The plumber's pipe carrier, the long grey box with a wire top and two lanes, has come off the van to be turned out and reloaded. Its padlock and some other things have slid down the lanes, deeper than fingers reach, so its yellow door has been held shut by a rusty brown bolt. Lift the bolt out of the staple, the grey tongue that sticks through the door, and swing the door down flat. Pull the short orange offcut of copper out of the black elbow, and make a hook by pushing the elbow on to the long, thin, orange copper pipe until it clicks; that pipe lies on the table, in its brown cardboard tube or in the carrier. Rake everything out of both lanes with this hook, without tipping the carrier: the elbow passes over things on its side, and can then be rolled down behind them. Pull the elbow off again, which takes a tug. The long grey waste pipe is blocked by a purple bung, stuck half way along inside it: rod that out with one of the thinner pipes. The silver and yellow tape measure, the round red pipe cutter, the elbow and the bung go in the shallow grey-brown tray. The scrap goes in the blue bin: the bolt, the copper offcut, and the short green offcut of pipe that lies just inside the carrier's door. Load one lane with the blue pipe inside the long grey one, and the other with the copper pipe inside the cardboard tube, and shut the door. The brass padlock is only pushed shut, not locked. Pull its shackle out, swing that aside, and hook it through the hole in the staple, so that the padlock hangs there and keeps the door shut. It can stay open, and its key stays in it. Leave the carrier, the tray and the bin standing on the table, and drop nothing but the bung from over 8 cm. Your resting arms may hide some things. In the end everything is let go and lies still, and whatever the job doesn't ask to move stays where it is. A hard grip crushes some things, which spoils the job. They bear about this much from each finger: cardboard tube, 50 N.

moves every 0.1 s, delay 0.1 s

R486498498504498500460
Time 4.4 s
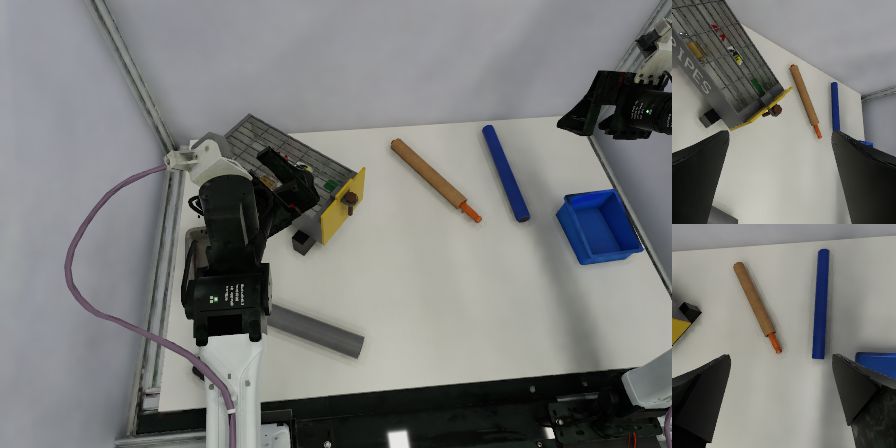C559 R612636392470554579595524520090 L481630352506532595578440515091

R473497496508497500460
R462500493510495500467
R454492492513493500494
R455486495516493501500
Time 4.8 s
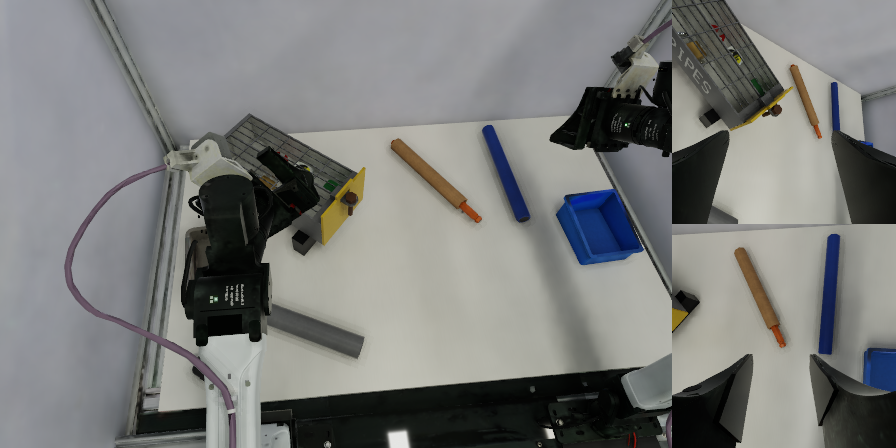C559 R603644388466556576594522525046 L481630352506532595578440515091

R458486497516493502500
R459491498514494502500
R458494499513494502500
R458497500512494502500
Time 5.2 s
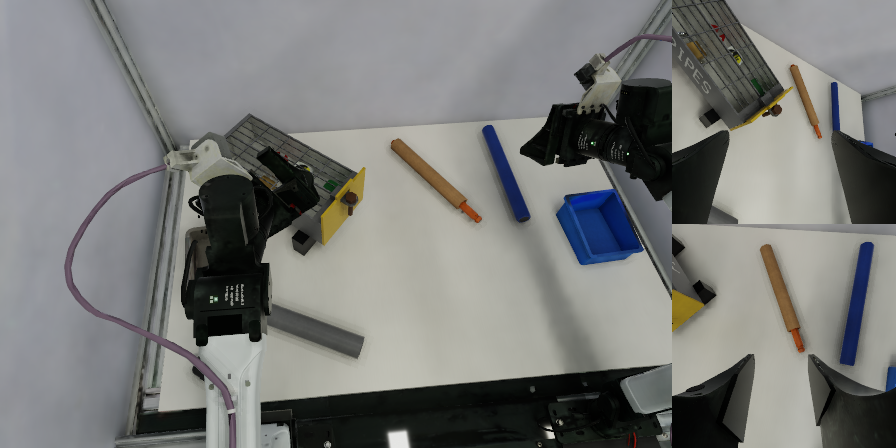C559 R592647386461552576592520534046 L481630352506532595578440515091

R458500501511494501500
R469495503510496502500
R468493502511496502500
R465496502511495502500
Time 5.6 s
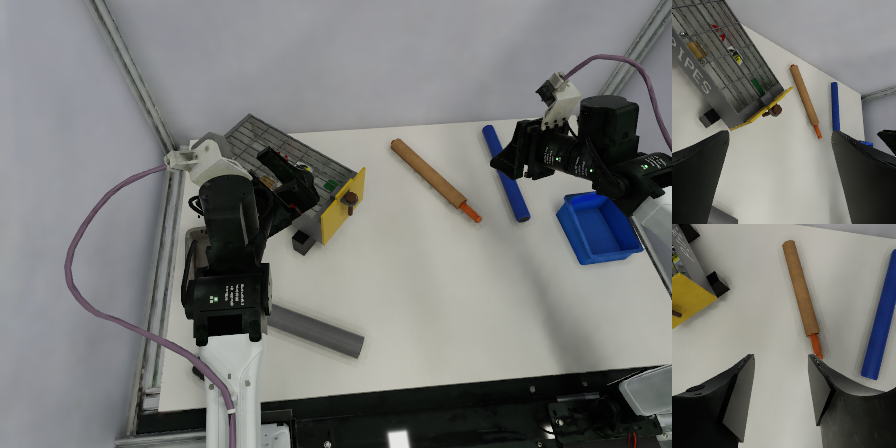C559 R580652384456550575589517542046 L481630352506532595578440515091

R458502499510493501500
R454503497510492501500
R454503498511492501500
R455505499511493501500
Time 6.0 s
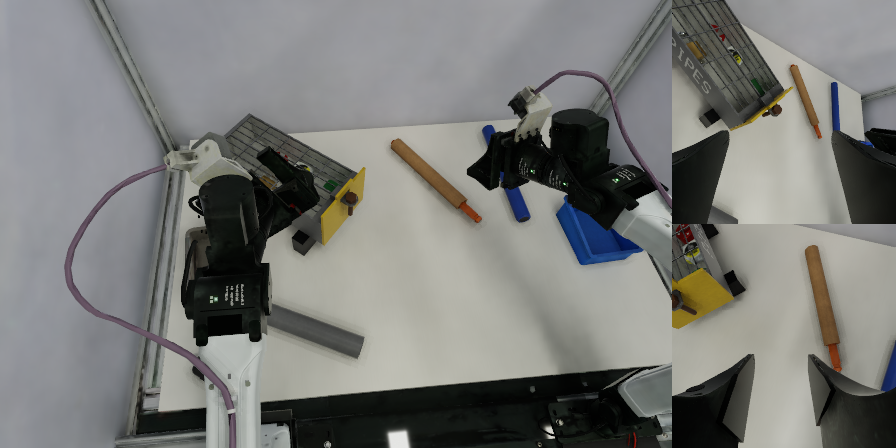C559 R568656382450546573586514550046 L481630352506532595578440515091

R455506499511493501500
R454504499511493501500
R454502499511493501500
R454501499511492502500
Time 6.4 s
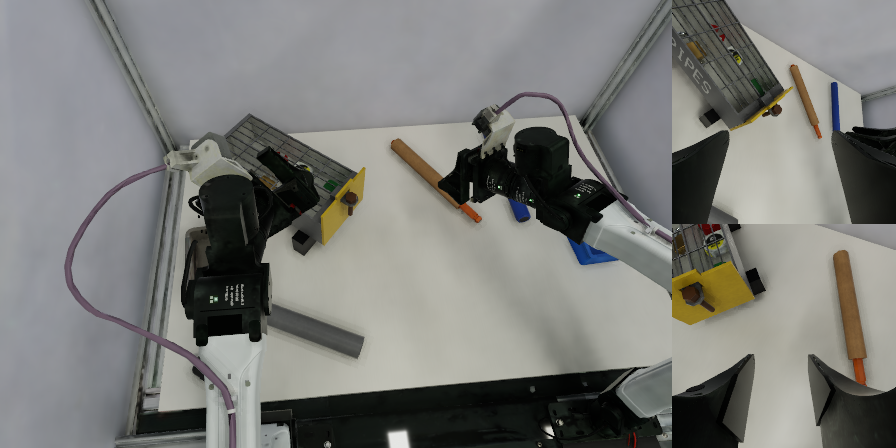C559 R553662379443543570580510559046 L481630352506532595578440515091

R453497499512492503500
R452494500512492503500
R452495499512493503500
R451495498512492503500
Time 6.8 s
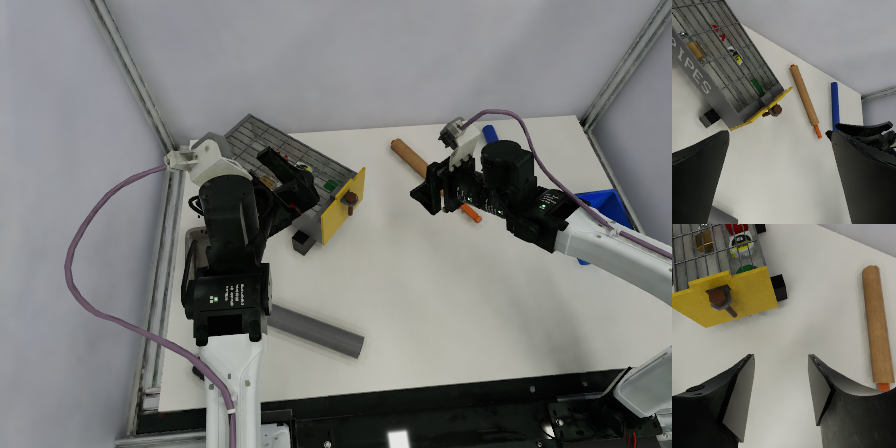C559 R541666377438541567575507565046 L481630352506532595578440515091

R453492499512493504500
R457487500512494505500
R462482502511495505500
R469480503510496506500
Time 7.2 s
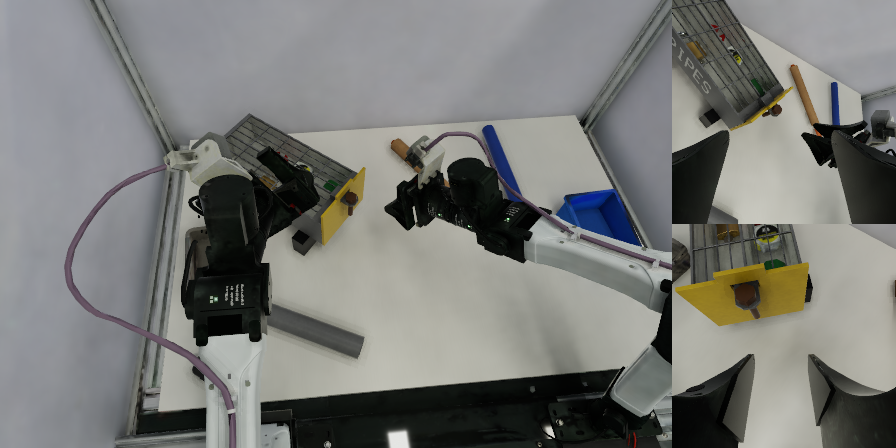C559 R528674374433540563569503572046 L481630352506532595578440515091

R474479503509496505500
R479482502507497505500
R481484502506498504500
R482484501506498505500
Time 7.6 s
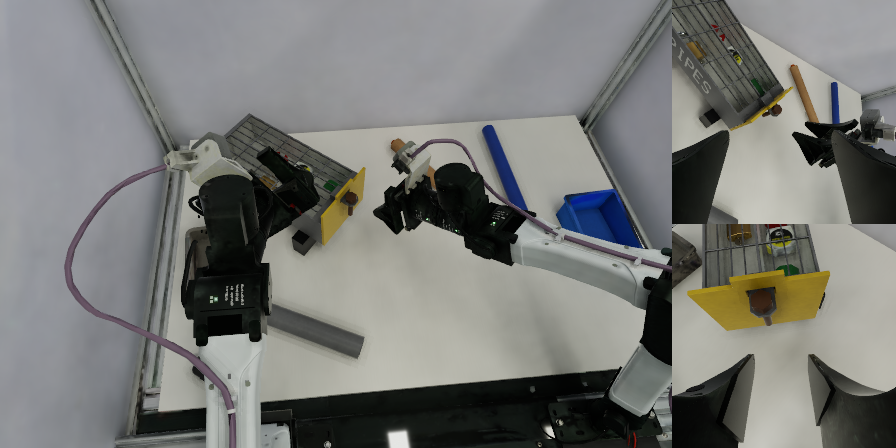C559 R524675373432540561567502574046 L481630352506532595578440515091

R482483501506498505500
R483483502506498505500
R483484502505498504500
R484484502505498504500
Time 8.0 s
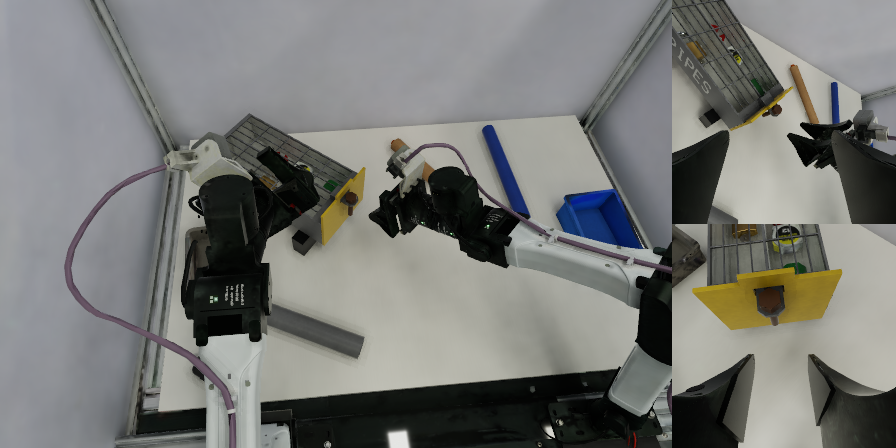C559 R523677372431540560566502575046 L481630352506532595578440515091

R485481503506498505500
R487479503506498505500
R488478503506499505500
R489479503506499505500
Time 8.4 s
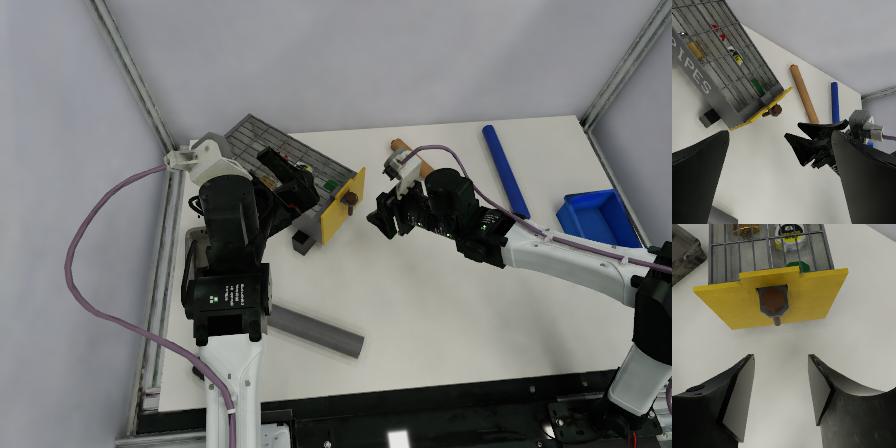C559 R522677372431540560566501575046 L481630352506532595578440515091

R489479503505499505500
R490480503505499505500
R493485503504499503500
R497493502
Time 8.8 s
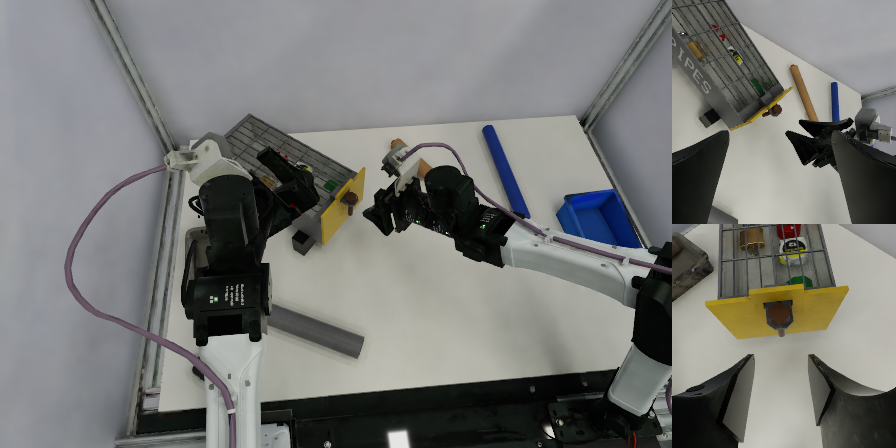C559 R519672373429534561565501576046 L481630352506532595578440515091

hold
R500503500
R501503500
R501503499
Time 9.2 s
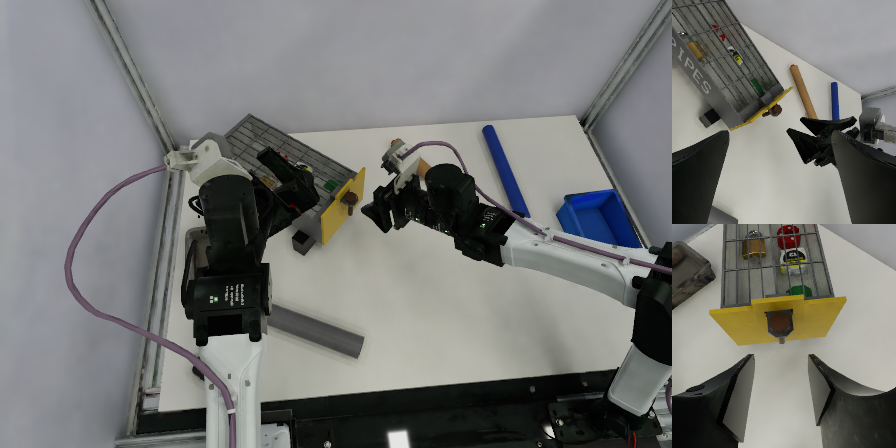C559 R519672373428534561565500576046 L481630352506532595578440515091

hold
hold
R491502506500500501500
R484504512
R479504516501500502500
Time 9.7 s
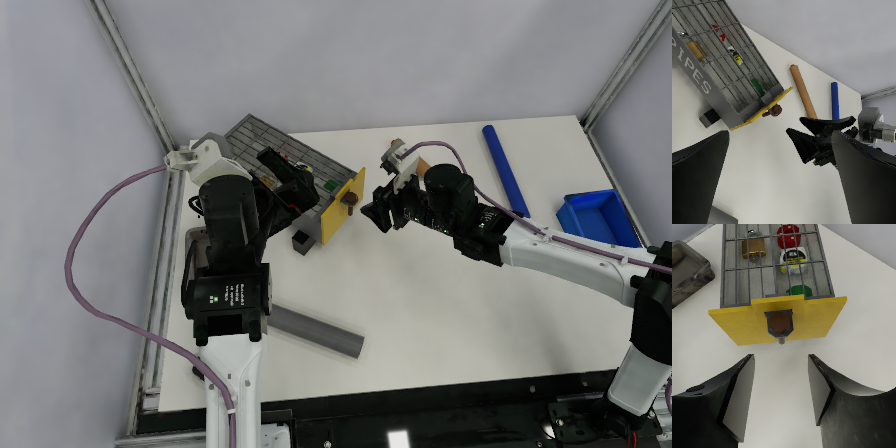C559 R517672375428533561565500576046 L481630352506532595578440515091

R482509513
R488510509499500500500
R491507507
R492504506
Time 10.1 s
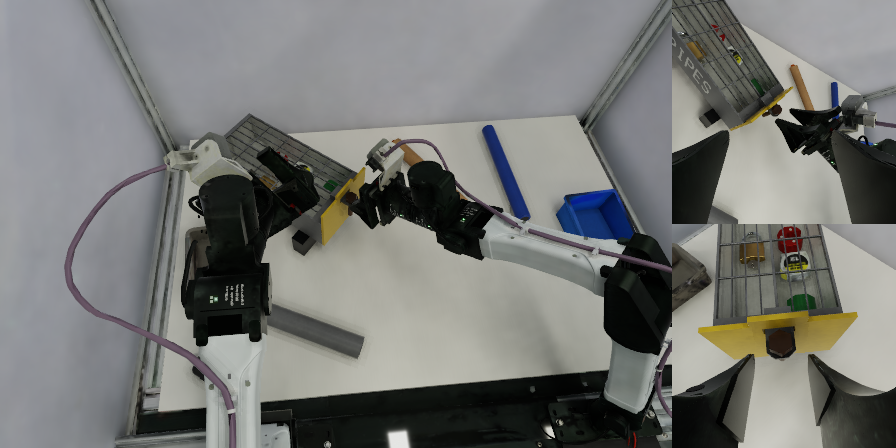C559 R512676378428534561565500576046 L481630352506532595578440515091

R495503504
R496505504
R495504504
R494504505499501500500
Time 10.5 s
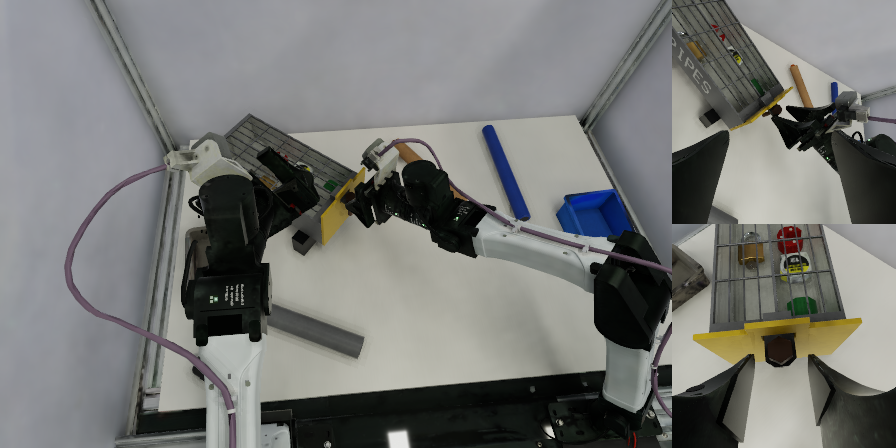C559 R511678379428535561565500576046 L481630352506532595578440515091

R494504505
R496502503
R499502501
hold
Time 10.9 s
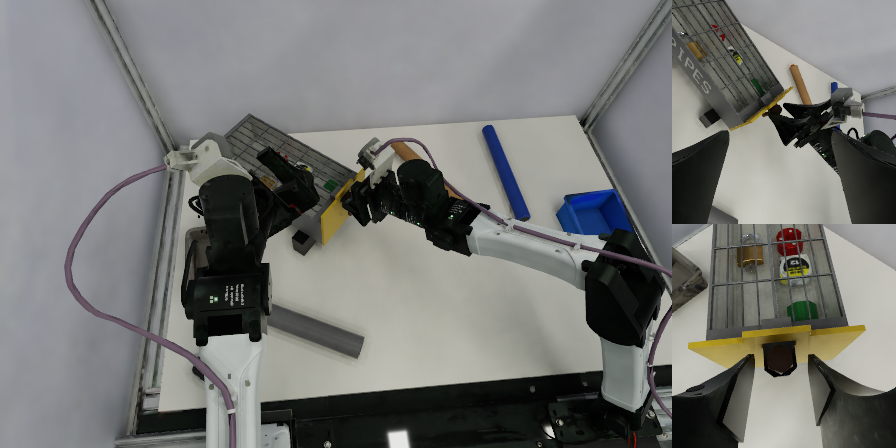C559 R509679381429534561565500576046 L481630352506532595578440515091

hold
hold
R499501500499500500460
R499502500499500500460
R500503500499500500467
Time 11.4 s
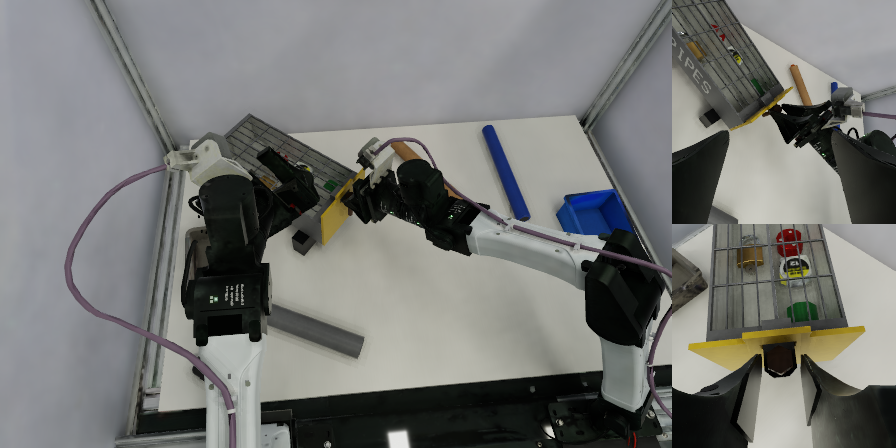C559 R509678381428534561565500576022 L481630352506532595578440515091

R500503500499500500478
R500503499499500500478
R500503500499500500478
R500503499
R500503499
R500503500
R500503499
R500502500
R500502500
R500502500
R500502500
R500502500
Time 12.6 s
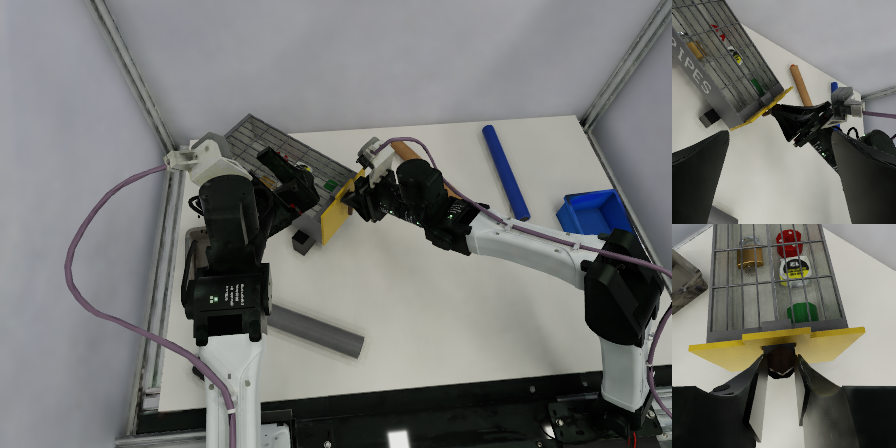C559 R509678381429534561565501576022 L481630352506532595578440515091

R500502500
R501502500
R501502500
R501502500
R501502500
R501502500
R501502500
R501502500
R501502500
R501502500
R501502500
R501502500
R503487499 L503504501498504503460
R505472498 L506509501496507506460
R507458497499501500490 L508513501494511508460
R507455496 L509510501494511508475
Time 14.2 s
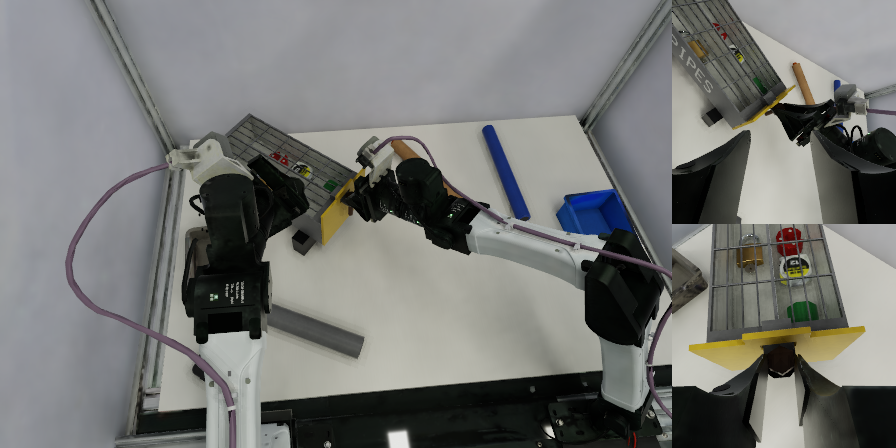C559 R509678381429537560565501576022 L481633352507535593581443515048

R510442496501501502490 L510508501495513508480
R516433495500502503490 L511505502496513509491
R520422493500502503490 L512505503497515510500
R519428493501502504490 L510503502498512508500
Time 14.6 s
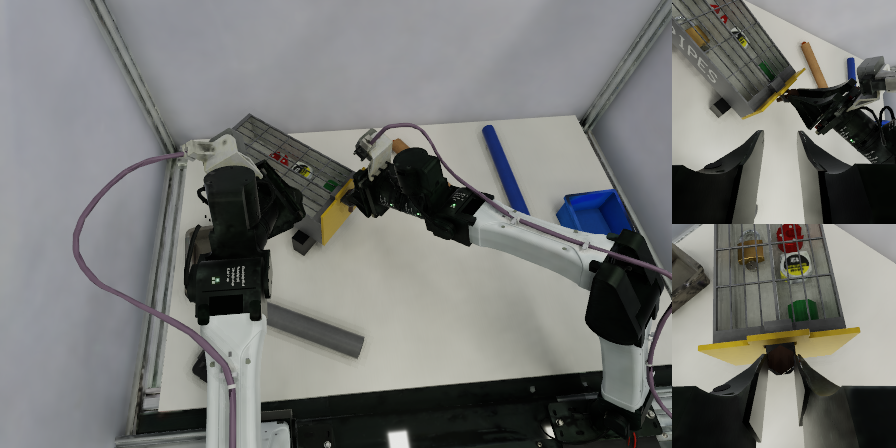C559 R510672380431541559566502576022 L483637353513542590586450511028

R520433494502502504490 L509500501499510506500
R531449493499503501490 L511502501498512507500
R542463492494505497490 L513505504497515509500
R544469492494505496490 L513505505497514509500
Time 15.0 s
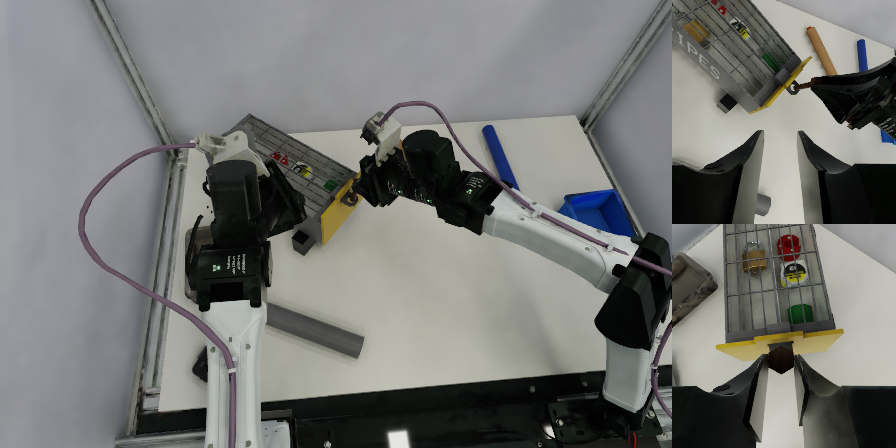C559 R514664379432545558566504575022 L484640354517547587589456506028

R548474492493506495490 L514511506495516510500
R547474492493506496490 L514512505494518512500
R549475491493506496490 L515513507494520513500
R551474491493506496490 L515516507493521514500
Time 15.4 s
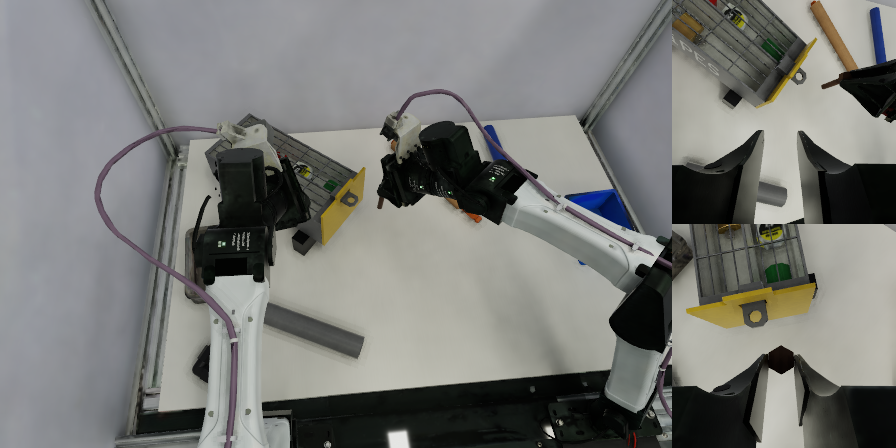C559 R528668377442559556572505569022 L486646357523555580594465497028

R551473491494505496490 L514518506492521514500
R551473491495505496490 L513518506492521515500
R550474491495505496490 L511518506492520515500
R549476491495504495490 L511519506492520516500
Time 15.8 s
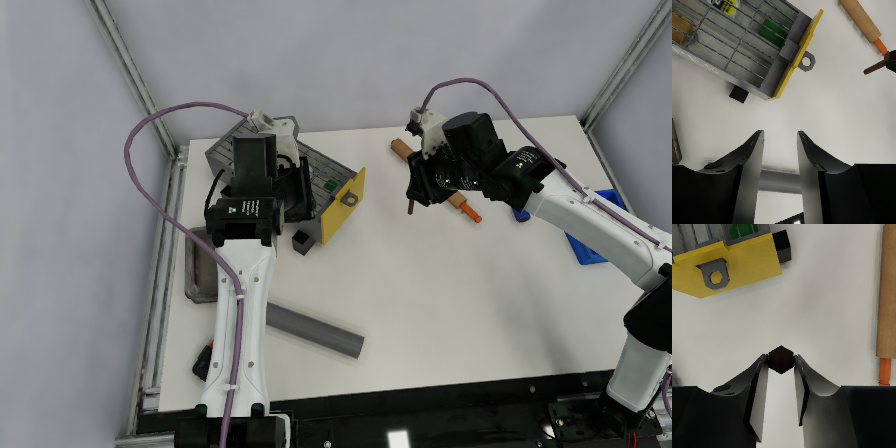C559 R543668377451569553577506563022 L489653361528566570596477484028

R549482491493504494490 L511519505491520515500
R548486492493504493490 L510519505491520515500
R534483492496502496490 L506512502494515512500
R534486492496502495490 L506513501494515512500
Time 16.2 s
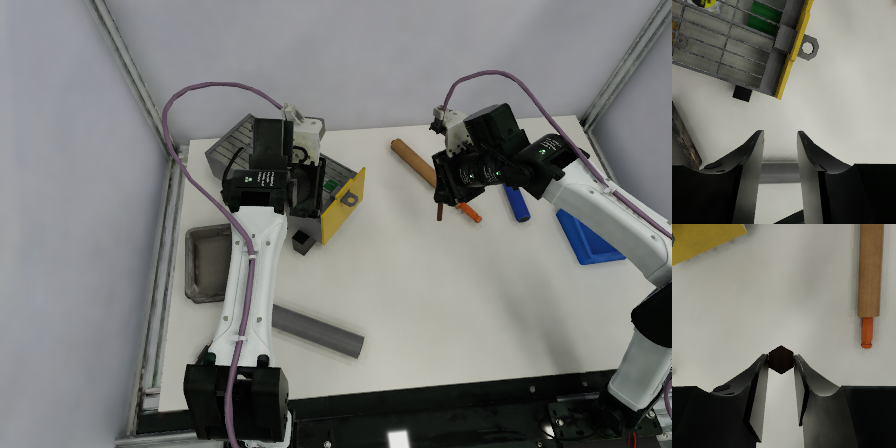C559 R555671376460578548582507557022 L492659364530575559594486470028

R536489493495502494490 L506513501493515512500
R529486495497501496490 L506509502495513510500
R536488496496502495490 L507514504493514511500
R540490496495503494490 L506517502492515512500
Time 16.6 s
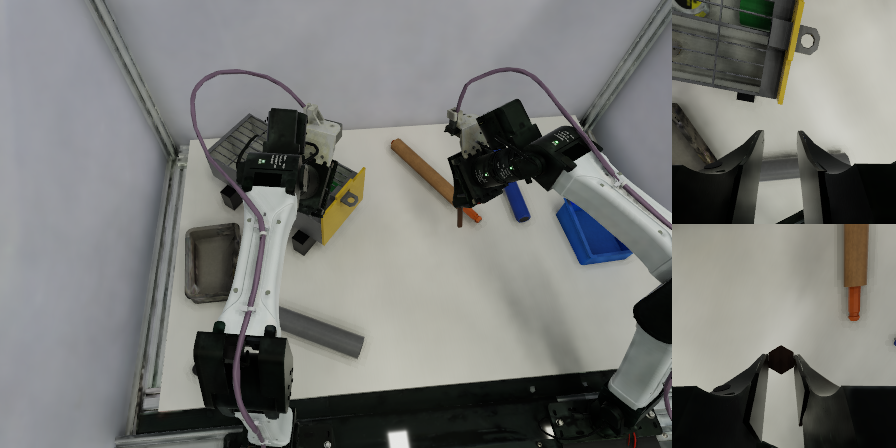C559 R565673374468585542585506553022 L493665365529582550591494458028

R531490495496501495490 L505510502494512510500
R535491496495502494490 L507513505494512509500
R538493496494502493490 L508515507494512508500
R531493496495501494490 L507509507496510506500
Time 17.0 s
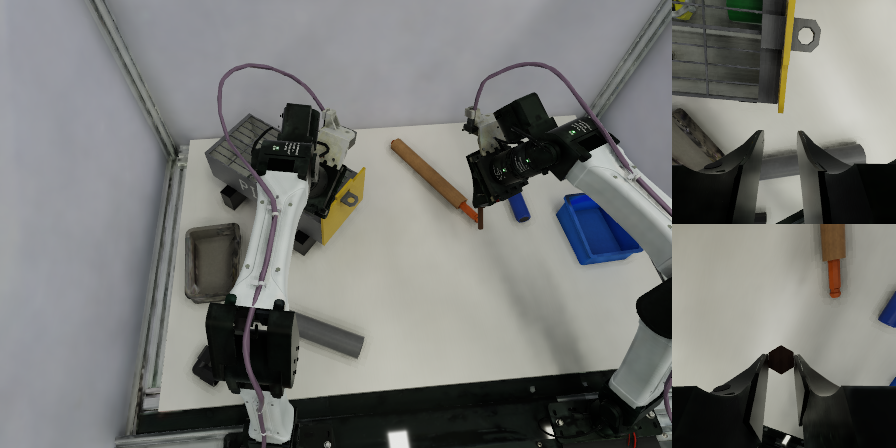C559 R574673374474589538587505549022 L495669368527586543586498449028

R537496497494502493490 L506507503497507504500
R540496498493502492490 L502501496498504502500
R546497500492503491490 L502495496500503501500
R550497502491503491490 L502495496
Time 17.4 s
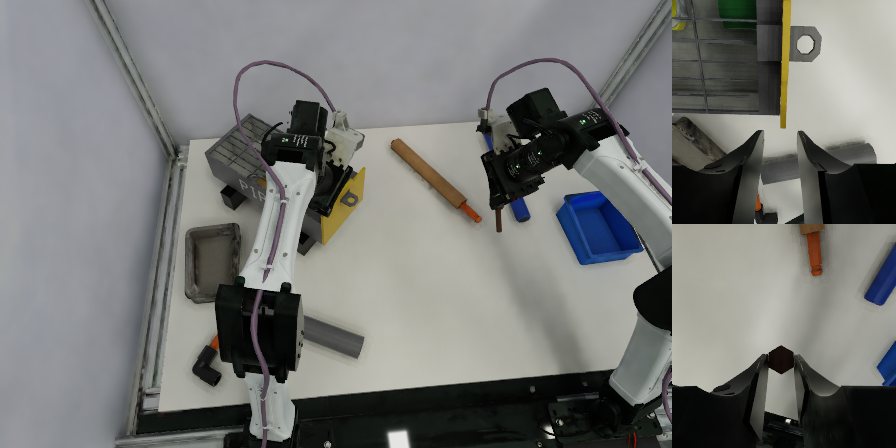C559 R586675375482594530590504544022 L496672370526588539583500444028

R550501499490502492490 L502495496
R548504496490500494490 L502495497
R545500502497498496490 L502495498
R543493511504497499490 L502496499
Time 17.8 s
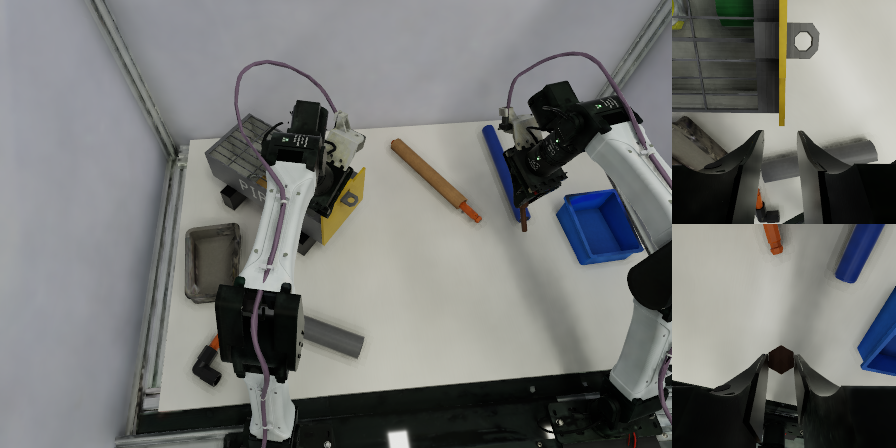C559 R598678377488597522592503539022 L496672369526589538582500443028

R529489510506496500490 L501497499
R529495509505496500490 L501498499
R531500506503495500490 L501498500
R524501503502495500490 L501498500
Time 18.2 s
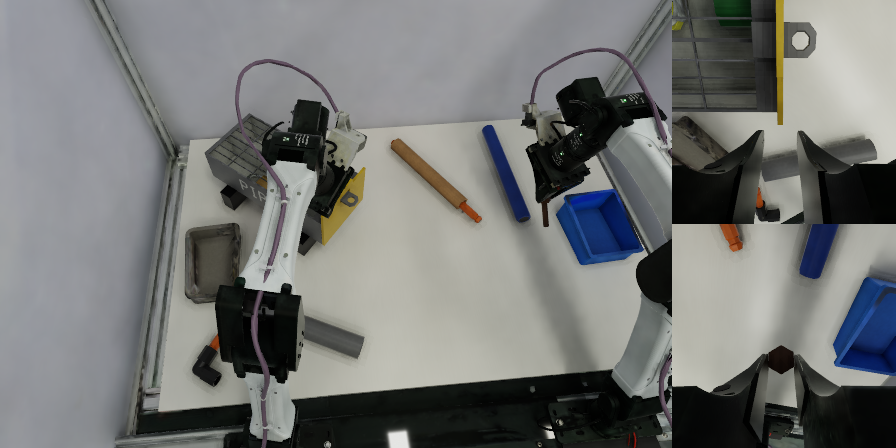C559 R610679380489597523592501538022 L497672369526589538582500443028

R531501504502496500490 L501498500
R536500505502496500490 L500498500
R541499506503496500490
R546498507502496500490
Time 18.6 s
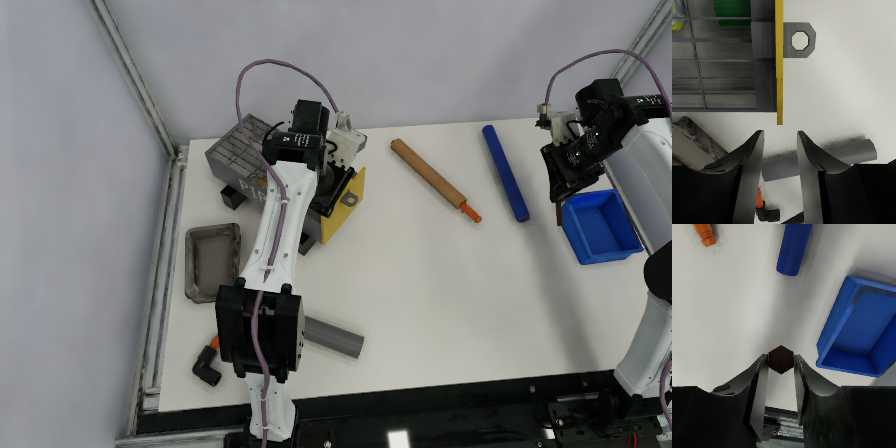C559 R621681382490597524592501538022 L497672369526589538582500443028

R546501503500496500490
R543503500498495500490
R541501499499494501490
R541497500500494501490
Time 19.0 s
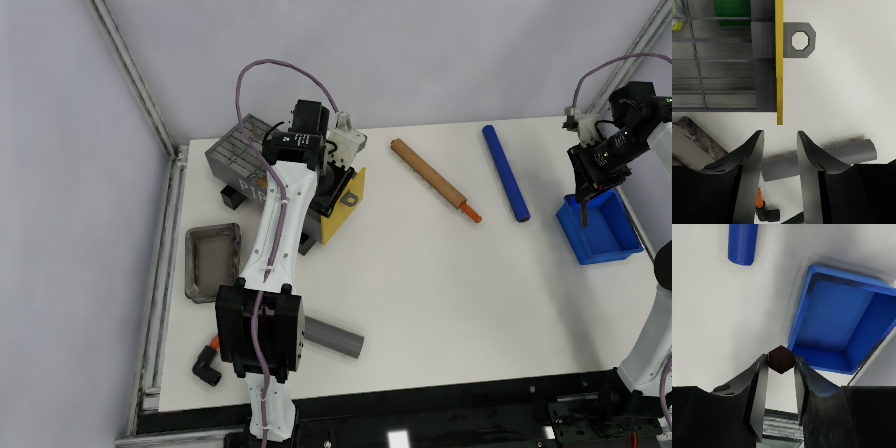C559 R636685383490597521593501537022 L497671369526589538582500443028

R540498505503495500490
R539501511505495500490
R529501511505495500490
R526507513506495499490
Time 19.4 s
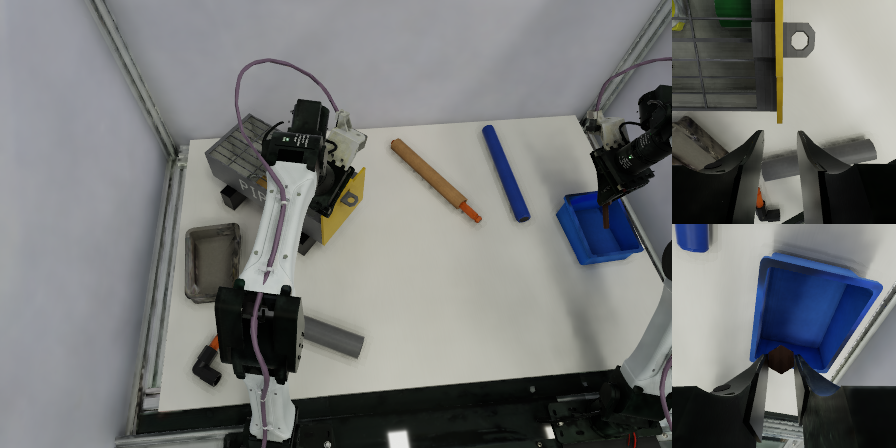C559 R649689384490597521593502537022 L497671369526588538582501443028

R525512514507495499490
R518516511508496498490
R511523507507498499490
R504525502504498499490
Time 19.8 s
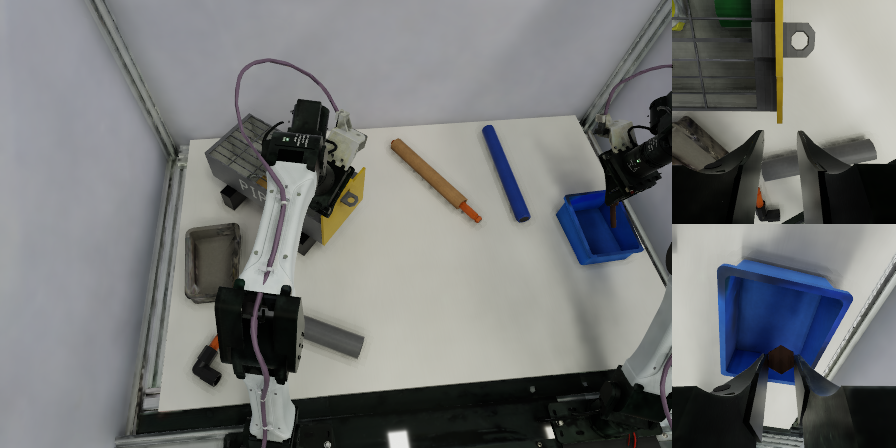C559 R656697387491597523593500538022 L497671369526588538582501443028

R501515503504498499490
R501505506505498499490
R501503505505498499490
R500504501503498500490
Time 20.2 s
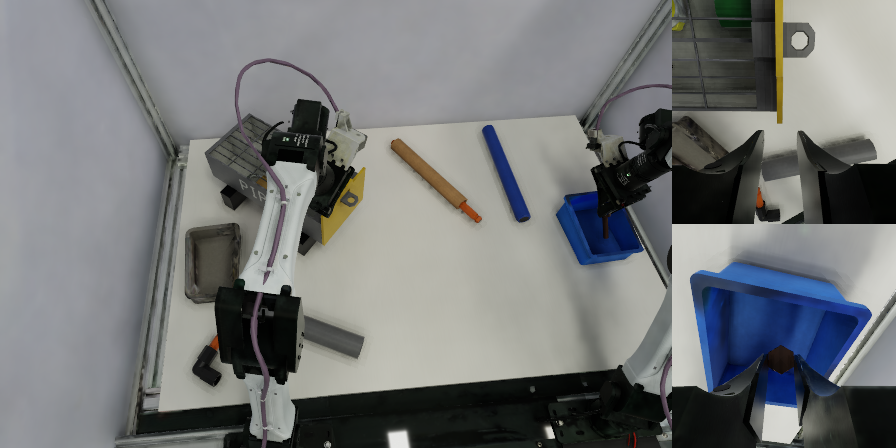C559 R656703387491597523593500538022 L497671369526588538582501443028

R499503499
R499501499
R499501499501498500490
R499502497
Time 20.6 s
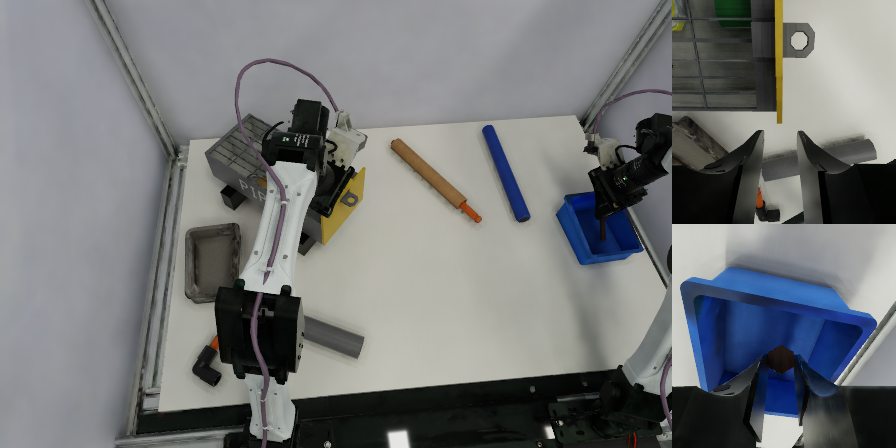C559 R656706387491597523593500538022 L497671369526588538582500443028

R499503496
R499503496
R499501496
R499500496
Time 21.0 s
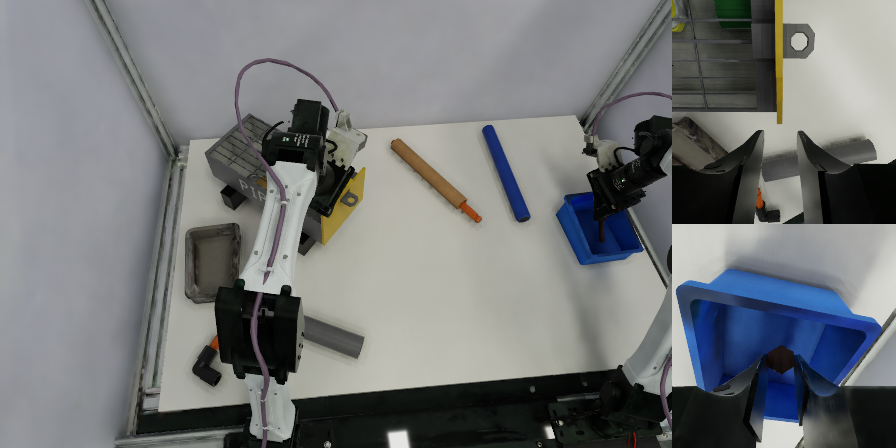C559 R656707387491597524593500538022 L497671369527588539582500443028

R499500495
R499499495
R499499495
R499499495
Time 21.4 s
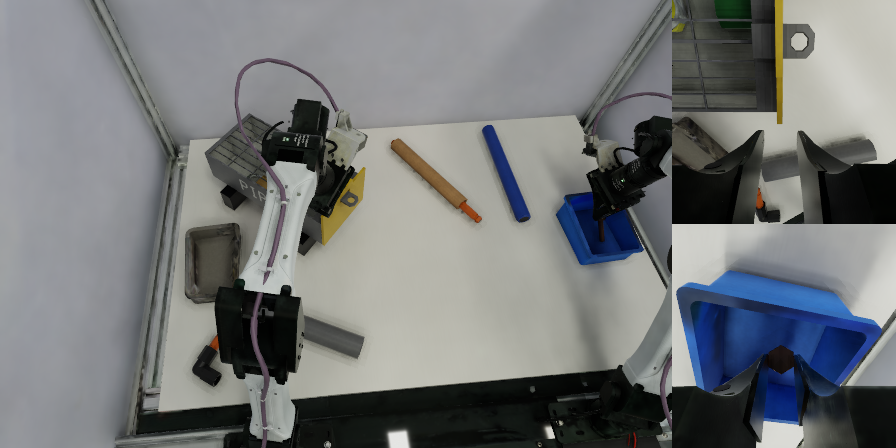C559 R656707387491597524593500538022 L497671369527588539582500443028

R499499495
R499499495
R499499494499498500516
R499498493498498500516
R499498493498498500515
R500495496
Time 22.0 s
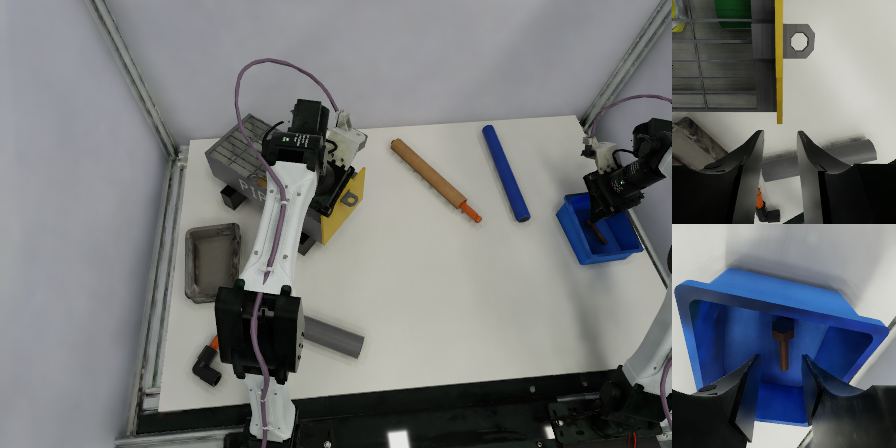C559 R655709386490597523592500538036 L497671369527588539582500443028

R500494497
R500494497
R500494497
R500494498
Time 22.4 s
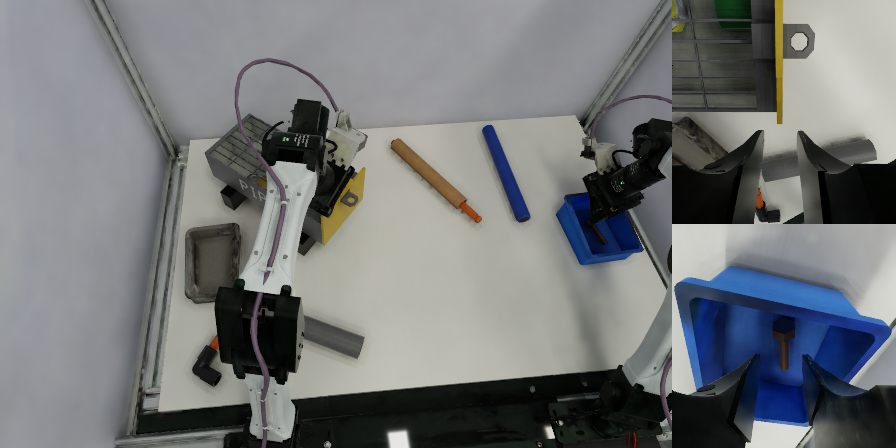C559 R655709386490597522592501539036 L497671369527588539582500443028

R500494499
R500494501
R501494502
R501494503
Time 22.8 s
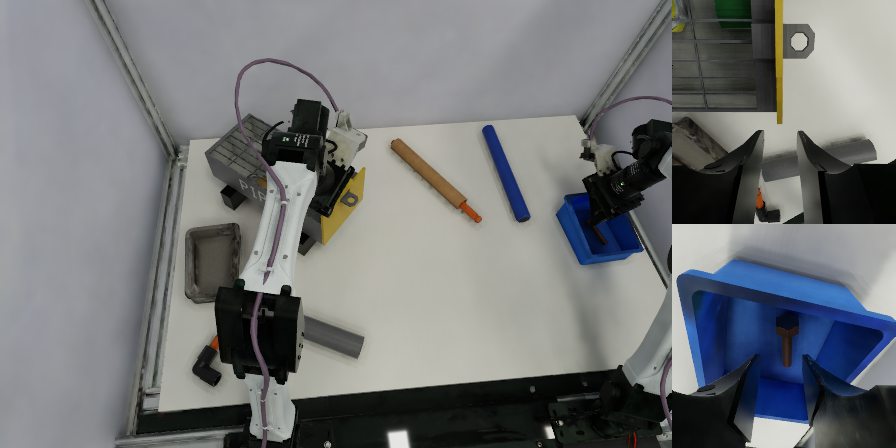C559 R655709385490597521592502539036 L497671369527588539582500443028

R501494503
R501494503
R501494503
R501495503
R500496503
R500499502
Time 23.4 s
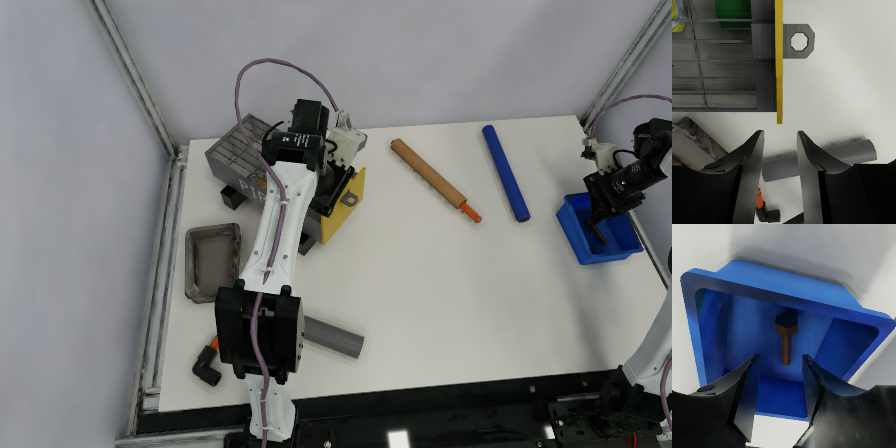C559 R655707385490597522592501539036 L497671369527588539582500443028

hold
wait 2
R498486499 L503509506
R496471498501500501500 L505518511501500500500
R494458496 L507527517
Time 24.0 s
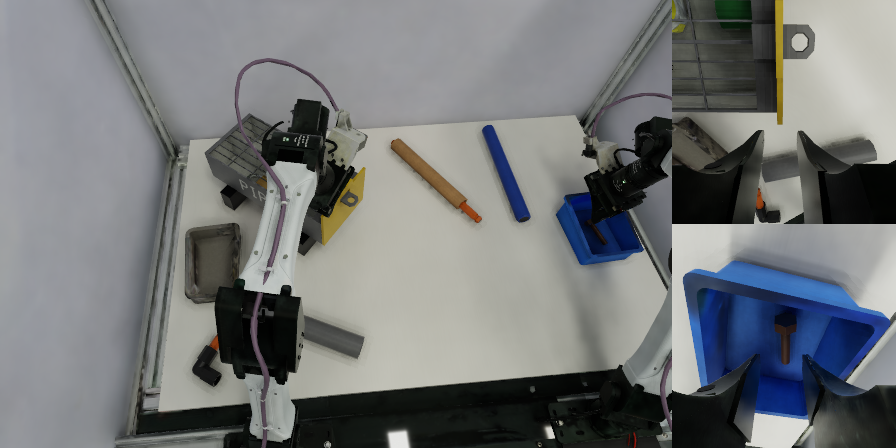C559 R655705386490597523592500539036 L497671370527588539582501443028

R494462494 L507527516
R487463495502500503507 L507519513502499501500
R481467498503499504507 L506513509504499501500
R476466503504499505505 L504509505505498502500
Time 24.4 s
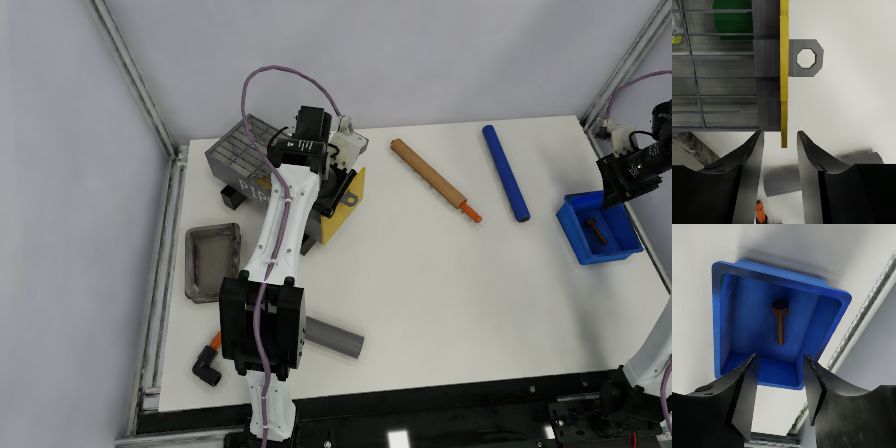C559 R655691386491596528592497540042 L498678373527588540581501442028

R477473504504499505500 L502503504505498502500
R467486504506498506500 L508496499509497507500
R459501502506497507500 L516492494513496511500
R451512501506497508500 L523495487515496515500
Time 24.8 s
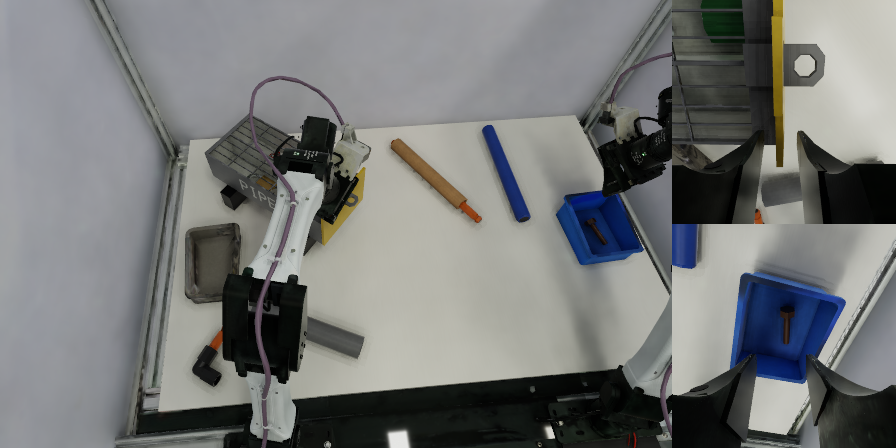C559 R649683388488593534591496542043 L501682371524588542581506442028

R447518506508496509500 L525496487516495517500
R447520510509496509500 L522501490517494516500
R449520512510497509500 L520504491517493516500
R450517513511497509500 L518514493516493517500
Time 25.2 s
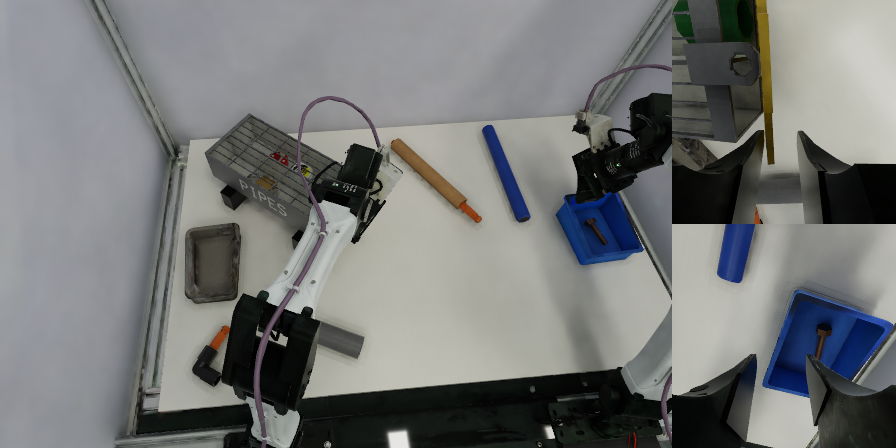C559 R635687387482591538588498547043 L509684365512585551578524442028

R450516513512497510500 L517521494514493517500
R464512512510499508500 L510516499511493513500
R464511512510499508500 L507516500512493512500
R462512512510499508500 L507517501513493513500
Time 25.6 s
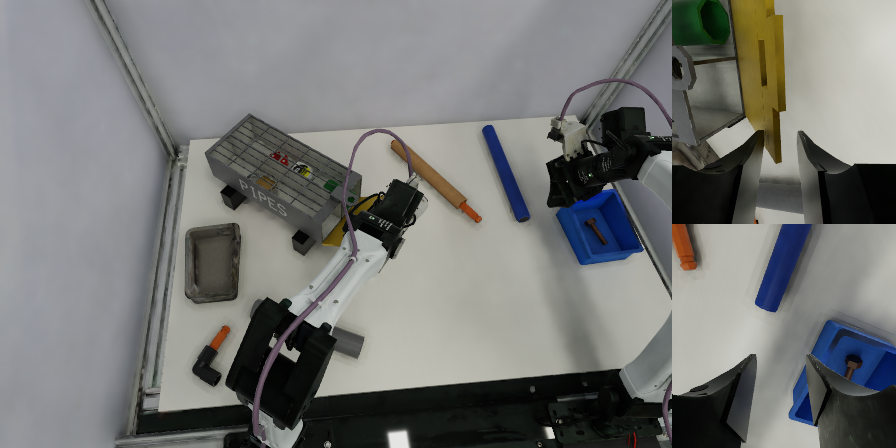C559 R622691389475586545586499551043 L516690361499580560573542446028

R454516509510498508500 L509525498515494517500
R449518508510496508500 L510530495514495519500
R450522509509497508500 L507530497514496518500
R454525510508498508500 L503527500514496517500
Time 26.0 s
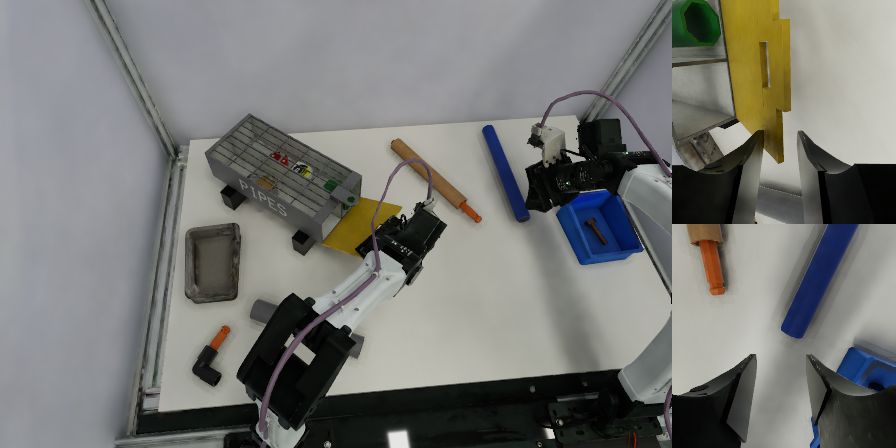C559 R609696389469581550584499555043 L520699357488572568564558450028

R466521509506500507500 L498516503512495513500
R468520509506500506500 L496512504511495512500
R470520508506500506500 L495509504509496510500
R471523505505499505500 L495510503508496510500
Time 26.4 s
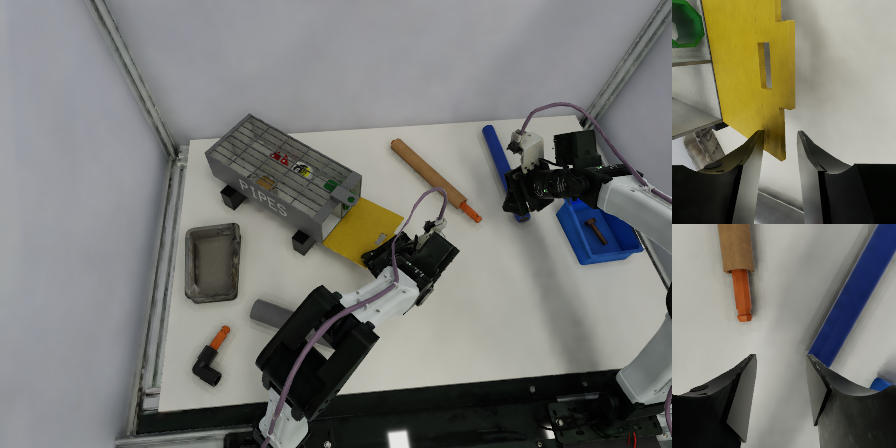C559 R600698391464576554582499557043 L521704357482565574559567455028

R476522503503500504500 L494509502506496509500
R480520503502500503500 L494509502506497509500
R484519503501500503500 L493508501505497509500
R485522500 L493508501505497509500
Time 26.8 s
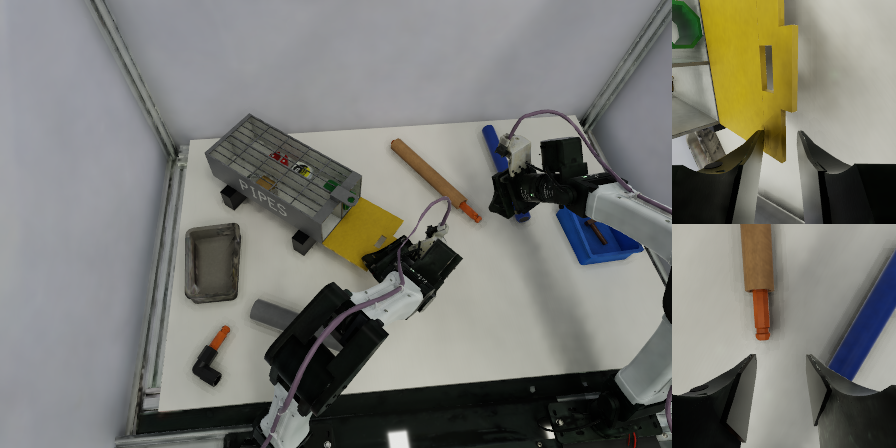C559 R593699392460572557581498559043 L522707357479562576557571458028

R486524498499500502500 L492507500504497509500
R487526497 L492508500504497508500
R488526497498499502500 L492509500503497508500
R488525497 L492511499503497508500
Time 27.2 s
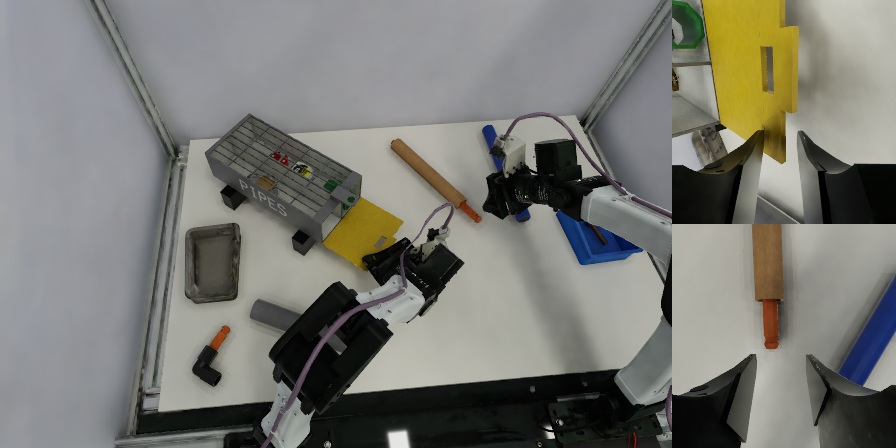C559 R590700391459571558580498560043 L522707358477559578555573460028

R489525497 L492511499502497508500
R491525497 L492511499501497507500
R493524497497500501500 L492511499500497506500
R496524497497501501500 L492511498499498505500
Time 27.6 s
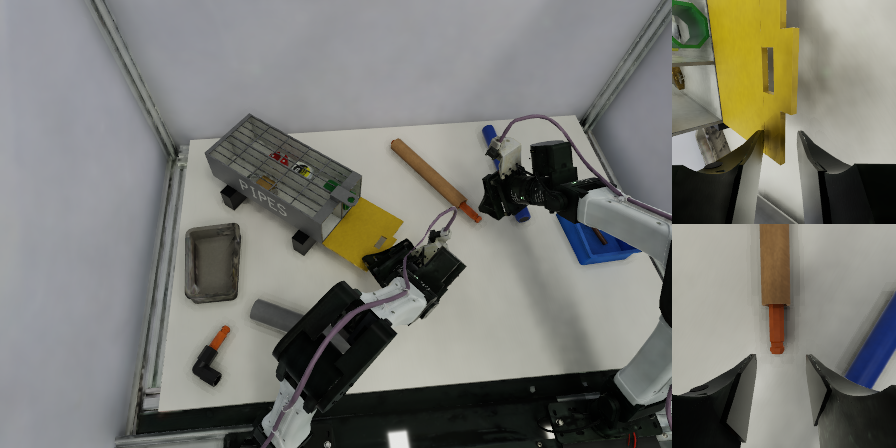C559 R588700392458570558580498561043 L522707358475556579554576463028

R496524497497501501500 L493511498499498505500
R496523497497501501500 L493511498499498505500
R497520497497501500500 L494511498499498505500
R497511498 L494510497498499503500
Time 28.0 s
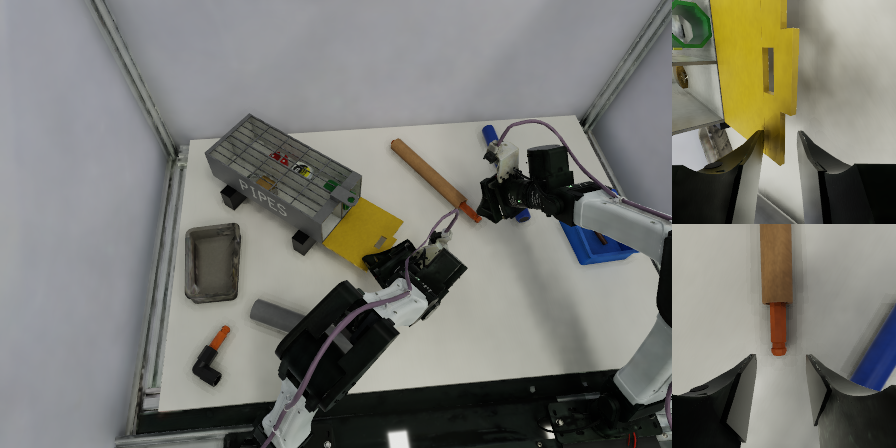C559 R588706390458571556580500560043 L522707358473554580552578465028

R498502501 L494510497497499502500
R500497502 L494510497496500502500
R501498502 L494510497496500502500
L494510497496500502500
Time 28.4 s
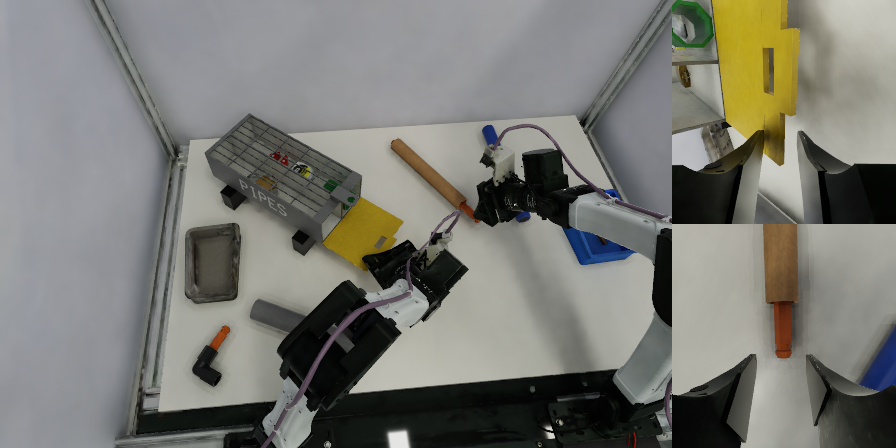C559 R587706391458571556580500560043 L522708358473554580552578465028

L494510497496499502500
L494510497496499502500
R496508506501500500500 L494510497496499502500
R492514511 L494510497496499502500
R490519514502501501500 L494510497496499502500
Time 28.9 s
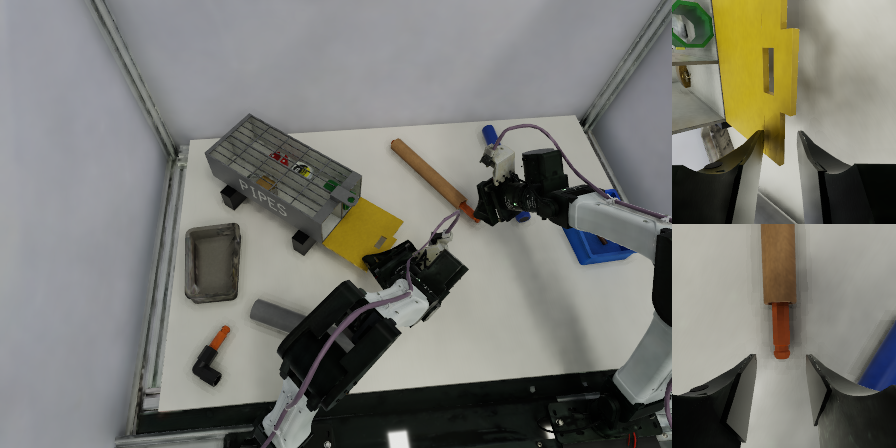C559 R587707392458571557580500560043 L522708358473554580552578465028

R491520511 L494510497496499502500
R494512510502500501500 L494510497496499502500
R496507508 L494510497496499502500
R497508505 L494510497496499502500
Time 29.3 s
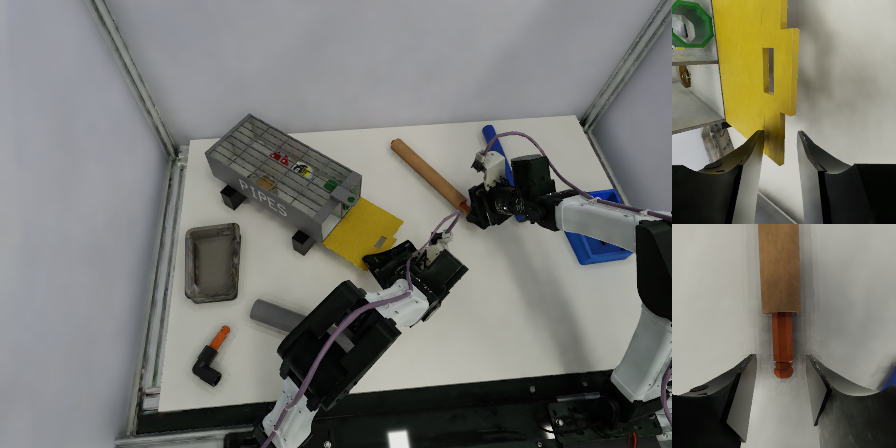C559 R585714394458571557580500559043 L522708358473554580552578465028

R498508503 L494510497496499502500
R498510502500499500500 L494510497496499502500
R498511501 L494510497496499502500
R498512500498499500500 L494510497496499502500
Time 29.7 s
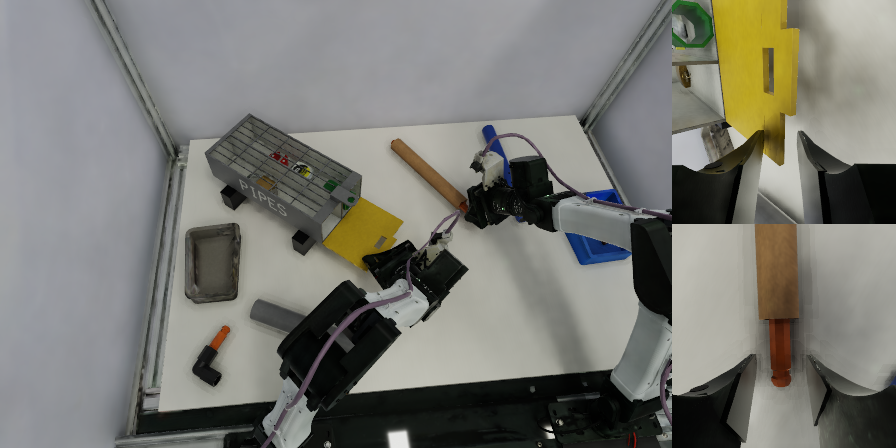C559 R585716395458570558580500559043 L522708358473554580552578465028

R498511500 L494510497496500502500
R498508500 L494510497496499502500
R498504501 L494510497496499502500
R498501501 L494510497496499502500
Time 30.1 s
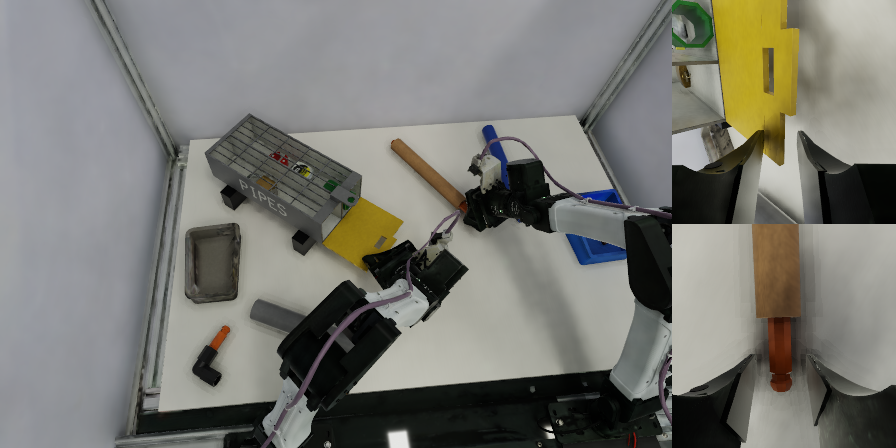C559 R585718394458571556580500559043 L522708358473554580552578465028

R498500501 L494510497496499502500
R498501501 L494510497496499502500
R498501501 L494510497496499502500
R498501501 L494510497496499502500
R498500500 L494510497496499502500
L494510497496499502500
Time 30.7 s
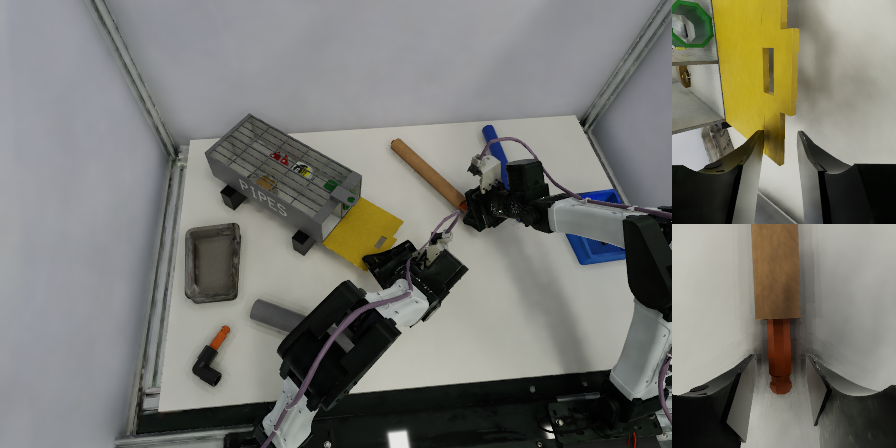C559 R585719395458571557580500559043 L522708358473554580552578465028

L494510497496499502500
R498499500500499500460 L494510497496499502500
R499499501500499500460 L494510497496499502500
R499499500500499500470 L494510497496499502500
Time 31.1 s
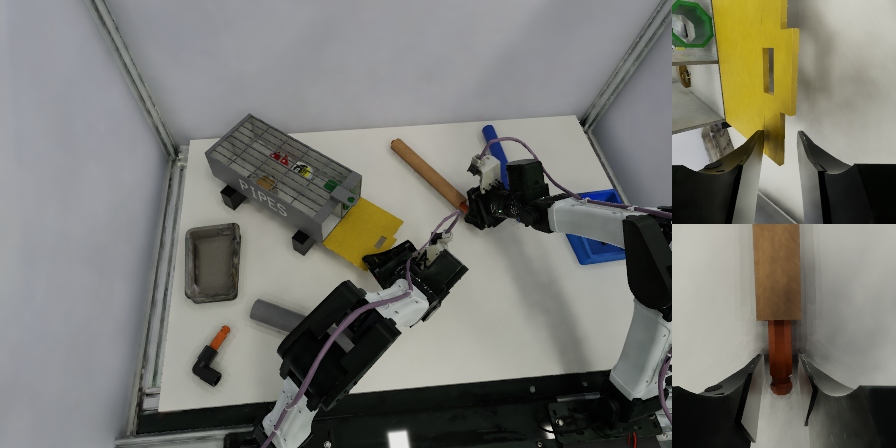C559 R585718395458571556580500560018 L522708358473554580552578465028

R499499500500499500483 L494510497496499502500
R499499500500500500483 L494510497496499502500
R499499501500500500483 L494510497496499502500
L494510497496499502500
L494510497496499502500
L494510497496499502500
L494510497496499502500
L494510497496499502500
R503492499503499500490 L504504488497499501500
R505484498506498501490 L515497479497498501500
R506483498506498501490 L515495478497497501500
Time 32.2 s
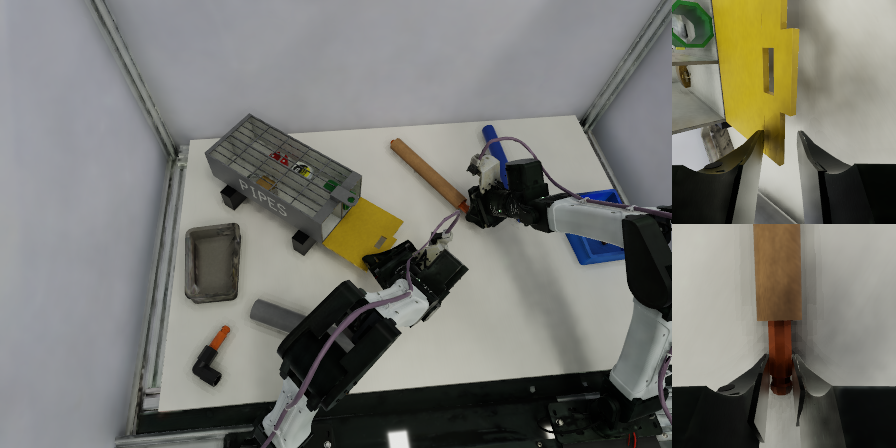C559 R584718395457571556580500560018 L522707357473554580552578465028

R510485491506499501490 L513497467493497500529
R516487486506499501490 L506499461490497499529
R522489479505500501490 L487495463488495497520
R526489476505500501490 L474487469488494494500
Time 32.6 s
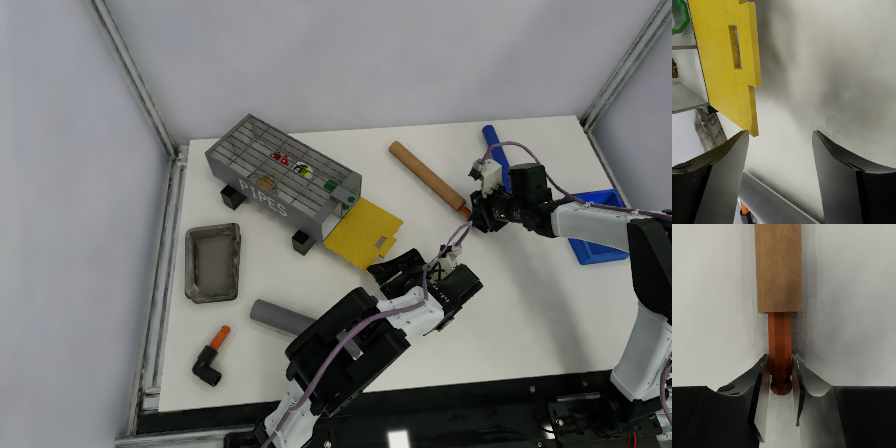C559 R585718391456571555579500562018 L525710348472560575551576459056

R528490475505500501490 L463479476488493493500
R529491474505500501490 L457476478489494493500
R528492474505500501490 L455479479488494494500
R528494473504500500490 L456485476487495495500
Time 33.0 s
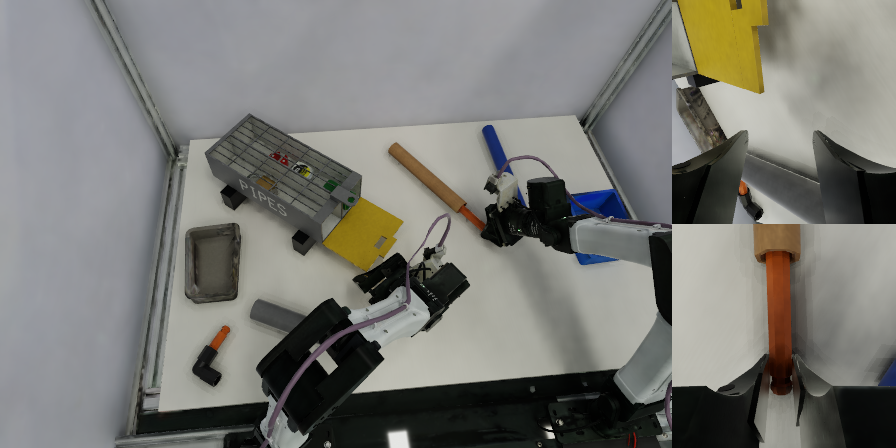C559 R593718380456571555578501562018 L515706341472571565559566453057

R529497469503500500490 L457487475486496495500
R529499466501500499490 L458487475486497495500
R529502462499500499490 L458486475486497495500
R529505460497500499490 L459486475487498495500
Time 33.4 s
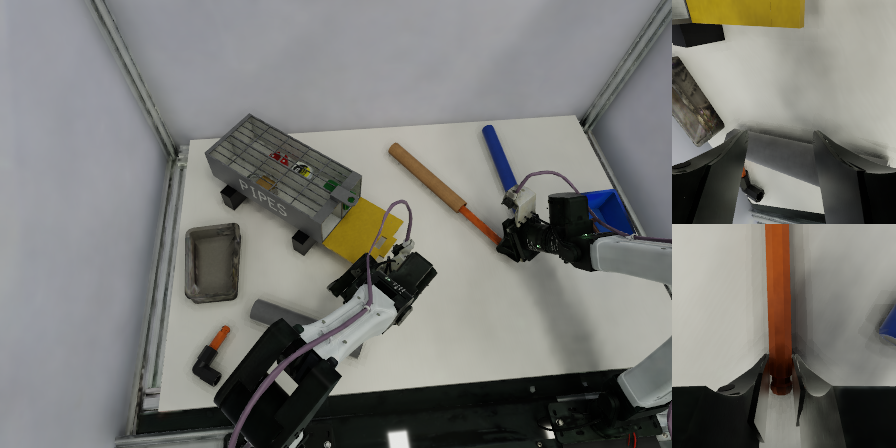C559 R601718371456571555579501562018 L502703335474580554566556450057

R521505469 L471490480490500497500
R521506468 L471491479489500497500
R522506466 L470492478488500496500
R526507459 L463492476487499495500
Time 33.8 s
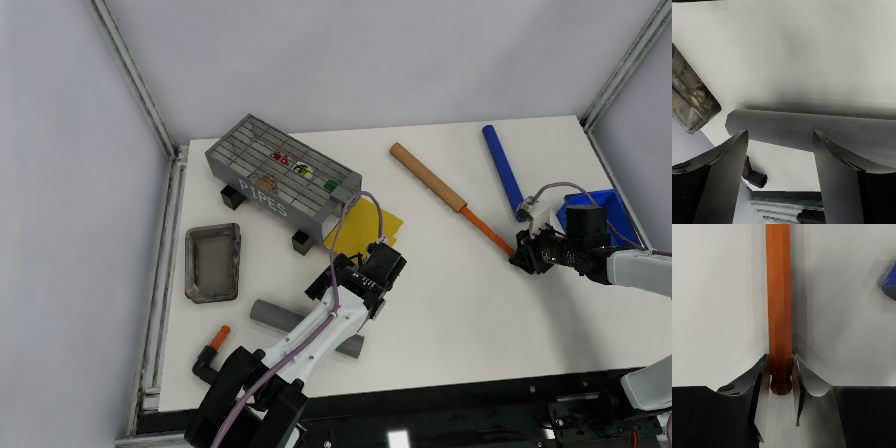C559 R606718364456571555578501562018 L493701331477586546571547448057

R528508456497500500490 L458491474487498494500
R526508457496499500490 L460494473487499494500
R524508457496499500490 L462497473486500493500
R523508456496498500490 L464501473486501493500
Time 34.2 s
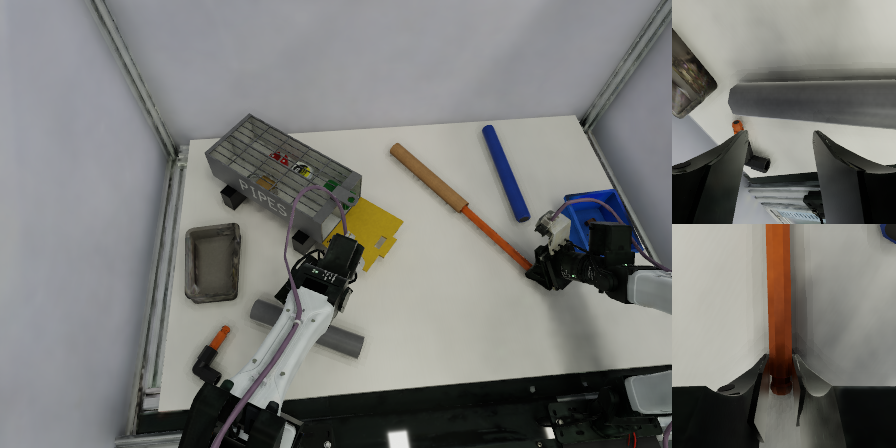C559 R614718355456571555579501561018 L480699326480591536578537449057

R522508455497498500490 L465502474486501493500
R521507455497498501490 L466500477488502493500
R520507456497498501490 L467498480489502492500
R521505462499499500490 L466498481489502492500
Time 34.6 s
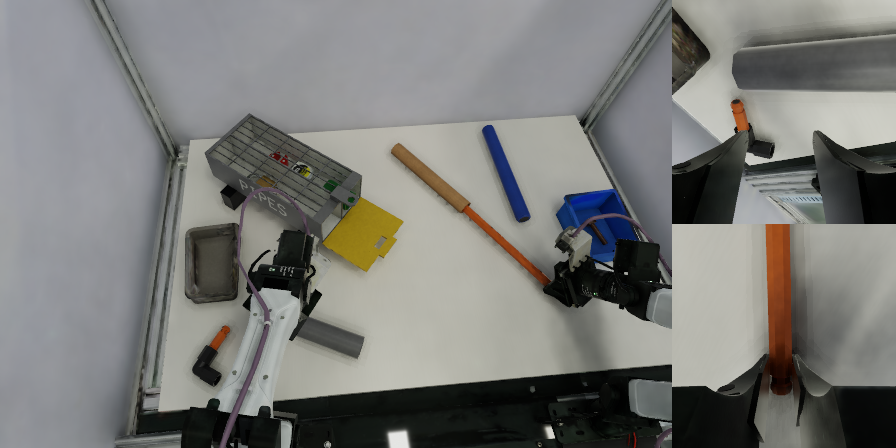C559 R622718345458572555580501560018 L467700321484596524583526451057

R522503468501500500490 L466497481490502492500
R513503476 L467498481489503492500
R504505482 L467498483489503492500
R495506486499496502490 L468496485490503492500
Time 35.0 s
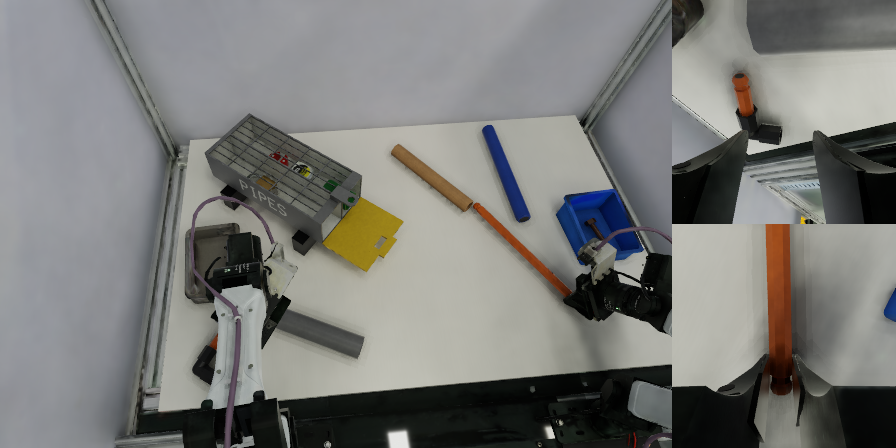C559 R630717340461571558582497558018 L454702315490599512587515453057

R492506487499496502490 L472496487492503492500
R494506488499498503490 L478495489493503493500
R494506489499499503490 L483495492495503495500
R495505491499499503490 L487495494496503496500
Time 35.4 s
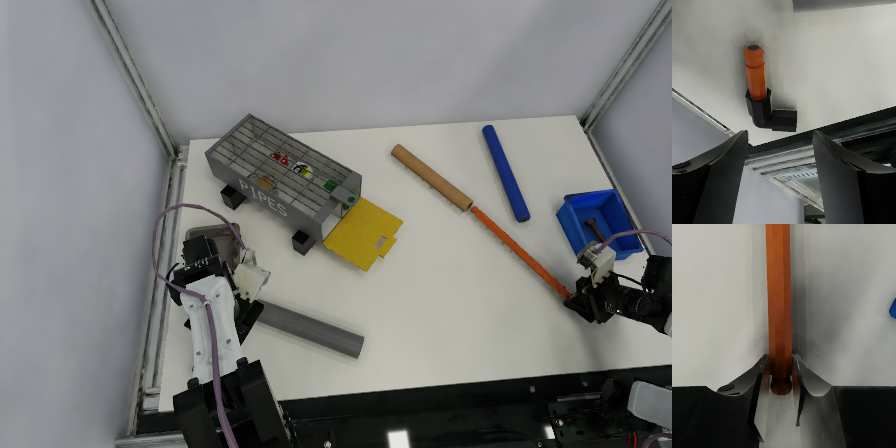C559 R628718338459571557580499560018 L445704311496600504589506454057

R497502495 L489495495497502497500
R499502497 L491494496498501497500
R500502497 L492493497499501497500
R500502498 L493493498499501498500
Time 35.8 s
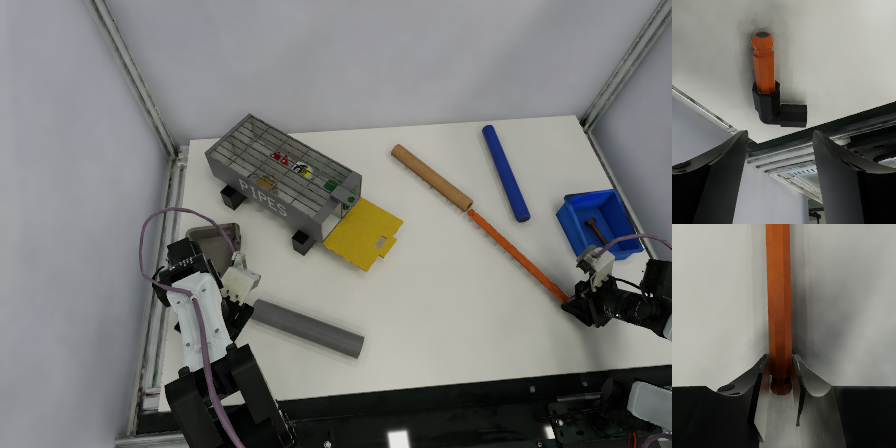C559 R627718337457570557579499561018 L441705310497600501589503454057

R500502498 L493493498499500498500
R500502498 L494494498
R500502498 L495493498499500498500
R500502498 L497493499
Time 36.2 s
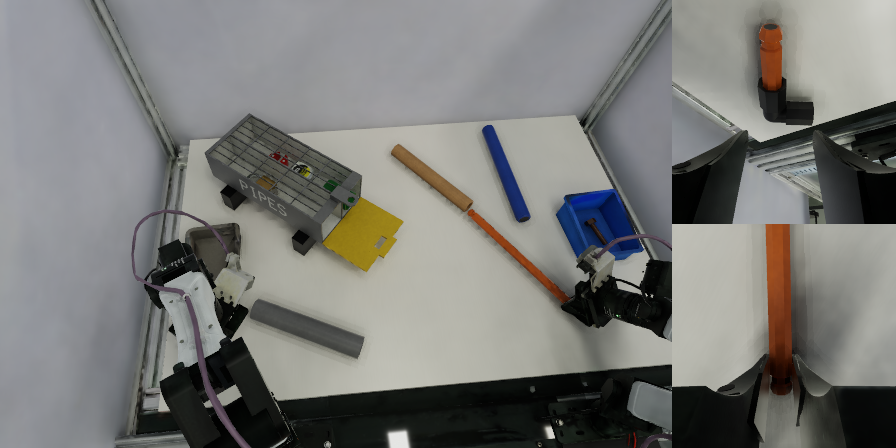C559 R627718337457570557579499561018 L439706309498600500590502456057

R500502498 L499492501
R501501498 L500491501
R500501499 L500491501
R500502499 L500491501
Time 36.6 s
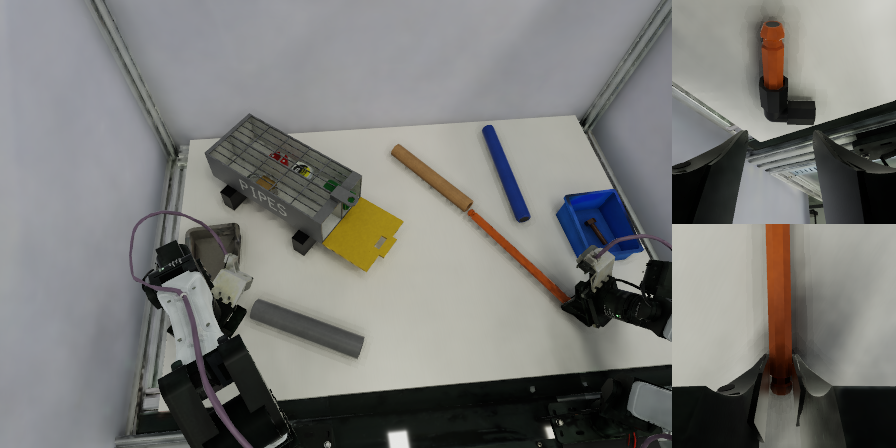C559 R627718337457570557579499561018 L439705309498600500589502455057

R501501499 L501493500
R501501499 L502496498
R500501499 L503498497
R500501499 L501499499
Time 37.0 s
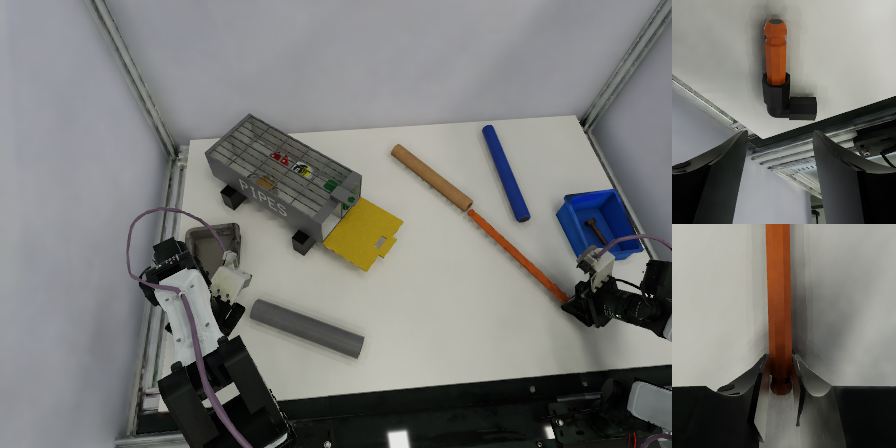C559 R627718337457570557579499561018 L439704309499600499589501455057

R501501499
R501501499
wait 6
R501502494498500500490 L495511504501501501500
R502503490 L491521507502502502500
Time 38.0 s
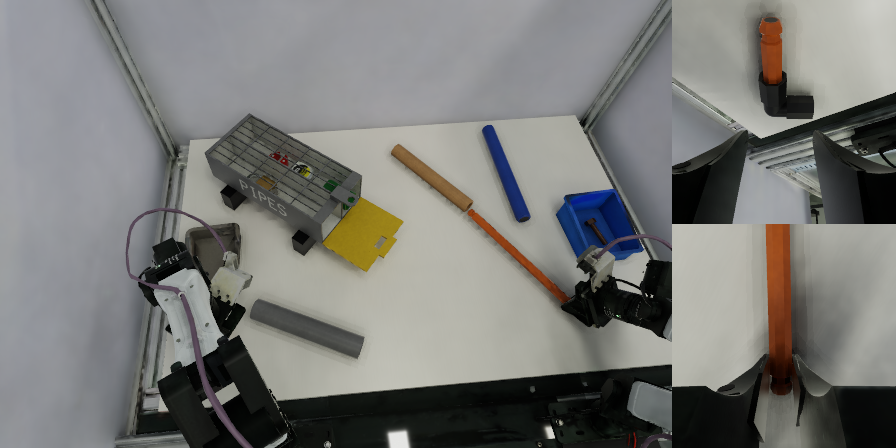C559 R627718337457570557579500561018 L439704309499600500589500455057

R503504487497499500490 L488528508503503502500
R502504488497499500490 L492527504501503501500
R504504488 L497526499
R506504489498500499490 L500523497499501500500
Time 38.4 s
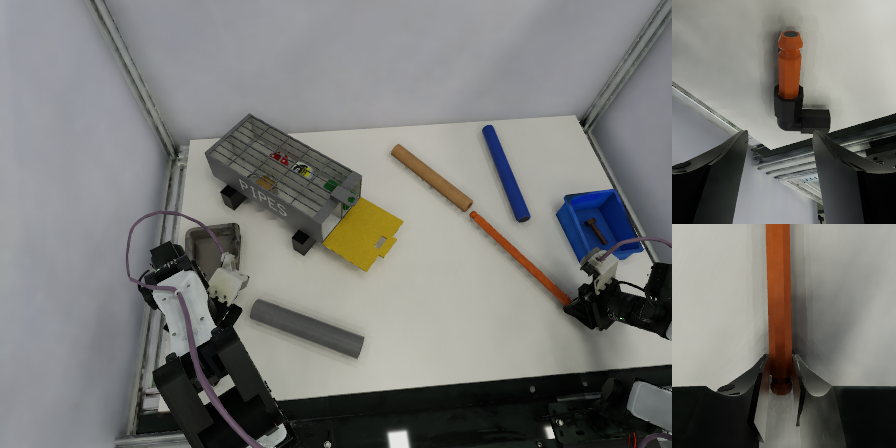C559 R628718336456569557579500561018 L436709312497600503588504453057

R508503489 L502524494
R508503490499501497490 L503523493497500499500
R506503491498500497490 L503520493
R505503493498500497490 L503518494
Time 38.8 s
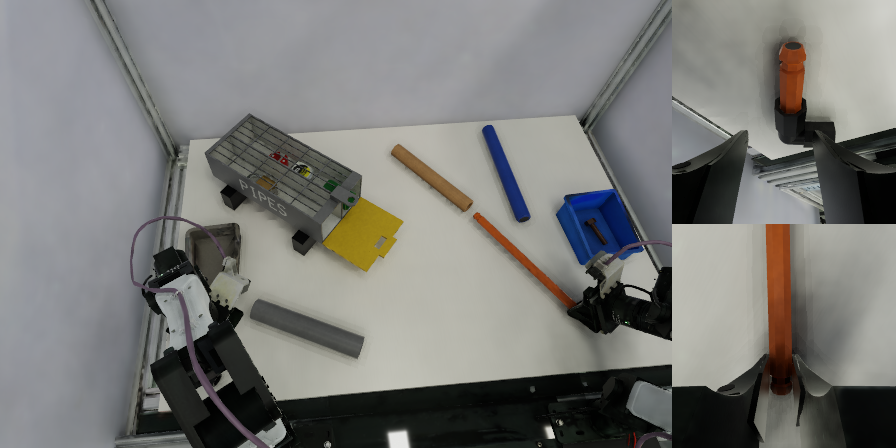C559 R630718334456569557580501560018 L436713311497600503588503453057

R503503495 L503517493497500499500
R503503496 L504518492497500498500
R503503496 L504518491496500498500
R503503496 L505516490497500498500
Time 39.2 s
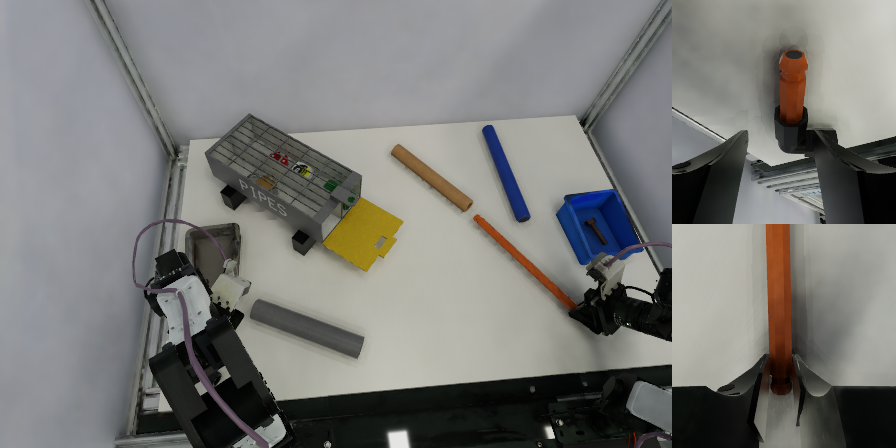C559 R630718333456569557579500561018 L435716311498600502588503453057

R503503496 L504513492497500498500
R503503496 L504510492
R503503496 L504509493
R502503496 L505509493
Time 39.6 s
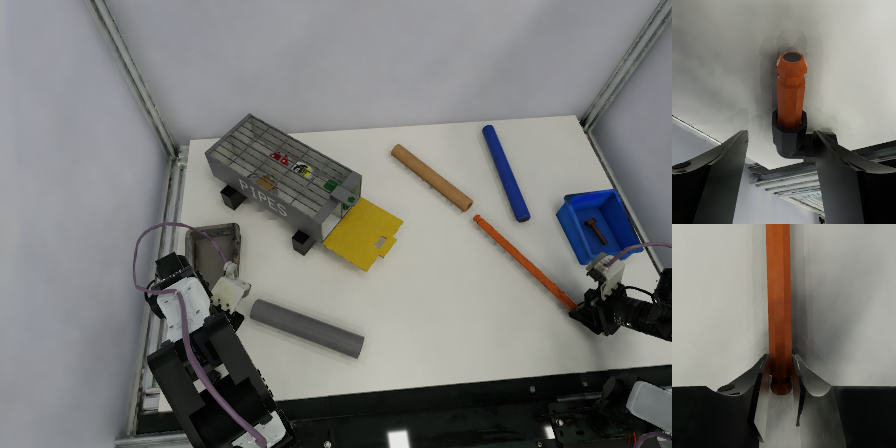C559 R630718333456569557579500561018 L435717310498600502588503453057

R503503496 L505509494
R502503496 L505508494
R503503497 L503505496
R502503497 L501502498
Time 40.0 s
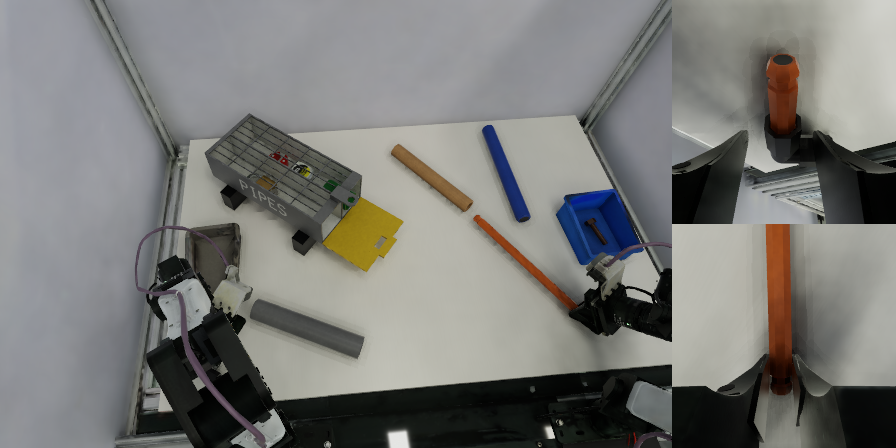C559 R630718333456570557579500561018 L437719309500600500588500453057

R502503497
R502503497
R497488498497502499490 L500500500500500500460
R493474499496504499490 L501500500500500500460
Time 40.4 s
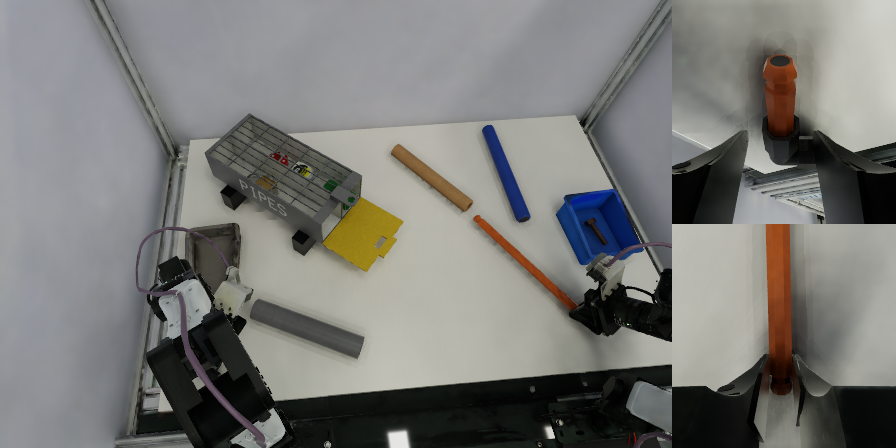C559 R630718333456570557579500561018 L436719309499600500588500453051

R490463502495505500490 L500500500500500500460
R483460521503504500490 L500500500500500500474
R478464537509504500490 L500500500500500500474
R480473538511504501490 L500500500500500500474
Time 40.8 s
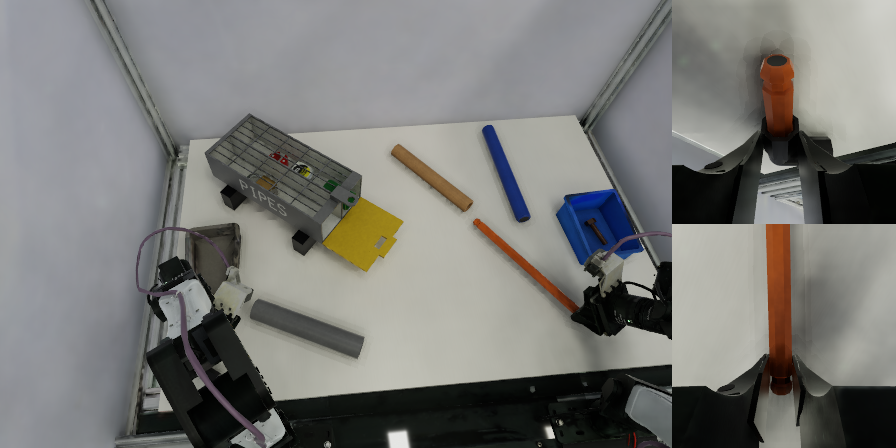C559 R626713330460577550581504559018 L437719309499600500588500453028

R477472545514505501490
R475469551516506502490
R477469550517504502490
R470469551517503503490
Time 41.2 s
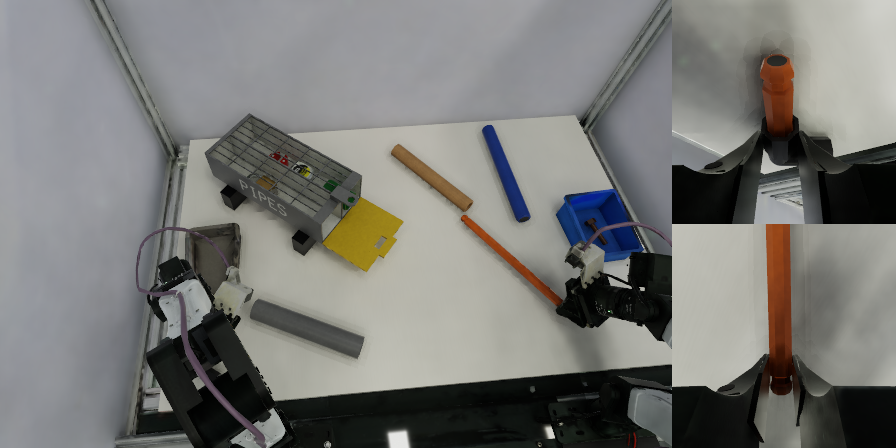C559 R618713334461578549581504558018 L437719309499600500588500453028

R468467554518505504490
R472466551518504504490
R466466552518503505490
R463465553517504506490
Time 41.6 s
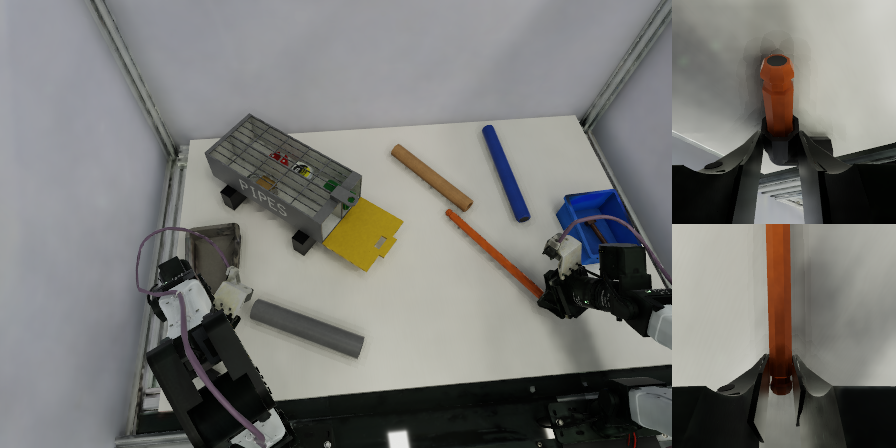C559 R612714339463578550583503556018 L437719309499600500588500453028

R467465550517503506490
R461465550517503507490
R459465551517504508490
R450465555517504508490
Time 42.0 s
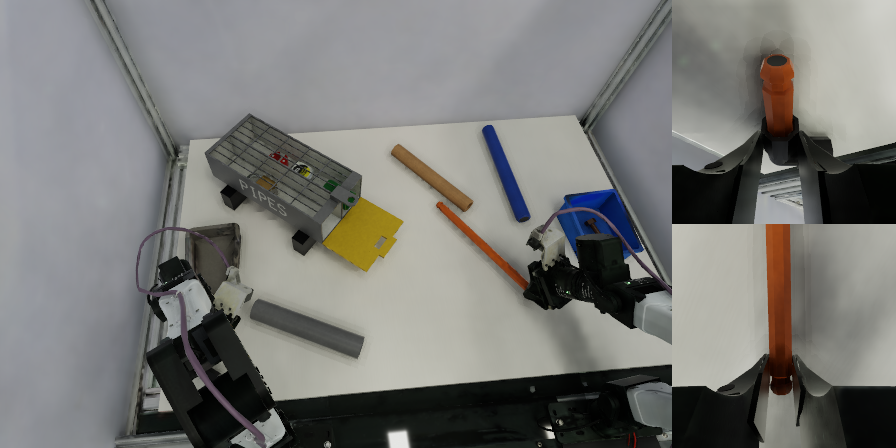C559 R605714343465579551583502555018 L437719309499600500588500453028

R457465549517502508490
R457464549517503509490
R455464549516503510490
R458464546516502510490
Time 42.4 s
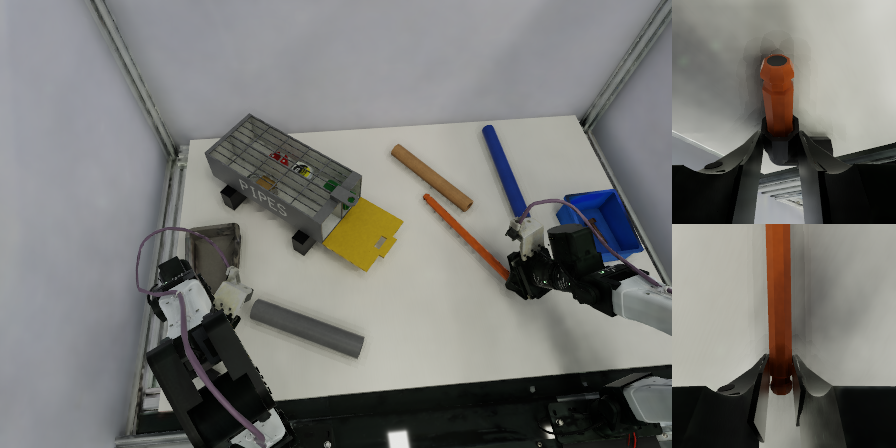C559 R596714350467579552585500553018 L437719309499600500588500453028

R451464546516501510490
R450465546516502510490
R455465544516502510490
R450465545516502511490
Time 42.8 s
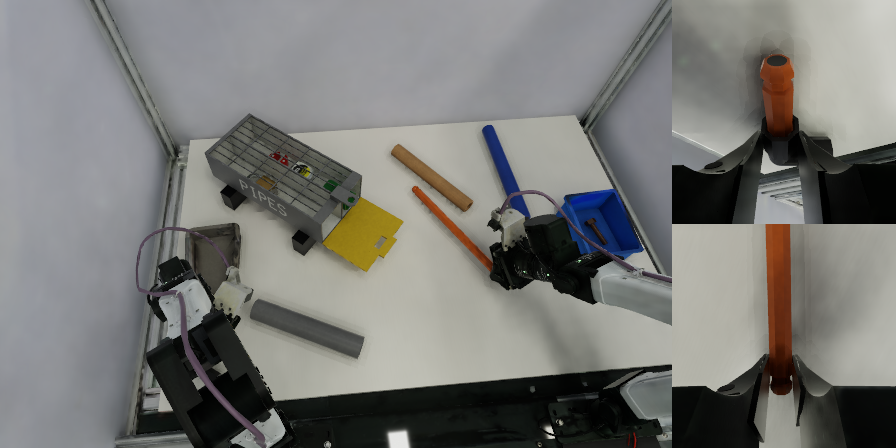C559 R589714354468579552585499553018 L437719309499600500588500453028

R449466546516502512490
R454466543515502512490
R450467543515501512490
R459467537515501512490
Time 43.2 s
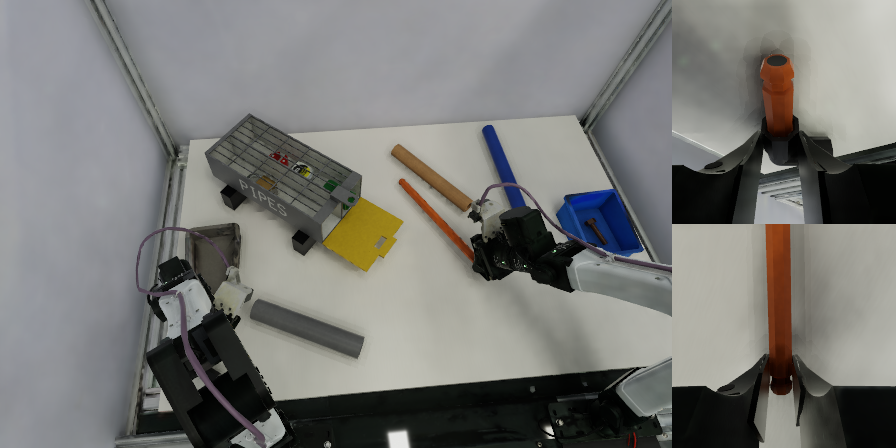C559 R581715359469579553585499552018 L437719309499600500588500453028

R465475532514500511490
R472482525513499511490
R477487521512498510490
R479490519511498509490
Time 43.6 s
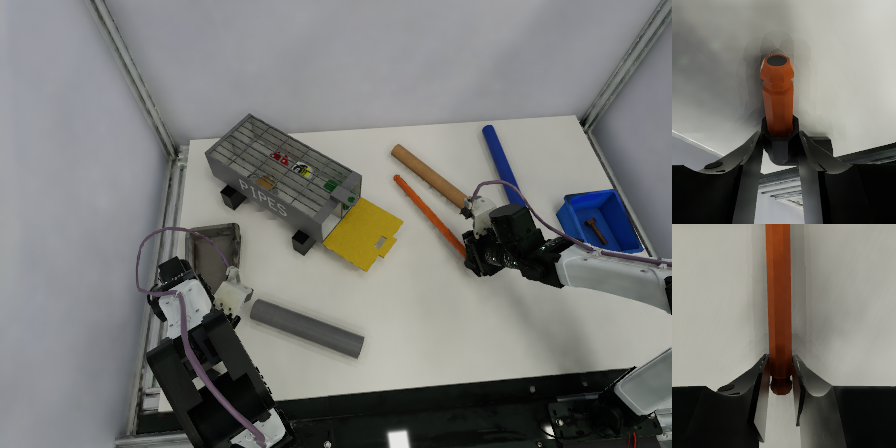C559 R577716362468578555586499551018 L437719309499600500588500453028

R481492516510498509490
R481491515509498508490
R482491513509498508490
R483492513508498507490
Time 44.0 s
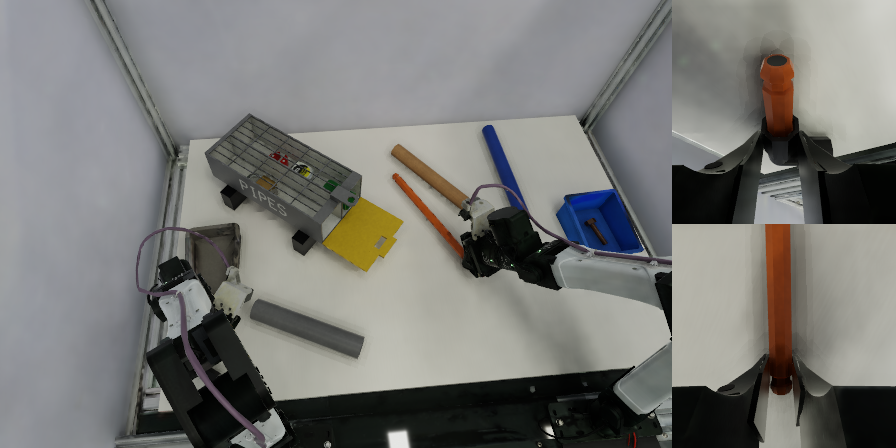C559 R577718363468577555586499551018 L437719309499600500588500453028

R483493512508498507490
R483494512507498507490
R484496511507498507490
R484496510506498506490
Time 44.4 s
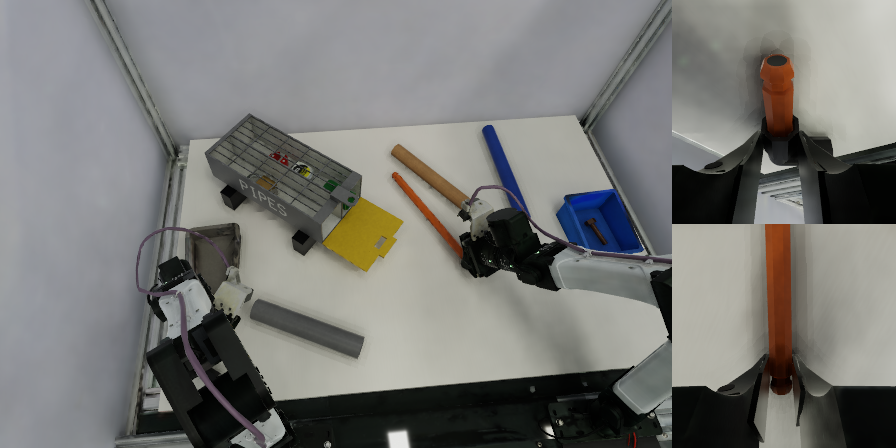C559 R577719364467575557586499551018 L437719309499600500588500453028

R485496508506498506490
R487496507505498505490
R487496506505498505490
R487496506504498505490
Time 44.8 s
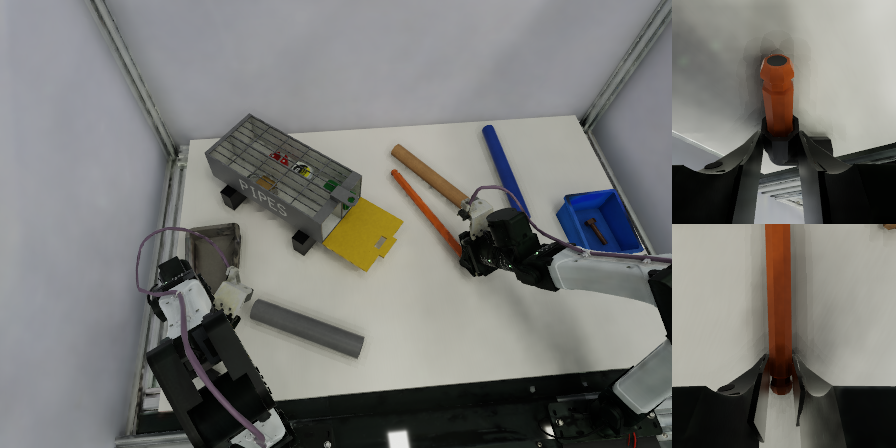C559 R576719364466575558586499551018 L437719309499600500588500453028

R487496506504498505490
R487496506504498505490
R487496506504498505490
R487496506504498505527
R487496506504498505527
R487496506504498505524
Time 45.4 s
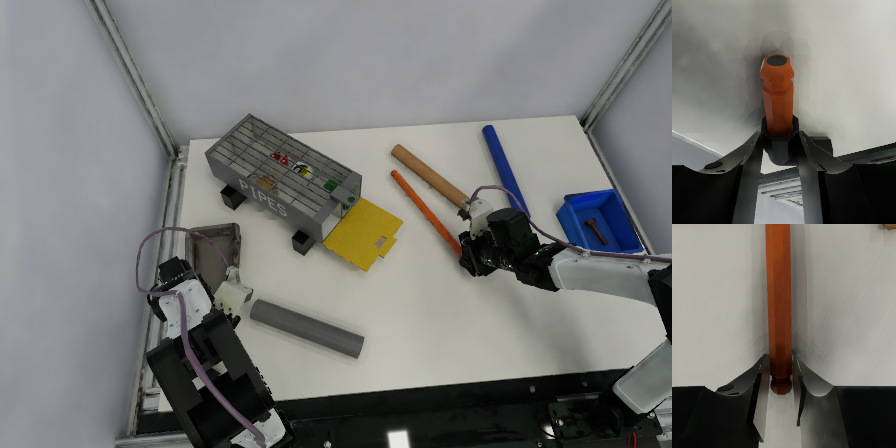C559 R576719365467574558586499551030 L437719309499600500588500453028

R487496504503497505500
R488496503503497504500
R489496503503498504500
R489496503503498504500
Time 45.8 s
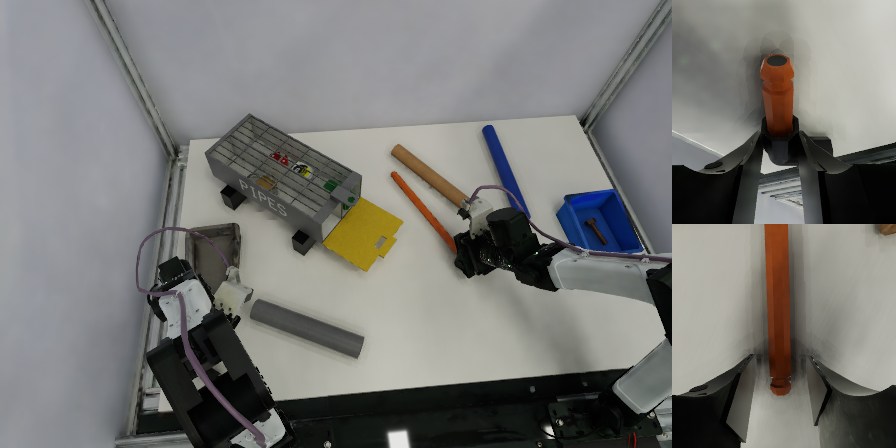C559 R576719365466573559586499551043 L437719309499600500588500453028

R490497502503498504500
R491497502502498503500
R492496501502498503500
R493497501501498502500
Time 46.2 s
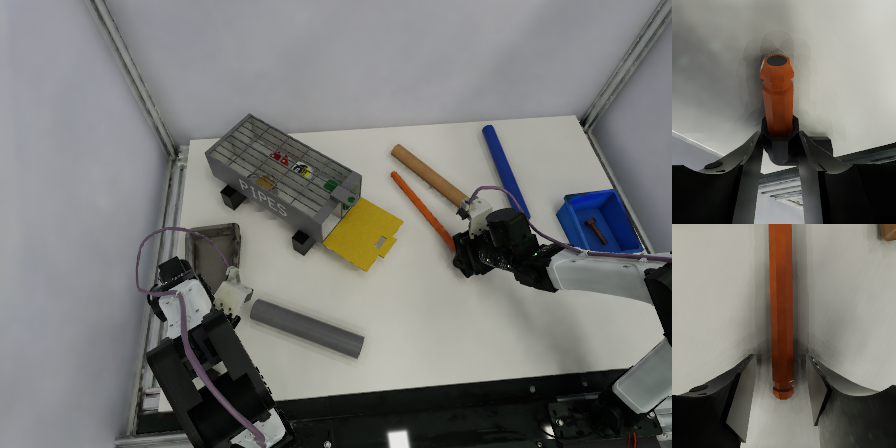C559 R575719366465572559586499552043 L437719309499600500588500453028

R494497501
R495497501
R497497502
R498497502
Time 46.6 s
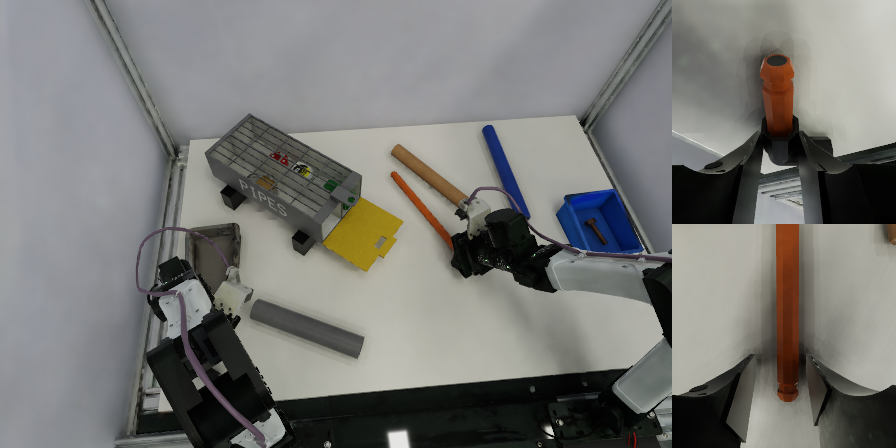C559 R574719365463572559585500553043 L437719309499600500588500453028

R498497502
R498497502
R498497502
R499497502
R499497502
R499497502
R499497502
R499497502
R499497502
R499497502
R499497502
R500498502
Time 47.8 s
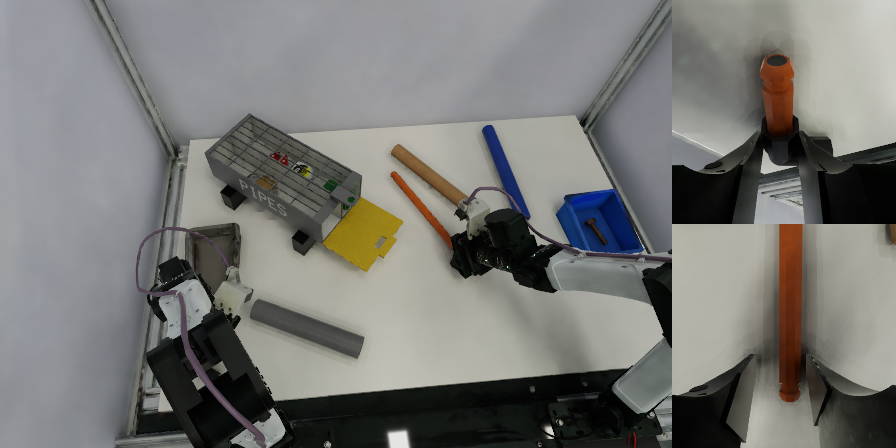C559 R573719365463572559585500553043 L437719309499600500588500453028

R500497502
R500498502
R500498502
R500498502
R501499501
hold
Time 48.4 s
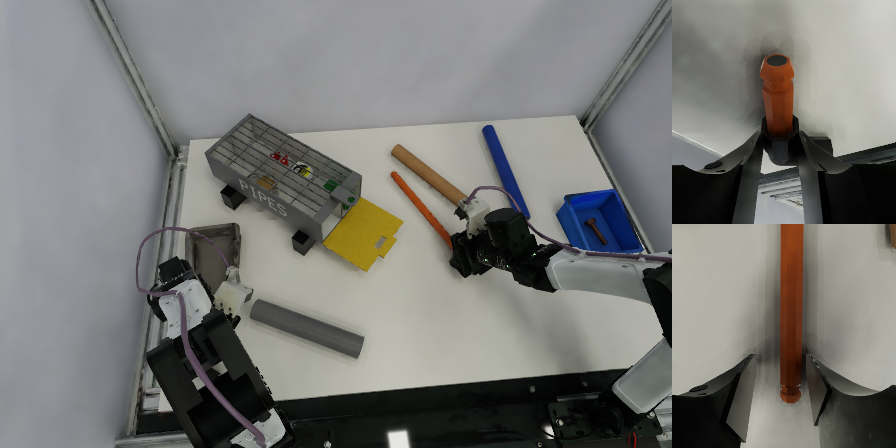C559 R573718366462571559584501553043 L437719309499600500588500453028

hold
R506475499501499501500
R510451497502497501500
R509437512508496505520
R505432529515495509520
R507452538515494509515
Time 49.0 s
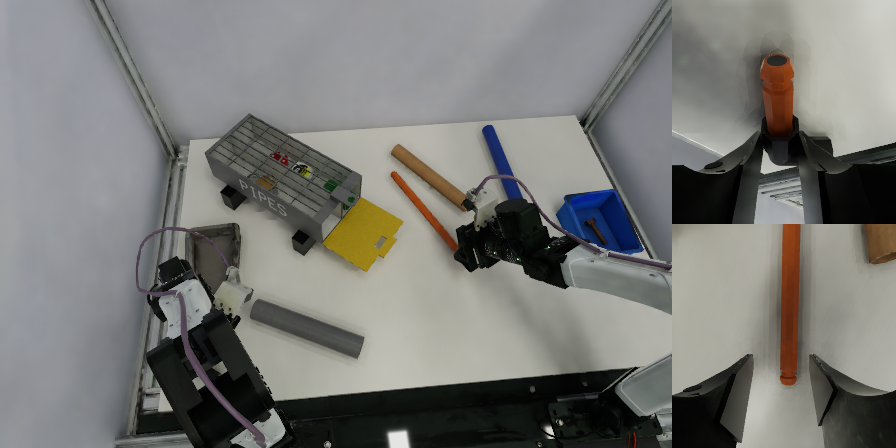C559 R574702369458565563584501555062 L437719309499600500588500453028

R509474536512493506500
R508482538513491507500
R505483543516490508500
R504488546517490509500
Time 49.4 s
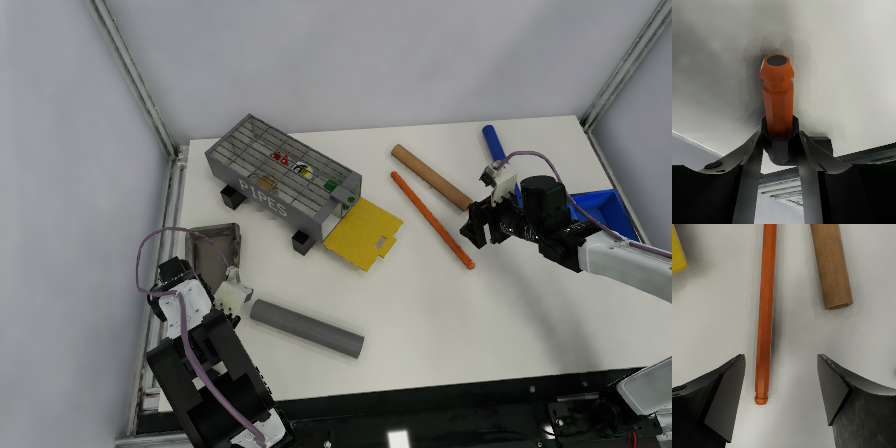C559 R578697379452557567582502558063 L437719309499600500588500453028

R503490548519490509500
R502494545519490509500
R501495541518491509500
R500493533517492507500
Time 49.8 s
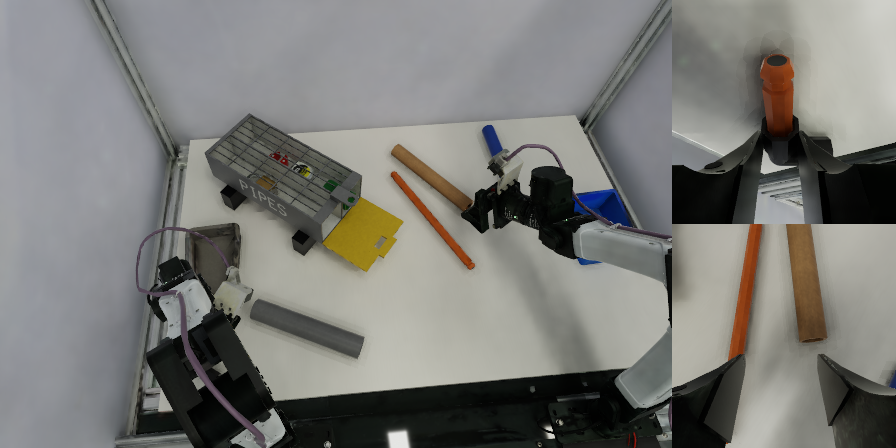C559 R580701391444547569578502562063 L437719309499600500588500453028

R499493526514493506500
R499493520512495505500
R501496516509496504500
R503499513507497503500
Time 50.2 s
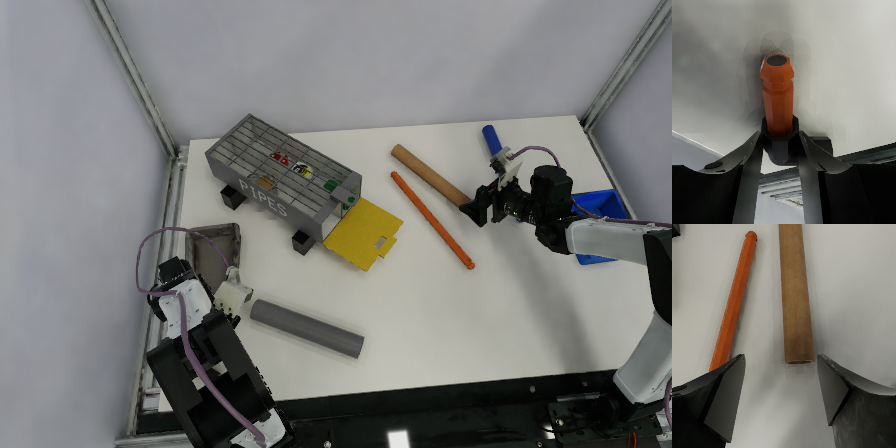C559 R580703396440539569576501565063 L437719309499600500588500453028

R504499511506498502500
R504499511506498502500
R504499510505498502500
R504500510505498502500
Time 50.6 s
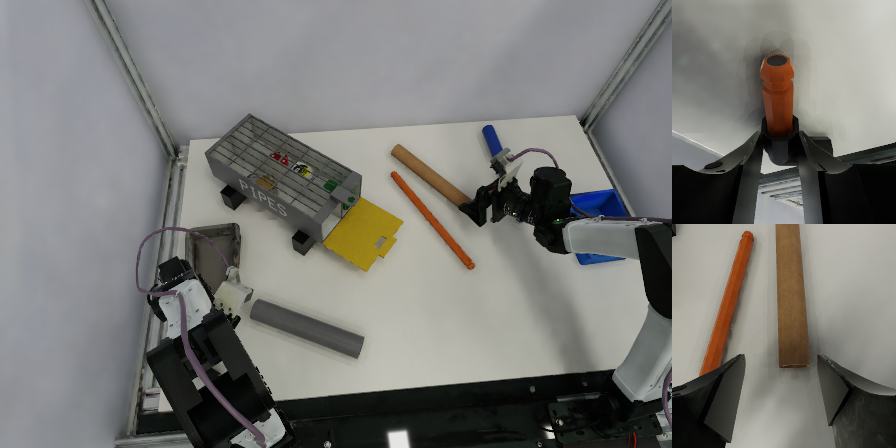C559 R581705398439538569575502566063 L437719309499600500588500453028

R504499509505498502500
R503497507505499501500
R502494506505499501500
R502492506505499501500
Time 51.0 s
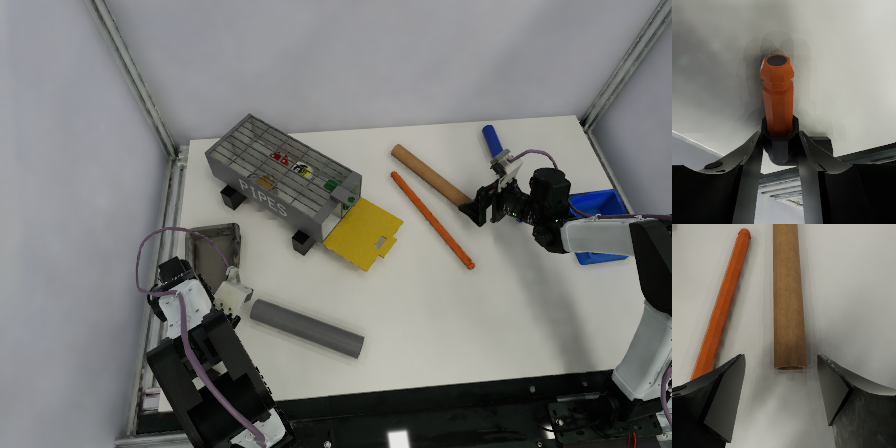C559 R581707399438538569575502566063 L437719309499600500588500453028

R502493506504499501500
R502493505504499501500
R502495505504499501500
R502497503
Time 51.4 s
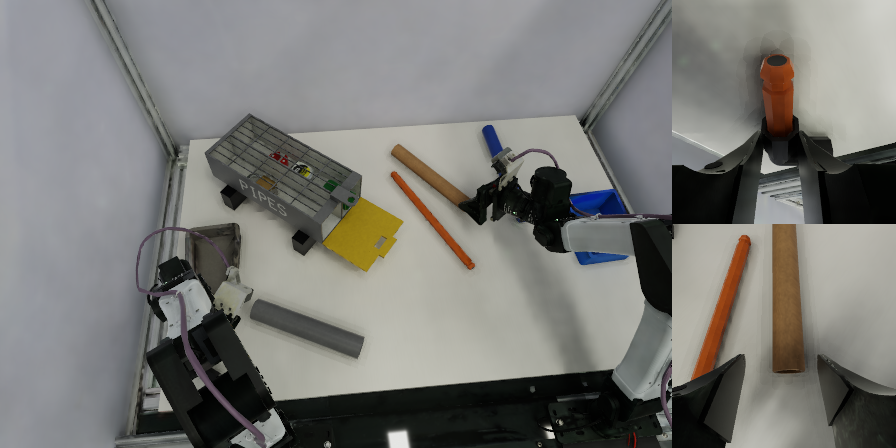C559 R581705400437536569575502566063 L437719309499600500588500453028

hold
hold
hold
R500502499
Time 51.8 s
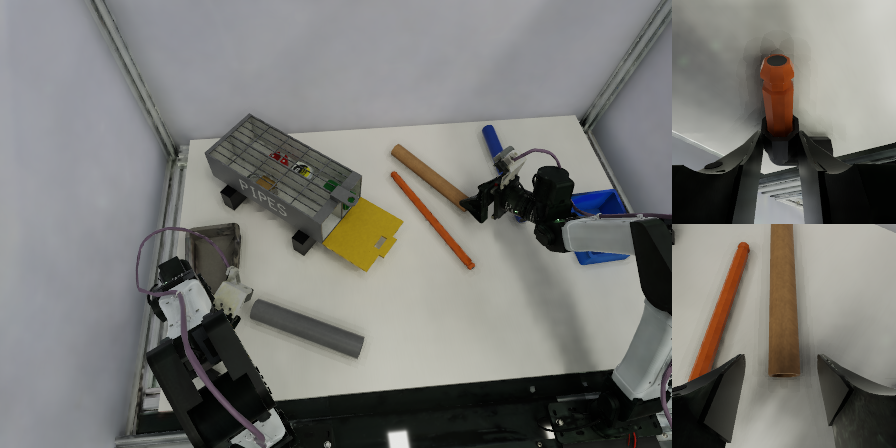C559 R582704400437533570574500567063 L437719309499600500588500453028

R500502499
R501502499
R501502499
R501502499
R500502499
R501502499
R500502499
R500502499
R500502499
R500502499
R500502499
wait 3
R494506510501501500500
R489510518503501501500
R489510521504501501500
R490508518504501501500
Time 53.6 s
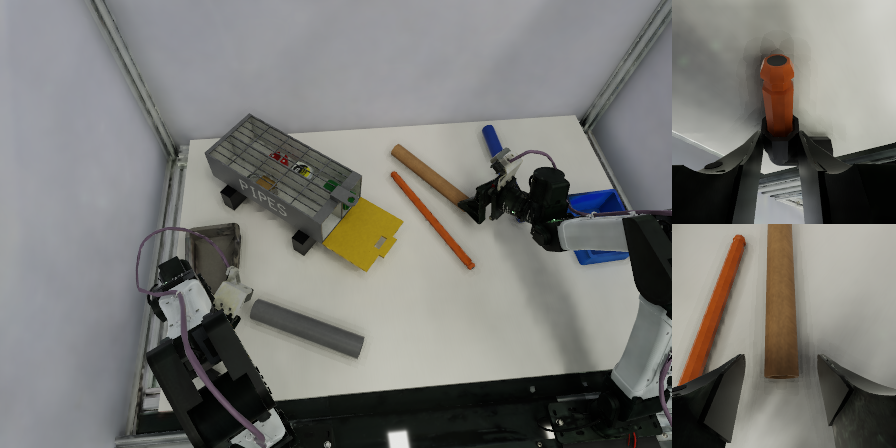C559 R581711403437536569575501567063 L437719309500600500588500453028

R489502513505501501500
R489499511505500501500
R490500510504500501500
R492497508503500501500
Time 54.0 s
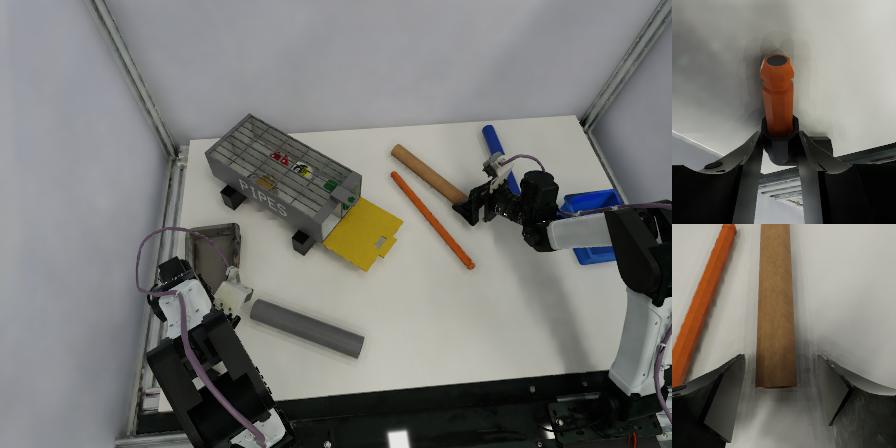C559 R580716404437536569574501567063 L437719309500600500588500453028

R493495508503500501500
R493494507503500501500
R493496507503500501500
R492499506
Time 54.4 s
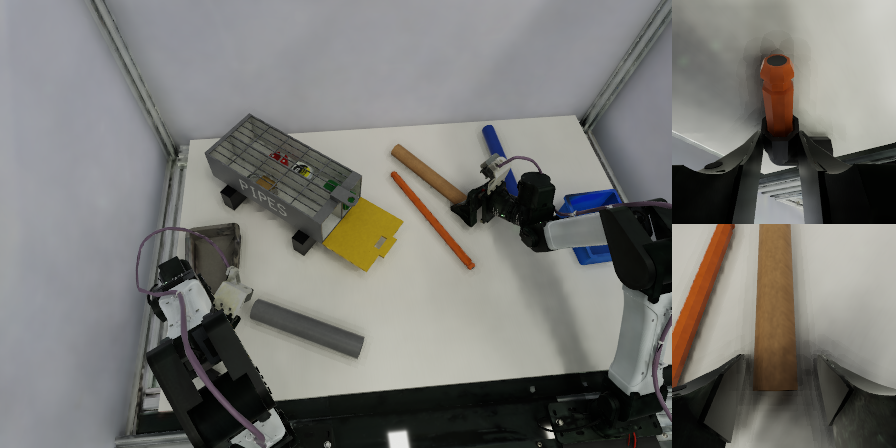C559 R580717405437536569574501567063 L437719309500600500588500453028

R492501505
R492500504
R494500503
R494500502
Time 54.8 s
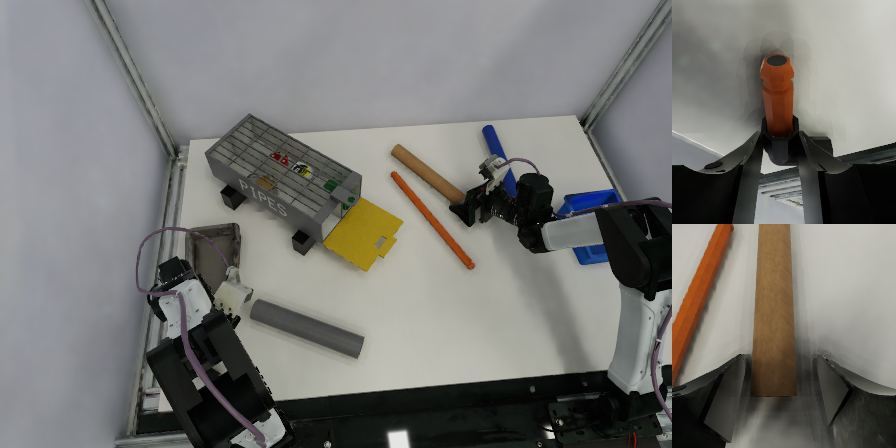C559 R579717406437534570574500567063 L437719309500600500588500453028

R495500502
R495500502
R495500502
R495500501
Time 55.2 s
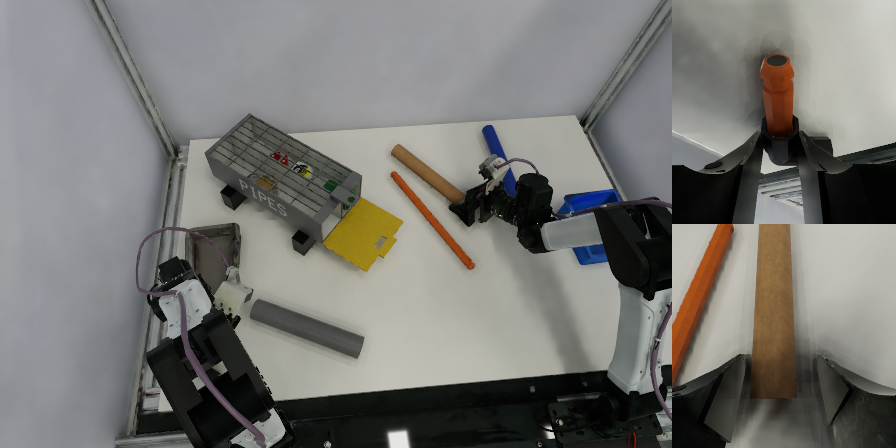C559 R579717406437534570574500567063 L437719309500600500588500453028

R497500500
hold
hold
hold
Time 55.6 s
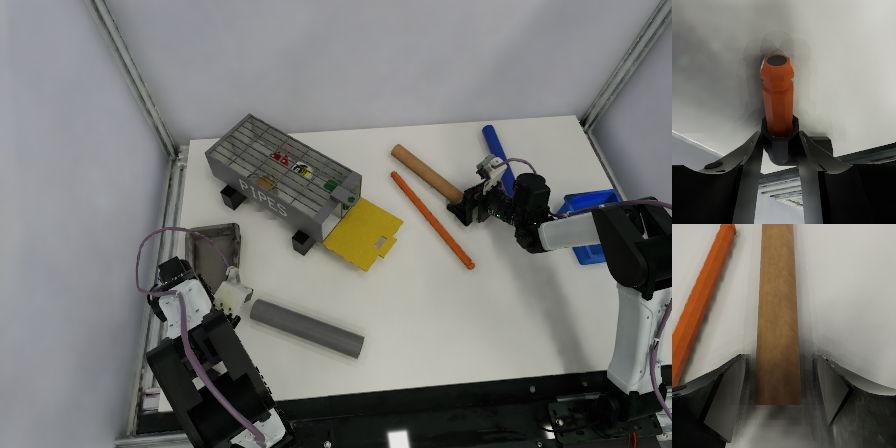C559 R578717406437534570574500567063 L437719309500600500588500453028

hold
R500500500499500500460
R500500500499500500460
R500500500499500500460
R500500500499500500467
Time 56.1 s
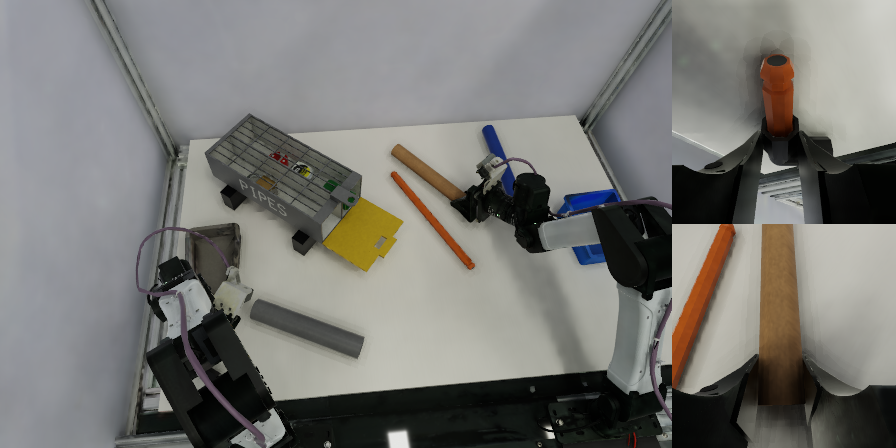C559 R578717407437534570574500567034 L437719309500600500588500453028

R500500500499500500467
R500500500499500500467
hold
hold
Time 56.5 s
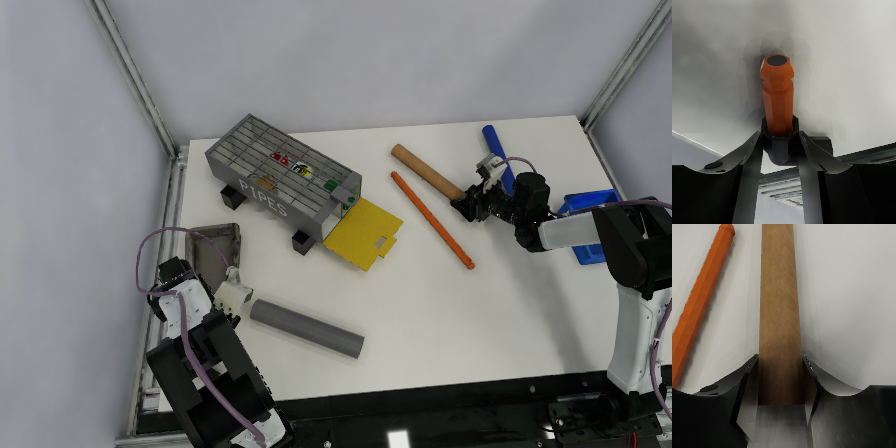C559 R578717407437534570575500567034 L437719309500600500588500453028

hold
R500476498
R499451498499501500490
R496428492
R493409488501502501490
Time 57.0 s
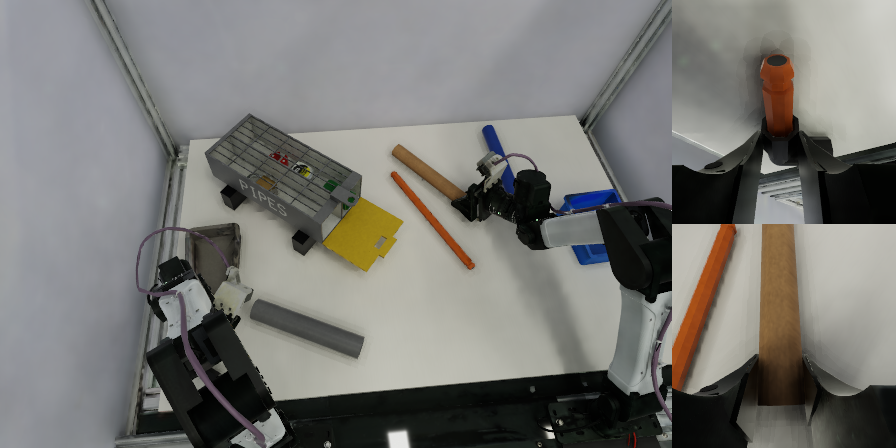C559 R578713405438538569575503566034 L437719309500600500588500453028

R492424492504501501490
R489431485504500501490
R489441478501499500490
R486440468500495499490
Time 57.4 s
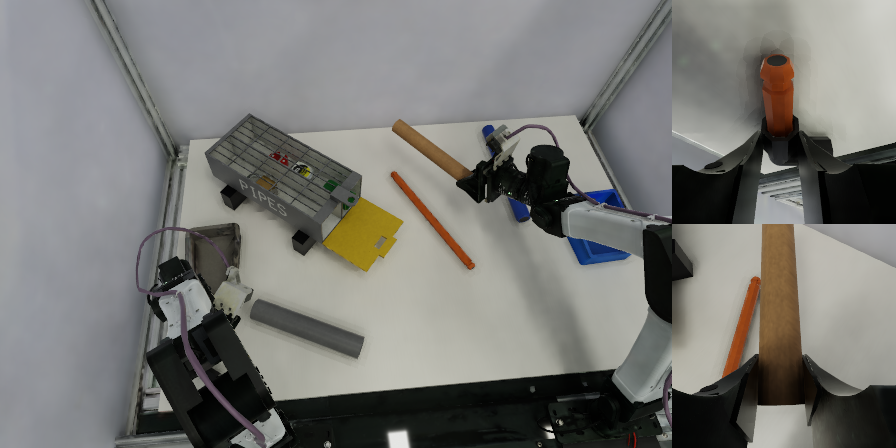C559 R574691401438536569575502566034 L437719309500600500588500453028

R482425465503490500490
R481431463505486501490
R481447460504484500490
R486473466501486499490
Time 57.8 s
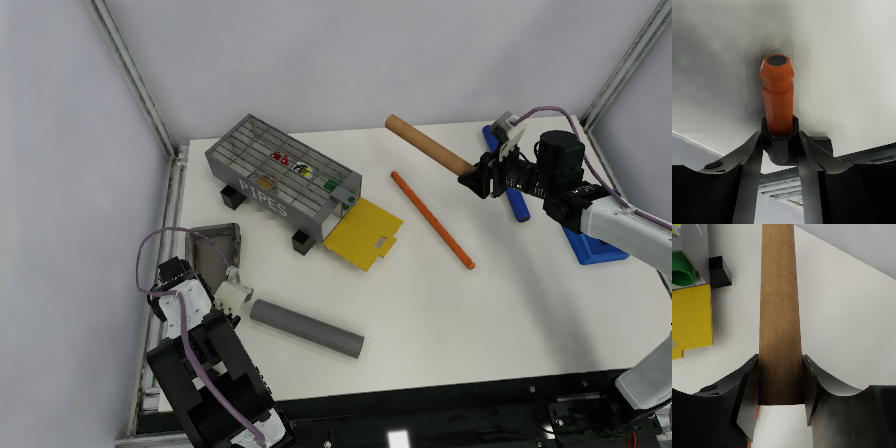C559 R570674393433536565570502571034 L437719309500600500588500453028

R482487466501486499490
R479488467504486500490
R476485462507486502490
R475485457507485502490
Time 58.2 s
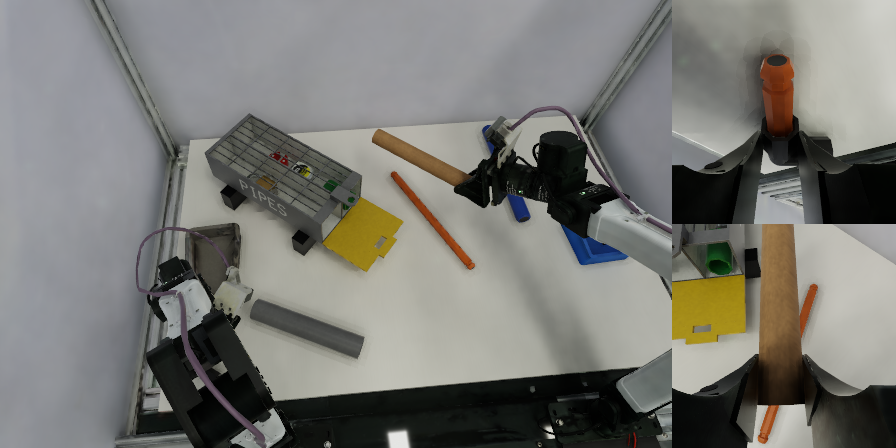C559 R563672382426538555561504579034 L437719309500600500588500453028

R476489455506485502490
R476491458506485502490
R477495457505485501490
R478496457505485501490
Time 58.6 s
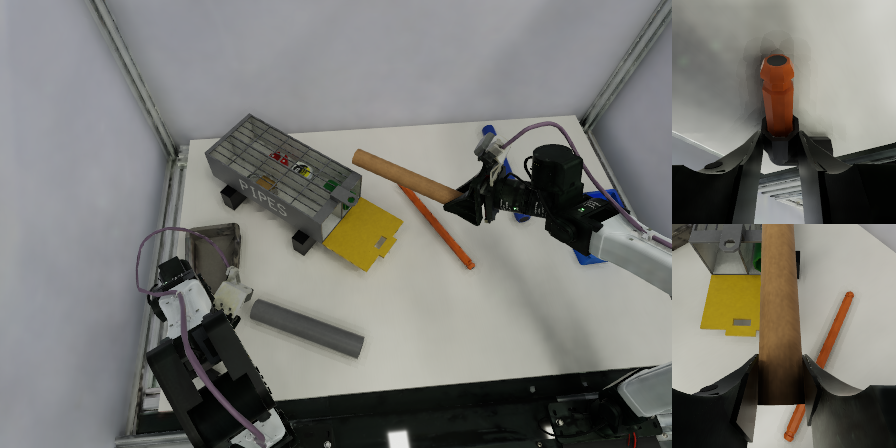C559 R555671370419537545550504587034 L437719309500600500588500453028

R477492458506485502490
R476489459507485504490
R475493460507485504490
R474498461507484504490
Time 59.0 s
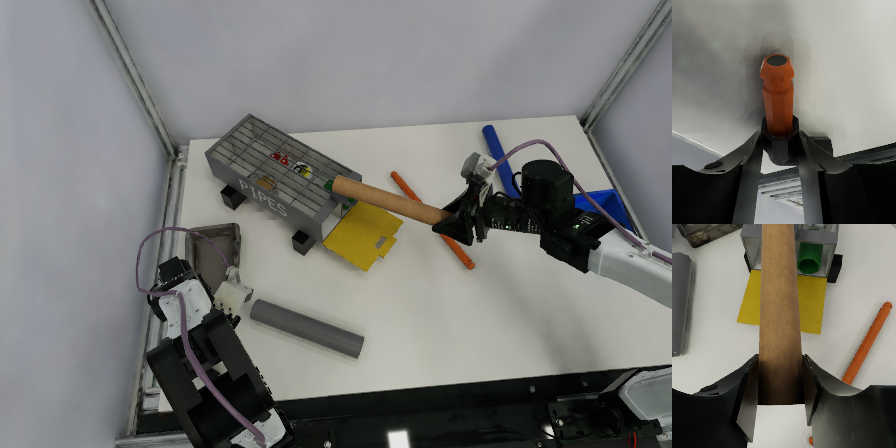C559 R548670358414537534538504592034 L437719309500600500588500453028

R476507466508484504490
R479514470508484504490
R484522478508488504490
R486528484507491504490
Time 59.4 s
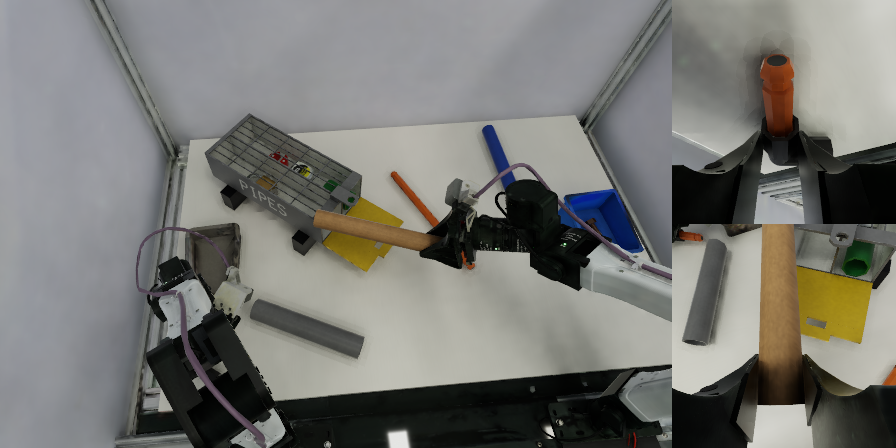C559 R541676348410537523526503596034 L437719309500600500588500453028

R487532487506494505490
R486533487506496505490
R486530486506498506490
R485527487507499507490
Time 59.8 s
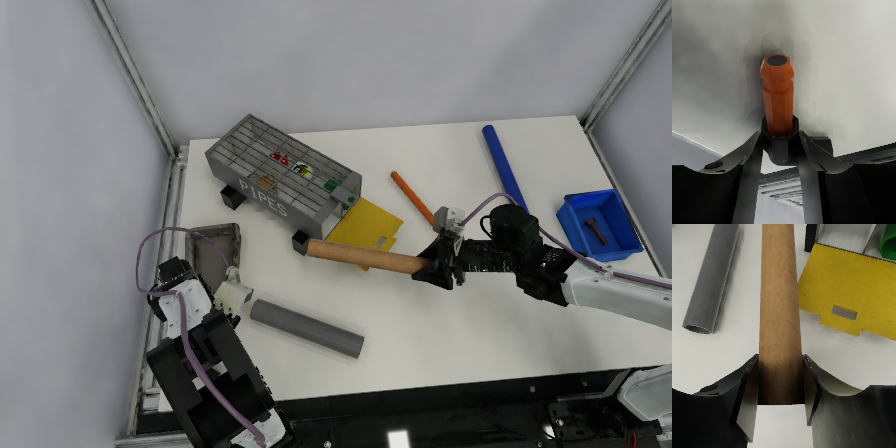C559 R539690342409538518521504598034 L437719309500600500588500453028

R485526489507500507490
R486526491507501507490
R489526495507501507490
R492523498507501507490
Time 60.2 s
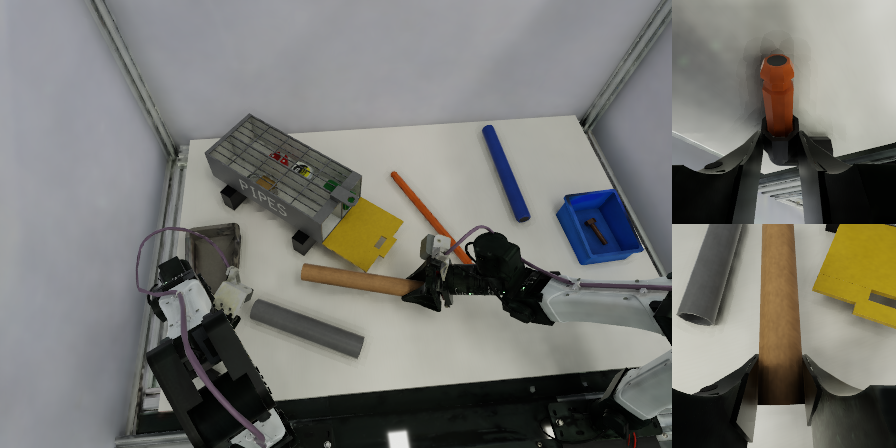C559 R535703336409538517520504598034 L437719309500600500588500453028

R495514502507500507490
R496509504507500507490
R497504504507500507490
R498505502506499506490
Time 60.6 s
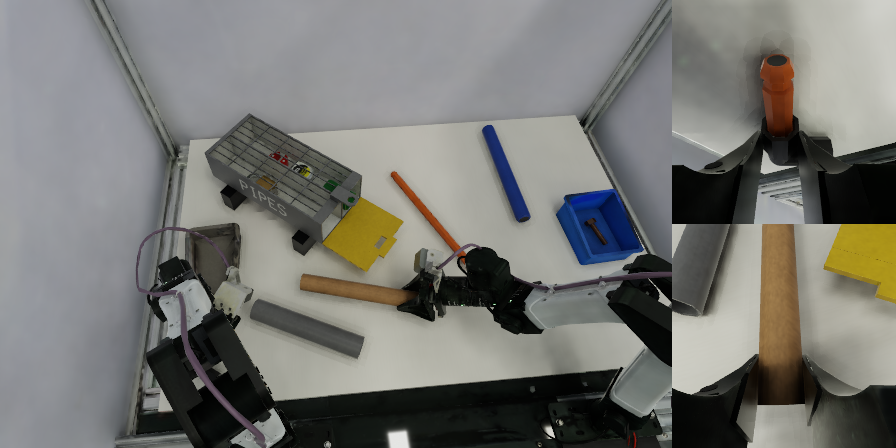C559 R534711337409537518520503598034 L437719309500600500588500453028

R500507501505499504490
R500502501505499504490
R500500500504499504490
R501500500504499504490
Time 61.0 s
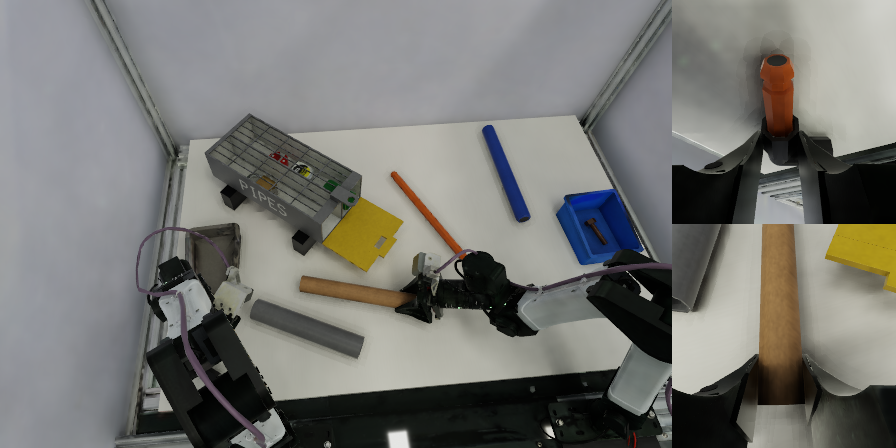C559 R534715337409537518520503598034 L437719309500600500588500453028

R501502499504499504490
R502504499503499503490
R502505499503499503490
R501501499503499503490
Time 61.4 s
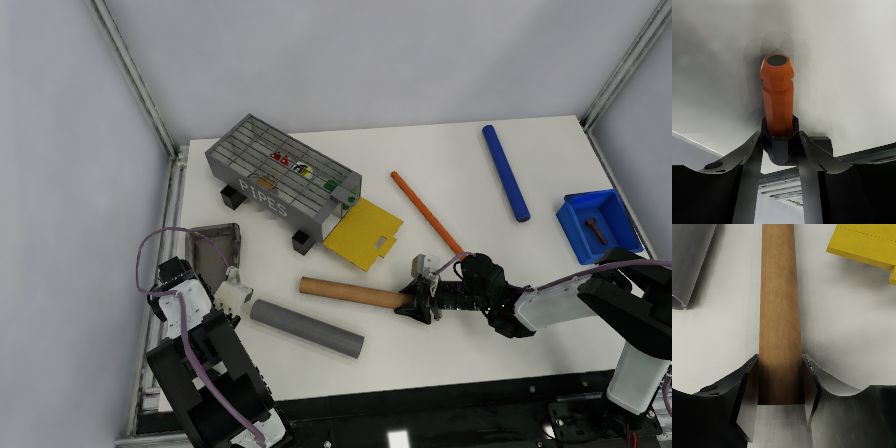C559 R534717337409537518520503598034 L437719309500600500588500453028

R502500499503499503490
R503499498503499502490
R503498498503499502490
R503498498503499502490
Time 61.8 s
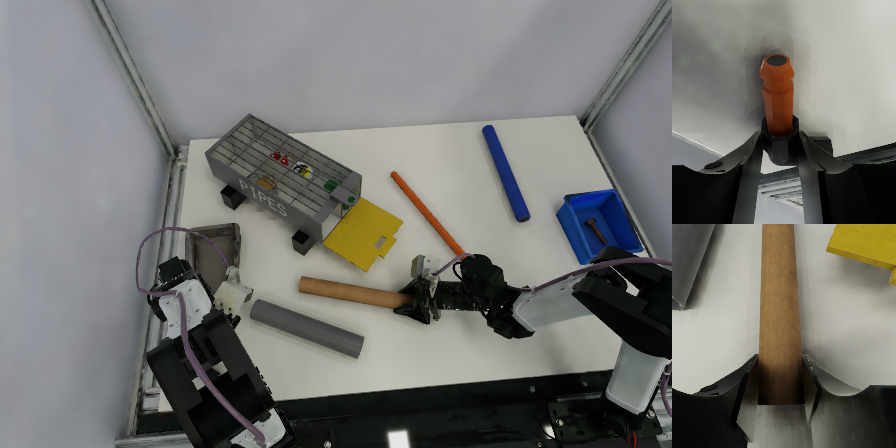C559 R534717337408536518520502598034 L437719309500600500588500453028

R503498498503499502490
R502498499503499502490
R501497500
R500497501
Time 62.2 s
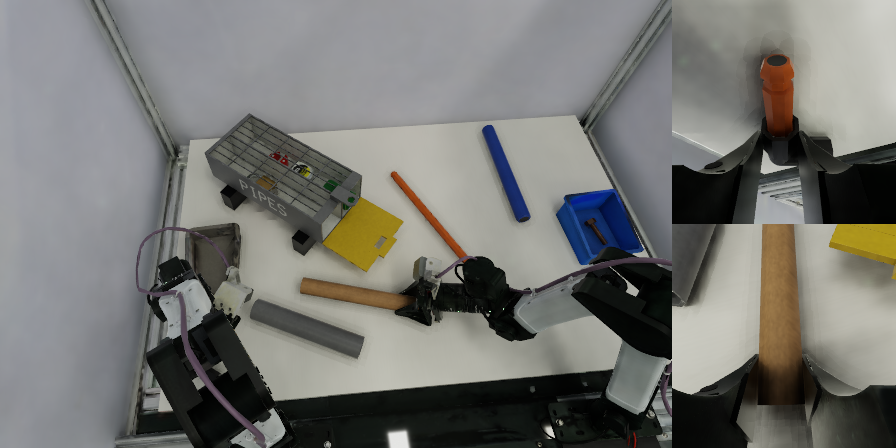C559 R534717336408535518520502598034 L437719309500600500588500453028

R499497501
hold
hold
hold
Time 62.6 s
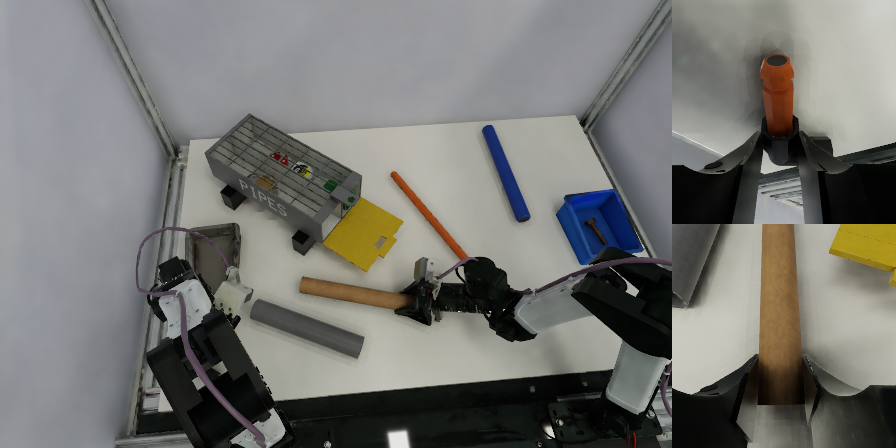C559 R534716336408534518519500598034 L437719309500600500588500453028

R500501499499500500527
R501501499499500500527
R501502499499500500525
R501502500
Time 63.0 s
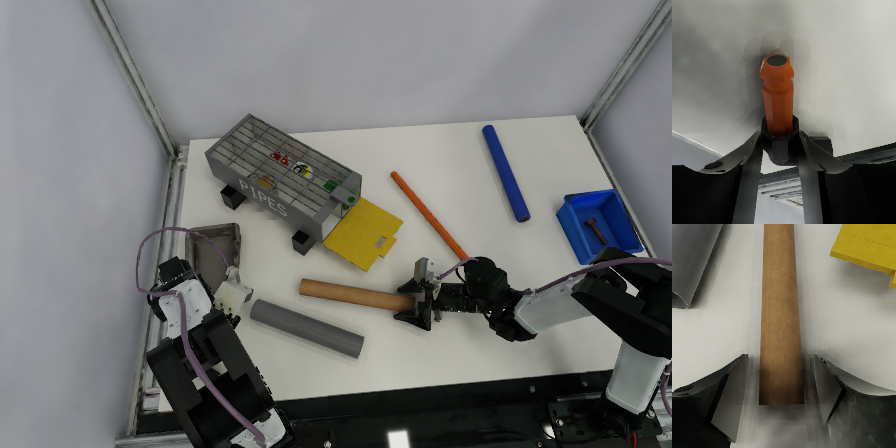C559 R534716336407533518519500598059 L437719309500600500588500453028

R501503499
R501503499
R501502500
R501502500
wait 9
R509480501498502499500
R518458503497503499500
R515448515498507501493
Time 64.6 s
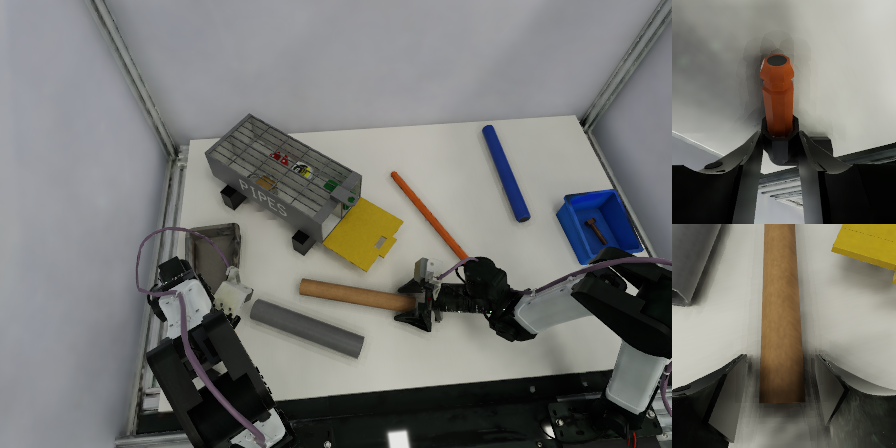C559 R536715336408536518520502598059 L437719309500600500588500453028

R507446527501509504493
R493459534503510506495
R484466541504510508500
R479466545505511510500
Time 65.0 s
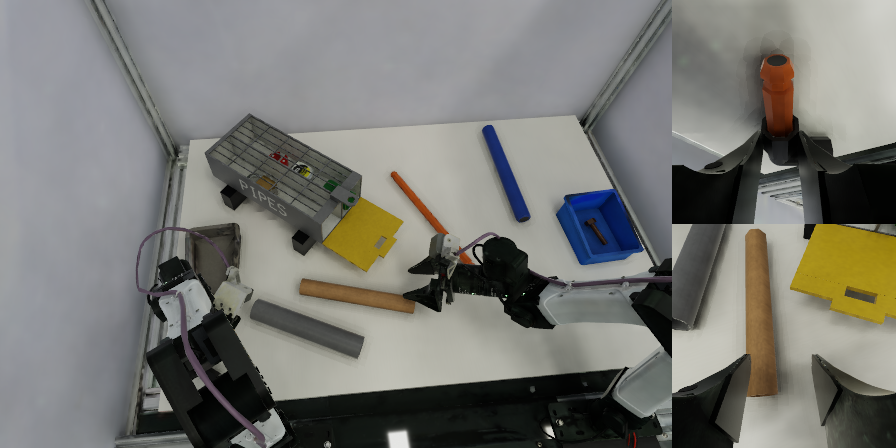C559 R537700344408529526527500596053 L437719309500600500588500453028

R478467547506512510500
R479468549506513511500
R479468549507513511500
R479471551507514512500
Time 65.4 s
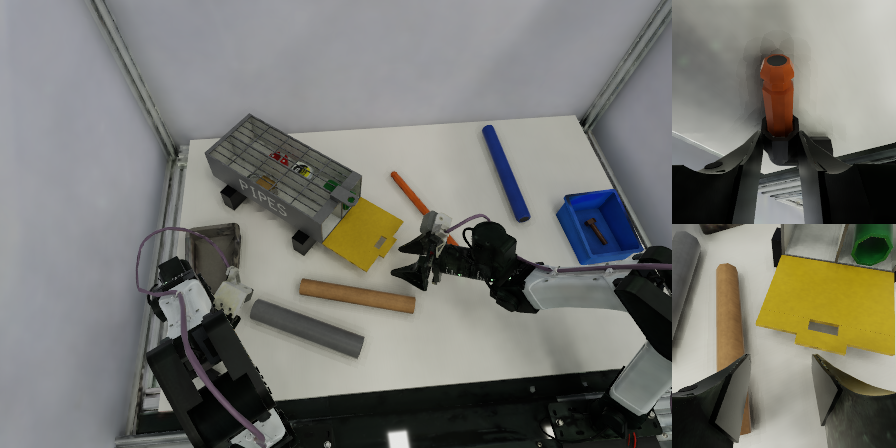C559 R531697356409524535536501593053 L437719309500600500588500453028

R479474552507514512500
R479478552507514512500
R479480552508514512500
R485479539507511510500
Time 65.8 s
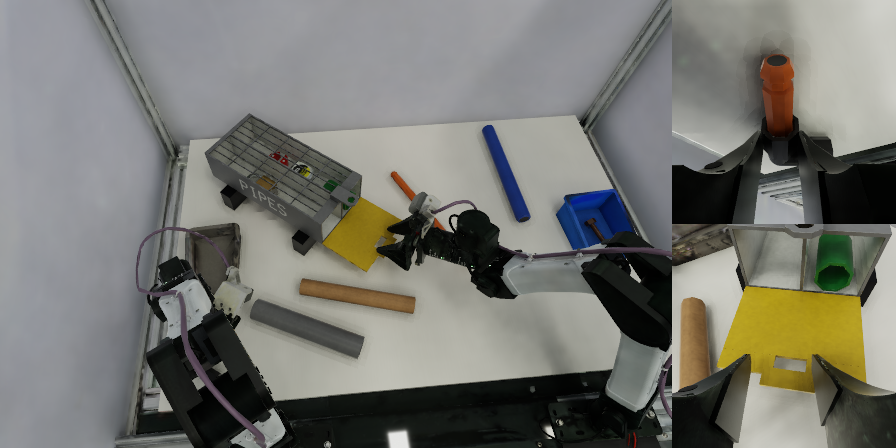C559 R525697369412518545546501589053 L437719309500600500588500453028

R487479536507510510500
R488479532507509509500
R487479534508509510500
R490480528507508508500
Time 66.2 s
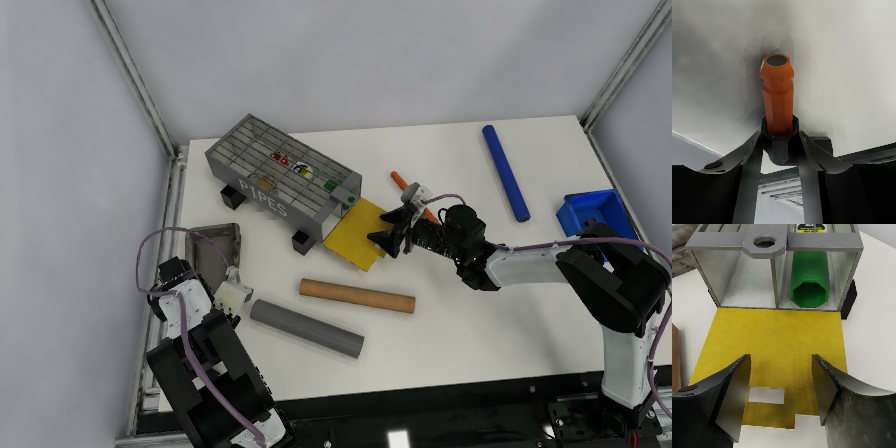C559 R522698376415514550551501586053 L437719309500600500588500453028

R492483523506506507500
R493482521505505506500
R492482520506505506500
R493485518505505505500
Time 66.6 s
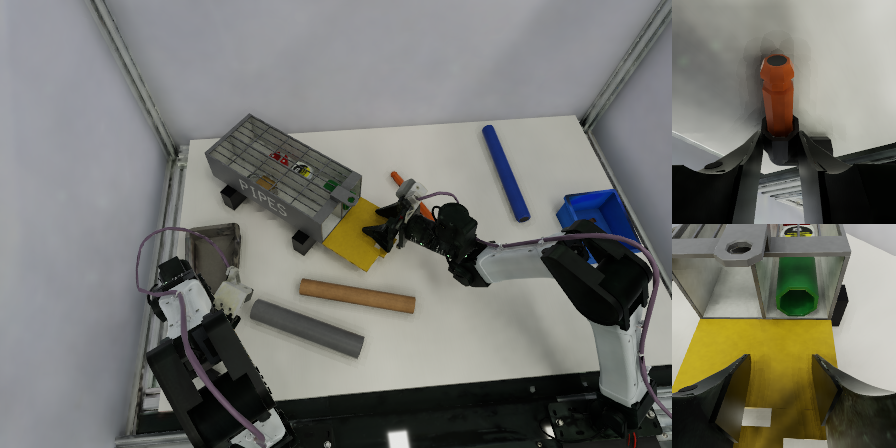C559 R520700381416512554554501584053 L437719309500600500588500453028

R493486517505505505500
R493485516505504505500
R492484516505504505500
R493482515505504505500
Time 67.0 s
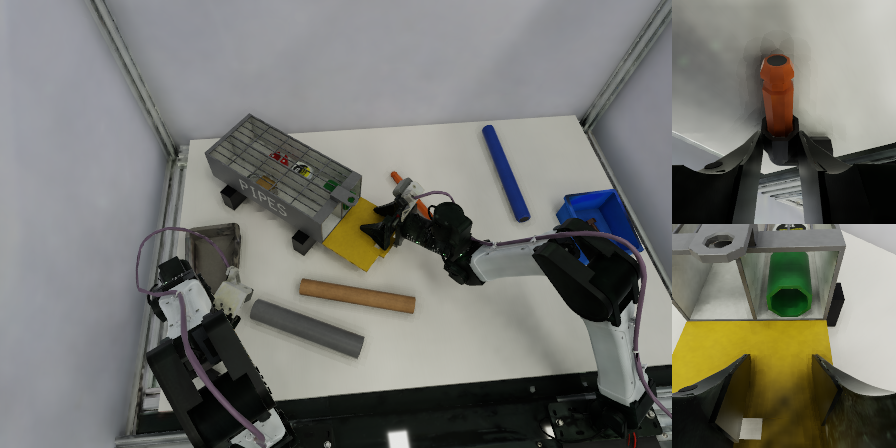C559 R520702382417512555556502583053 L437719309500600500588500453028

R494481513505503505500
R495481511505503505500
R496481510505503505500
R496481510505503505500
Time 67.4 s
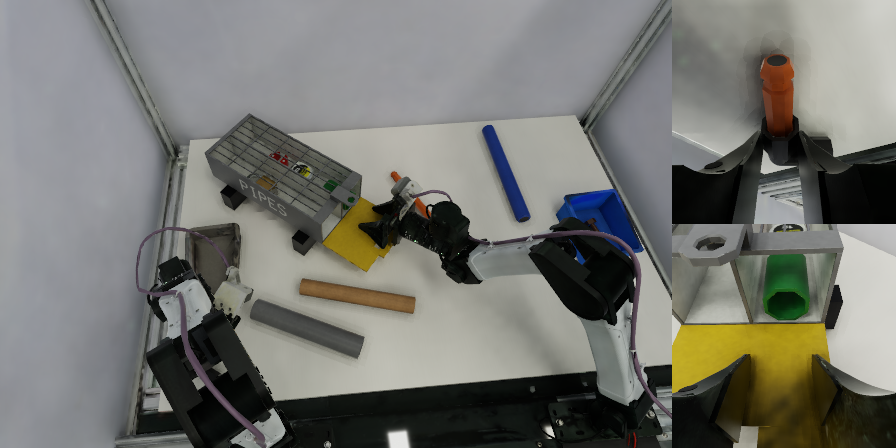C559 R519702384418511556556501583053 L437719309500600500588500453028

R496481510504503504500
R496481509504503504500
R497482508504502504500
R498487505503501503500
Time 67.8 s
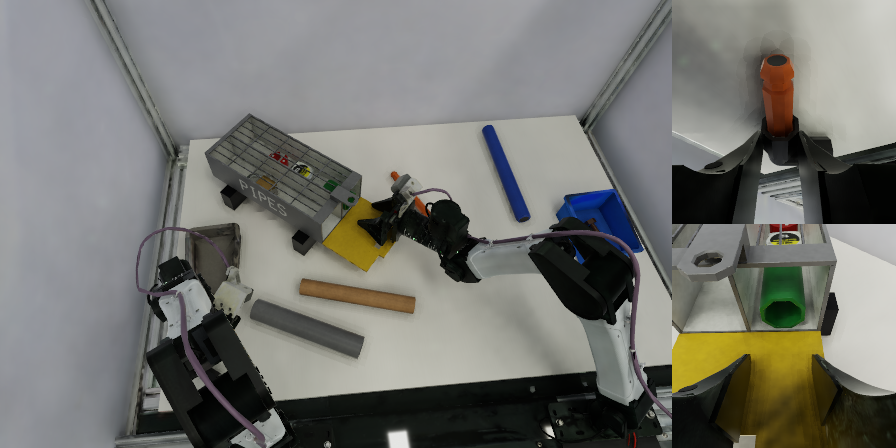C559 R518700386418508557558501582053 L437719309500600500588500453028

R499493502
R500496501
hold
hold
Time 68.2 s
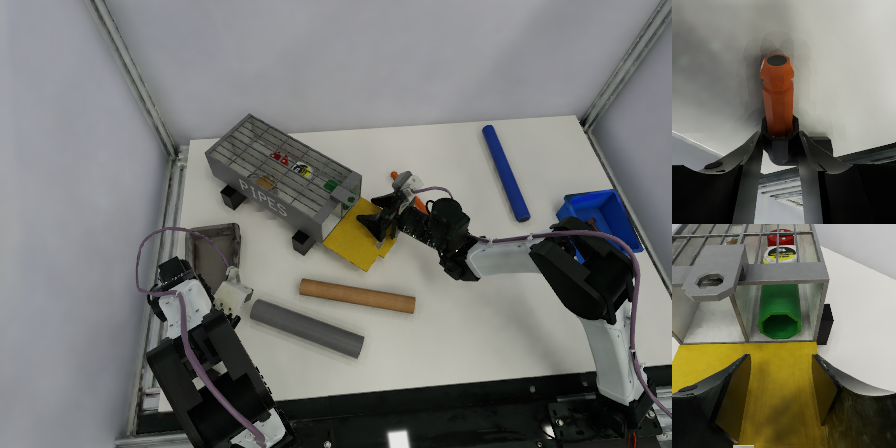C559 R518698386419506558558500582053 L437719309500600500588500453028

hold
R498501501
R496502502
R493504504499500499500
R492508504
R492512503497500498500
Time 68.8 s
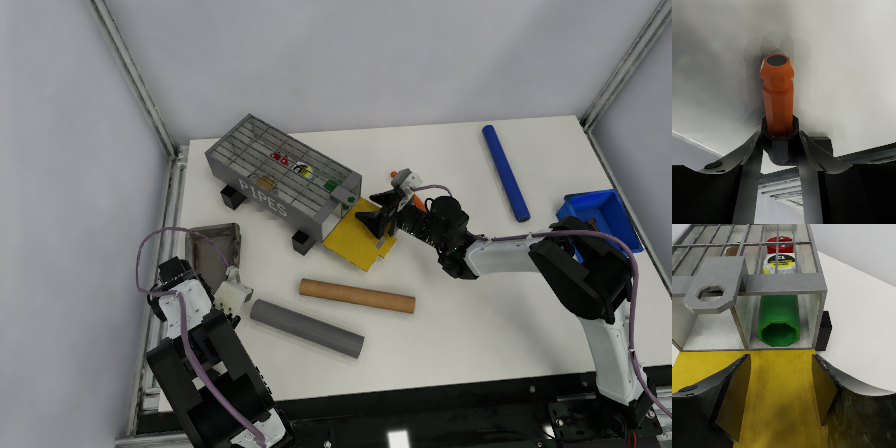C559 R517696388419503558558500581053 L437719309500600500588500453028

R493516501496500497500
R493517501496500496500
R493518501496500496500
R492518501496500496500
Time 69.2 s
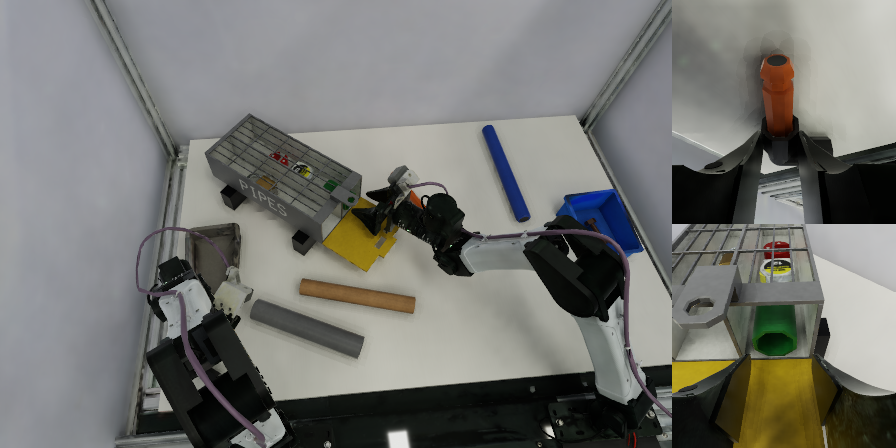C559 R515696390419503559559500581053 L437719309500600500588500453028

R491519500496499496500
R491519499495499495500
R491517499496499496500
R491514499497499496500
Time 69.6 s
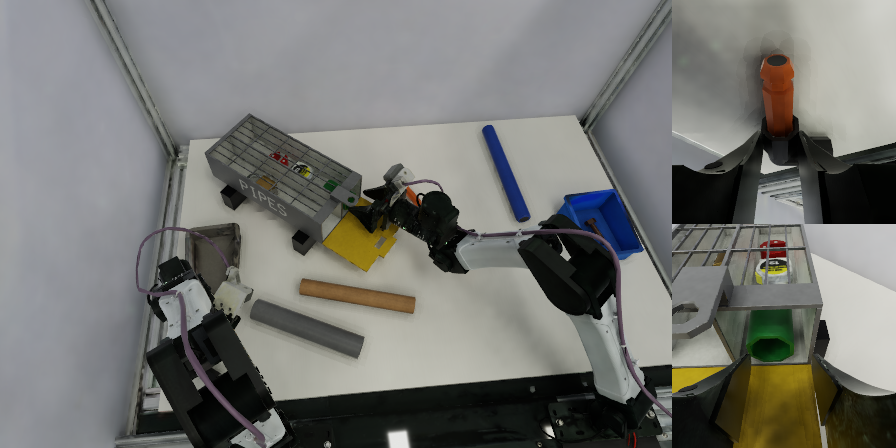C559 R514698392419504559559500581053 L437719309500600500588500453028

R491513498497499497500
R491514498497499497500
R490514498497499497500
R490513497497498497500
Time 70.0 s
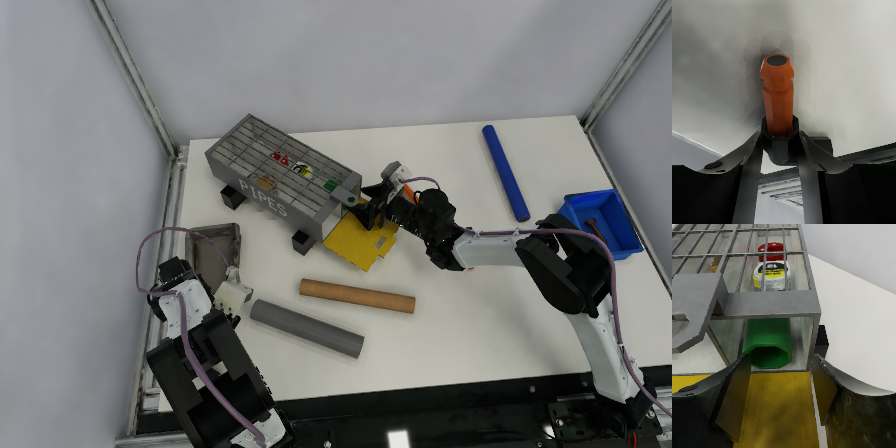C559 R513698393419503559559500581053 L437719309500600500588500453028

R500500500500500500500
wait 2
R499500497
R501495491500498500500
R503490485501496500500
R503494484500496499500
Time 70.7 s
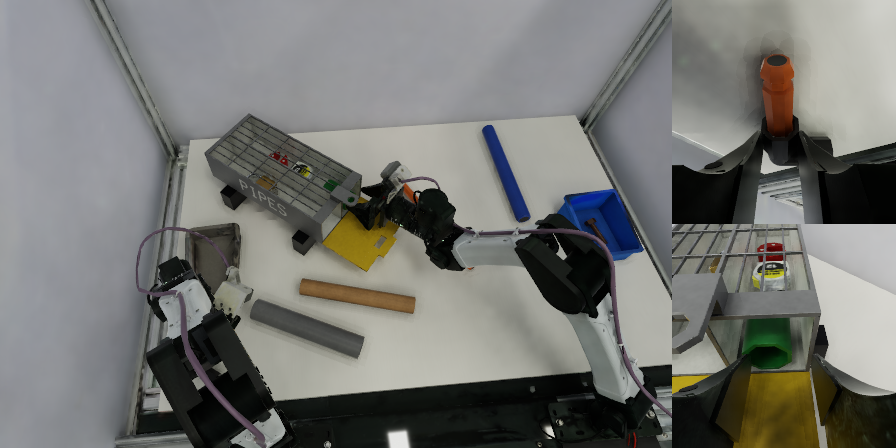C559 R513698393420503559559500580053 L437719309500600500588500453028

R503497483500497499500
R501495486
R501496487500497499500
R502497487
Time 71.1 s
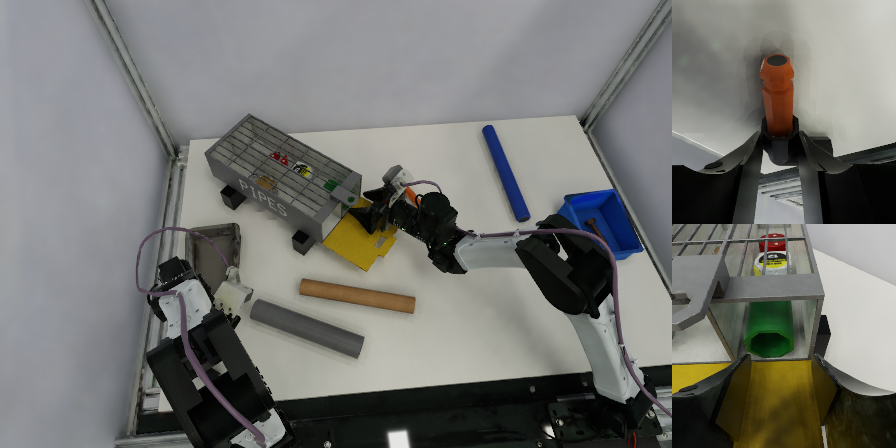C559 R514700392419505559559500581053 L437719309500600500588500453028

R501499487500498499500
R501498487
R500495489
R499493489
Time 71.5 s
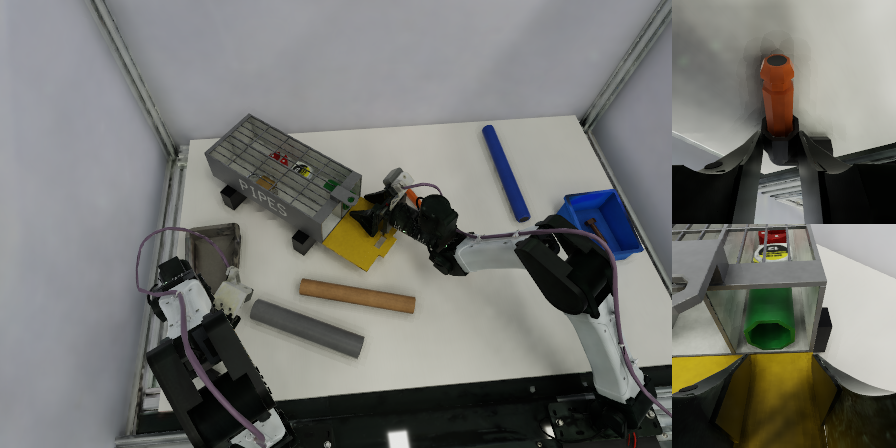C559 R515701391420506559559501581053 L437719309500600500588500453028

R499493489
R499493489
R499493489
R498493491
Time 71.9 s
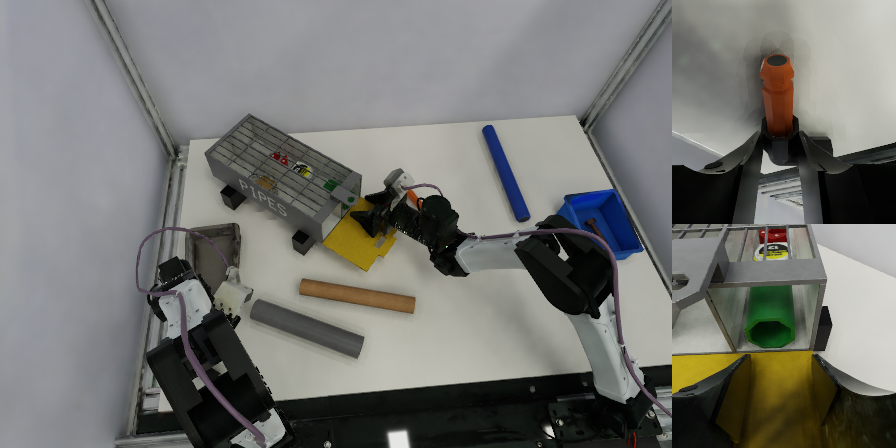C559 R515702391420506559559501581053 L437719309500600500588500453028

R497492493
R497495496
R499500498
R500503500
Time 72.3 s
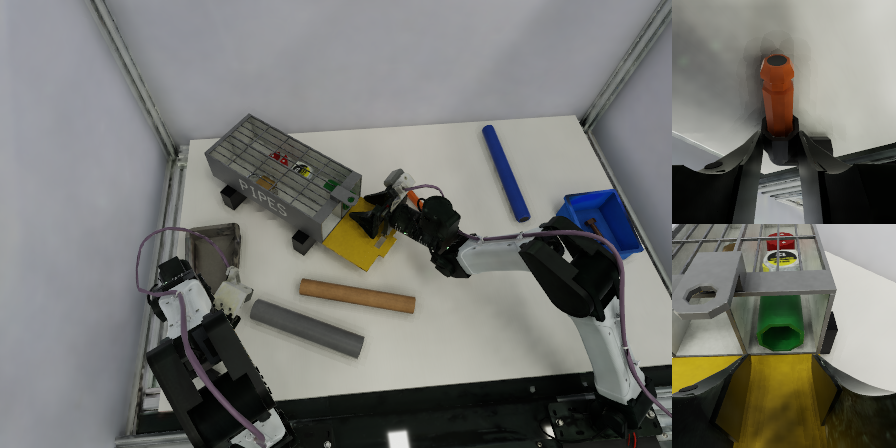C559 R514699389419505558558500581053 L437719309500600500588500453028

R501503500
R501503500
R501503501
R501502501
R501502501
R501502501
R501502501
R501502501
R501502501
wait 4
R498503501499500499500
R495505503498500499500
R493507504
R492508506497499498500
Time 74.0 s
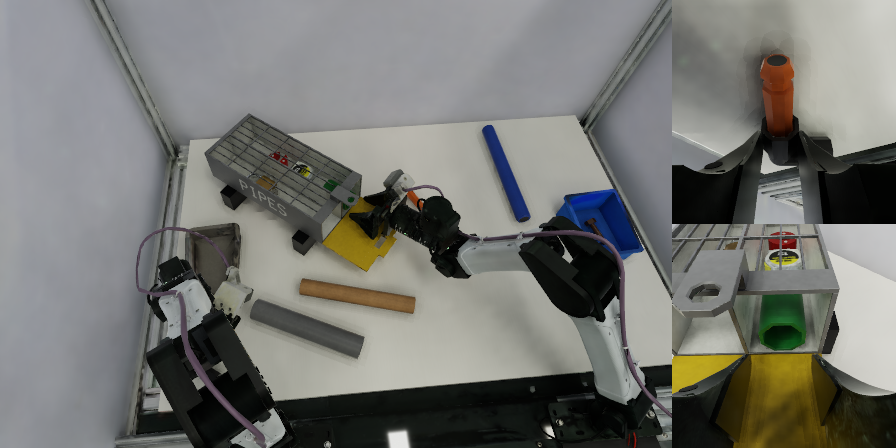C559 R514699388418505558558500582053 L437719309500600500588500453028

R490509507497499498500
R491512506497499498500
R492515506497500498500
R492516507497501498500
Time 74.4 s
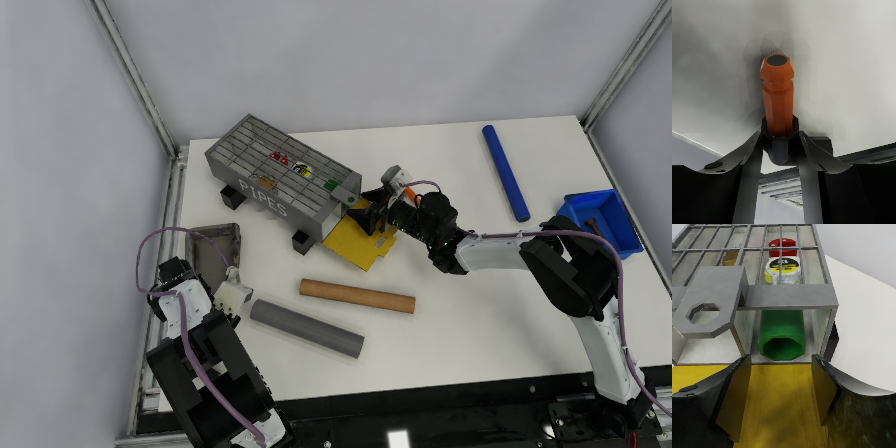C559 R512698390418505557557500582053 L437719309500600500588500453028

R493513507497501499500
R491510507
R490509507499500499500
R491509506
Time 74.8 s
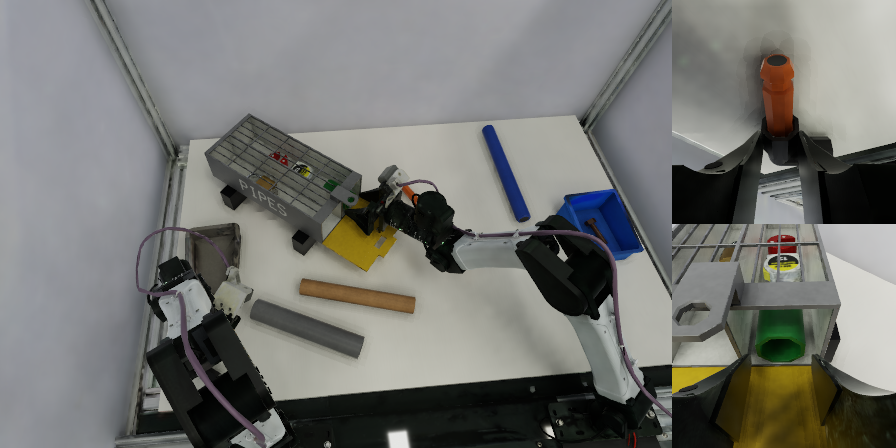C559 R511699391418505557557500582053 L437719309500600500588500453028

R490511506
R490512505498500499500
R491511505
R492511503
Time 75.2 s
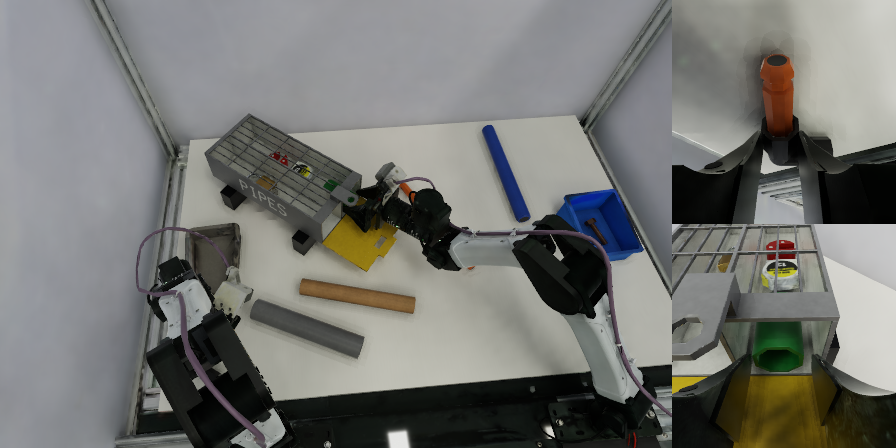C559 R510698393418504557557500582053 L437719309500600500588500453028

R494511502
R494510502
R494511501
R494511501
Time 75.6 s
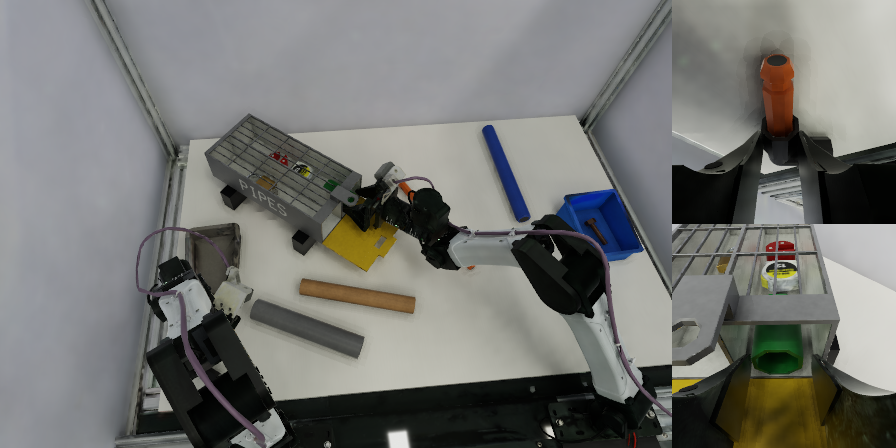C559 R509698393418504557557500582053 L437719309500600500588500453028

R495511500
R497508499
R498502499
R499498501
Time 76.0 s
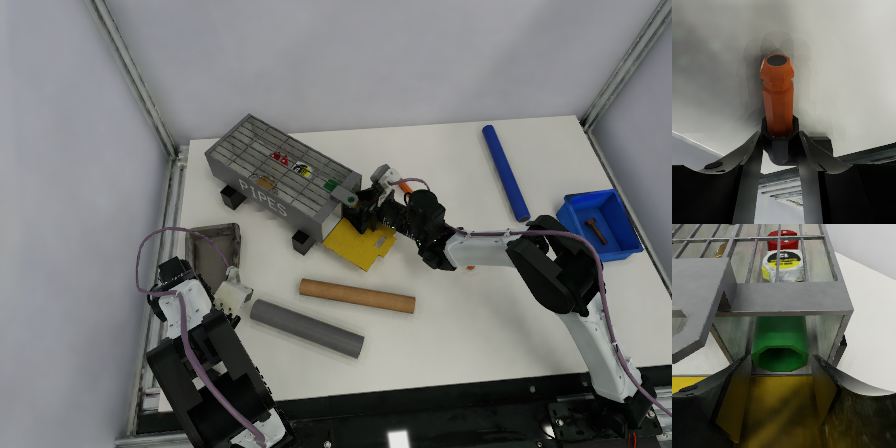C559 R508702393418507556557500582053 L437719309500600500588500453028

R500497501
R500497501
hold
hold
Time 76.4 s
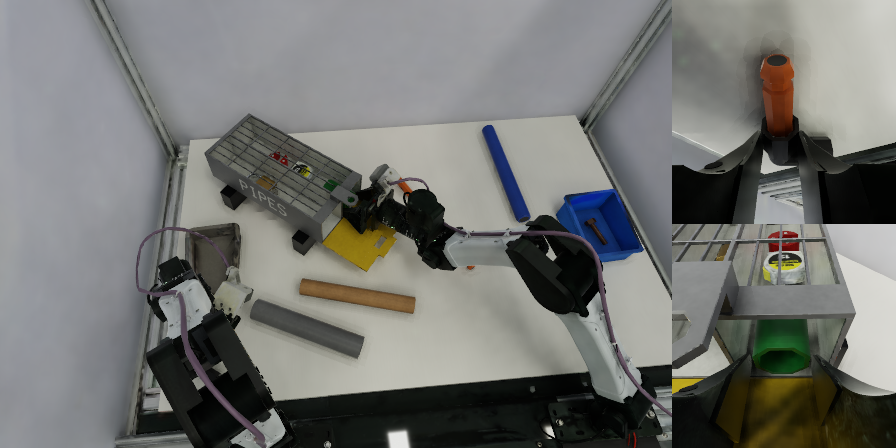C559 R508701393418507556556500583053 L437719309500600500588500453028

R501499501500501501460
R501499501500501501460
R501499500500501501460
R501499500500501501460
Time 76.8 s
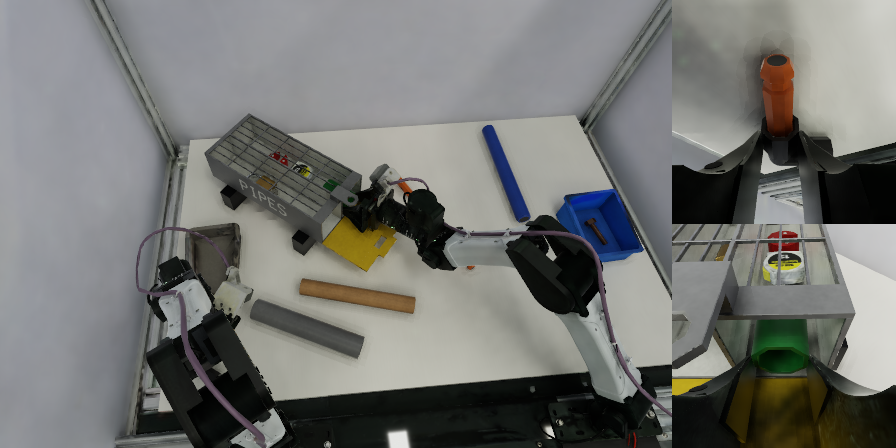C559 R508701393418507557557500582044 L437719309500600500588500453028

R501499500500500501460
hold
hold
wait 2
R512478493504500503490 L505475498499500499490
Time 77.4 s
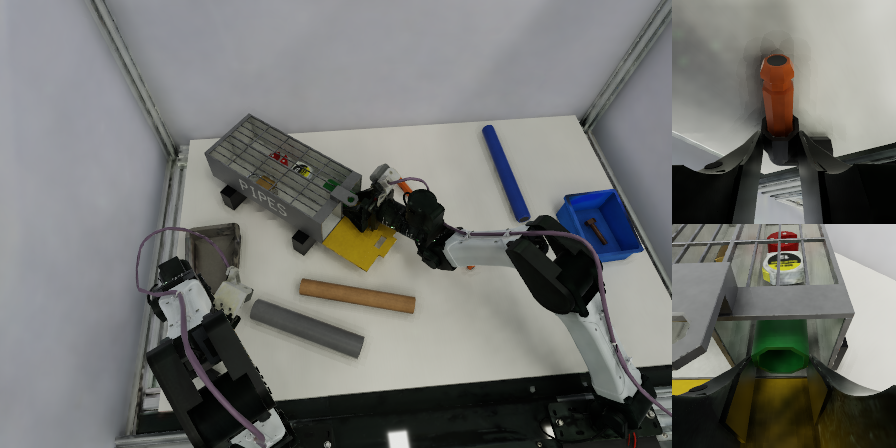C559 R508701393418506557557501582044 L437719309500600500588500453028

R524458486507499505490 L509451496498500498490
R533458480506499504490 L514439502501503499490
R534457478506499504490 L518437509505505501490
R528460485507499505490 L522453507505506501490
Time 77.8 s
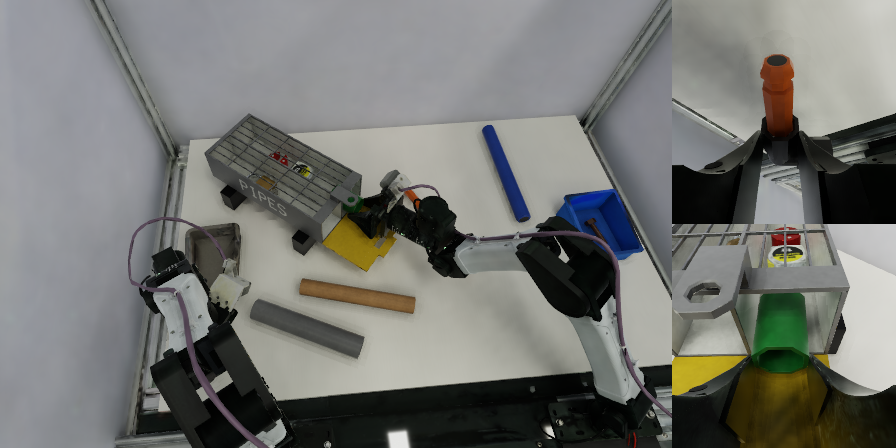C559 R515697387418505557557501582044 L437706311497600503587504451028

R530470484505499503490 L528471512506510502490
R532478480503498502490 L530483520509512504490
R537487476499498498490 L533484527512515506490
R539489477497499496490 L533484527514515507490
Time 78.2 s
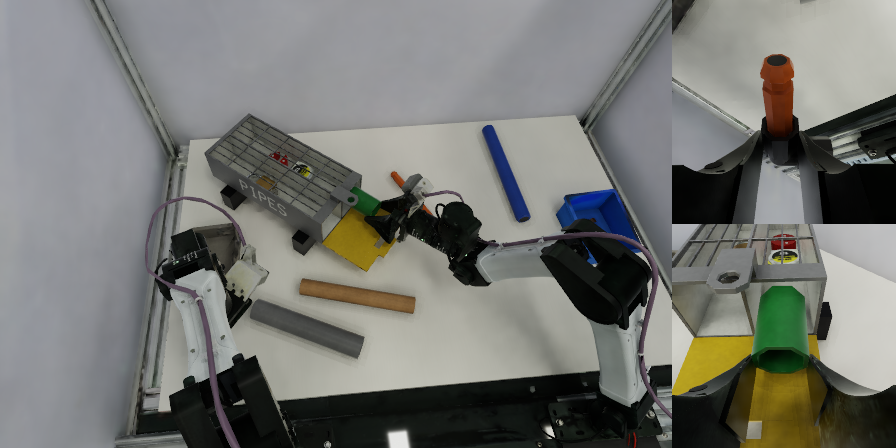C559 R525696381418506557557501582044 L446699316496599509579509439028

R528488484498499497490 L523488519511509505490
R530490487496500495490 L522487520511509505490
R534496489494500493490 L524486523511510506490
R531502490493500492490 L520488520510509505490
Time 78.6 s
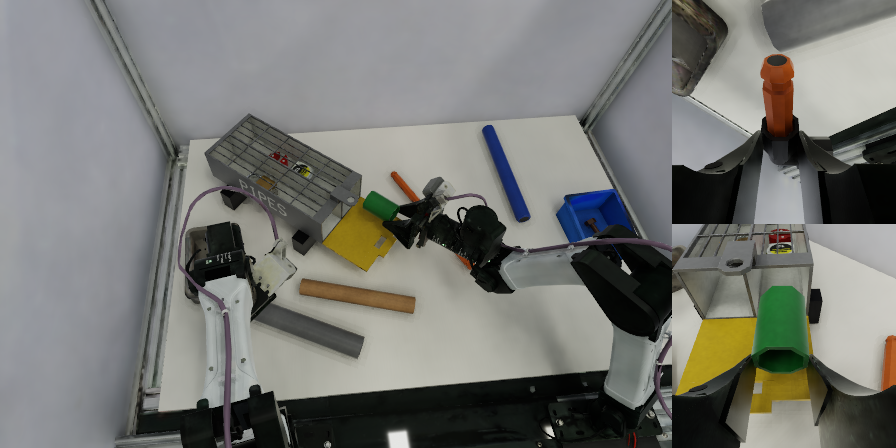C559 R533692376419509558558502581044 L455696322494598519569518430028

R535500493493501492490 L523484522512510505490
R535501493492501491490 L522482524514510505490
R531506491491500490490 L520483522512508505490
R536504492491501490490 L525481526514511505490
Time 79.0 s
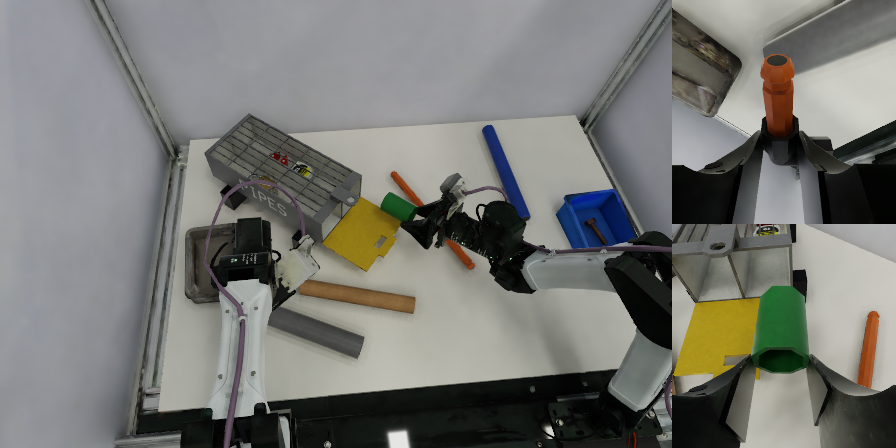C559 R542691376422515560561504579044 L462693326494596527559525424028

R538505491490501489490 L525479528514512506490
R533508489491500490490 L521480526514510505490
R535502492491501490490 L524477529515512505490
R536498493491501490490 L526474532517513505490
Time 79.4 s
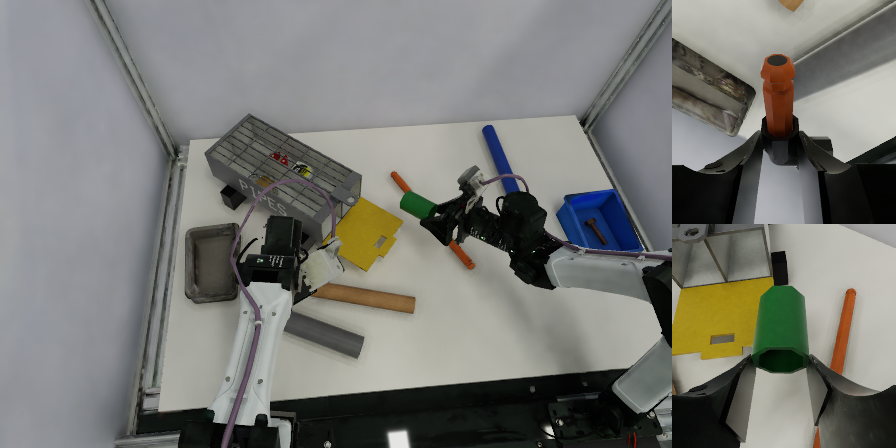C559 R553689376426524562565506576044 L471691331495594534547532418028

R529500493492500491490 L522475529515511505490
R534497493492500491490 L526473532517513505490
R536497492491500491490 L529470534518513505490
R528498492492499492490 L524472531516511504490
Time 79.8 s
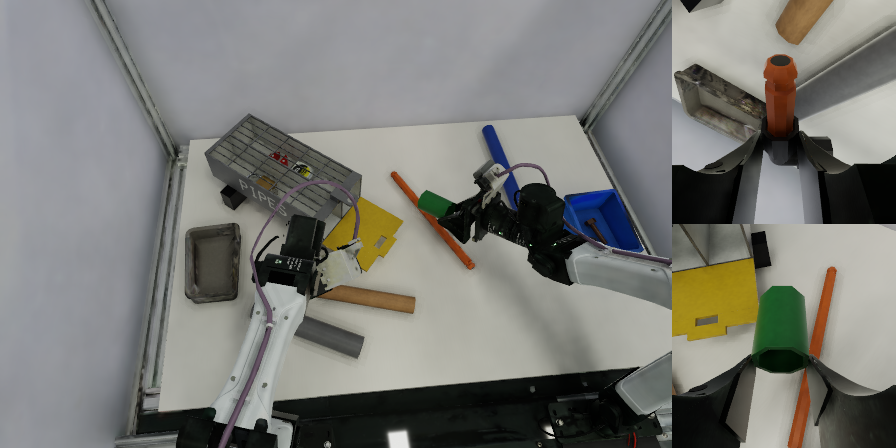C559 R563689375430535563569507572044 L479689336497591542534541415028

R533493493492500492490 L528471533517513504490
R534492492492500492490 L529471535518513504490
R526493492493499493490 L525474530515511504490
R532492492492500493490 L530472532516513504490
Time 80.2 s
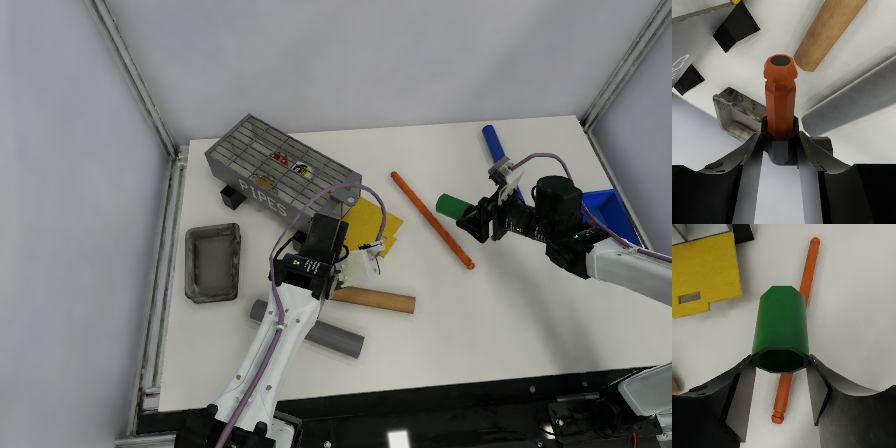C559 R572688375435543563572508569044 L486686340500587549522548415028

R535492491491500492490 L531469535518514504490
R527493490492498493490 L526472531516511503490
R532492490492499493490 L531470533517513503490
R534493488491499492490 L533468534518514503490
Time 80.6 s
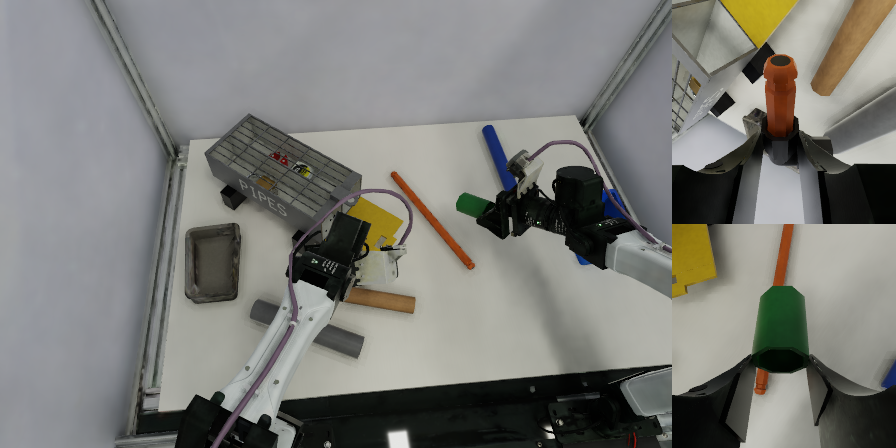C559 R583687376441551563576508564044 L495684346505583555508555417028

R540496488488500491490 L542466537520518503490
R546497489487501490490 L547464538521520503490
R533498488489499493490 L535467532518514501490
R532499485489499492490 L530473528515512502490
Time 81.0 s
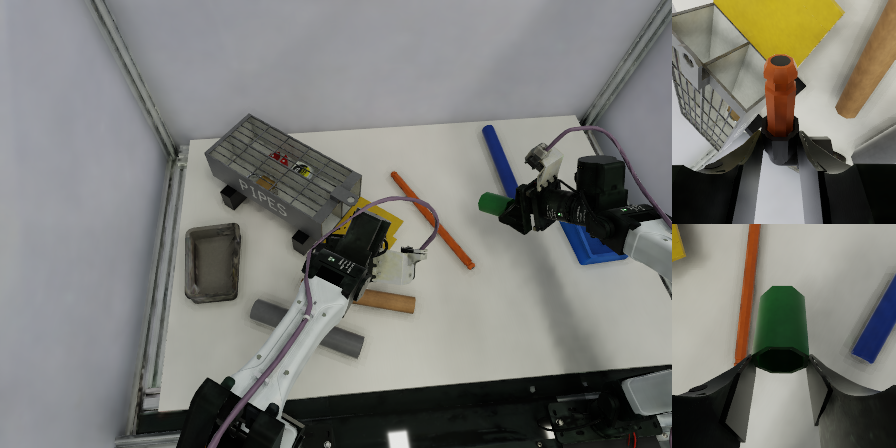C559 R596686376450561561580507559044 L506681352513578561491562422028

R533500483487499492490 L527478525513512502490
R527499485489499493490 L524481521511510502490
R533497488489500493490 L518480518510507500490
R537501486487501492490 L513477515510503499490
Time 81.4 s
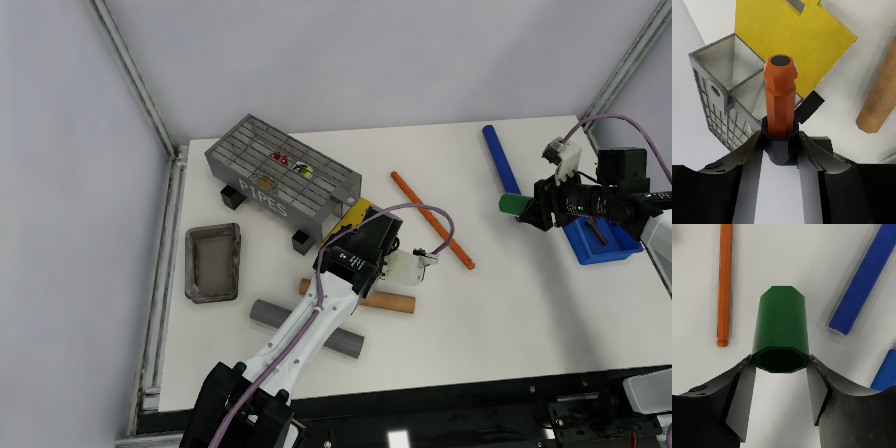C559 R605684375455568558583506556044 L510682355515577562482564425028

R544501485485502491490 L511476514510502498490
R548500485485503490490 L510476513510501497490
R548499483484502490490 L510477512509501497490
R546500481483501490490 L508480511508501497490
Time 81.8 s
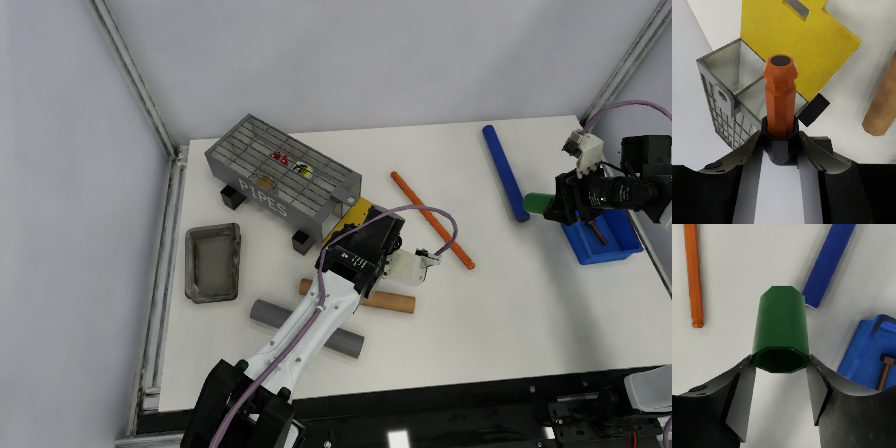C559 R617682375463575555586505551044 L511680356516575564481566427028

R546500480482501490490 L505485508506500498490
R545500478482502491490 L501493504503500499490
R545500477482502491490 L499498500
R544499477482502491490
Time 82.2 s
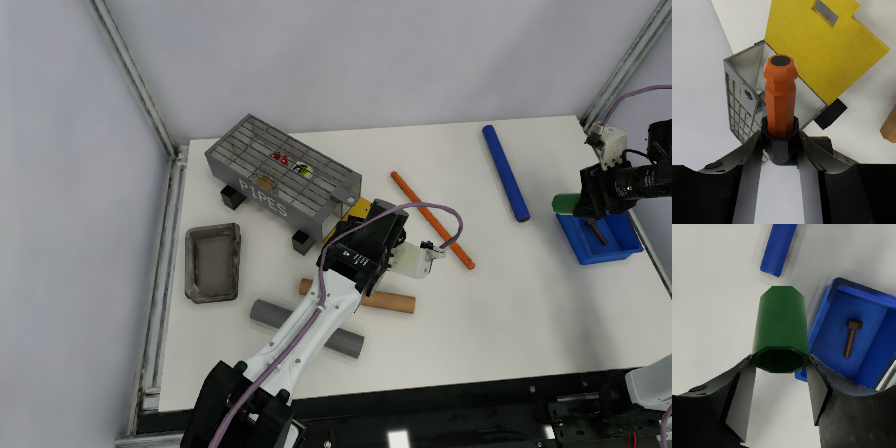C559 R633681375475585547589502545044 L513676359518571568482571432028

R545498479482502492490
R544498480483502492490
R540509484486501493490
R535521488489501493490
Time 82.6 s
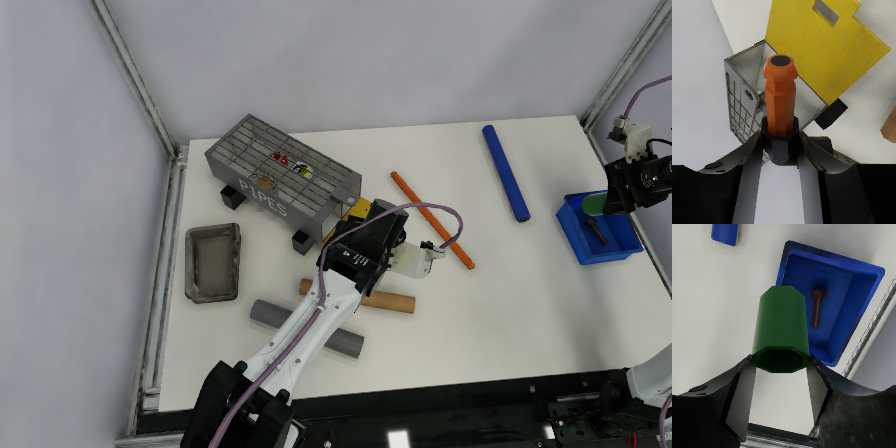C559 R648680375485591540592498539044 L513676359518571568482571432028

R524523490491499495490
R512529492493499498490
R503532493496498500490
R498532492496498502490
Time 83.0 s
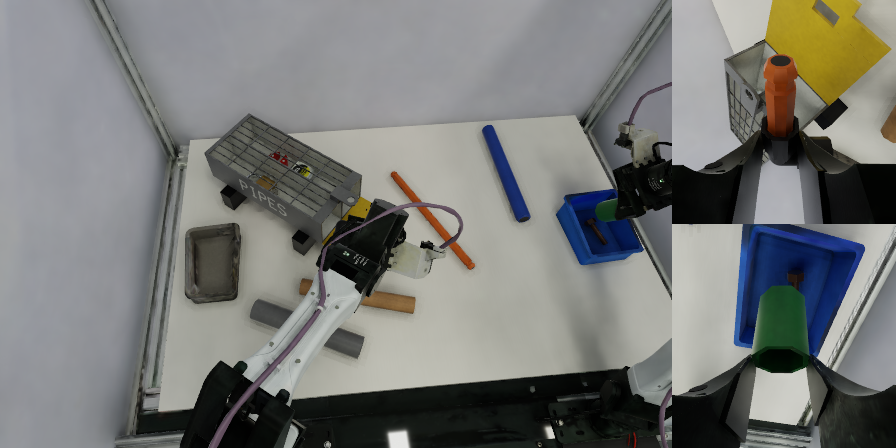C559 R654685374490593536592495538044 L513676359518571568482571432028

R497529491496498502490
R498522493497498502490 L499502499
R497521492497498502490 L499502499
R497519490496498503490 L499502499
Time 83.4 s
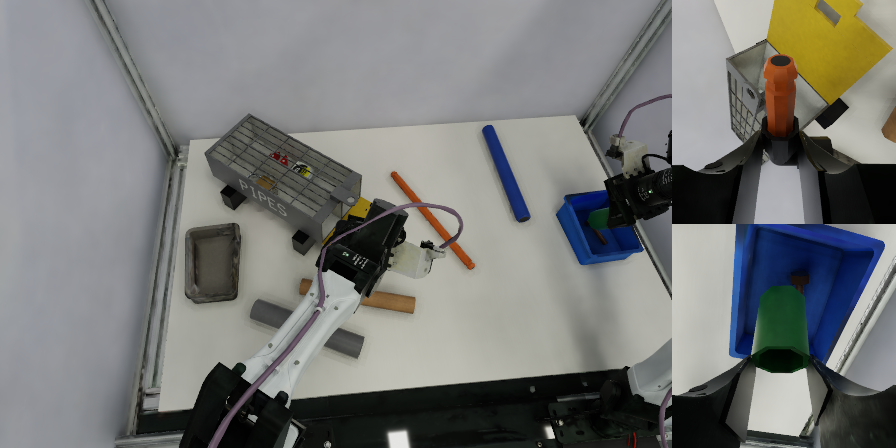C559 R654693374490593536592496538044 L513675359519570569482571432028

R496516490496498503490 L499502499
R496515489495498503490 L499502499
R496515488495498503490 L500502499
R495517487494498503490 L499502499
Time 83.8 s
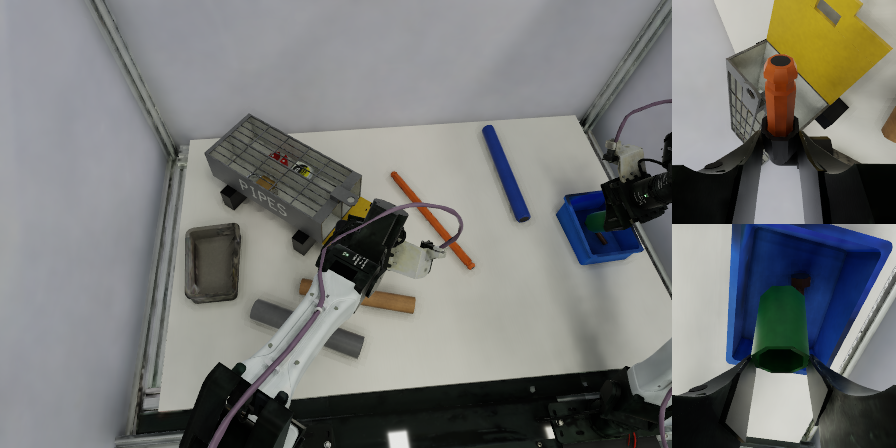C559 R654696374490593536592495538044 L513675359519570569482571432028

R495518486494498503490 L500502499
R495515486494498503490
R496512487495498503490
R496509488495498503490
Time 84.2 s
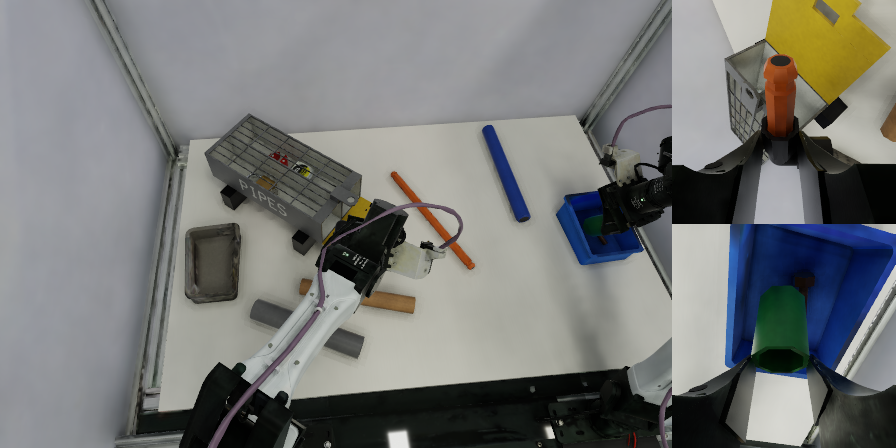C559 R653698373490593535592496538044 L513675359518571568482571432028

R496508488495498503490
R496508488495498503490
R496508487495498503490
R496507488495498503490
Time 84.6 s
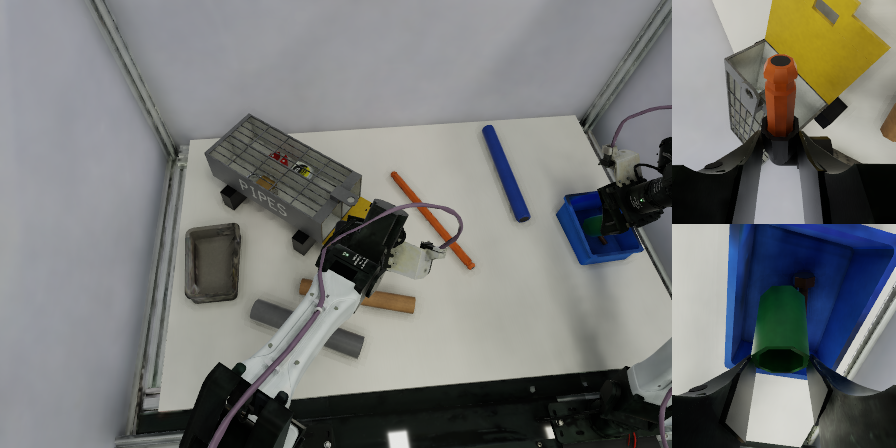C559 R653699373490593535592496538044 L513675359518571568482571432028

R496505490496498503490
R497503493497499502490
R497502495498499502490
R498501496
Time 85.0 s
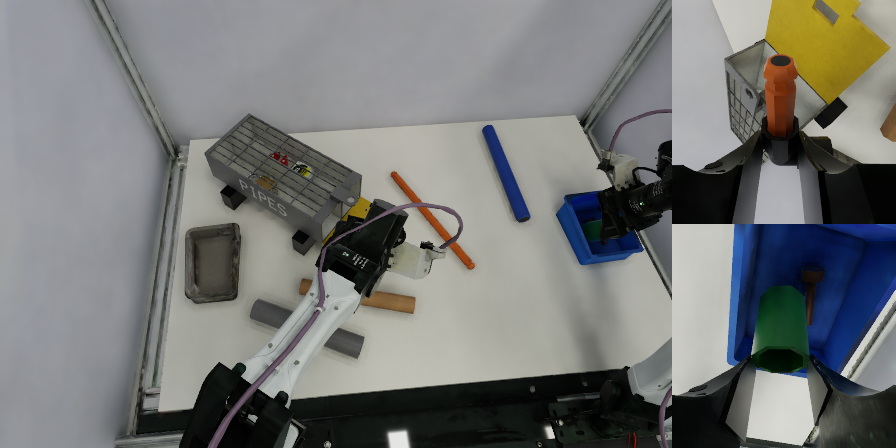C559 R653700371487594532592499540044 L513675359518571568482571432028

R499500498
hold
hold
R500500501500500500516
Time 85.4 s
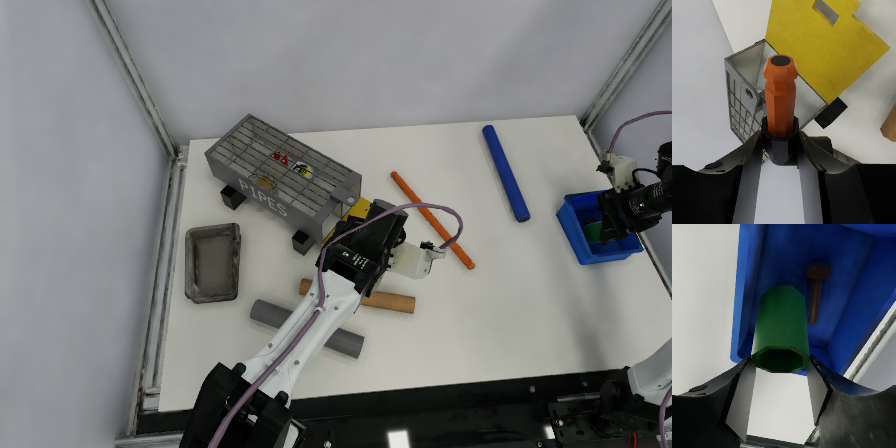C559 R652701370486594531592500540044 L513675359518571568482571432028

R500500502500500499516
R500500502500500499515
hold
R501499501
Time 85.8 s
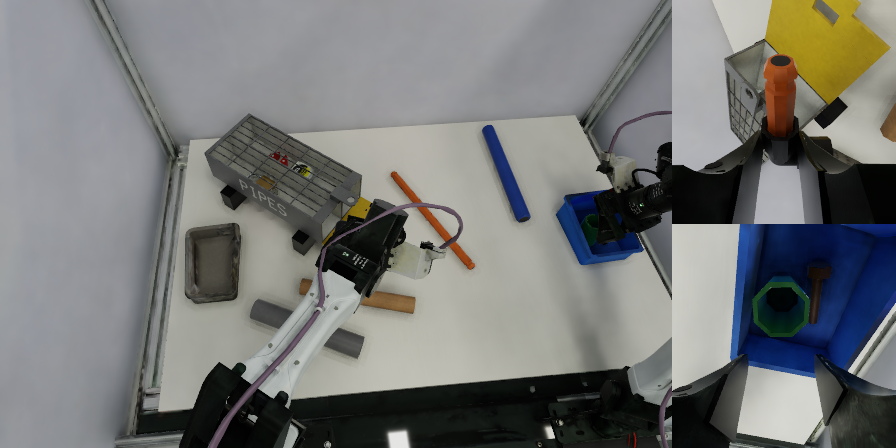C559 R652701370486594531592500540058 L513675359518571568482571432028

R501498501
R501498501
R501499501
R501499501
R502498501
R502498501
R501499501
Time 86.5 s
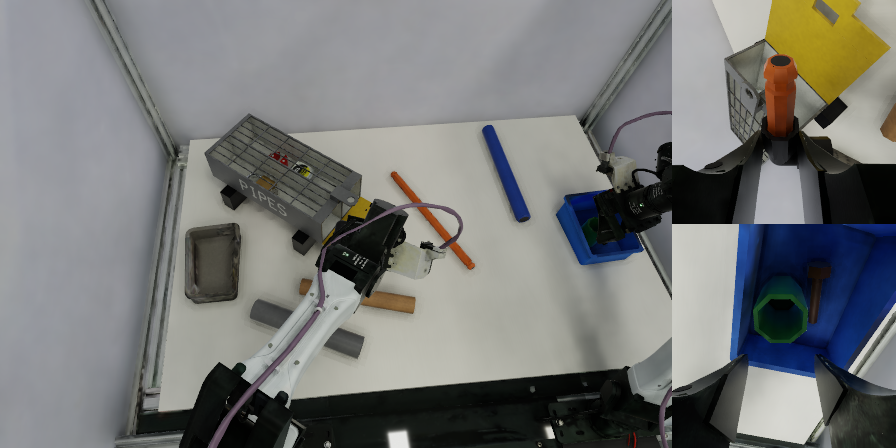C559 R653701370487594530592500540058 L513675359518571568482571432028

R501499501
R501498502
R500499501
R500499501
R500498502
R500499502
R500498502
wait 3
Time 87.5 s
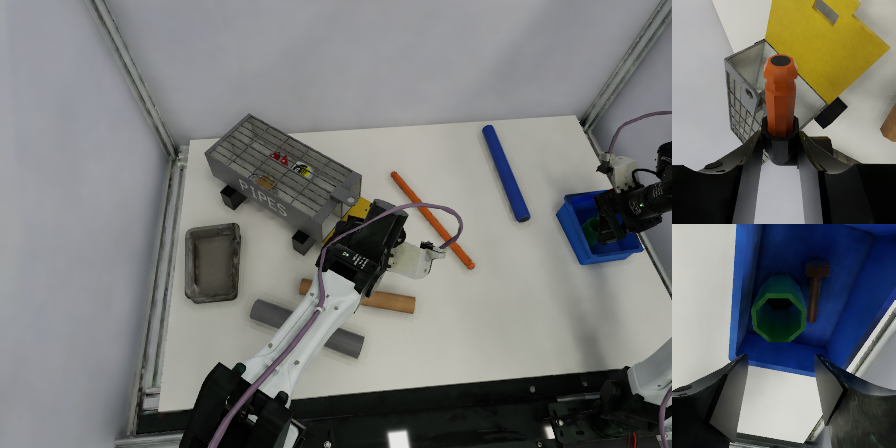C559 R653701370487594530592500540058 L513675359518571568482571432028

hold
hold
hold
hold
R491478495500500503481
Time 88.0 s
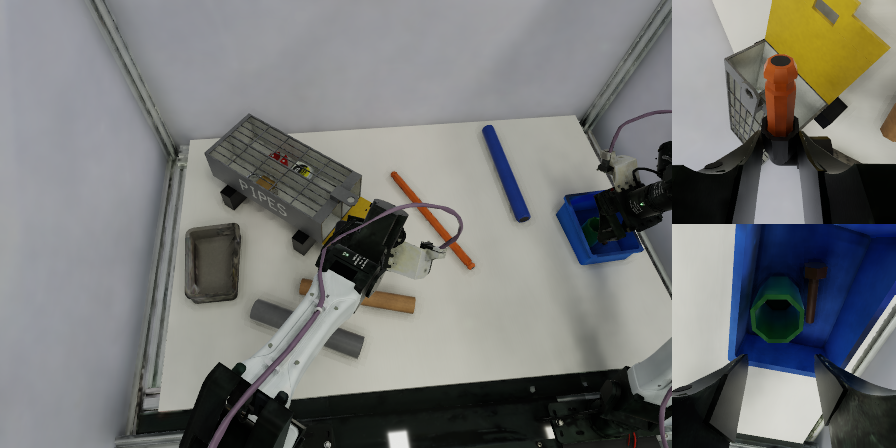C559 R653700371487594531592499540058 L513675359518571568482571432028

R482455491500500506481
R469452487499499510487
R457457482498497513500
R458473479497497513500
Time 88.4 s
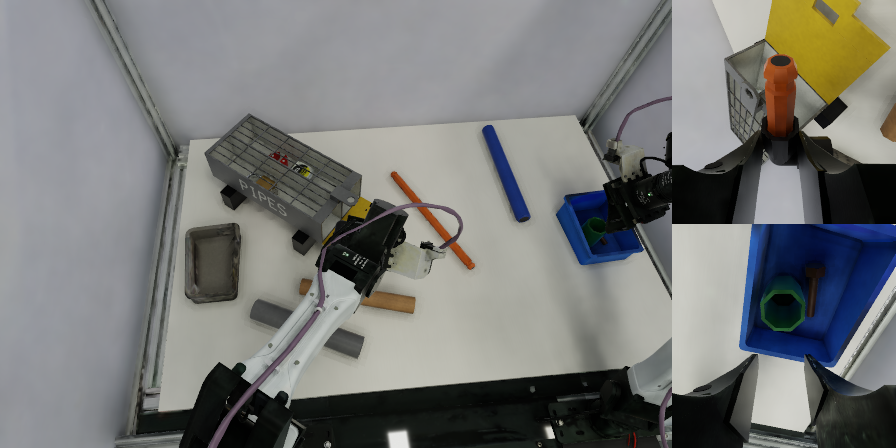C559 R649690371484593532591502541040 L513675359518571568482571432028

R456484484498496514500
R456488493502496514500
R451487497504496515500
R446486497505495516500
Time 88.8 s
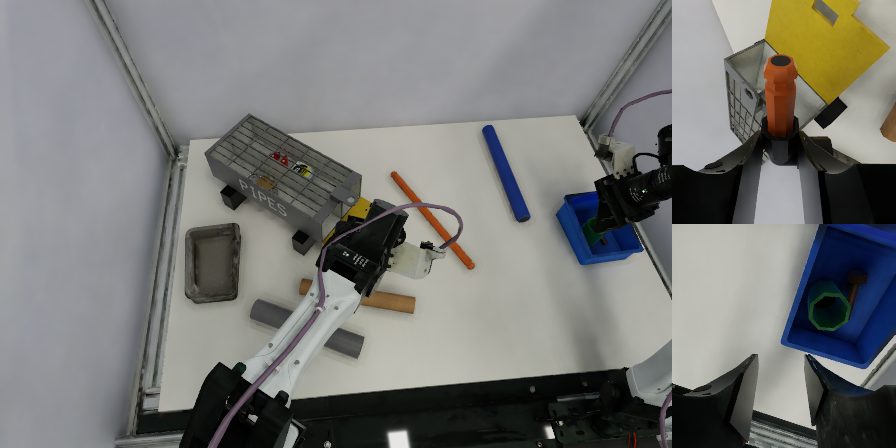C559 R638687368473592529589512545040 L513676359518571568482571431028

R445489493504495517500
R446492491503495518500
R446493490502495518500
R446492490502495518500
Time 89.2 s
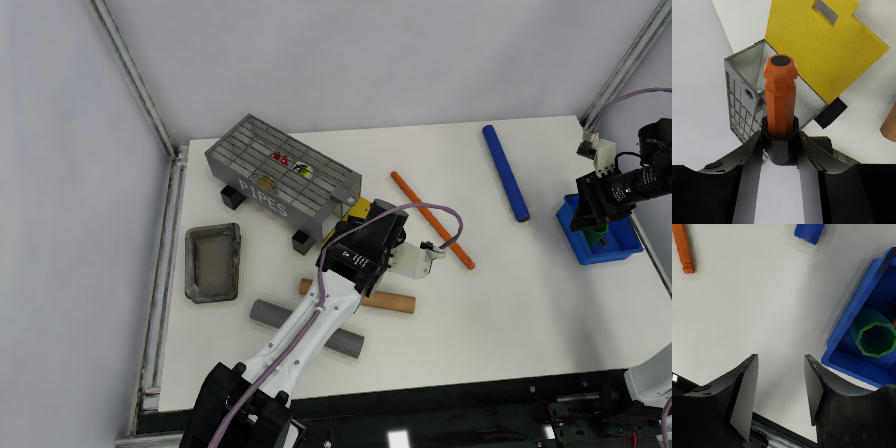C559 R623684367460587529584522550040 L513676359518571568482571431028

R445491490502494519500
R445490489502494519500
R445490489501494519500
R445489489501494519500
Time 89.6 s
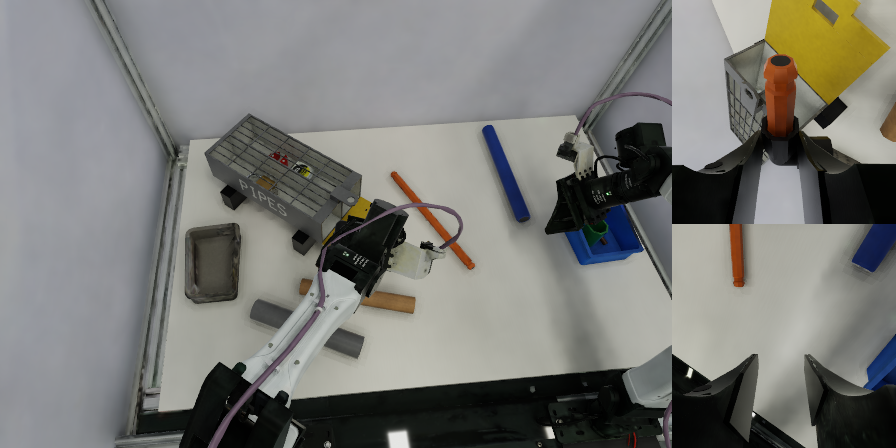C559 R608683365447581526577533555040 L513676359518571568482571431028

R445489489501494519500
R446489489501495519500
R447488489501495519500
R447487489501494519500
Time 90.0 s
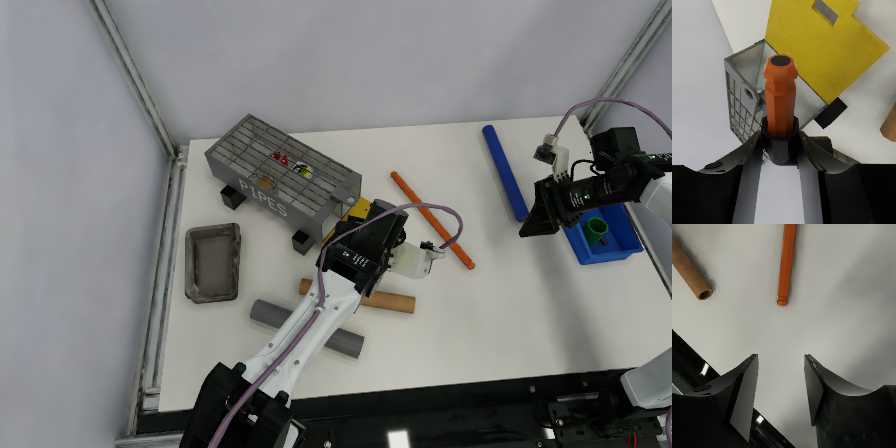C559 R595682362436574522570542558040 L513676359518571568482571431028

R447488489501494520500
R447489489501494520500
R448489488500494519500
R448488489500494519500
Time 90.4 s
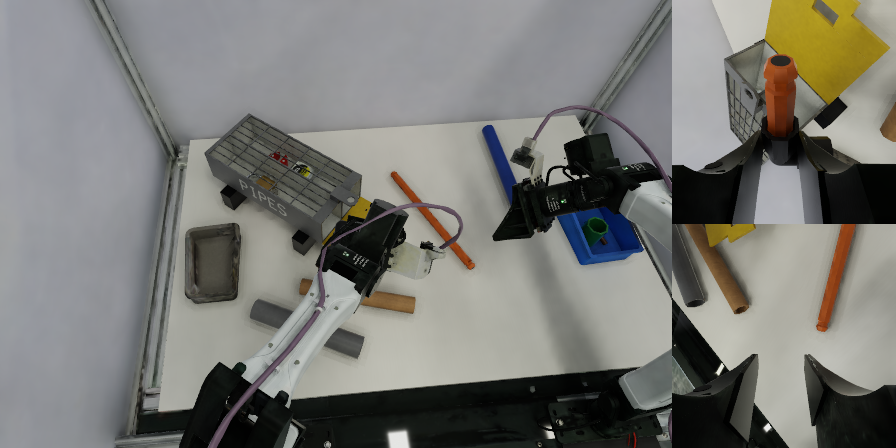C559 R579682359425564517559553561040 L513676359518571568482571431028

R448486490501494519500
R448487489500493520500
R449487489500493519500
R449487489500493520500
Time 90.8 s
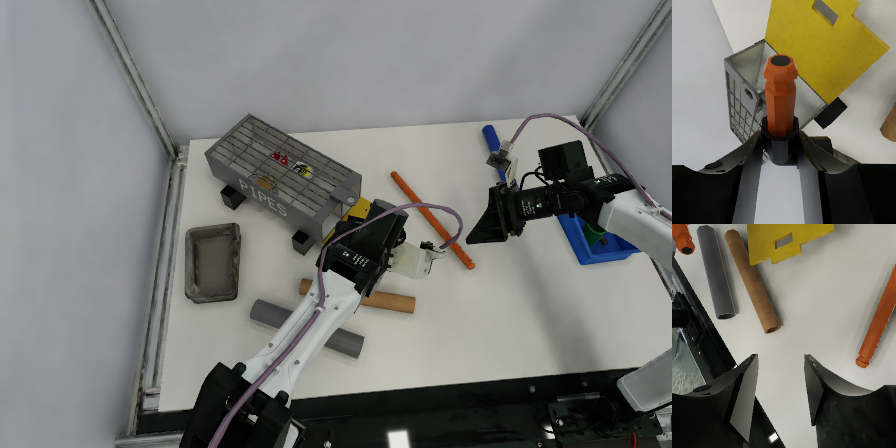C559 R564679357416553513547561564040 L513676359518571568482571431028

R450488489500493519500
R452492489499493518500
R466494492500495514500
R470494493500495513500
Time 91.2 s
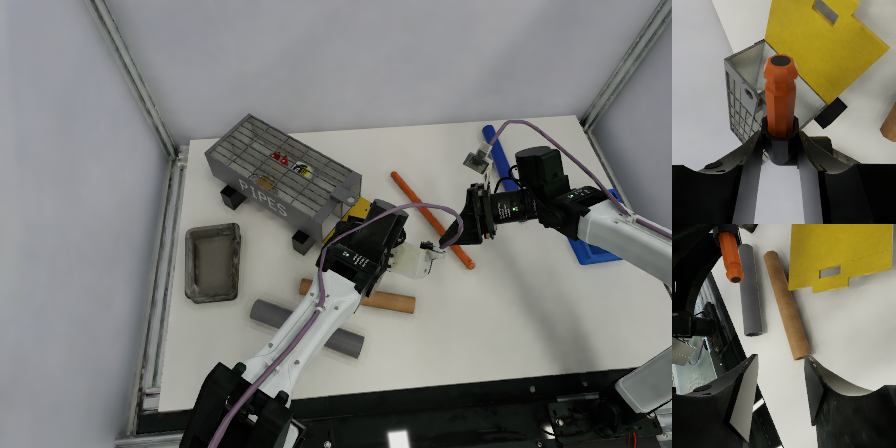C559 R551677355409542508536566566040 L513676359518571568482571431028

R474494493500495512500
R473495493500495512500
R477498491500495510500
R481499491500496508500
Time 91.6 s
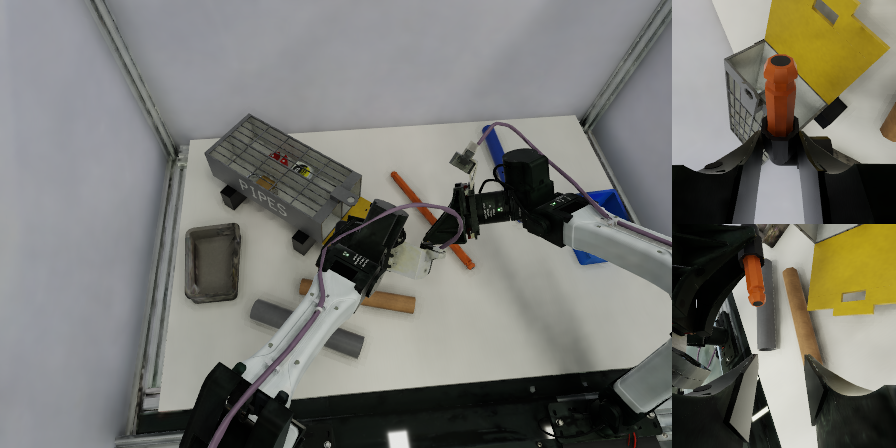C559 R543676354406533506528569567040 L513676359518571568482571431028

R485499493500496507500
R487499493500496506500
R488502493500496505500
R489501493500497505500
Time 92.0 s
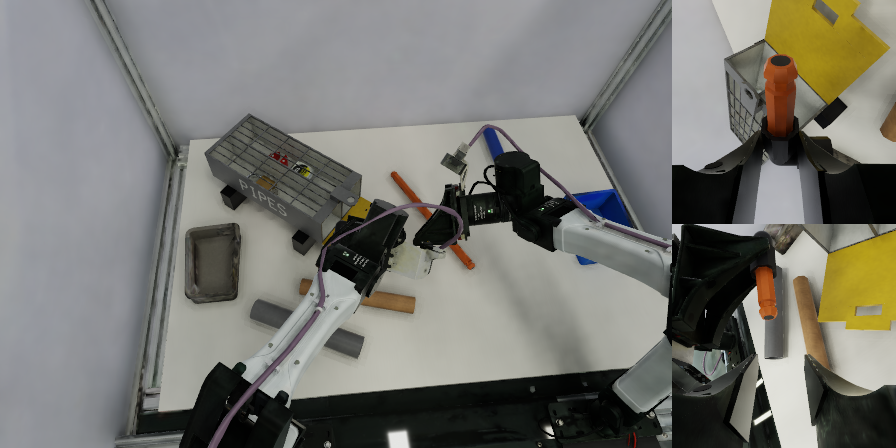C559 R539675354404529504524570567040 L513676359518571568482571431028

R489501492501497505500
R489500493501497505500
R492502493501497504500
R495504494500497503500
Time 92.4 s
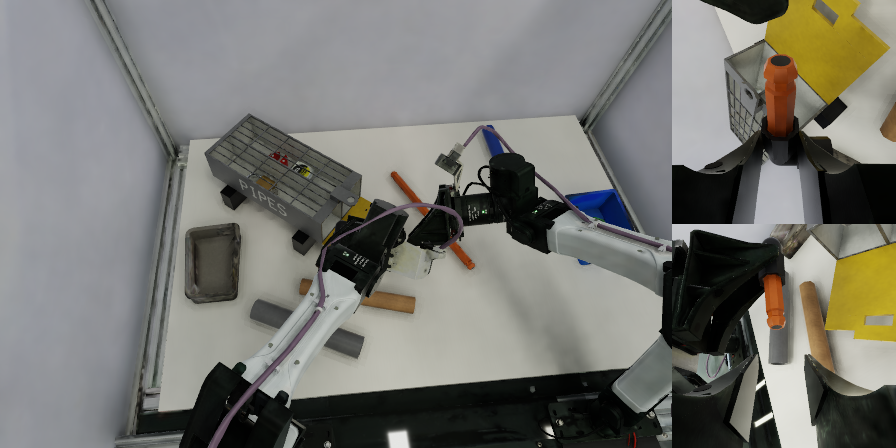C559 R535674353403526503521571567040 L513676359518571568482571431028

R498504495
R499504495
R499503494
R500503494
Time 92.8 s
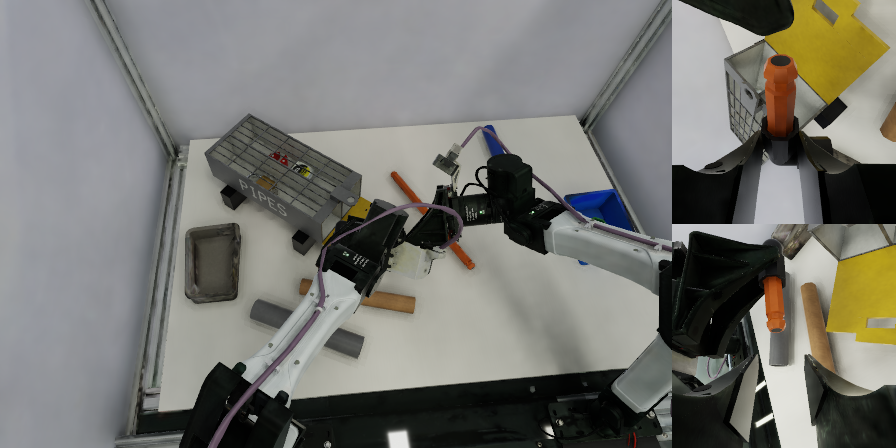C559 R535674353403525503521571567040 L513676359518571568482571431028

R500503494
R500503495
R499501497
hold
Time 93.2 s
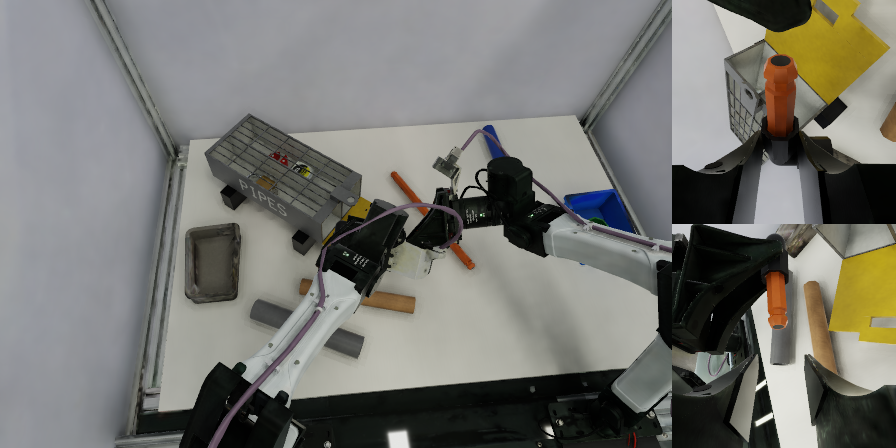C559 R535675352403524501518571568040 L513676359518571568482571431028

hold
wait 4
R492500502
R485499504501500501500
R480497505
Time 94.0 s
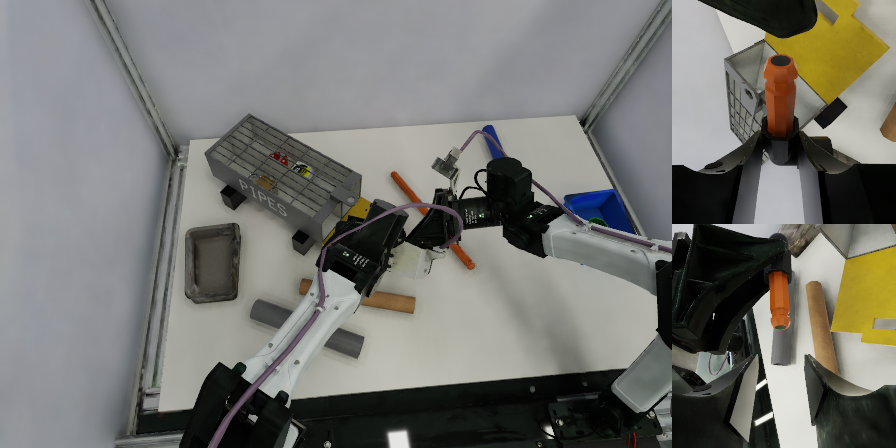C559 R534676351403524500518572568040 L513676359518571568482571431028

R479491509504501502500
R484484513506502503500
R486482514506502503500
R488486512504502502500
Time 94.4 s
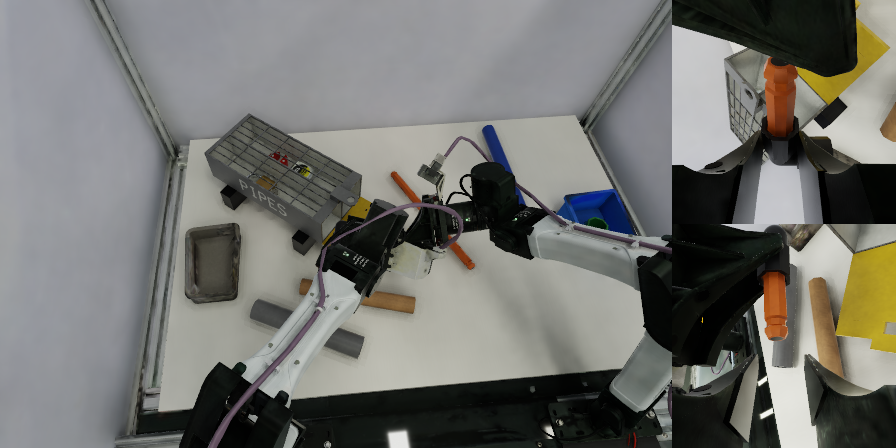C559 R529678350403524497516572567040 L513676359518571568482571431028

R488490511503502501500
R490492509502502501500
R490491509503502501500
R489489510503502501500
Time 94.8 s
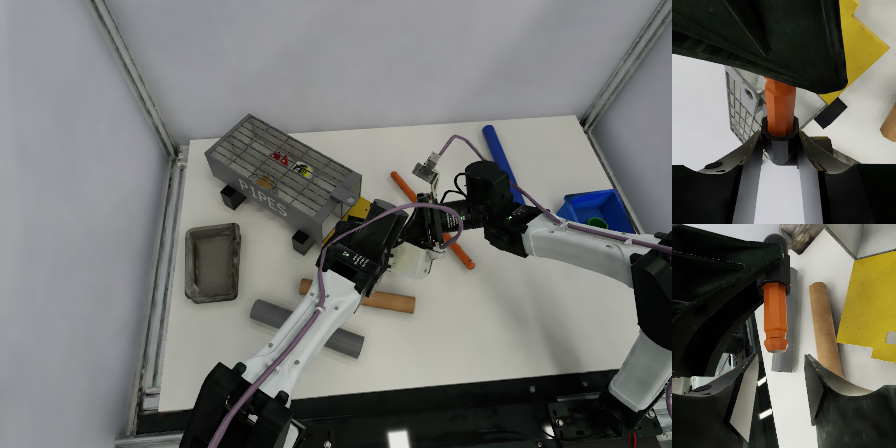C559 R527679350403525497516573566040 L513676359518571568482571431028

R488488511504502501500
R490487510504502501500
R493488509503503501500
R496489509503503501500
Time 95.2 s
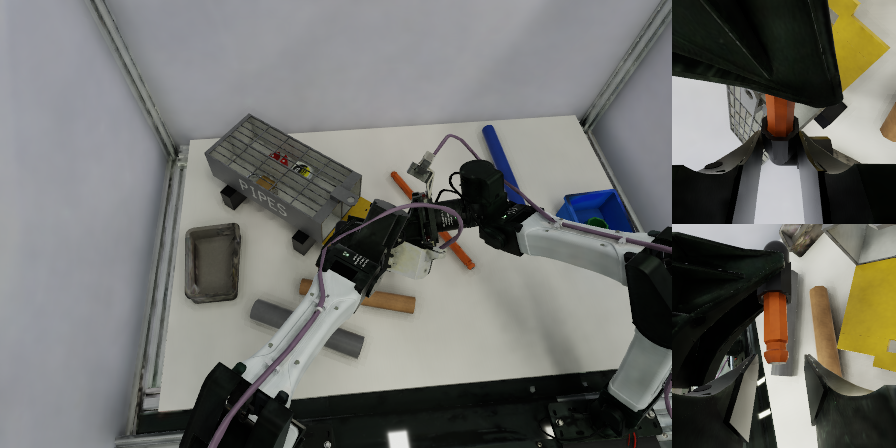C559 R525679351403524496516573567040 L513676359518571568482571431028

R496490509503503501500
R497489509503502501500
R497489509503502501500
R497490507502502501500
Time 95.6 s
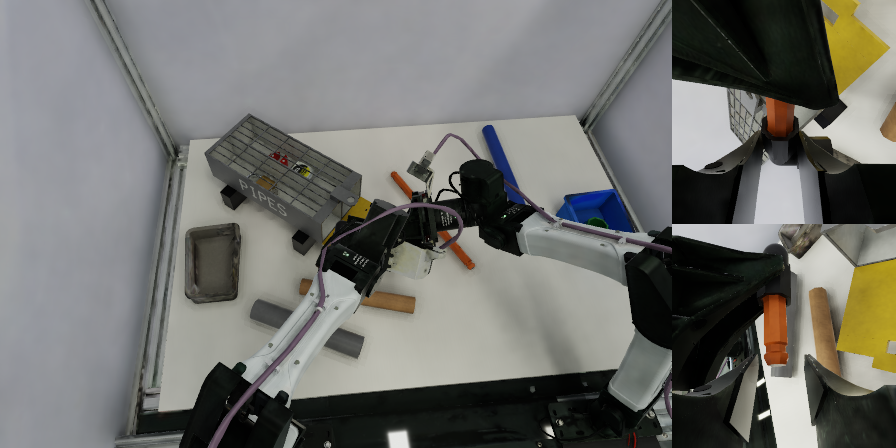C559 R525678352403524497516572567040 L513676359518571568482571431028

R498495505
R500500502
hold
hold
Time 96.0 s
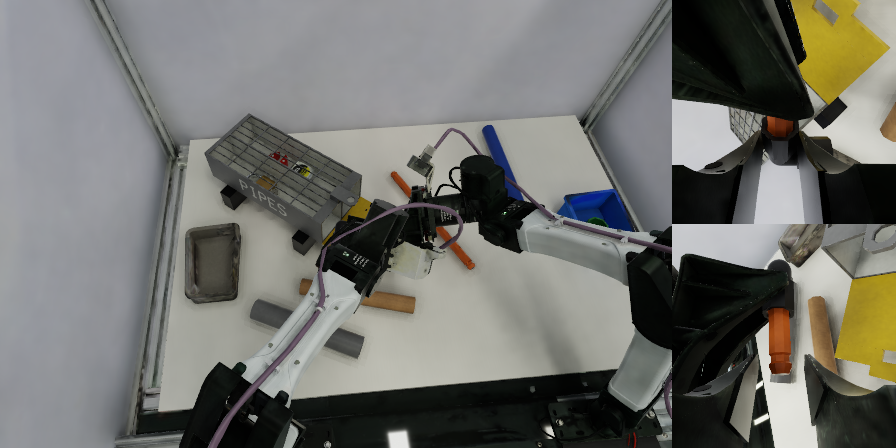C559 R524676353403523499517571569040 L513676359518571568482571431028

hold
R501500500500500500460
R501499499500500500460
R501499499500500500475
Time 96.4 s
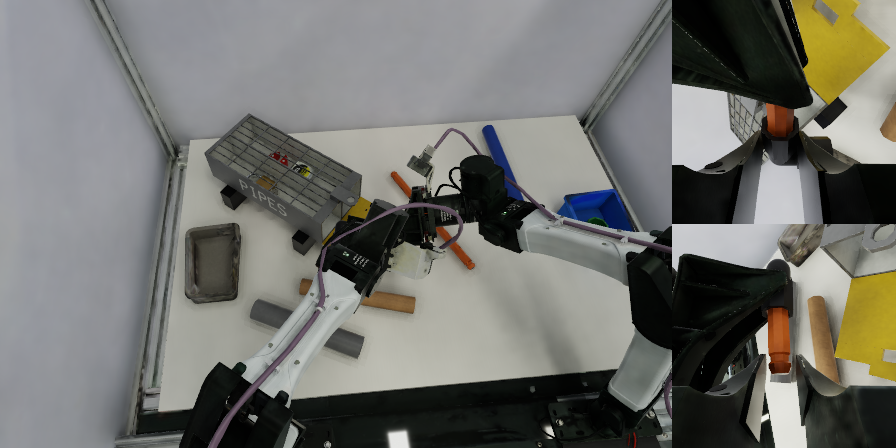C559 R524676353403524499517571568017 L513676359518571568482571431028

R501499500500500500483
R501499500501500500483
R500499500501500500483
R502501499499500499490 L493500501500497502490
R504502498 L487501501500495504490
R506504498497499499490 L481501501500493506490
R507505498496499498490 L475500501500491507490
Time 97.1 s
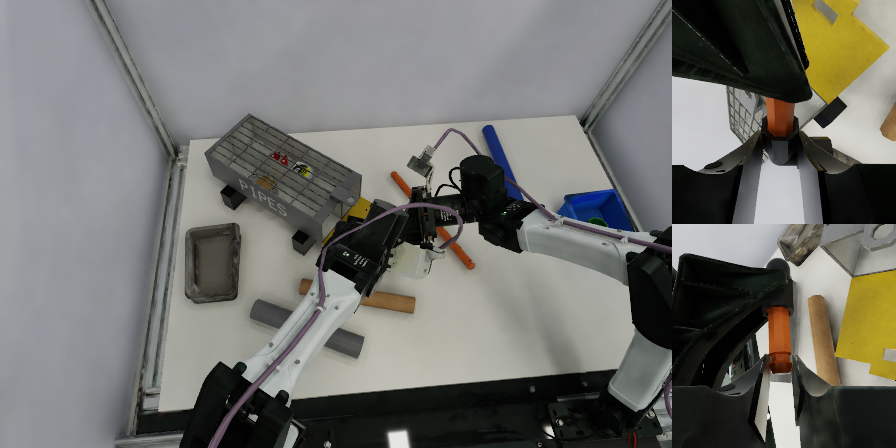C559 R524676353403524499517571568017 L513676359518571568482570431028

R508506497495499498490 L470500501501489508490
R509507495494498498490 L465500500501488510490
R509508495494498498490 L466500500501488510490
R510509494494498497490 L461500500501486511490
R511510494493498497490 L457500500501485512490
R512510494492498497490 L454500501501484513490
R512510494492498497490 L454500501501484513490
R513511494492498497490 L451500501501483514490
R513512493491498496490 L448500501501482515490
R514512493491498496490 L445500501501480516490
R515513493490498496490 L442500501501479516490
R515513493490498496490 L442500501501479517490
R515513493491498496490 L442500501501479516490
R515513493491498496490 L442500501501480516490
R515512493491498496490 L442499501501480516490
R515512493491498496490 L442499501501480516490
R515512493491498496490 L442499501501480516490
R514512494491498496490 L446499501501481515490
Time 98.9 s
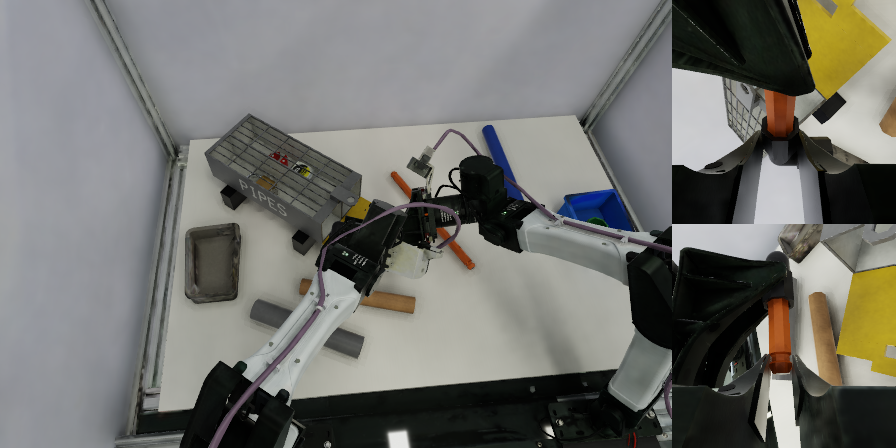C559 R526678352403526498518574565017 L504676360506571570484570430028

R510508495494499498490 L473499497500490509490
R505505494497498500490 L489500496500496505490
R502503494 L497501497
R500499497 L502501499
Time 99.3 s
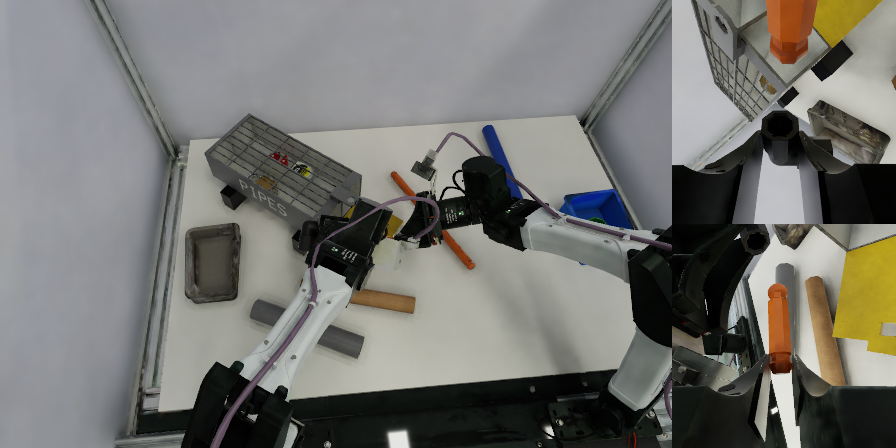C559 R528680352404528496520577561017 L496676359492571570485569429028

R499497499 L504499500
R499496501 L505499501
R498496501 L505499501
R498496502 L504499500
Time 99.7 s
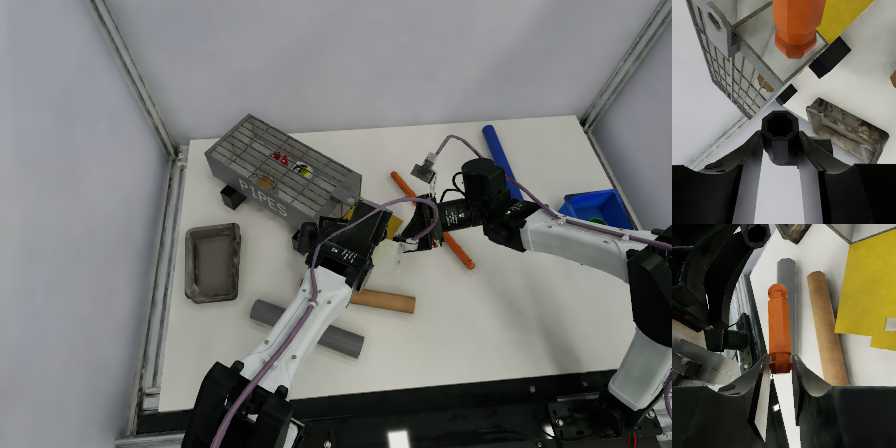C559 R528681351404528494519578560017 L496676359491571570485568429028

R499496501 L504499500
R499497501 L504499501
R499498501 L504499501
L503498501
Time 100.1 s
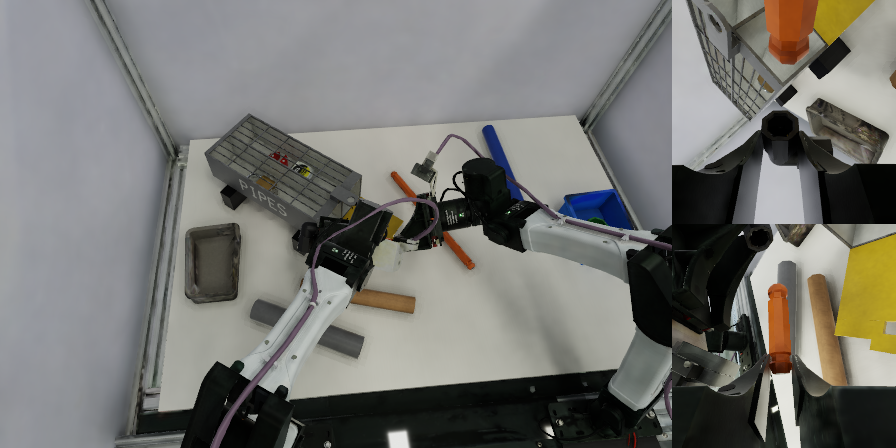C559 R528680351404527495518577561017 L496676359492571570484568429028

L502498501
L501498501
L501498501
L500498501
L500498501
L500498501
L500498500
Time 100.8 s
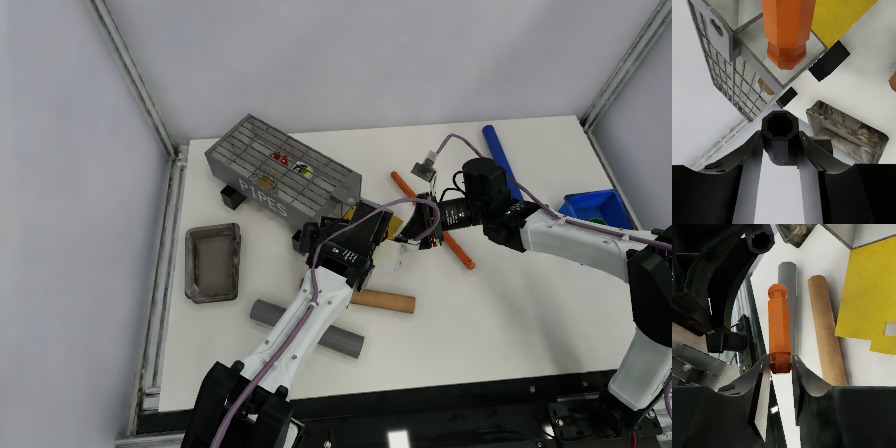C559 R528680351404527495518577561017 L497676359493571570484568429028

hold
hold
hold
hold
hold
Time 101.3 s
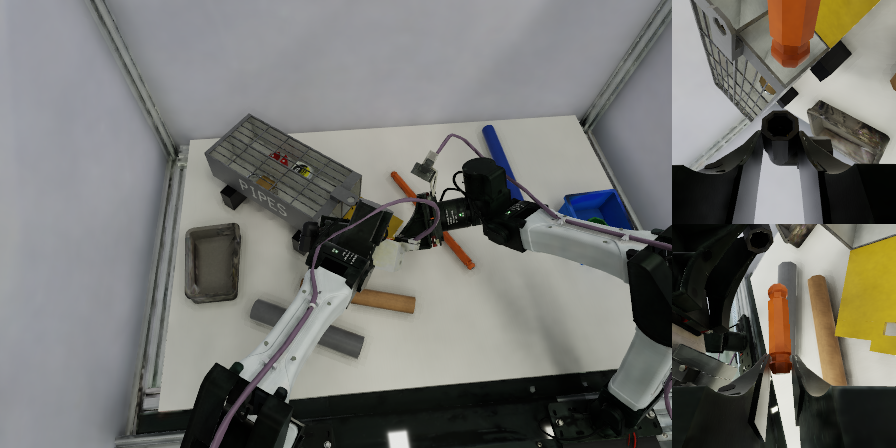C559 R528680351404527495518577561017 L497676359493571570485569429028

hold
R514499502497507496490 L515497502501505495490
R527499504494513492490 L530493504502509490490
R527500503494513492490 L530492504502509490490
R535504507492517490490 L531493503502510490490
R539512508490519487490 L530493503501510490490
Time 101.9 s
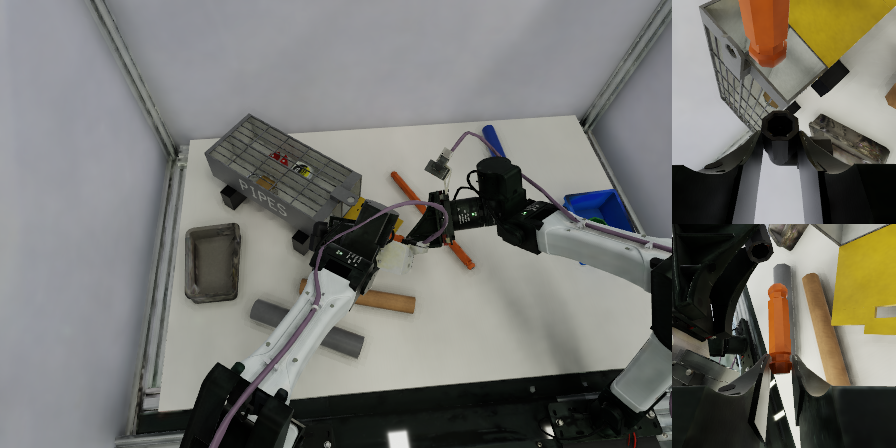C559 R534677352405530503526577559017 L502676359502571570483570430028

R533519504489516488490 L524493503501508492490
R537519506489517487490 L523496501500508493490
R539518506489519487490 L521497500499507494490
R533518504490515488490 L517497500500506495490
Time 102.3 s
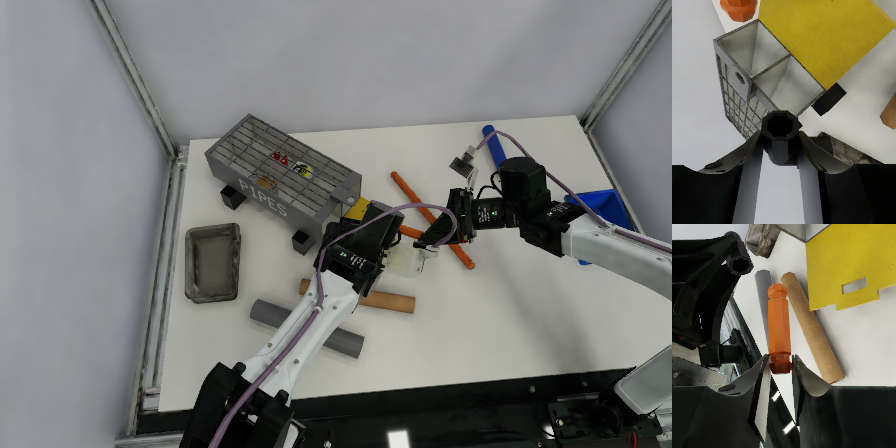C559 R545678354410540518543577547017 L509677358513571569482570431028

R537516506490517488490 L512497501500504496490
R539515507490518487490 L507496503501502497490
R544513510489521487490 L504496503
R547508513490523487490 L504496503
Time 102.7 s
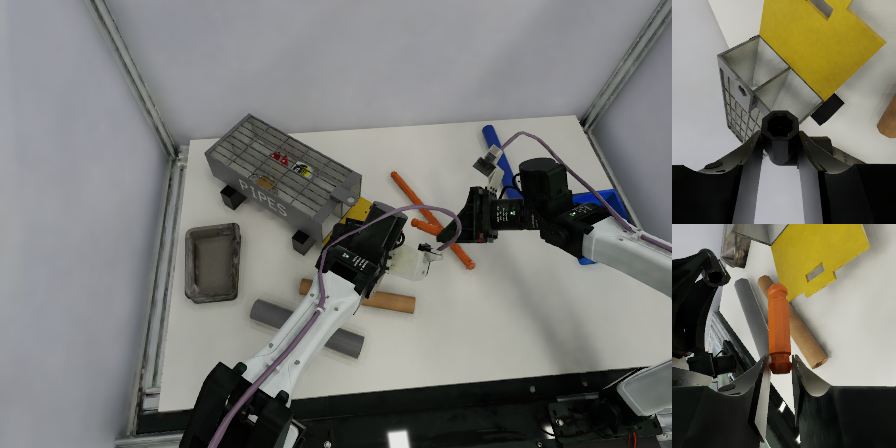C559 R556678357418549530557574535017 L512677358516571568482570431028

R547508514490523486490 L503496503
R547510513489523486490 L503496503
R547512513488523486490 L502496502
R547510515489523486490 L502496502
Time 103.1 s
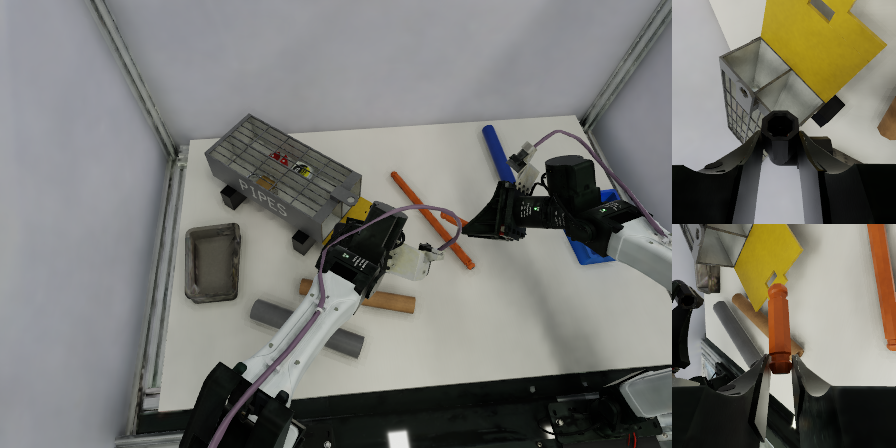C559 R570680361432560543571569515017 L512677358517571568482570431028

R547508516489523486490 L501497502
R547508516489523486490 L501497502
R548507515489523486490
R549507515489523486490
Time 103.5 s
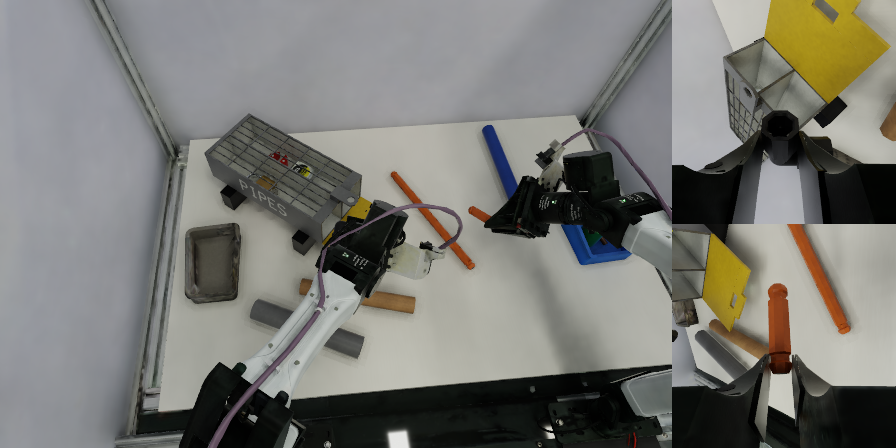C559 R583681365450571550579561493017 L512675359518570569482571432028

R549507514489523486490
R549508514489523485490
R549511513488523485490
R549513513487523485490
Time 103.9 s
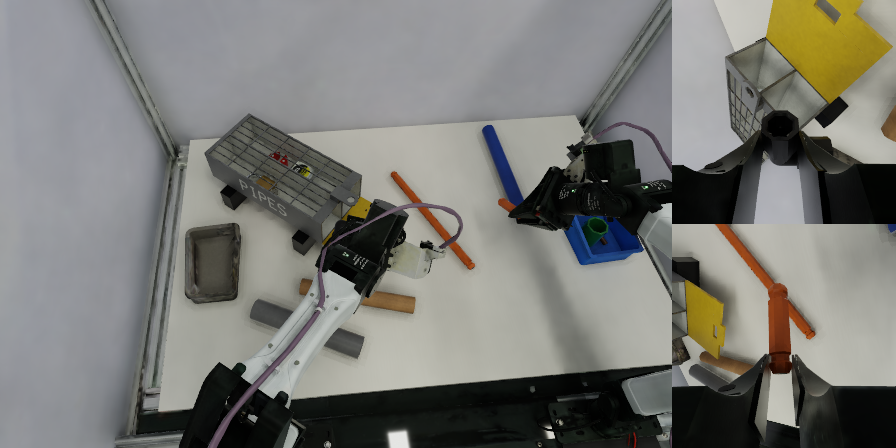C559 R596679370470578555582551473017 L512675359518570569482571432028

R550513512487524486490
R551511512487524486490
R552510511488524486490
R552510510488524485490
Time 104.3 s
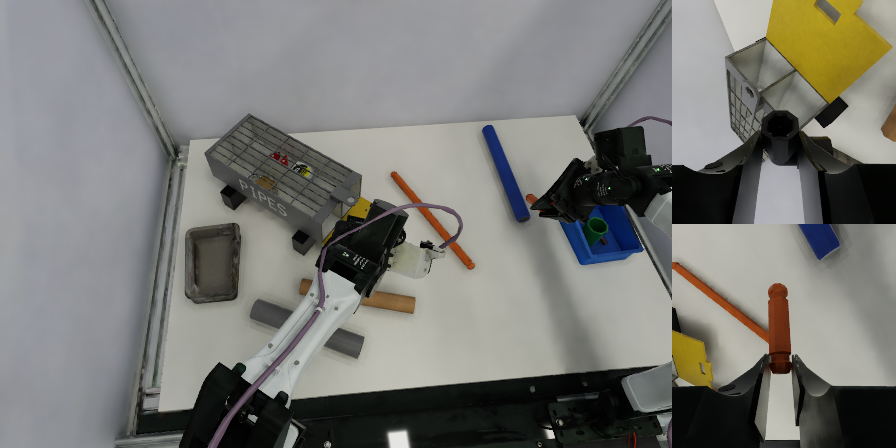C559 R609680375490584553578539452017 L512675359518570569482571432028

R552510509488524485490
R552511508487524485490
R552510508487524485490
R553510507487525485490
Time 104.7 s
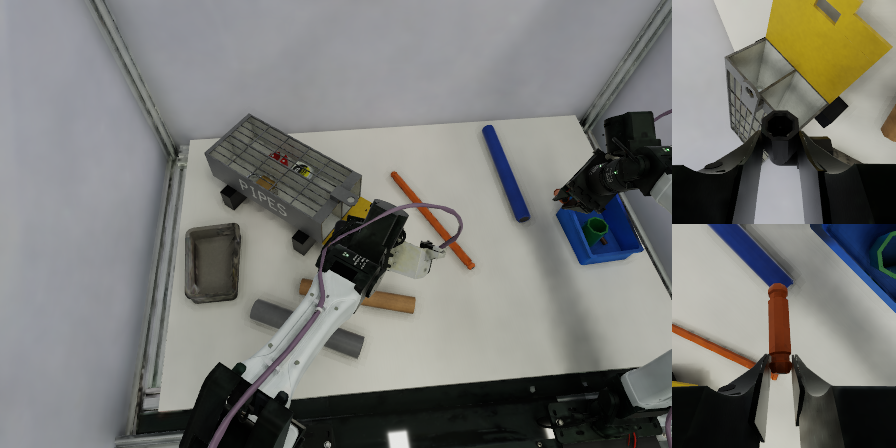C559 R623680379510588547570527434017 L513675359518570569482571432028

R553510506486525485490
R553510505486525484490
R553510505486525484490
R553511503487524484490
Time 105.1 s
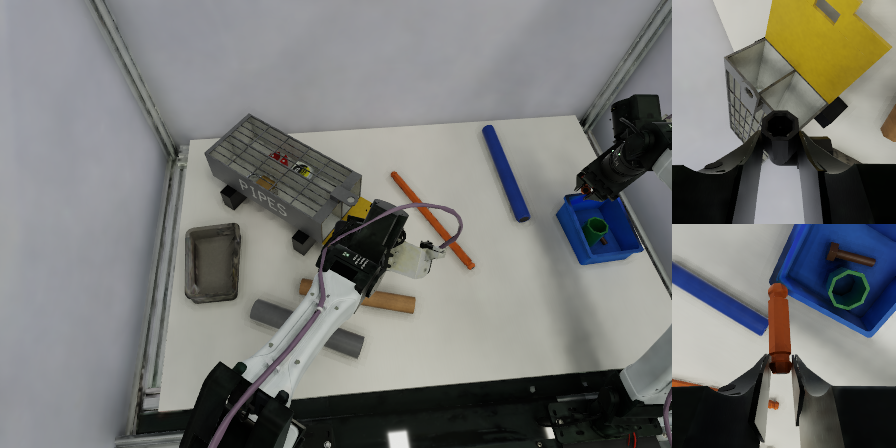C559 R634680384527589538558517420017 L513676359518571569482571432028

R546521505490521486490
R540532507493518488490
R530533506494513490490
R519538505495508493490
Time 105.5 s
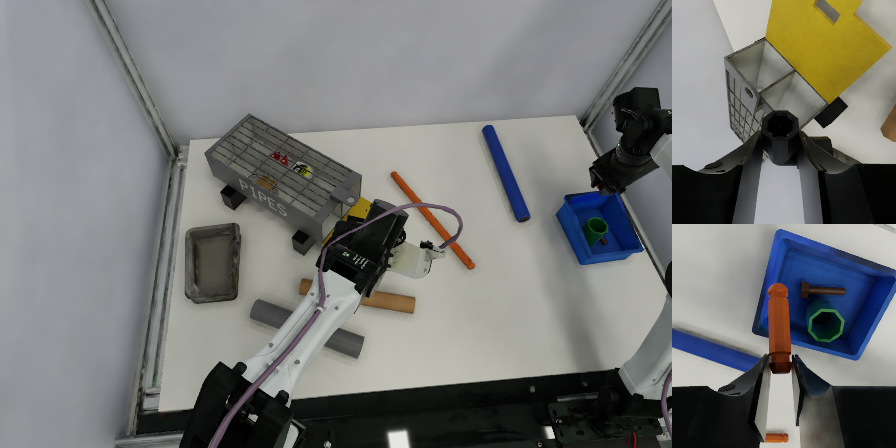C559 R646685388542587526542507410017 L513676359518571569482571432028

R511539503496504495490
R508539500496502496490
R507537498495502496490
R507532498496502496490
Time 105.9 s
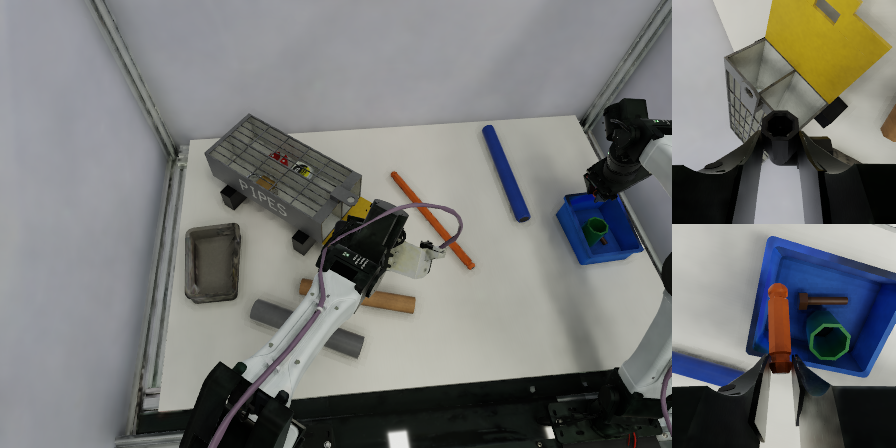C559 R647692389543587525541507409017 L513676359518571569482571432028

R507530497495502496490
R507530495494501496490
R507526495494501496490
R507525494494502496490
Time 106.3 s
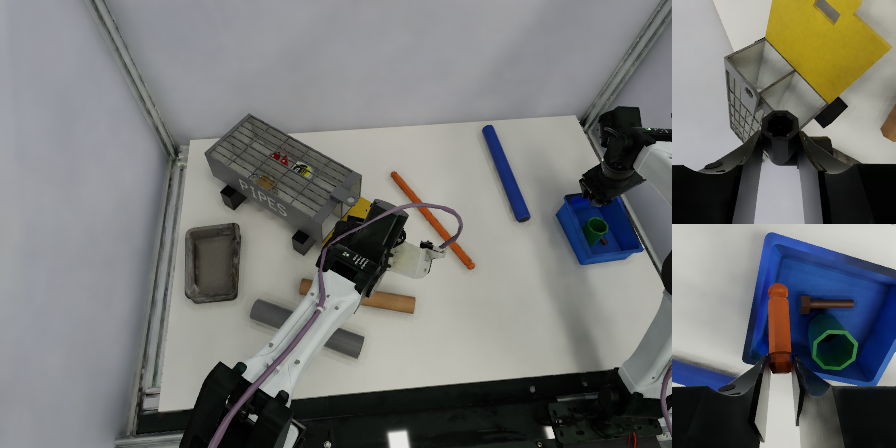C559 R647697389543587526541507409017 L513676359518571569482571432028

R506525493493501496490
R506526492493501496490
R507527491493502496490
R507525491493502496490
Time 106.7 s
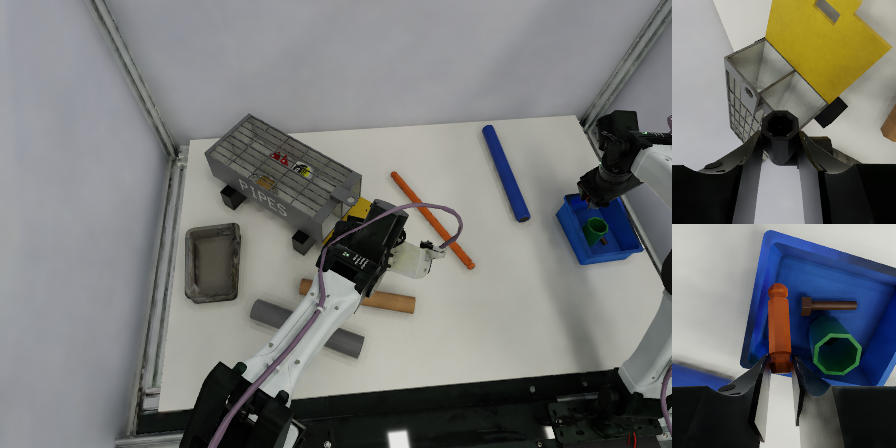C559 R647699389543587526541507409017 L513676359518571569482571432028

R507521492493502496490
R507518493493502496490
R507517493493502496490
R507517493493502496490
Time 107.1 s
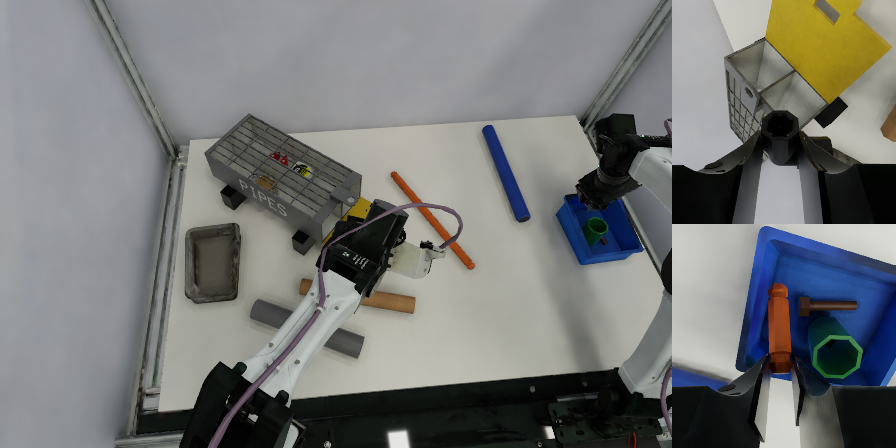C559 R647700389543587526541507409017 L513676359518571569482571432028

R507516493494502496490
R507514493494501497490
R505508494496501498490
R503503495497500498490
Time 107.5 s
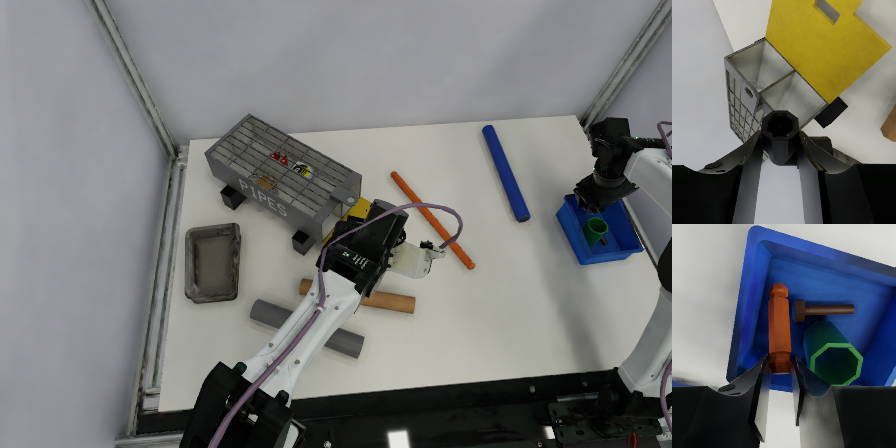C559 R648704388545587522540502408017 L513676359518571569482571432028

R501501496
R500501496
R500501496
R500501497
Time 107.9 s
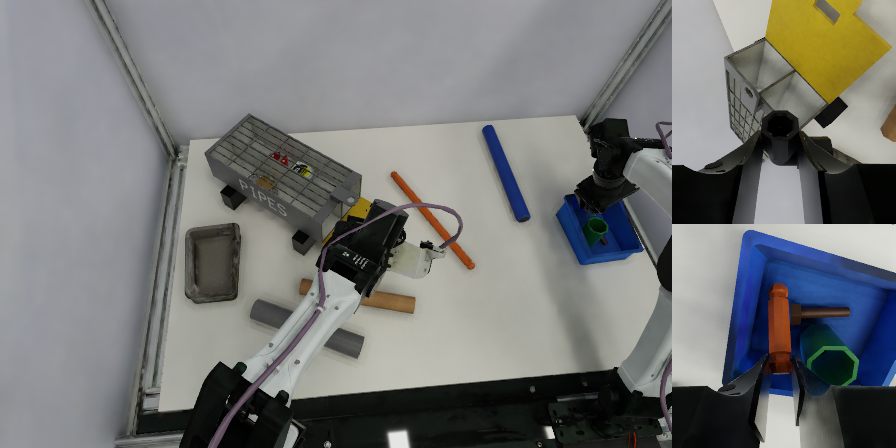C559 R649704387546586521540501408017 L513676359518571569482571432028

R499501498
hold
hold
hold
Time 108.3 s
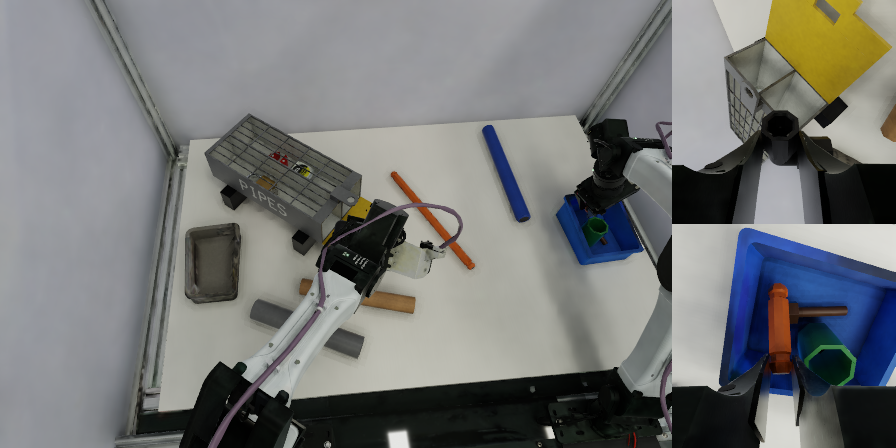C559 R649704387546586520540500408017 L513676359518571569482571432028

R500501500500500501516
R499501500500500501516
R499501500500500501515
hold
hold
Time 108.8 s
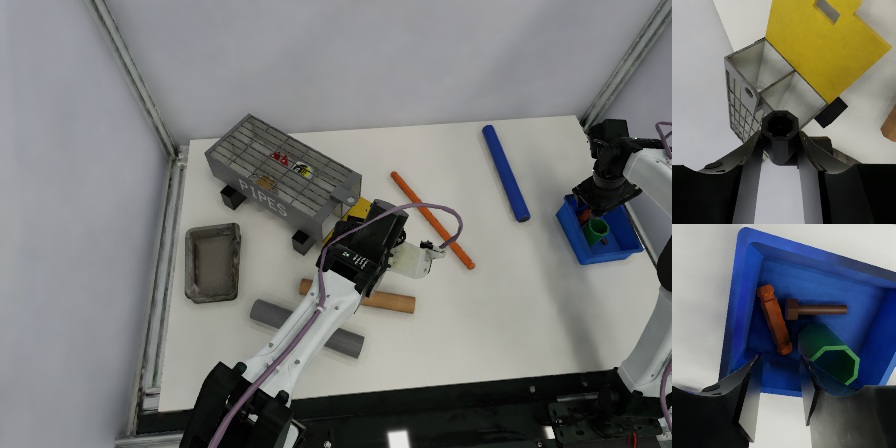C559 R649704387546586520540500408032 L513676359518571569482571432028

hold
hold
hold
R497476497500499501500
R495452494500498501500
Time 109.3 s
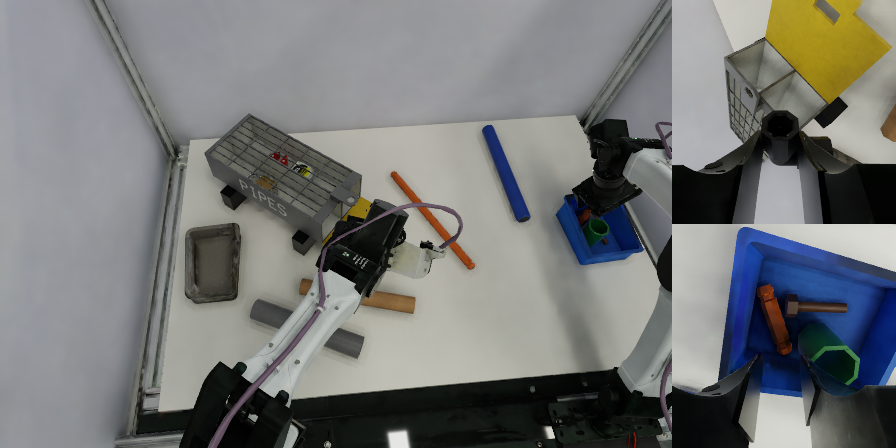C559 R649704386546587519540499408032 L513676359518571569482571432028

R489430499506493500516
R484414508514488499516
R485430506513489499511
R476451503514485499500
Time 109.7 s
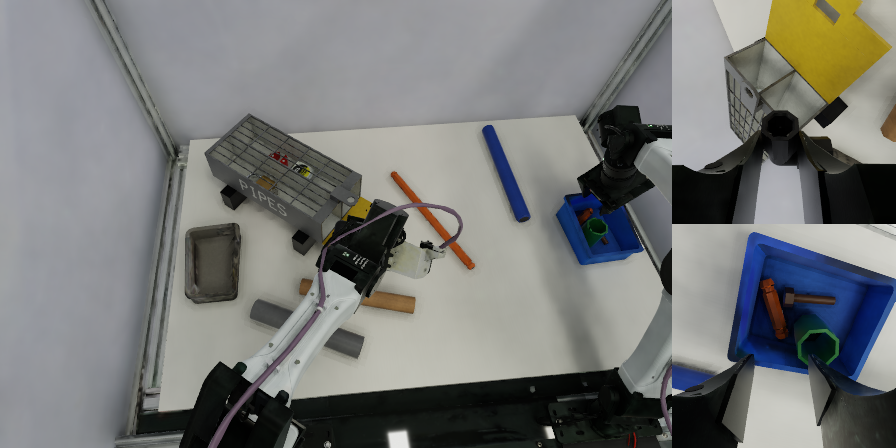C559 R647689386545586525545502411047 L513676359518571569482571432028

R471474501514481498500
R465491497514477497500
R462494500517475497500
R462489507521475497500
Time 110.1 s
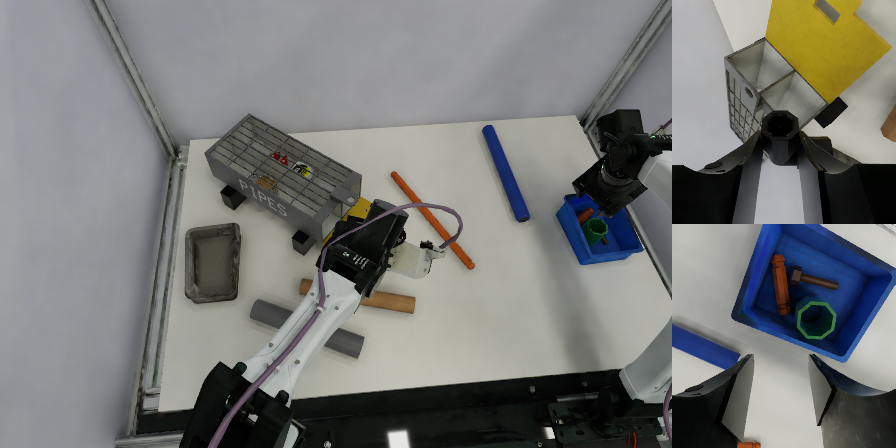C559 R638690380541584535561504421047 L513676359518571569482571432028

R463486511523475498500
R462485512523475498500
R461485512523475498500
R461486511523474498500
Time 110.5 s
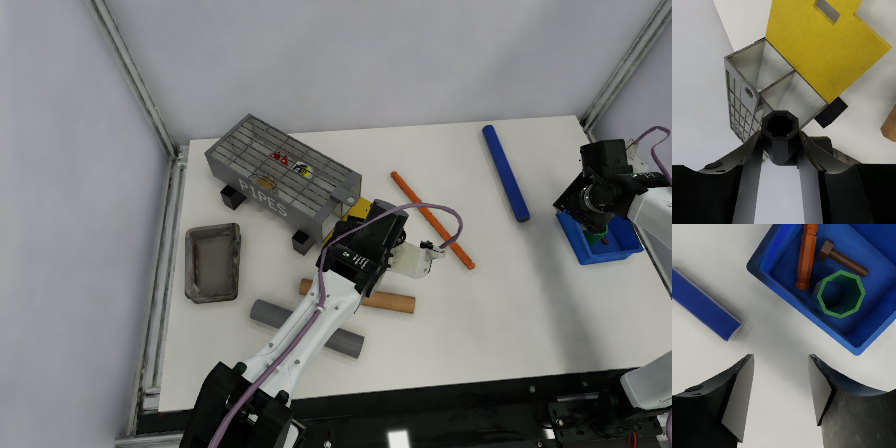C559 R628694376533579552578509438047 L513676359518571569482571432028

R460486510523474498500
R460485510523474498500
R459483510524474499500
R458482510524474499500
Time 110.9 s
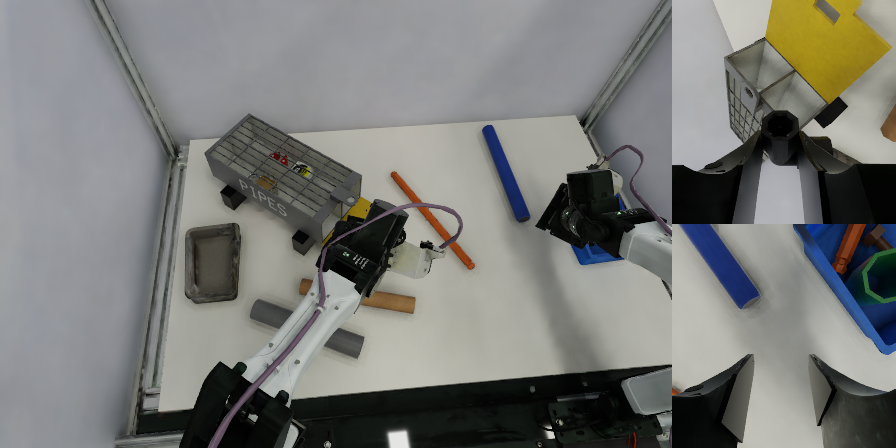C559 R619698372521572566591512459047 L513676359518571569482571432028

R457481509524474500500
R456480509524474500500
R455480508524474500500
R455481507523474500500
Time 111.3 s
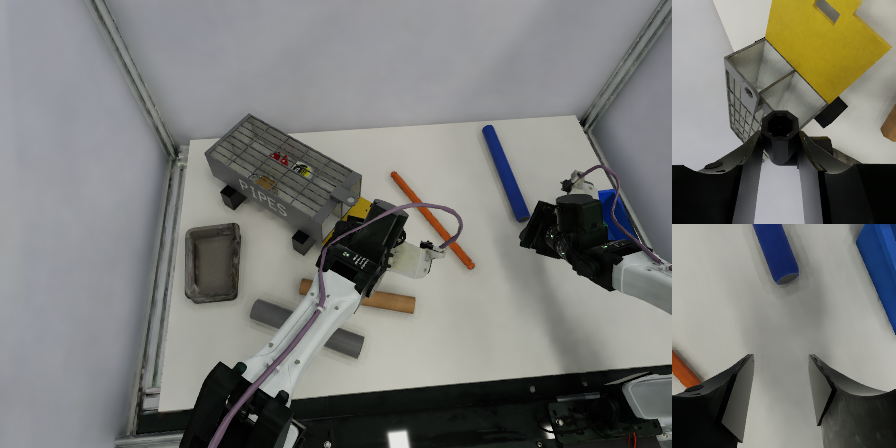C559 R609702368505564577598512483047 L513676359518571569482571432028

R455482506523474501500
R455481505523474501500
R455479504524474502500
R453477504524473502500
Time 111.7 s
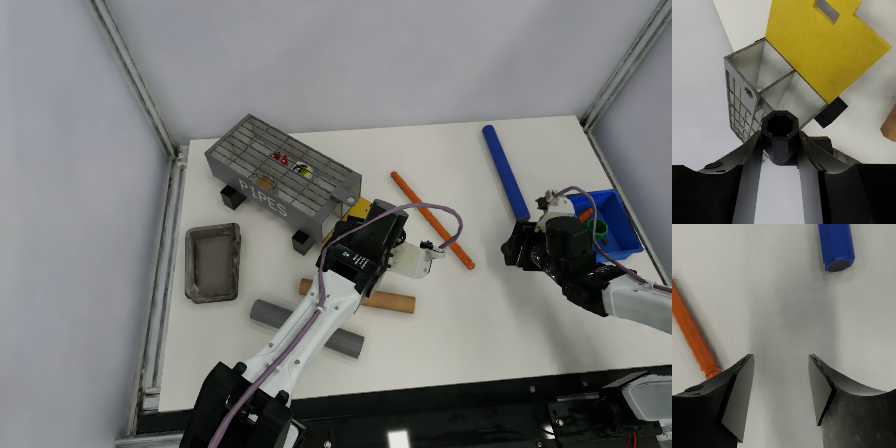C559 R599707365488557581599509508047 L513676359518571569482571432028

R453476504524474503500
R462475507521480503500
R465477506519482503500
R468477506518483504500
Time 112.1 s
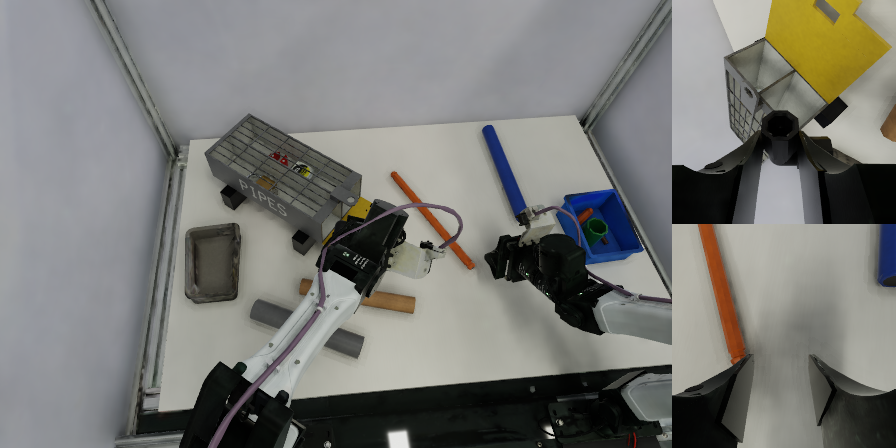C559 R591708363474549583596506527047 L513676359518571569482571432028

R468479504517483504500
R472480503515486504500
R475479504514488504500
R477479504513490504500
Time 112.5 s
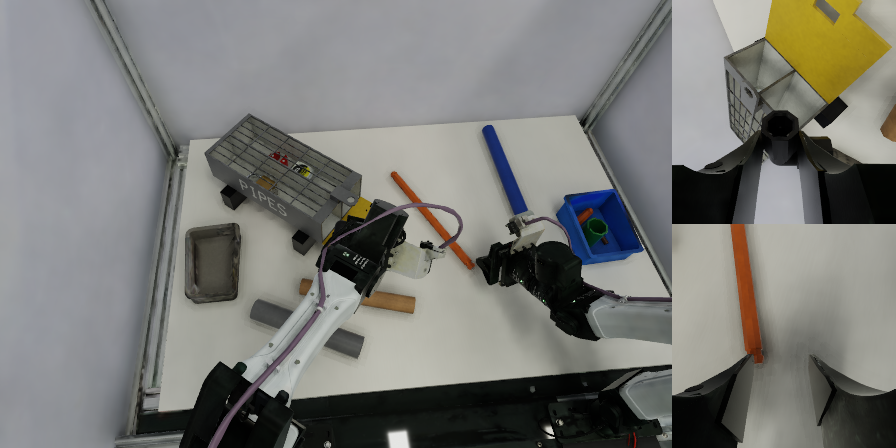C559 R585709362463544582592503539047 L513676359518571569482571432028

R479481504511491504500
R481484503510491504500
R481485503510491504500
R481485503509491504500
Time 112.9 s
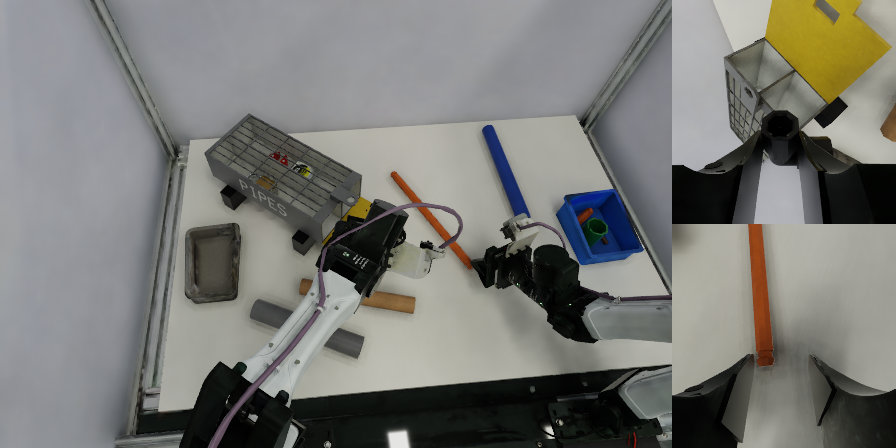C559 R583710361459542581590501544047 L513676359518571569482571432028

R482484503509492504500
R484480504509494505500
R486479505509495505500
R487480505508496505500
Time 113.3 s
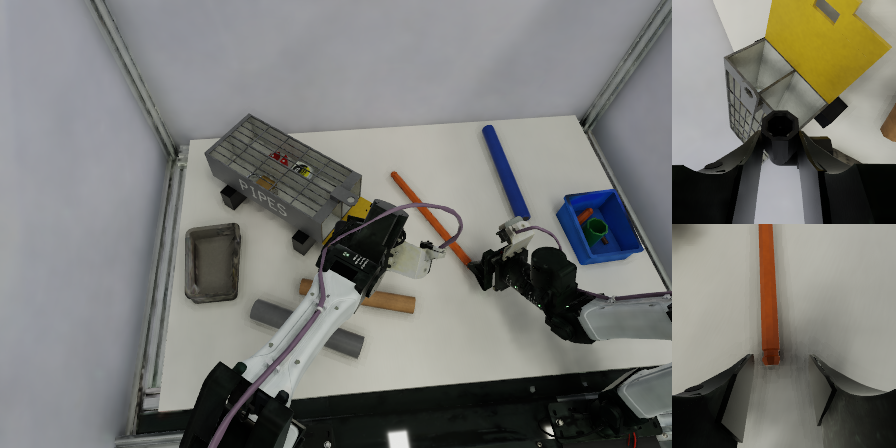C559 R582711360457542580588500547047 L513676359518571569482571432028

R488481505508496505500
R488481505508496504500
R489482505507497504500
R492486504506498503500
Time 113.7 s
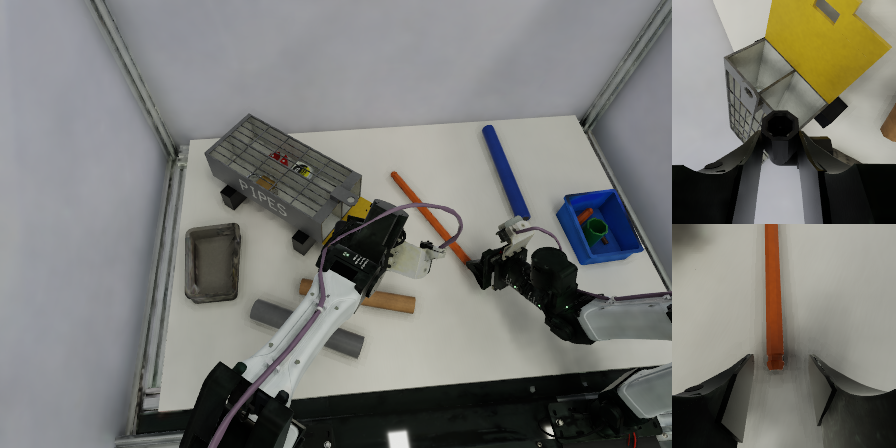C559 R580709361454538580587500550047 L513676359518571569482571432028

R496490504504499502500
R498493503503500502500
R500496502
R501498501
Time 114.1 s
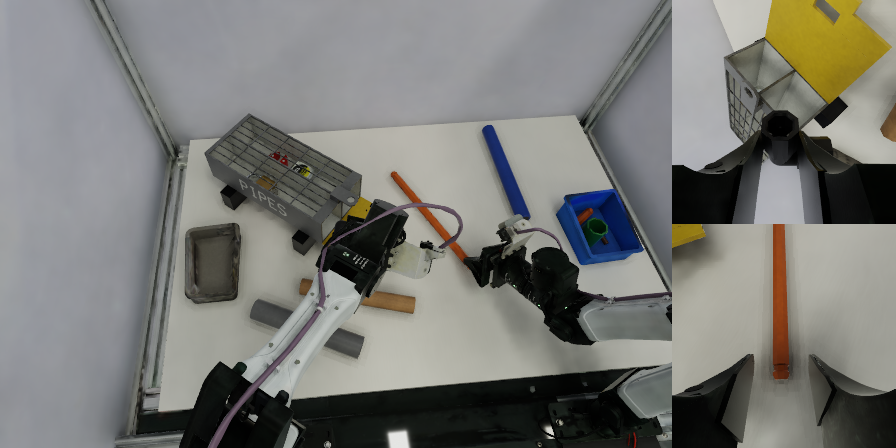C559 R578706362452534581586500551047 L513676359518571569482571432028

hold
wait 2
R492503510502499501500
R485505519505499503500
R484505519505499503500
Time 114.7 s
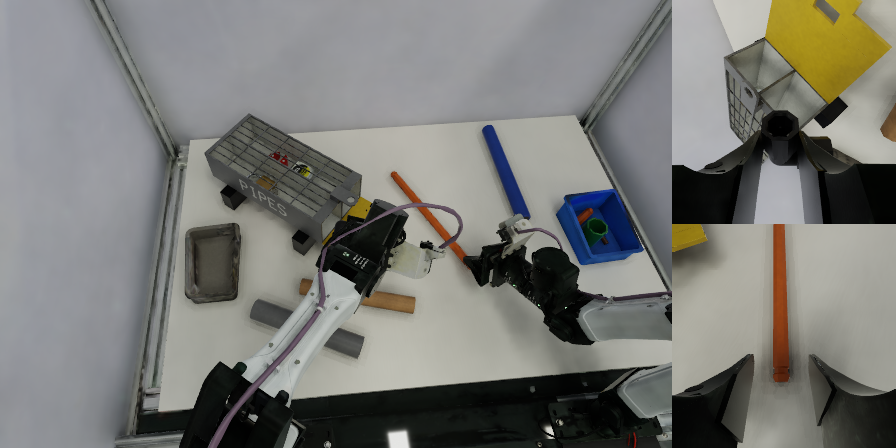C559 R578708363452534581586500551047 L513676359518571569482571432028

R486505517504499503500
R489500514505499503500
R491502513504499503500
R493507510502500501500
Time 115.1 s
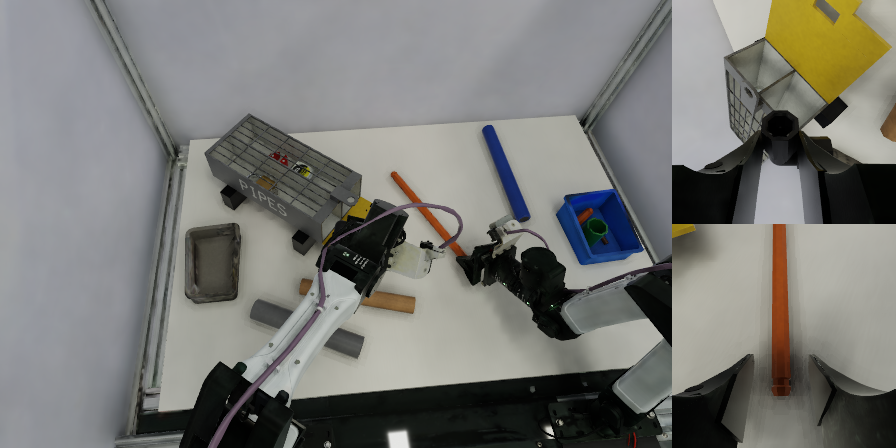C559 R576713365452533581586500551047 L513676359518571569482571432028

R494502508
R494499509
R494499508502500501500
R494503507
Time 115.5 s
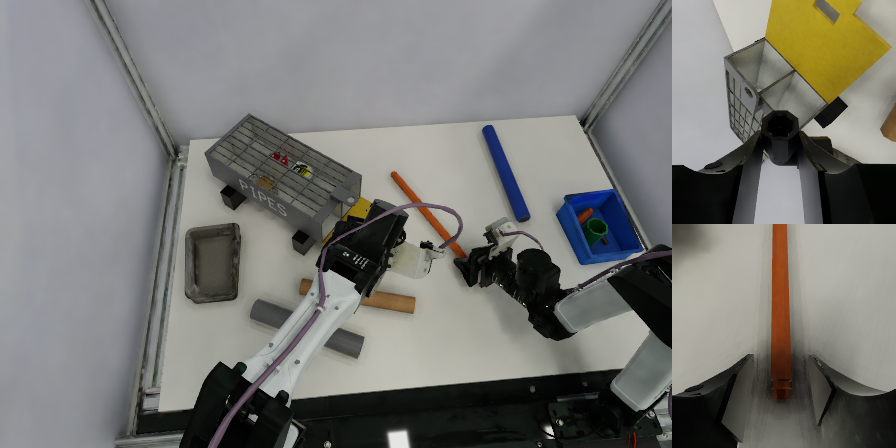C559 R575716366452534581586500551047 L513676359518571569482571432028

R495505506
R495505506500500500500
R495504507
R496502506
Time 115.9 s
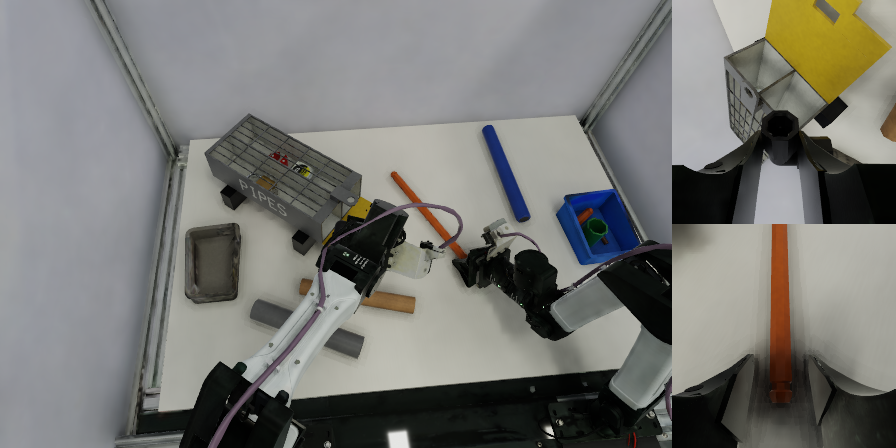C559 R575717366452534581586500551047 L513676359518571569482571432028

R496503504
R497503503
R497503503
R497503503
R497503503
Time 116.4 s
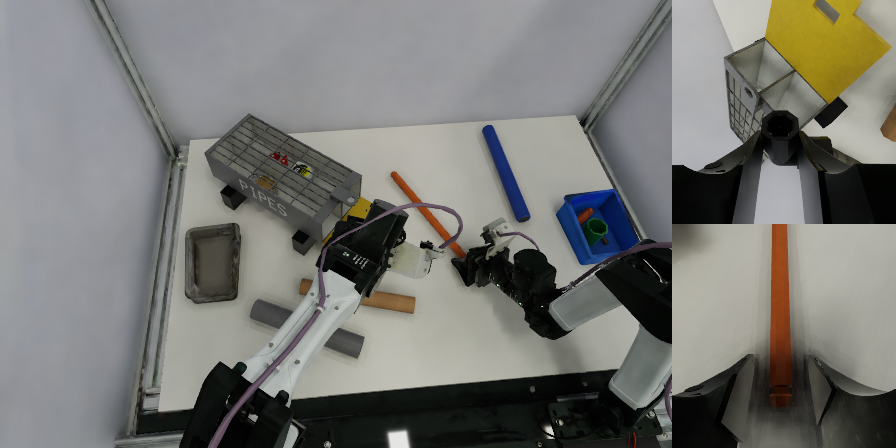C559 R575717367452534581586500551047 L513676359518571569482571432028

R498503502
R499502501
R500502499
R500502499
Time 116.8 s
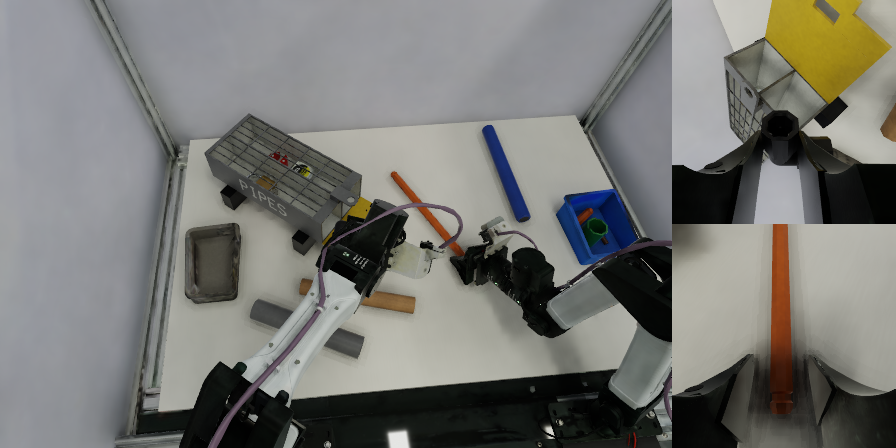C559 R574717368451533581586500552047 L513676359518571569482571432028

R500502499
R500502499
R501502499
R501503499
R501502499
R501502499
R501502499
R501502499
R501502499
R501502499
R501502499
R501502499
R501502499
R501502499
R501502499
R501502499499500500460
R501503499499500500460
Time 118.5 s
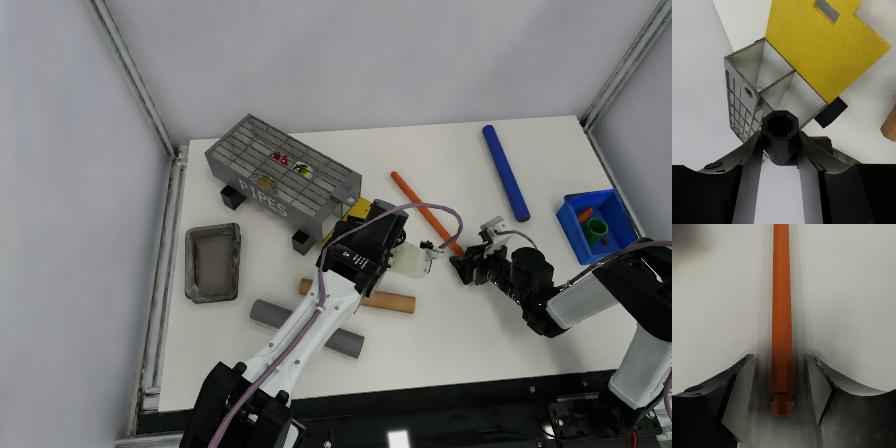C559 R574717368452533581586500551036 L513676359518571569482571432028

R500502498499500500464
R500502498499500500483
R501502498499500500483
R501502498499500500483
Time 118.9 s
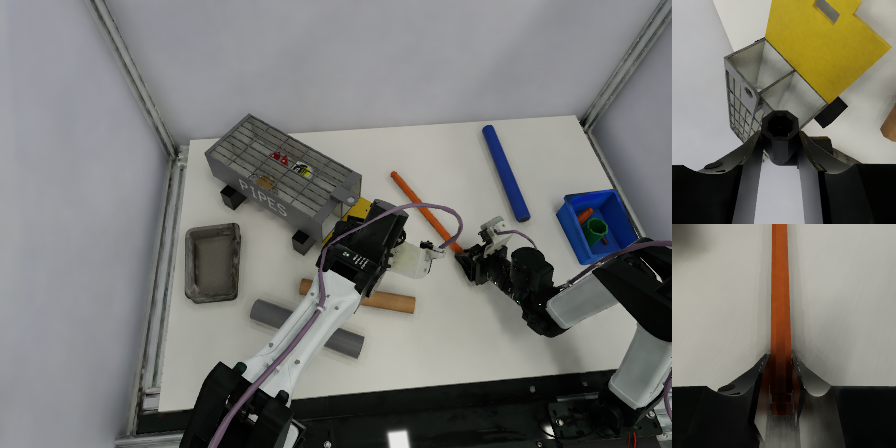C559 R574717368452533581586500551018 L513676359518571569482571432028

R501502498
R501502498
R501502498
R501502498
R501502498
R501502498
R501502498
R501502498
R501502498
R500502498
R501502498
R501502499
R501502498
R500502498
R501502499
R502482496498497498490
R503463492496495496490
R508454483495490496490
R510450479498485498490
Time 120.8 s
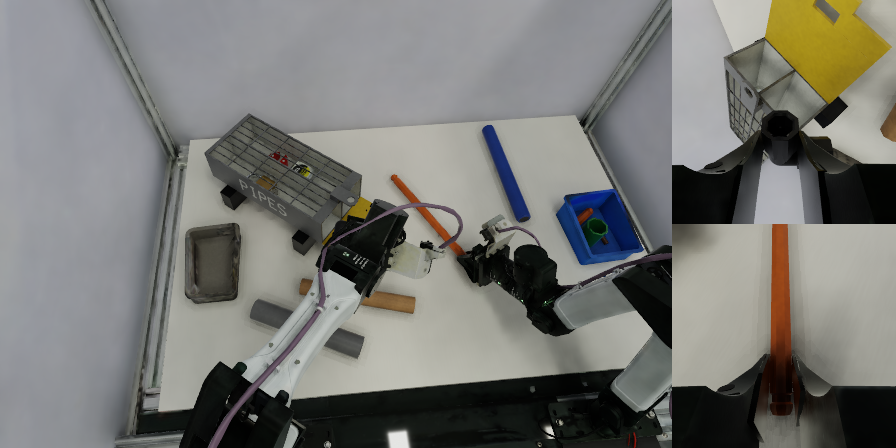C559 R575712364450540577584502554018 L513676359518571569482571432028

R513455478502481499490
R514461476503477499490
R511458476506474501490
R509449478509472502490
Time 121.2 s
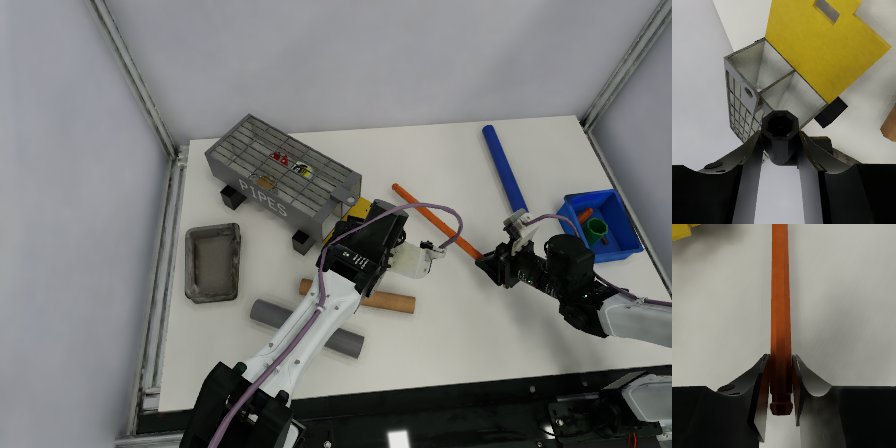C559 R582702355439544566575506565018 L512676359518571569482571432028

R508447476511471503490
R508445474511470503490
R507442475512469504490
R508441475513469504490
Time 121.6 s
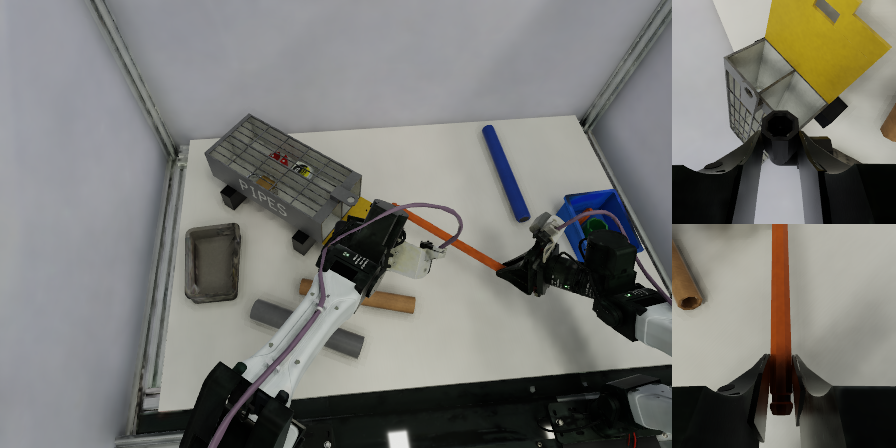C559 R588694346425543551560510579018 L512676359518571569482571432028

R509443473513469504490
R510446471513469504490
R504450476513472504490
R497454481513474504490
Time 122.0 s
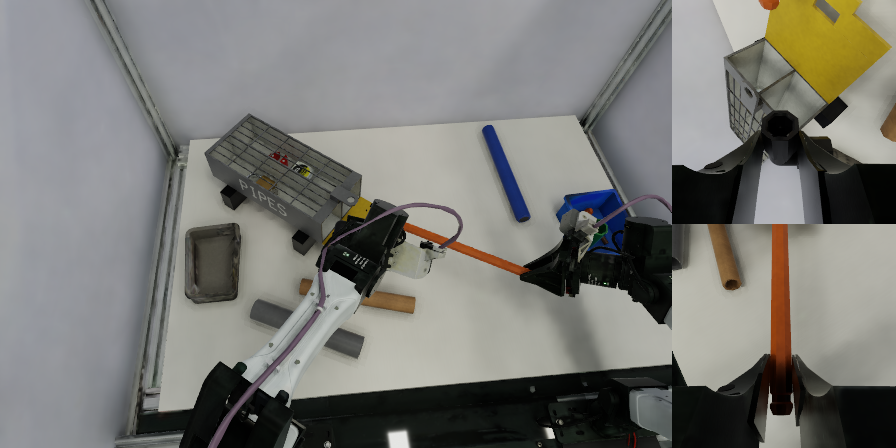C559 R593682339415540535542510590018 L512676359518571569482571432028

R490467489512480504490
R487475497512486503490
R487480504513492503490
R486479510514494503490
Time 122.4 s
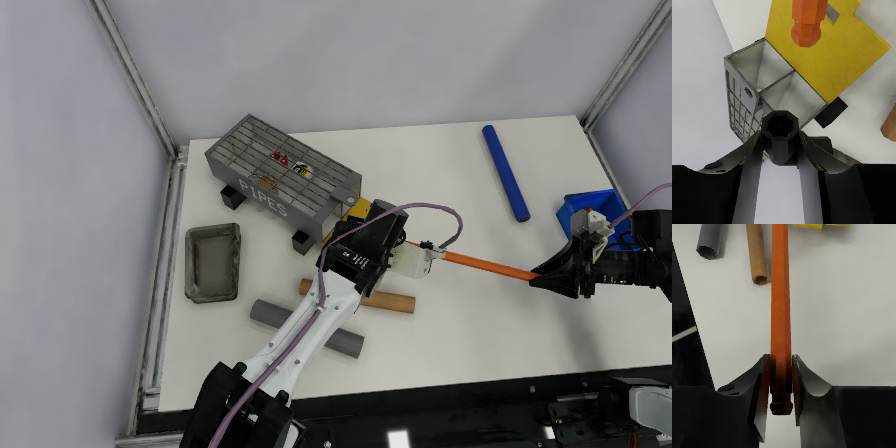C559 R591679334411540523530512595018 L512676359518571569482571432028

R489479513514496503490
R492480514514497503490
R495482514513498503490
R496483513513498502490
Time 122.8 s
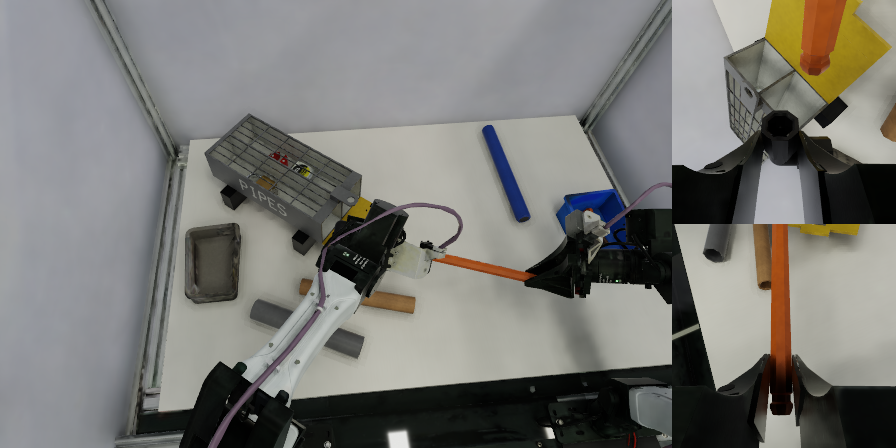C559 R589678335410538522528511595018 L512676359518571569482571432028

R496484512513498502490
R496484511513498502490
R497485510512498502490
R498488508509498502490
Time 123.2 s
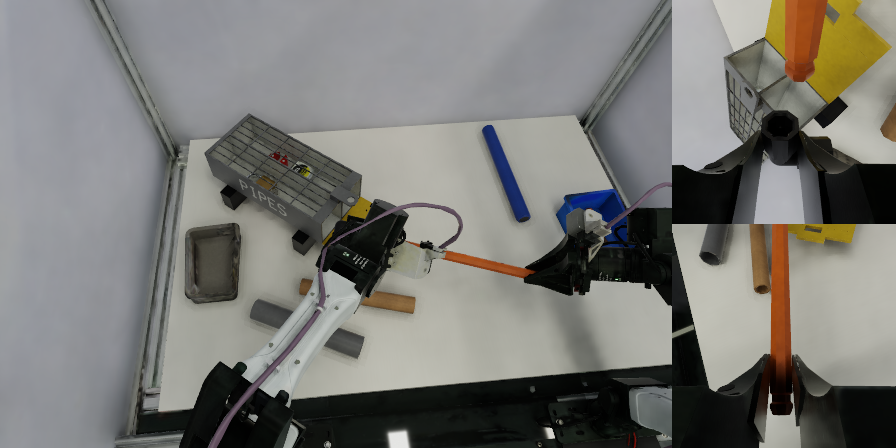C559 R589676336410537524528505596018 L513676359518571569482571432028

R498492505506498502490
R498494503503498501490
R499495502
R500497501
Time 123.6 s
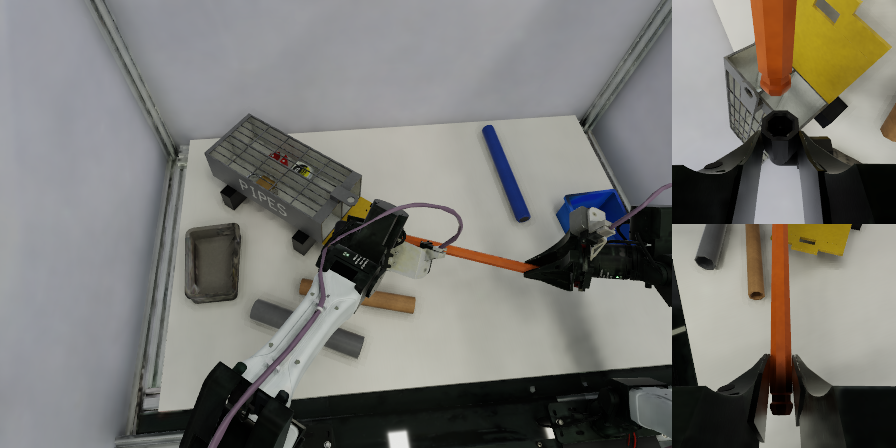C559 R588675337409535525527501596018 L513676359518571569482571432028

R500497502
R500497501
R500497501
hold
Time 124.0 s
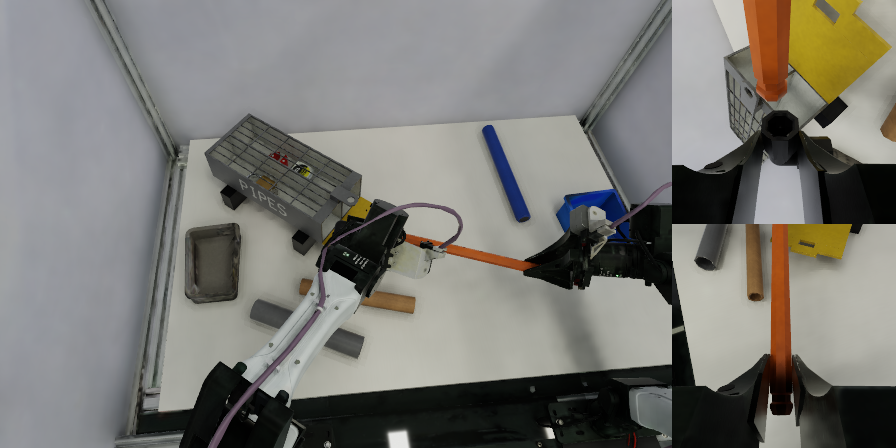C559 R588674338409534524526500597018 L513676359518571569482571432028

hold
R500502498
R500502498
hold
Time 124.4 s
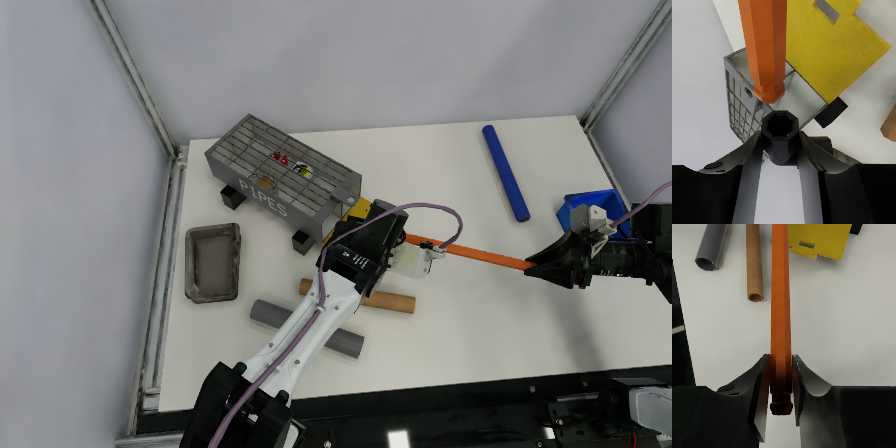C559 R588674338409534524526500597018 L513676359518571569482571432028

hold
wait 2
L504498501
L508497501500500501490
L510496501
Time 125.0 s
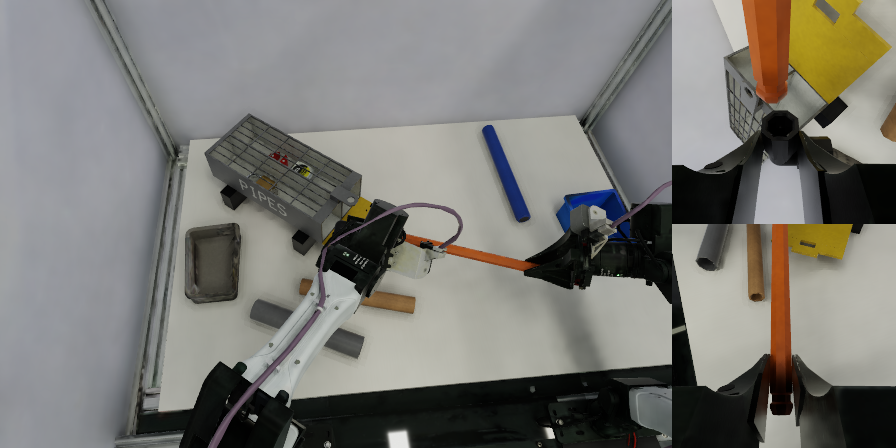C559 R588674338409534524526501597018 L513676359518571568482571431028

L512494502
L510492502
L507492503
L508494501501499499490
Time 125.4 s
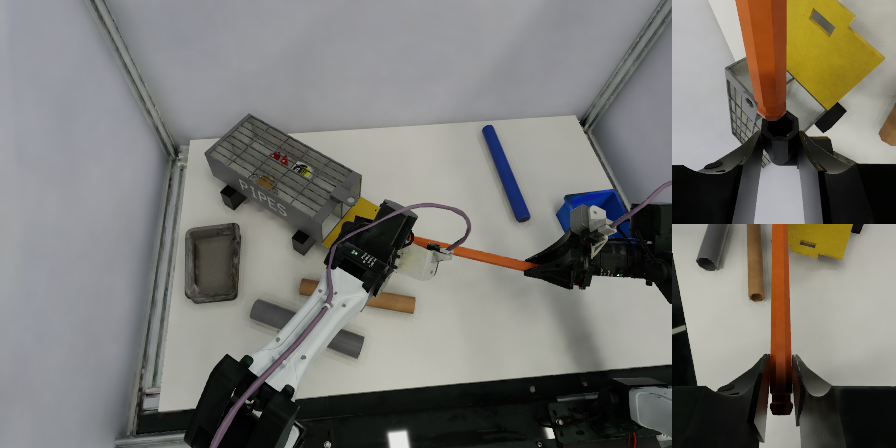C559 R588674338409534524526501597018 L516676358518572567480570431028

L508495501
L507494501
L505494501
L503493502
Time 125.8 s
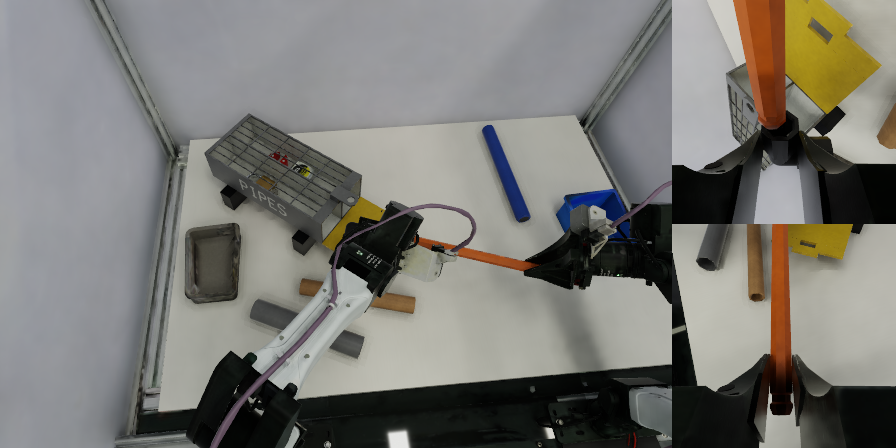C559 R588674338409534524526501597018 L518676358518572567480570431028

L502493502
L502493502
L502493502
L502494502
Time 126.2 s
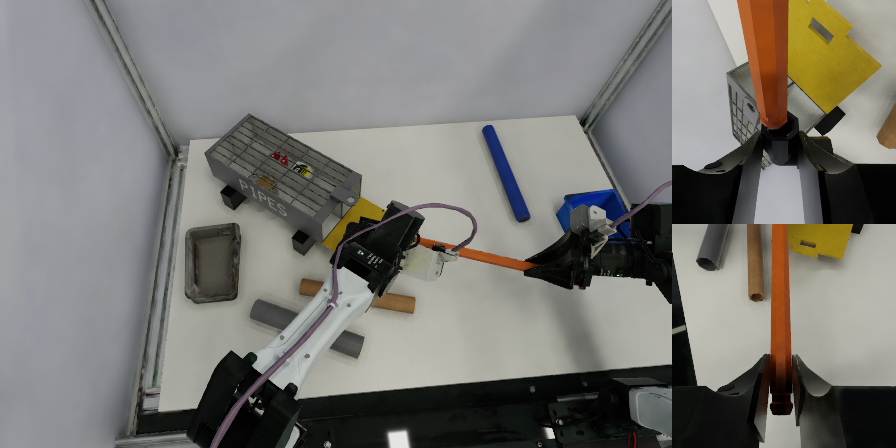C559 R588674338409534524526501597018 L518676358518571568481570431028

L501497501
hold
hold
hold
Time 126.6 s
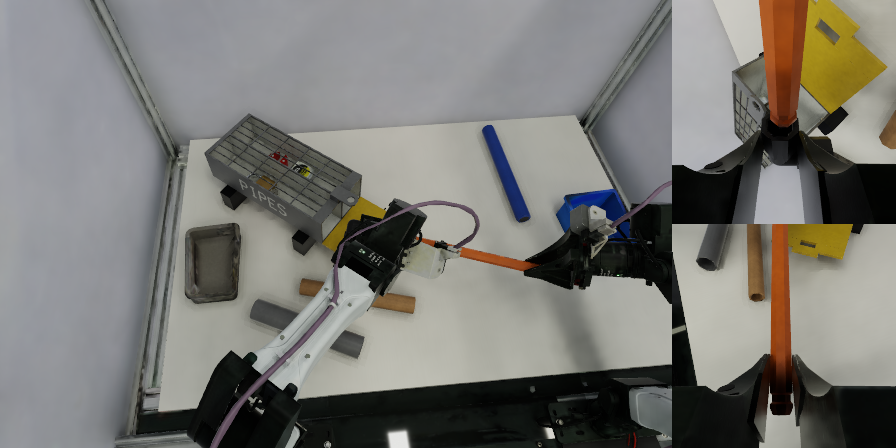C559 R588674338409534524526501597018 L518675358518571568481571432028

hold
hold
L500500500
L499501499
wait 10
L502501498
L504499498500499500490
L506498498
L507498498
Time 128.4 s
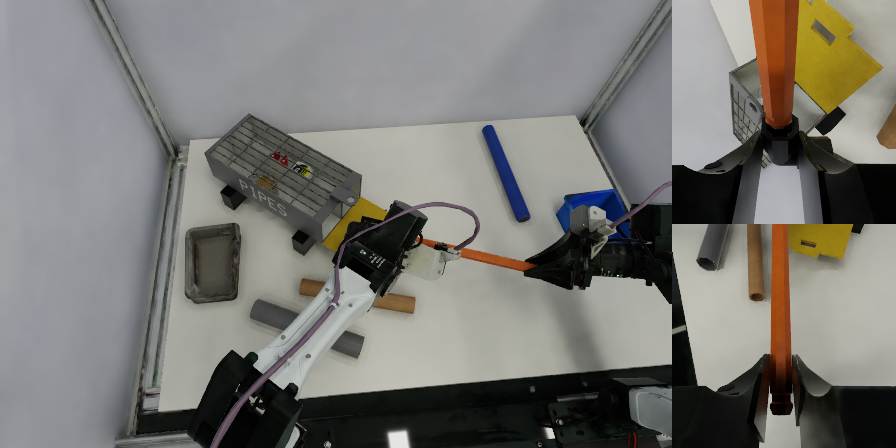C559 R588674337409535524526501597018 L519675358518571568481570431028

L507498499
L506498500
L507499500
L508499501500500500490
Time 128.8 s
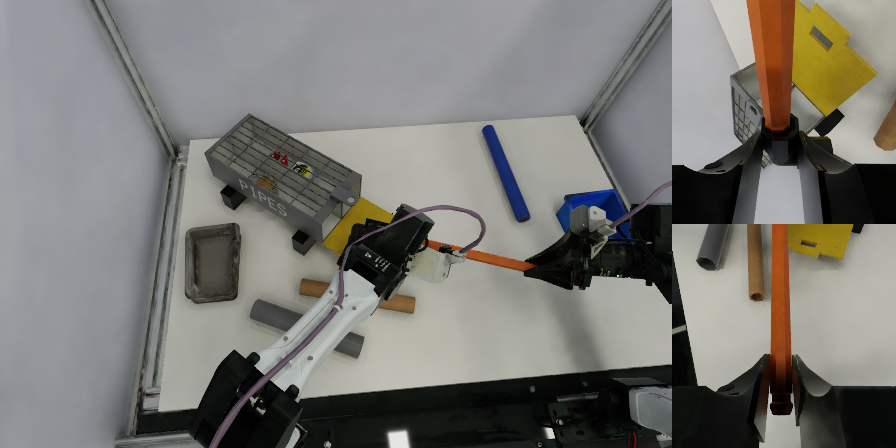C559 R588674337409534524526501597018 L520675357518571568481570432028

L508499501
L507499501
L507499501
L507499501
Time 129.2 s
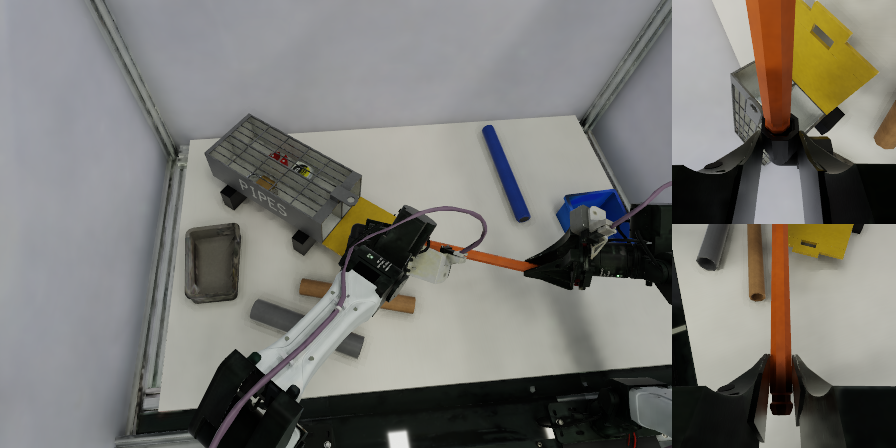C559 R588674337409534524526501597018 L520675357516571569481571432028

L507499501
L507499501
L507499502
L505499501
L503499501
hold
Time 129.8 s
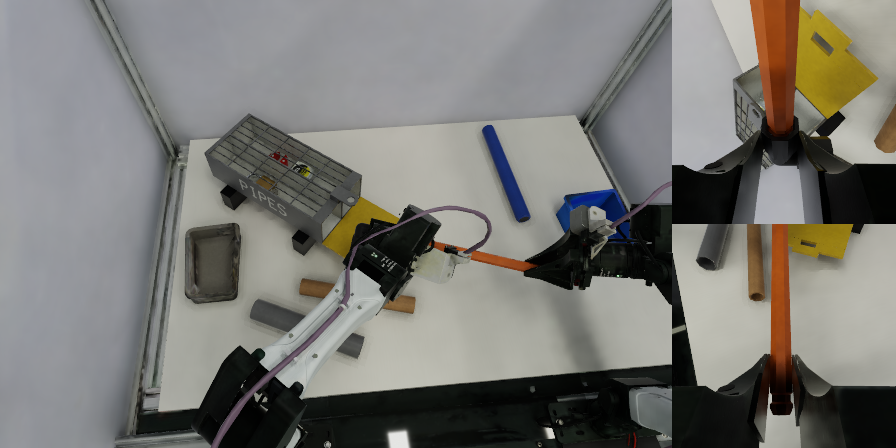C559 R588674337409535524526500597018 L523675357517571568481571432028

L498499501
L498499501
L498499501
L498499501
L498499501
R499499500501500501490 L504499499500501499490
R498498499 L511498498500502497490
R497497499501498502490 L516498497500504496490
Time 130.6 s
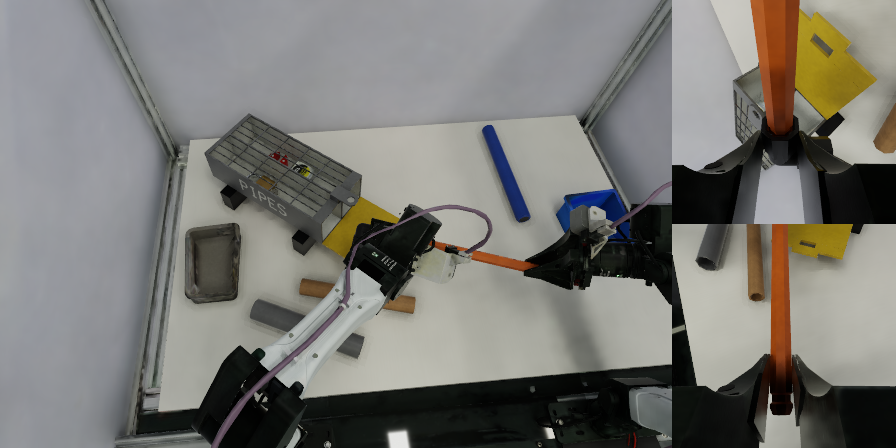C559 R588674338409534524526500597018 L523675357518571568481570432028

R496496498501498502490 L520498496499505496490
R495495497501497502490 L523499495499506495490
R495495497502497503490 L526499494499507494490
R494494497502496503490 L532498493500509493490
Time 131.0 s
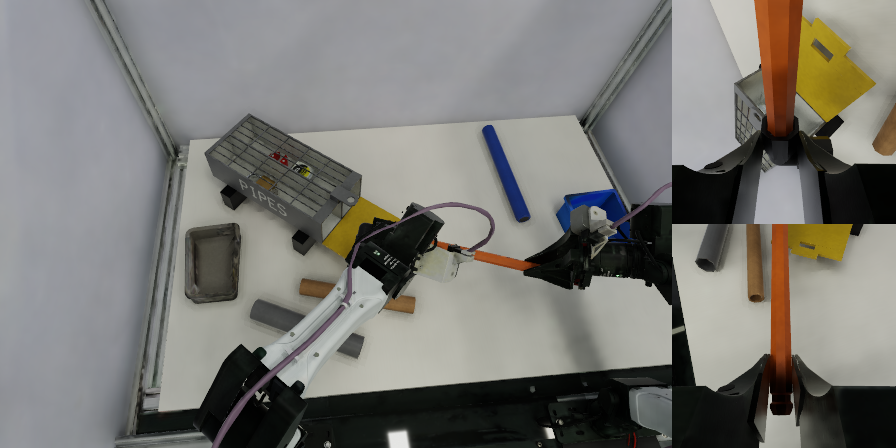C559 R588674338409534524526500597018 L524675357519571568482570431028

R493492497502495503490 L537497491500511492490
R492491496503495504490 L541497491500512491490
R491491496503494504490 L542496491500513490490
R491490496503494504490 L538496493500511490490
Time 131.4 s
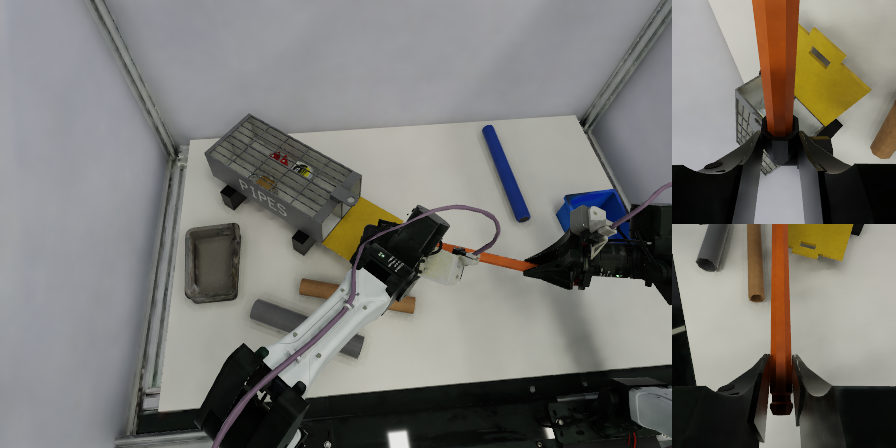C559 R588674337409534524526500597018 L526675356520571567481570431028

R491490496503494504490 L538496493500512490490
R490489496504494505490 L541495492500512489490
R490489496504493505490 L544495491500513489490
R489488496504493505490 L547494491500514488490
R489488496504493505490 L549494490500515488490
R489488496504493505490 L549494490500515488490
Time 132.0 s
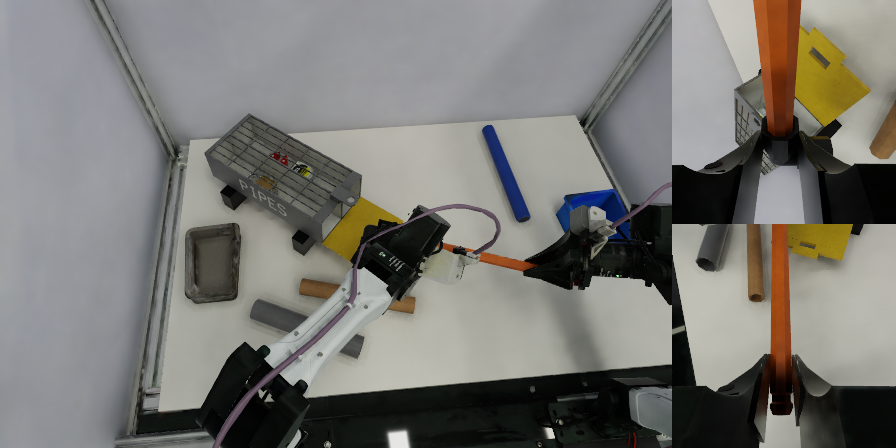C559 R588674338409534524526500597018 L526675356520571567481570431028

R489487495504493505490 L548493490500515488490
R489487495504493505490 L548493490500515488490
R489487495504493506490 L548493489500515488490
R489487495504493506490 L548493489500515488490
R489487495504492506490 L548493489500515488490
R489487495504492506490 L548493489500516487490
R489487495504493506490 L548493489500516487490
R490489496503494505490 L540494491500513490490
R492491496503495504490 L533495492500510492490
R494493497502496503490 L525496494500508494490
R496495497501497502490 L518496495501506496490
R498497498501498501490 L510497496501503498490
R499499498500499500490 L503498498501501500490
R499499498 L503498498
R501500499499500500490 L498499499501499502490
R502502499499501499490 L493499500501497503490
R503503499 L489500500501496504490
R503503499 L490500500501496504490
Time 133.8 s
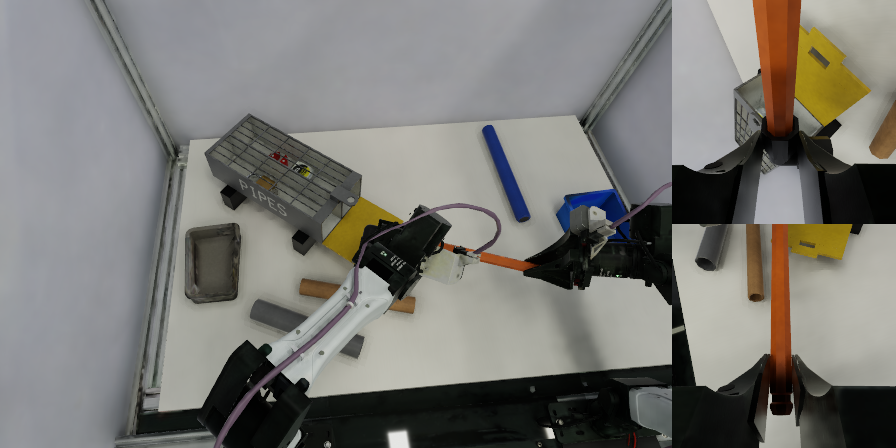C559 R588674338409534524526500597018 L526675356519572567481570431028

R503503499498502498490 L487501501501495505490
R503504499498502498490 L485501501501495505490
R504505499498502498490 L483501502501494506490
R505506500497503497490 L481502501501494506490
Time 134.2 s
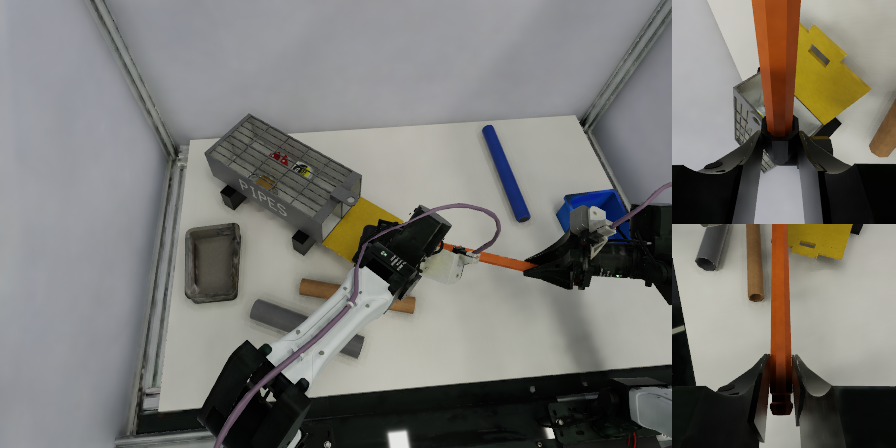C559 R588674337409534524526500597018 L526675356518572567481570431028

R505506500497503497490 L479502502501493507490
R505507500497503497490 L479502502501493507490
R505506499497503497490 L479502501501493507490
R505506499497503497490 L479502501501493507490
R505507500497503497490 L479502501501493507490
R505506499497503497490 L479502501501493507490
R505506499497503497490 L479502501501493507490
R505506500497503497490 L480502501501493507490
R505506499497502498490 L480502501501493507490
R505506499497502498490 L480502502501493507490
R503504499498502498490 L486502501501495505490
R502503499498501499490 L491501500501497504490
R501502499 L494501500501498503490
R501502499499500499490 L494501500501498503490
R501501499 L497501500501499502490
R500501499500500499490 L500500499501500501490
R499500499500499500490 L503500499
R499499499 L506500499501502500490
R498499499 L508499498501502499490
R498499499 L507499499501502499529
R498499499 L507499499501502499529
L506499500501502499527
R497496499501498502490 L507500499
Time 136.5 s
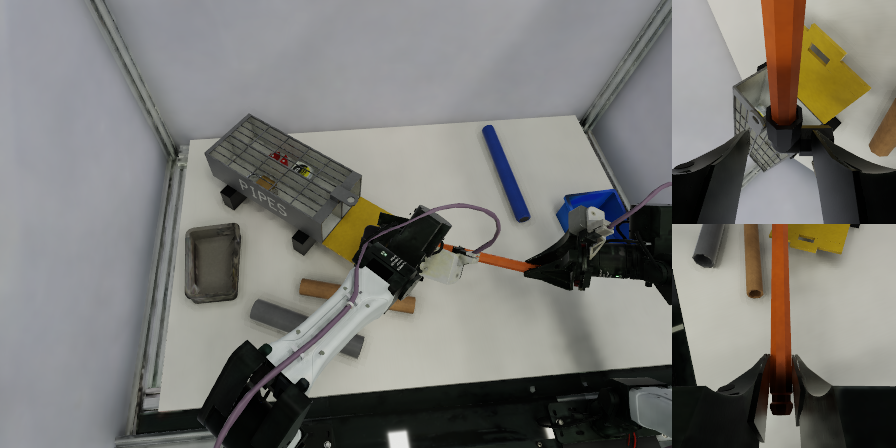C559 R589675337410536525527501596018 L526675356518572567481570431056

R497495499502498502490 L507500499
R497495499502498502490 L506500499
R497495499501498502490 L506500499
R497496499501498502490 L506500499
R497495499501498502490 L505500500
R497496499501498502490 L504500500
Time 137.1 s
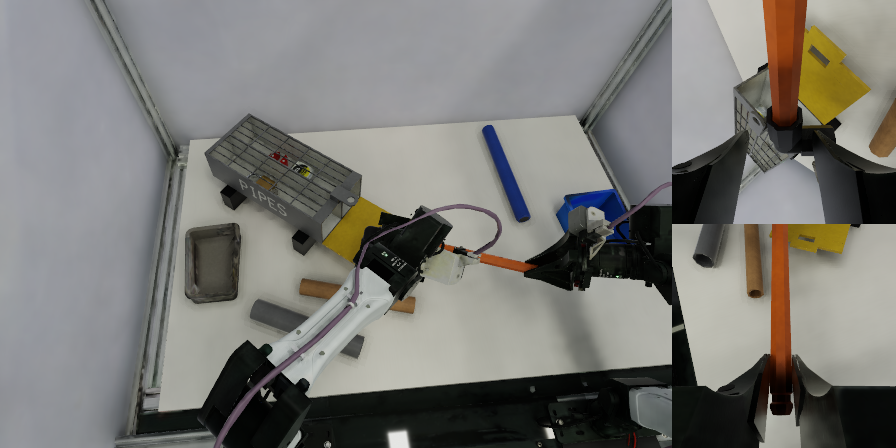C559 R589675337410536525527501596018 L527675356518571568481570431056

R497496499501498502490 L502500500
R498496499501498502490 L501501500
R498496500
R498497500
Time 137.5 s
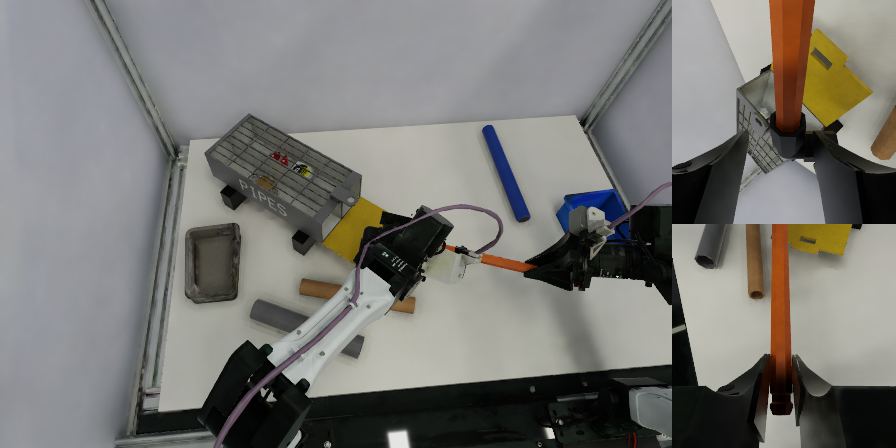C559 R588674337409535524526501597018 L527675356519571568481571432056

R499498501 L500502499
R500498501 L500502499
R500499502 L500502499
R500499502 L500502499
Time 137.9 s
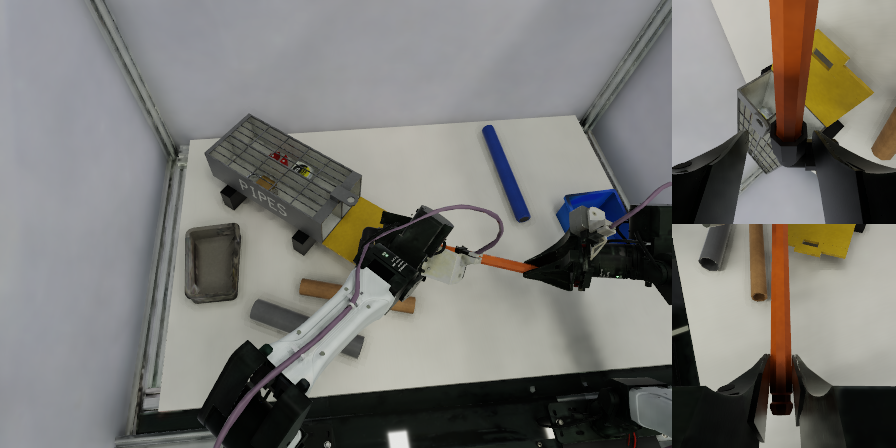C559 R588674337409534523525502597018 L527675356519571568481571432056

R500498502 L499502499
R500498501 L499502499
R500498501
R500498501
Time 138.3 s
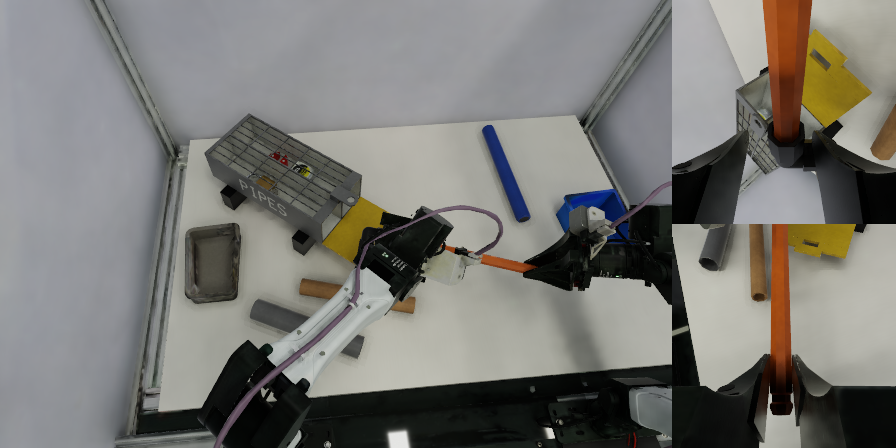C559 R588674337409534523525502597018 L527675356519571568481570432056

hold
hold
hold
hold
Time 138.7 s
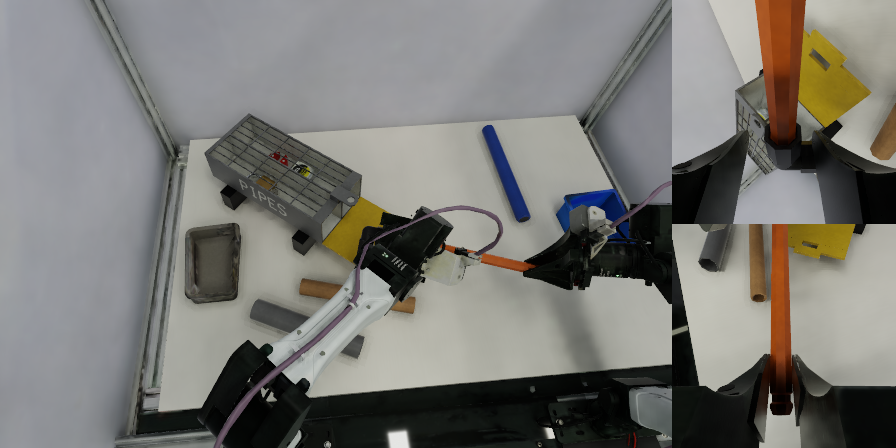C559 R588674337409534523525501597018 L527675356519571568481570432056

hold
R500503503496503503490 L497489490499499500500
R499507505490505506490 L493479479
R499509506488506507490 L491474475499498499500
R499516504482507509490 L486466473498496495535
R500522504477509509490 L482464475497494492535
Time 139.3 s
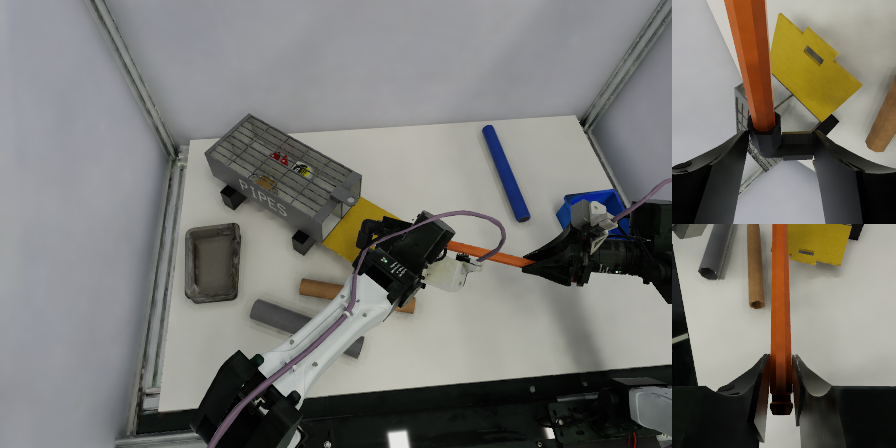C559 R587673339408531525528506596018 L526671350521572567480570431066

R500524503475510510490 L480468487497491485524
R500525503473511511490 L479473498497489479500
R501524504474511511490 L478479508497488476500
R501523505474512511490 L478483513496488475500
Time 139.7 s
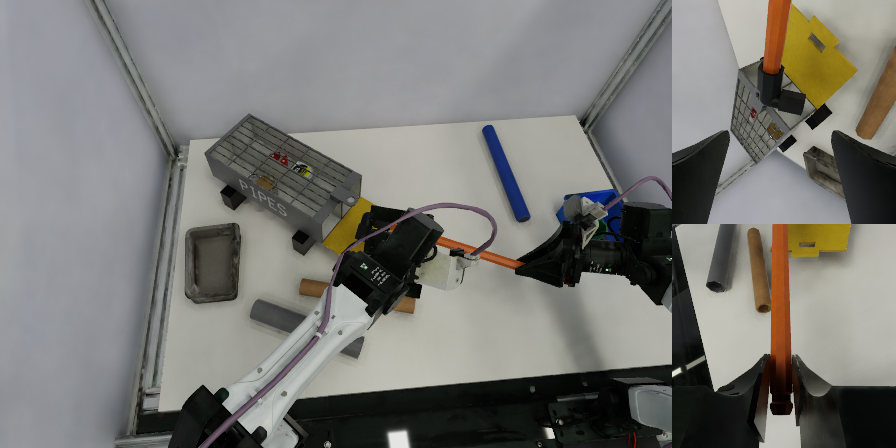C559 R586679341408528526534528590018 L520664348525569567496570429090

R501522506474512511490 L482483514496489475500
R501521506474512510490 L484481514497490474500
R500521507475512510490 L485480514497490474500
R500522506475512510490 L485477515498490474500
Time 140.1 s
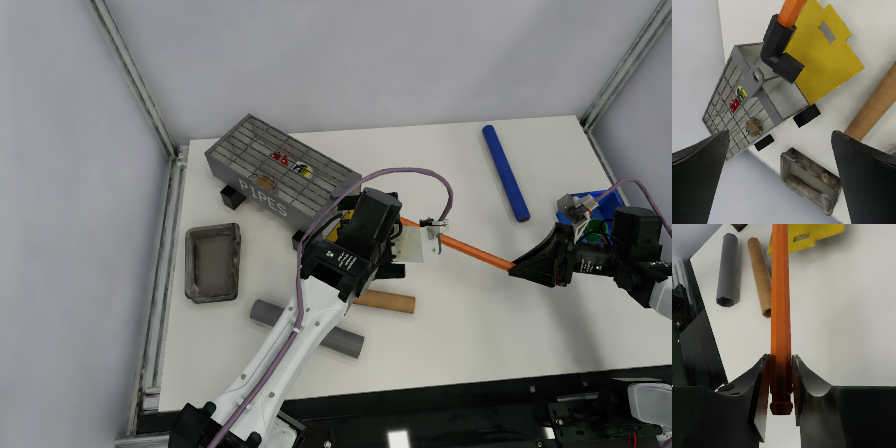C559 R585684343408525528538550578018 L511663353530569566518564426090

R497522508477512510490 L485475515498490473500
R495522510478512509490 L485474516499490473500
R488516516485510506490 L485475515499490473500
R482511520492507503490 L486476515499491474500
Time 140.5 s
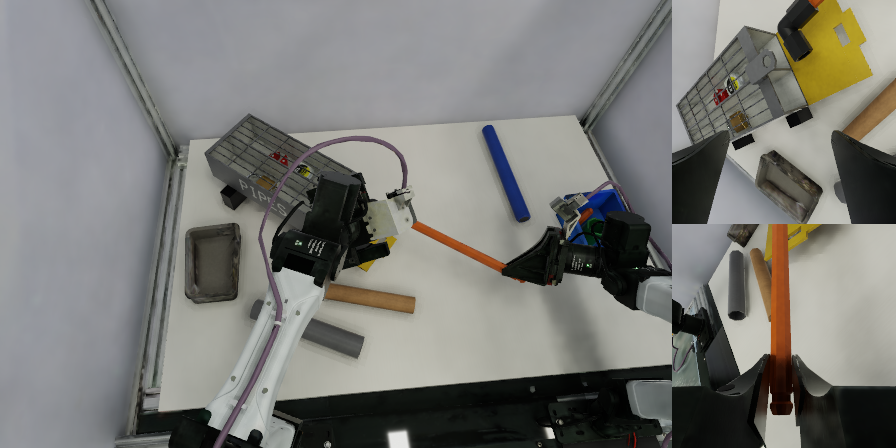C559 R584689344408523530538566564018 L504661356534565567538556426090

R481510517495505501490 L486476515498491474500
R484512514496505500490 L485476516498491474500
R493508513498506499490 L484478517498491474500
R499504513500507499490 L484481517497491474500
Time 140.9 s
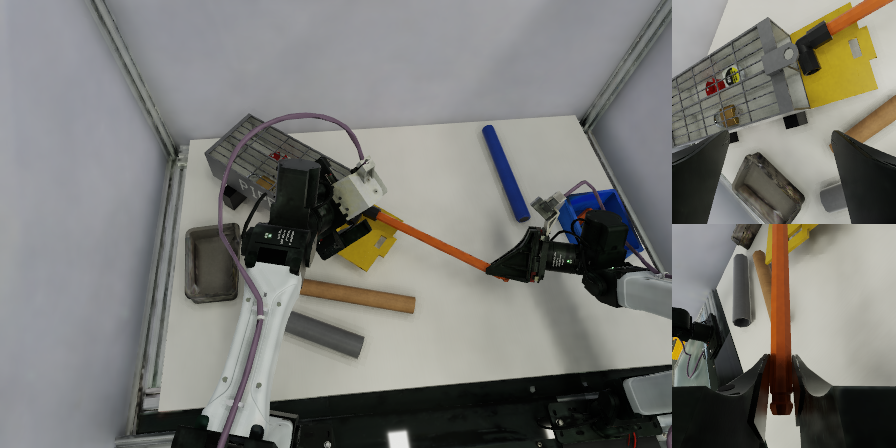C559 R578692346407523528535572560018 L497658360540560570557544431090

R502502511501507499490 L484482517497491474500
R503502510501506499490 L484480517497491474500
R503503509500506499490 L485480516498492476500
R503504508499506499490 L487480515498493478500
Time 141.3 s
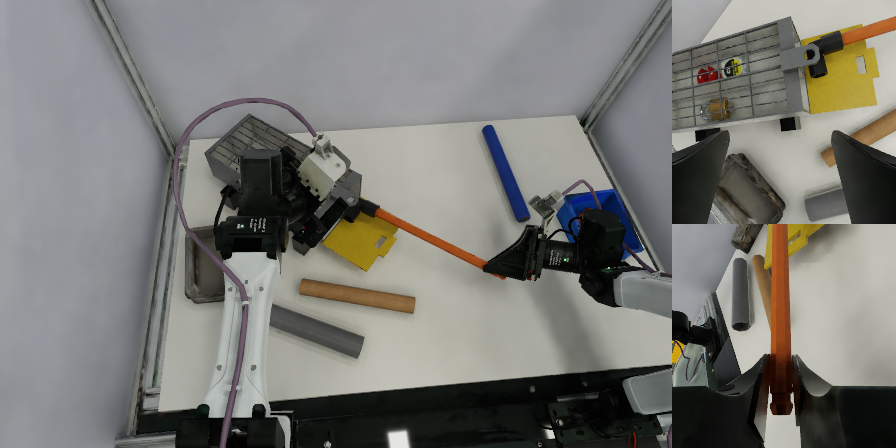C559 R577692348407522529536571560018 L489656364543554572574524438090

R503505506499505499490 L490481513499495481500
R503505504499504499490 L493485510499496484500
R502504501 L494489507499496487500
R502504499 L495491506498497489500
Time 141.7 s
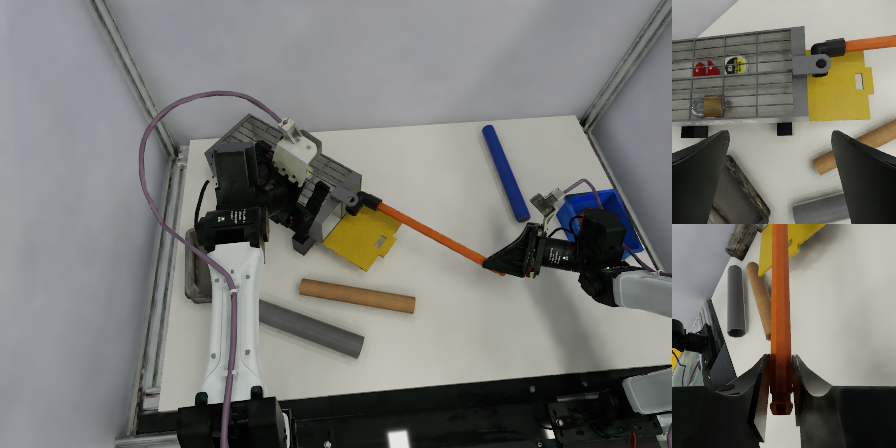C559 R577692350409523533539571559018 L485655367546550574581511442090

R501504497 L494493506498497491500
R501503497 L493495506498497491500
R501502497 L492495506498496492500
L494493505499497493500
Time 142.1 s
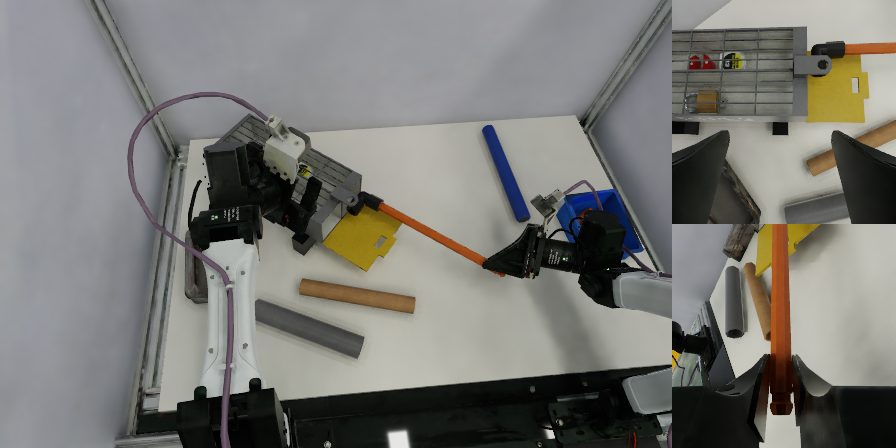C559 R578693349409523534540571558018 L483656367546550574583505445090

L497492505500499495500
L499492504500500496500
L499491504501500496500
L499491504501500497500
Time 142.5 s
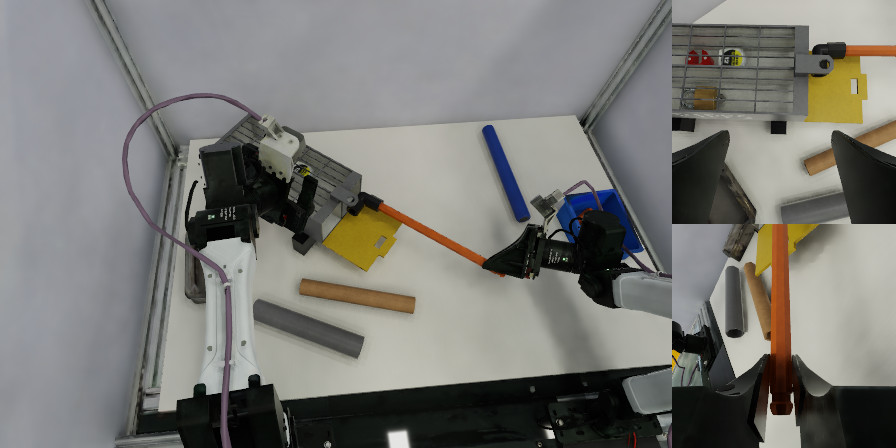C559 R578693349409523534540571558018 L482656367546550573584502446090

L498490504501500497500
L499491504
L500495502
hold
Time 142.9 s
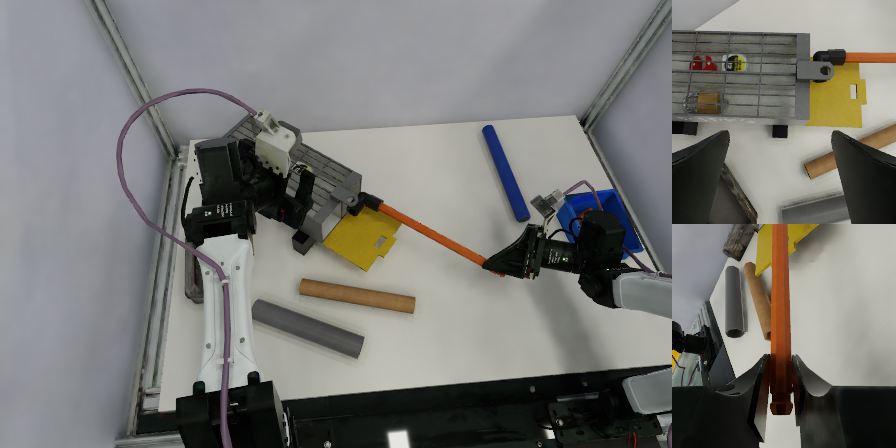C559 R578693349409523534540571558018 L482653369547547574584501446090

hold
hold
hold
hold
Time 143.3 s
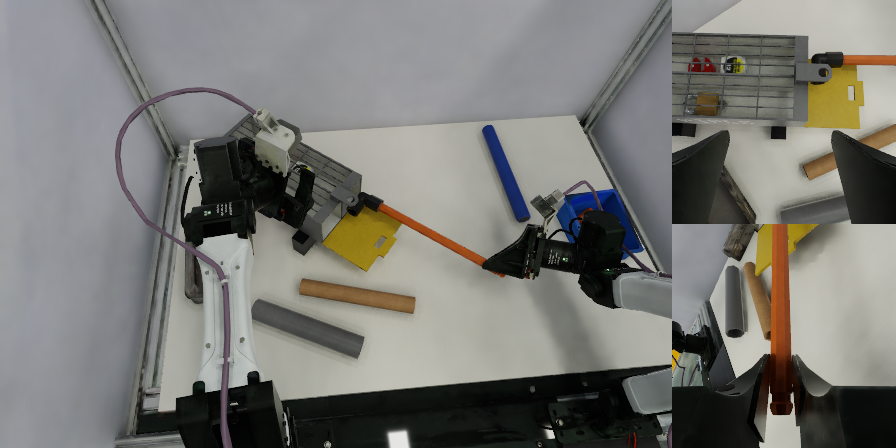C559 R578693349409524534540572558018 L482653368548547574584501445090

hold
hold
hold
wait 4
R499498503
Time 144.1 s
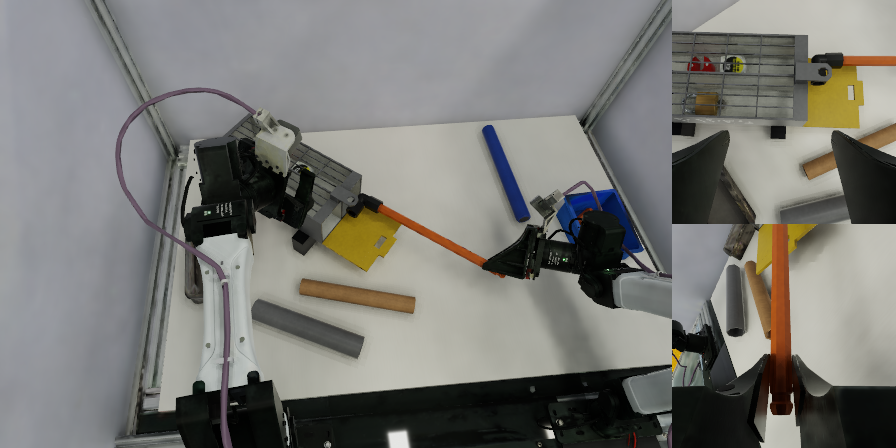C559 R577693349409524533539572557018 L482654368548548574584500445090

R498497505501499500490
R497496508
R497495509
R496495513502499500490
R495495515
R495496514
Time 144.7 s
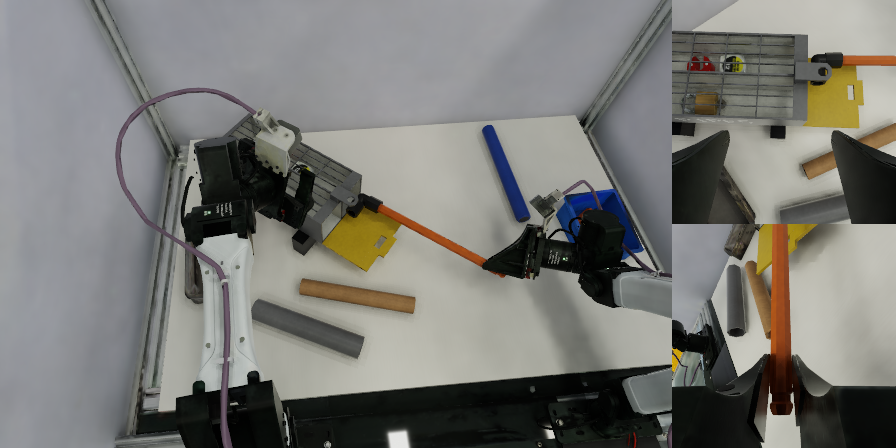C559 R577693349409524533539572557018 L482654368548548574584500445090

R494497513
R492497514502498500490
R493496514502498500490
R492496514503498500490
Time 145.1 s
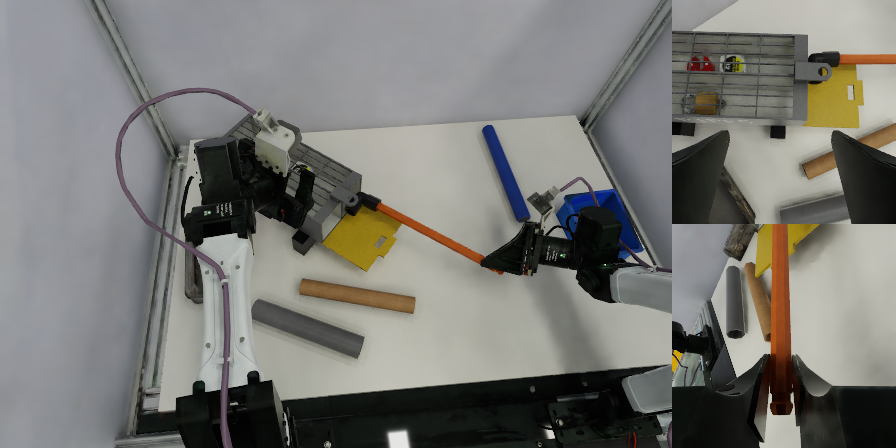C559 R577693351408524532539572557018 L482654368548548574584500445090

R491497513502498500490
R492497511502498500490
R490497512502497500490
R490497512503497500490
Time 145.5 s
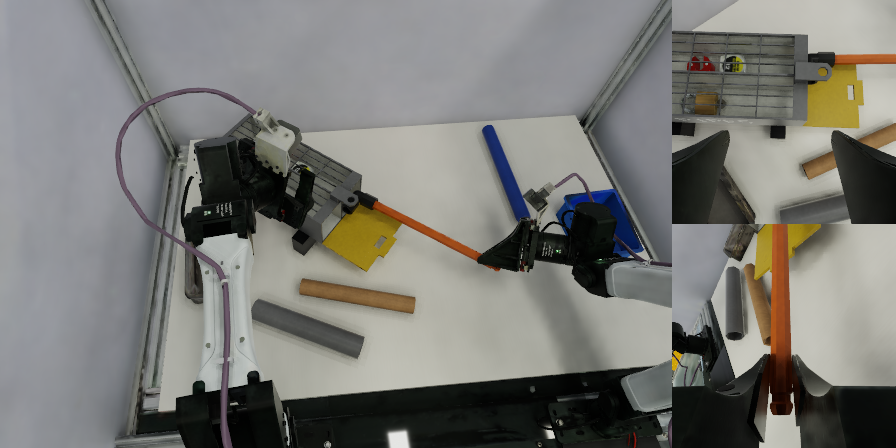C559 R575693353408524531538573557018 L482654368548548574584500445090

R490497511502497500490
R492497509502498500490
R494497507502498500490
R494496506502498500490
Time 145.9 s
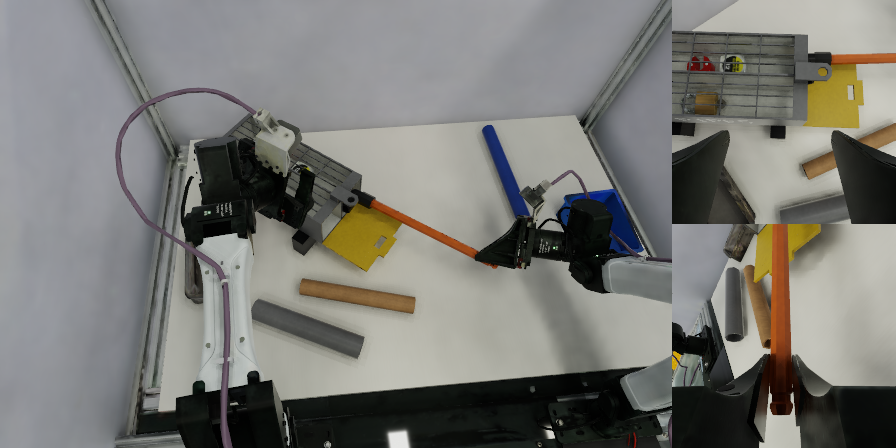C559 R574693354408524530538572558018 L482654368548548574584500445090

R494496506502498500490
R494497506502498500490
R495497505
R497499503
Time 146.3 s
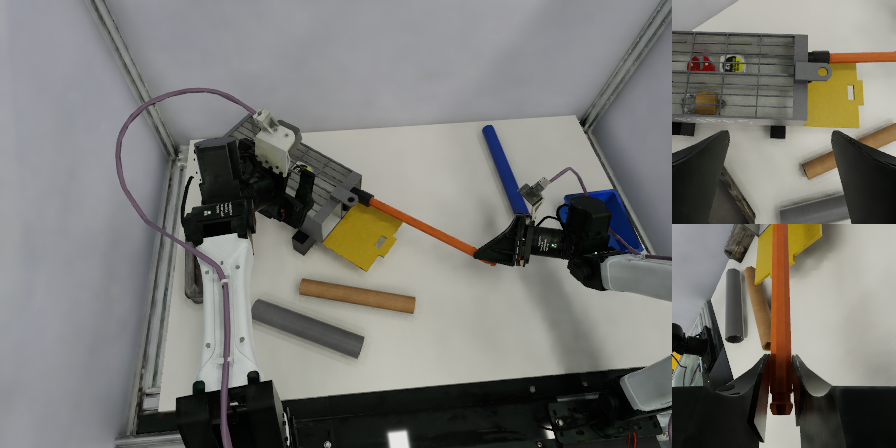C559 R574693355407524530537572559018 L482654368548548574584500445090

hold
hold
hold
hold
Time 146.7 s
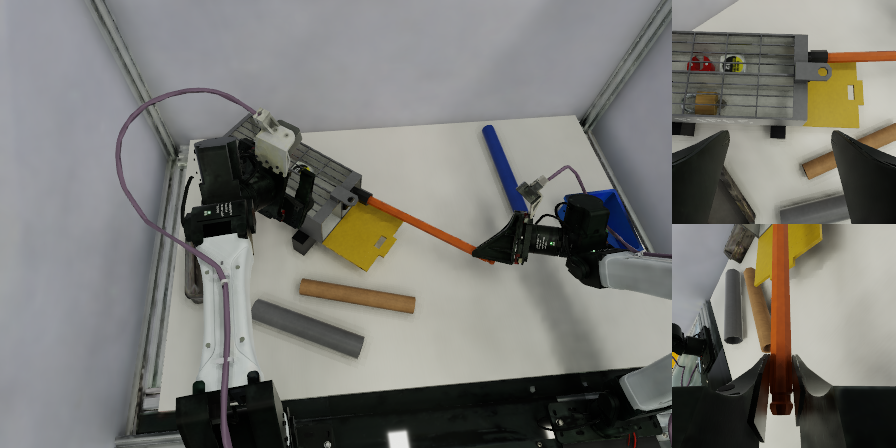C559 R573692356407524529537571560018 L482654368548548574584500446090

R490495508502502501490
R480489516504505503490
R473489519504506503490
R472488520504507504490
R472489523503507504490
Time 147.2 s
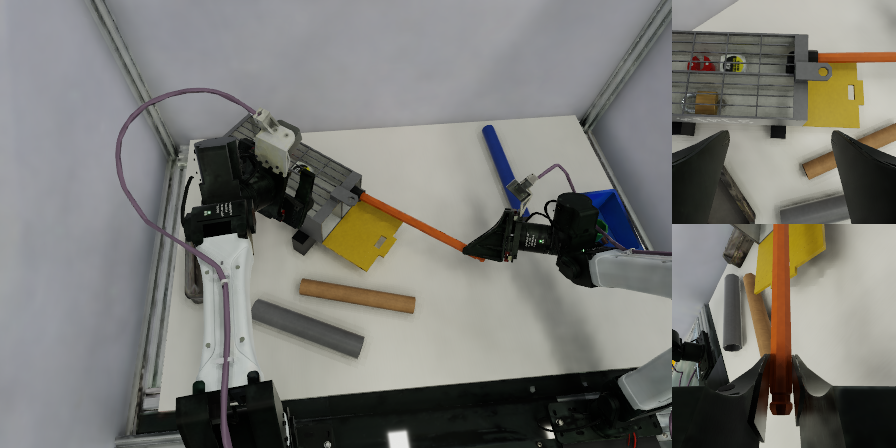C559 R566692358408523531538571560018 L482654368548548574584500446090

R471489526502506504490
R470494527499506502490
R470499526496505500490
R471500526496505500490
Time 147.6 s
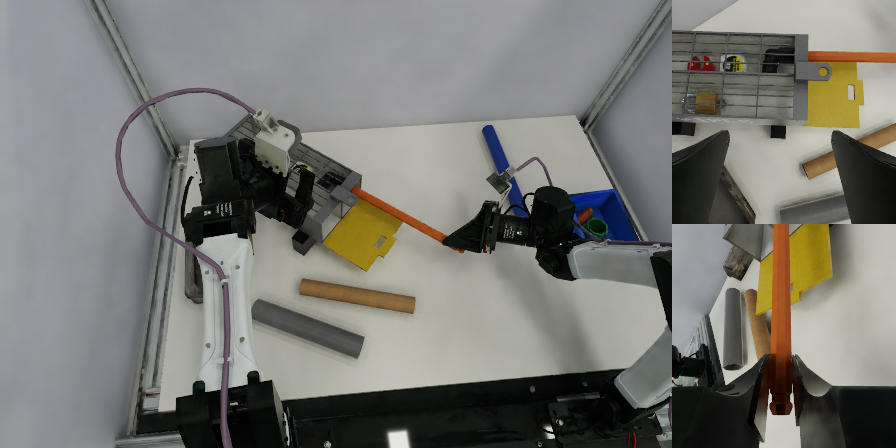C559 R557692363408522531537571559018 L482654368548548574584500446090

R471501526496505500490
R471501526496505500490
R471500526497506500490
R471499527497506500490
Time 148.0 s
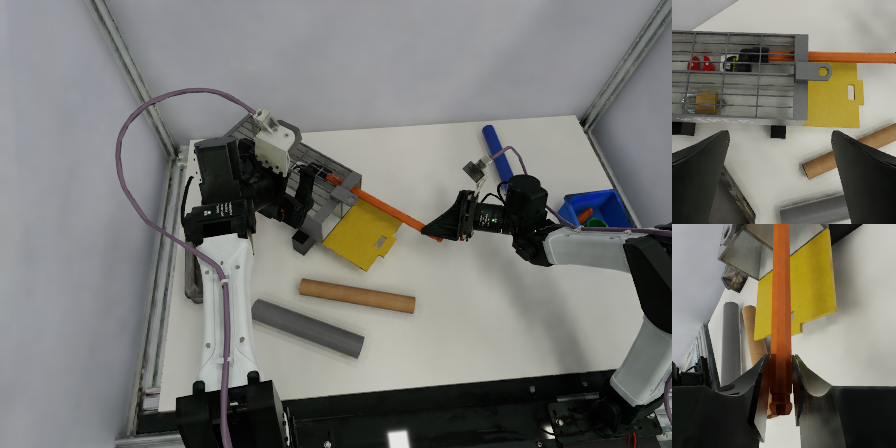C559 R546693371408523531537572558018 L482654368548548574584500446090

R471498527497506500490
R471499528497505500490
R471499528498505500490
R471500528498505499490
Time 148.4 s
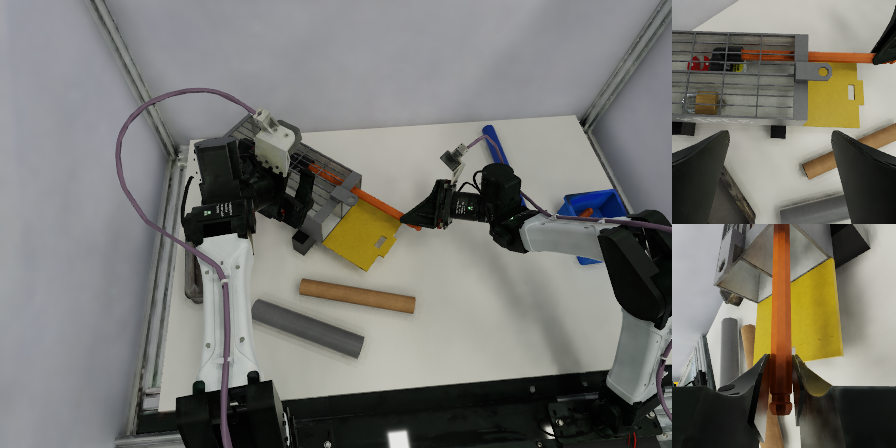C559 R535692378408524530538572558018 L482654368548548574584500446090

R471499528498506499490
R473499527498505500490
R475499526498505500490
R479501524500505499490
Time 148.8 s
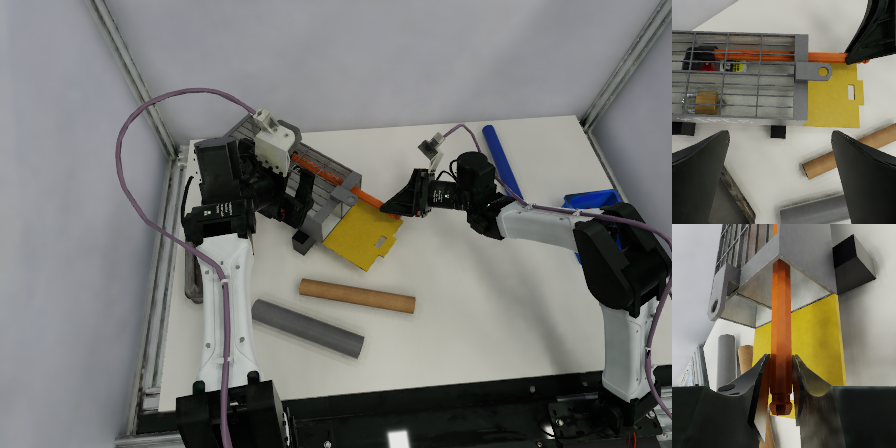C559 R525693385408524530538572558018 L482654368548548574584500446090

R482502523501505499490
R487485519508505498490
R491467517514505498490
R498472511520505493490
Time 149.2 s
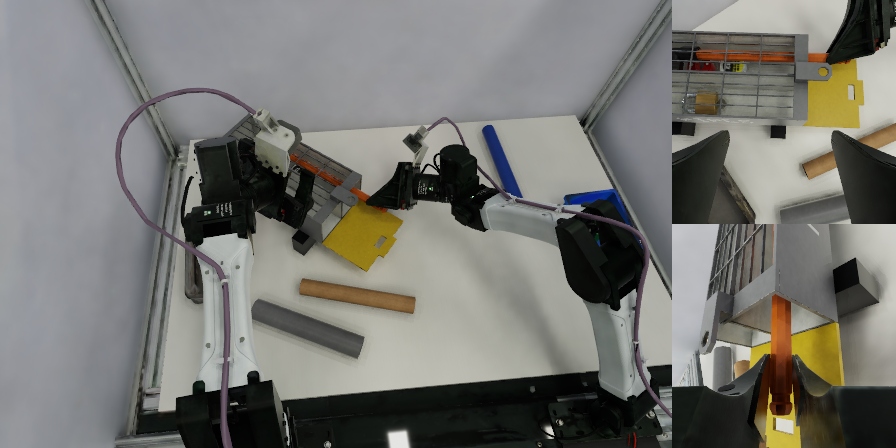C559 R520693389408526531540570560018 L482654368548548574584500446090

R503479507523505489490
R506482505526505486490
R507479505528505485490
R508480504528504485490
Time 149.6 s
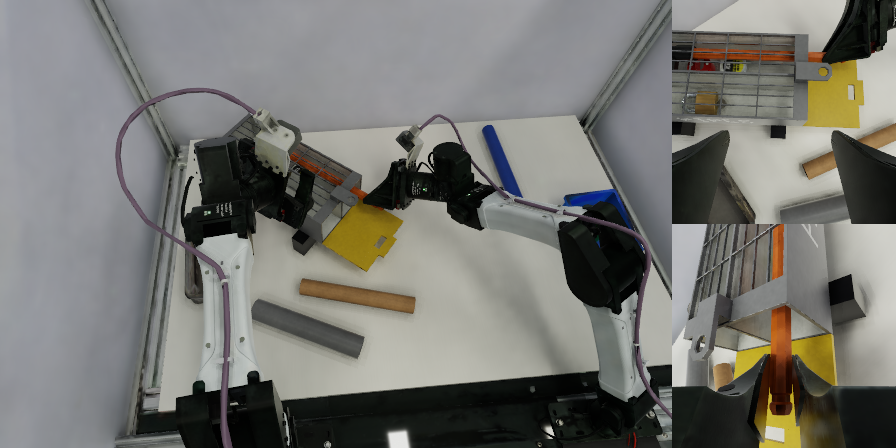C559 R519692390412530536547552571018 L482654368548548574584500446090

R507483503528504485490
R507482503529504485490
R506481503530504486490
R504478503531504487490
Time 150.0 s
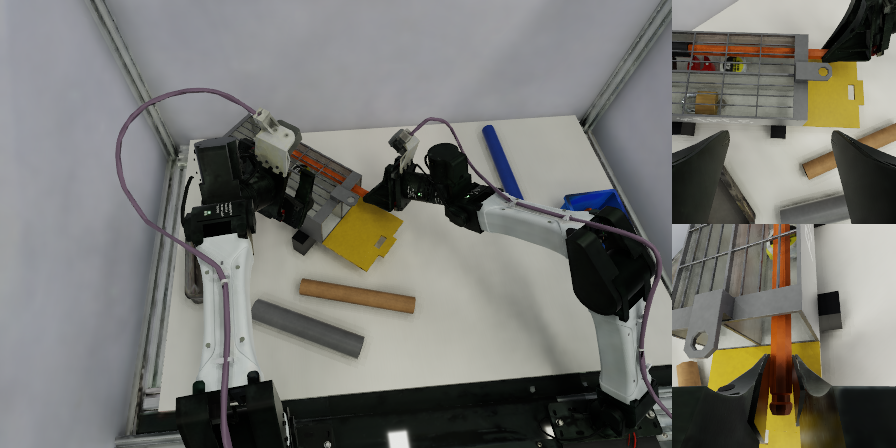C559 R519691390416533543553529580018 L482654368548548574584500446090

R503474504532504488490
R503475503532504488490
R502476503532504488490
R502480502530504487490
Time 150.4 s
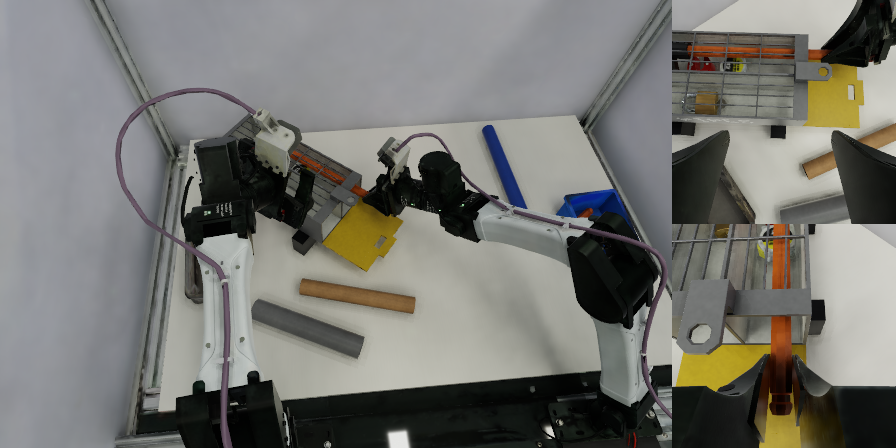C559 R518691390422535552555497584018 L482654368548548574584500446090

R502484502529504487490
R504489502527504487490
R506493502523504489490
R506496503519504490490
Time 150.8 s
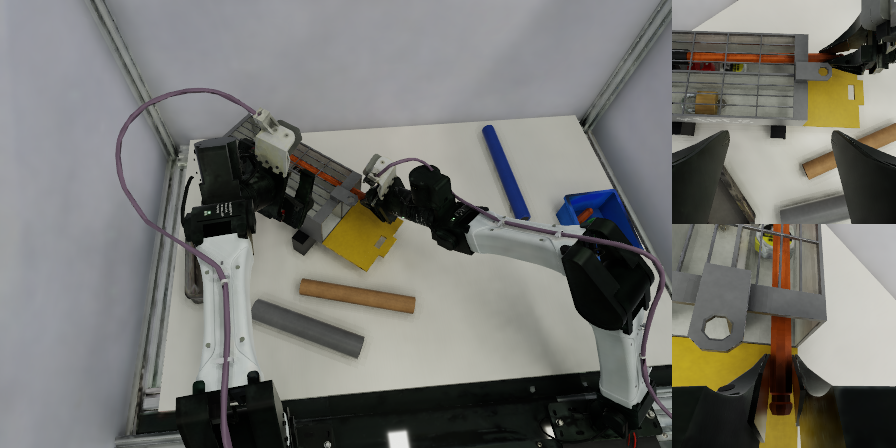C559 R517693389427534559551471581018 L482654368548548574584500446090

R506495503515504493490
R506496503517505492490
R506498502520505490490
R506499500523505488490
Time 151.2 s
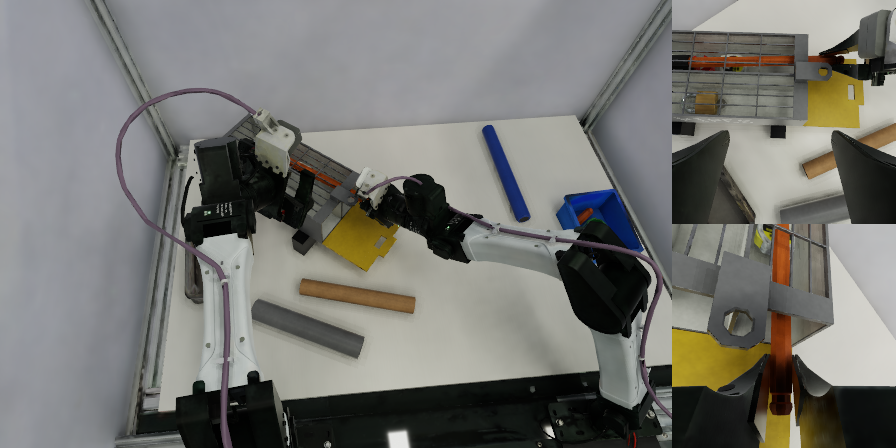C559 R516693388430534563546455576018 L482654368548548574584500446090

R505498500524505487490
R506500501521505489490
R507502502518504490490
R508504503512504494490
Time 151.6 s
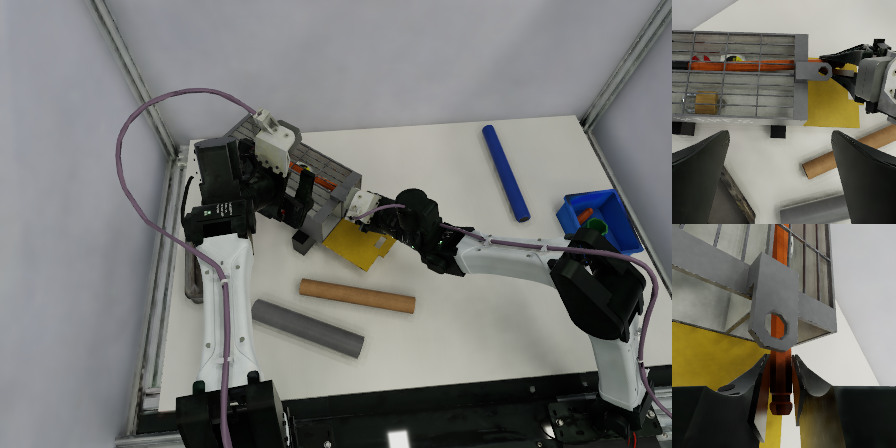C559 R515692386433529568538435566018 L482654368548548574584500446090

R509503505508505497490
R509503504504505499490
R510504504503505500490
R510504504502505501490
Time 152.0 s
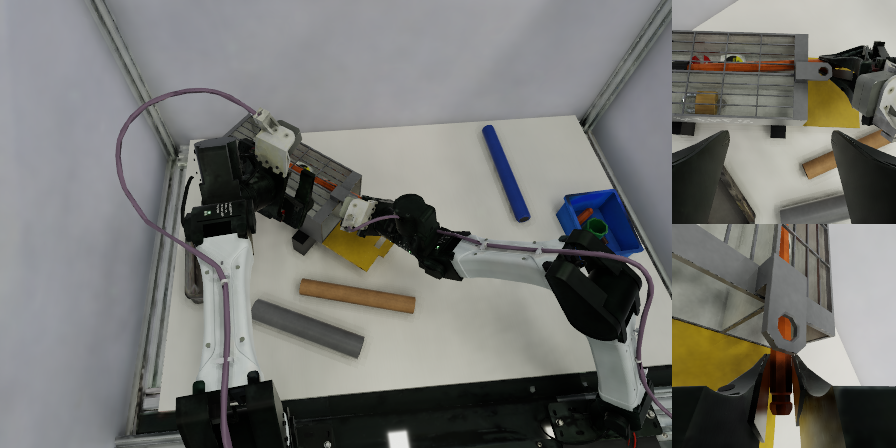C559 R515692387433528569536431562018 L482654368548548574584500446090

R510504504501505501490
R509503504501505501490
R507502504500504501490
R506501504500504501490
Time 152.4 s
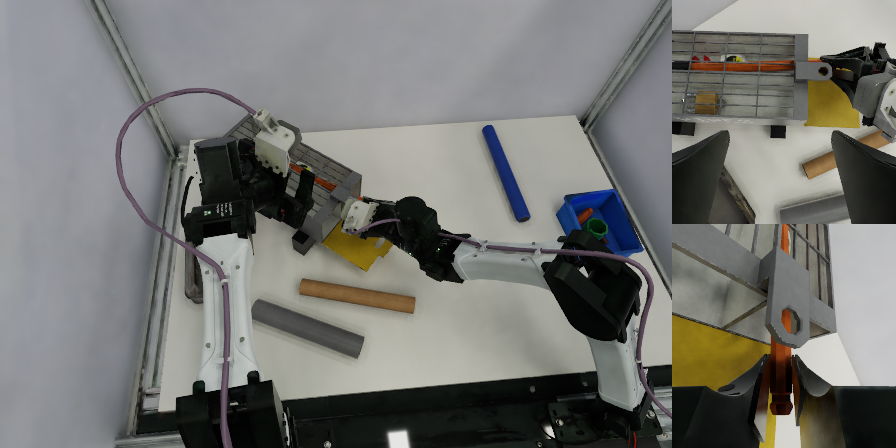C559 R516693386434527570536430561018 L482654368548548574584500446090

R505500504500503501490
R504500503
R503501502
R502501502
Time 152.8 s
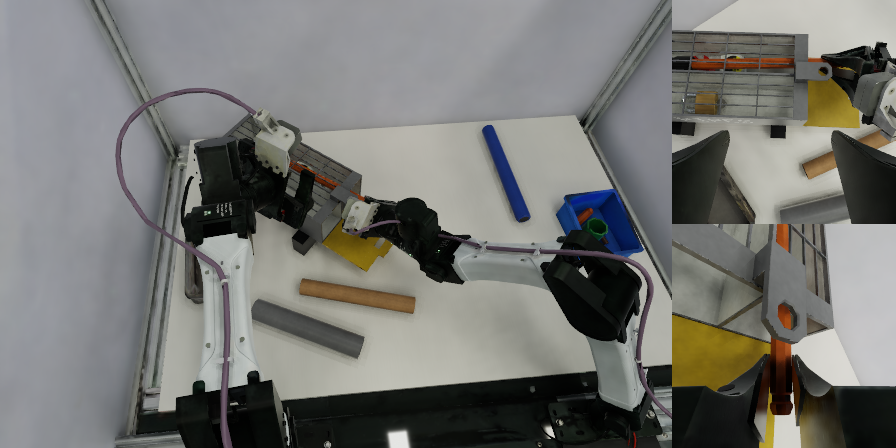C559 R516693387436526572538429560018 L482654368548548574584500446090

R501501501
R501500501
hold
R506486499502500503490
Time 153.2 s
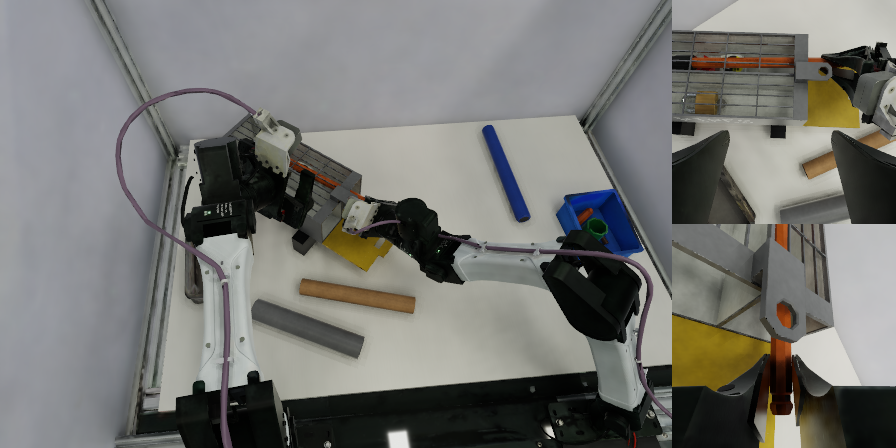C559 R517693387436526572539430560018 L482654368548548574584500446090

R510472496505499506490
R516474491505499505490
R521474488504499504490
R525475486504499504490
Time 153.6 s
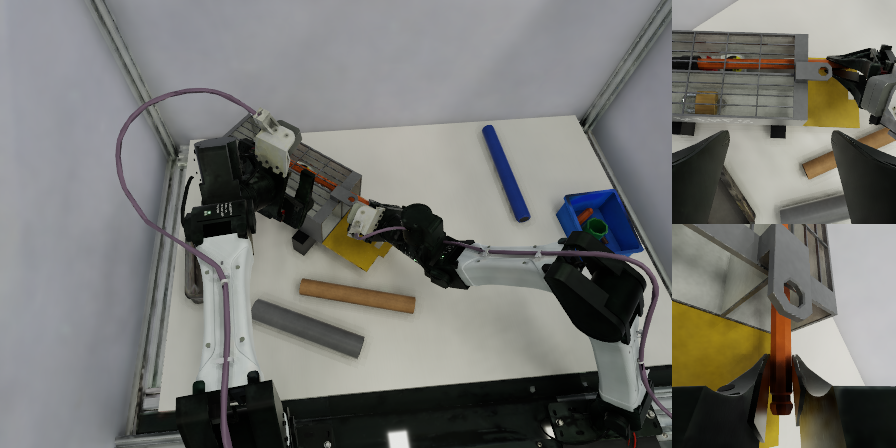C559 R521694384436525572539430560018 L482654368548548574584500446090

R526477485504499504490
R527479483504499504490
R526480483503498503490
R526481483503498503490
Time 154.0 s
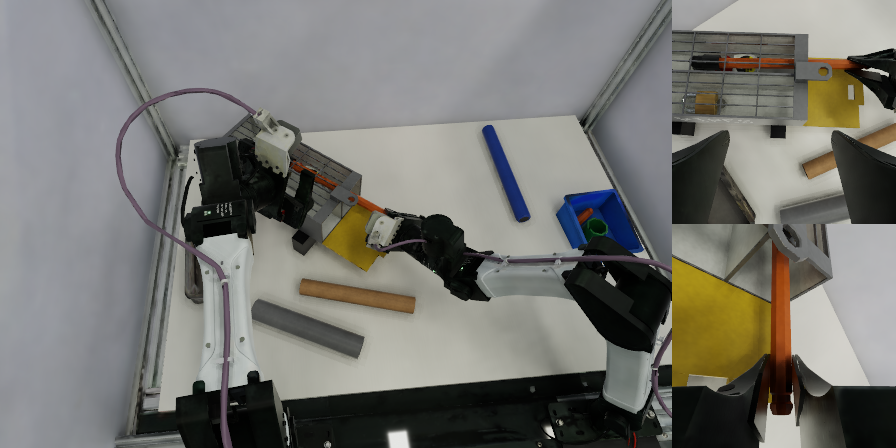C559 R529695378436525573540430559018 L482654368548548574584500446090

R526482483503498503490
R526484482503498503490
R525485482503498502490
R525486482503498502490
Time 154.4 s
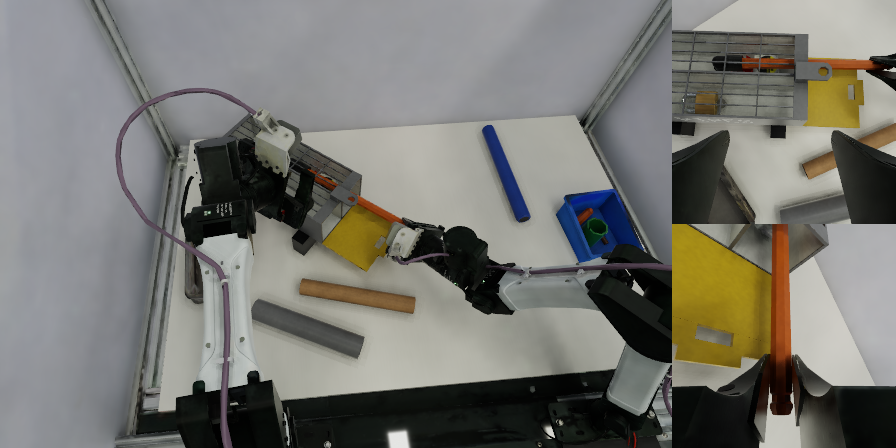C559 R538695372436525573540430559018 L482654368548548574584500446090

R526487482503498502490
R526488482503498502490
R526489482503498501490
R525490482502498501490
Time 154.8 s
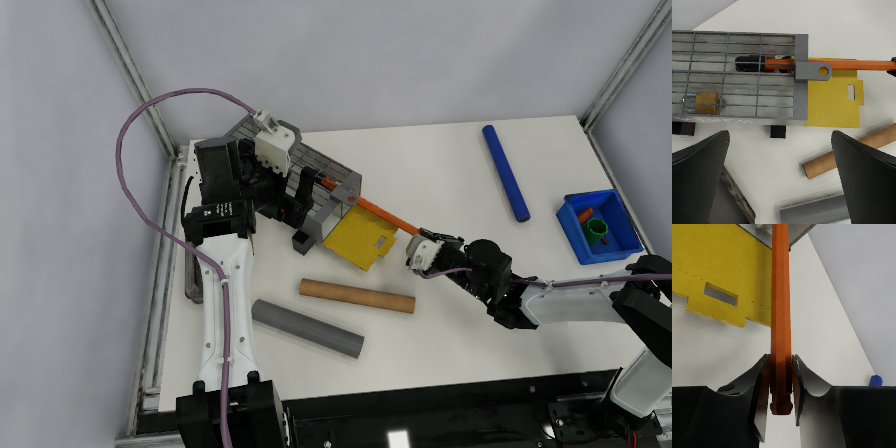C559 R546695367436525573541430559018 L482654368548548574584500446090

R526491481502498500490
R526493481
R527496480501497499490
R527500480500497497490
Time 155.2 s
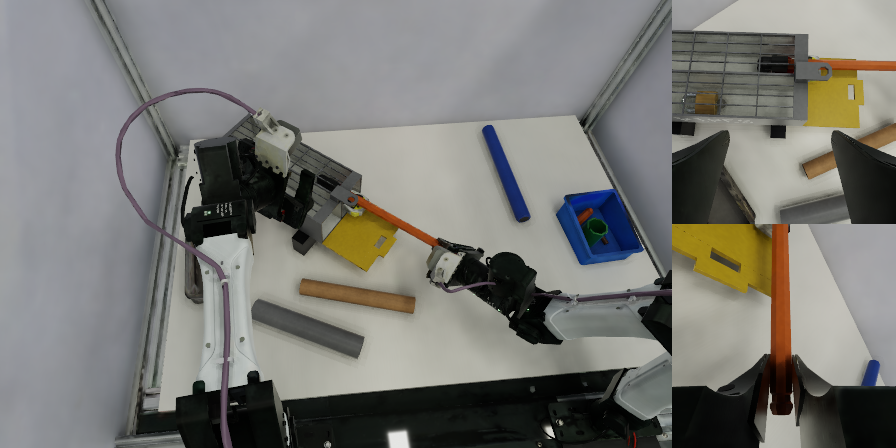C559 R556696360436525573541431559018 L482654368548548574584500446090

R526503480499497496490
R519504485499497496490
R515505487498497496490
R513507489498498495490
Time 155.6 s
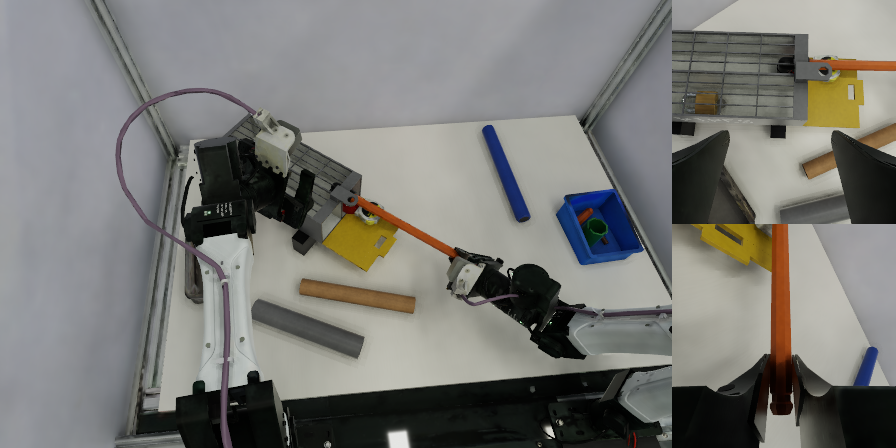C559 R563695355436525573541431560018 L482654368548548574584500446090

R513507488498498495490
R514507488498498495490
R511507490498498495490
R510505492499498496490
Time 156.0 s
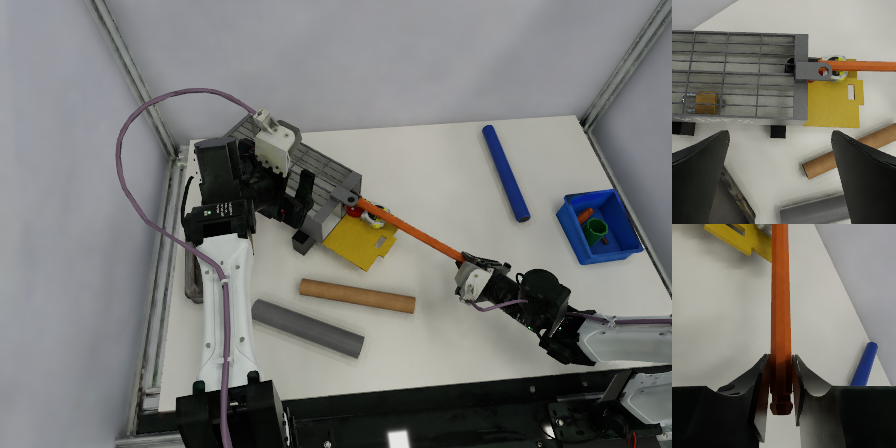C559 R566695353436525573541431560018 L482654368548548574584500446090

R509504492499498496490
R509504493500498496490
R509502492500498497490
R509500493500498497490
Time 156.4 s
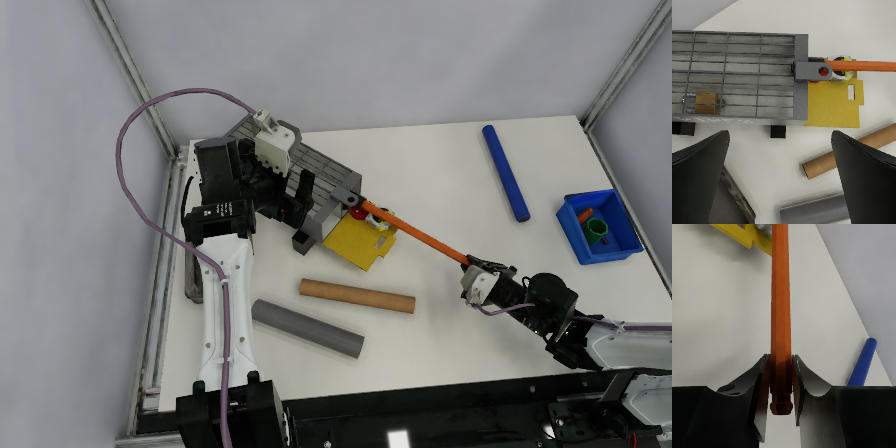C559 R568695351437525573541431560018 L482654368548548574584500446090

R509499493501498498490
R506499495501498498490
R503499497501498498490
R500499498501498498490
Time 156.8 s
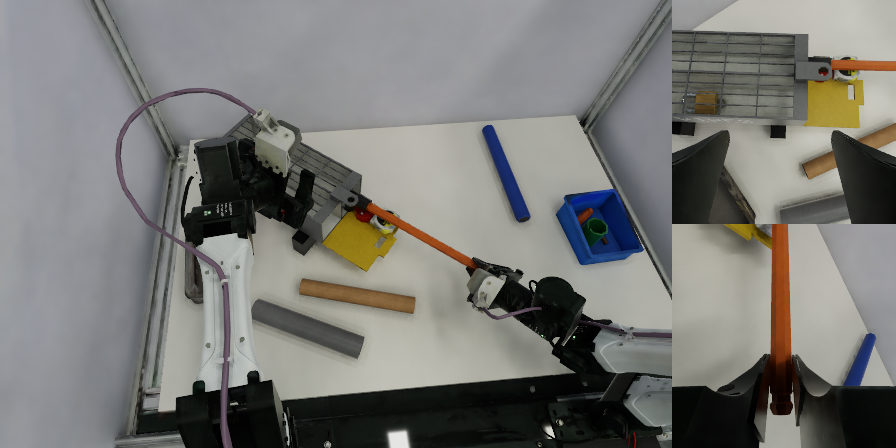C559 R571695350437525573542431560018 L482654368548548574584500446090

R500499499501498498490
R500499499501497498490
R500499498501497498490
R500499498501498498490
R500499498
hold
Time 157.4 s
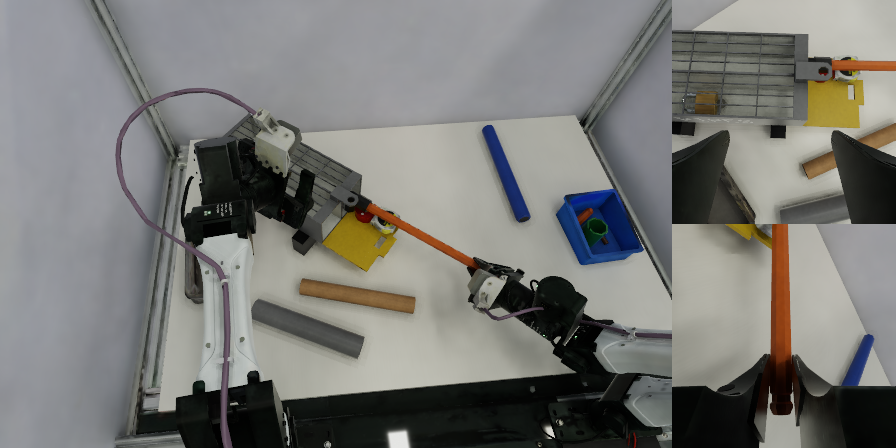C559 R571695350437526573540430559018 L482654368548548574584500446090

hold
hold
hold
hold
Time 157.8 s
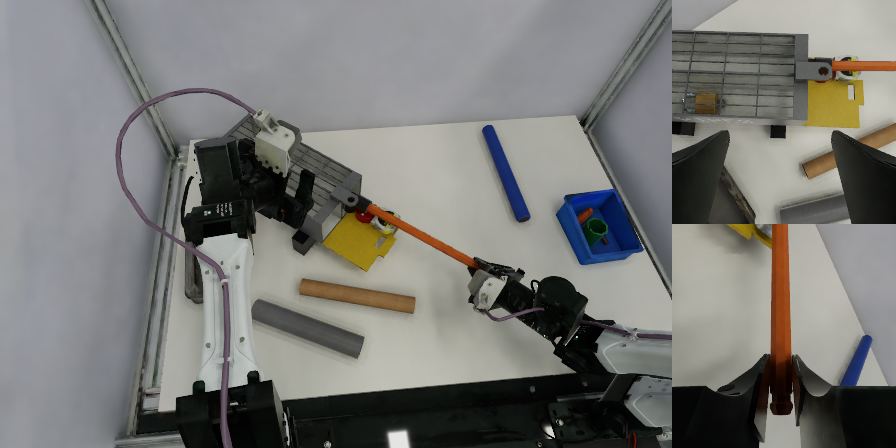C559 R571695350436526573539430559018 L482654368548548574584500446090

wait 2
R494496497497502500490
R490492495495505500490 L499500500
R492491497488504505490
R494493501482502510490
R500496506477502514490
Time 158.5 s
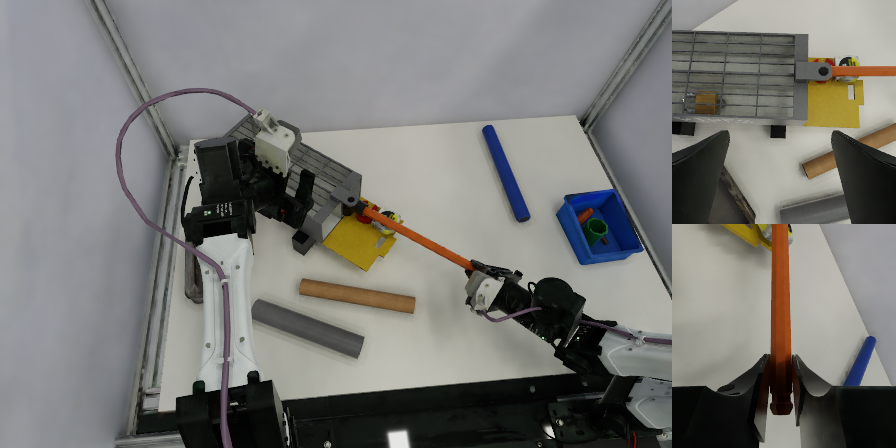C559 R569693347436528572540433562018 L482654368548548574584500446090

R501496507475502517490
R499497506474501517490
R498497504473501518490
R497497503473500518490
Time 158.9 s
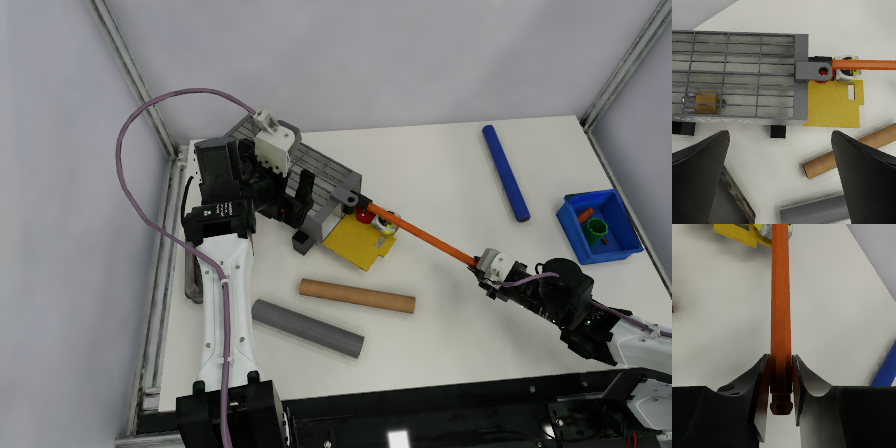C559 R571693350433534566551457575018 L482654368548548574584500446090

R497497502473500518490
R496496501474499518490
R495495502474499518490
R494494503474499518490
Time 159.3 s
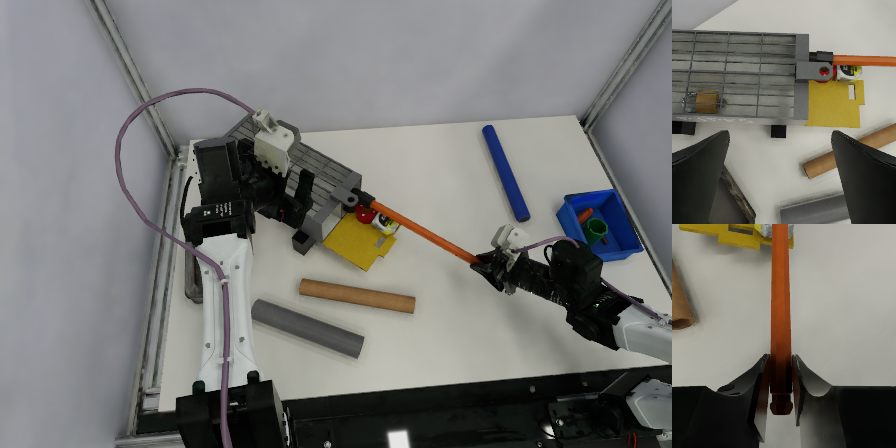C559 R572693351428538558557484581018 L482654368547548574584500446090

R494493503475499519490
R493489505477499520490
R492484507480498521490
R491481508481498521490
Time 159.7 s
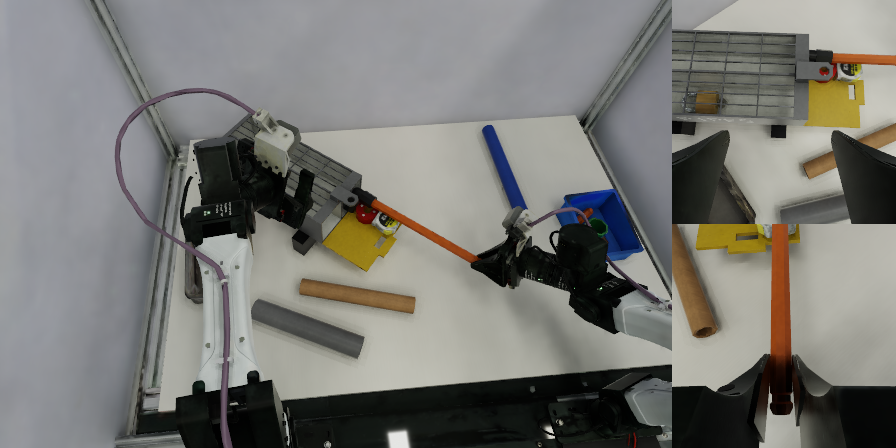C559 R573694351423538550558512580018 L482654368547548574584500446090

R491479509482497521490
R492479509482497521490
R492480509482497521490
R493481508482497520490 L501501498499500501500
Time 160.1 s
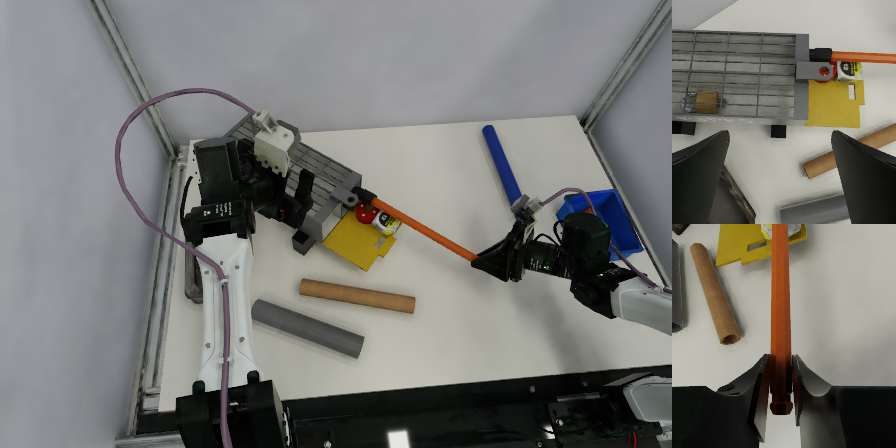C559 R573694352418536544556536575018 L482654368547548574584500446090

R493482507482497520490 L501501497498500502500
R494487503480497519490 L513505496497506507490
R495492500479497518490 L525509495496512511490
R502495494483497514490 L534510496496517515493
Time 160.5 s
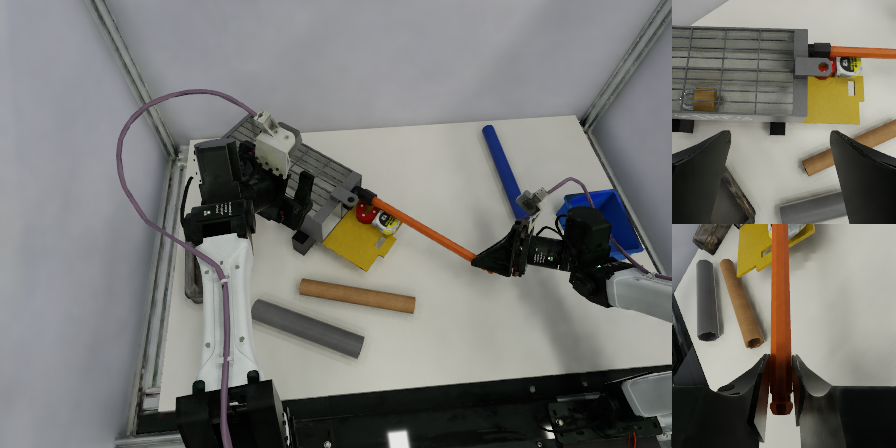C559 R573694351412531536547563562018 L484656367549551571582501443081

R508496488487497509490 L539508497497520517500
R515494484493497506490 L537507496497520517500
R518497480495497504490 L535508496497519518500
R522493476497497503490 L535509495497519518500
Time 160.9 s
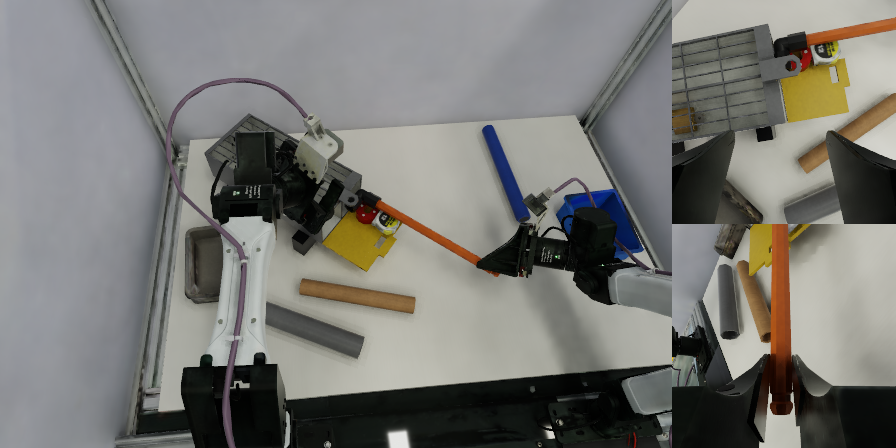C559 R576694350410528534543571556018 L495659367555560558569508428081

R525491475499496502490 L535510494497519518500
R531487479503498498490 L534511494497520518500
R534485482506499495490 L532511495497520518500
R533486489509501490490 L529515496497520518500
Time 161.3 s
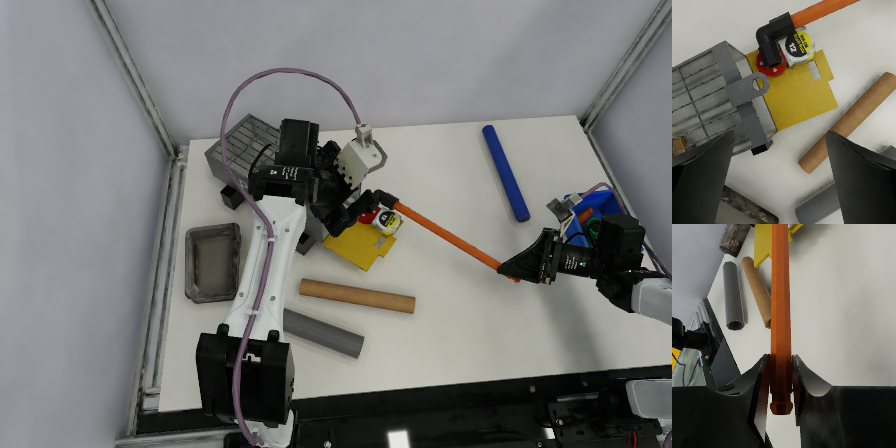C559 R587690345412528538545569556018 L509664366556571542547514413081

R530485497512502486490 L527519496497520518500
R527483504515502484490 L524524496497520518500
R528483507517503483490 L522526498497520518500
R529484509517505482490 L521527499497520518500
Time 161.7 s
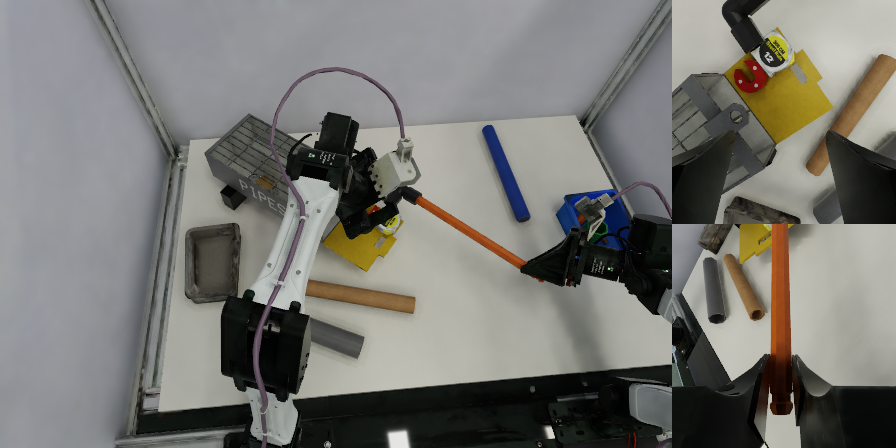C559 R596685345417533545556554563018 L518672366552581528526516405081

R530484510516505482490 L520528499497521518500
R530482511517505481490 L520528498497521518500
R531481512517505481490 L520528497497522518500
R530481512518506482490 L512525503497520517500
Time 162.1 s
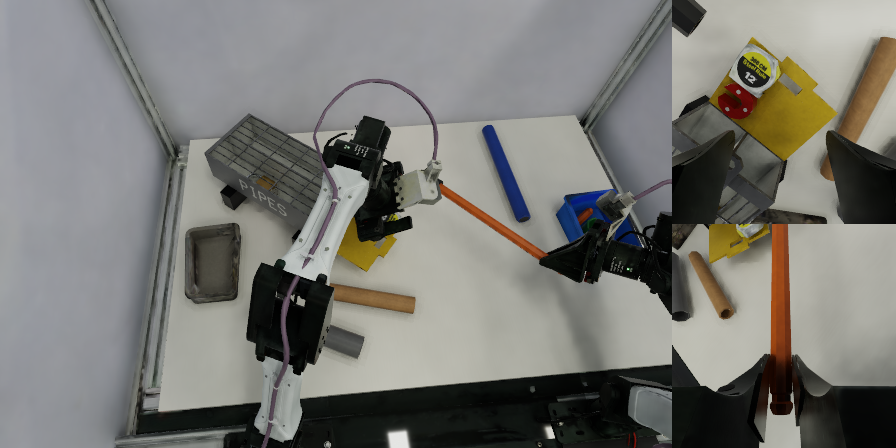C559 R604680347426537556567532567018 L526682367544589514503514401081

R528481512517505483490 L505521508497517515500
R523483512515504486490 L497515509498512513500
R518485510512503489490 L494507509499508509500
R513488509509502492490 L492500507499504506500
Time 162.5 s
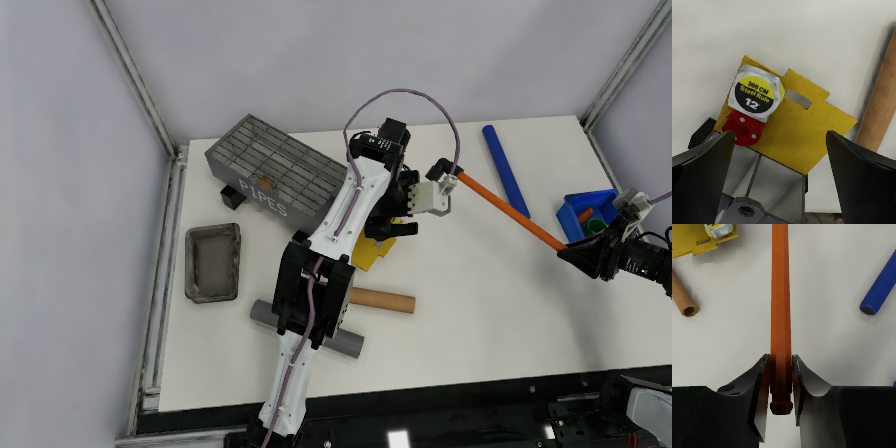C559 R611677349434538565573513567018 L528690372536593506487512401081

R511488508507502493490 L493495508500502503500
R509489507506502495490 L494496507
R508489507506502495490 L493498505500500502500
R508488507506502496490 L493499505
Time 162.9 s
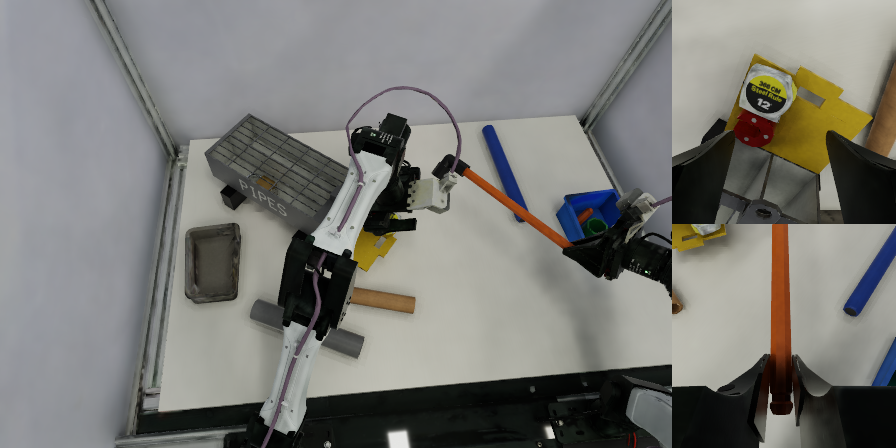C559 R613676350437538567574507566018 L528689375536593507485513402081

R508489507506501496490 L495498505
R508489507506501496490 L496497506
R507490507505501497490 L496498504
R505490507505501497490 L496498499
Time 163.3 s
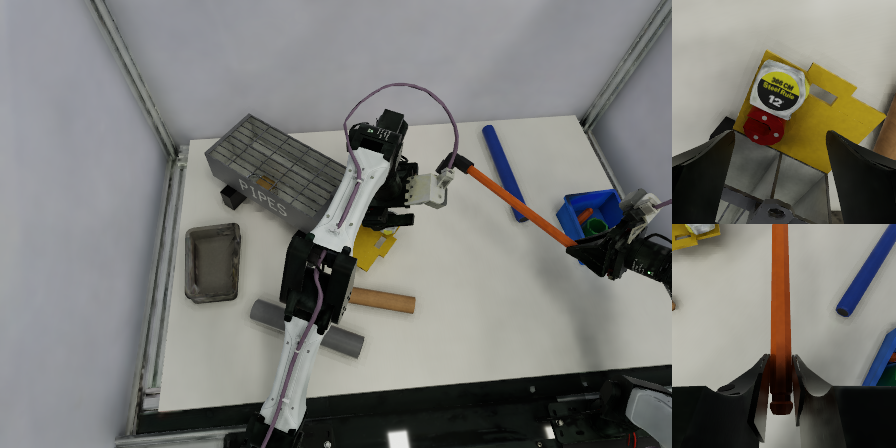C559 R614676350438538569575503566018 L528690378536593508485515402081

R504490506504501498490 L496498496
R504491506504501498490 L497497496
R504491506504501498490 L497497496
R504492507503501498490 L497497496
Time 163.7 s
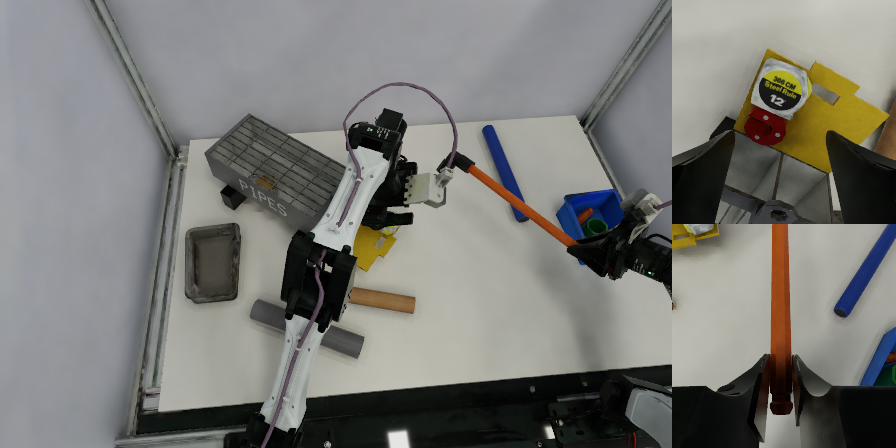C559 R615675350438538569575503566018 L528690378536593507485514402081

R504492506503500498490 L497497497
R503492506503500499490 L498498498
R502494505 L498500499
R500498502
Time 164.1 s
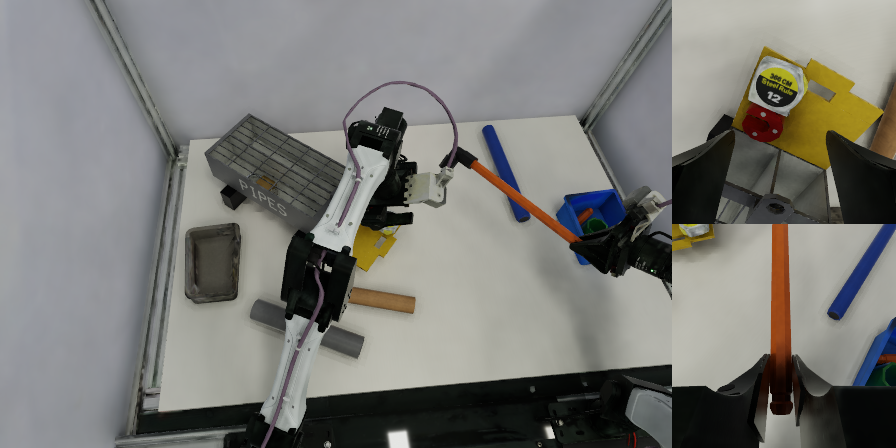C559 R616673352439537571576499565018 L527689377535593507485513402081

hold
hold
hold
hold
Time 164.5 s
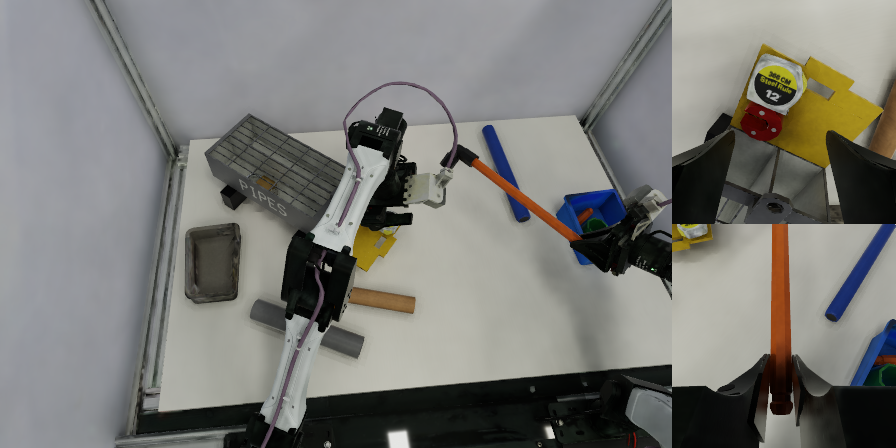C559 R616673352439537570576499565018 L527689377534594507485513402081

hold
L505511504501500499500
L509519508
L511525510502500498500
L511524511
L510522508
L510517506
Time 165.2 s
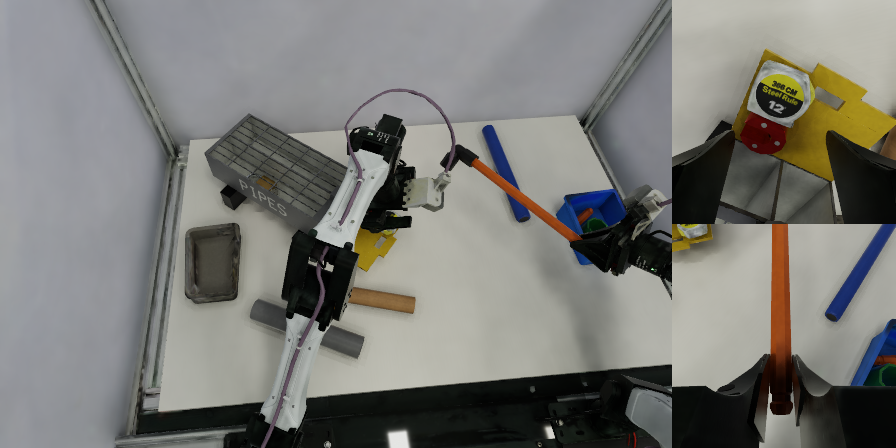C559 R616673352439537570576499565018 L527695379535594507485513402081

L510515503
L510513500
L510509500
L510508499500499499500
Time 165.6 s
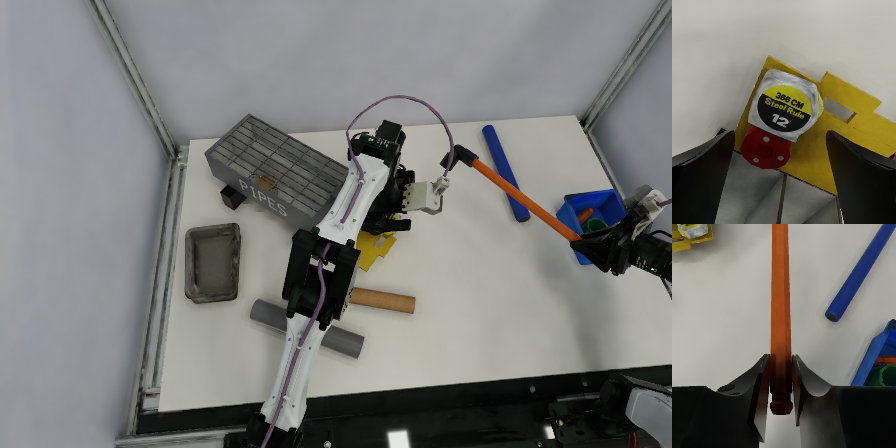C559 R616673352439537570575499566018 L528701380535593507485513402081

L509507499
L509509498
L508509497
L507508497
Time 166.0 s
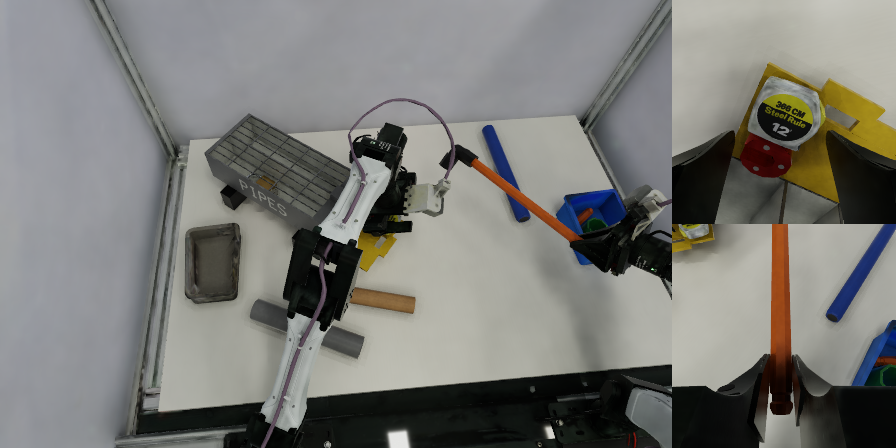C559 R616673352439536570575500566018 L529702380535593508485514402081

L507504498
L506502498
L506502498
L505502497
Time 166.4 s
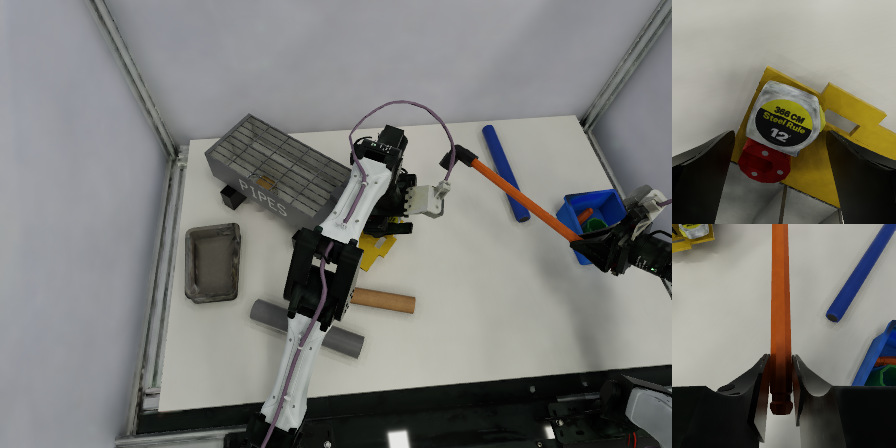C559 R616673352439536570575500566018 L529703381535593508485514402081

L505501497
L503500498
L502499499
L502499499
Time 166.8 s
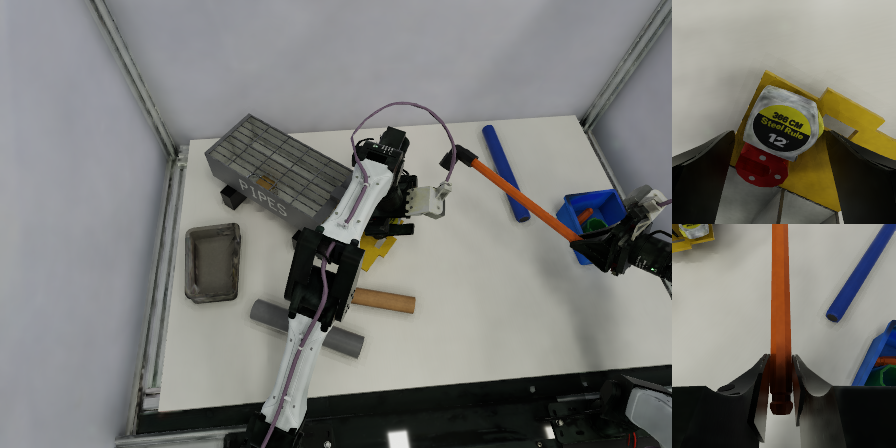C559 R616673352439536570575500566018 L530703380535593508486513402081

L503499499
L503499499500501499460
L503499499500502499460
L503498499500502499460
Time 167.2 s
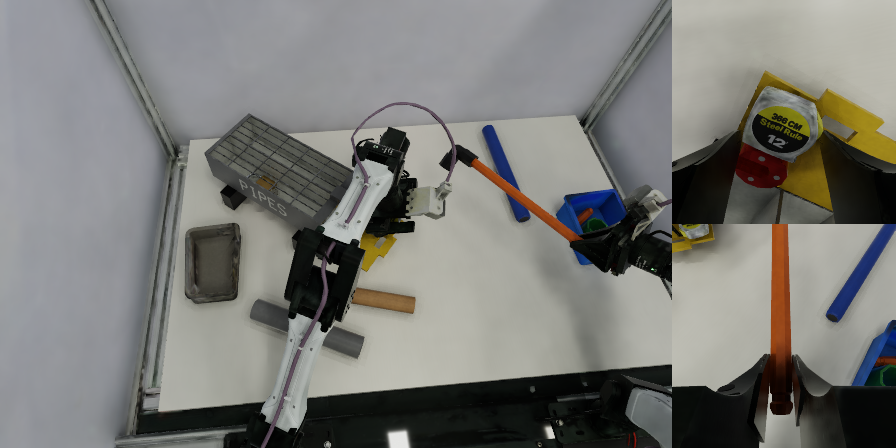C559 R616673352439536570575500566018 L530704380535593508486513402050

L501498499499501499460
L501497500499501499460
L501497500499501499460
L501497500
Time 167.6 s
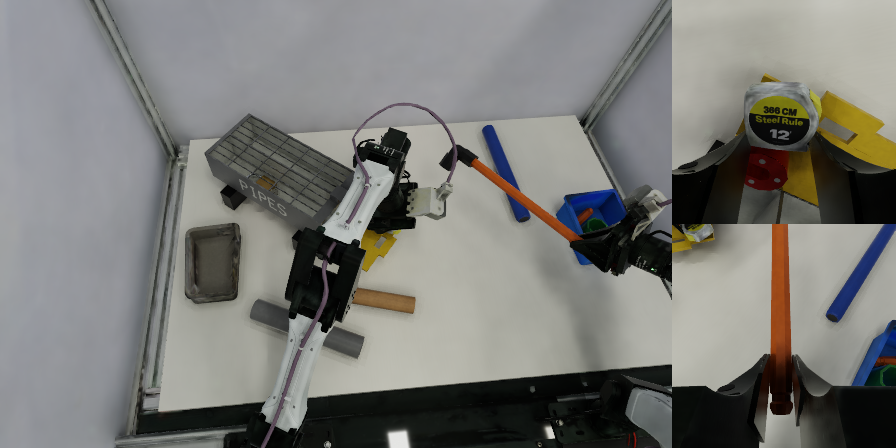C559 R616673352439536570575500566018 L530704380535593508486513402050

L501498500
L501498501
L501499502
L500499502
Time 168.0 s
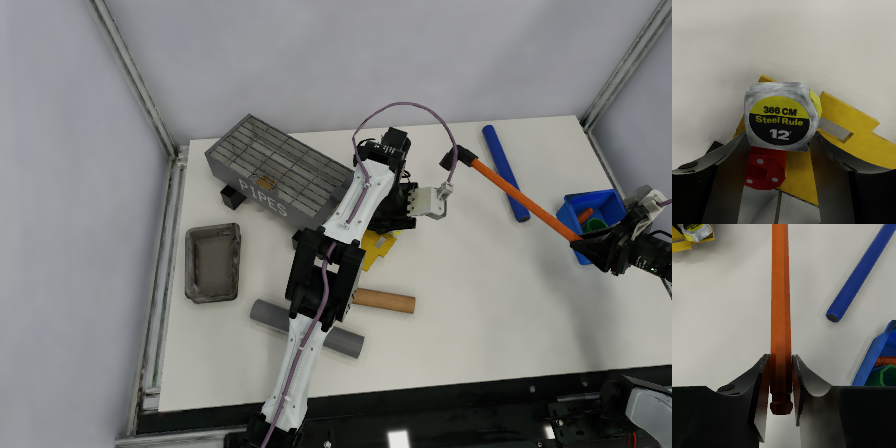C559 R616673352439536570575500566018 L531703379535593506486512402050

hold
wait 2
L498481485500499501490
L498461470500498501490
L490447460500495500490
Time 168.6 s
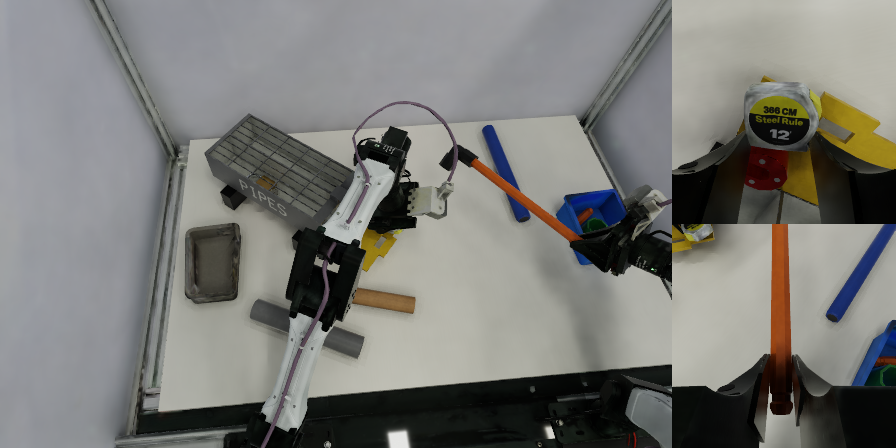C559 R616673352439536570575500566018 L531703378535593505485511402050

L484434456502492499490
L476438461504490498490
L470454466502488498490
L465475466498488500490
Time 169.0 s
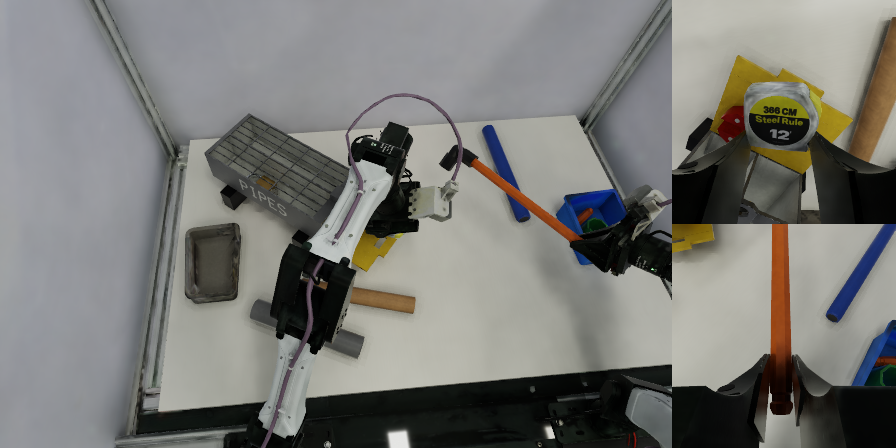C559 R616673352439536570575500566018 L527685366537592509489515402050

L461487468495487501490
L468493476495489501490
L469489477497491500490
L468486478499492500490
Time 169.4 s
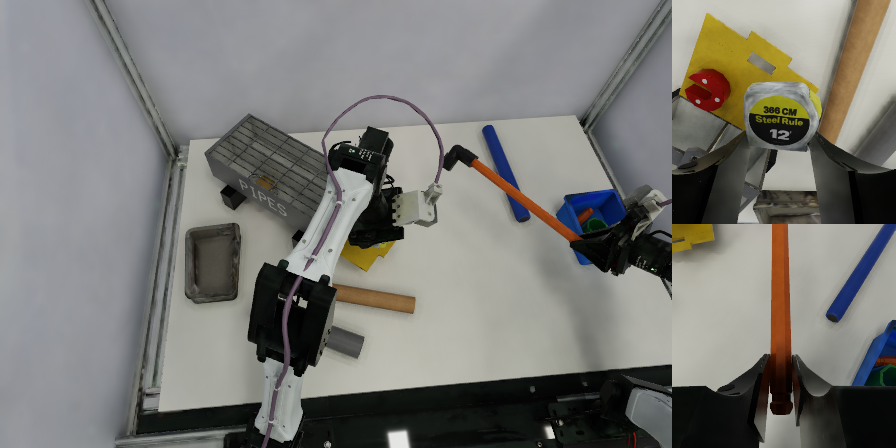C559 R616673352439536570575500566018 L518683360535593508497510401050

L461487476499491500490
L456487478500490499490
L455491482500490499490
L455496485500491499490
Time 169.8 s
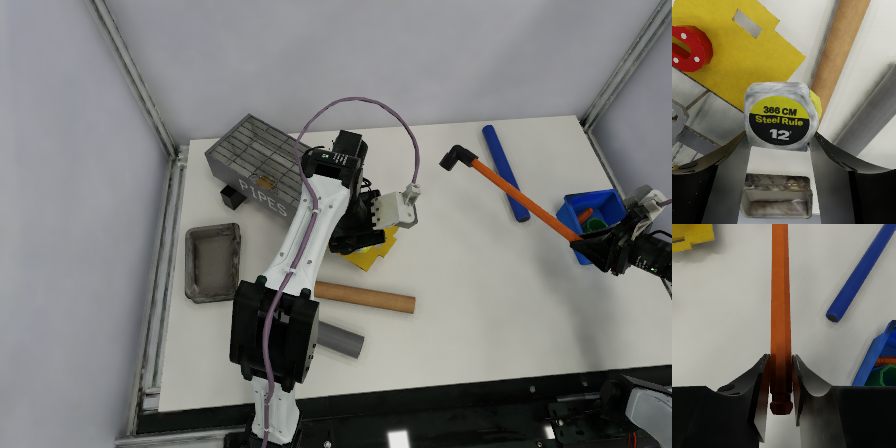C559 R616673352439536570575500566018 L506680355535593510507508401050

L456500486499492499490
L456503486498492499490
L456503485498492500490
L457503484498493500490
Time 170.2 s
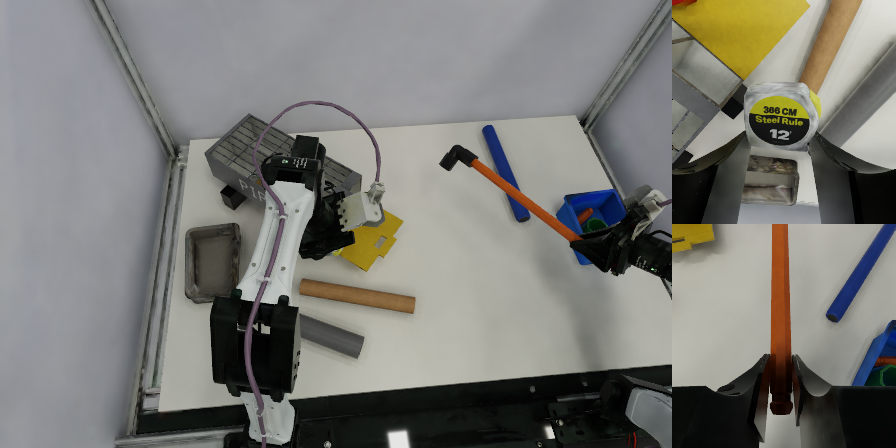C559 R616673352439536570575500566018 L491682353534593512518506402050

L458505484497493500490
L458507484496493499490
L457506486497493499490
L457504486497493499490
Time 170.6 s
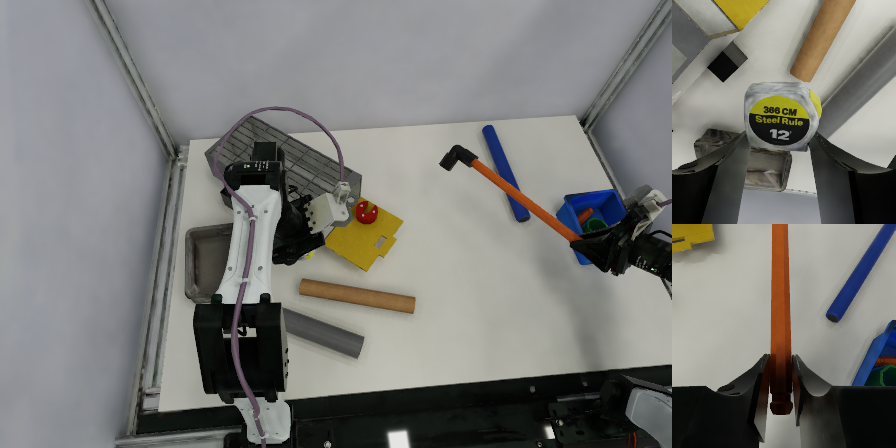C559 R616673352439536570575500566018 L477683351533593513527504404050

L457502489498493500490
L458501491499493500490
L458503498501493501490
L457505505503493502490
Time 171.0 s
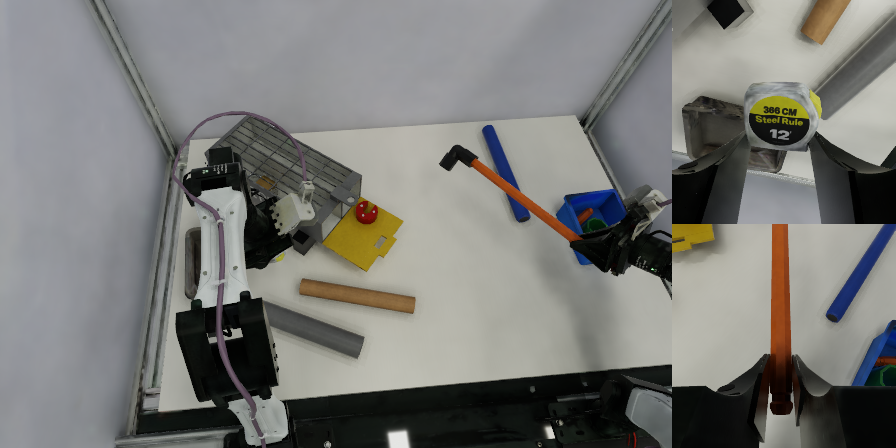C559 R616673352439536570575500566018 L463683349532593516536504407050

L466505508503495502490
L465508512503494502490
L463510513503493502490
L470509511502494502490
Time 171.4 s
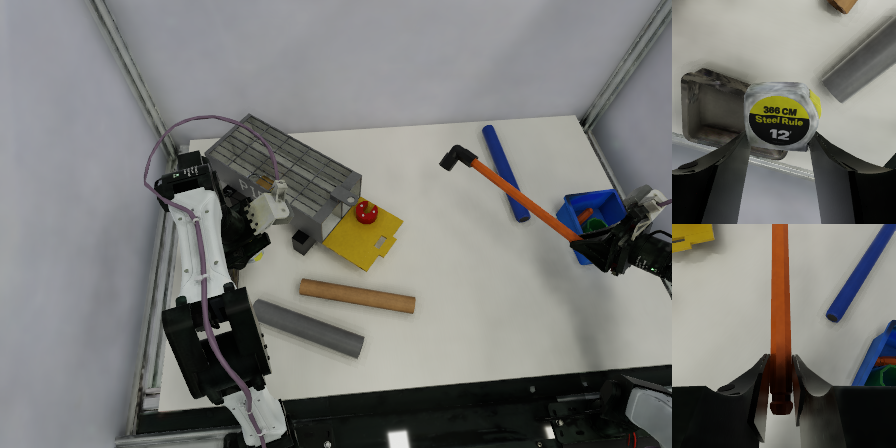C559 R616673352439536570575500566018 L453686351530593519542505409050

L467513511501492502490
L467515513500491501490
L463519517500489501490
L460524519500488501490
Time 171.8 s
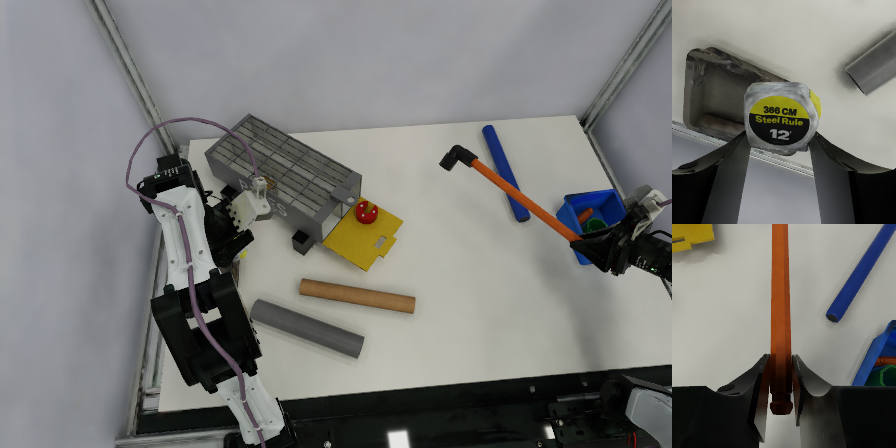C559 R616673352439536570575500566018 L444691355529593521548504413050

L462530517499488501490
L466532515498489500490
L477522511499491501490
L486522509499493501490
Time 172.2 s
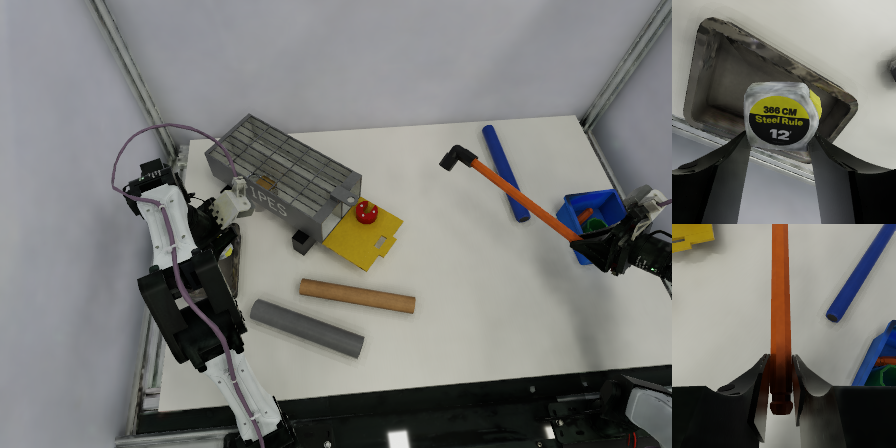C559 R616673352439536570575500566018 L435701359529593521556501417050

L493521507500495502490
L496524506500496501490
L497523502499496501490
L500525497497497500490
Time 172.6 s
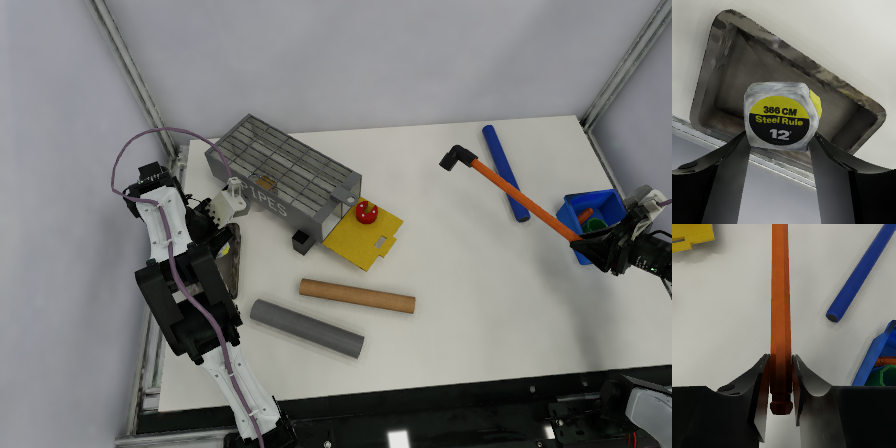C559 R616673352439536570575500566018 L433706362528593523557503418050

L502522496497497500490
L503520496497497500490
L503520495497498500490
L504517495497498500490
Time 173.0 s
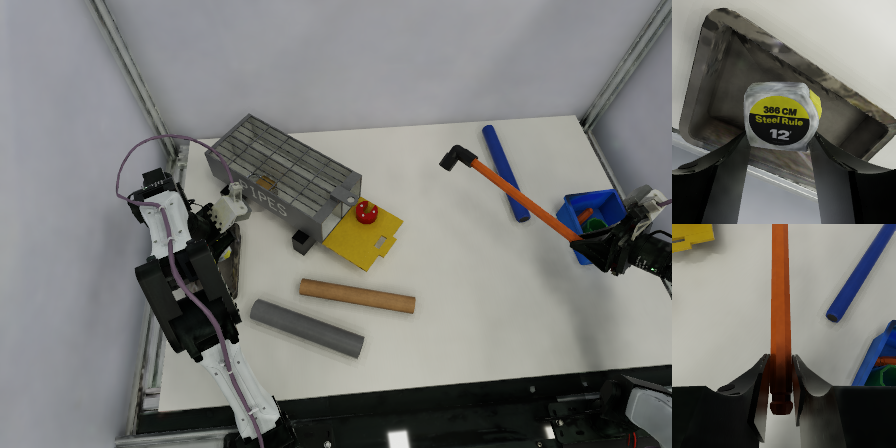C559 R616673352439536570575500566018 L433710362528593523558503418050

L504517495497498500490
L504516495497498500490
L505517494497498500490
L505517493496499500490
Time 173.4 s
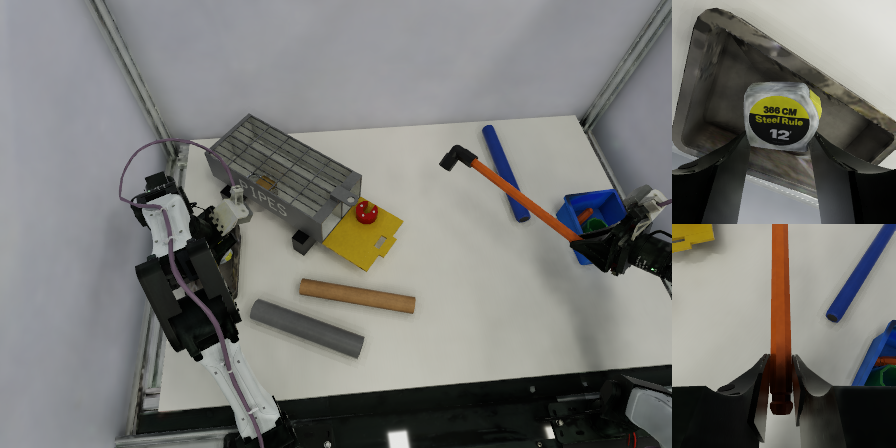C559 R616673352439536570575500566018 L433712362528593523558503418050

L505514493496499500490
L504511495497498500490
L503509495497498500490
L503509494497498500490
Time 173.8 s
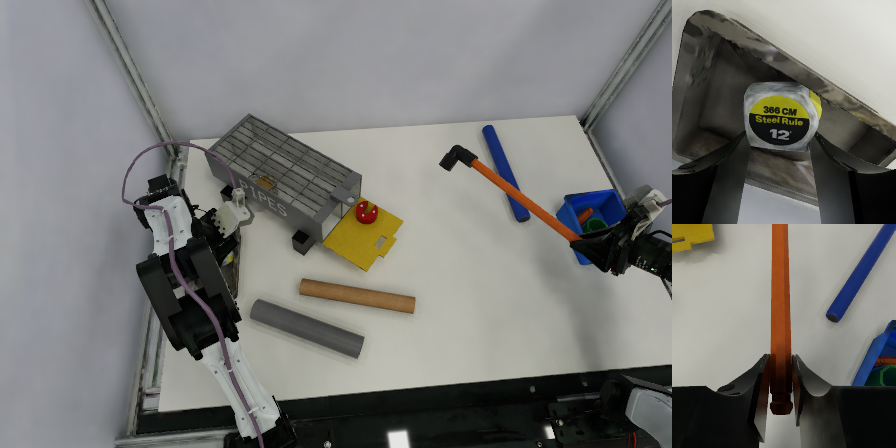C559 R616673352439536570575500566018 L434714362528593523558503418050

L504508494497498500490
L504508493497498500490
L503507494497498500490
L502504496
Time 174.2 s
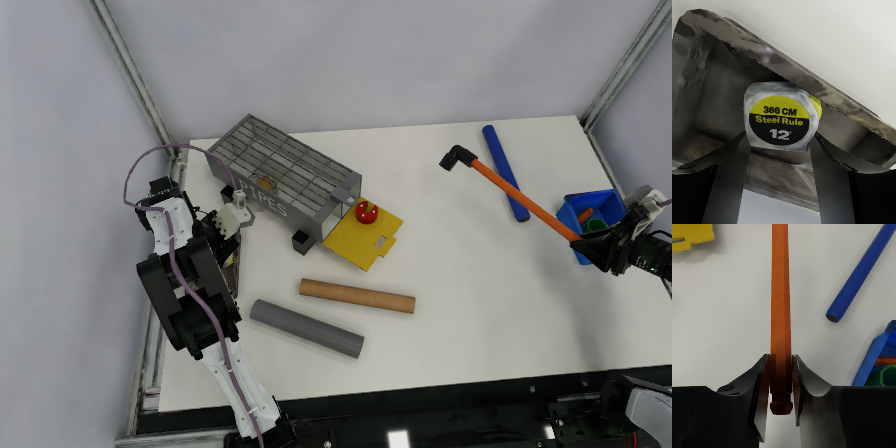C559 R616673352439536570575500566018 L434716361528594522559502419050

L502501497
L502501498
L502500498
L502500498
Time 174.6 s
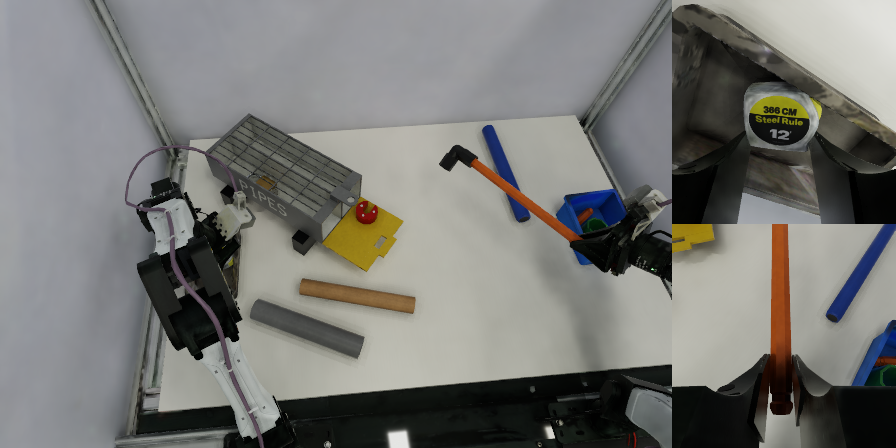C559 R616673352439536570575500566018 L434716361527594521559501420050

L502500499
L502499499
L501499499
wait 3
L501499500500501499514
L501498501500501499511
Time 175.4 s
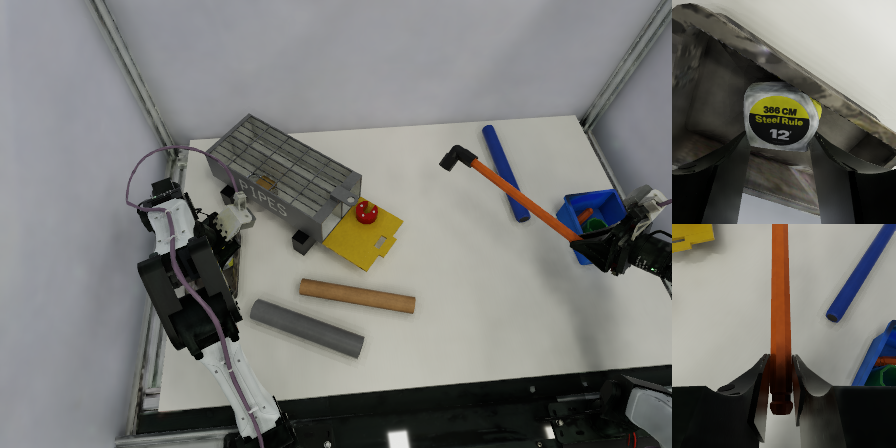C559 R616673352439536570575500566018 L434716361527594521559501420050

L500498501500501500510
L499498502
L496498504
L496498504
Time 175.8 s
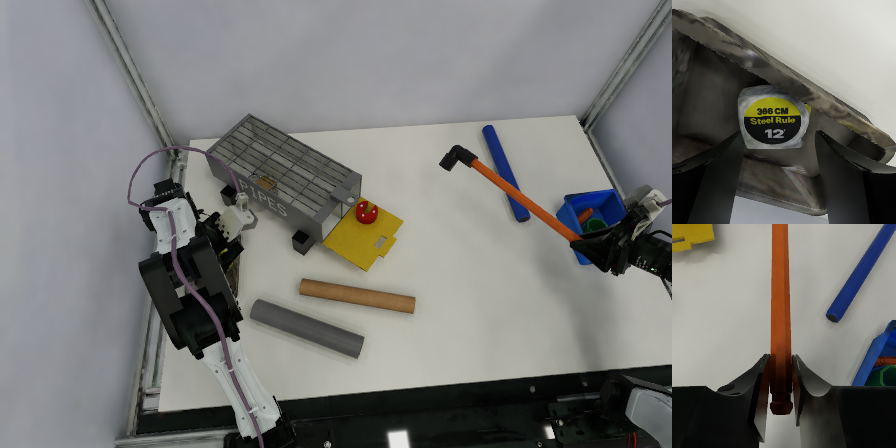C559 R616673352439536570575500566018 L436716360528594519559498419060

L496498504
L496498504
L496498504
L496499503
L497500502
L498501500
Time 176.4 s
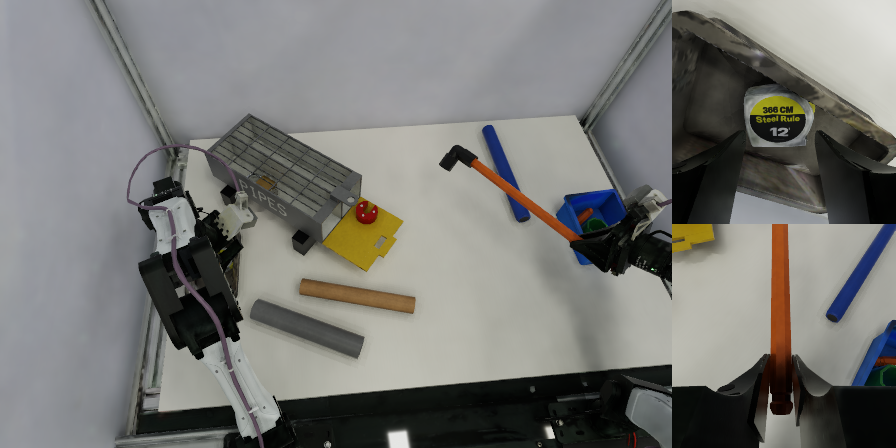C559 R616673352439536570575500566018 L435716360528594520559500419060

hold
hold
hold
hold
hold
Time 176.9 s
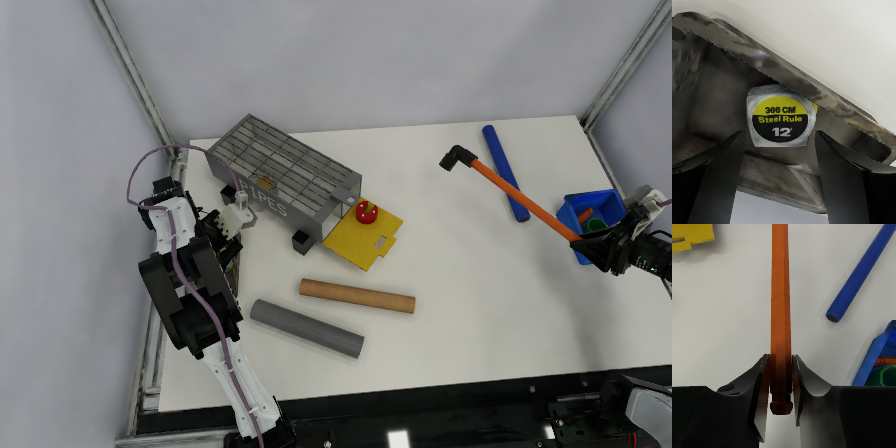C559 R616673352439536570575500566018 L435715361527594520558501419060

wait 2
L504477496
L506453493499500500500
L513432494499501502520
L518416495501501504520
L518432493500501504515
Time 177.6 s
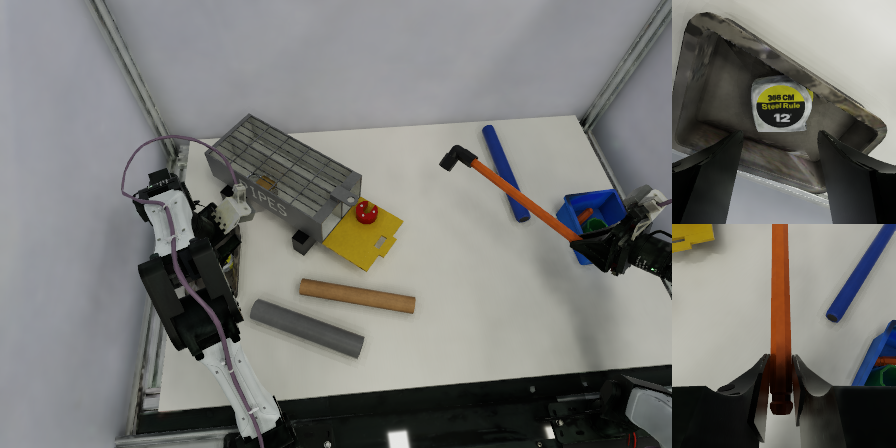C559 R616673352439536570575500566018 L435704362527594521558502418079

L524446489498502504500
L526460487496502504500
L529464487495502505500
L531457491497503506500
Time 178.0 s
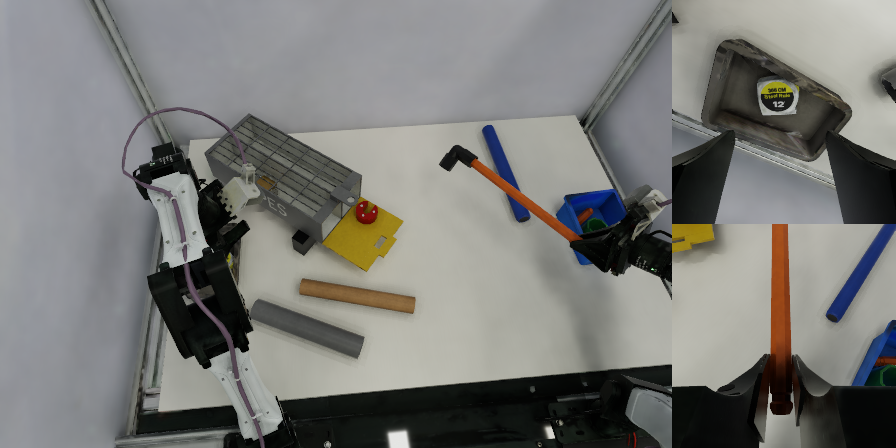C559 R616673352439536570575499566018 L443692362527594520553503415080

L531452493500505508500
L529451494501507510500
L530462495501511513500
L530471498502514516500
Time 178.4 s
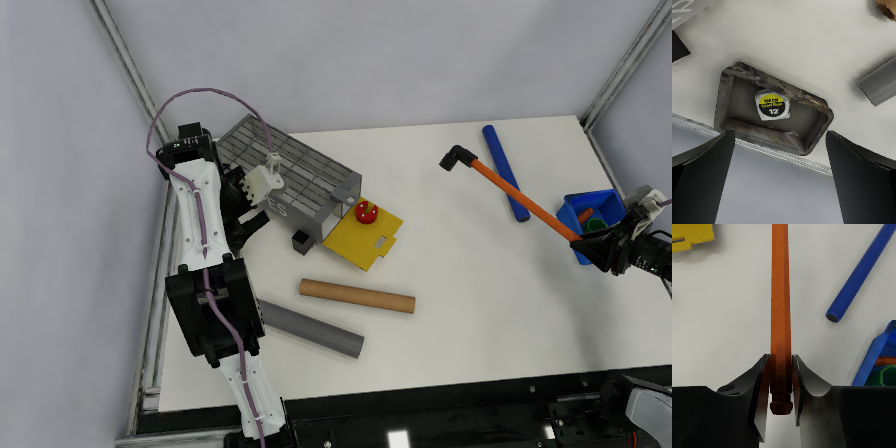C559 R616673352439536570575499566018 L454681364523595519544507410080

L530480501503516518500
L527483504505517519500
L524484503505518520500
L523487502504518520500
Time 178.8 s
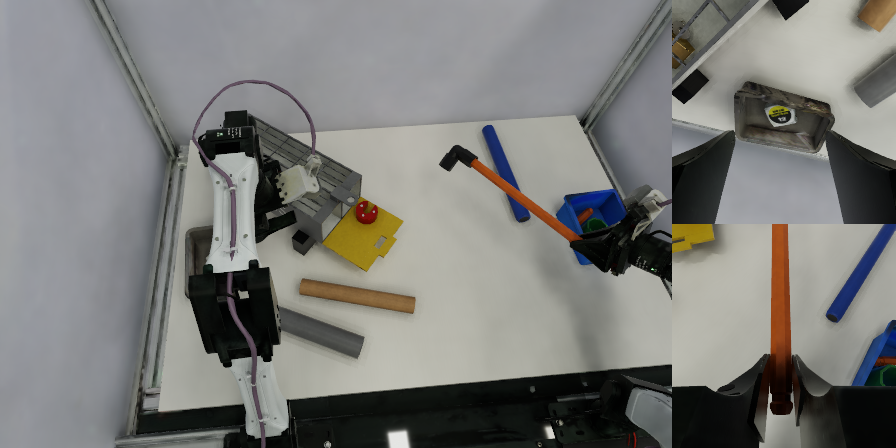C559 R616673352439536570575499566018 L464678366515597517528513405080

L523491501503518520500
L524494501501518520500
L523492501502518520500
L523488503503519521500
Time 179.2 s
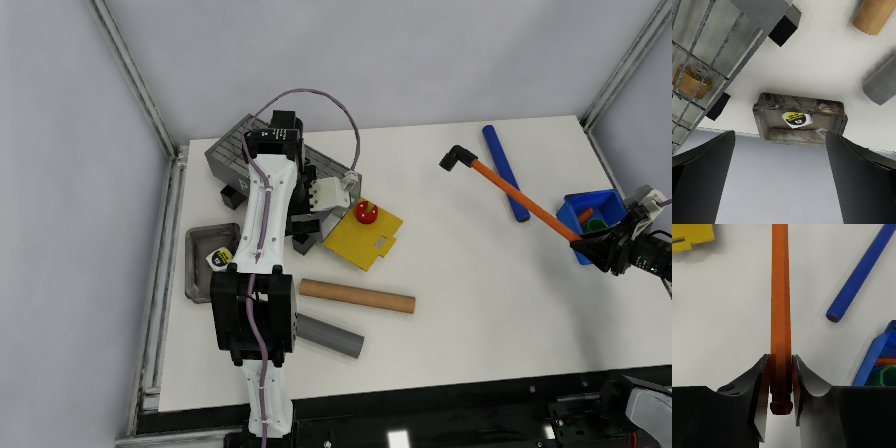C559 R616673352439536570575499566018 L477678367503599516502516401080

L522487502503519521500
L522487502503519521500
L522486502502519521500
L522487502502519521500
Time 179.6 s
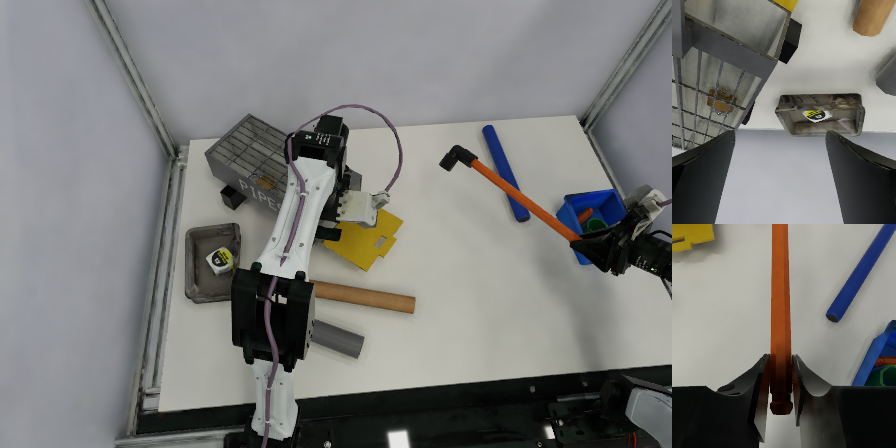C559 R616673352439536570575499566018 L487676367492598519479517404080

L522487503502519521500
L522490503501519521500
L522491504502519521500
L522490506503519521500
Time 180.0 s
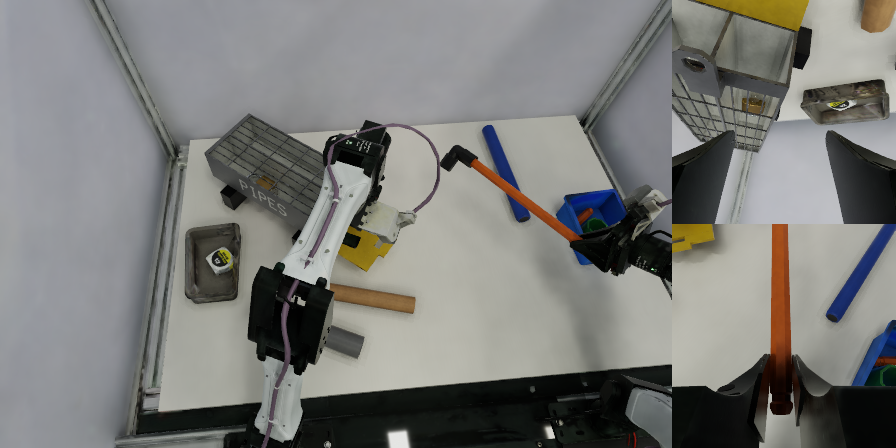C559 R616673352439536570575499566018 L498675368483596523457514411080

L526489510506519520500
L530487516509519519500
L520488515508513515500
L522495515508511513500
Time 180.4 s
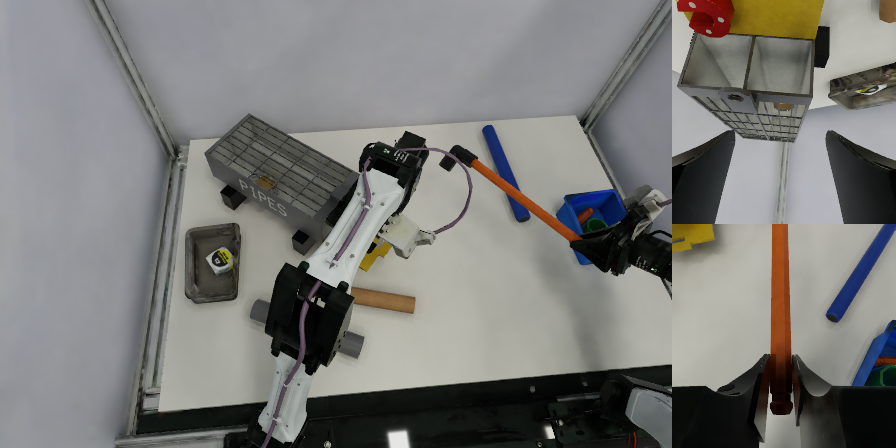C559 R616673352439536570575499566018 L507674369476593529440510421080

L524500513507510513500
L519500511507507511500
L525506509506505509500
L525510509507503507500
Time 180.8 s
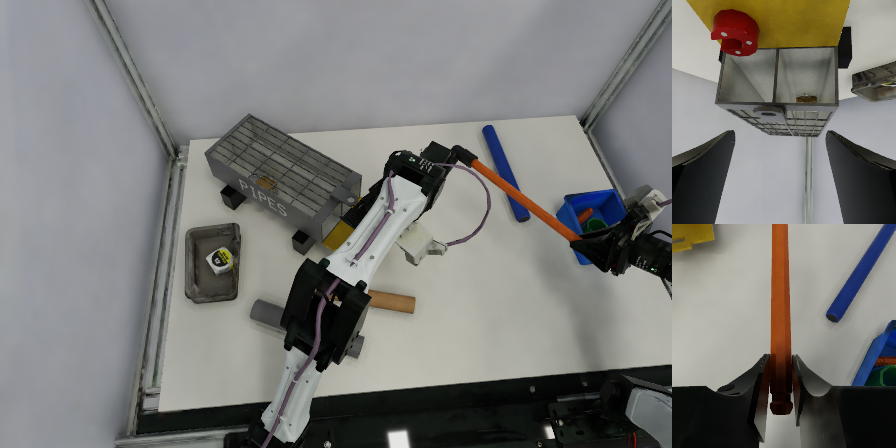C559 R616673352439536570575499566018 L516678371473590534431506428080

L528515511507502507500
L530519510506503506500
L522513509506501505500
L512509514506500505500
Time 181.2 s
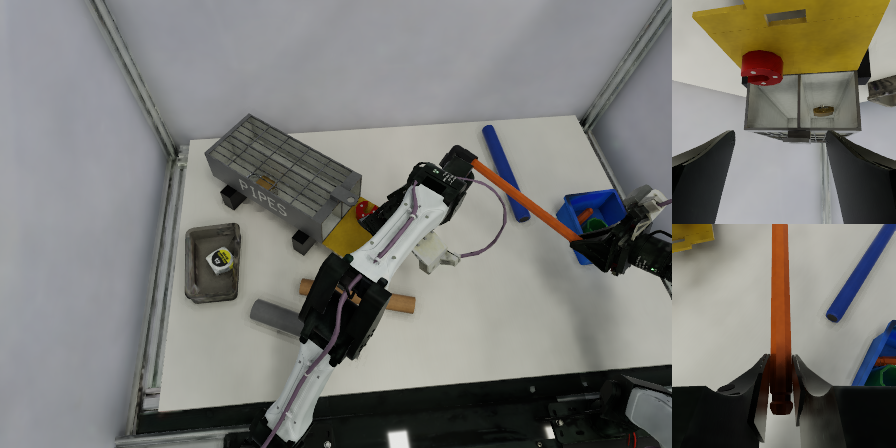C559 R616673352439536570575499566018 L526687373471589535426502433080

L505504519506499504500
L502503522506499504500
L500503518505500505500
L495501515504500505500
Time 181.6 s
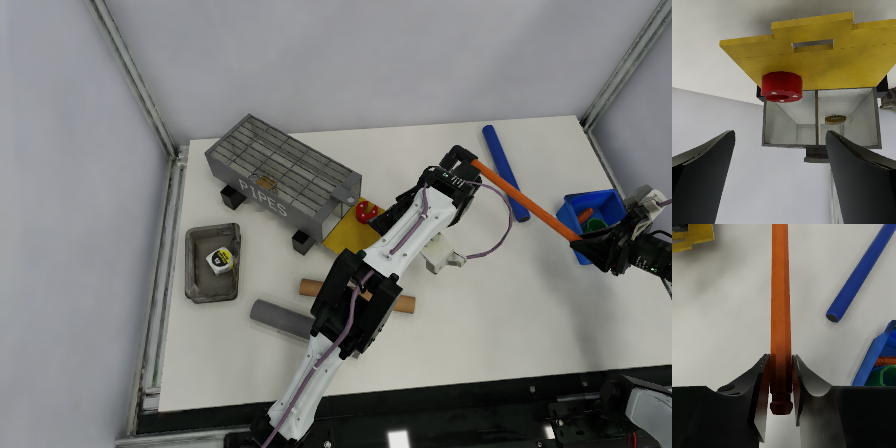C559 R616673352439536570575499566018 L529691376472589536426503433080

L490496514504499505500
L488493515504499505500
L487493516504498505500
L486494514503499505500
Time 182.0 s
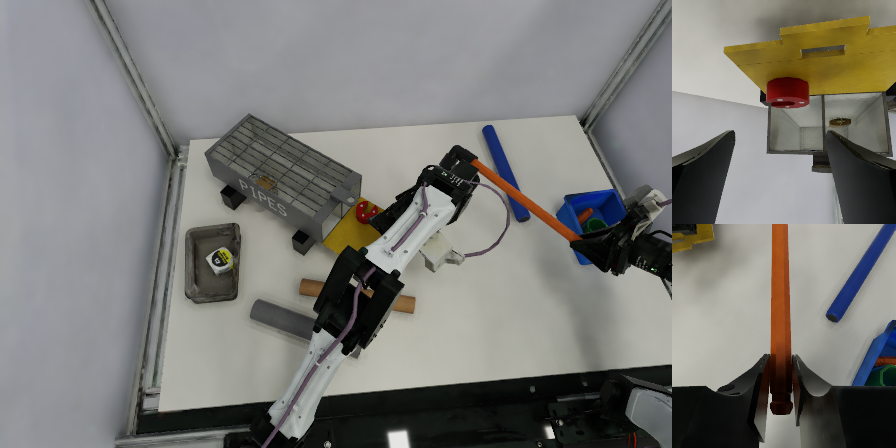C559 R616673352439536570575499566018 L529692379472589536425503433080

L486496512502499506500
L486496511502499506500
L488495509502499506500
L489495506502499506500
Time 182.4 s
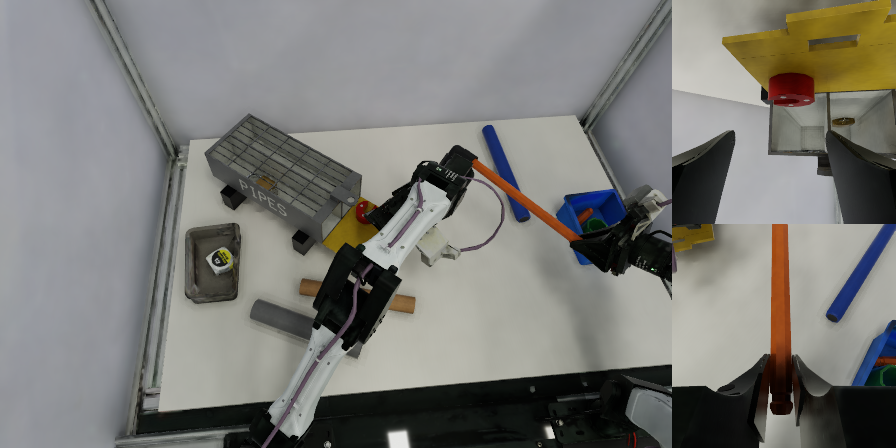C559 R616673352439536570575499566018 L527692382471589536426503433080

L490494503502499506500
L491493502502499505500
L490493502502499505500
L490493502502499505500
L491494502502499505500
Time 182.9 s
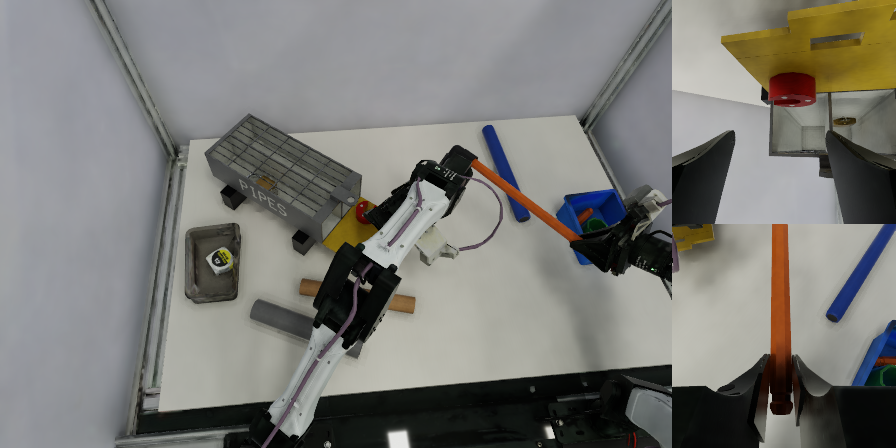C559 R616673352439536570575499566018 L527692382470588536425502433080

L493494502502499504500
L496496501501499503500
L498497501
hold
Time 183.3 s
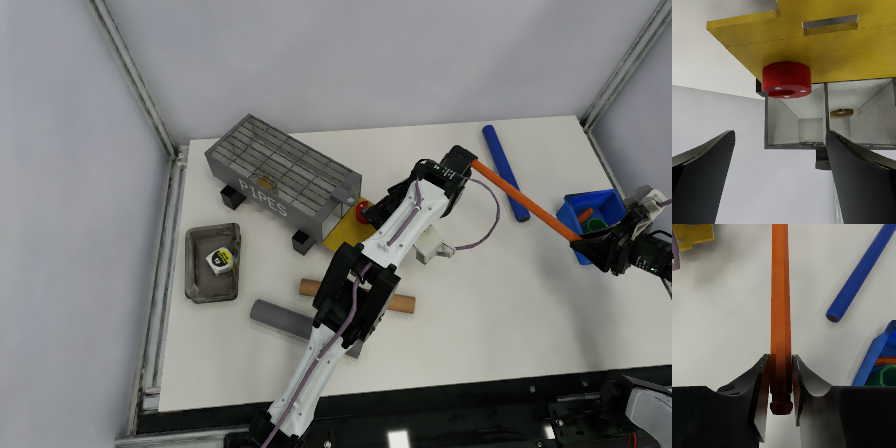C559 R616673352439536570575499566018 L525690383467587538426501433080

L500503500
L501504499
L501503500
hold
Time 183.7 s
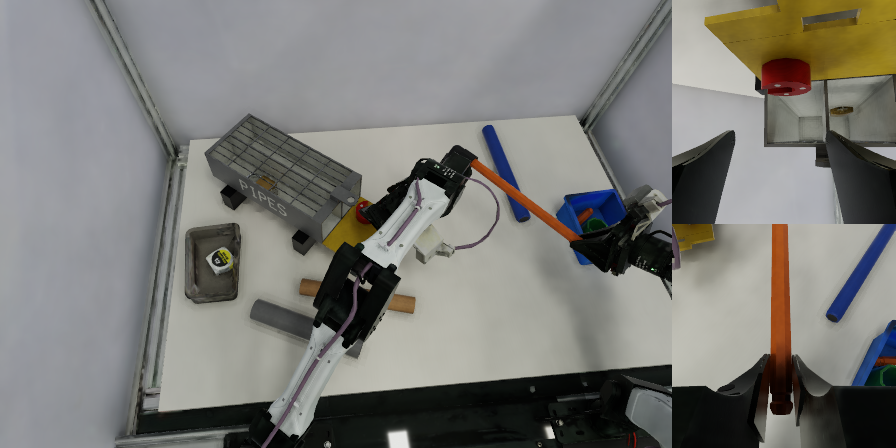C559 R616673352439536570575499566018 L525691383466587537426499433080

hold
hold
hold
hold
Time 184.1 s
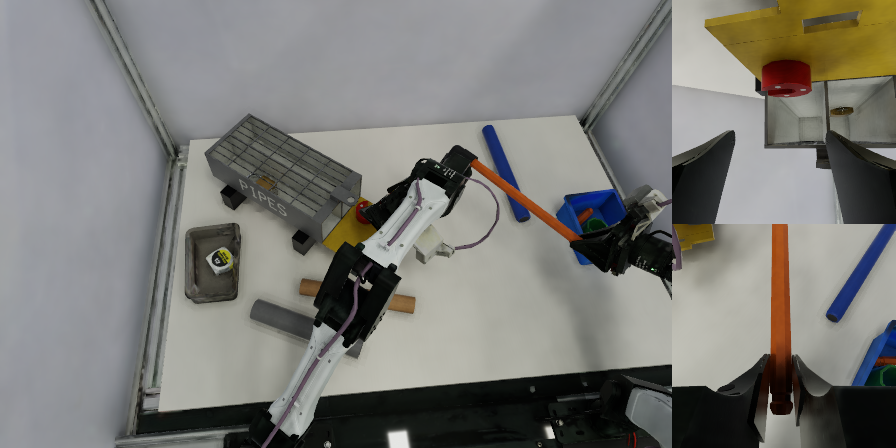C559 R616673352439536570575499566018 L525691383466586537426500433080

hold
L497503506504493496500
L494507511508486494500
L490515512507483493500
L489521511506484495500
L490522508504487496500
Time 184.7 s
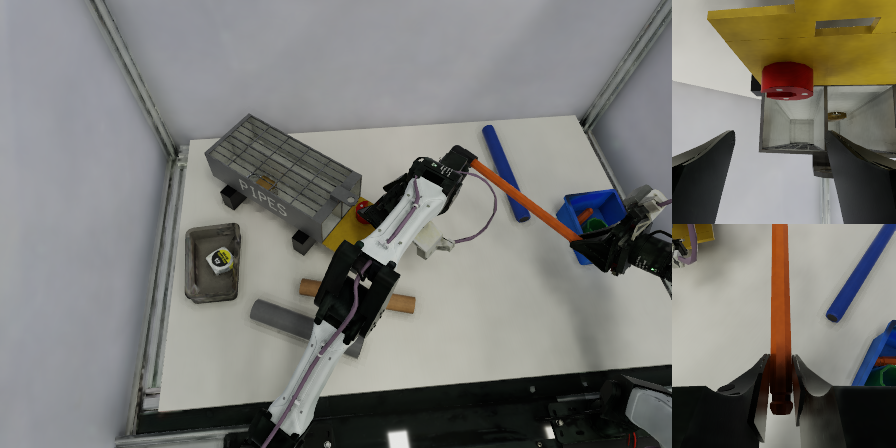C559 R616673352439536570575499566018 L522694385465587536434504425080

L494517506504491497500
L496514505503495498500
L496513505501498499500
L495515504500500500500
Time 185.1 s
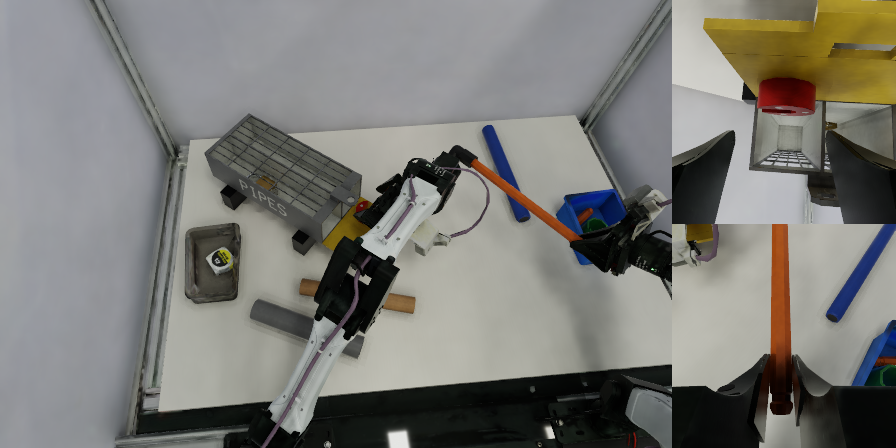C559 R616673352439536570575499566018 L521697386465586536439507421080

L495513503
L496515502
L497513502
L497513502499501500500
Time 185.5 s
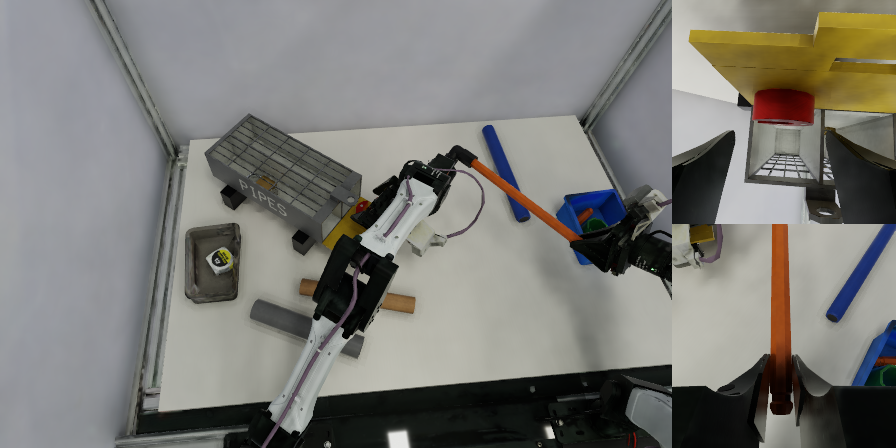C559 R616673352439536570575499566018 L519700387464587535440507421080

L497510502
L498507502
L499507501
L500507500
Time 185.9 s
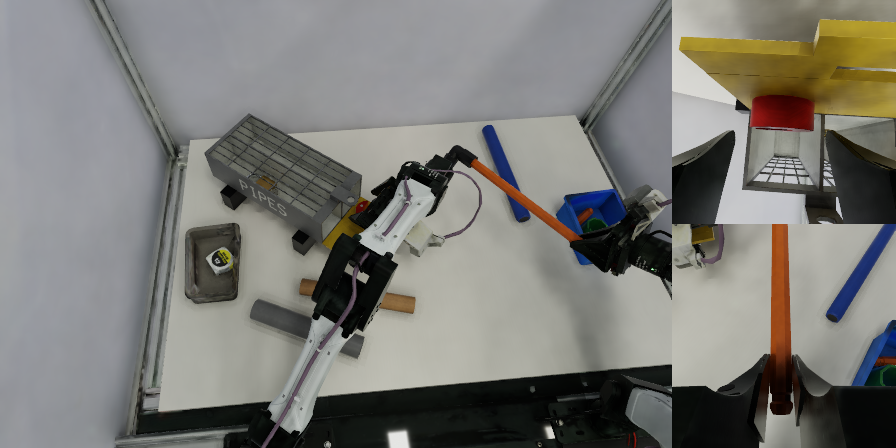C559 R616673352439536570575499566018 L519701387464587535440507420080

L501507500
L500507500
L500506499
L500505499
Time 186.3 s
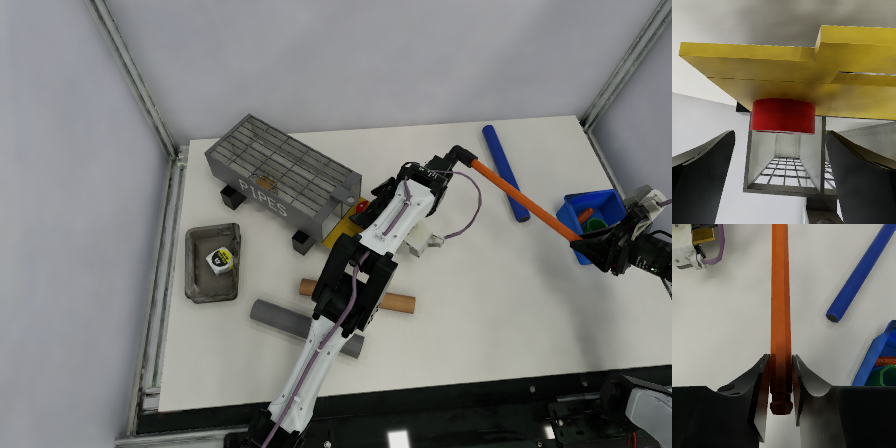C559 R616673352439536570575499566018 L519702387464587535439507421080

hold
hold
hold
hold
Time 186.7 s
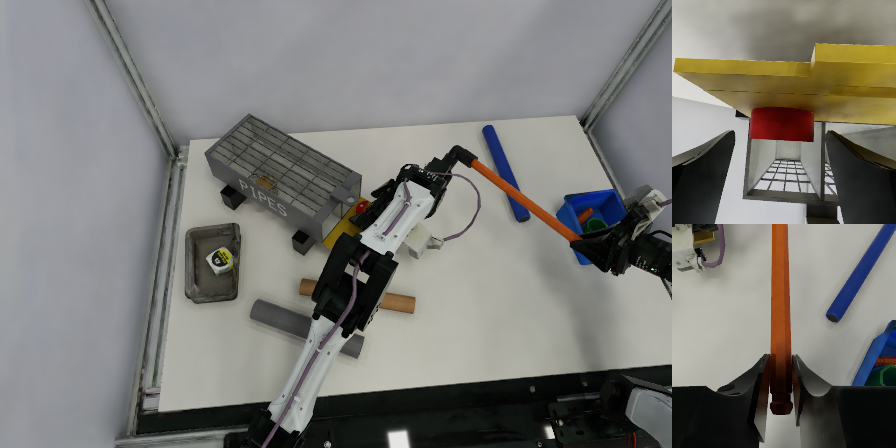C559 R616673352439536570575499566018 L519703387464587535439506421080

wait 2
L500500500
L500502500
L500502500501500500460
L500502500501500500460
L500500500501500500460
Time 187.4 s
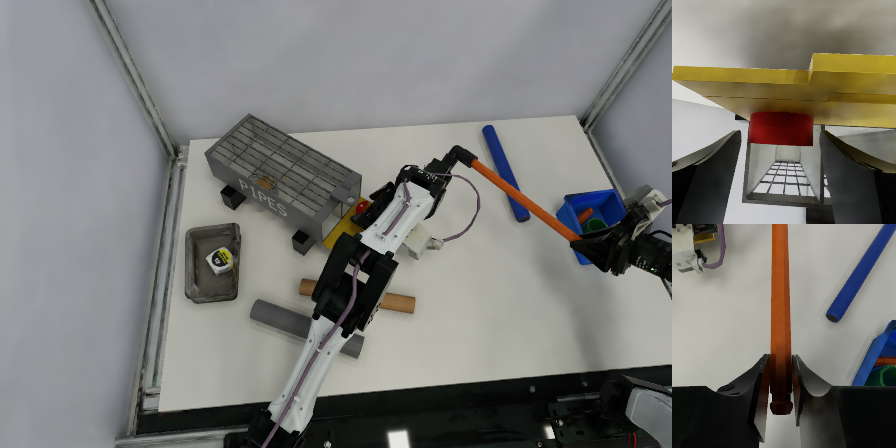C559 R616673352439536570575499566018 L518705387464587534439506421050

L500497501501500500460
L501497501501500500460
L501497501501500500460
L501497501
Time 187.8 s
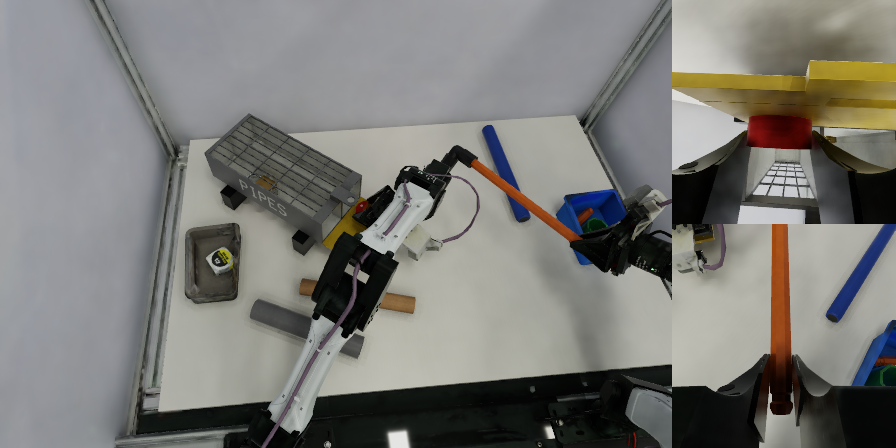C559 R616673352439536570575499566018 L518705387464587534439506421050

L500498501
L501498501
L501497501
L500498501
L500498501
L500498501
L500498501
L500498500
L499498499
L499498499
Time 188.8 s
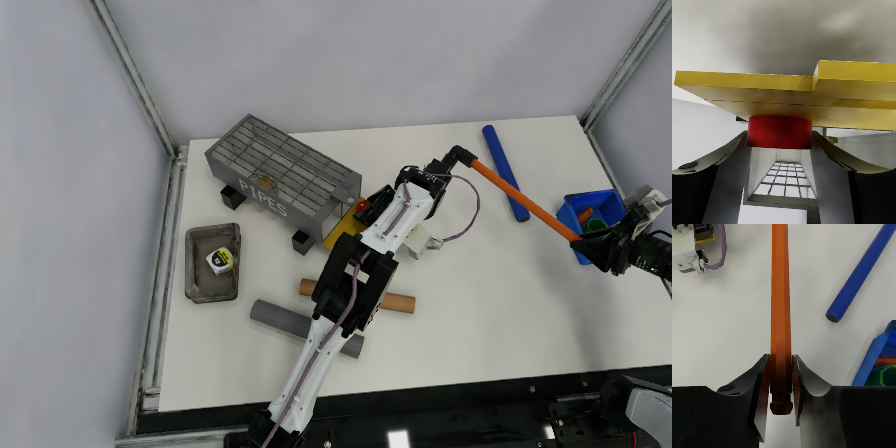C559 R616673352439536570575499566018 L519705387464587535439507421050

L499498499
L499498499
L499498499
L499498499
L499498499
L499498499
L499498499
L499498499
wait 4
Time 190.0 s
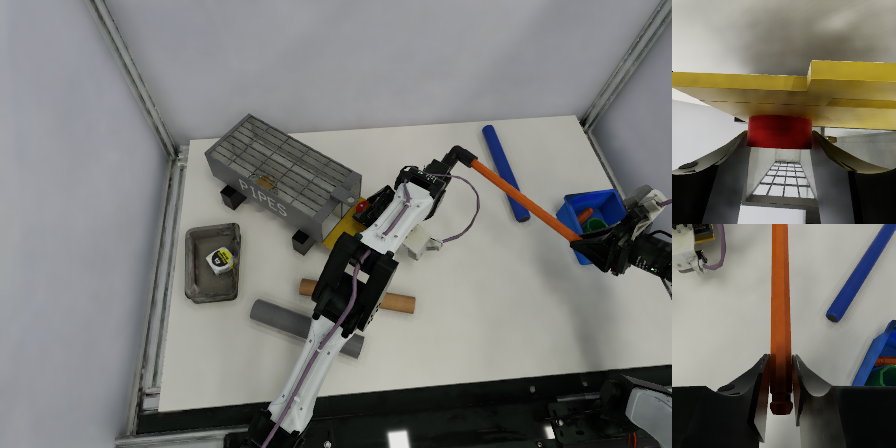C559 R616673352439536570575499566018 L518705387464587534439506421050

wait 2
L501480485500499499490
L502461469500498498490
L501453458502495494490
L502453456506493490490
L497474456504491490490
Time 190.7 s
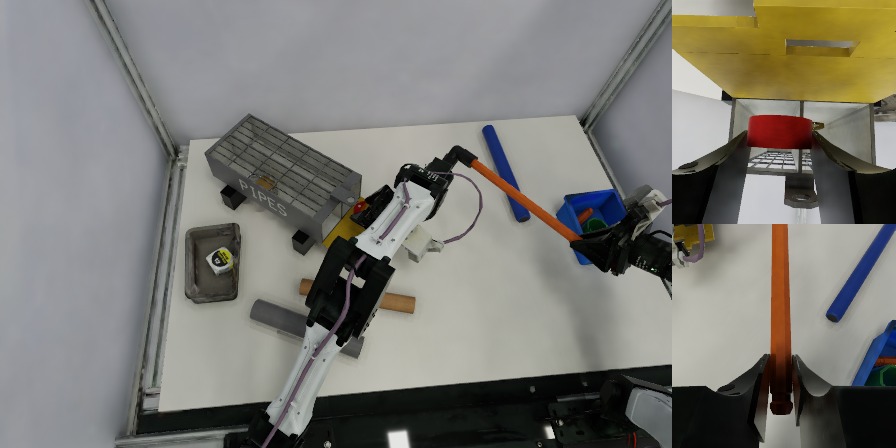C559 R616673352439536570575499566018 L517692378465587535441509420050

L490498459501489491490
L485516462497488492490
L485522464496488492490
L485518465497488491490
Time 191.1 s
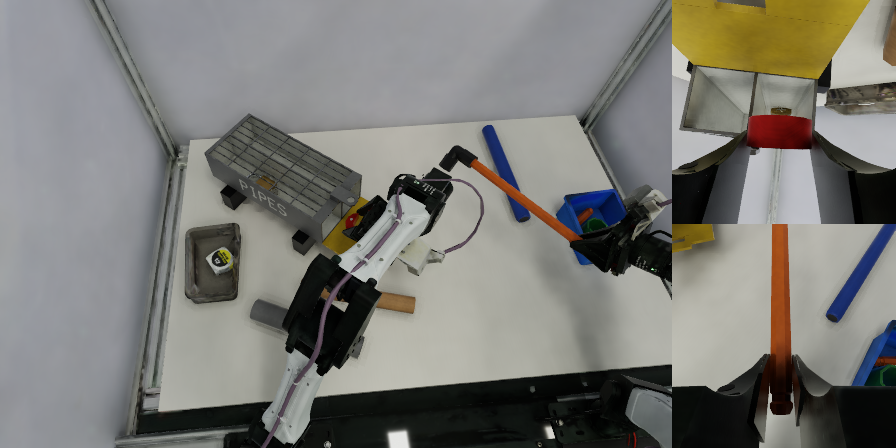C559 R616673352439536570575499566018 L510690365464588531448509415050

L485513466499488490490
L484510467500489490490
L481511468499488490490
L476513473498489491490
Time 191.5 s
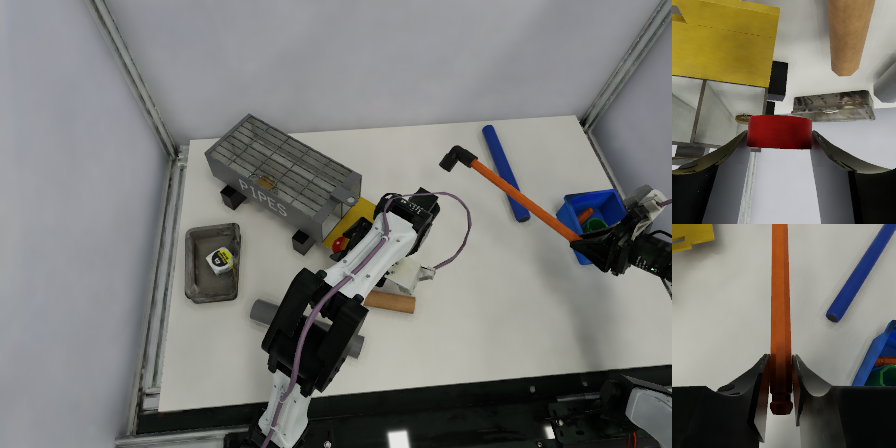C559 R616673352439536570575499566018 L503691353466590527456510411050

L473514477497490492490
L469514484496490492490
L467513488496490492490
L466512495497490492490
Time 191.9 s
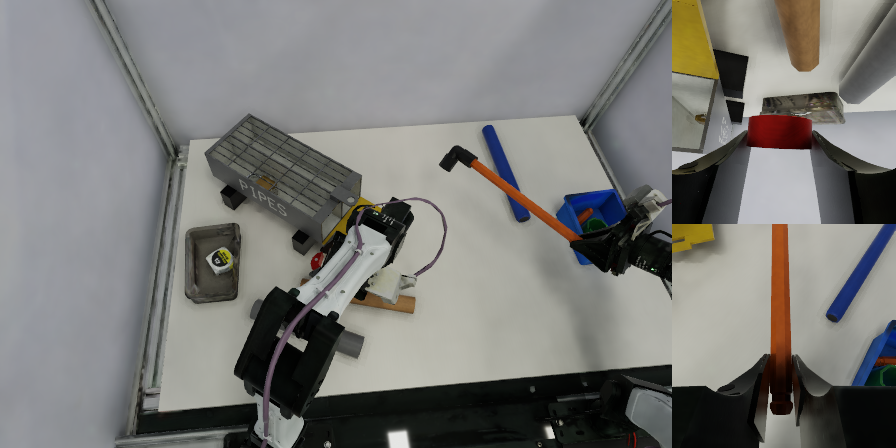C559 R616673352439536570575499566018 L491693346467592521467509406050

L465512498497492492490
L466512505497493492490
L466512510497494492490
L467511512497494493490
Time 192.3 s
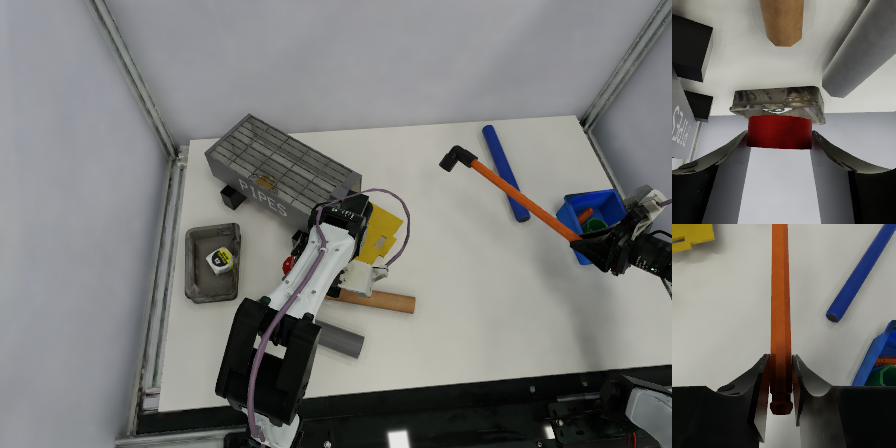C559 R616673352439536570575499566018 L477693346469594516479509403050

L467510513497495493490
L466510510496495493490
L465510509495495492490
L466510508494495492490
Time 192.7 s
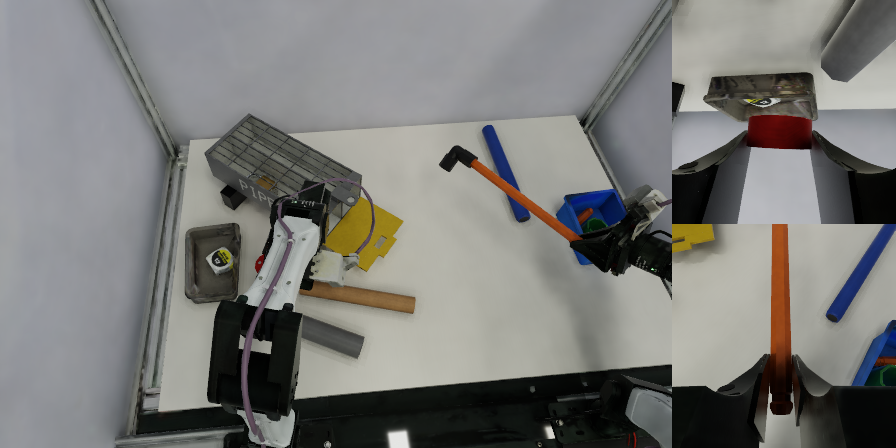C559 R616673352439536570575499566018 L465693347470595511488508401050

L466512507493495492490
L467513506492495492490
L467514506492495492490
L466513508493495491490
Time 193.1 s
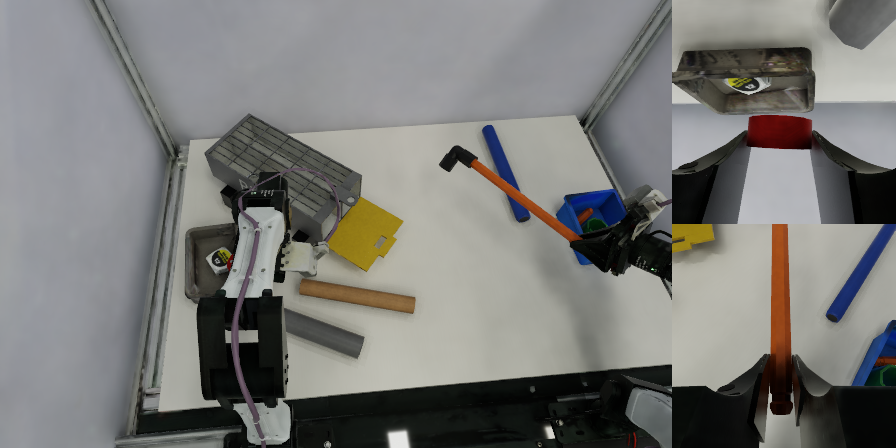C559 R616673352439536570575499566018 L449693348473596505498504400050

L466513509495495491490
L466514515498495492490
L467516521501496493490
L475516523503497494490
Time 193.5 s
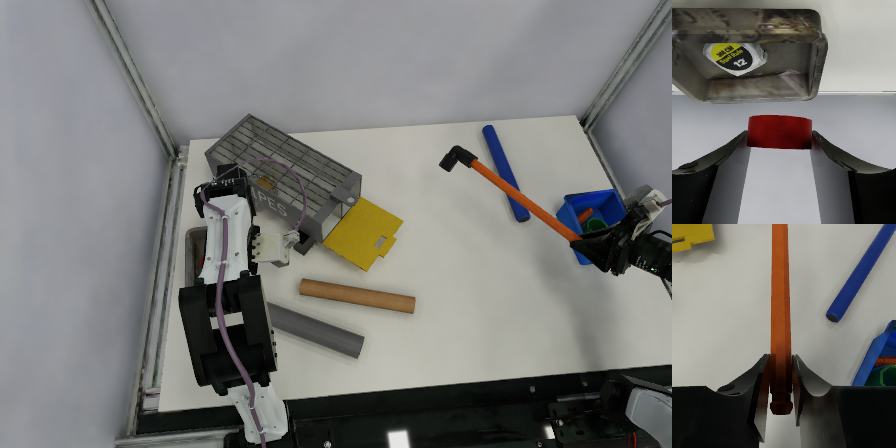C559 R616673352439536570575499566018 L436694350475597501507503400050

L483526516502499494490
L489533510501499495490
L493538506499500495490
L497537503498500495490
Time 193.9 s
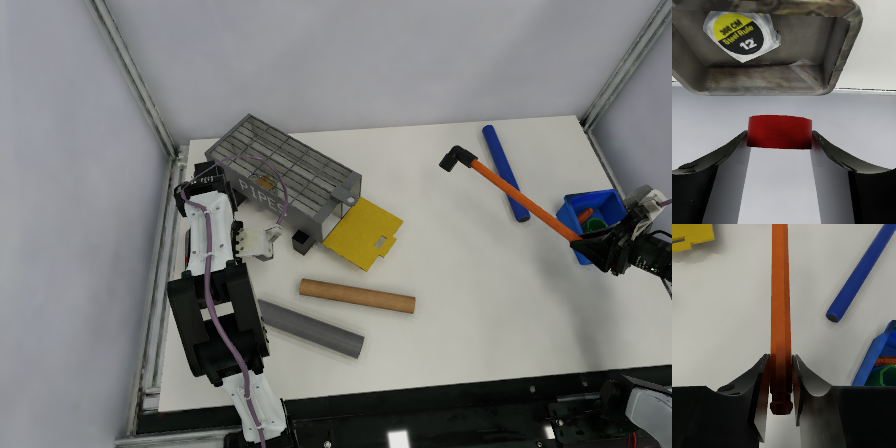C559 R616673352439536570575499566018 L430696352476597502509505401050

L500537501497500495490
L501533501498500495490
L502532500499500495490
L501531500498500495490
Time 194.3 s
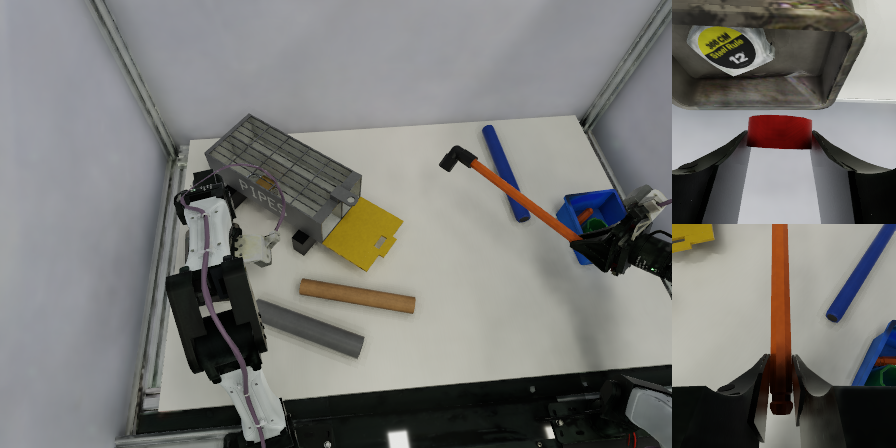C559 R616673352439536570575499566018 L429702351476597501510503401050

L502528501498500495490
L503526502499500495490
L504527501499500495490
L504528498498500495490
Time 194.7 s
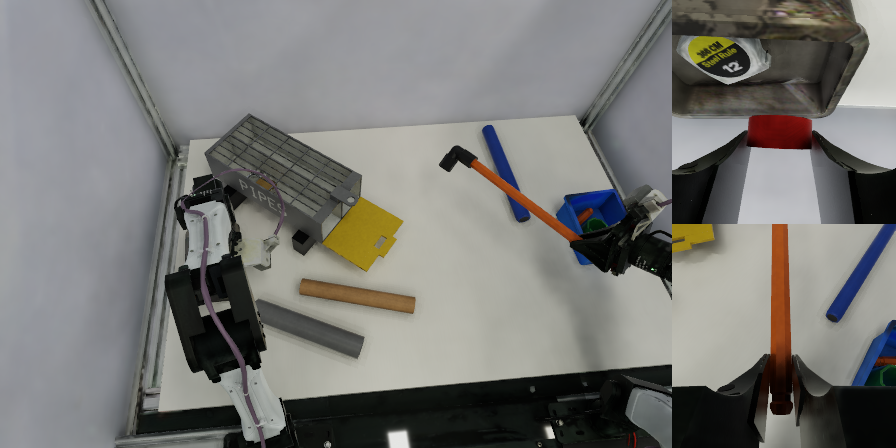C559 R616673352439536570575499566018 L429705350476597500510503401050

L504527499498500495490
L503524500498500495490
L503522501498500495490
L503521501498500495490
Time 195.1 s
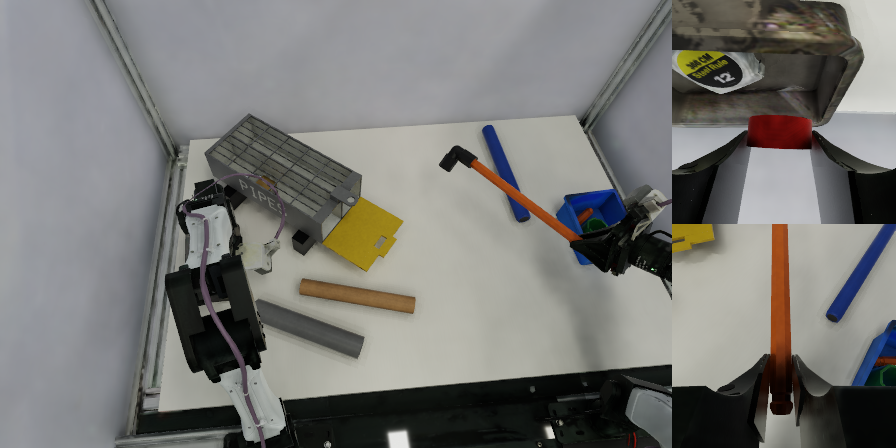C559 R616673352439536570575499566018 L429707349477597500511502401050

L504521501498500495490
L504521501498500495490
L504521501498500495490
L504518500498500495490
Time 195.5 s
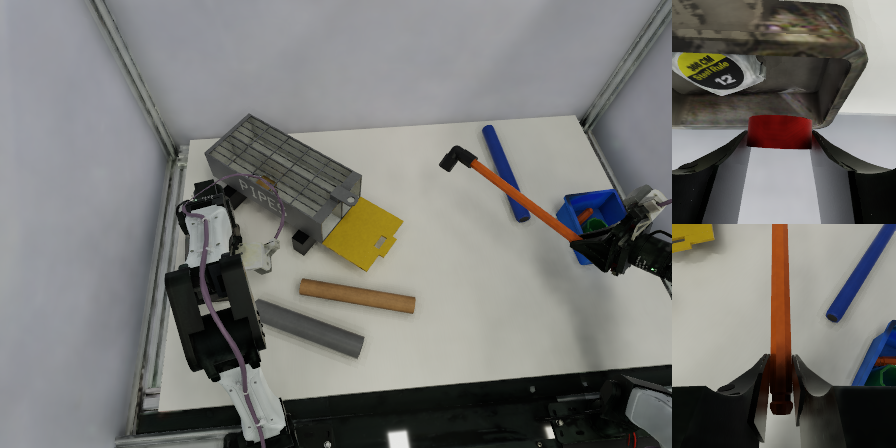C559 R616673352439536570575499566018 L429709349478597499511501401050

L503511500499500497490
L502503501
L501499502
hold
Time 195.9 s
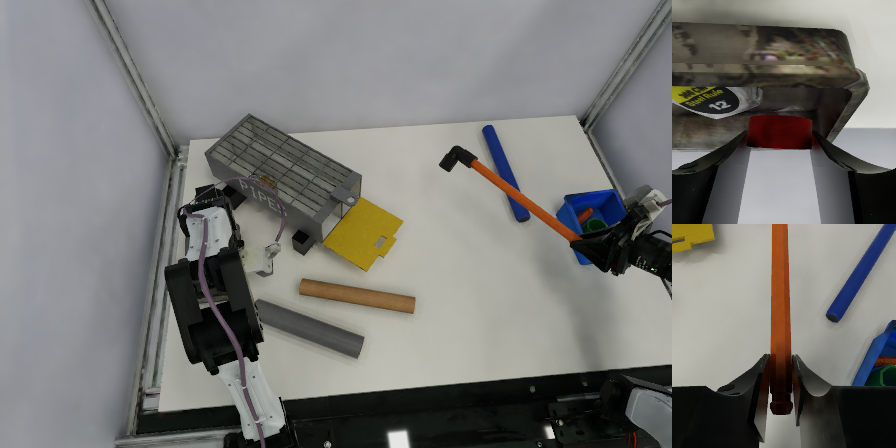C559 R616673352439536570575499566018 L430713349481598498511500401050

hold
hold
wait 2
L500498500500500500514
L500498500500500500511
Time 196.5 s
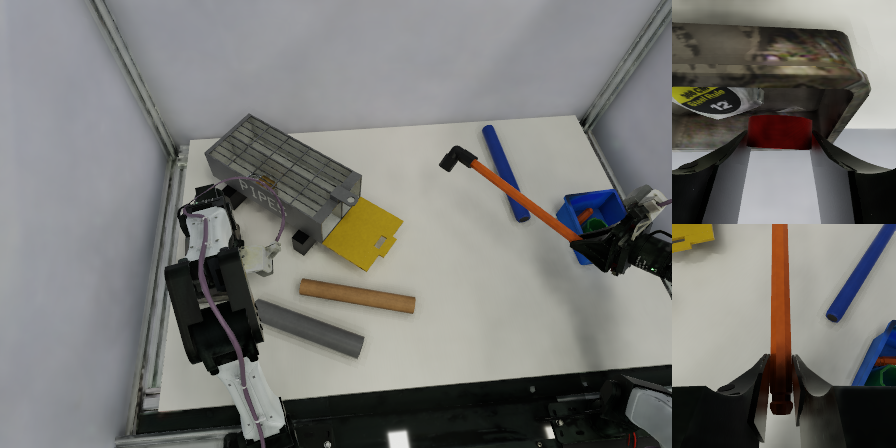C559 R616673352439536570575499566018 L430713349481598498511500401050

L500498500500500500510
L500498500
L500498500
L500498500
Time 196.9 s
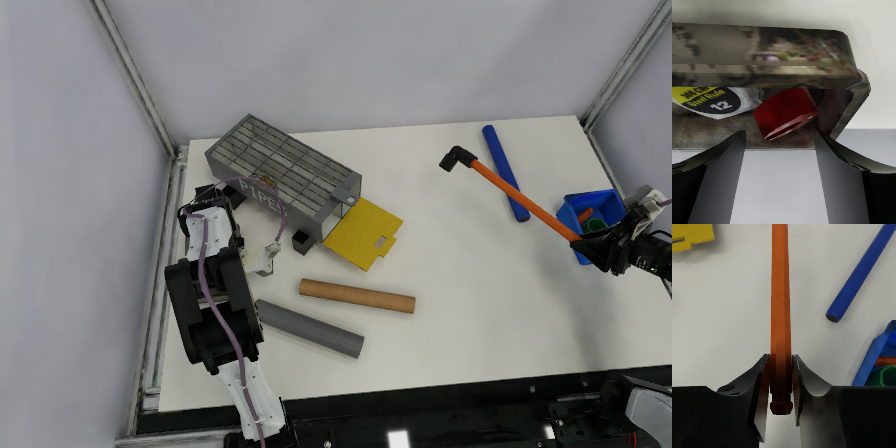C559 R616673352439536570575499566018 L430713349481598498511500401060

hold
hold
L500498500
L500498501
L500498501
L500498501
L499498501
L499498501
L499498501
L500498501
L500498501
L500498501
L500498501
L500498501
L499498501
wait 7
R492502496497499503490 L503486499500500499500
R483505491494498507490 L505471497501499498500
R476507487491497510490 L507458496501498497500
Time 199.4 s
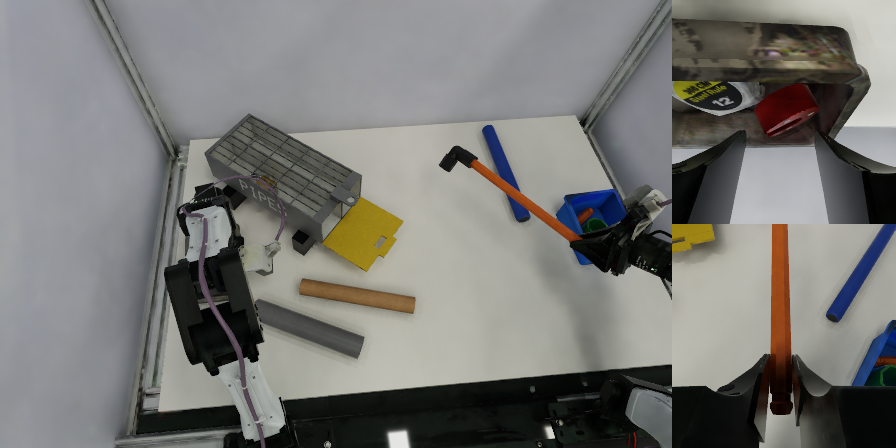C559 R615673351438536570575501566018 L430709350481598498511501401060

R476508487491496510490 L507462495501498497500
R475510487490496511490 L514466495501495493530
R474511486489496512490 L520471494501493489530
R473511485489495511490 L521476495502492487522
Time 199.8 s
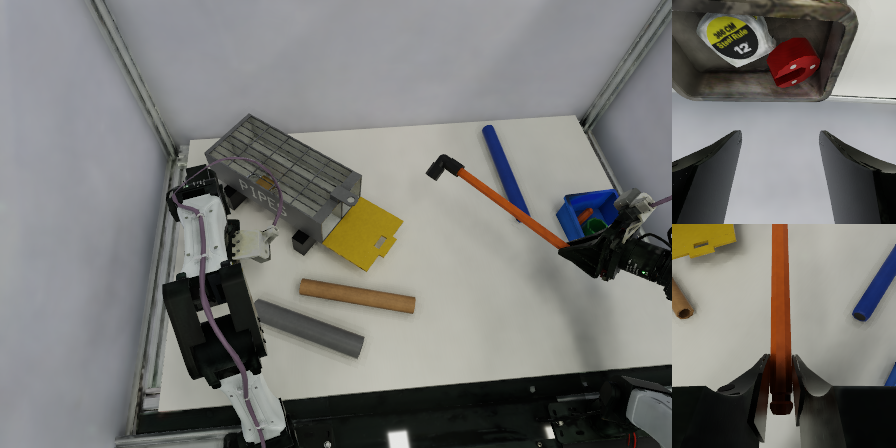C559 R608676348433537564572514568018 L431695351483599503512505401089

R468511482488494513490 L526477499505490484500
R465510480487494515490 L531480501507488481500
R460513478485494517490 L535481504508486479500
R459514477483494518490 L536482506509485477500
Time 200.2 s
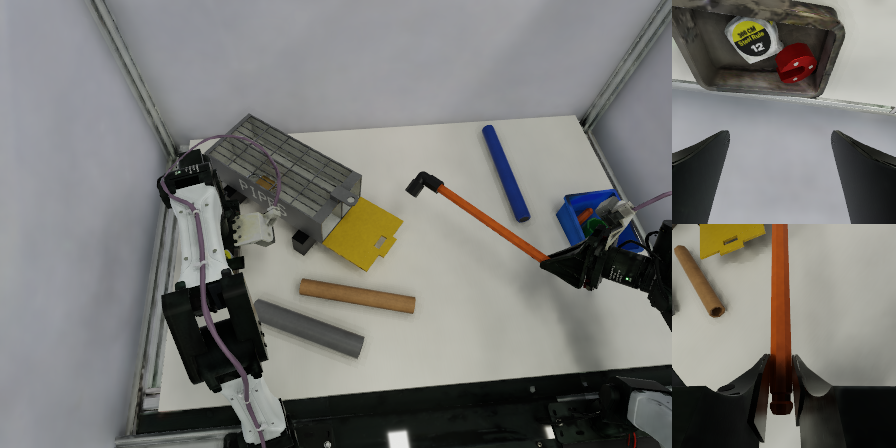C559 R598681342425537555566531568018 L437687352496599510521510403090

R460512480483495518490 L537481510510485477500
R461510481484495517490 L537480513512485477500
R461508483485496517490 L536478519514486477500
R461508483485496518490 L535477524516486477500
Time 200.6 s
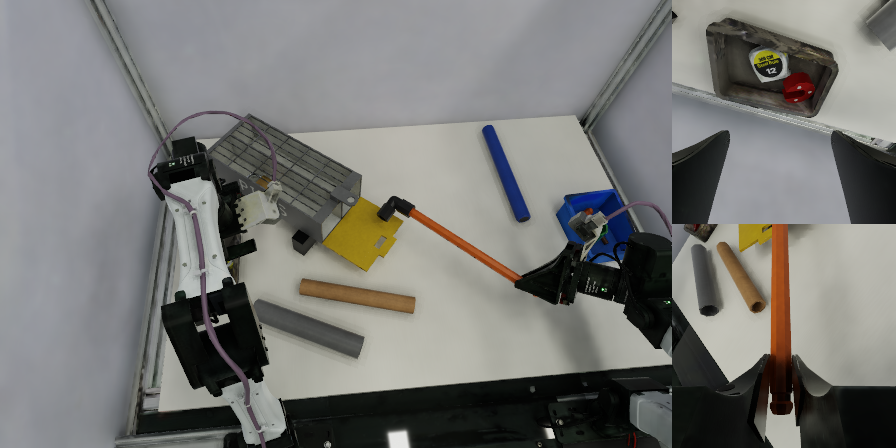C559 R586687335417534544555553565018 L445680355511597521535516408090

R460508486486497517490 L537480522515487476500
R460508490488497517490 L539484519513487475500
R463502504494499512490 L540482518512487475500
R467496518500501508490 L541482519512487475500
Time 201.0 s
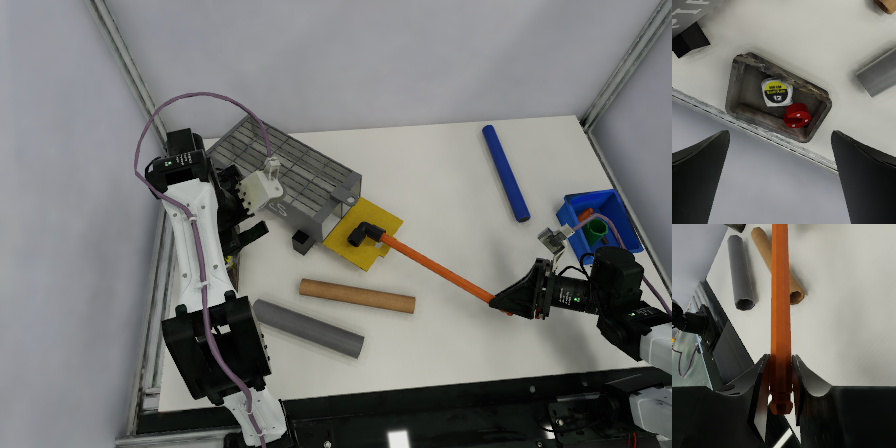C559 R575692328410529533544569557018 L452674358523591534547520414090

R474494523503503505490 L542482519512488474500
R479495523504503503490 L541482519512488474500
R486490520506503503490 L540481520512488474500
R490486518507503503490 L539479521512488474500
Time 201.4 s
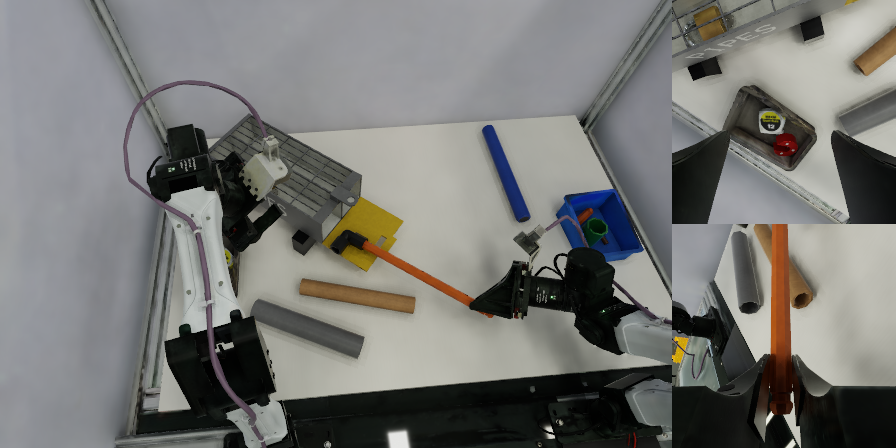C559 R568697330409530529541574553018 L462666361535580549563519424090

R494484515508503503490 L539478522513489474500
R495485513507502502490 L537478521512490475500
R495487511506502502490 L529484519510492479500
R495488510506502502490 L525485519509493481500
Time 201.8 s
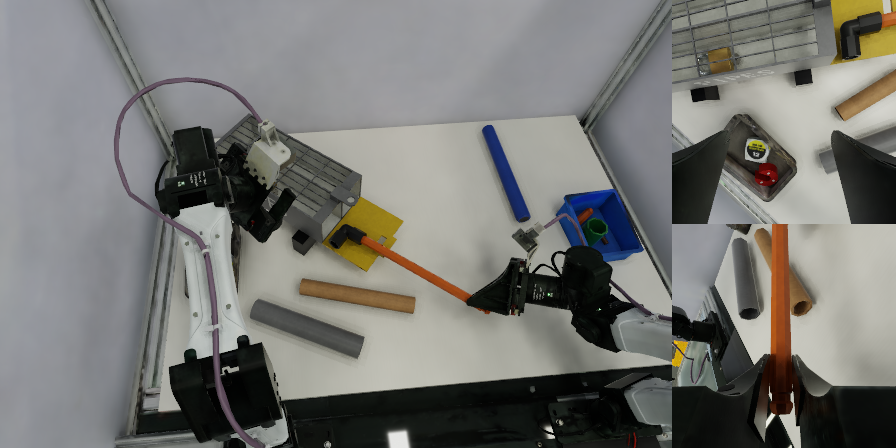C559 R567696332409528531541574554018 L471659364543567561574514434090

R496490508505502501490 L522489518508494483500
R498493506504501501490 L521491517507495485500
R499496504 L520491516507496487500
R500498502 L516492514506498489500
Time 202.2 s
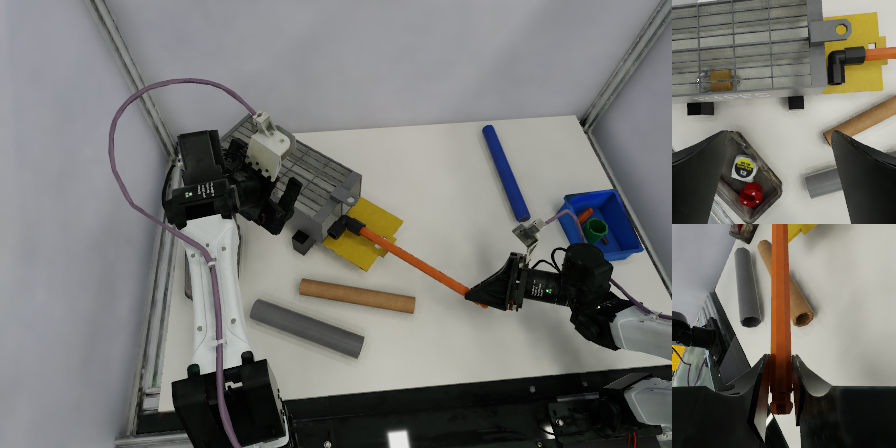C559 R566693334409525533541572557018 L475655366545559568579509440090

L515495513505498489500
L515497512505497489500
L517500511504497489500
L517499511504497489500
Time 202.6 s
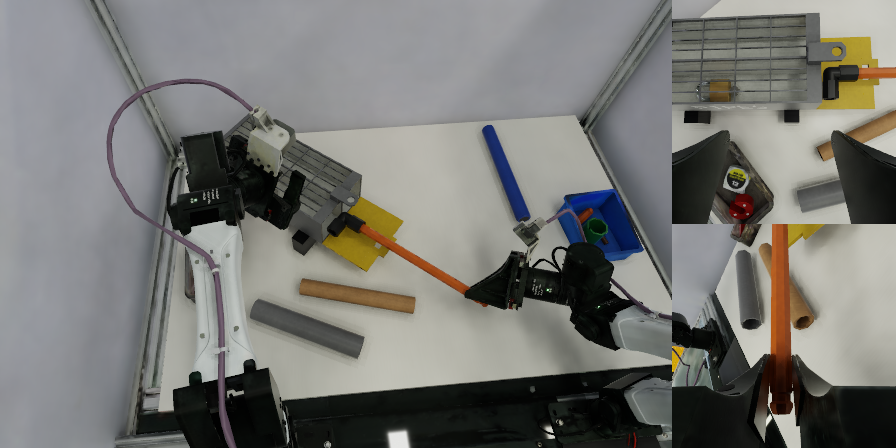C559 R566693334409525534541571557018 L478654367546554571582505443090

L514497512504498491500
L510499511504498493500
L508501510503499495500
L506503508502500496500
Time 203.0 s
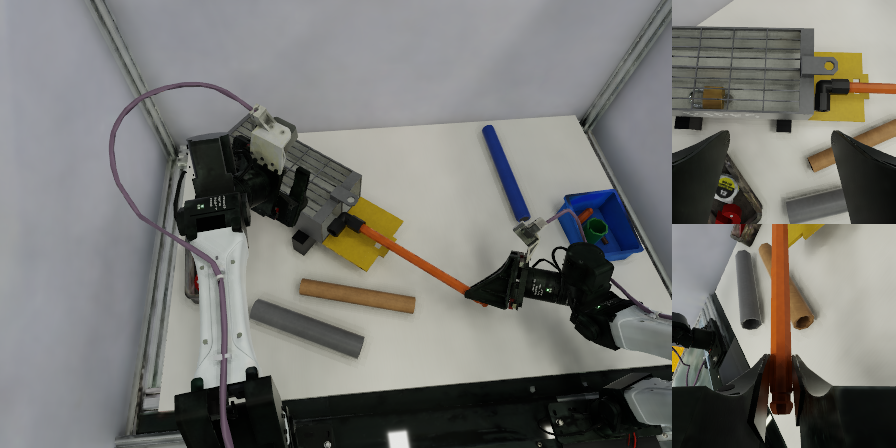C559 R566693334409525534541571557018 L480653368546550573584501446090

L506502508502501497500
L505503508502501497500
L505503508502501497500
L505503508502501498500
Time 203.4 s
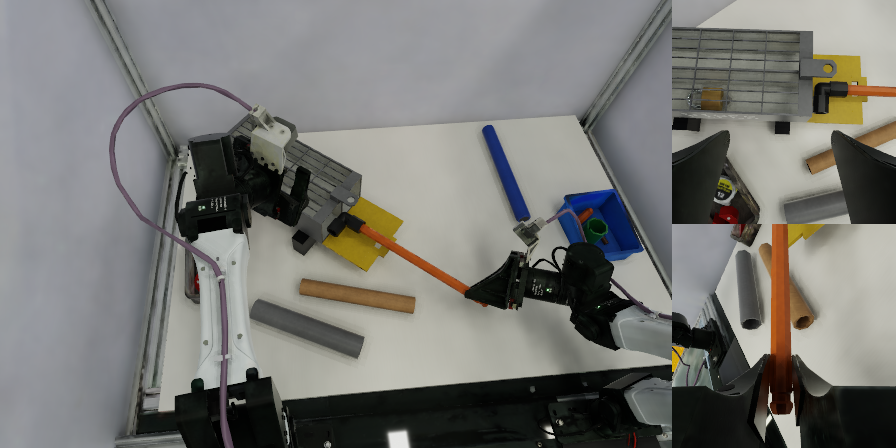C559 R566693334409525534541571557018 L480653369547549574584501446090

L504502506
L503501505
L501502503
L500504502
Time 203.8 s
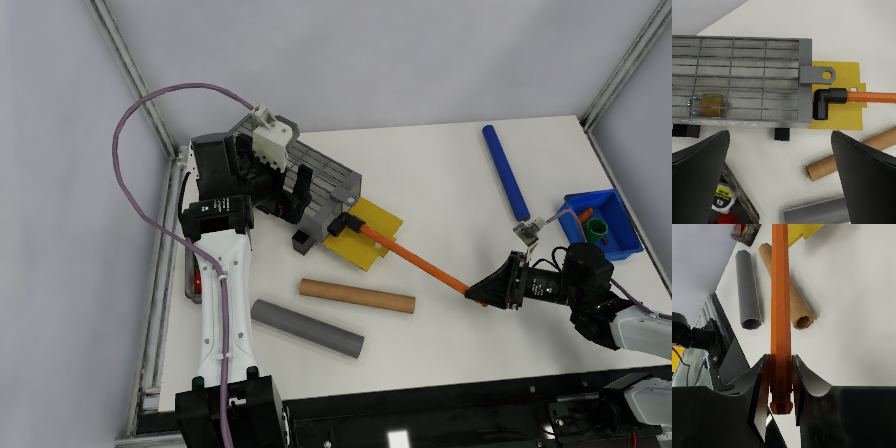C559 R566693334409525534541571557018 L481652370548546575584501446090

L500505501
L499505500
L499503500
hold
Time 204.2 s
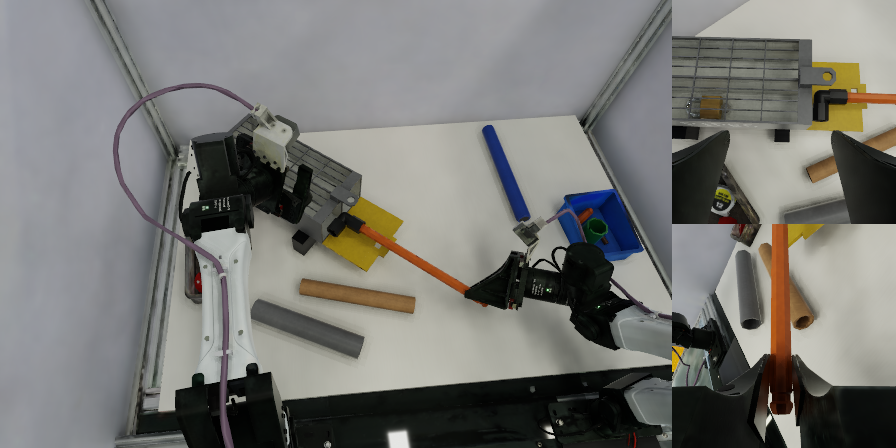C559 R566693334409525533541571557018 L481653370548547574584501445090

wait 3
R498500501
R496499503
R495497505
R494496507500499500490
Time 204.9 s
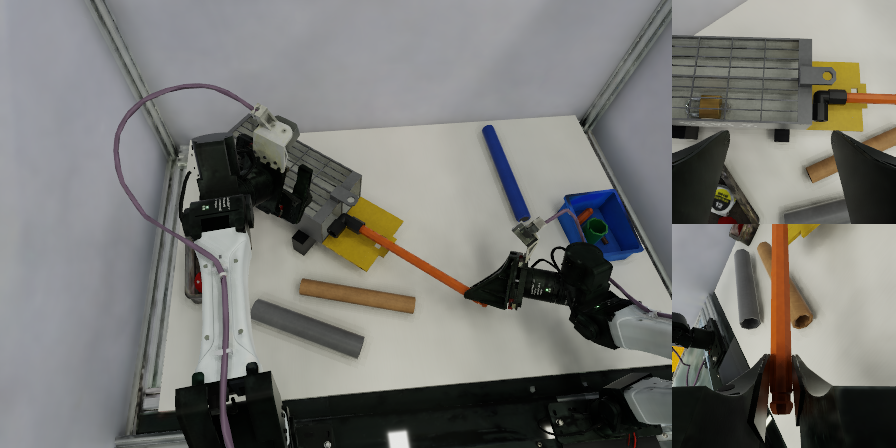C559 R566694334409526533541572556018 L481653370548547574584500445090

R493496507
R492498506499498500490
R491500504
R490499503499497500490
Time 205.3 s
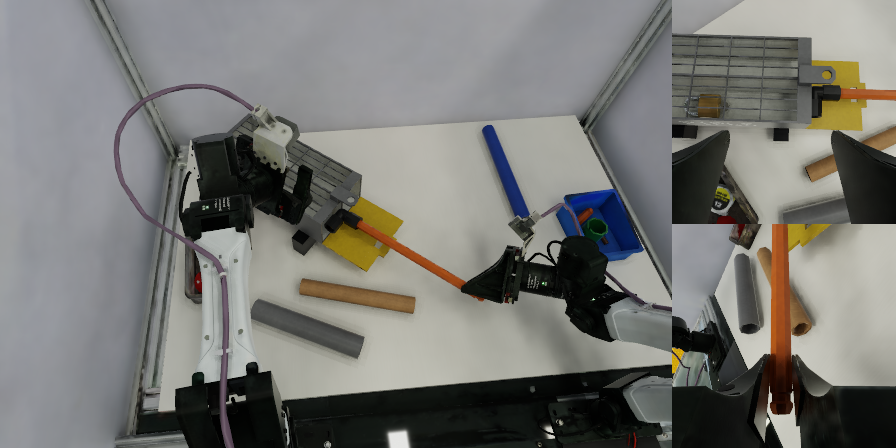C559 R564693337409526533541572556018 L481654370548547574584500445090

R490498502500497500490
R492497501
R495497500
R497498499
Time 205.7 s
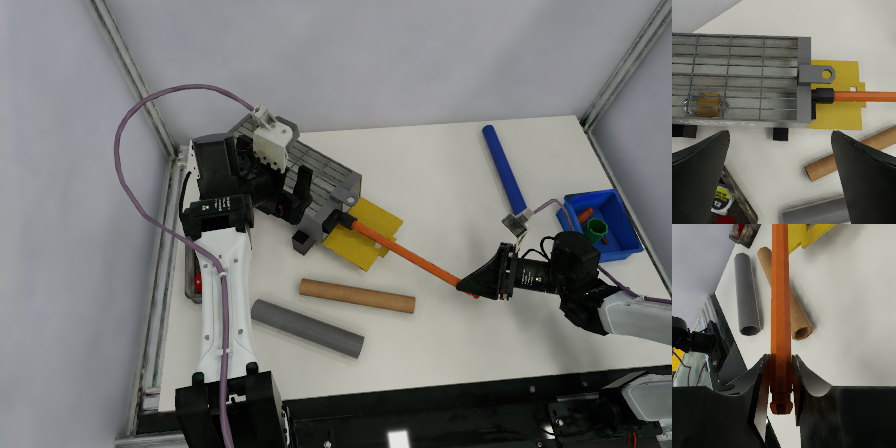C559 R562693338409526531540572557018 L481654370548548574584500445090

R497498499
R497498499
R497498499
R498498499
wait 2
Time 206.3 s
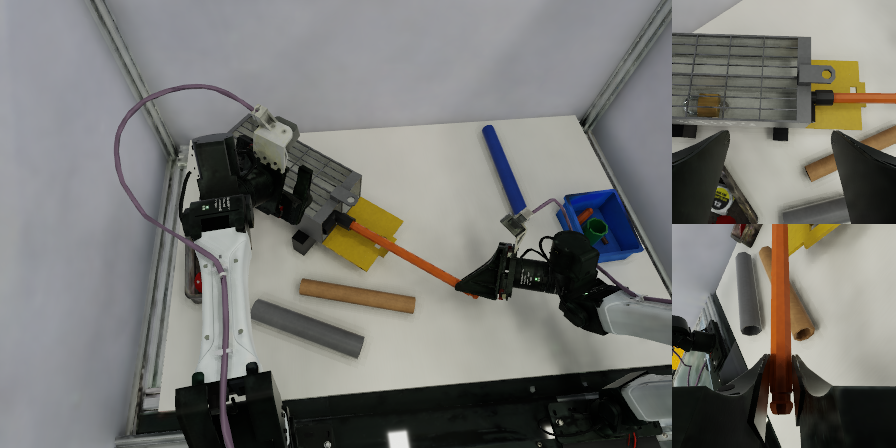C559 R562693338408526530539572557018 L481654370548548574584500445090

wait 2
R489494508502502502490
R479488516504504504490
R472489520504506504490
R472490520504506504490
R473492520504506504490
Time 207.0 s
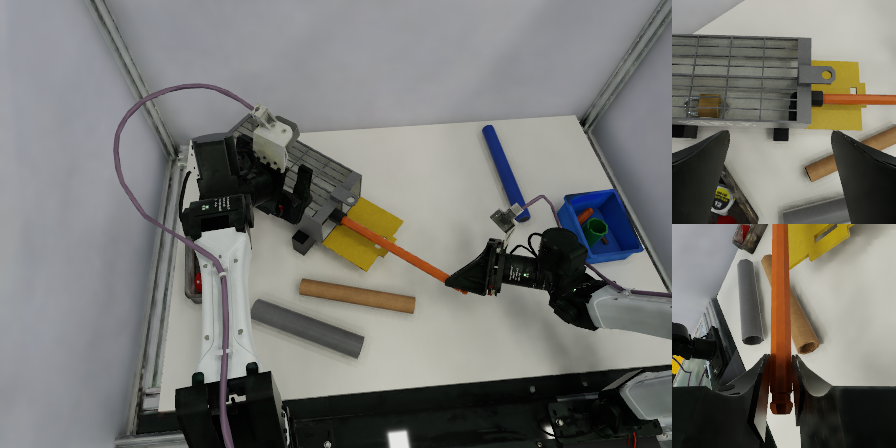C559 R555692341408525532539572558018 L481653370548547574584500445090

R472493522503506504490
R470495524502505503490
R469496526502504502490
R470500526500504501490
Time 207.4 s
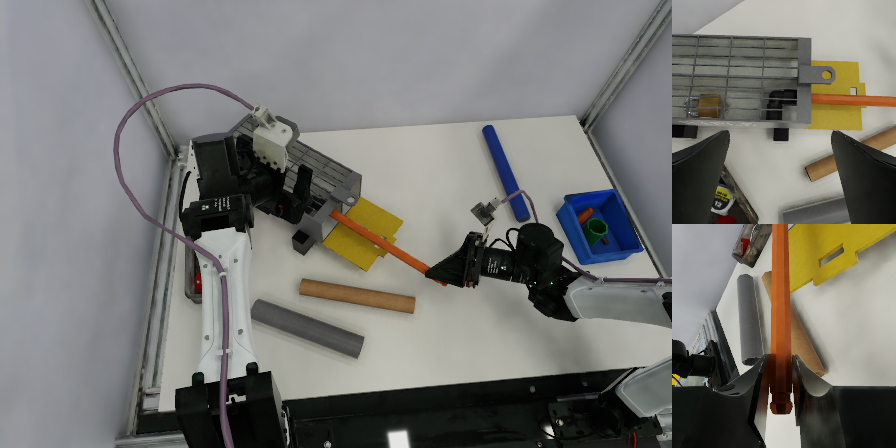C559 R545692346409524533540572557018 L481653370548547574584500445090

R471505525498503499490
R472506524498503499490
R472507524498503499490
R472506524498504499490
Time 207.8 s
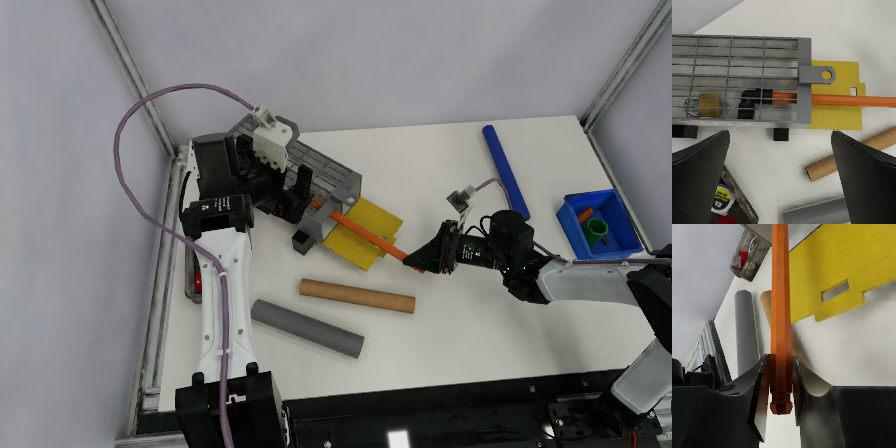C559 R535693354409524533539572557018 L481653370548547574584500445090

R472507524498504499490
R471506524498503499490
R472506524498503499490
R473506524499503499490
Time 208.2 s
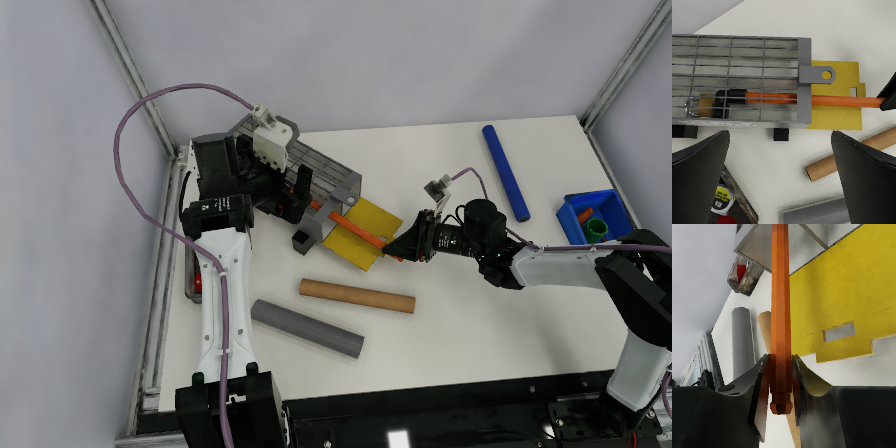C559 R525694361409524533539572557018 L481653370548547574584500445090

R474506522499503499490
R478506520500503498490
R482507519501503498490
R486501516506503496490
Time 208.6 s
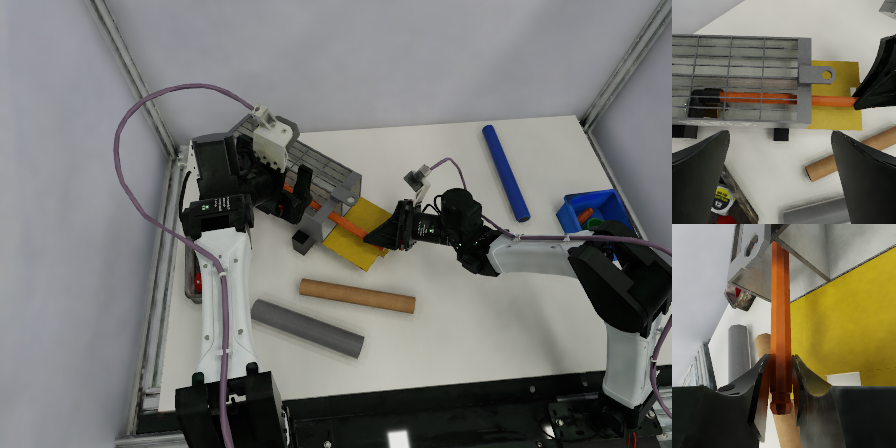C559 R517695367409523533539572558018 L481653370548547574584500445090

R489495515510503494490
R493486512517504491490
R495479512523504489490
R498483510525504486490
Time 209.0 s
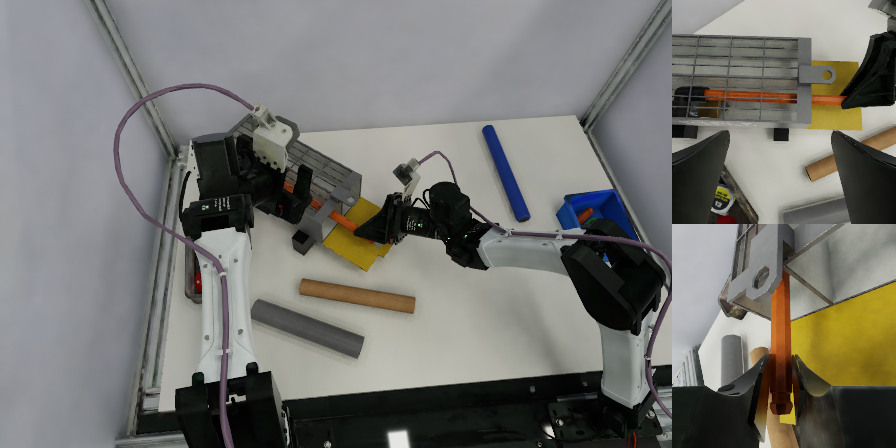C559 R512694370410525536543563564018 L481653370548547574584500445090

R499483509527504485490
R500486508527504484490
R500490508527504483490
R499497508526504482490
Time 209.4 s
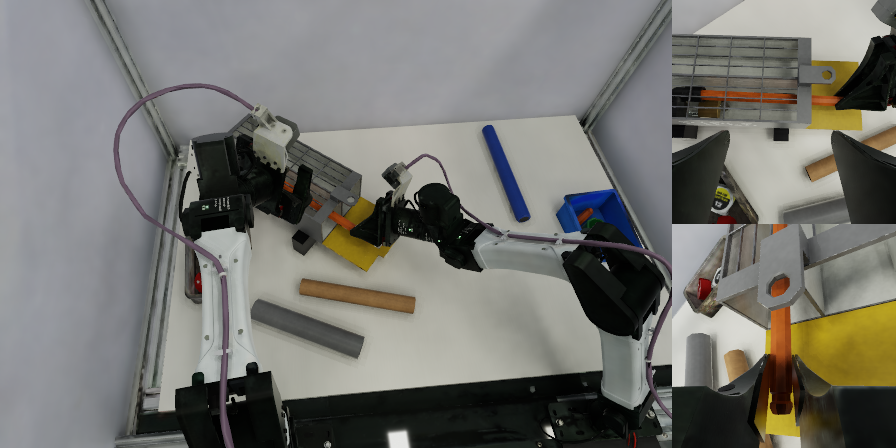C559 R511695371415530543552541575018 L481653370548547574584500445090

R499502508525503480490
R498500508526503481490
R498500508526503481490
R496496508527503483490
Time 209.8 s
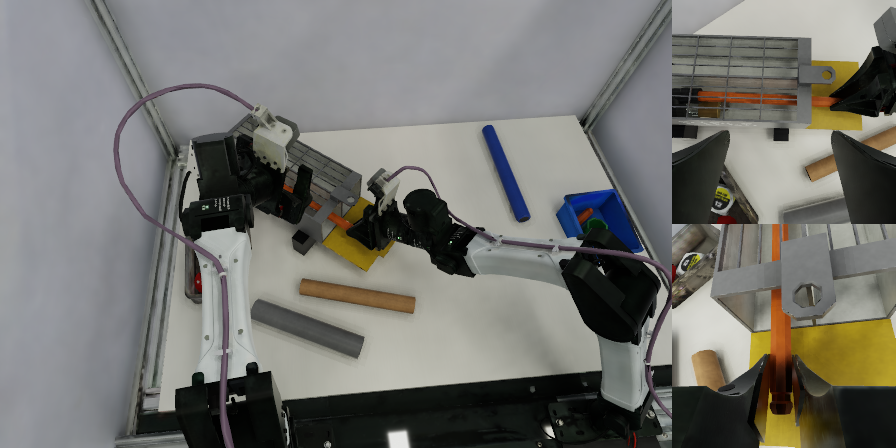C559 R509695372421533551557514581018 L481653370548547574584500445090

R494493510528504484490
R492491510528504485490
R492491512528505486490
R493493511528505485490
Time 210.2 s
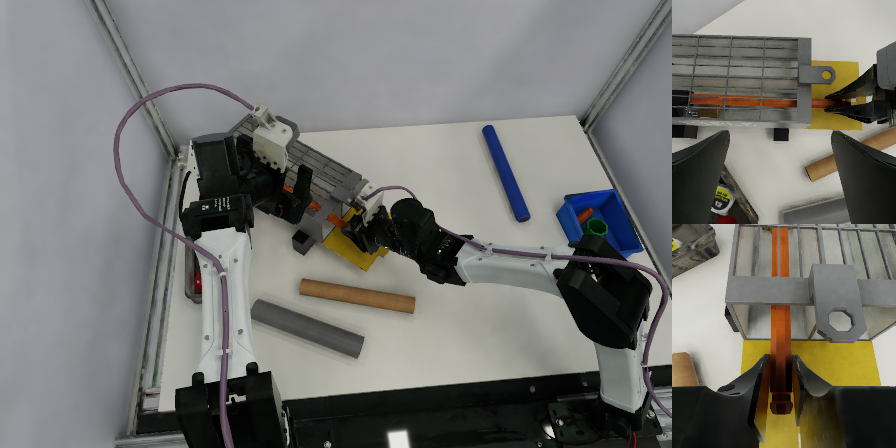C559 R505694372425532558557486581018 L481653370548547574584500445090

R494492511528505486490
R495492510527505485490
R496492509527506486490
R497492508527506486490
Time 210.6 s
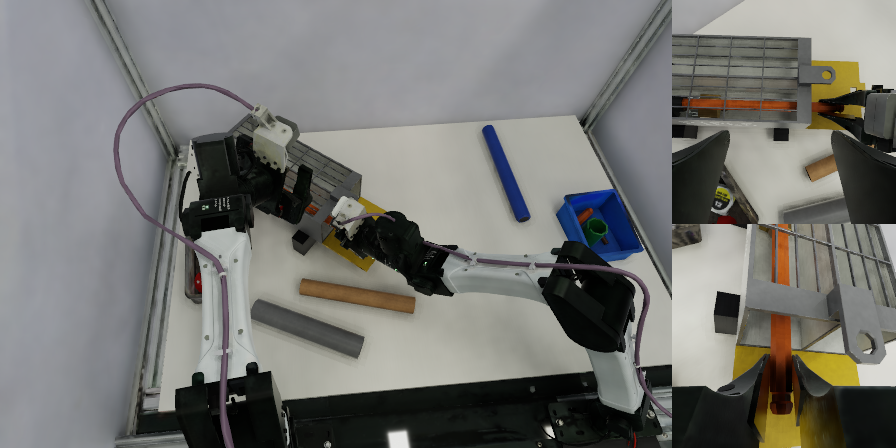C559 R502695372430530565552459575018 L481653370548547574584500445090

R498493506527506486490
R501495506522505487490
R504495506517505490490
R506496506512504491490
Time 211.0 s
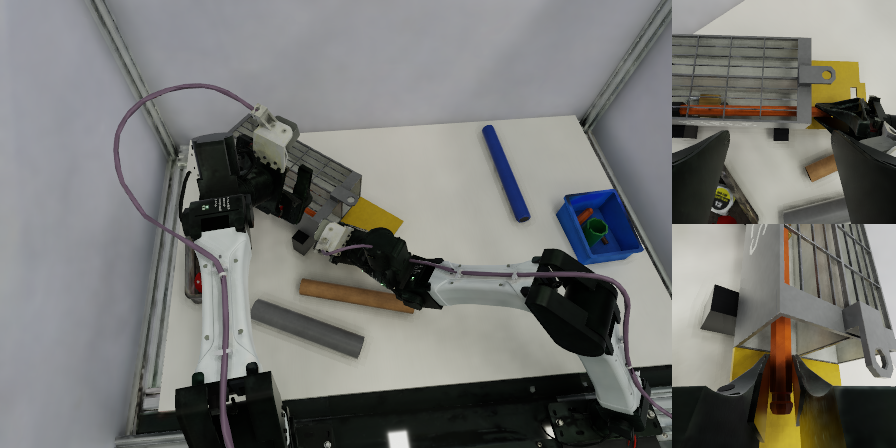C559 R500696371434526570545439565018 L481653370548547574584500445090

R507500505510504492490
R507501505507504494490
R506501505505505496490
R506502505503505498490
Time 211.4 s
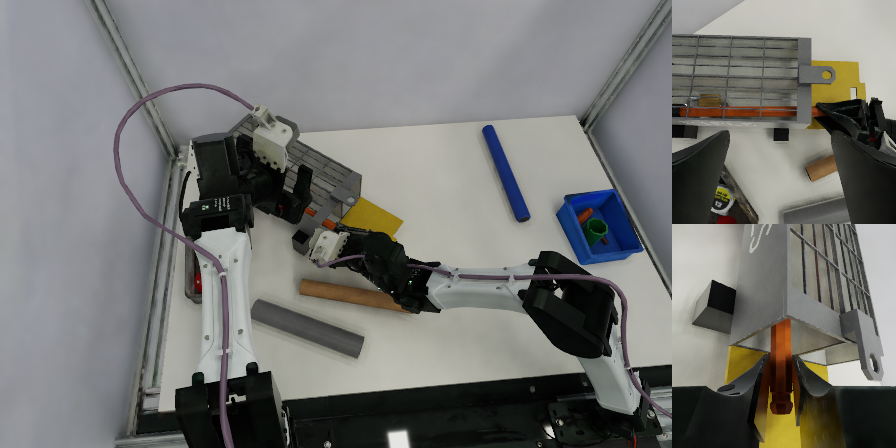C559 R501695371435525572541432561018 L481653370548547574584500445090

R506502505503505499490
R506502505502504499490
R507502505502504499490
R506502505501504499490
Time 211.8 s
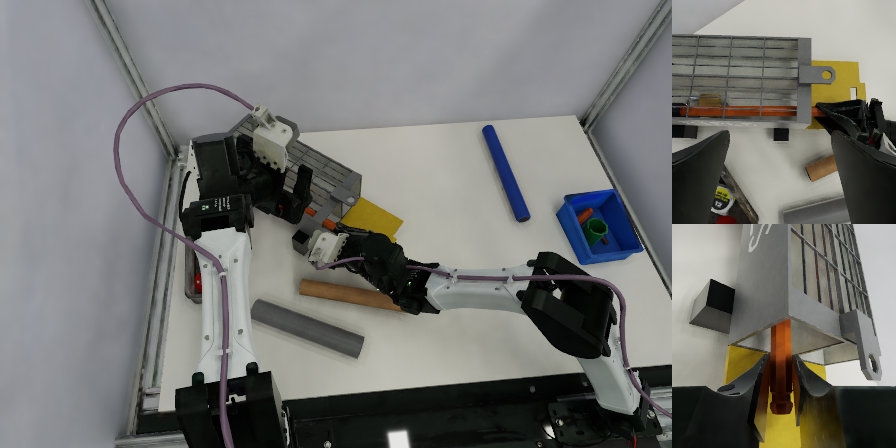C559 R501695371436525573541431560018 L481653370548547574584500445090

R506502504501503500490
R504502503
R503502502
R502502501
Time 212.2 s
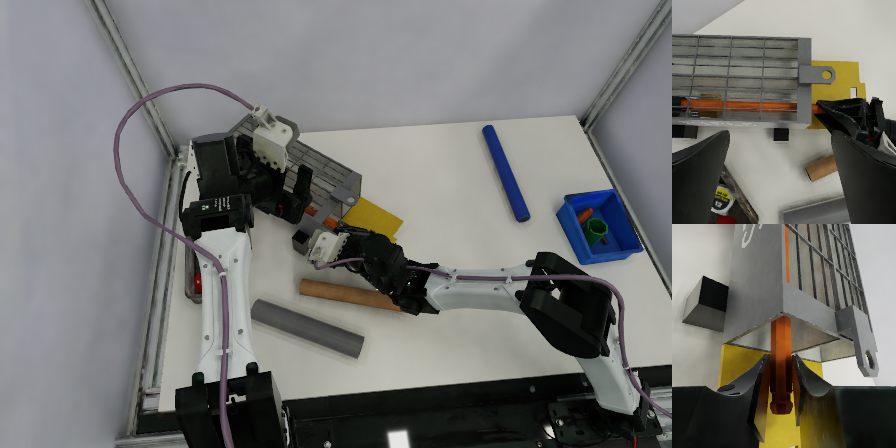C559 R502695372438524574542430558018 L481653370548547574584500445090

R502501500
R502501500
R502501500
R501502500
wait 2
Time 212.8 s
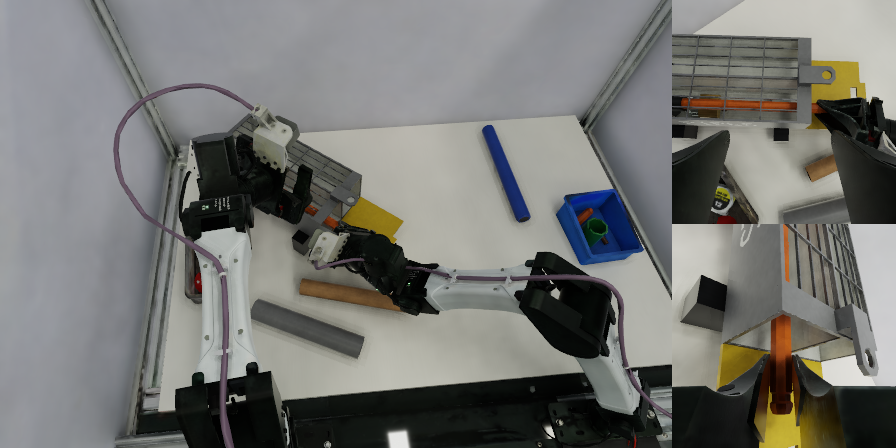C559 R502695372438524575542430558018 L481653370548547574584500445090

hold
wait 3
R501498499
R501495500500500501490
R502492500
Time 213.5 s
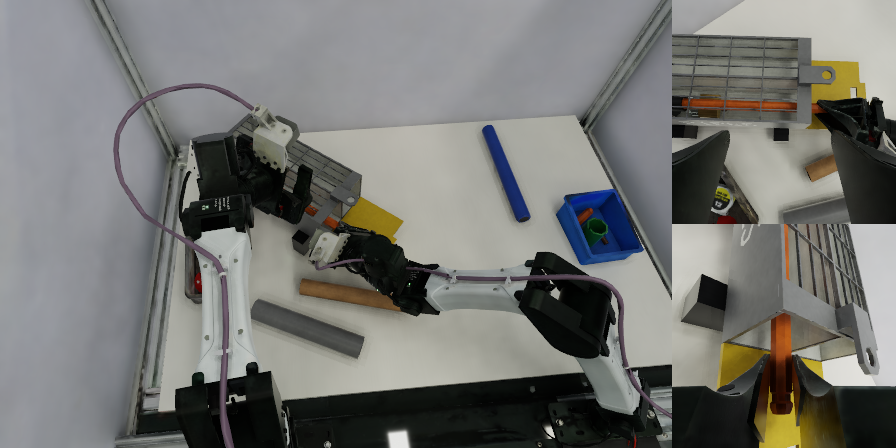C559 R502696372438524575542430558018 L481653370548547574584500445090

R502488500501499502490
R503485500
R504482500502499503490
R504478502502500503490
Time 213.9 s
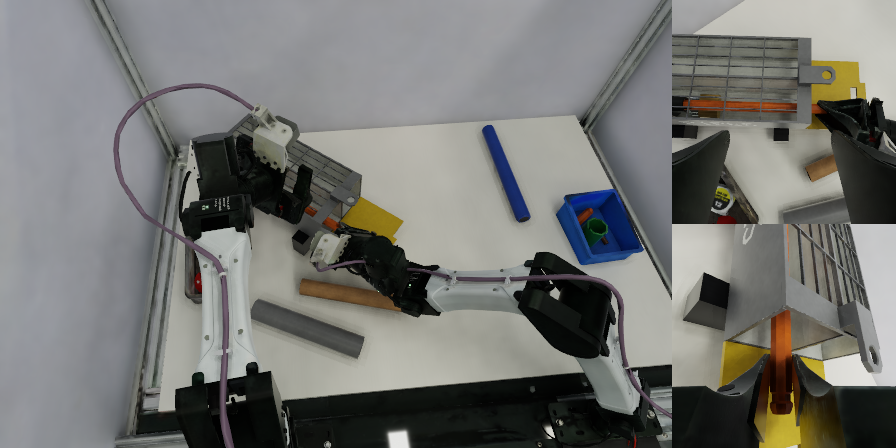C559 R502696372437523574542430558018 L481653370548547574584500445090

R505475502502500504490
R505472503503500504490
R505469503503500505490
R506471503503500505490
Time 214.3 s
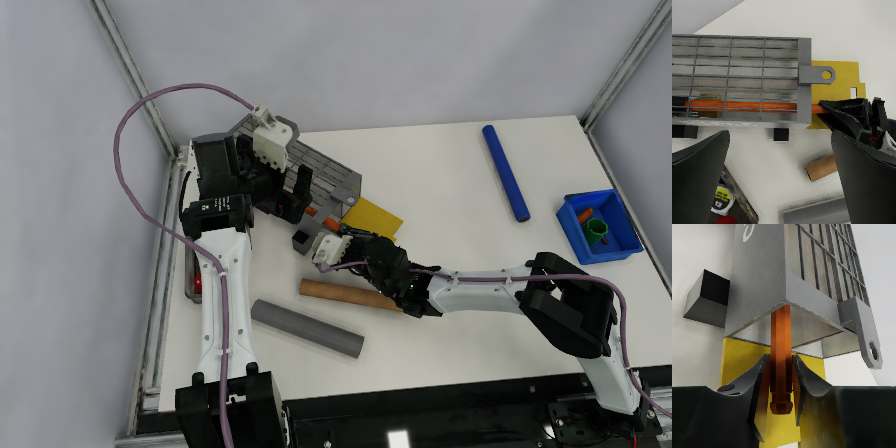C559 R503696371437523574542430558018 L481653370548547574584500445090

R507472503503500505490
R509474502503500505490
R509474500503500505490
R508474499503501505490
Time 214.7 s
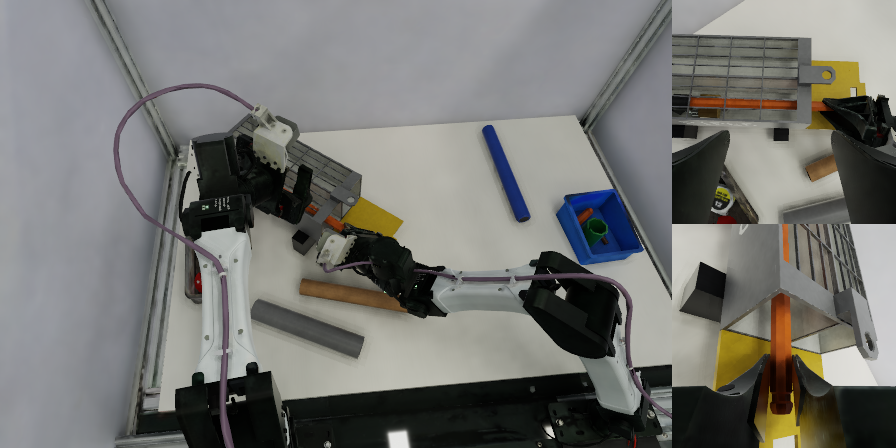C559 R505696371437523574543430558018 L481653370548547574584500445090

R507474497503501504490
R505474498503501504490
R506475498502501504490
R507475498502501504490
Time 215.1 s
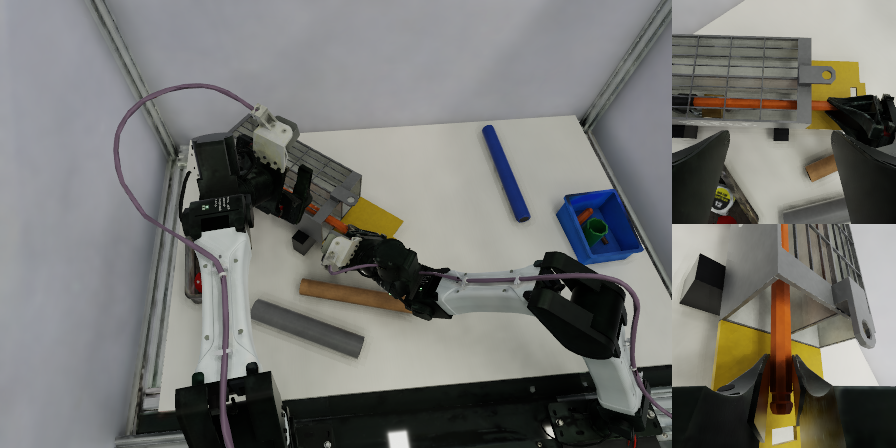C559 R507696370437523574543431558018 L481653370548547574584500445090

R509476497502501504490
R509477496502501504490
R508478495502501504490
R508478495502501504490
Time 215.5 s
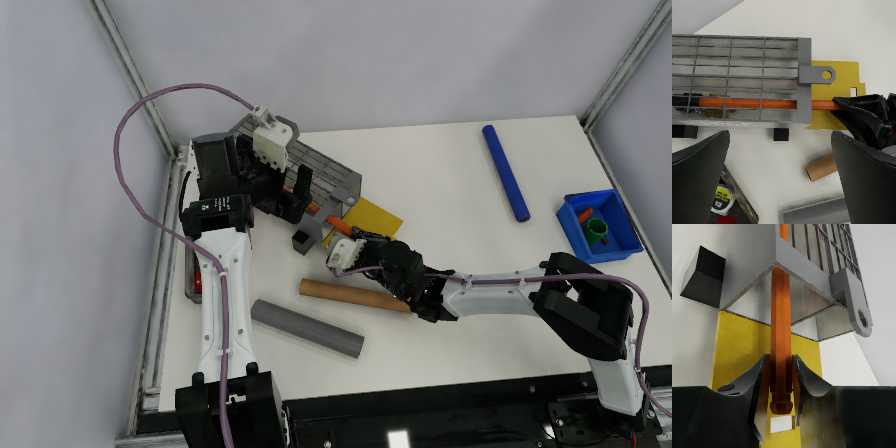C559 R510696369437523574542430558018 L481653370548547574584500445090

R508479496502501504490
R509479496502502504490
R509480496502501503490
R509480496502502503490
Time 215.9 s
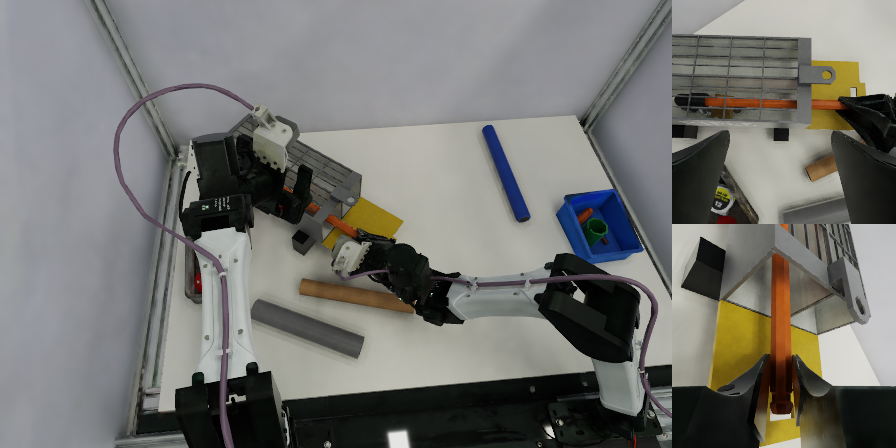C559 R512696367437523574542431558018 L481653370548547574584500445090

R509480496502502503490
R509481496502502503490
R509482495502501503490
R509482494502501503490
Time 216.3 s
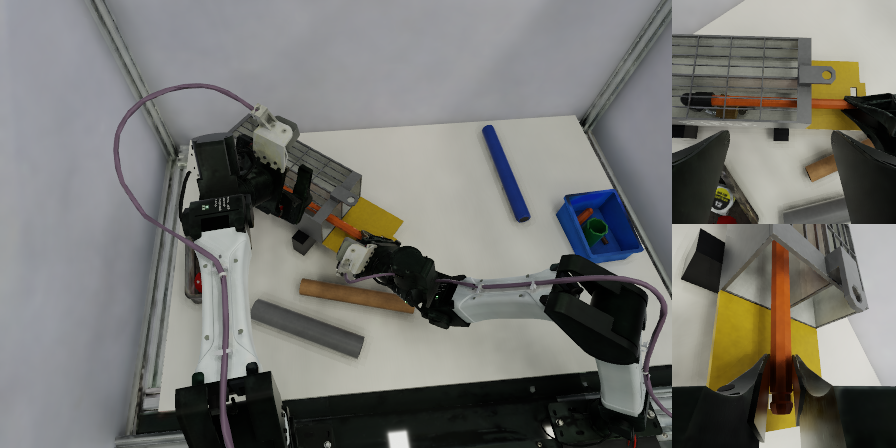C559 R515696366437523574543430558018 L481653370548547574584500445090

R508482494502501503490
R508482494502501503490
R507483494502501503490
R507483494501501503490
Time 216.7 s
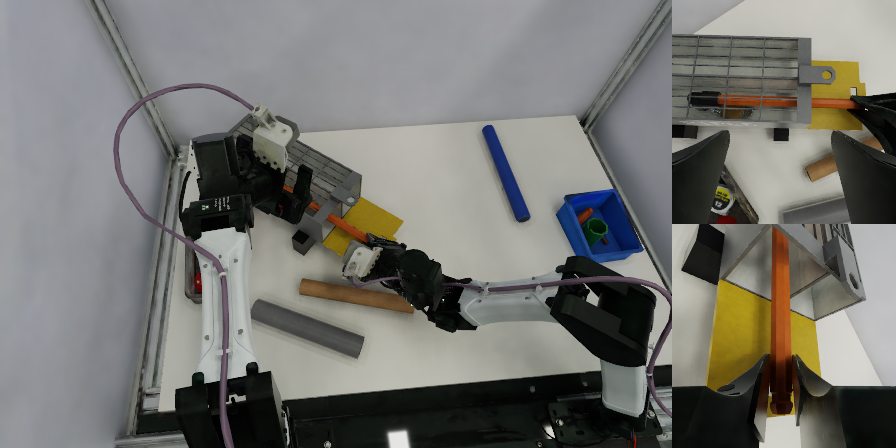C559 R517696365437523574543430558018 L481653370548547574584500445090

R507483493501501503490
R508483493501501502490
R508484492501501503490
R507484492501501503490
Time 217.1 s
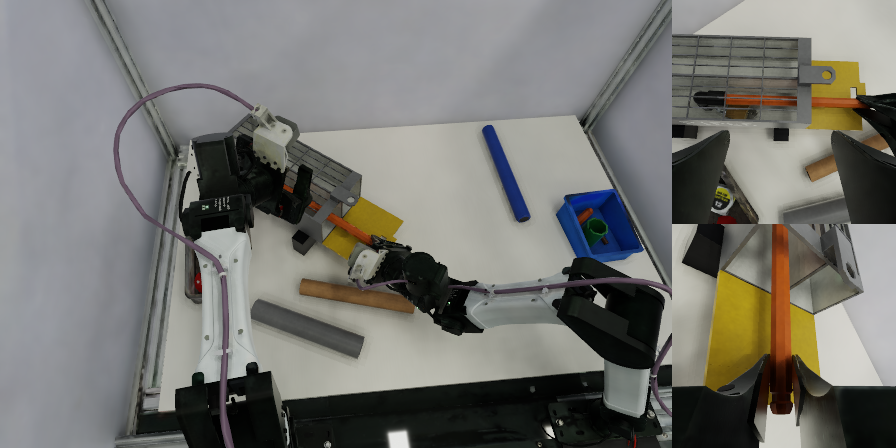C559 R520696363437523574542430558018 L481653370548547574584500445090

R507485492501501503490
R506485492501501503490
R507486492501501503490
R507486492501501503490
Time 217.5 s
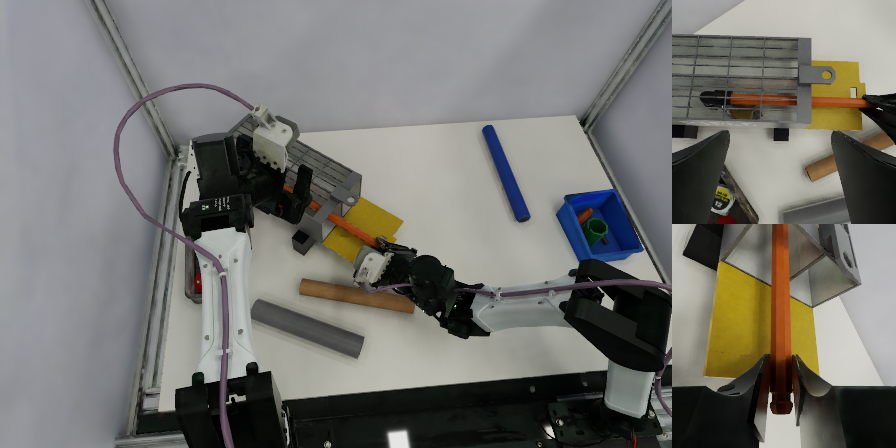C559 R522696362437523574543430558018 L481653370548547574584500445090

R507486492501501503490
R506486491
R506487491
R506487491
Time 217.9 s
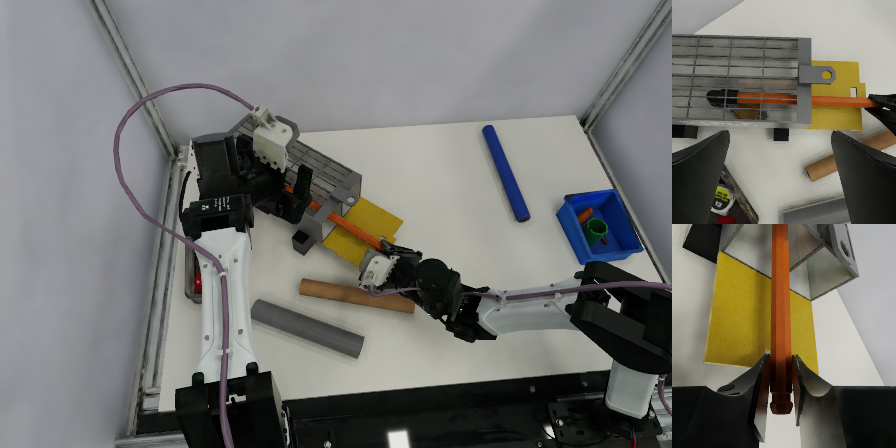C559 R525696360438523575543430557018 L481653370548547574584500445090

R506487491
R506487491
R506488491
R505488491
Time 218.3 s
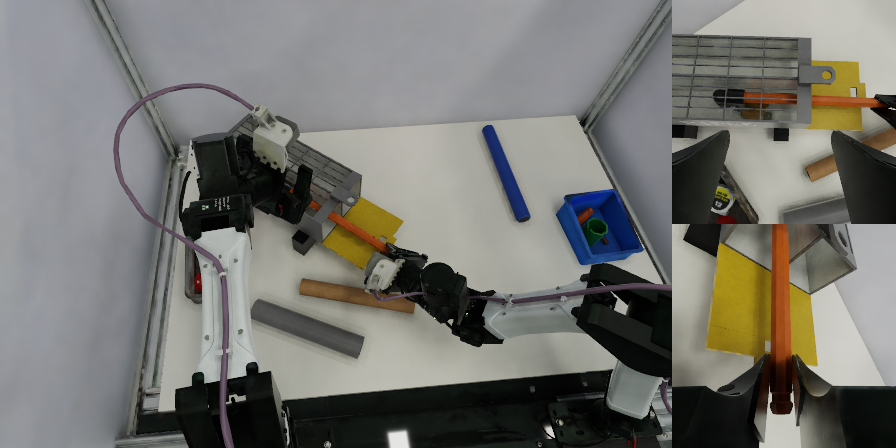C559 R527696359438523575543430557018 L481653370548547574584500445090

R505488491500500502490
R505488490
R506489490
R506490490
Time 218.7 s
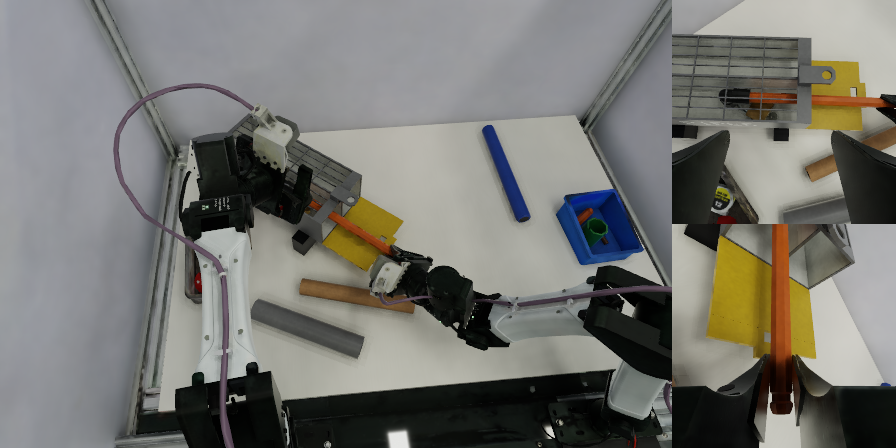C559 R529696357438523575543430557018 L481653370548547574584500445090

R506491490
R505491490
R505491490
R505491490
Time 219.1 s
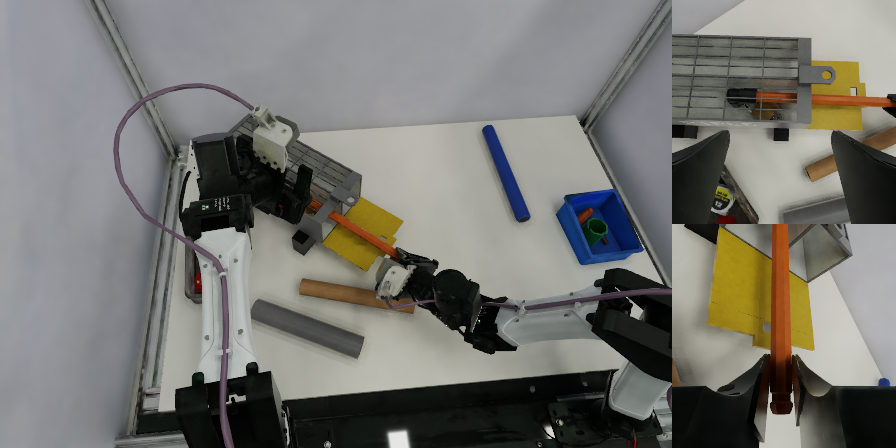C559 R532696356438523575543430557018 L481653370548547574584500445090

R505492489
R505492489
R504492489
R504492489
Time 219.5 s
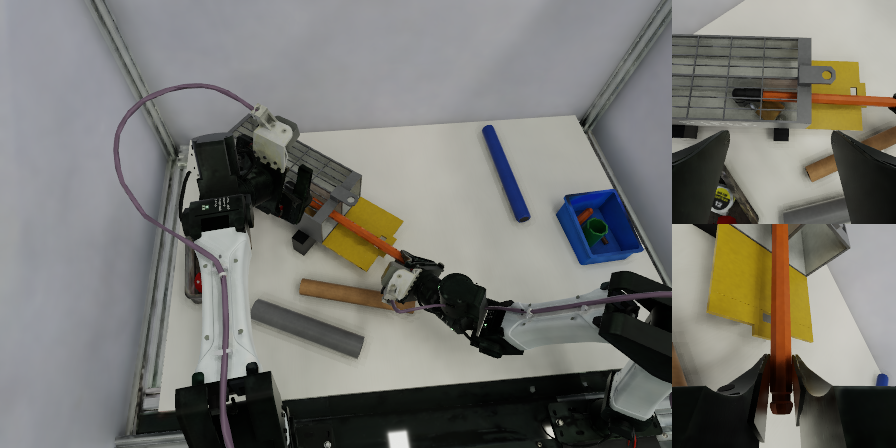C559 R535696354439523575543430557018 L481653370548547574584500445090

R504493489
R505493489
R505493490499500502490
R505493490
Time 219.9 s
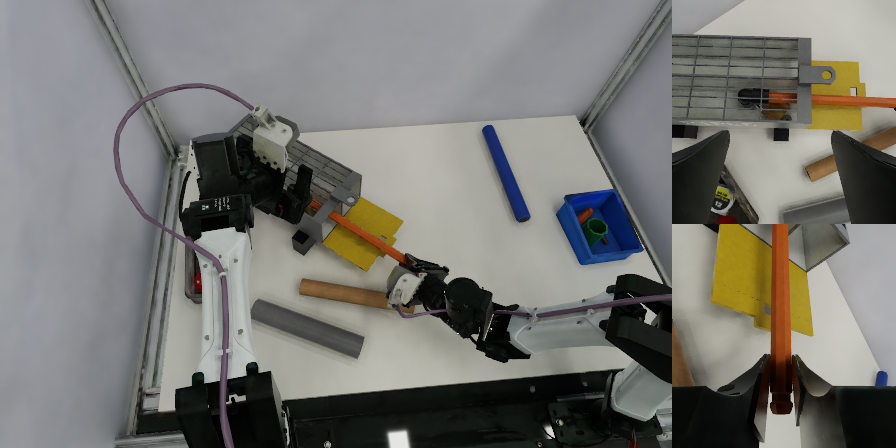C559 R537696352438523575543430557018 L481653370548547574584500445090

R506494490
R507494490
R507495490
R507495491
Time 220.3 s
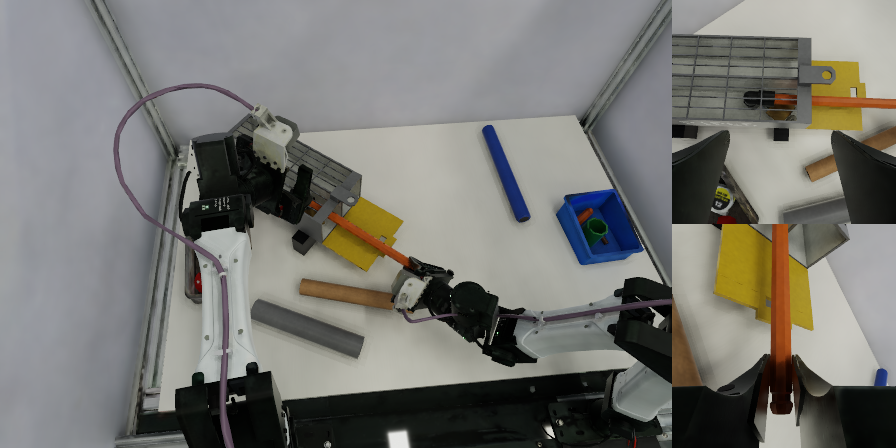C559 R538696350438523575543430557018 L481653370548547574584500445090

R508496491
R508496492499501501490
R508496492
R508496492
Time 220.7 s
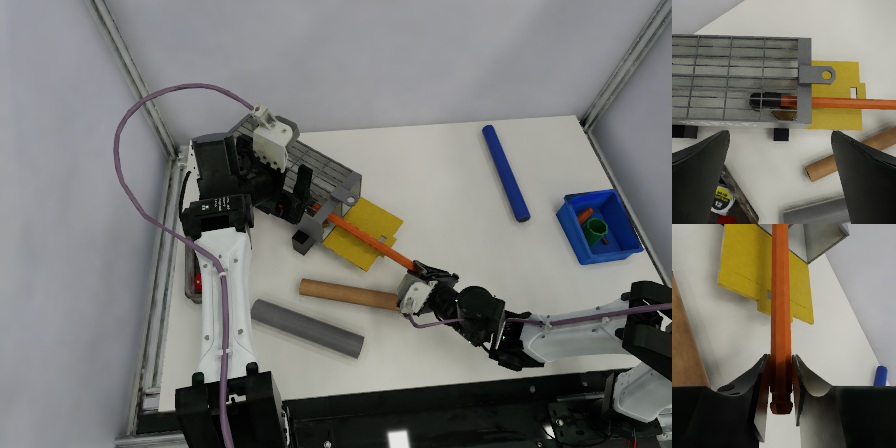C559 R540696348437523575542430557018 L481653370548547574584500445090

R509497492
R510497492
R510498492
R510498492
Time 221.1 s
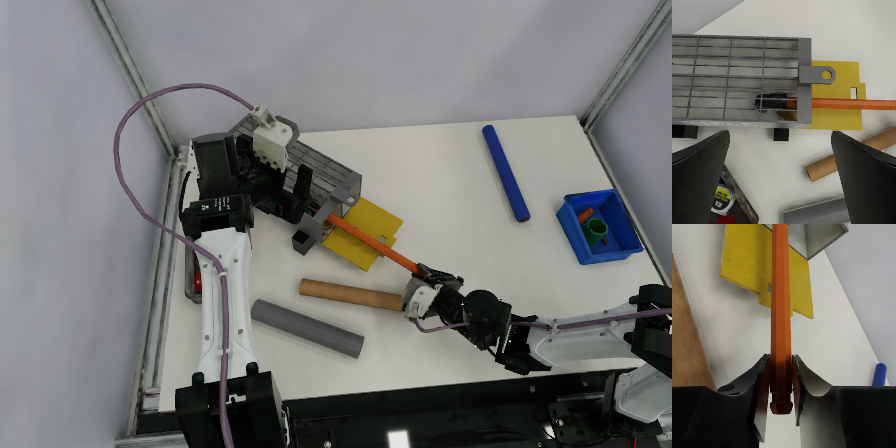C559 R543696346437523574542430557018 L481653370548547574584500445090

R510499493
R507498494
R508499494499502500490
R508499494
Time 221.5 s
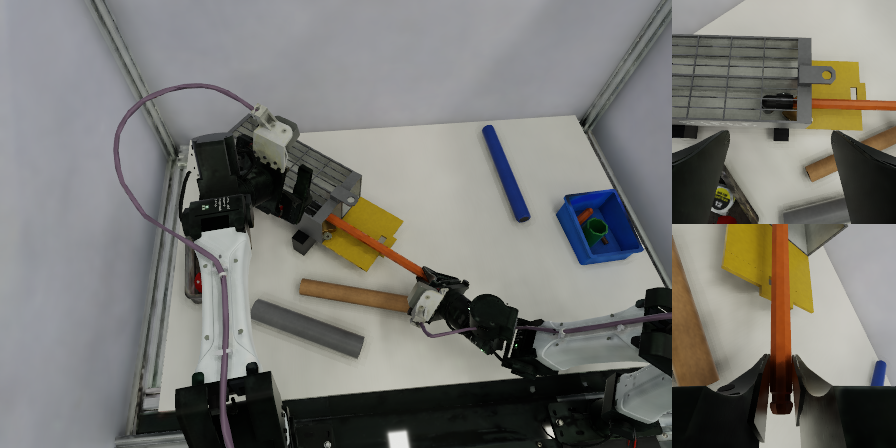C559 R544696345437523574542430557018 L481653370548547574584500445090

R510500493
R508499495
R509500495
R509501494498502499490
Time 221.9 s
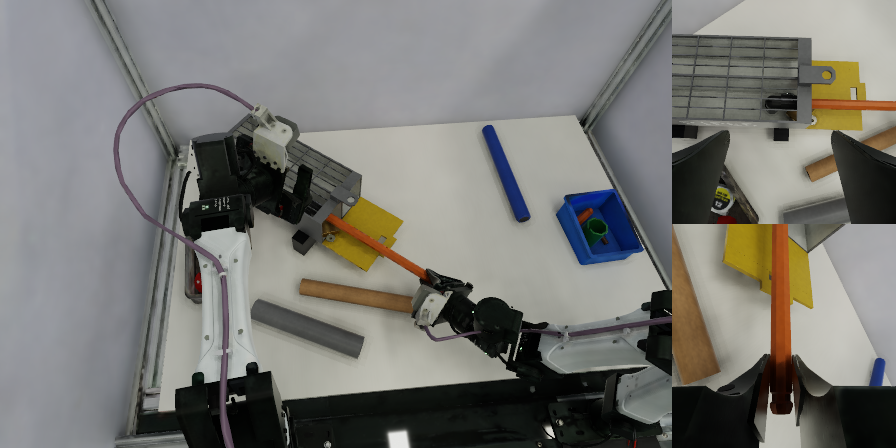C559 R546696343437523574542430557018 L481653370548547574584500445090

R511501493498502499490
R509501494498502499490
R509502494498502499490
R509503494498502498490
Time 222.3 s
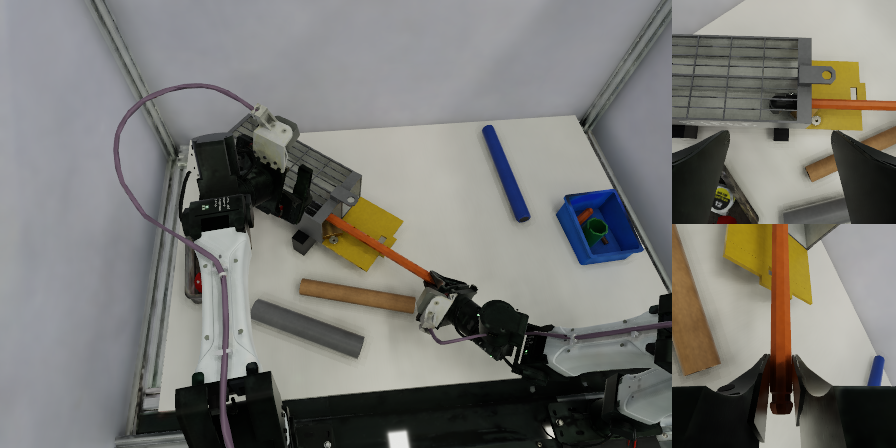C559 R548696342437523574542430557018 L481653370548547574584500445090

R511504493498502498490
R510504494498502498490
R510505494498502498490
R510505494497502498490
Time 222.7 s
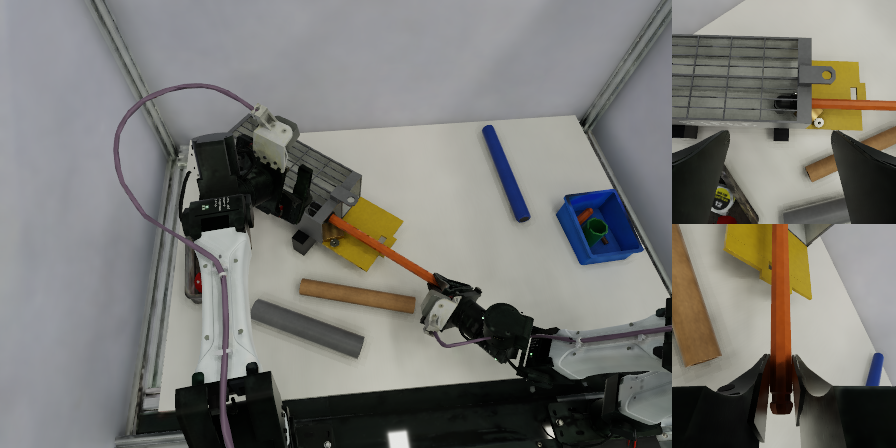C559 R550696341437523574542430557018 L481653370548547574584500445090

R511506493497502497490
R511506494497502497490
R511507494497502497490
R512508494497503497490
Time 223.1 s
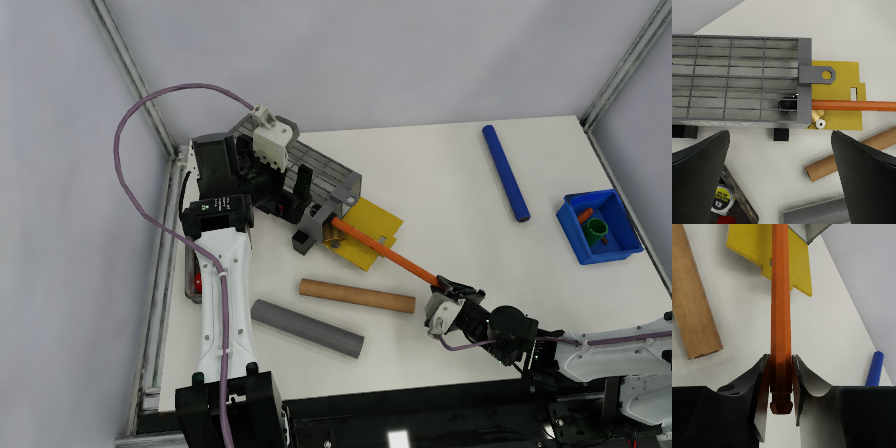C559 R551696340437523574542430558018 L481653370548547574584500445090

R513509493497503496490
R512509494497503496490
R513510494497503496490
R514511494497503495490
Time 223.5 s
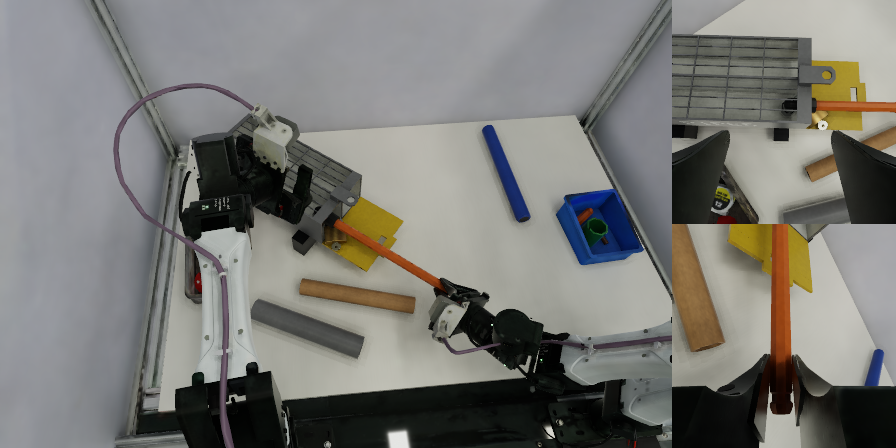C559 R553696338437523574542430558018 L481653370548547574584500445090

R515511493497503495490
R514512494497503495490
R514512494497503495490
R514512494497503495490
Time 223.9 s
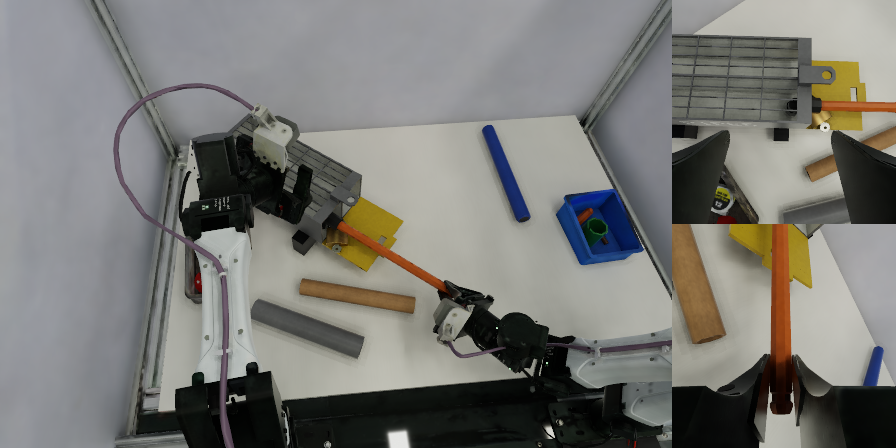C559 R555696337437524574542430558018 L481653370548547574584500445090

R515512493497502494490
R514512494497502494490
R514512494497502494490
R514513494497502494490
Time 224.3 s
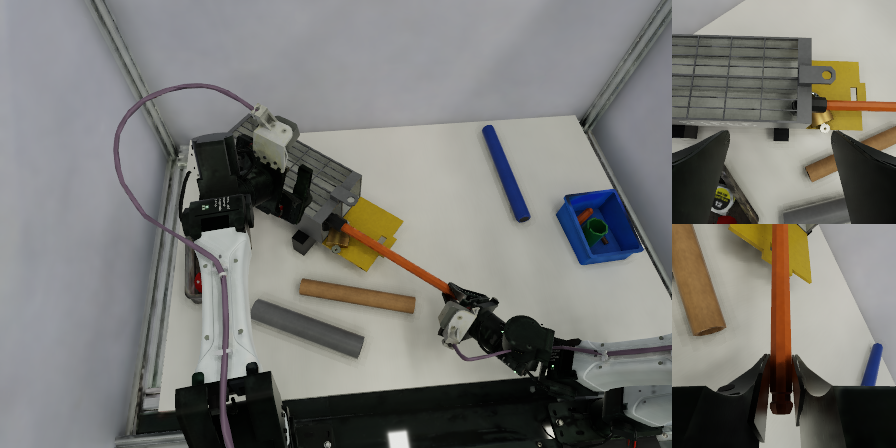C559 R557696336437524574542430558018 L481653370548547574584500445090

R515513492497502494490
R513513493497502494490
R512512493497502495490
R512511493497502496490
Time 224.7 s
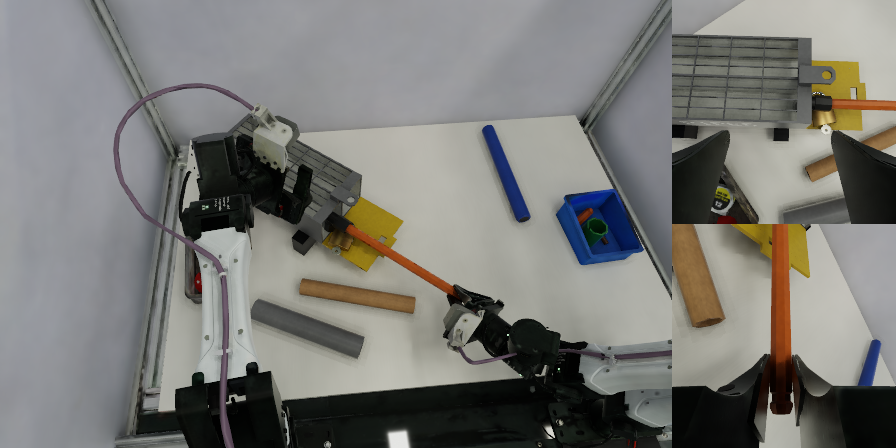C559 R559696335438524575542430557018 L481653370548547574584500445090

R512510493497501496490
R512509492497501496490
R510507492498501497490
R509507492498500497490
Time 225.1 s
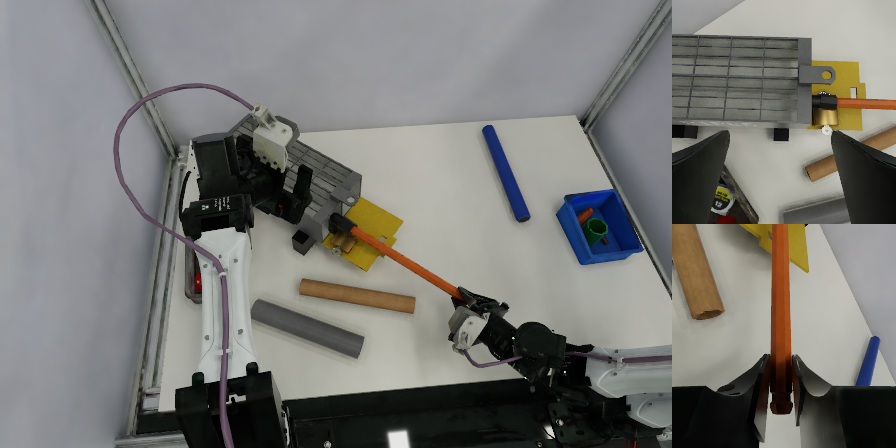C559 R561696333438524575542430557018 L481653370548547574584500445090

R506504494498500498490
R503501496
R501498497
R500496497
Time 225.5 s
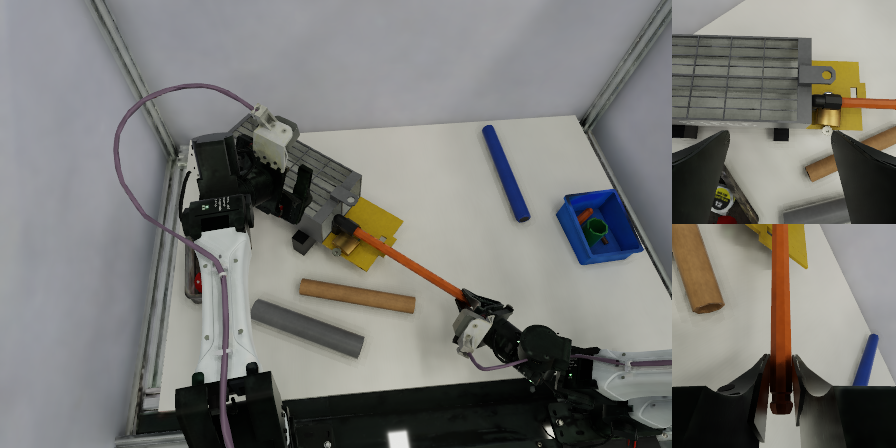C559 R563696332438524575542429557018 L481653370548547574584500445090

R499497498
R498498498
R496498499
R496498499
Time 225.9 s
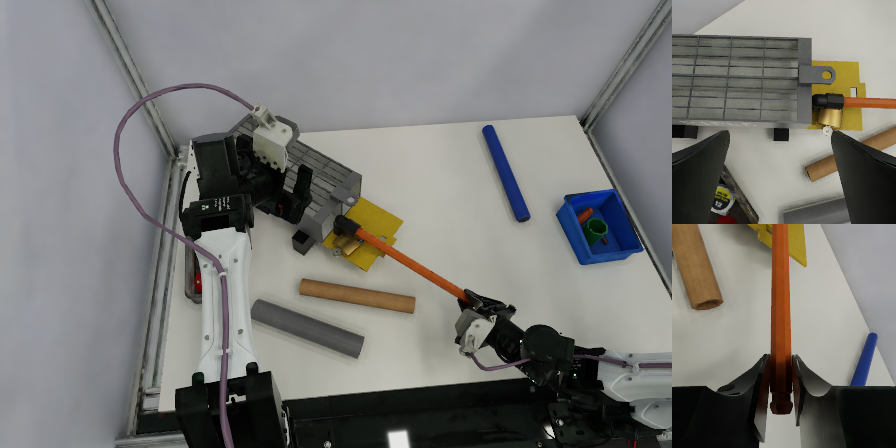C559 R563695332438525575541429557018 L481653370548547574584500445090

R496498499
R496498499
R497499499
R497500499
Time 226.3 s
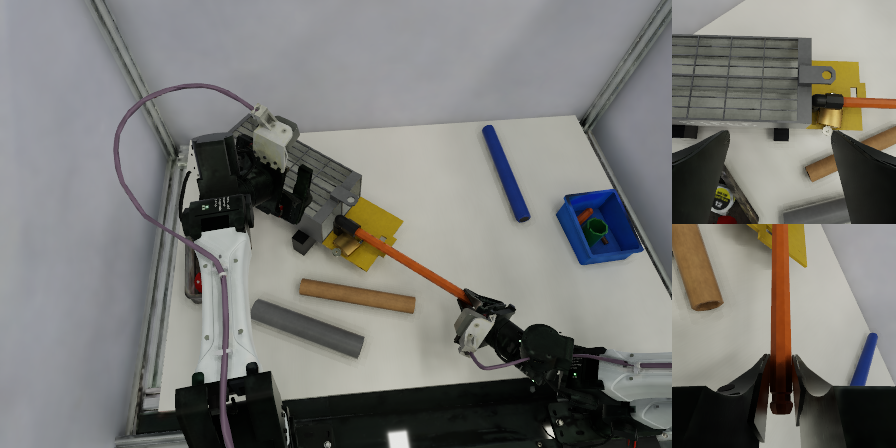C559 R563695332438525575541430558018 L481653370548547574584500445090

hold
hold
hold
hold
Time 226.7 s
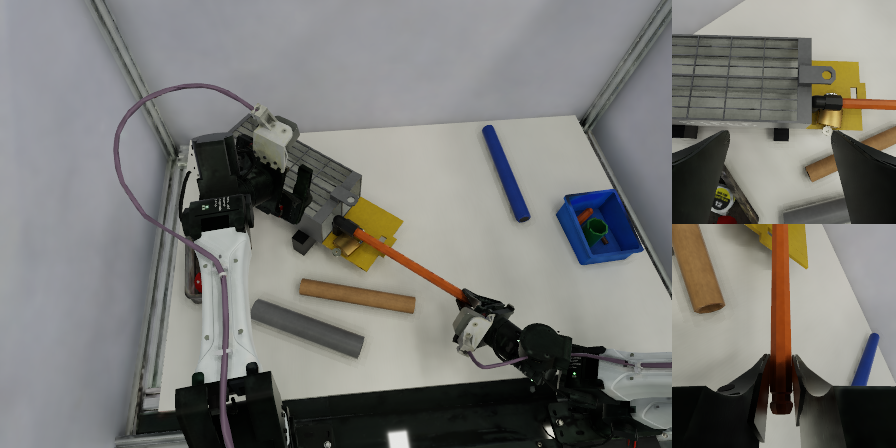C559 R562695332438526575541430558018 L481653370548547574584500445090

hold
R507506502499500498490
R513510504499500496490
R518509503498500495490
R523509501498500495490
R525508497497500494490
R526507496498500494490
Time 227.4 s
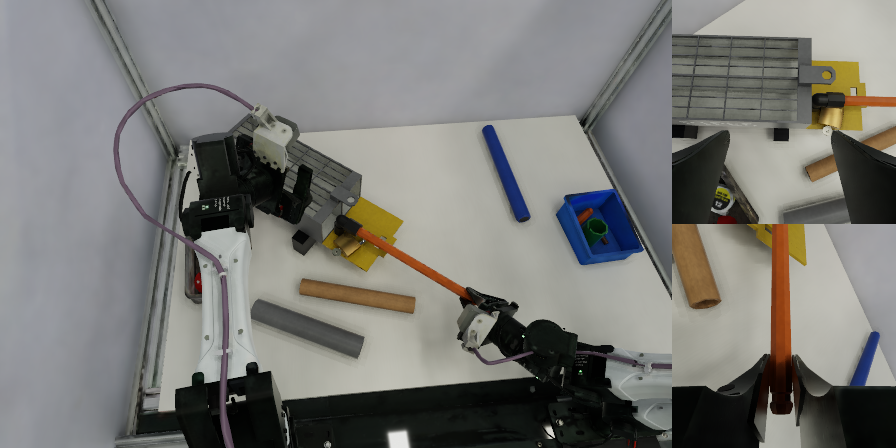C559 R566694332438527574541431560018 L481653370548547574584500445090

R524505495498501494490
R523504494498501495490
R522503492498501495490
R520503491498501496490
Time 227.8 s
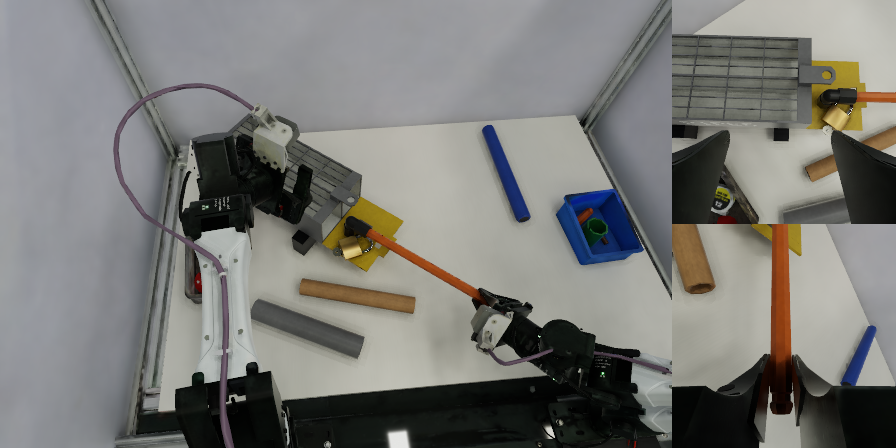C559 R571691330439529574540431560018 L481653370548547574584500445090

R517504492499501496490
R513506493499501497490
R510506493499501497490
R509506493
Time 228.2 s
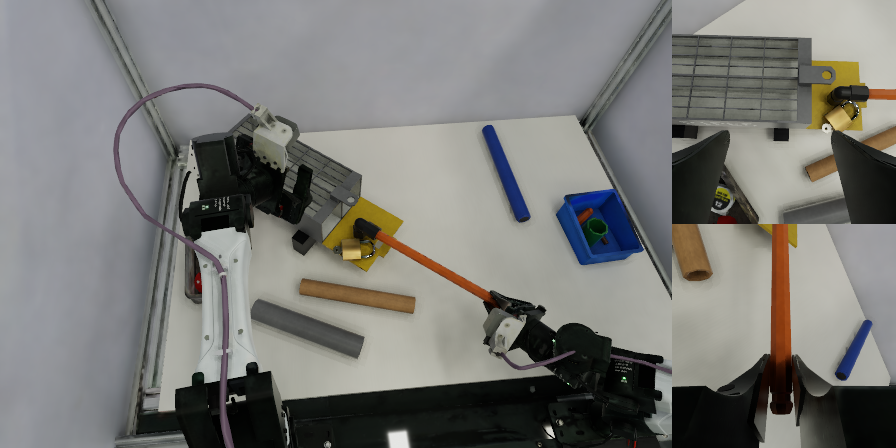C559 R574689328440530574539430560018 L481653370548547574584500445090

R507506495
R505507498
R503507499
R502505500
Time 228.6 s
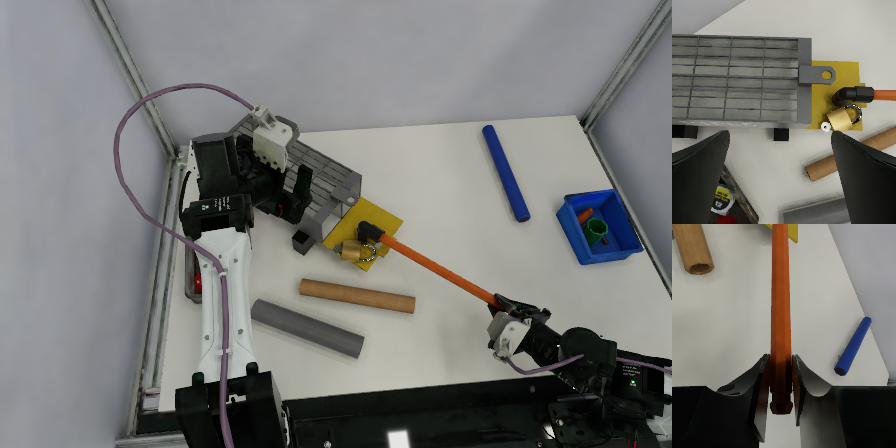C559 R576689327440531574538430561018 L481653370548547574584500445090

R501503500
R501502501
R501502501
R501502501
R501502501
R501502501
hold
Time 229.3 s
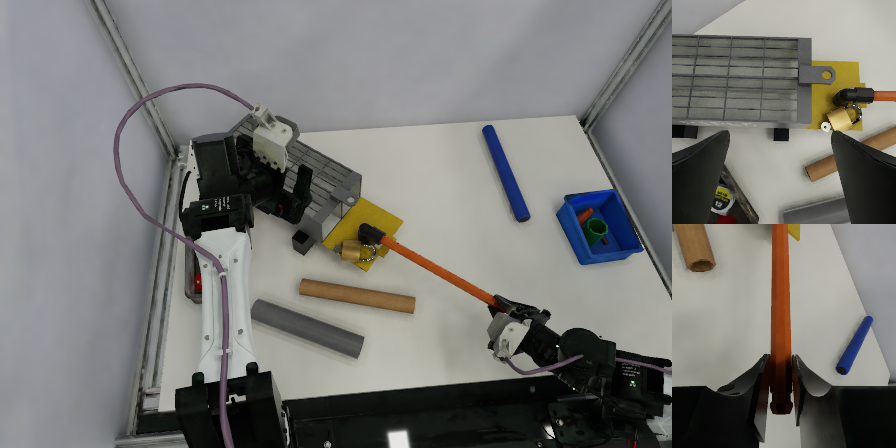C559 R576690327440531574538430561018 L481653370548547574584500445090

hold
hold
hold
L505506492500503508466
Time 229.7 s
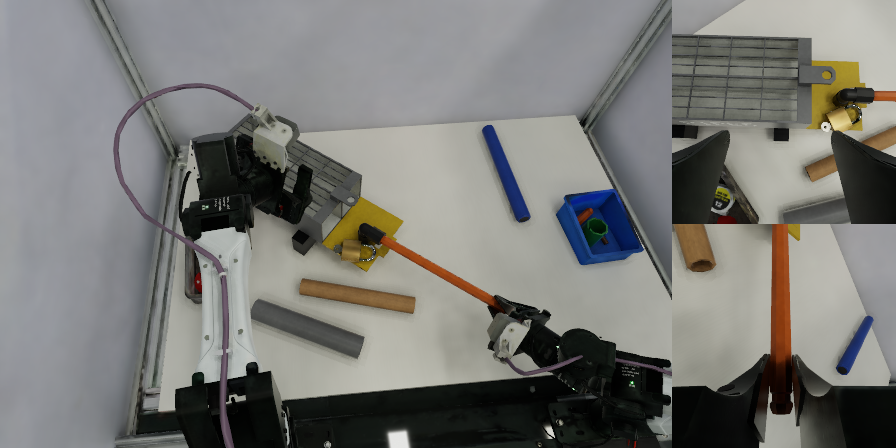C559 R576690327440531574539430561018 L481653370548547574584500445090

L510511484501507515466
L515514480502510521476
L519515476502512524500
R500502499500499498490 L517514477503511525500
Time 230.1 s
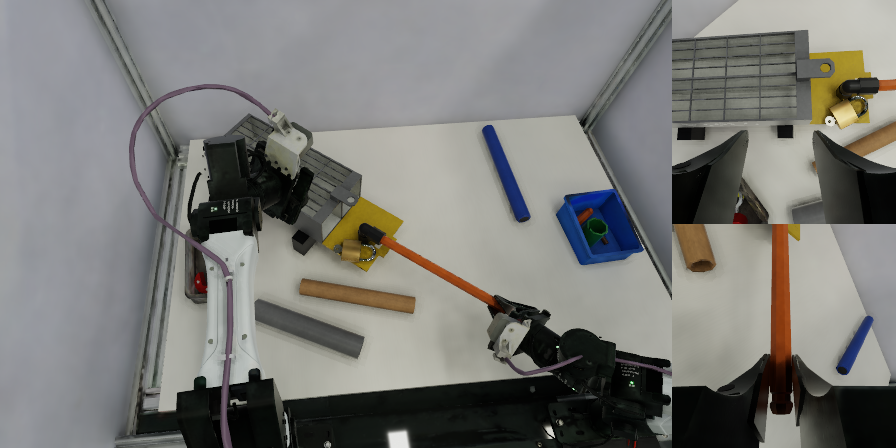C559 R576690327440531574539430561018 L485655368547551572579511440056

R501504498499498496490 L515515480503511526500
R502497502499498500490 L513517481503510526500
R504490505498498504490 L511517482503510526500
R508486504493498508490 L510516482503510525500
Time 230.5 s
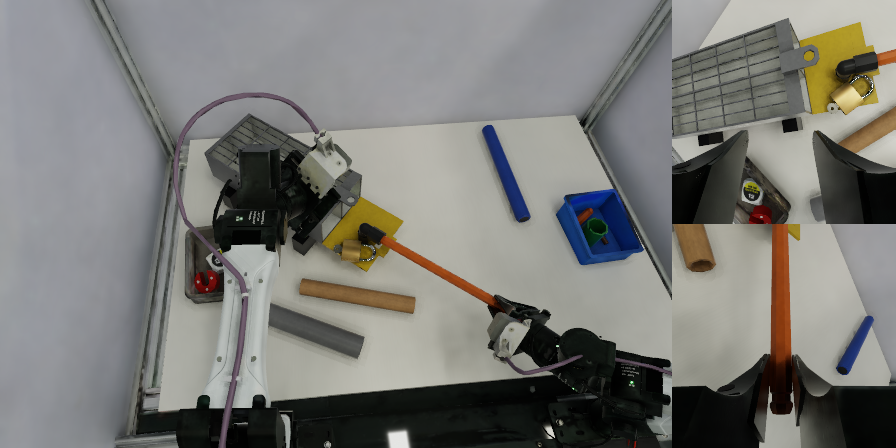C559 R576690328440531574539431561018 L492657363543558569564534431056

R509483499489498510490 L510514483504510525500
R511477489489496510490 L511513484505510525500
R511470482490493509490 L511513484505510525500
R502468487488489510490 L510512485505509525500
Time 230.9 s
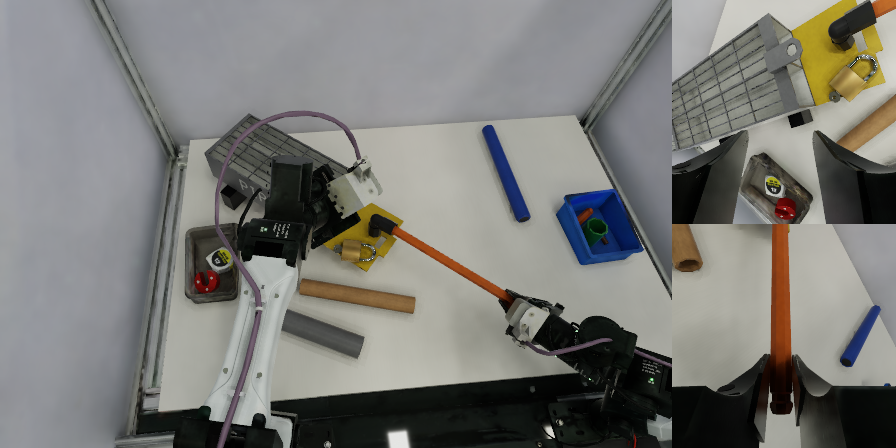C559 R582686328438530572547440565018 L498660360539563568546550427056

R494474496485486509490 L509510486506509525500
R487480506483485508490 L509510486506509526500
R481483506482482509490 L509510486506509526500
R478483501481479511490 L510510487507509525500
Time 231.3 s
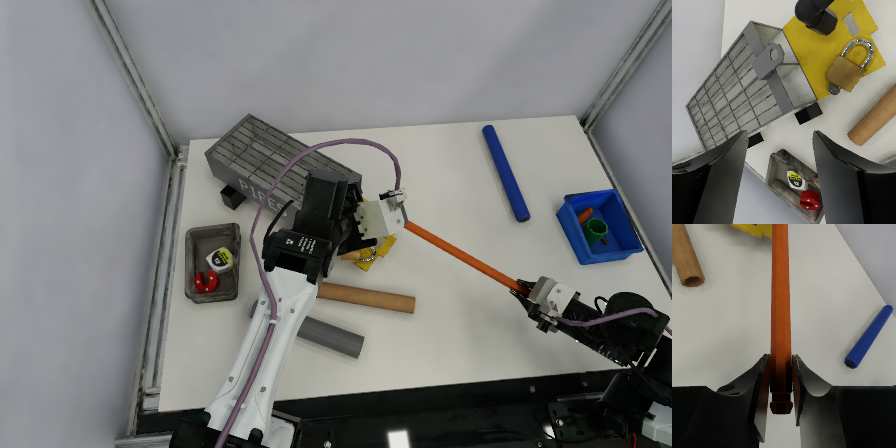C559 R584681331434534567549452572018 L503661357533566568527562426056

R478479499481478512490 L509510487506508525500
R478475499482479513490 L508511487506508525500
R478475499483479513490 L509509489507508525500
R479476498484480513490 L508509488506508523500
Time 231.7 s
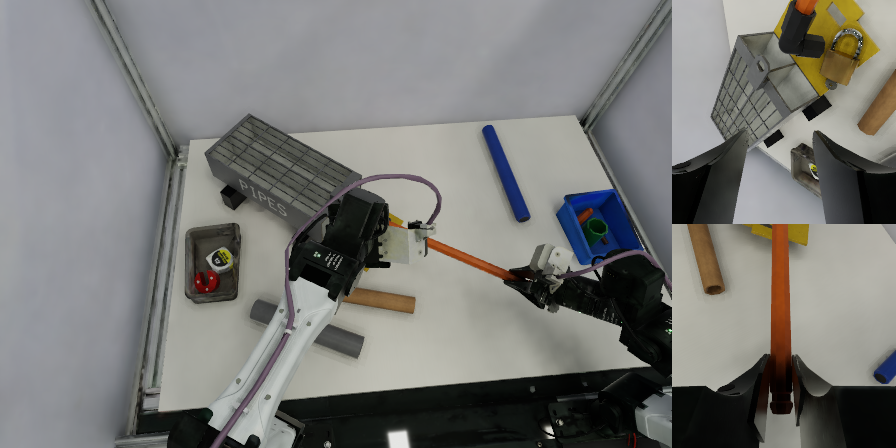C559 R581680337424541550543474587018 L510665352526569567501570428056

R481476497486481512490 L507506489505506519500
R484477496489484511490 L505504492505505515500
R487477493493486509490 L500503494503502511500
R489480493495488508490 L496505496502500507500
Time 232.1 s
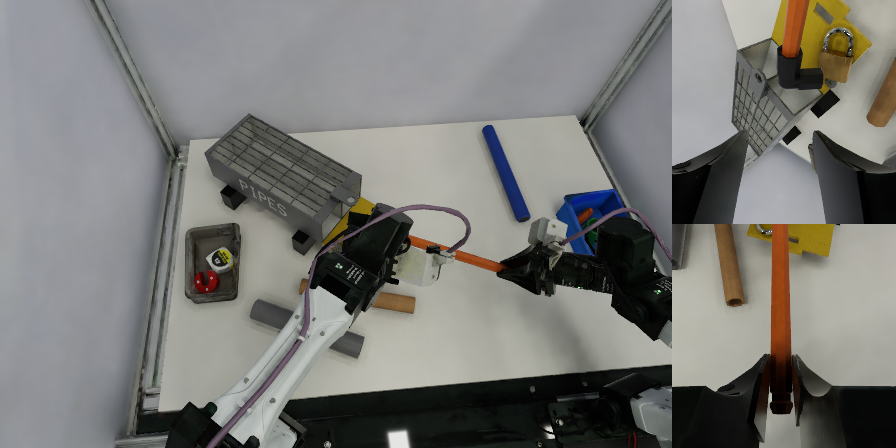C559 R578678339416541537535489593018 L514666350522570568485572432056

R490482495495490507490 L495504497501499505500
R491483498495491506490 L495505497500499504500
R491483500495492506490 L496504497500500503500
R492482501496492506490 L497504497
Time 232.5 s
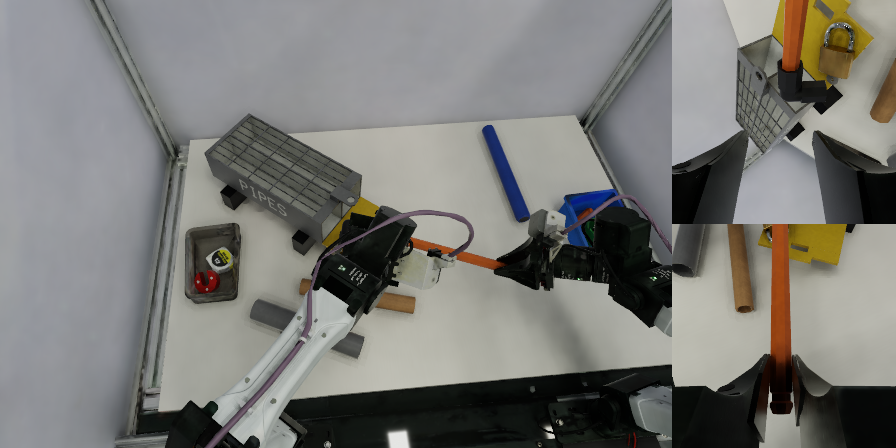C559 R576677341414540531532495595018 L513666350520569569484572433056

R493483499497492506490 L497504497
R494484496498493505490 L498502497
R494484494499493505490 L499500498
R494483493500494504490 L499498499
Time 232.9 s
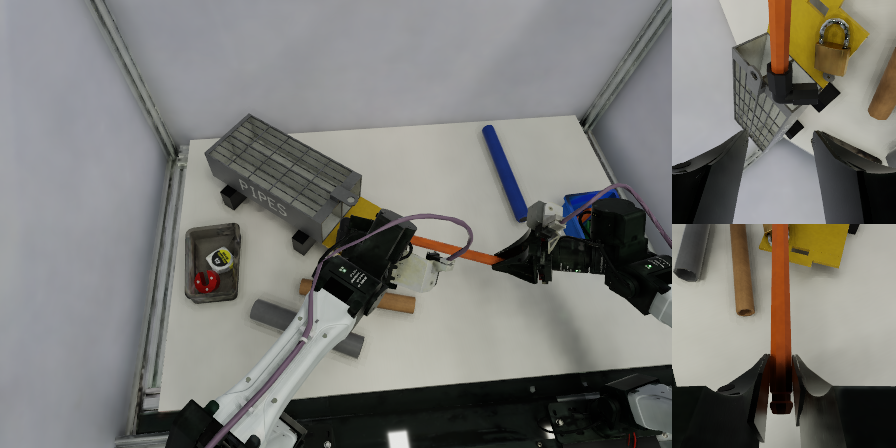C559 R576677342413539529531498595018 L513667349519570569482571432056

R495483493500494504490
R495484494500495504490
R496486494500495504490
R497493495499496502490
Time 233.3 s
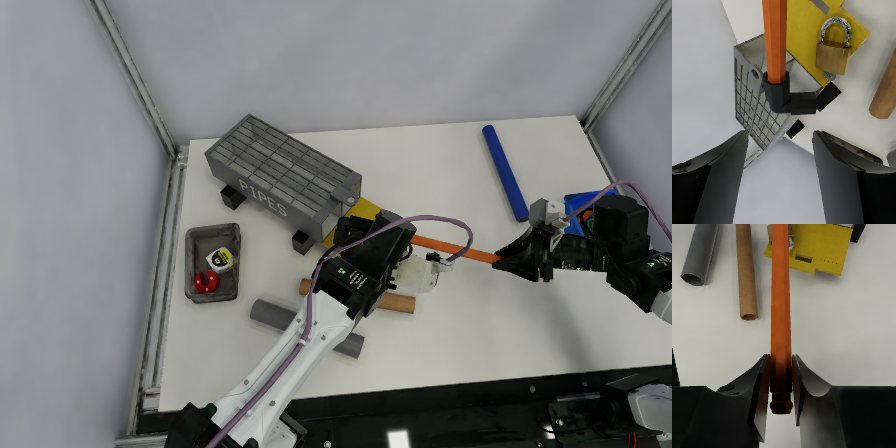C559 R575674342411536526528498596018 L513666349519570569482572433056

R499497496
R500499497
hold
R501502500
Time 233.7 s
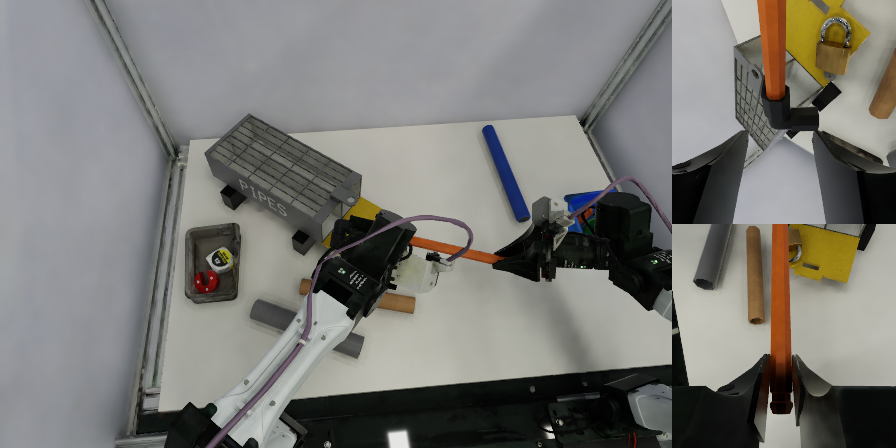C559 R574673340410536523525501597018 L513666349519570569482572433056

hold
hold
hold
hold
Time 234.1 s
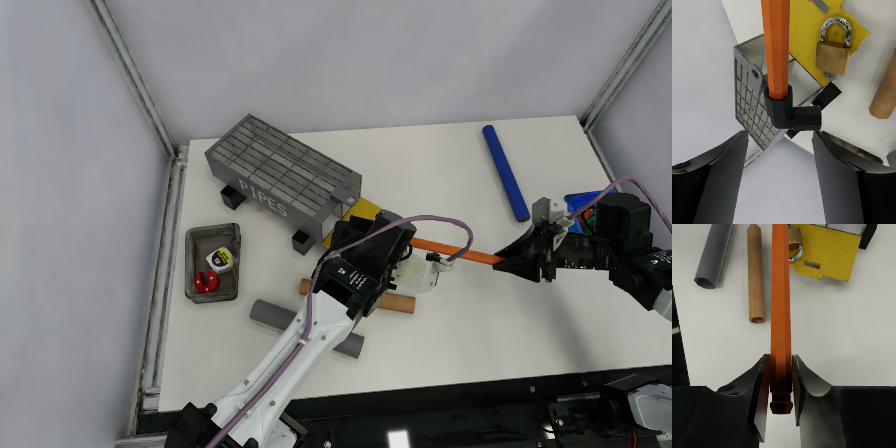C559 R574673340410536523525500597018 L513666349519570569482572433056

L502505509501500500500
L503509516501501500500
L505512521
L505513520501502500500
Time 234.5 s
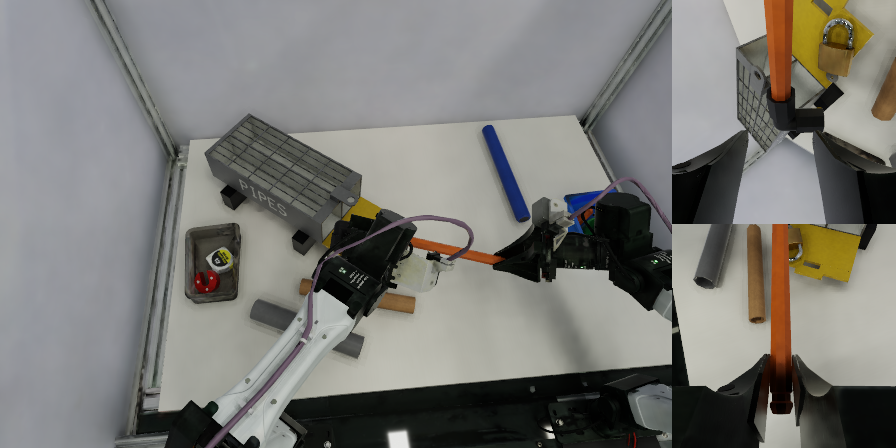C559 R574673340410536523525500597018 L513667351519569570481572433056

L503513517
L503511514501501499500
L502510512
L503510511499500499500
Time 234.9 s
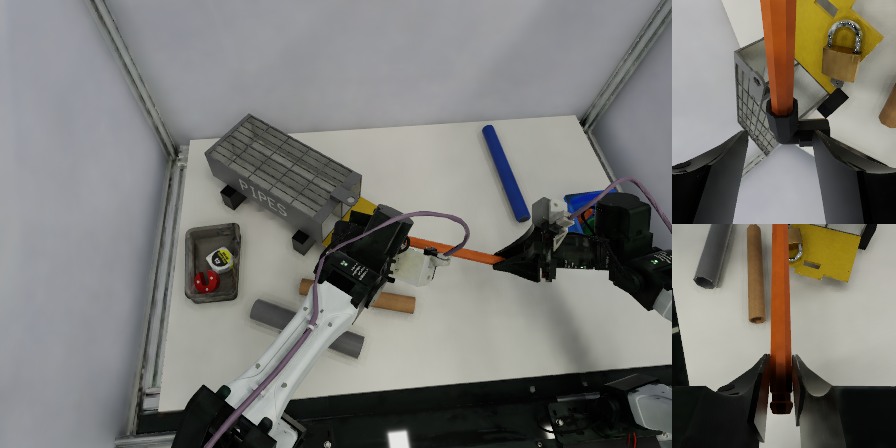C559 R574673340410536523525500597018 L513670355518569570481572434056

L502511510
L501511510
L501510511499500499500
L502509510
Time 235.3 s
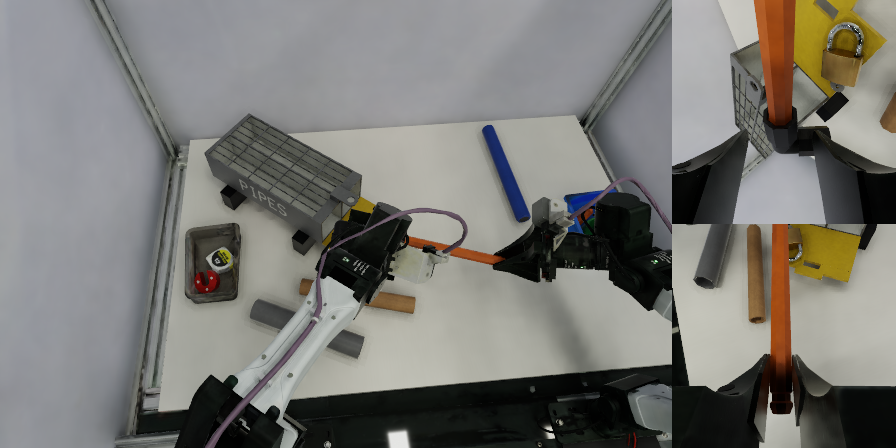C559 R574673340410536523525500597018 L513672356518570569481572433056

L502508507
L503506505
L502504504
L502504504
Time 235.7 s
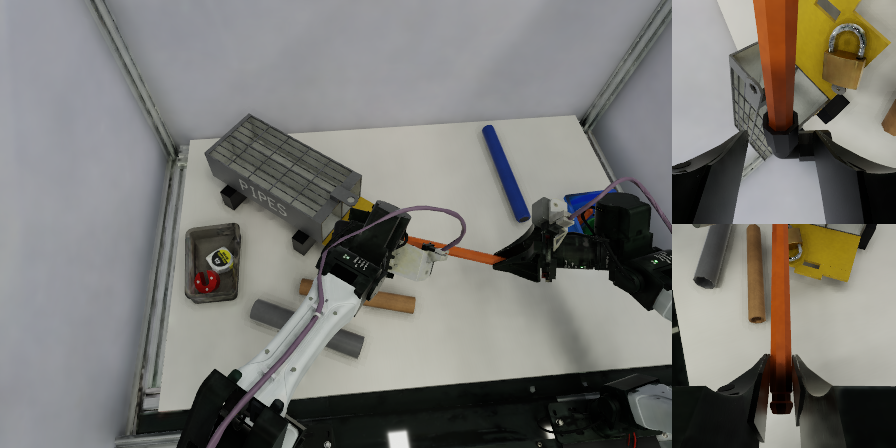C559 R574673340410536524525500597018 L513673357518570569481571433056

L502504504
L502504503
L501504502
L501502501
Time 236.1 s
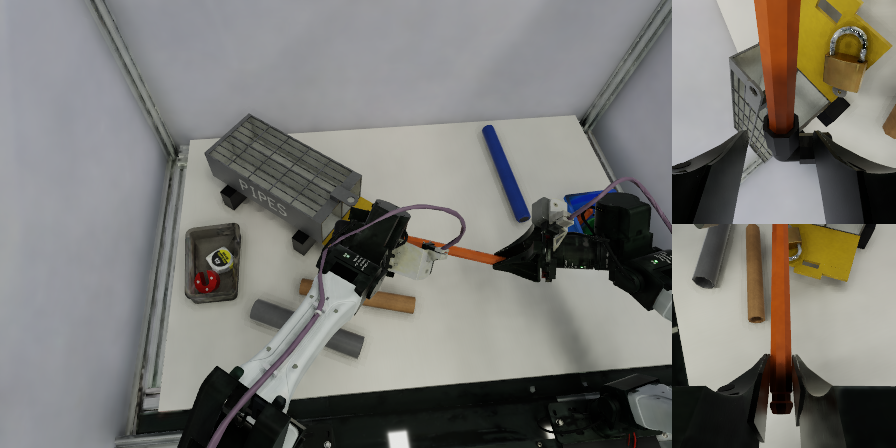C559 R574673341410536524525500597018 L513674358518570569481571433056

hold
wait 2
L500501501
L500502502501499500500
L500502502
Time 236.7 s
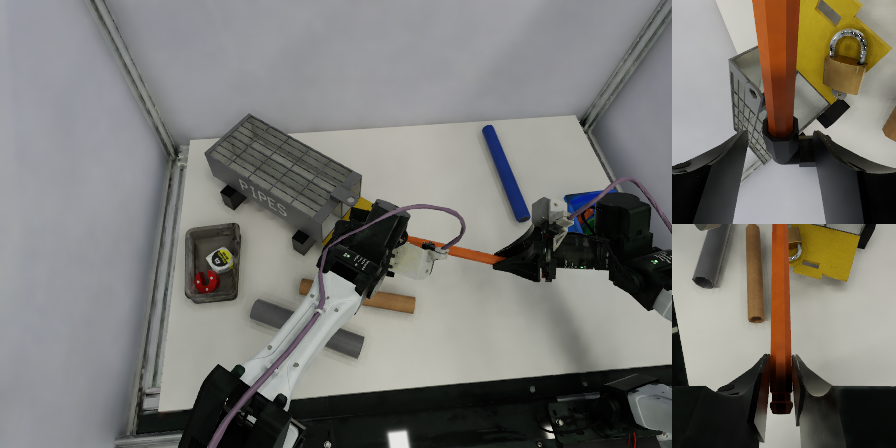C559 R574673341410536524525500597018 L514675359519570569481571433056

hold
hold
hold
hold
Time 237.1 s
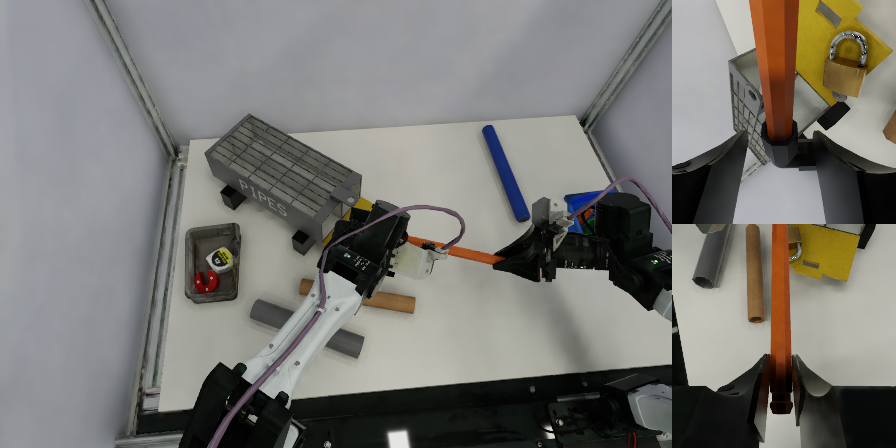C559 R574673341410536524525500597018 L514675359519570569481572433056

hold
L499500500500499500460
L499500499500500500460
L500500499500500500460
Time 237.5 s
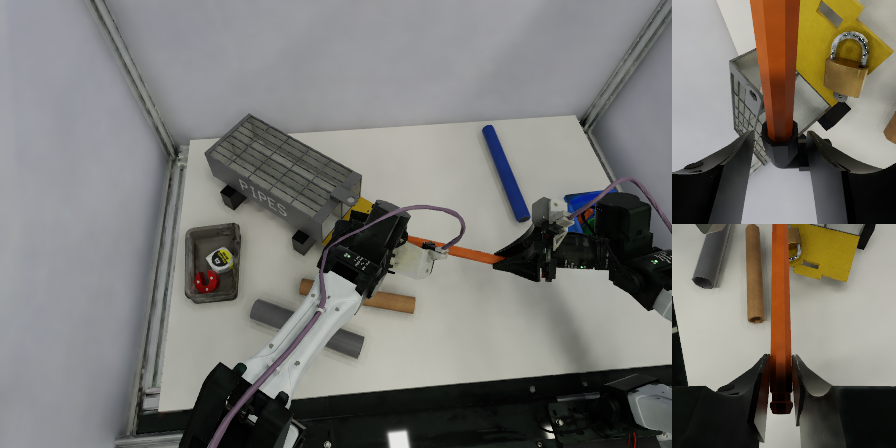C559 R574673341410536524525500597018 L514675359519570569482572433028

L500500499500500500473
L500500499500500500473
L499500499500500500474
R502503500499501500490 L493500500500497501490
R503505501498502499490 L487500500500495503490
R505506501498503498490 L480499500500493505490
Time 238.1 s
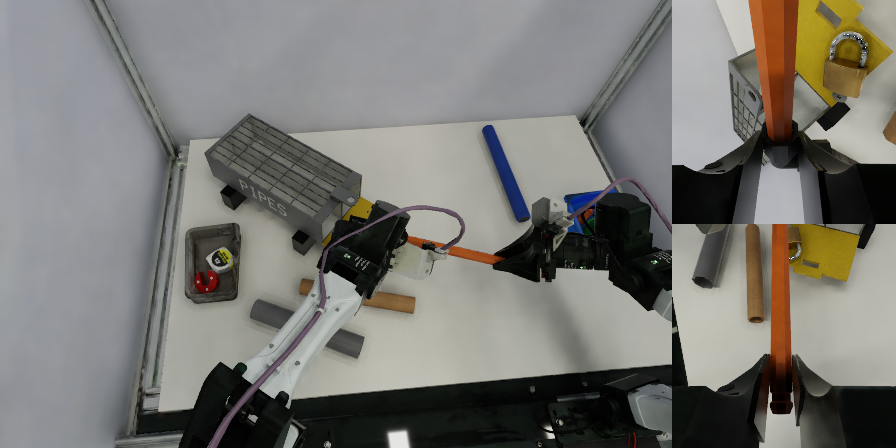C559 R574673341410536524525500597018 L514675359519570569482572433028

R507508500497504497490 L475500500500491506490
R509510500496505496490 L469500500500489508490
R511512500495506496490 L463500501500487509490
R511512500495506496490 L464500500500487509490
R512513500494506495490 L459500501501485511490
R513514500493507495490 L455500501501484512490
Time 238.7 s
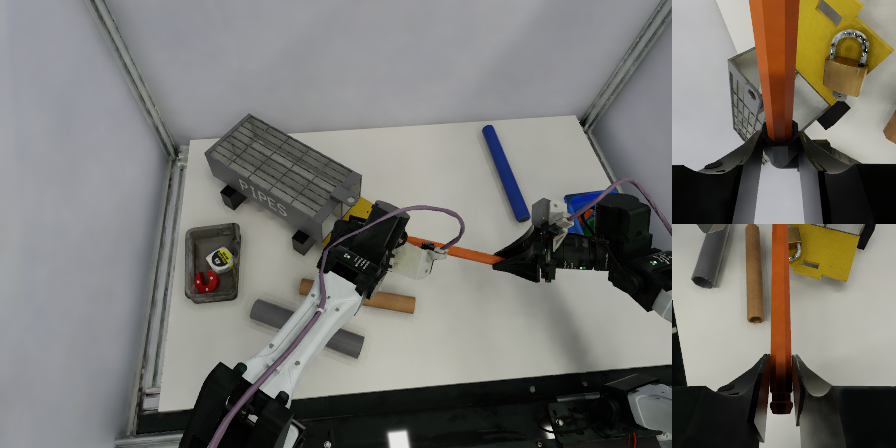C559 R574673341410536524525499597018 L513675359518570570482572433028

R514515500493507494490 L452500501501483513490
R514515500492507494490 L452500501501483513490
R515516500492508494490 L449500501501482513490
R515517499491508494490 L446500501501481514490
R516518499491508494490 L443500501501480515490
R517519500491509493490 L440499501501479516490
R517519499491509493490 L440499501501479516490
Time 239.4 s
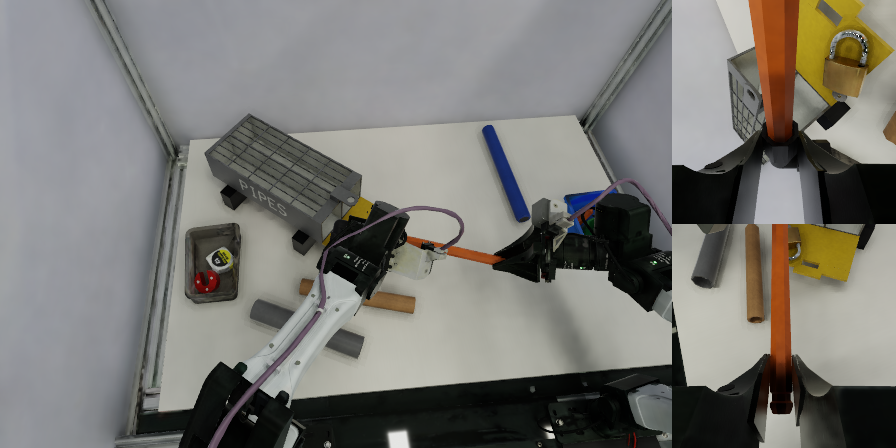C559 R574673341410536524525499597018 L513676359518569570482572433028

R517519499491509493490 L440499500501479516490
R517519499491509493490 L441499500501479516490
R513515499492507494490 L467499496499488511490
R505509496494503497490 L489498495499496506490
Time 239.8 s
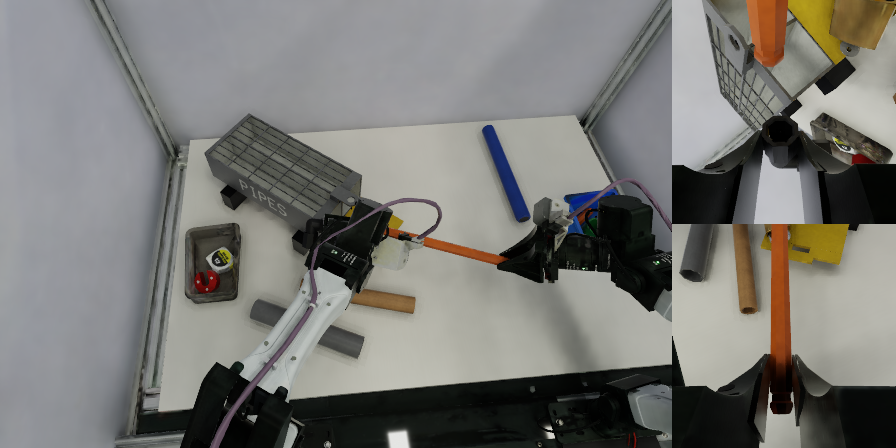C559 R578677342414541529533502594018 L498676361497569572486571431028

R503506495496501498490 L495498496499498503490
R501502497 L498498498
R500500498 L500497499
R499499499 L502497500
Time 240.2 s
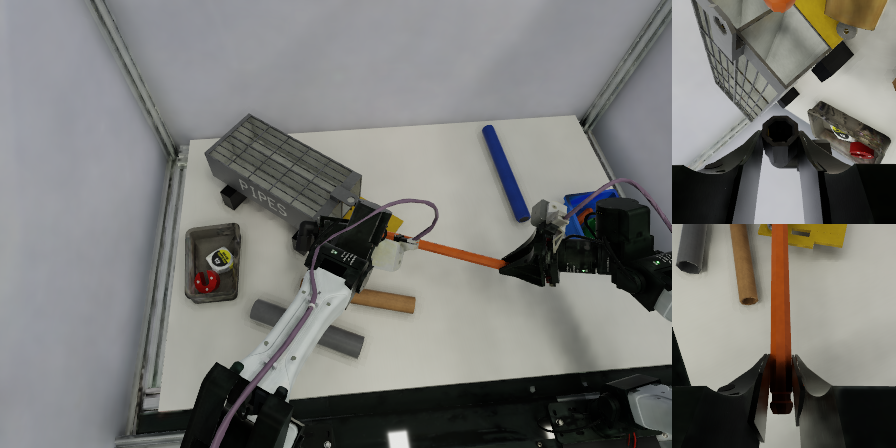C559 R579679341415545528534505594018 L496676359493570571485569430028

R499497500 L503496501
R499497500 L503496501
R499497500 L502496502
R499498500 L502496502
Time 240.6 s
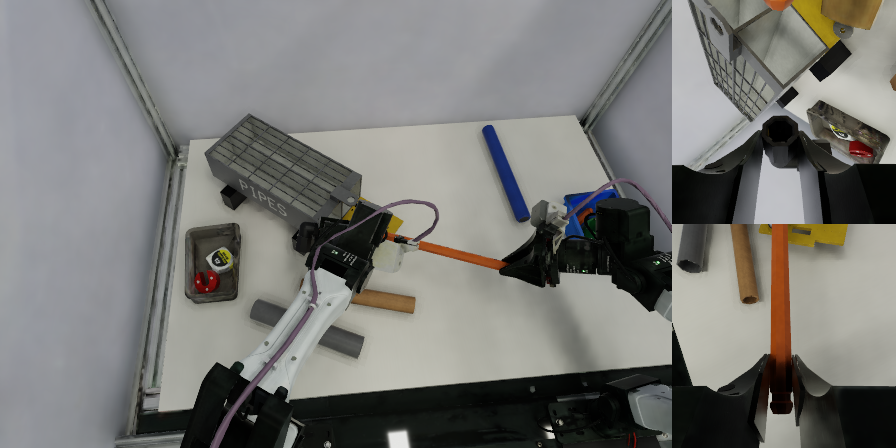C559 R579679341415544528534505594018 L496676359493570571484569429028

R499498500 L502496502
R499499500 L502496502
R499499500 L501496502
R499499501 L501498501
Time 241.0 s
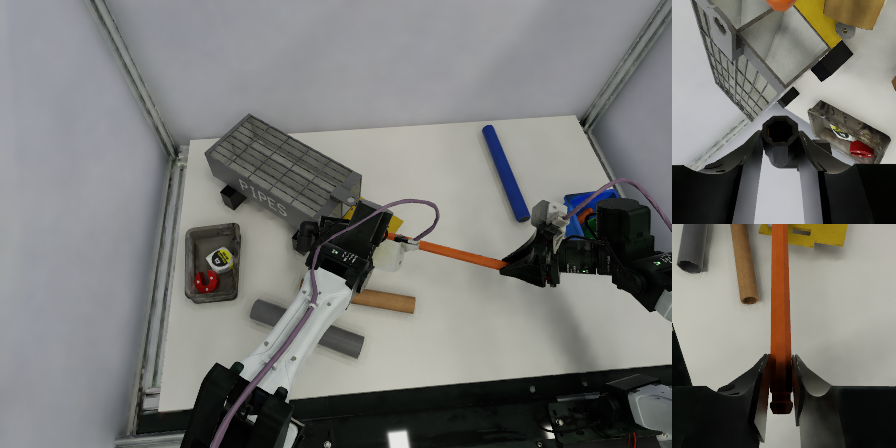C559 R579679341415544528534505594018 L497676360493570571485570430028

R499499500
R499499500
R499499501
R499499501
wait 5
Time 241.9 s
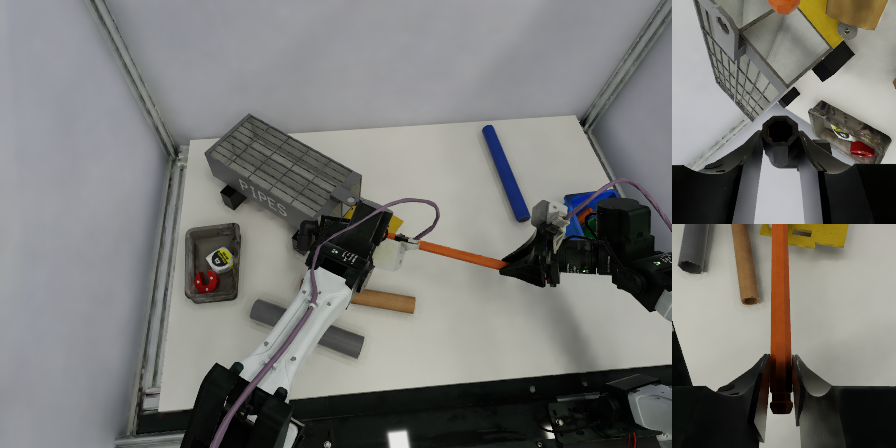C559 R579678340415544528534505594018 L497676360493570571485570430028

hold
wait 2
R513501501499504501490 L487504501494501498490
R527501501498507501490 L474510503488501497490
R538499505500511502490 L463514504485501495490
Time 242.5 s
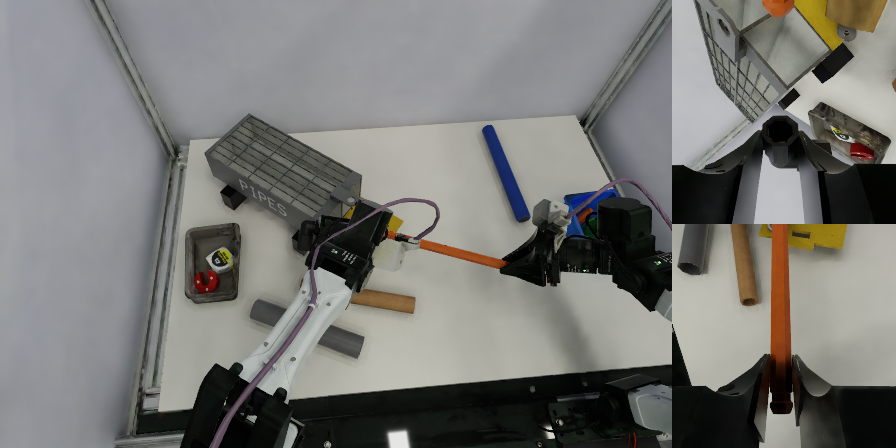C559 R582678342415543531537505593018 L495676360496572570487569428028

R540497505501512502490 L458517504483501496490
R538495505503511502490 L462524502481503495490
R536493507504510502490 L465529502479504495490
R537494509503511502490 L465530502479504495490
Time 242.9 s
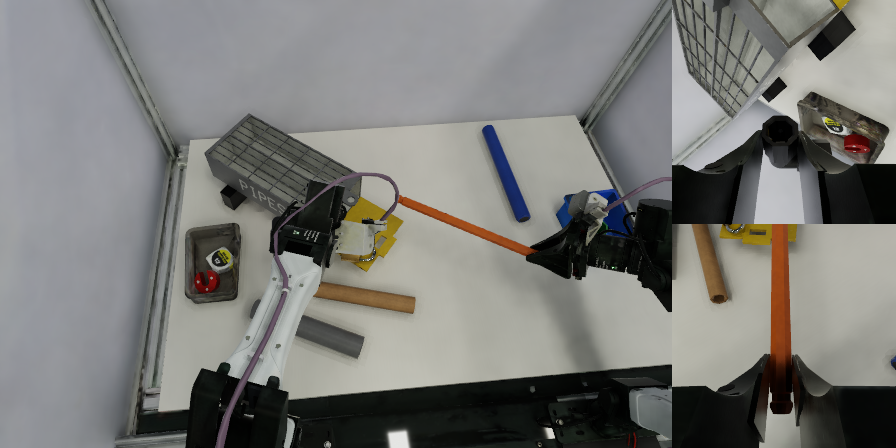C559 R596675347421538547551501586018 L480677363497579561496561421028

R537496510502512502490 L465530501479504494490
R523498504501508501490 L465529500480504493490
R510499499500503501490 L465528499480503493490
R500500496 L466528498479503492490
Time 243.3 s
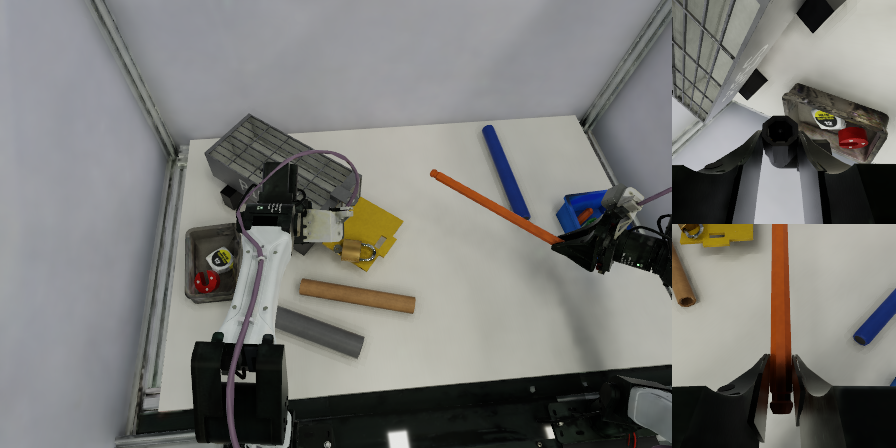C559 R606674351427536558562500579018 L466682367500587550502550413028

R497500495 L467528497479504492490
R497501496 L467529496479504491490
R497501496 L467530493478503490490
R498501496 L467530492478503489490
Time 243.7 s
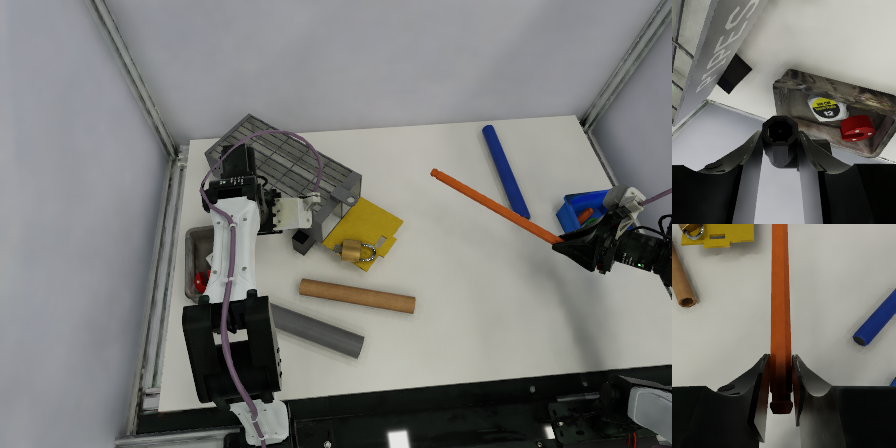C559 R606673351426536557561500579018 L452686370504592538507538408028

R498502496 L468530492478503489490
R498503497 L469530491478503489490
R499504497 L470531490478502488490
R499503498 L483526487482503490490
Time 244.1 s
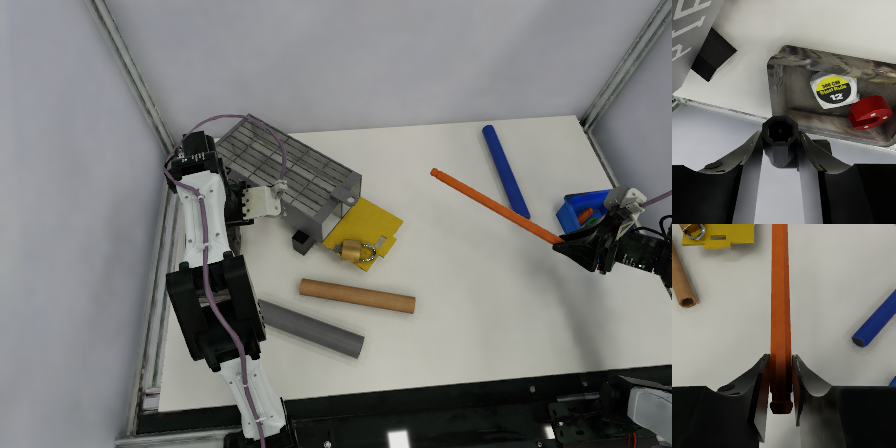C559 R606673350426535557561499579018 L438691374508596527512526404028

R499502498 L490532488486503492490
R499502499 L497535488489504493490
L497536495492503494490
L496536498494503495490
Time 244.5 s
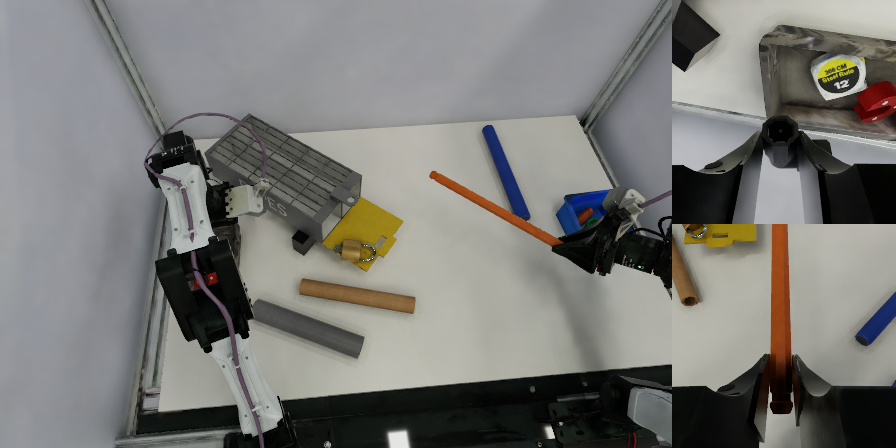C559 R606674350426536556560500580018 L433697374511597520513518403028

L497533499495502496490
L499529496496502496490
L501529493495502496490
L503531490493502495490
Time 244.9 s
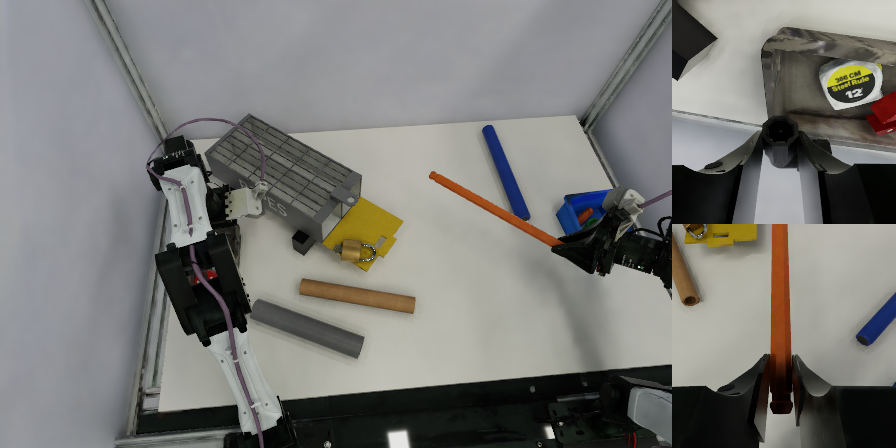C559 R606674350426536556560500580018 L431701377510597522513520403028

L504531488492502495490
L505532487492502495490
L505532485491502495490
L505532484491502494490
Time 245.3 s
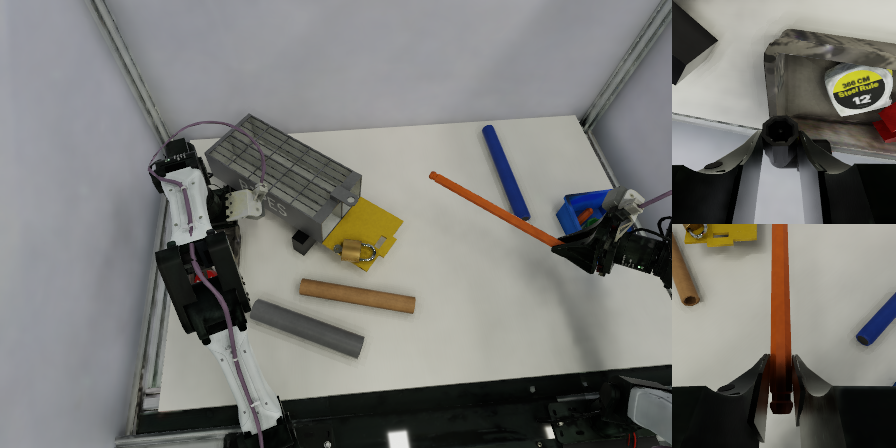C559 R606674350426536556560500580018 L431704377510597522513520403028

L505530485491502494490
L505528484491502495490
L506525484492502495490
L506523484492502495490
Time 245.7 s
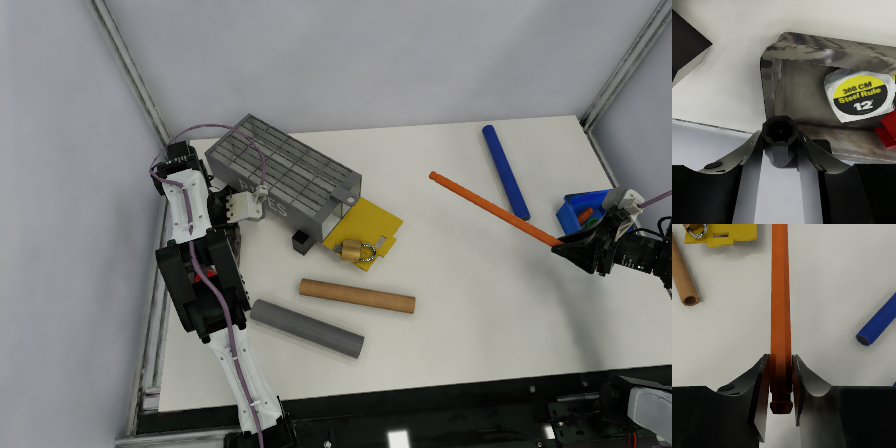C559 R606674350426536556560500580018 L431706377511597521513519403028

L506522484492502495490
L506520485492502495490
L506519485493502495490
L505515487494501496490
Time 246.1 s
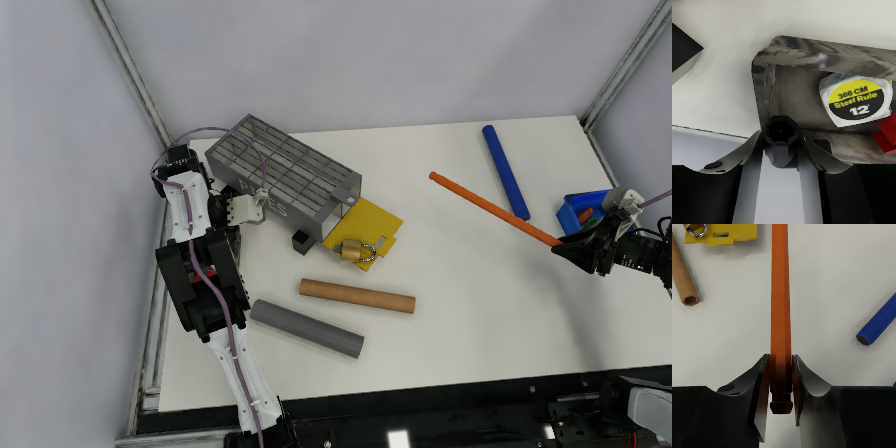C559 R606674350426536556560501580018 L431710376512598518512516402028

L504508491496501497490
L503501496
L502498500
L501498501
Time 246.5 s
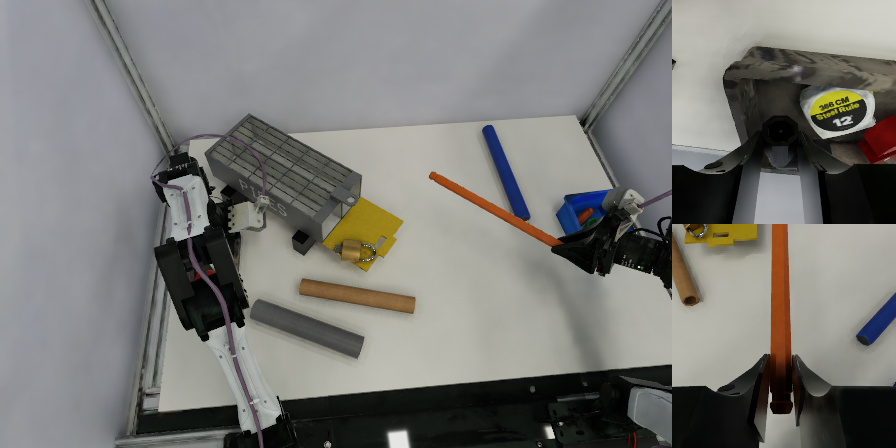C559 R606674350426536556560501580018 L432712373515598514512512401028

L500498501
L499498502
L499498502
L499498502
L499498502
L499498502
L499498502
L499498502
L499498502
L499498502
L499498502
L499498501
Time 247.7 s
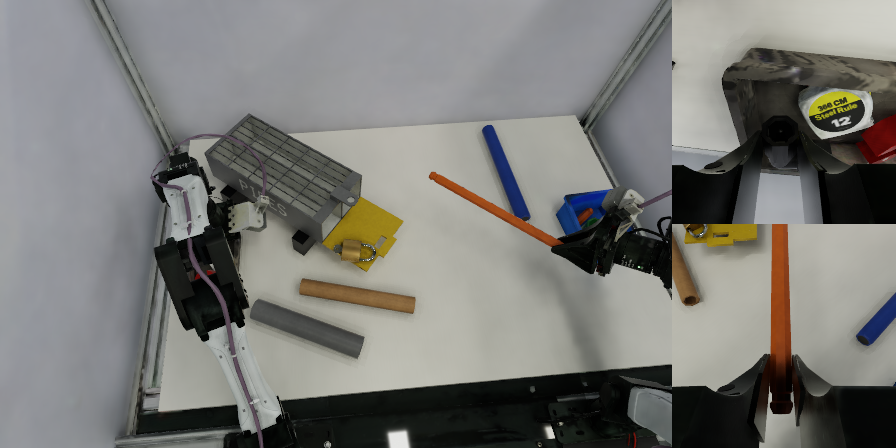C559 R606674350426536556560501580018 L433712373515598514512512401028

hold
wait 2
L500500500500500500514
L500500500500500500511
L500500500500500500511
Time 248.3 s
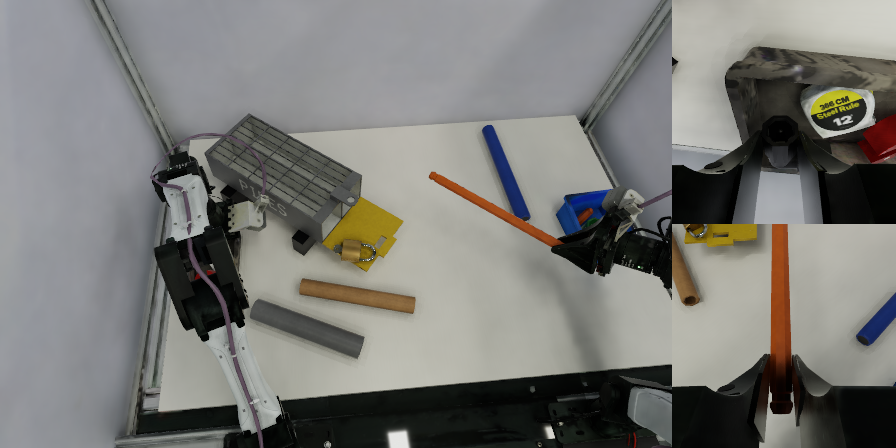C559 R606674350426536556560500580018 L432712373515598514512512401038

hold
hold
hold
L503475496
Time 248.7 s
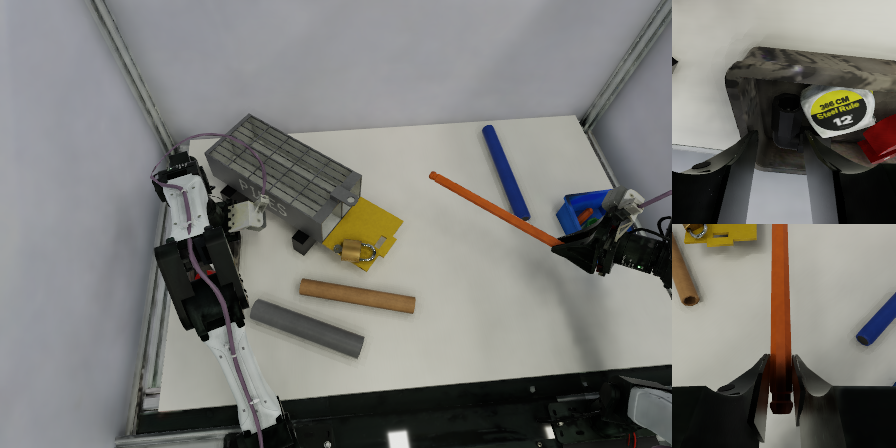C559 R606674350426536556560500580018 L432712373515598514512512401039

L506451492500500502500
L516438485499501504540
L524432476499502506540
L531442475501503508528
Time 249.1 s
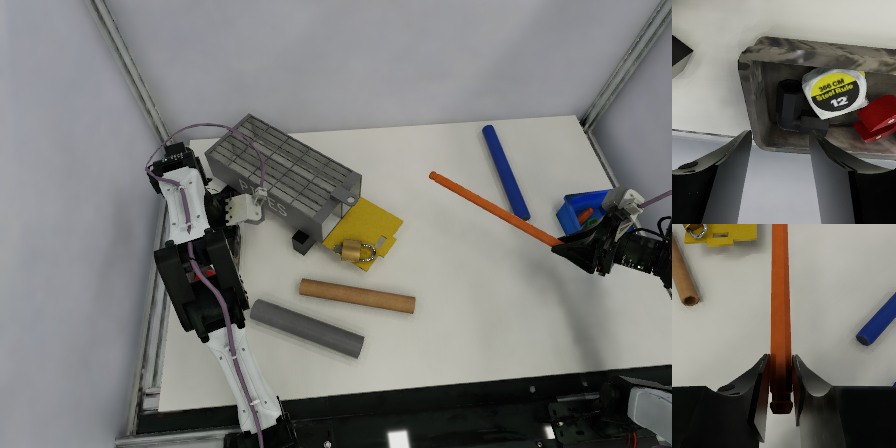C559 R606674350426536556560500580018 L433703373514598514511513401064

L535455480504504509500
L537474478502504509500
L536488476499503509500
L535492479499502509500
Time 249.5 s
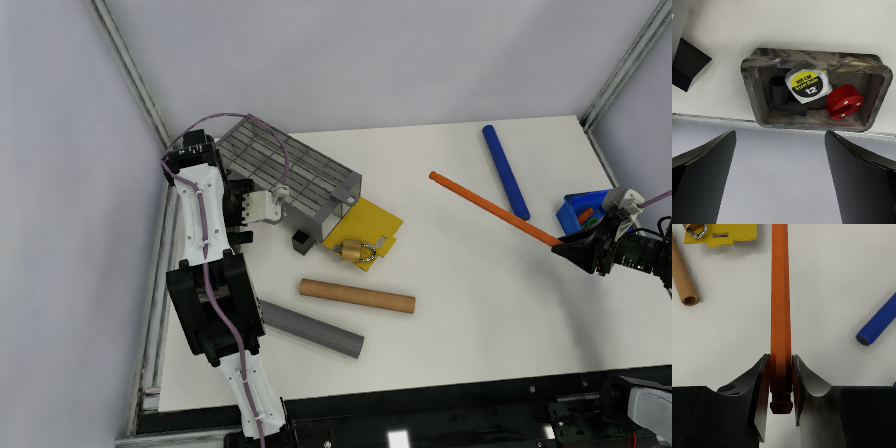C559 R606674350426536556560500580018 L446688365509598516503515401078

L536492481500502509500
L537491482501502509500
L538492483501502509500
L525494488501500507500
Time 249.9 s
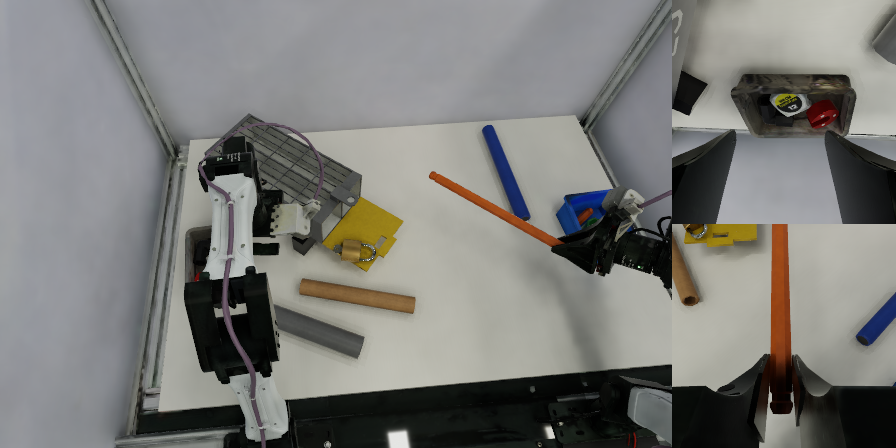C559 R606674350426536556560500580018 L460687360504599513495513401078

L524496485499500507500
L524498481497499507500
L520499480497499507500
L527497478497501507500
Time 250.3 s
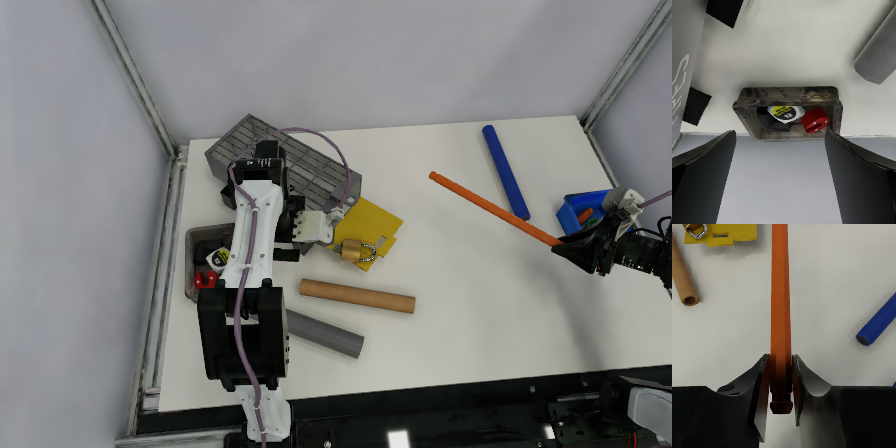C559 R606674350426536556560500580018 L469686357500599511491511401078

L528496477497501508500
L534495480498502509500
L539495483498502510500
L538495484499502510500
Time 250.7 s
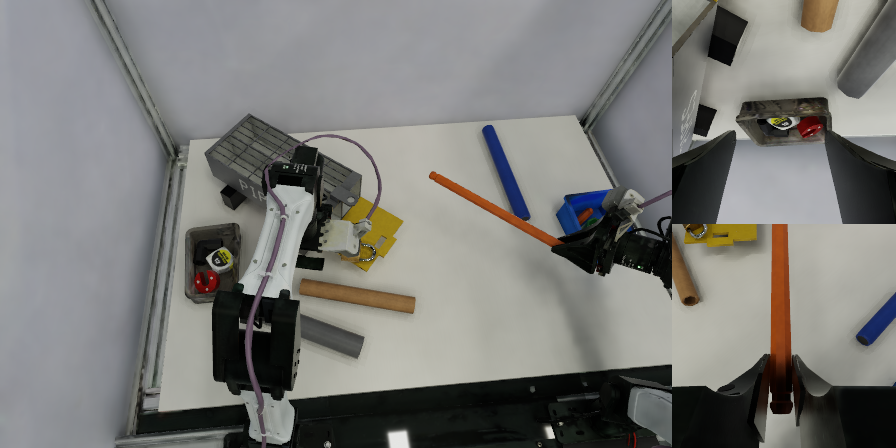C559 R606674350426536556560500580018 L481685353496599509485509402078

L535494484500501510500
L535494486501501510500
L535493488501501510500
L537497492501501510500
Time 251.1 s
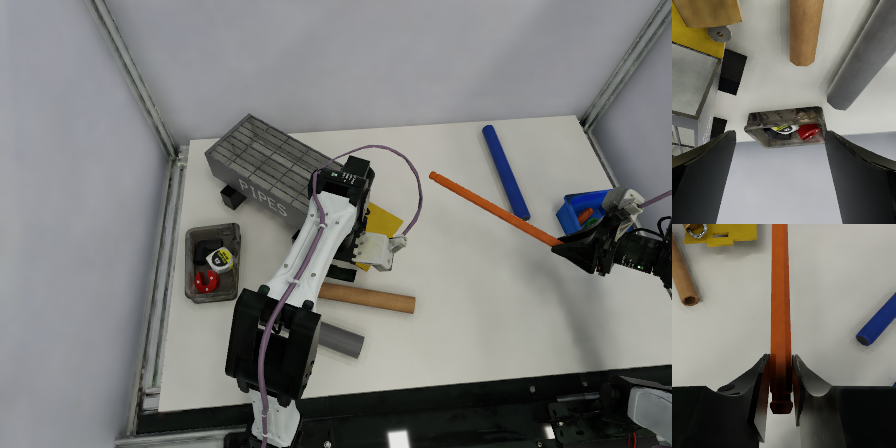C559 R606674350426536556560500580018 L495684349490599510478507403078

L537502495500502510500
L536508498500502510500
L535510501500502510500
L521507501501500509500
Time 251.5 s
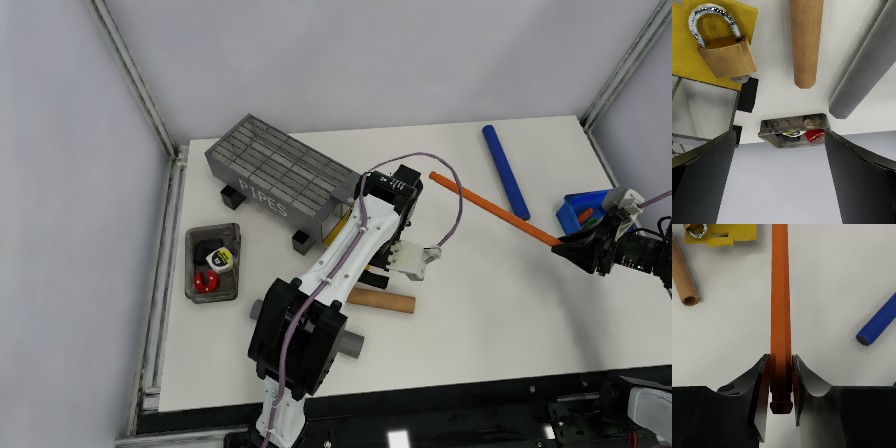C559 R606674350426536556560500580018 L509686348485598509471505404078

L514507509501501508500
L507506515501502508500
L508505520501503508500
L503506520501503506500
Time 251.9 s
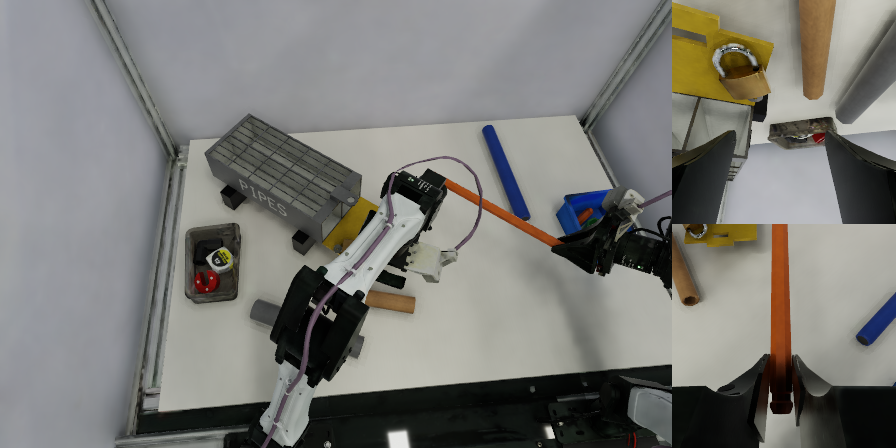C559 R606674350426536556560500580018 L515688352481598510469504405078

L498505516501502505500
L495503512501502504500
L495501512502502503500
L494501512502501503500
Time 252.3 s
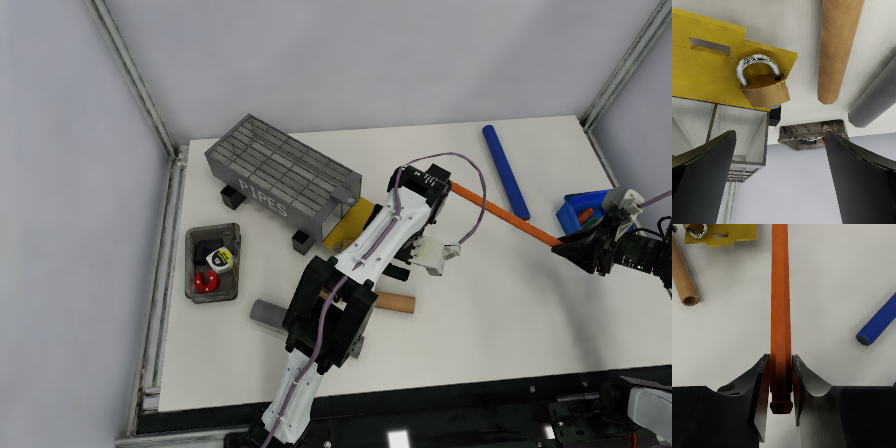C559 R606674350426536556560500580018 L516690355481598510468504405078

L492502513502501503500
L492503513502500503500
L493503513502500503500
L495502511502501503500
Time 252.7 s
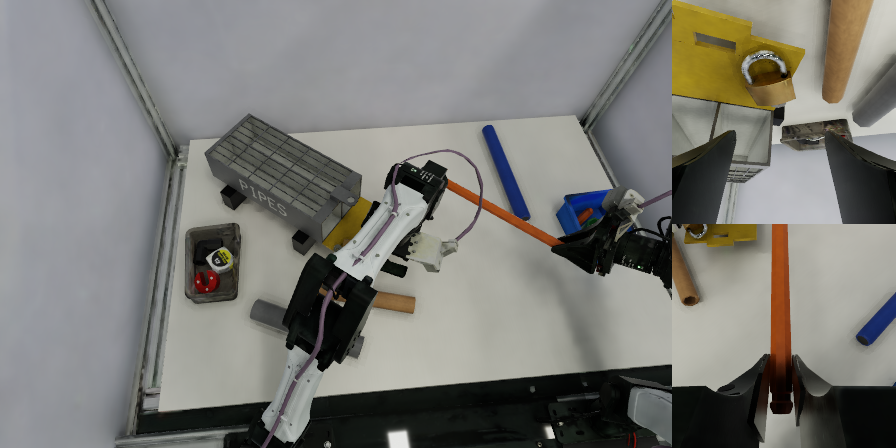C559 R606674350426536556560500580018 L515690357481598510468504405078

L496501509502501503500
L496501507502501503500
L496501506502501503500
L496501506502501503500
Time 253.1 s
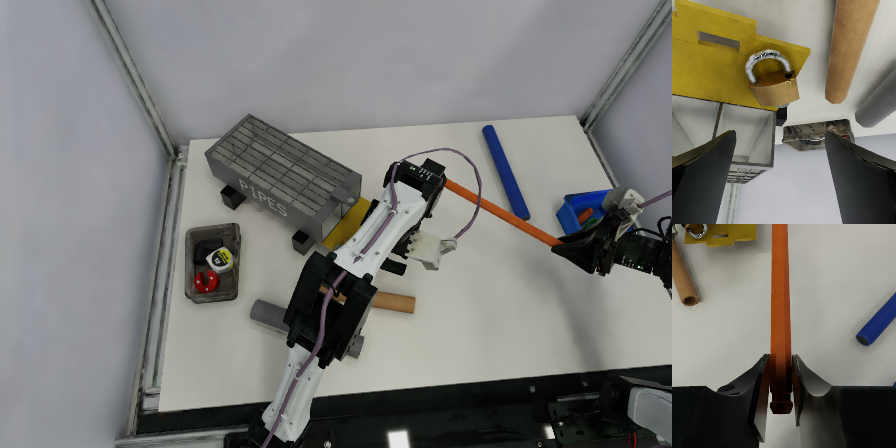C559 R606674350426536556560500580018 L515690358481598510468504405078

L496501506502501503500
L497501506
L498501505
L499500503
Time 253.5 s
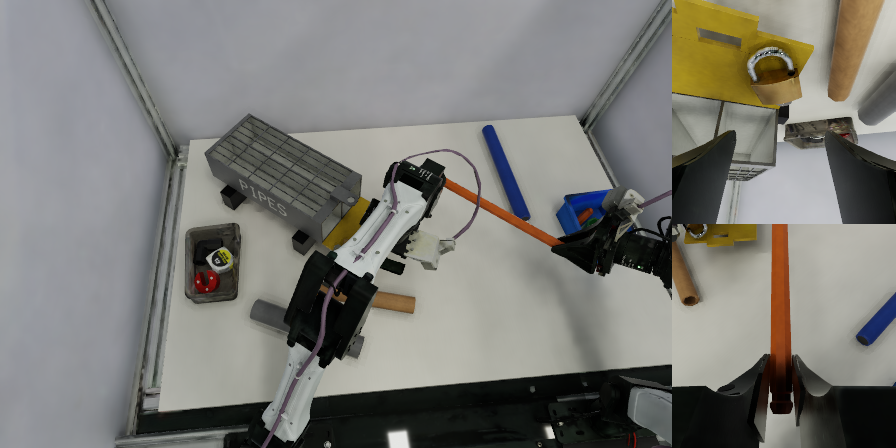C559 R606674350426536556560500580018 L514691359478597511467504406078

hold
hold
hold
hold
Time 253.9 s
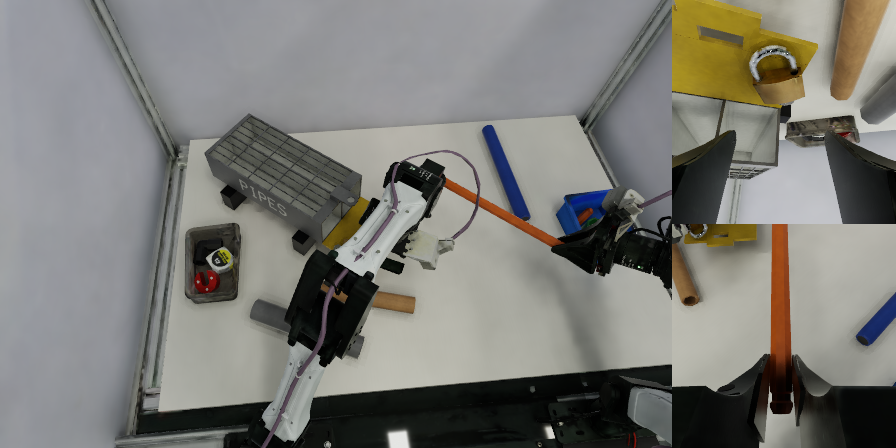C559 R606674350426536556560500580018 L514691360478597512467504406078

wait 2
L497510504501500499500
L495519509502500498500
L493526511502501498500
L493527506
L496523502500501499500
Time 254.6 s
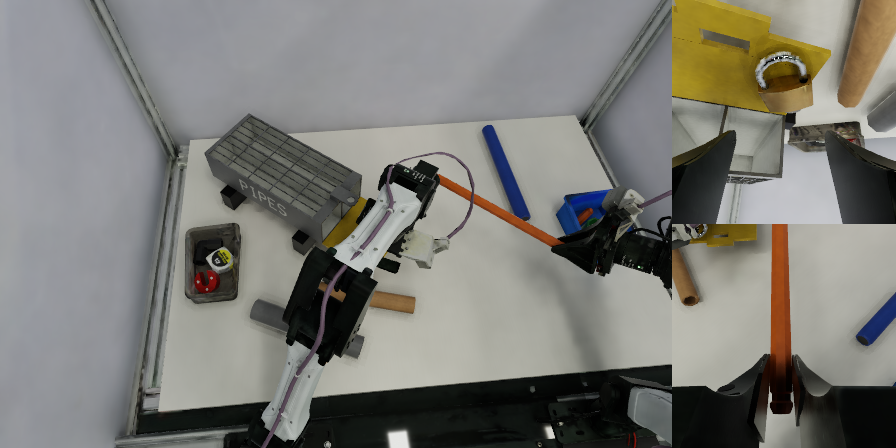C559 R606674350426536556560500580018 L512696363479597514467506406078

L498520499
L498517497499500500500
L497515496
L497513496
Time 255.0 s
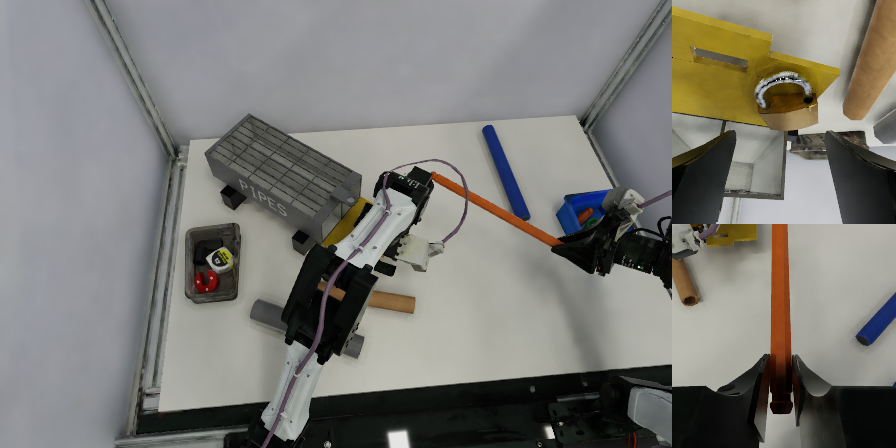C559 R606674350426536556560500580018 L512700363480597515467507406078

L495515494
L495515493497499501500
L495514493497499501500
L496510495
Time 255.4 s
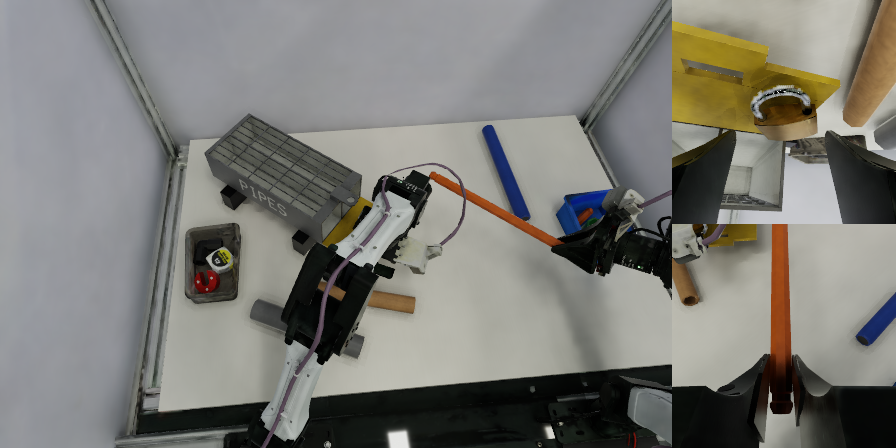C559 R606674350426536556560500580018 L511703363479597514467507406078

L496510494
L496509494497500501500
L496509493497500501500
L496509493497500501500
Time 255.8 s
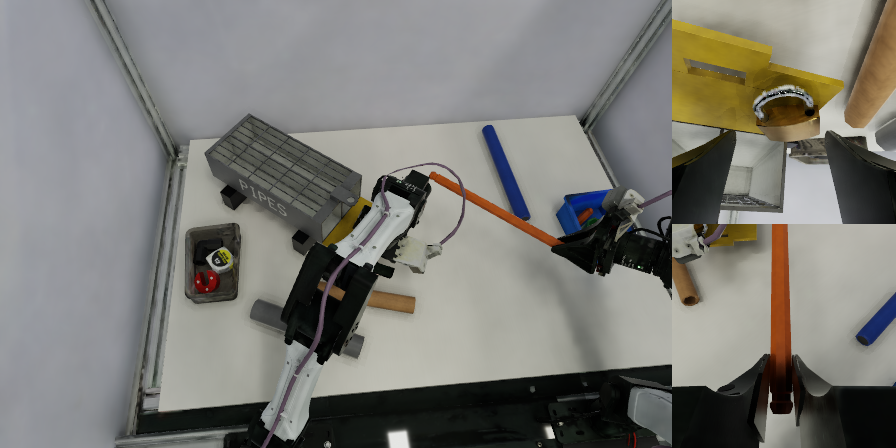C559 R606674350426536556560500580018 L511703363480597515467507406078

L496509493497500501500
L497507494497500501500
L499503497
L500501498
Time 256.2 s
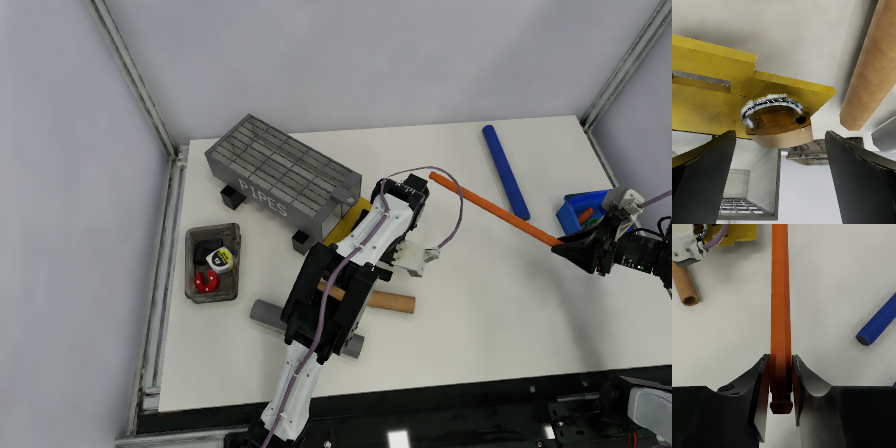C559 R606674350426536556560500580018 L510705362478597513467505406078

hold
hold
L500501499499500500460
L500501499499500500460
L500501499499500500460
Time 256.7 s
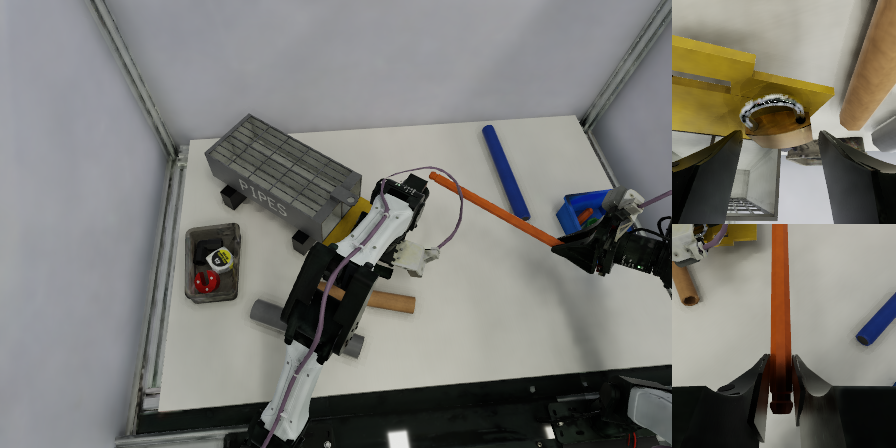C559 R606674350426536556560500580018 L510705362478597513467505406049

L500501499500500500460
L500501499500500500460
L500501499500500500460
hold
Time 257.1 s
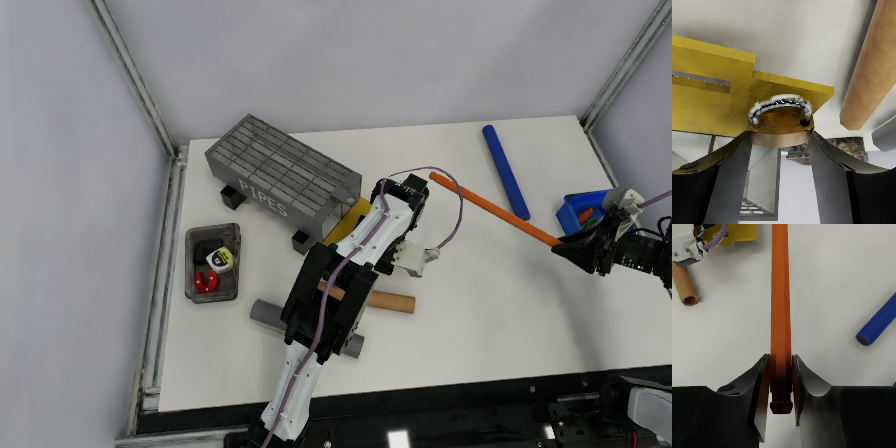C559 R606674350426536556560500580018 L510705362478597513467505406049

L502484481498498500490
L505467463497496500490
L509464450497493500490
L513461443498491499490
L515462453502491498490
L518472462505488496490
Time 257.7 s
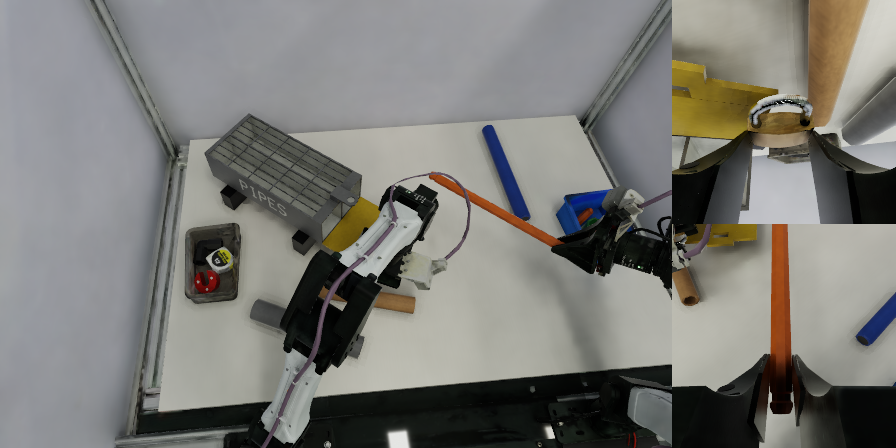C559 R606674350426536556560500580018 L514701348478597505471499404049

L519483468507485495490
L520492465506484496490
L523495463505484496490
L524495462505483495490
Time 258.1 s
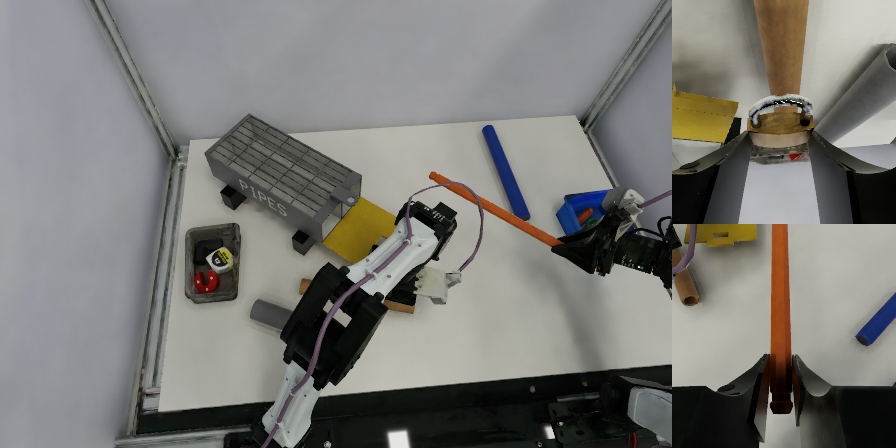C559 R606674350426536556560500580018 L519702338477597503482498402049

L523494462505482495490
L522494462505482495490
L522494461504482495490
L523496460504482496490
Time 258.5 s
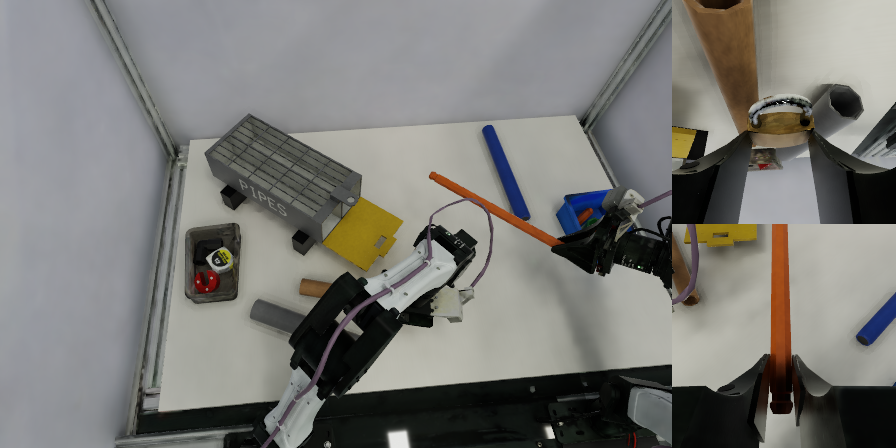C559 R606674350426536556560500580018 L525706326477597499495498400049

L522497459503482496490
L523498459503482496490
L522498459502483496490
L517494471503486496490
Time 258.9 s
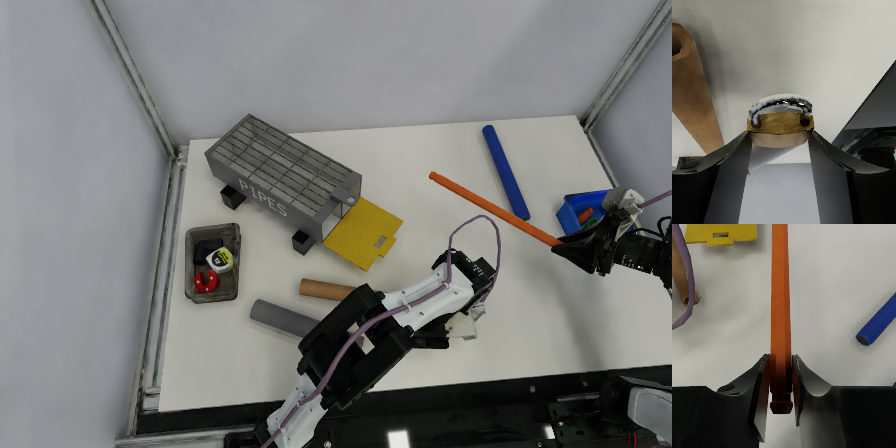C559 R606674350426536556560500580018 L530710314477597497508498400049

L514499477503489496490
L511504482503490497490
L510506484502492497490
L507506490503495498490
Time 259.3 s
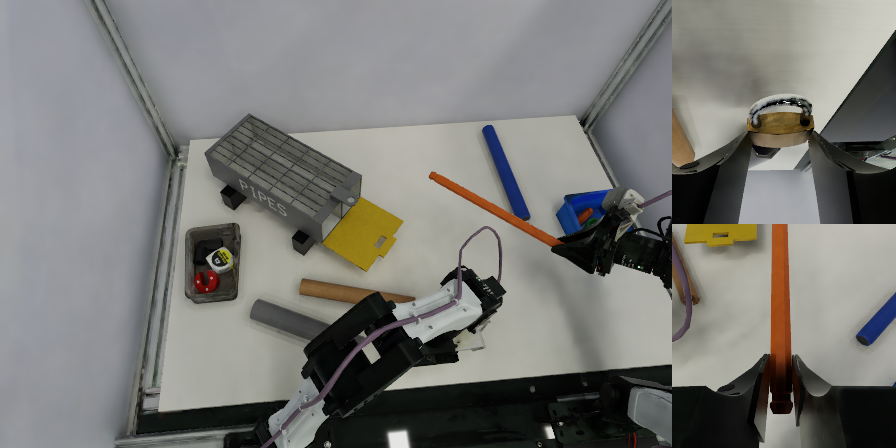C559 R606674350426536556560500580018 L533713308479598495516499401049

L505506495502497499490
L502507499
L501506500
L500504499502499501490
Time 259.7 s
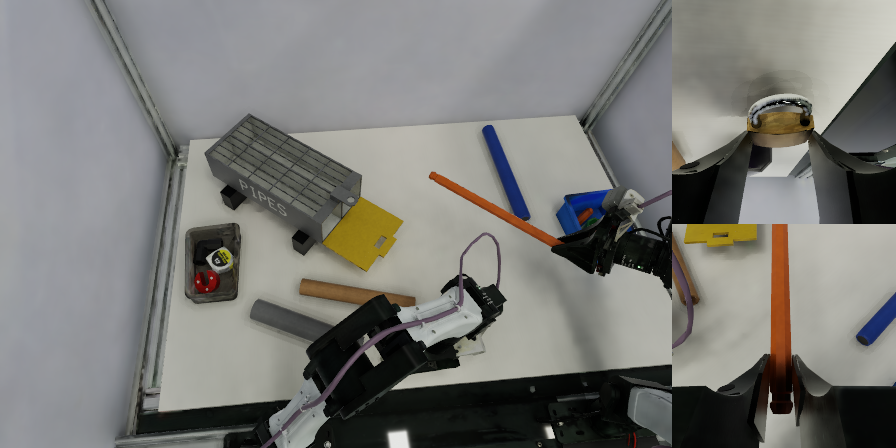C559 R606674350426536556560500580018 L534716307480598496517499401049

L499503499
L499503499501499501490
L499504498
L499504498500499502490
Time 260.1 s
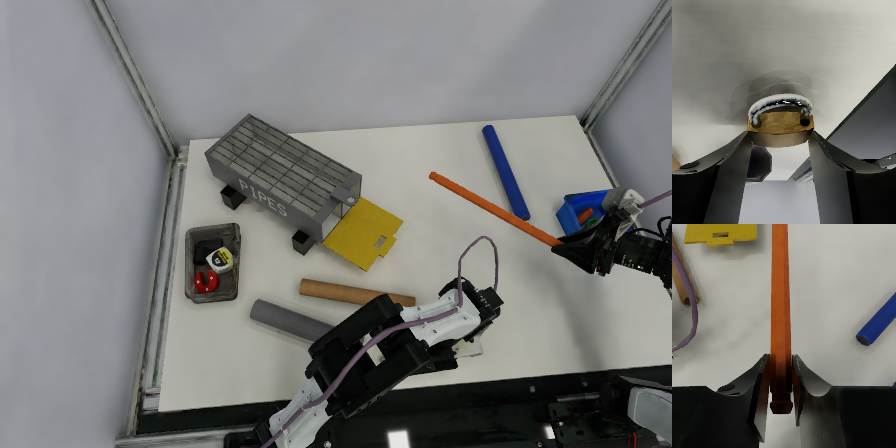C559 R606674350426536556560500580018 L533719307480598496517499401049

L499501498
hold
hold
hold
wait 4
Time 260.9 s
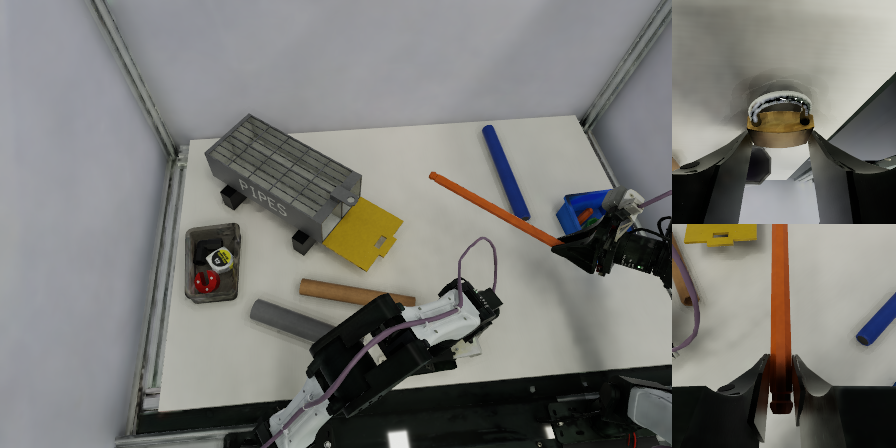C559 R606674350426536556560500580018 L533719307479598496518500402049

hold
hold
hold
hold
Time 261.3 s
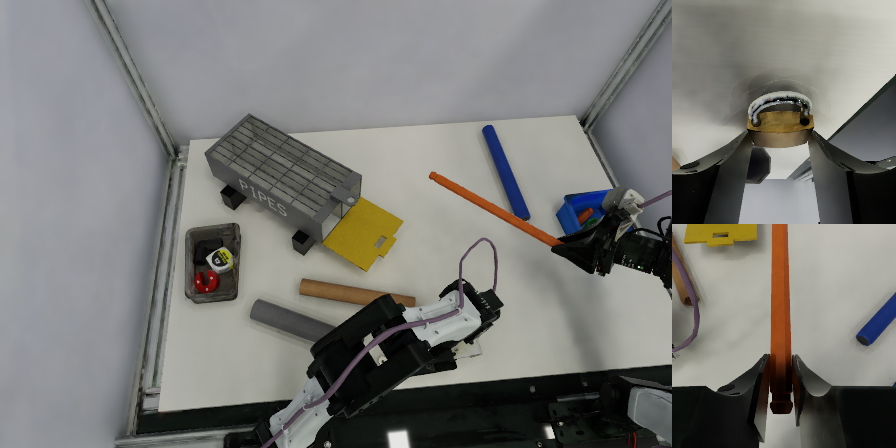C559 R606674350426536556560500580018 L533719307479598497518501402049

L500500499500501500523
L500500499500501500523
L501500499500501500522
L501498500
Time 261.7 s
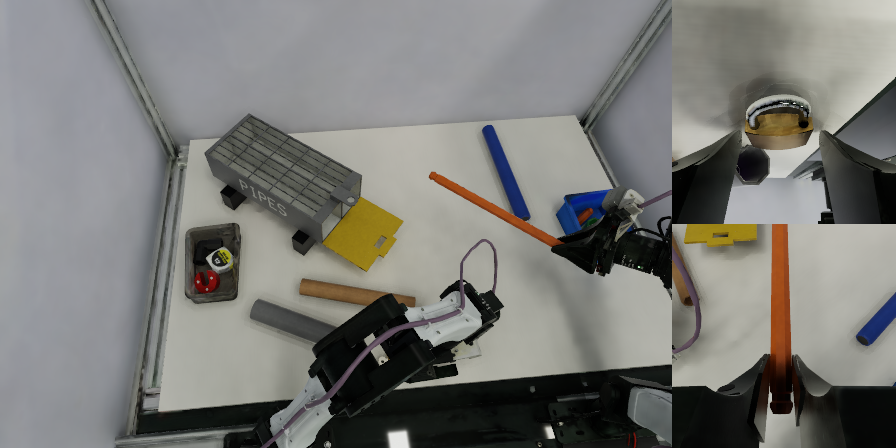C559 R606674350426536556560500580018 L533720306477597496518500402069

L502497501
L502497502
L502497502
L502497502
L502497501
L502497502
L501497502
L501497501
L501497501
L501498501
hold
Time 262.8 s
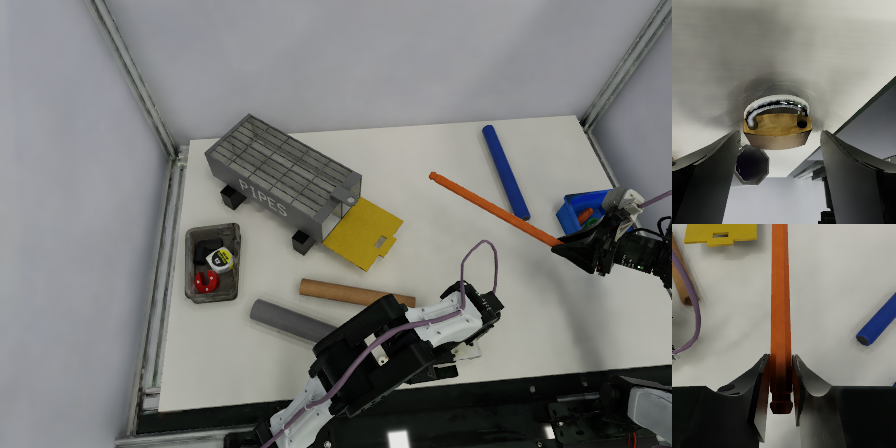C559 R606674350426536556560500580018 L533719306478597497518501402070

hold
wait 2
L498476500499501499500
L496452500498502499500
L497438507498505494494
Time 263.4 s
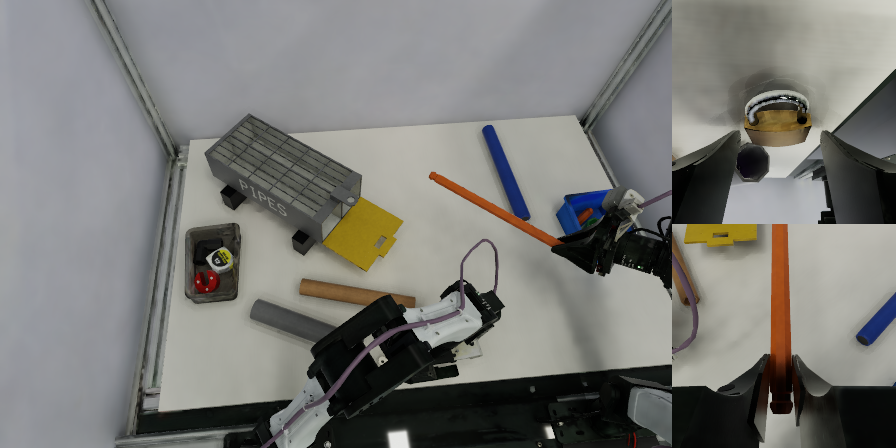C559 R606674350426536556560500580018 L532716306477597496517500401070

L500434515499507489494
L501452525500509484495
L501471532500512483500
L502486535499514481500
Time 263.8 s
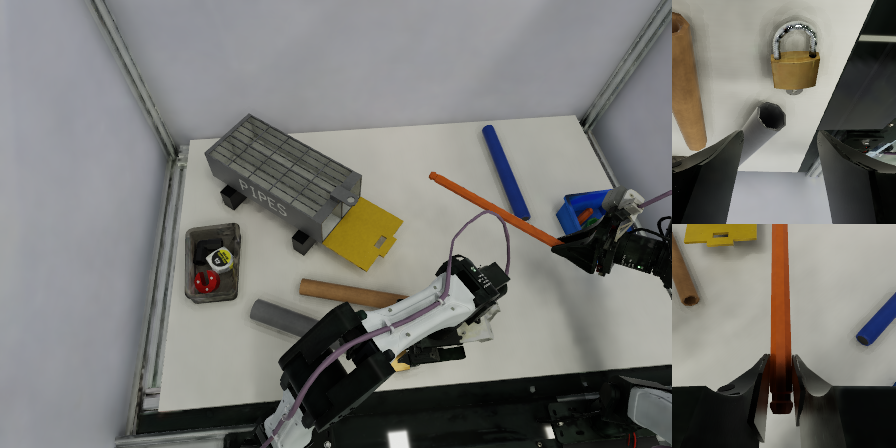C559 R606674350426536556560500580018 L533700311490600500512502401065

L504491536499516480500
L507498538500517478500
L508503537501518478500
L509512533500517479500
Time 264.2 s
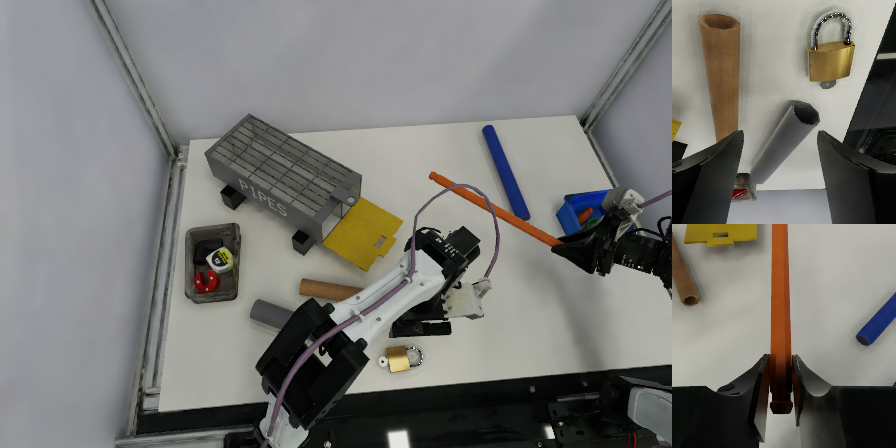C559 R606674350426536556560500580018 L531697322506600500501500400065

L510516528500516482500
L511516524500514483500
L512514519500511486500
L510513516499509488500
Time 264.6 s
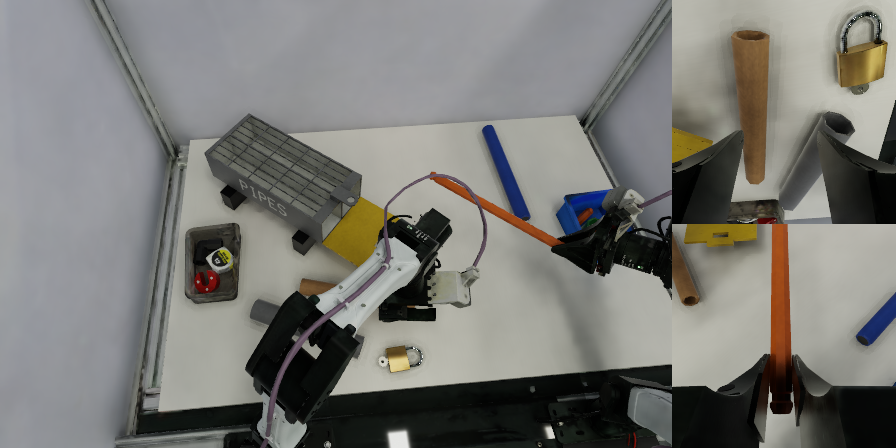C559 R606674350426536556560500580018 L530700330521598498489501401065

L508512513498507490500
L506513511498505492500
L504515510497504493500
L504516509496504494500
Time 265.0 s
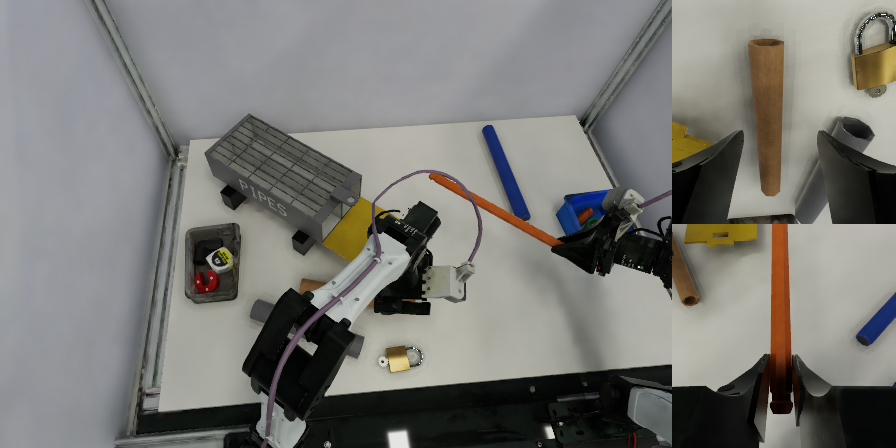C559 R606674350426536556560500580018 L530701334528596498484503401065

L503516509496503494500
L503516508496503494500
L504513506497502495500
L505512504497502496500
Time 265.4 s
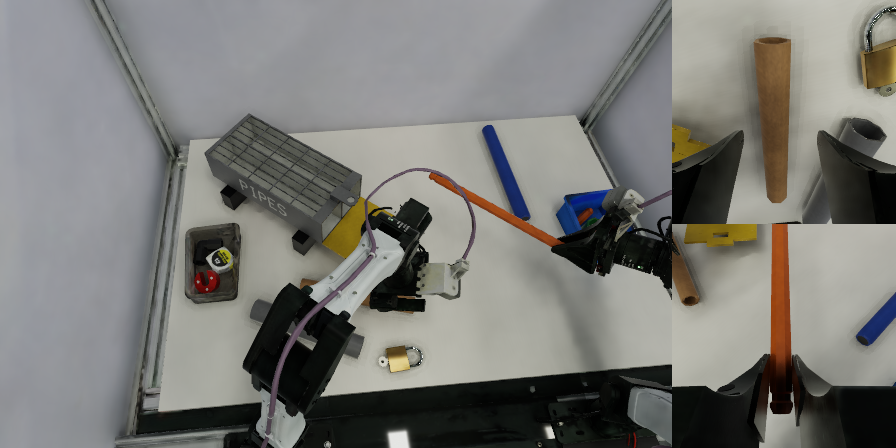C559 R606674350426536556560500580018 L529702336530595497482503402065

L506511502497502497500
L506511502496501497500
L506511501496501497500
L505511501496501497500
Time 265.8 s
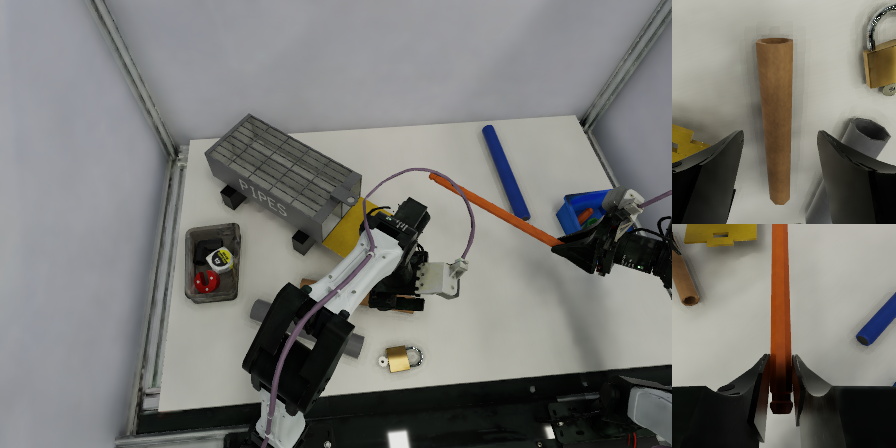C559 R606674350426536556560500580018 L530703336531595496481502402065

L505508502497500497500
L503504502
L502500502
hold
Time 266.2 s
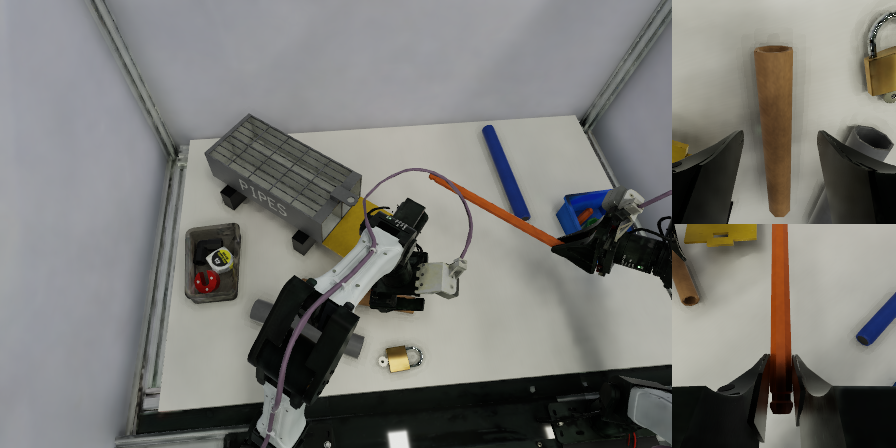C559 R606674350426536556560500580018 L531705336533594494481500402065

hold
hold
hold
L502510503501499500500
L505518506
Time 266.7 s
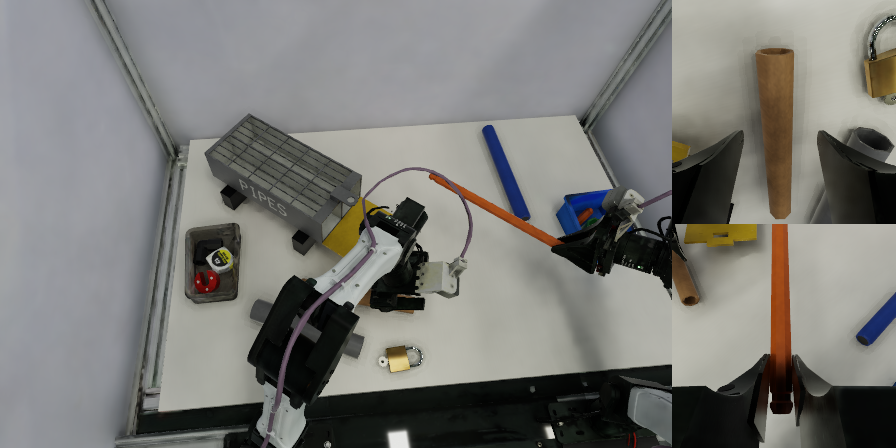C559 R606674350426536556560500580018 L531705336534594494481500402065

L506525507502498500500
L505523505
L504519502
L503513502
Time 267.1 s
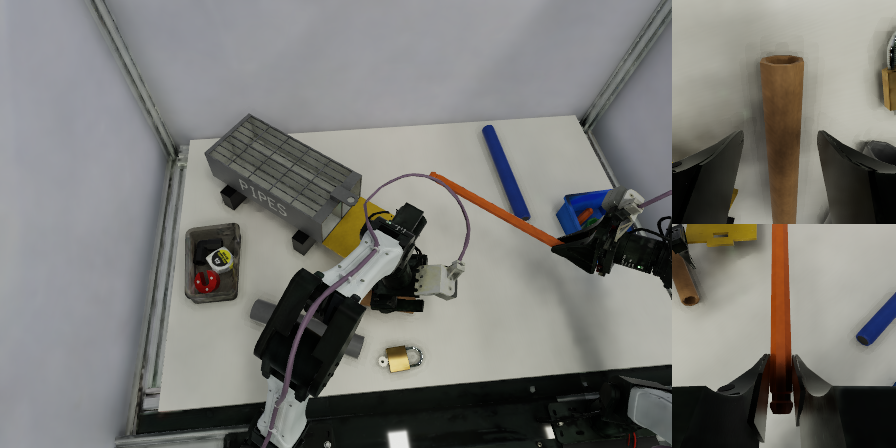C559 R606674350426536556560500580018 L532712338534594494481501402065

L502513500501498501500
L501513498
L501511498
L500510497499499502500
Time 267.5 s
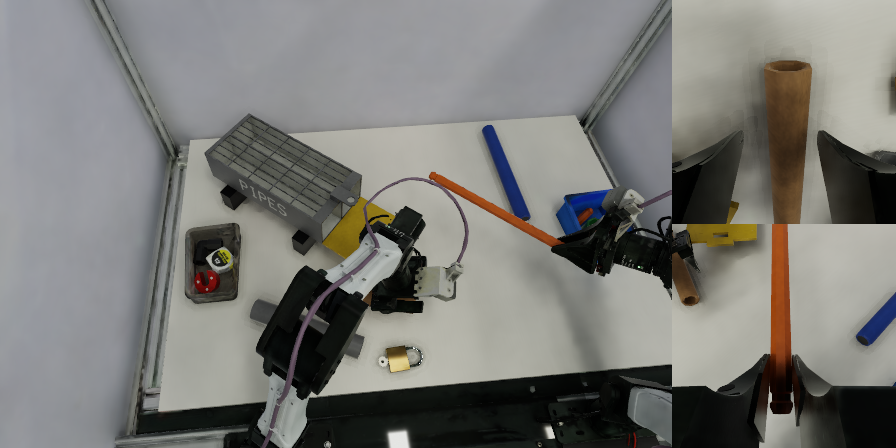C559 R606674350426536556560500580018 L532715338535594495482502402065

L501510496
L501512495
L500511495
L501509496
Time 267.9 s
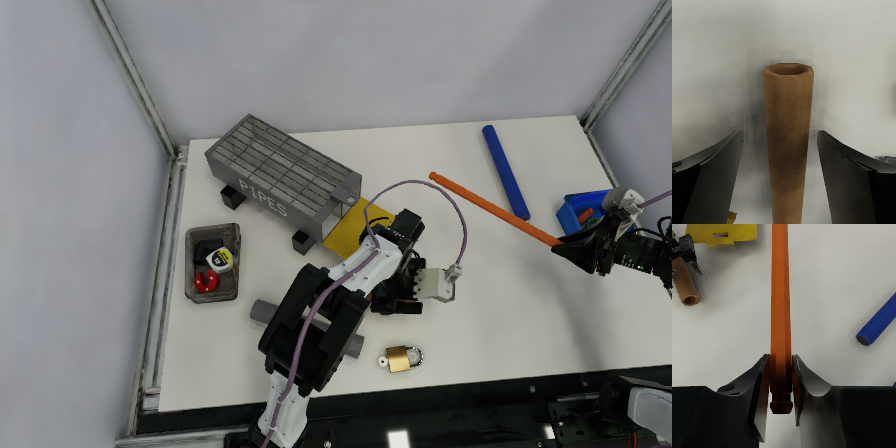C559 R606674350426536556560500580018 L532717338535594495482501402065

L501505496
L502504496
L501503496
L501503495
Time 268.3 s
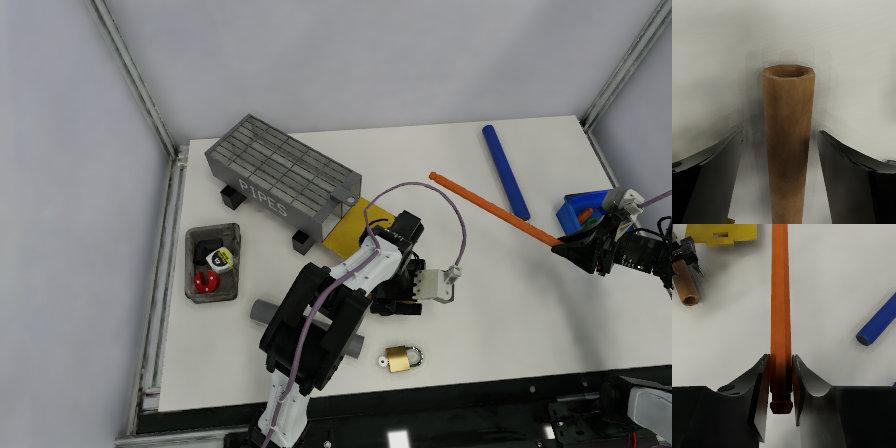C559 R606674350426536556560500580018 L532718338535594495482502402065

L500503496
L499502498
L498501500
L498501501
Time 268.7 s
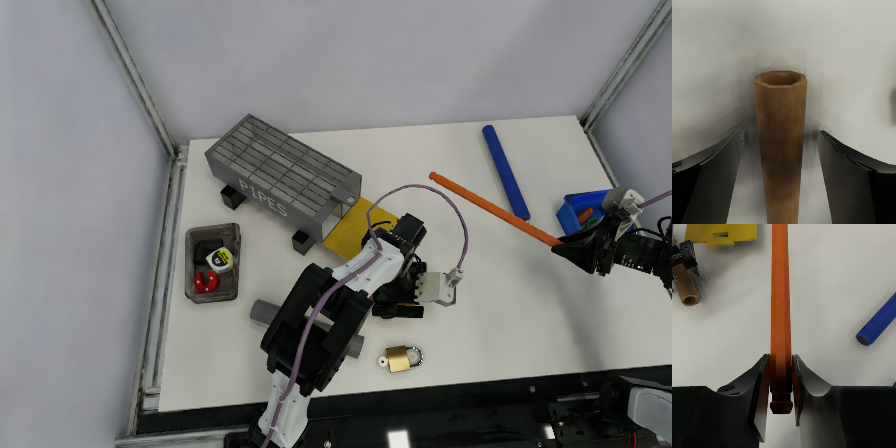C559 R606674350426536556560500580018 L533718337534594494482501402065

L498500501
hold
hold
hold
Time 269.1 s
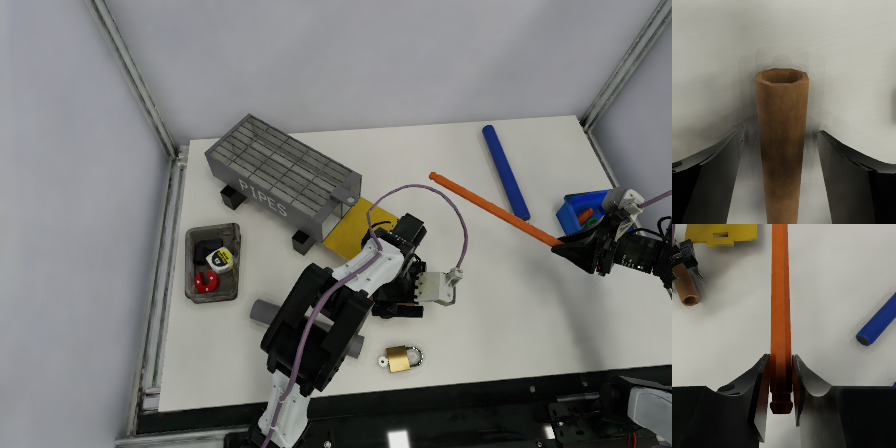C559 R606674350426536556560500580018 L532719337533594495483501402065

hold
L500500500499500500460
L500500500499500500460
L500500500499500500460
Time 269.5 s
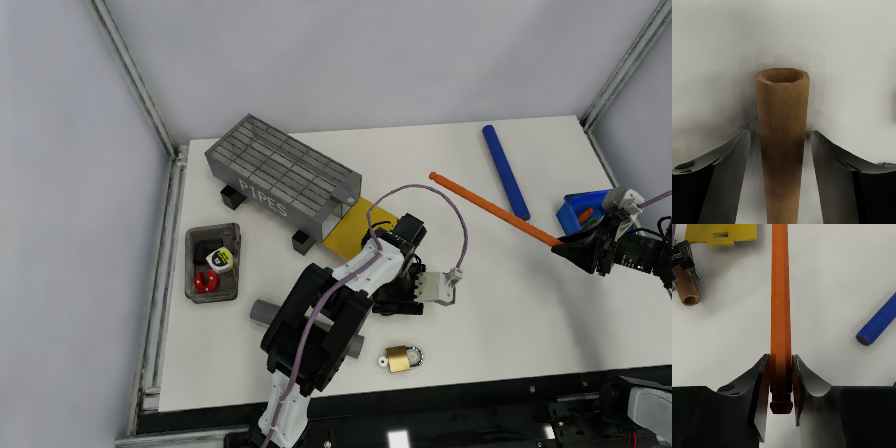C559 R606674350426536556560500580018 L532719337533594495483501402034

L500499500500500500468
L500499500500500500468
L500499500499500500468
L498485500500501500490
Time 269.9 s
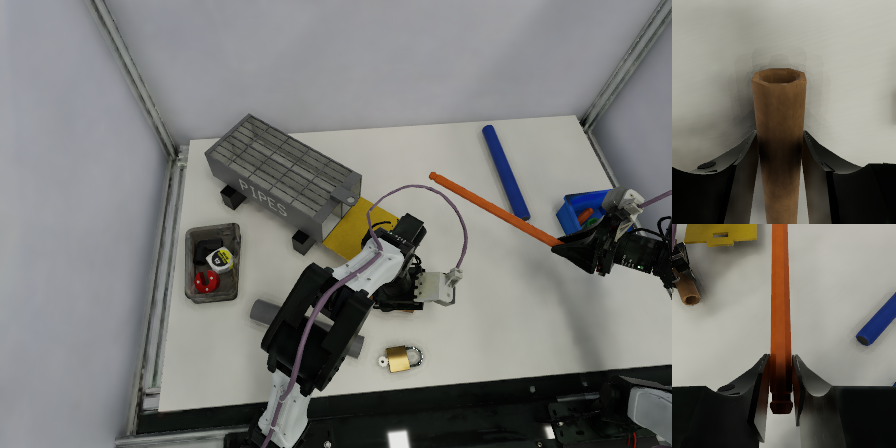C559 R606674350426536556560500580018 L532719337533594495483501402034

L496470499
R500499500 L495455500501501501490
L497453502
L496446508509502498490
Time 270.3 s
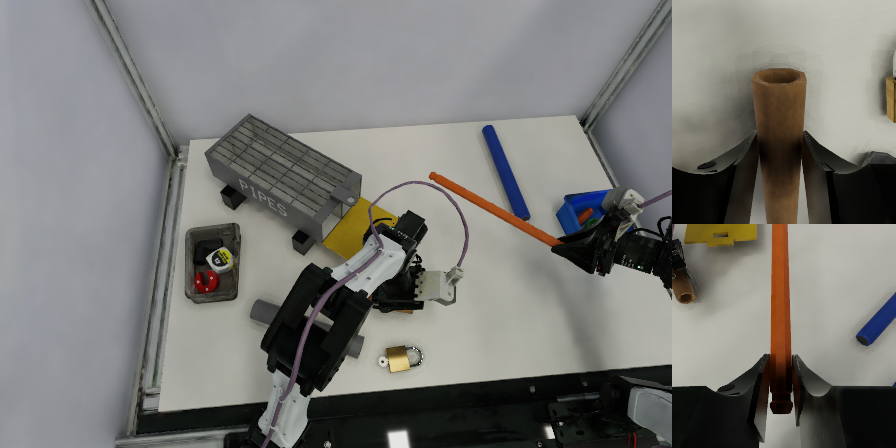C559 R606674350426536556560500580018 L532713336531595492483497402034

L491445511513503497490
L491452512513503497490
L488453522519503496490
L486455529524503494490
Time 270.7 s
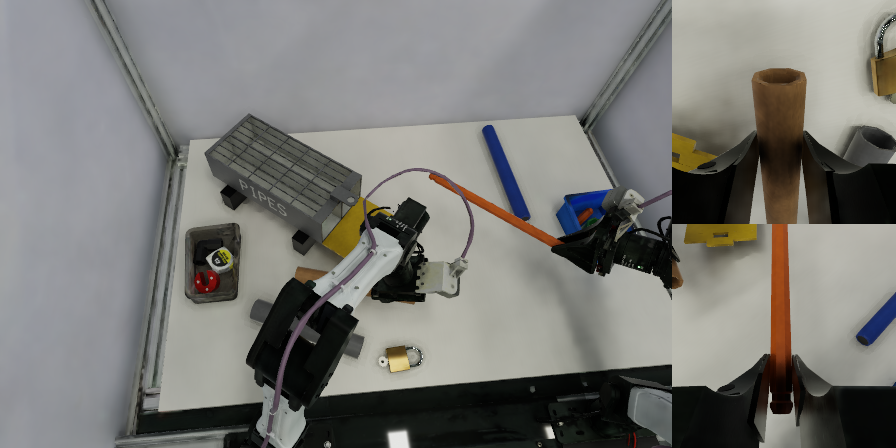C559 R606674350426536556560500580018 L530702338533594499481506402034

L482457532528503494490
L479458532530503494490
R499498498500499500490 L479461530530504494490
R498496496500497500490 L481462531529505493490
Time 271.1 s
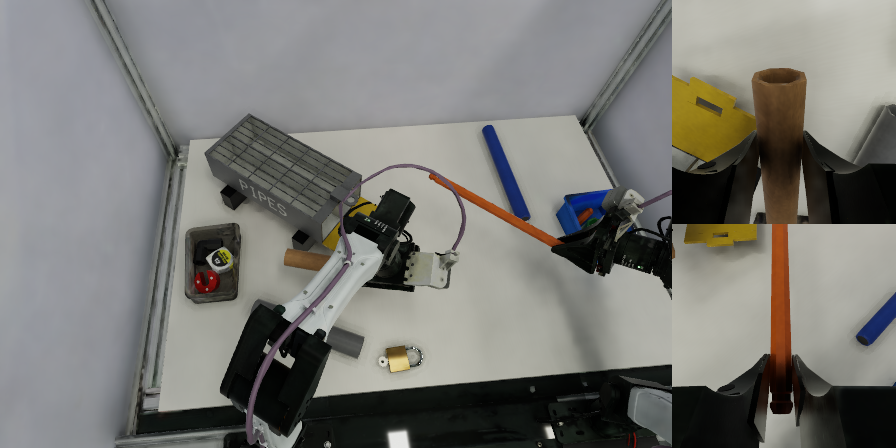C559 R606674350426536556560500580018 L524693344538591518481527406034

R492496486500490500490 L482462531530505493490
R486496477500484501490 L484460532530505492490
R482495470501479501490 L485458531531506493490
R480495467501477502490 L486457531531506493490
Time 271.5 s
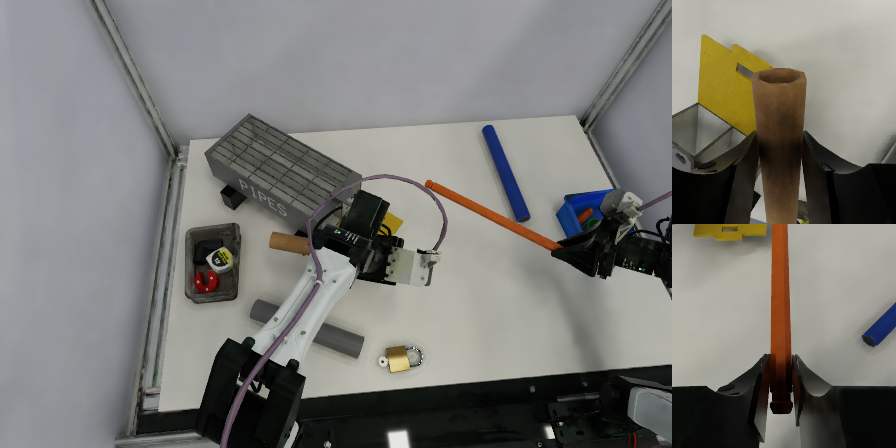C559 R604674346422538549553500585018 L517686350543583536481547414034

R483496472500481503490 L492464525525506494490
R483495473500482503490 L491469521522504495490
R483495474500483504490 L491473518520503495490
R484493476501484504490 L490476516518502496490
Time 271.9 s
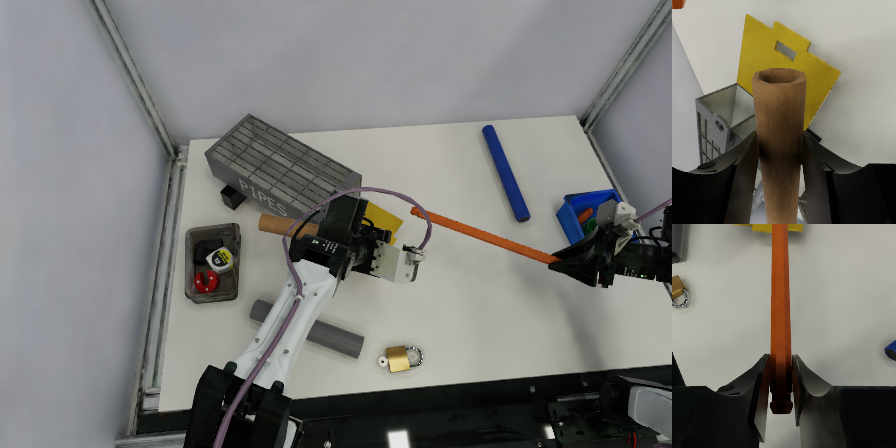C559 R600674340415539536539500592018 L513681355546575548481561423034

R484495481501487503490 L494476513515502496490
R484497486501490503490 L500476512513503497490
R484498490501492503490 L503479509511503497490
R488498493500494503490 L503481507509503497490
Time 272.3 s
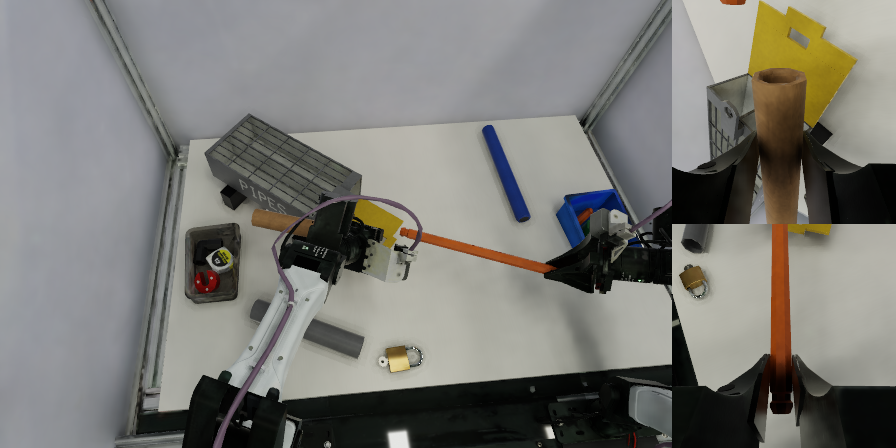C559 R597675336413539529531499595018 L511680357546572552482565426034

R490498496500496503490 L502482506509503497490
R489497497500497503490 L502483506508502497490
R488497498500498503490 L502484505507502497490
R488498498499498503490 L502489504505501498490
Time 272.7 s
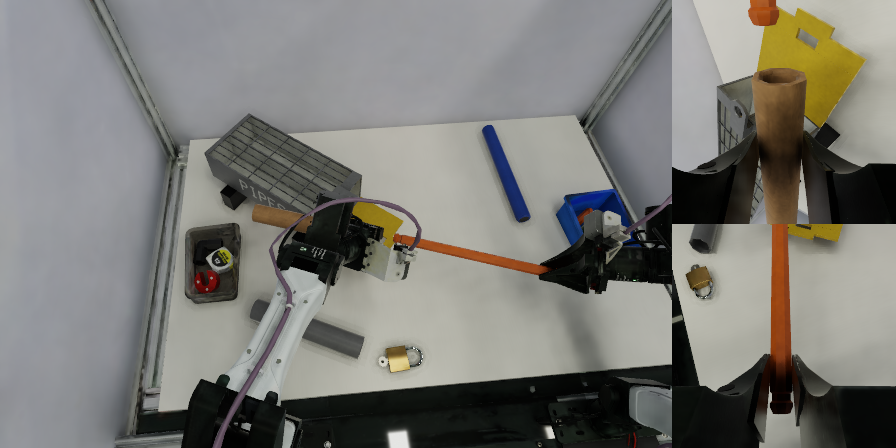C559 R594674336411538525526498596018 L511676358549568555482569430034

R492499498498500503490 L501496502
R495502497497500503490
R498503496497501502490 L499502500
R498504496497500502490
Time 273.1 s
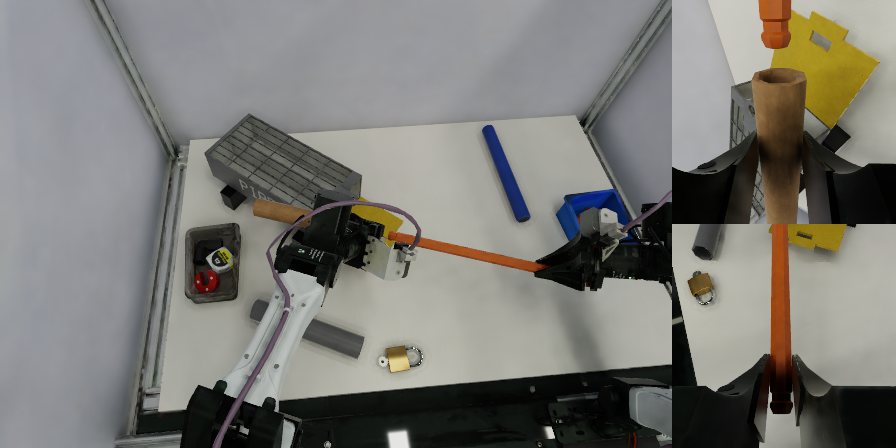C559 R593673337411537525526497597018 L512675359550566556482571432034

R498504495497500502490
R498504495497500502490
R498503496
R498500497
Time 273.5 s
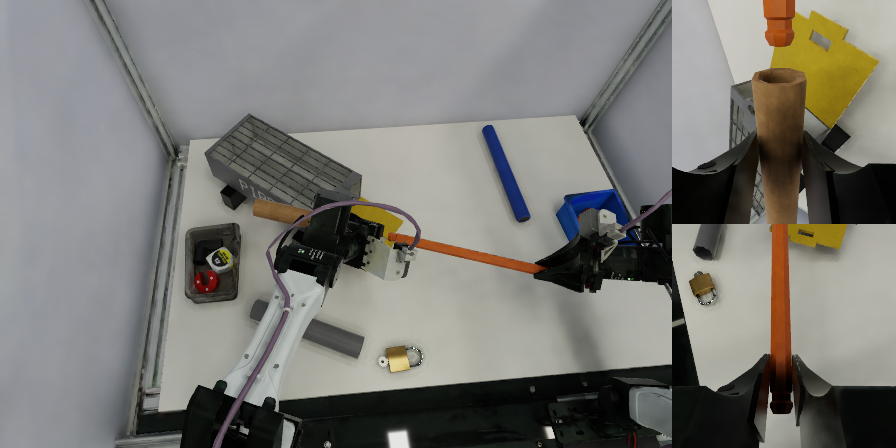C559 R592674336411537525527500596018 L511675359550566556482571432034

R498498499
R499498499
R499499499
R499499499
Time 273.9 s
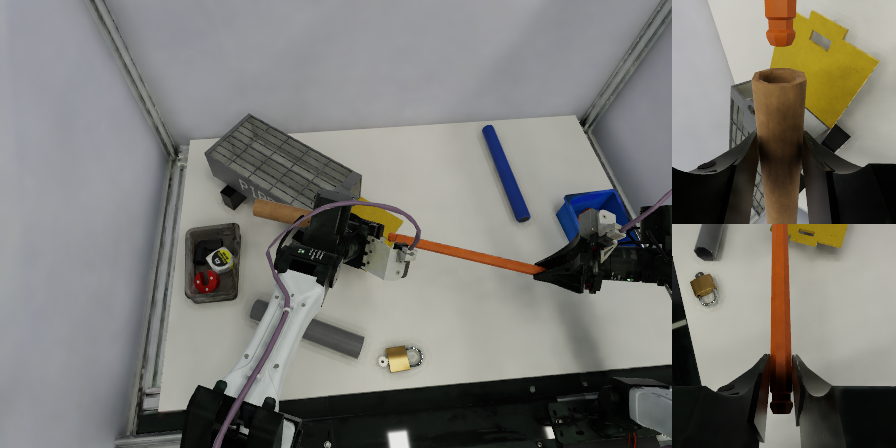C559 R592674336411537525527500596018 L511675359550566556482571432034

R499499499
hold
hold
hold
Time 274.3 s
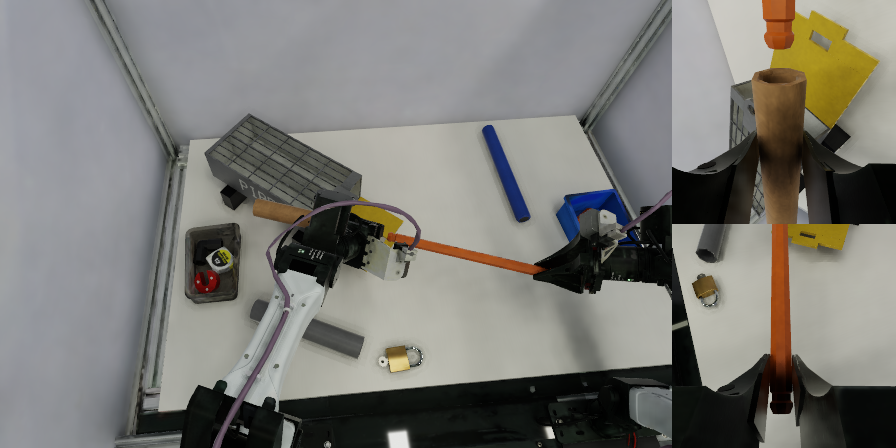C559 R592674336410536525526500596018 L511675359550566556482571432034

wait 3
L502502502500501500490
L503503505500502499490
L505505507501503499490
L507505506500503499490
L509503505
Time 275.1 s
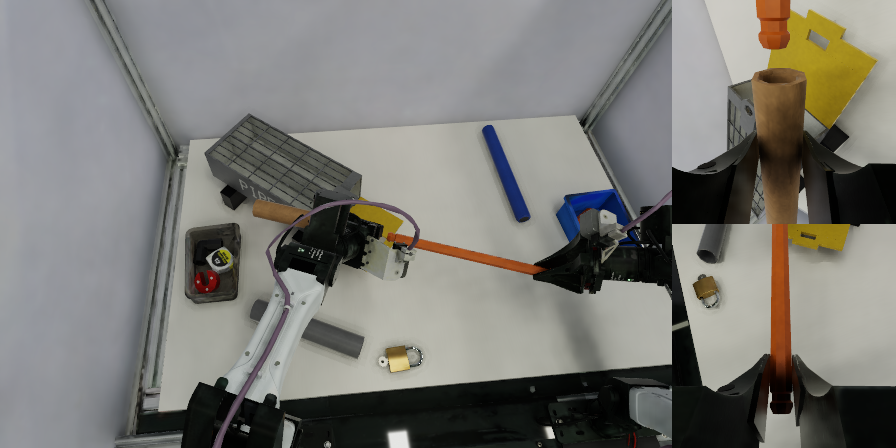C559 R592674336410536525526500596018 L511677359550567555481570431034

L511500503
L513498502502502498490
L511497502502501498490
L511498502
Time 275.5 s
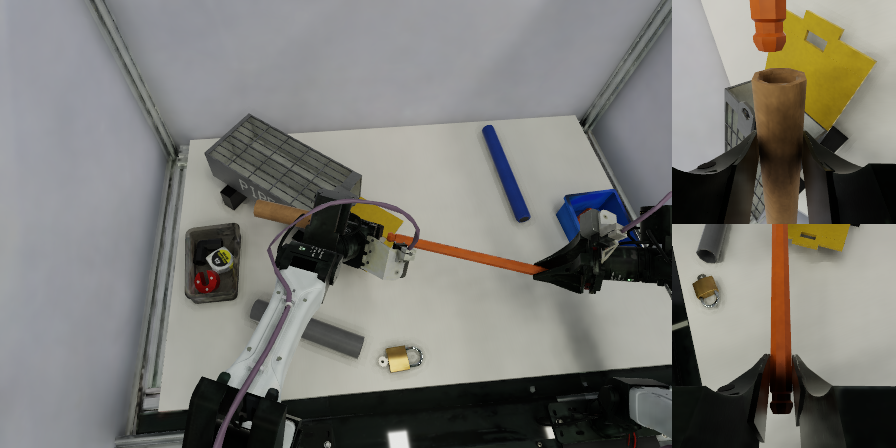C559 R592674336410536525526500597018 L512677359550567555481570432034

L508499502
L507499503
L506499503
L506499502
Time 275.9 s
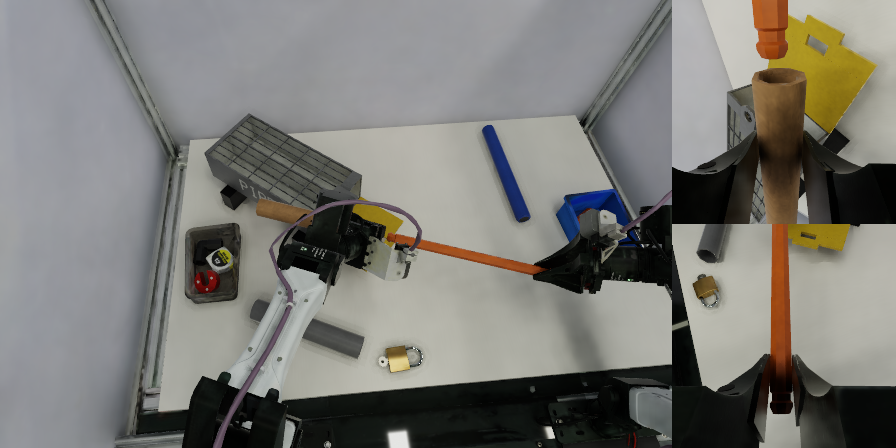C559 R592674335410536524526500597018 L513677359551567555480571432034

L505500502
L504501501
L501502501
L500502500
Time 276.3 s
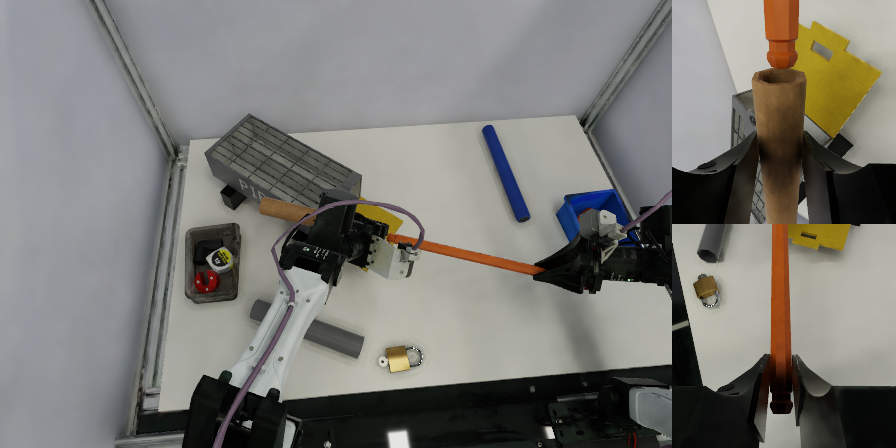C559 R592674335410536524526500597018 L514676360552565555481572433034

L499502500
L499502499
L499502499
L499502499
hold
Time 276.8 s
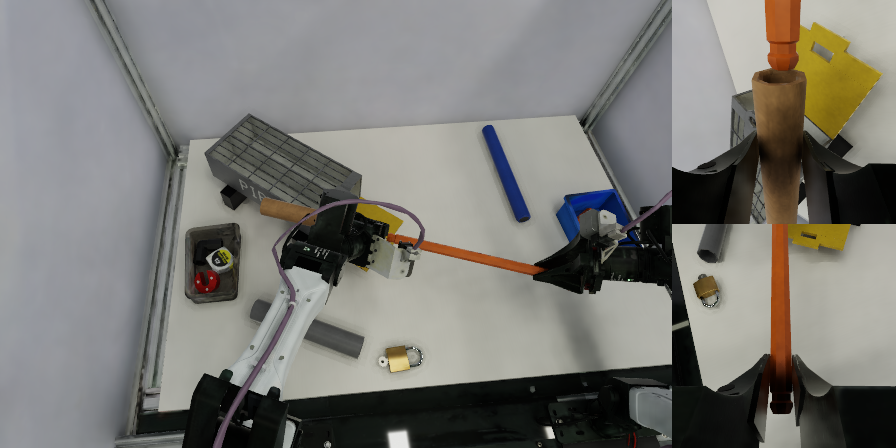C559 R592674335410536524526500597018 L514677360552565555482572433034

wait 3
L502499499
L504498499
L506498498
L506498498
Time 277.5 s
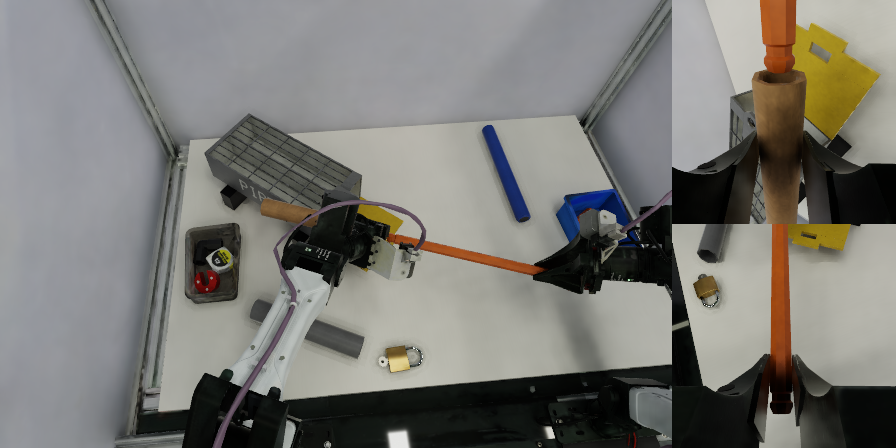C559 R592674335410536524526500597018 L515677359552566555481571433034

L505498498
L505498498
L505498498
L505498498
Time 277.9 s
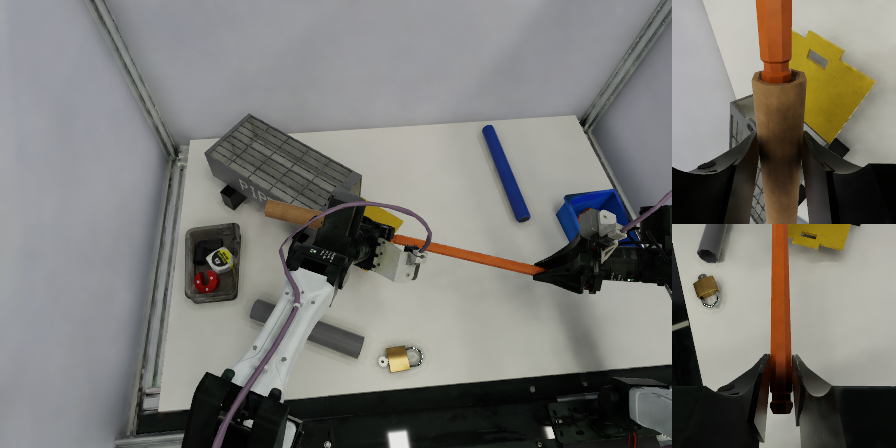C559 R592674335410536524526500596018 L517677359551566555481571432034

L506498497
L507498497
L506497497
L502497499
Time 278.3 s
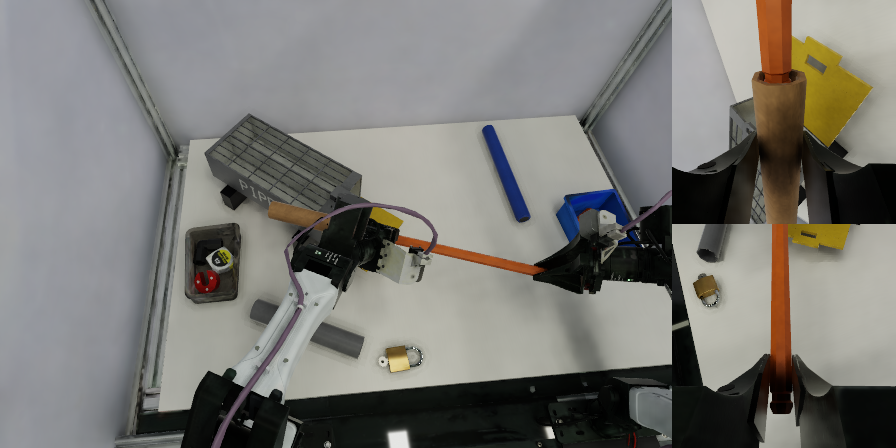C559 R592674335410536524526501596018 L519678358551566554480571432034

L500497500
L499497500
L499496500
L499496500
L499497500
L499497500
L499497500
L499497500
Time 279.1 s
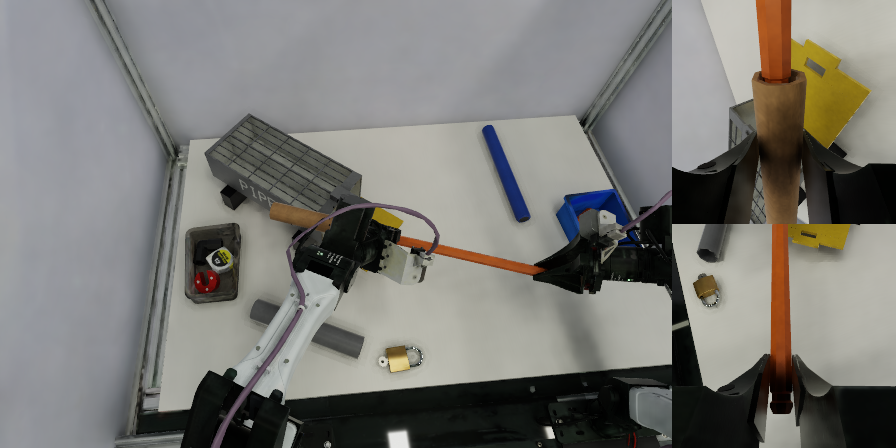C559 R592674335410536524526501596018 L519678358551566555481571432034

L499497500
L500497500
L500498500
hold
hold
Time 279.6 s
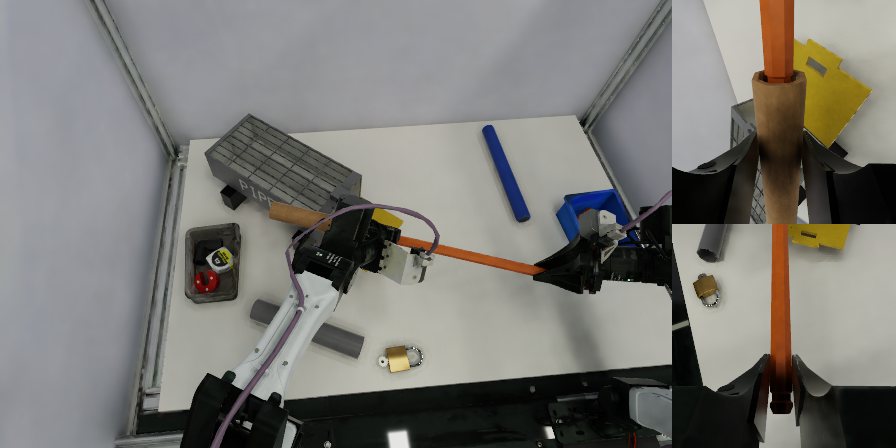C559 R592674335410536524526501596018 L519677358551566555481571432034

hold
L506496502502499500490
L513492503503498499490
L518491502503498498490
L521491502503499498490
L523491502502498498490
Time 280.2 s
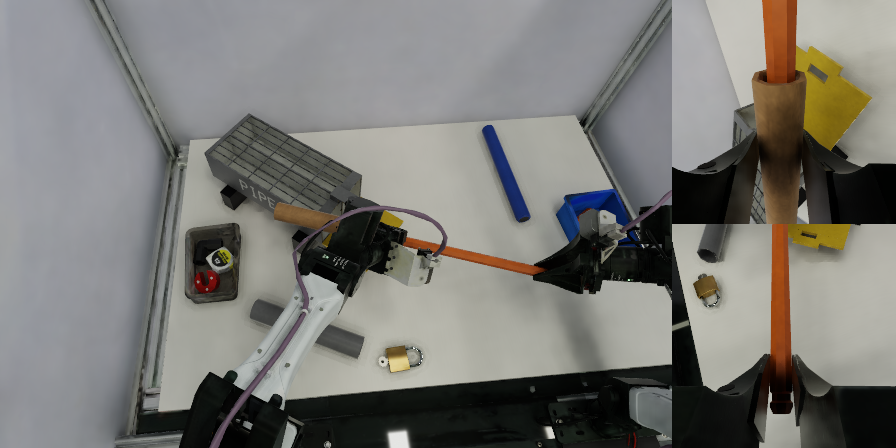C559 R592674335410536524526501596018 L522676357551565556482572433034

L527491501502498498490
L532491500502498498490
L535492500502498498490
L535493499
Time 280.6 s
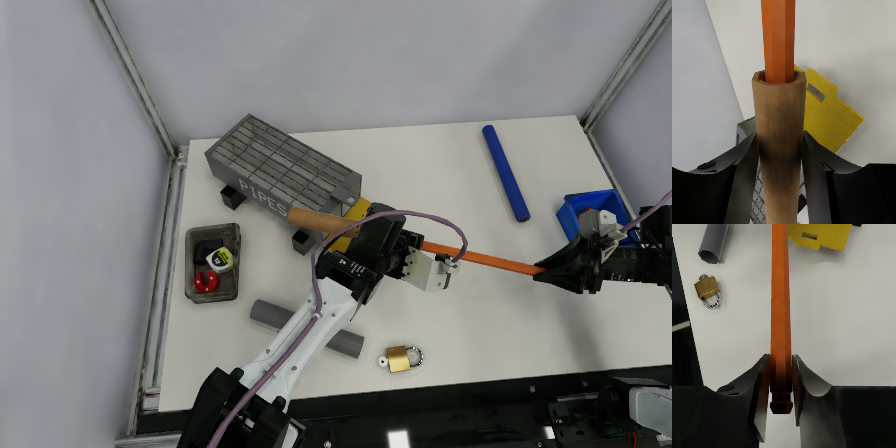C559 R592674335410536524526501597018 L531676354552564556482572433034

L535494498501498498490
L535494498500498499490
L535495497
L535497496499498500490
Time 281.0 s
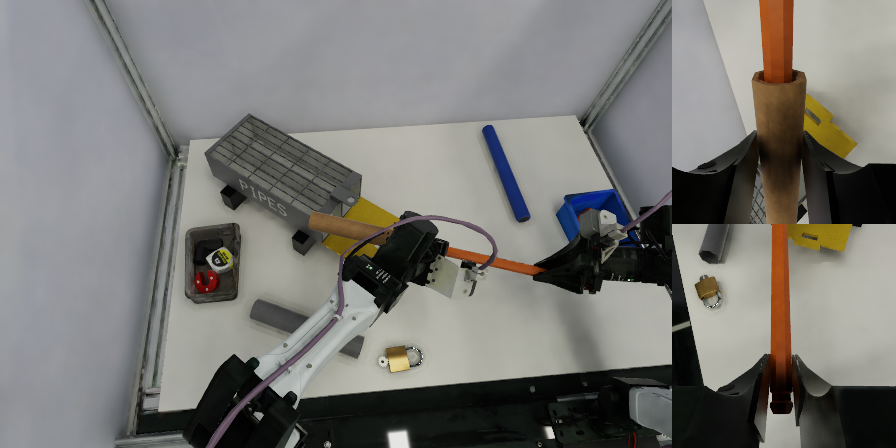C559 R592674335410536524526501597018 L542676351552564556482573434034

L532501494498497501490
L531501494498497502490
L531502493498497502490
L531502492498497503490
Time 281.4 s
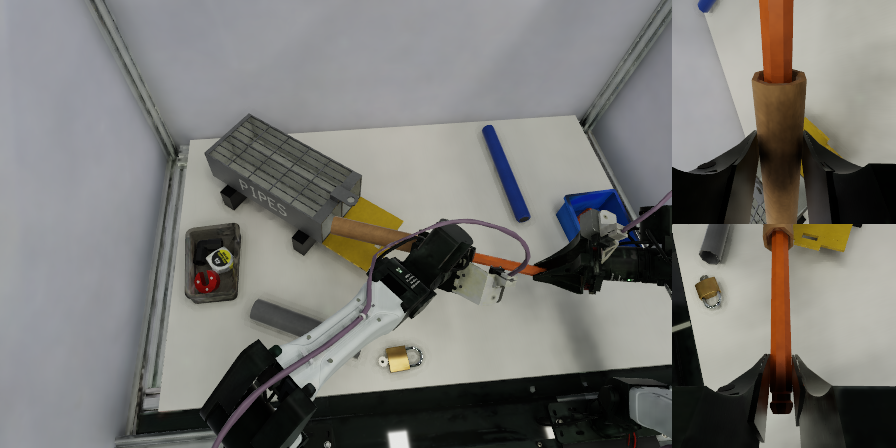C559 R592674335410536524526501597018 L552676348552565556482572433034

L531503492498498503490
L530503492498498502490
L527503493498499502490
L523503494
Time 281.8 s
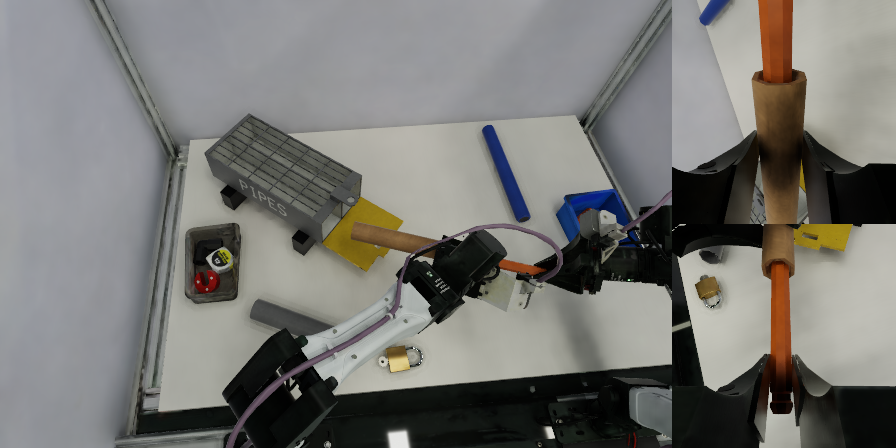C559 R592674335410536524526501597018 L561676345551565556482572433034

L520502495
L518502496
L515502497499501501490
L514502497
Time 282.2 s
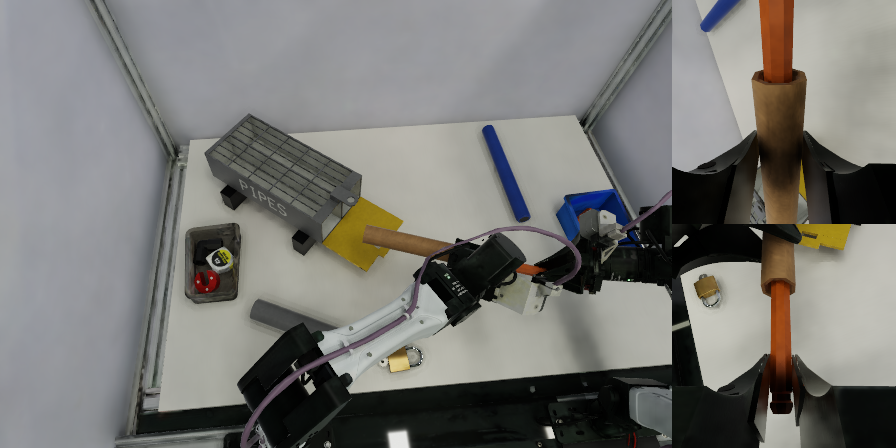C559 R592674335410536524526501597018 L566676344550566556482571432034

L514501497
L516501497500502500490
L517501496
L514501497
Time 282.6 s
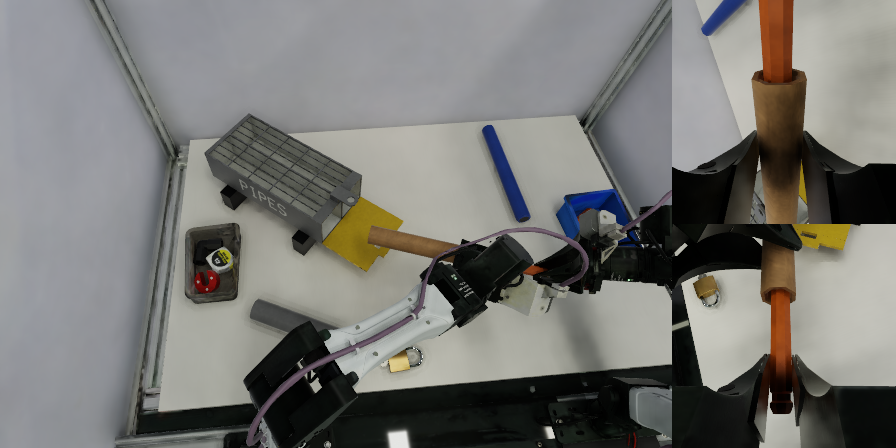C559 R592674335410536524526500597018 L567676344550565556482572432034

L513501498
L512501498
L511500498
L510500498
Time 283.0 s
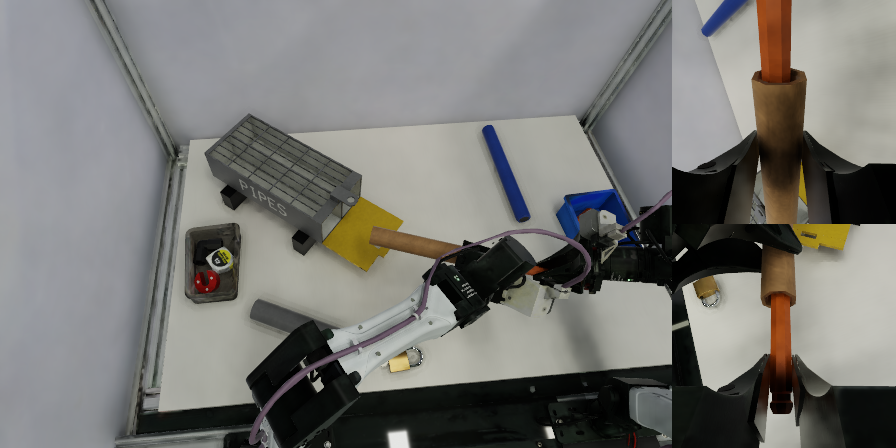C559 R592674335410536524526500597018 L568677344550565556482572433034

L510500498
L508501498
L504501499
hold
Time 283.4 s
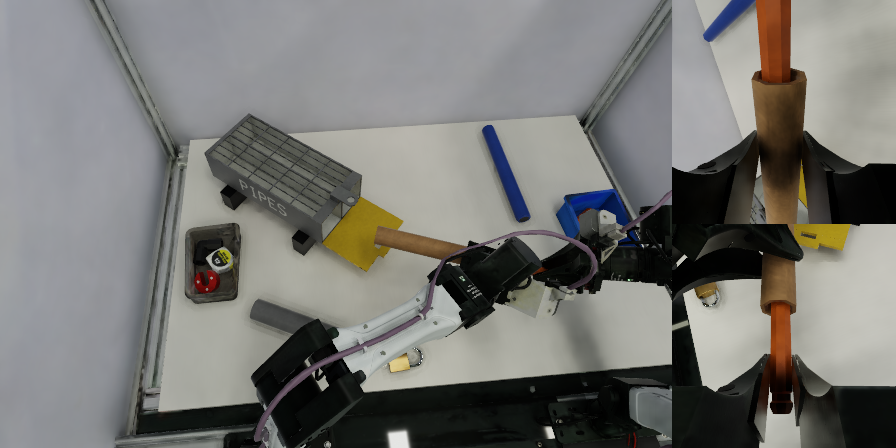C559 R592674335410536524526500597018 L570676343551565556482572433034

hold
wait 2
L500501500499500501526
L500501500499500501526
L500501500499500500524
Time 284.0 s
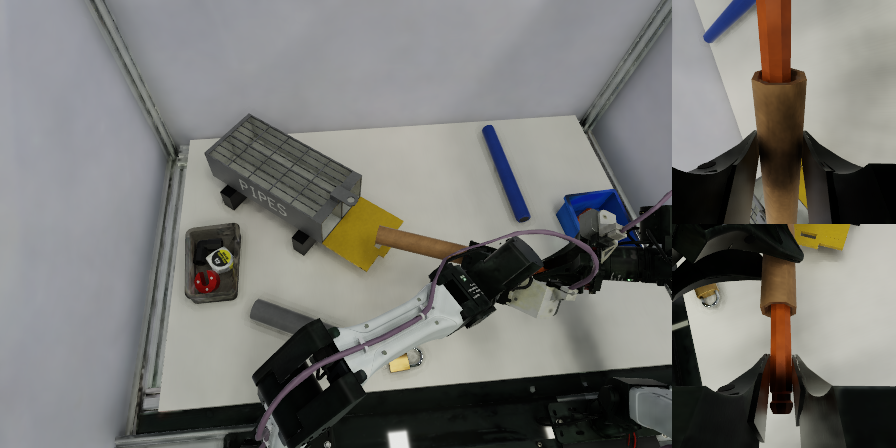C559 R592674336410536524526500596018 L571676343551566555481571433056

L498501500
L498502500
L497502500
L497502500
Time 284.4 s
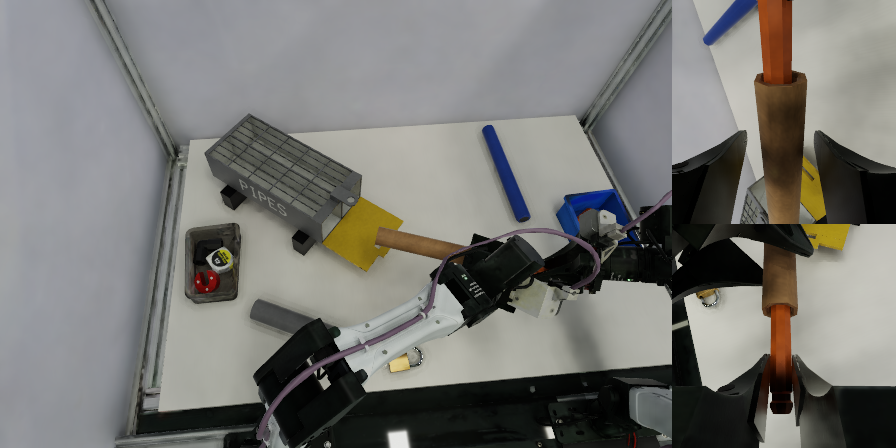C559 R592674336410536524526500596018 L571676343552566555481571432059

L497502501
L497502500
L498502500
L498502500
L497502501
L498501500
L498501500
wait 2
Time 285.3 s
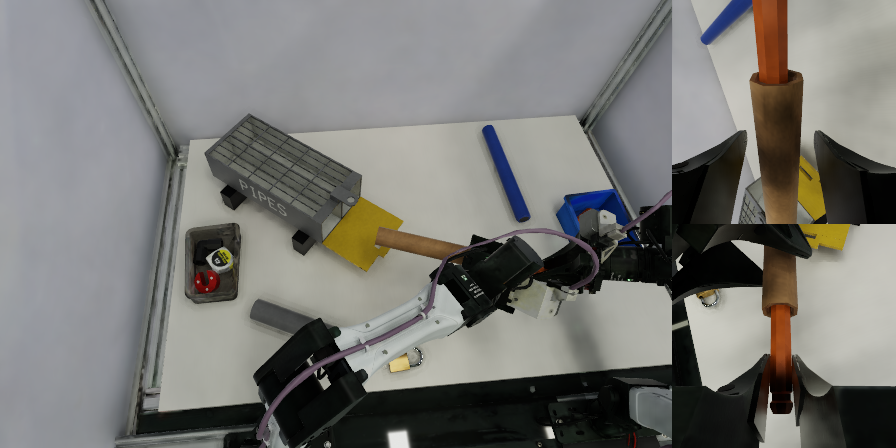C559 R592674336410536524526500596018 L571677343551566554481571432059

L500498501
L500497501
L500498501
L500498500
L500498500
L501498500
L500498500
L500498500
L500498500
L500498500
L501498500
L500498500
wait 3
L501498500
L491491491500500501500
R499500499 L481484483499499502500
L476482479
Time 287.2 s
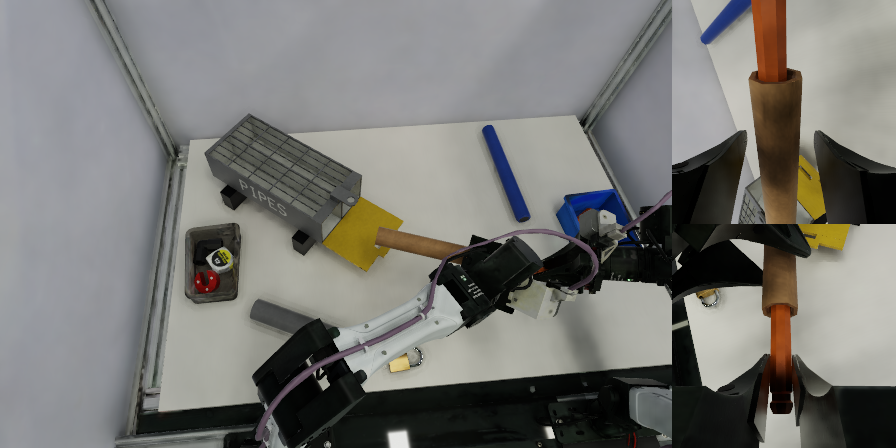C559 R592674336410536524526500596018 L569675342552566555481571432059

R500500502501501499490 L472481478497498501500
R500502505501502499490 L472486479495498500500
R492509503501507500490 L469491487493496497532
R484516500501512501490 L468492494493494494532
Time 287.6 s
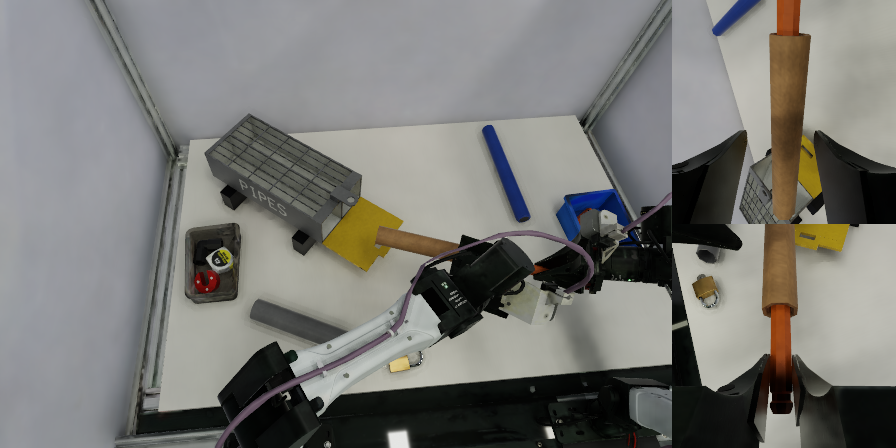C559 R592674336410536526527499596018 L562665336554563556486572432067

R477523495501516501490 L468493504492492489523
R476519499502519502490 L467494513492490486500
R478516507503522503490 L467499516491489486500
R479516511503524504490 L469501516490490486500
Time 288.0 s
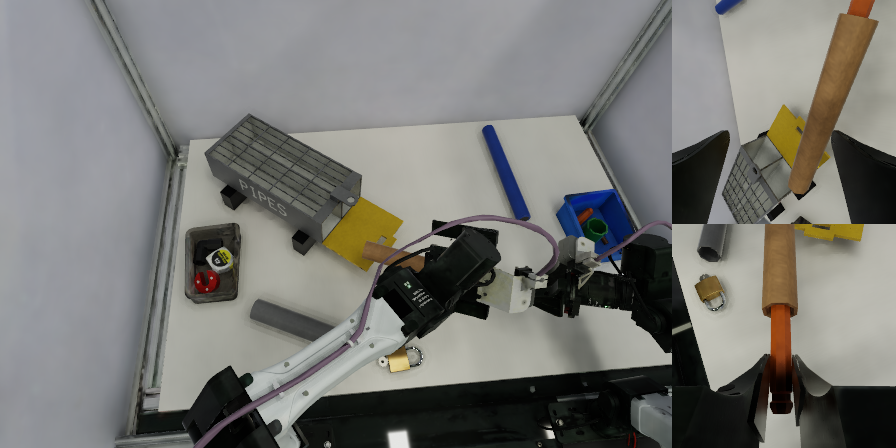C559 R583683327412536531534500594018 L549661339554560559502569428090

R479515512503525505490 L470501515490491486500
R479514513504526505490 L470501514490491485500
R477511515504526506490 L470501513490491485500
R476507517505525507490 L470501513489492485500
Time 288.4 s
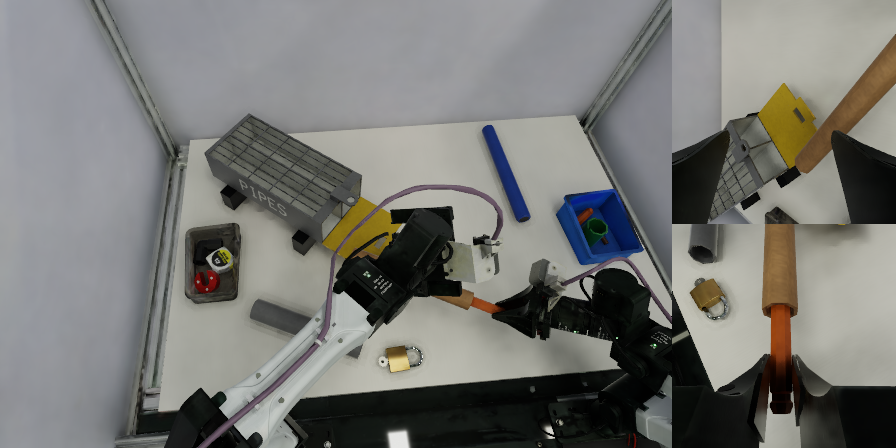C559 R574693322417539539543502590018 L537660345553557562521562425090

R476496527507520507490 L471500513489492485500
R477488535508516507490 L471500513489492485500
R482485537508513507490 L471500512488492485500
R486486535508512506490 L472500513488493485500
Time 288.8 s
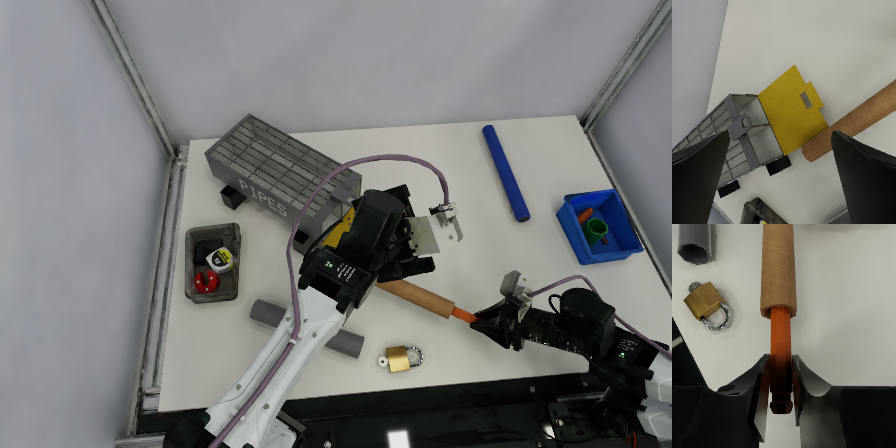C559 R568699322419541542547504588018 L526658350553554565537554425090

R492484531508512505490 L471500513487493485500
R497483527507512504490 L472499512488493484500
R499481523507511504490 L473497512488493484500
R498481520506509505490 L473495514489493484500
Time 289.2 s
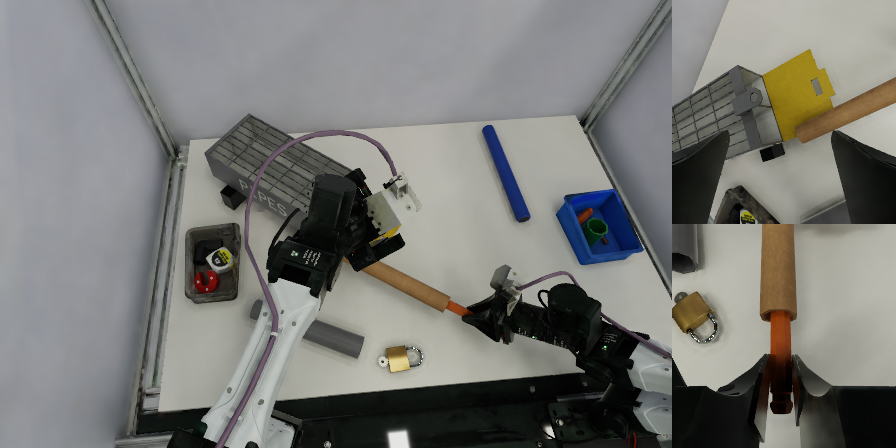C559 R566701326421540545551503586018 L511658355551553568555540427090

R497481518506508505490 L473494515489492483500
R497482517506508505490 L473496516488492483500
R497482516506507504490 L472498516488492483500
R496483512505505504490 L472497517488493483500
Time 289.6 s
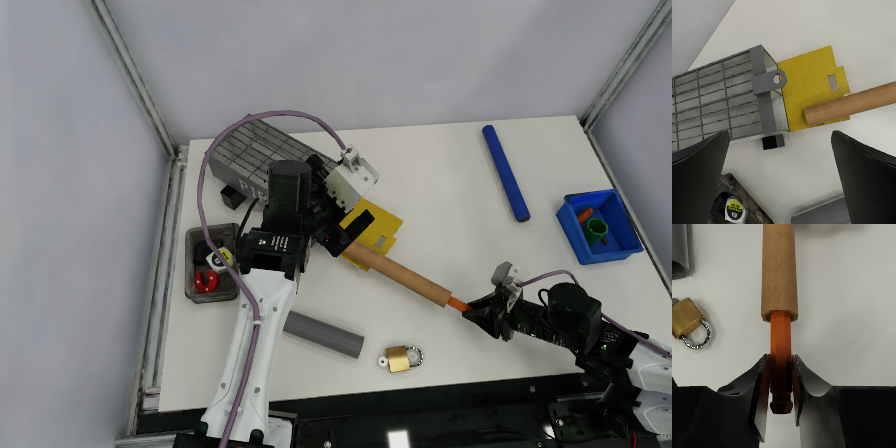C559 R566699329423539551555501583018 L499655361549550571570526433090

R496487507504502504490 L473497516489493483500
R497492502502500503490 L478497514490494484500
R498498499 L484499511491496486500
R499501498 L489500510493498489500
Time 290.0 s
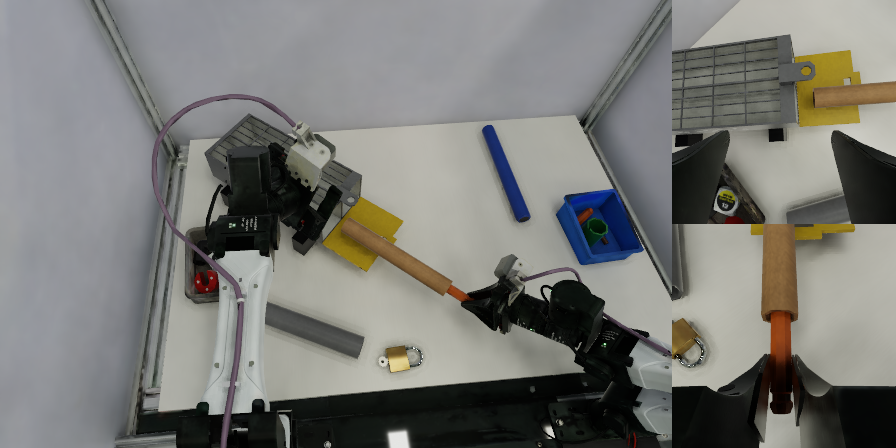C559 R565695331423534554558500582018 L489654365548549573579512441090

R500503498 L491500510494499491500
R500503498 L493501509495500493500
R500503498 L494501508496500494500
R501503498 L495501508497500495500
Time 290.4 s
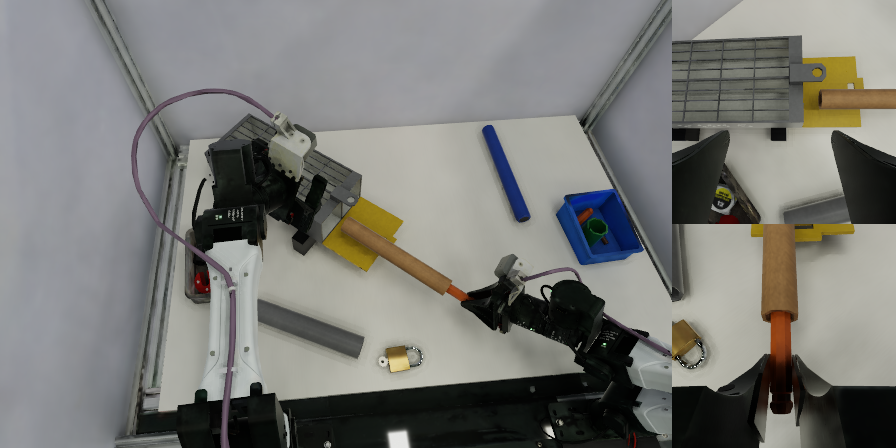C559 R565696331423534554558500582018 L485653368547548574582506443090

R501502498 L495501508497500495500
R501502498 L495500509497500495500
R501502498 L494500510497500495500
R501502498 L496500509498501496500
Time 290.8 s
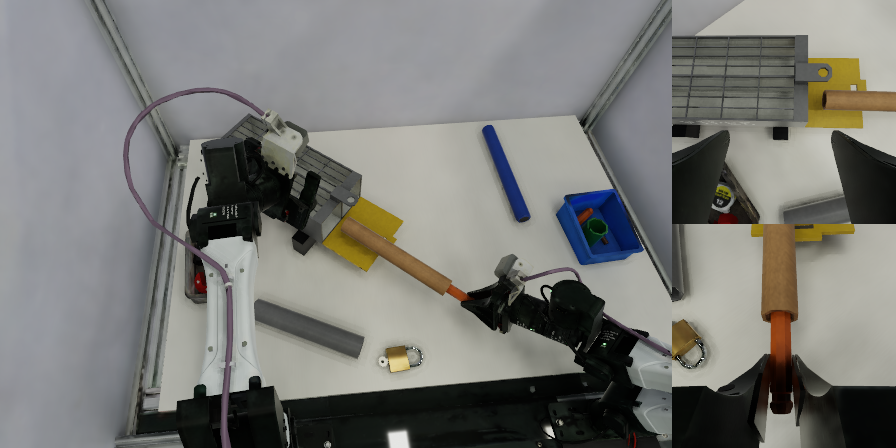C559 R565696331423534554557500582018 L483653369546548575584504446090

R501502499 L499501507498502496500
R501502499 L501501505498502497500
R501502499 L502501505498502497500
R501502500 L502501505498502497500
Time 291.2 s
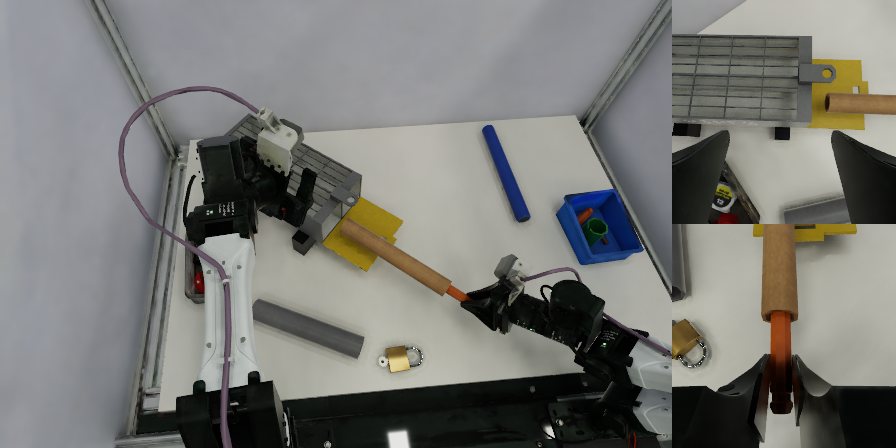C559 R565695331423534553557501582018 L482653369546548575584503446090

R501502500 L502501505498502497500
R501502500 L502501504498502498500
R501502500 L501502502
R501502500
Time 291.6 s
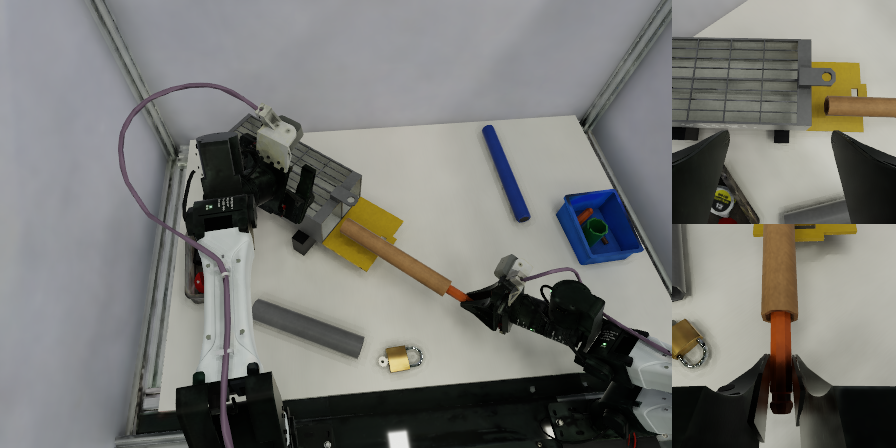C559 R565695331423534553557501582018 L482653371548547574584501445090

R501502500
R501502499
R501502500
R501502500
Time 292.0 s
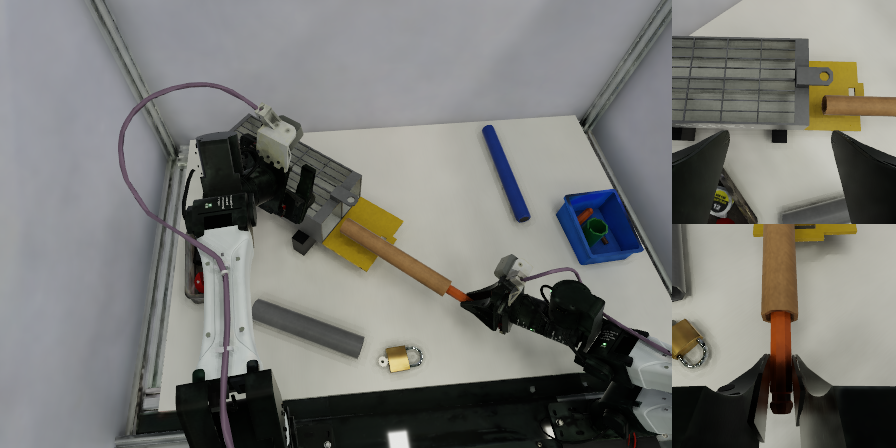C559 R565696331423534553557501582018 L483654371549548573583500444090

R501502500
R501502499
R501502499
R501502499
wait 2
R494493505502500501490
R486486511504500504490
R483486513504500504490
R479482516505499505490
R477475517507499506490
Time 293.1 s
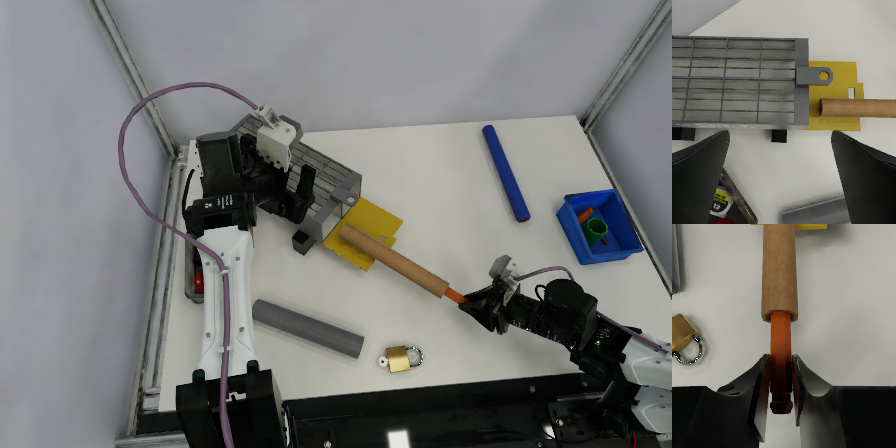C559 R564699331424538552557501582018 L483654371549548573583500444090

R475472518508499507490
R476475516507499507490
R478480515506499506490
R482481513505500505490
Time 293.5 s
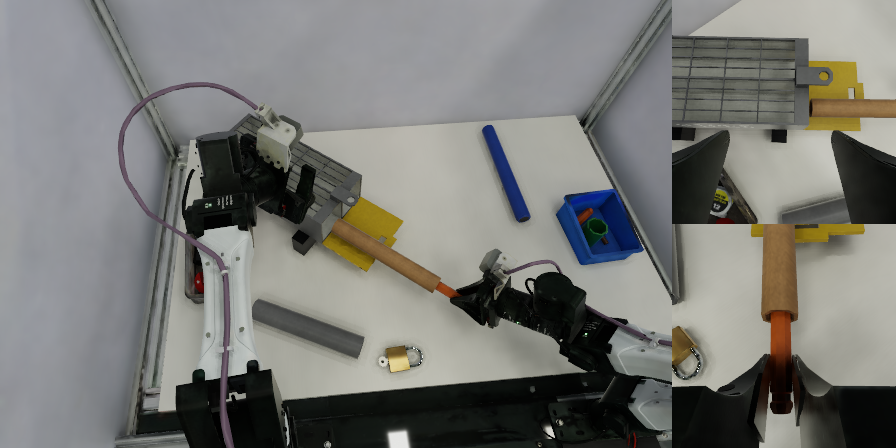C559 R560698334423537552556501583018 L483654371549548573583500444090

R483482512505500505490
R483482512505500505490
R484483512505500504490
R484485512504500504490
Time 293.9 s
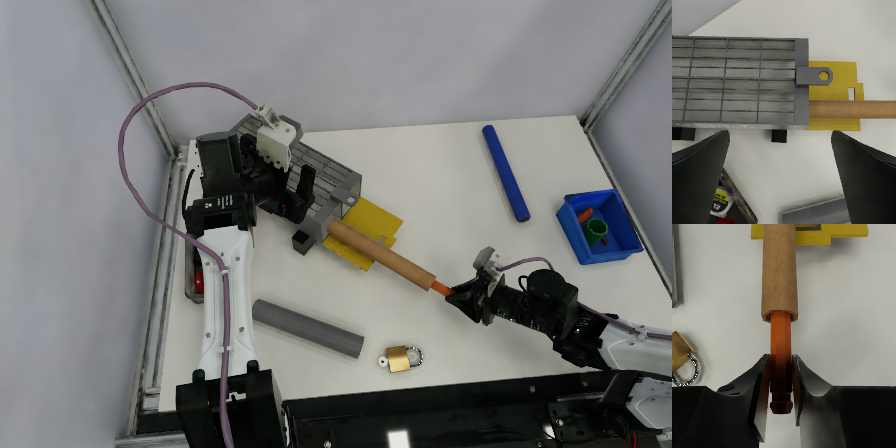C559 R558699335423537551556501583018 L483654371549548573583500444090

R484485512504499504490
R483485512504499504490
R485484510504500504490
R487482509505500505490
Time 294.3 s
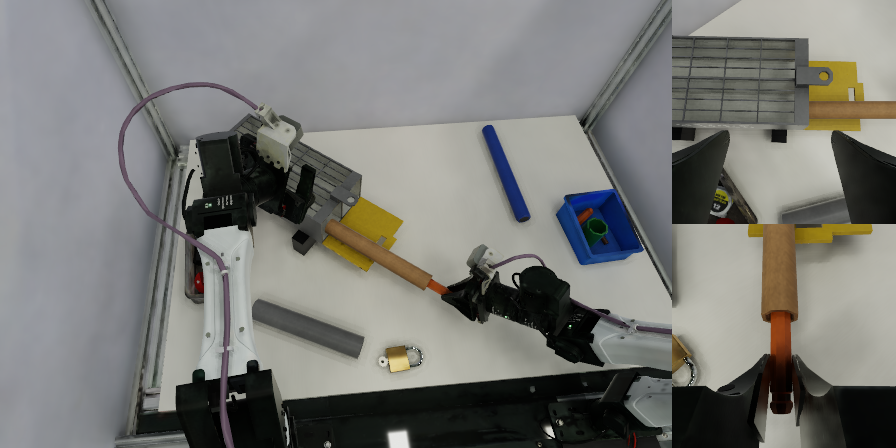C559 R557701337423539551556502583018 L483654371549548573583500444090

R489482508505500505490
R489483508505500504490
R490483507505500504490
R490483508505500504490
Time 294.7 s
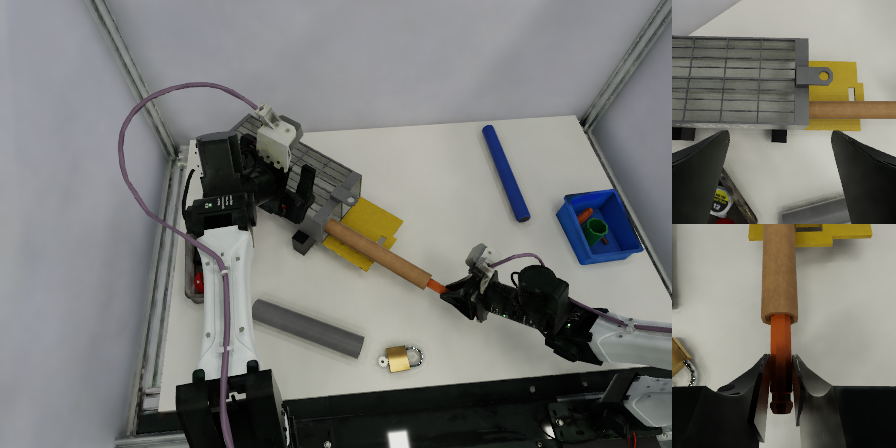C559 R556700337423538551556501583018 L483654371549548573583500444090

R491484507504500504490
R493488506503500503490
R497494503
hold
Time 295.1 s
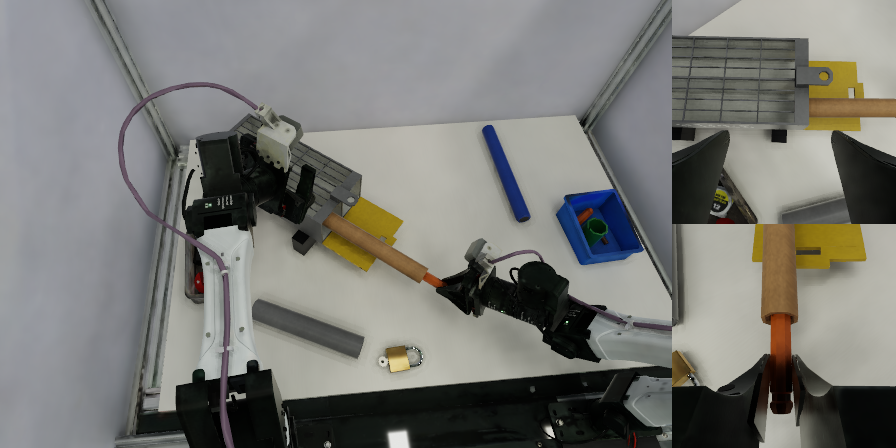C559 R554696339421533552555500583018 L483654371549548573583500444090

R501502499
R501502499
R501502499
R501502499
R501502499
R501502499
R501502499
R501502499
R501502499
R501502499
R501502499
R501502499
R501502499
R501502499
R501502499
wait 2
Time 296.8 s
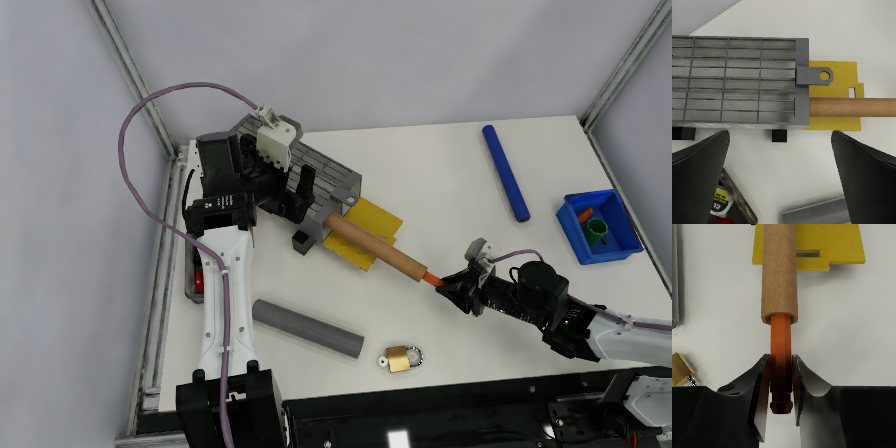C559 R554696339421534552555500583018 L483654371549548573583500445090

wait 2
R489494508501501502490
R478488516502502504490
R474485519503502504490
R470485522503502504490
R469487523502502504490
R468494523500502502490
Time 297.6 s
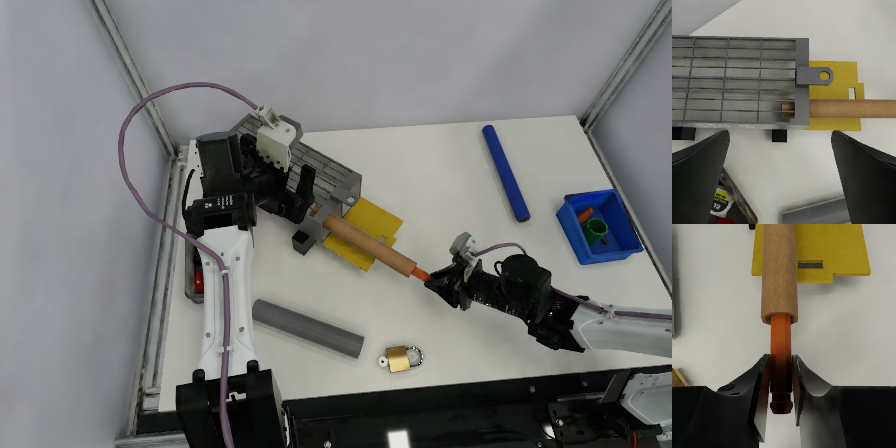C559 R546696343422535552556499583018 L483654371549548573583500445090

R468500523498502501490
R469500522
R469499522498502501490
R468499522
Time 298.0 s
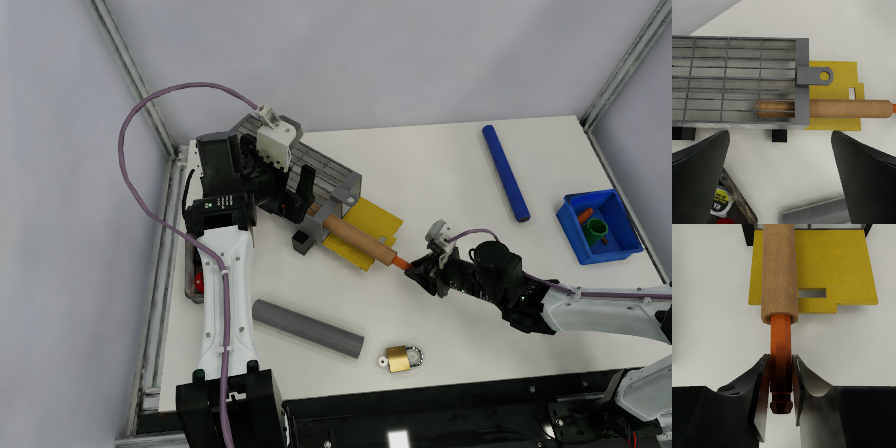C559 R537697350423536552556500583018 L483654371549548573583500445090

R468498522
R468498522499502501490
R468499522
R468500522
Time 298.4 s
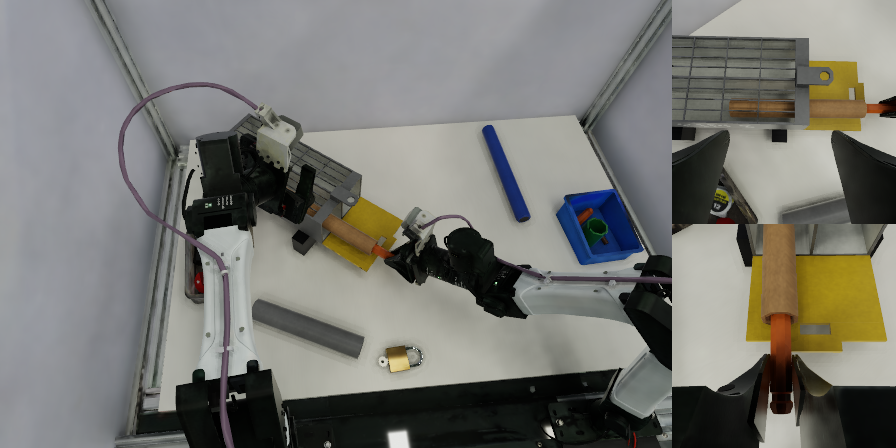C559 R528697356423536553556499583018 L483654371549548573583500445090

R468500522498502500490
R470501522
R471502521
R474504519
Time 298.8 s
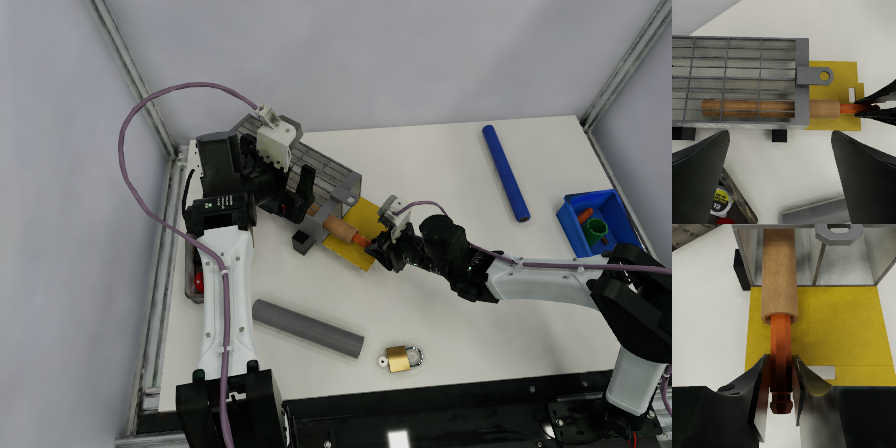C559 R518697363423536553556499583018 L483654371549548573583500445090

R478506516
R481507514
R483505512499501501490
R486503511
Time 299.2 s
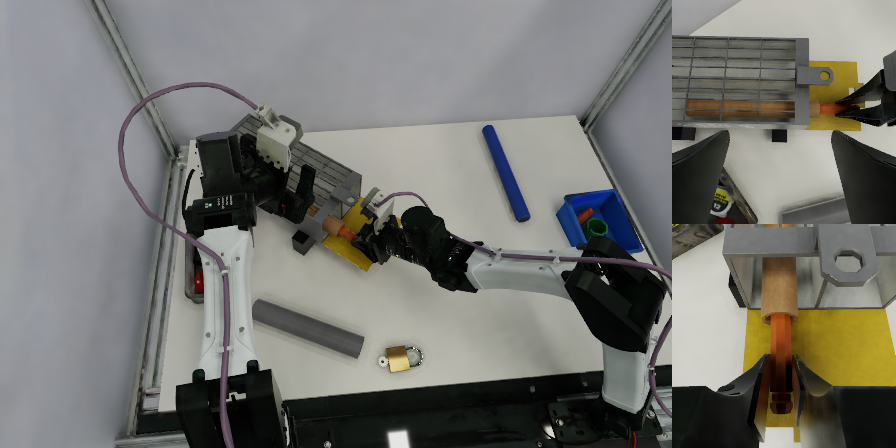C559 R510699368424537553557499582018 L483654371549548573583500445090

R488501509
R489499509500501503490
R488498509501501503490
R489498508501501503490
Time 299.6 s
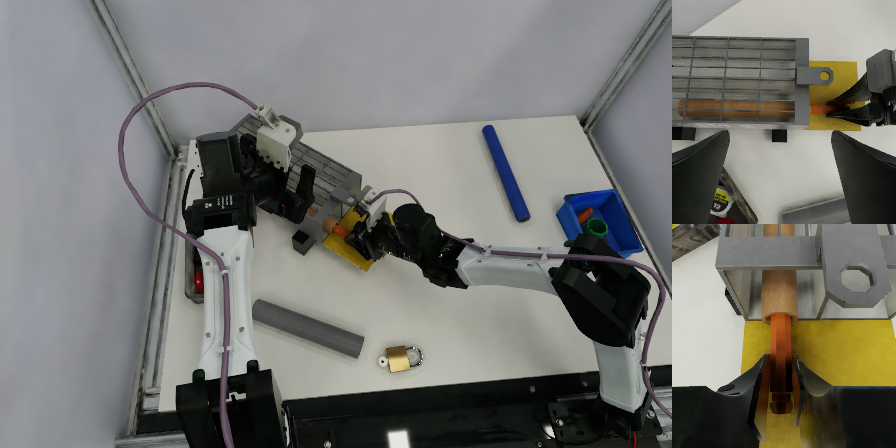C559 R508701370424537553557499582018 L483654371549548573583500445090

R489498508501501503490
R490499508501501503490
R490499508501501504490
R492498507501501503490
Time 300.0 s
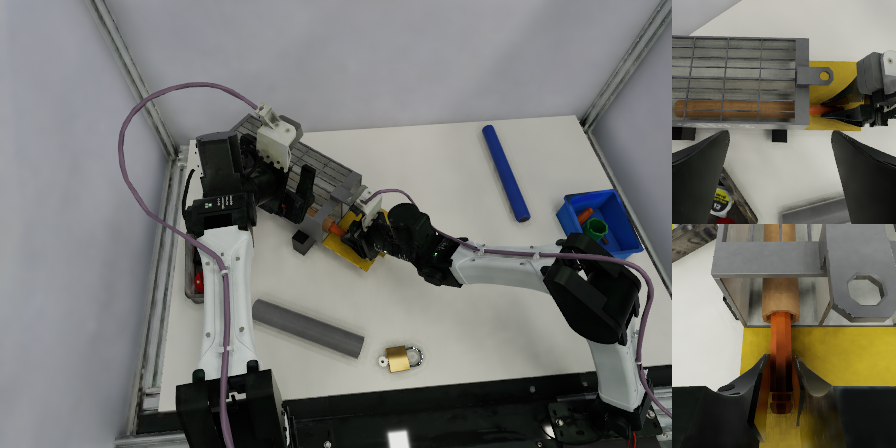C559 R506702371423536553557499582018 L483654371549548573583500445090

R494497505500501503490
R495497504
R496497504
R496497504
R496497504
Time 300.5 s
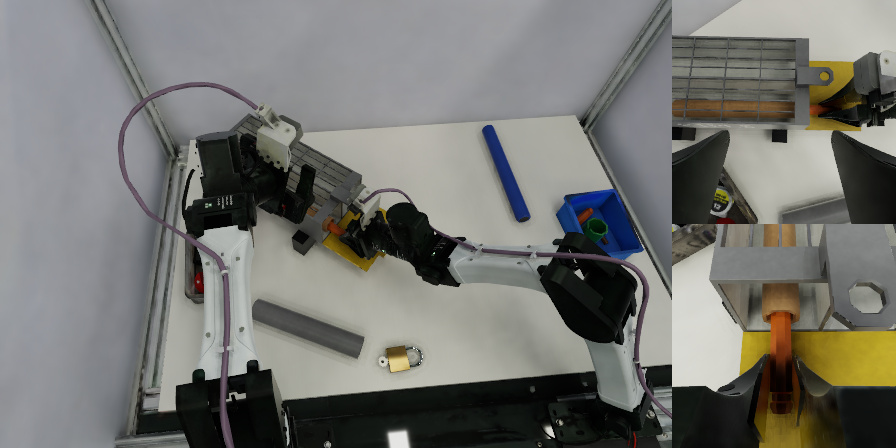C559 R505702372423536553557499582018 L483654371549548573583500445090

R497498503
R498498503
R499497502
R499498502
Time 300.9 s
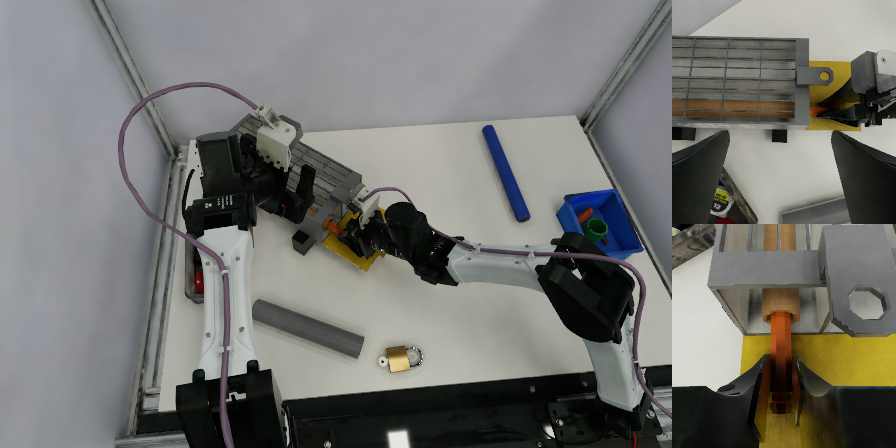C559 R504702372423535553557500582018 L483654371549548573583500445090

R499498502
R500498501
R500498501
R500498501
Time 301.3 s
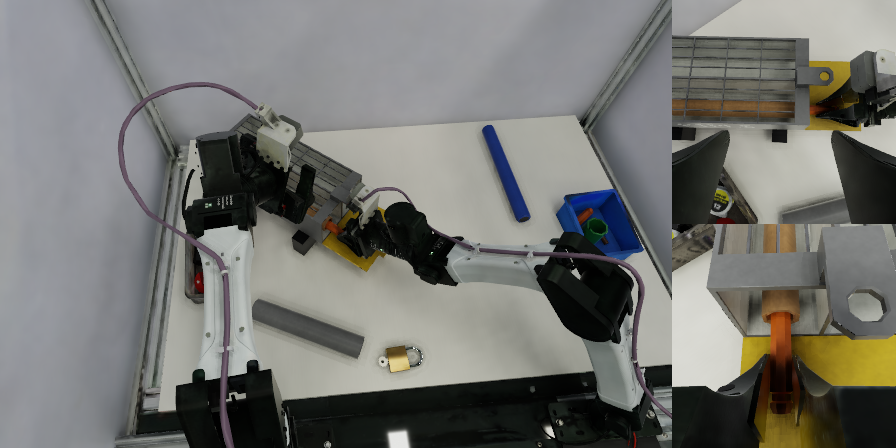C559 R504702372423535554557501582018 L483654371549548573583500445090

hold
hold
hold
R501499500501500500523
R501499500501500500523
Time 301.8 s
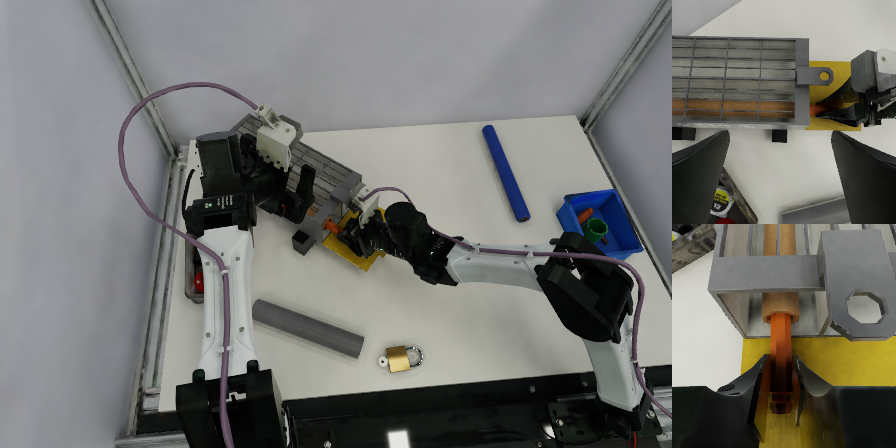C559 R504701372423534554557501582018 L483654371549548573583500445090

R501499500501500500521
R502503499
R503505498
R503506498
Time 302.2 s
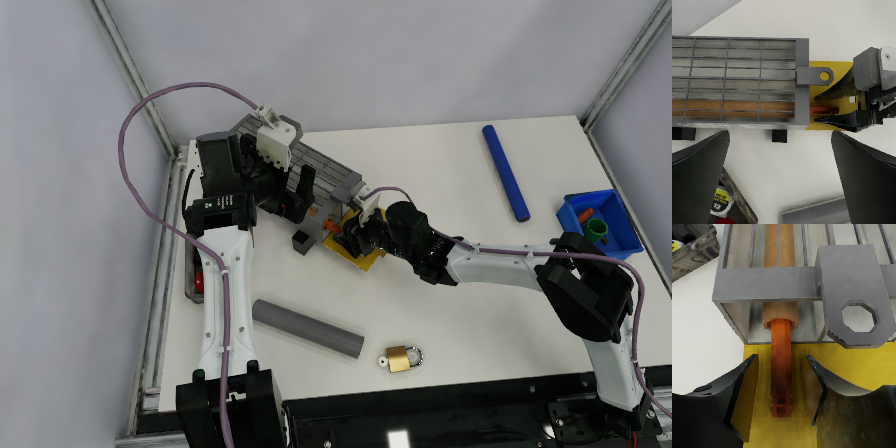C559 R504700373422532554558500582039 L483654371549548573583500445090

R503505498
R503505498
R503505498
R503505498
R502505498
R502505498
R502504499
R501503499
R501502499
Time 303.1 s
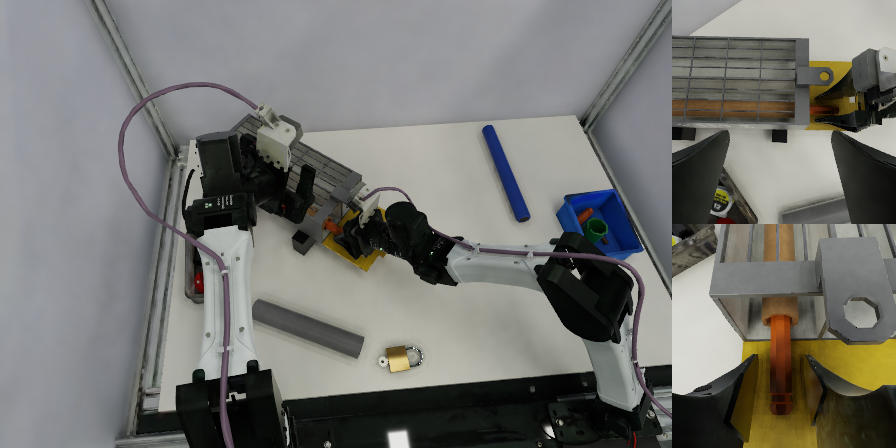C559 R504701373423533554558500582039 L483654371549548573583500445090

hold
R503487498504500507500
R505473496509500514500
R507479495510500516500
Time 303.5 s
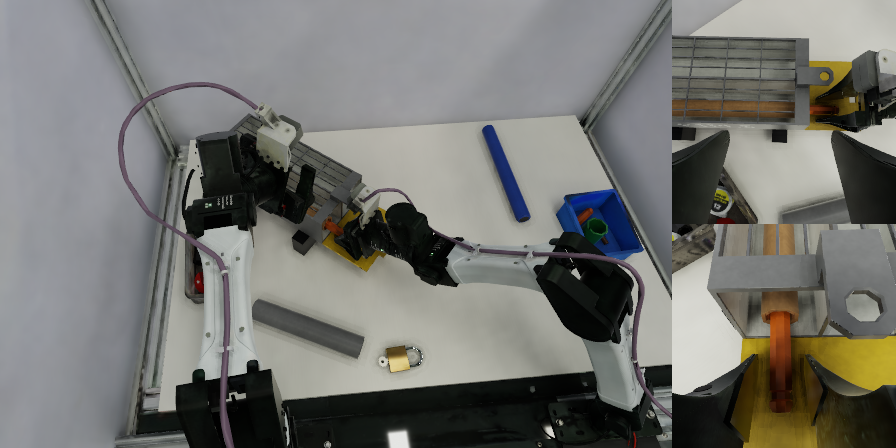C559 R506703371423533554557500582039 L483654371549548573583500445090

R504480497510500516500
R501485499508500514500
R501488500507500512500
R499488502505500510500
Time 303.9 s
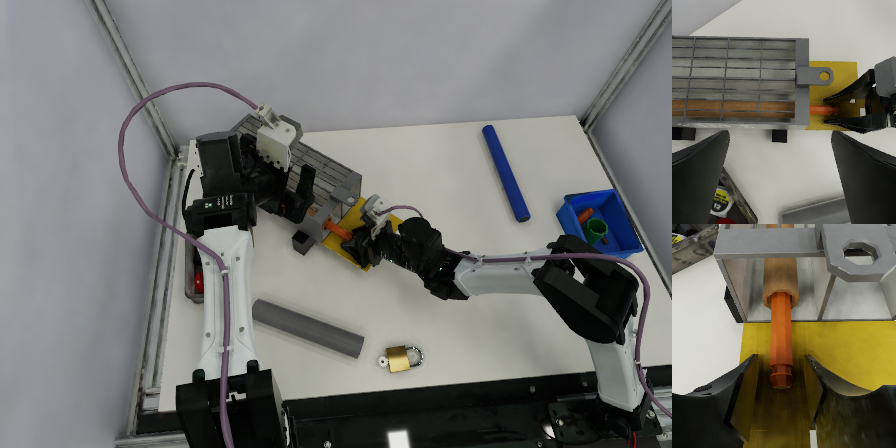C559 R508702369420523556557499582039 L483654371549548573583500445090

R501491500505500510500
R502493499505500509500
R505498497505500509500
R503498499504500508500
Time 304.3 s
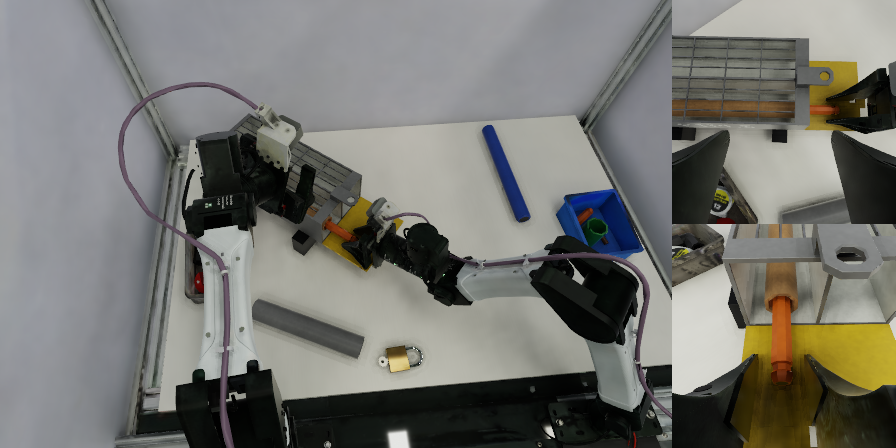C559 R509701369419517557557499582039 L483654371549548573583500445090

R503498499504500509500
R503500499504500509500
R504503498504500508500
R502503499502499506500
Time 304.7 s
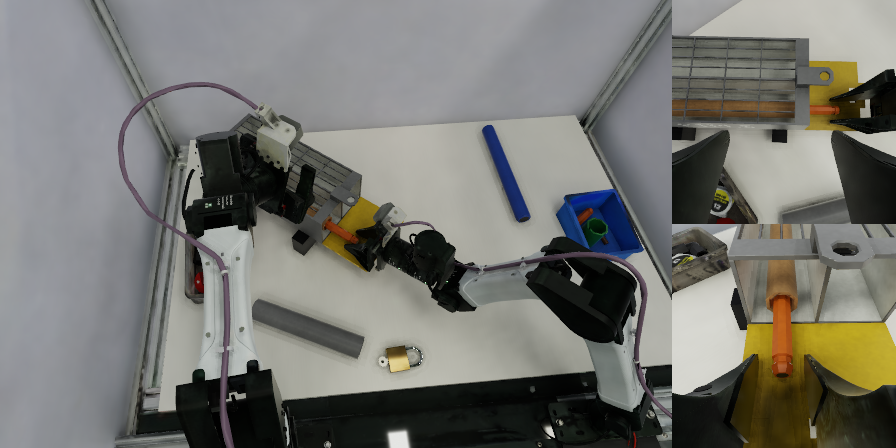C559 R510701368419510557557499582039 L483654371549548573583500445090

R500500501502499505500
R499498502501499505500
R499499500501499504500
R499501500500499503500
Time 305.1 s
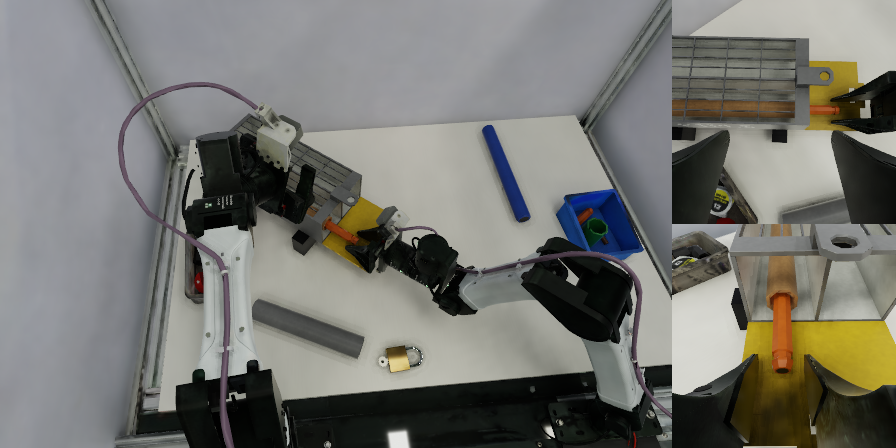C559 R510700368418507557557498582039 L483654371549548573583500445090

R500503500
R500503500
hold
hold
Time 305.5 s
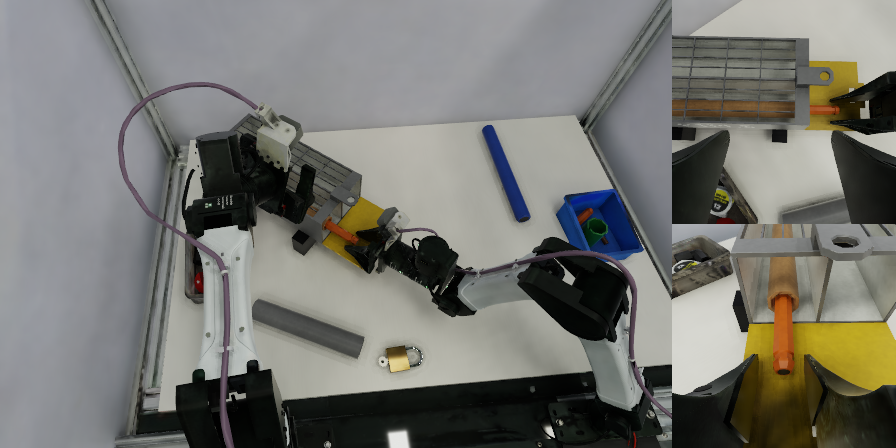C559 R510701367418505557557500582039 L483654371549548573583500445090

hold
hold
hold
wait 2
R500501500500501500460
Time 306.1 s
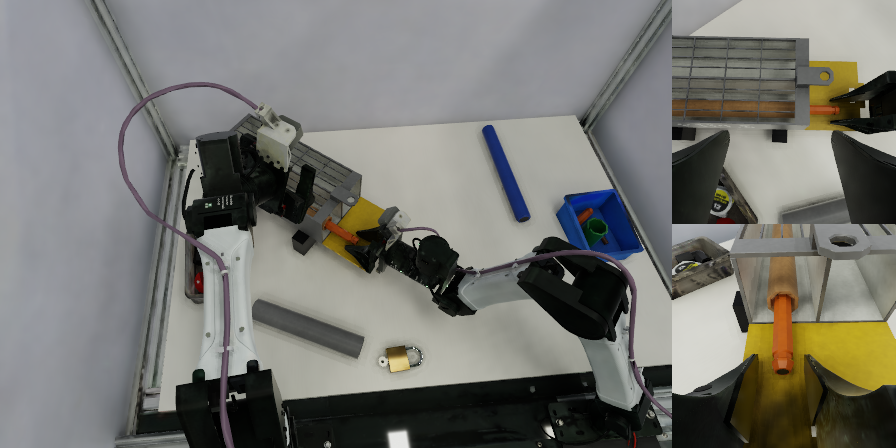C559 R510701368418505557557500582039 L483654371549548573583500445090

R500501500500501500460
R500501500500501500475
R500500500500500500483
R500501499500500500483
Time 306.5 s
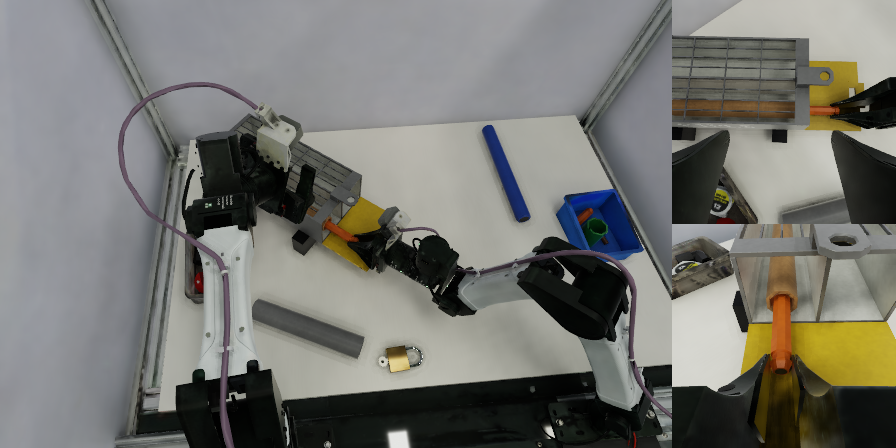C559 R510701367418505557557500582018 L483654371549548573583500445090

R500501499500500500483
R494504504499500498490
R487508508498500497490
R483507512498500497490
R480507514497501496490
R482507513497501496490
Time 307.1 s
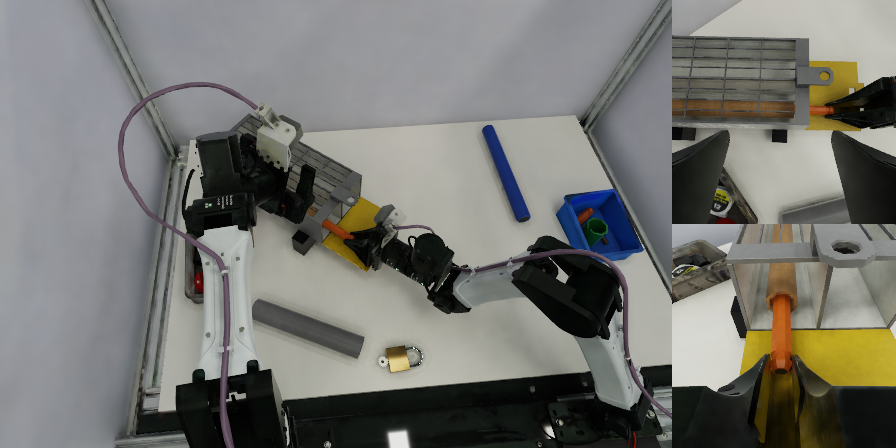C559 R507701370418504557557500582018 L483654371549548573583500445090

R482507513497501496490
R483506513497501496490
R483505512498501497490
R488505508498501497490
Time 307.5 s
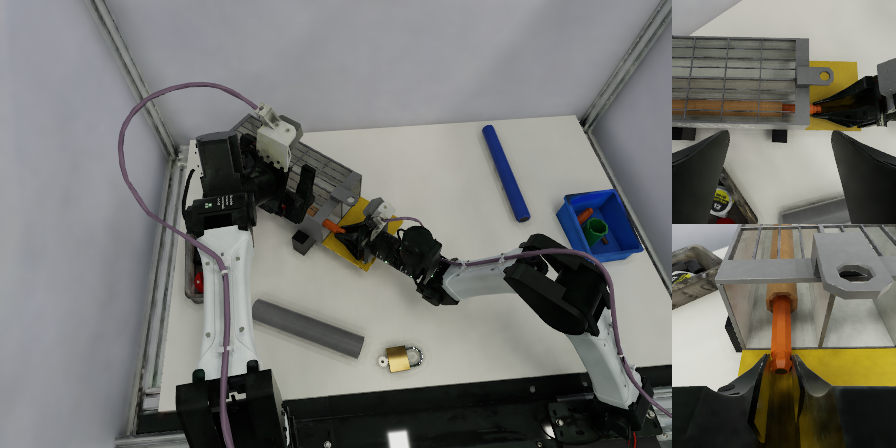C559 R502701374418505557557500582018 L483654371549548573583500445090

R489504507498501497490
R490503506498500497490
R491503505498500497490
R491502505499500498490
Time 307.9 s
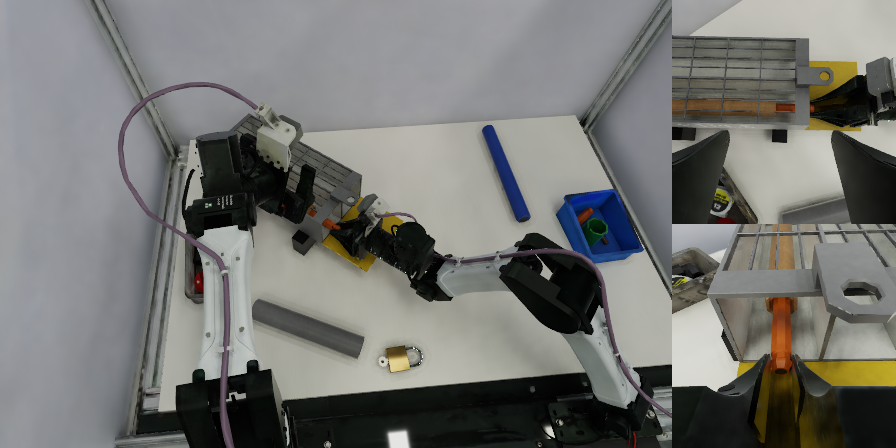C559 R500701376418505557557500582018 L483654371549548573583500445090

R491501505
R491501505
R490500505
R490499505499500499490
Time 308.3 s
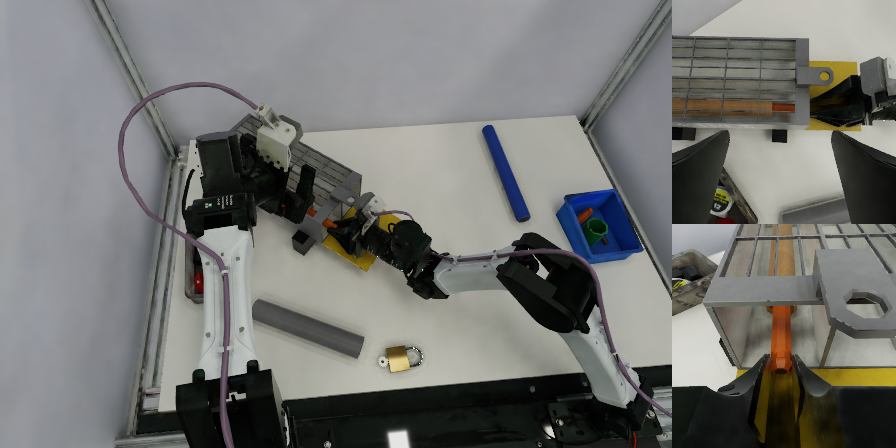C559 R499701377418504557557500582018 L483654371549548573583500445090

R490499505
R492499504
R494499502
R495499502
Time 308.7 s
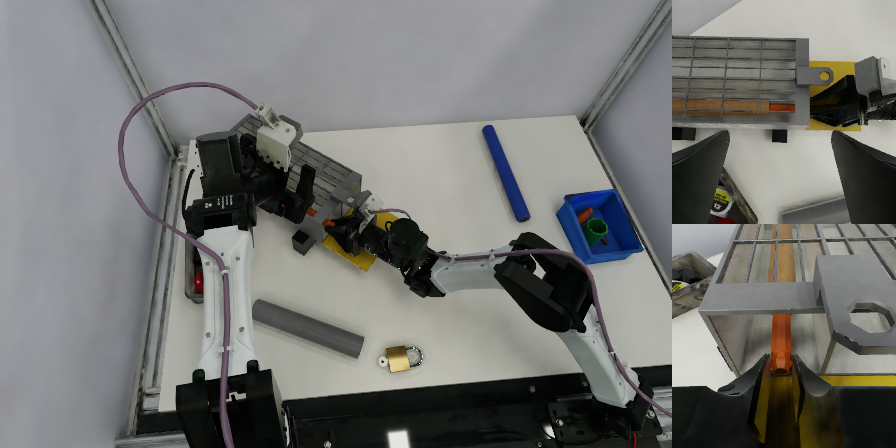C559 R498701378418504557557500582018 L483654371549548573583500445090

R495499502
R495499501
R497499500
R498499499
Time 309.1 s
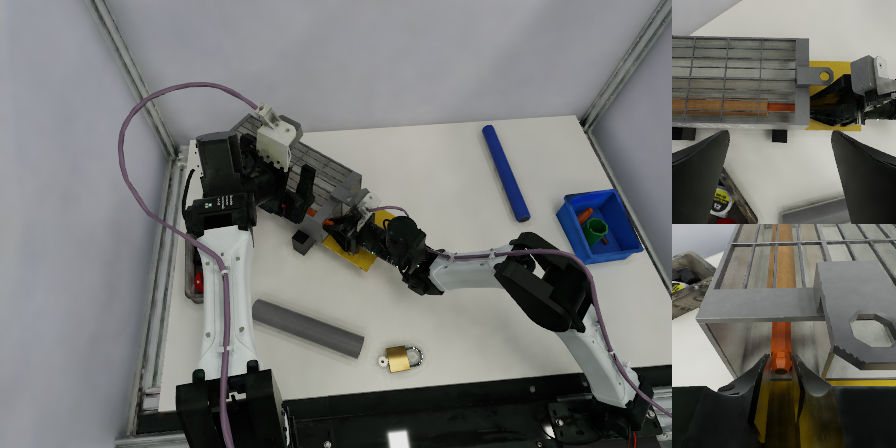C559 R497701378418505557557500582018 L483654371549548573583500445090

hold
hold
R499500499500500500514
R499500499500500500512
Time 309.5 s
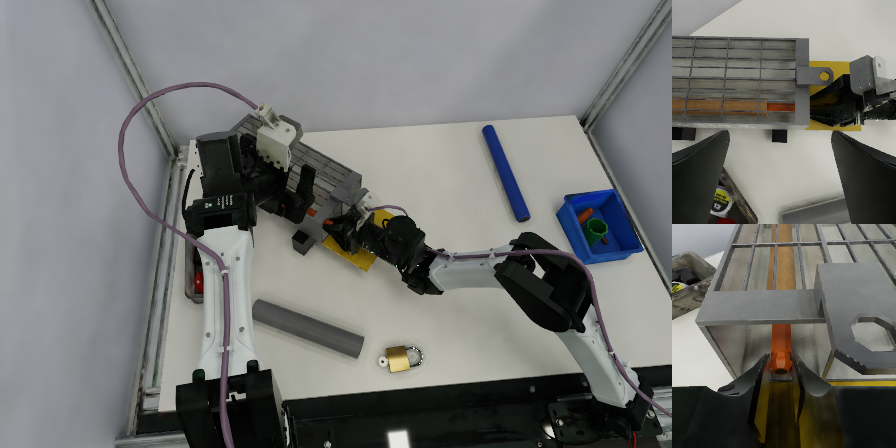C559 R497701378418506557557500582018 L483654371549548573583500445090

R499500499500500500511
R500498500
R500496501
R501496502
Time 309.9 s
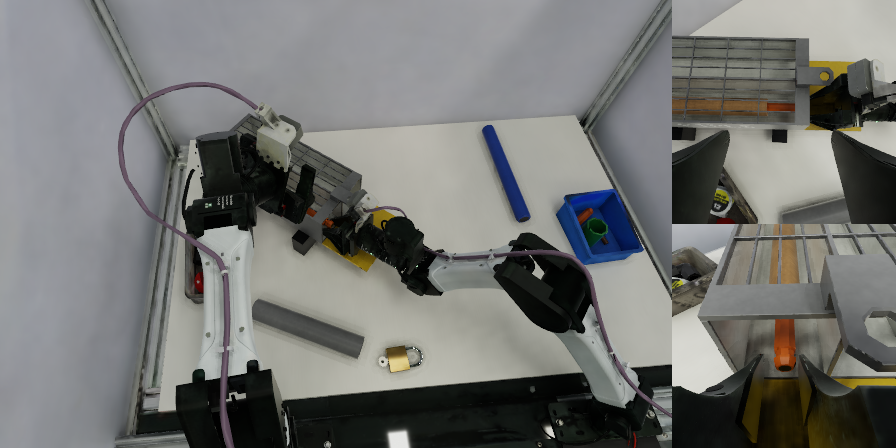C559 R496702378418507557557500582029 L483654371549548573583500445090

R501496502
R501496502
R501496502
R500496501
R500496501
R500496501
R500497501
R500498501
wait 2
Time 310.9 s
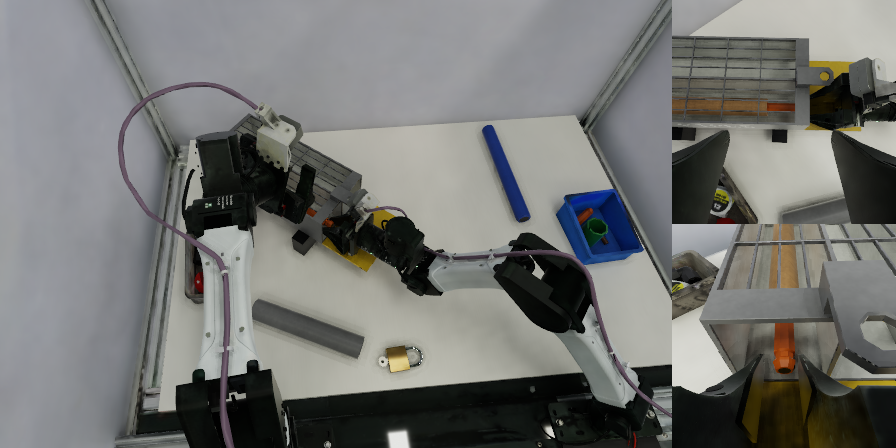C559 R496701378418506557557500582029 L483654371549548573583500445090

hold
hold
R509488496502500502500 L504506491499505502484
R517476492503501504500 L508513482498510504484
R525465488505501506500 L512519473496514506488
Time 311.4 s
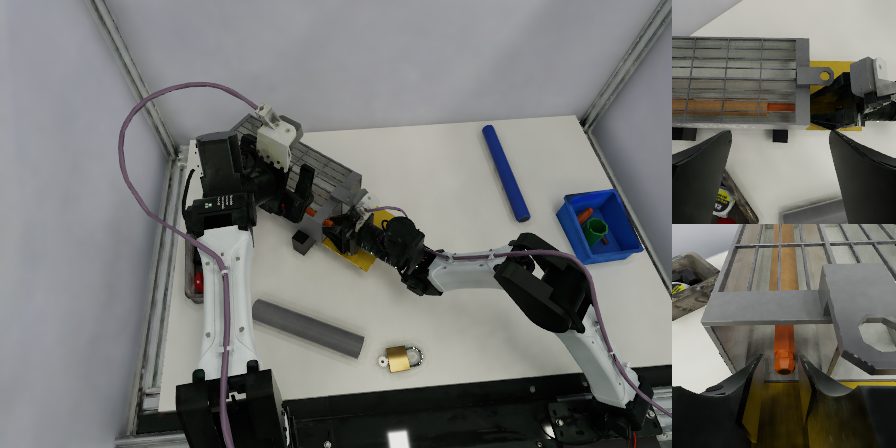C559 R497702377418505557557500582029 L483654370549548573582502443075

R520462489505501506500 L512518473495513505500
R526461490504502506500 L515523466494517506500
R534470491502504504500 L516526462494520508500
R546489490497506498533 L517532458493522510500
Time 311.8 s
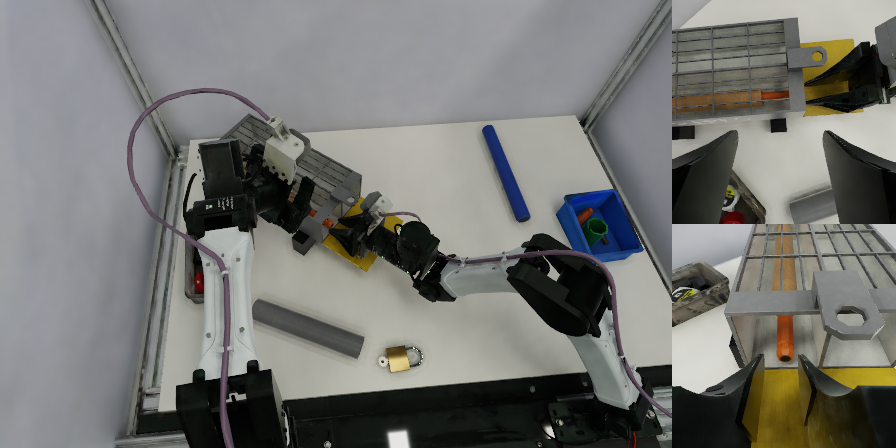C559 R504696373418501558558500582029 L484659365553554565575506434075

R549498494494507495533 L516534456493523512500
R536497497495506496523 L515526464494519509500
R536493501495507497500 L515525463494519509500
R538493502495508496500 L514526462494520510500
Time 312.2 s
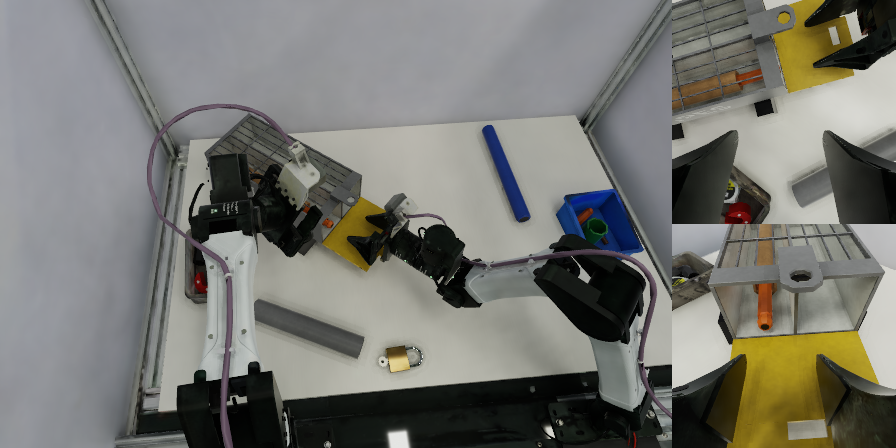C559 R515694372422505563563501578061 L486667358556563553562511422075

R546494503494509495500 L516531457493522511500
R551491506494511496500 L515533455492523512500
R551492507494511496500 L514533454492523513500
R551498505494511496500 L512532455492523513500
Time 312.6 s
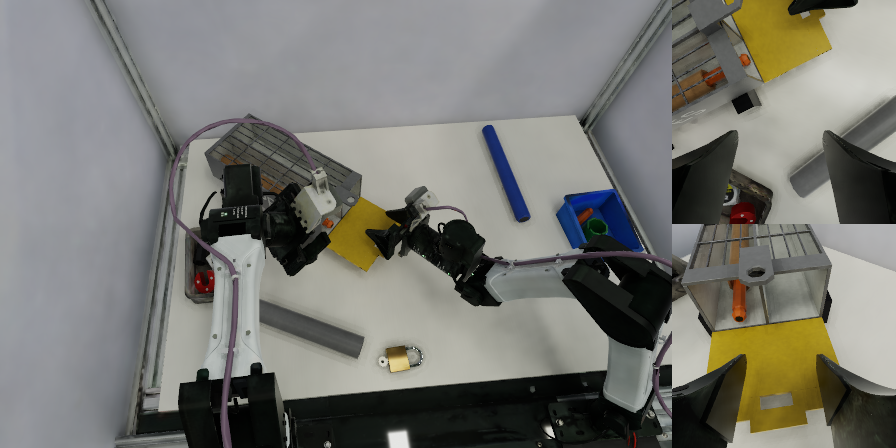C559 R527690375429508570570503571061 L490675349559571539543513411075

R550505504493510495500 L512533454492523513500
R550509503493509494500 L511532454492523513500
R550511503493509494500 L510533453492523514500
R550511502493509495500 L509531454492523514500
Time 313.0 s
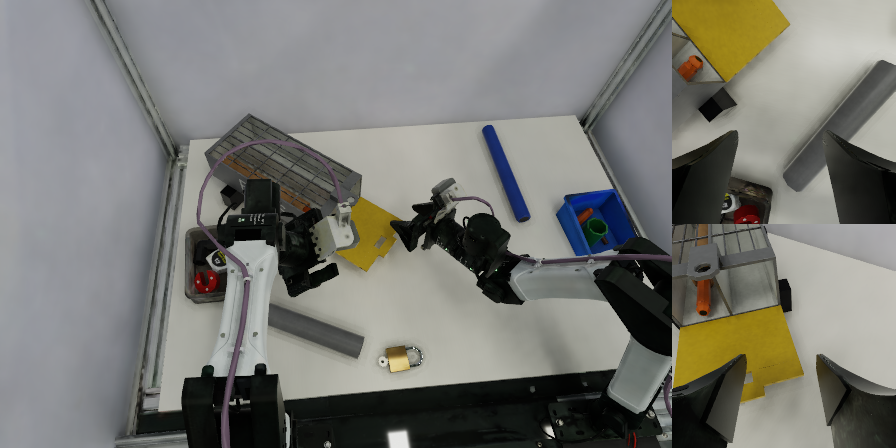C559 R541690378436513576577503564061 L494683340556579524521514403075

R549511501493509495500 L508531455493523514500
R549512500493508495500 L507531457493522514500
R549512500493508495500 L507531462495522514500
R548512500493508495500 L507530466497522514500
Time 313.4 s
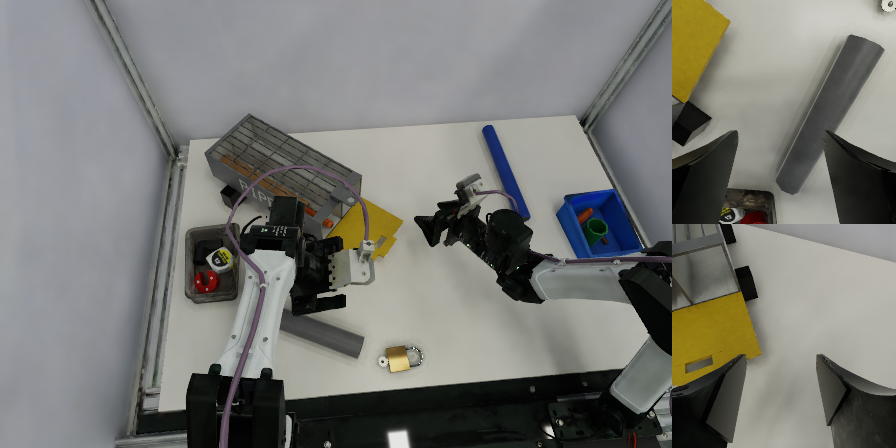C559 R555691381445517582583503555061 L497692331549587510498512401075

R547512499493508495500 L507530467497521514500
R546513499493507495500 L507529467497521514500
R546514498493507495500 L507528463494520513500
R547514498493507495500 L506526459492518512500
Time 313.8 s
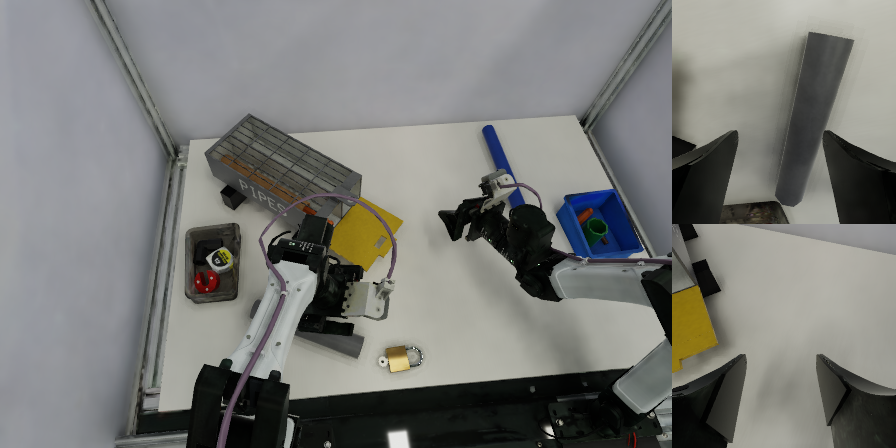C559 R569691384455520587589503546061 L501700324539592498475509403075

R546514497493507495500 L502519466492512509500
R545514497493506495500 L497512475494507506500
R544518497492506495500 L494506484495502504500
R544523497491506495500 L493505485496501503500
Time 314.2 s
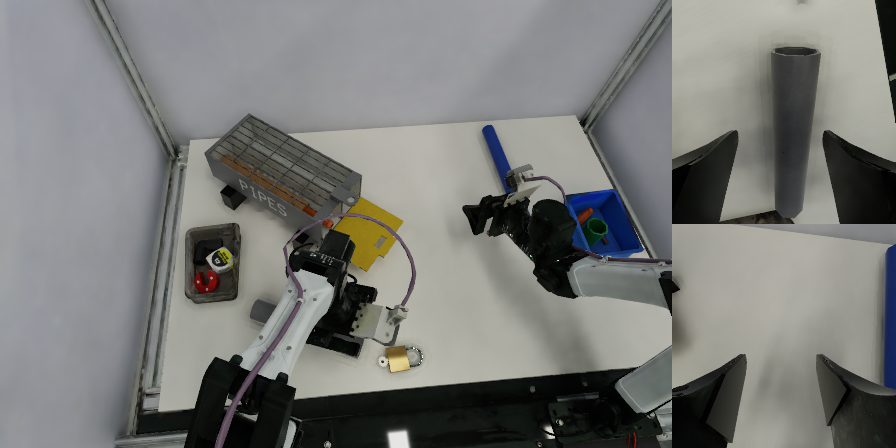C559 R584692387465524590593503536061 L503703319534594493466505406075

R542522498493506495500 L494505485495501503500
R541517500496506496500 L494505485495501503500
R540515502498506496500 L495503487496501502500
R540515503498507496500 L496501488496501502500
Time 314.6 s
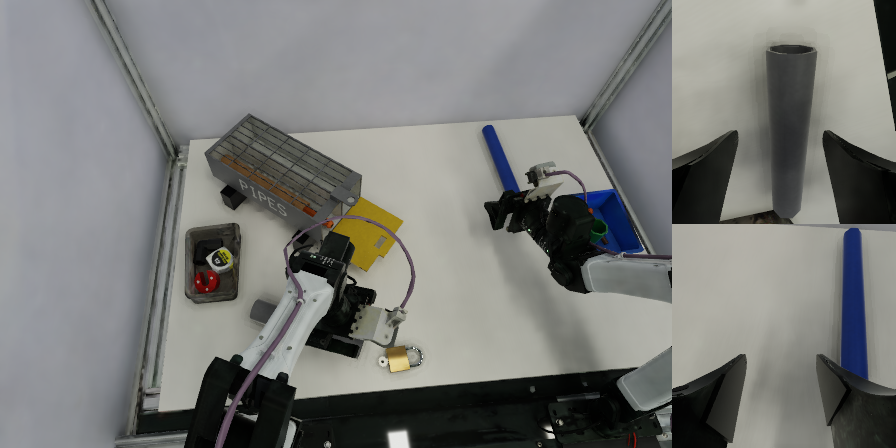C559 R596695390473527593596503527061 L502704318533594492466504406075

R538517503498506496500 L498500491497501501500
R533519502497505496500 L499500494
R527519501497504496500 L500500497
R520519498496502497500
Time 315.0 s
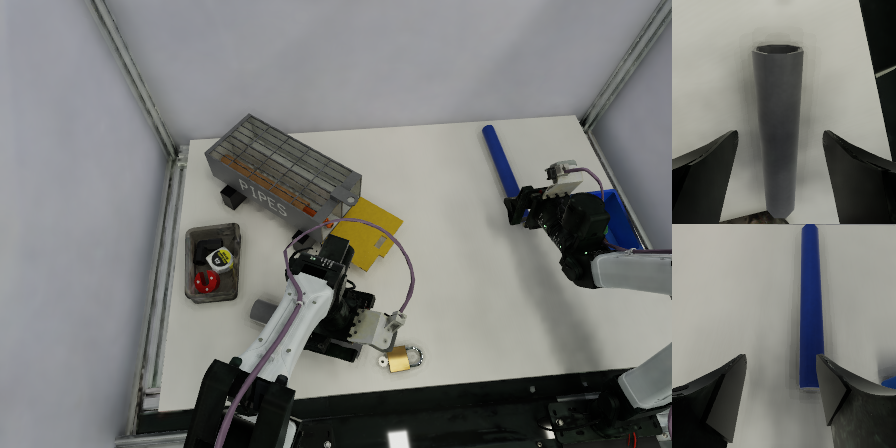C559 R609698393484528595599502516061 L502705315531594489465501406075

R514518496496501497500
R511516495496501498500
R509515494496500498500
R508515494496500498500
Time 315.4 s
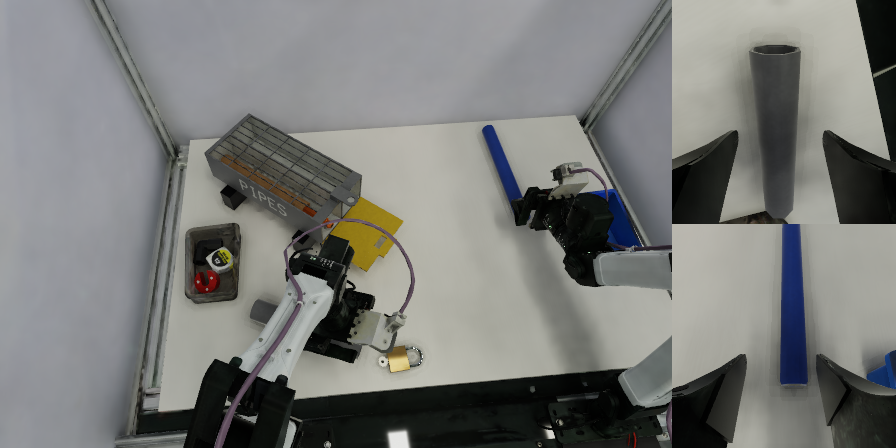C559 R613700393487530595599501513061 L502705315531594489465500406075

R508515494496500498500
R508516494496500498500
R508515494496500498500
R506513494497500498500
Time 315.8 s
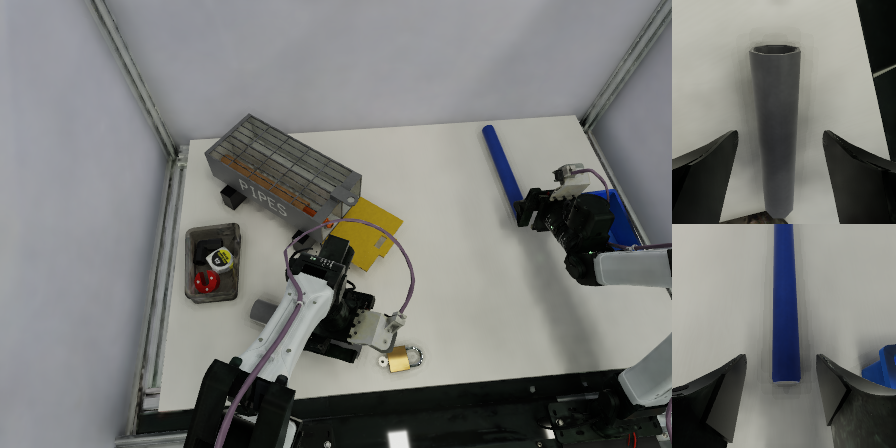C559 R615703393489532594599501511061 L502705315531594489465500406075

R504510493497499498500
R502509493498499498500
R501508493498498498500
R502508493498498498500
R501509493498498498500
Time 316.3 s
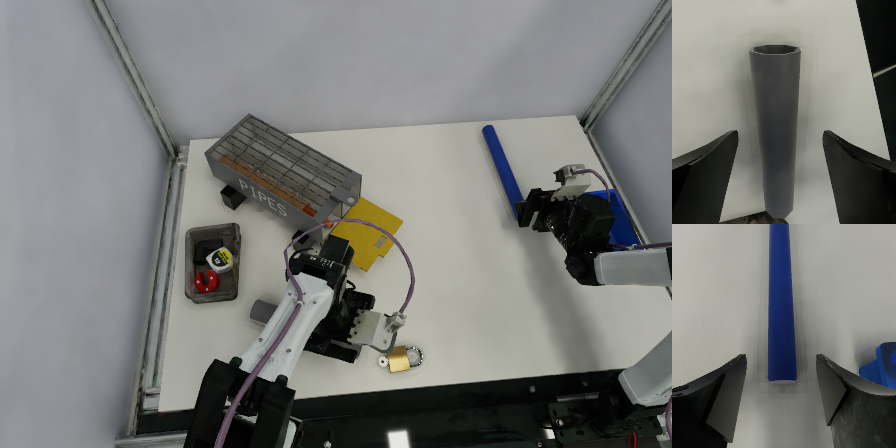C559 R616703394490532594599501510061 L502705315531594489465500406075

R501509493497499498500
R500507495
R499503497
R499503498
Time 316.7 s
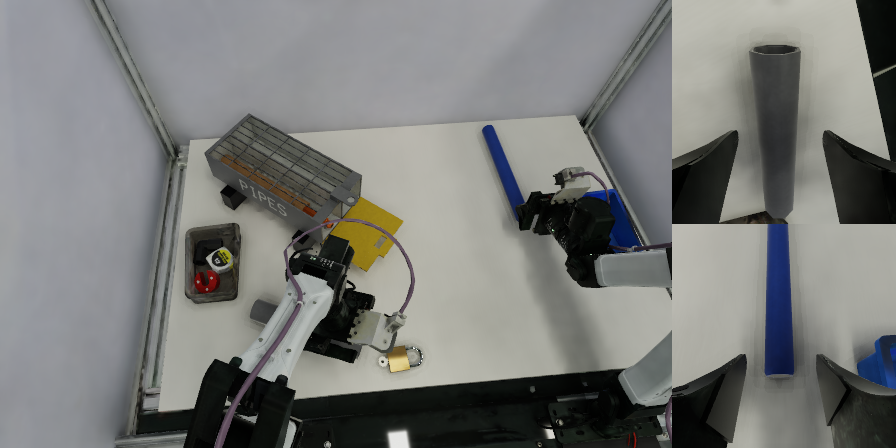C559 R617704392490533594599500511061 L502705315531594489465500406075

R499503498
R499502498
R499502498
R500502498
R500502499
hold
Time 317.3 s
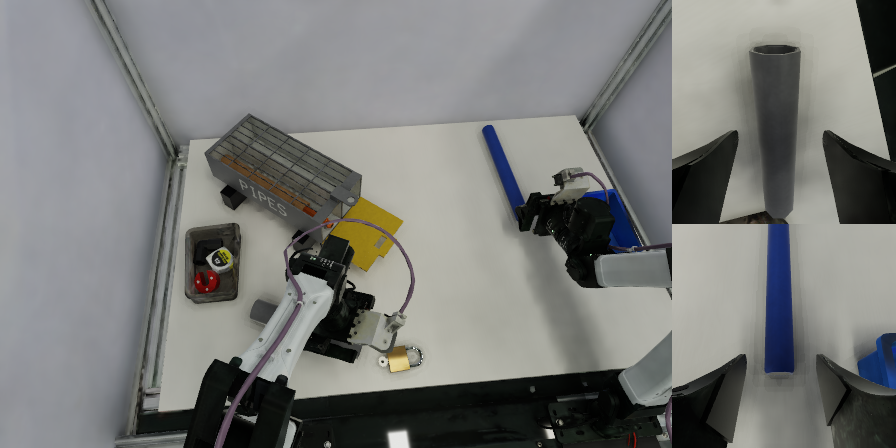C559 R617705392490534593599500511061 L502705315531594489465500406075

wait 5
R500498501
hold
hold
hold
hold
R497501514504500501500 L504513505501500499500
R495503524506501501500 L507523508502499499500
R494502527507501501500 L507526508
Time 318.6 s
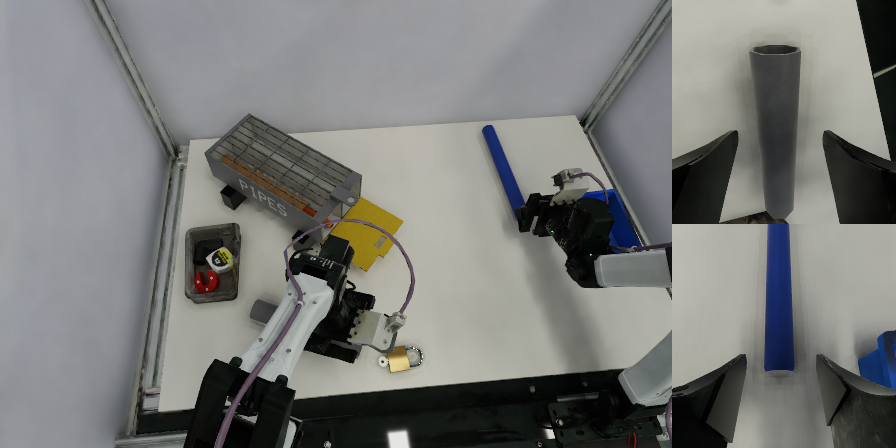C559 R617708393490535593599500511061 L502706315531594489464501407075

R496503524507501501500 L506525507
R496499519507500501500 L505519507
R496501517506500501500 L504516504
R496503515505500501500 L503515502500498500500
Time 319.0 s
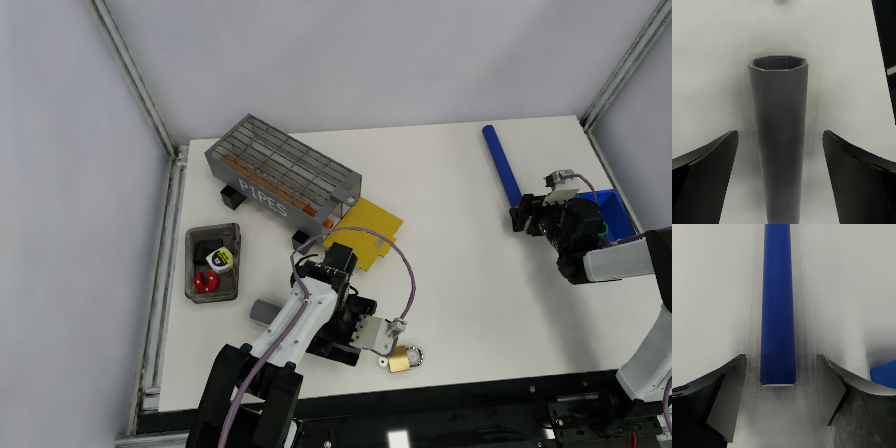C559 R616713396490536593599500511061 L503712316532594489463502407075

R496498514505500501500 L502511502
R496496512505500501500 L501510502
R496494512505500501500 L501509501
R496496512504500501500 L500510500
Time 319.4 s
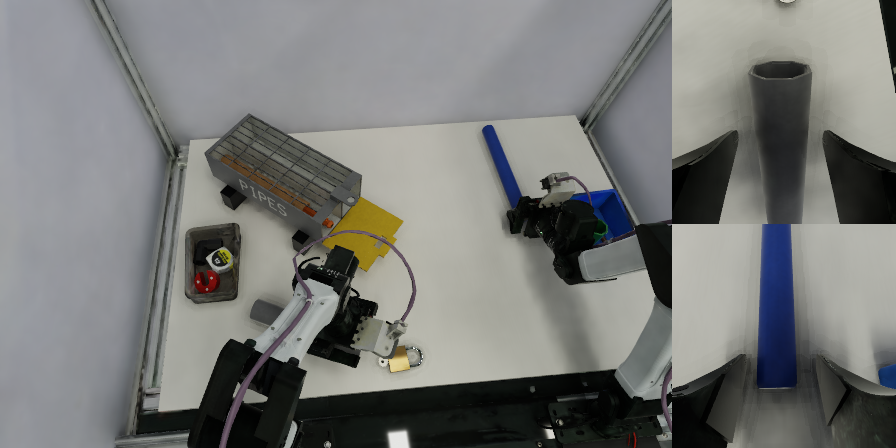C559 R616716397490536593599500511061 L504714316532594490463502407075

R497500511503500501500 L500511500
R496501511503500501500 L500511500498498500500
R497500510503500501500 L500510500
R497498510503500501500 L501508500
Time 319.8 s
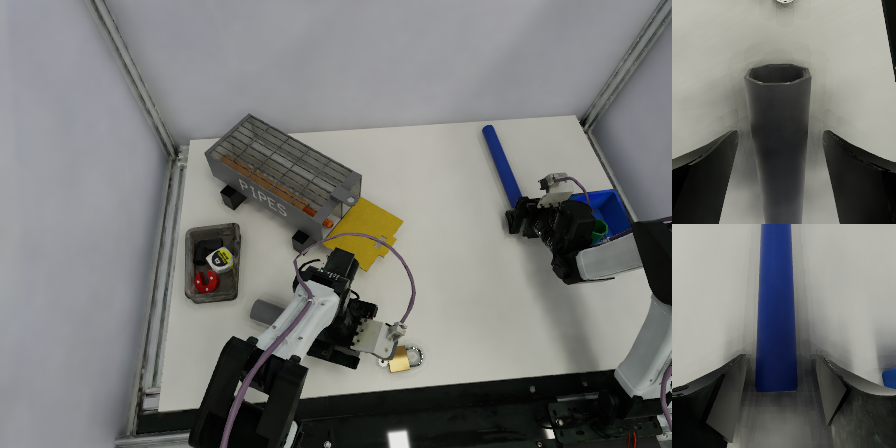C559 R616717397490536593599500511061 L504716316531594489463501407075

R497498508 L501506500
R497498507 L501505500
R497498507 L500505500
R497498507 L500505499
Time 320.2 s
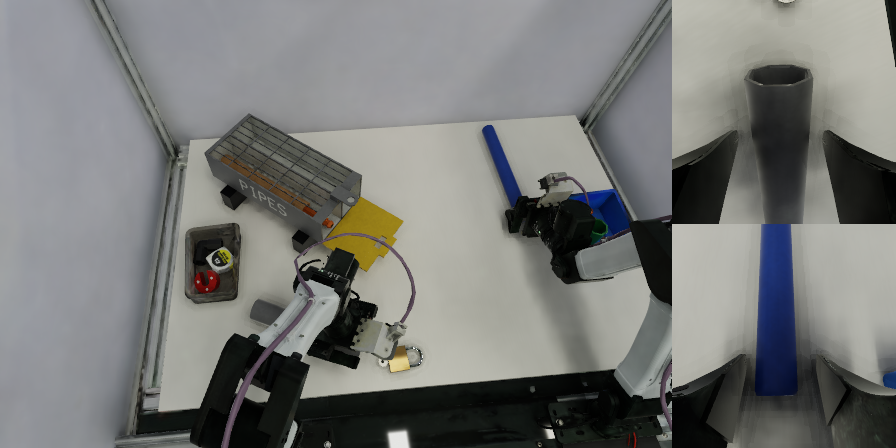C559 R616717398490536593599500511061 L504716316532594489463502407075

R498498506 L500505499
R498499504 L500503500
R498499502
R498499501
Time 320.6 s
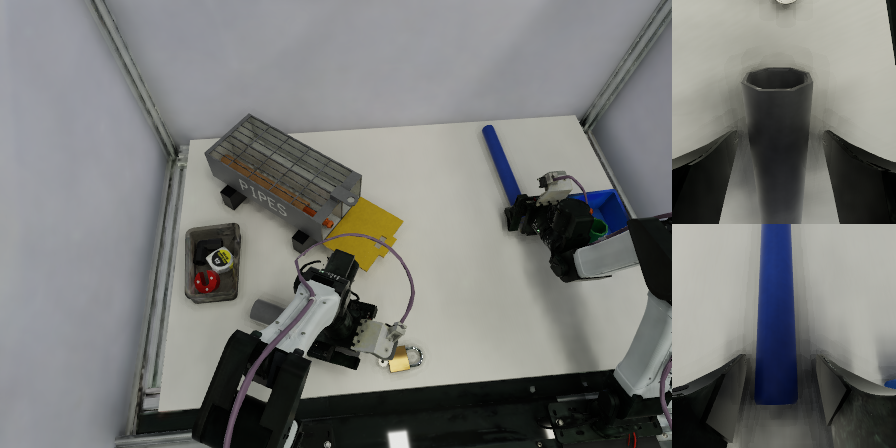C559 R616717399490535593599500511061 L504718316532594488465500407075

R498499500
hold
hold
hold
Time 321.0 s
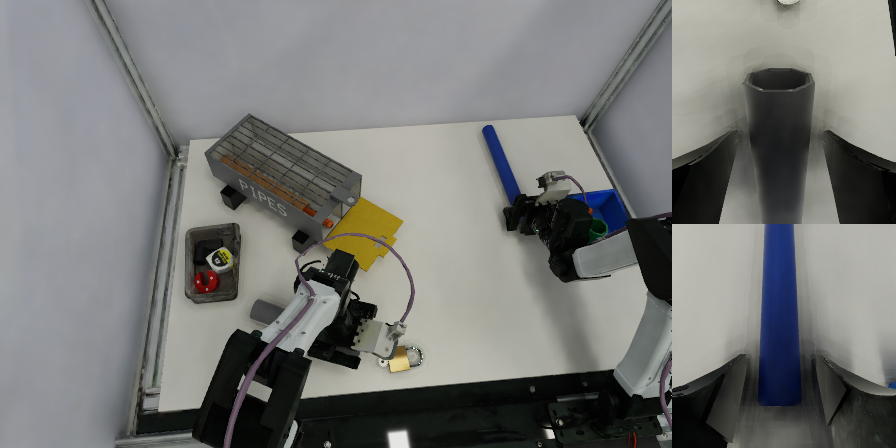C559 R615717399489535593599500512061 L504718316532594489465501406075

hold
R501499500501500500460 L500499500500500501460
R501499500501500500460 L500499500500500501460
R501499500501500500460 L500499500500500501460
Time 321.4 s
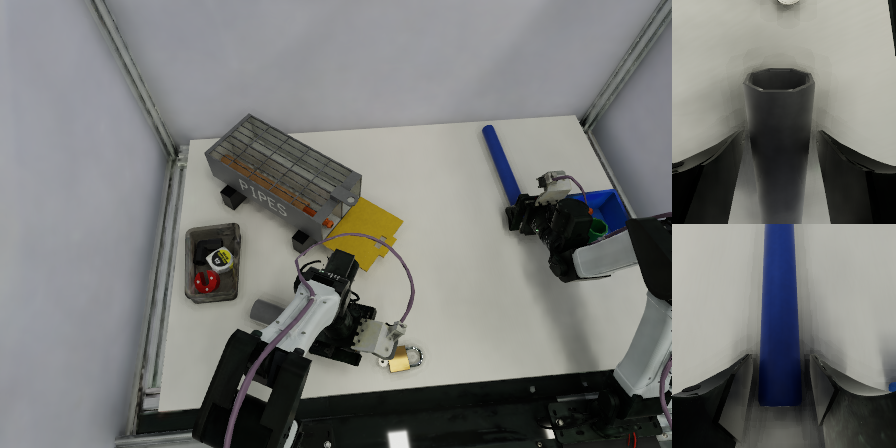C559 R615717400489534593599500512031 L504718316532594489465501406043

R501500500500500500469 L500499500500501501460
R501499500500500500469 L500499500500501501460
R501500500500500500469 L500499500500501501460
hold
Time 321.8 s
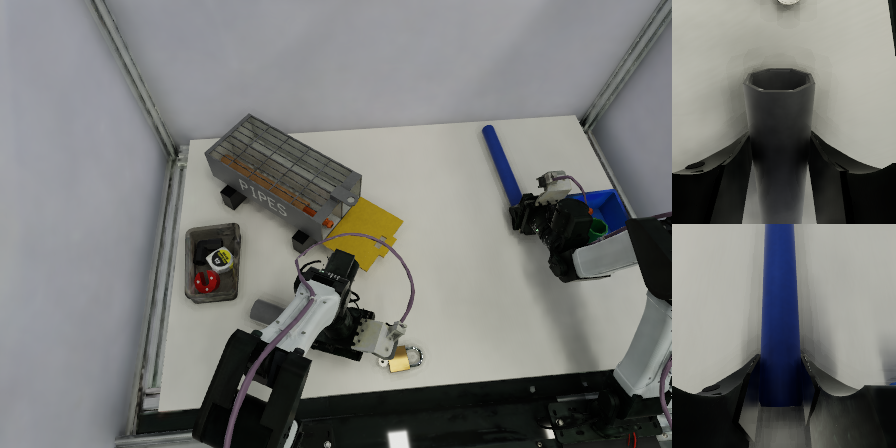C559 R615717400489534593599500512032 L504718316532594489465500406044

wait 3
L499499502
L499499502
L499499502
L499499502
L499499502
L499499502
L499499502
L499500502
hold
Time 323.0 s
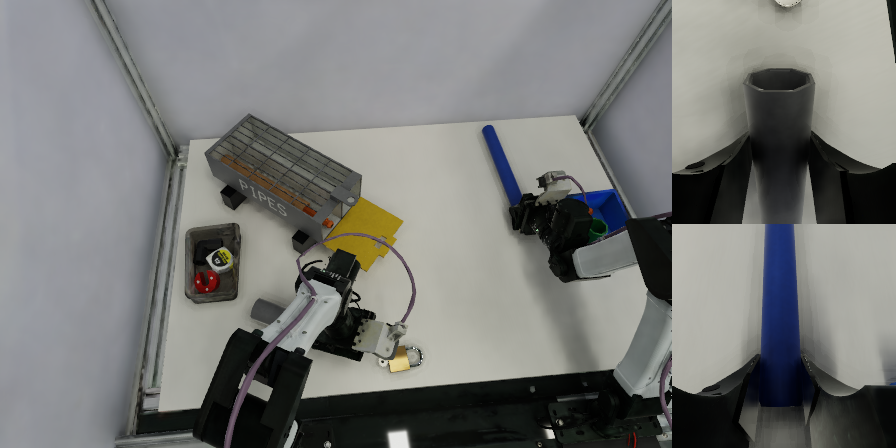C559 R615717400489534593599500512032 L504718316531594488464500407044

hold
R499478496499498499490 L497475499
R497457492497496498490 L494451496499500501490
R492449482496491499490 L493444508508499498490
R487447475496486499490 L492449516516498496490
R481465467495480499490 L486471518519495494490
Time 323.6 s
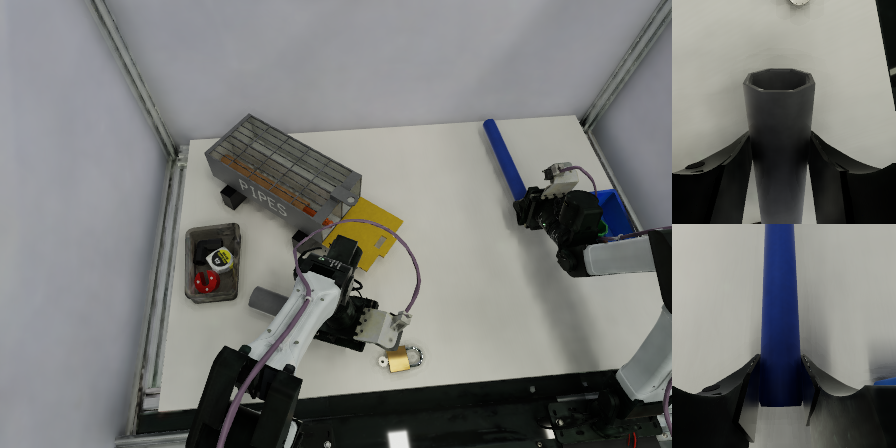C559 R613702398484532593599501516032 L504703320534594497465509407044

R478488459491477499490 L486485522521495493490
R476501454488474499490 L486494526523494492490
R474503451488473499490 L488498528525495491490
R472492455492472499490 L489497532527495491490
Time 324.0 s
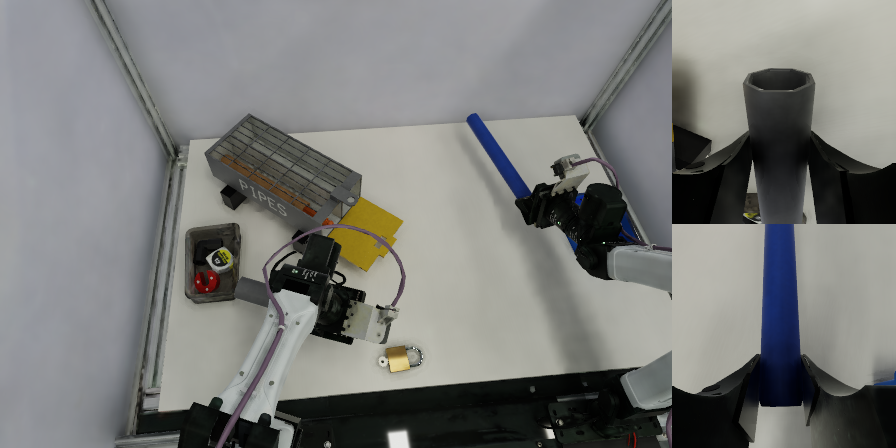C559 R607696389466536587593503536032 L498700324538591516473527408044

R470483457495472500490 L491494536529495490490
R470483456495471500490 L492492538530495490490
R470485455494471500490 L493490538531496489490
R470489453494471500490 L493487539532495489490
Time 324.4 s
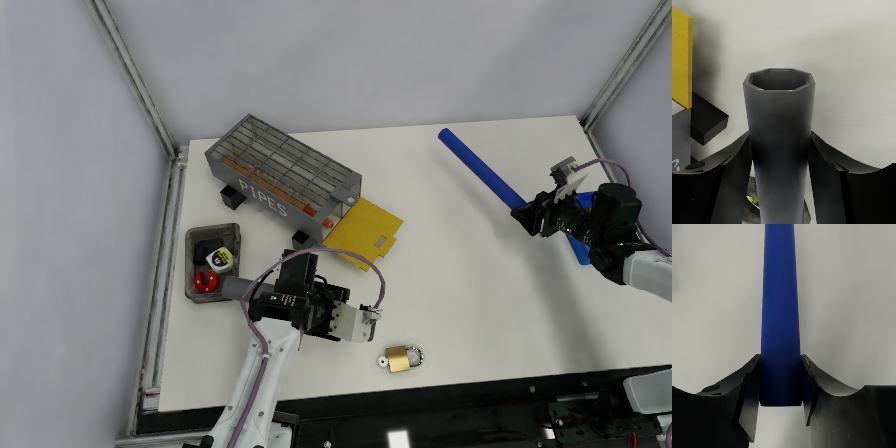C559 R599690378446538575582504557032 L493701331540583538483547414044

R470489453494471500490 L493484540532495489490
R470491453495471501490 L493482540533496489490
R470494452495471501490 L492480541534496489490
R468498450495470502490 L491483537532496491490
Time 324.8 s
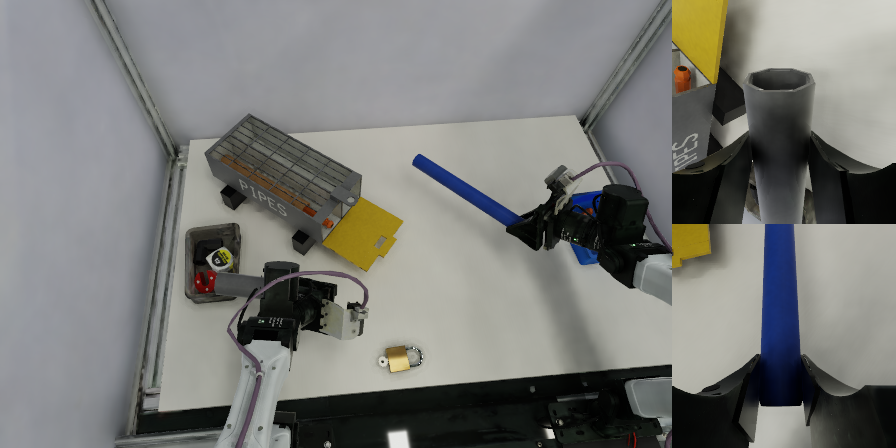C559 R593688368431541559567508574032 L488702338542570558493566425044

R467501449495469502490 L491484534531496493490
R468500450495469503490 L496482528525498494490
R469498451496470503490 L500481521519500495490
R469496452497470504490 L503478516515501496490
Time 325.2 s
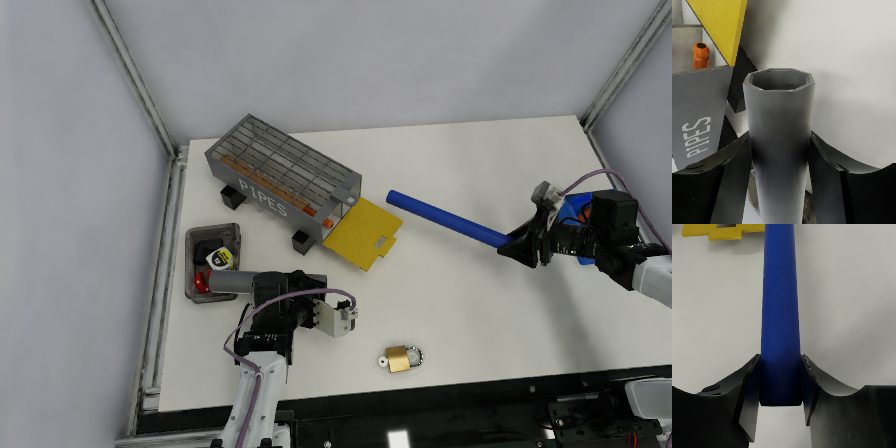C559 R585690356418543538547512587032 L485703344541559570499577436044

R469496451496470504490 L504480512513502497490
R471497452496472504490 L503485509510501497490
R475498455495475504490 L503487507509502497490
R480500460494478503490 L502488506508501498490
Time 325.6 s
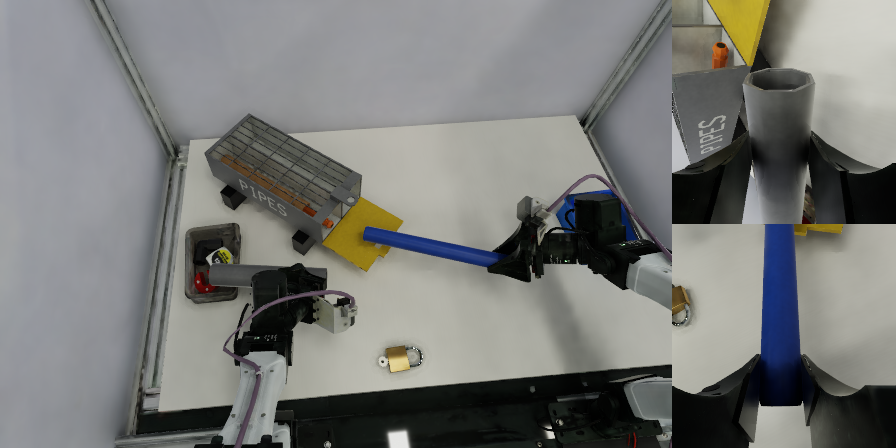C559 R577690346411542518525512596032 L486701345542554573500580440044

R481501470495484503490 L502490505507501498490
R482500479496489503490 L501490505506501499490
R483499484496492503490 L501491504504500500490
R485499488497494503490 L500494503
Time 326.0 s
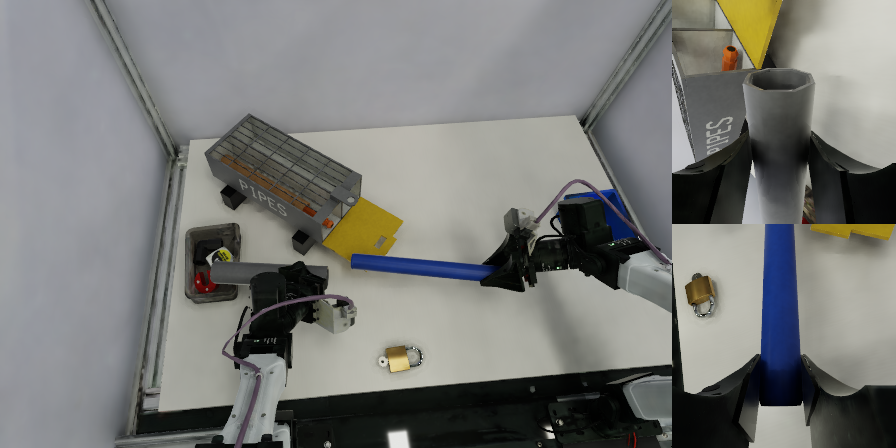C559 R572691341410542508515513598032 L486699346544550574501583444044

R487500489496496502490 L499496502
R488500490495496502490 L499499501
R488500489495497502490
R489502490495497501490
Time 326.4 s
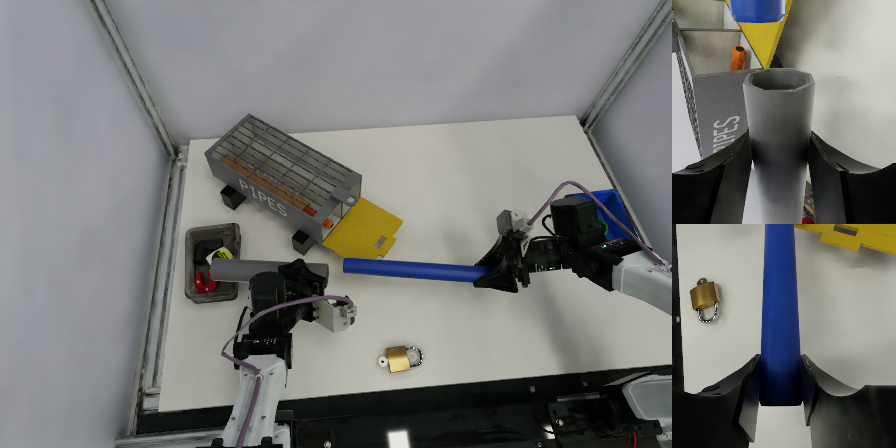C559 R569691341409541506512513598032 L486698347544549575501583445044

R491501491495498501490 L498500501
R495502491495498500490 L498500501
R498502492495499500490 L498500501
R499503492496499500490
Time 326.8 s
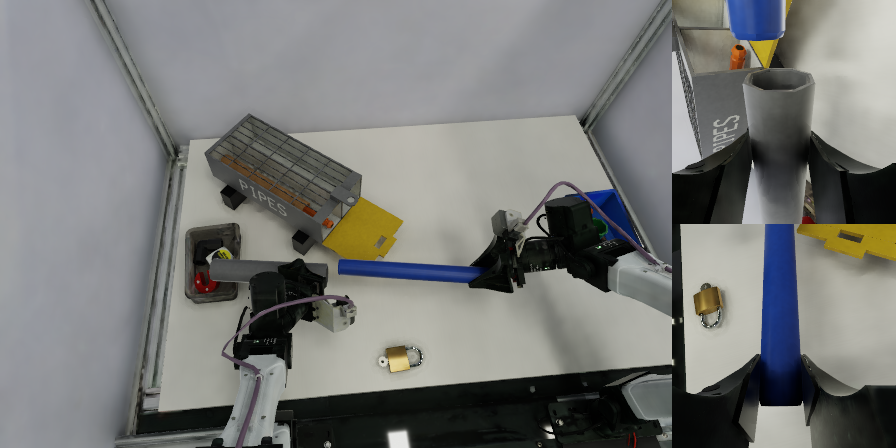C559 R567691340409540505511514598032 L486698347543549575501583445044

R498502492496499500490
R499502492496498500490
R499503492496498500490
R500503492496499500490
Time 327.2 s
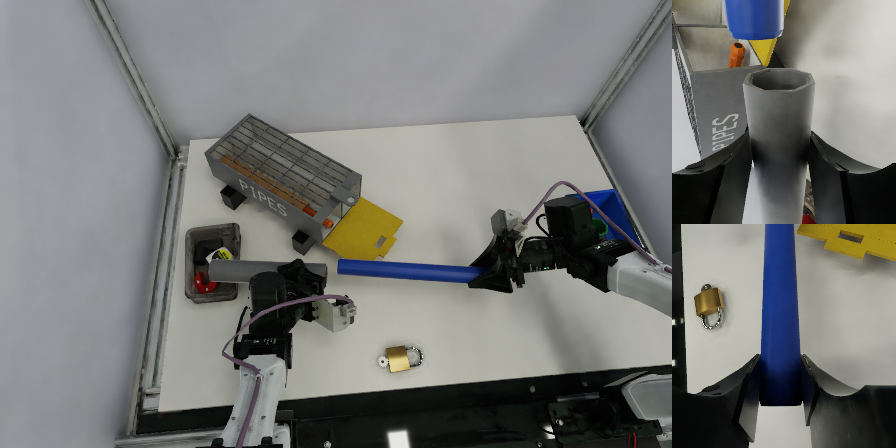C559 R567691340409540505511514598032 L486699347543550575501583444044

R500503493496499500490
R500502493497499500490
R500502494497499500490
R500502495
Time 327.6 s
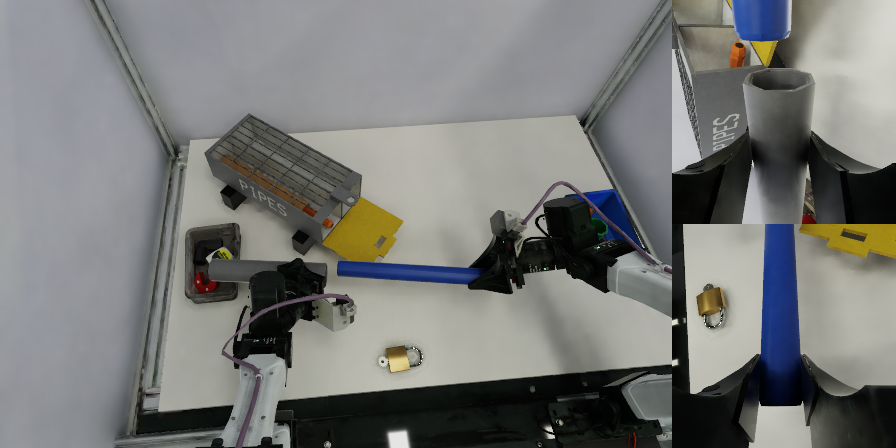C559 R567691340409541504511516598032 L486698347543550576501583445044

R500501496
R500501497
hold
hold
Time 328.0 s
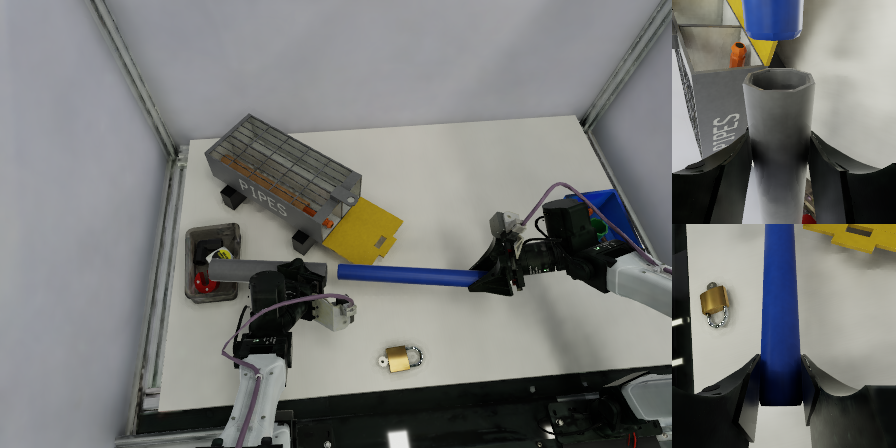C559 R567692339409541503511517598032 L486698347543550576501583445044

hold
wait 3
L504499502
L506497504501501500490
L508496506
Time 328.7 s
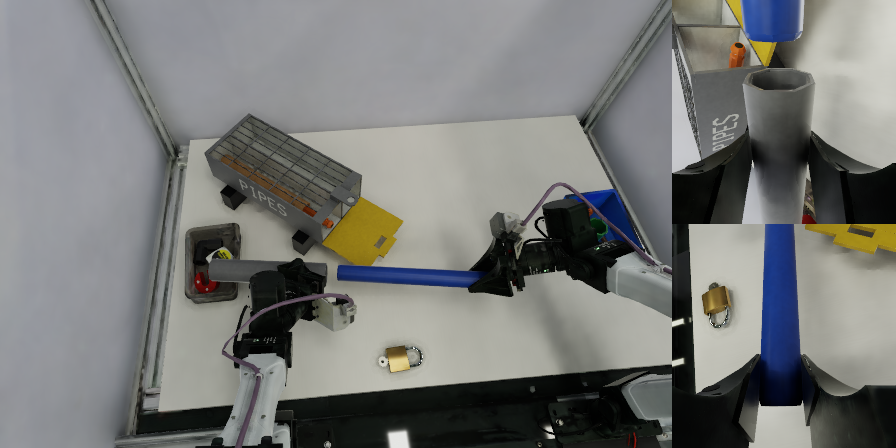C559 R567692338409541502510518598032 L486698347543550575501583444044

L508496504
L508497502
L505497502
L505496502
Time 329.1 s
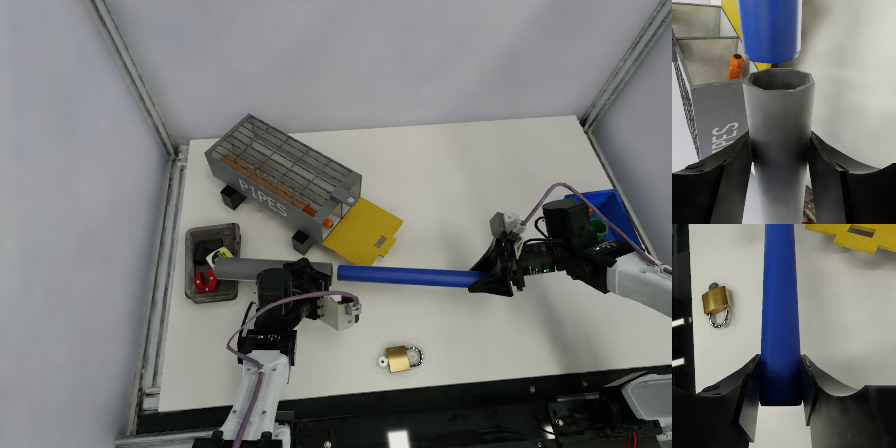C559 R567692338409541502510518598032 L489699347544551574500582443044

L505496502
L505496501
L503496501
L500497501
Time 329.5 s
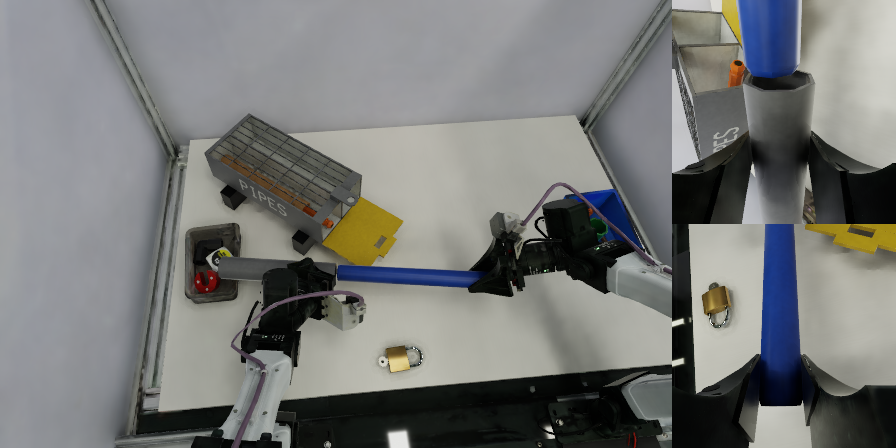C559 R567692338409541502510518598032 L490699347544551574500582443044

L500496501
L500496501
L500497501
hold
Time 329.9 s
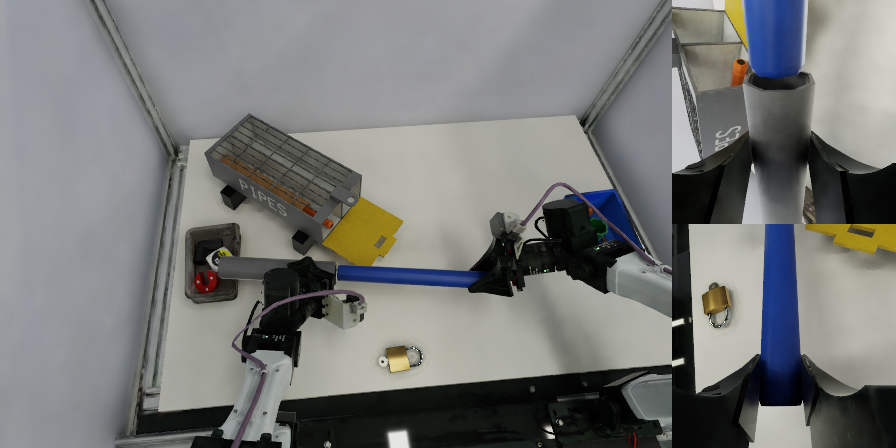C559 R567692338409541502510518598032 L490697348543550575500583445044

hold
L500503498
L500504497
L500505497
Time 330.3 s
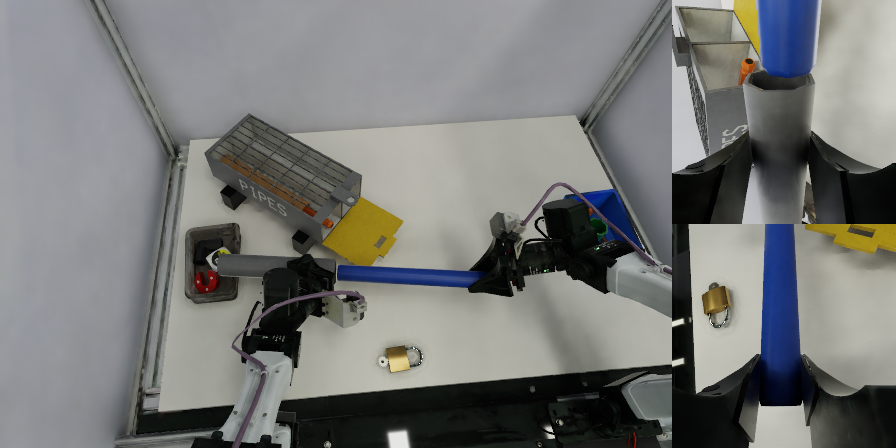C559 R567692338409541502510518598032 L490697348543548576501584446044

L500503498
L500502499
L500502499
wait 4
L502500499
L504500500
L506500499
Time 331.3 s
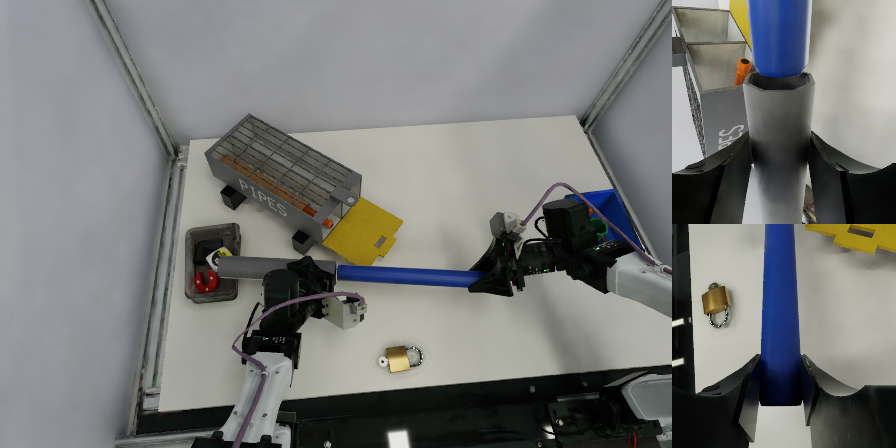C559 R567692338409540503510517598032 L491697348544549576500584446044

L506500499
L505500500
L505500500
L506500500
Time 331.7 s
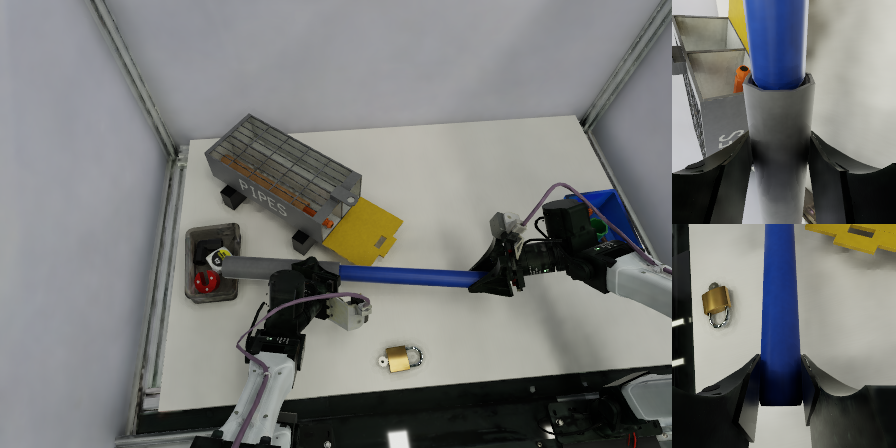C559 R567692338409540502510518598032 L493698348543550575500583445044

L506499500
L506499500
L505499500
L503499500
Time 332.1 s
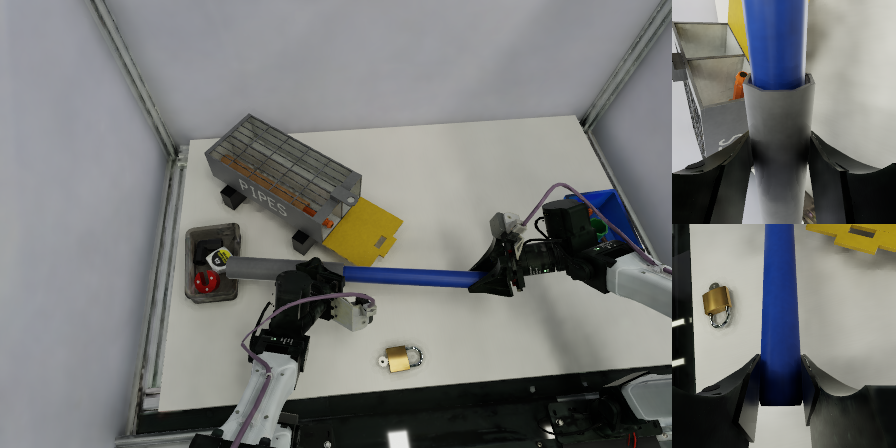C559 R567692338409540502510518598032 L495698347544550575500583445044

hold
hold
hold
hold
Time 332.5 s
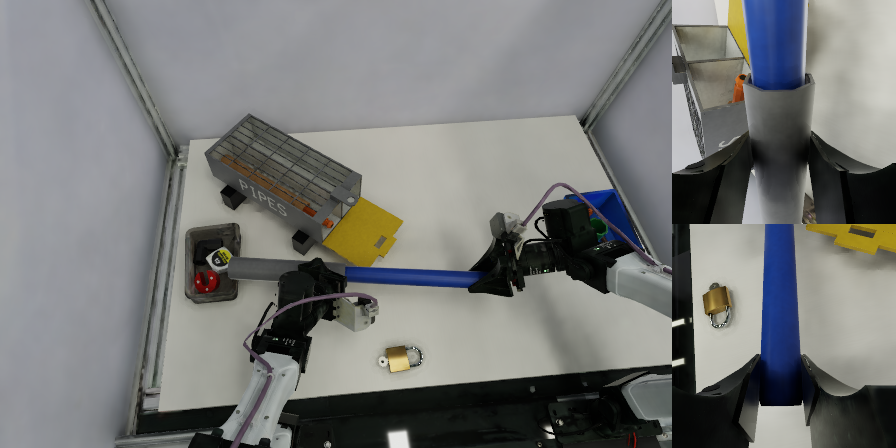C559 R567692338408540502510518598032 L495698347543550575500583445044

hold
hold
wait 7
R493498504501501500490
R485497508502502500490
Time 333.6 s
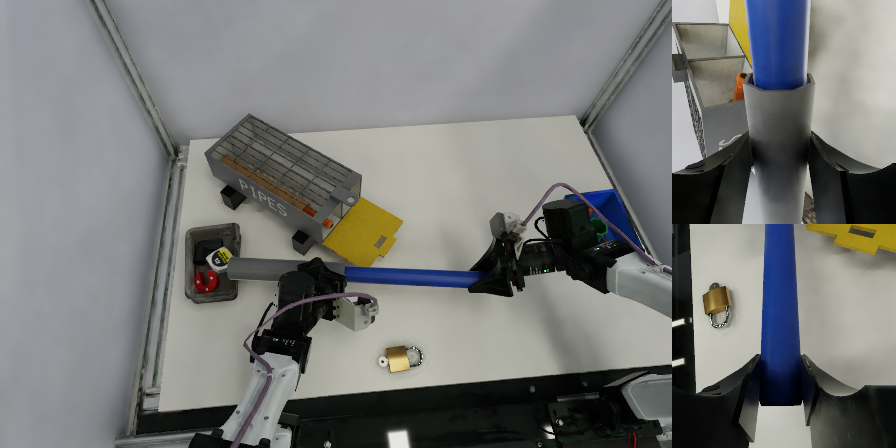C559 R567692338408540502510517598032 L495698347543549575500584445044

R479495509503502501490
R476494511503502501490
R473493512502502502490
R469492512502502502490
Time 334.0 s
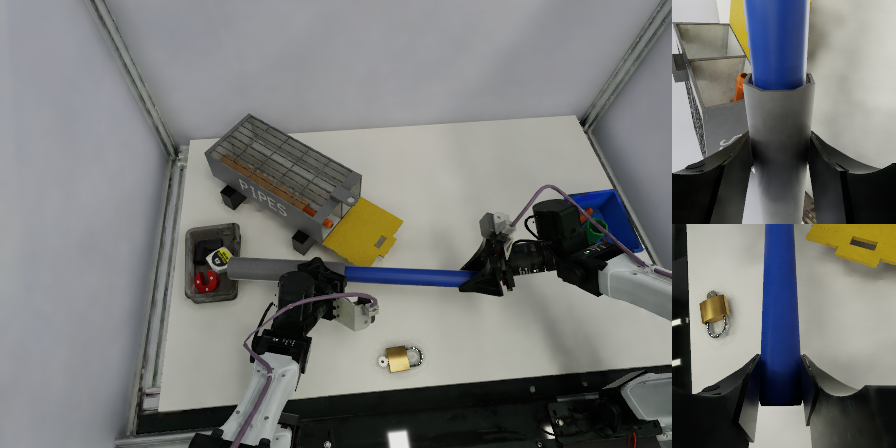C559 R561692339409540503510516598032 L495698347543549576500584445044

R464492512502502502490
R462492512502502502490
R461492512502503503490
R461492511501502503490
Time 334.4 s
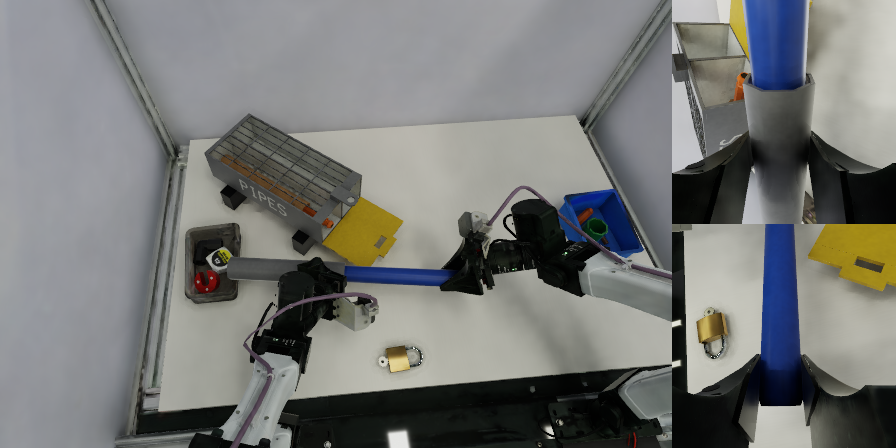C559 R552693340409541502510516598032 L495698347543549576501584445044

R461492511502503503490
R460491511502502503490
R460491511502502503490
R457490511503502503490 L504500499
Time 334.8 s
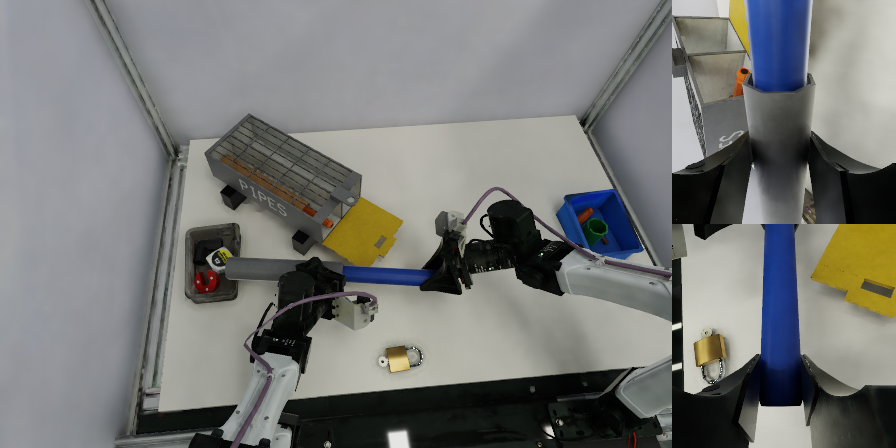C559 R542694340409541502510518598032 L494698347541550577501584445044

R456490511503502504490 L506499499500503498490
R456489511503502504490 L506499499501503498490
R456490510503502504490 L506498500501504498490
R455489510503502504490 L506498500501504498490
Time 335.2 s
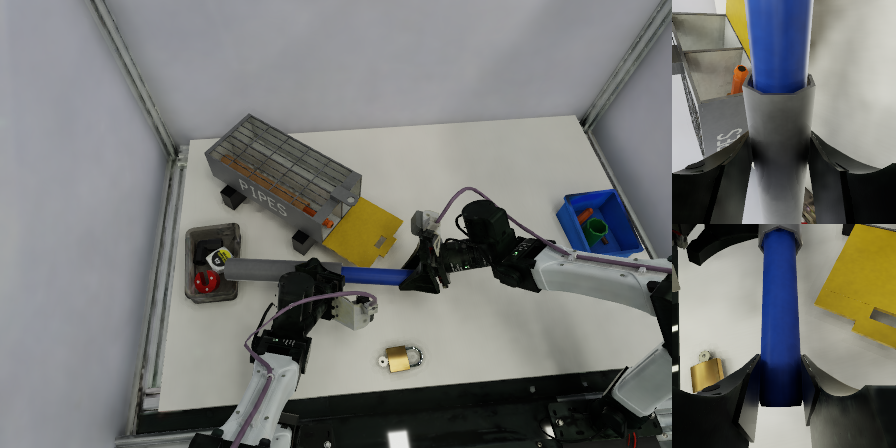C559 R531696341409542501510520598032 L494698347540550577501583445044

R462490509504502504490 L506497501501504498490
R468490508503502503490 L506497501501503498490
R473491507503502503490 L506497501501503498490
R474492507503502503490 L505498501
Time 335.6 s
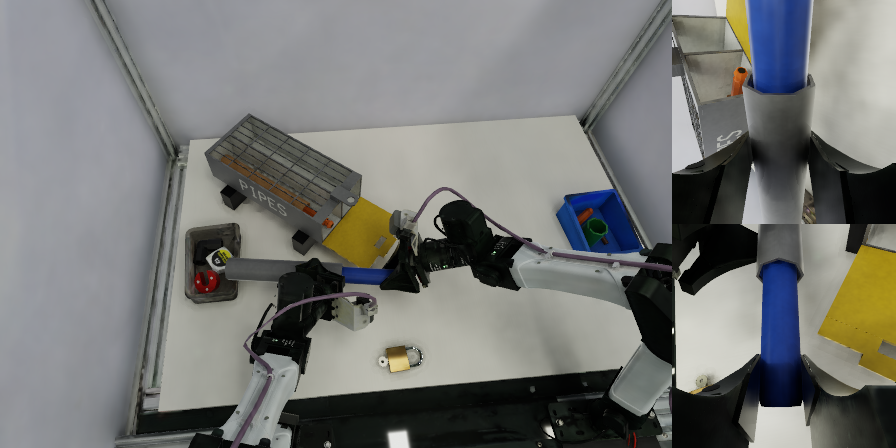C559 R523696342409542501511520597032 L494698347541550576501584445044

R475493507502501502490 L504498500
R475494506502501502490 L503498500
R476495506502501502490 L503498500
R477496505502501502490 L503498500
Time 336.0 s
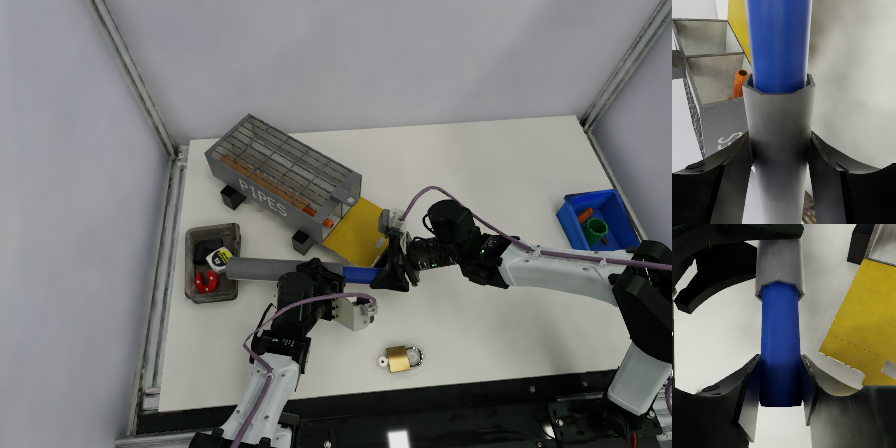C559 R518696342409542501511520597032 L494698347542549576501584445044

R481496504503501502490 L502499500
R482496504503501502490 L502498500
R483496504503500502490 L501499501
R482497504503500502490 L501498501
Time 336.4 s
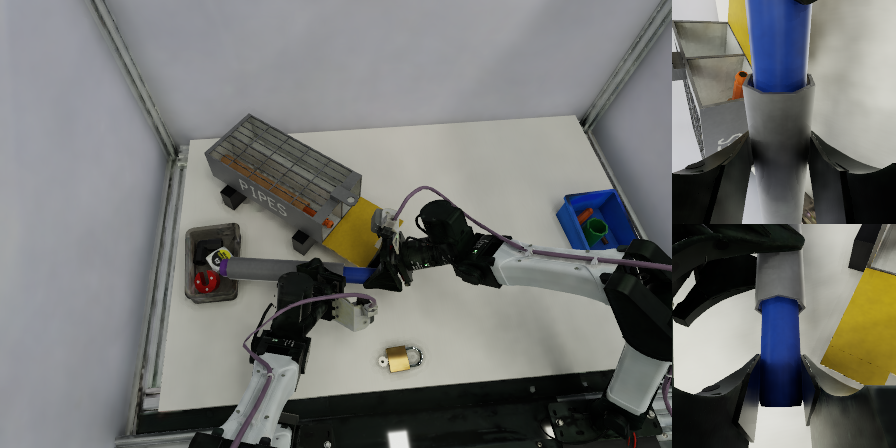C559 R515696342409542501511520597032 L495698347543549576501584445044

R481497504503500502490
R483497504503500502490
R484497504503500502490 L497500501
R487497503503499502490 L496500501
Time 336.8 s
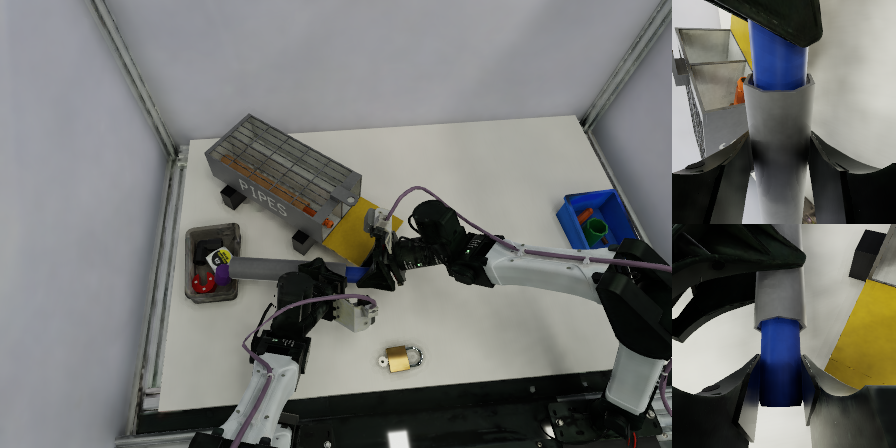C559 R512696343409542502511519597032 L496698347546548575501584445044

R490498503 L496500501500497501490
R491498503 L496501501500497502490
R492497503 L496501501500497502490
R492497502 L496500501500497501490
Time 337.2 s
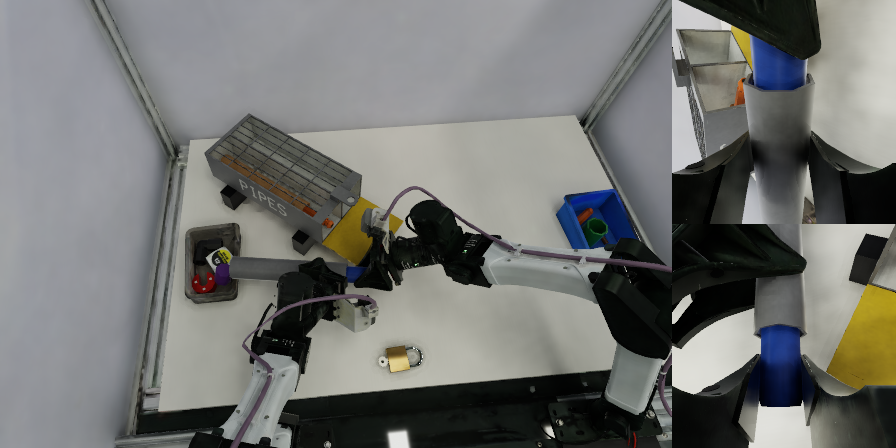C559 R511696343409541502511519598032 L497698347546548575501584446044

R493497502 L495501501500497501490
R494497502 L495501501
R496498502 L495501501
R497497501 L496501500
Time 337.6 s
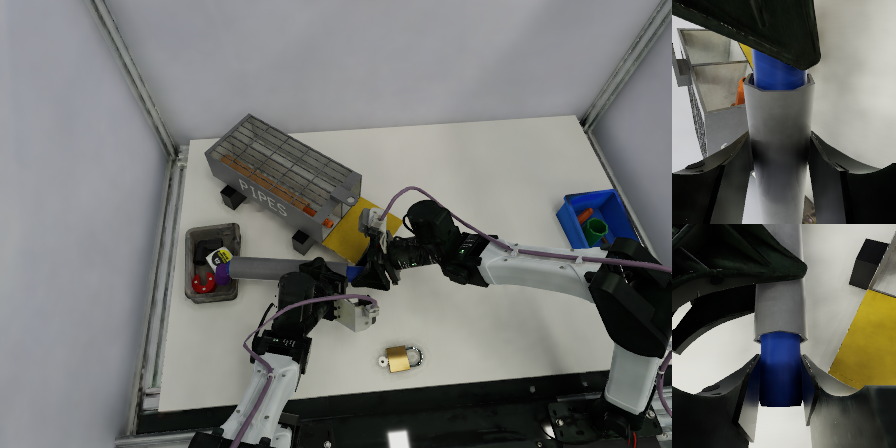C559 R510696343409541502510519598032 L496697347545548575501584446044

R499498501 L496501500
R499497501 L497501500
R499498501 L497502500
R499498501 L497501500
R499498501 L497502500
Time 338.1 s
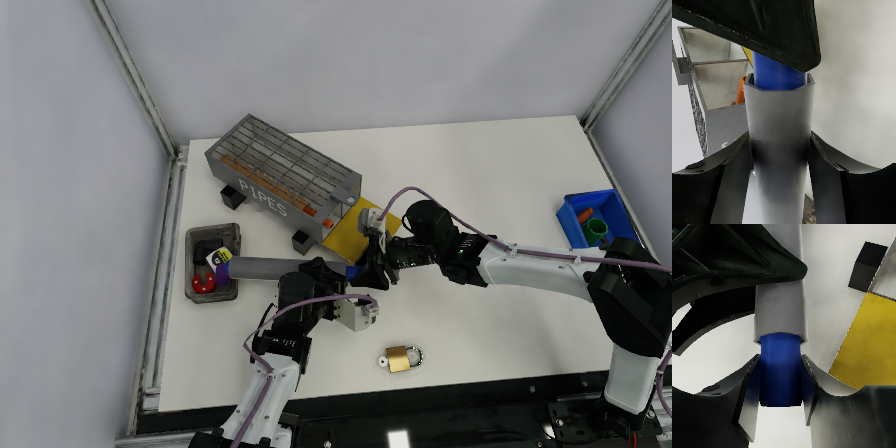C559 R509696343409541502510518598032 L496697347544548576501584446044

L498502500
L498502500
L498502499
L498502499
L499502499
L499502499
L499502499
L499502499
L499502499
L499502499
L500502499
L500502499499500500525
L500502499499500500525
L500502499499500500524
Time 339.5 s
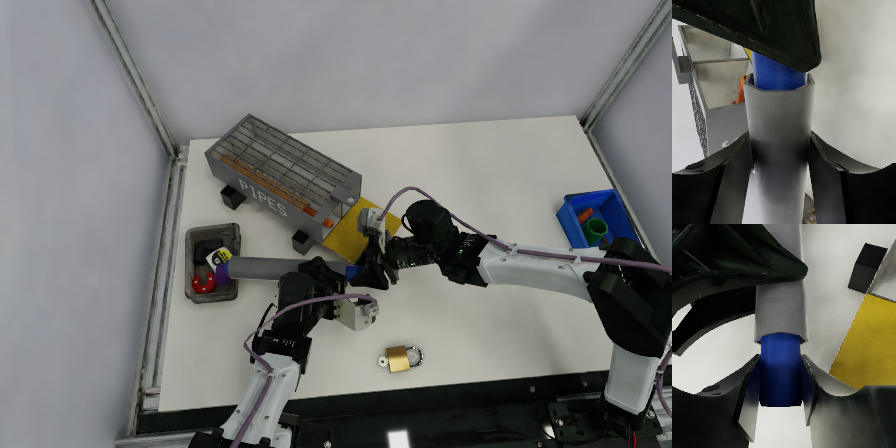C559 R509696344409541502510517598032 L495697348543548576501584446065

L501502499
L501502499
L501502499
L501502499
L502502499
L501502499
L501502499
L501501499
L502502499
L502501499
L501501499
hold
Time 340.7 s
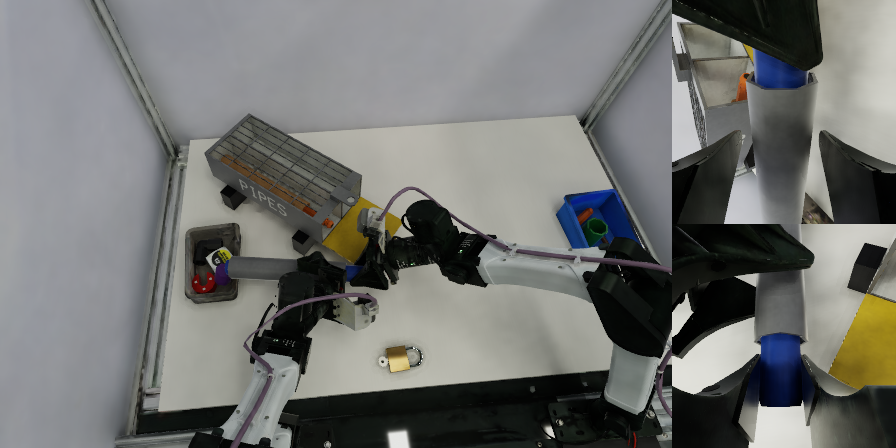C559 R509696344409541502510517598032 L496697347544548576502584446068

hold
hold
hold
hold
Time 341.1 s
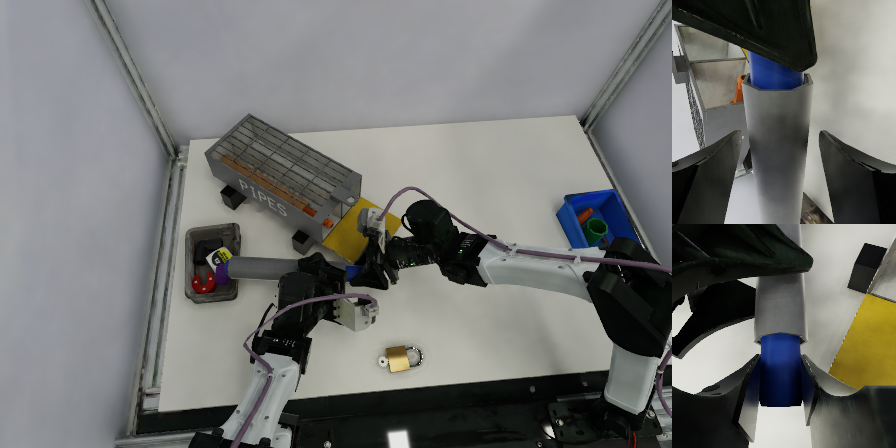C559 R509696344409541502510517598032 L496698347544549575501584445068

L495496487498501501500
L489493473495502501500
L489493473496502501500
R500488500502500503490 L487489470496502501500
R501477501505499506490 L487492467494502501500
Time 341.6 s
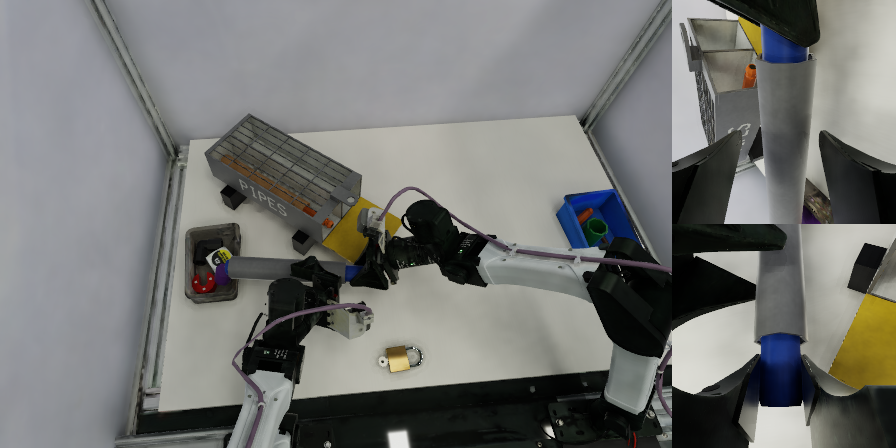C559 R509696344409540502510517598032 L493691341545546577500585448068

R515477500505499506490 L482494464491498503500
R530480498505499505490 L480490465491496504500
R543485494505498504490 L486495466486495504500
R551491495504499503490 L489504465480494503500
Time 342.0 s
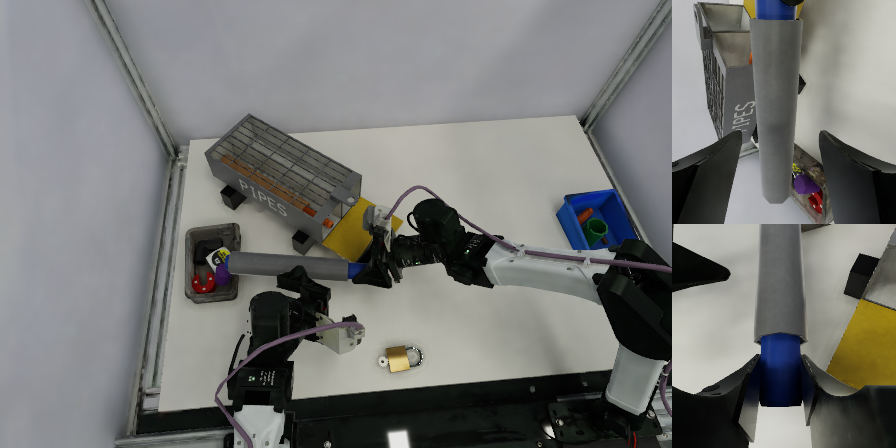C559 R514691343407537503509515598032 L487685333541549577500584446068

R552499494503498501490 L490510464477493503500
R552503490502498500490 L486509463477490504500
R537504489502497499490 L488509472482491504500
R536506486501496499490 L492509473482490504505
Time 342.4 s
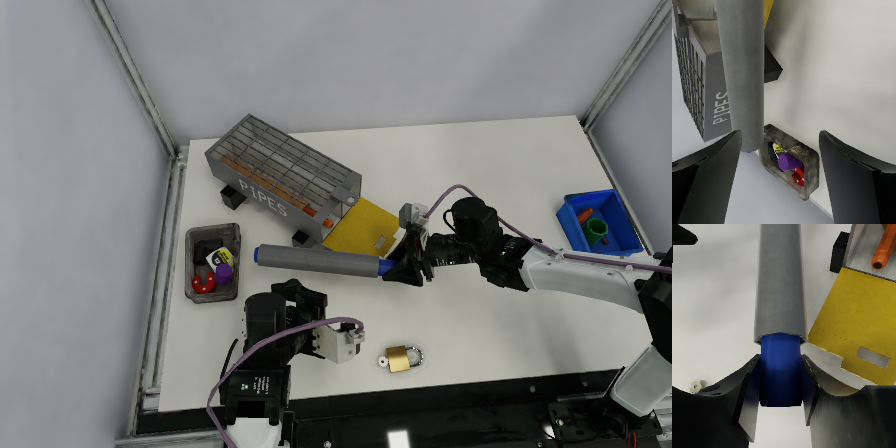C559 R528691344407536507512513598032 L484685325536563569500573432068

R538508485500496498490 L496508473481489505505
R536512484498497497490 L496505478484489505500
R542511486498498497490 L502506481483487505500
R545512486498499497490 L508511482482485506500
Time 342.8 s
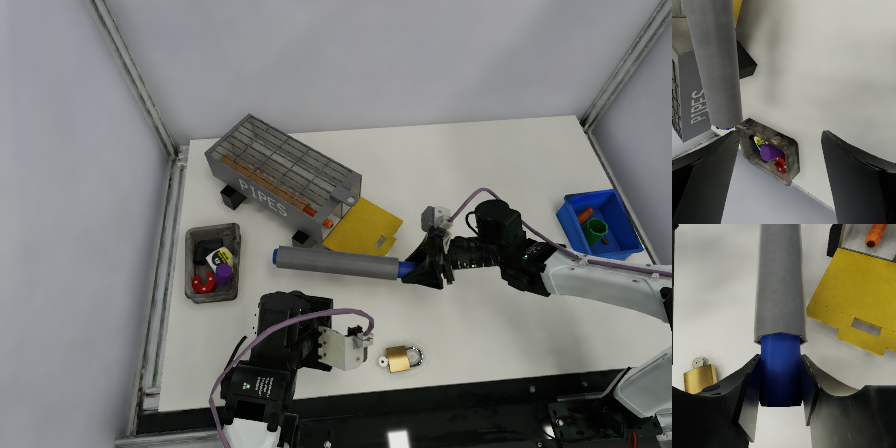C559 R536690344407535508512511599032 L486686319531573560500564423072

R552515482498499497490 L519514484481486506500
R554516482498500497490 L523514488482484507500
R552516482499500498490 L521514491484482507500
R550516482499501498490 L523512493486482507500
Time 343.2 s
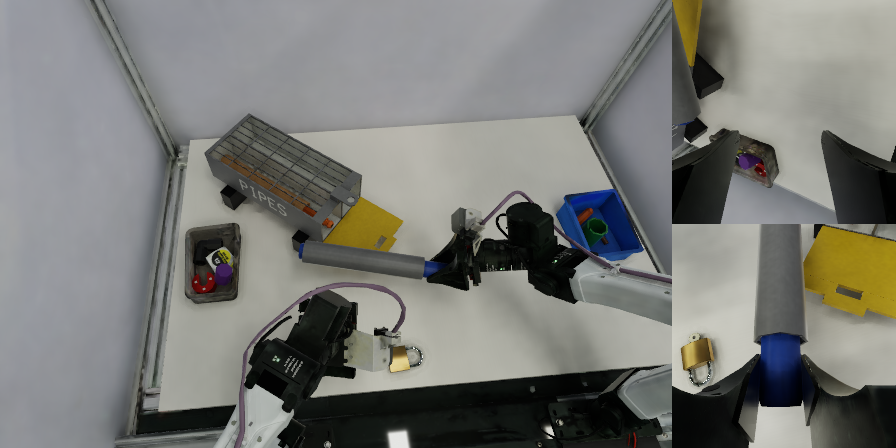C559 R549690343407535512516509598032 L496690314526585546497548412072

R549514488501505499490 L526511491486483505500
R548511495503510499490 L529511490485485504500
R534510495501507499490 L519506492490487502500
R530511496501511499490 L519507492490488503500
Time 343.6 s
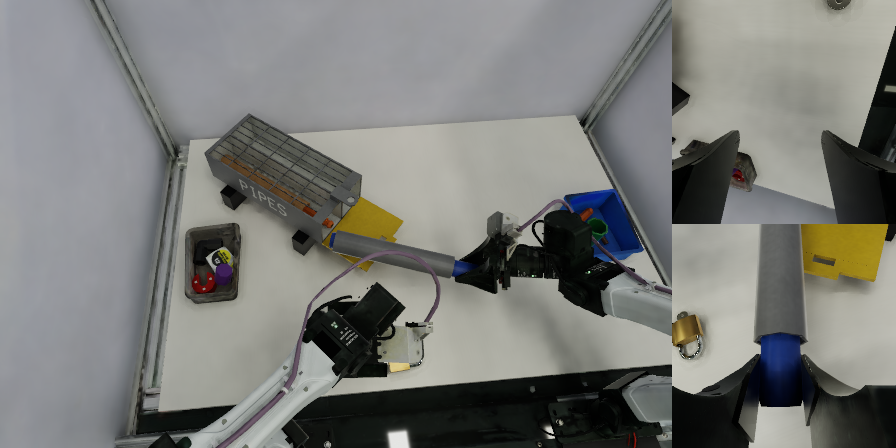C559 R565690344409533524527505596032 L508696311515594530503530405072

R530513498501515499490 L521508490489489505500
R530517496500520498490 L530510489486490506500
R528515500500524499490 L533513488484490507500
R517513507500524499490 L531513486484489506500
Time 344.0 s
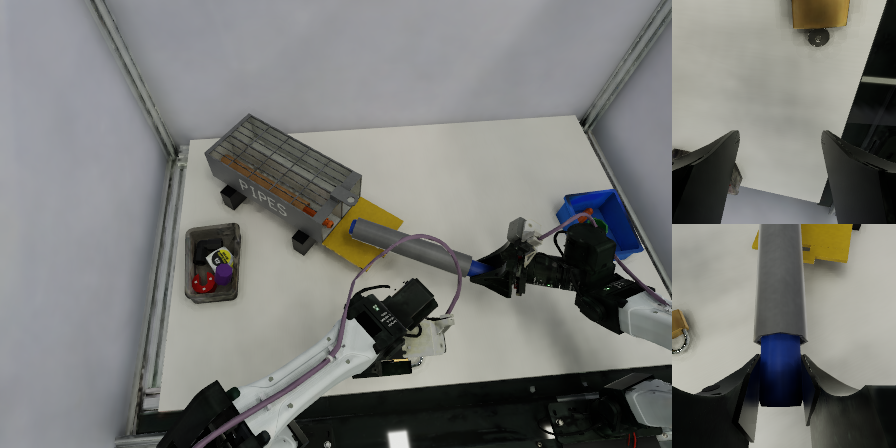C559 R572690344413531539541500591032 L517699309509598519507518402072

R511515512499522500490 L529511485484489506500
R506515510498516500490 L519507486488491505500
R501516509497511499490 L515507489490493505500
R499517507497508499490 L511506491493495504500
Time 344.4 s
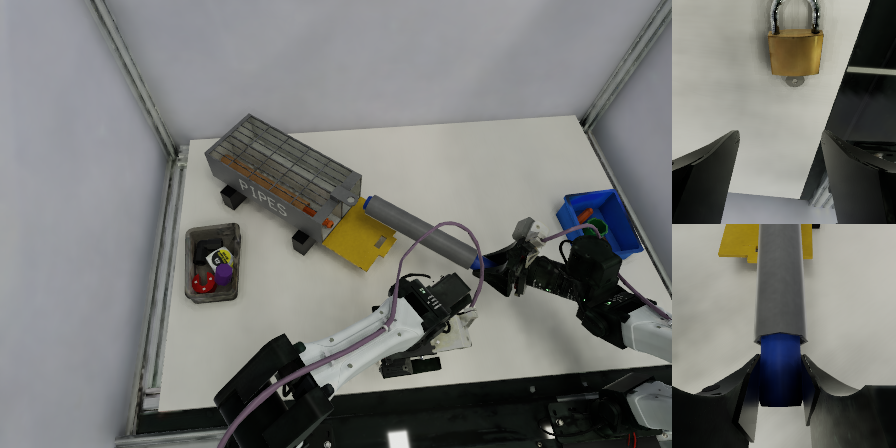C559 R573690348420529553555499583032 L526703308504600507514507401072

R496517504497505498490 L511507494494496504500
R495513504498503499490 L510507495495497504500
R496508504 L508506495495497504500
R496507504 L504503495496497504500
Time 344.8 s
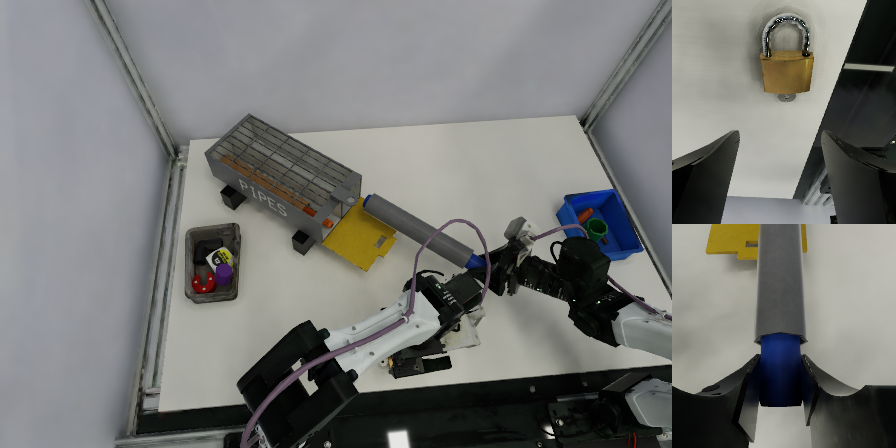C559 R571694349422532554557500582032 L530705308503600503516502401072

R495507504499502499490 L500501494497498503500
R494507504 L497499493498498503500
R494508504499501499490 L496498494499498503500
R495506504 L496499494499499503500
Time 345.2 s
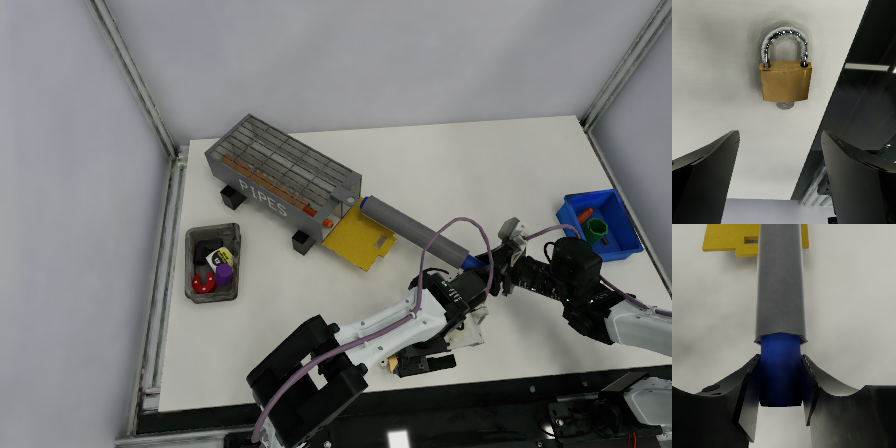C559 R569697349422534554557501582032 L531706308503600501517501401072

R497503503 L496499494499499503500
R499501503 L496499495499499503500
R499499502 L496499497
R499500502 L497499500
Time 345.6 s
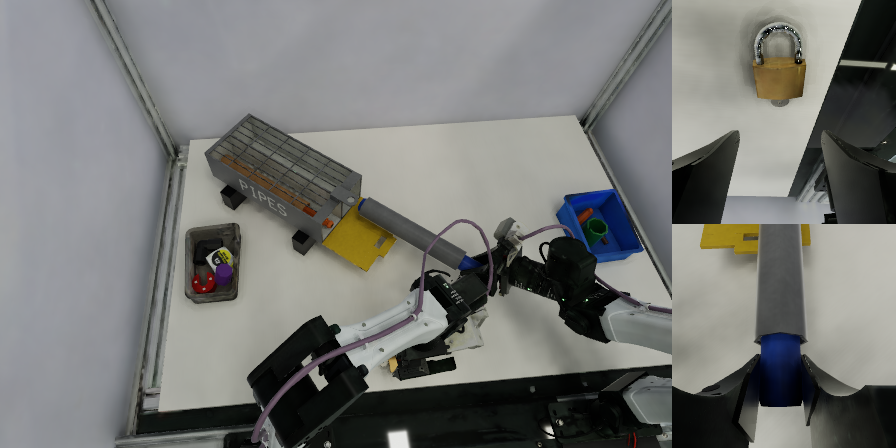C559 R569697350423534553557501582032 L531705306501600500517500401072

hold
hold
hold
hold
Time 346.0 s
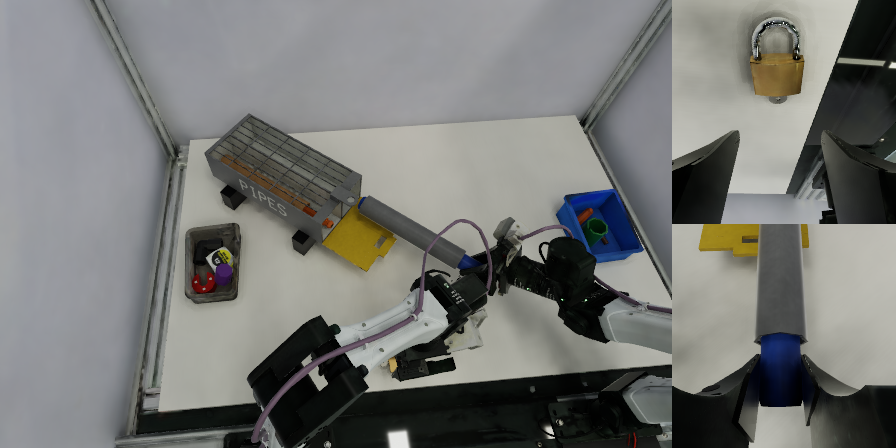C559 R569697350423533554558501582032 L530705306500600500518500402072

hold
hold
hold
hold
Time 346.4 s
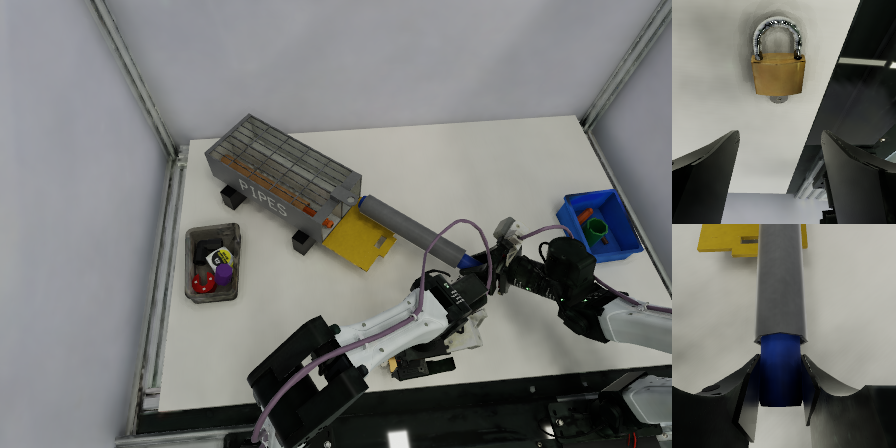C559 R569697351423533555558501581032 L530705306500600500518500402072

R495494505501500501490 L506514503501500499500
R489489511502501502490 L510527505502500498500
R488487512502501502490 L511529506502500497500
R488490512 L505533502501500498500
R491495509 L500531499500500500500
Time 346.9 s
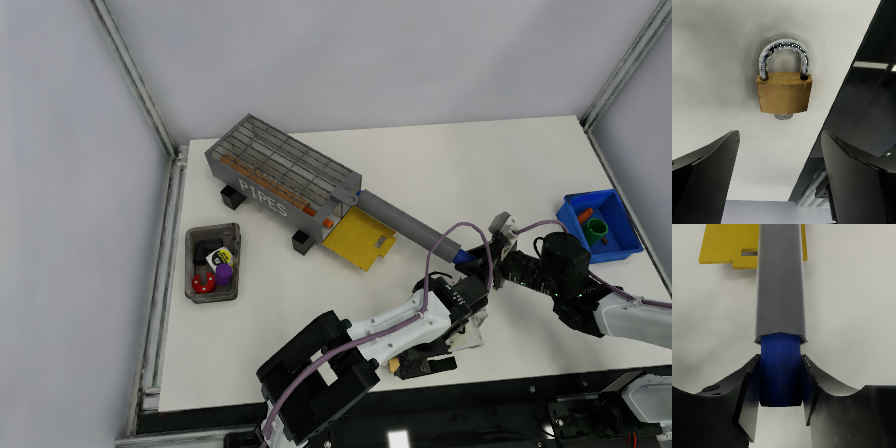C559 R565694353423531555558500581032 L532711308500600501518501402072

R494499506 L499525498
R494500506 L498523497
R492499507 L497521496499500500500
R490500508 L497517496
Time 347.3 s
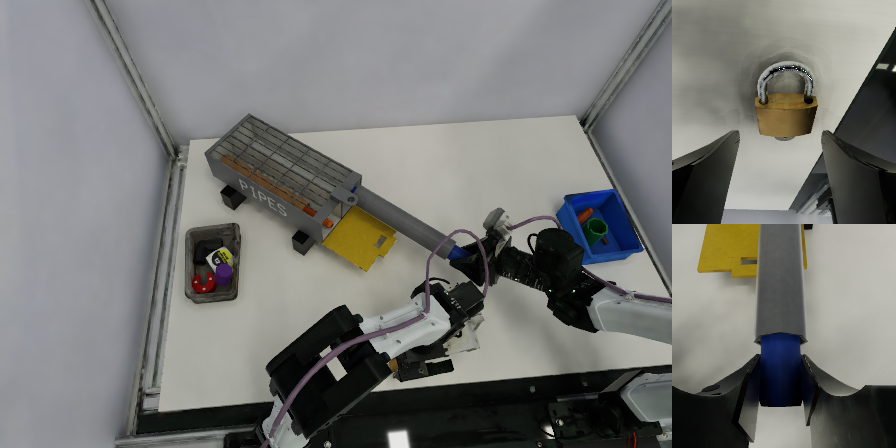C559 R563695355423532555558501581032 L532717308500600501518501402072

R490501507500500500490 L497513496
R494501505 L497509496
R495500505500500499490 L497507496
R495500505 L496507495
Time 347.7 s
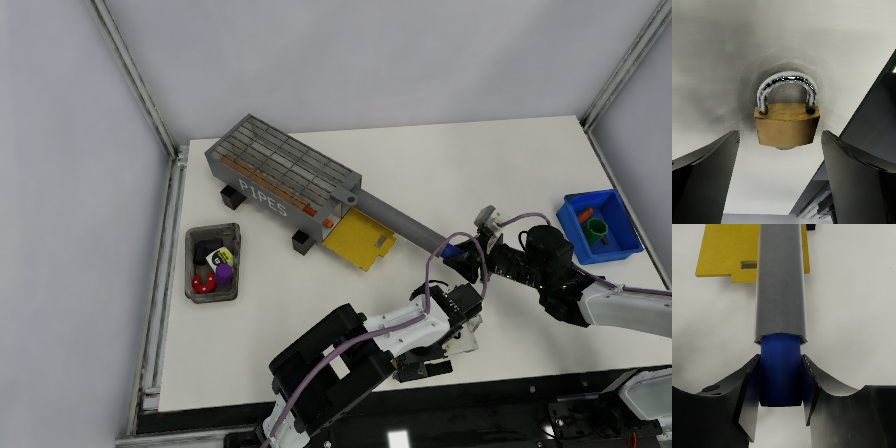C559 R561696356423533555558501582032 L532718308500600501518501402072

R494501504499500499490 L496507495
R494504503 L496505495
R495505503 L499503497
R496505503 L501501498
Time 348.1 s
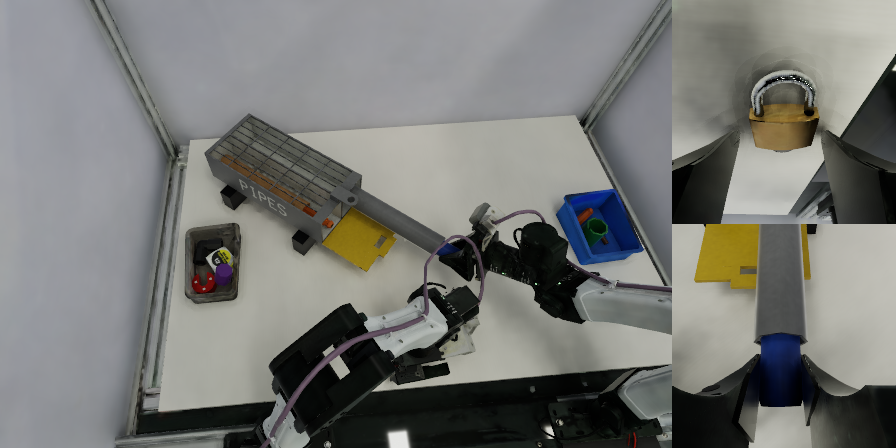C559 R558696358423533554558501582032 L531720307499600501518501402072

R498503503
R499499502
R499497502
R499496502
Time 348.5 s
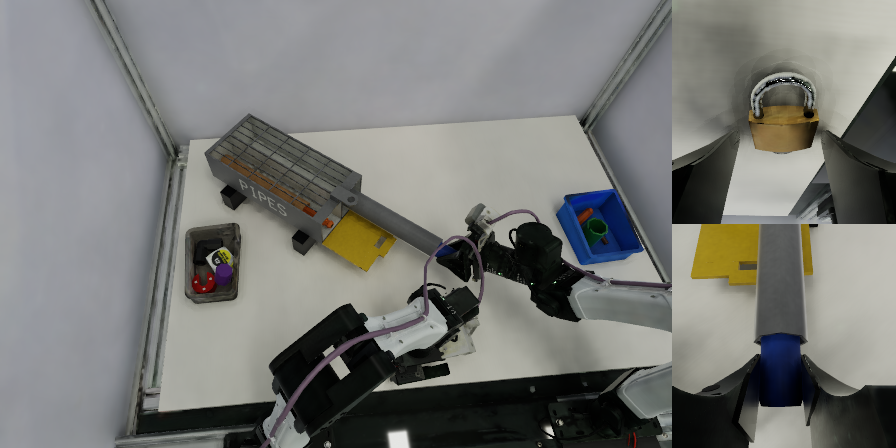C559 R558698358423535554558501582032 L531720307500600501518501402072

R499496502
R500497502
hold
hold
hold
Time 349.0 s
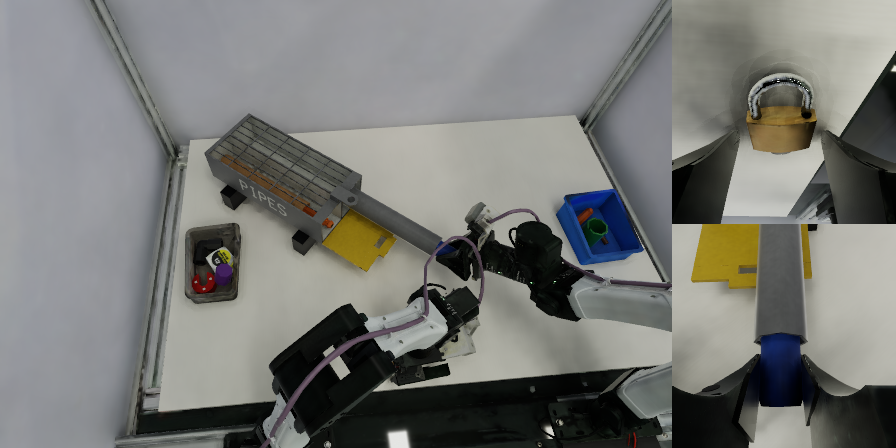C559 R557698358423534554558501582032 L532720307500600500518500402072

R489499508499501499490 L499500500500500501460
R477499517498502499490 L499500500500500501460
R469501522497501499490 L499499500500500501460
R469509519495501497490 L499499501500500501460
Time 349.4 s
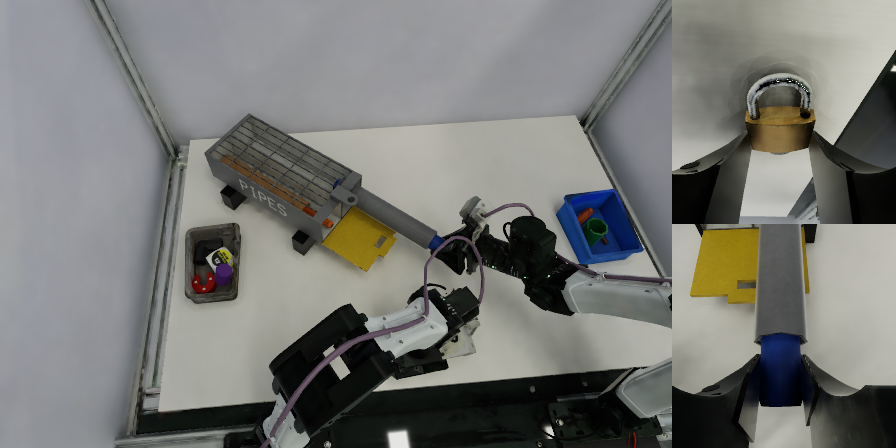C559 R551695363423532555558500581032 L532720307500600500518500402048

R473514517494501496490 L499499501500500501460
R473514516495501496490 L499499500500500501460
R473514517495501496490
R473514517495501496490
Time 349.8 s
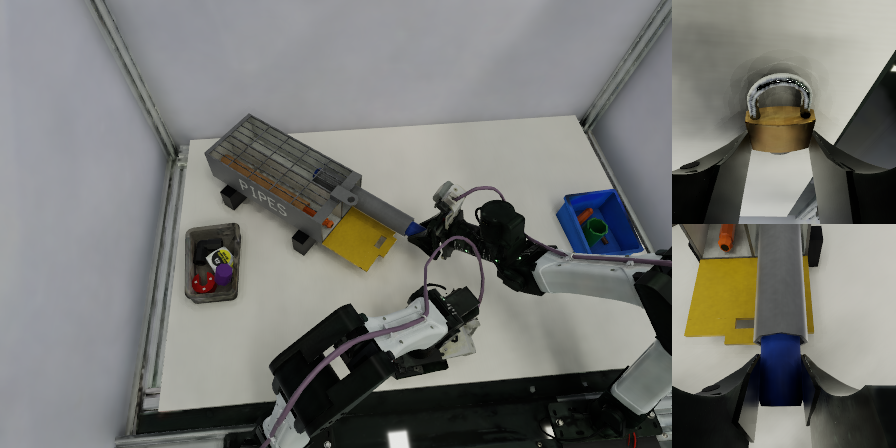C559 R541695371423532555558501582032 L532720307500600500518500402049

R473514517495501496490
R473514517495501496490
R473514517496501496490
R473515517496501496490
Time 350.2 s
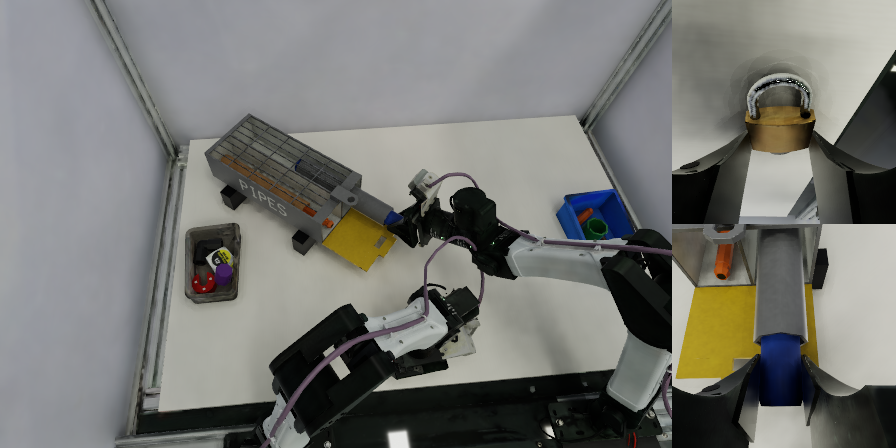C559 R530695378423533554558501582032 L532720307500600500518500402049

R476515514496501496490
R480516512495501496490
R484517510495501496490
R487516508496500496490
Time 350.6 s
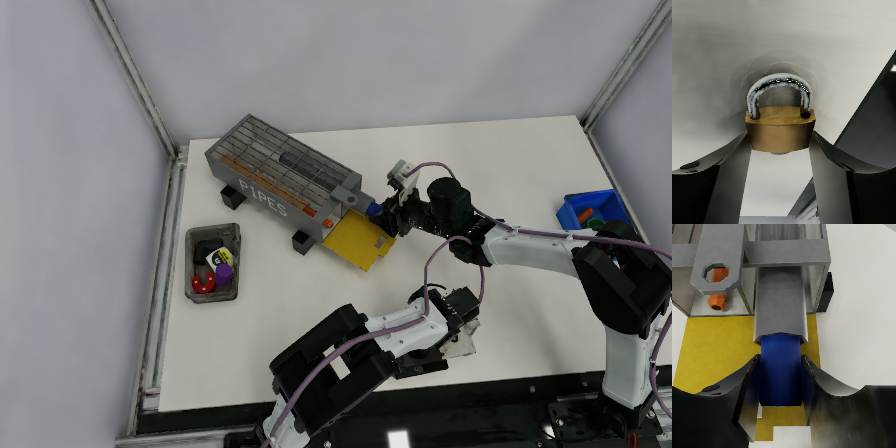C559 R521696384423533554558501582032 L532720307500600500518500402049

R492516505496500496490
R494515503497500496490
R494513502497500497490
R494511503498500497490
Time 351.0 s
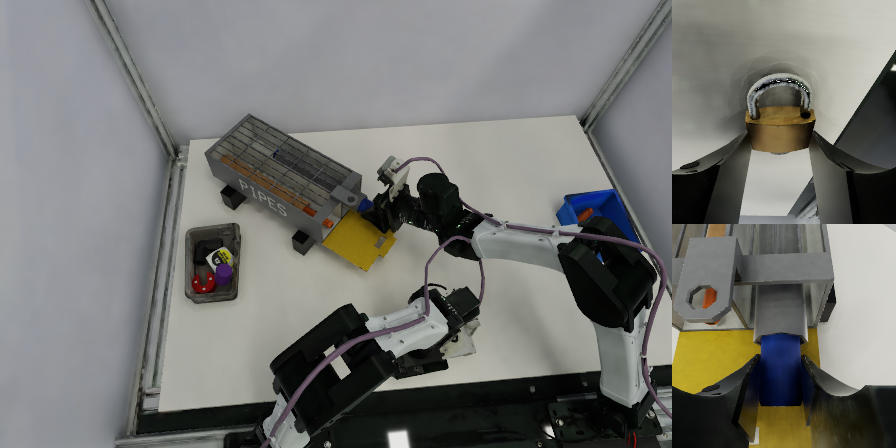C559 R518698386423533554558501582032 L532720307500600500518500402049

R494510502498500498490
R495511502
R495513502
R496513502498500498490
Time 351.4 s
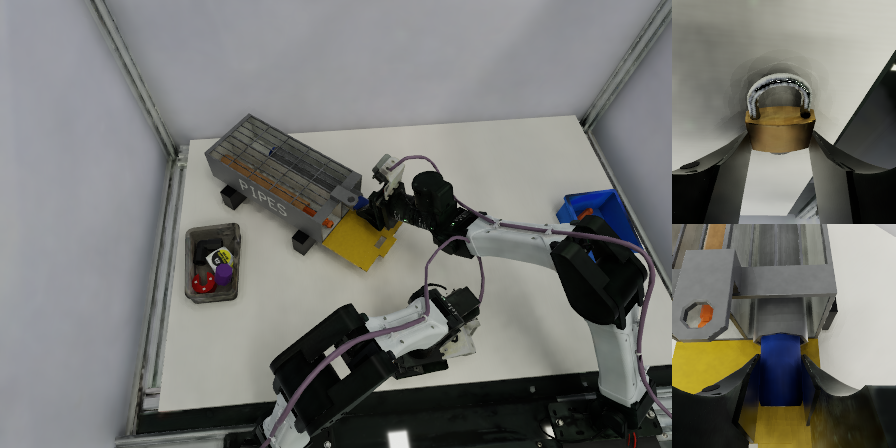C559 R516698388422532554557501582032 L531720307500600500518500402049

R498512500498500498490
R500511498498500498490
R500508498
R500506498
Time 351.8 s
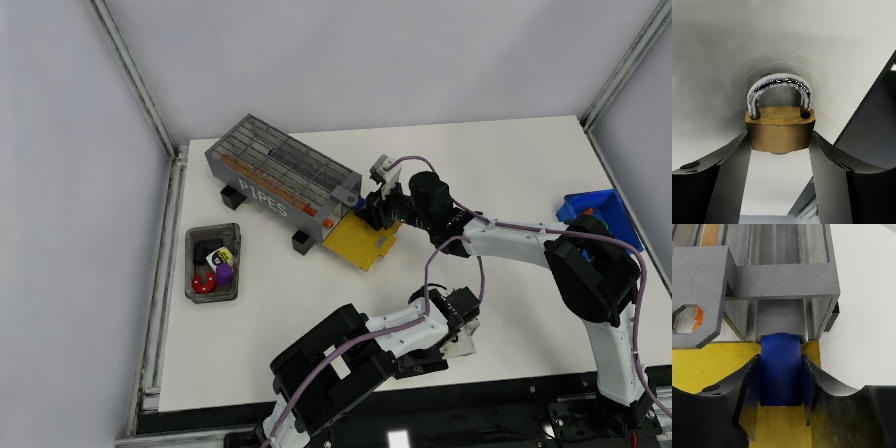C559 R515700389422533554557501582032 L531720307500600500518500402049

R500506498
R500506498
R500506498
R501506499
R501504499
R501503499
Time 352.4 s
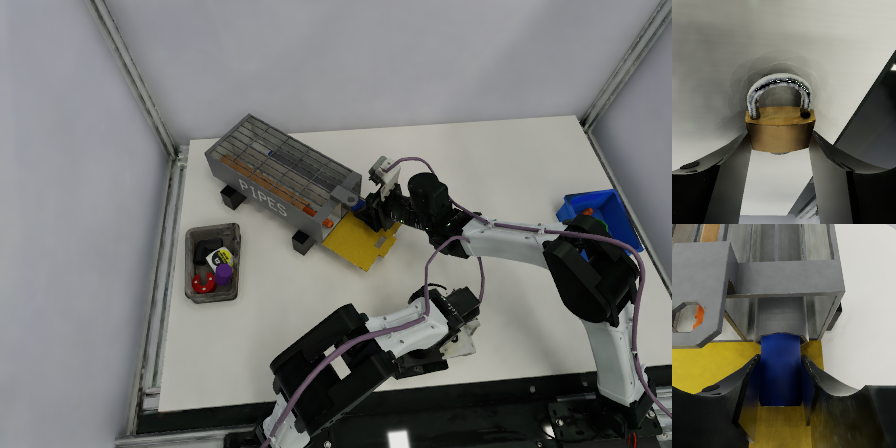C559 R515701388423533554558501582032 L531720306499600500518500402049

R501503499
R501503499
R501504499
R501503499
R501503499
R501503499
R501503499
R501503499
R501503499
R501503499
R501502499
R501502499
R501502499
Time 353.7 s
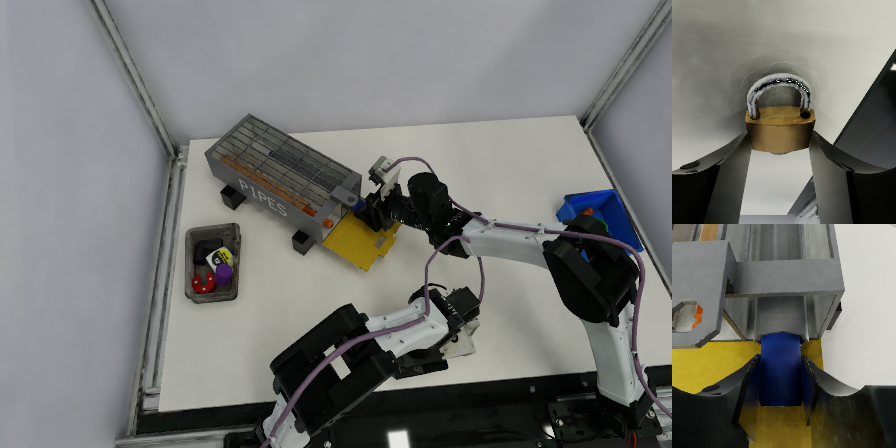C559 R515701388423534554558501582032 L531720306499600500518500402049

R501502499
R501502499
R501502499499500499523
R500502499499500499523
R501502499500500499521
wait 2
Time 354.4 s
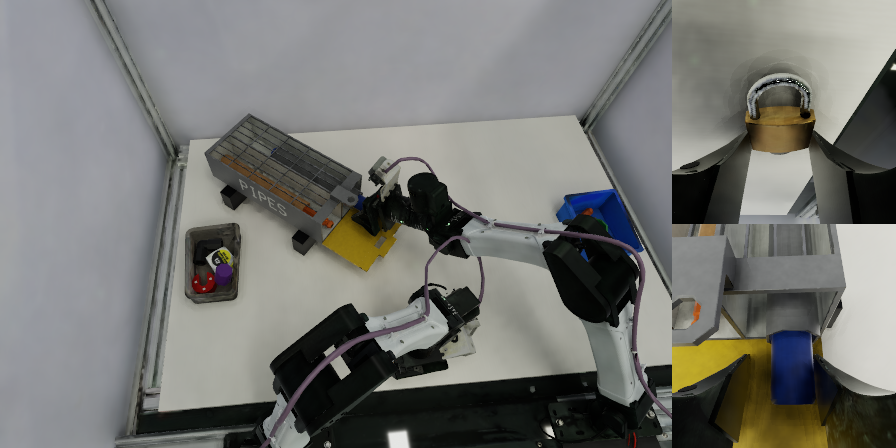C559 R515701388423534554558502582053 L531720306499600500518500402049

hold
hold
hold
hold
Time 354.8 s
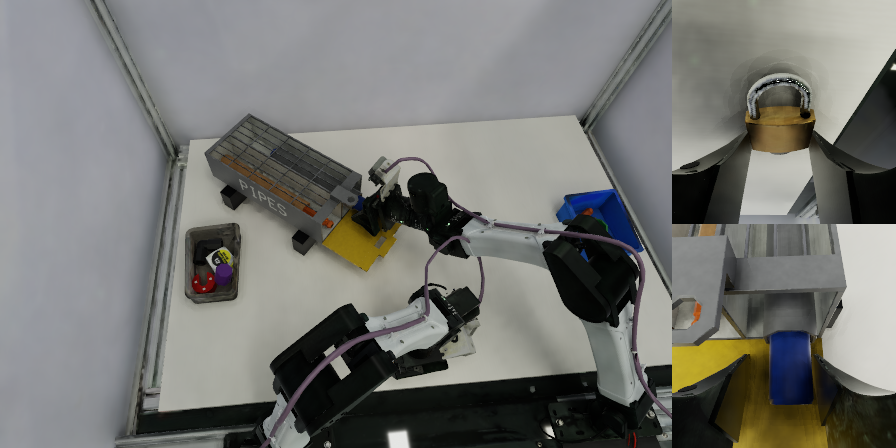C559 R515701388423534554558502582053 L531720306499600500518500402049

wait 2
R502485499505499507500
R504470498510499514500
R507479496510499515500
R507483497509499514500
R506484499508499513500
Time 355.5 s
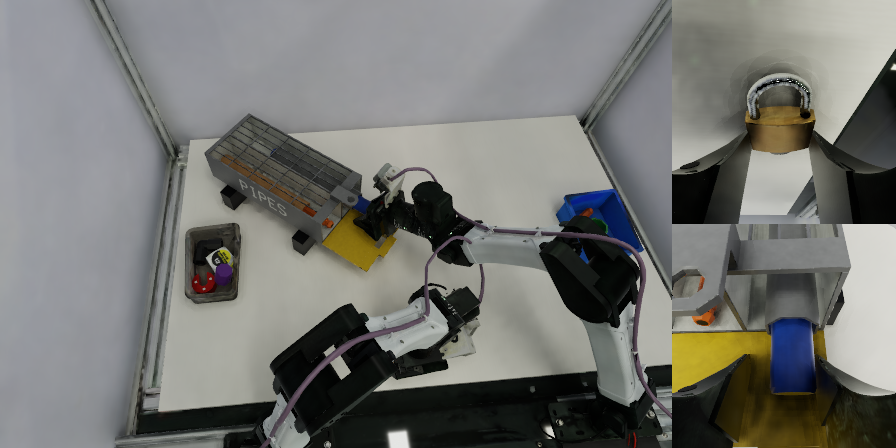C559 R517703386421527555558501582053 L531720306499600500518500402049

R505488498506499511500
R504490499505499509500
R506492499505499509500
R508494498505500509500
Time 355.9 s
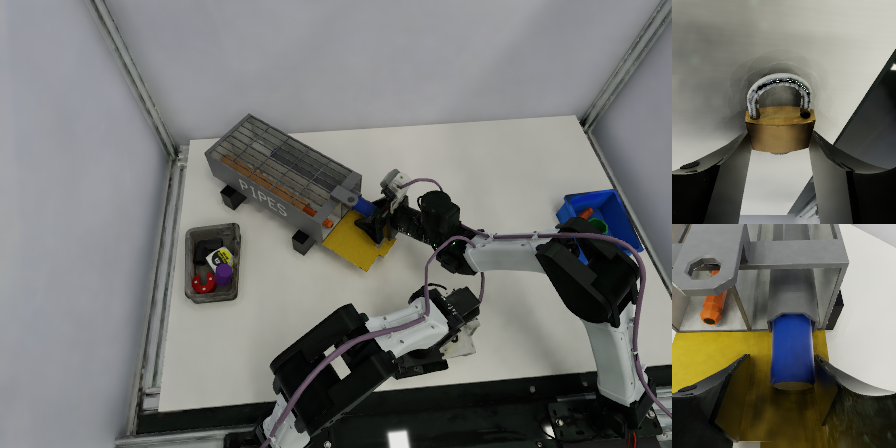C559 R517701385419519556557500582053 L531720306499600500518500402049

R510498497505500509500
R509499498503500507500
R509499499504500507500
R509502499504500507500
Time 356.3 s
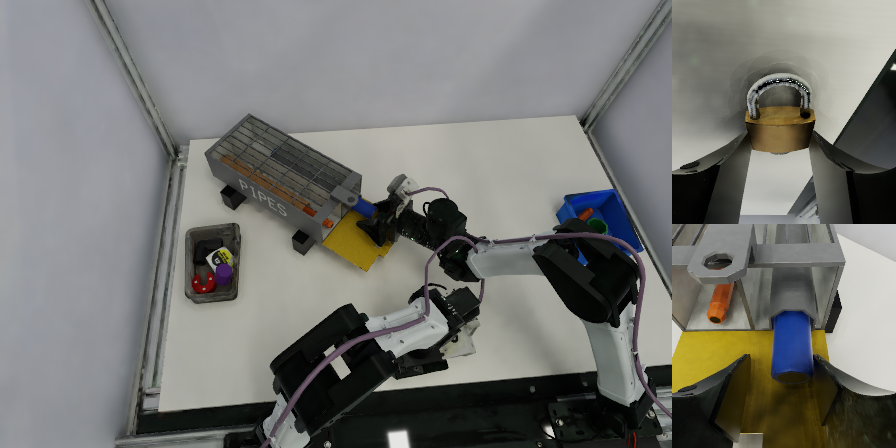C559 R518700384419511557557499582053 L531720306499600500518500402049

R510505499503500506500
R509506500501500505500
R507504501500500503500
R506501501
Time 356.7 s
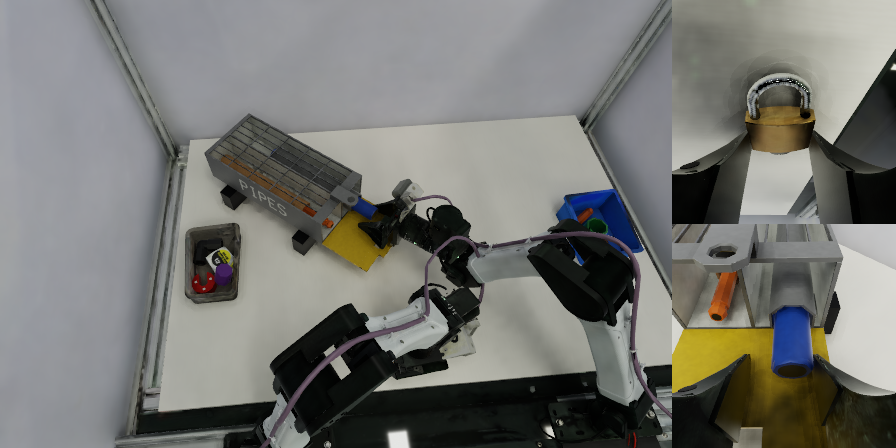C559 R519700383418507557557499582053 L531720306499600500518500402049

R506503501
R506504501
R505504501
R503504501
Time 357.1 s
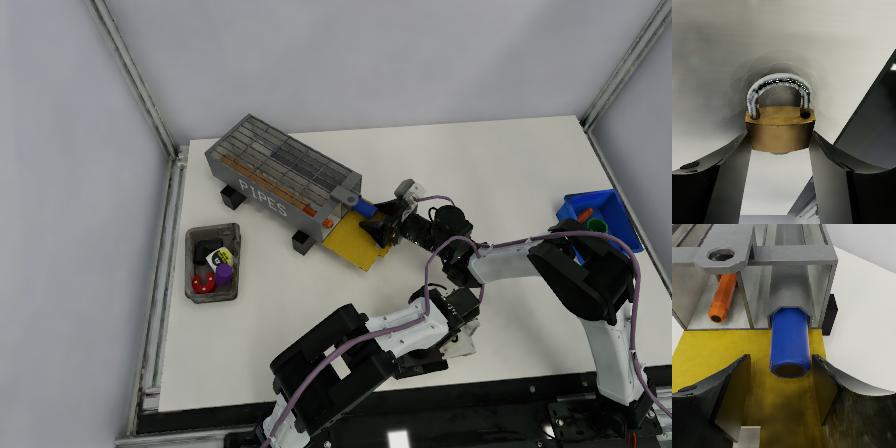C559 R520700384418506558558499582053 L531720306499600500518500402049

R501503499
R500503499
R500502499
hold
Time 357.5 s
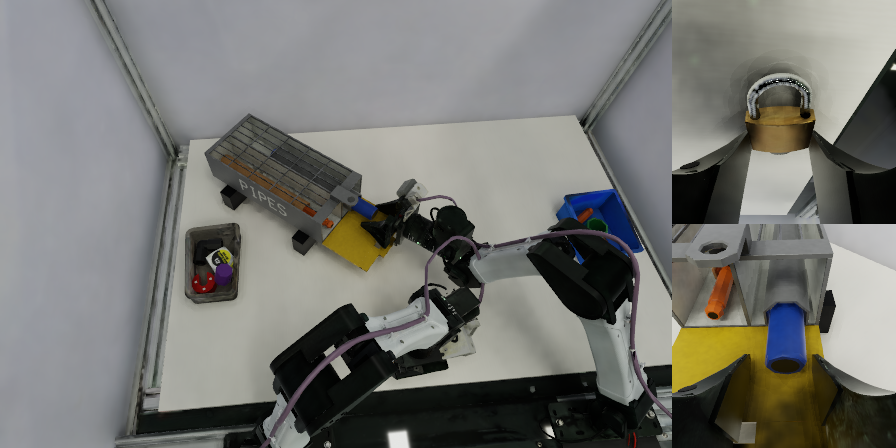C559 R521701384418506557557500582053 L531720306499600500518500402049

hold
R500500500501500500460
R499500500501500500460
R500500500500500500460
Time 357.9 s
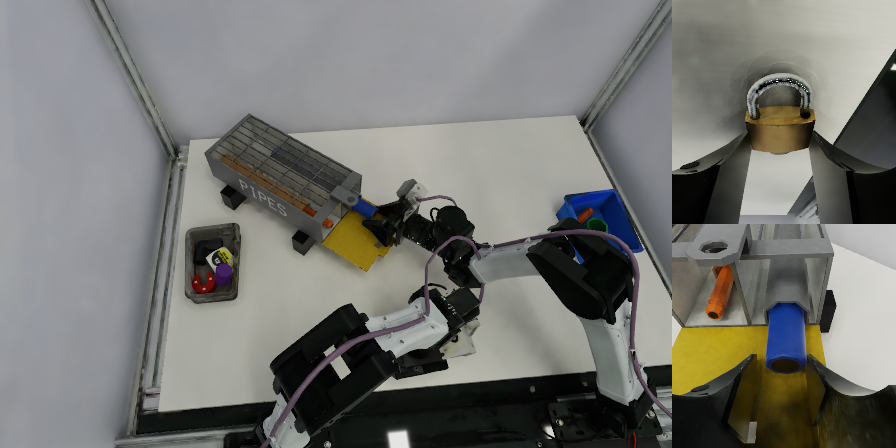C559 R521701384418506557557500582034 L531720306499600500518500402049

R500500500500500500467
R500500500500500500467
R500500500500500500467
R493504504499500499490
R487507508498501497490
R482507512498501497490
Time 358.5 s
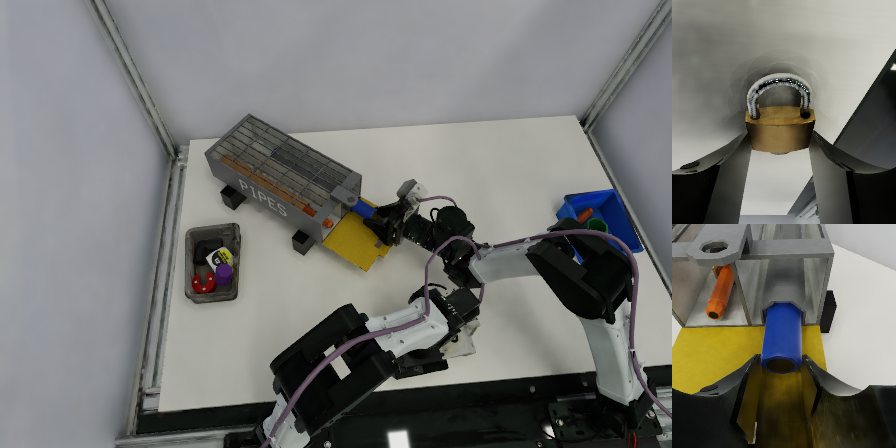C559 R520701384418505557557500582034 L531720306499600500518500402049

R481507514497501497490
R481507512497501497490
R481507511497501497490
R482506510497501497490
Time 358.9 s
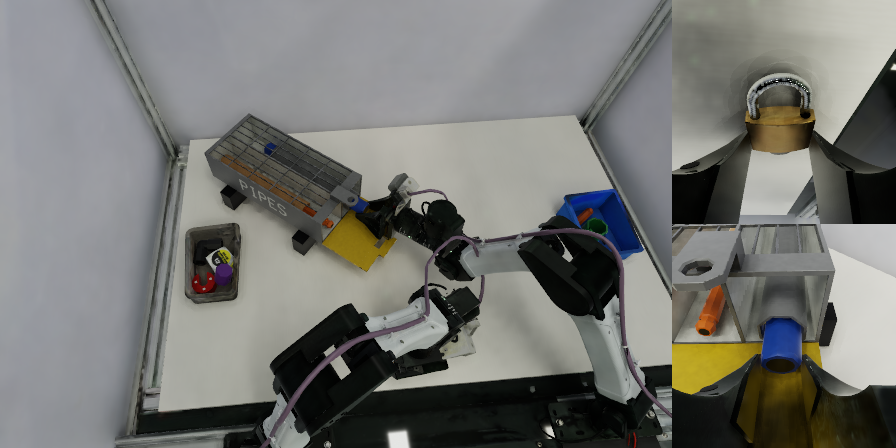C559 R515701389418504557557500582034 L531720306499600500518500402049

R483505509497501497490
R485504507497501497490
R486504506498501498490
R489504504
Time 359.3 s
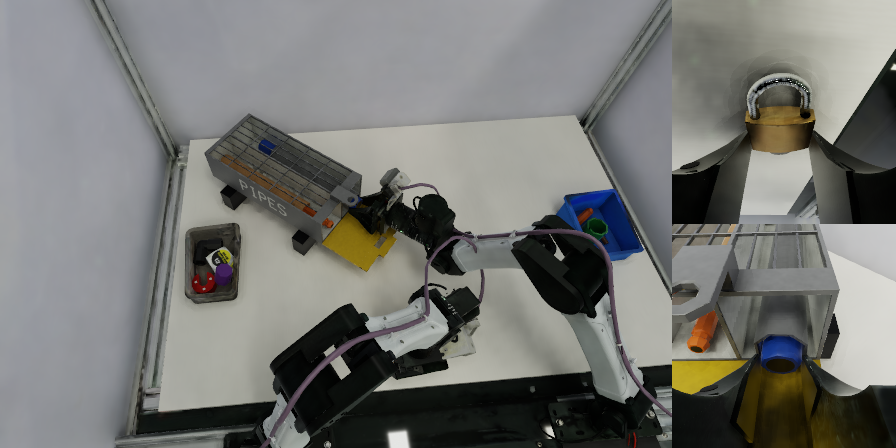C559 R512701391418505557557500582034 L531720306499600500518500402049

R489503504
R489502504
R489502503
R489501503499500499490
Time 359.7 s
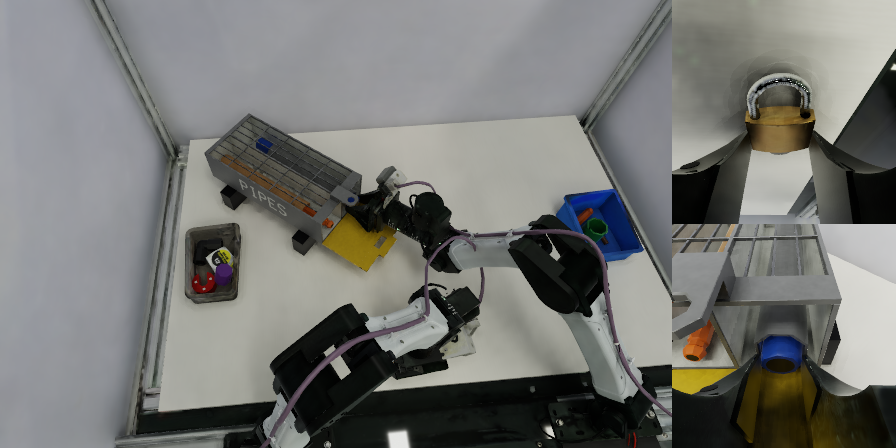C559 R510701393418504557557500582034 L531720306499600500518500402049

R488500504
R489499503
R490500502
R492500500
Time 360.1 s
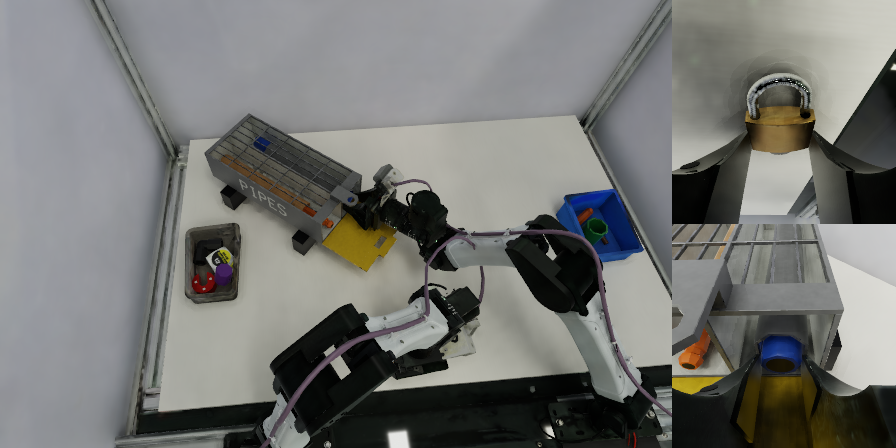C559 R509701394418504557557500582034 L531720306499600500518500402049

R493500500
R493500500
R493500500
R494500500
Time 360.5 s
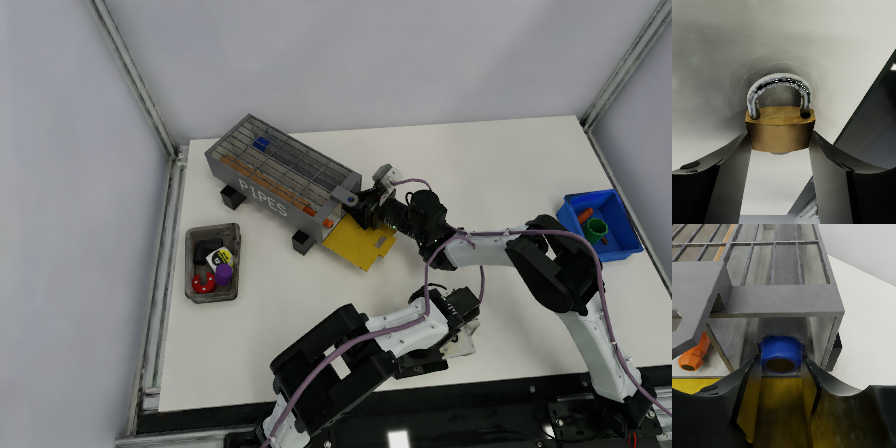C559 R508701394418505557557500582034 L531720306499600500518500402049

R496500499
R498500499
hold
hold
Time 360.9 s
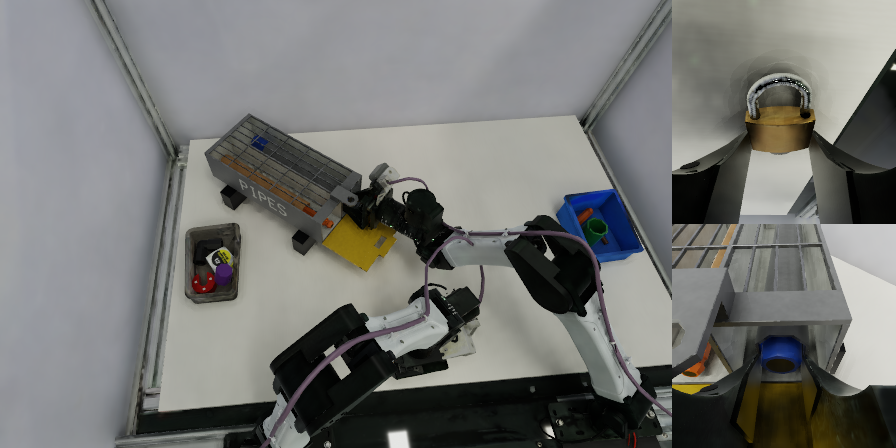C559 R507701394418505557557500582034 L531720306499600500518500402048

hold
R499500499500500500514
R500500499500500500510
R500500499500500500509
hold
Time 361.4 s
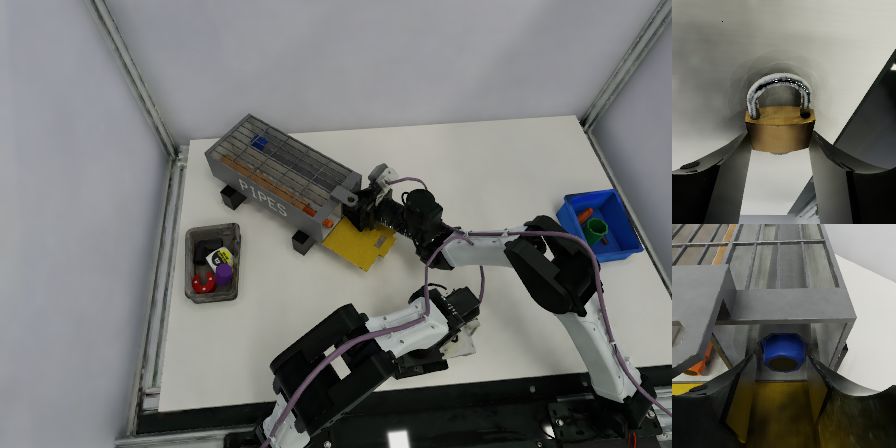C559 R507702393418507557557500582043 L531720306499600500518500402048

R502497502
R502496502
R502497502
R501497502
R501497502
R501497502
R501497502
R501497502
R501498502
R501498501
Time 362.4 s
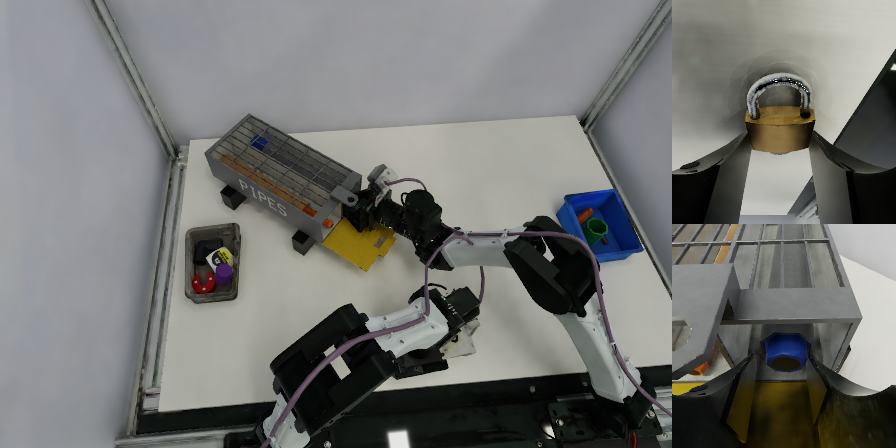C559 R507702393418506557557500582043 L531720306499600500518500402048

hold
hold
hold
hold
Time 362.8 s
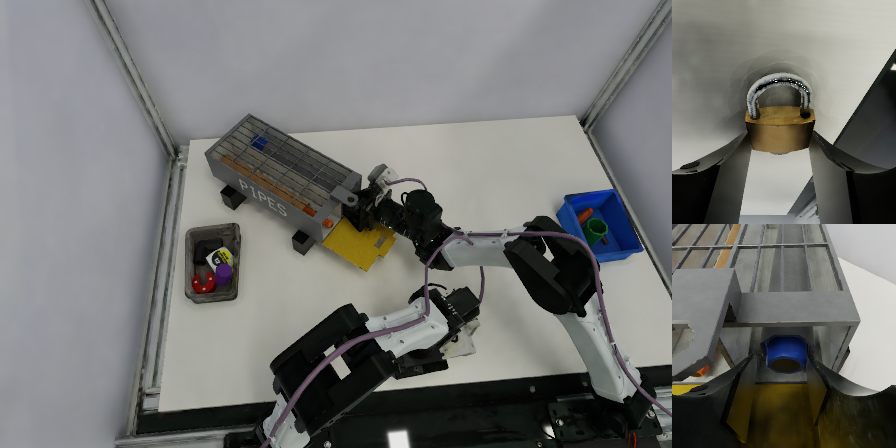C559 R507701393418505557557500582043 L531720306499600500518500402048

hold
R513481492503499503500
R525462484507499506500
R536464476506499504500
R540462475506499504500
R538469477505498502460
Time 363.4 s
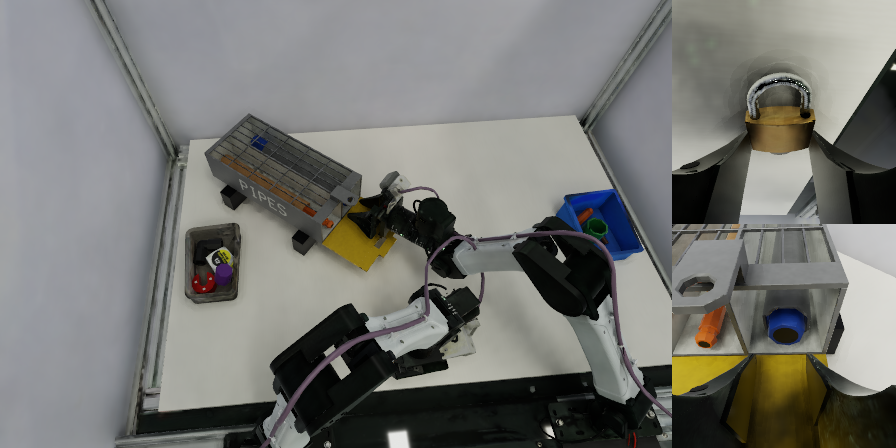C559 R514700388418505558558500582043 L531720306499600500518500402048

R538481476502498499460
R526488482501498498471
R526490480500498496500
R528489479500497496500
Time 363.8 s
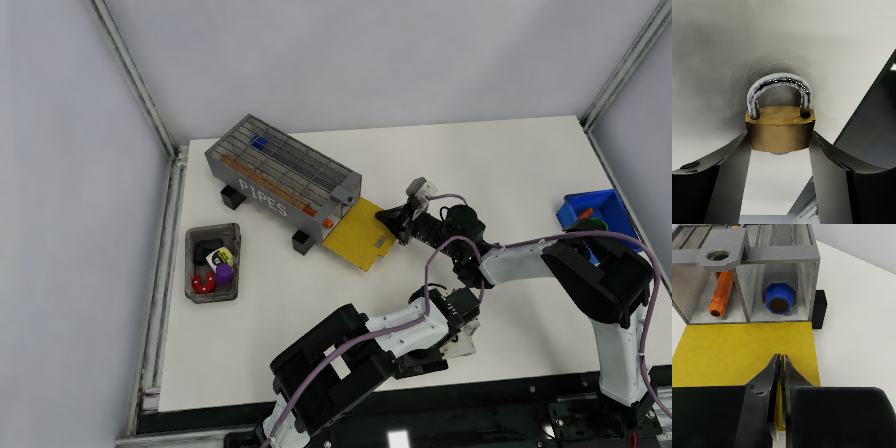C559 R525698382419506558558500581000 L531720306499600500518500402048

R536489474501497496500
R539487476502497497500
R534500480502498498500
R528514483501497498500
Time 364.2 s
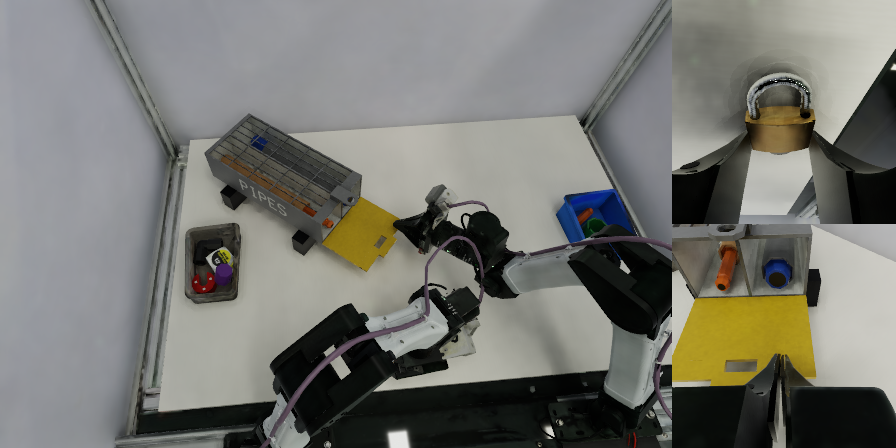C559 R537697375419510558558500581000 L531720306499600500518500402048

R521523485500497498500
R511522492501498499500
R501521499503499501500
R494526503501499500500
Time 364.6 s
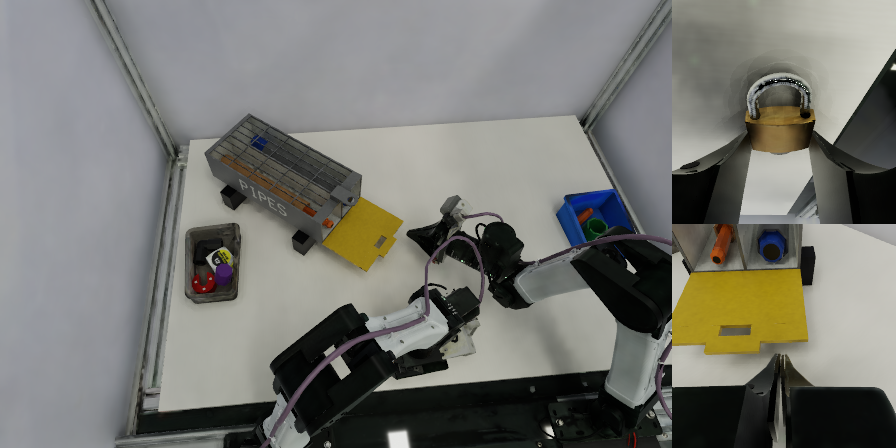C559 R542703373419511558558500581000 L531720306499600500518500402048

R491528504500499499500
R492516505
R487507508500499499500
R484503508500499498500
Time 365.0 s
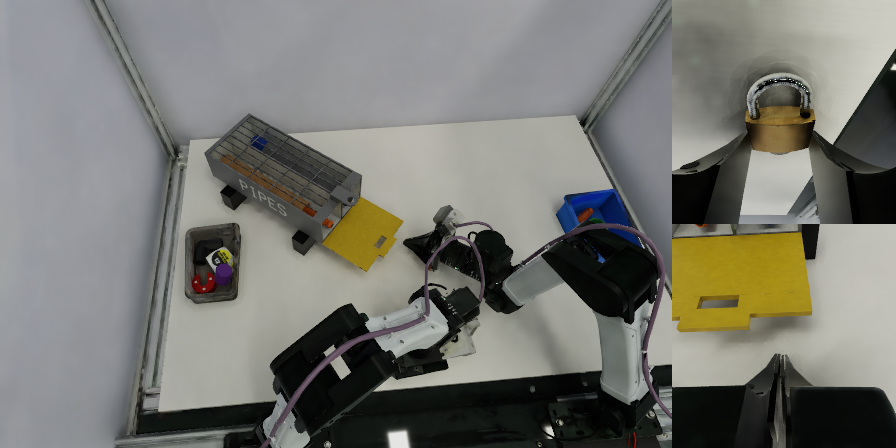C559 R542713373420514558559501581000 L531720306499600500518500402048

R484504508499499498500
R485508505498499497500
R488511502497499496500
R489509503497499497500
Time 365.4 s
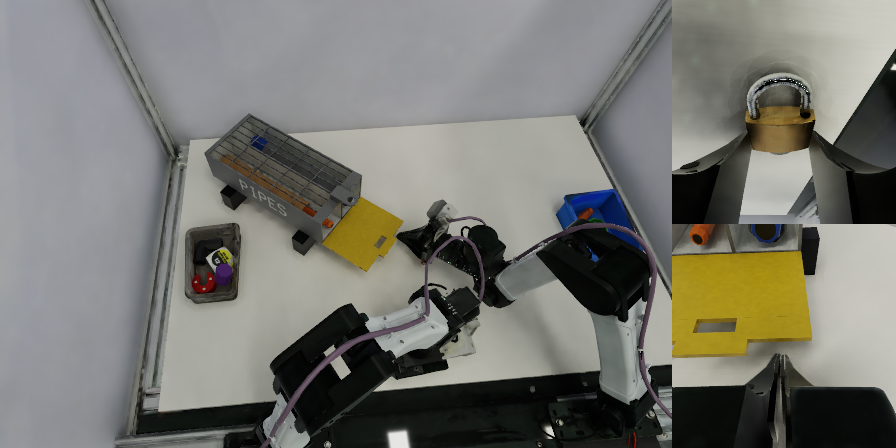C559 R537712377419512558558501581000 L531720306499600500518500402048

R490506502498499497500
R491505502499499498500
R491506501498499498500
R489505502
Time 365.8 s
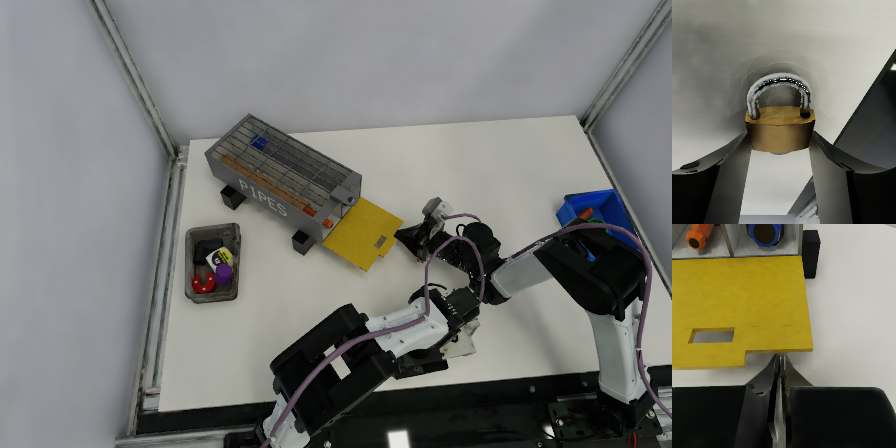C559 R536711378419512558558500581000 L531720306499600500518500402048

R489504502499499498500
R491504501
R493506499499499498500
R495505499
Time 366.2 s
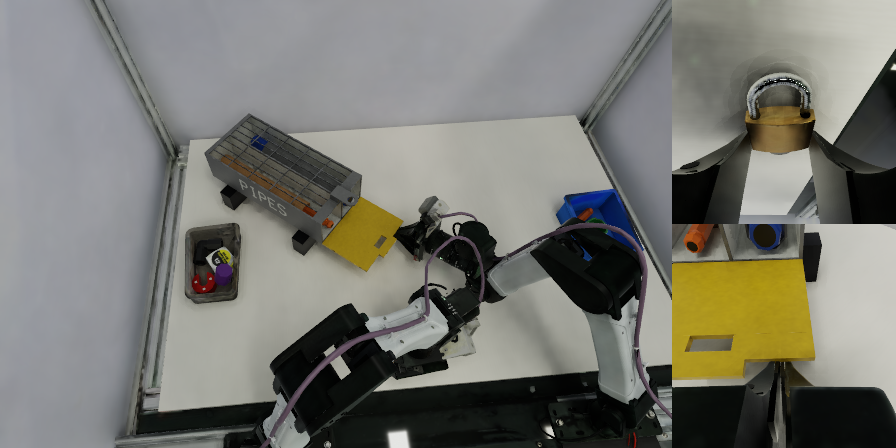C559 R534711379419512558558500581000 L531720306499600500518500402048

R495504499
R495503499
R495503499
R496503498
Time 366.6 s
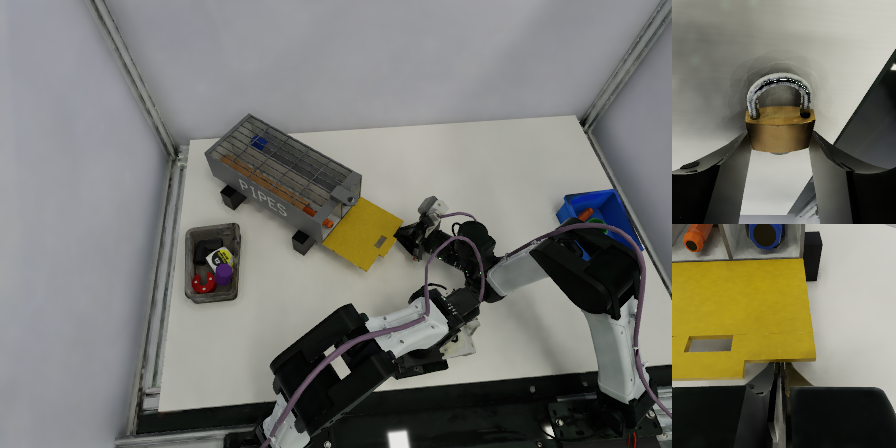C559 R534712379419512558558500581000 L531720306499600500518500402048

R497502499
R498501499
hold
hold
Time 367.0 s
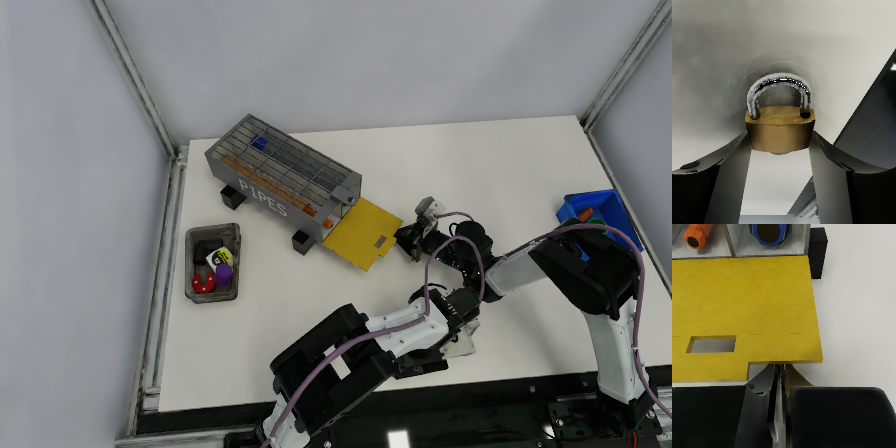C559 R533713379419514557558501582000 L531720306499600500518500402048

hold
R496482503
R493464506
R492454506
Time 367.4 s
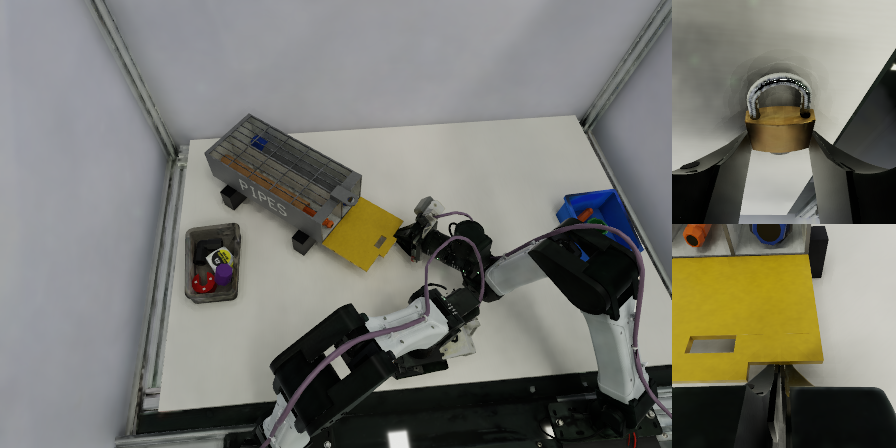C559 R533713379419516557558501582000 L531720306499600500518500402048

R492442506503500502500
R489433508506500505500
R485430510507500506500
R482436512507500506500
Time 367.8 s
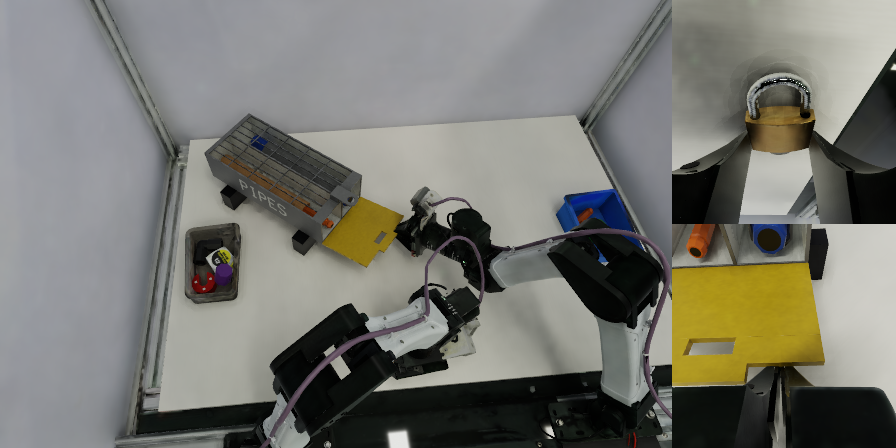C559 R531706380420521556558502582000 L531720306499600500518500402048

R481444512505501505500
R481461512502501503500
R481475512500501500500
R480476513
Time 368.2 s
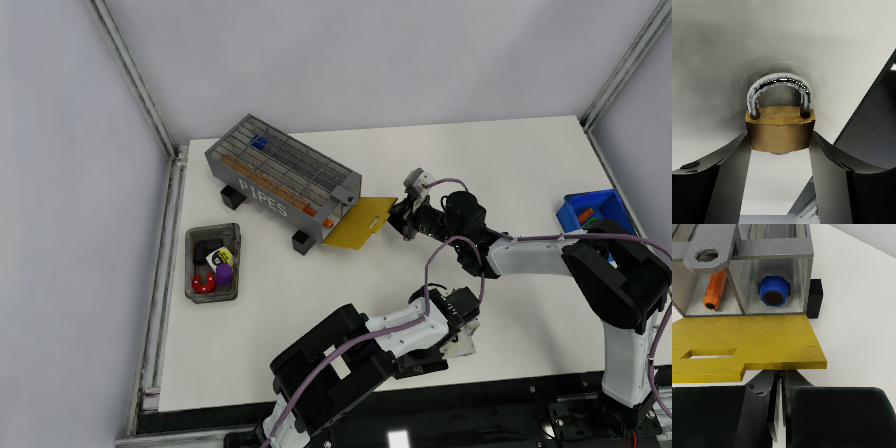C559 R525695384420518557558501582000 L531720306499600500518500402048

R478478514
R479483513
R482487512500500501500
R485490510
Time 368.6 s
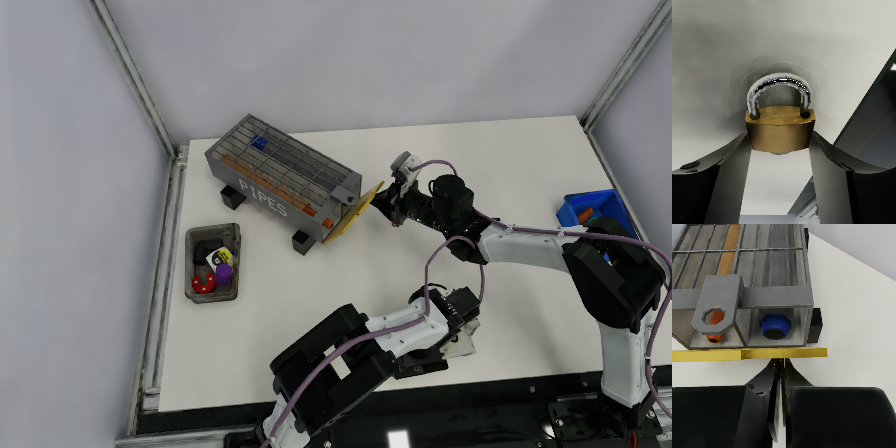C559 R519689388420518557558500581000 L531720306499600500518500402048

R491493506
R492494505501500502500
R493494505
R492492506502500503500
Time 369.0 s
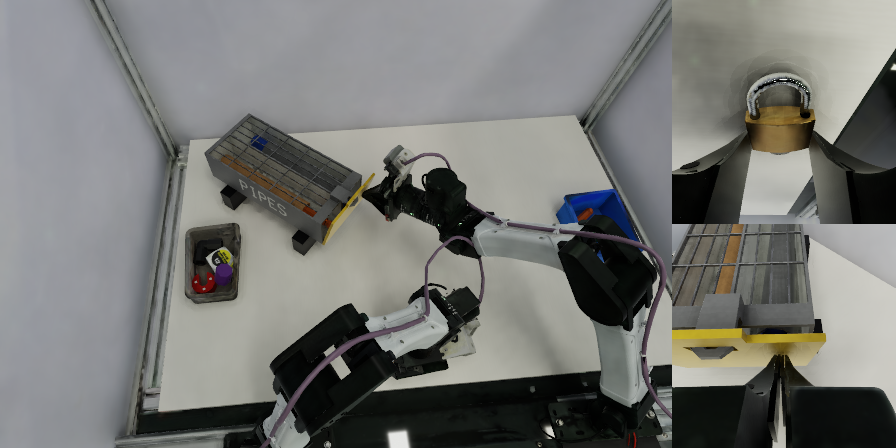C559 R516688390420518557558500582000 L531720306499600500518500402048

R491492506502500503500
R491492506502500503500
R491491506502500503500
R493491505502500503500
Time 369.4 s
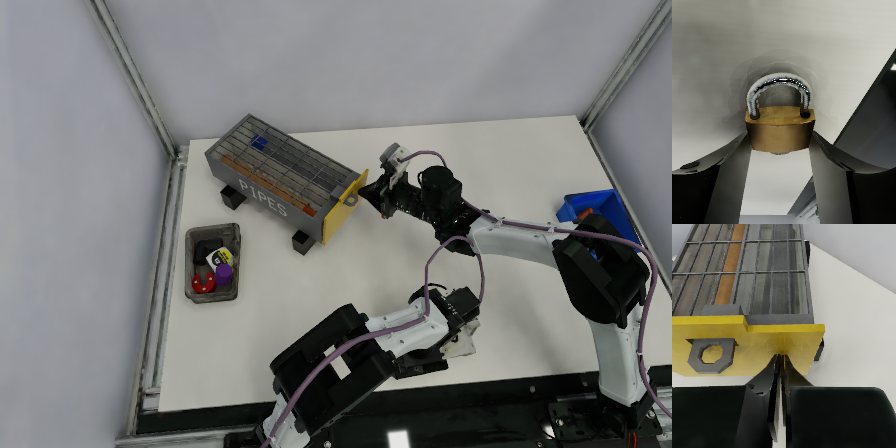C559 R514688392419517557557500582000 L531720306499600500518500402048

R495492503
R497492502
R497492502
R497492502
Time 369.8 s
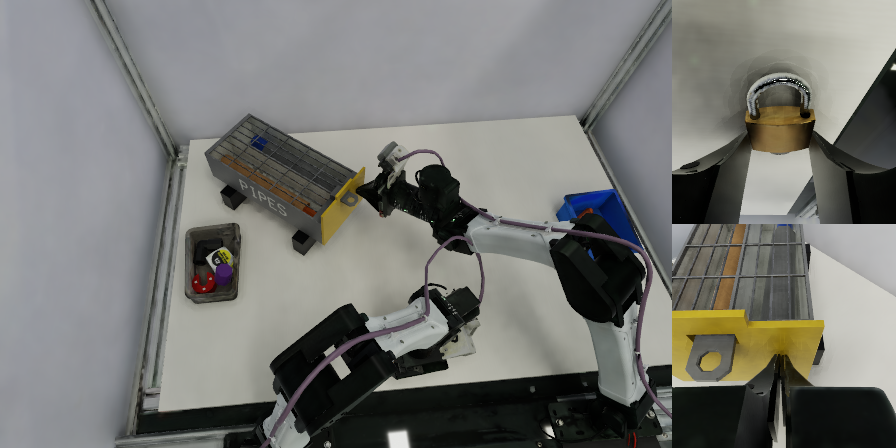C559 R514688392419516557557500582000 L531720306499600500518500402048

R498492502
R498492502
R498492502
R497492502
R511478492501500504500 L496476504503500500490
R524464482501499506500 L492452507505499501490
R534470472494500505540 L493448518512499497490
R541474468488501504540 L495454528519498492490
R530480477490500504540 L494475524516498494490
R524491482484501504525 L489488526517497496490
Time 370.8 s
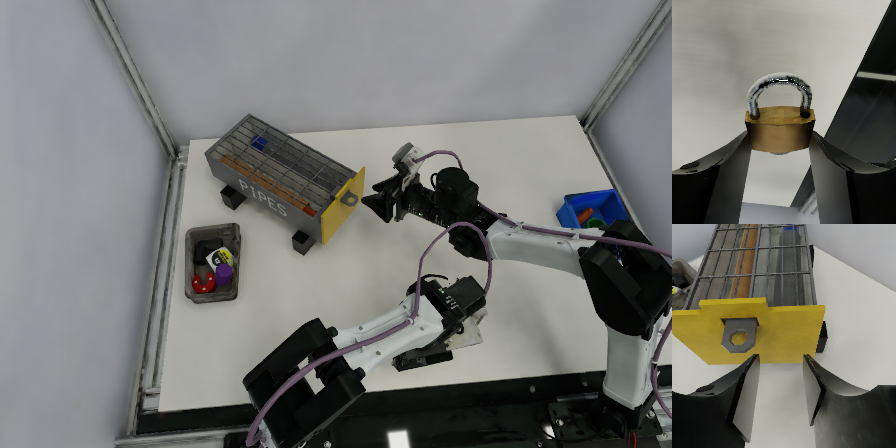C559 R521678384418515556557505582041 L531704311506599513520511403048

R519500484478501503520 L487496529519497497490
R518505480472501502510 L485495533523497495490
R519500478470502503500 L487489539526496493490
R519495478470502504500 L491484543528496491490
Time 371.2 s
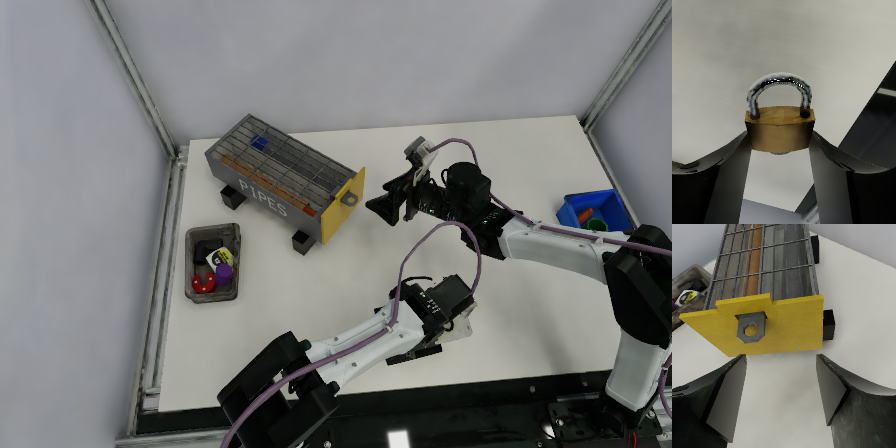C559 R523679381419523554558521579061 L525704315507596527523524406048

R518493479470502504500 L493484544529496491490
R518493479470502504500 L492485544530495491490
R517492479470502505500 L492484544530495491490
R517492478470502505500 L492481546531495491490
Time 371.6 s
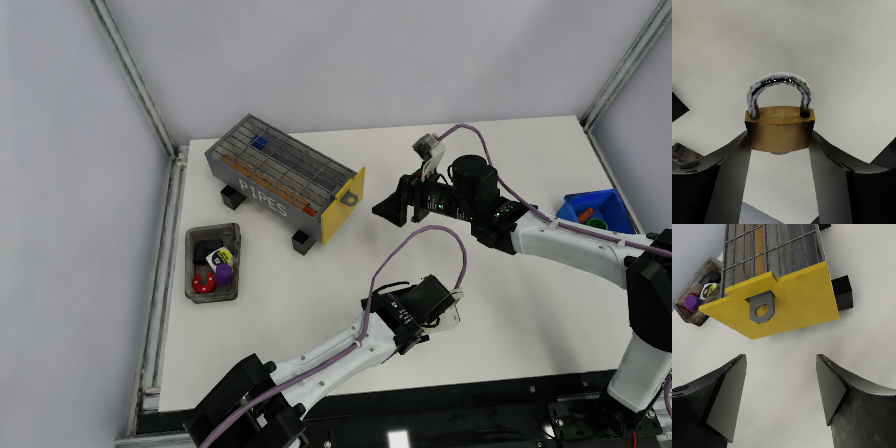C559 R526678376419533549559542569061 L521701323511588546528541413048

R517491477470502505500 L494477548532495490490
R516490477470502505500 L494475549533495490490
R516490476470502505500 L494473548533494489490
R516490476470502505500 L494470548534494489490
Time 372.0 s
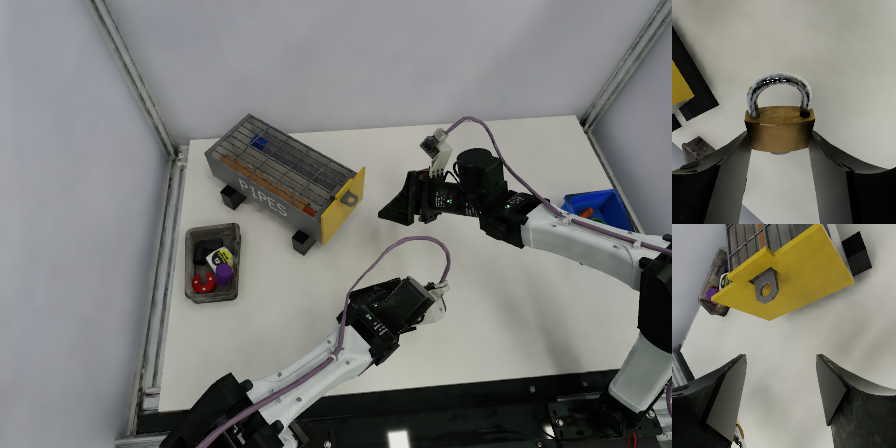C559 R529678371419542541559560554061 L516699331514576563534556425048

R516490476470502505500 L494467548535494488490
R516491476470502504500 L499461549536494487490
R516491476470502504500 L503455549537495486490
R516491475470502504500 L515456540529496488490
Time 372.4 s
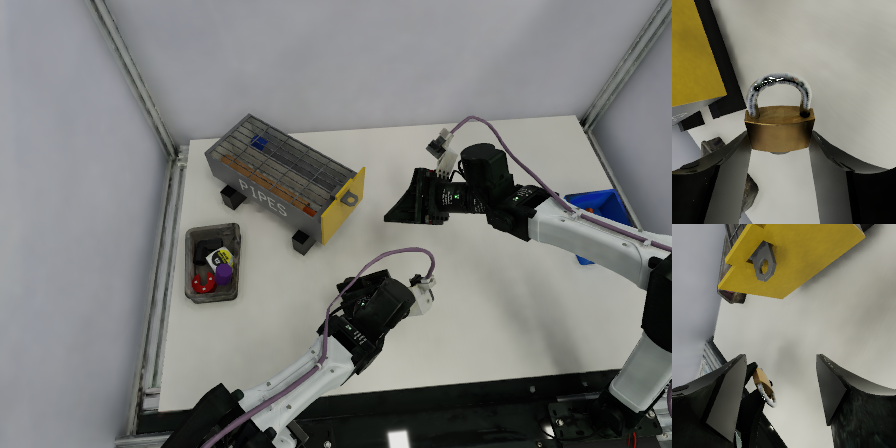C559 R531678366419549532558573536061 L513697339516561578539568439048

R516490474469502505500 L524461531522496490490
R517491474469503505500 L521469522515496493490
R517490473469503505500 L517473519513497494490
R517490473469503505500 L513472518513497492490
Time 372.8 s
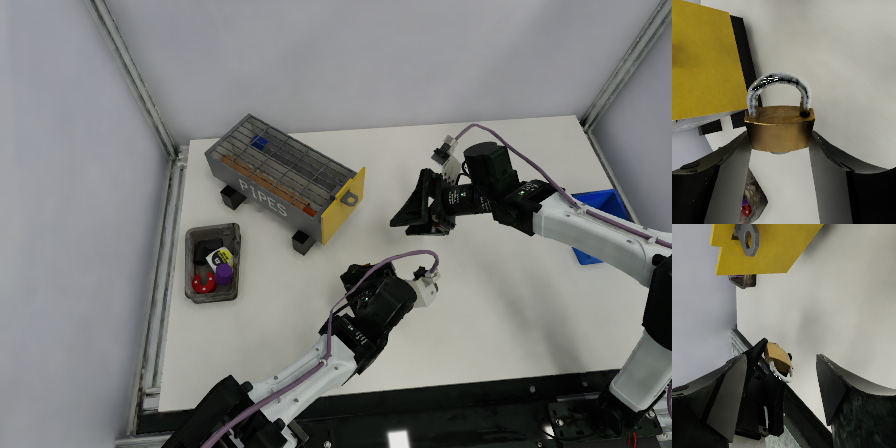C559 R534679361418554521557581513061 L516695343516554582540573444048

R517491471468502504500 L510472518513496492490
R517490471468502504500 L510472518512497491490
R517489470468502505500 L510473517512497491490
R517487471468502505500 L511474516512498491490
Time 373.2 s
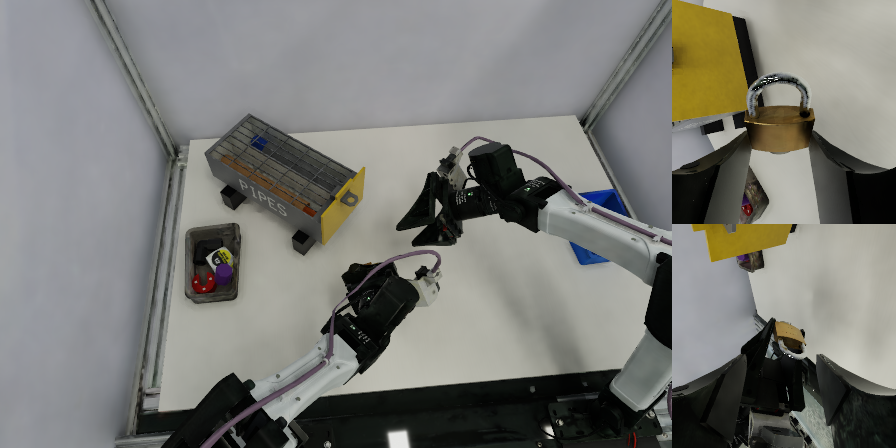C559 R536678356417555510555583491061 L516693344515553584541574446048

R517486471468503505500 L510478514510498492490
R512490473470502506500 L509483511508499493490
R507494475472501507500 L508487508506500495490
R502500478478500505500 L506490505505500496490
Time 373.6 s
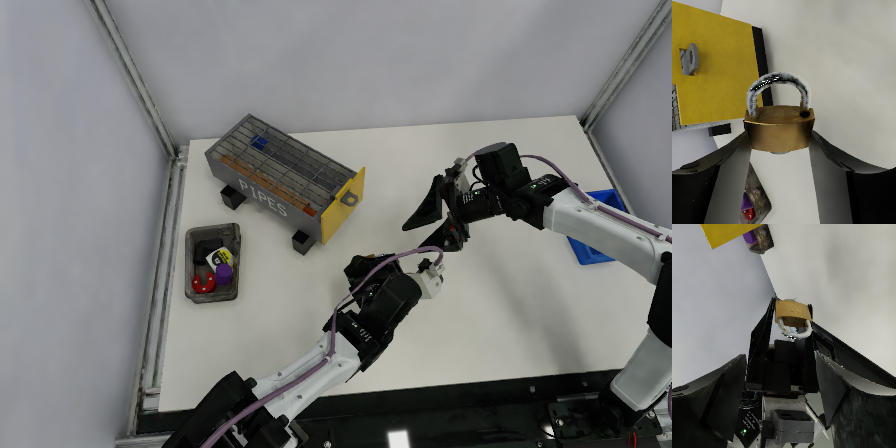C559 R538675352415552501550582471061 L518689346516546587545575452048

R499503483483500504500 L504493503503500497490
R497505487489500503500 L503497502
R497508488490500502500 L502499500
R496512487491499500500
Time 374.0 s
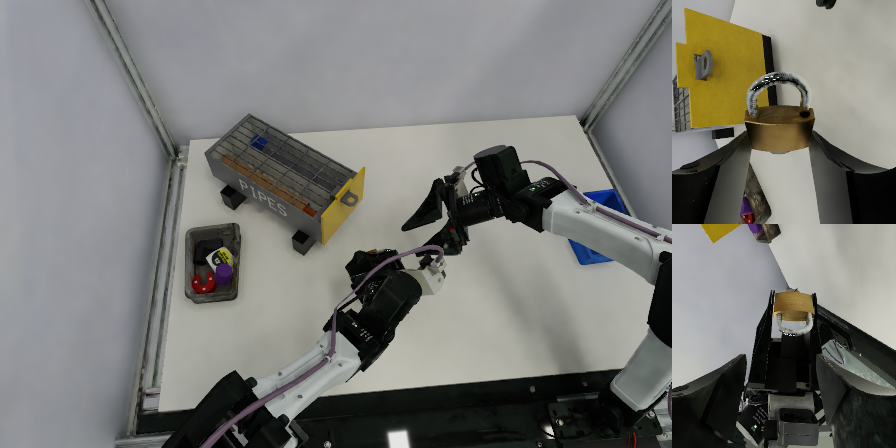C559 R536674351413549499546581464061 L518687348516543589548575455048

R496513487491499500500
R497515489491499499500
R499514490492499499500
R502513491492500499500
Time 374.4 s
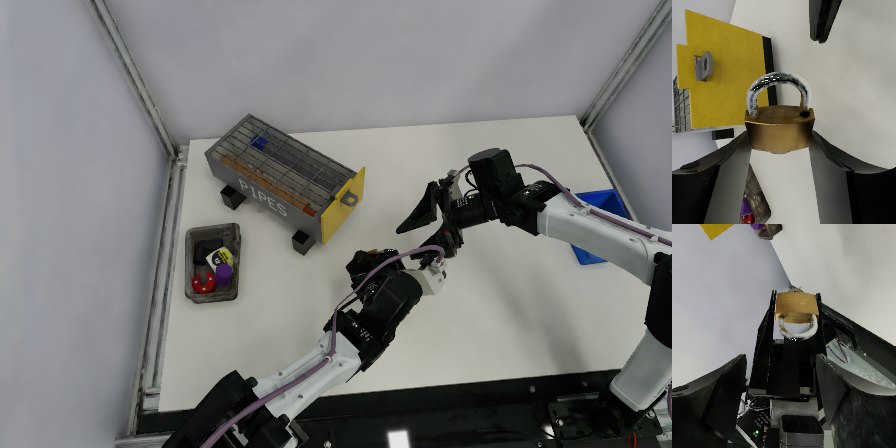C559 R534675350413549497546580463061 L519687347517543589548575455048

R504511492493500499500
R505511492494500499500
R505511491494499499500
R505511491494499498500
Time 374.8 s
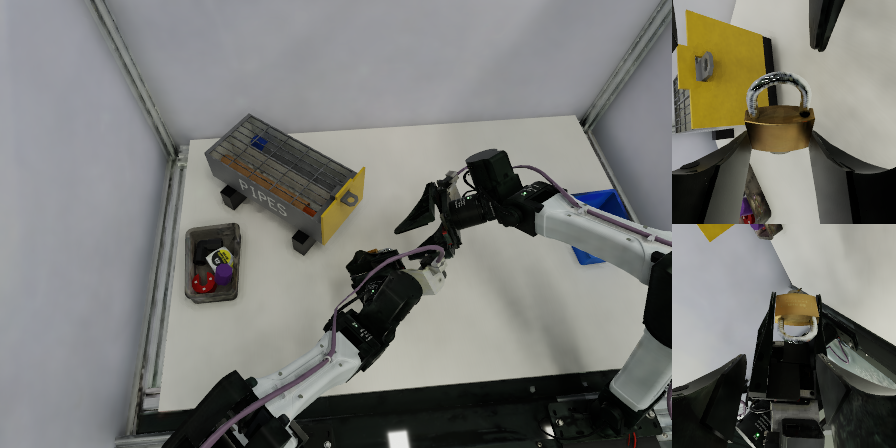C559 R534676350413549497546580462061 L519687347517543589548575455048

R505509492494499499500
R503505494495499499500
R503503495496499500500
R502501497
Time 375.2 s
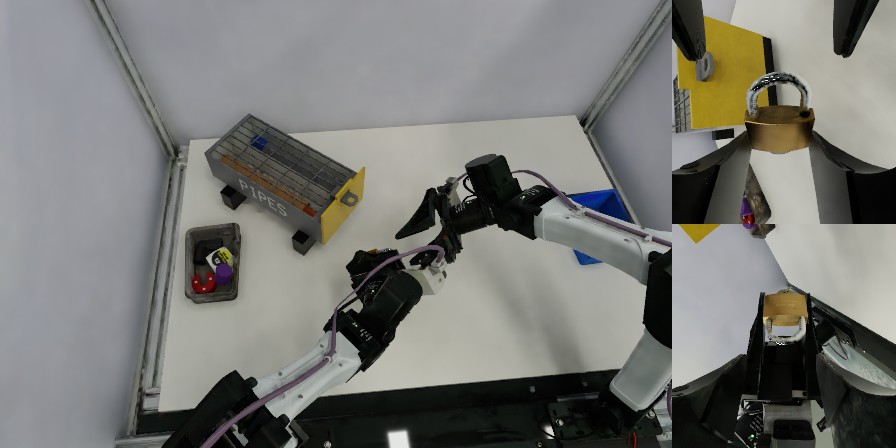C559 R534678348413549495547578459061 L519687347517543589548575455048

R502501498
hold
hold
hold
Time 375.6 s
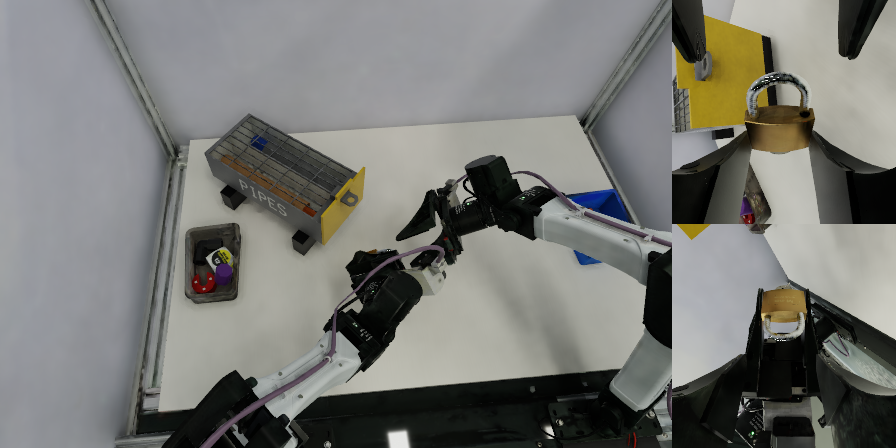C559 R534678347413549494547578458061 L519688347516544589547575454048

hold
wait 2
R493504499
R487507497
R484510497501501500500
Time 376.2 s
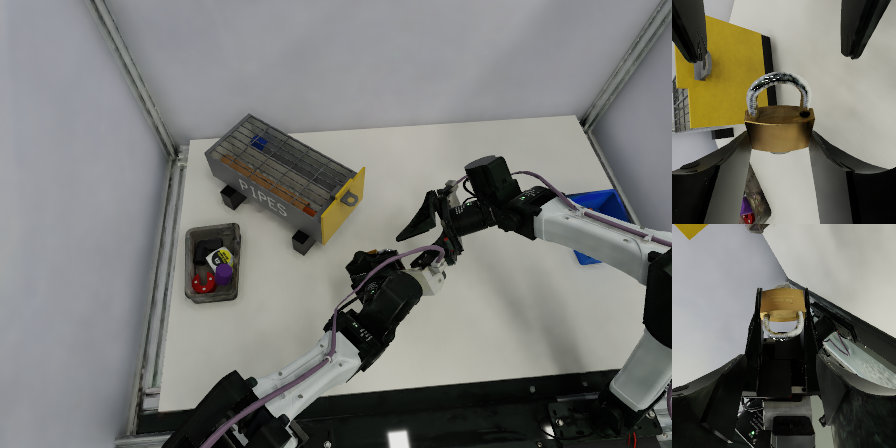C559 R534678347413549493547577457061 L518688347516544588547575454048

R483510498
R484507500504502501500
R485503504505502501500
R487501506505502501500
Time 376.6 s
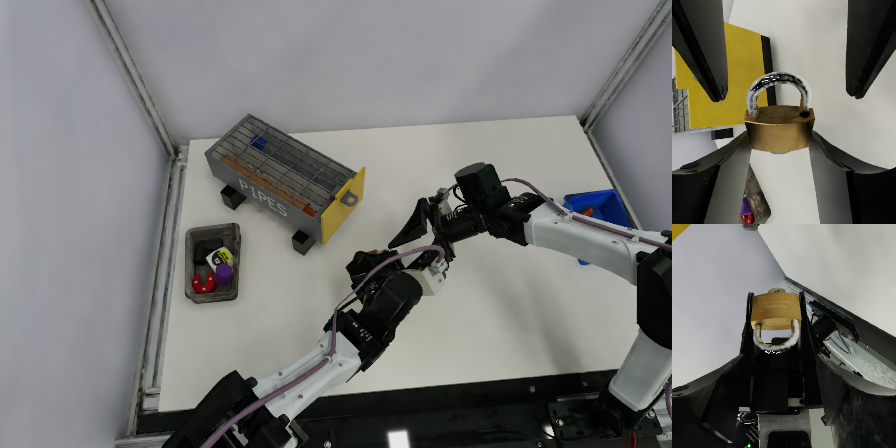C559 R530681345413549491548576456061 L519688347517544588547575454048

R487503505504501501500
R487504505504501501500
R487502504504501501500
R489499505505501501500
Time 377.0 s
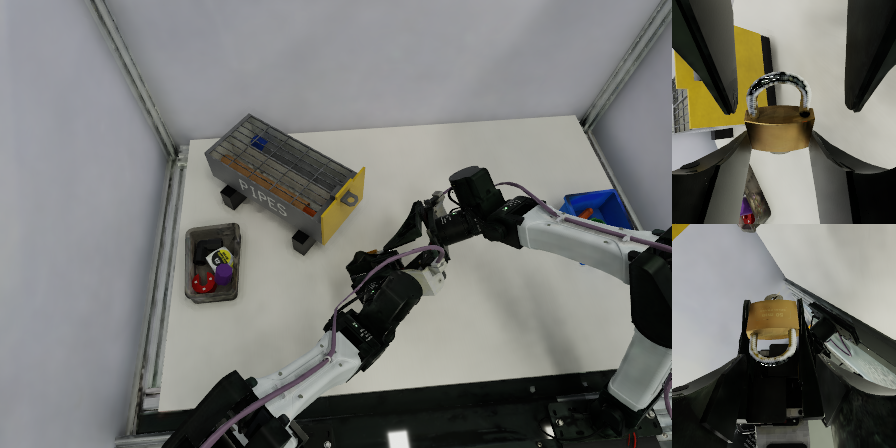C559 R528683344414549490548575455061 L519688347517544588547575454048

R491497505505502501500
R493496507505502501500
R493496507505502501500
R494496506505502501500
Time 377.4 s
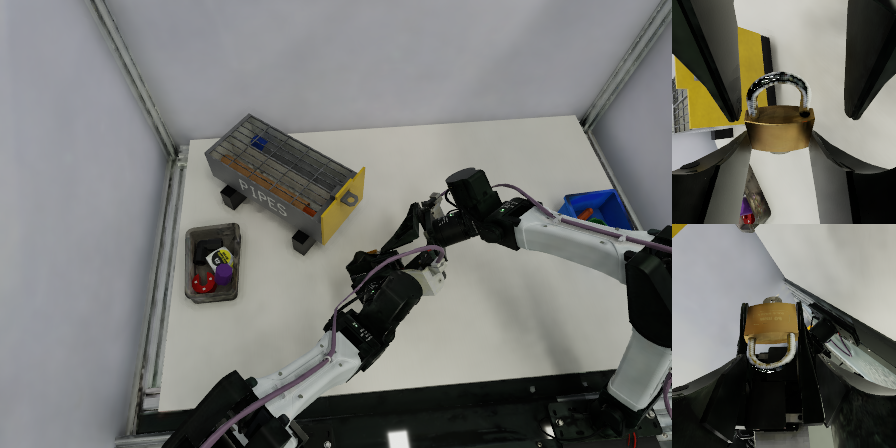C559 R528684344414549490548575455061 L519688347517544588547575454048

R494496506506501501500
R494496506505501501500
R496496504504501501500
R497496504503500501500
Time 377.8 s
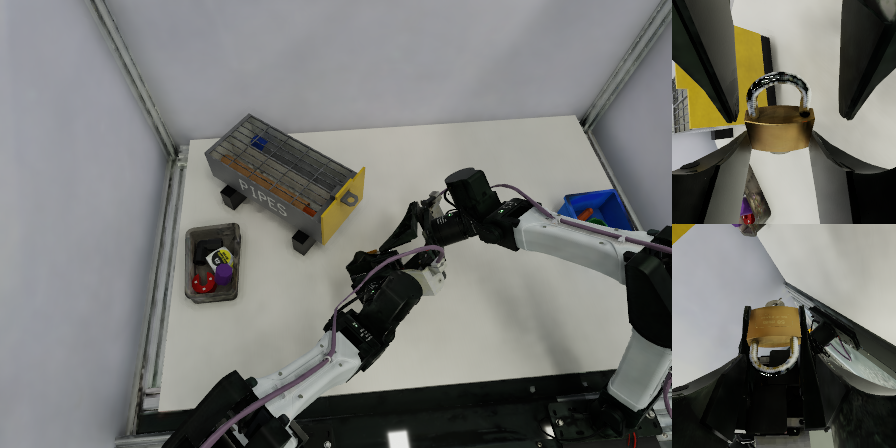C559 R527684345414550492548576457061 L519688347517544588547575454048

R498496503
R499496502
R499497501
hold
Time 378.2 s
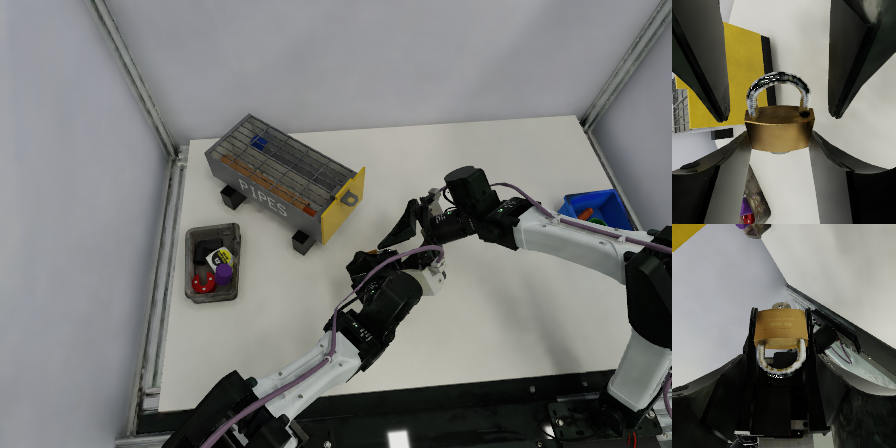C559 R526683346413549494547578458061 L519688347517544588547575454048

hold
hold
R501501499
R501501499
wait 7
R501501499499500500460
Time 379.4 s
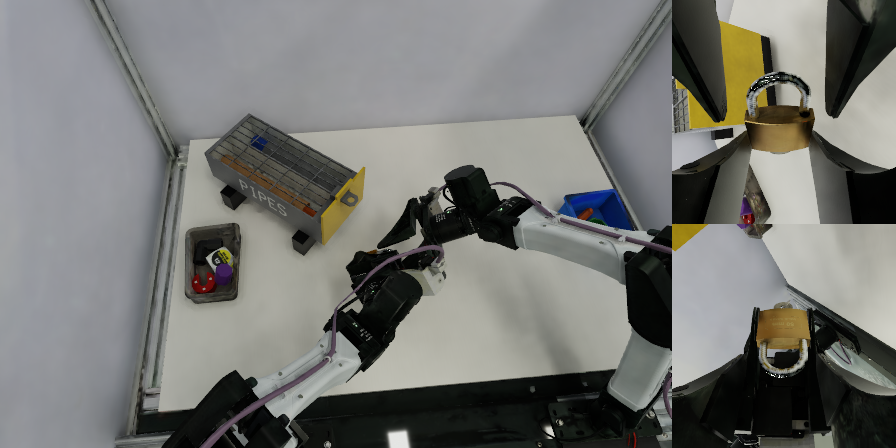C559 R526683346413549494547578458061 L519688347517544588547575454048

R501501499499500500460
R501501499499500500460
R500500499499500501461
R500500499499500500461
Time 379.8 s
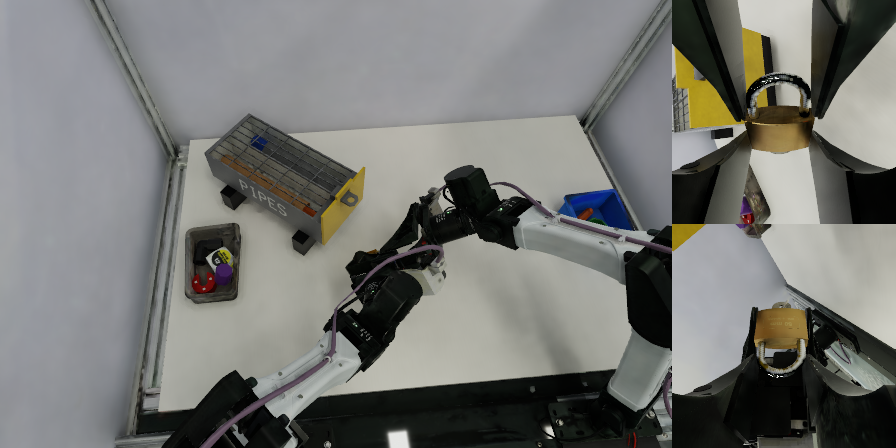C559 R526683346413549493547578458039 L519688347516544588548575454048

R500500500499501500461
R502498500500500501490 L497503499499500501490
R504496501 L494506498498499503490
R506495501 L492508498498498504490
R507493501 L490510497497498505490
R507492501 L488511497497497505490
R508491501 L486513496496497506490
R510490501 L484515495496496507490
R511489502 L482516495495495508490
R510489502 L482516495495495508490
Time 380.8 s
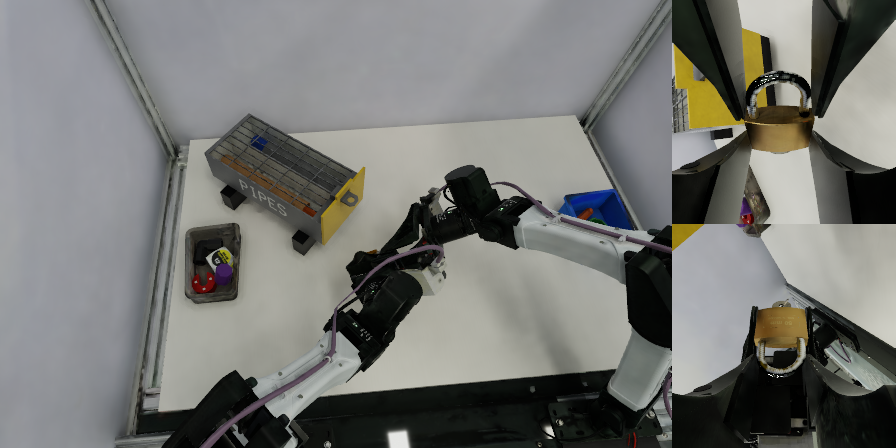C559 R527683346413549493547577458039 L519688347517544588547575454048

R509489502 L482515495496495508490
R507489502 L483515495496496508490
R507489502 L484514496496496508490
R507489502 L483514496496496508490
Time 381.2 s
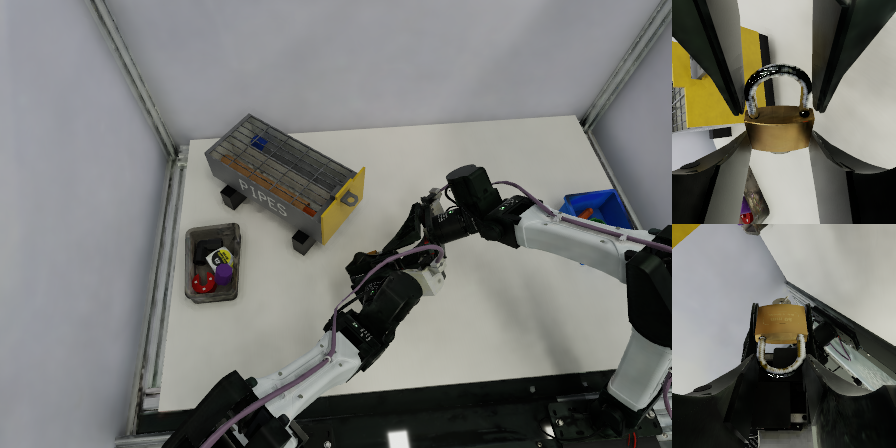C559 R527683346413549492547577458039 L518688347516545588548575453048

R507489502 L483514496496496508490
R506489502 L485513496497496507490
R504490502503501501490 L486512496497496507490
R502491503503501501490 L485512496497496507490
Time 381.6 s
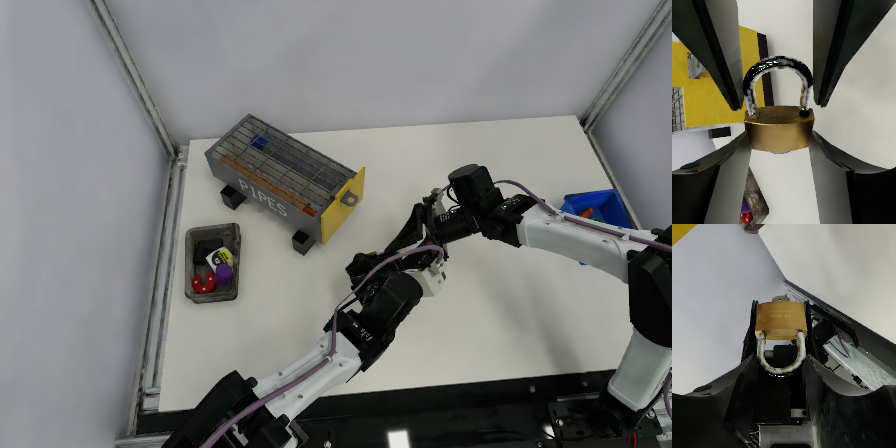C559 R529682345414549491548577457039 L519689347516545588547574453048

R502491503503501502490 L485512497497496507490
R501492503502501502490 L485513496497496507490
R501492503502501502490 L484513496497496507490
R501492503502501502490 L484513496497496507490
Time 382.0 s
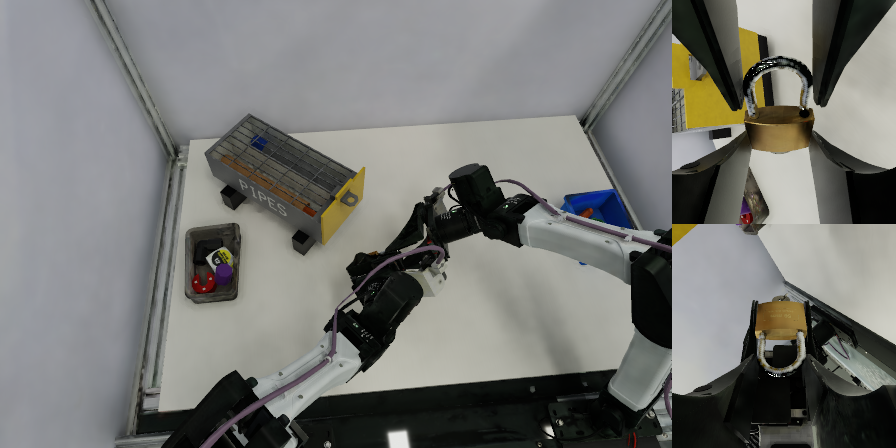C559 R529682345414550492548577458039 L519688347517545588547575453048

R501496502509496501490 L488509498498497505490
R501500501516491500490 L492506499499498503490
R501500502522488501490 L492505499499498503490
R501500503524485502490 L493505499499498503490
R500501503525484502490 L493506498499498503490
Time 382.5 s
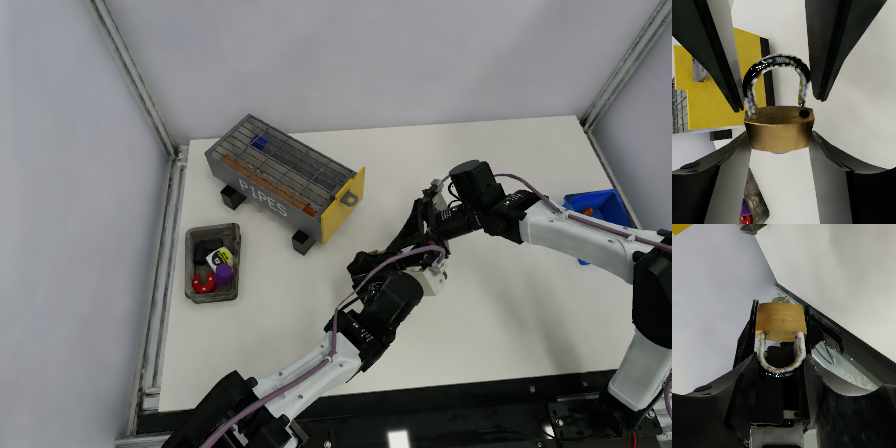C559 R529681346414551494551582475039 L519688347517543588548575454048

R499502503526483503490 L493506498498499503490
R498503502526483503490 L493507498498499503490
R497504502525482504490 L493508498497499503490
R496505502525483503490 L494508498497499502490
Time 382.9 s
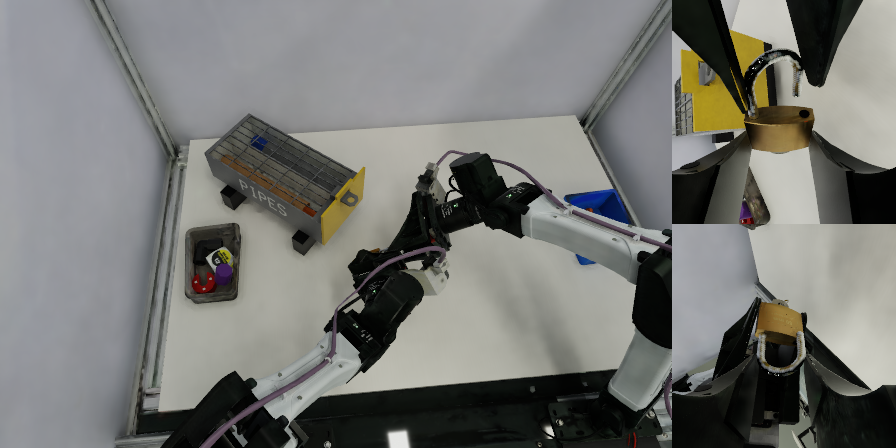C559 R530680348415552495551586505039 L520686347519541589548575455048

R495505502525483503490 L495508498497499502490
R494504502525483503490 L495508497497499502490
R493504502525483503490 L495507498497499502490
R493501501525483503490 L495507498497499502490
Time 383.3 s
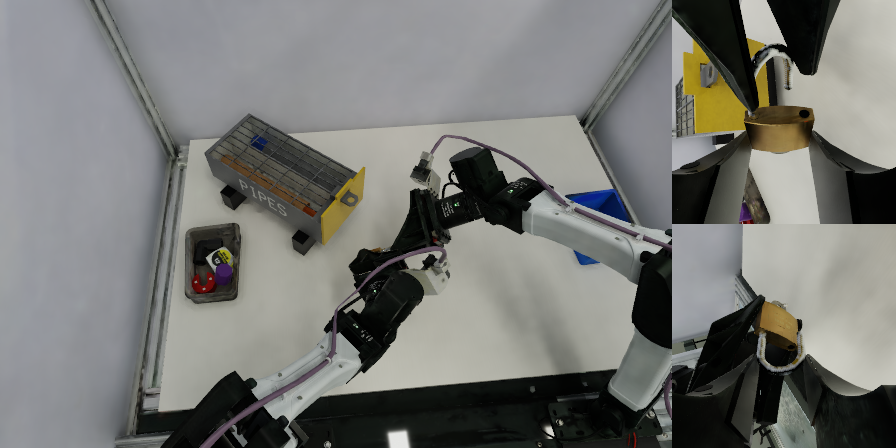C559 R530679349414551495547582533038 L521686348519541589549575455048

R492499501526483503490 L495508498497499502490
R492497501526483503490 L494508498497499502490
R492495501526483504490 L494509497497499502490
R491494500527483504490 L494509497497499502490
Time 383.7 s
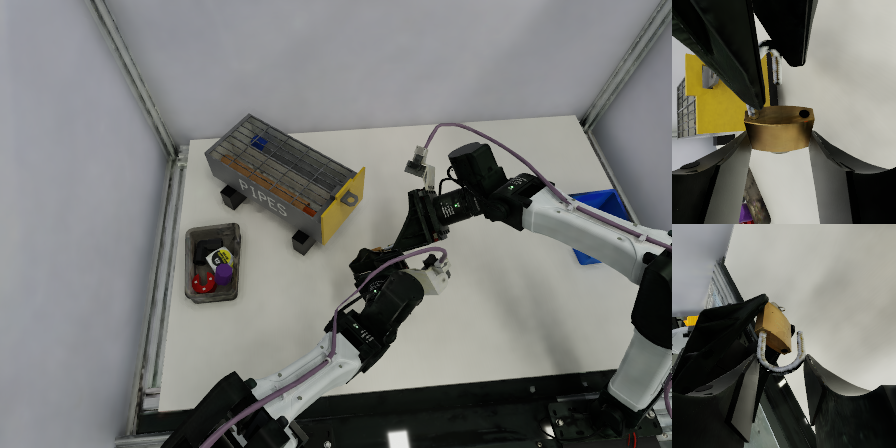C559 R530678350414551495539571558038 L521685348520540589549575456048

R491492499527483505490 L494510497496499502490
R491496499523486504490 L494510497496499502490
R491499500518488504490 L495509498497499502490
R491501500514490503490 L495507498497499501490
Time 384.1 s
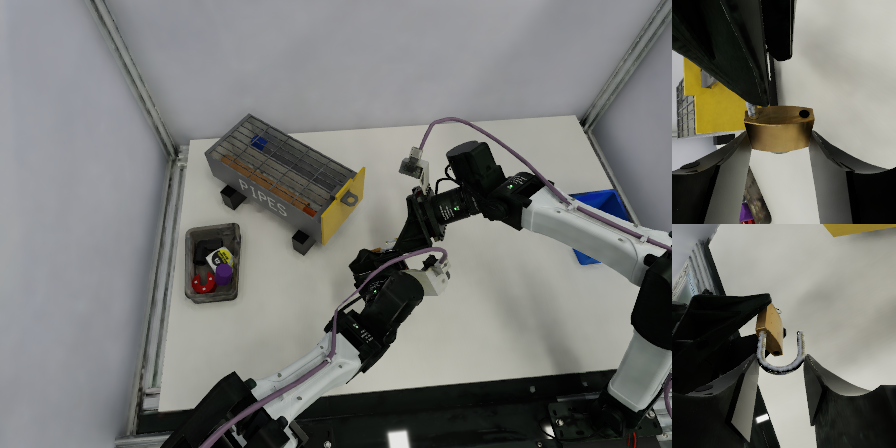C559 R530679351414551494529558576038 L520686347519542589547575454048

R491503501513491503490 L495506499
R492502501509494503490 L496505499
R492501501506496503490 L496504500
R492501501503497503490 L496503500
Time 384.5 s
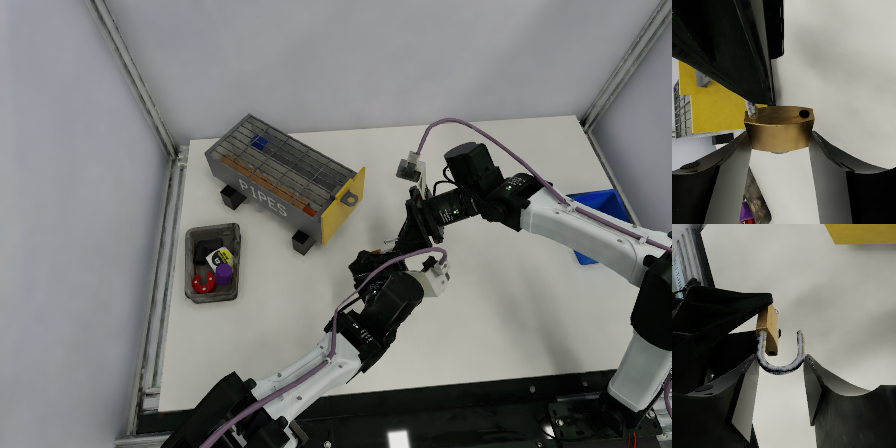C559 R529679351414551494524551583038 L520687347519543588547575453048

R492501500502498502490 L496503500
R493500501502498502490 L496503500
R493500501501498502490 L496503500
R493500501 L496503500
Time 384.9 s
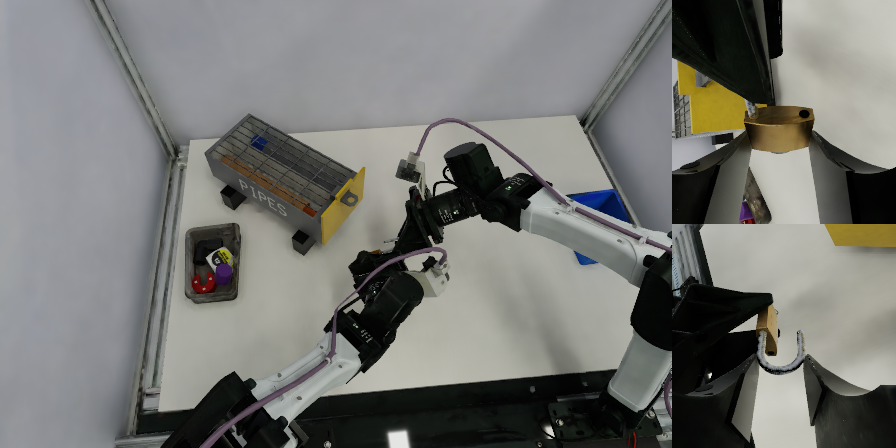C559 R529679351414551494523550584038 L520687347519543588547575453048

R493500500 L496503500
R493500500500499502524 L496503500
R493500500500499502524 L496503500
R493500500500499502523 L496503500
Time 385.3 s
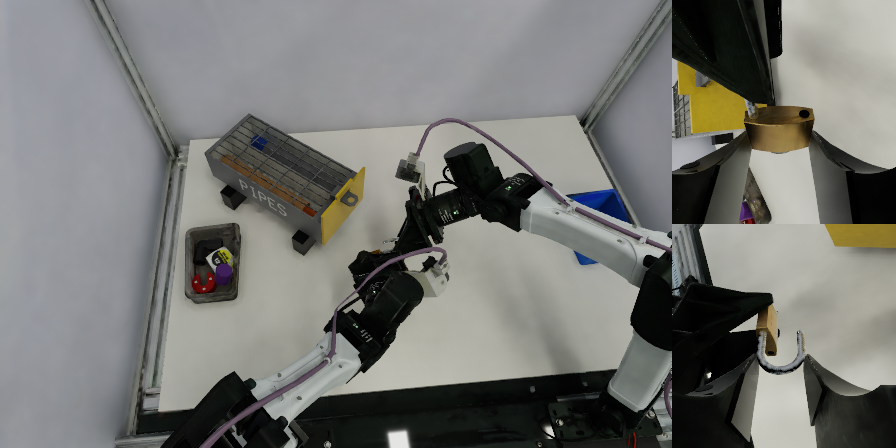C559 R529679351414551494523550584058 L517690346515547587545575452048

R493502500 L509492502503501496490
R494503499 L522481507507504492490
R494504500 L524478508508505491490
R495505501 L522479509508504491490
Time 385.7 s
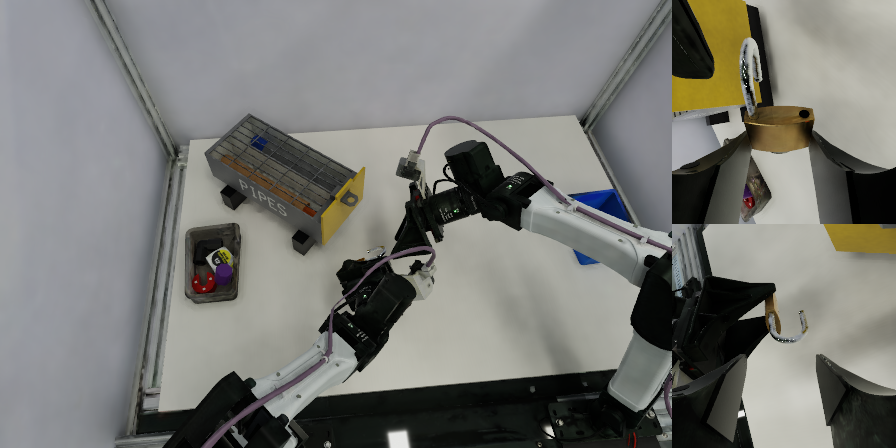C559 R529678351413549493522549584061 L513693345511551586543575450048

R497505501 L519479509508503491490
R497506500 L515481509507503492490
R498506499 L512484508506502494490
R499505499 L508490505503502496490
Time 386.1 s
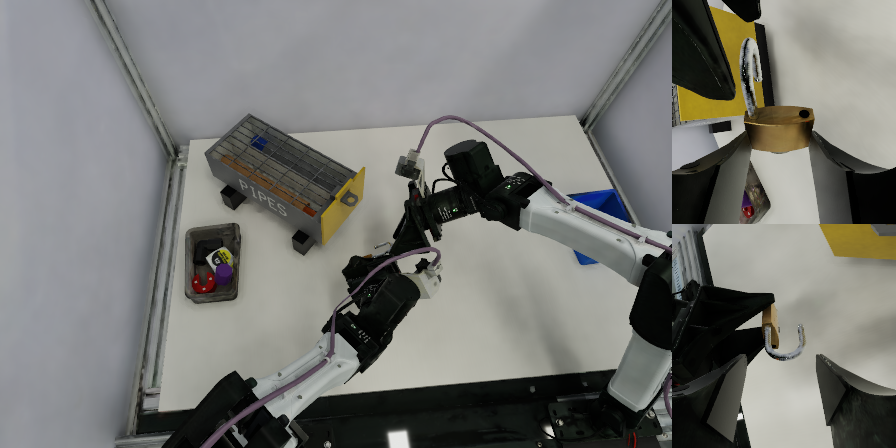C559 R528678352413549494522549584061 L517690346514546588546575453048

R499502498 L505495502
R500501498
L500502499
L499503499
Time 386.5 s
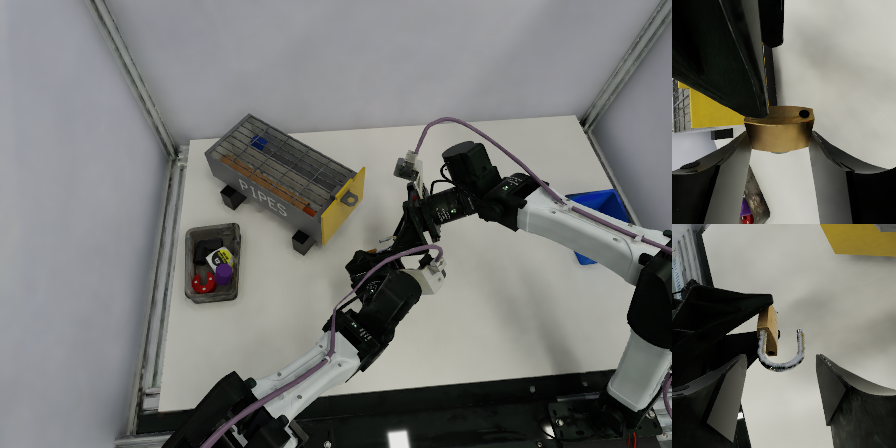C559 R528679351413549493522550584061 L519687347517543589548575454048

L498502499
L498502499
L498502499
L498502499
L498502499
L498502499
L498502499
L498502499
L498502499
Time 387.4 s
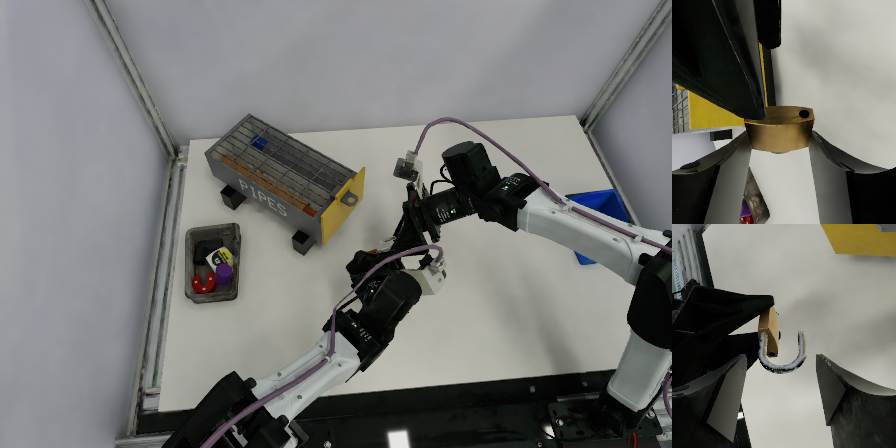C559 R528679351413549493522550584061 L519688347517544588548575454048

L498501500
L499501500
hold
hold
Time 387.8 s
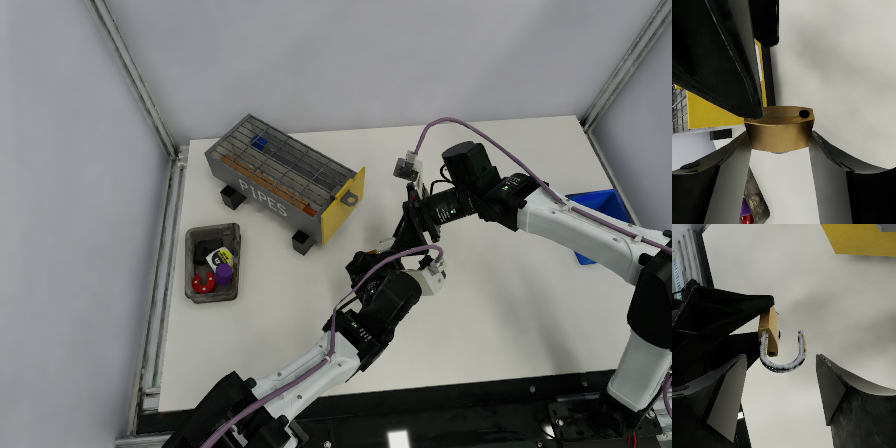C559 R528679351413549493522550584061 L519688347517544588548575454048

R513492497
R525484495499499501500
R532479493
R534469503500502506500 L499497502502498498490
R532465513500506510500 L500493504504497496490
R522475510499505508500 L500493504504497496490
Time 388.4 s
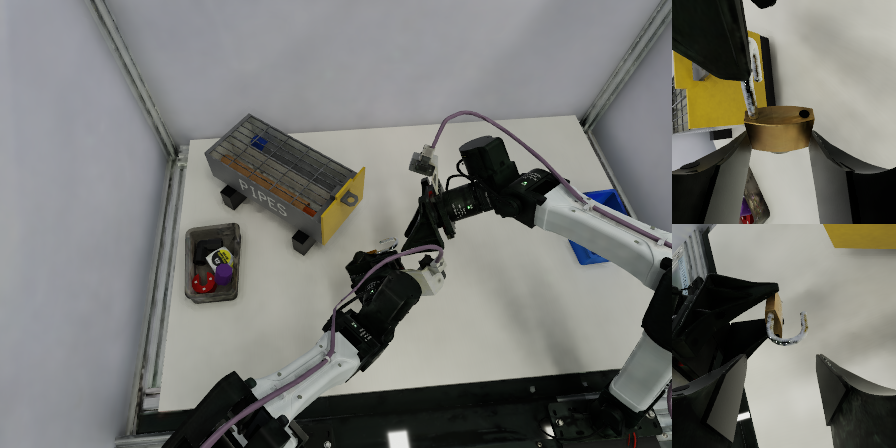C559 R536672352411546495522550583061 L519688347517544588548575454048

R514484514496508510500 L501489509506492490490
R508488515493510512500 L502485513509487484490
R506497520489514514500 L502483516510483479490
R506498527488517515500 L503480518512482476490
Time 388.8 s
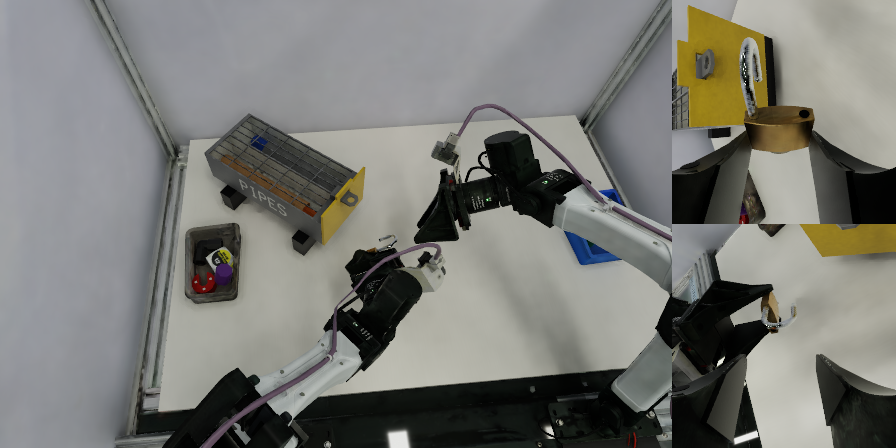C559 R540672356408539501526558577061 L518688349514540590555573459048

R505496532489519516500 L504477519513481474490
R503495532489519516500 L504476519514481473490
R502492530490519517500 L503477518513481472490
R503492531490519517500 L502479517513481472490
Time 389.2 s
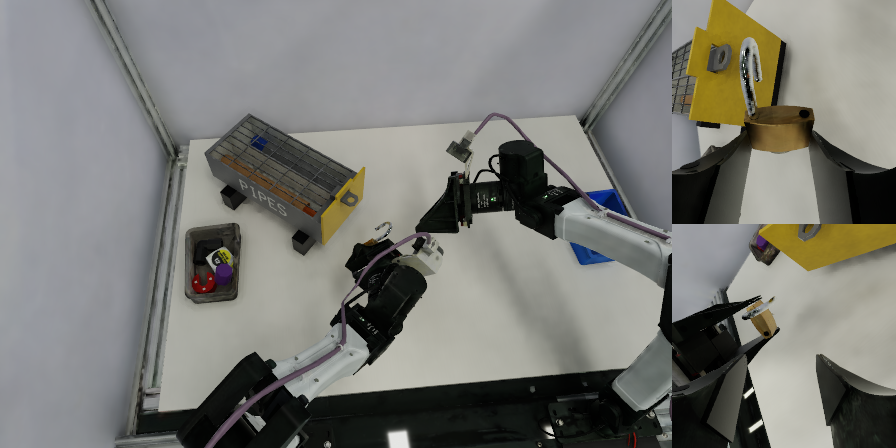C559 R542674362405528513529571564061 L519685353506531595573564475048

R505494533489520517500 L501480516513480473490
R506495534489521517500 L501481517513480473490
R507496534489521517500 L500482516512480473490
R507495533489521517500 L500482515512481473490
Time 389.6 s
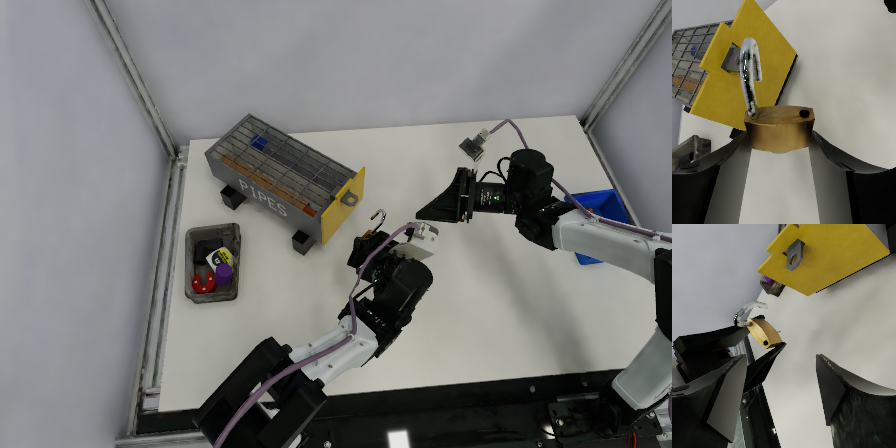C559 R543674368405517526528582551061 L519683358495524597587550492048

R506494533489521517500 L498487513511480476490
R507494533489521517500 L495492512509480479490
R507495532489522517500 L494494511508480479490
R508496532489522517500 L494495511508480479490
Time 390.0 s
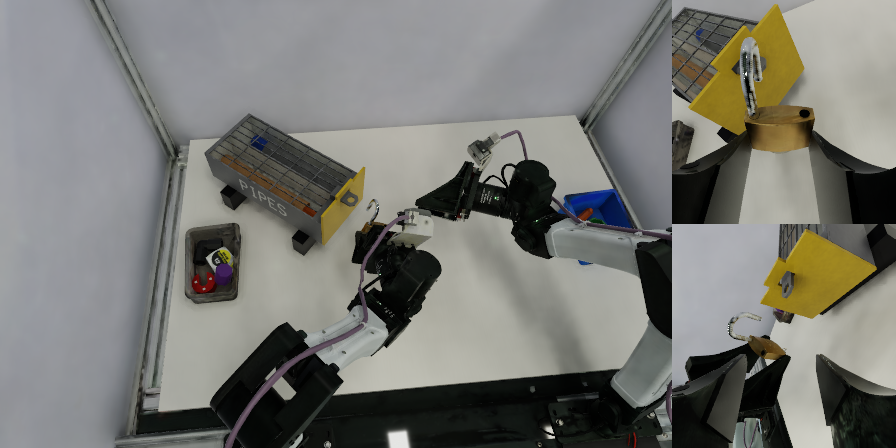C559 R543674374408508539523590536061 L520681362483519597594533510048

R509497532489521516500 L494492511509480479490
R510497531490520514500 L494493511509480479490
R509497524493515511500 L496492513510481478490
R508498518496511507500 L497490515511482476490
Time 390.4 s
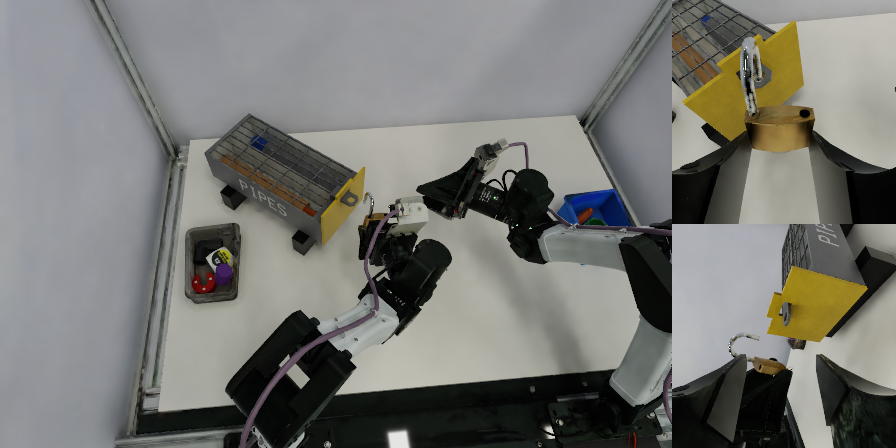C559 R545674381415502552517596524061 L521678366472515595596513526048

R506499513498508504500 L494496518508487483490
R506501511499506503500 L490502517505491490490
R505502510500505502500 L487509515501494496490
R506502509500505501500 L490509513501496498490
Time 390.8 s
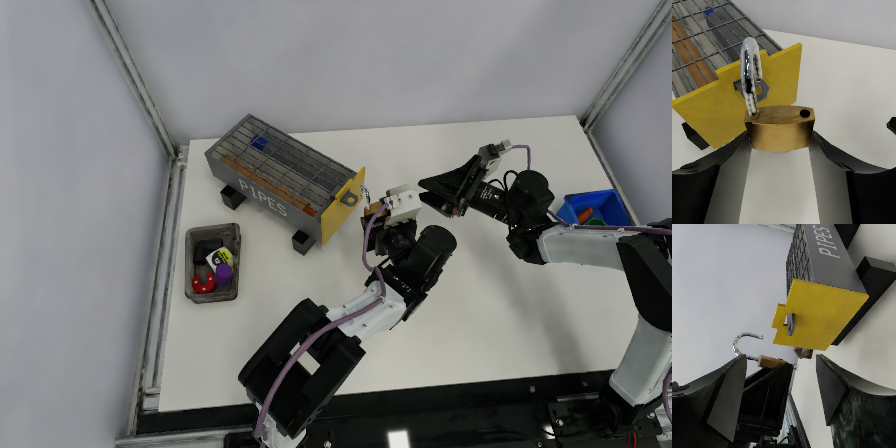C559 R545673382416500555514597522061 L520678371465514593594500535048

R504503507500504501500 L495504510501498498490
R503501505500503500500 L498500508502499497490
R502501503 L498499508502500497490
R502501502 L497501508502500497490
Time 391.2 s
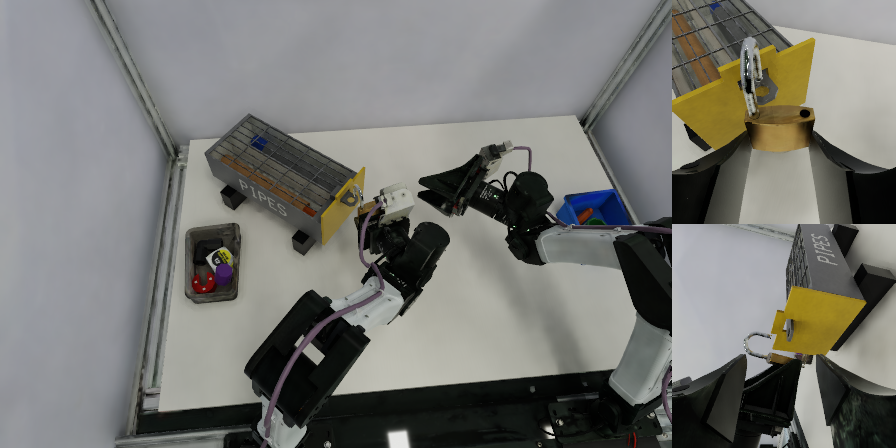C559 R546673383418500558515597521061 L518681372463514592593501537048

L496504509501499498490
L496506508
L498504506
L499501505
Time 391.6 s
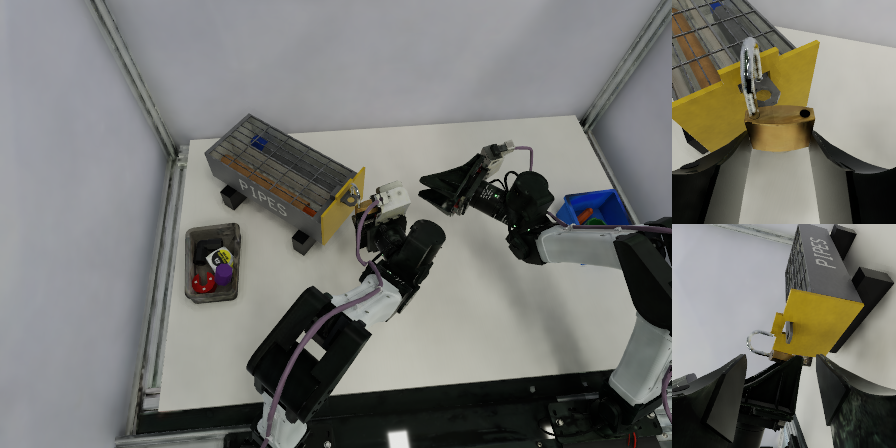C559 R546673384419500558515597521061 L517682374462515591592501538048

L500498503
L500498503
L500498503
L499498503
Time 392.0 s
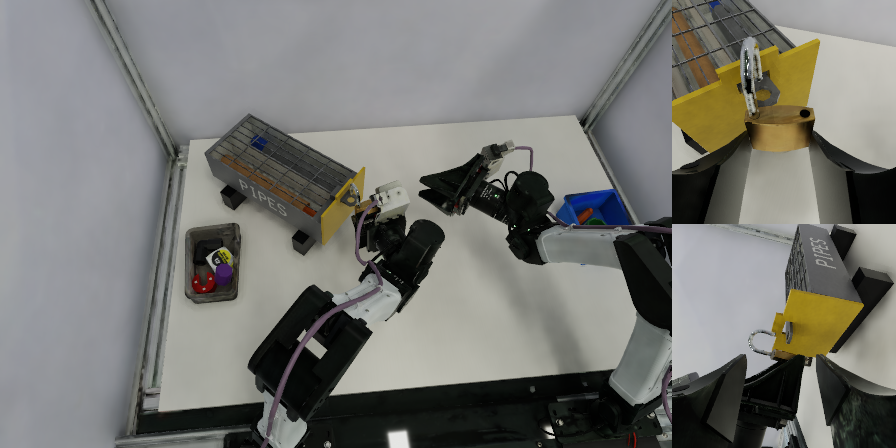C559 R546673384419500558515597521061 L517682374462515592593500538048

L500498503
L500499502
hold
hold
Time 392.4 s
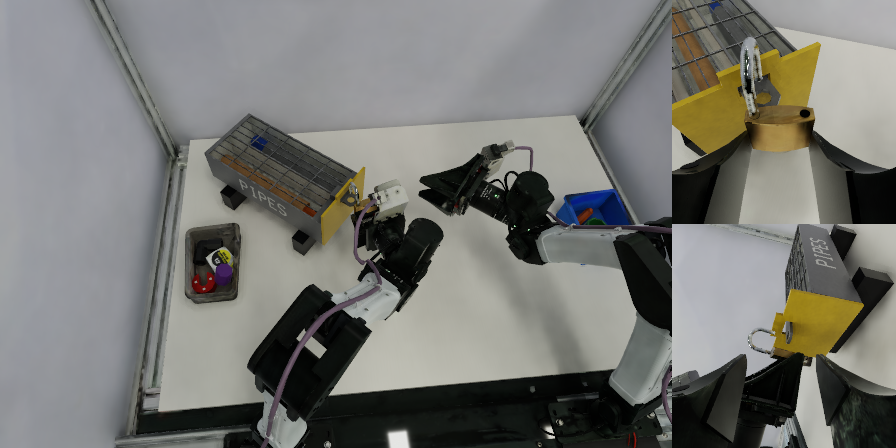C559 R546673384419500558515597521061 L517682375463514592592499538048

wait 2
L500502500
L500505501
L499507501
L499509500
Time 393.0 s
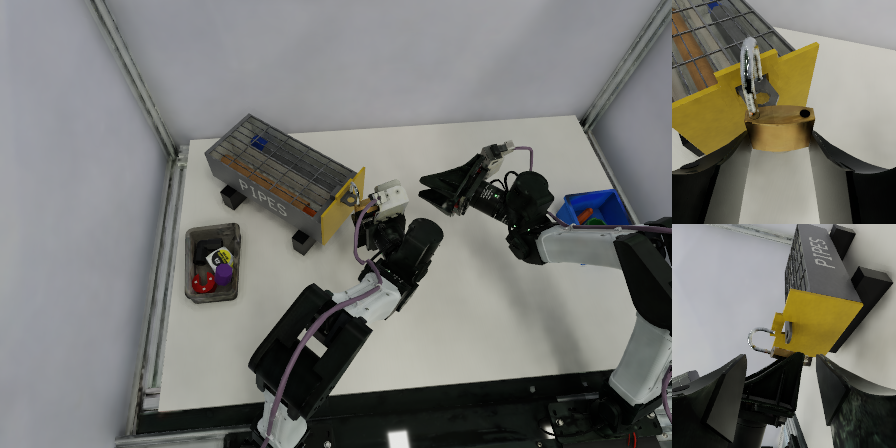C559 R546674384419500558515597521061 L517682375463514592593499538048

L498509499
L497510499
L497510498
L496509497
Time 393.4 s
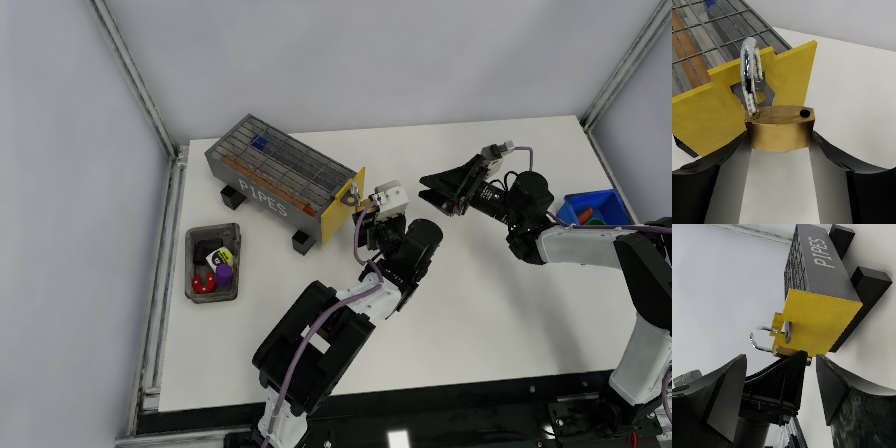C559 R546674384419500558515597521061 L517684376463513592593497538048

L496509496
L496508496
L496508495
L496509495497500502490
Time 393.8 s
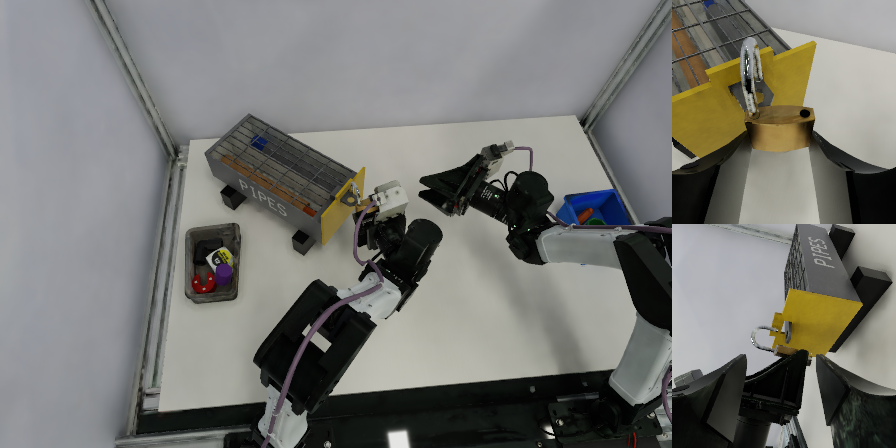C559 R546674384419500558515597521061 L517684376463513592593497538048

L496509495497500502490
L496508496
L497505497
L498502498
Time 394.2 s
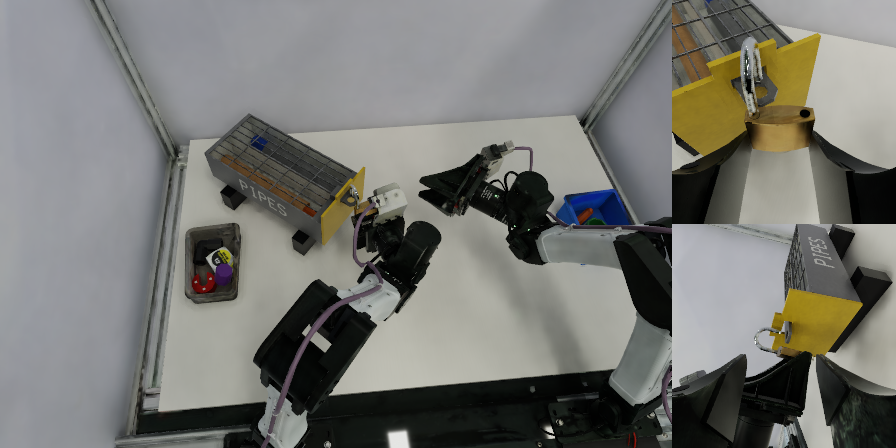C559 R546674384419500558515597521061 L517686376463514592593498538048

hold
hold
hold
hold
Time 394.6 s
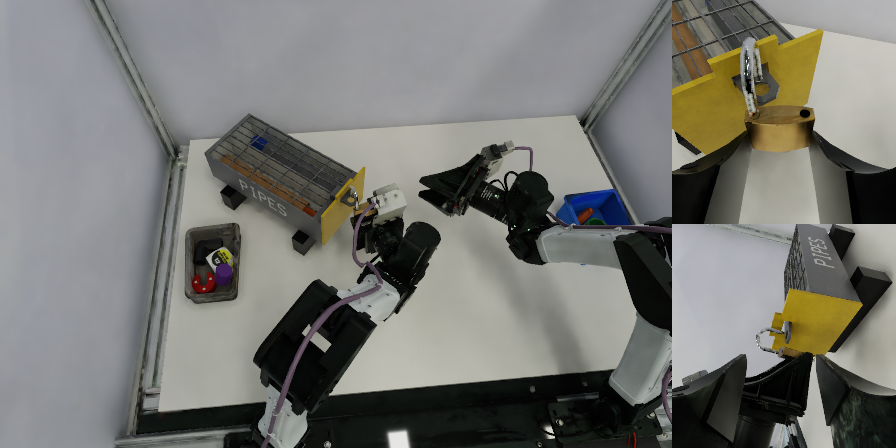C559 R546674384419500558515597521061 L516686375463515592593500538048

hold
hold
L500498500
L500497500
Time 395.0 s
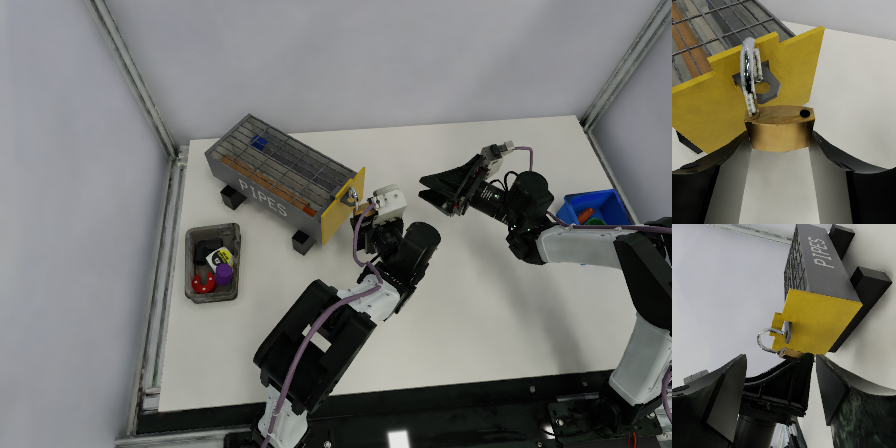C559 R546674384419500558515597521061 L516687375463515591593500538048

L501500500
L501503501502500499490
L501507500
L501510500
L503511501
L504513501
L504515501
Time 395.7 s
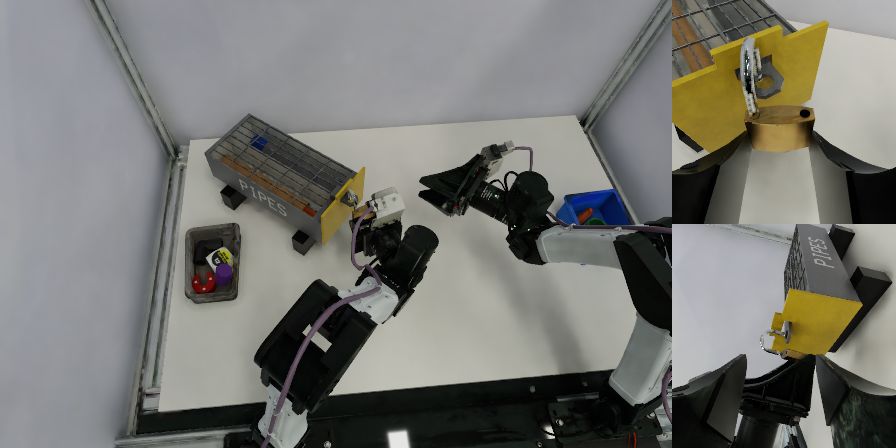C559 R546674384419500558515597521061 L516688375463515592593499538048

L503516500
L503513500
L503512500
L503511500
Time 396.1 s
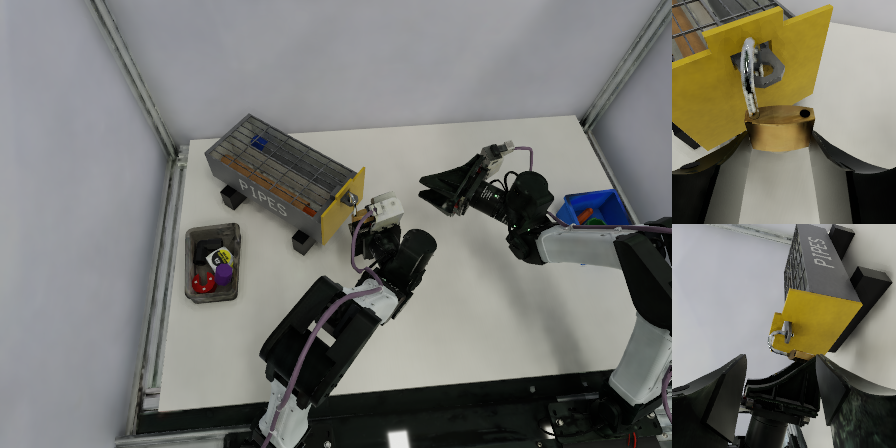C559 R546674384419500558515597521061 L515691375463515592593500538048

L503511500
L503510500
L502508501
L502506501
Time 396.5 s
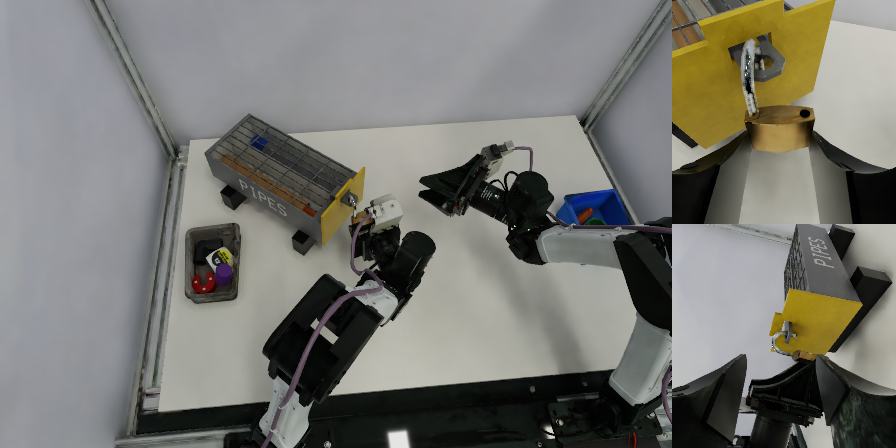C559 R546674384419500558515597521061 L515693375463515592593499538048

L502505500
L502505500
L502506500
L502505500
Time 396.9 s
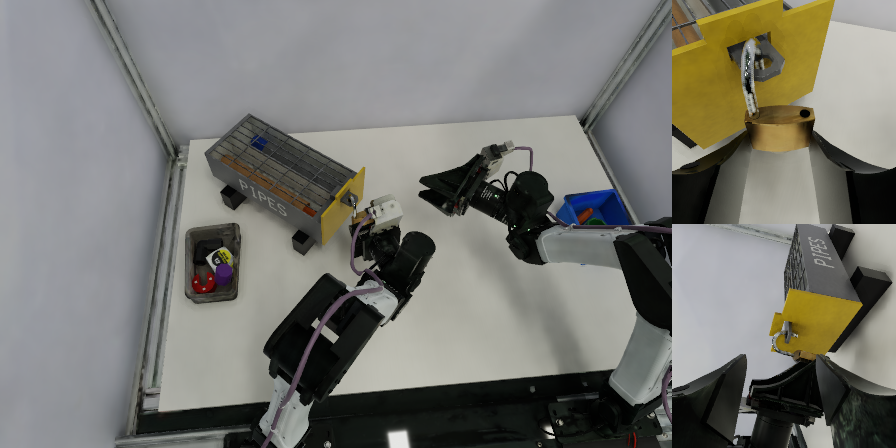C559 R546674384419500558515597521061 L516693375463514592593499538048

L501504499
hold
L501498499
L501498499
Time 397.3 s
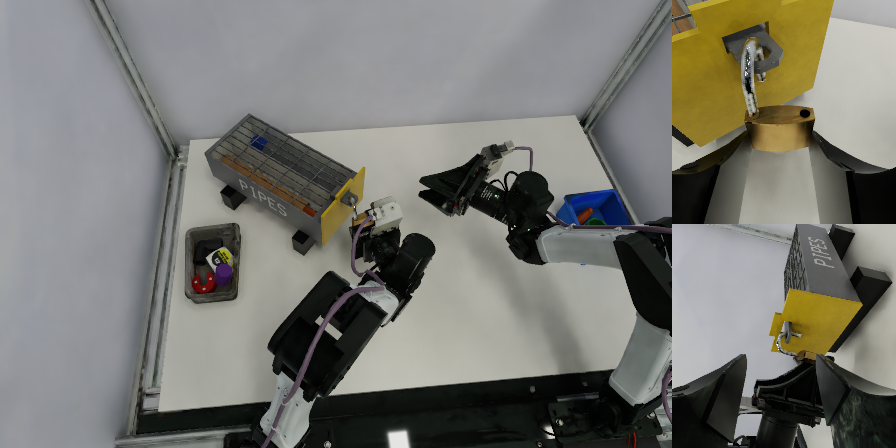C559 R546674384419500558515597521061 L516695375462514592592499538048

hold
hold
hold
hold
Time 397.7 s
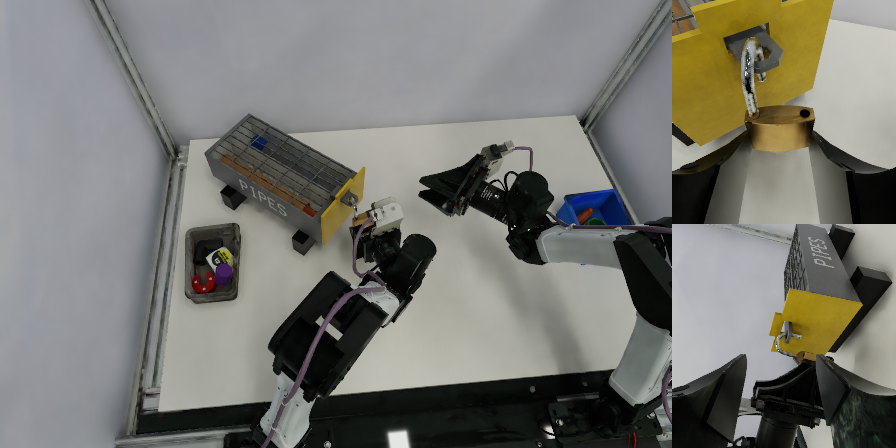C559 R546674384419500558515597521061 L516694375462514591592499538048

L500499500499500500525
L500499500499500500525
L500499500499500500524
hold
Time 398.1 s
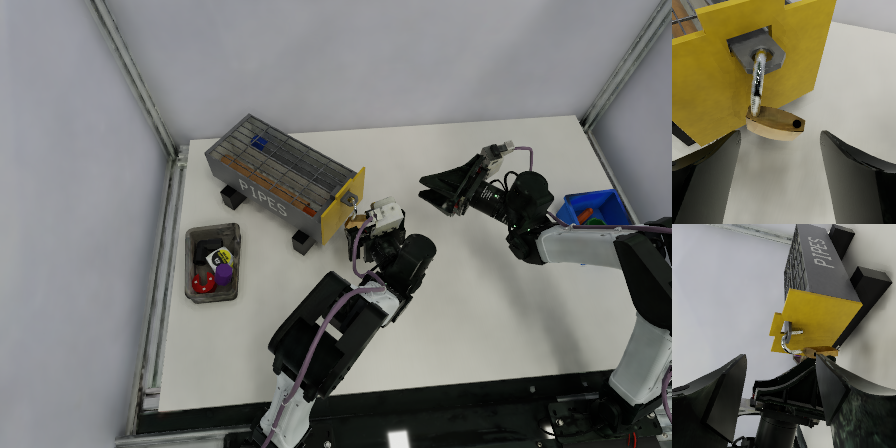C559 R546674384419500558515597521061 L516694375461513591592498539071

hold
hold
hold
hold
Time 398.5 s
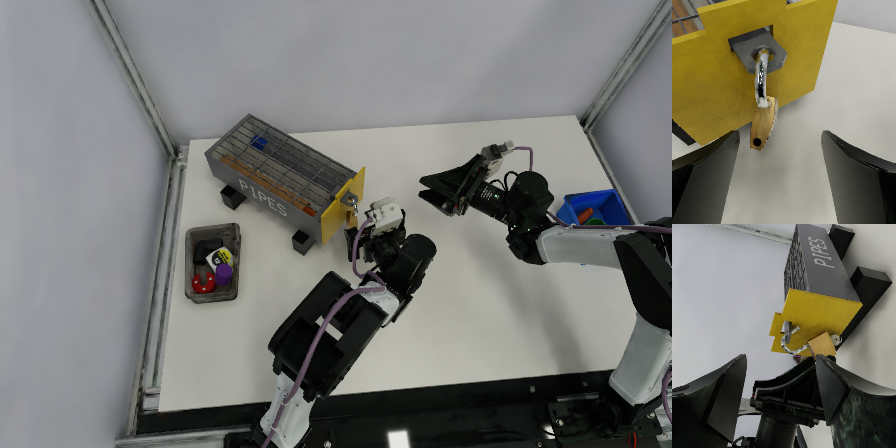C559 R546674384419500558515597521061 L515694374461514591592499540072

hold
L502500501
L502500501
hold
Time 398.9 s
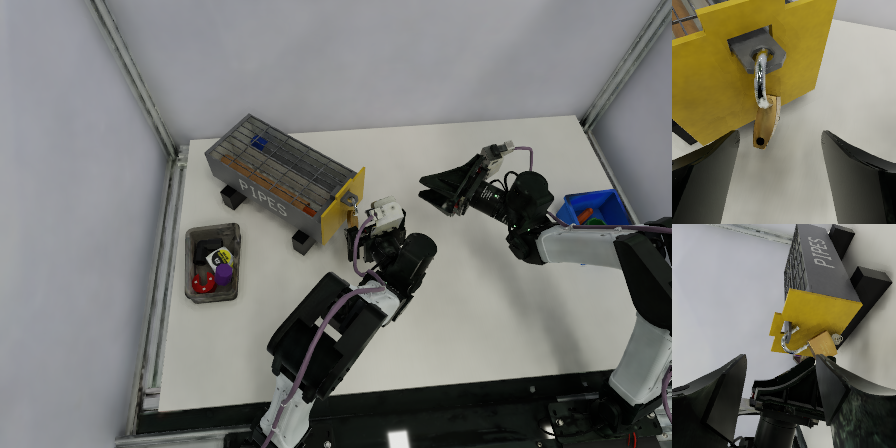C559 R546674384419500558515597521061 L516694374461515591592499539072

hold
hold
hold
hold
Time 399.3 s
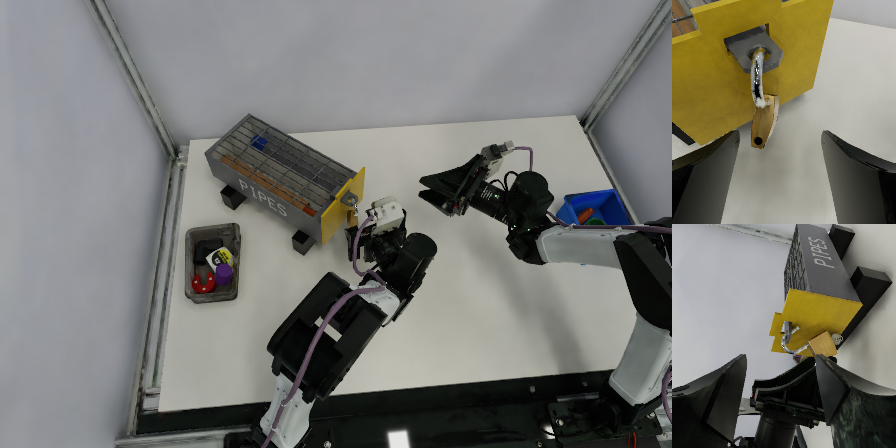C559 R546674384419500558515597521061 L516694375462515591592499538072

L501499489
L503498478500498501500
L505499470
L503504465498497502500
L500507465497496503500
L498507466497495504500
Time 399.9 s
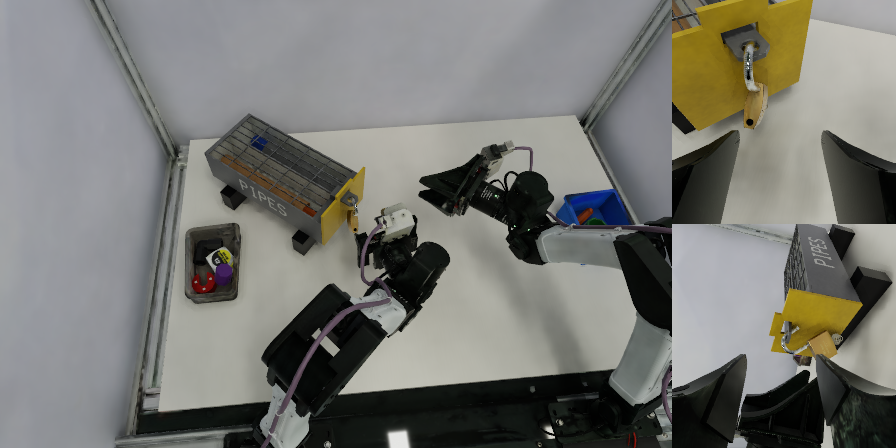C559 R546674384419500558515597521061 L522690367465514593593496536072

L500499465498495504500
L501492463499495504500
L497494468498495504500
L494498476498495504500
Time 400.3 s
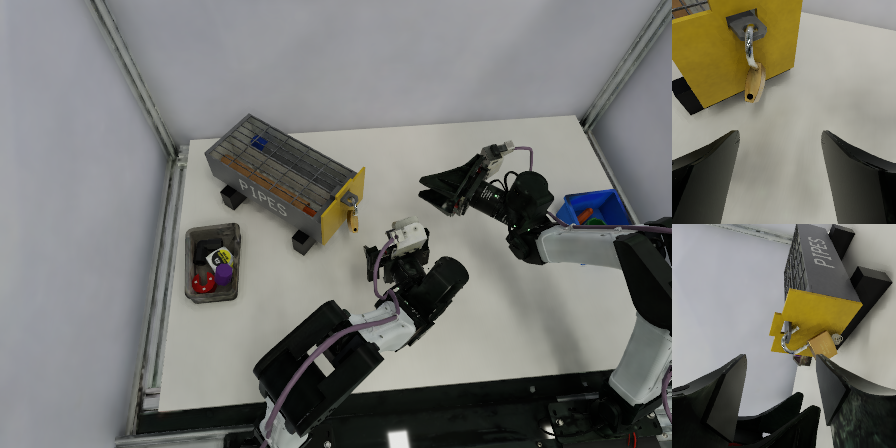C559 R546674384419500558515597521061 L526687358466515593594495535072

L492503484498495505500
L493505487499496505500
L495503487499497505500
L496500488500497504500
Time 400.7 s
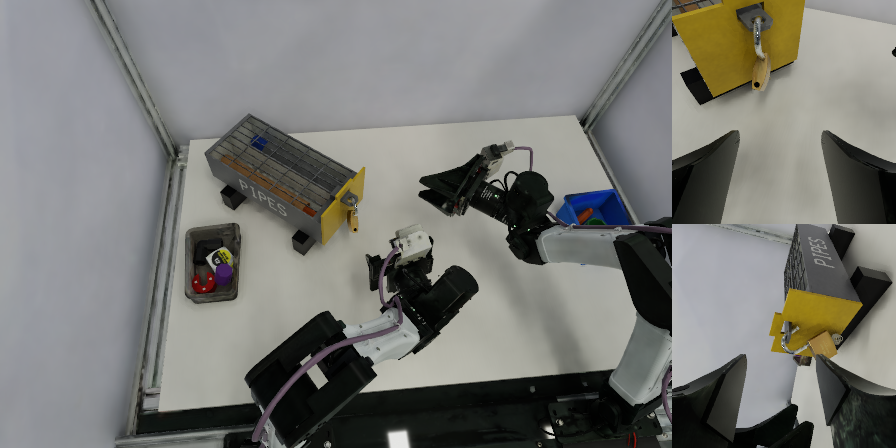C559 R546674384419500558515597521061 L527687354465516592593496536072

L495500489500497503500
L494499493500496503500
L494500495501496503500
L493500497501496503500
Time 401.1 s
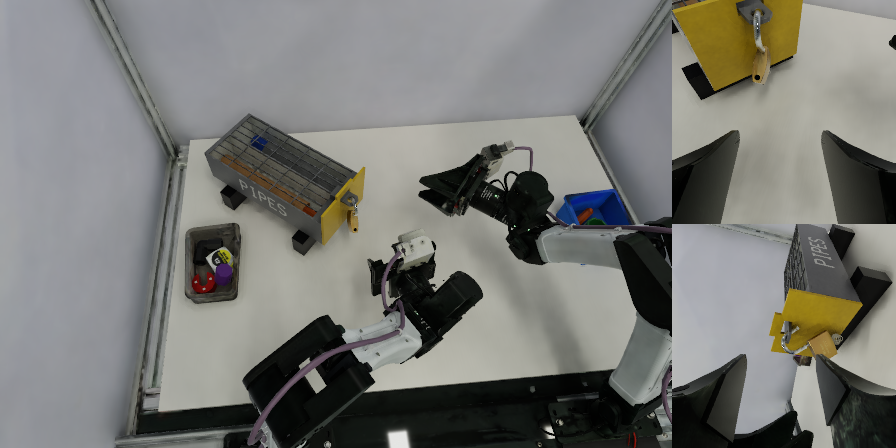C559 R546674384419500558515597521061 L527687353465517592593497536072

L493500497501496504500
L493501497501497504500
L493501497501497504500
L494501497501497503500
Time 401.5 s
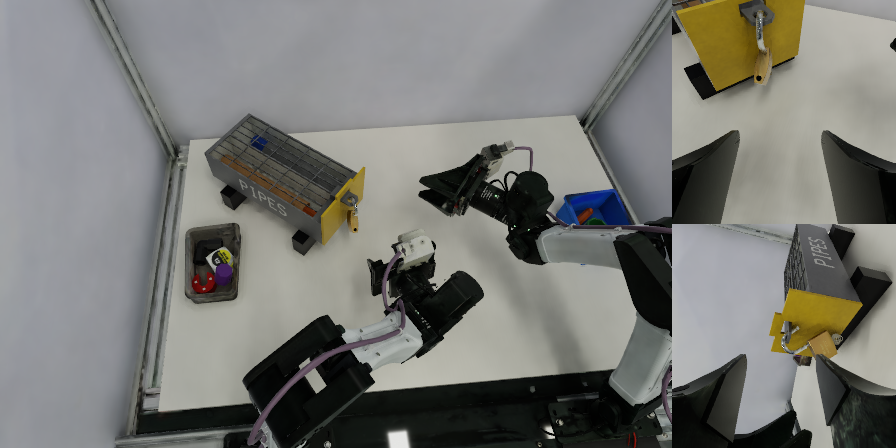C559 R546674384419500558515597521061 L527686352464516592593497537072

L496502497500498503500
L497503498
L498503499
L499503500
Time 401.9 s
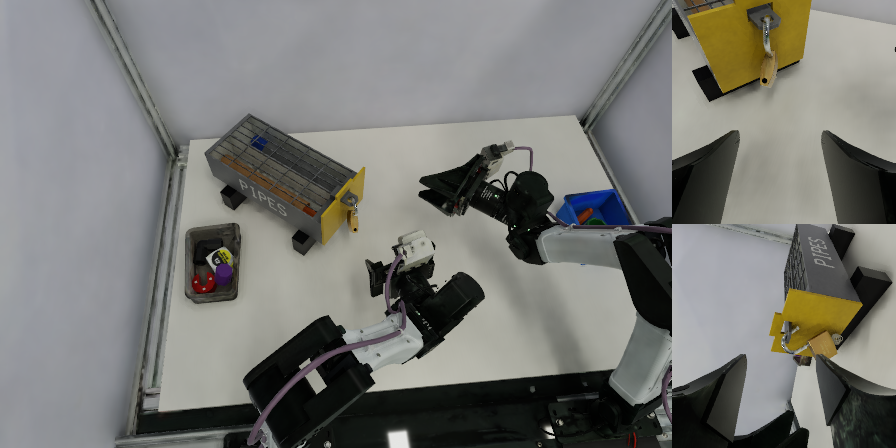C559 R546674384419500558515597521061 L526686352462514592592498538072

L499504500
L499503500
L500503500
L499503500
L500503500
L500503500
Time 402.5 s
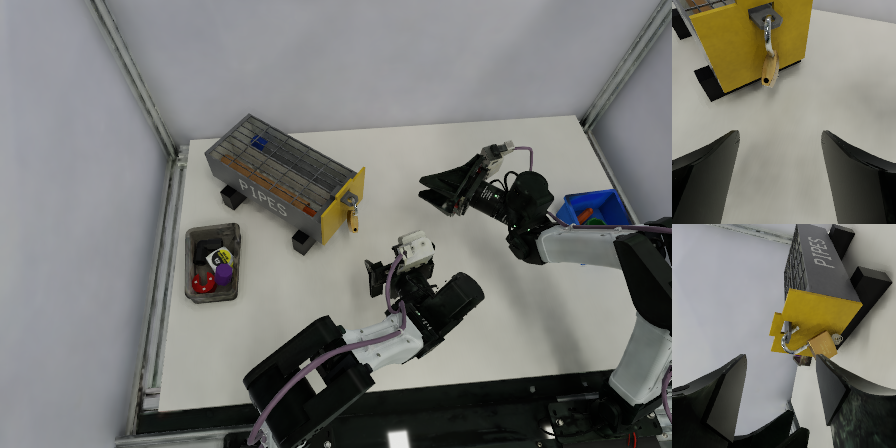C559 R546674384419500558515597521061 L526686352462514591592499539072

L500503500
L500503500
L500502500
L500502500
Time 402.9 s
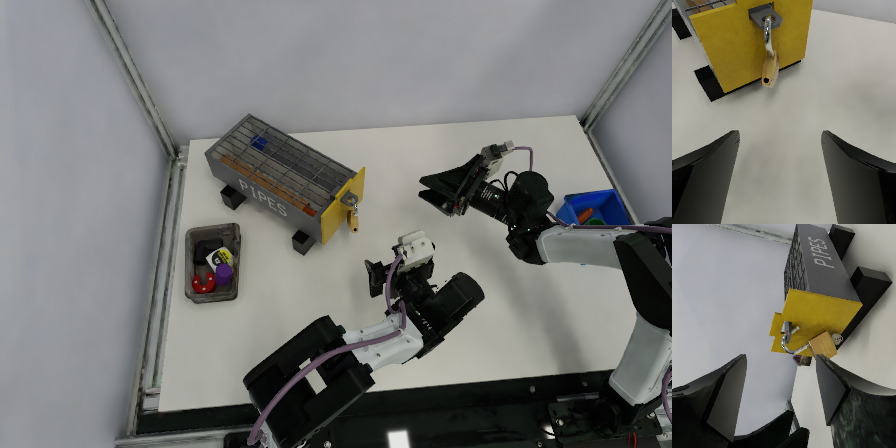C559 R546674384419500558515597521061 L526686352462514591592499539072

L500502500
L500502500
hold
hold
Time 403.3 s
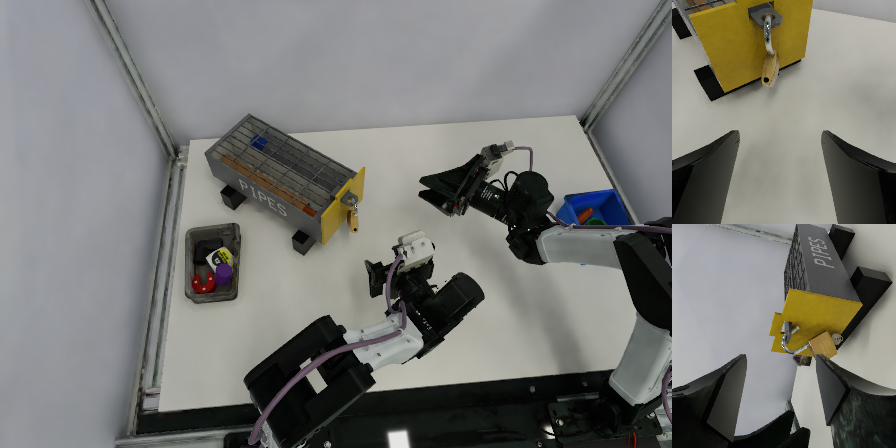C559 R546674384419500558515597521061 L526686352462514591592499539072

hold
hold
hold
hold
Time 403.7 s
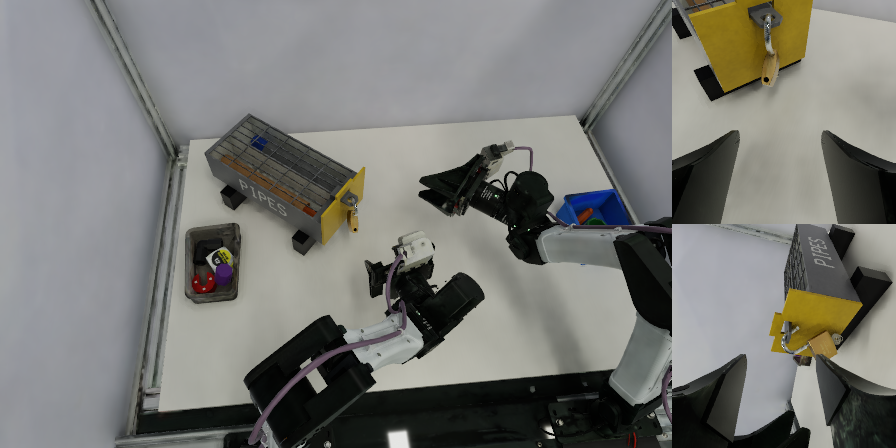C559 R546674384419500558515597521061 L526686352462514591592499539072

done
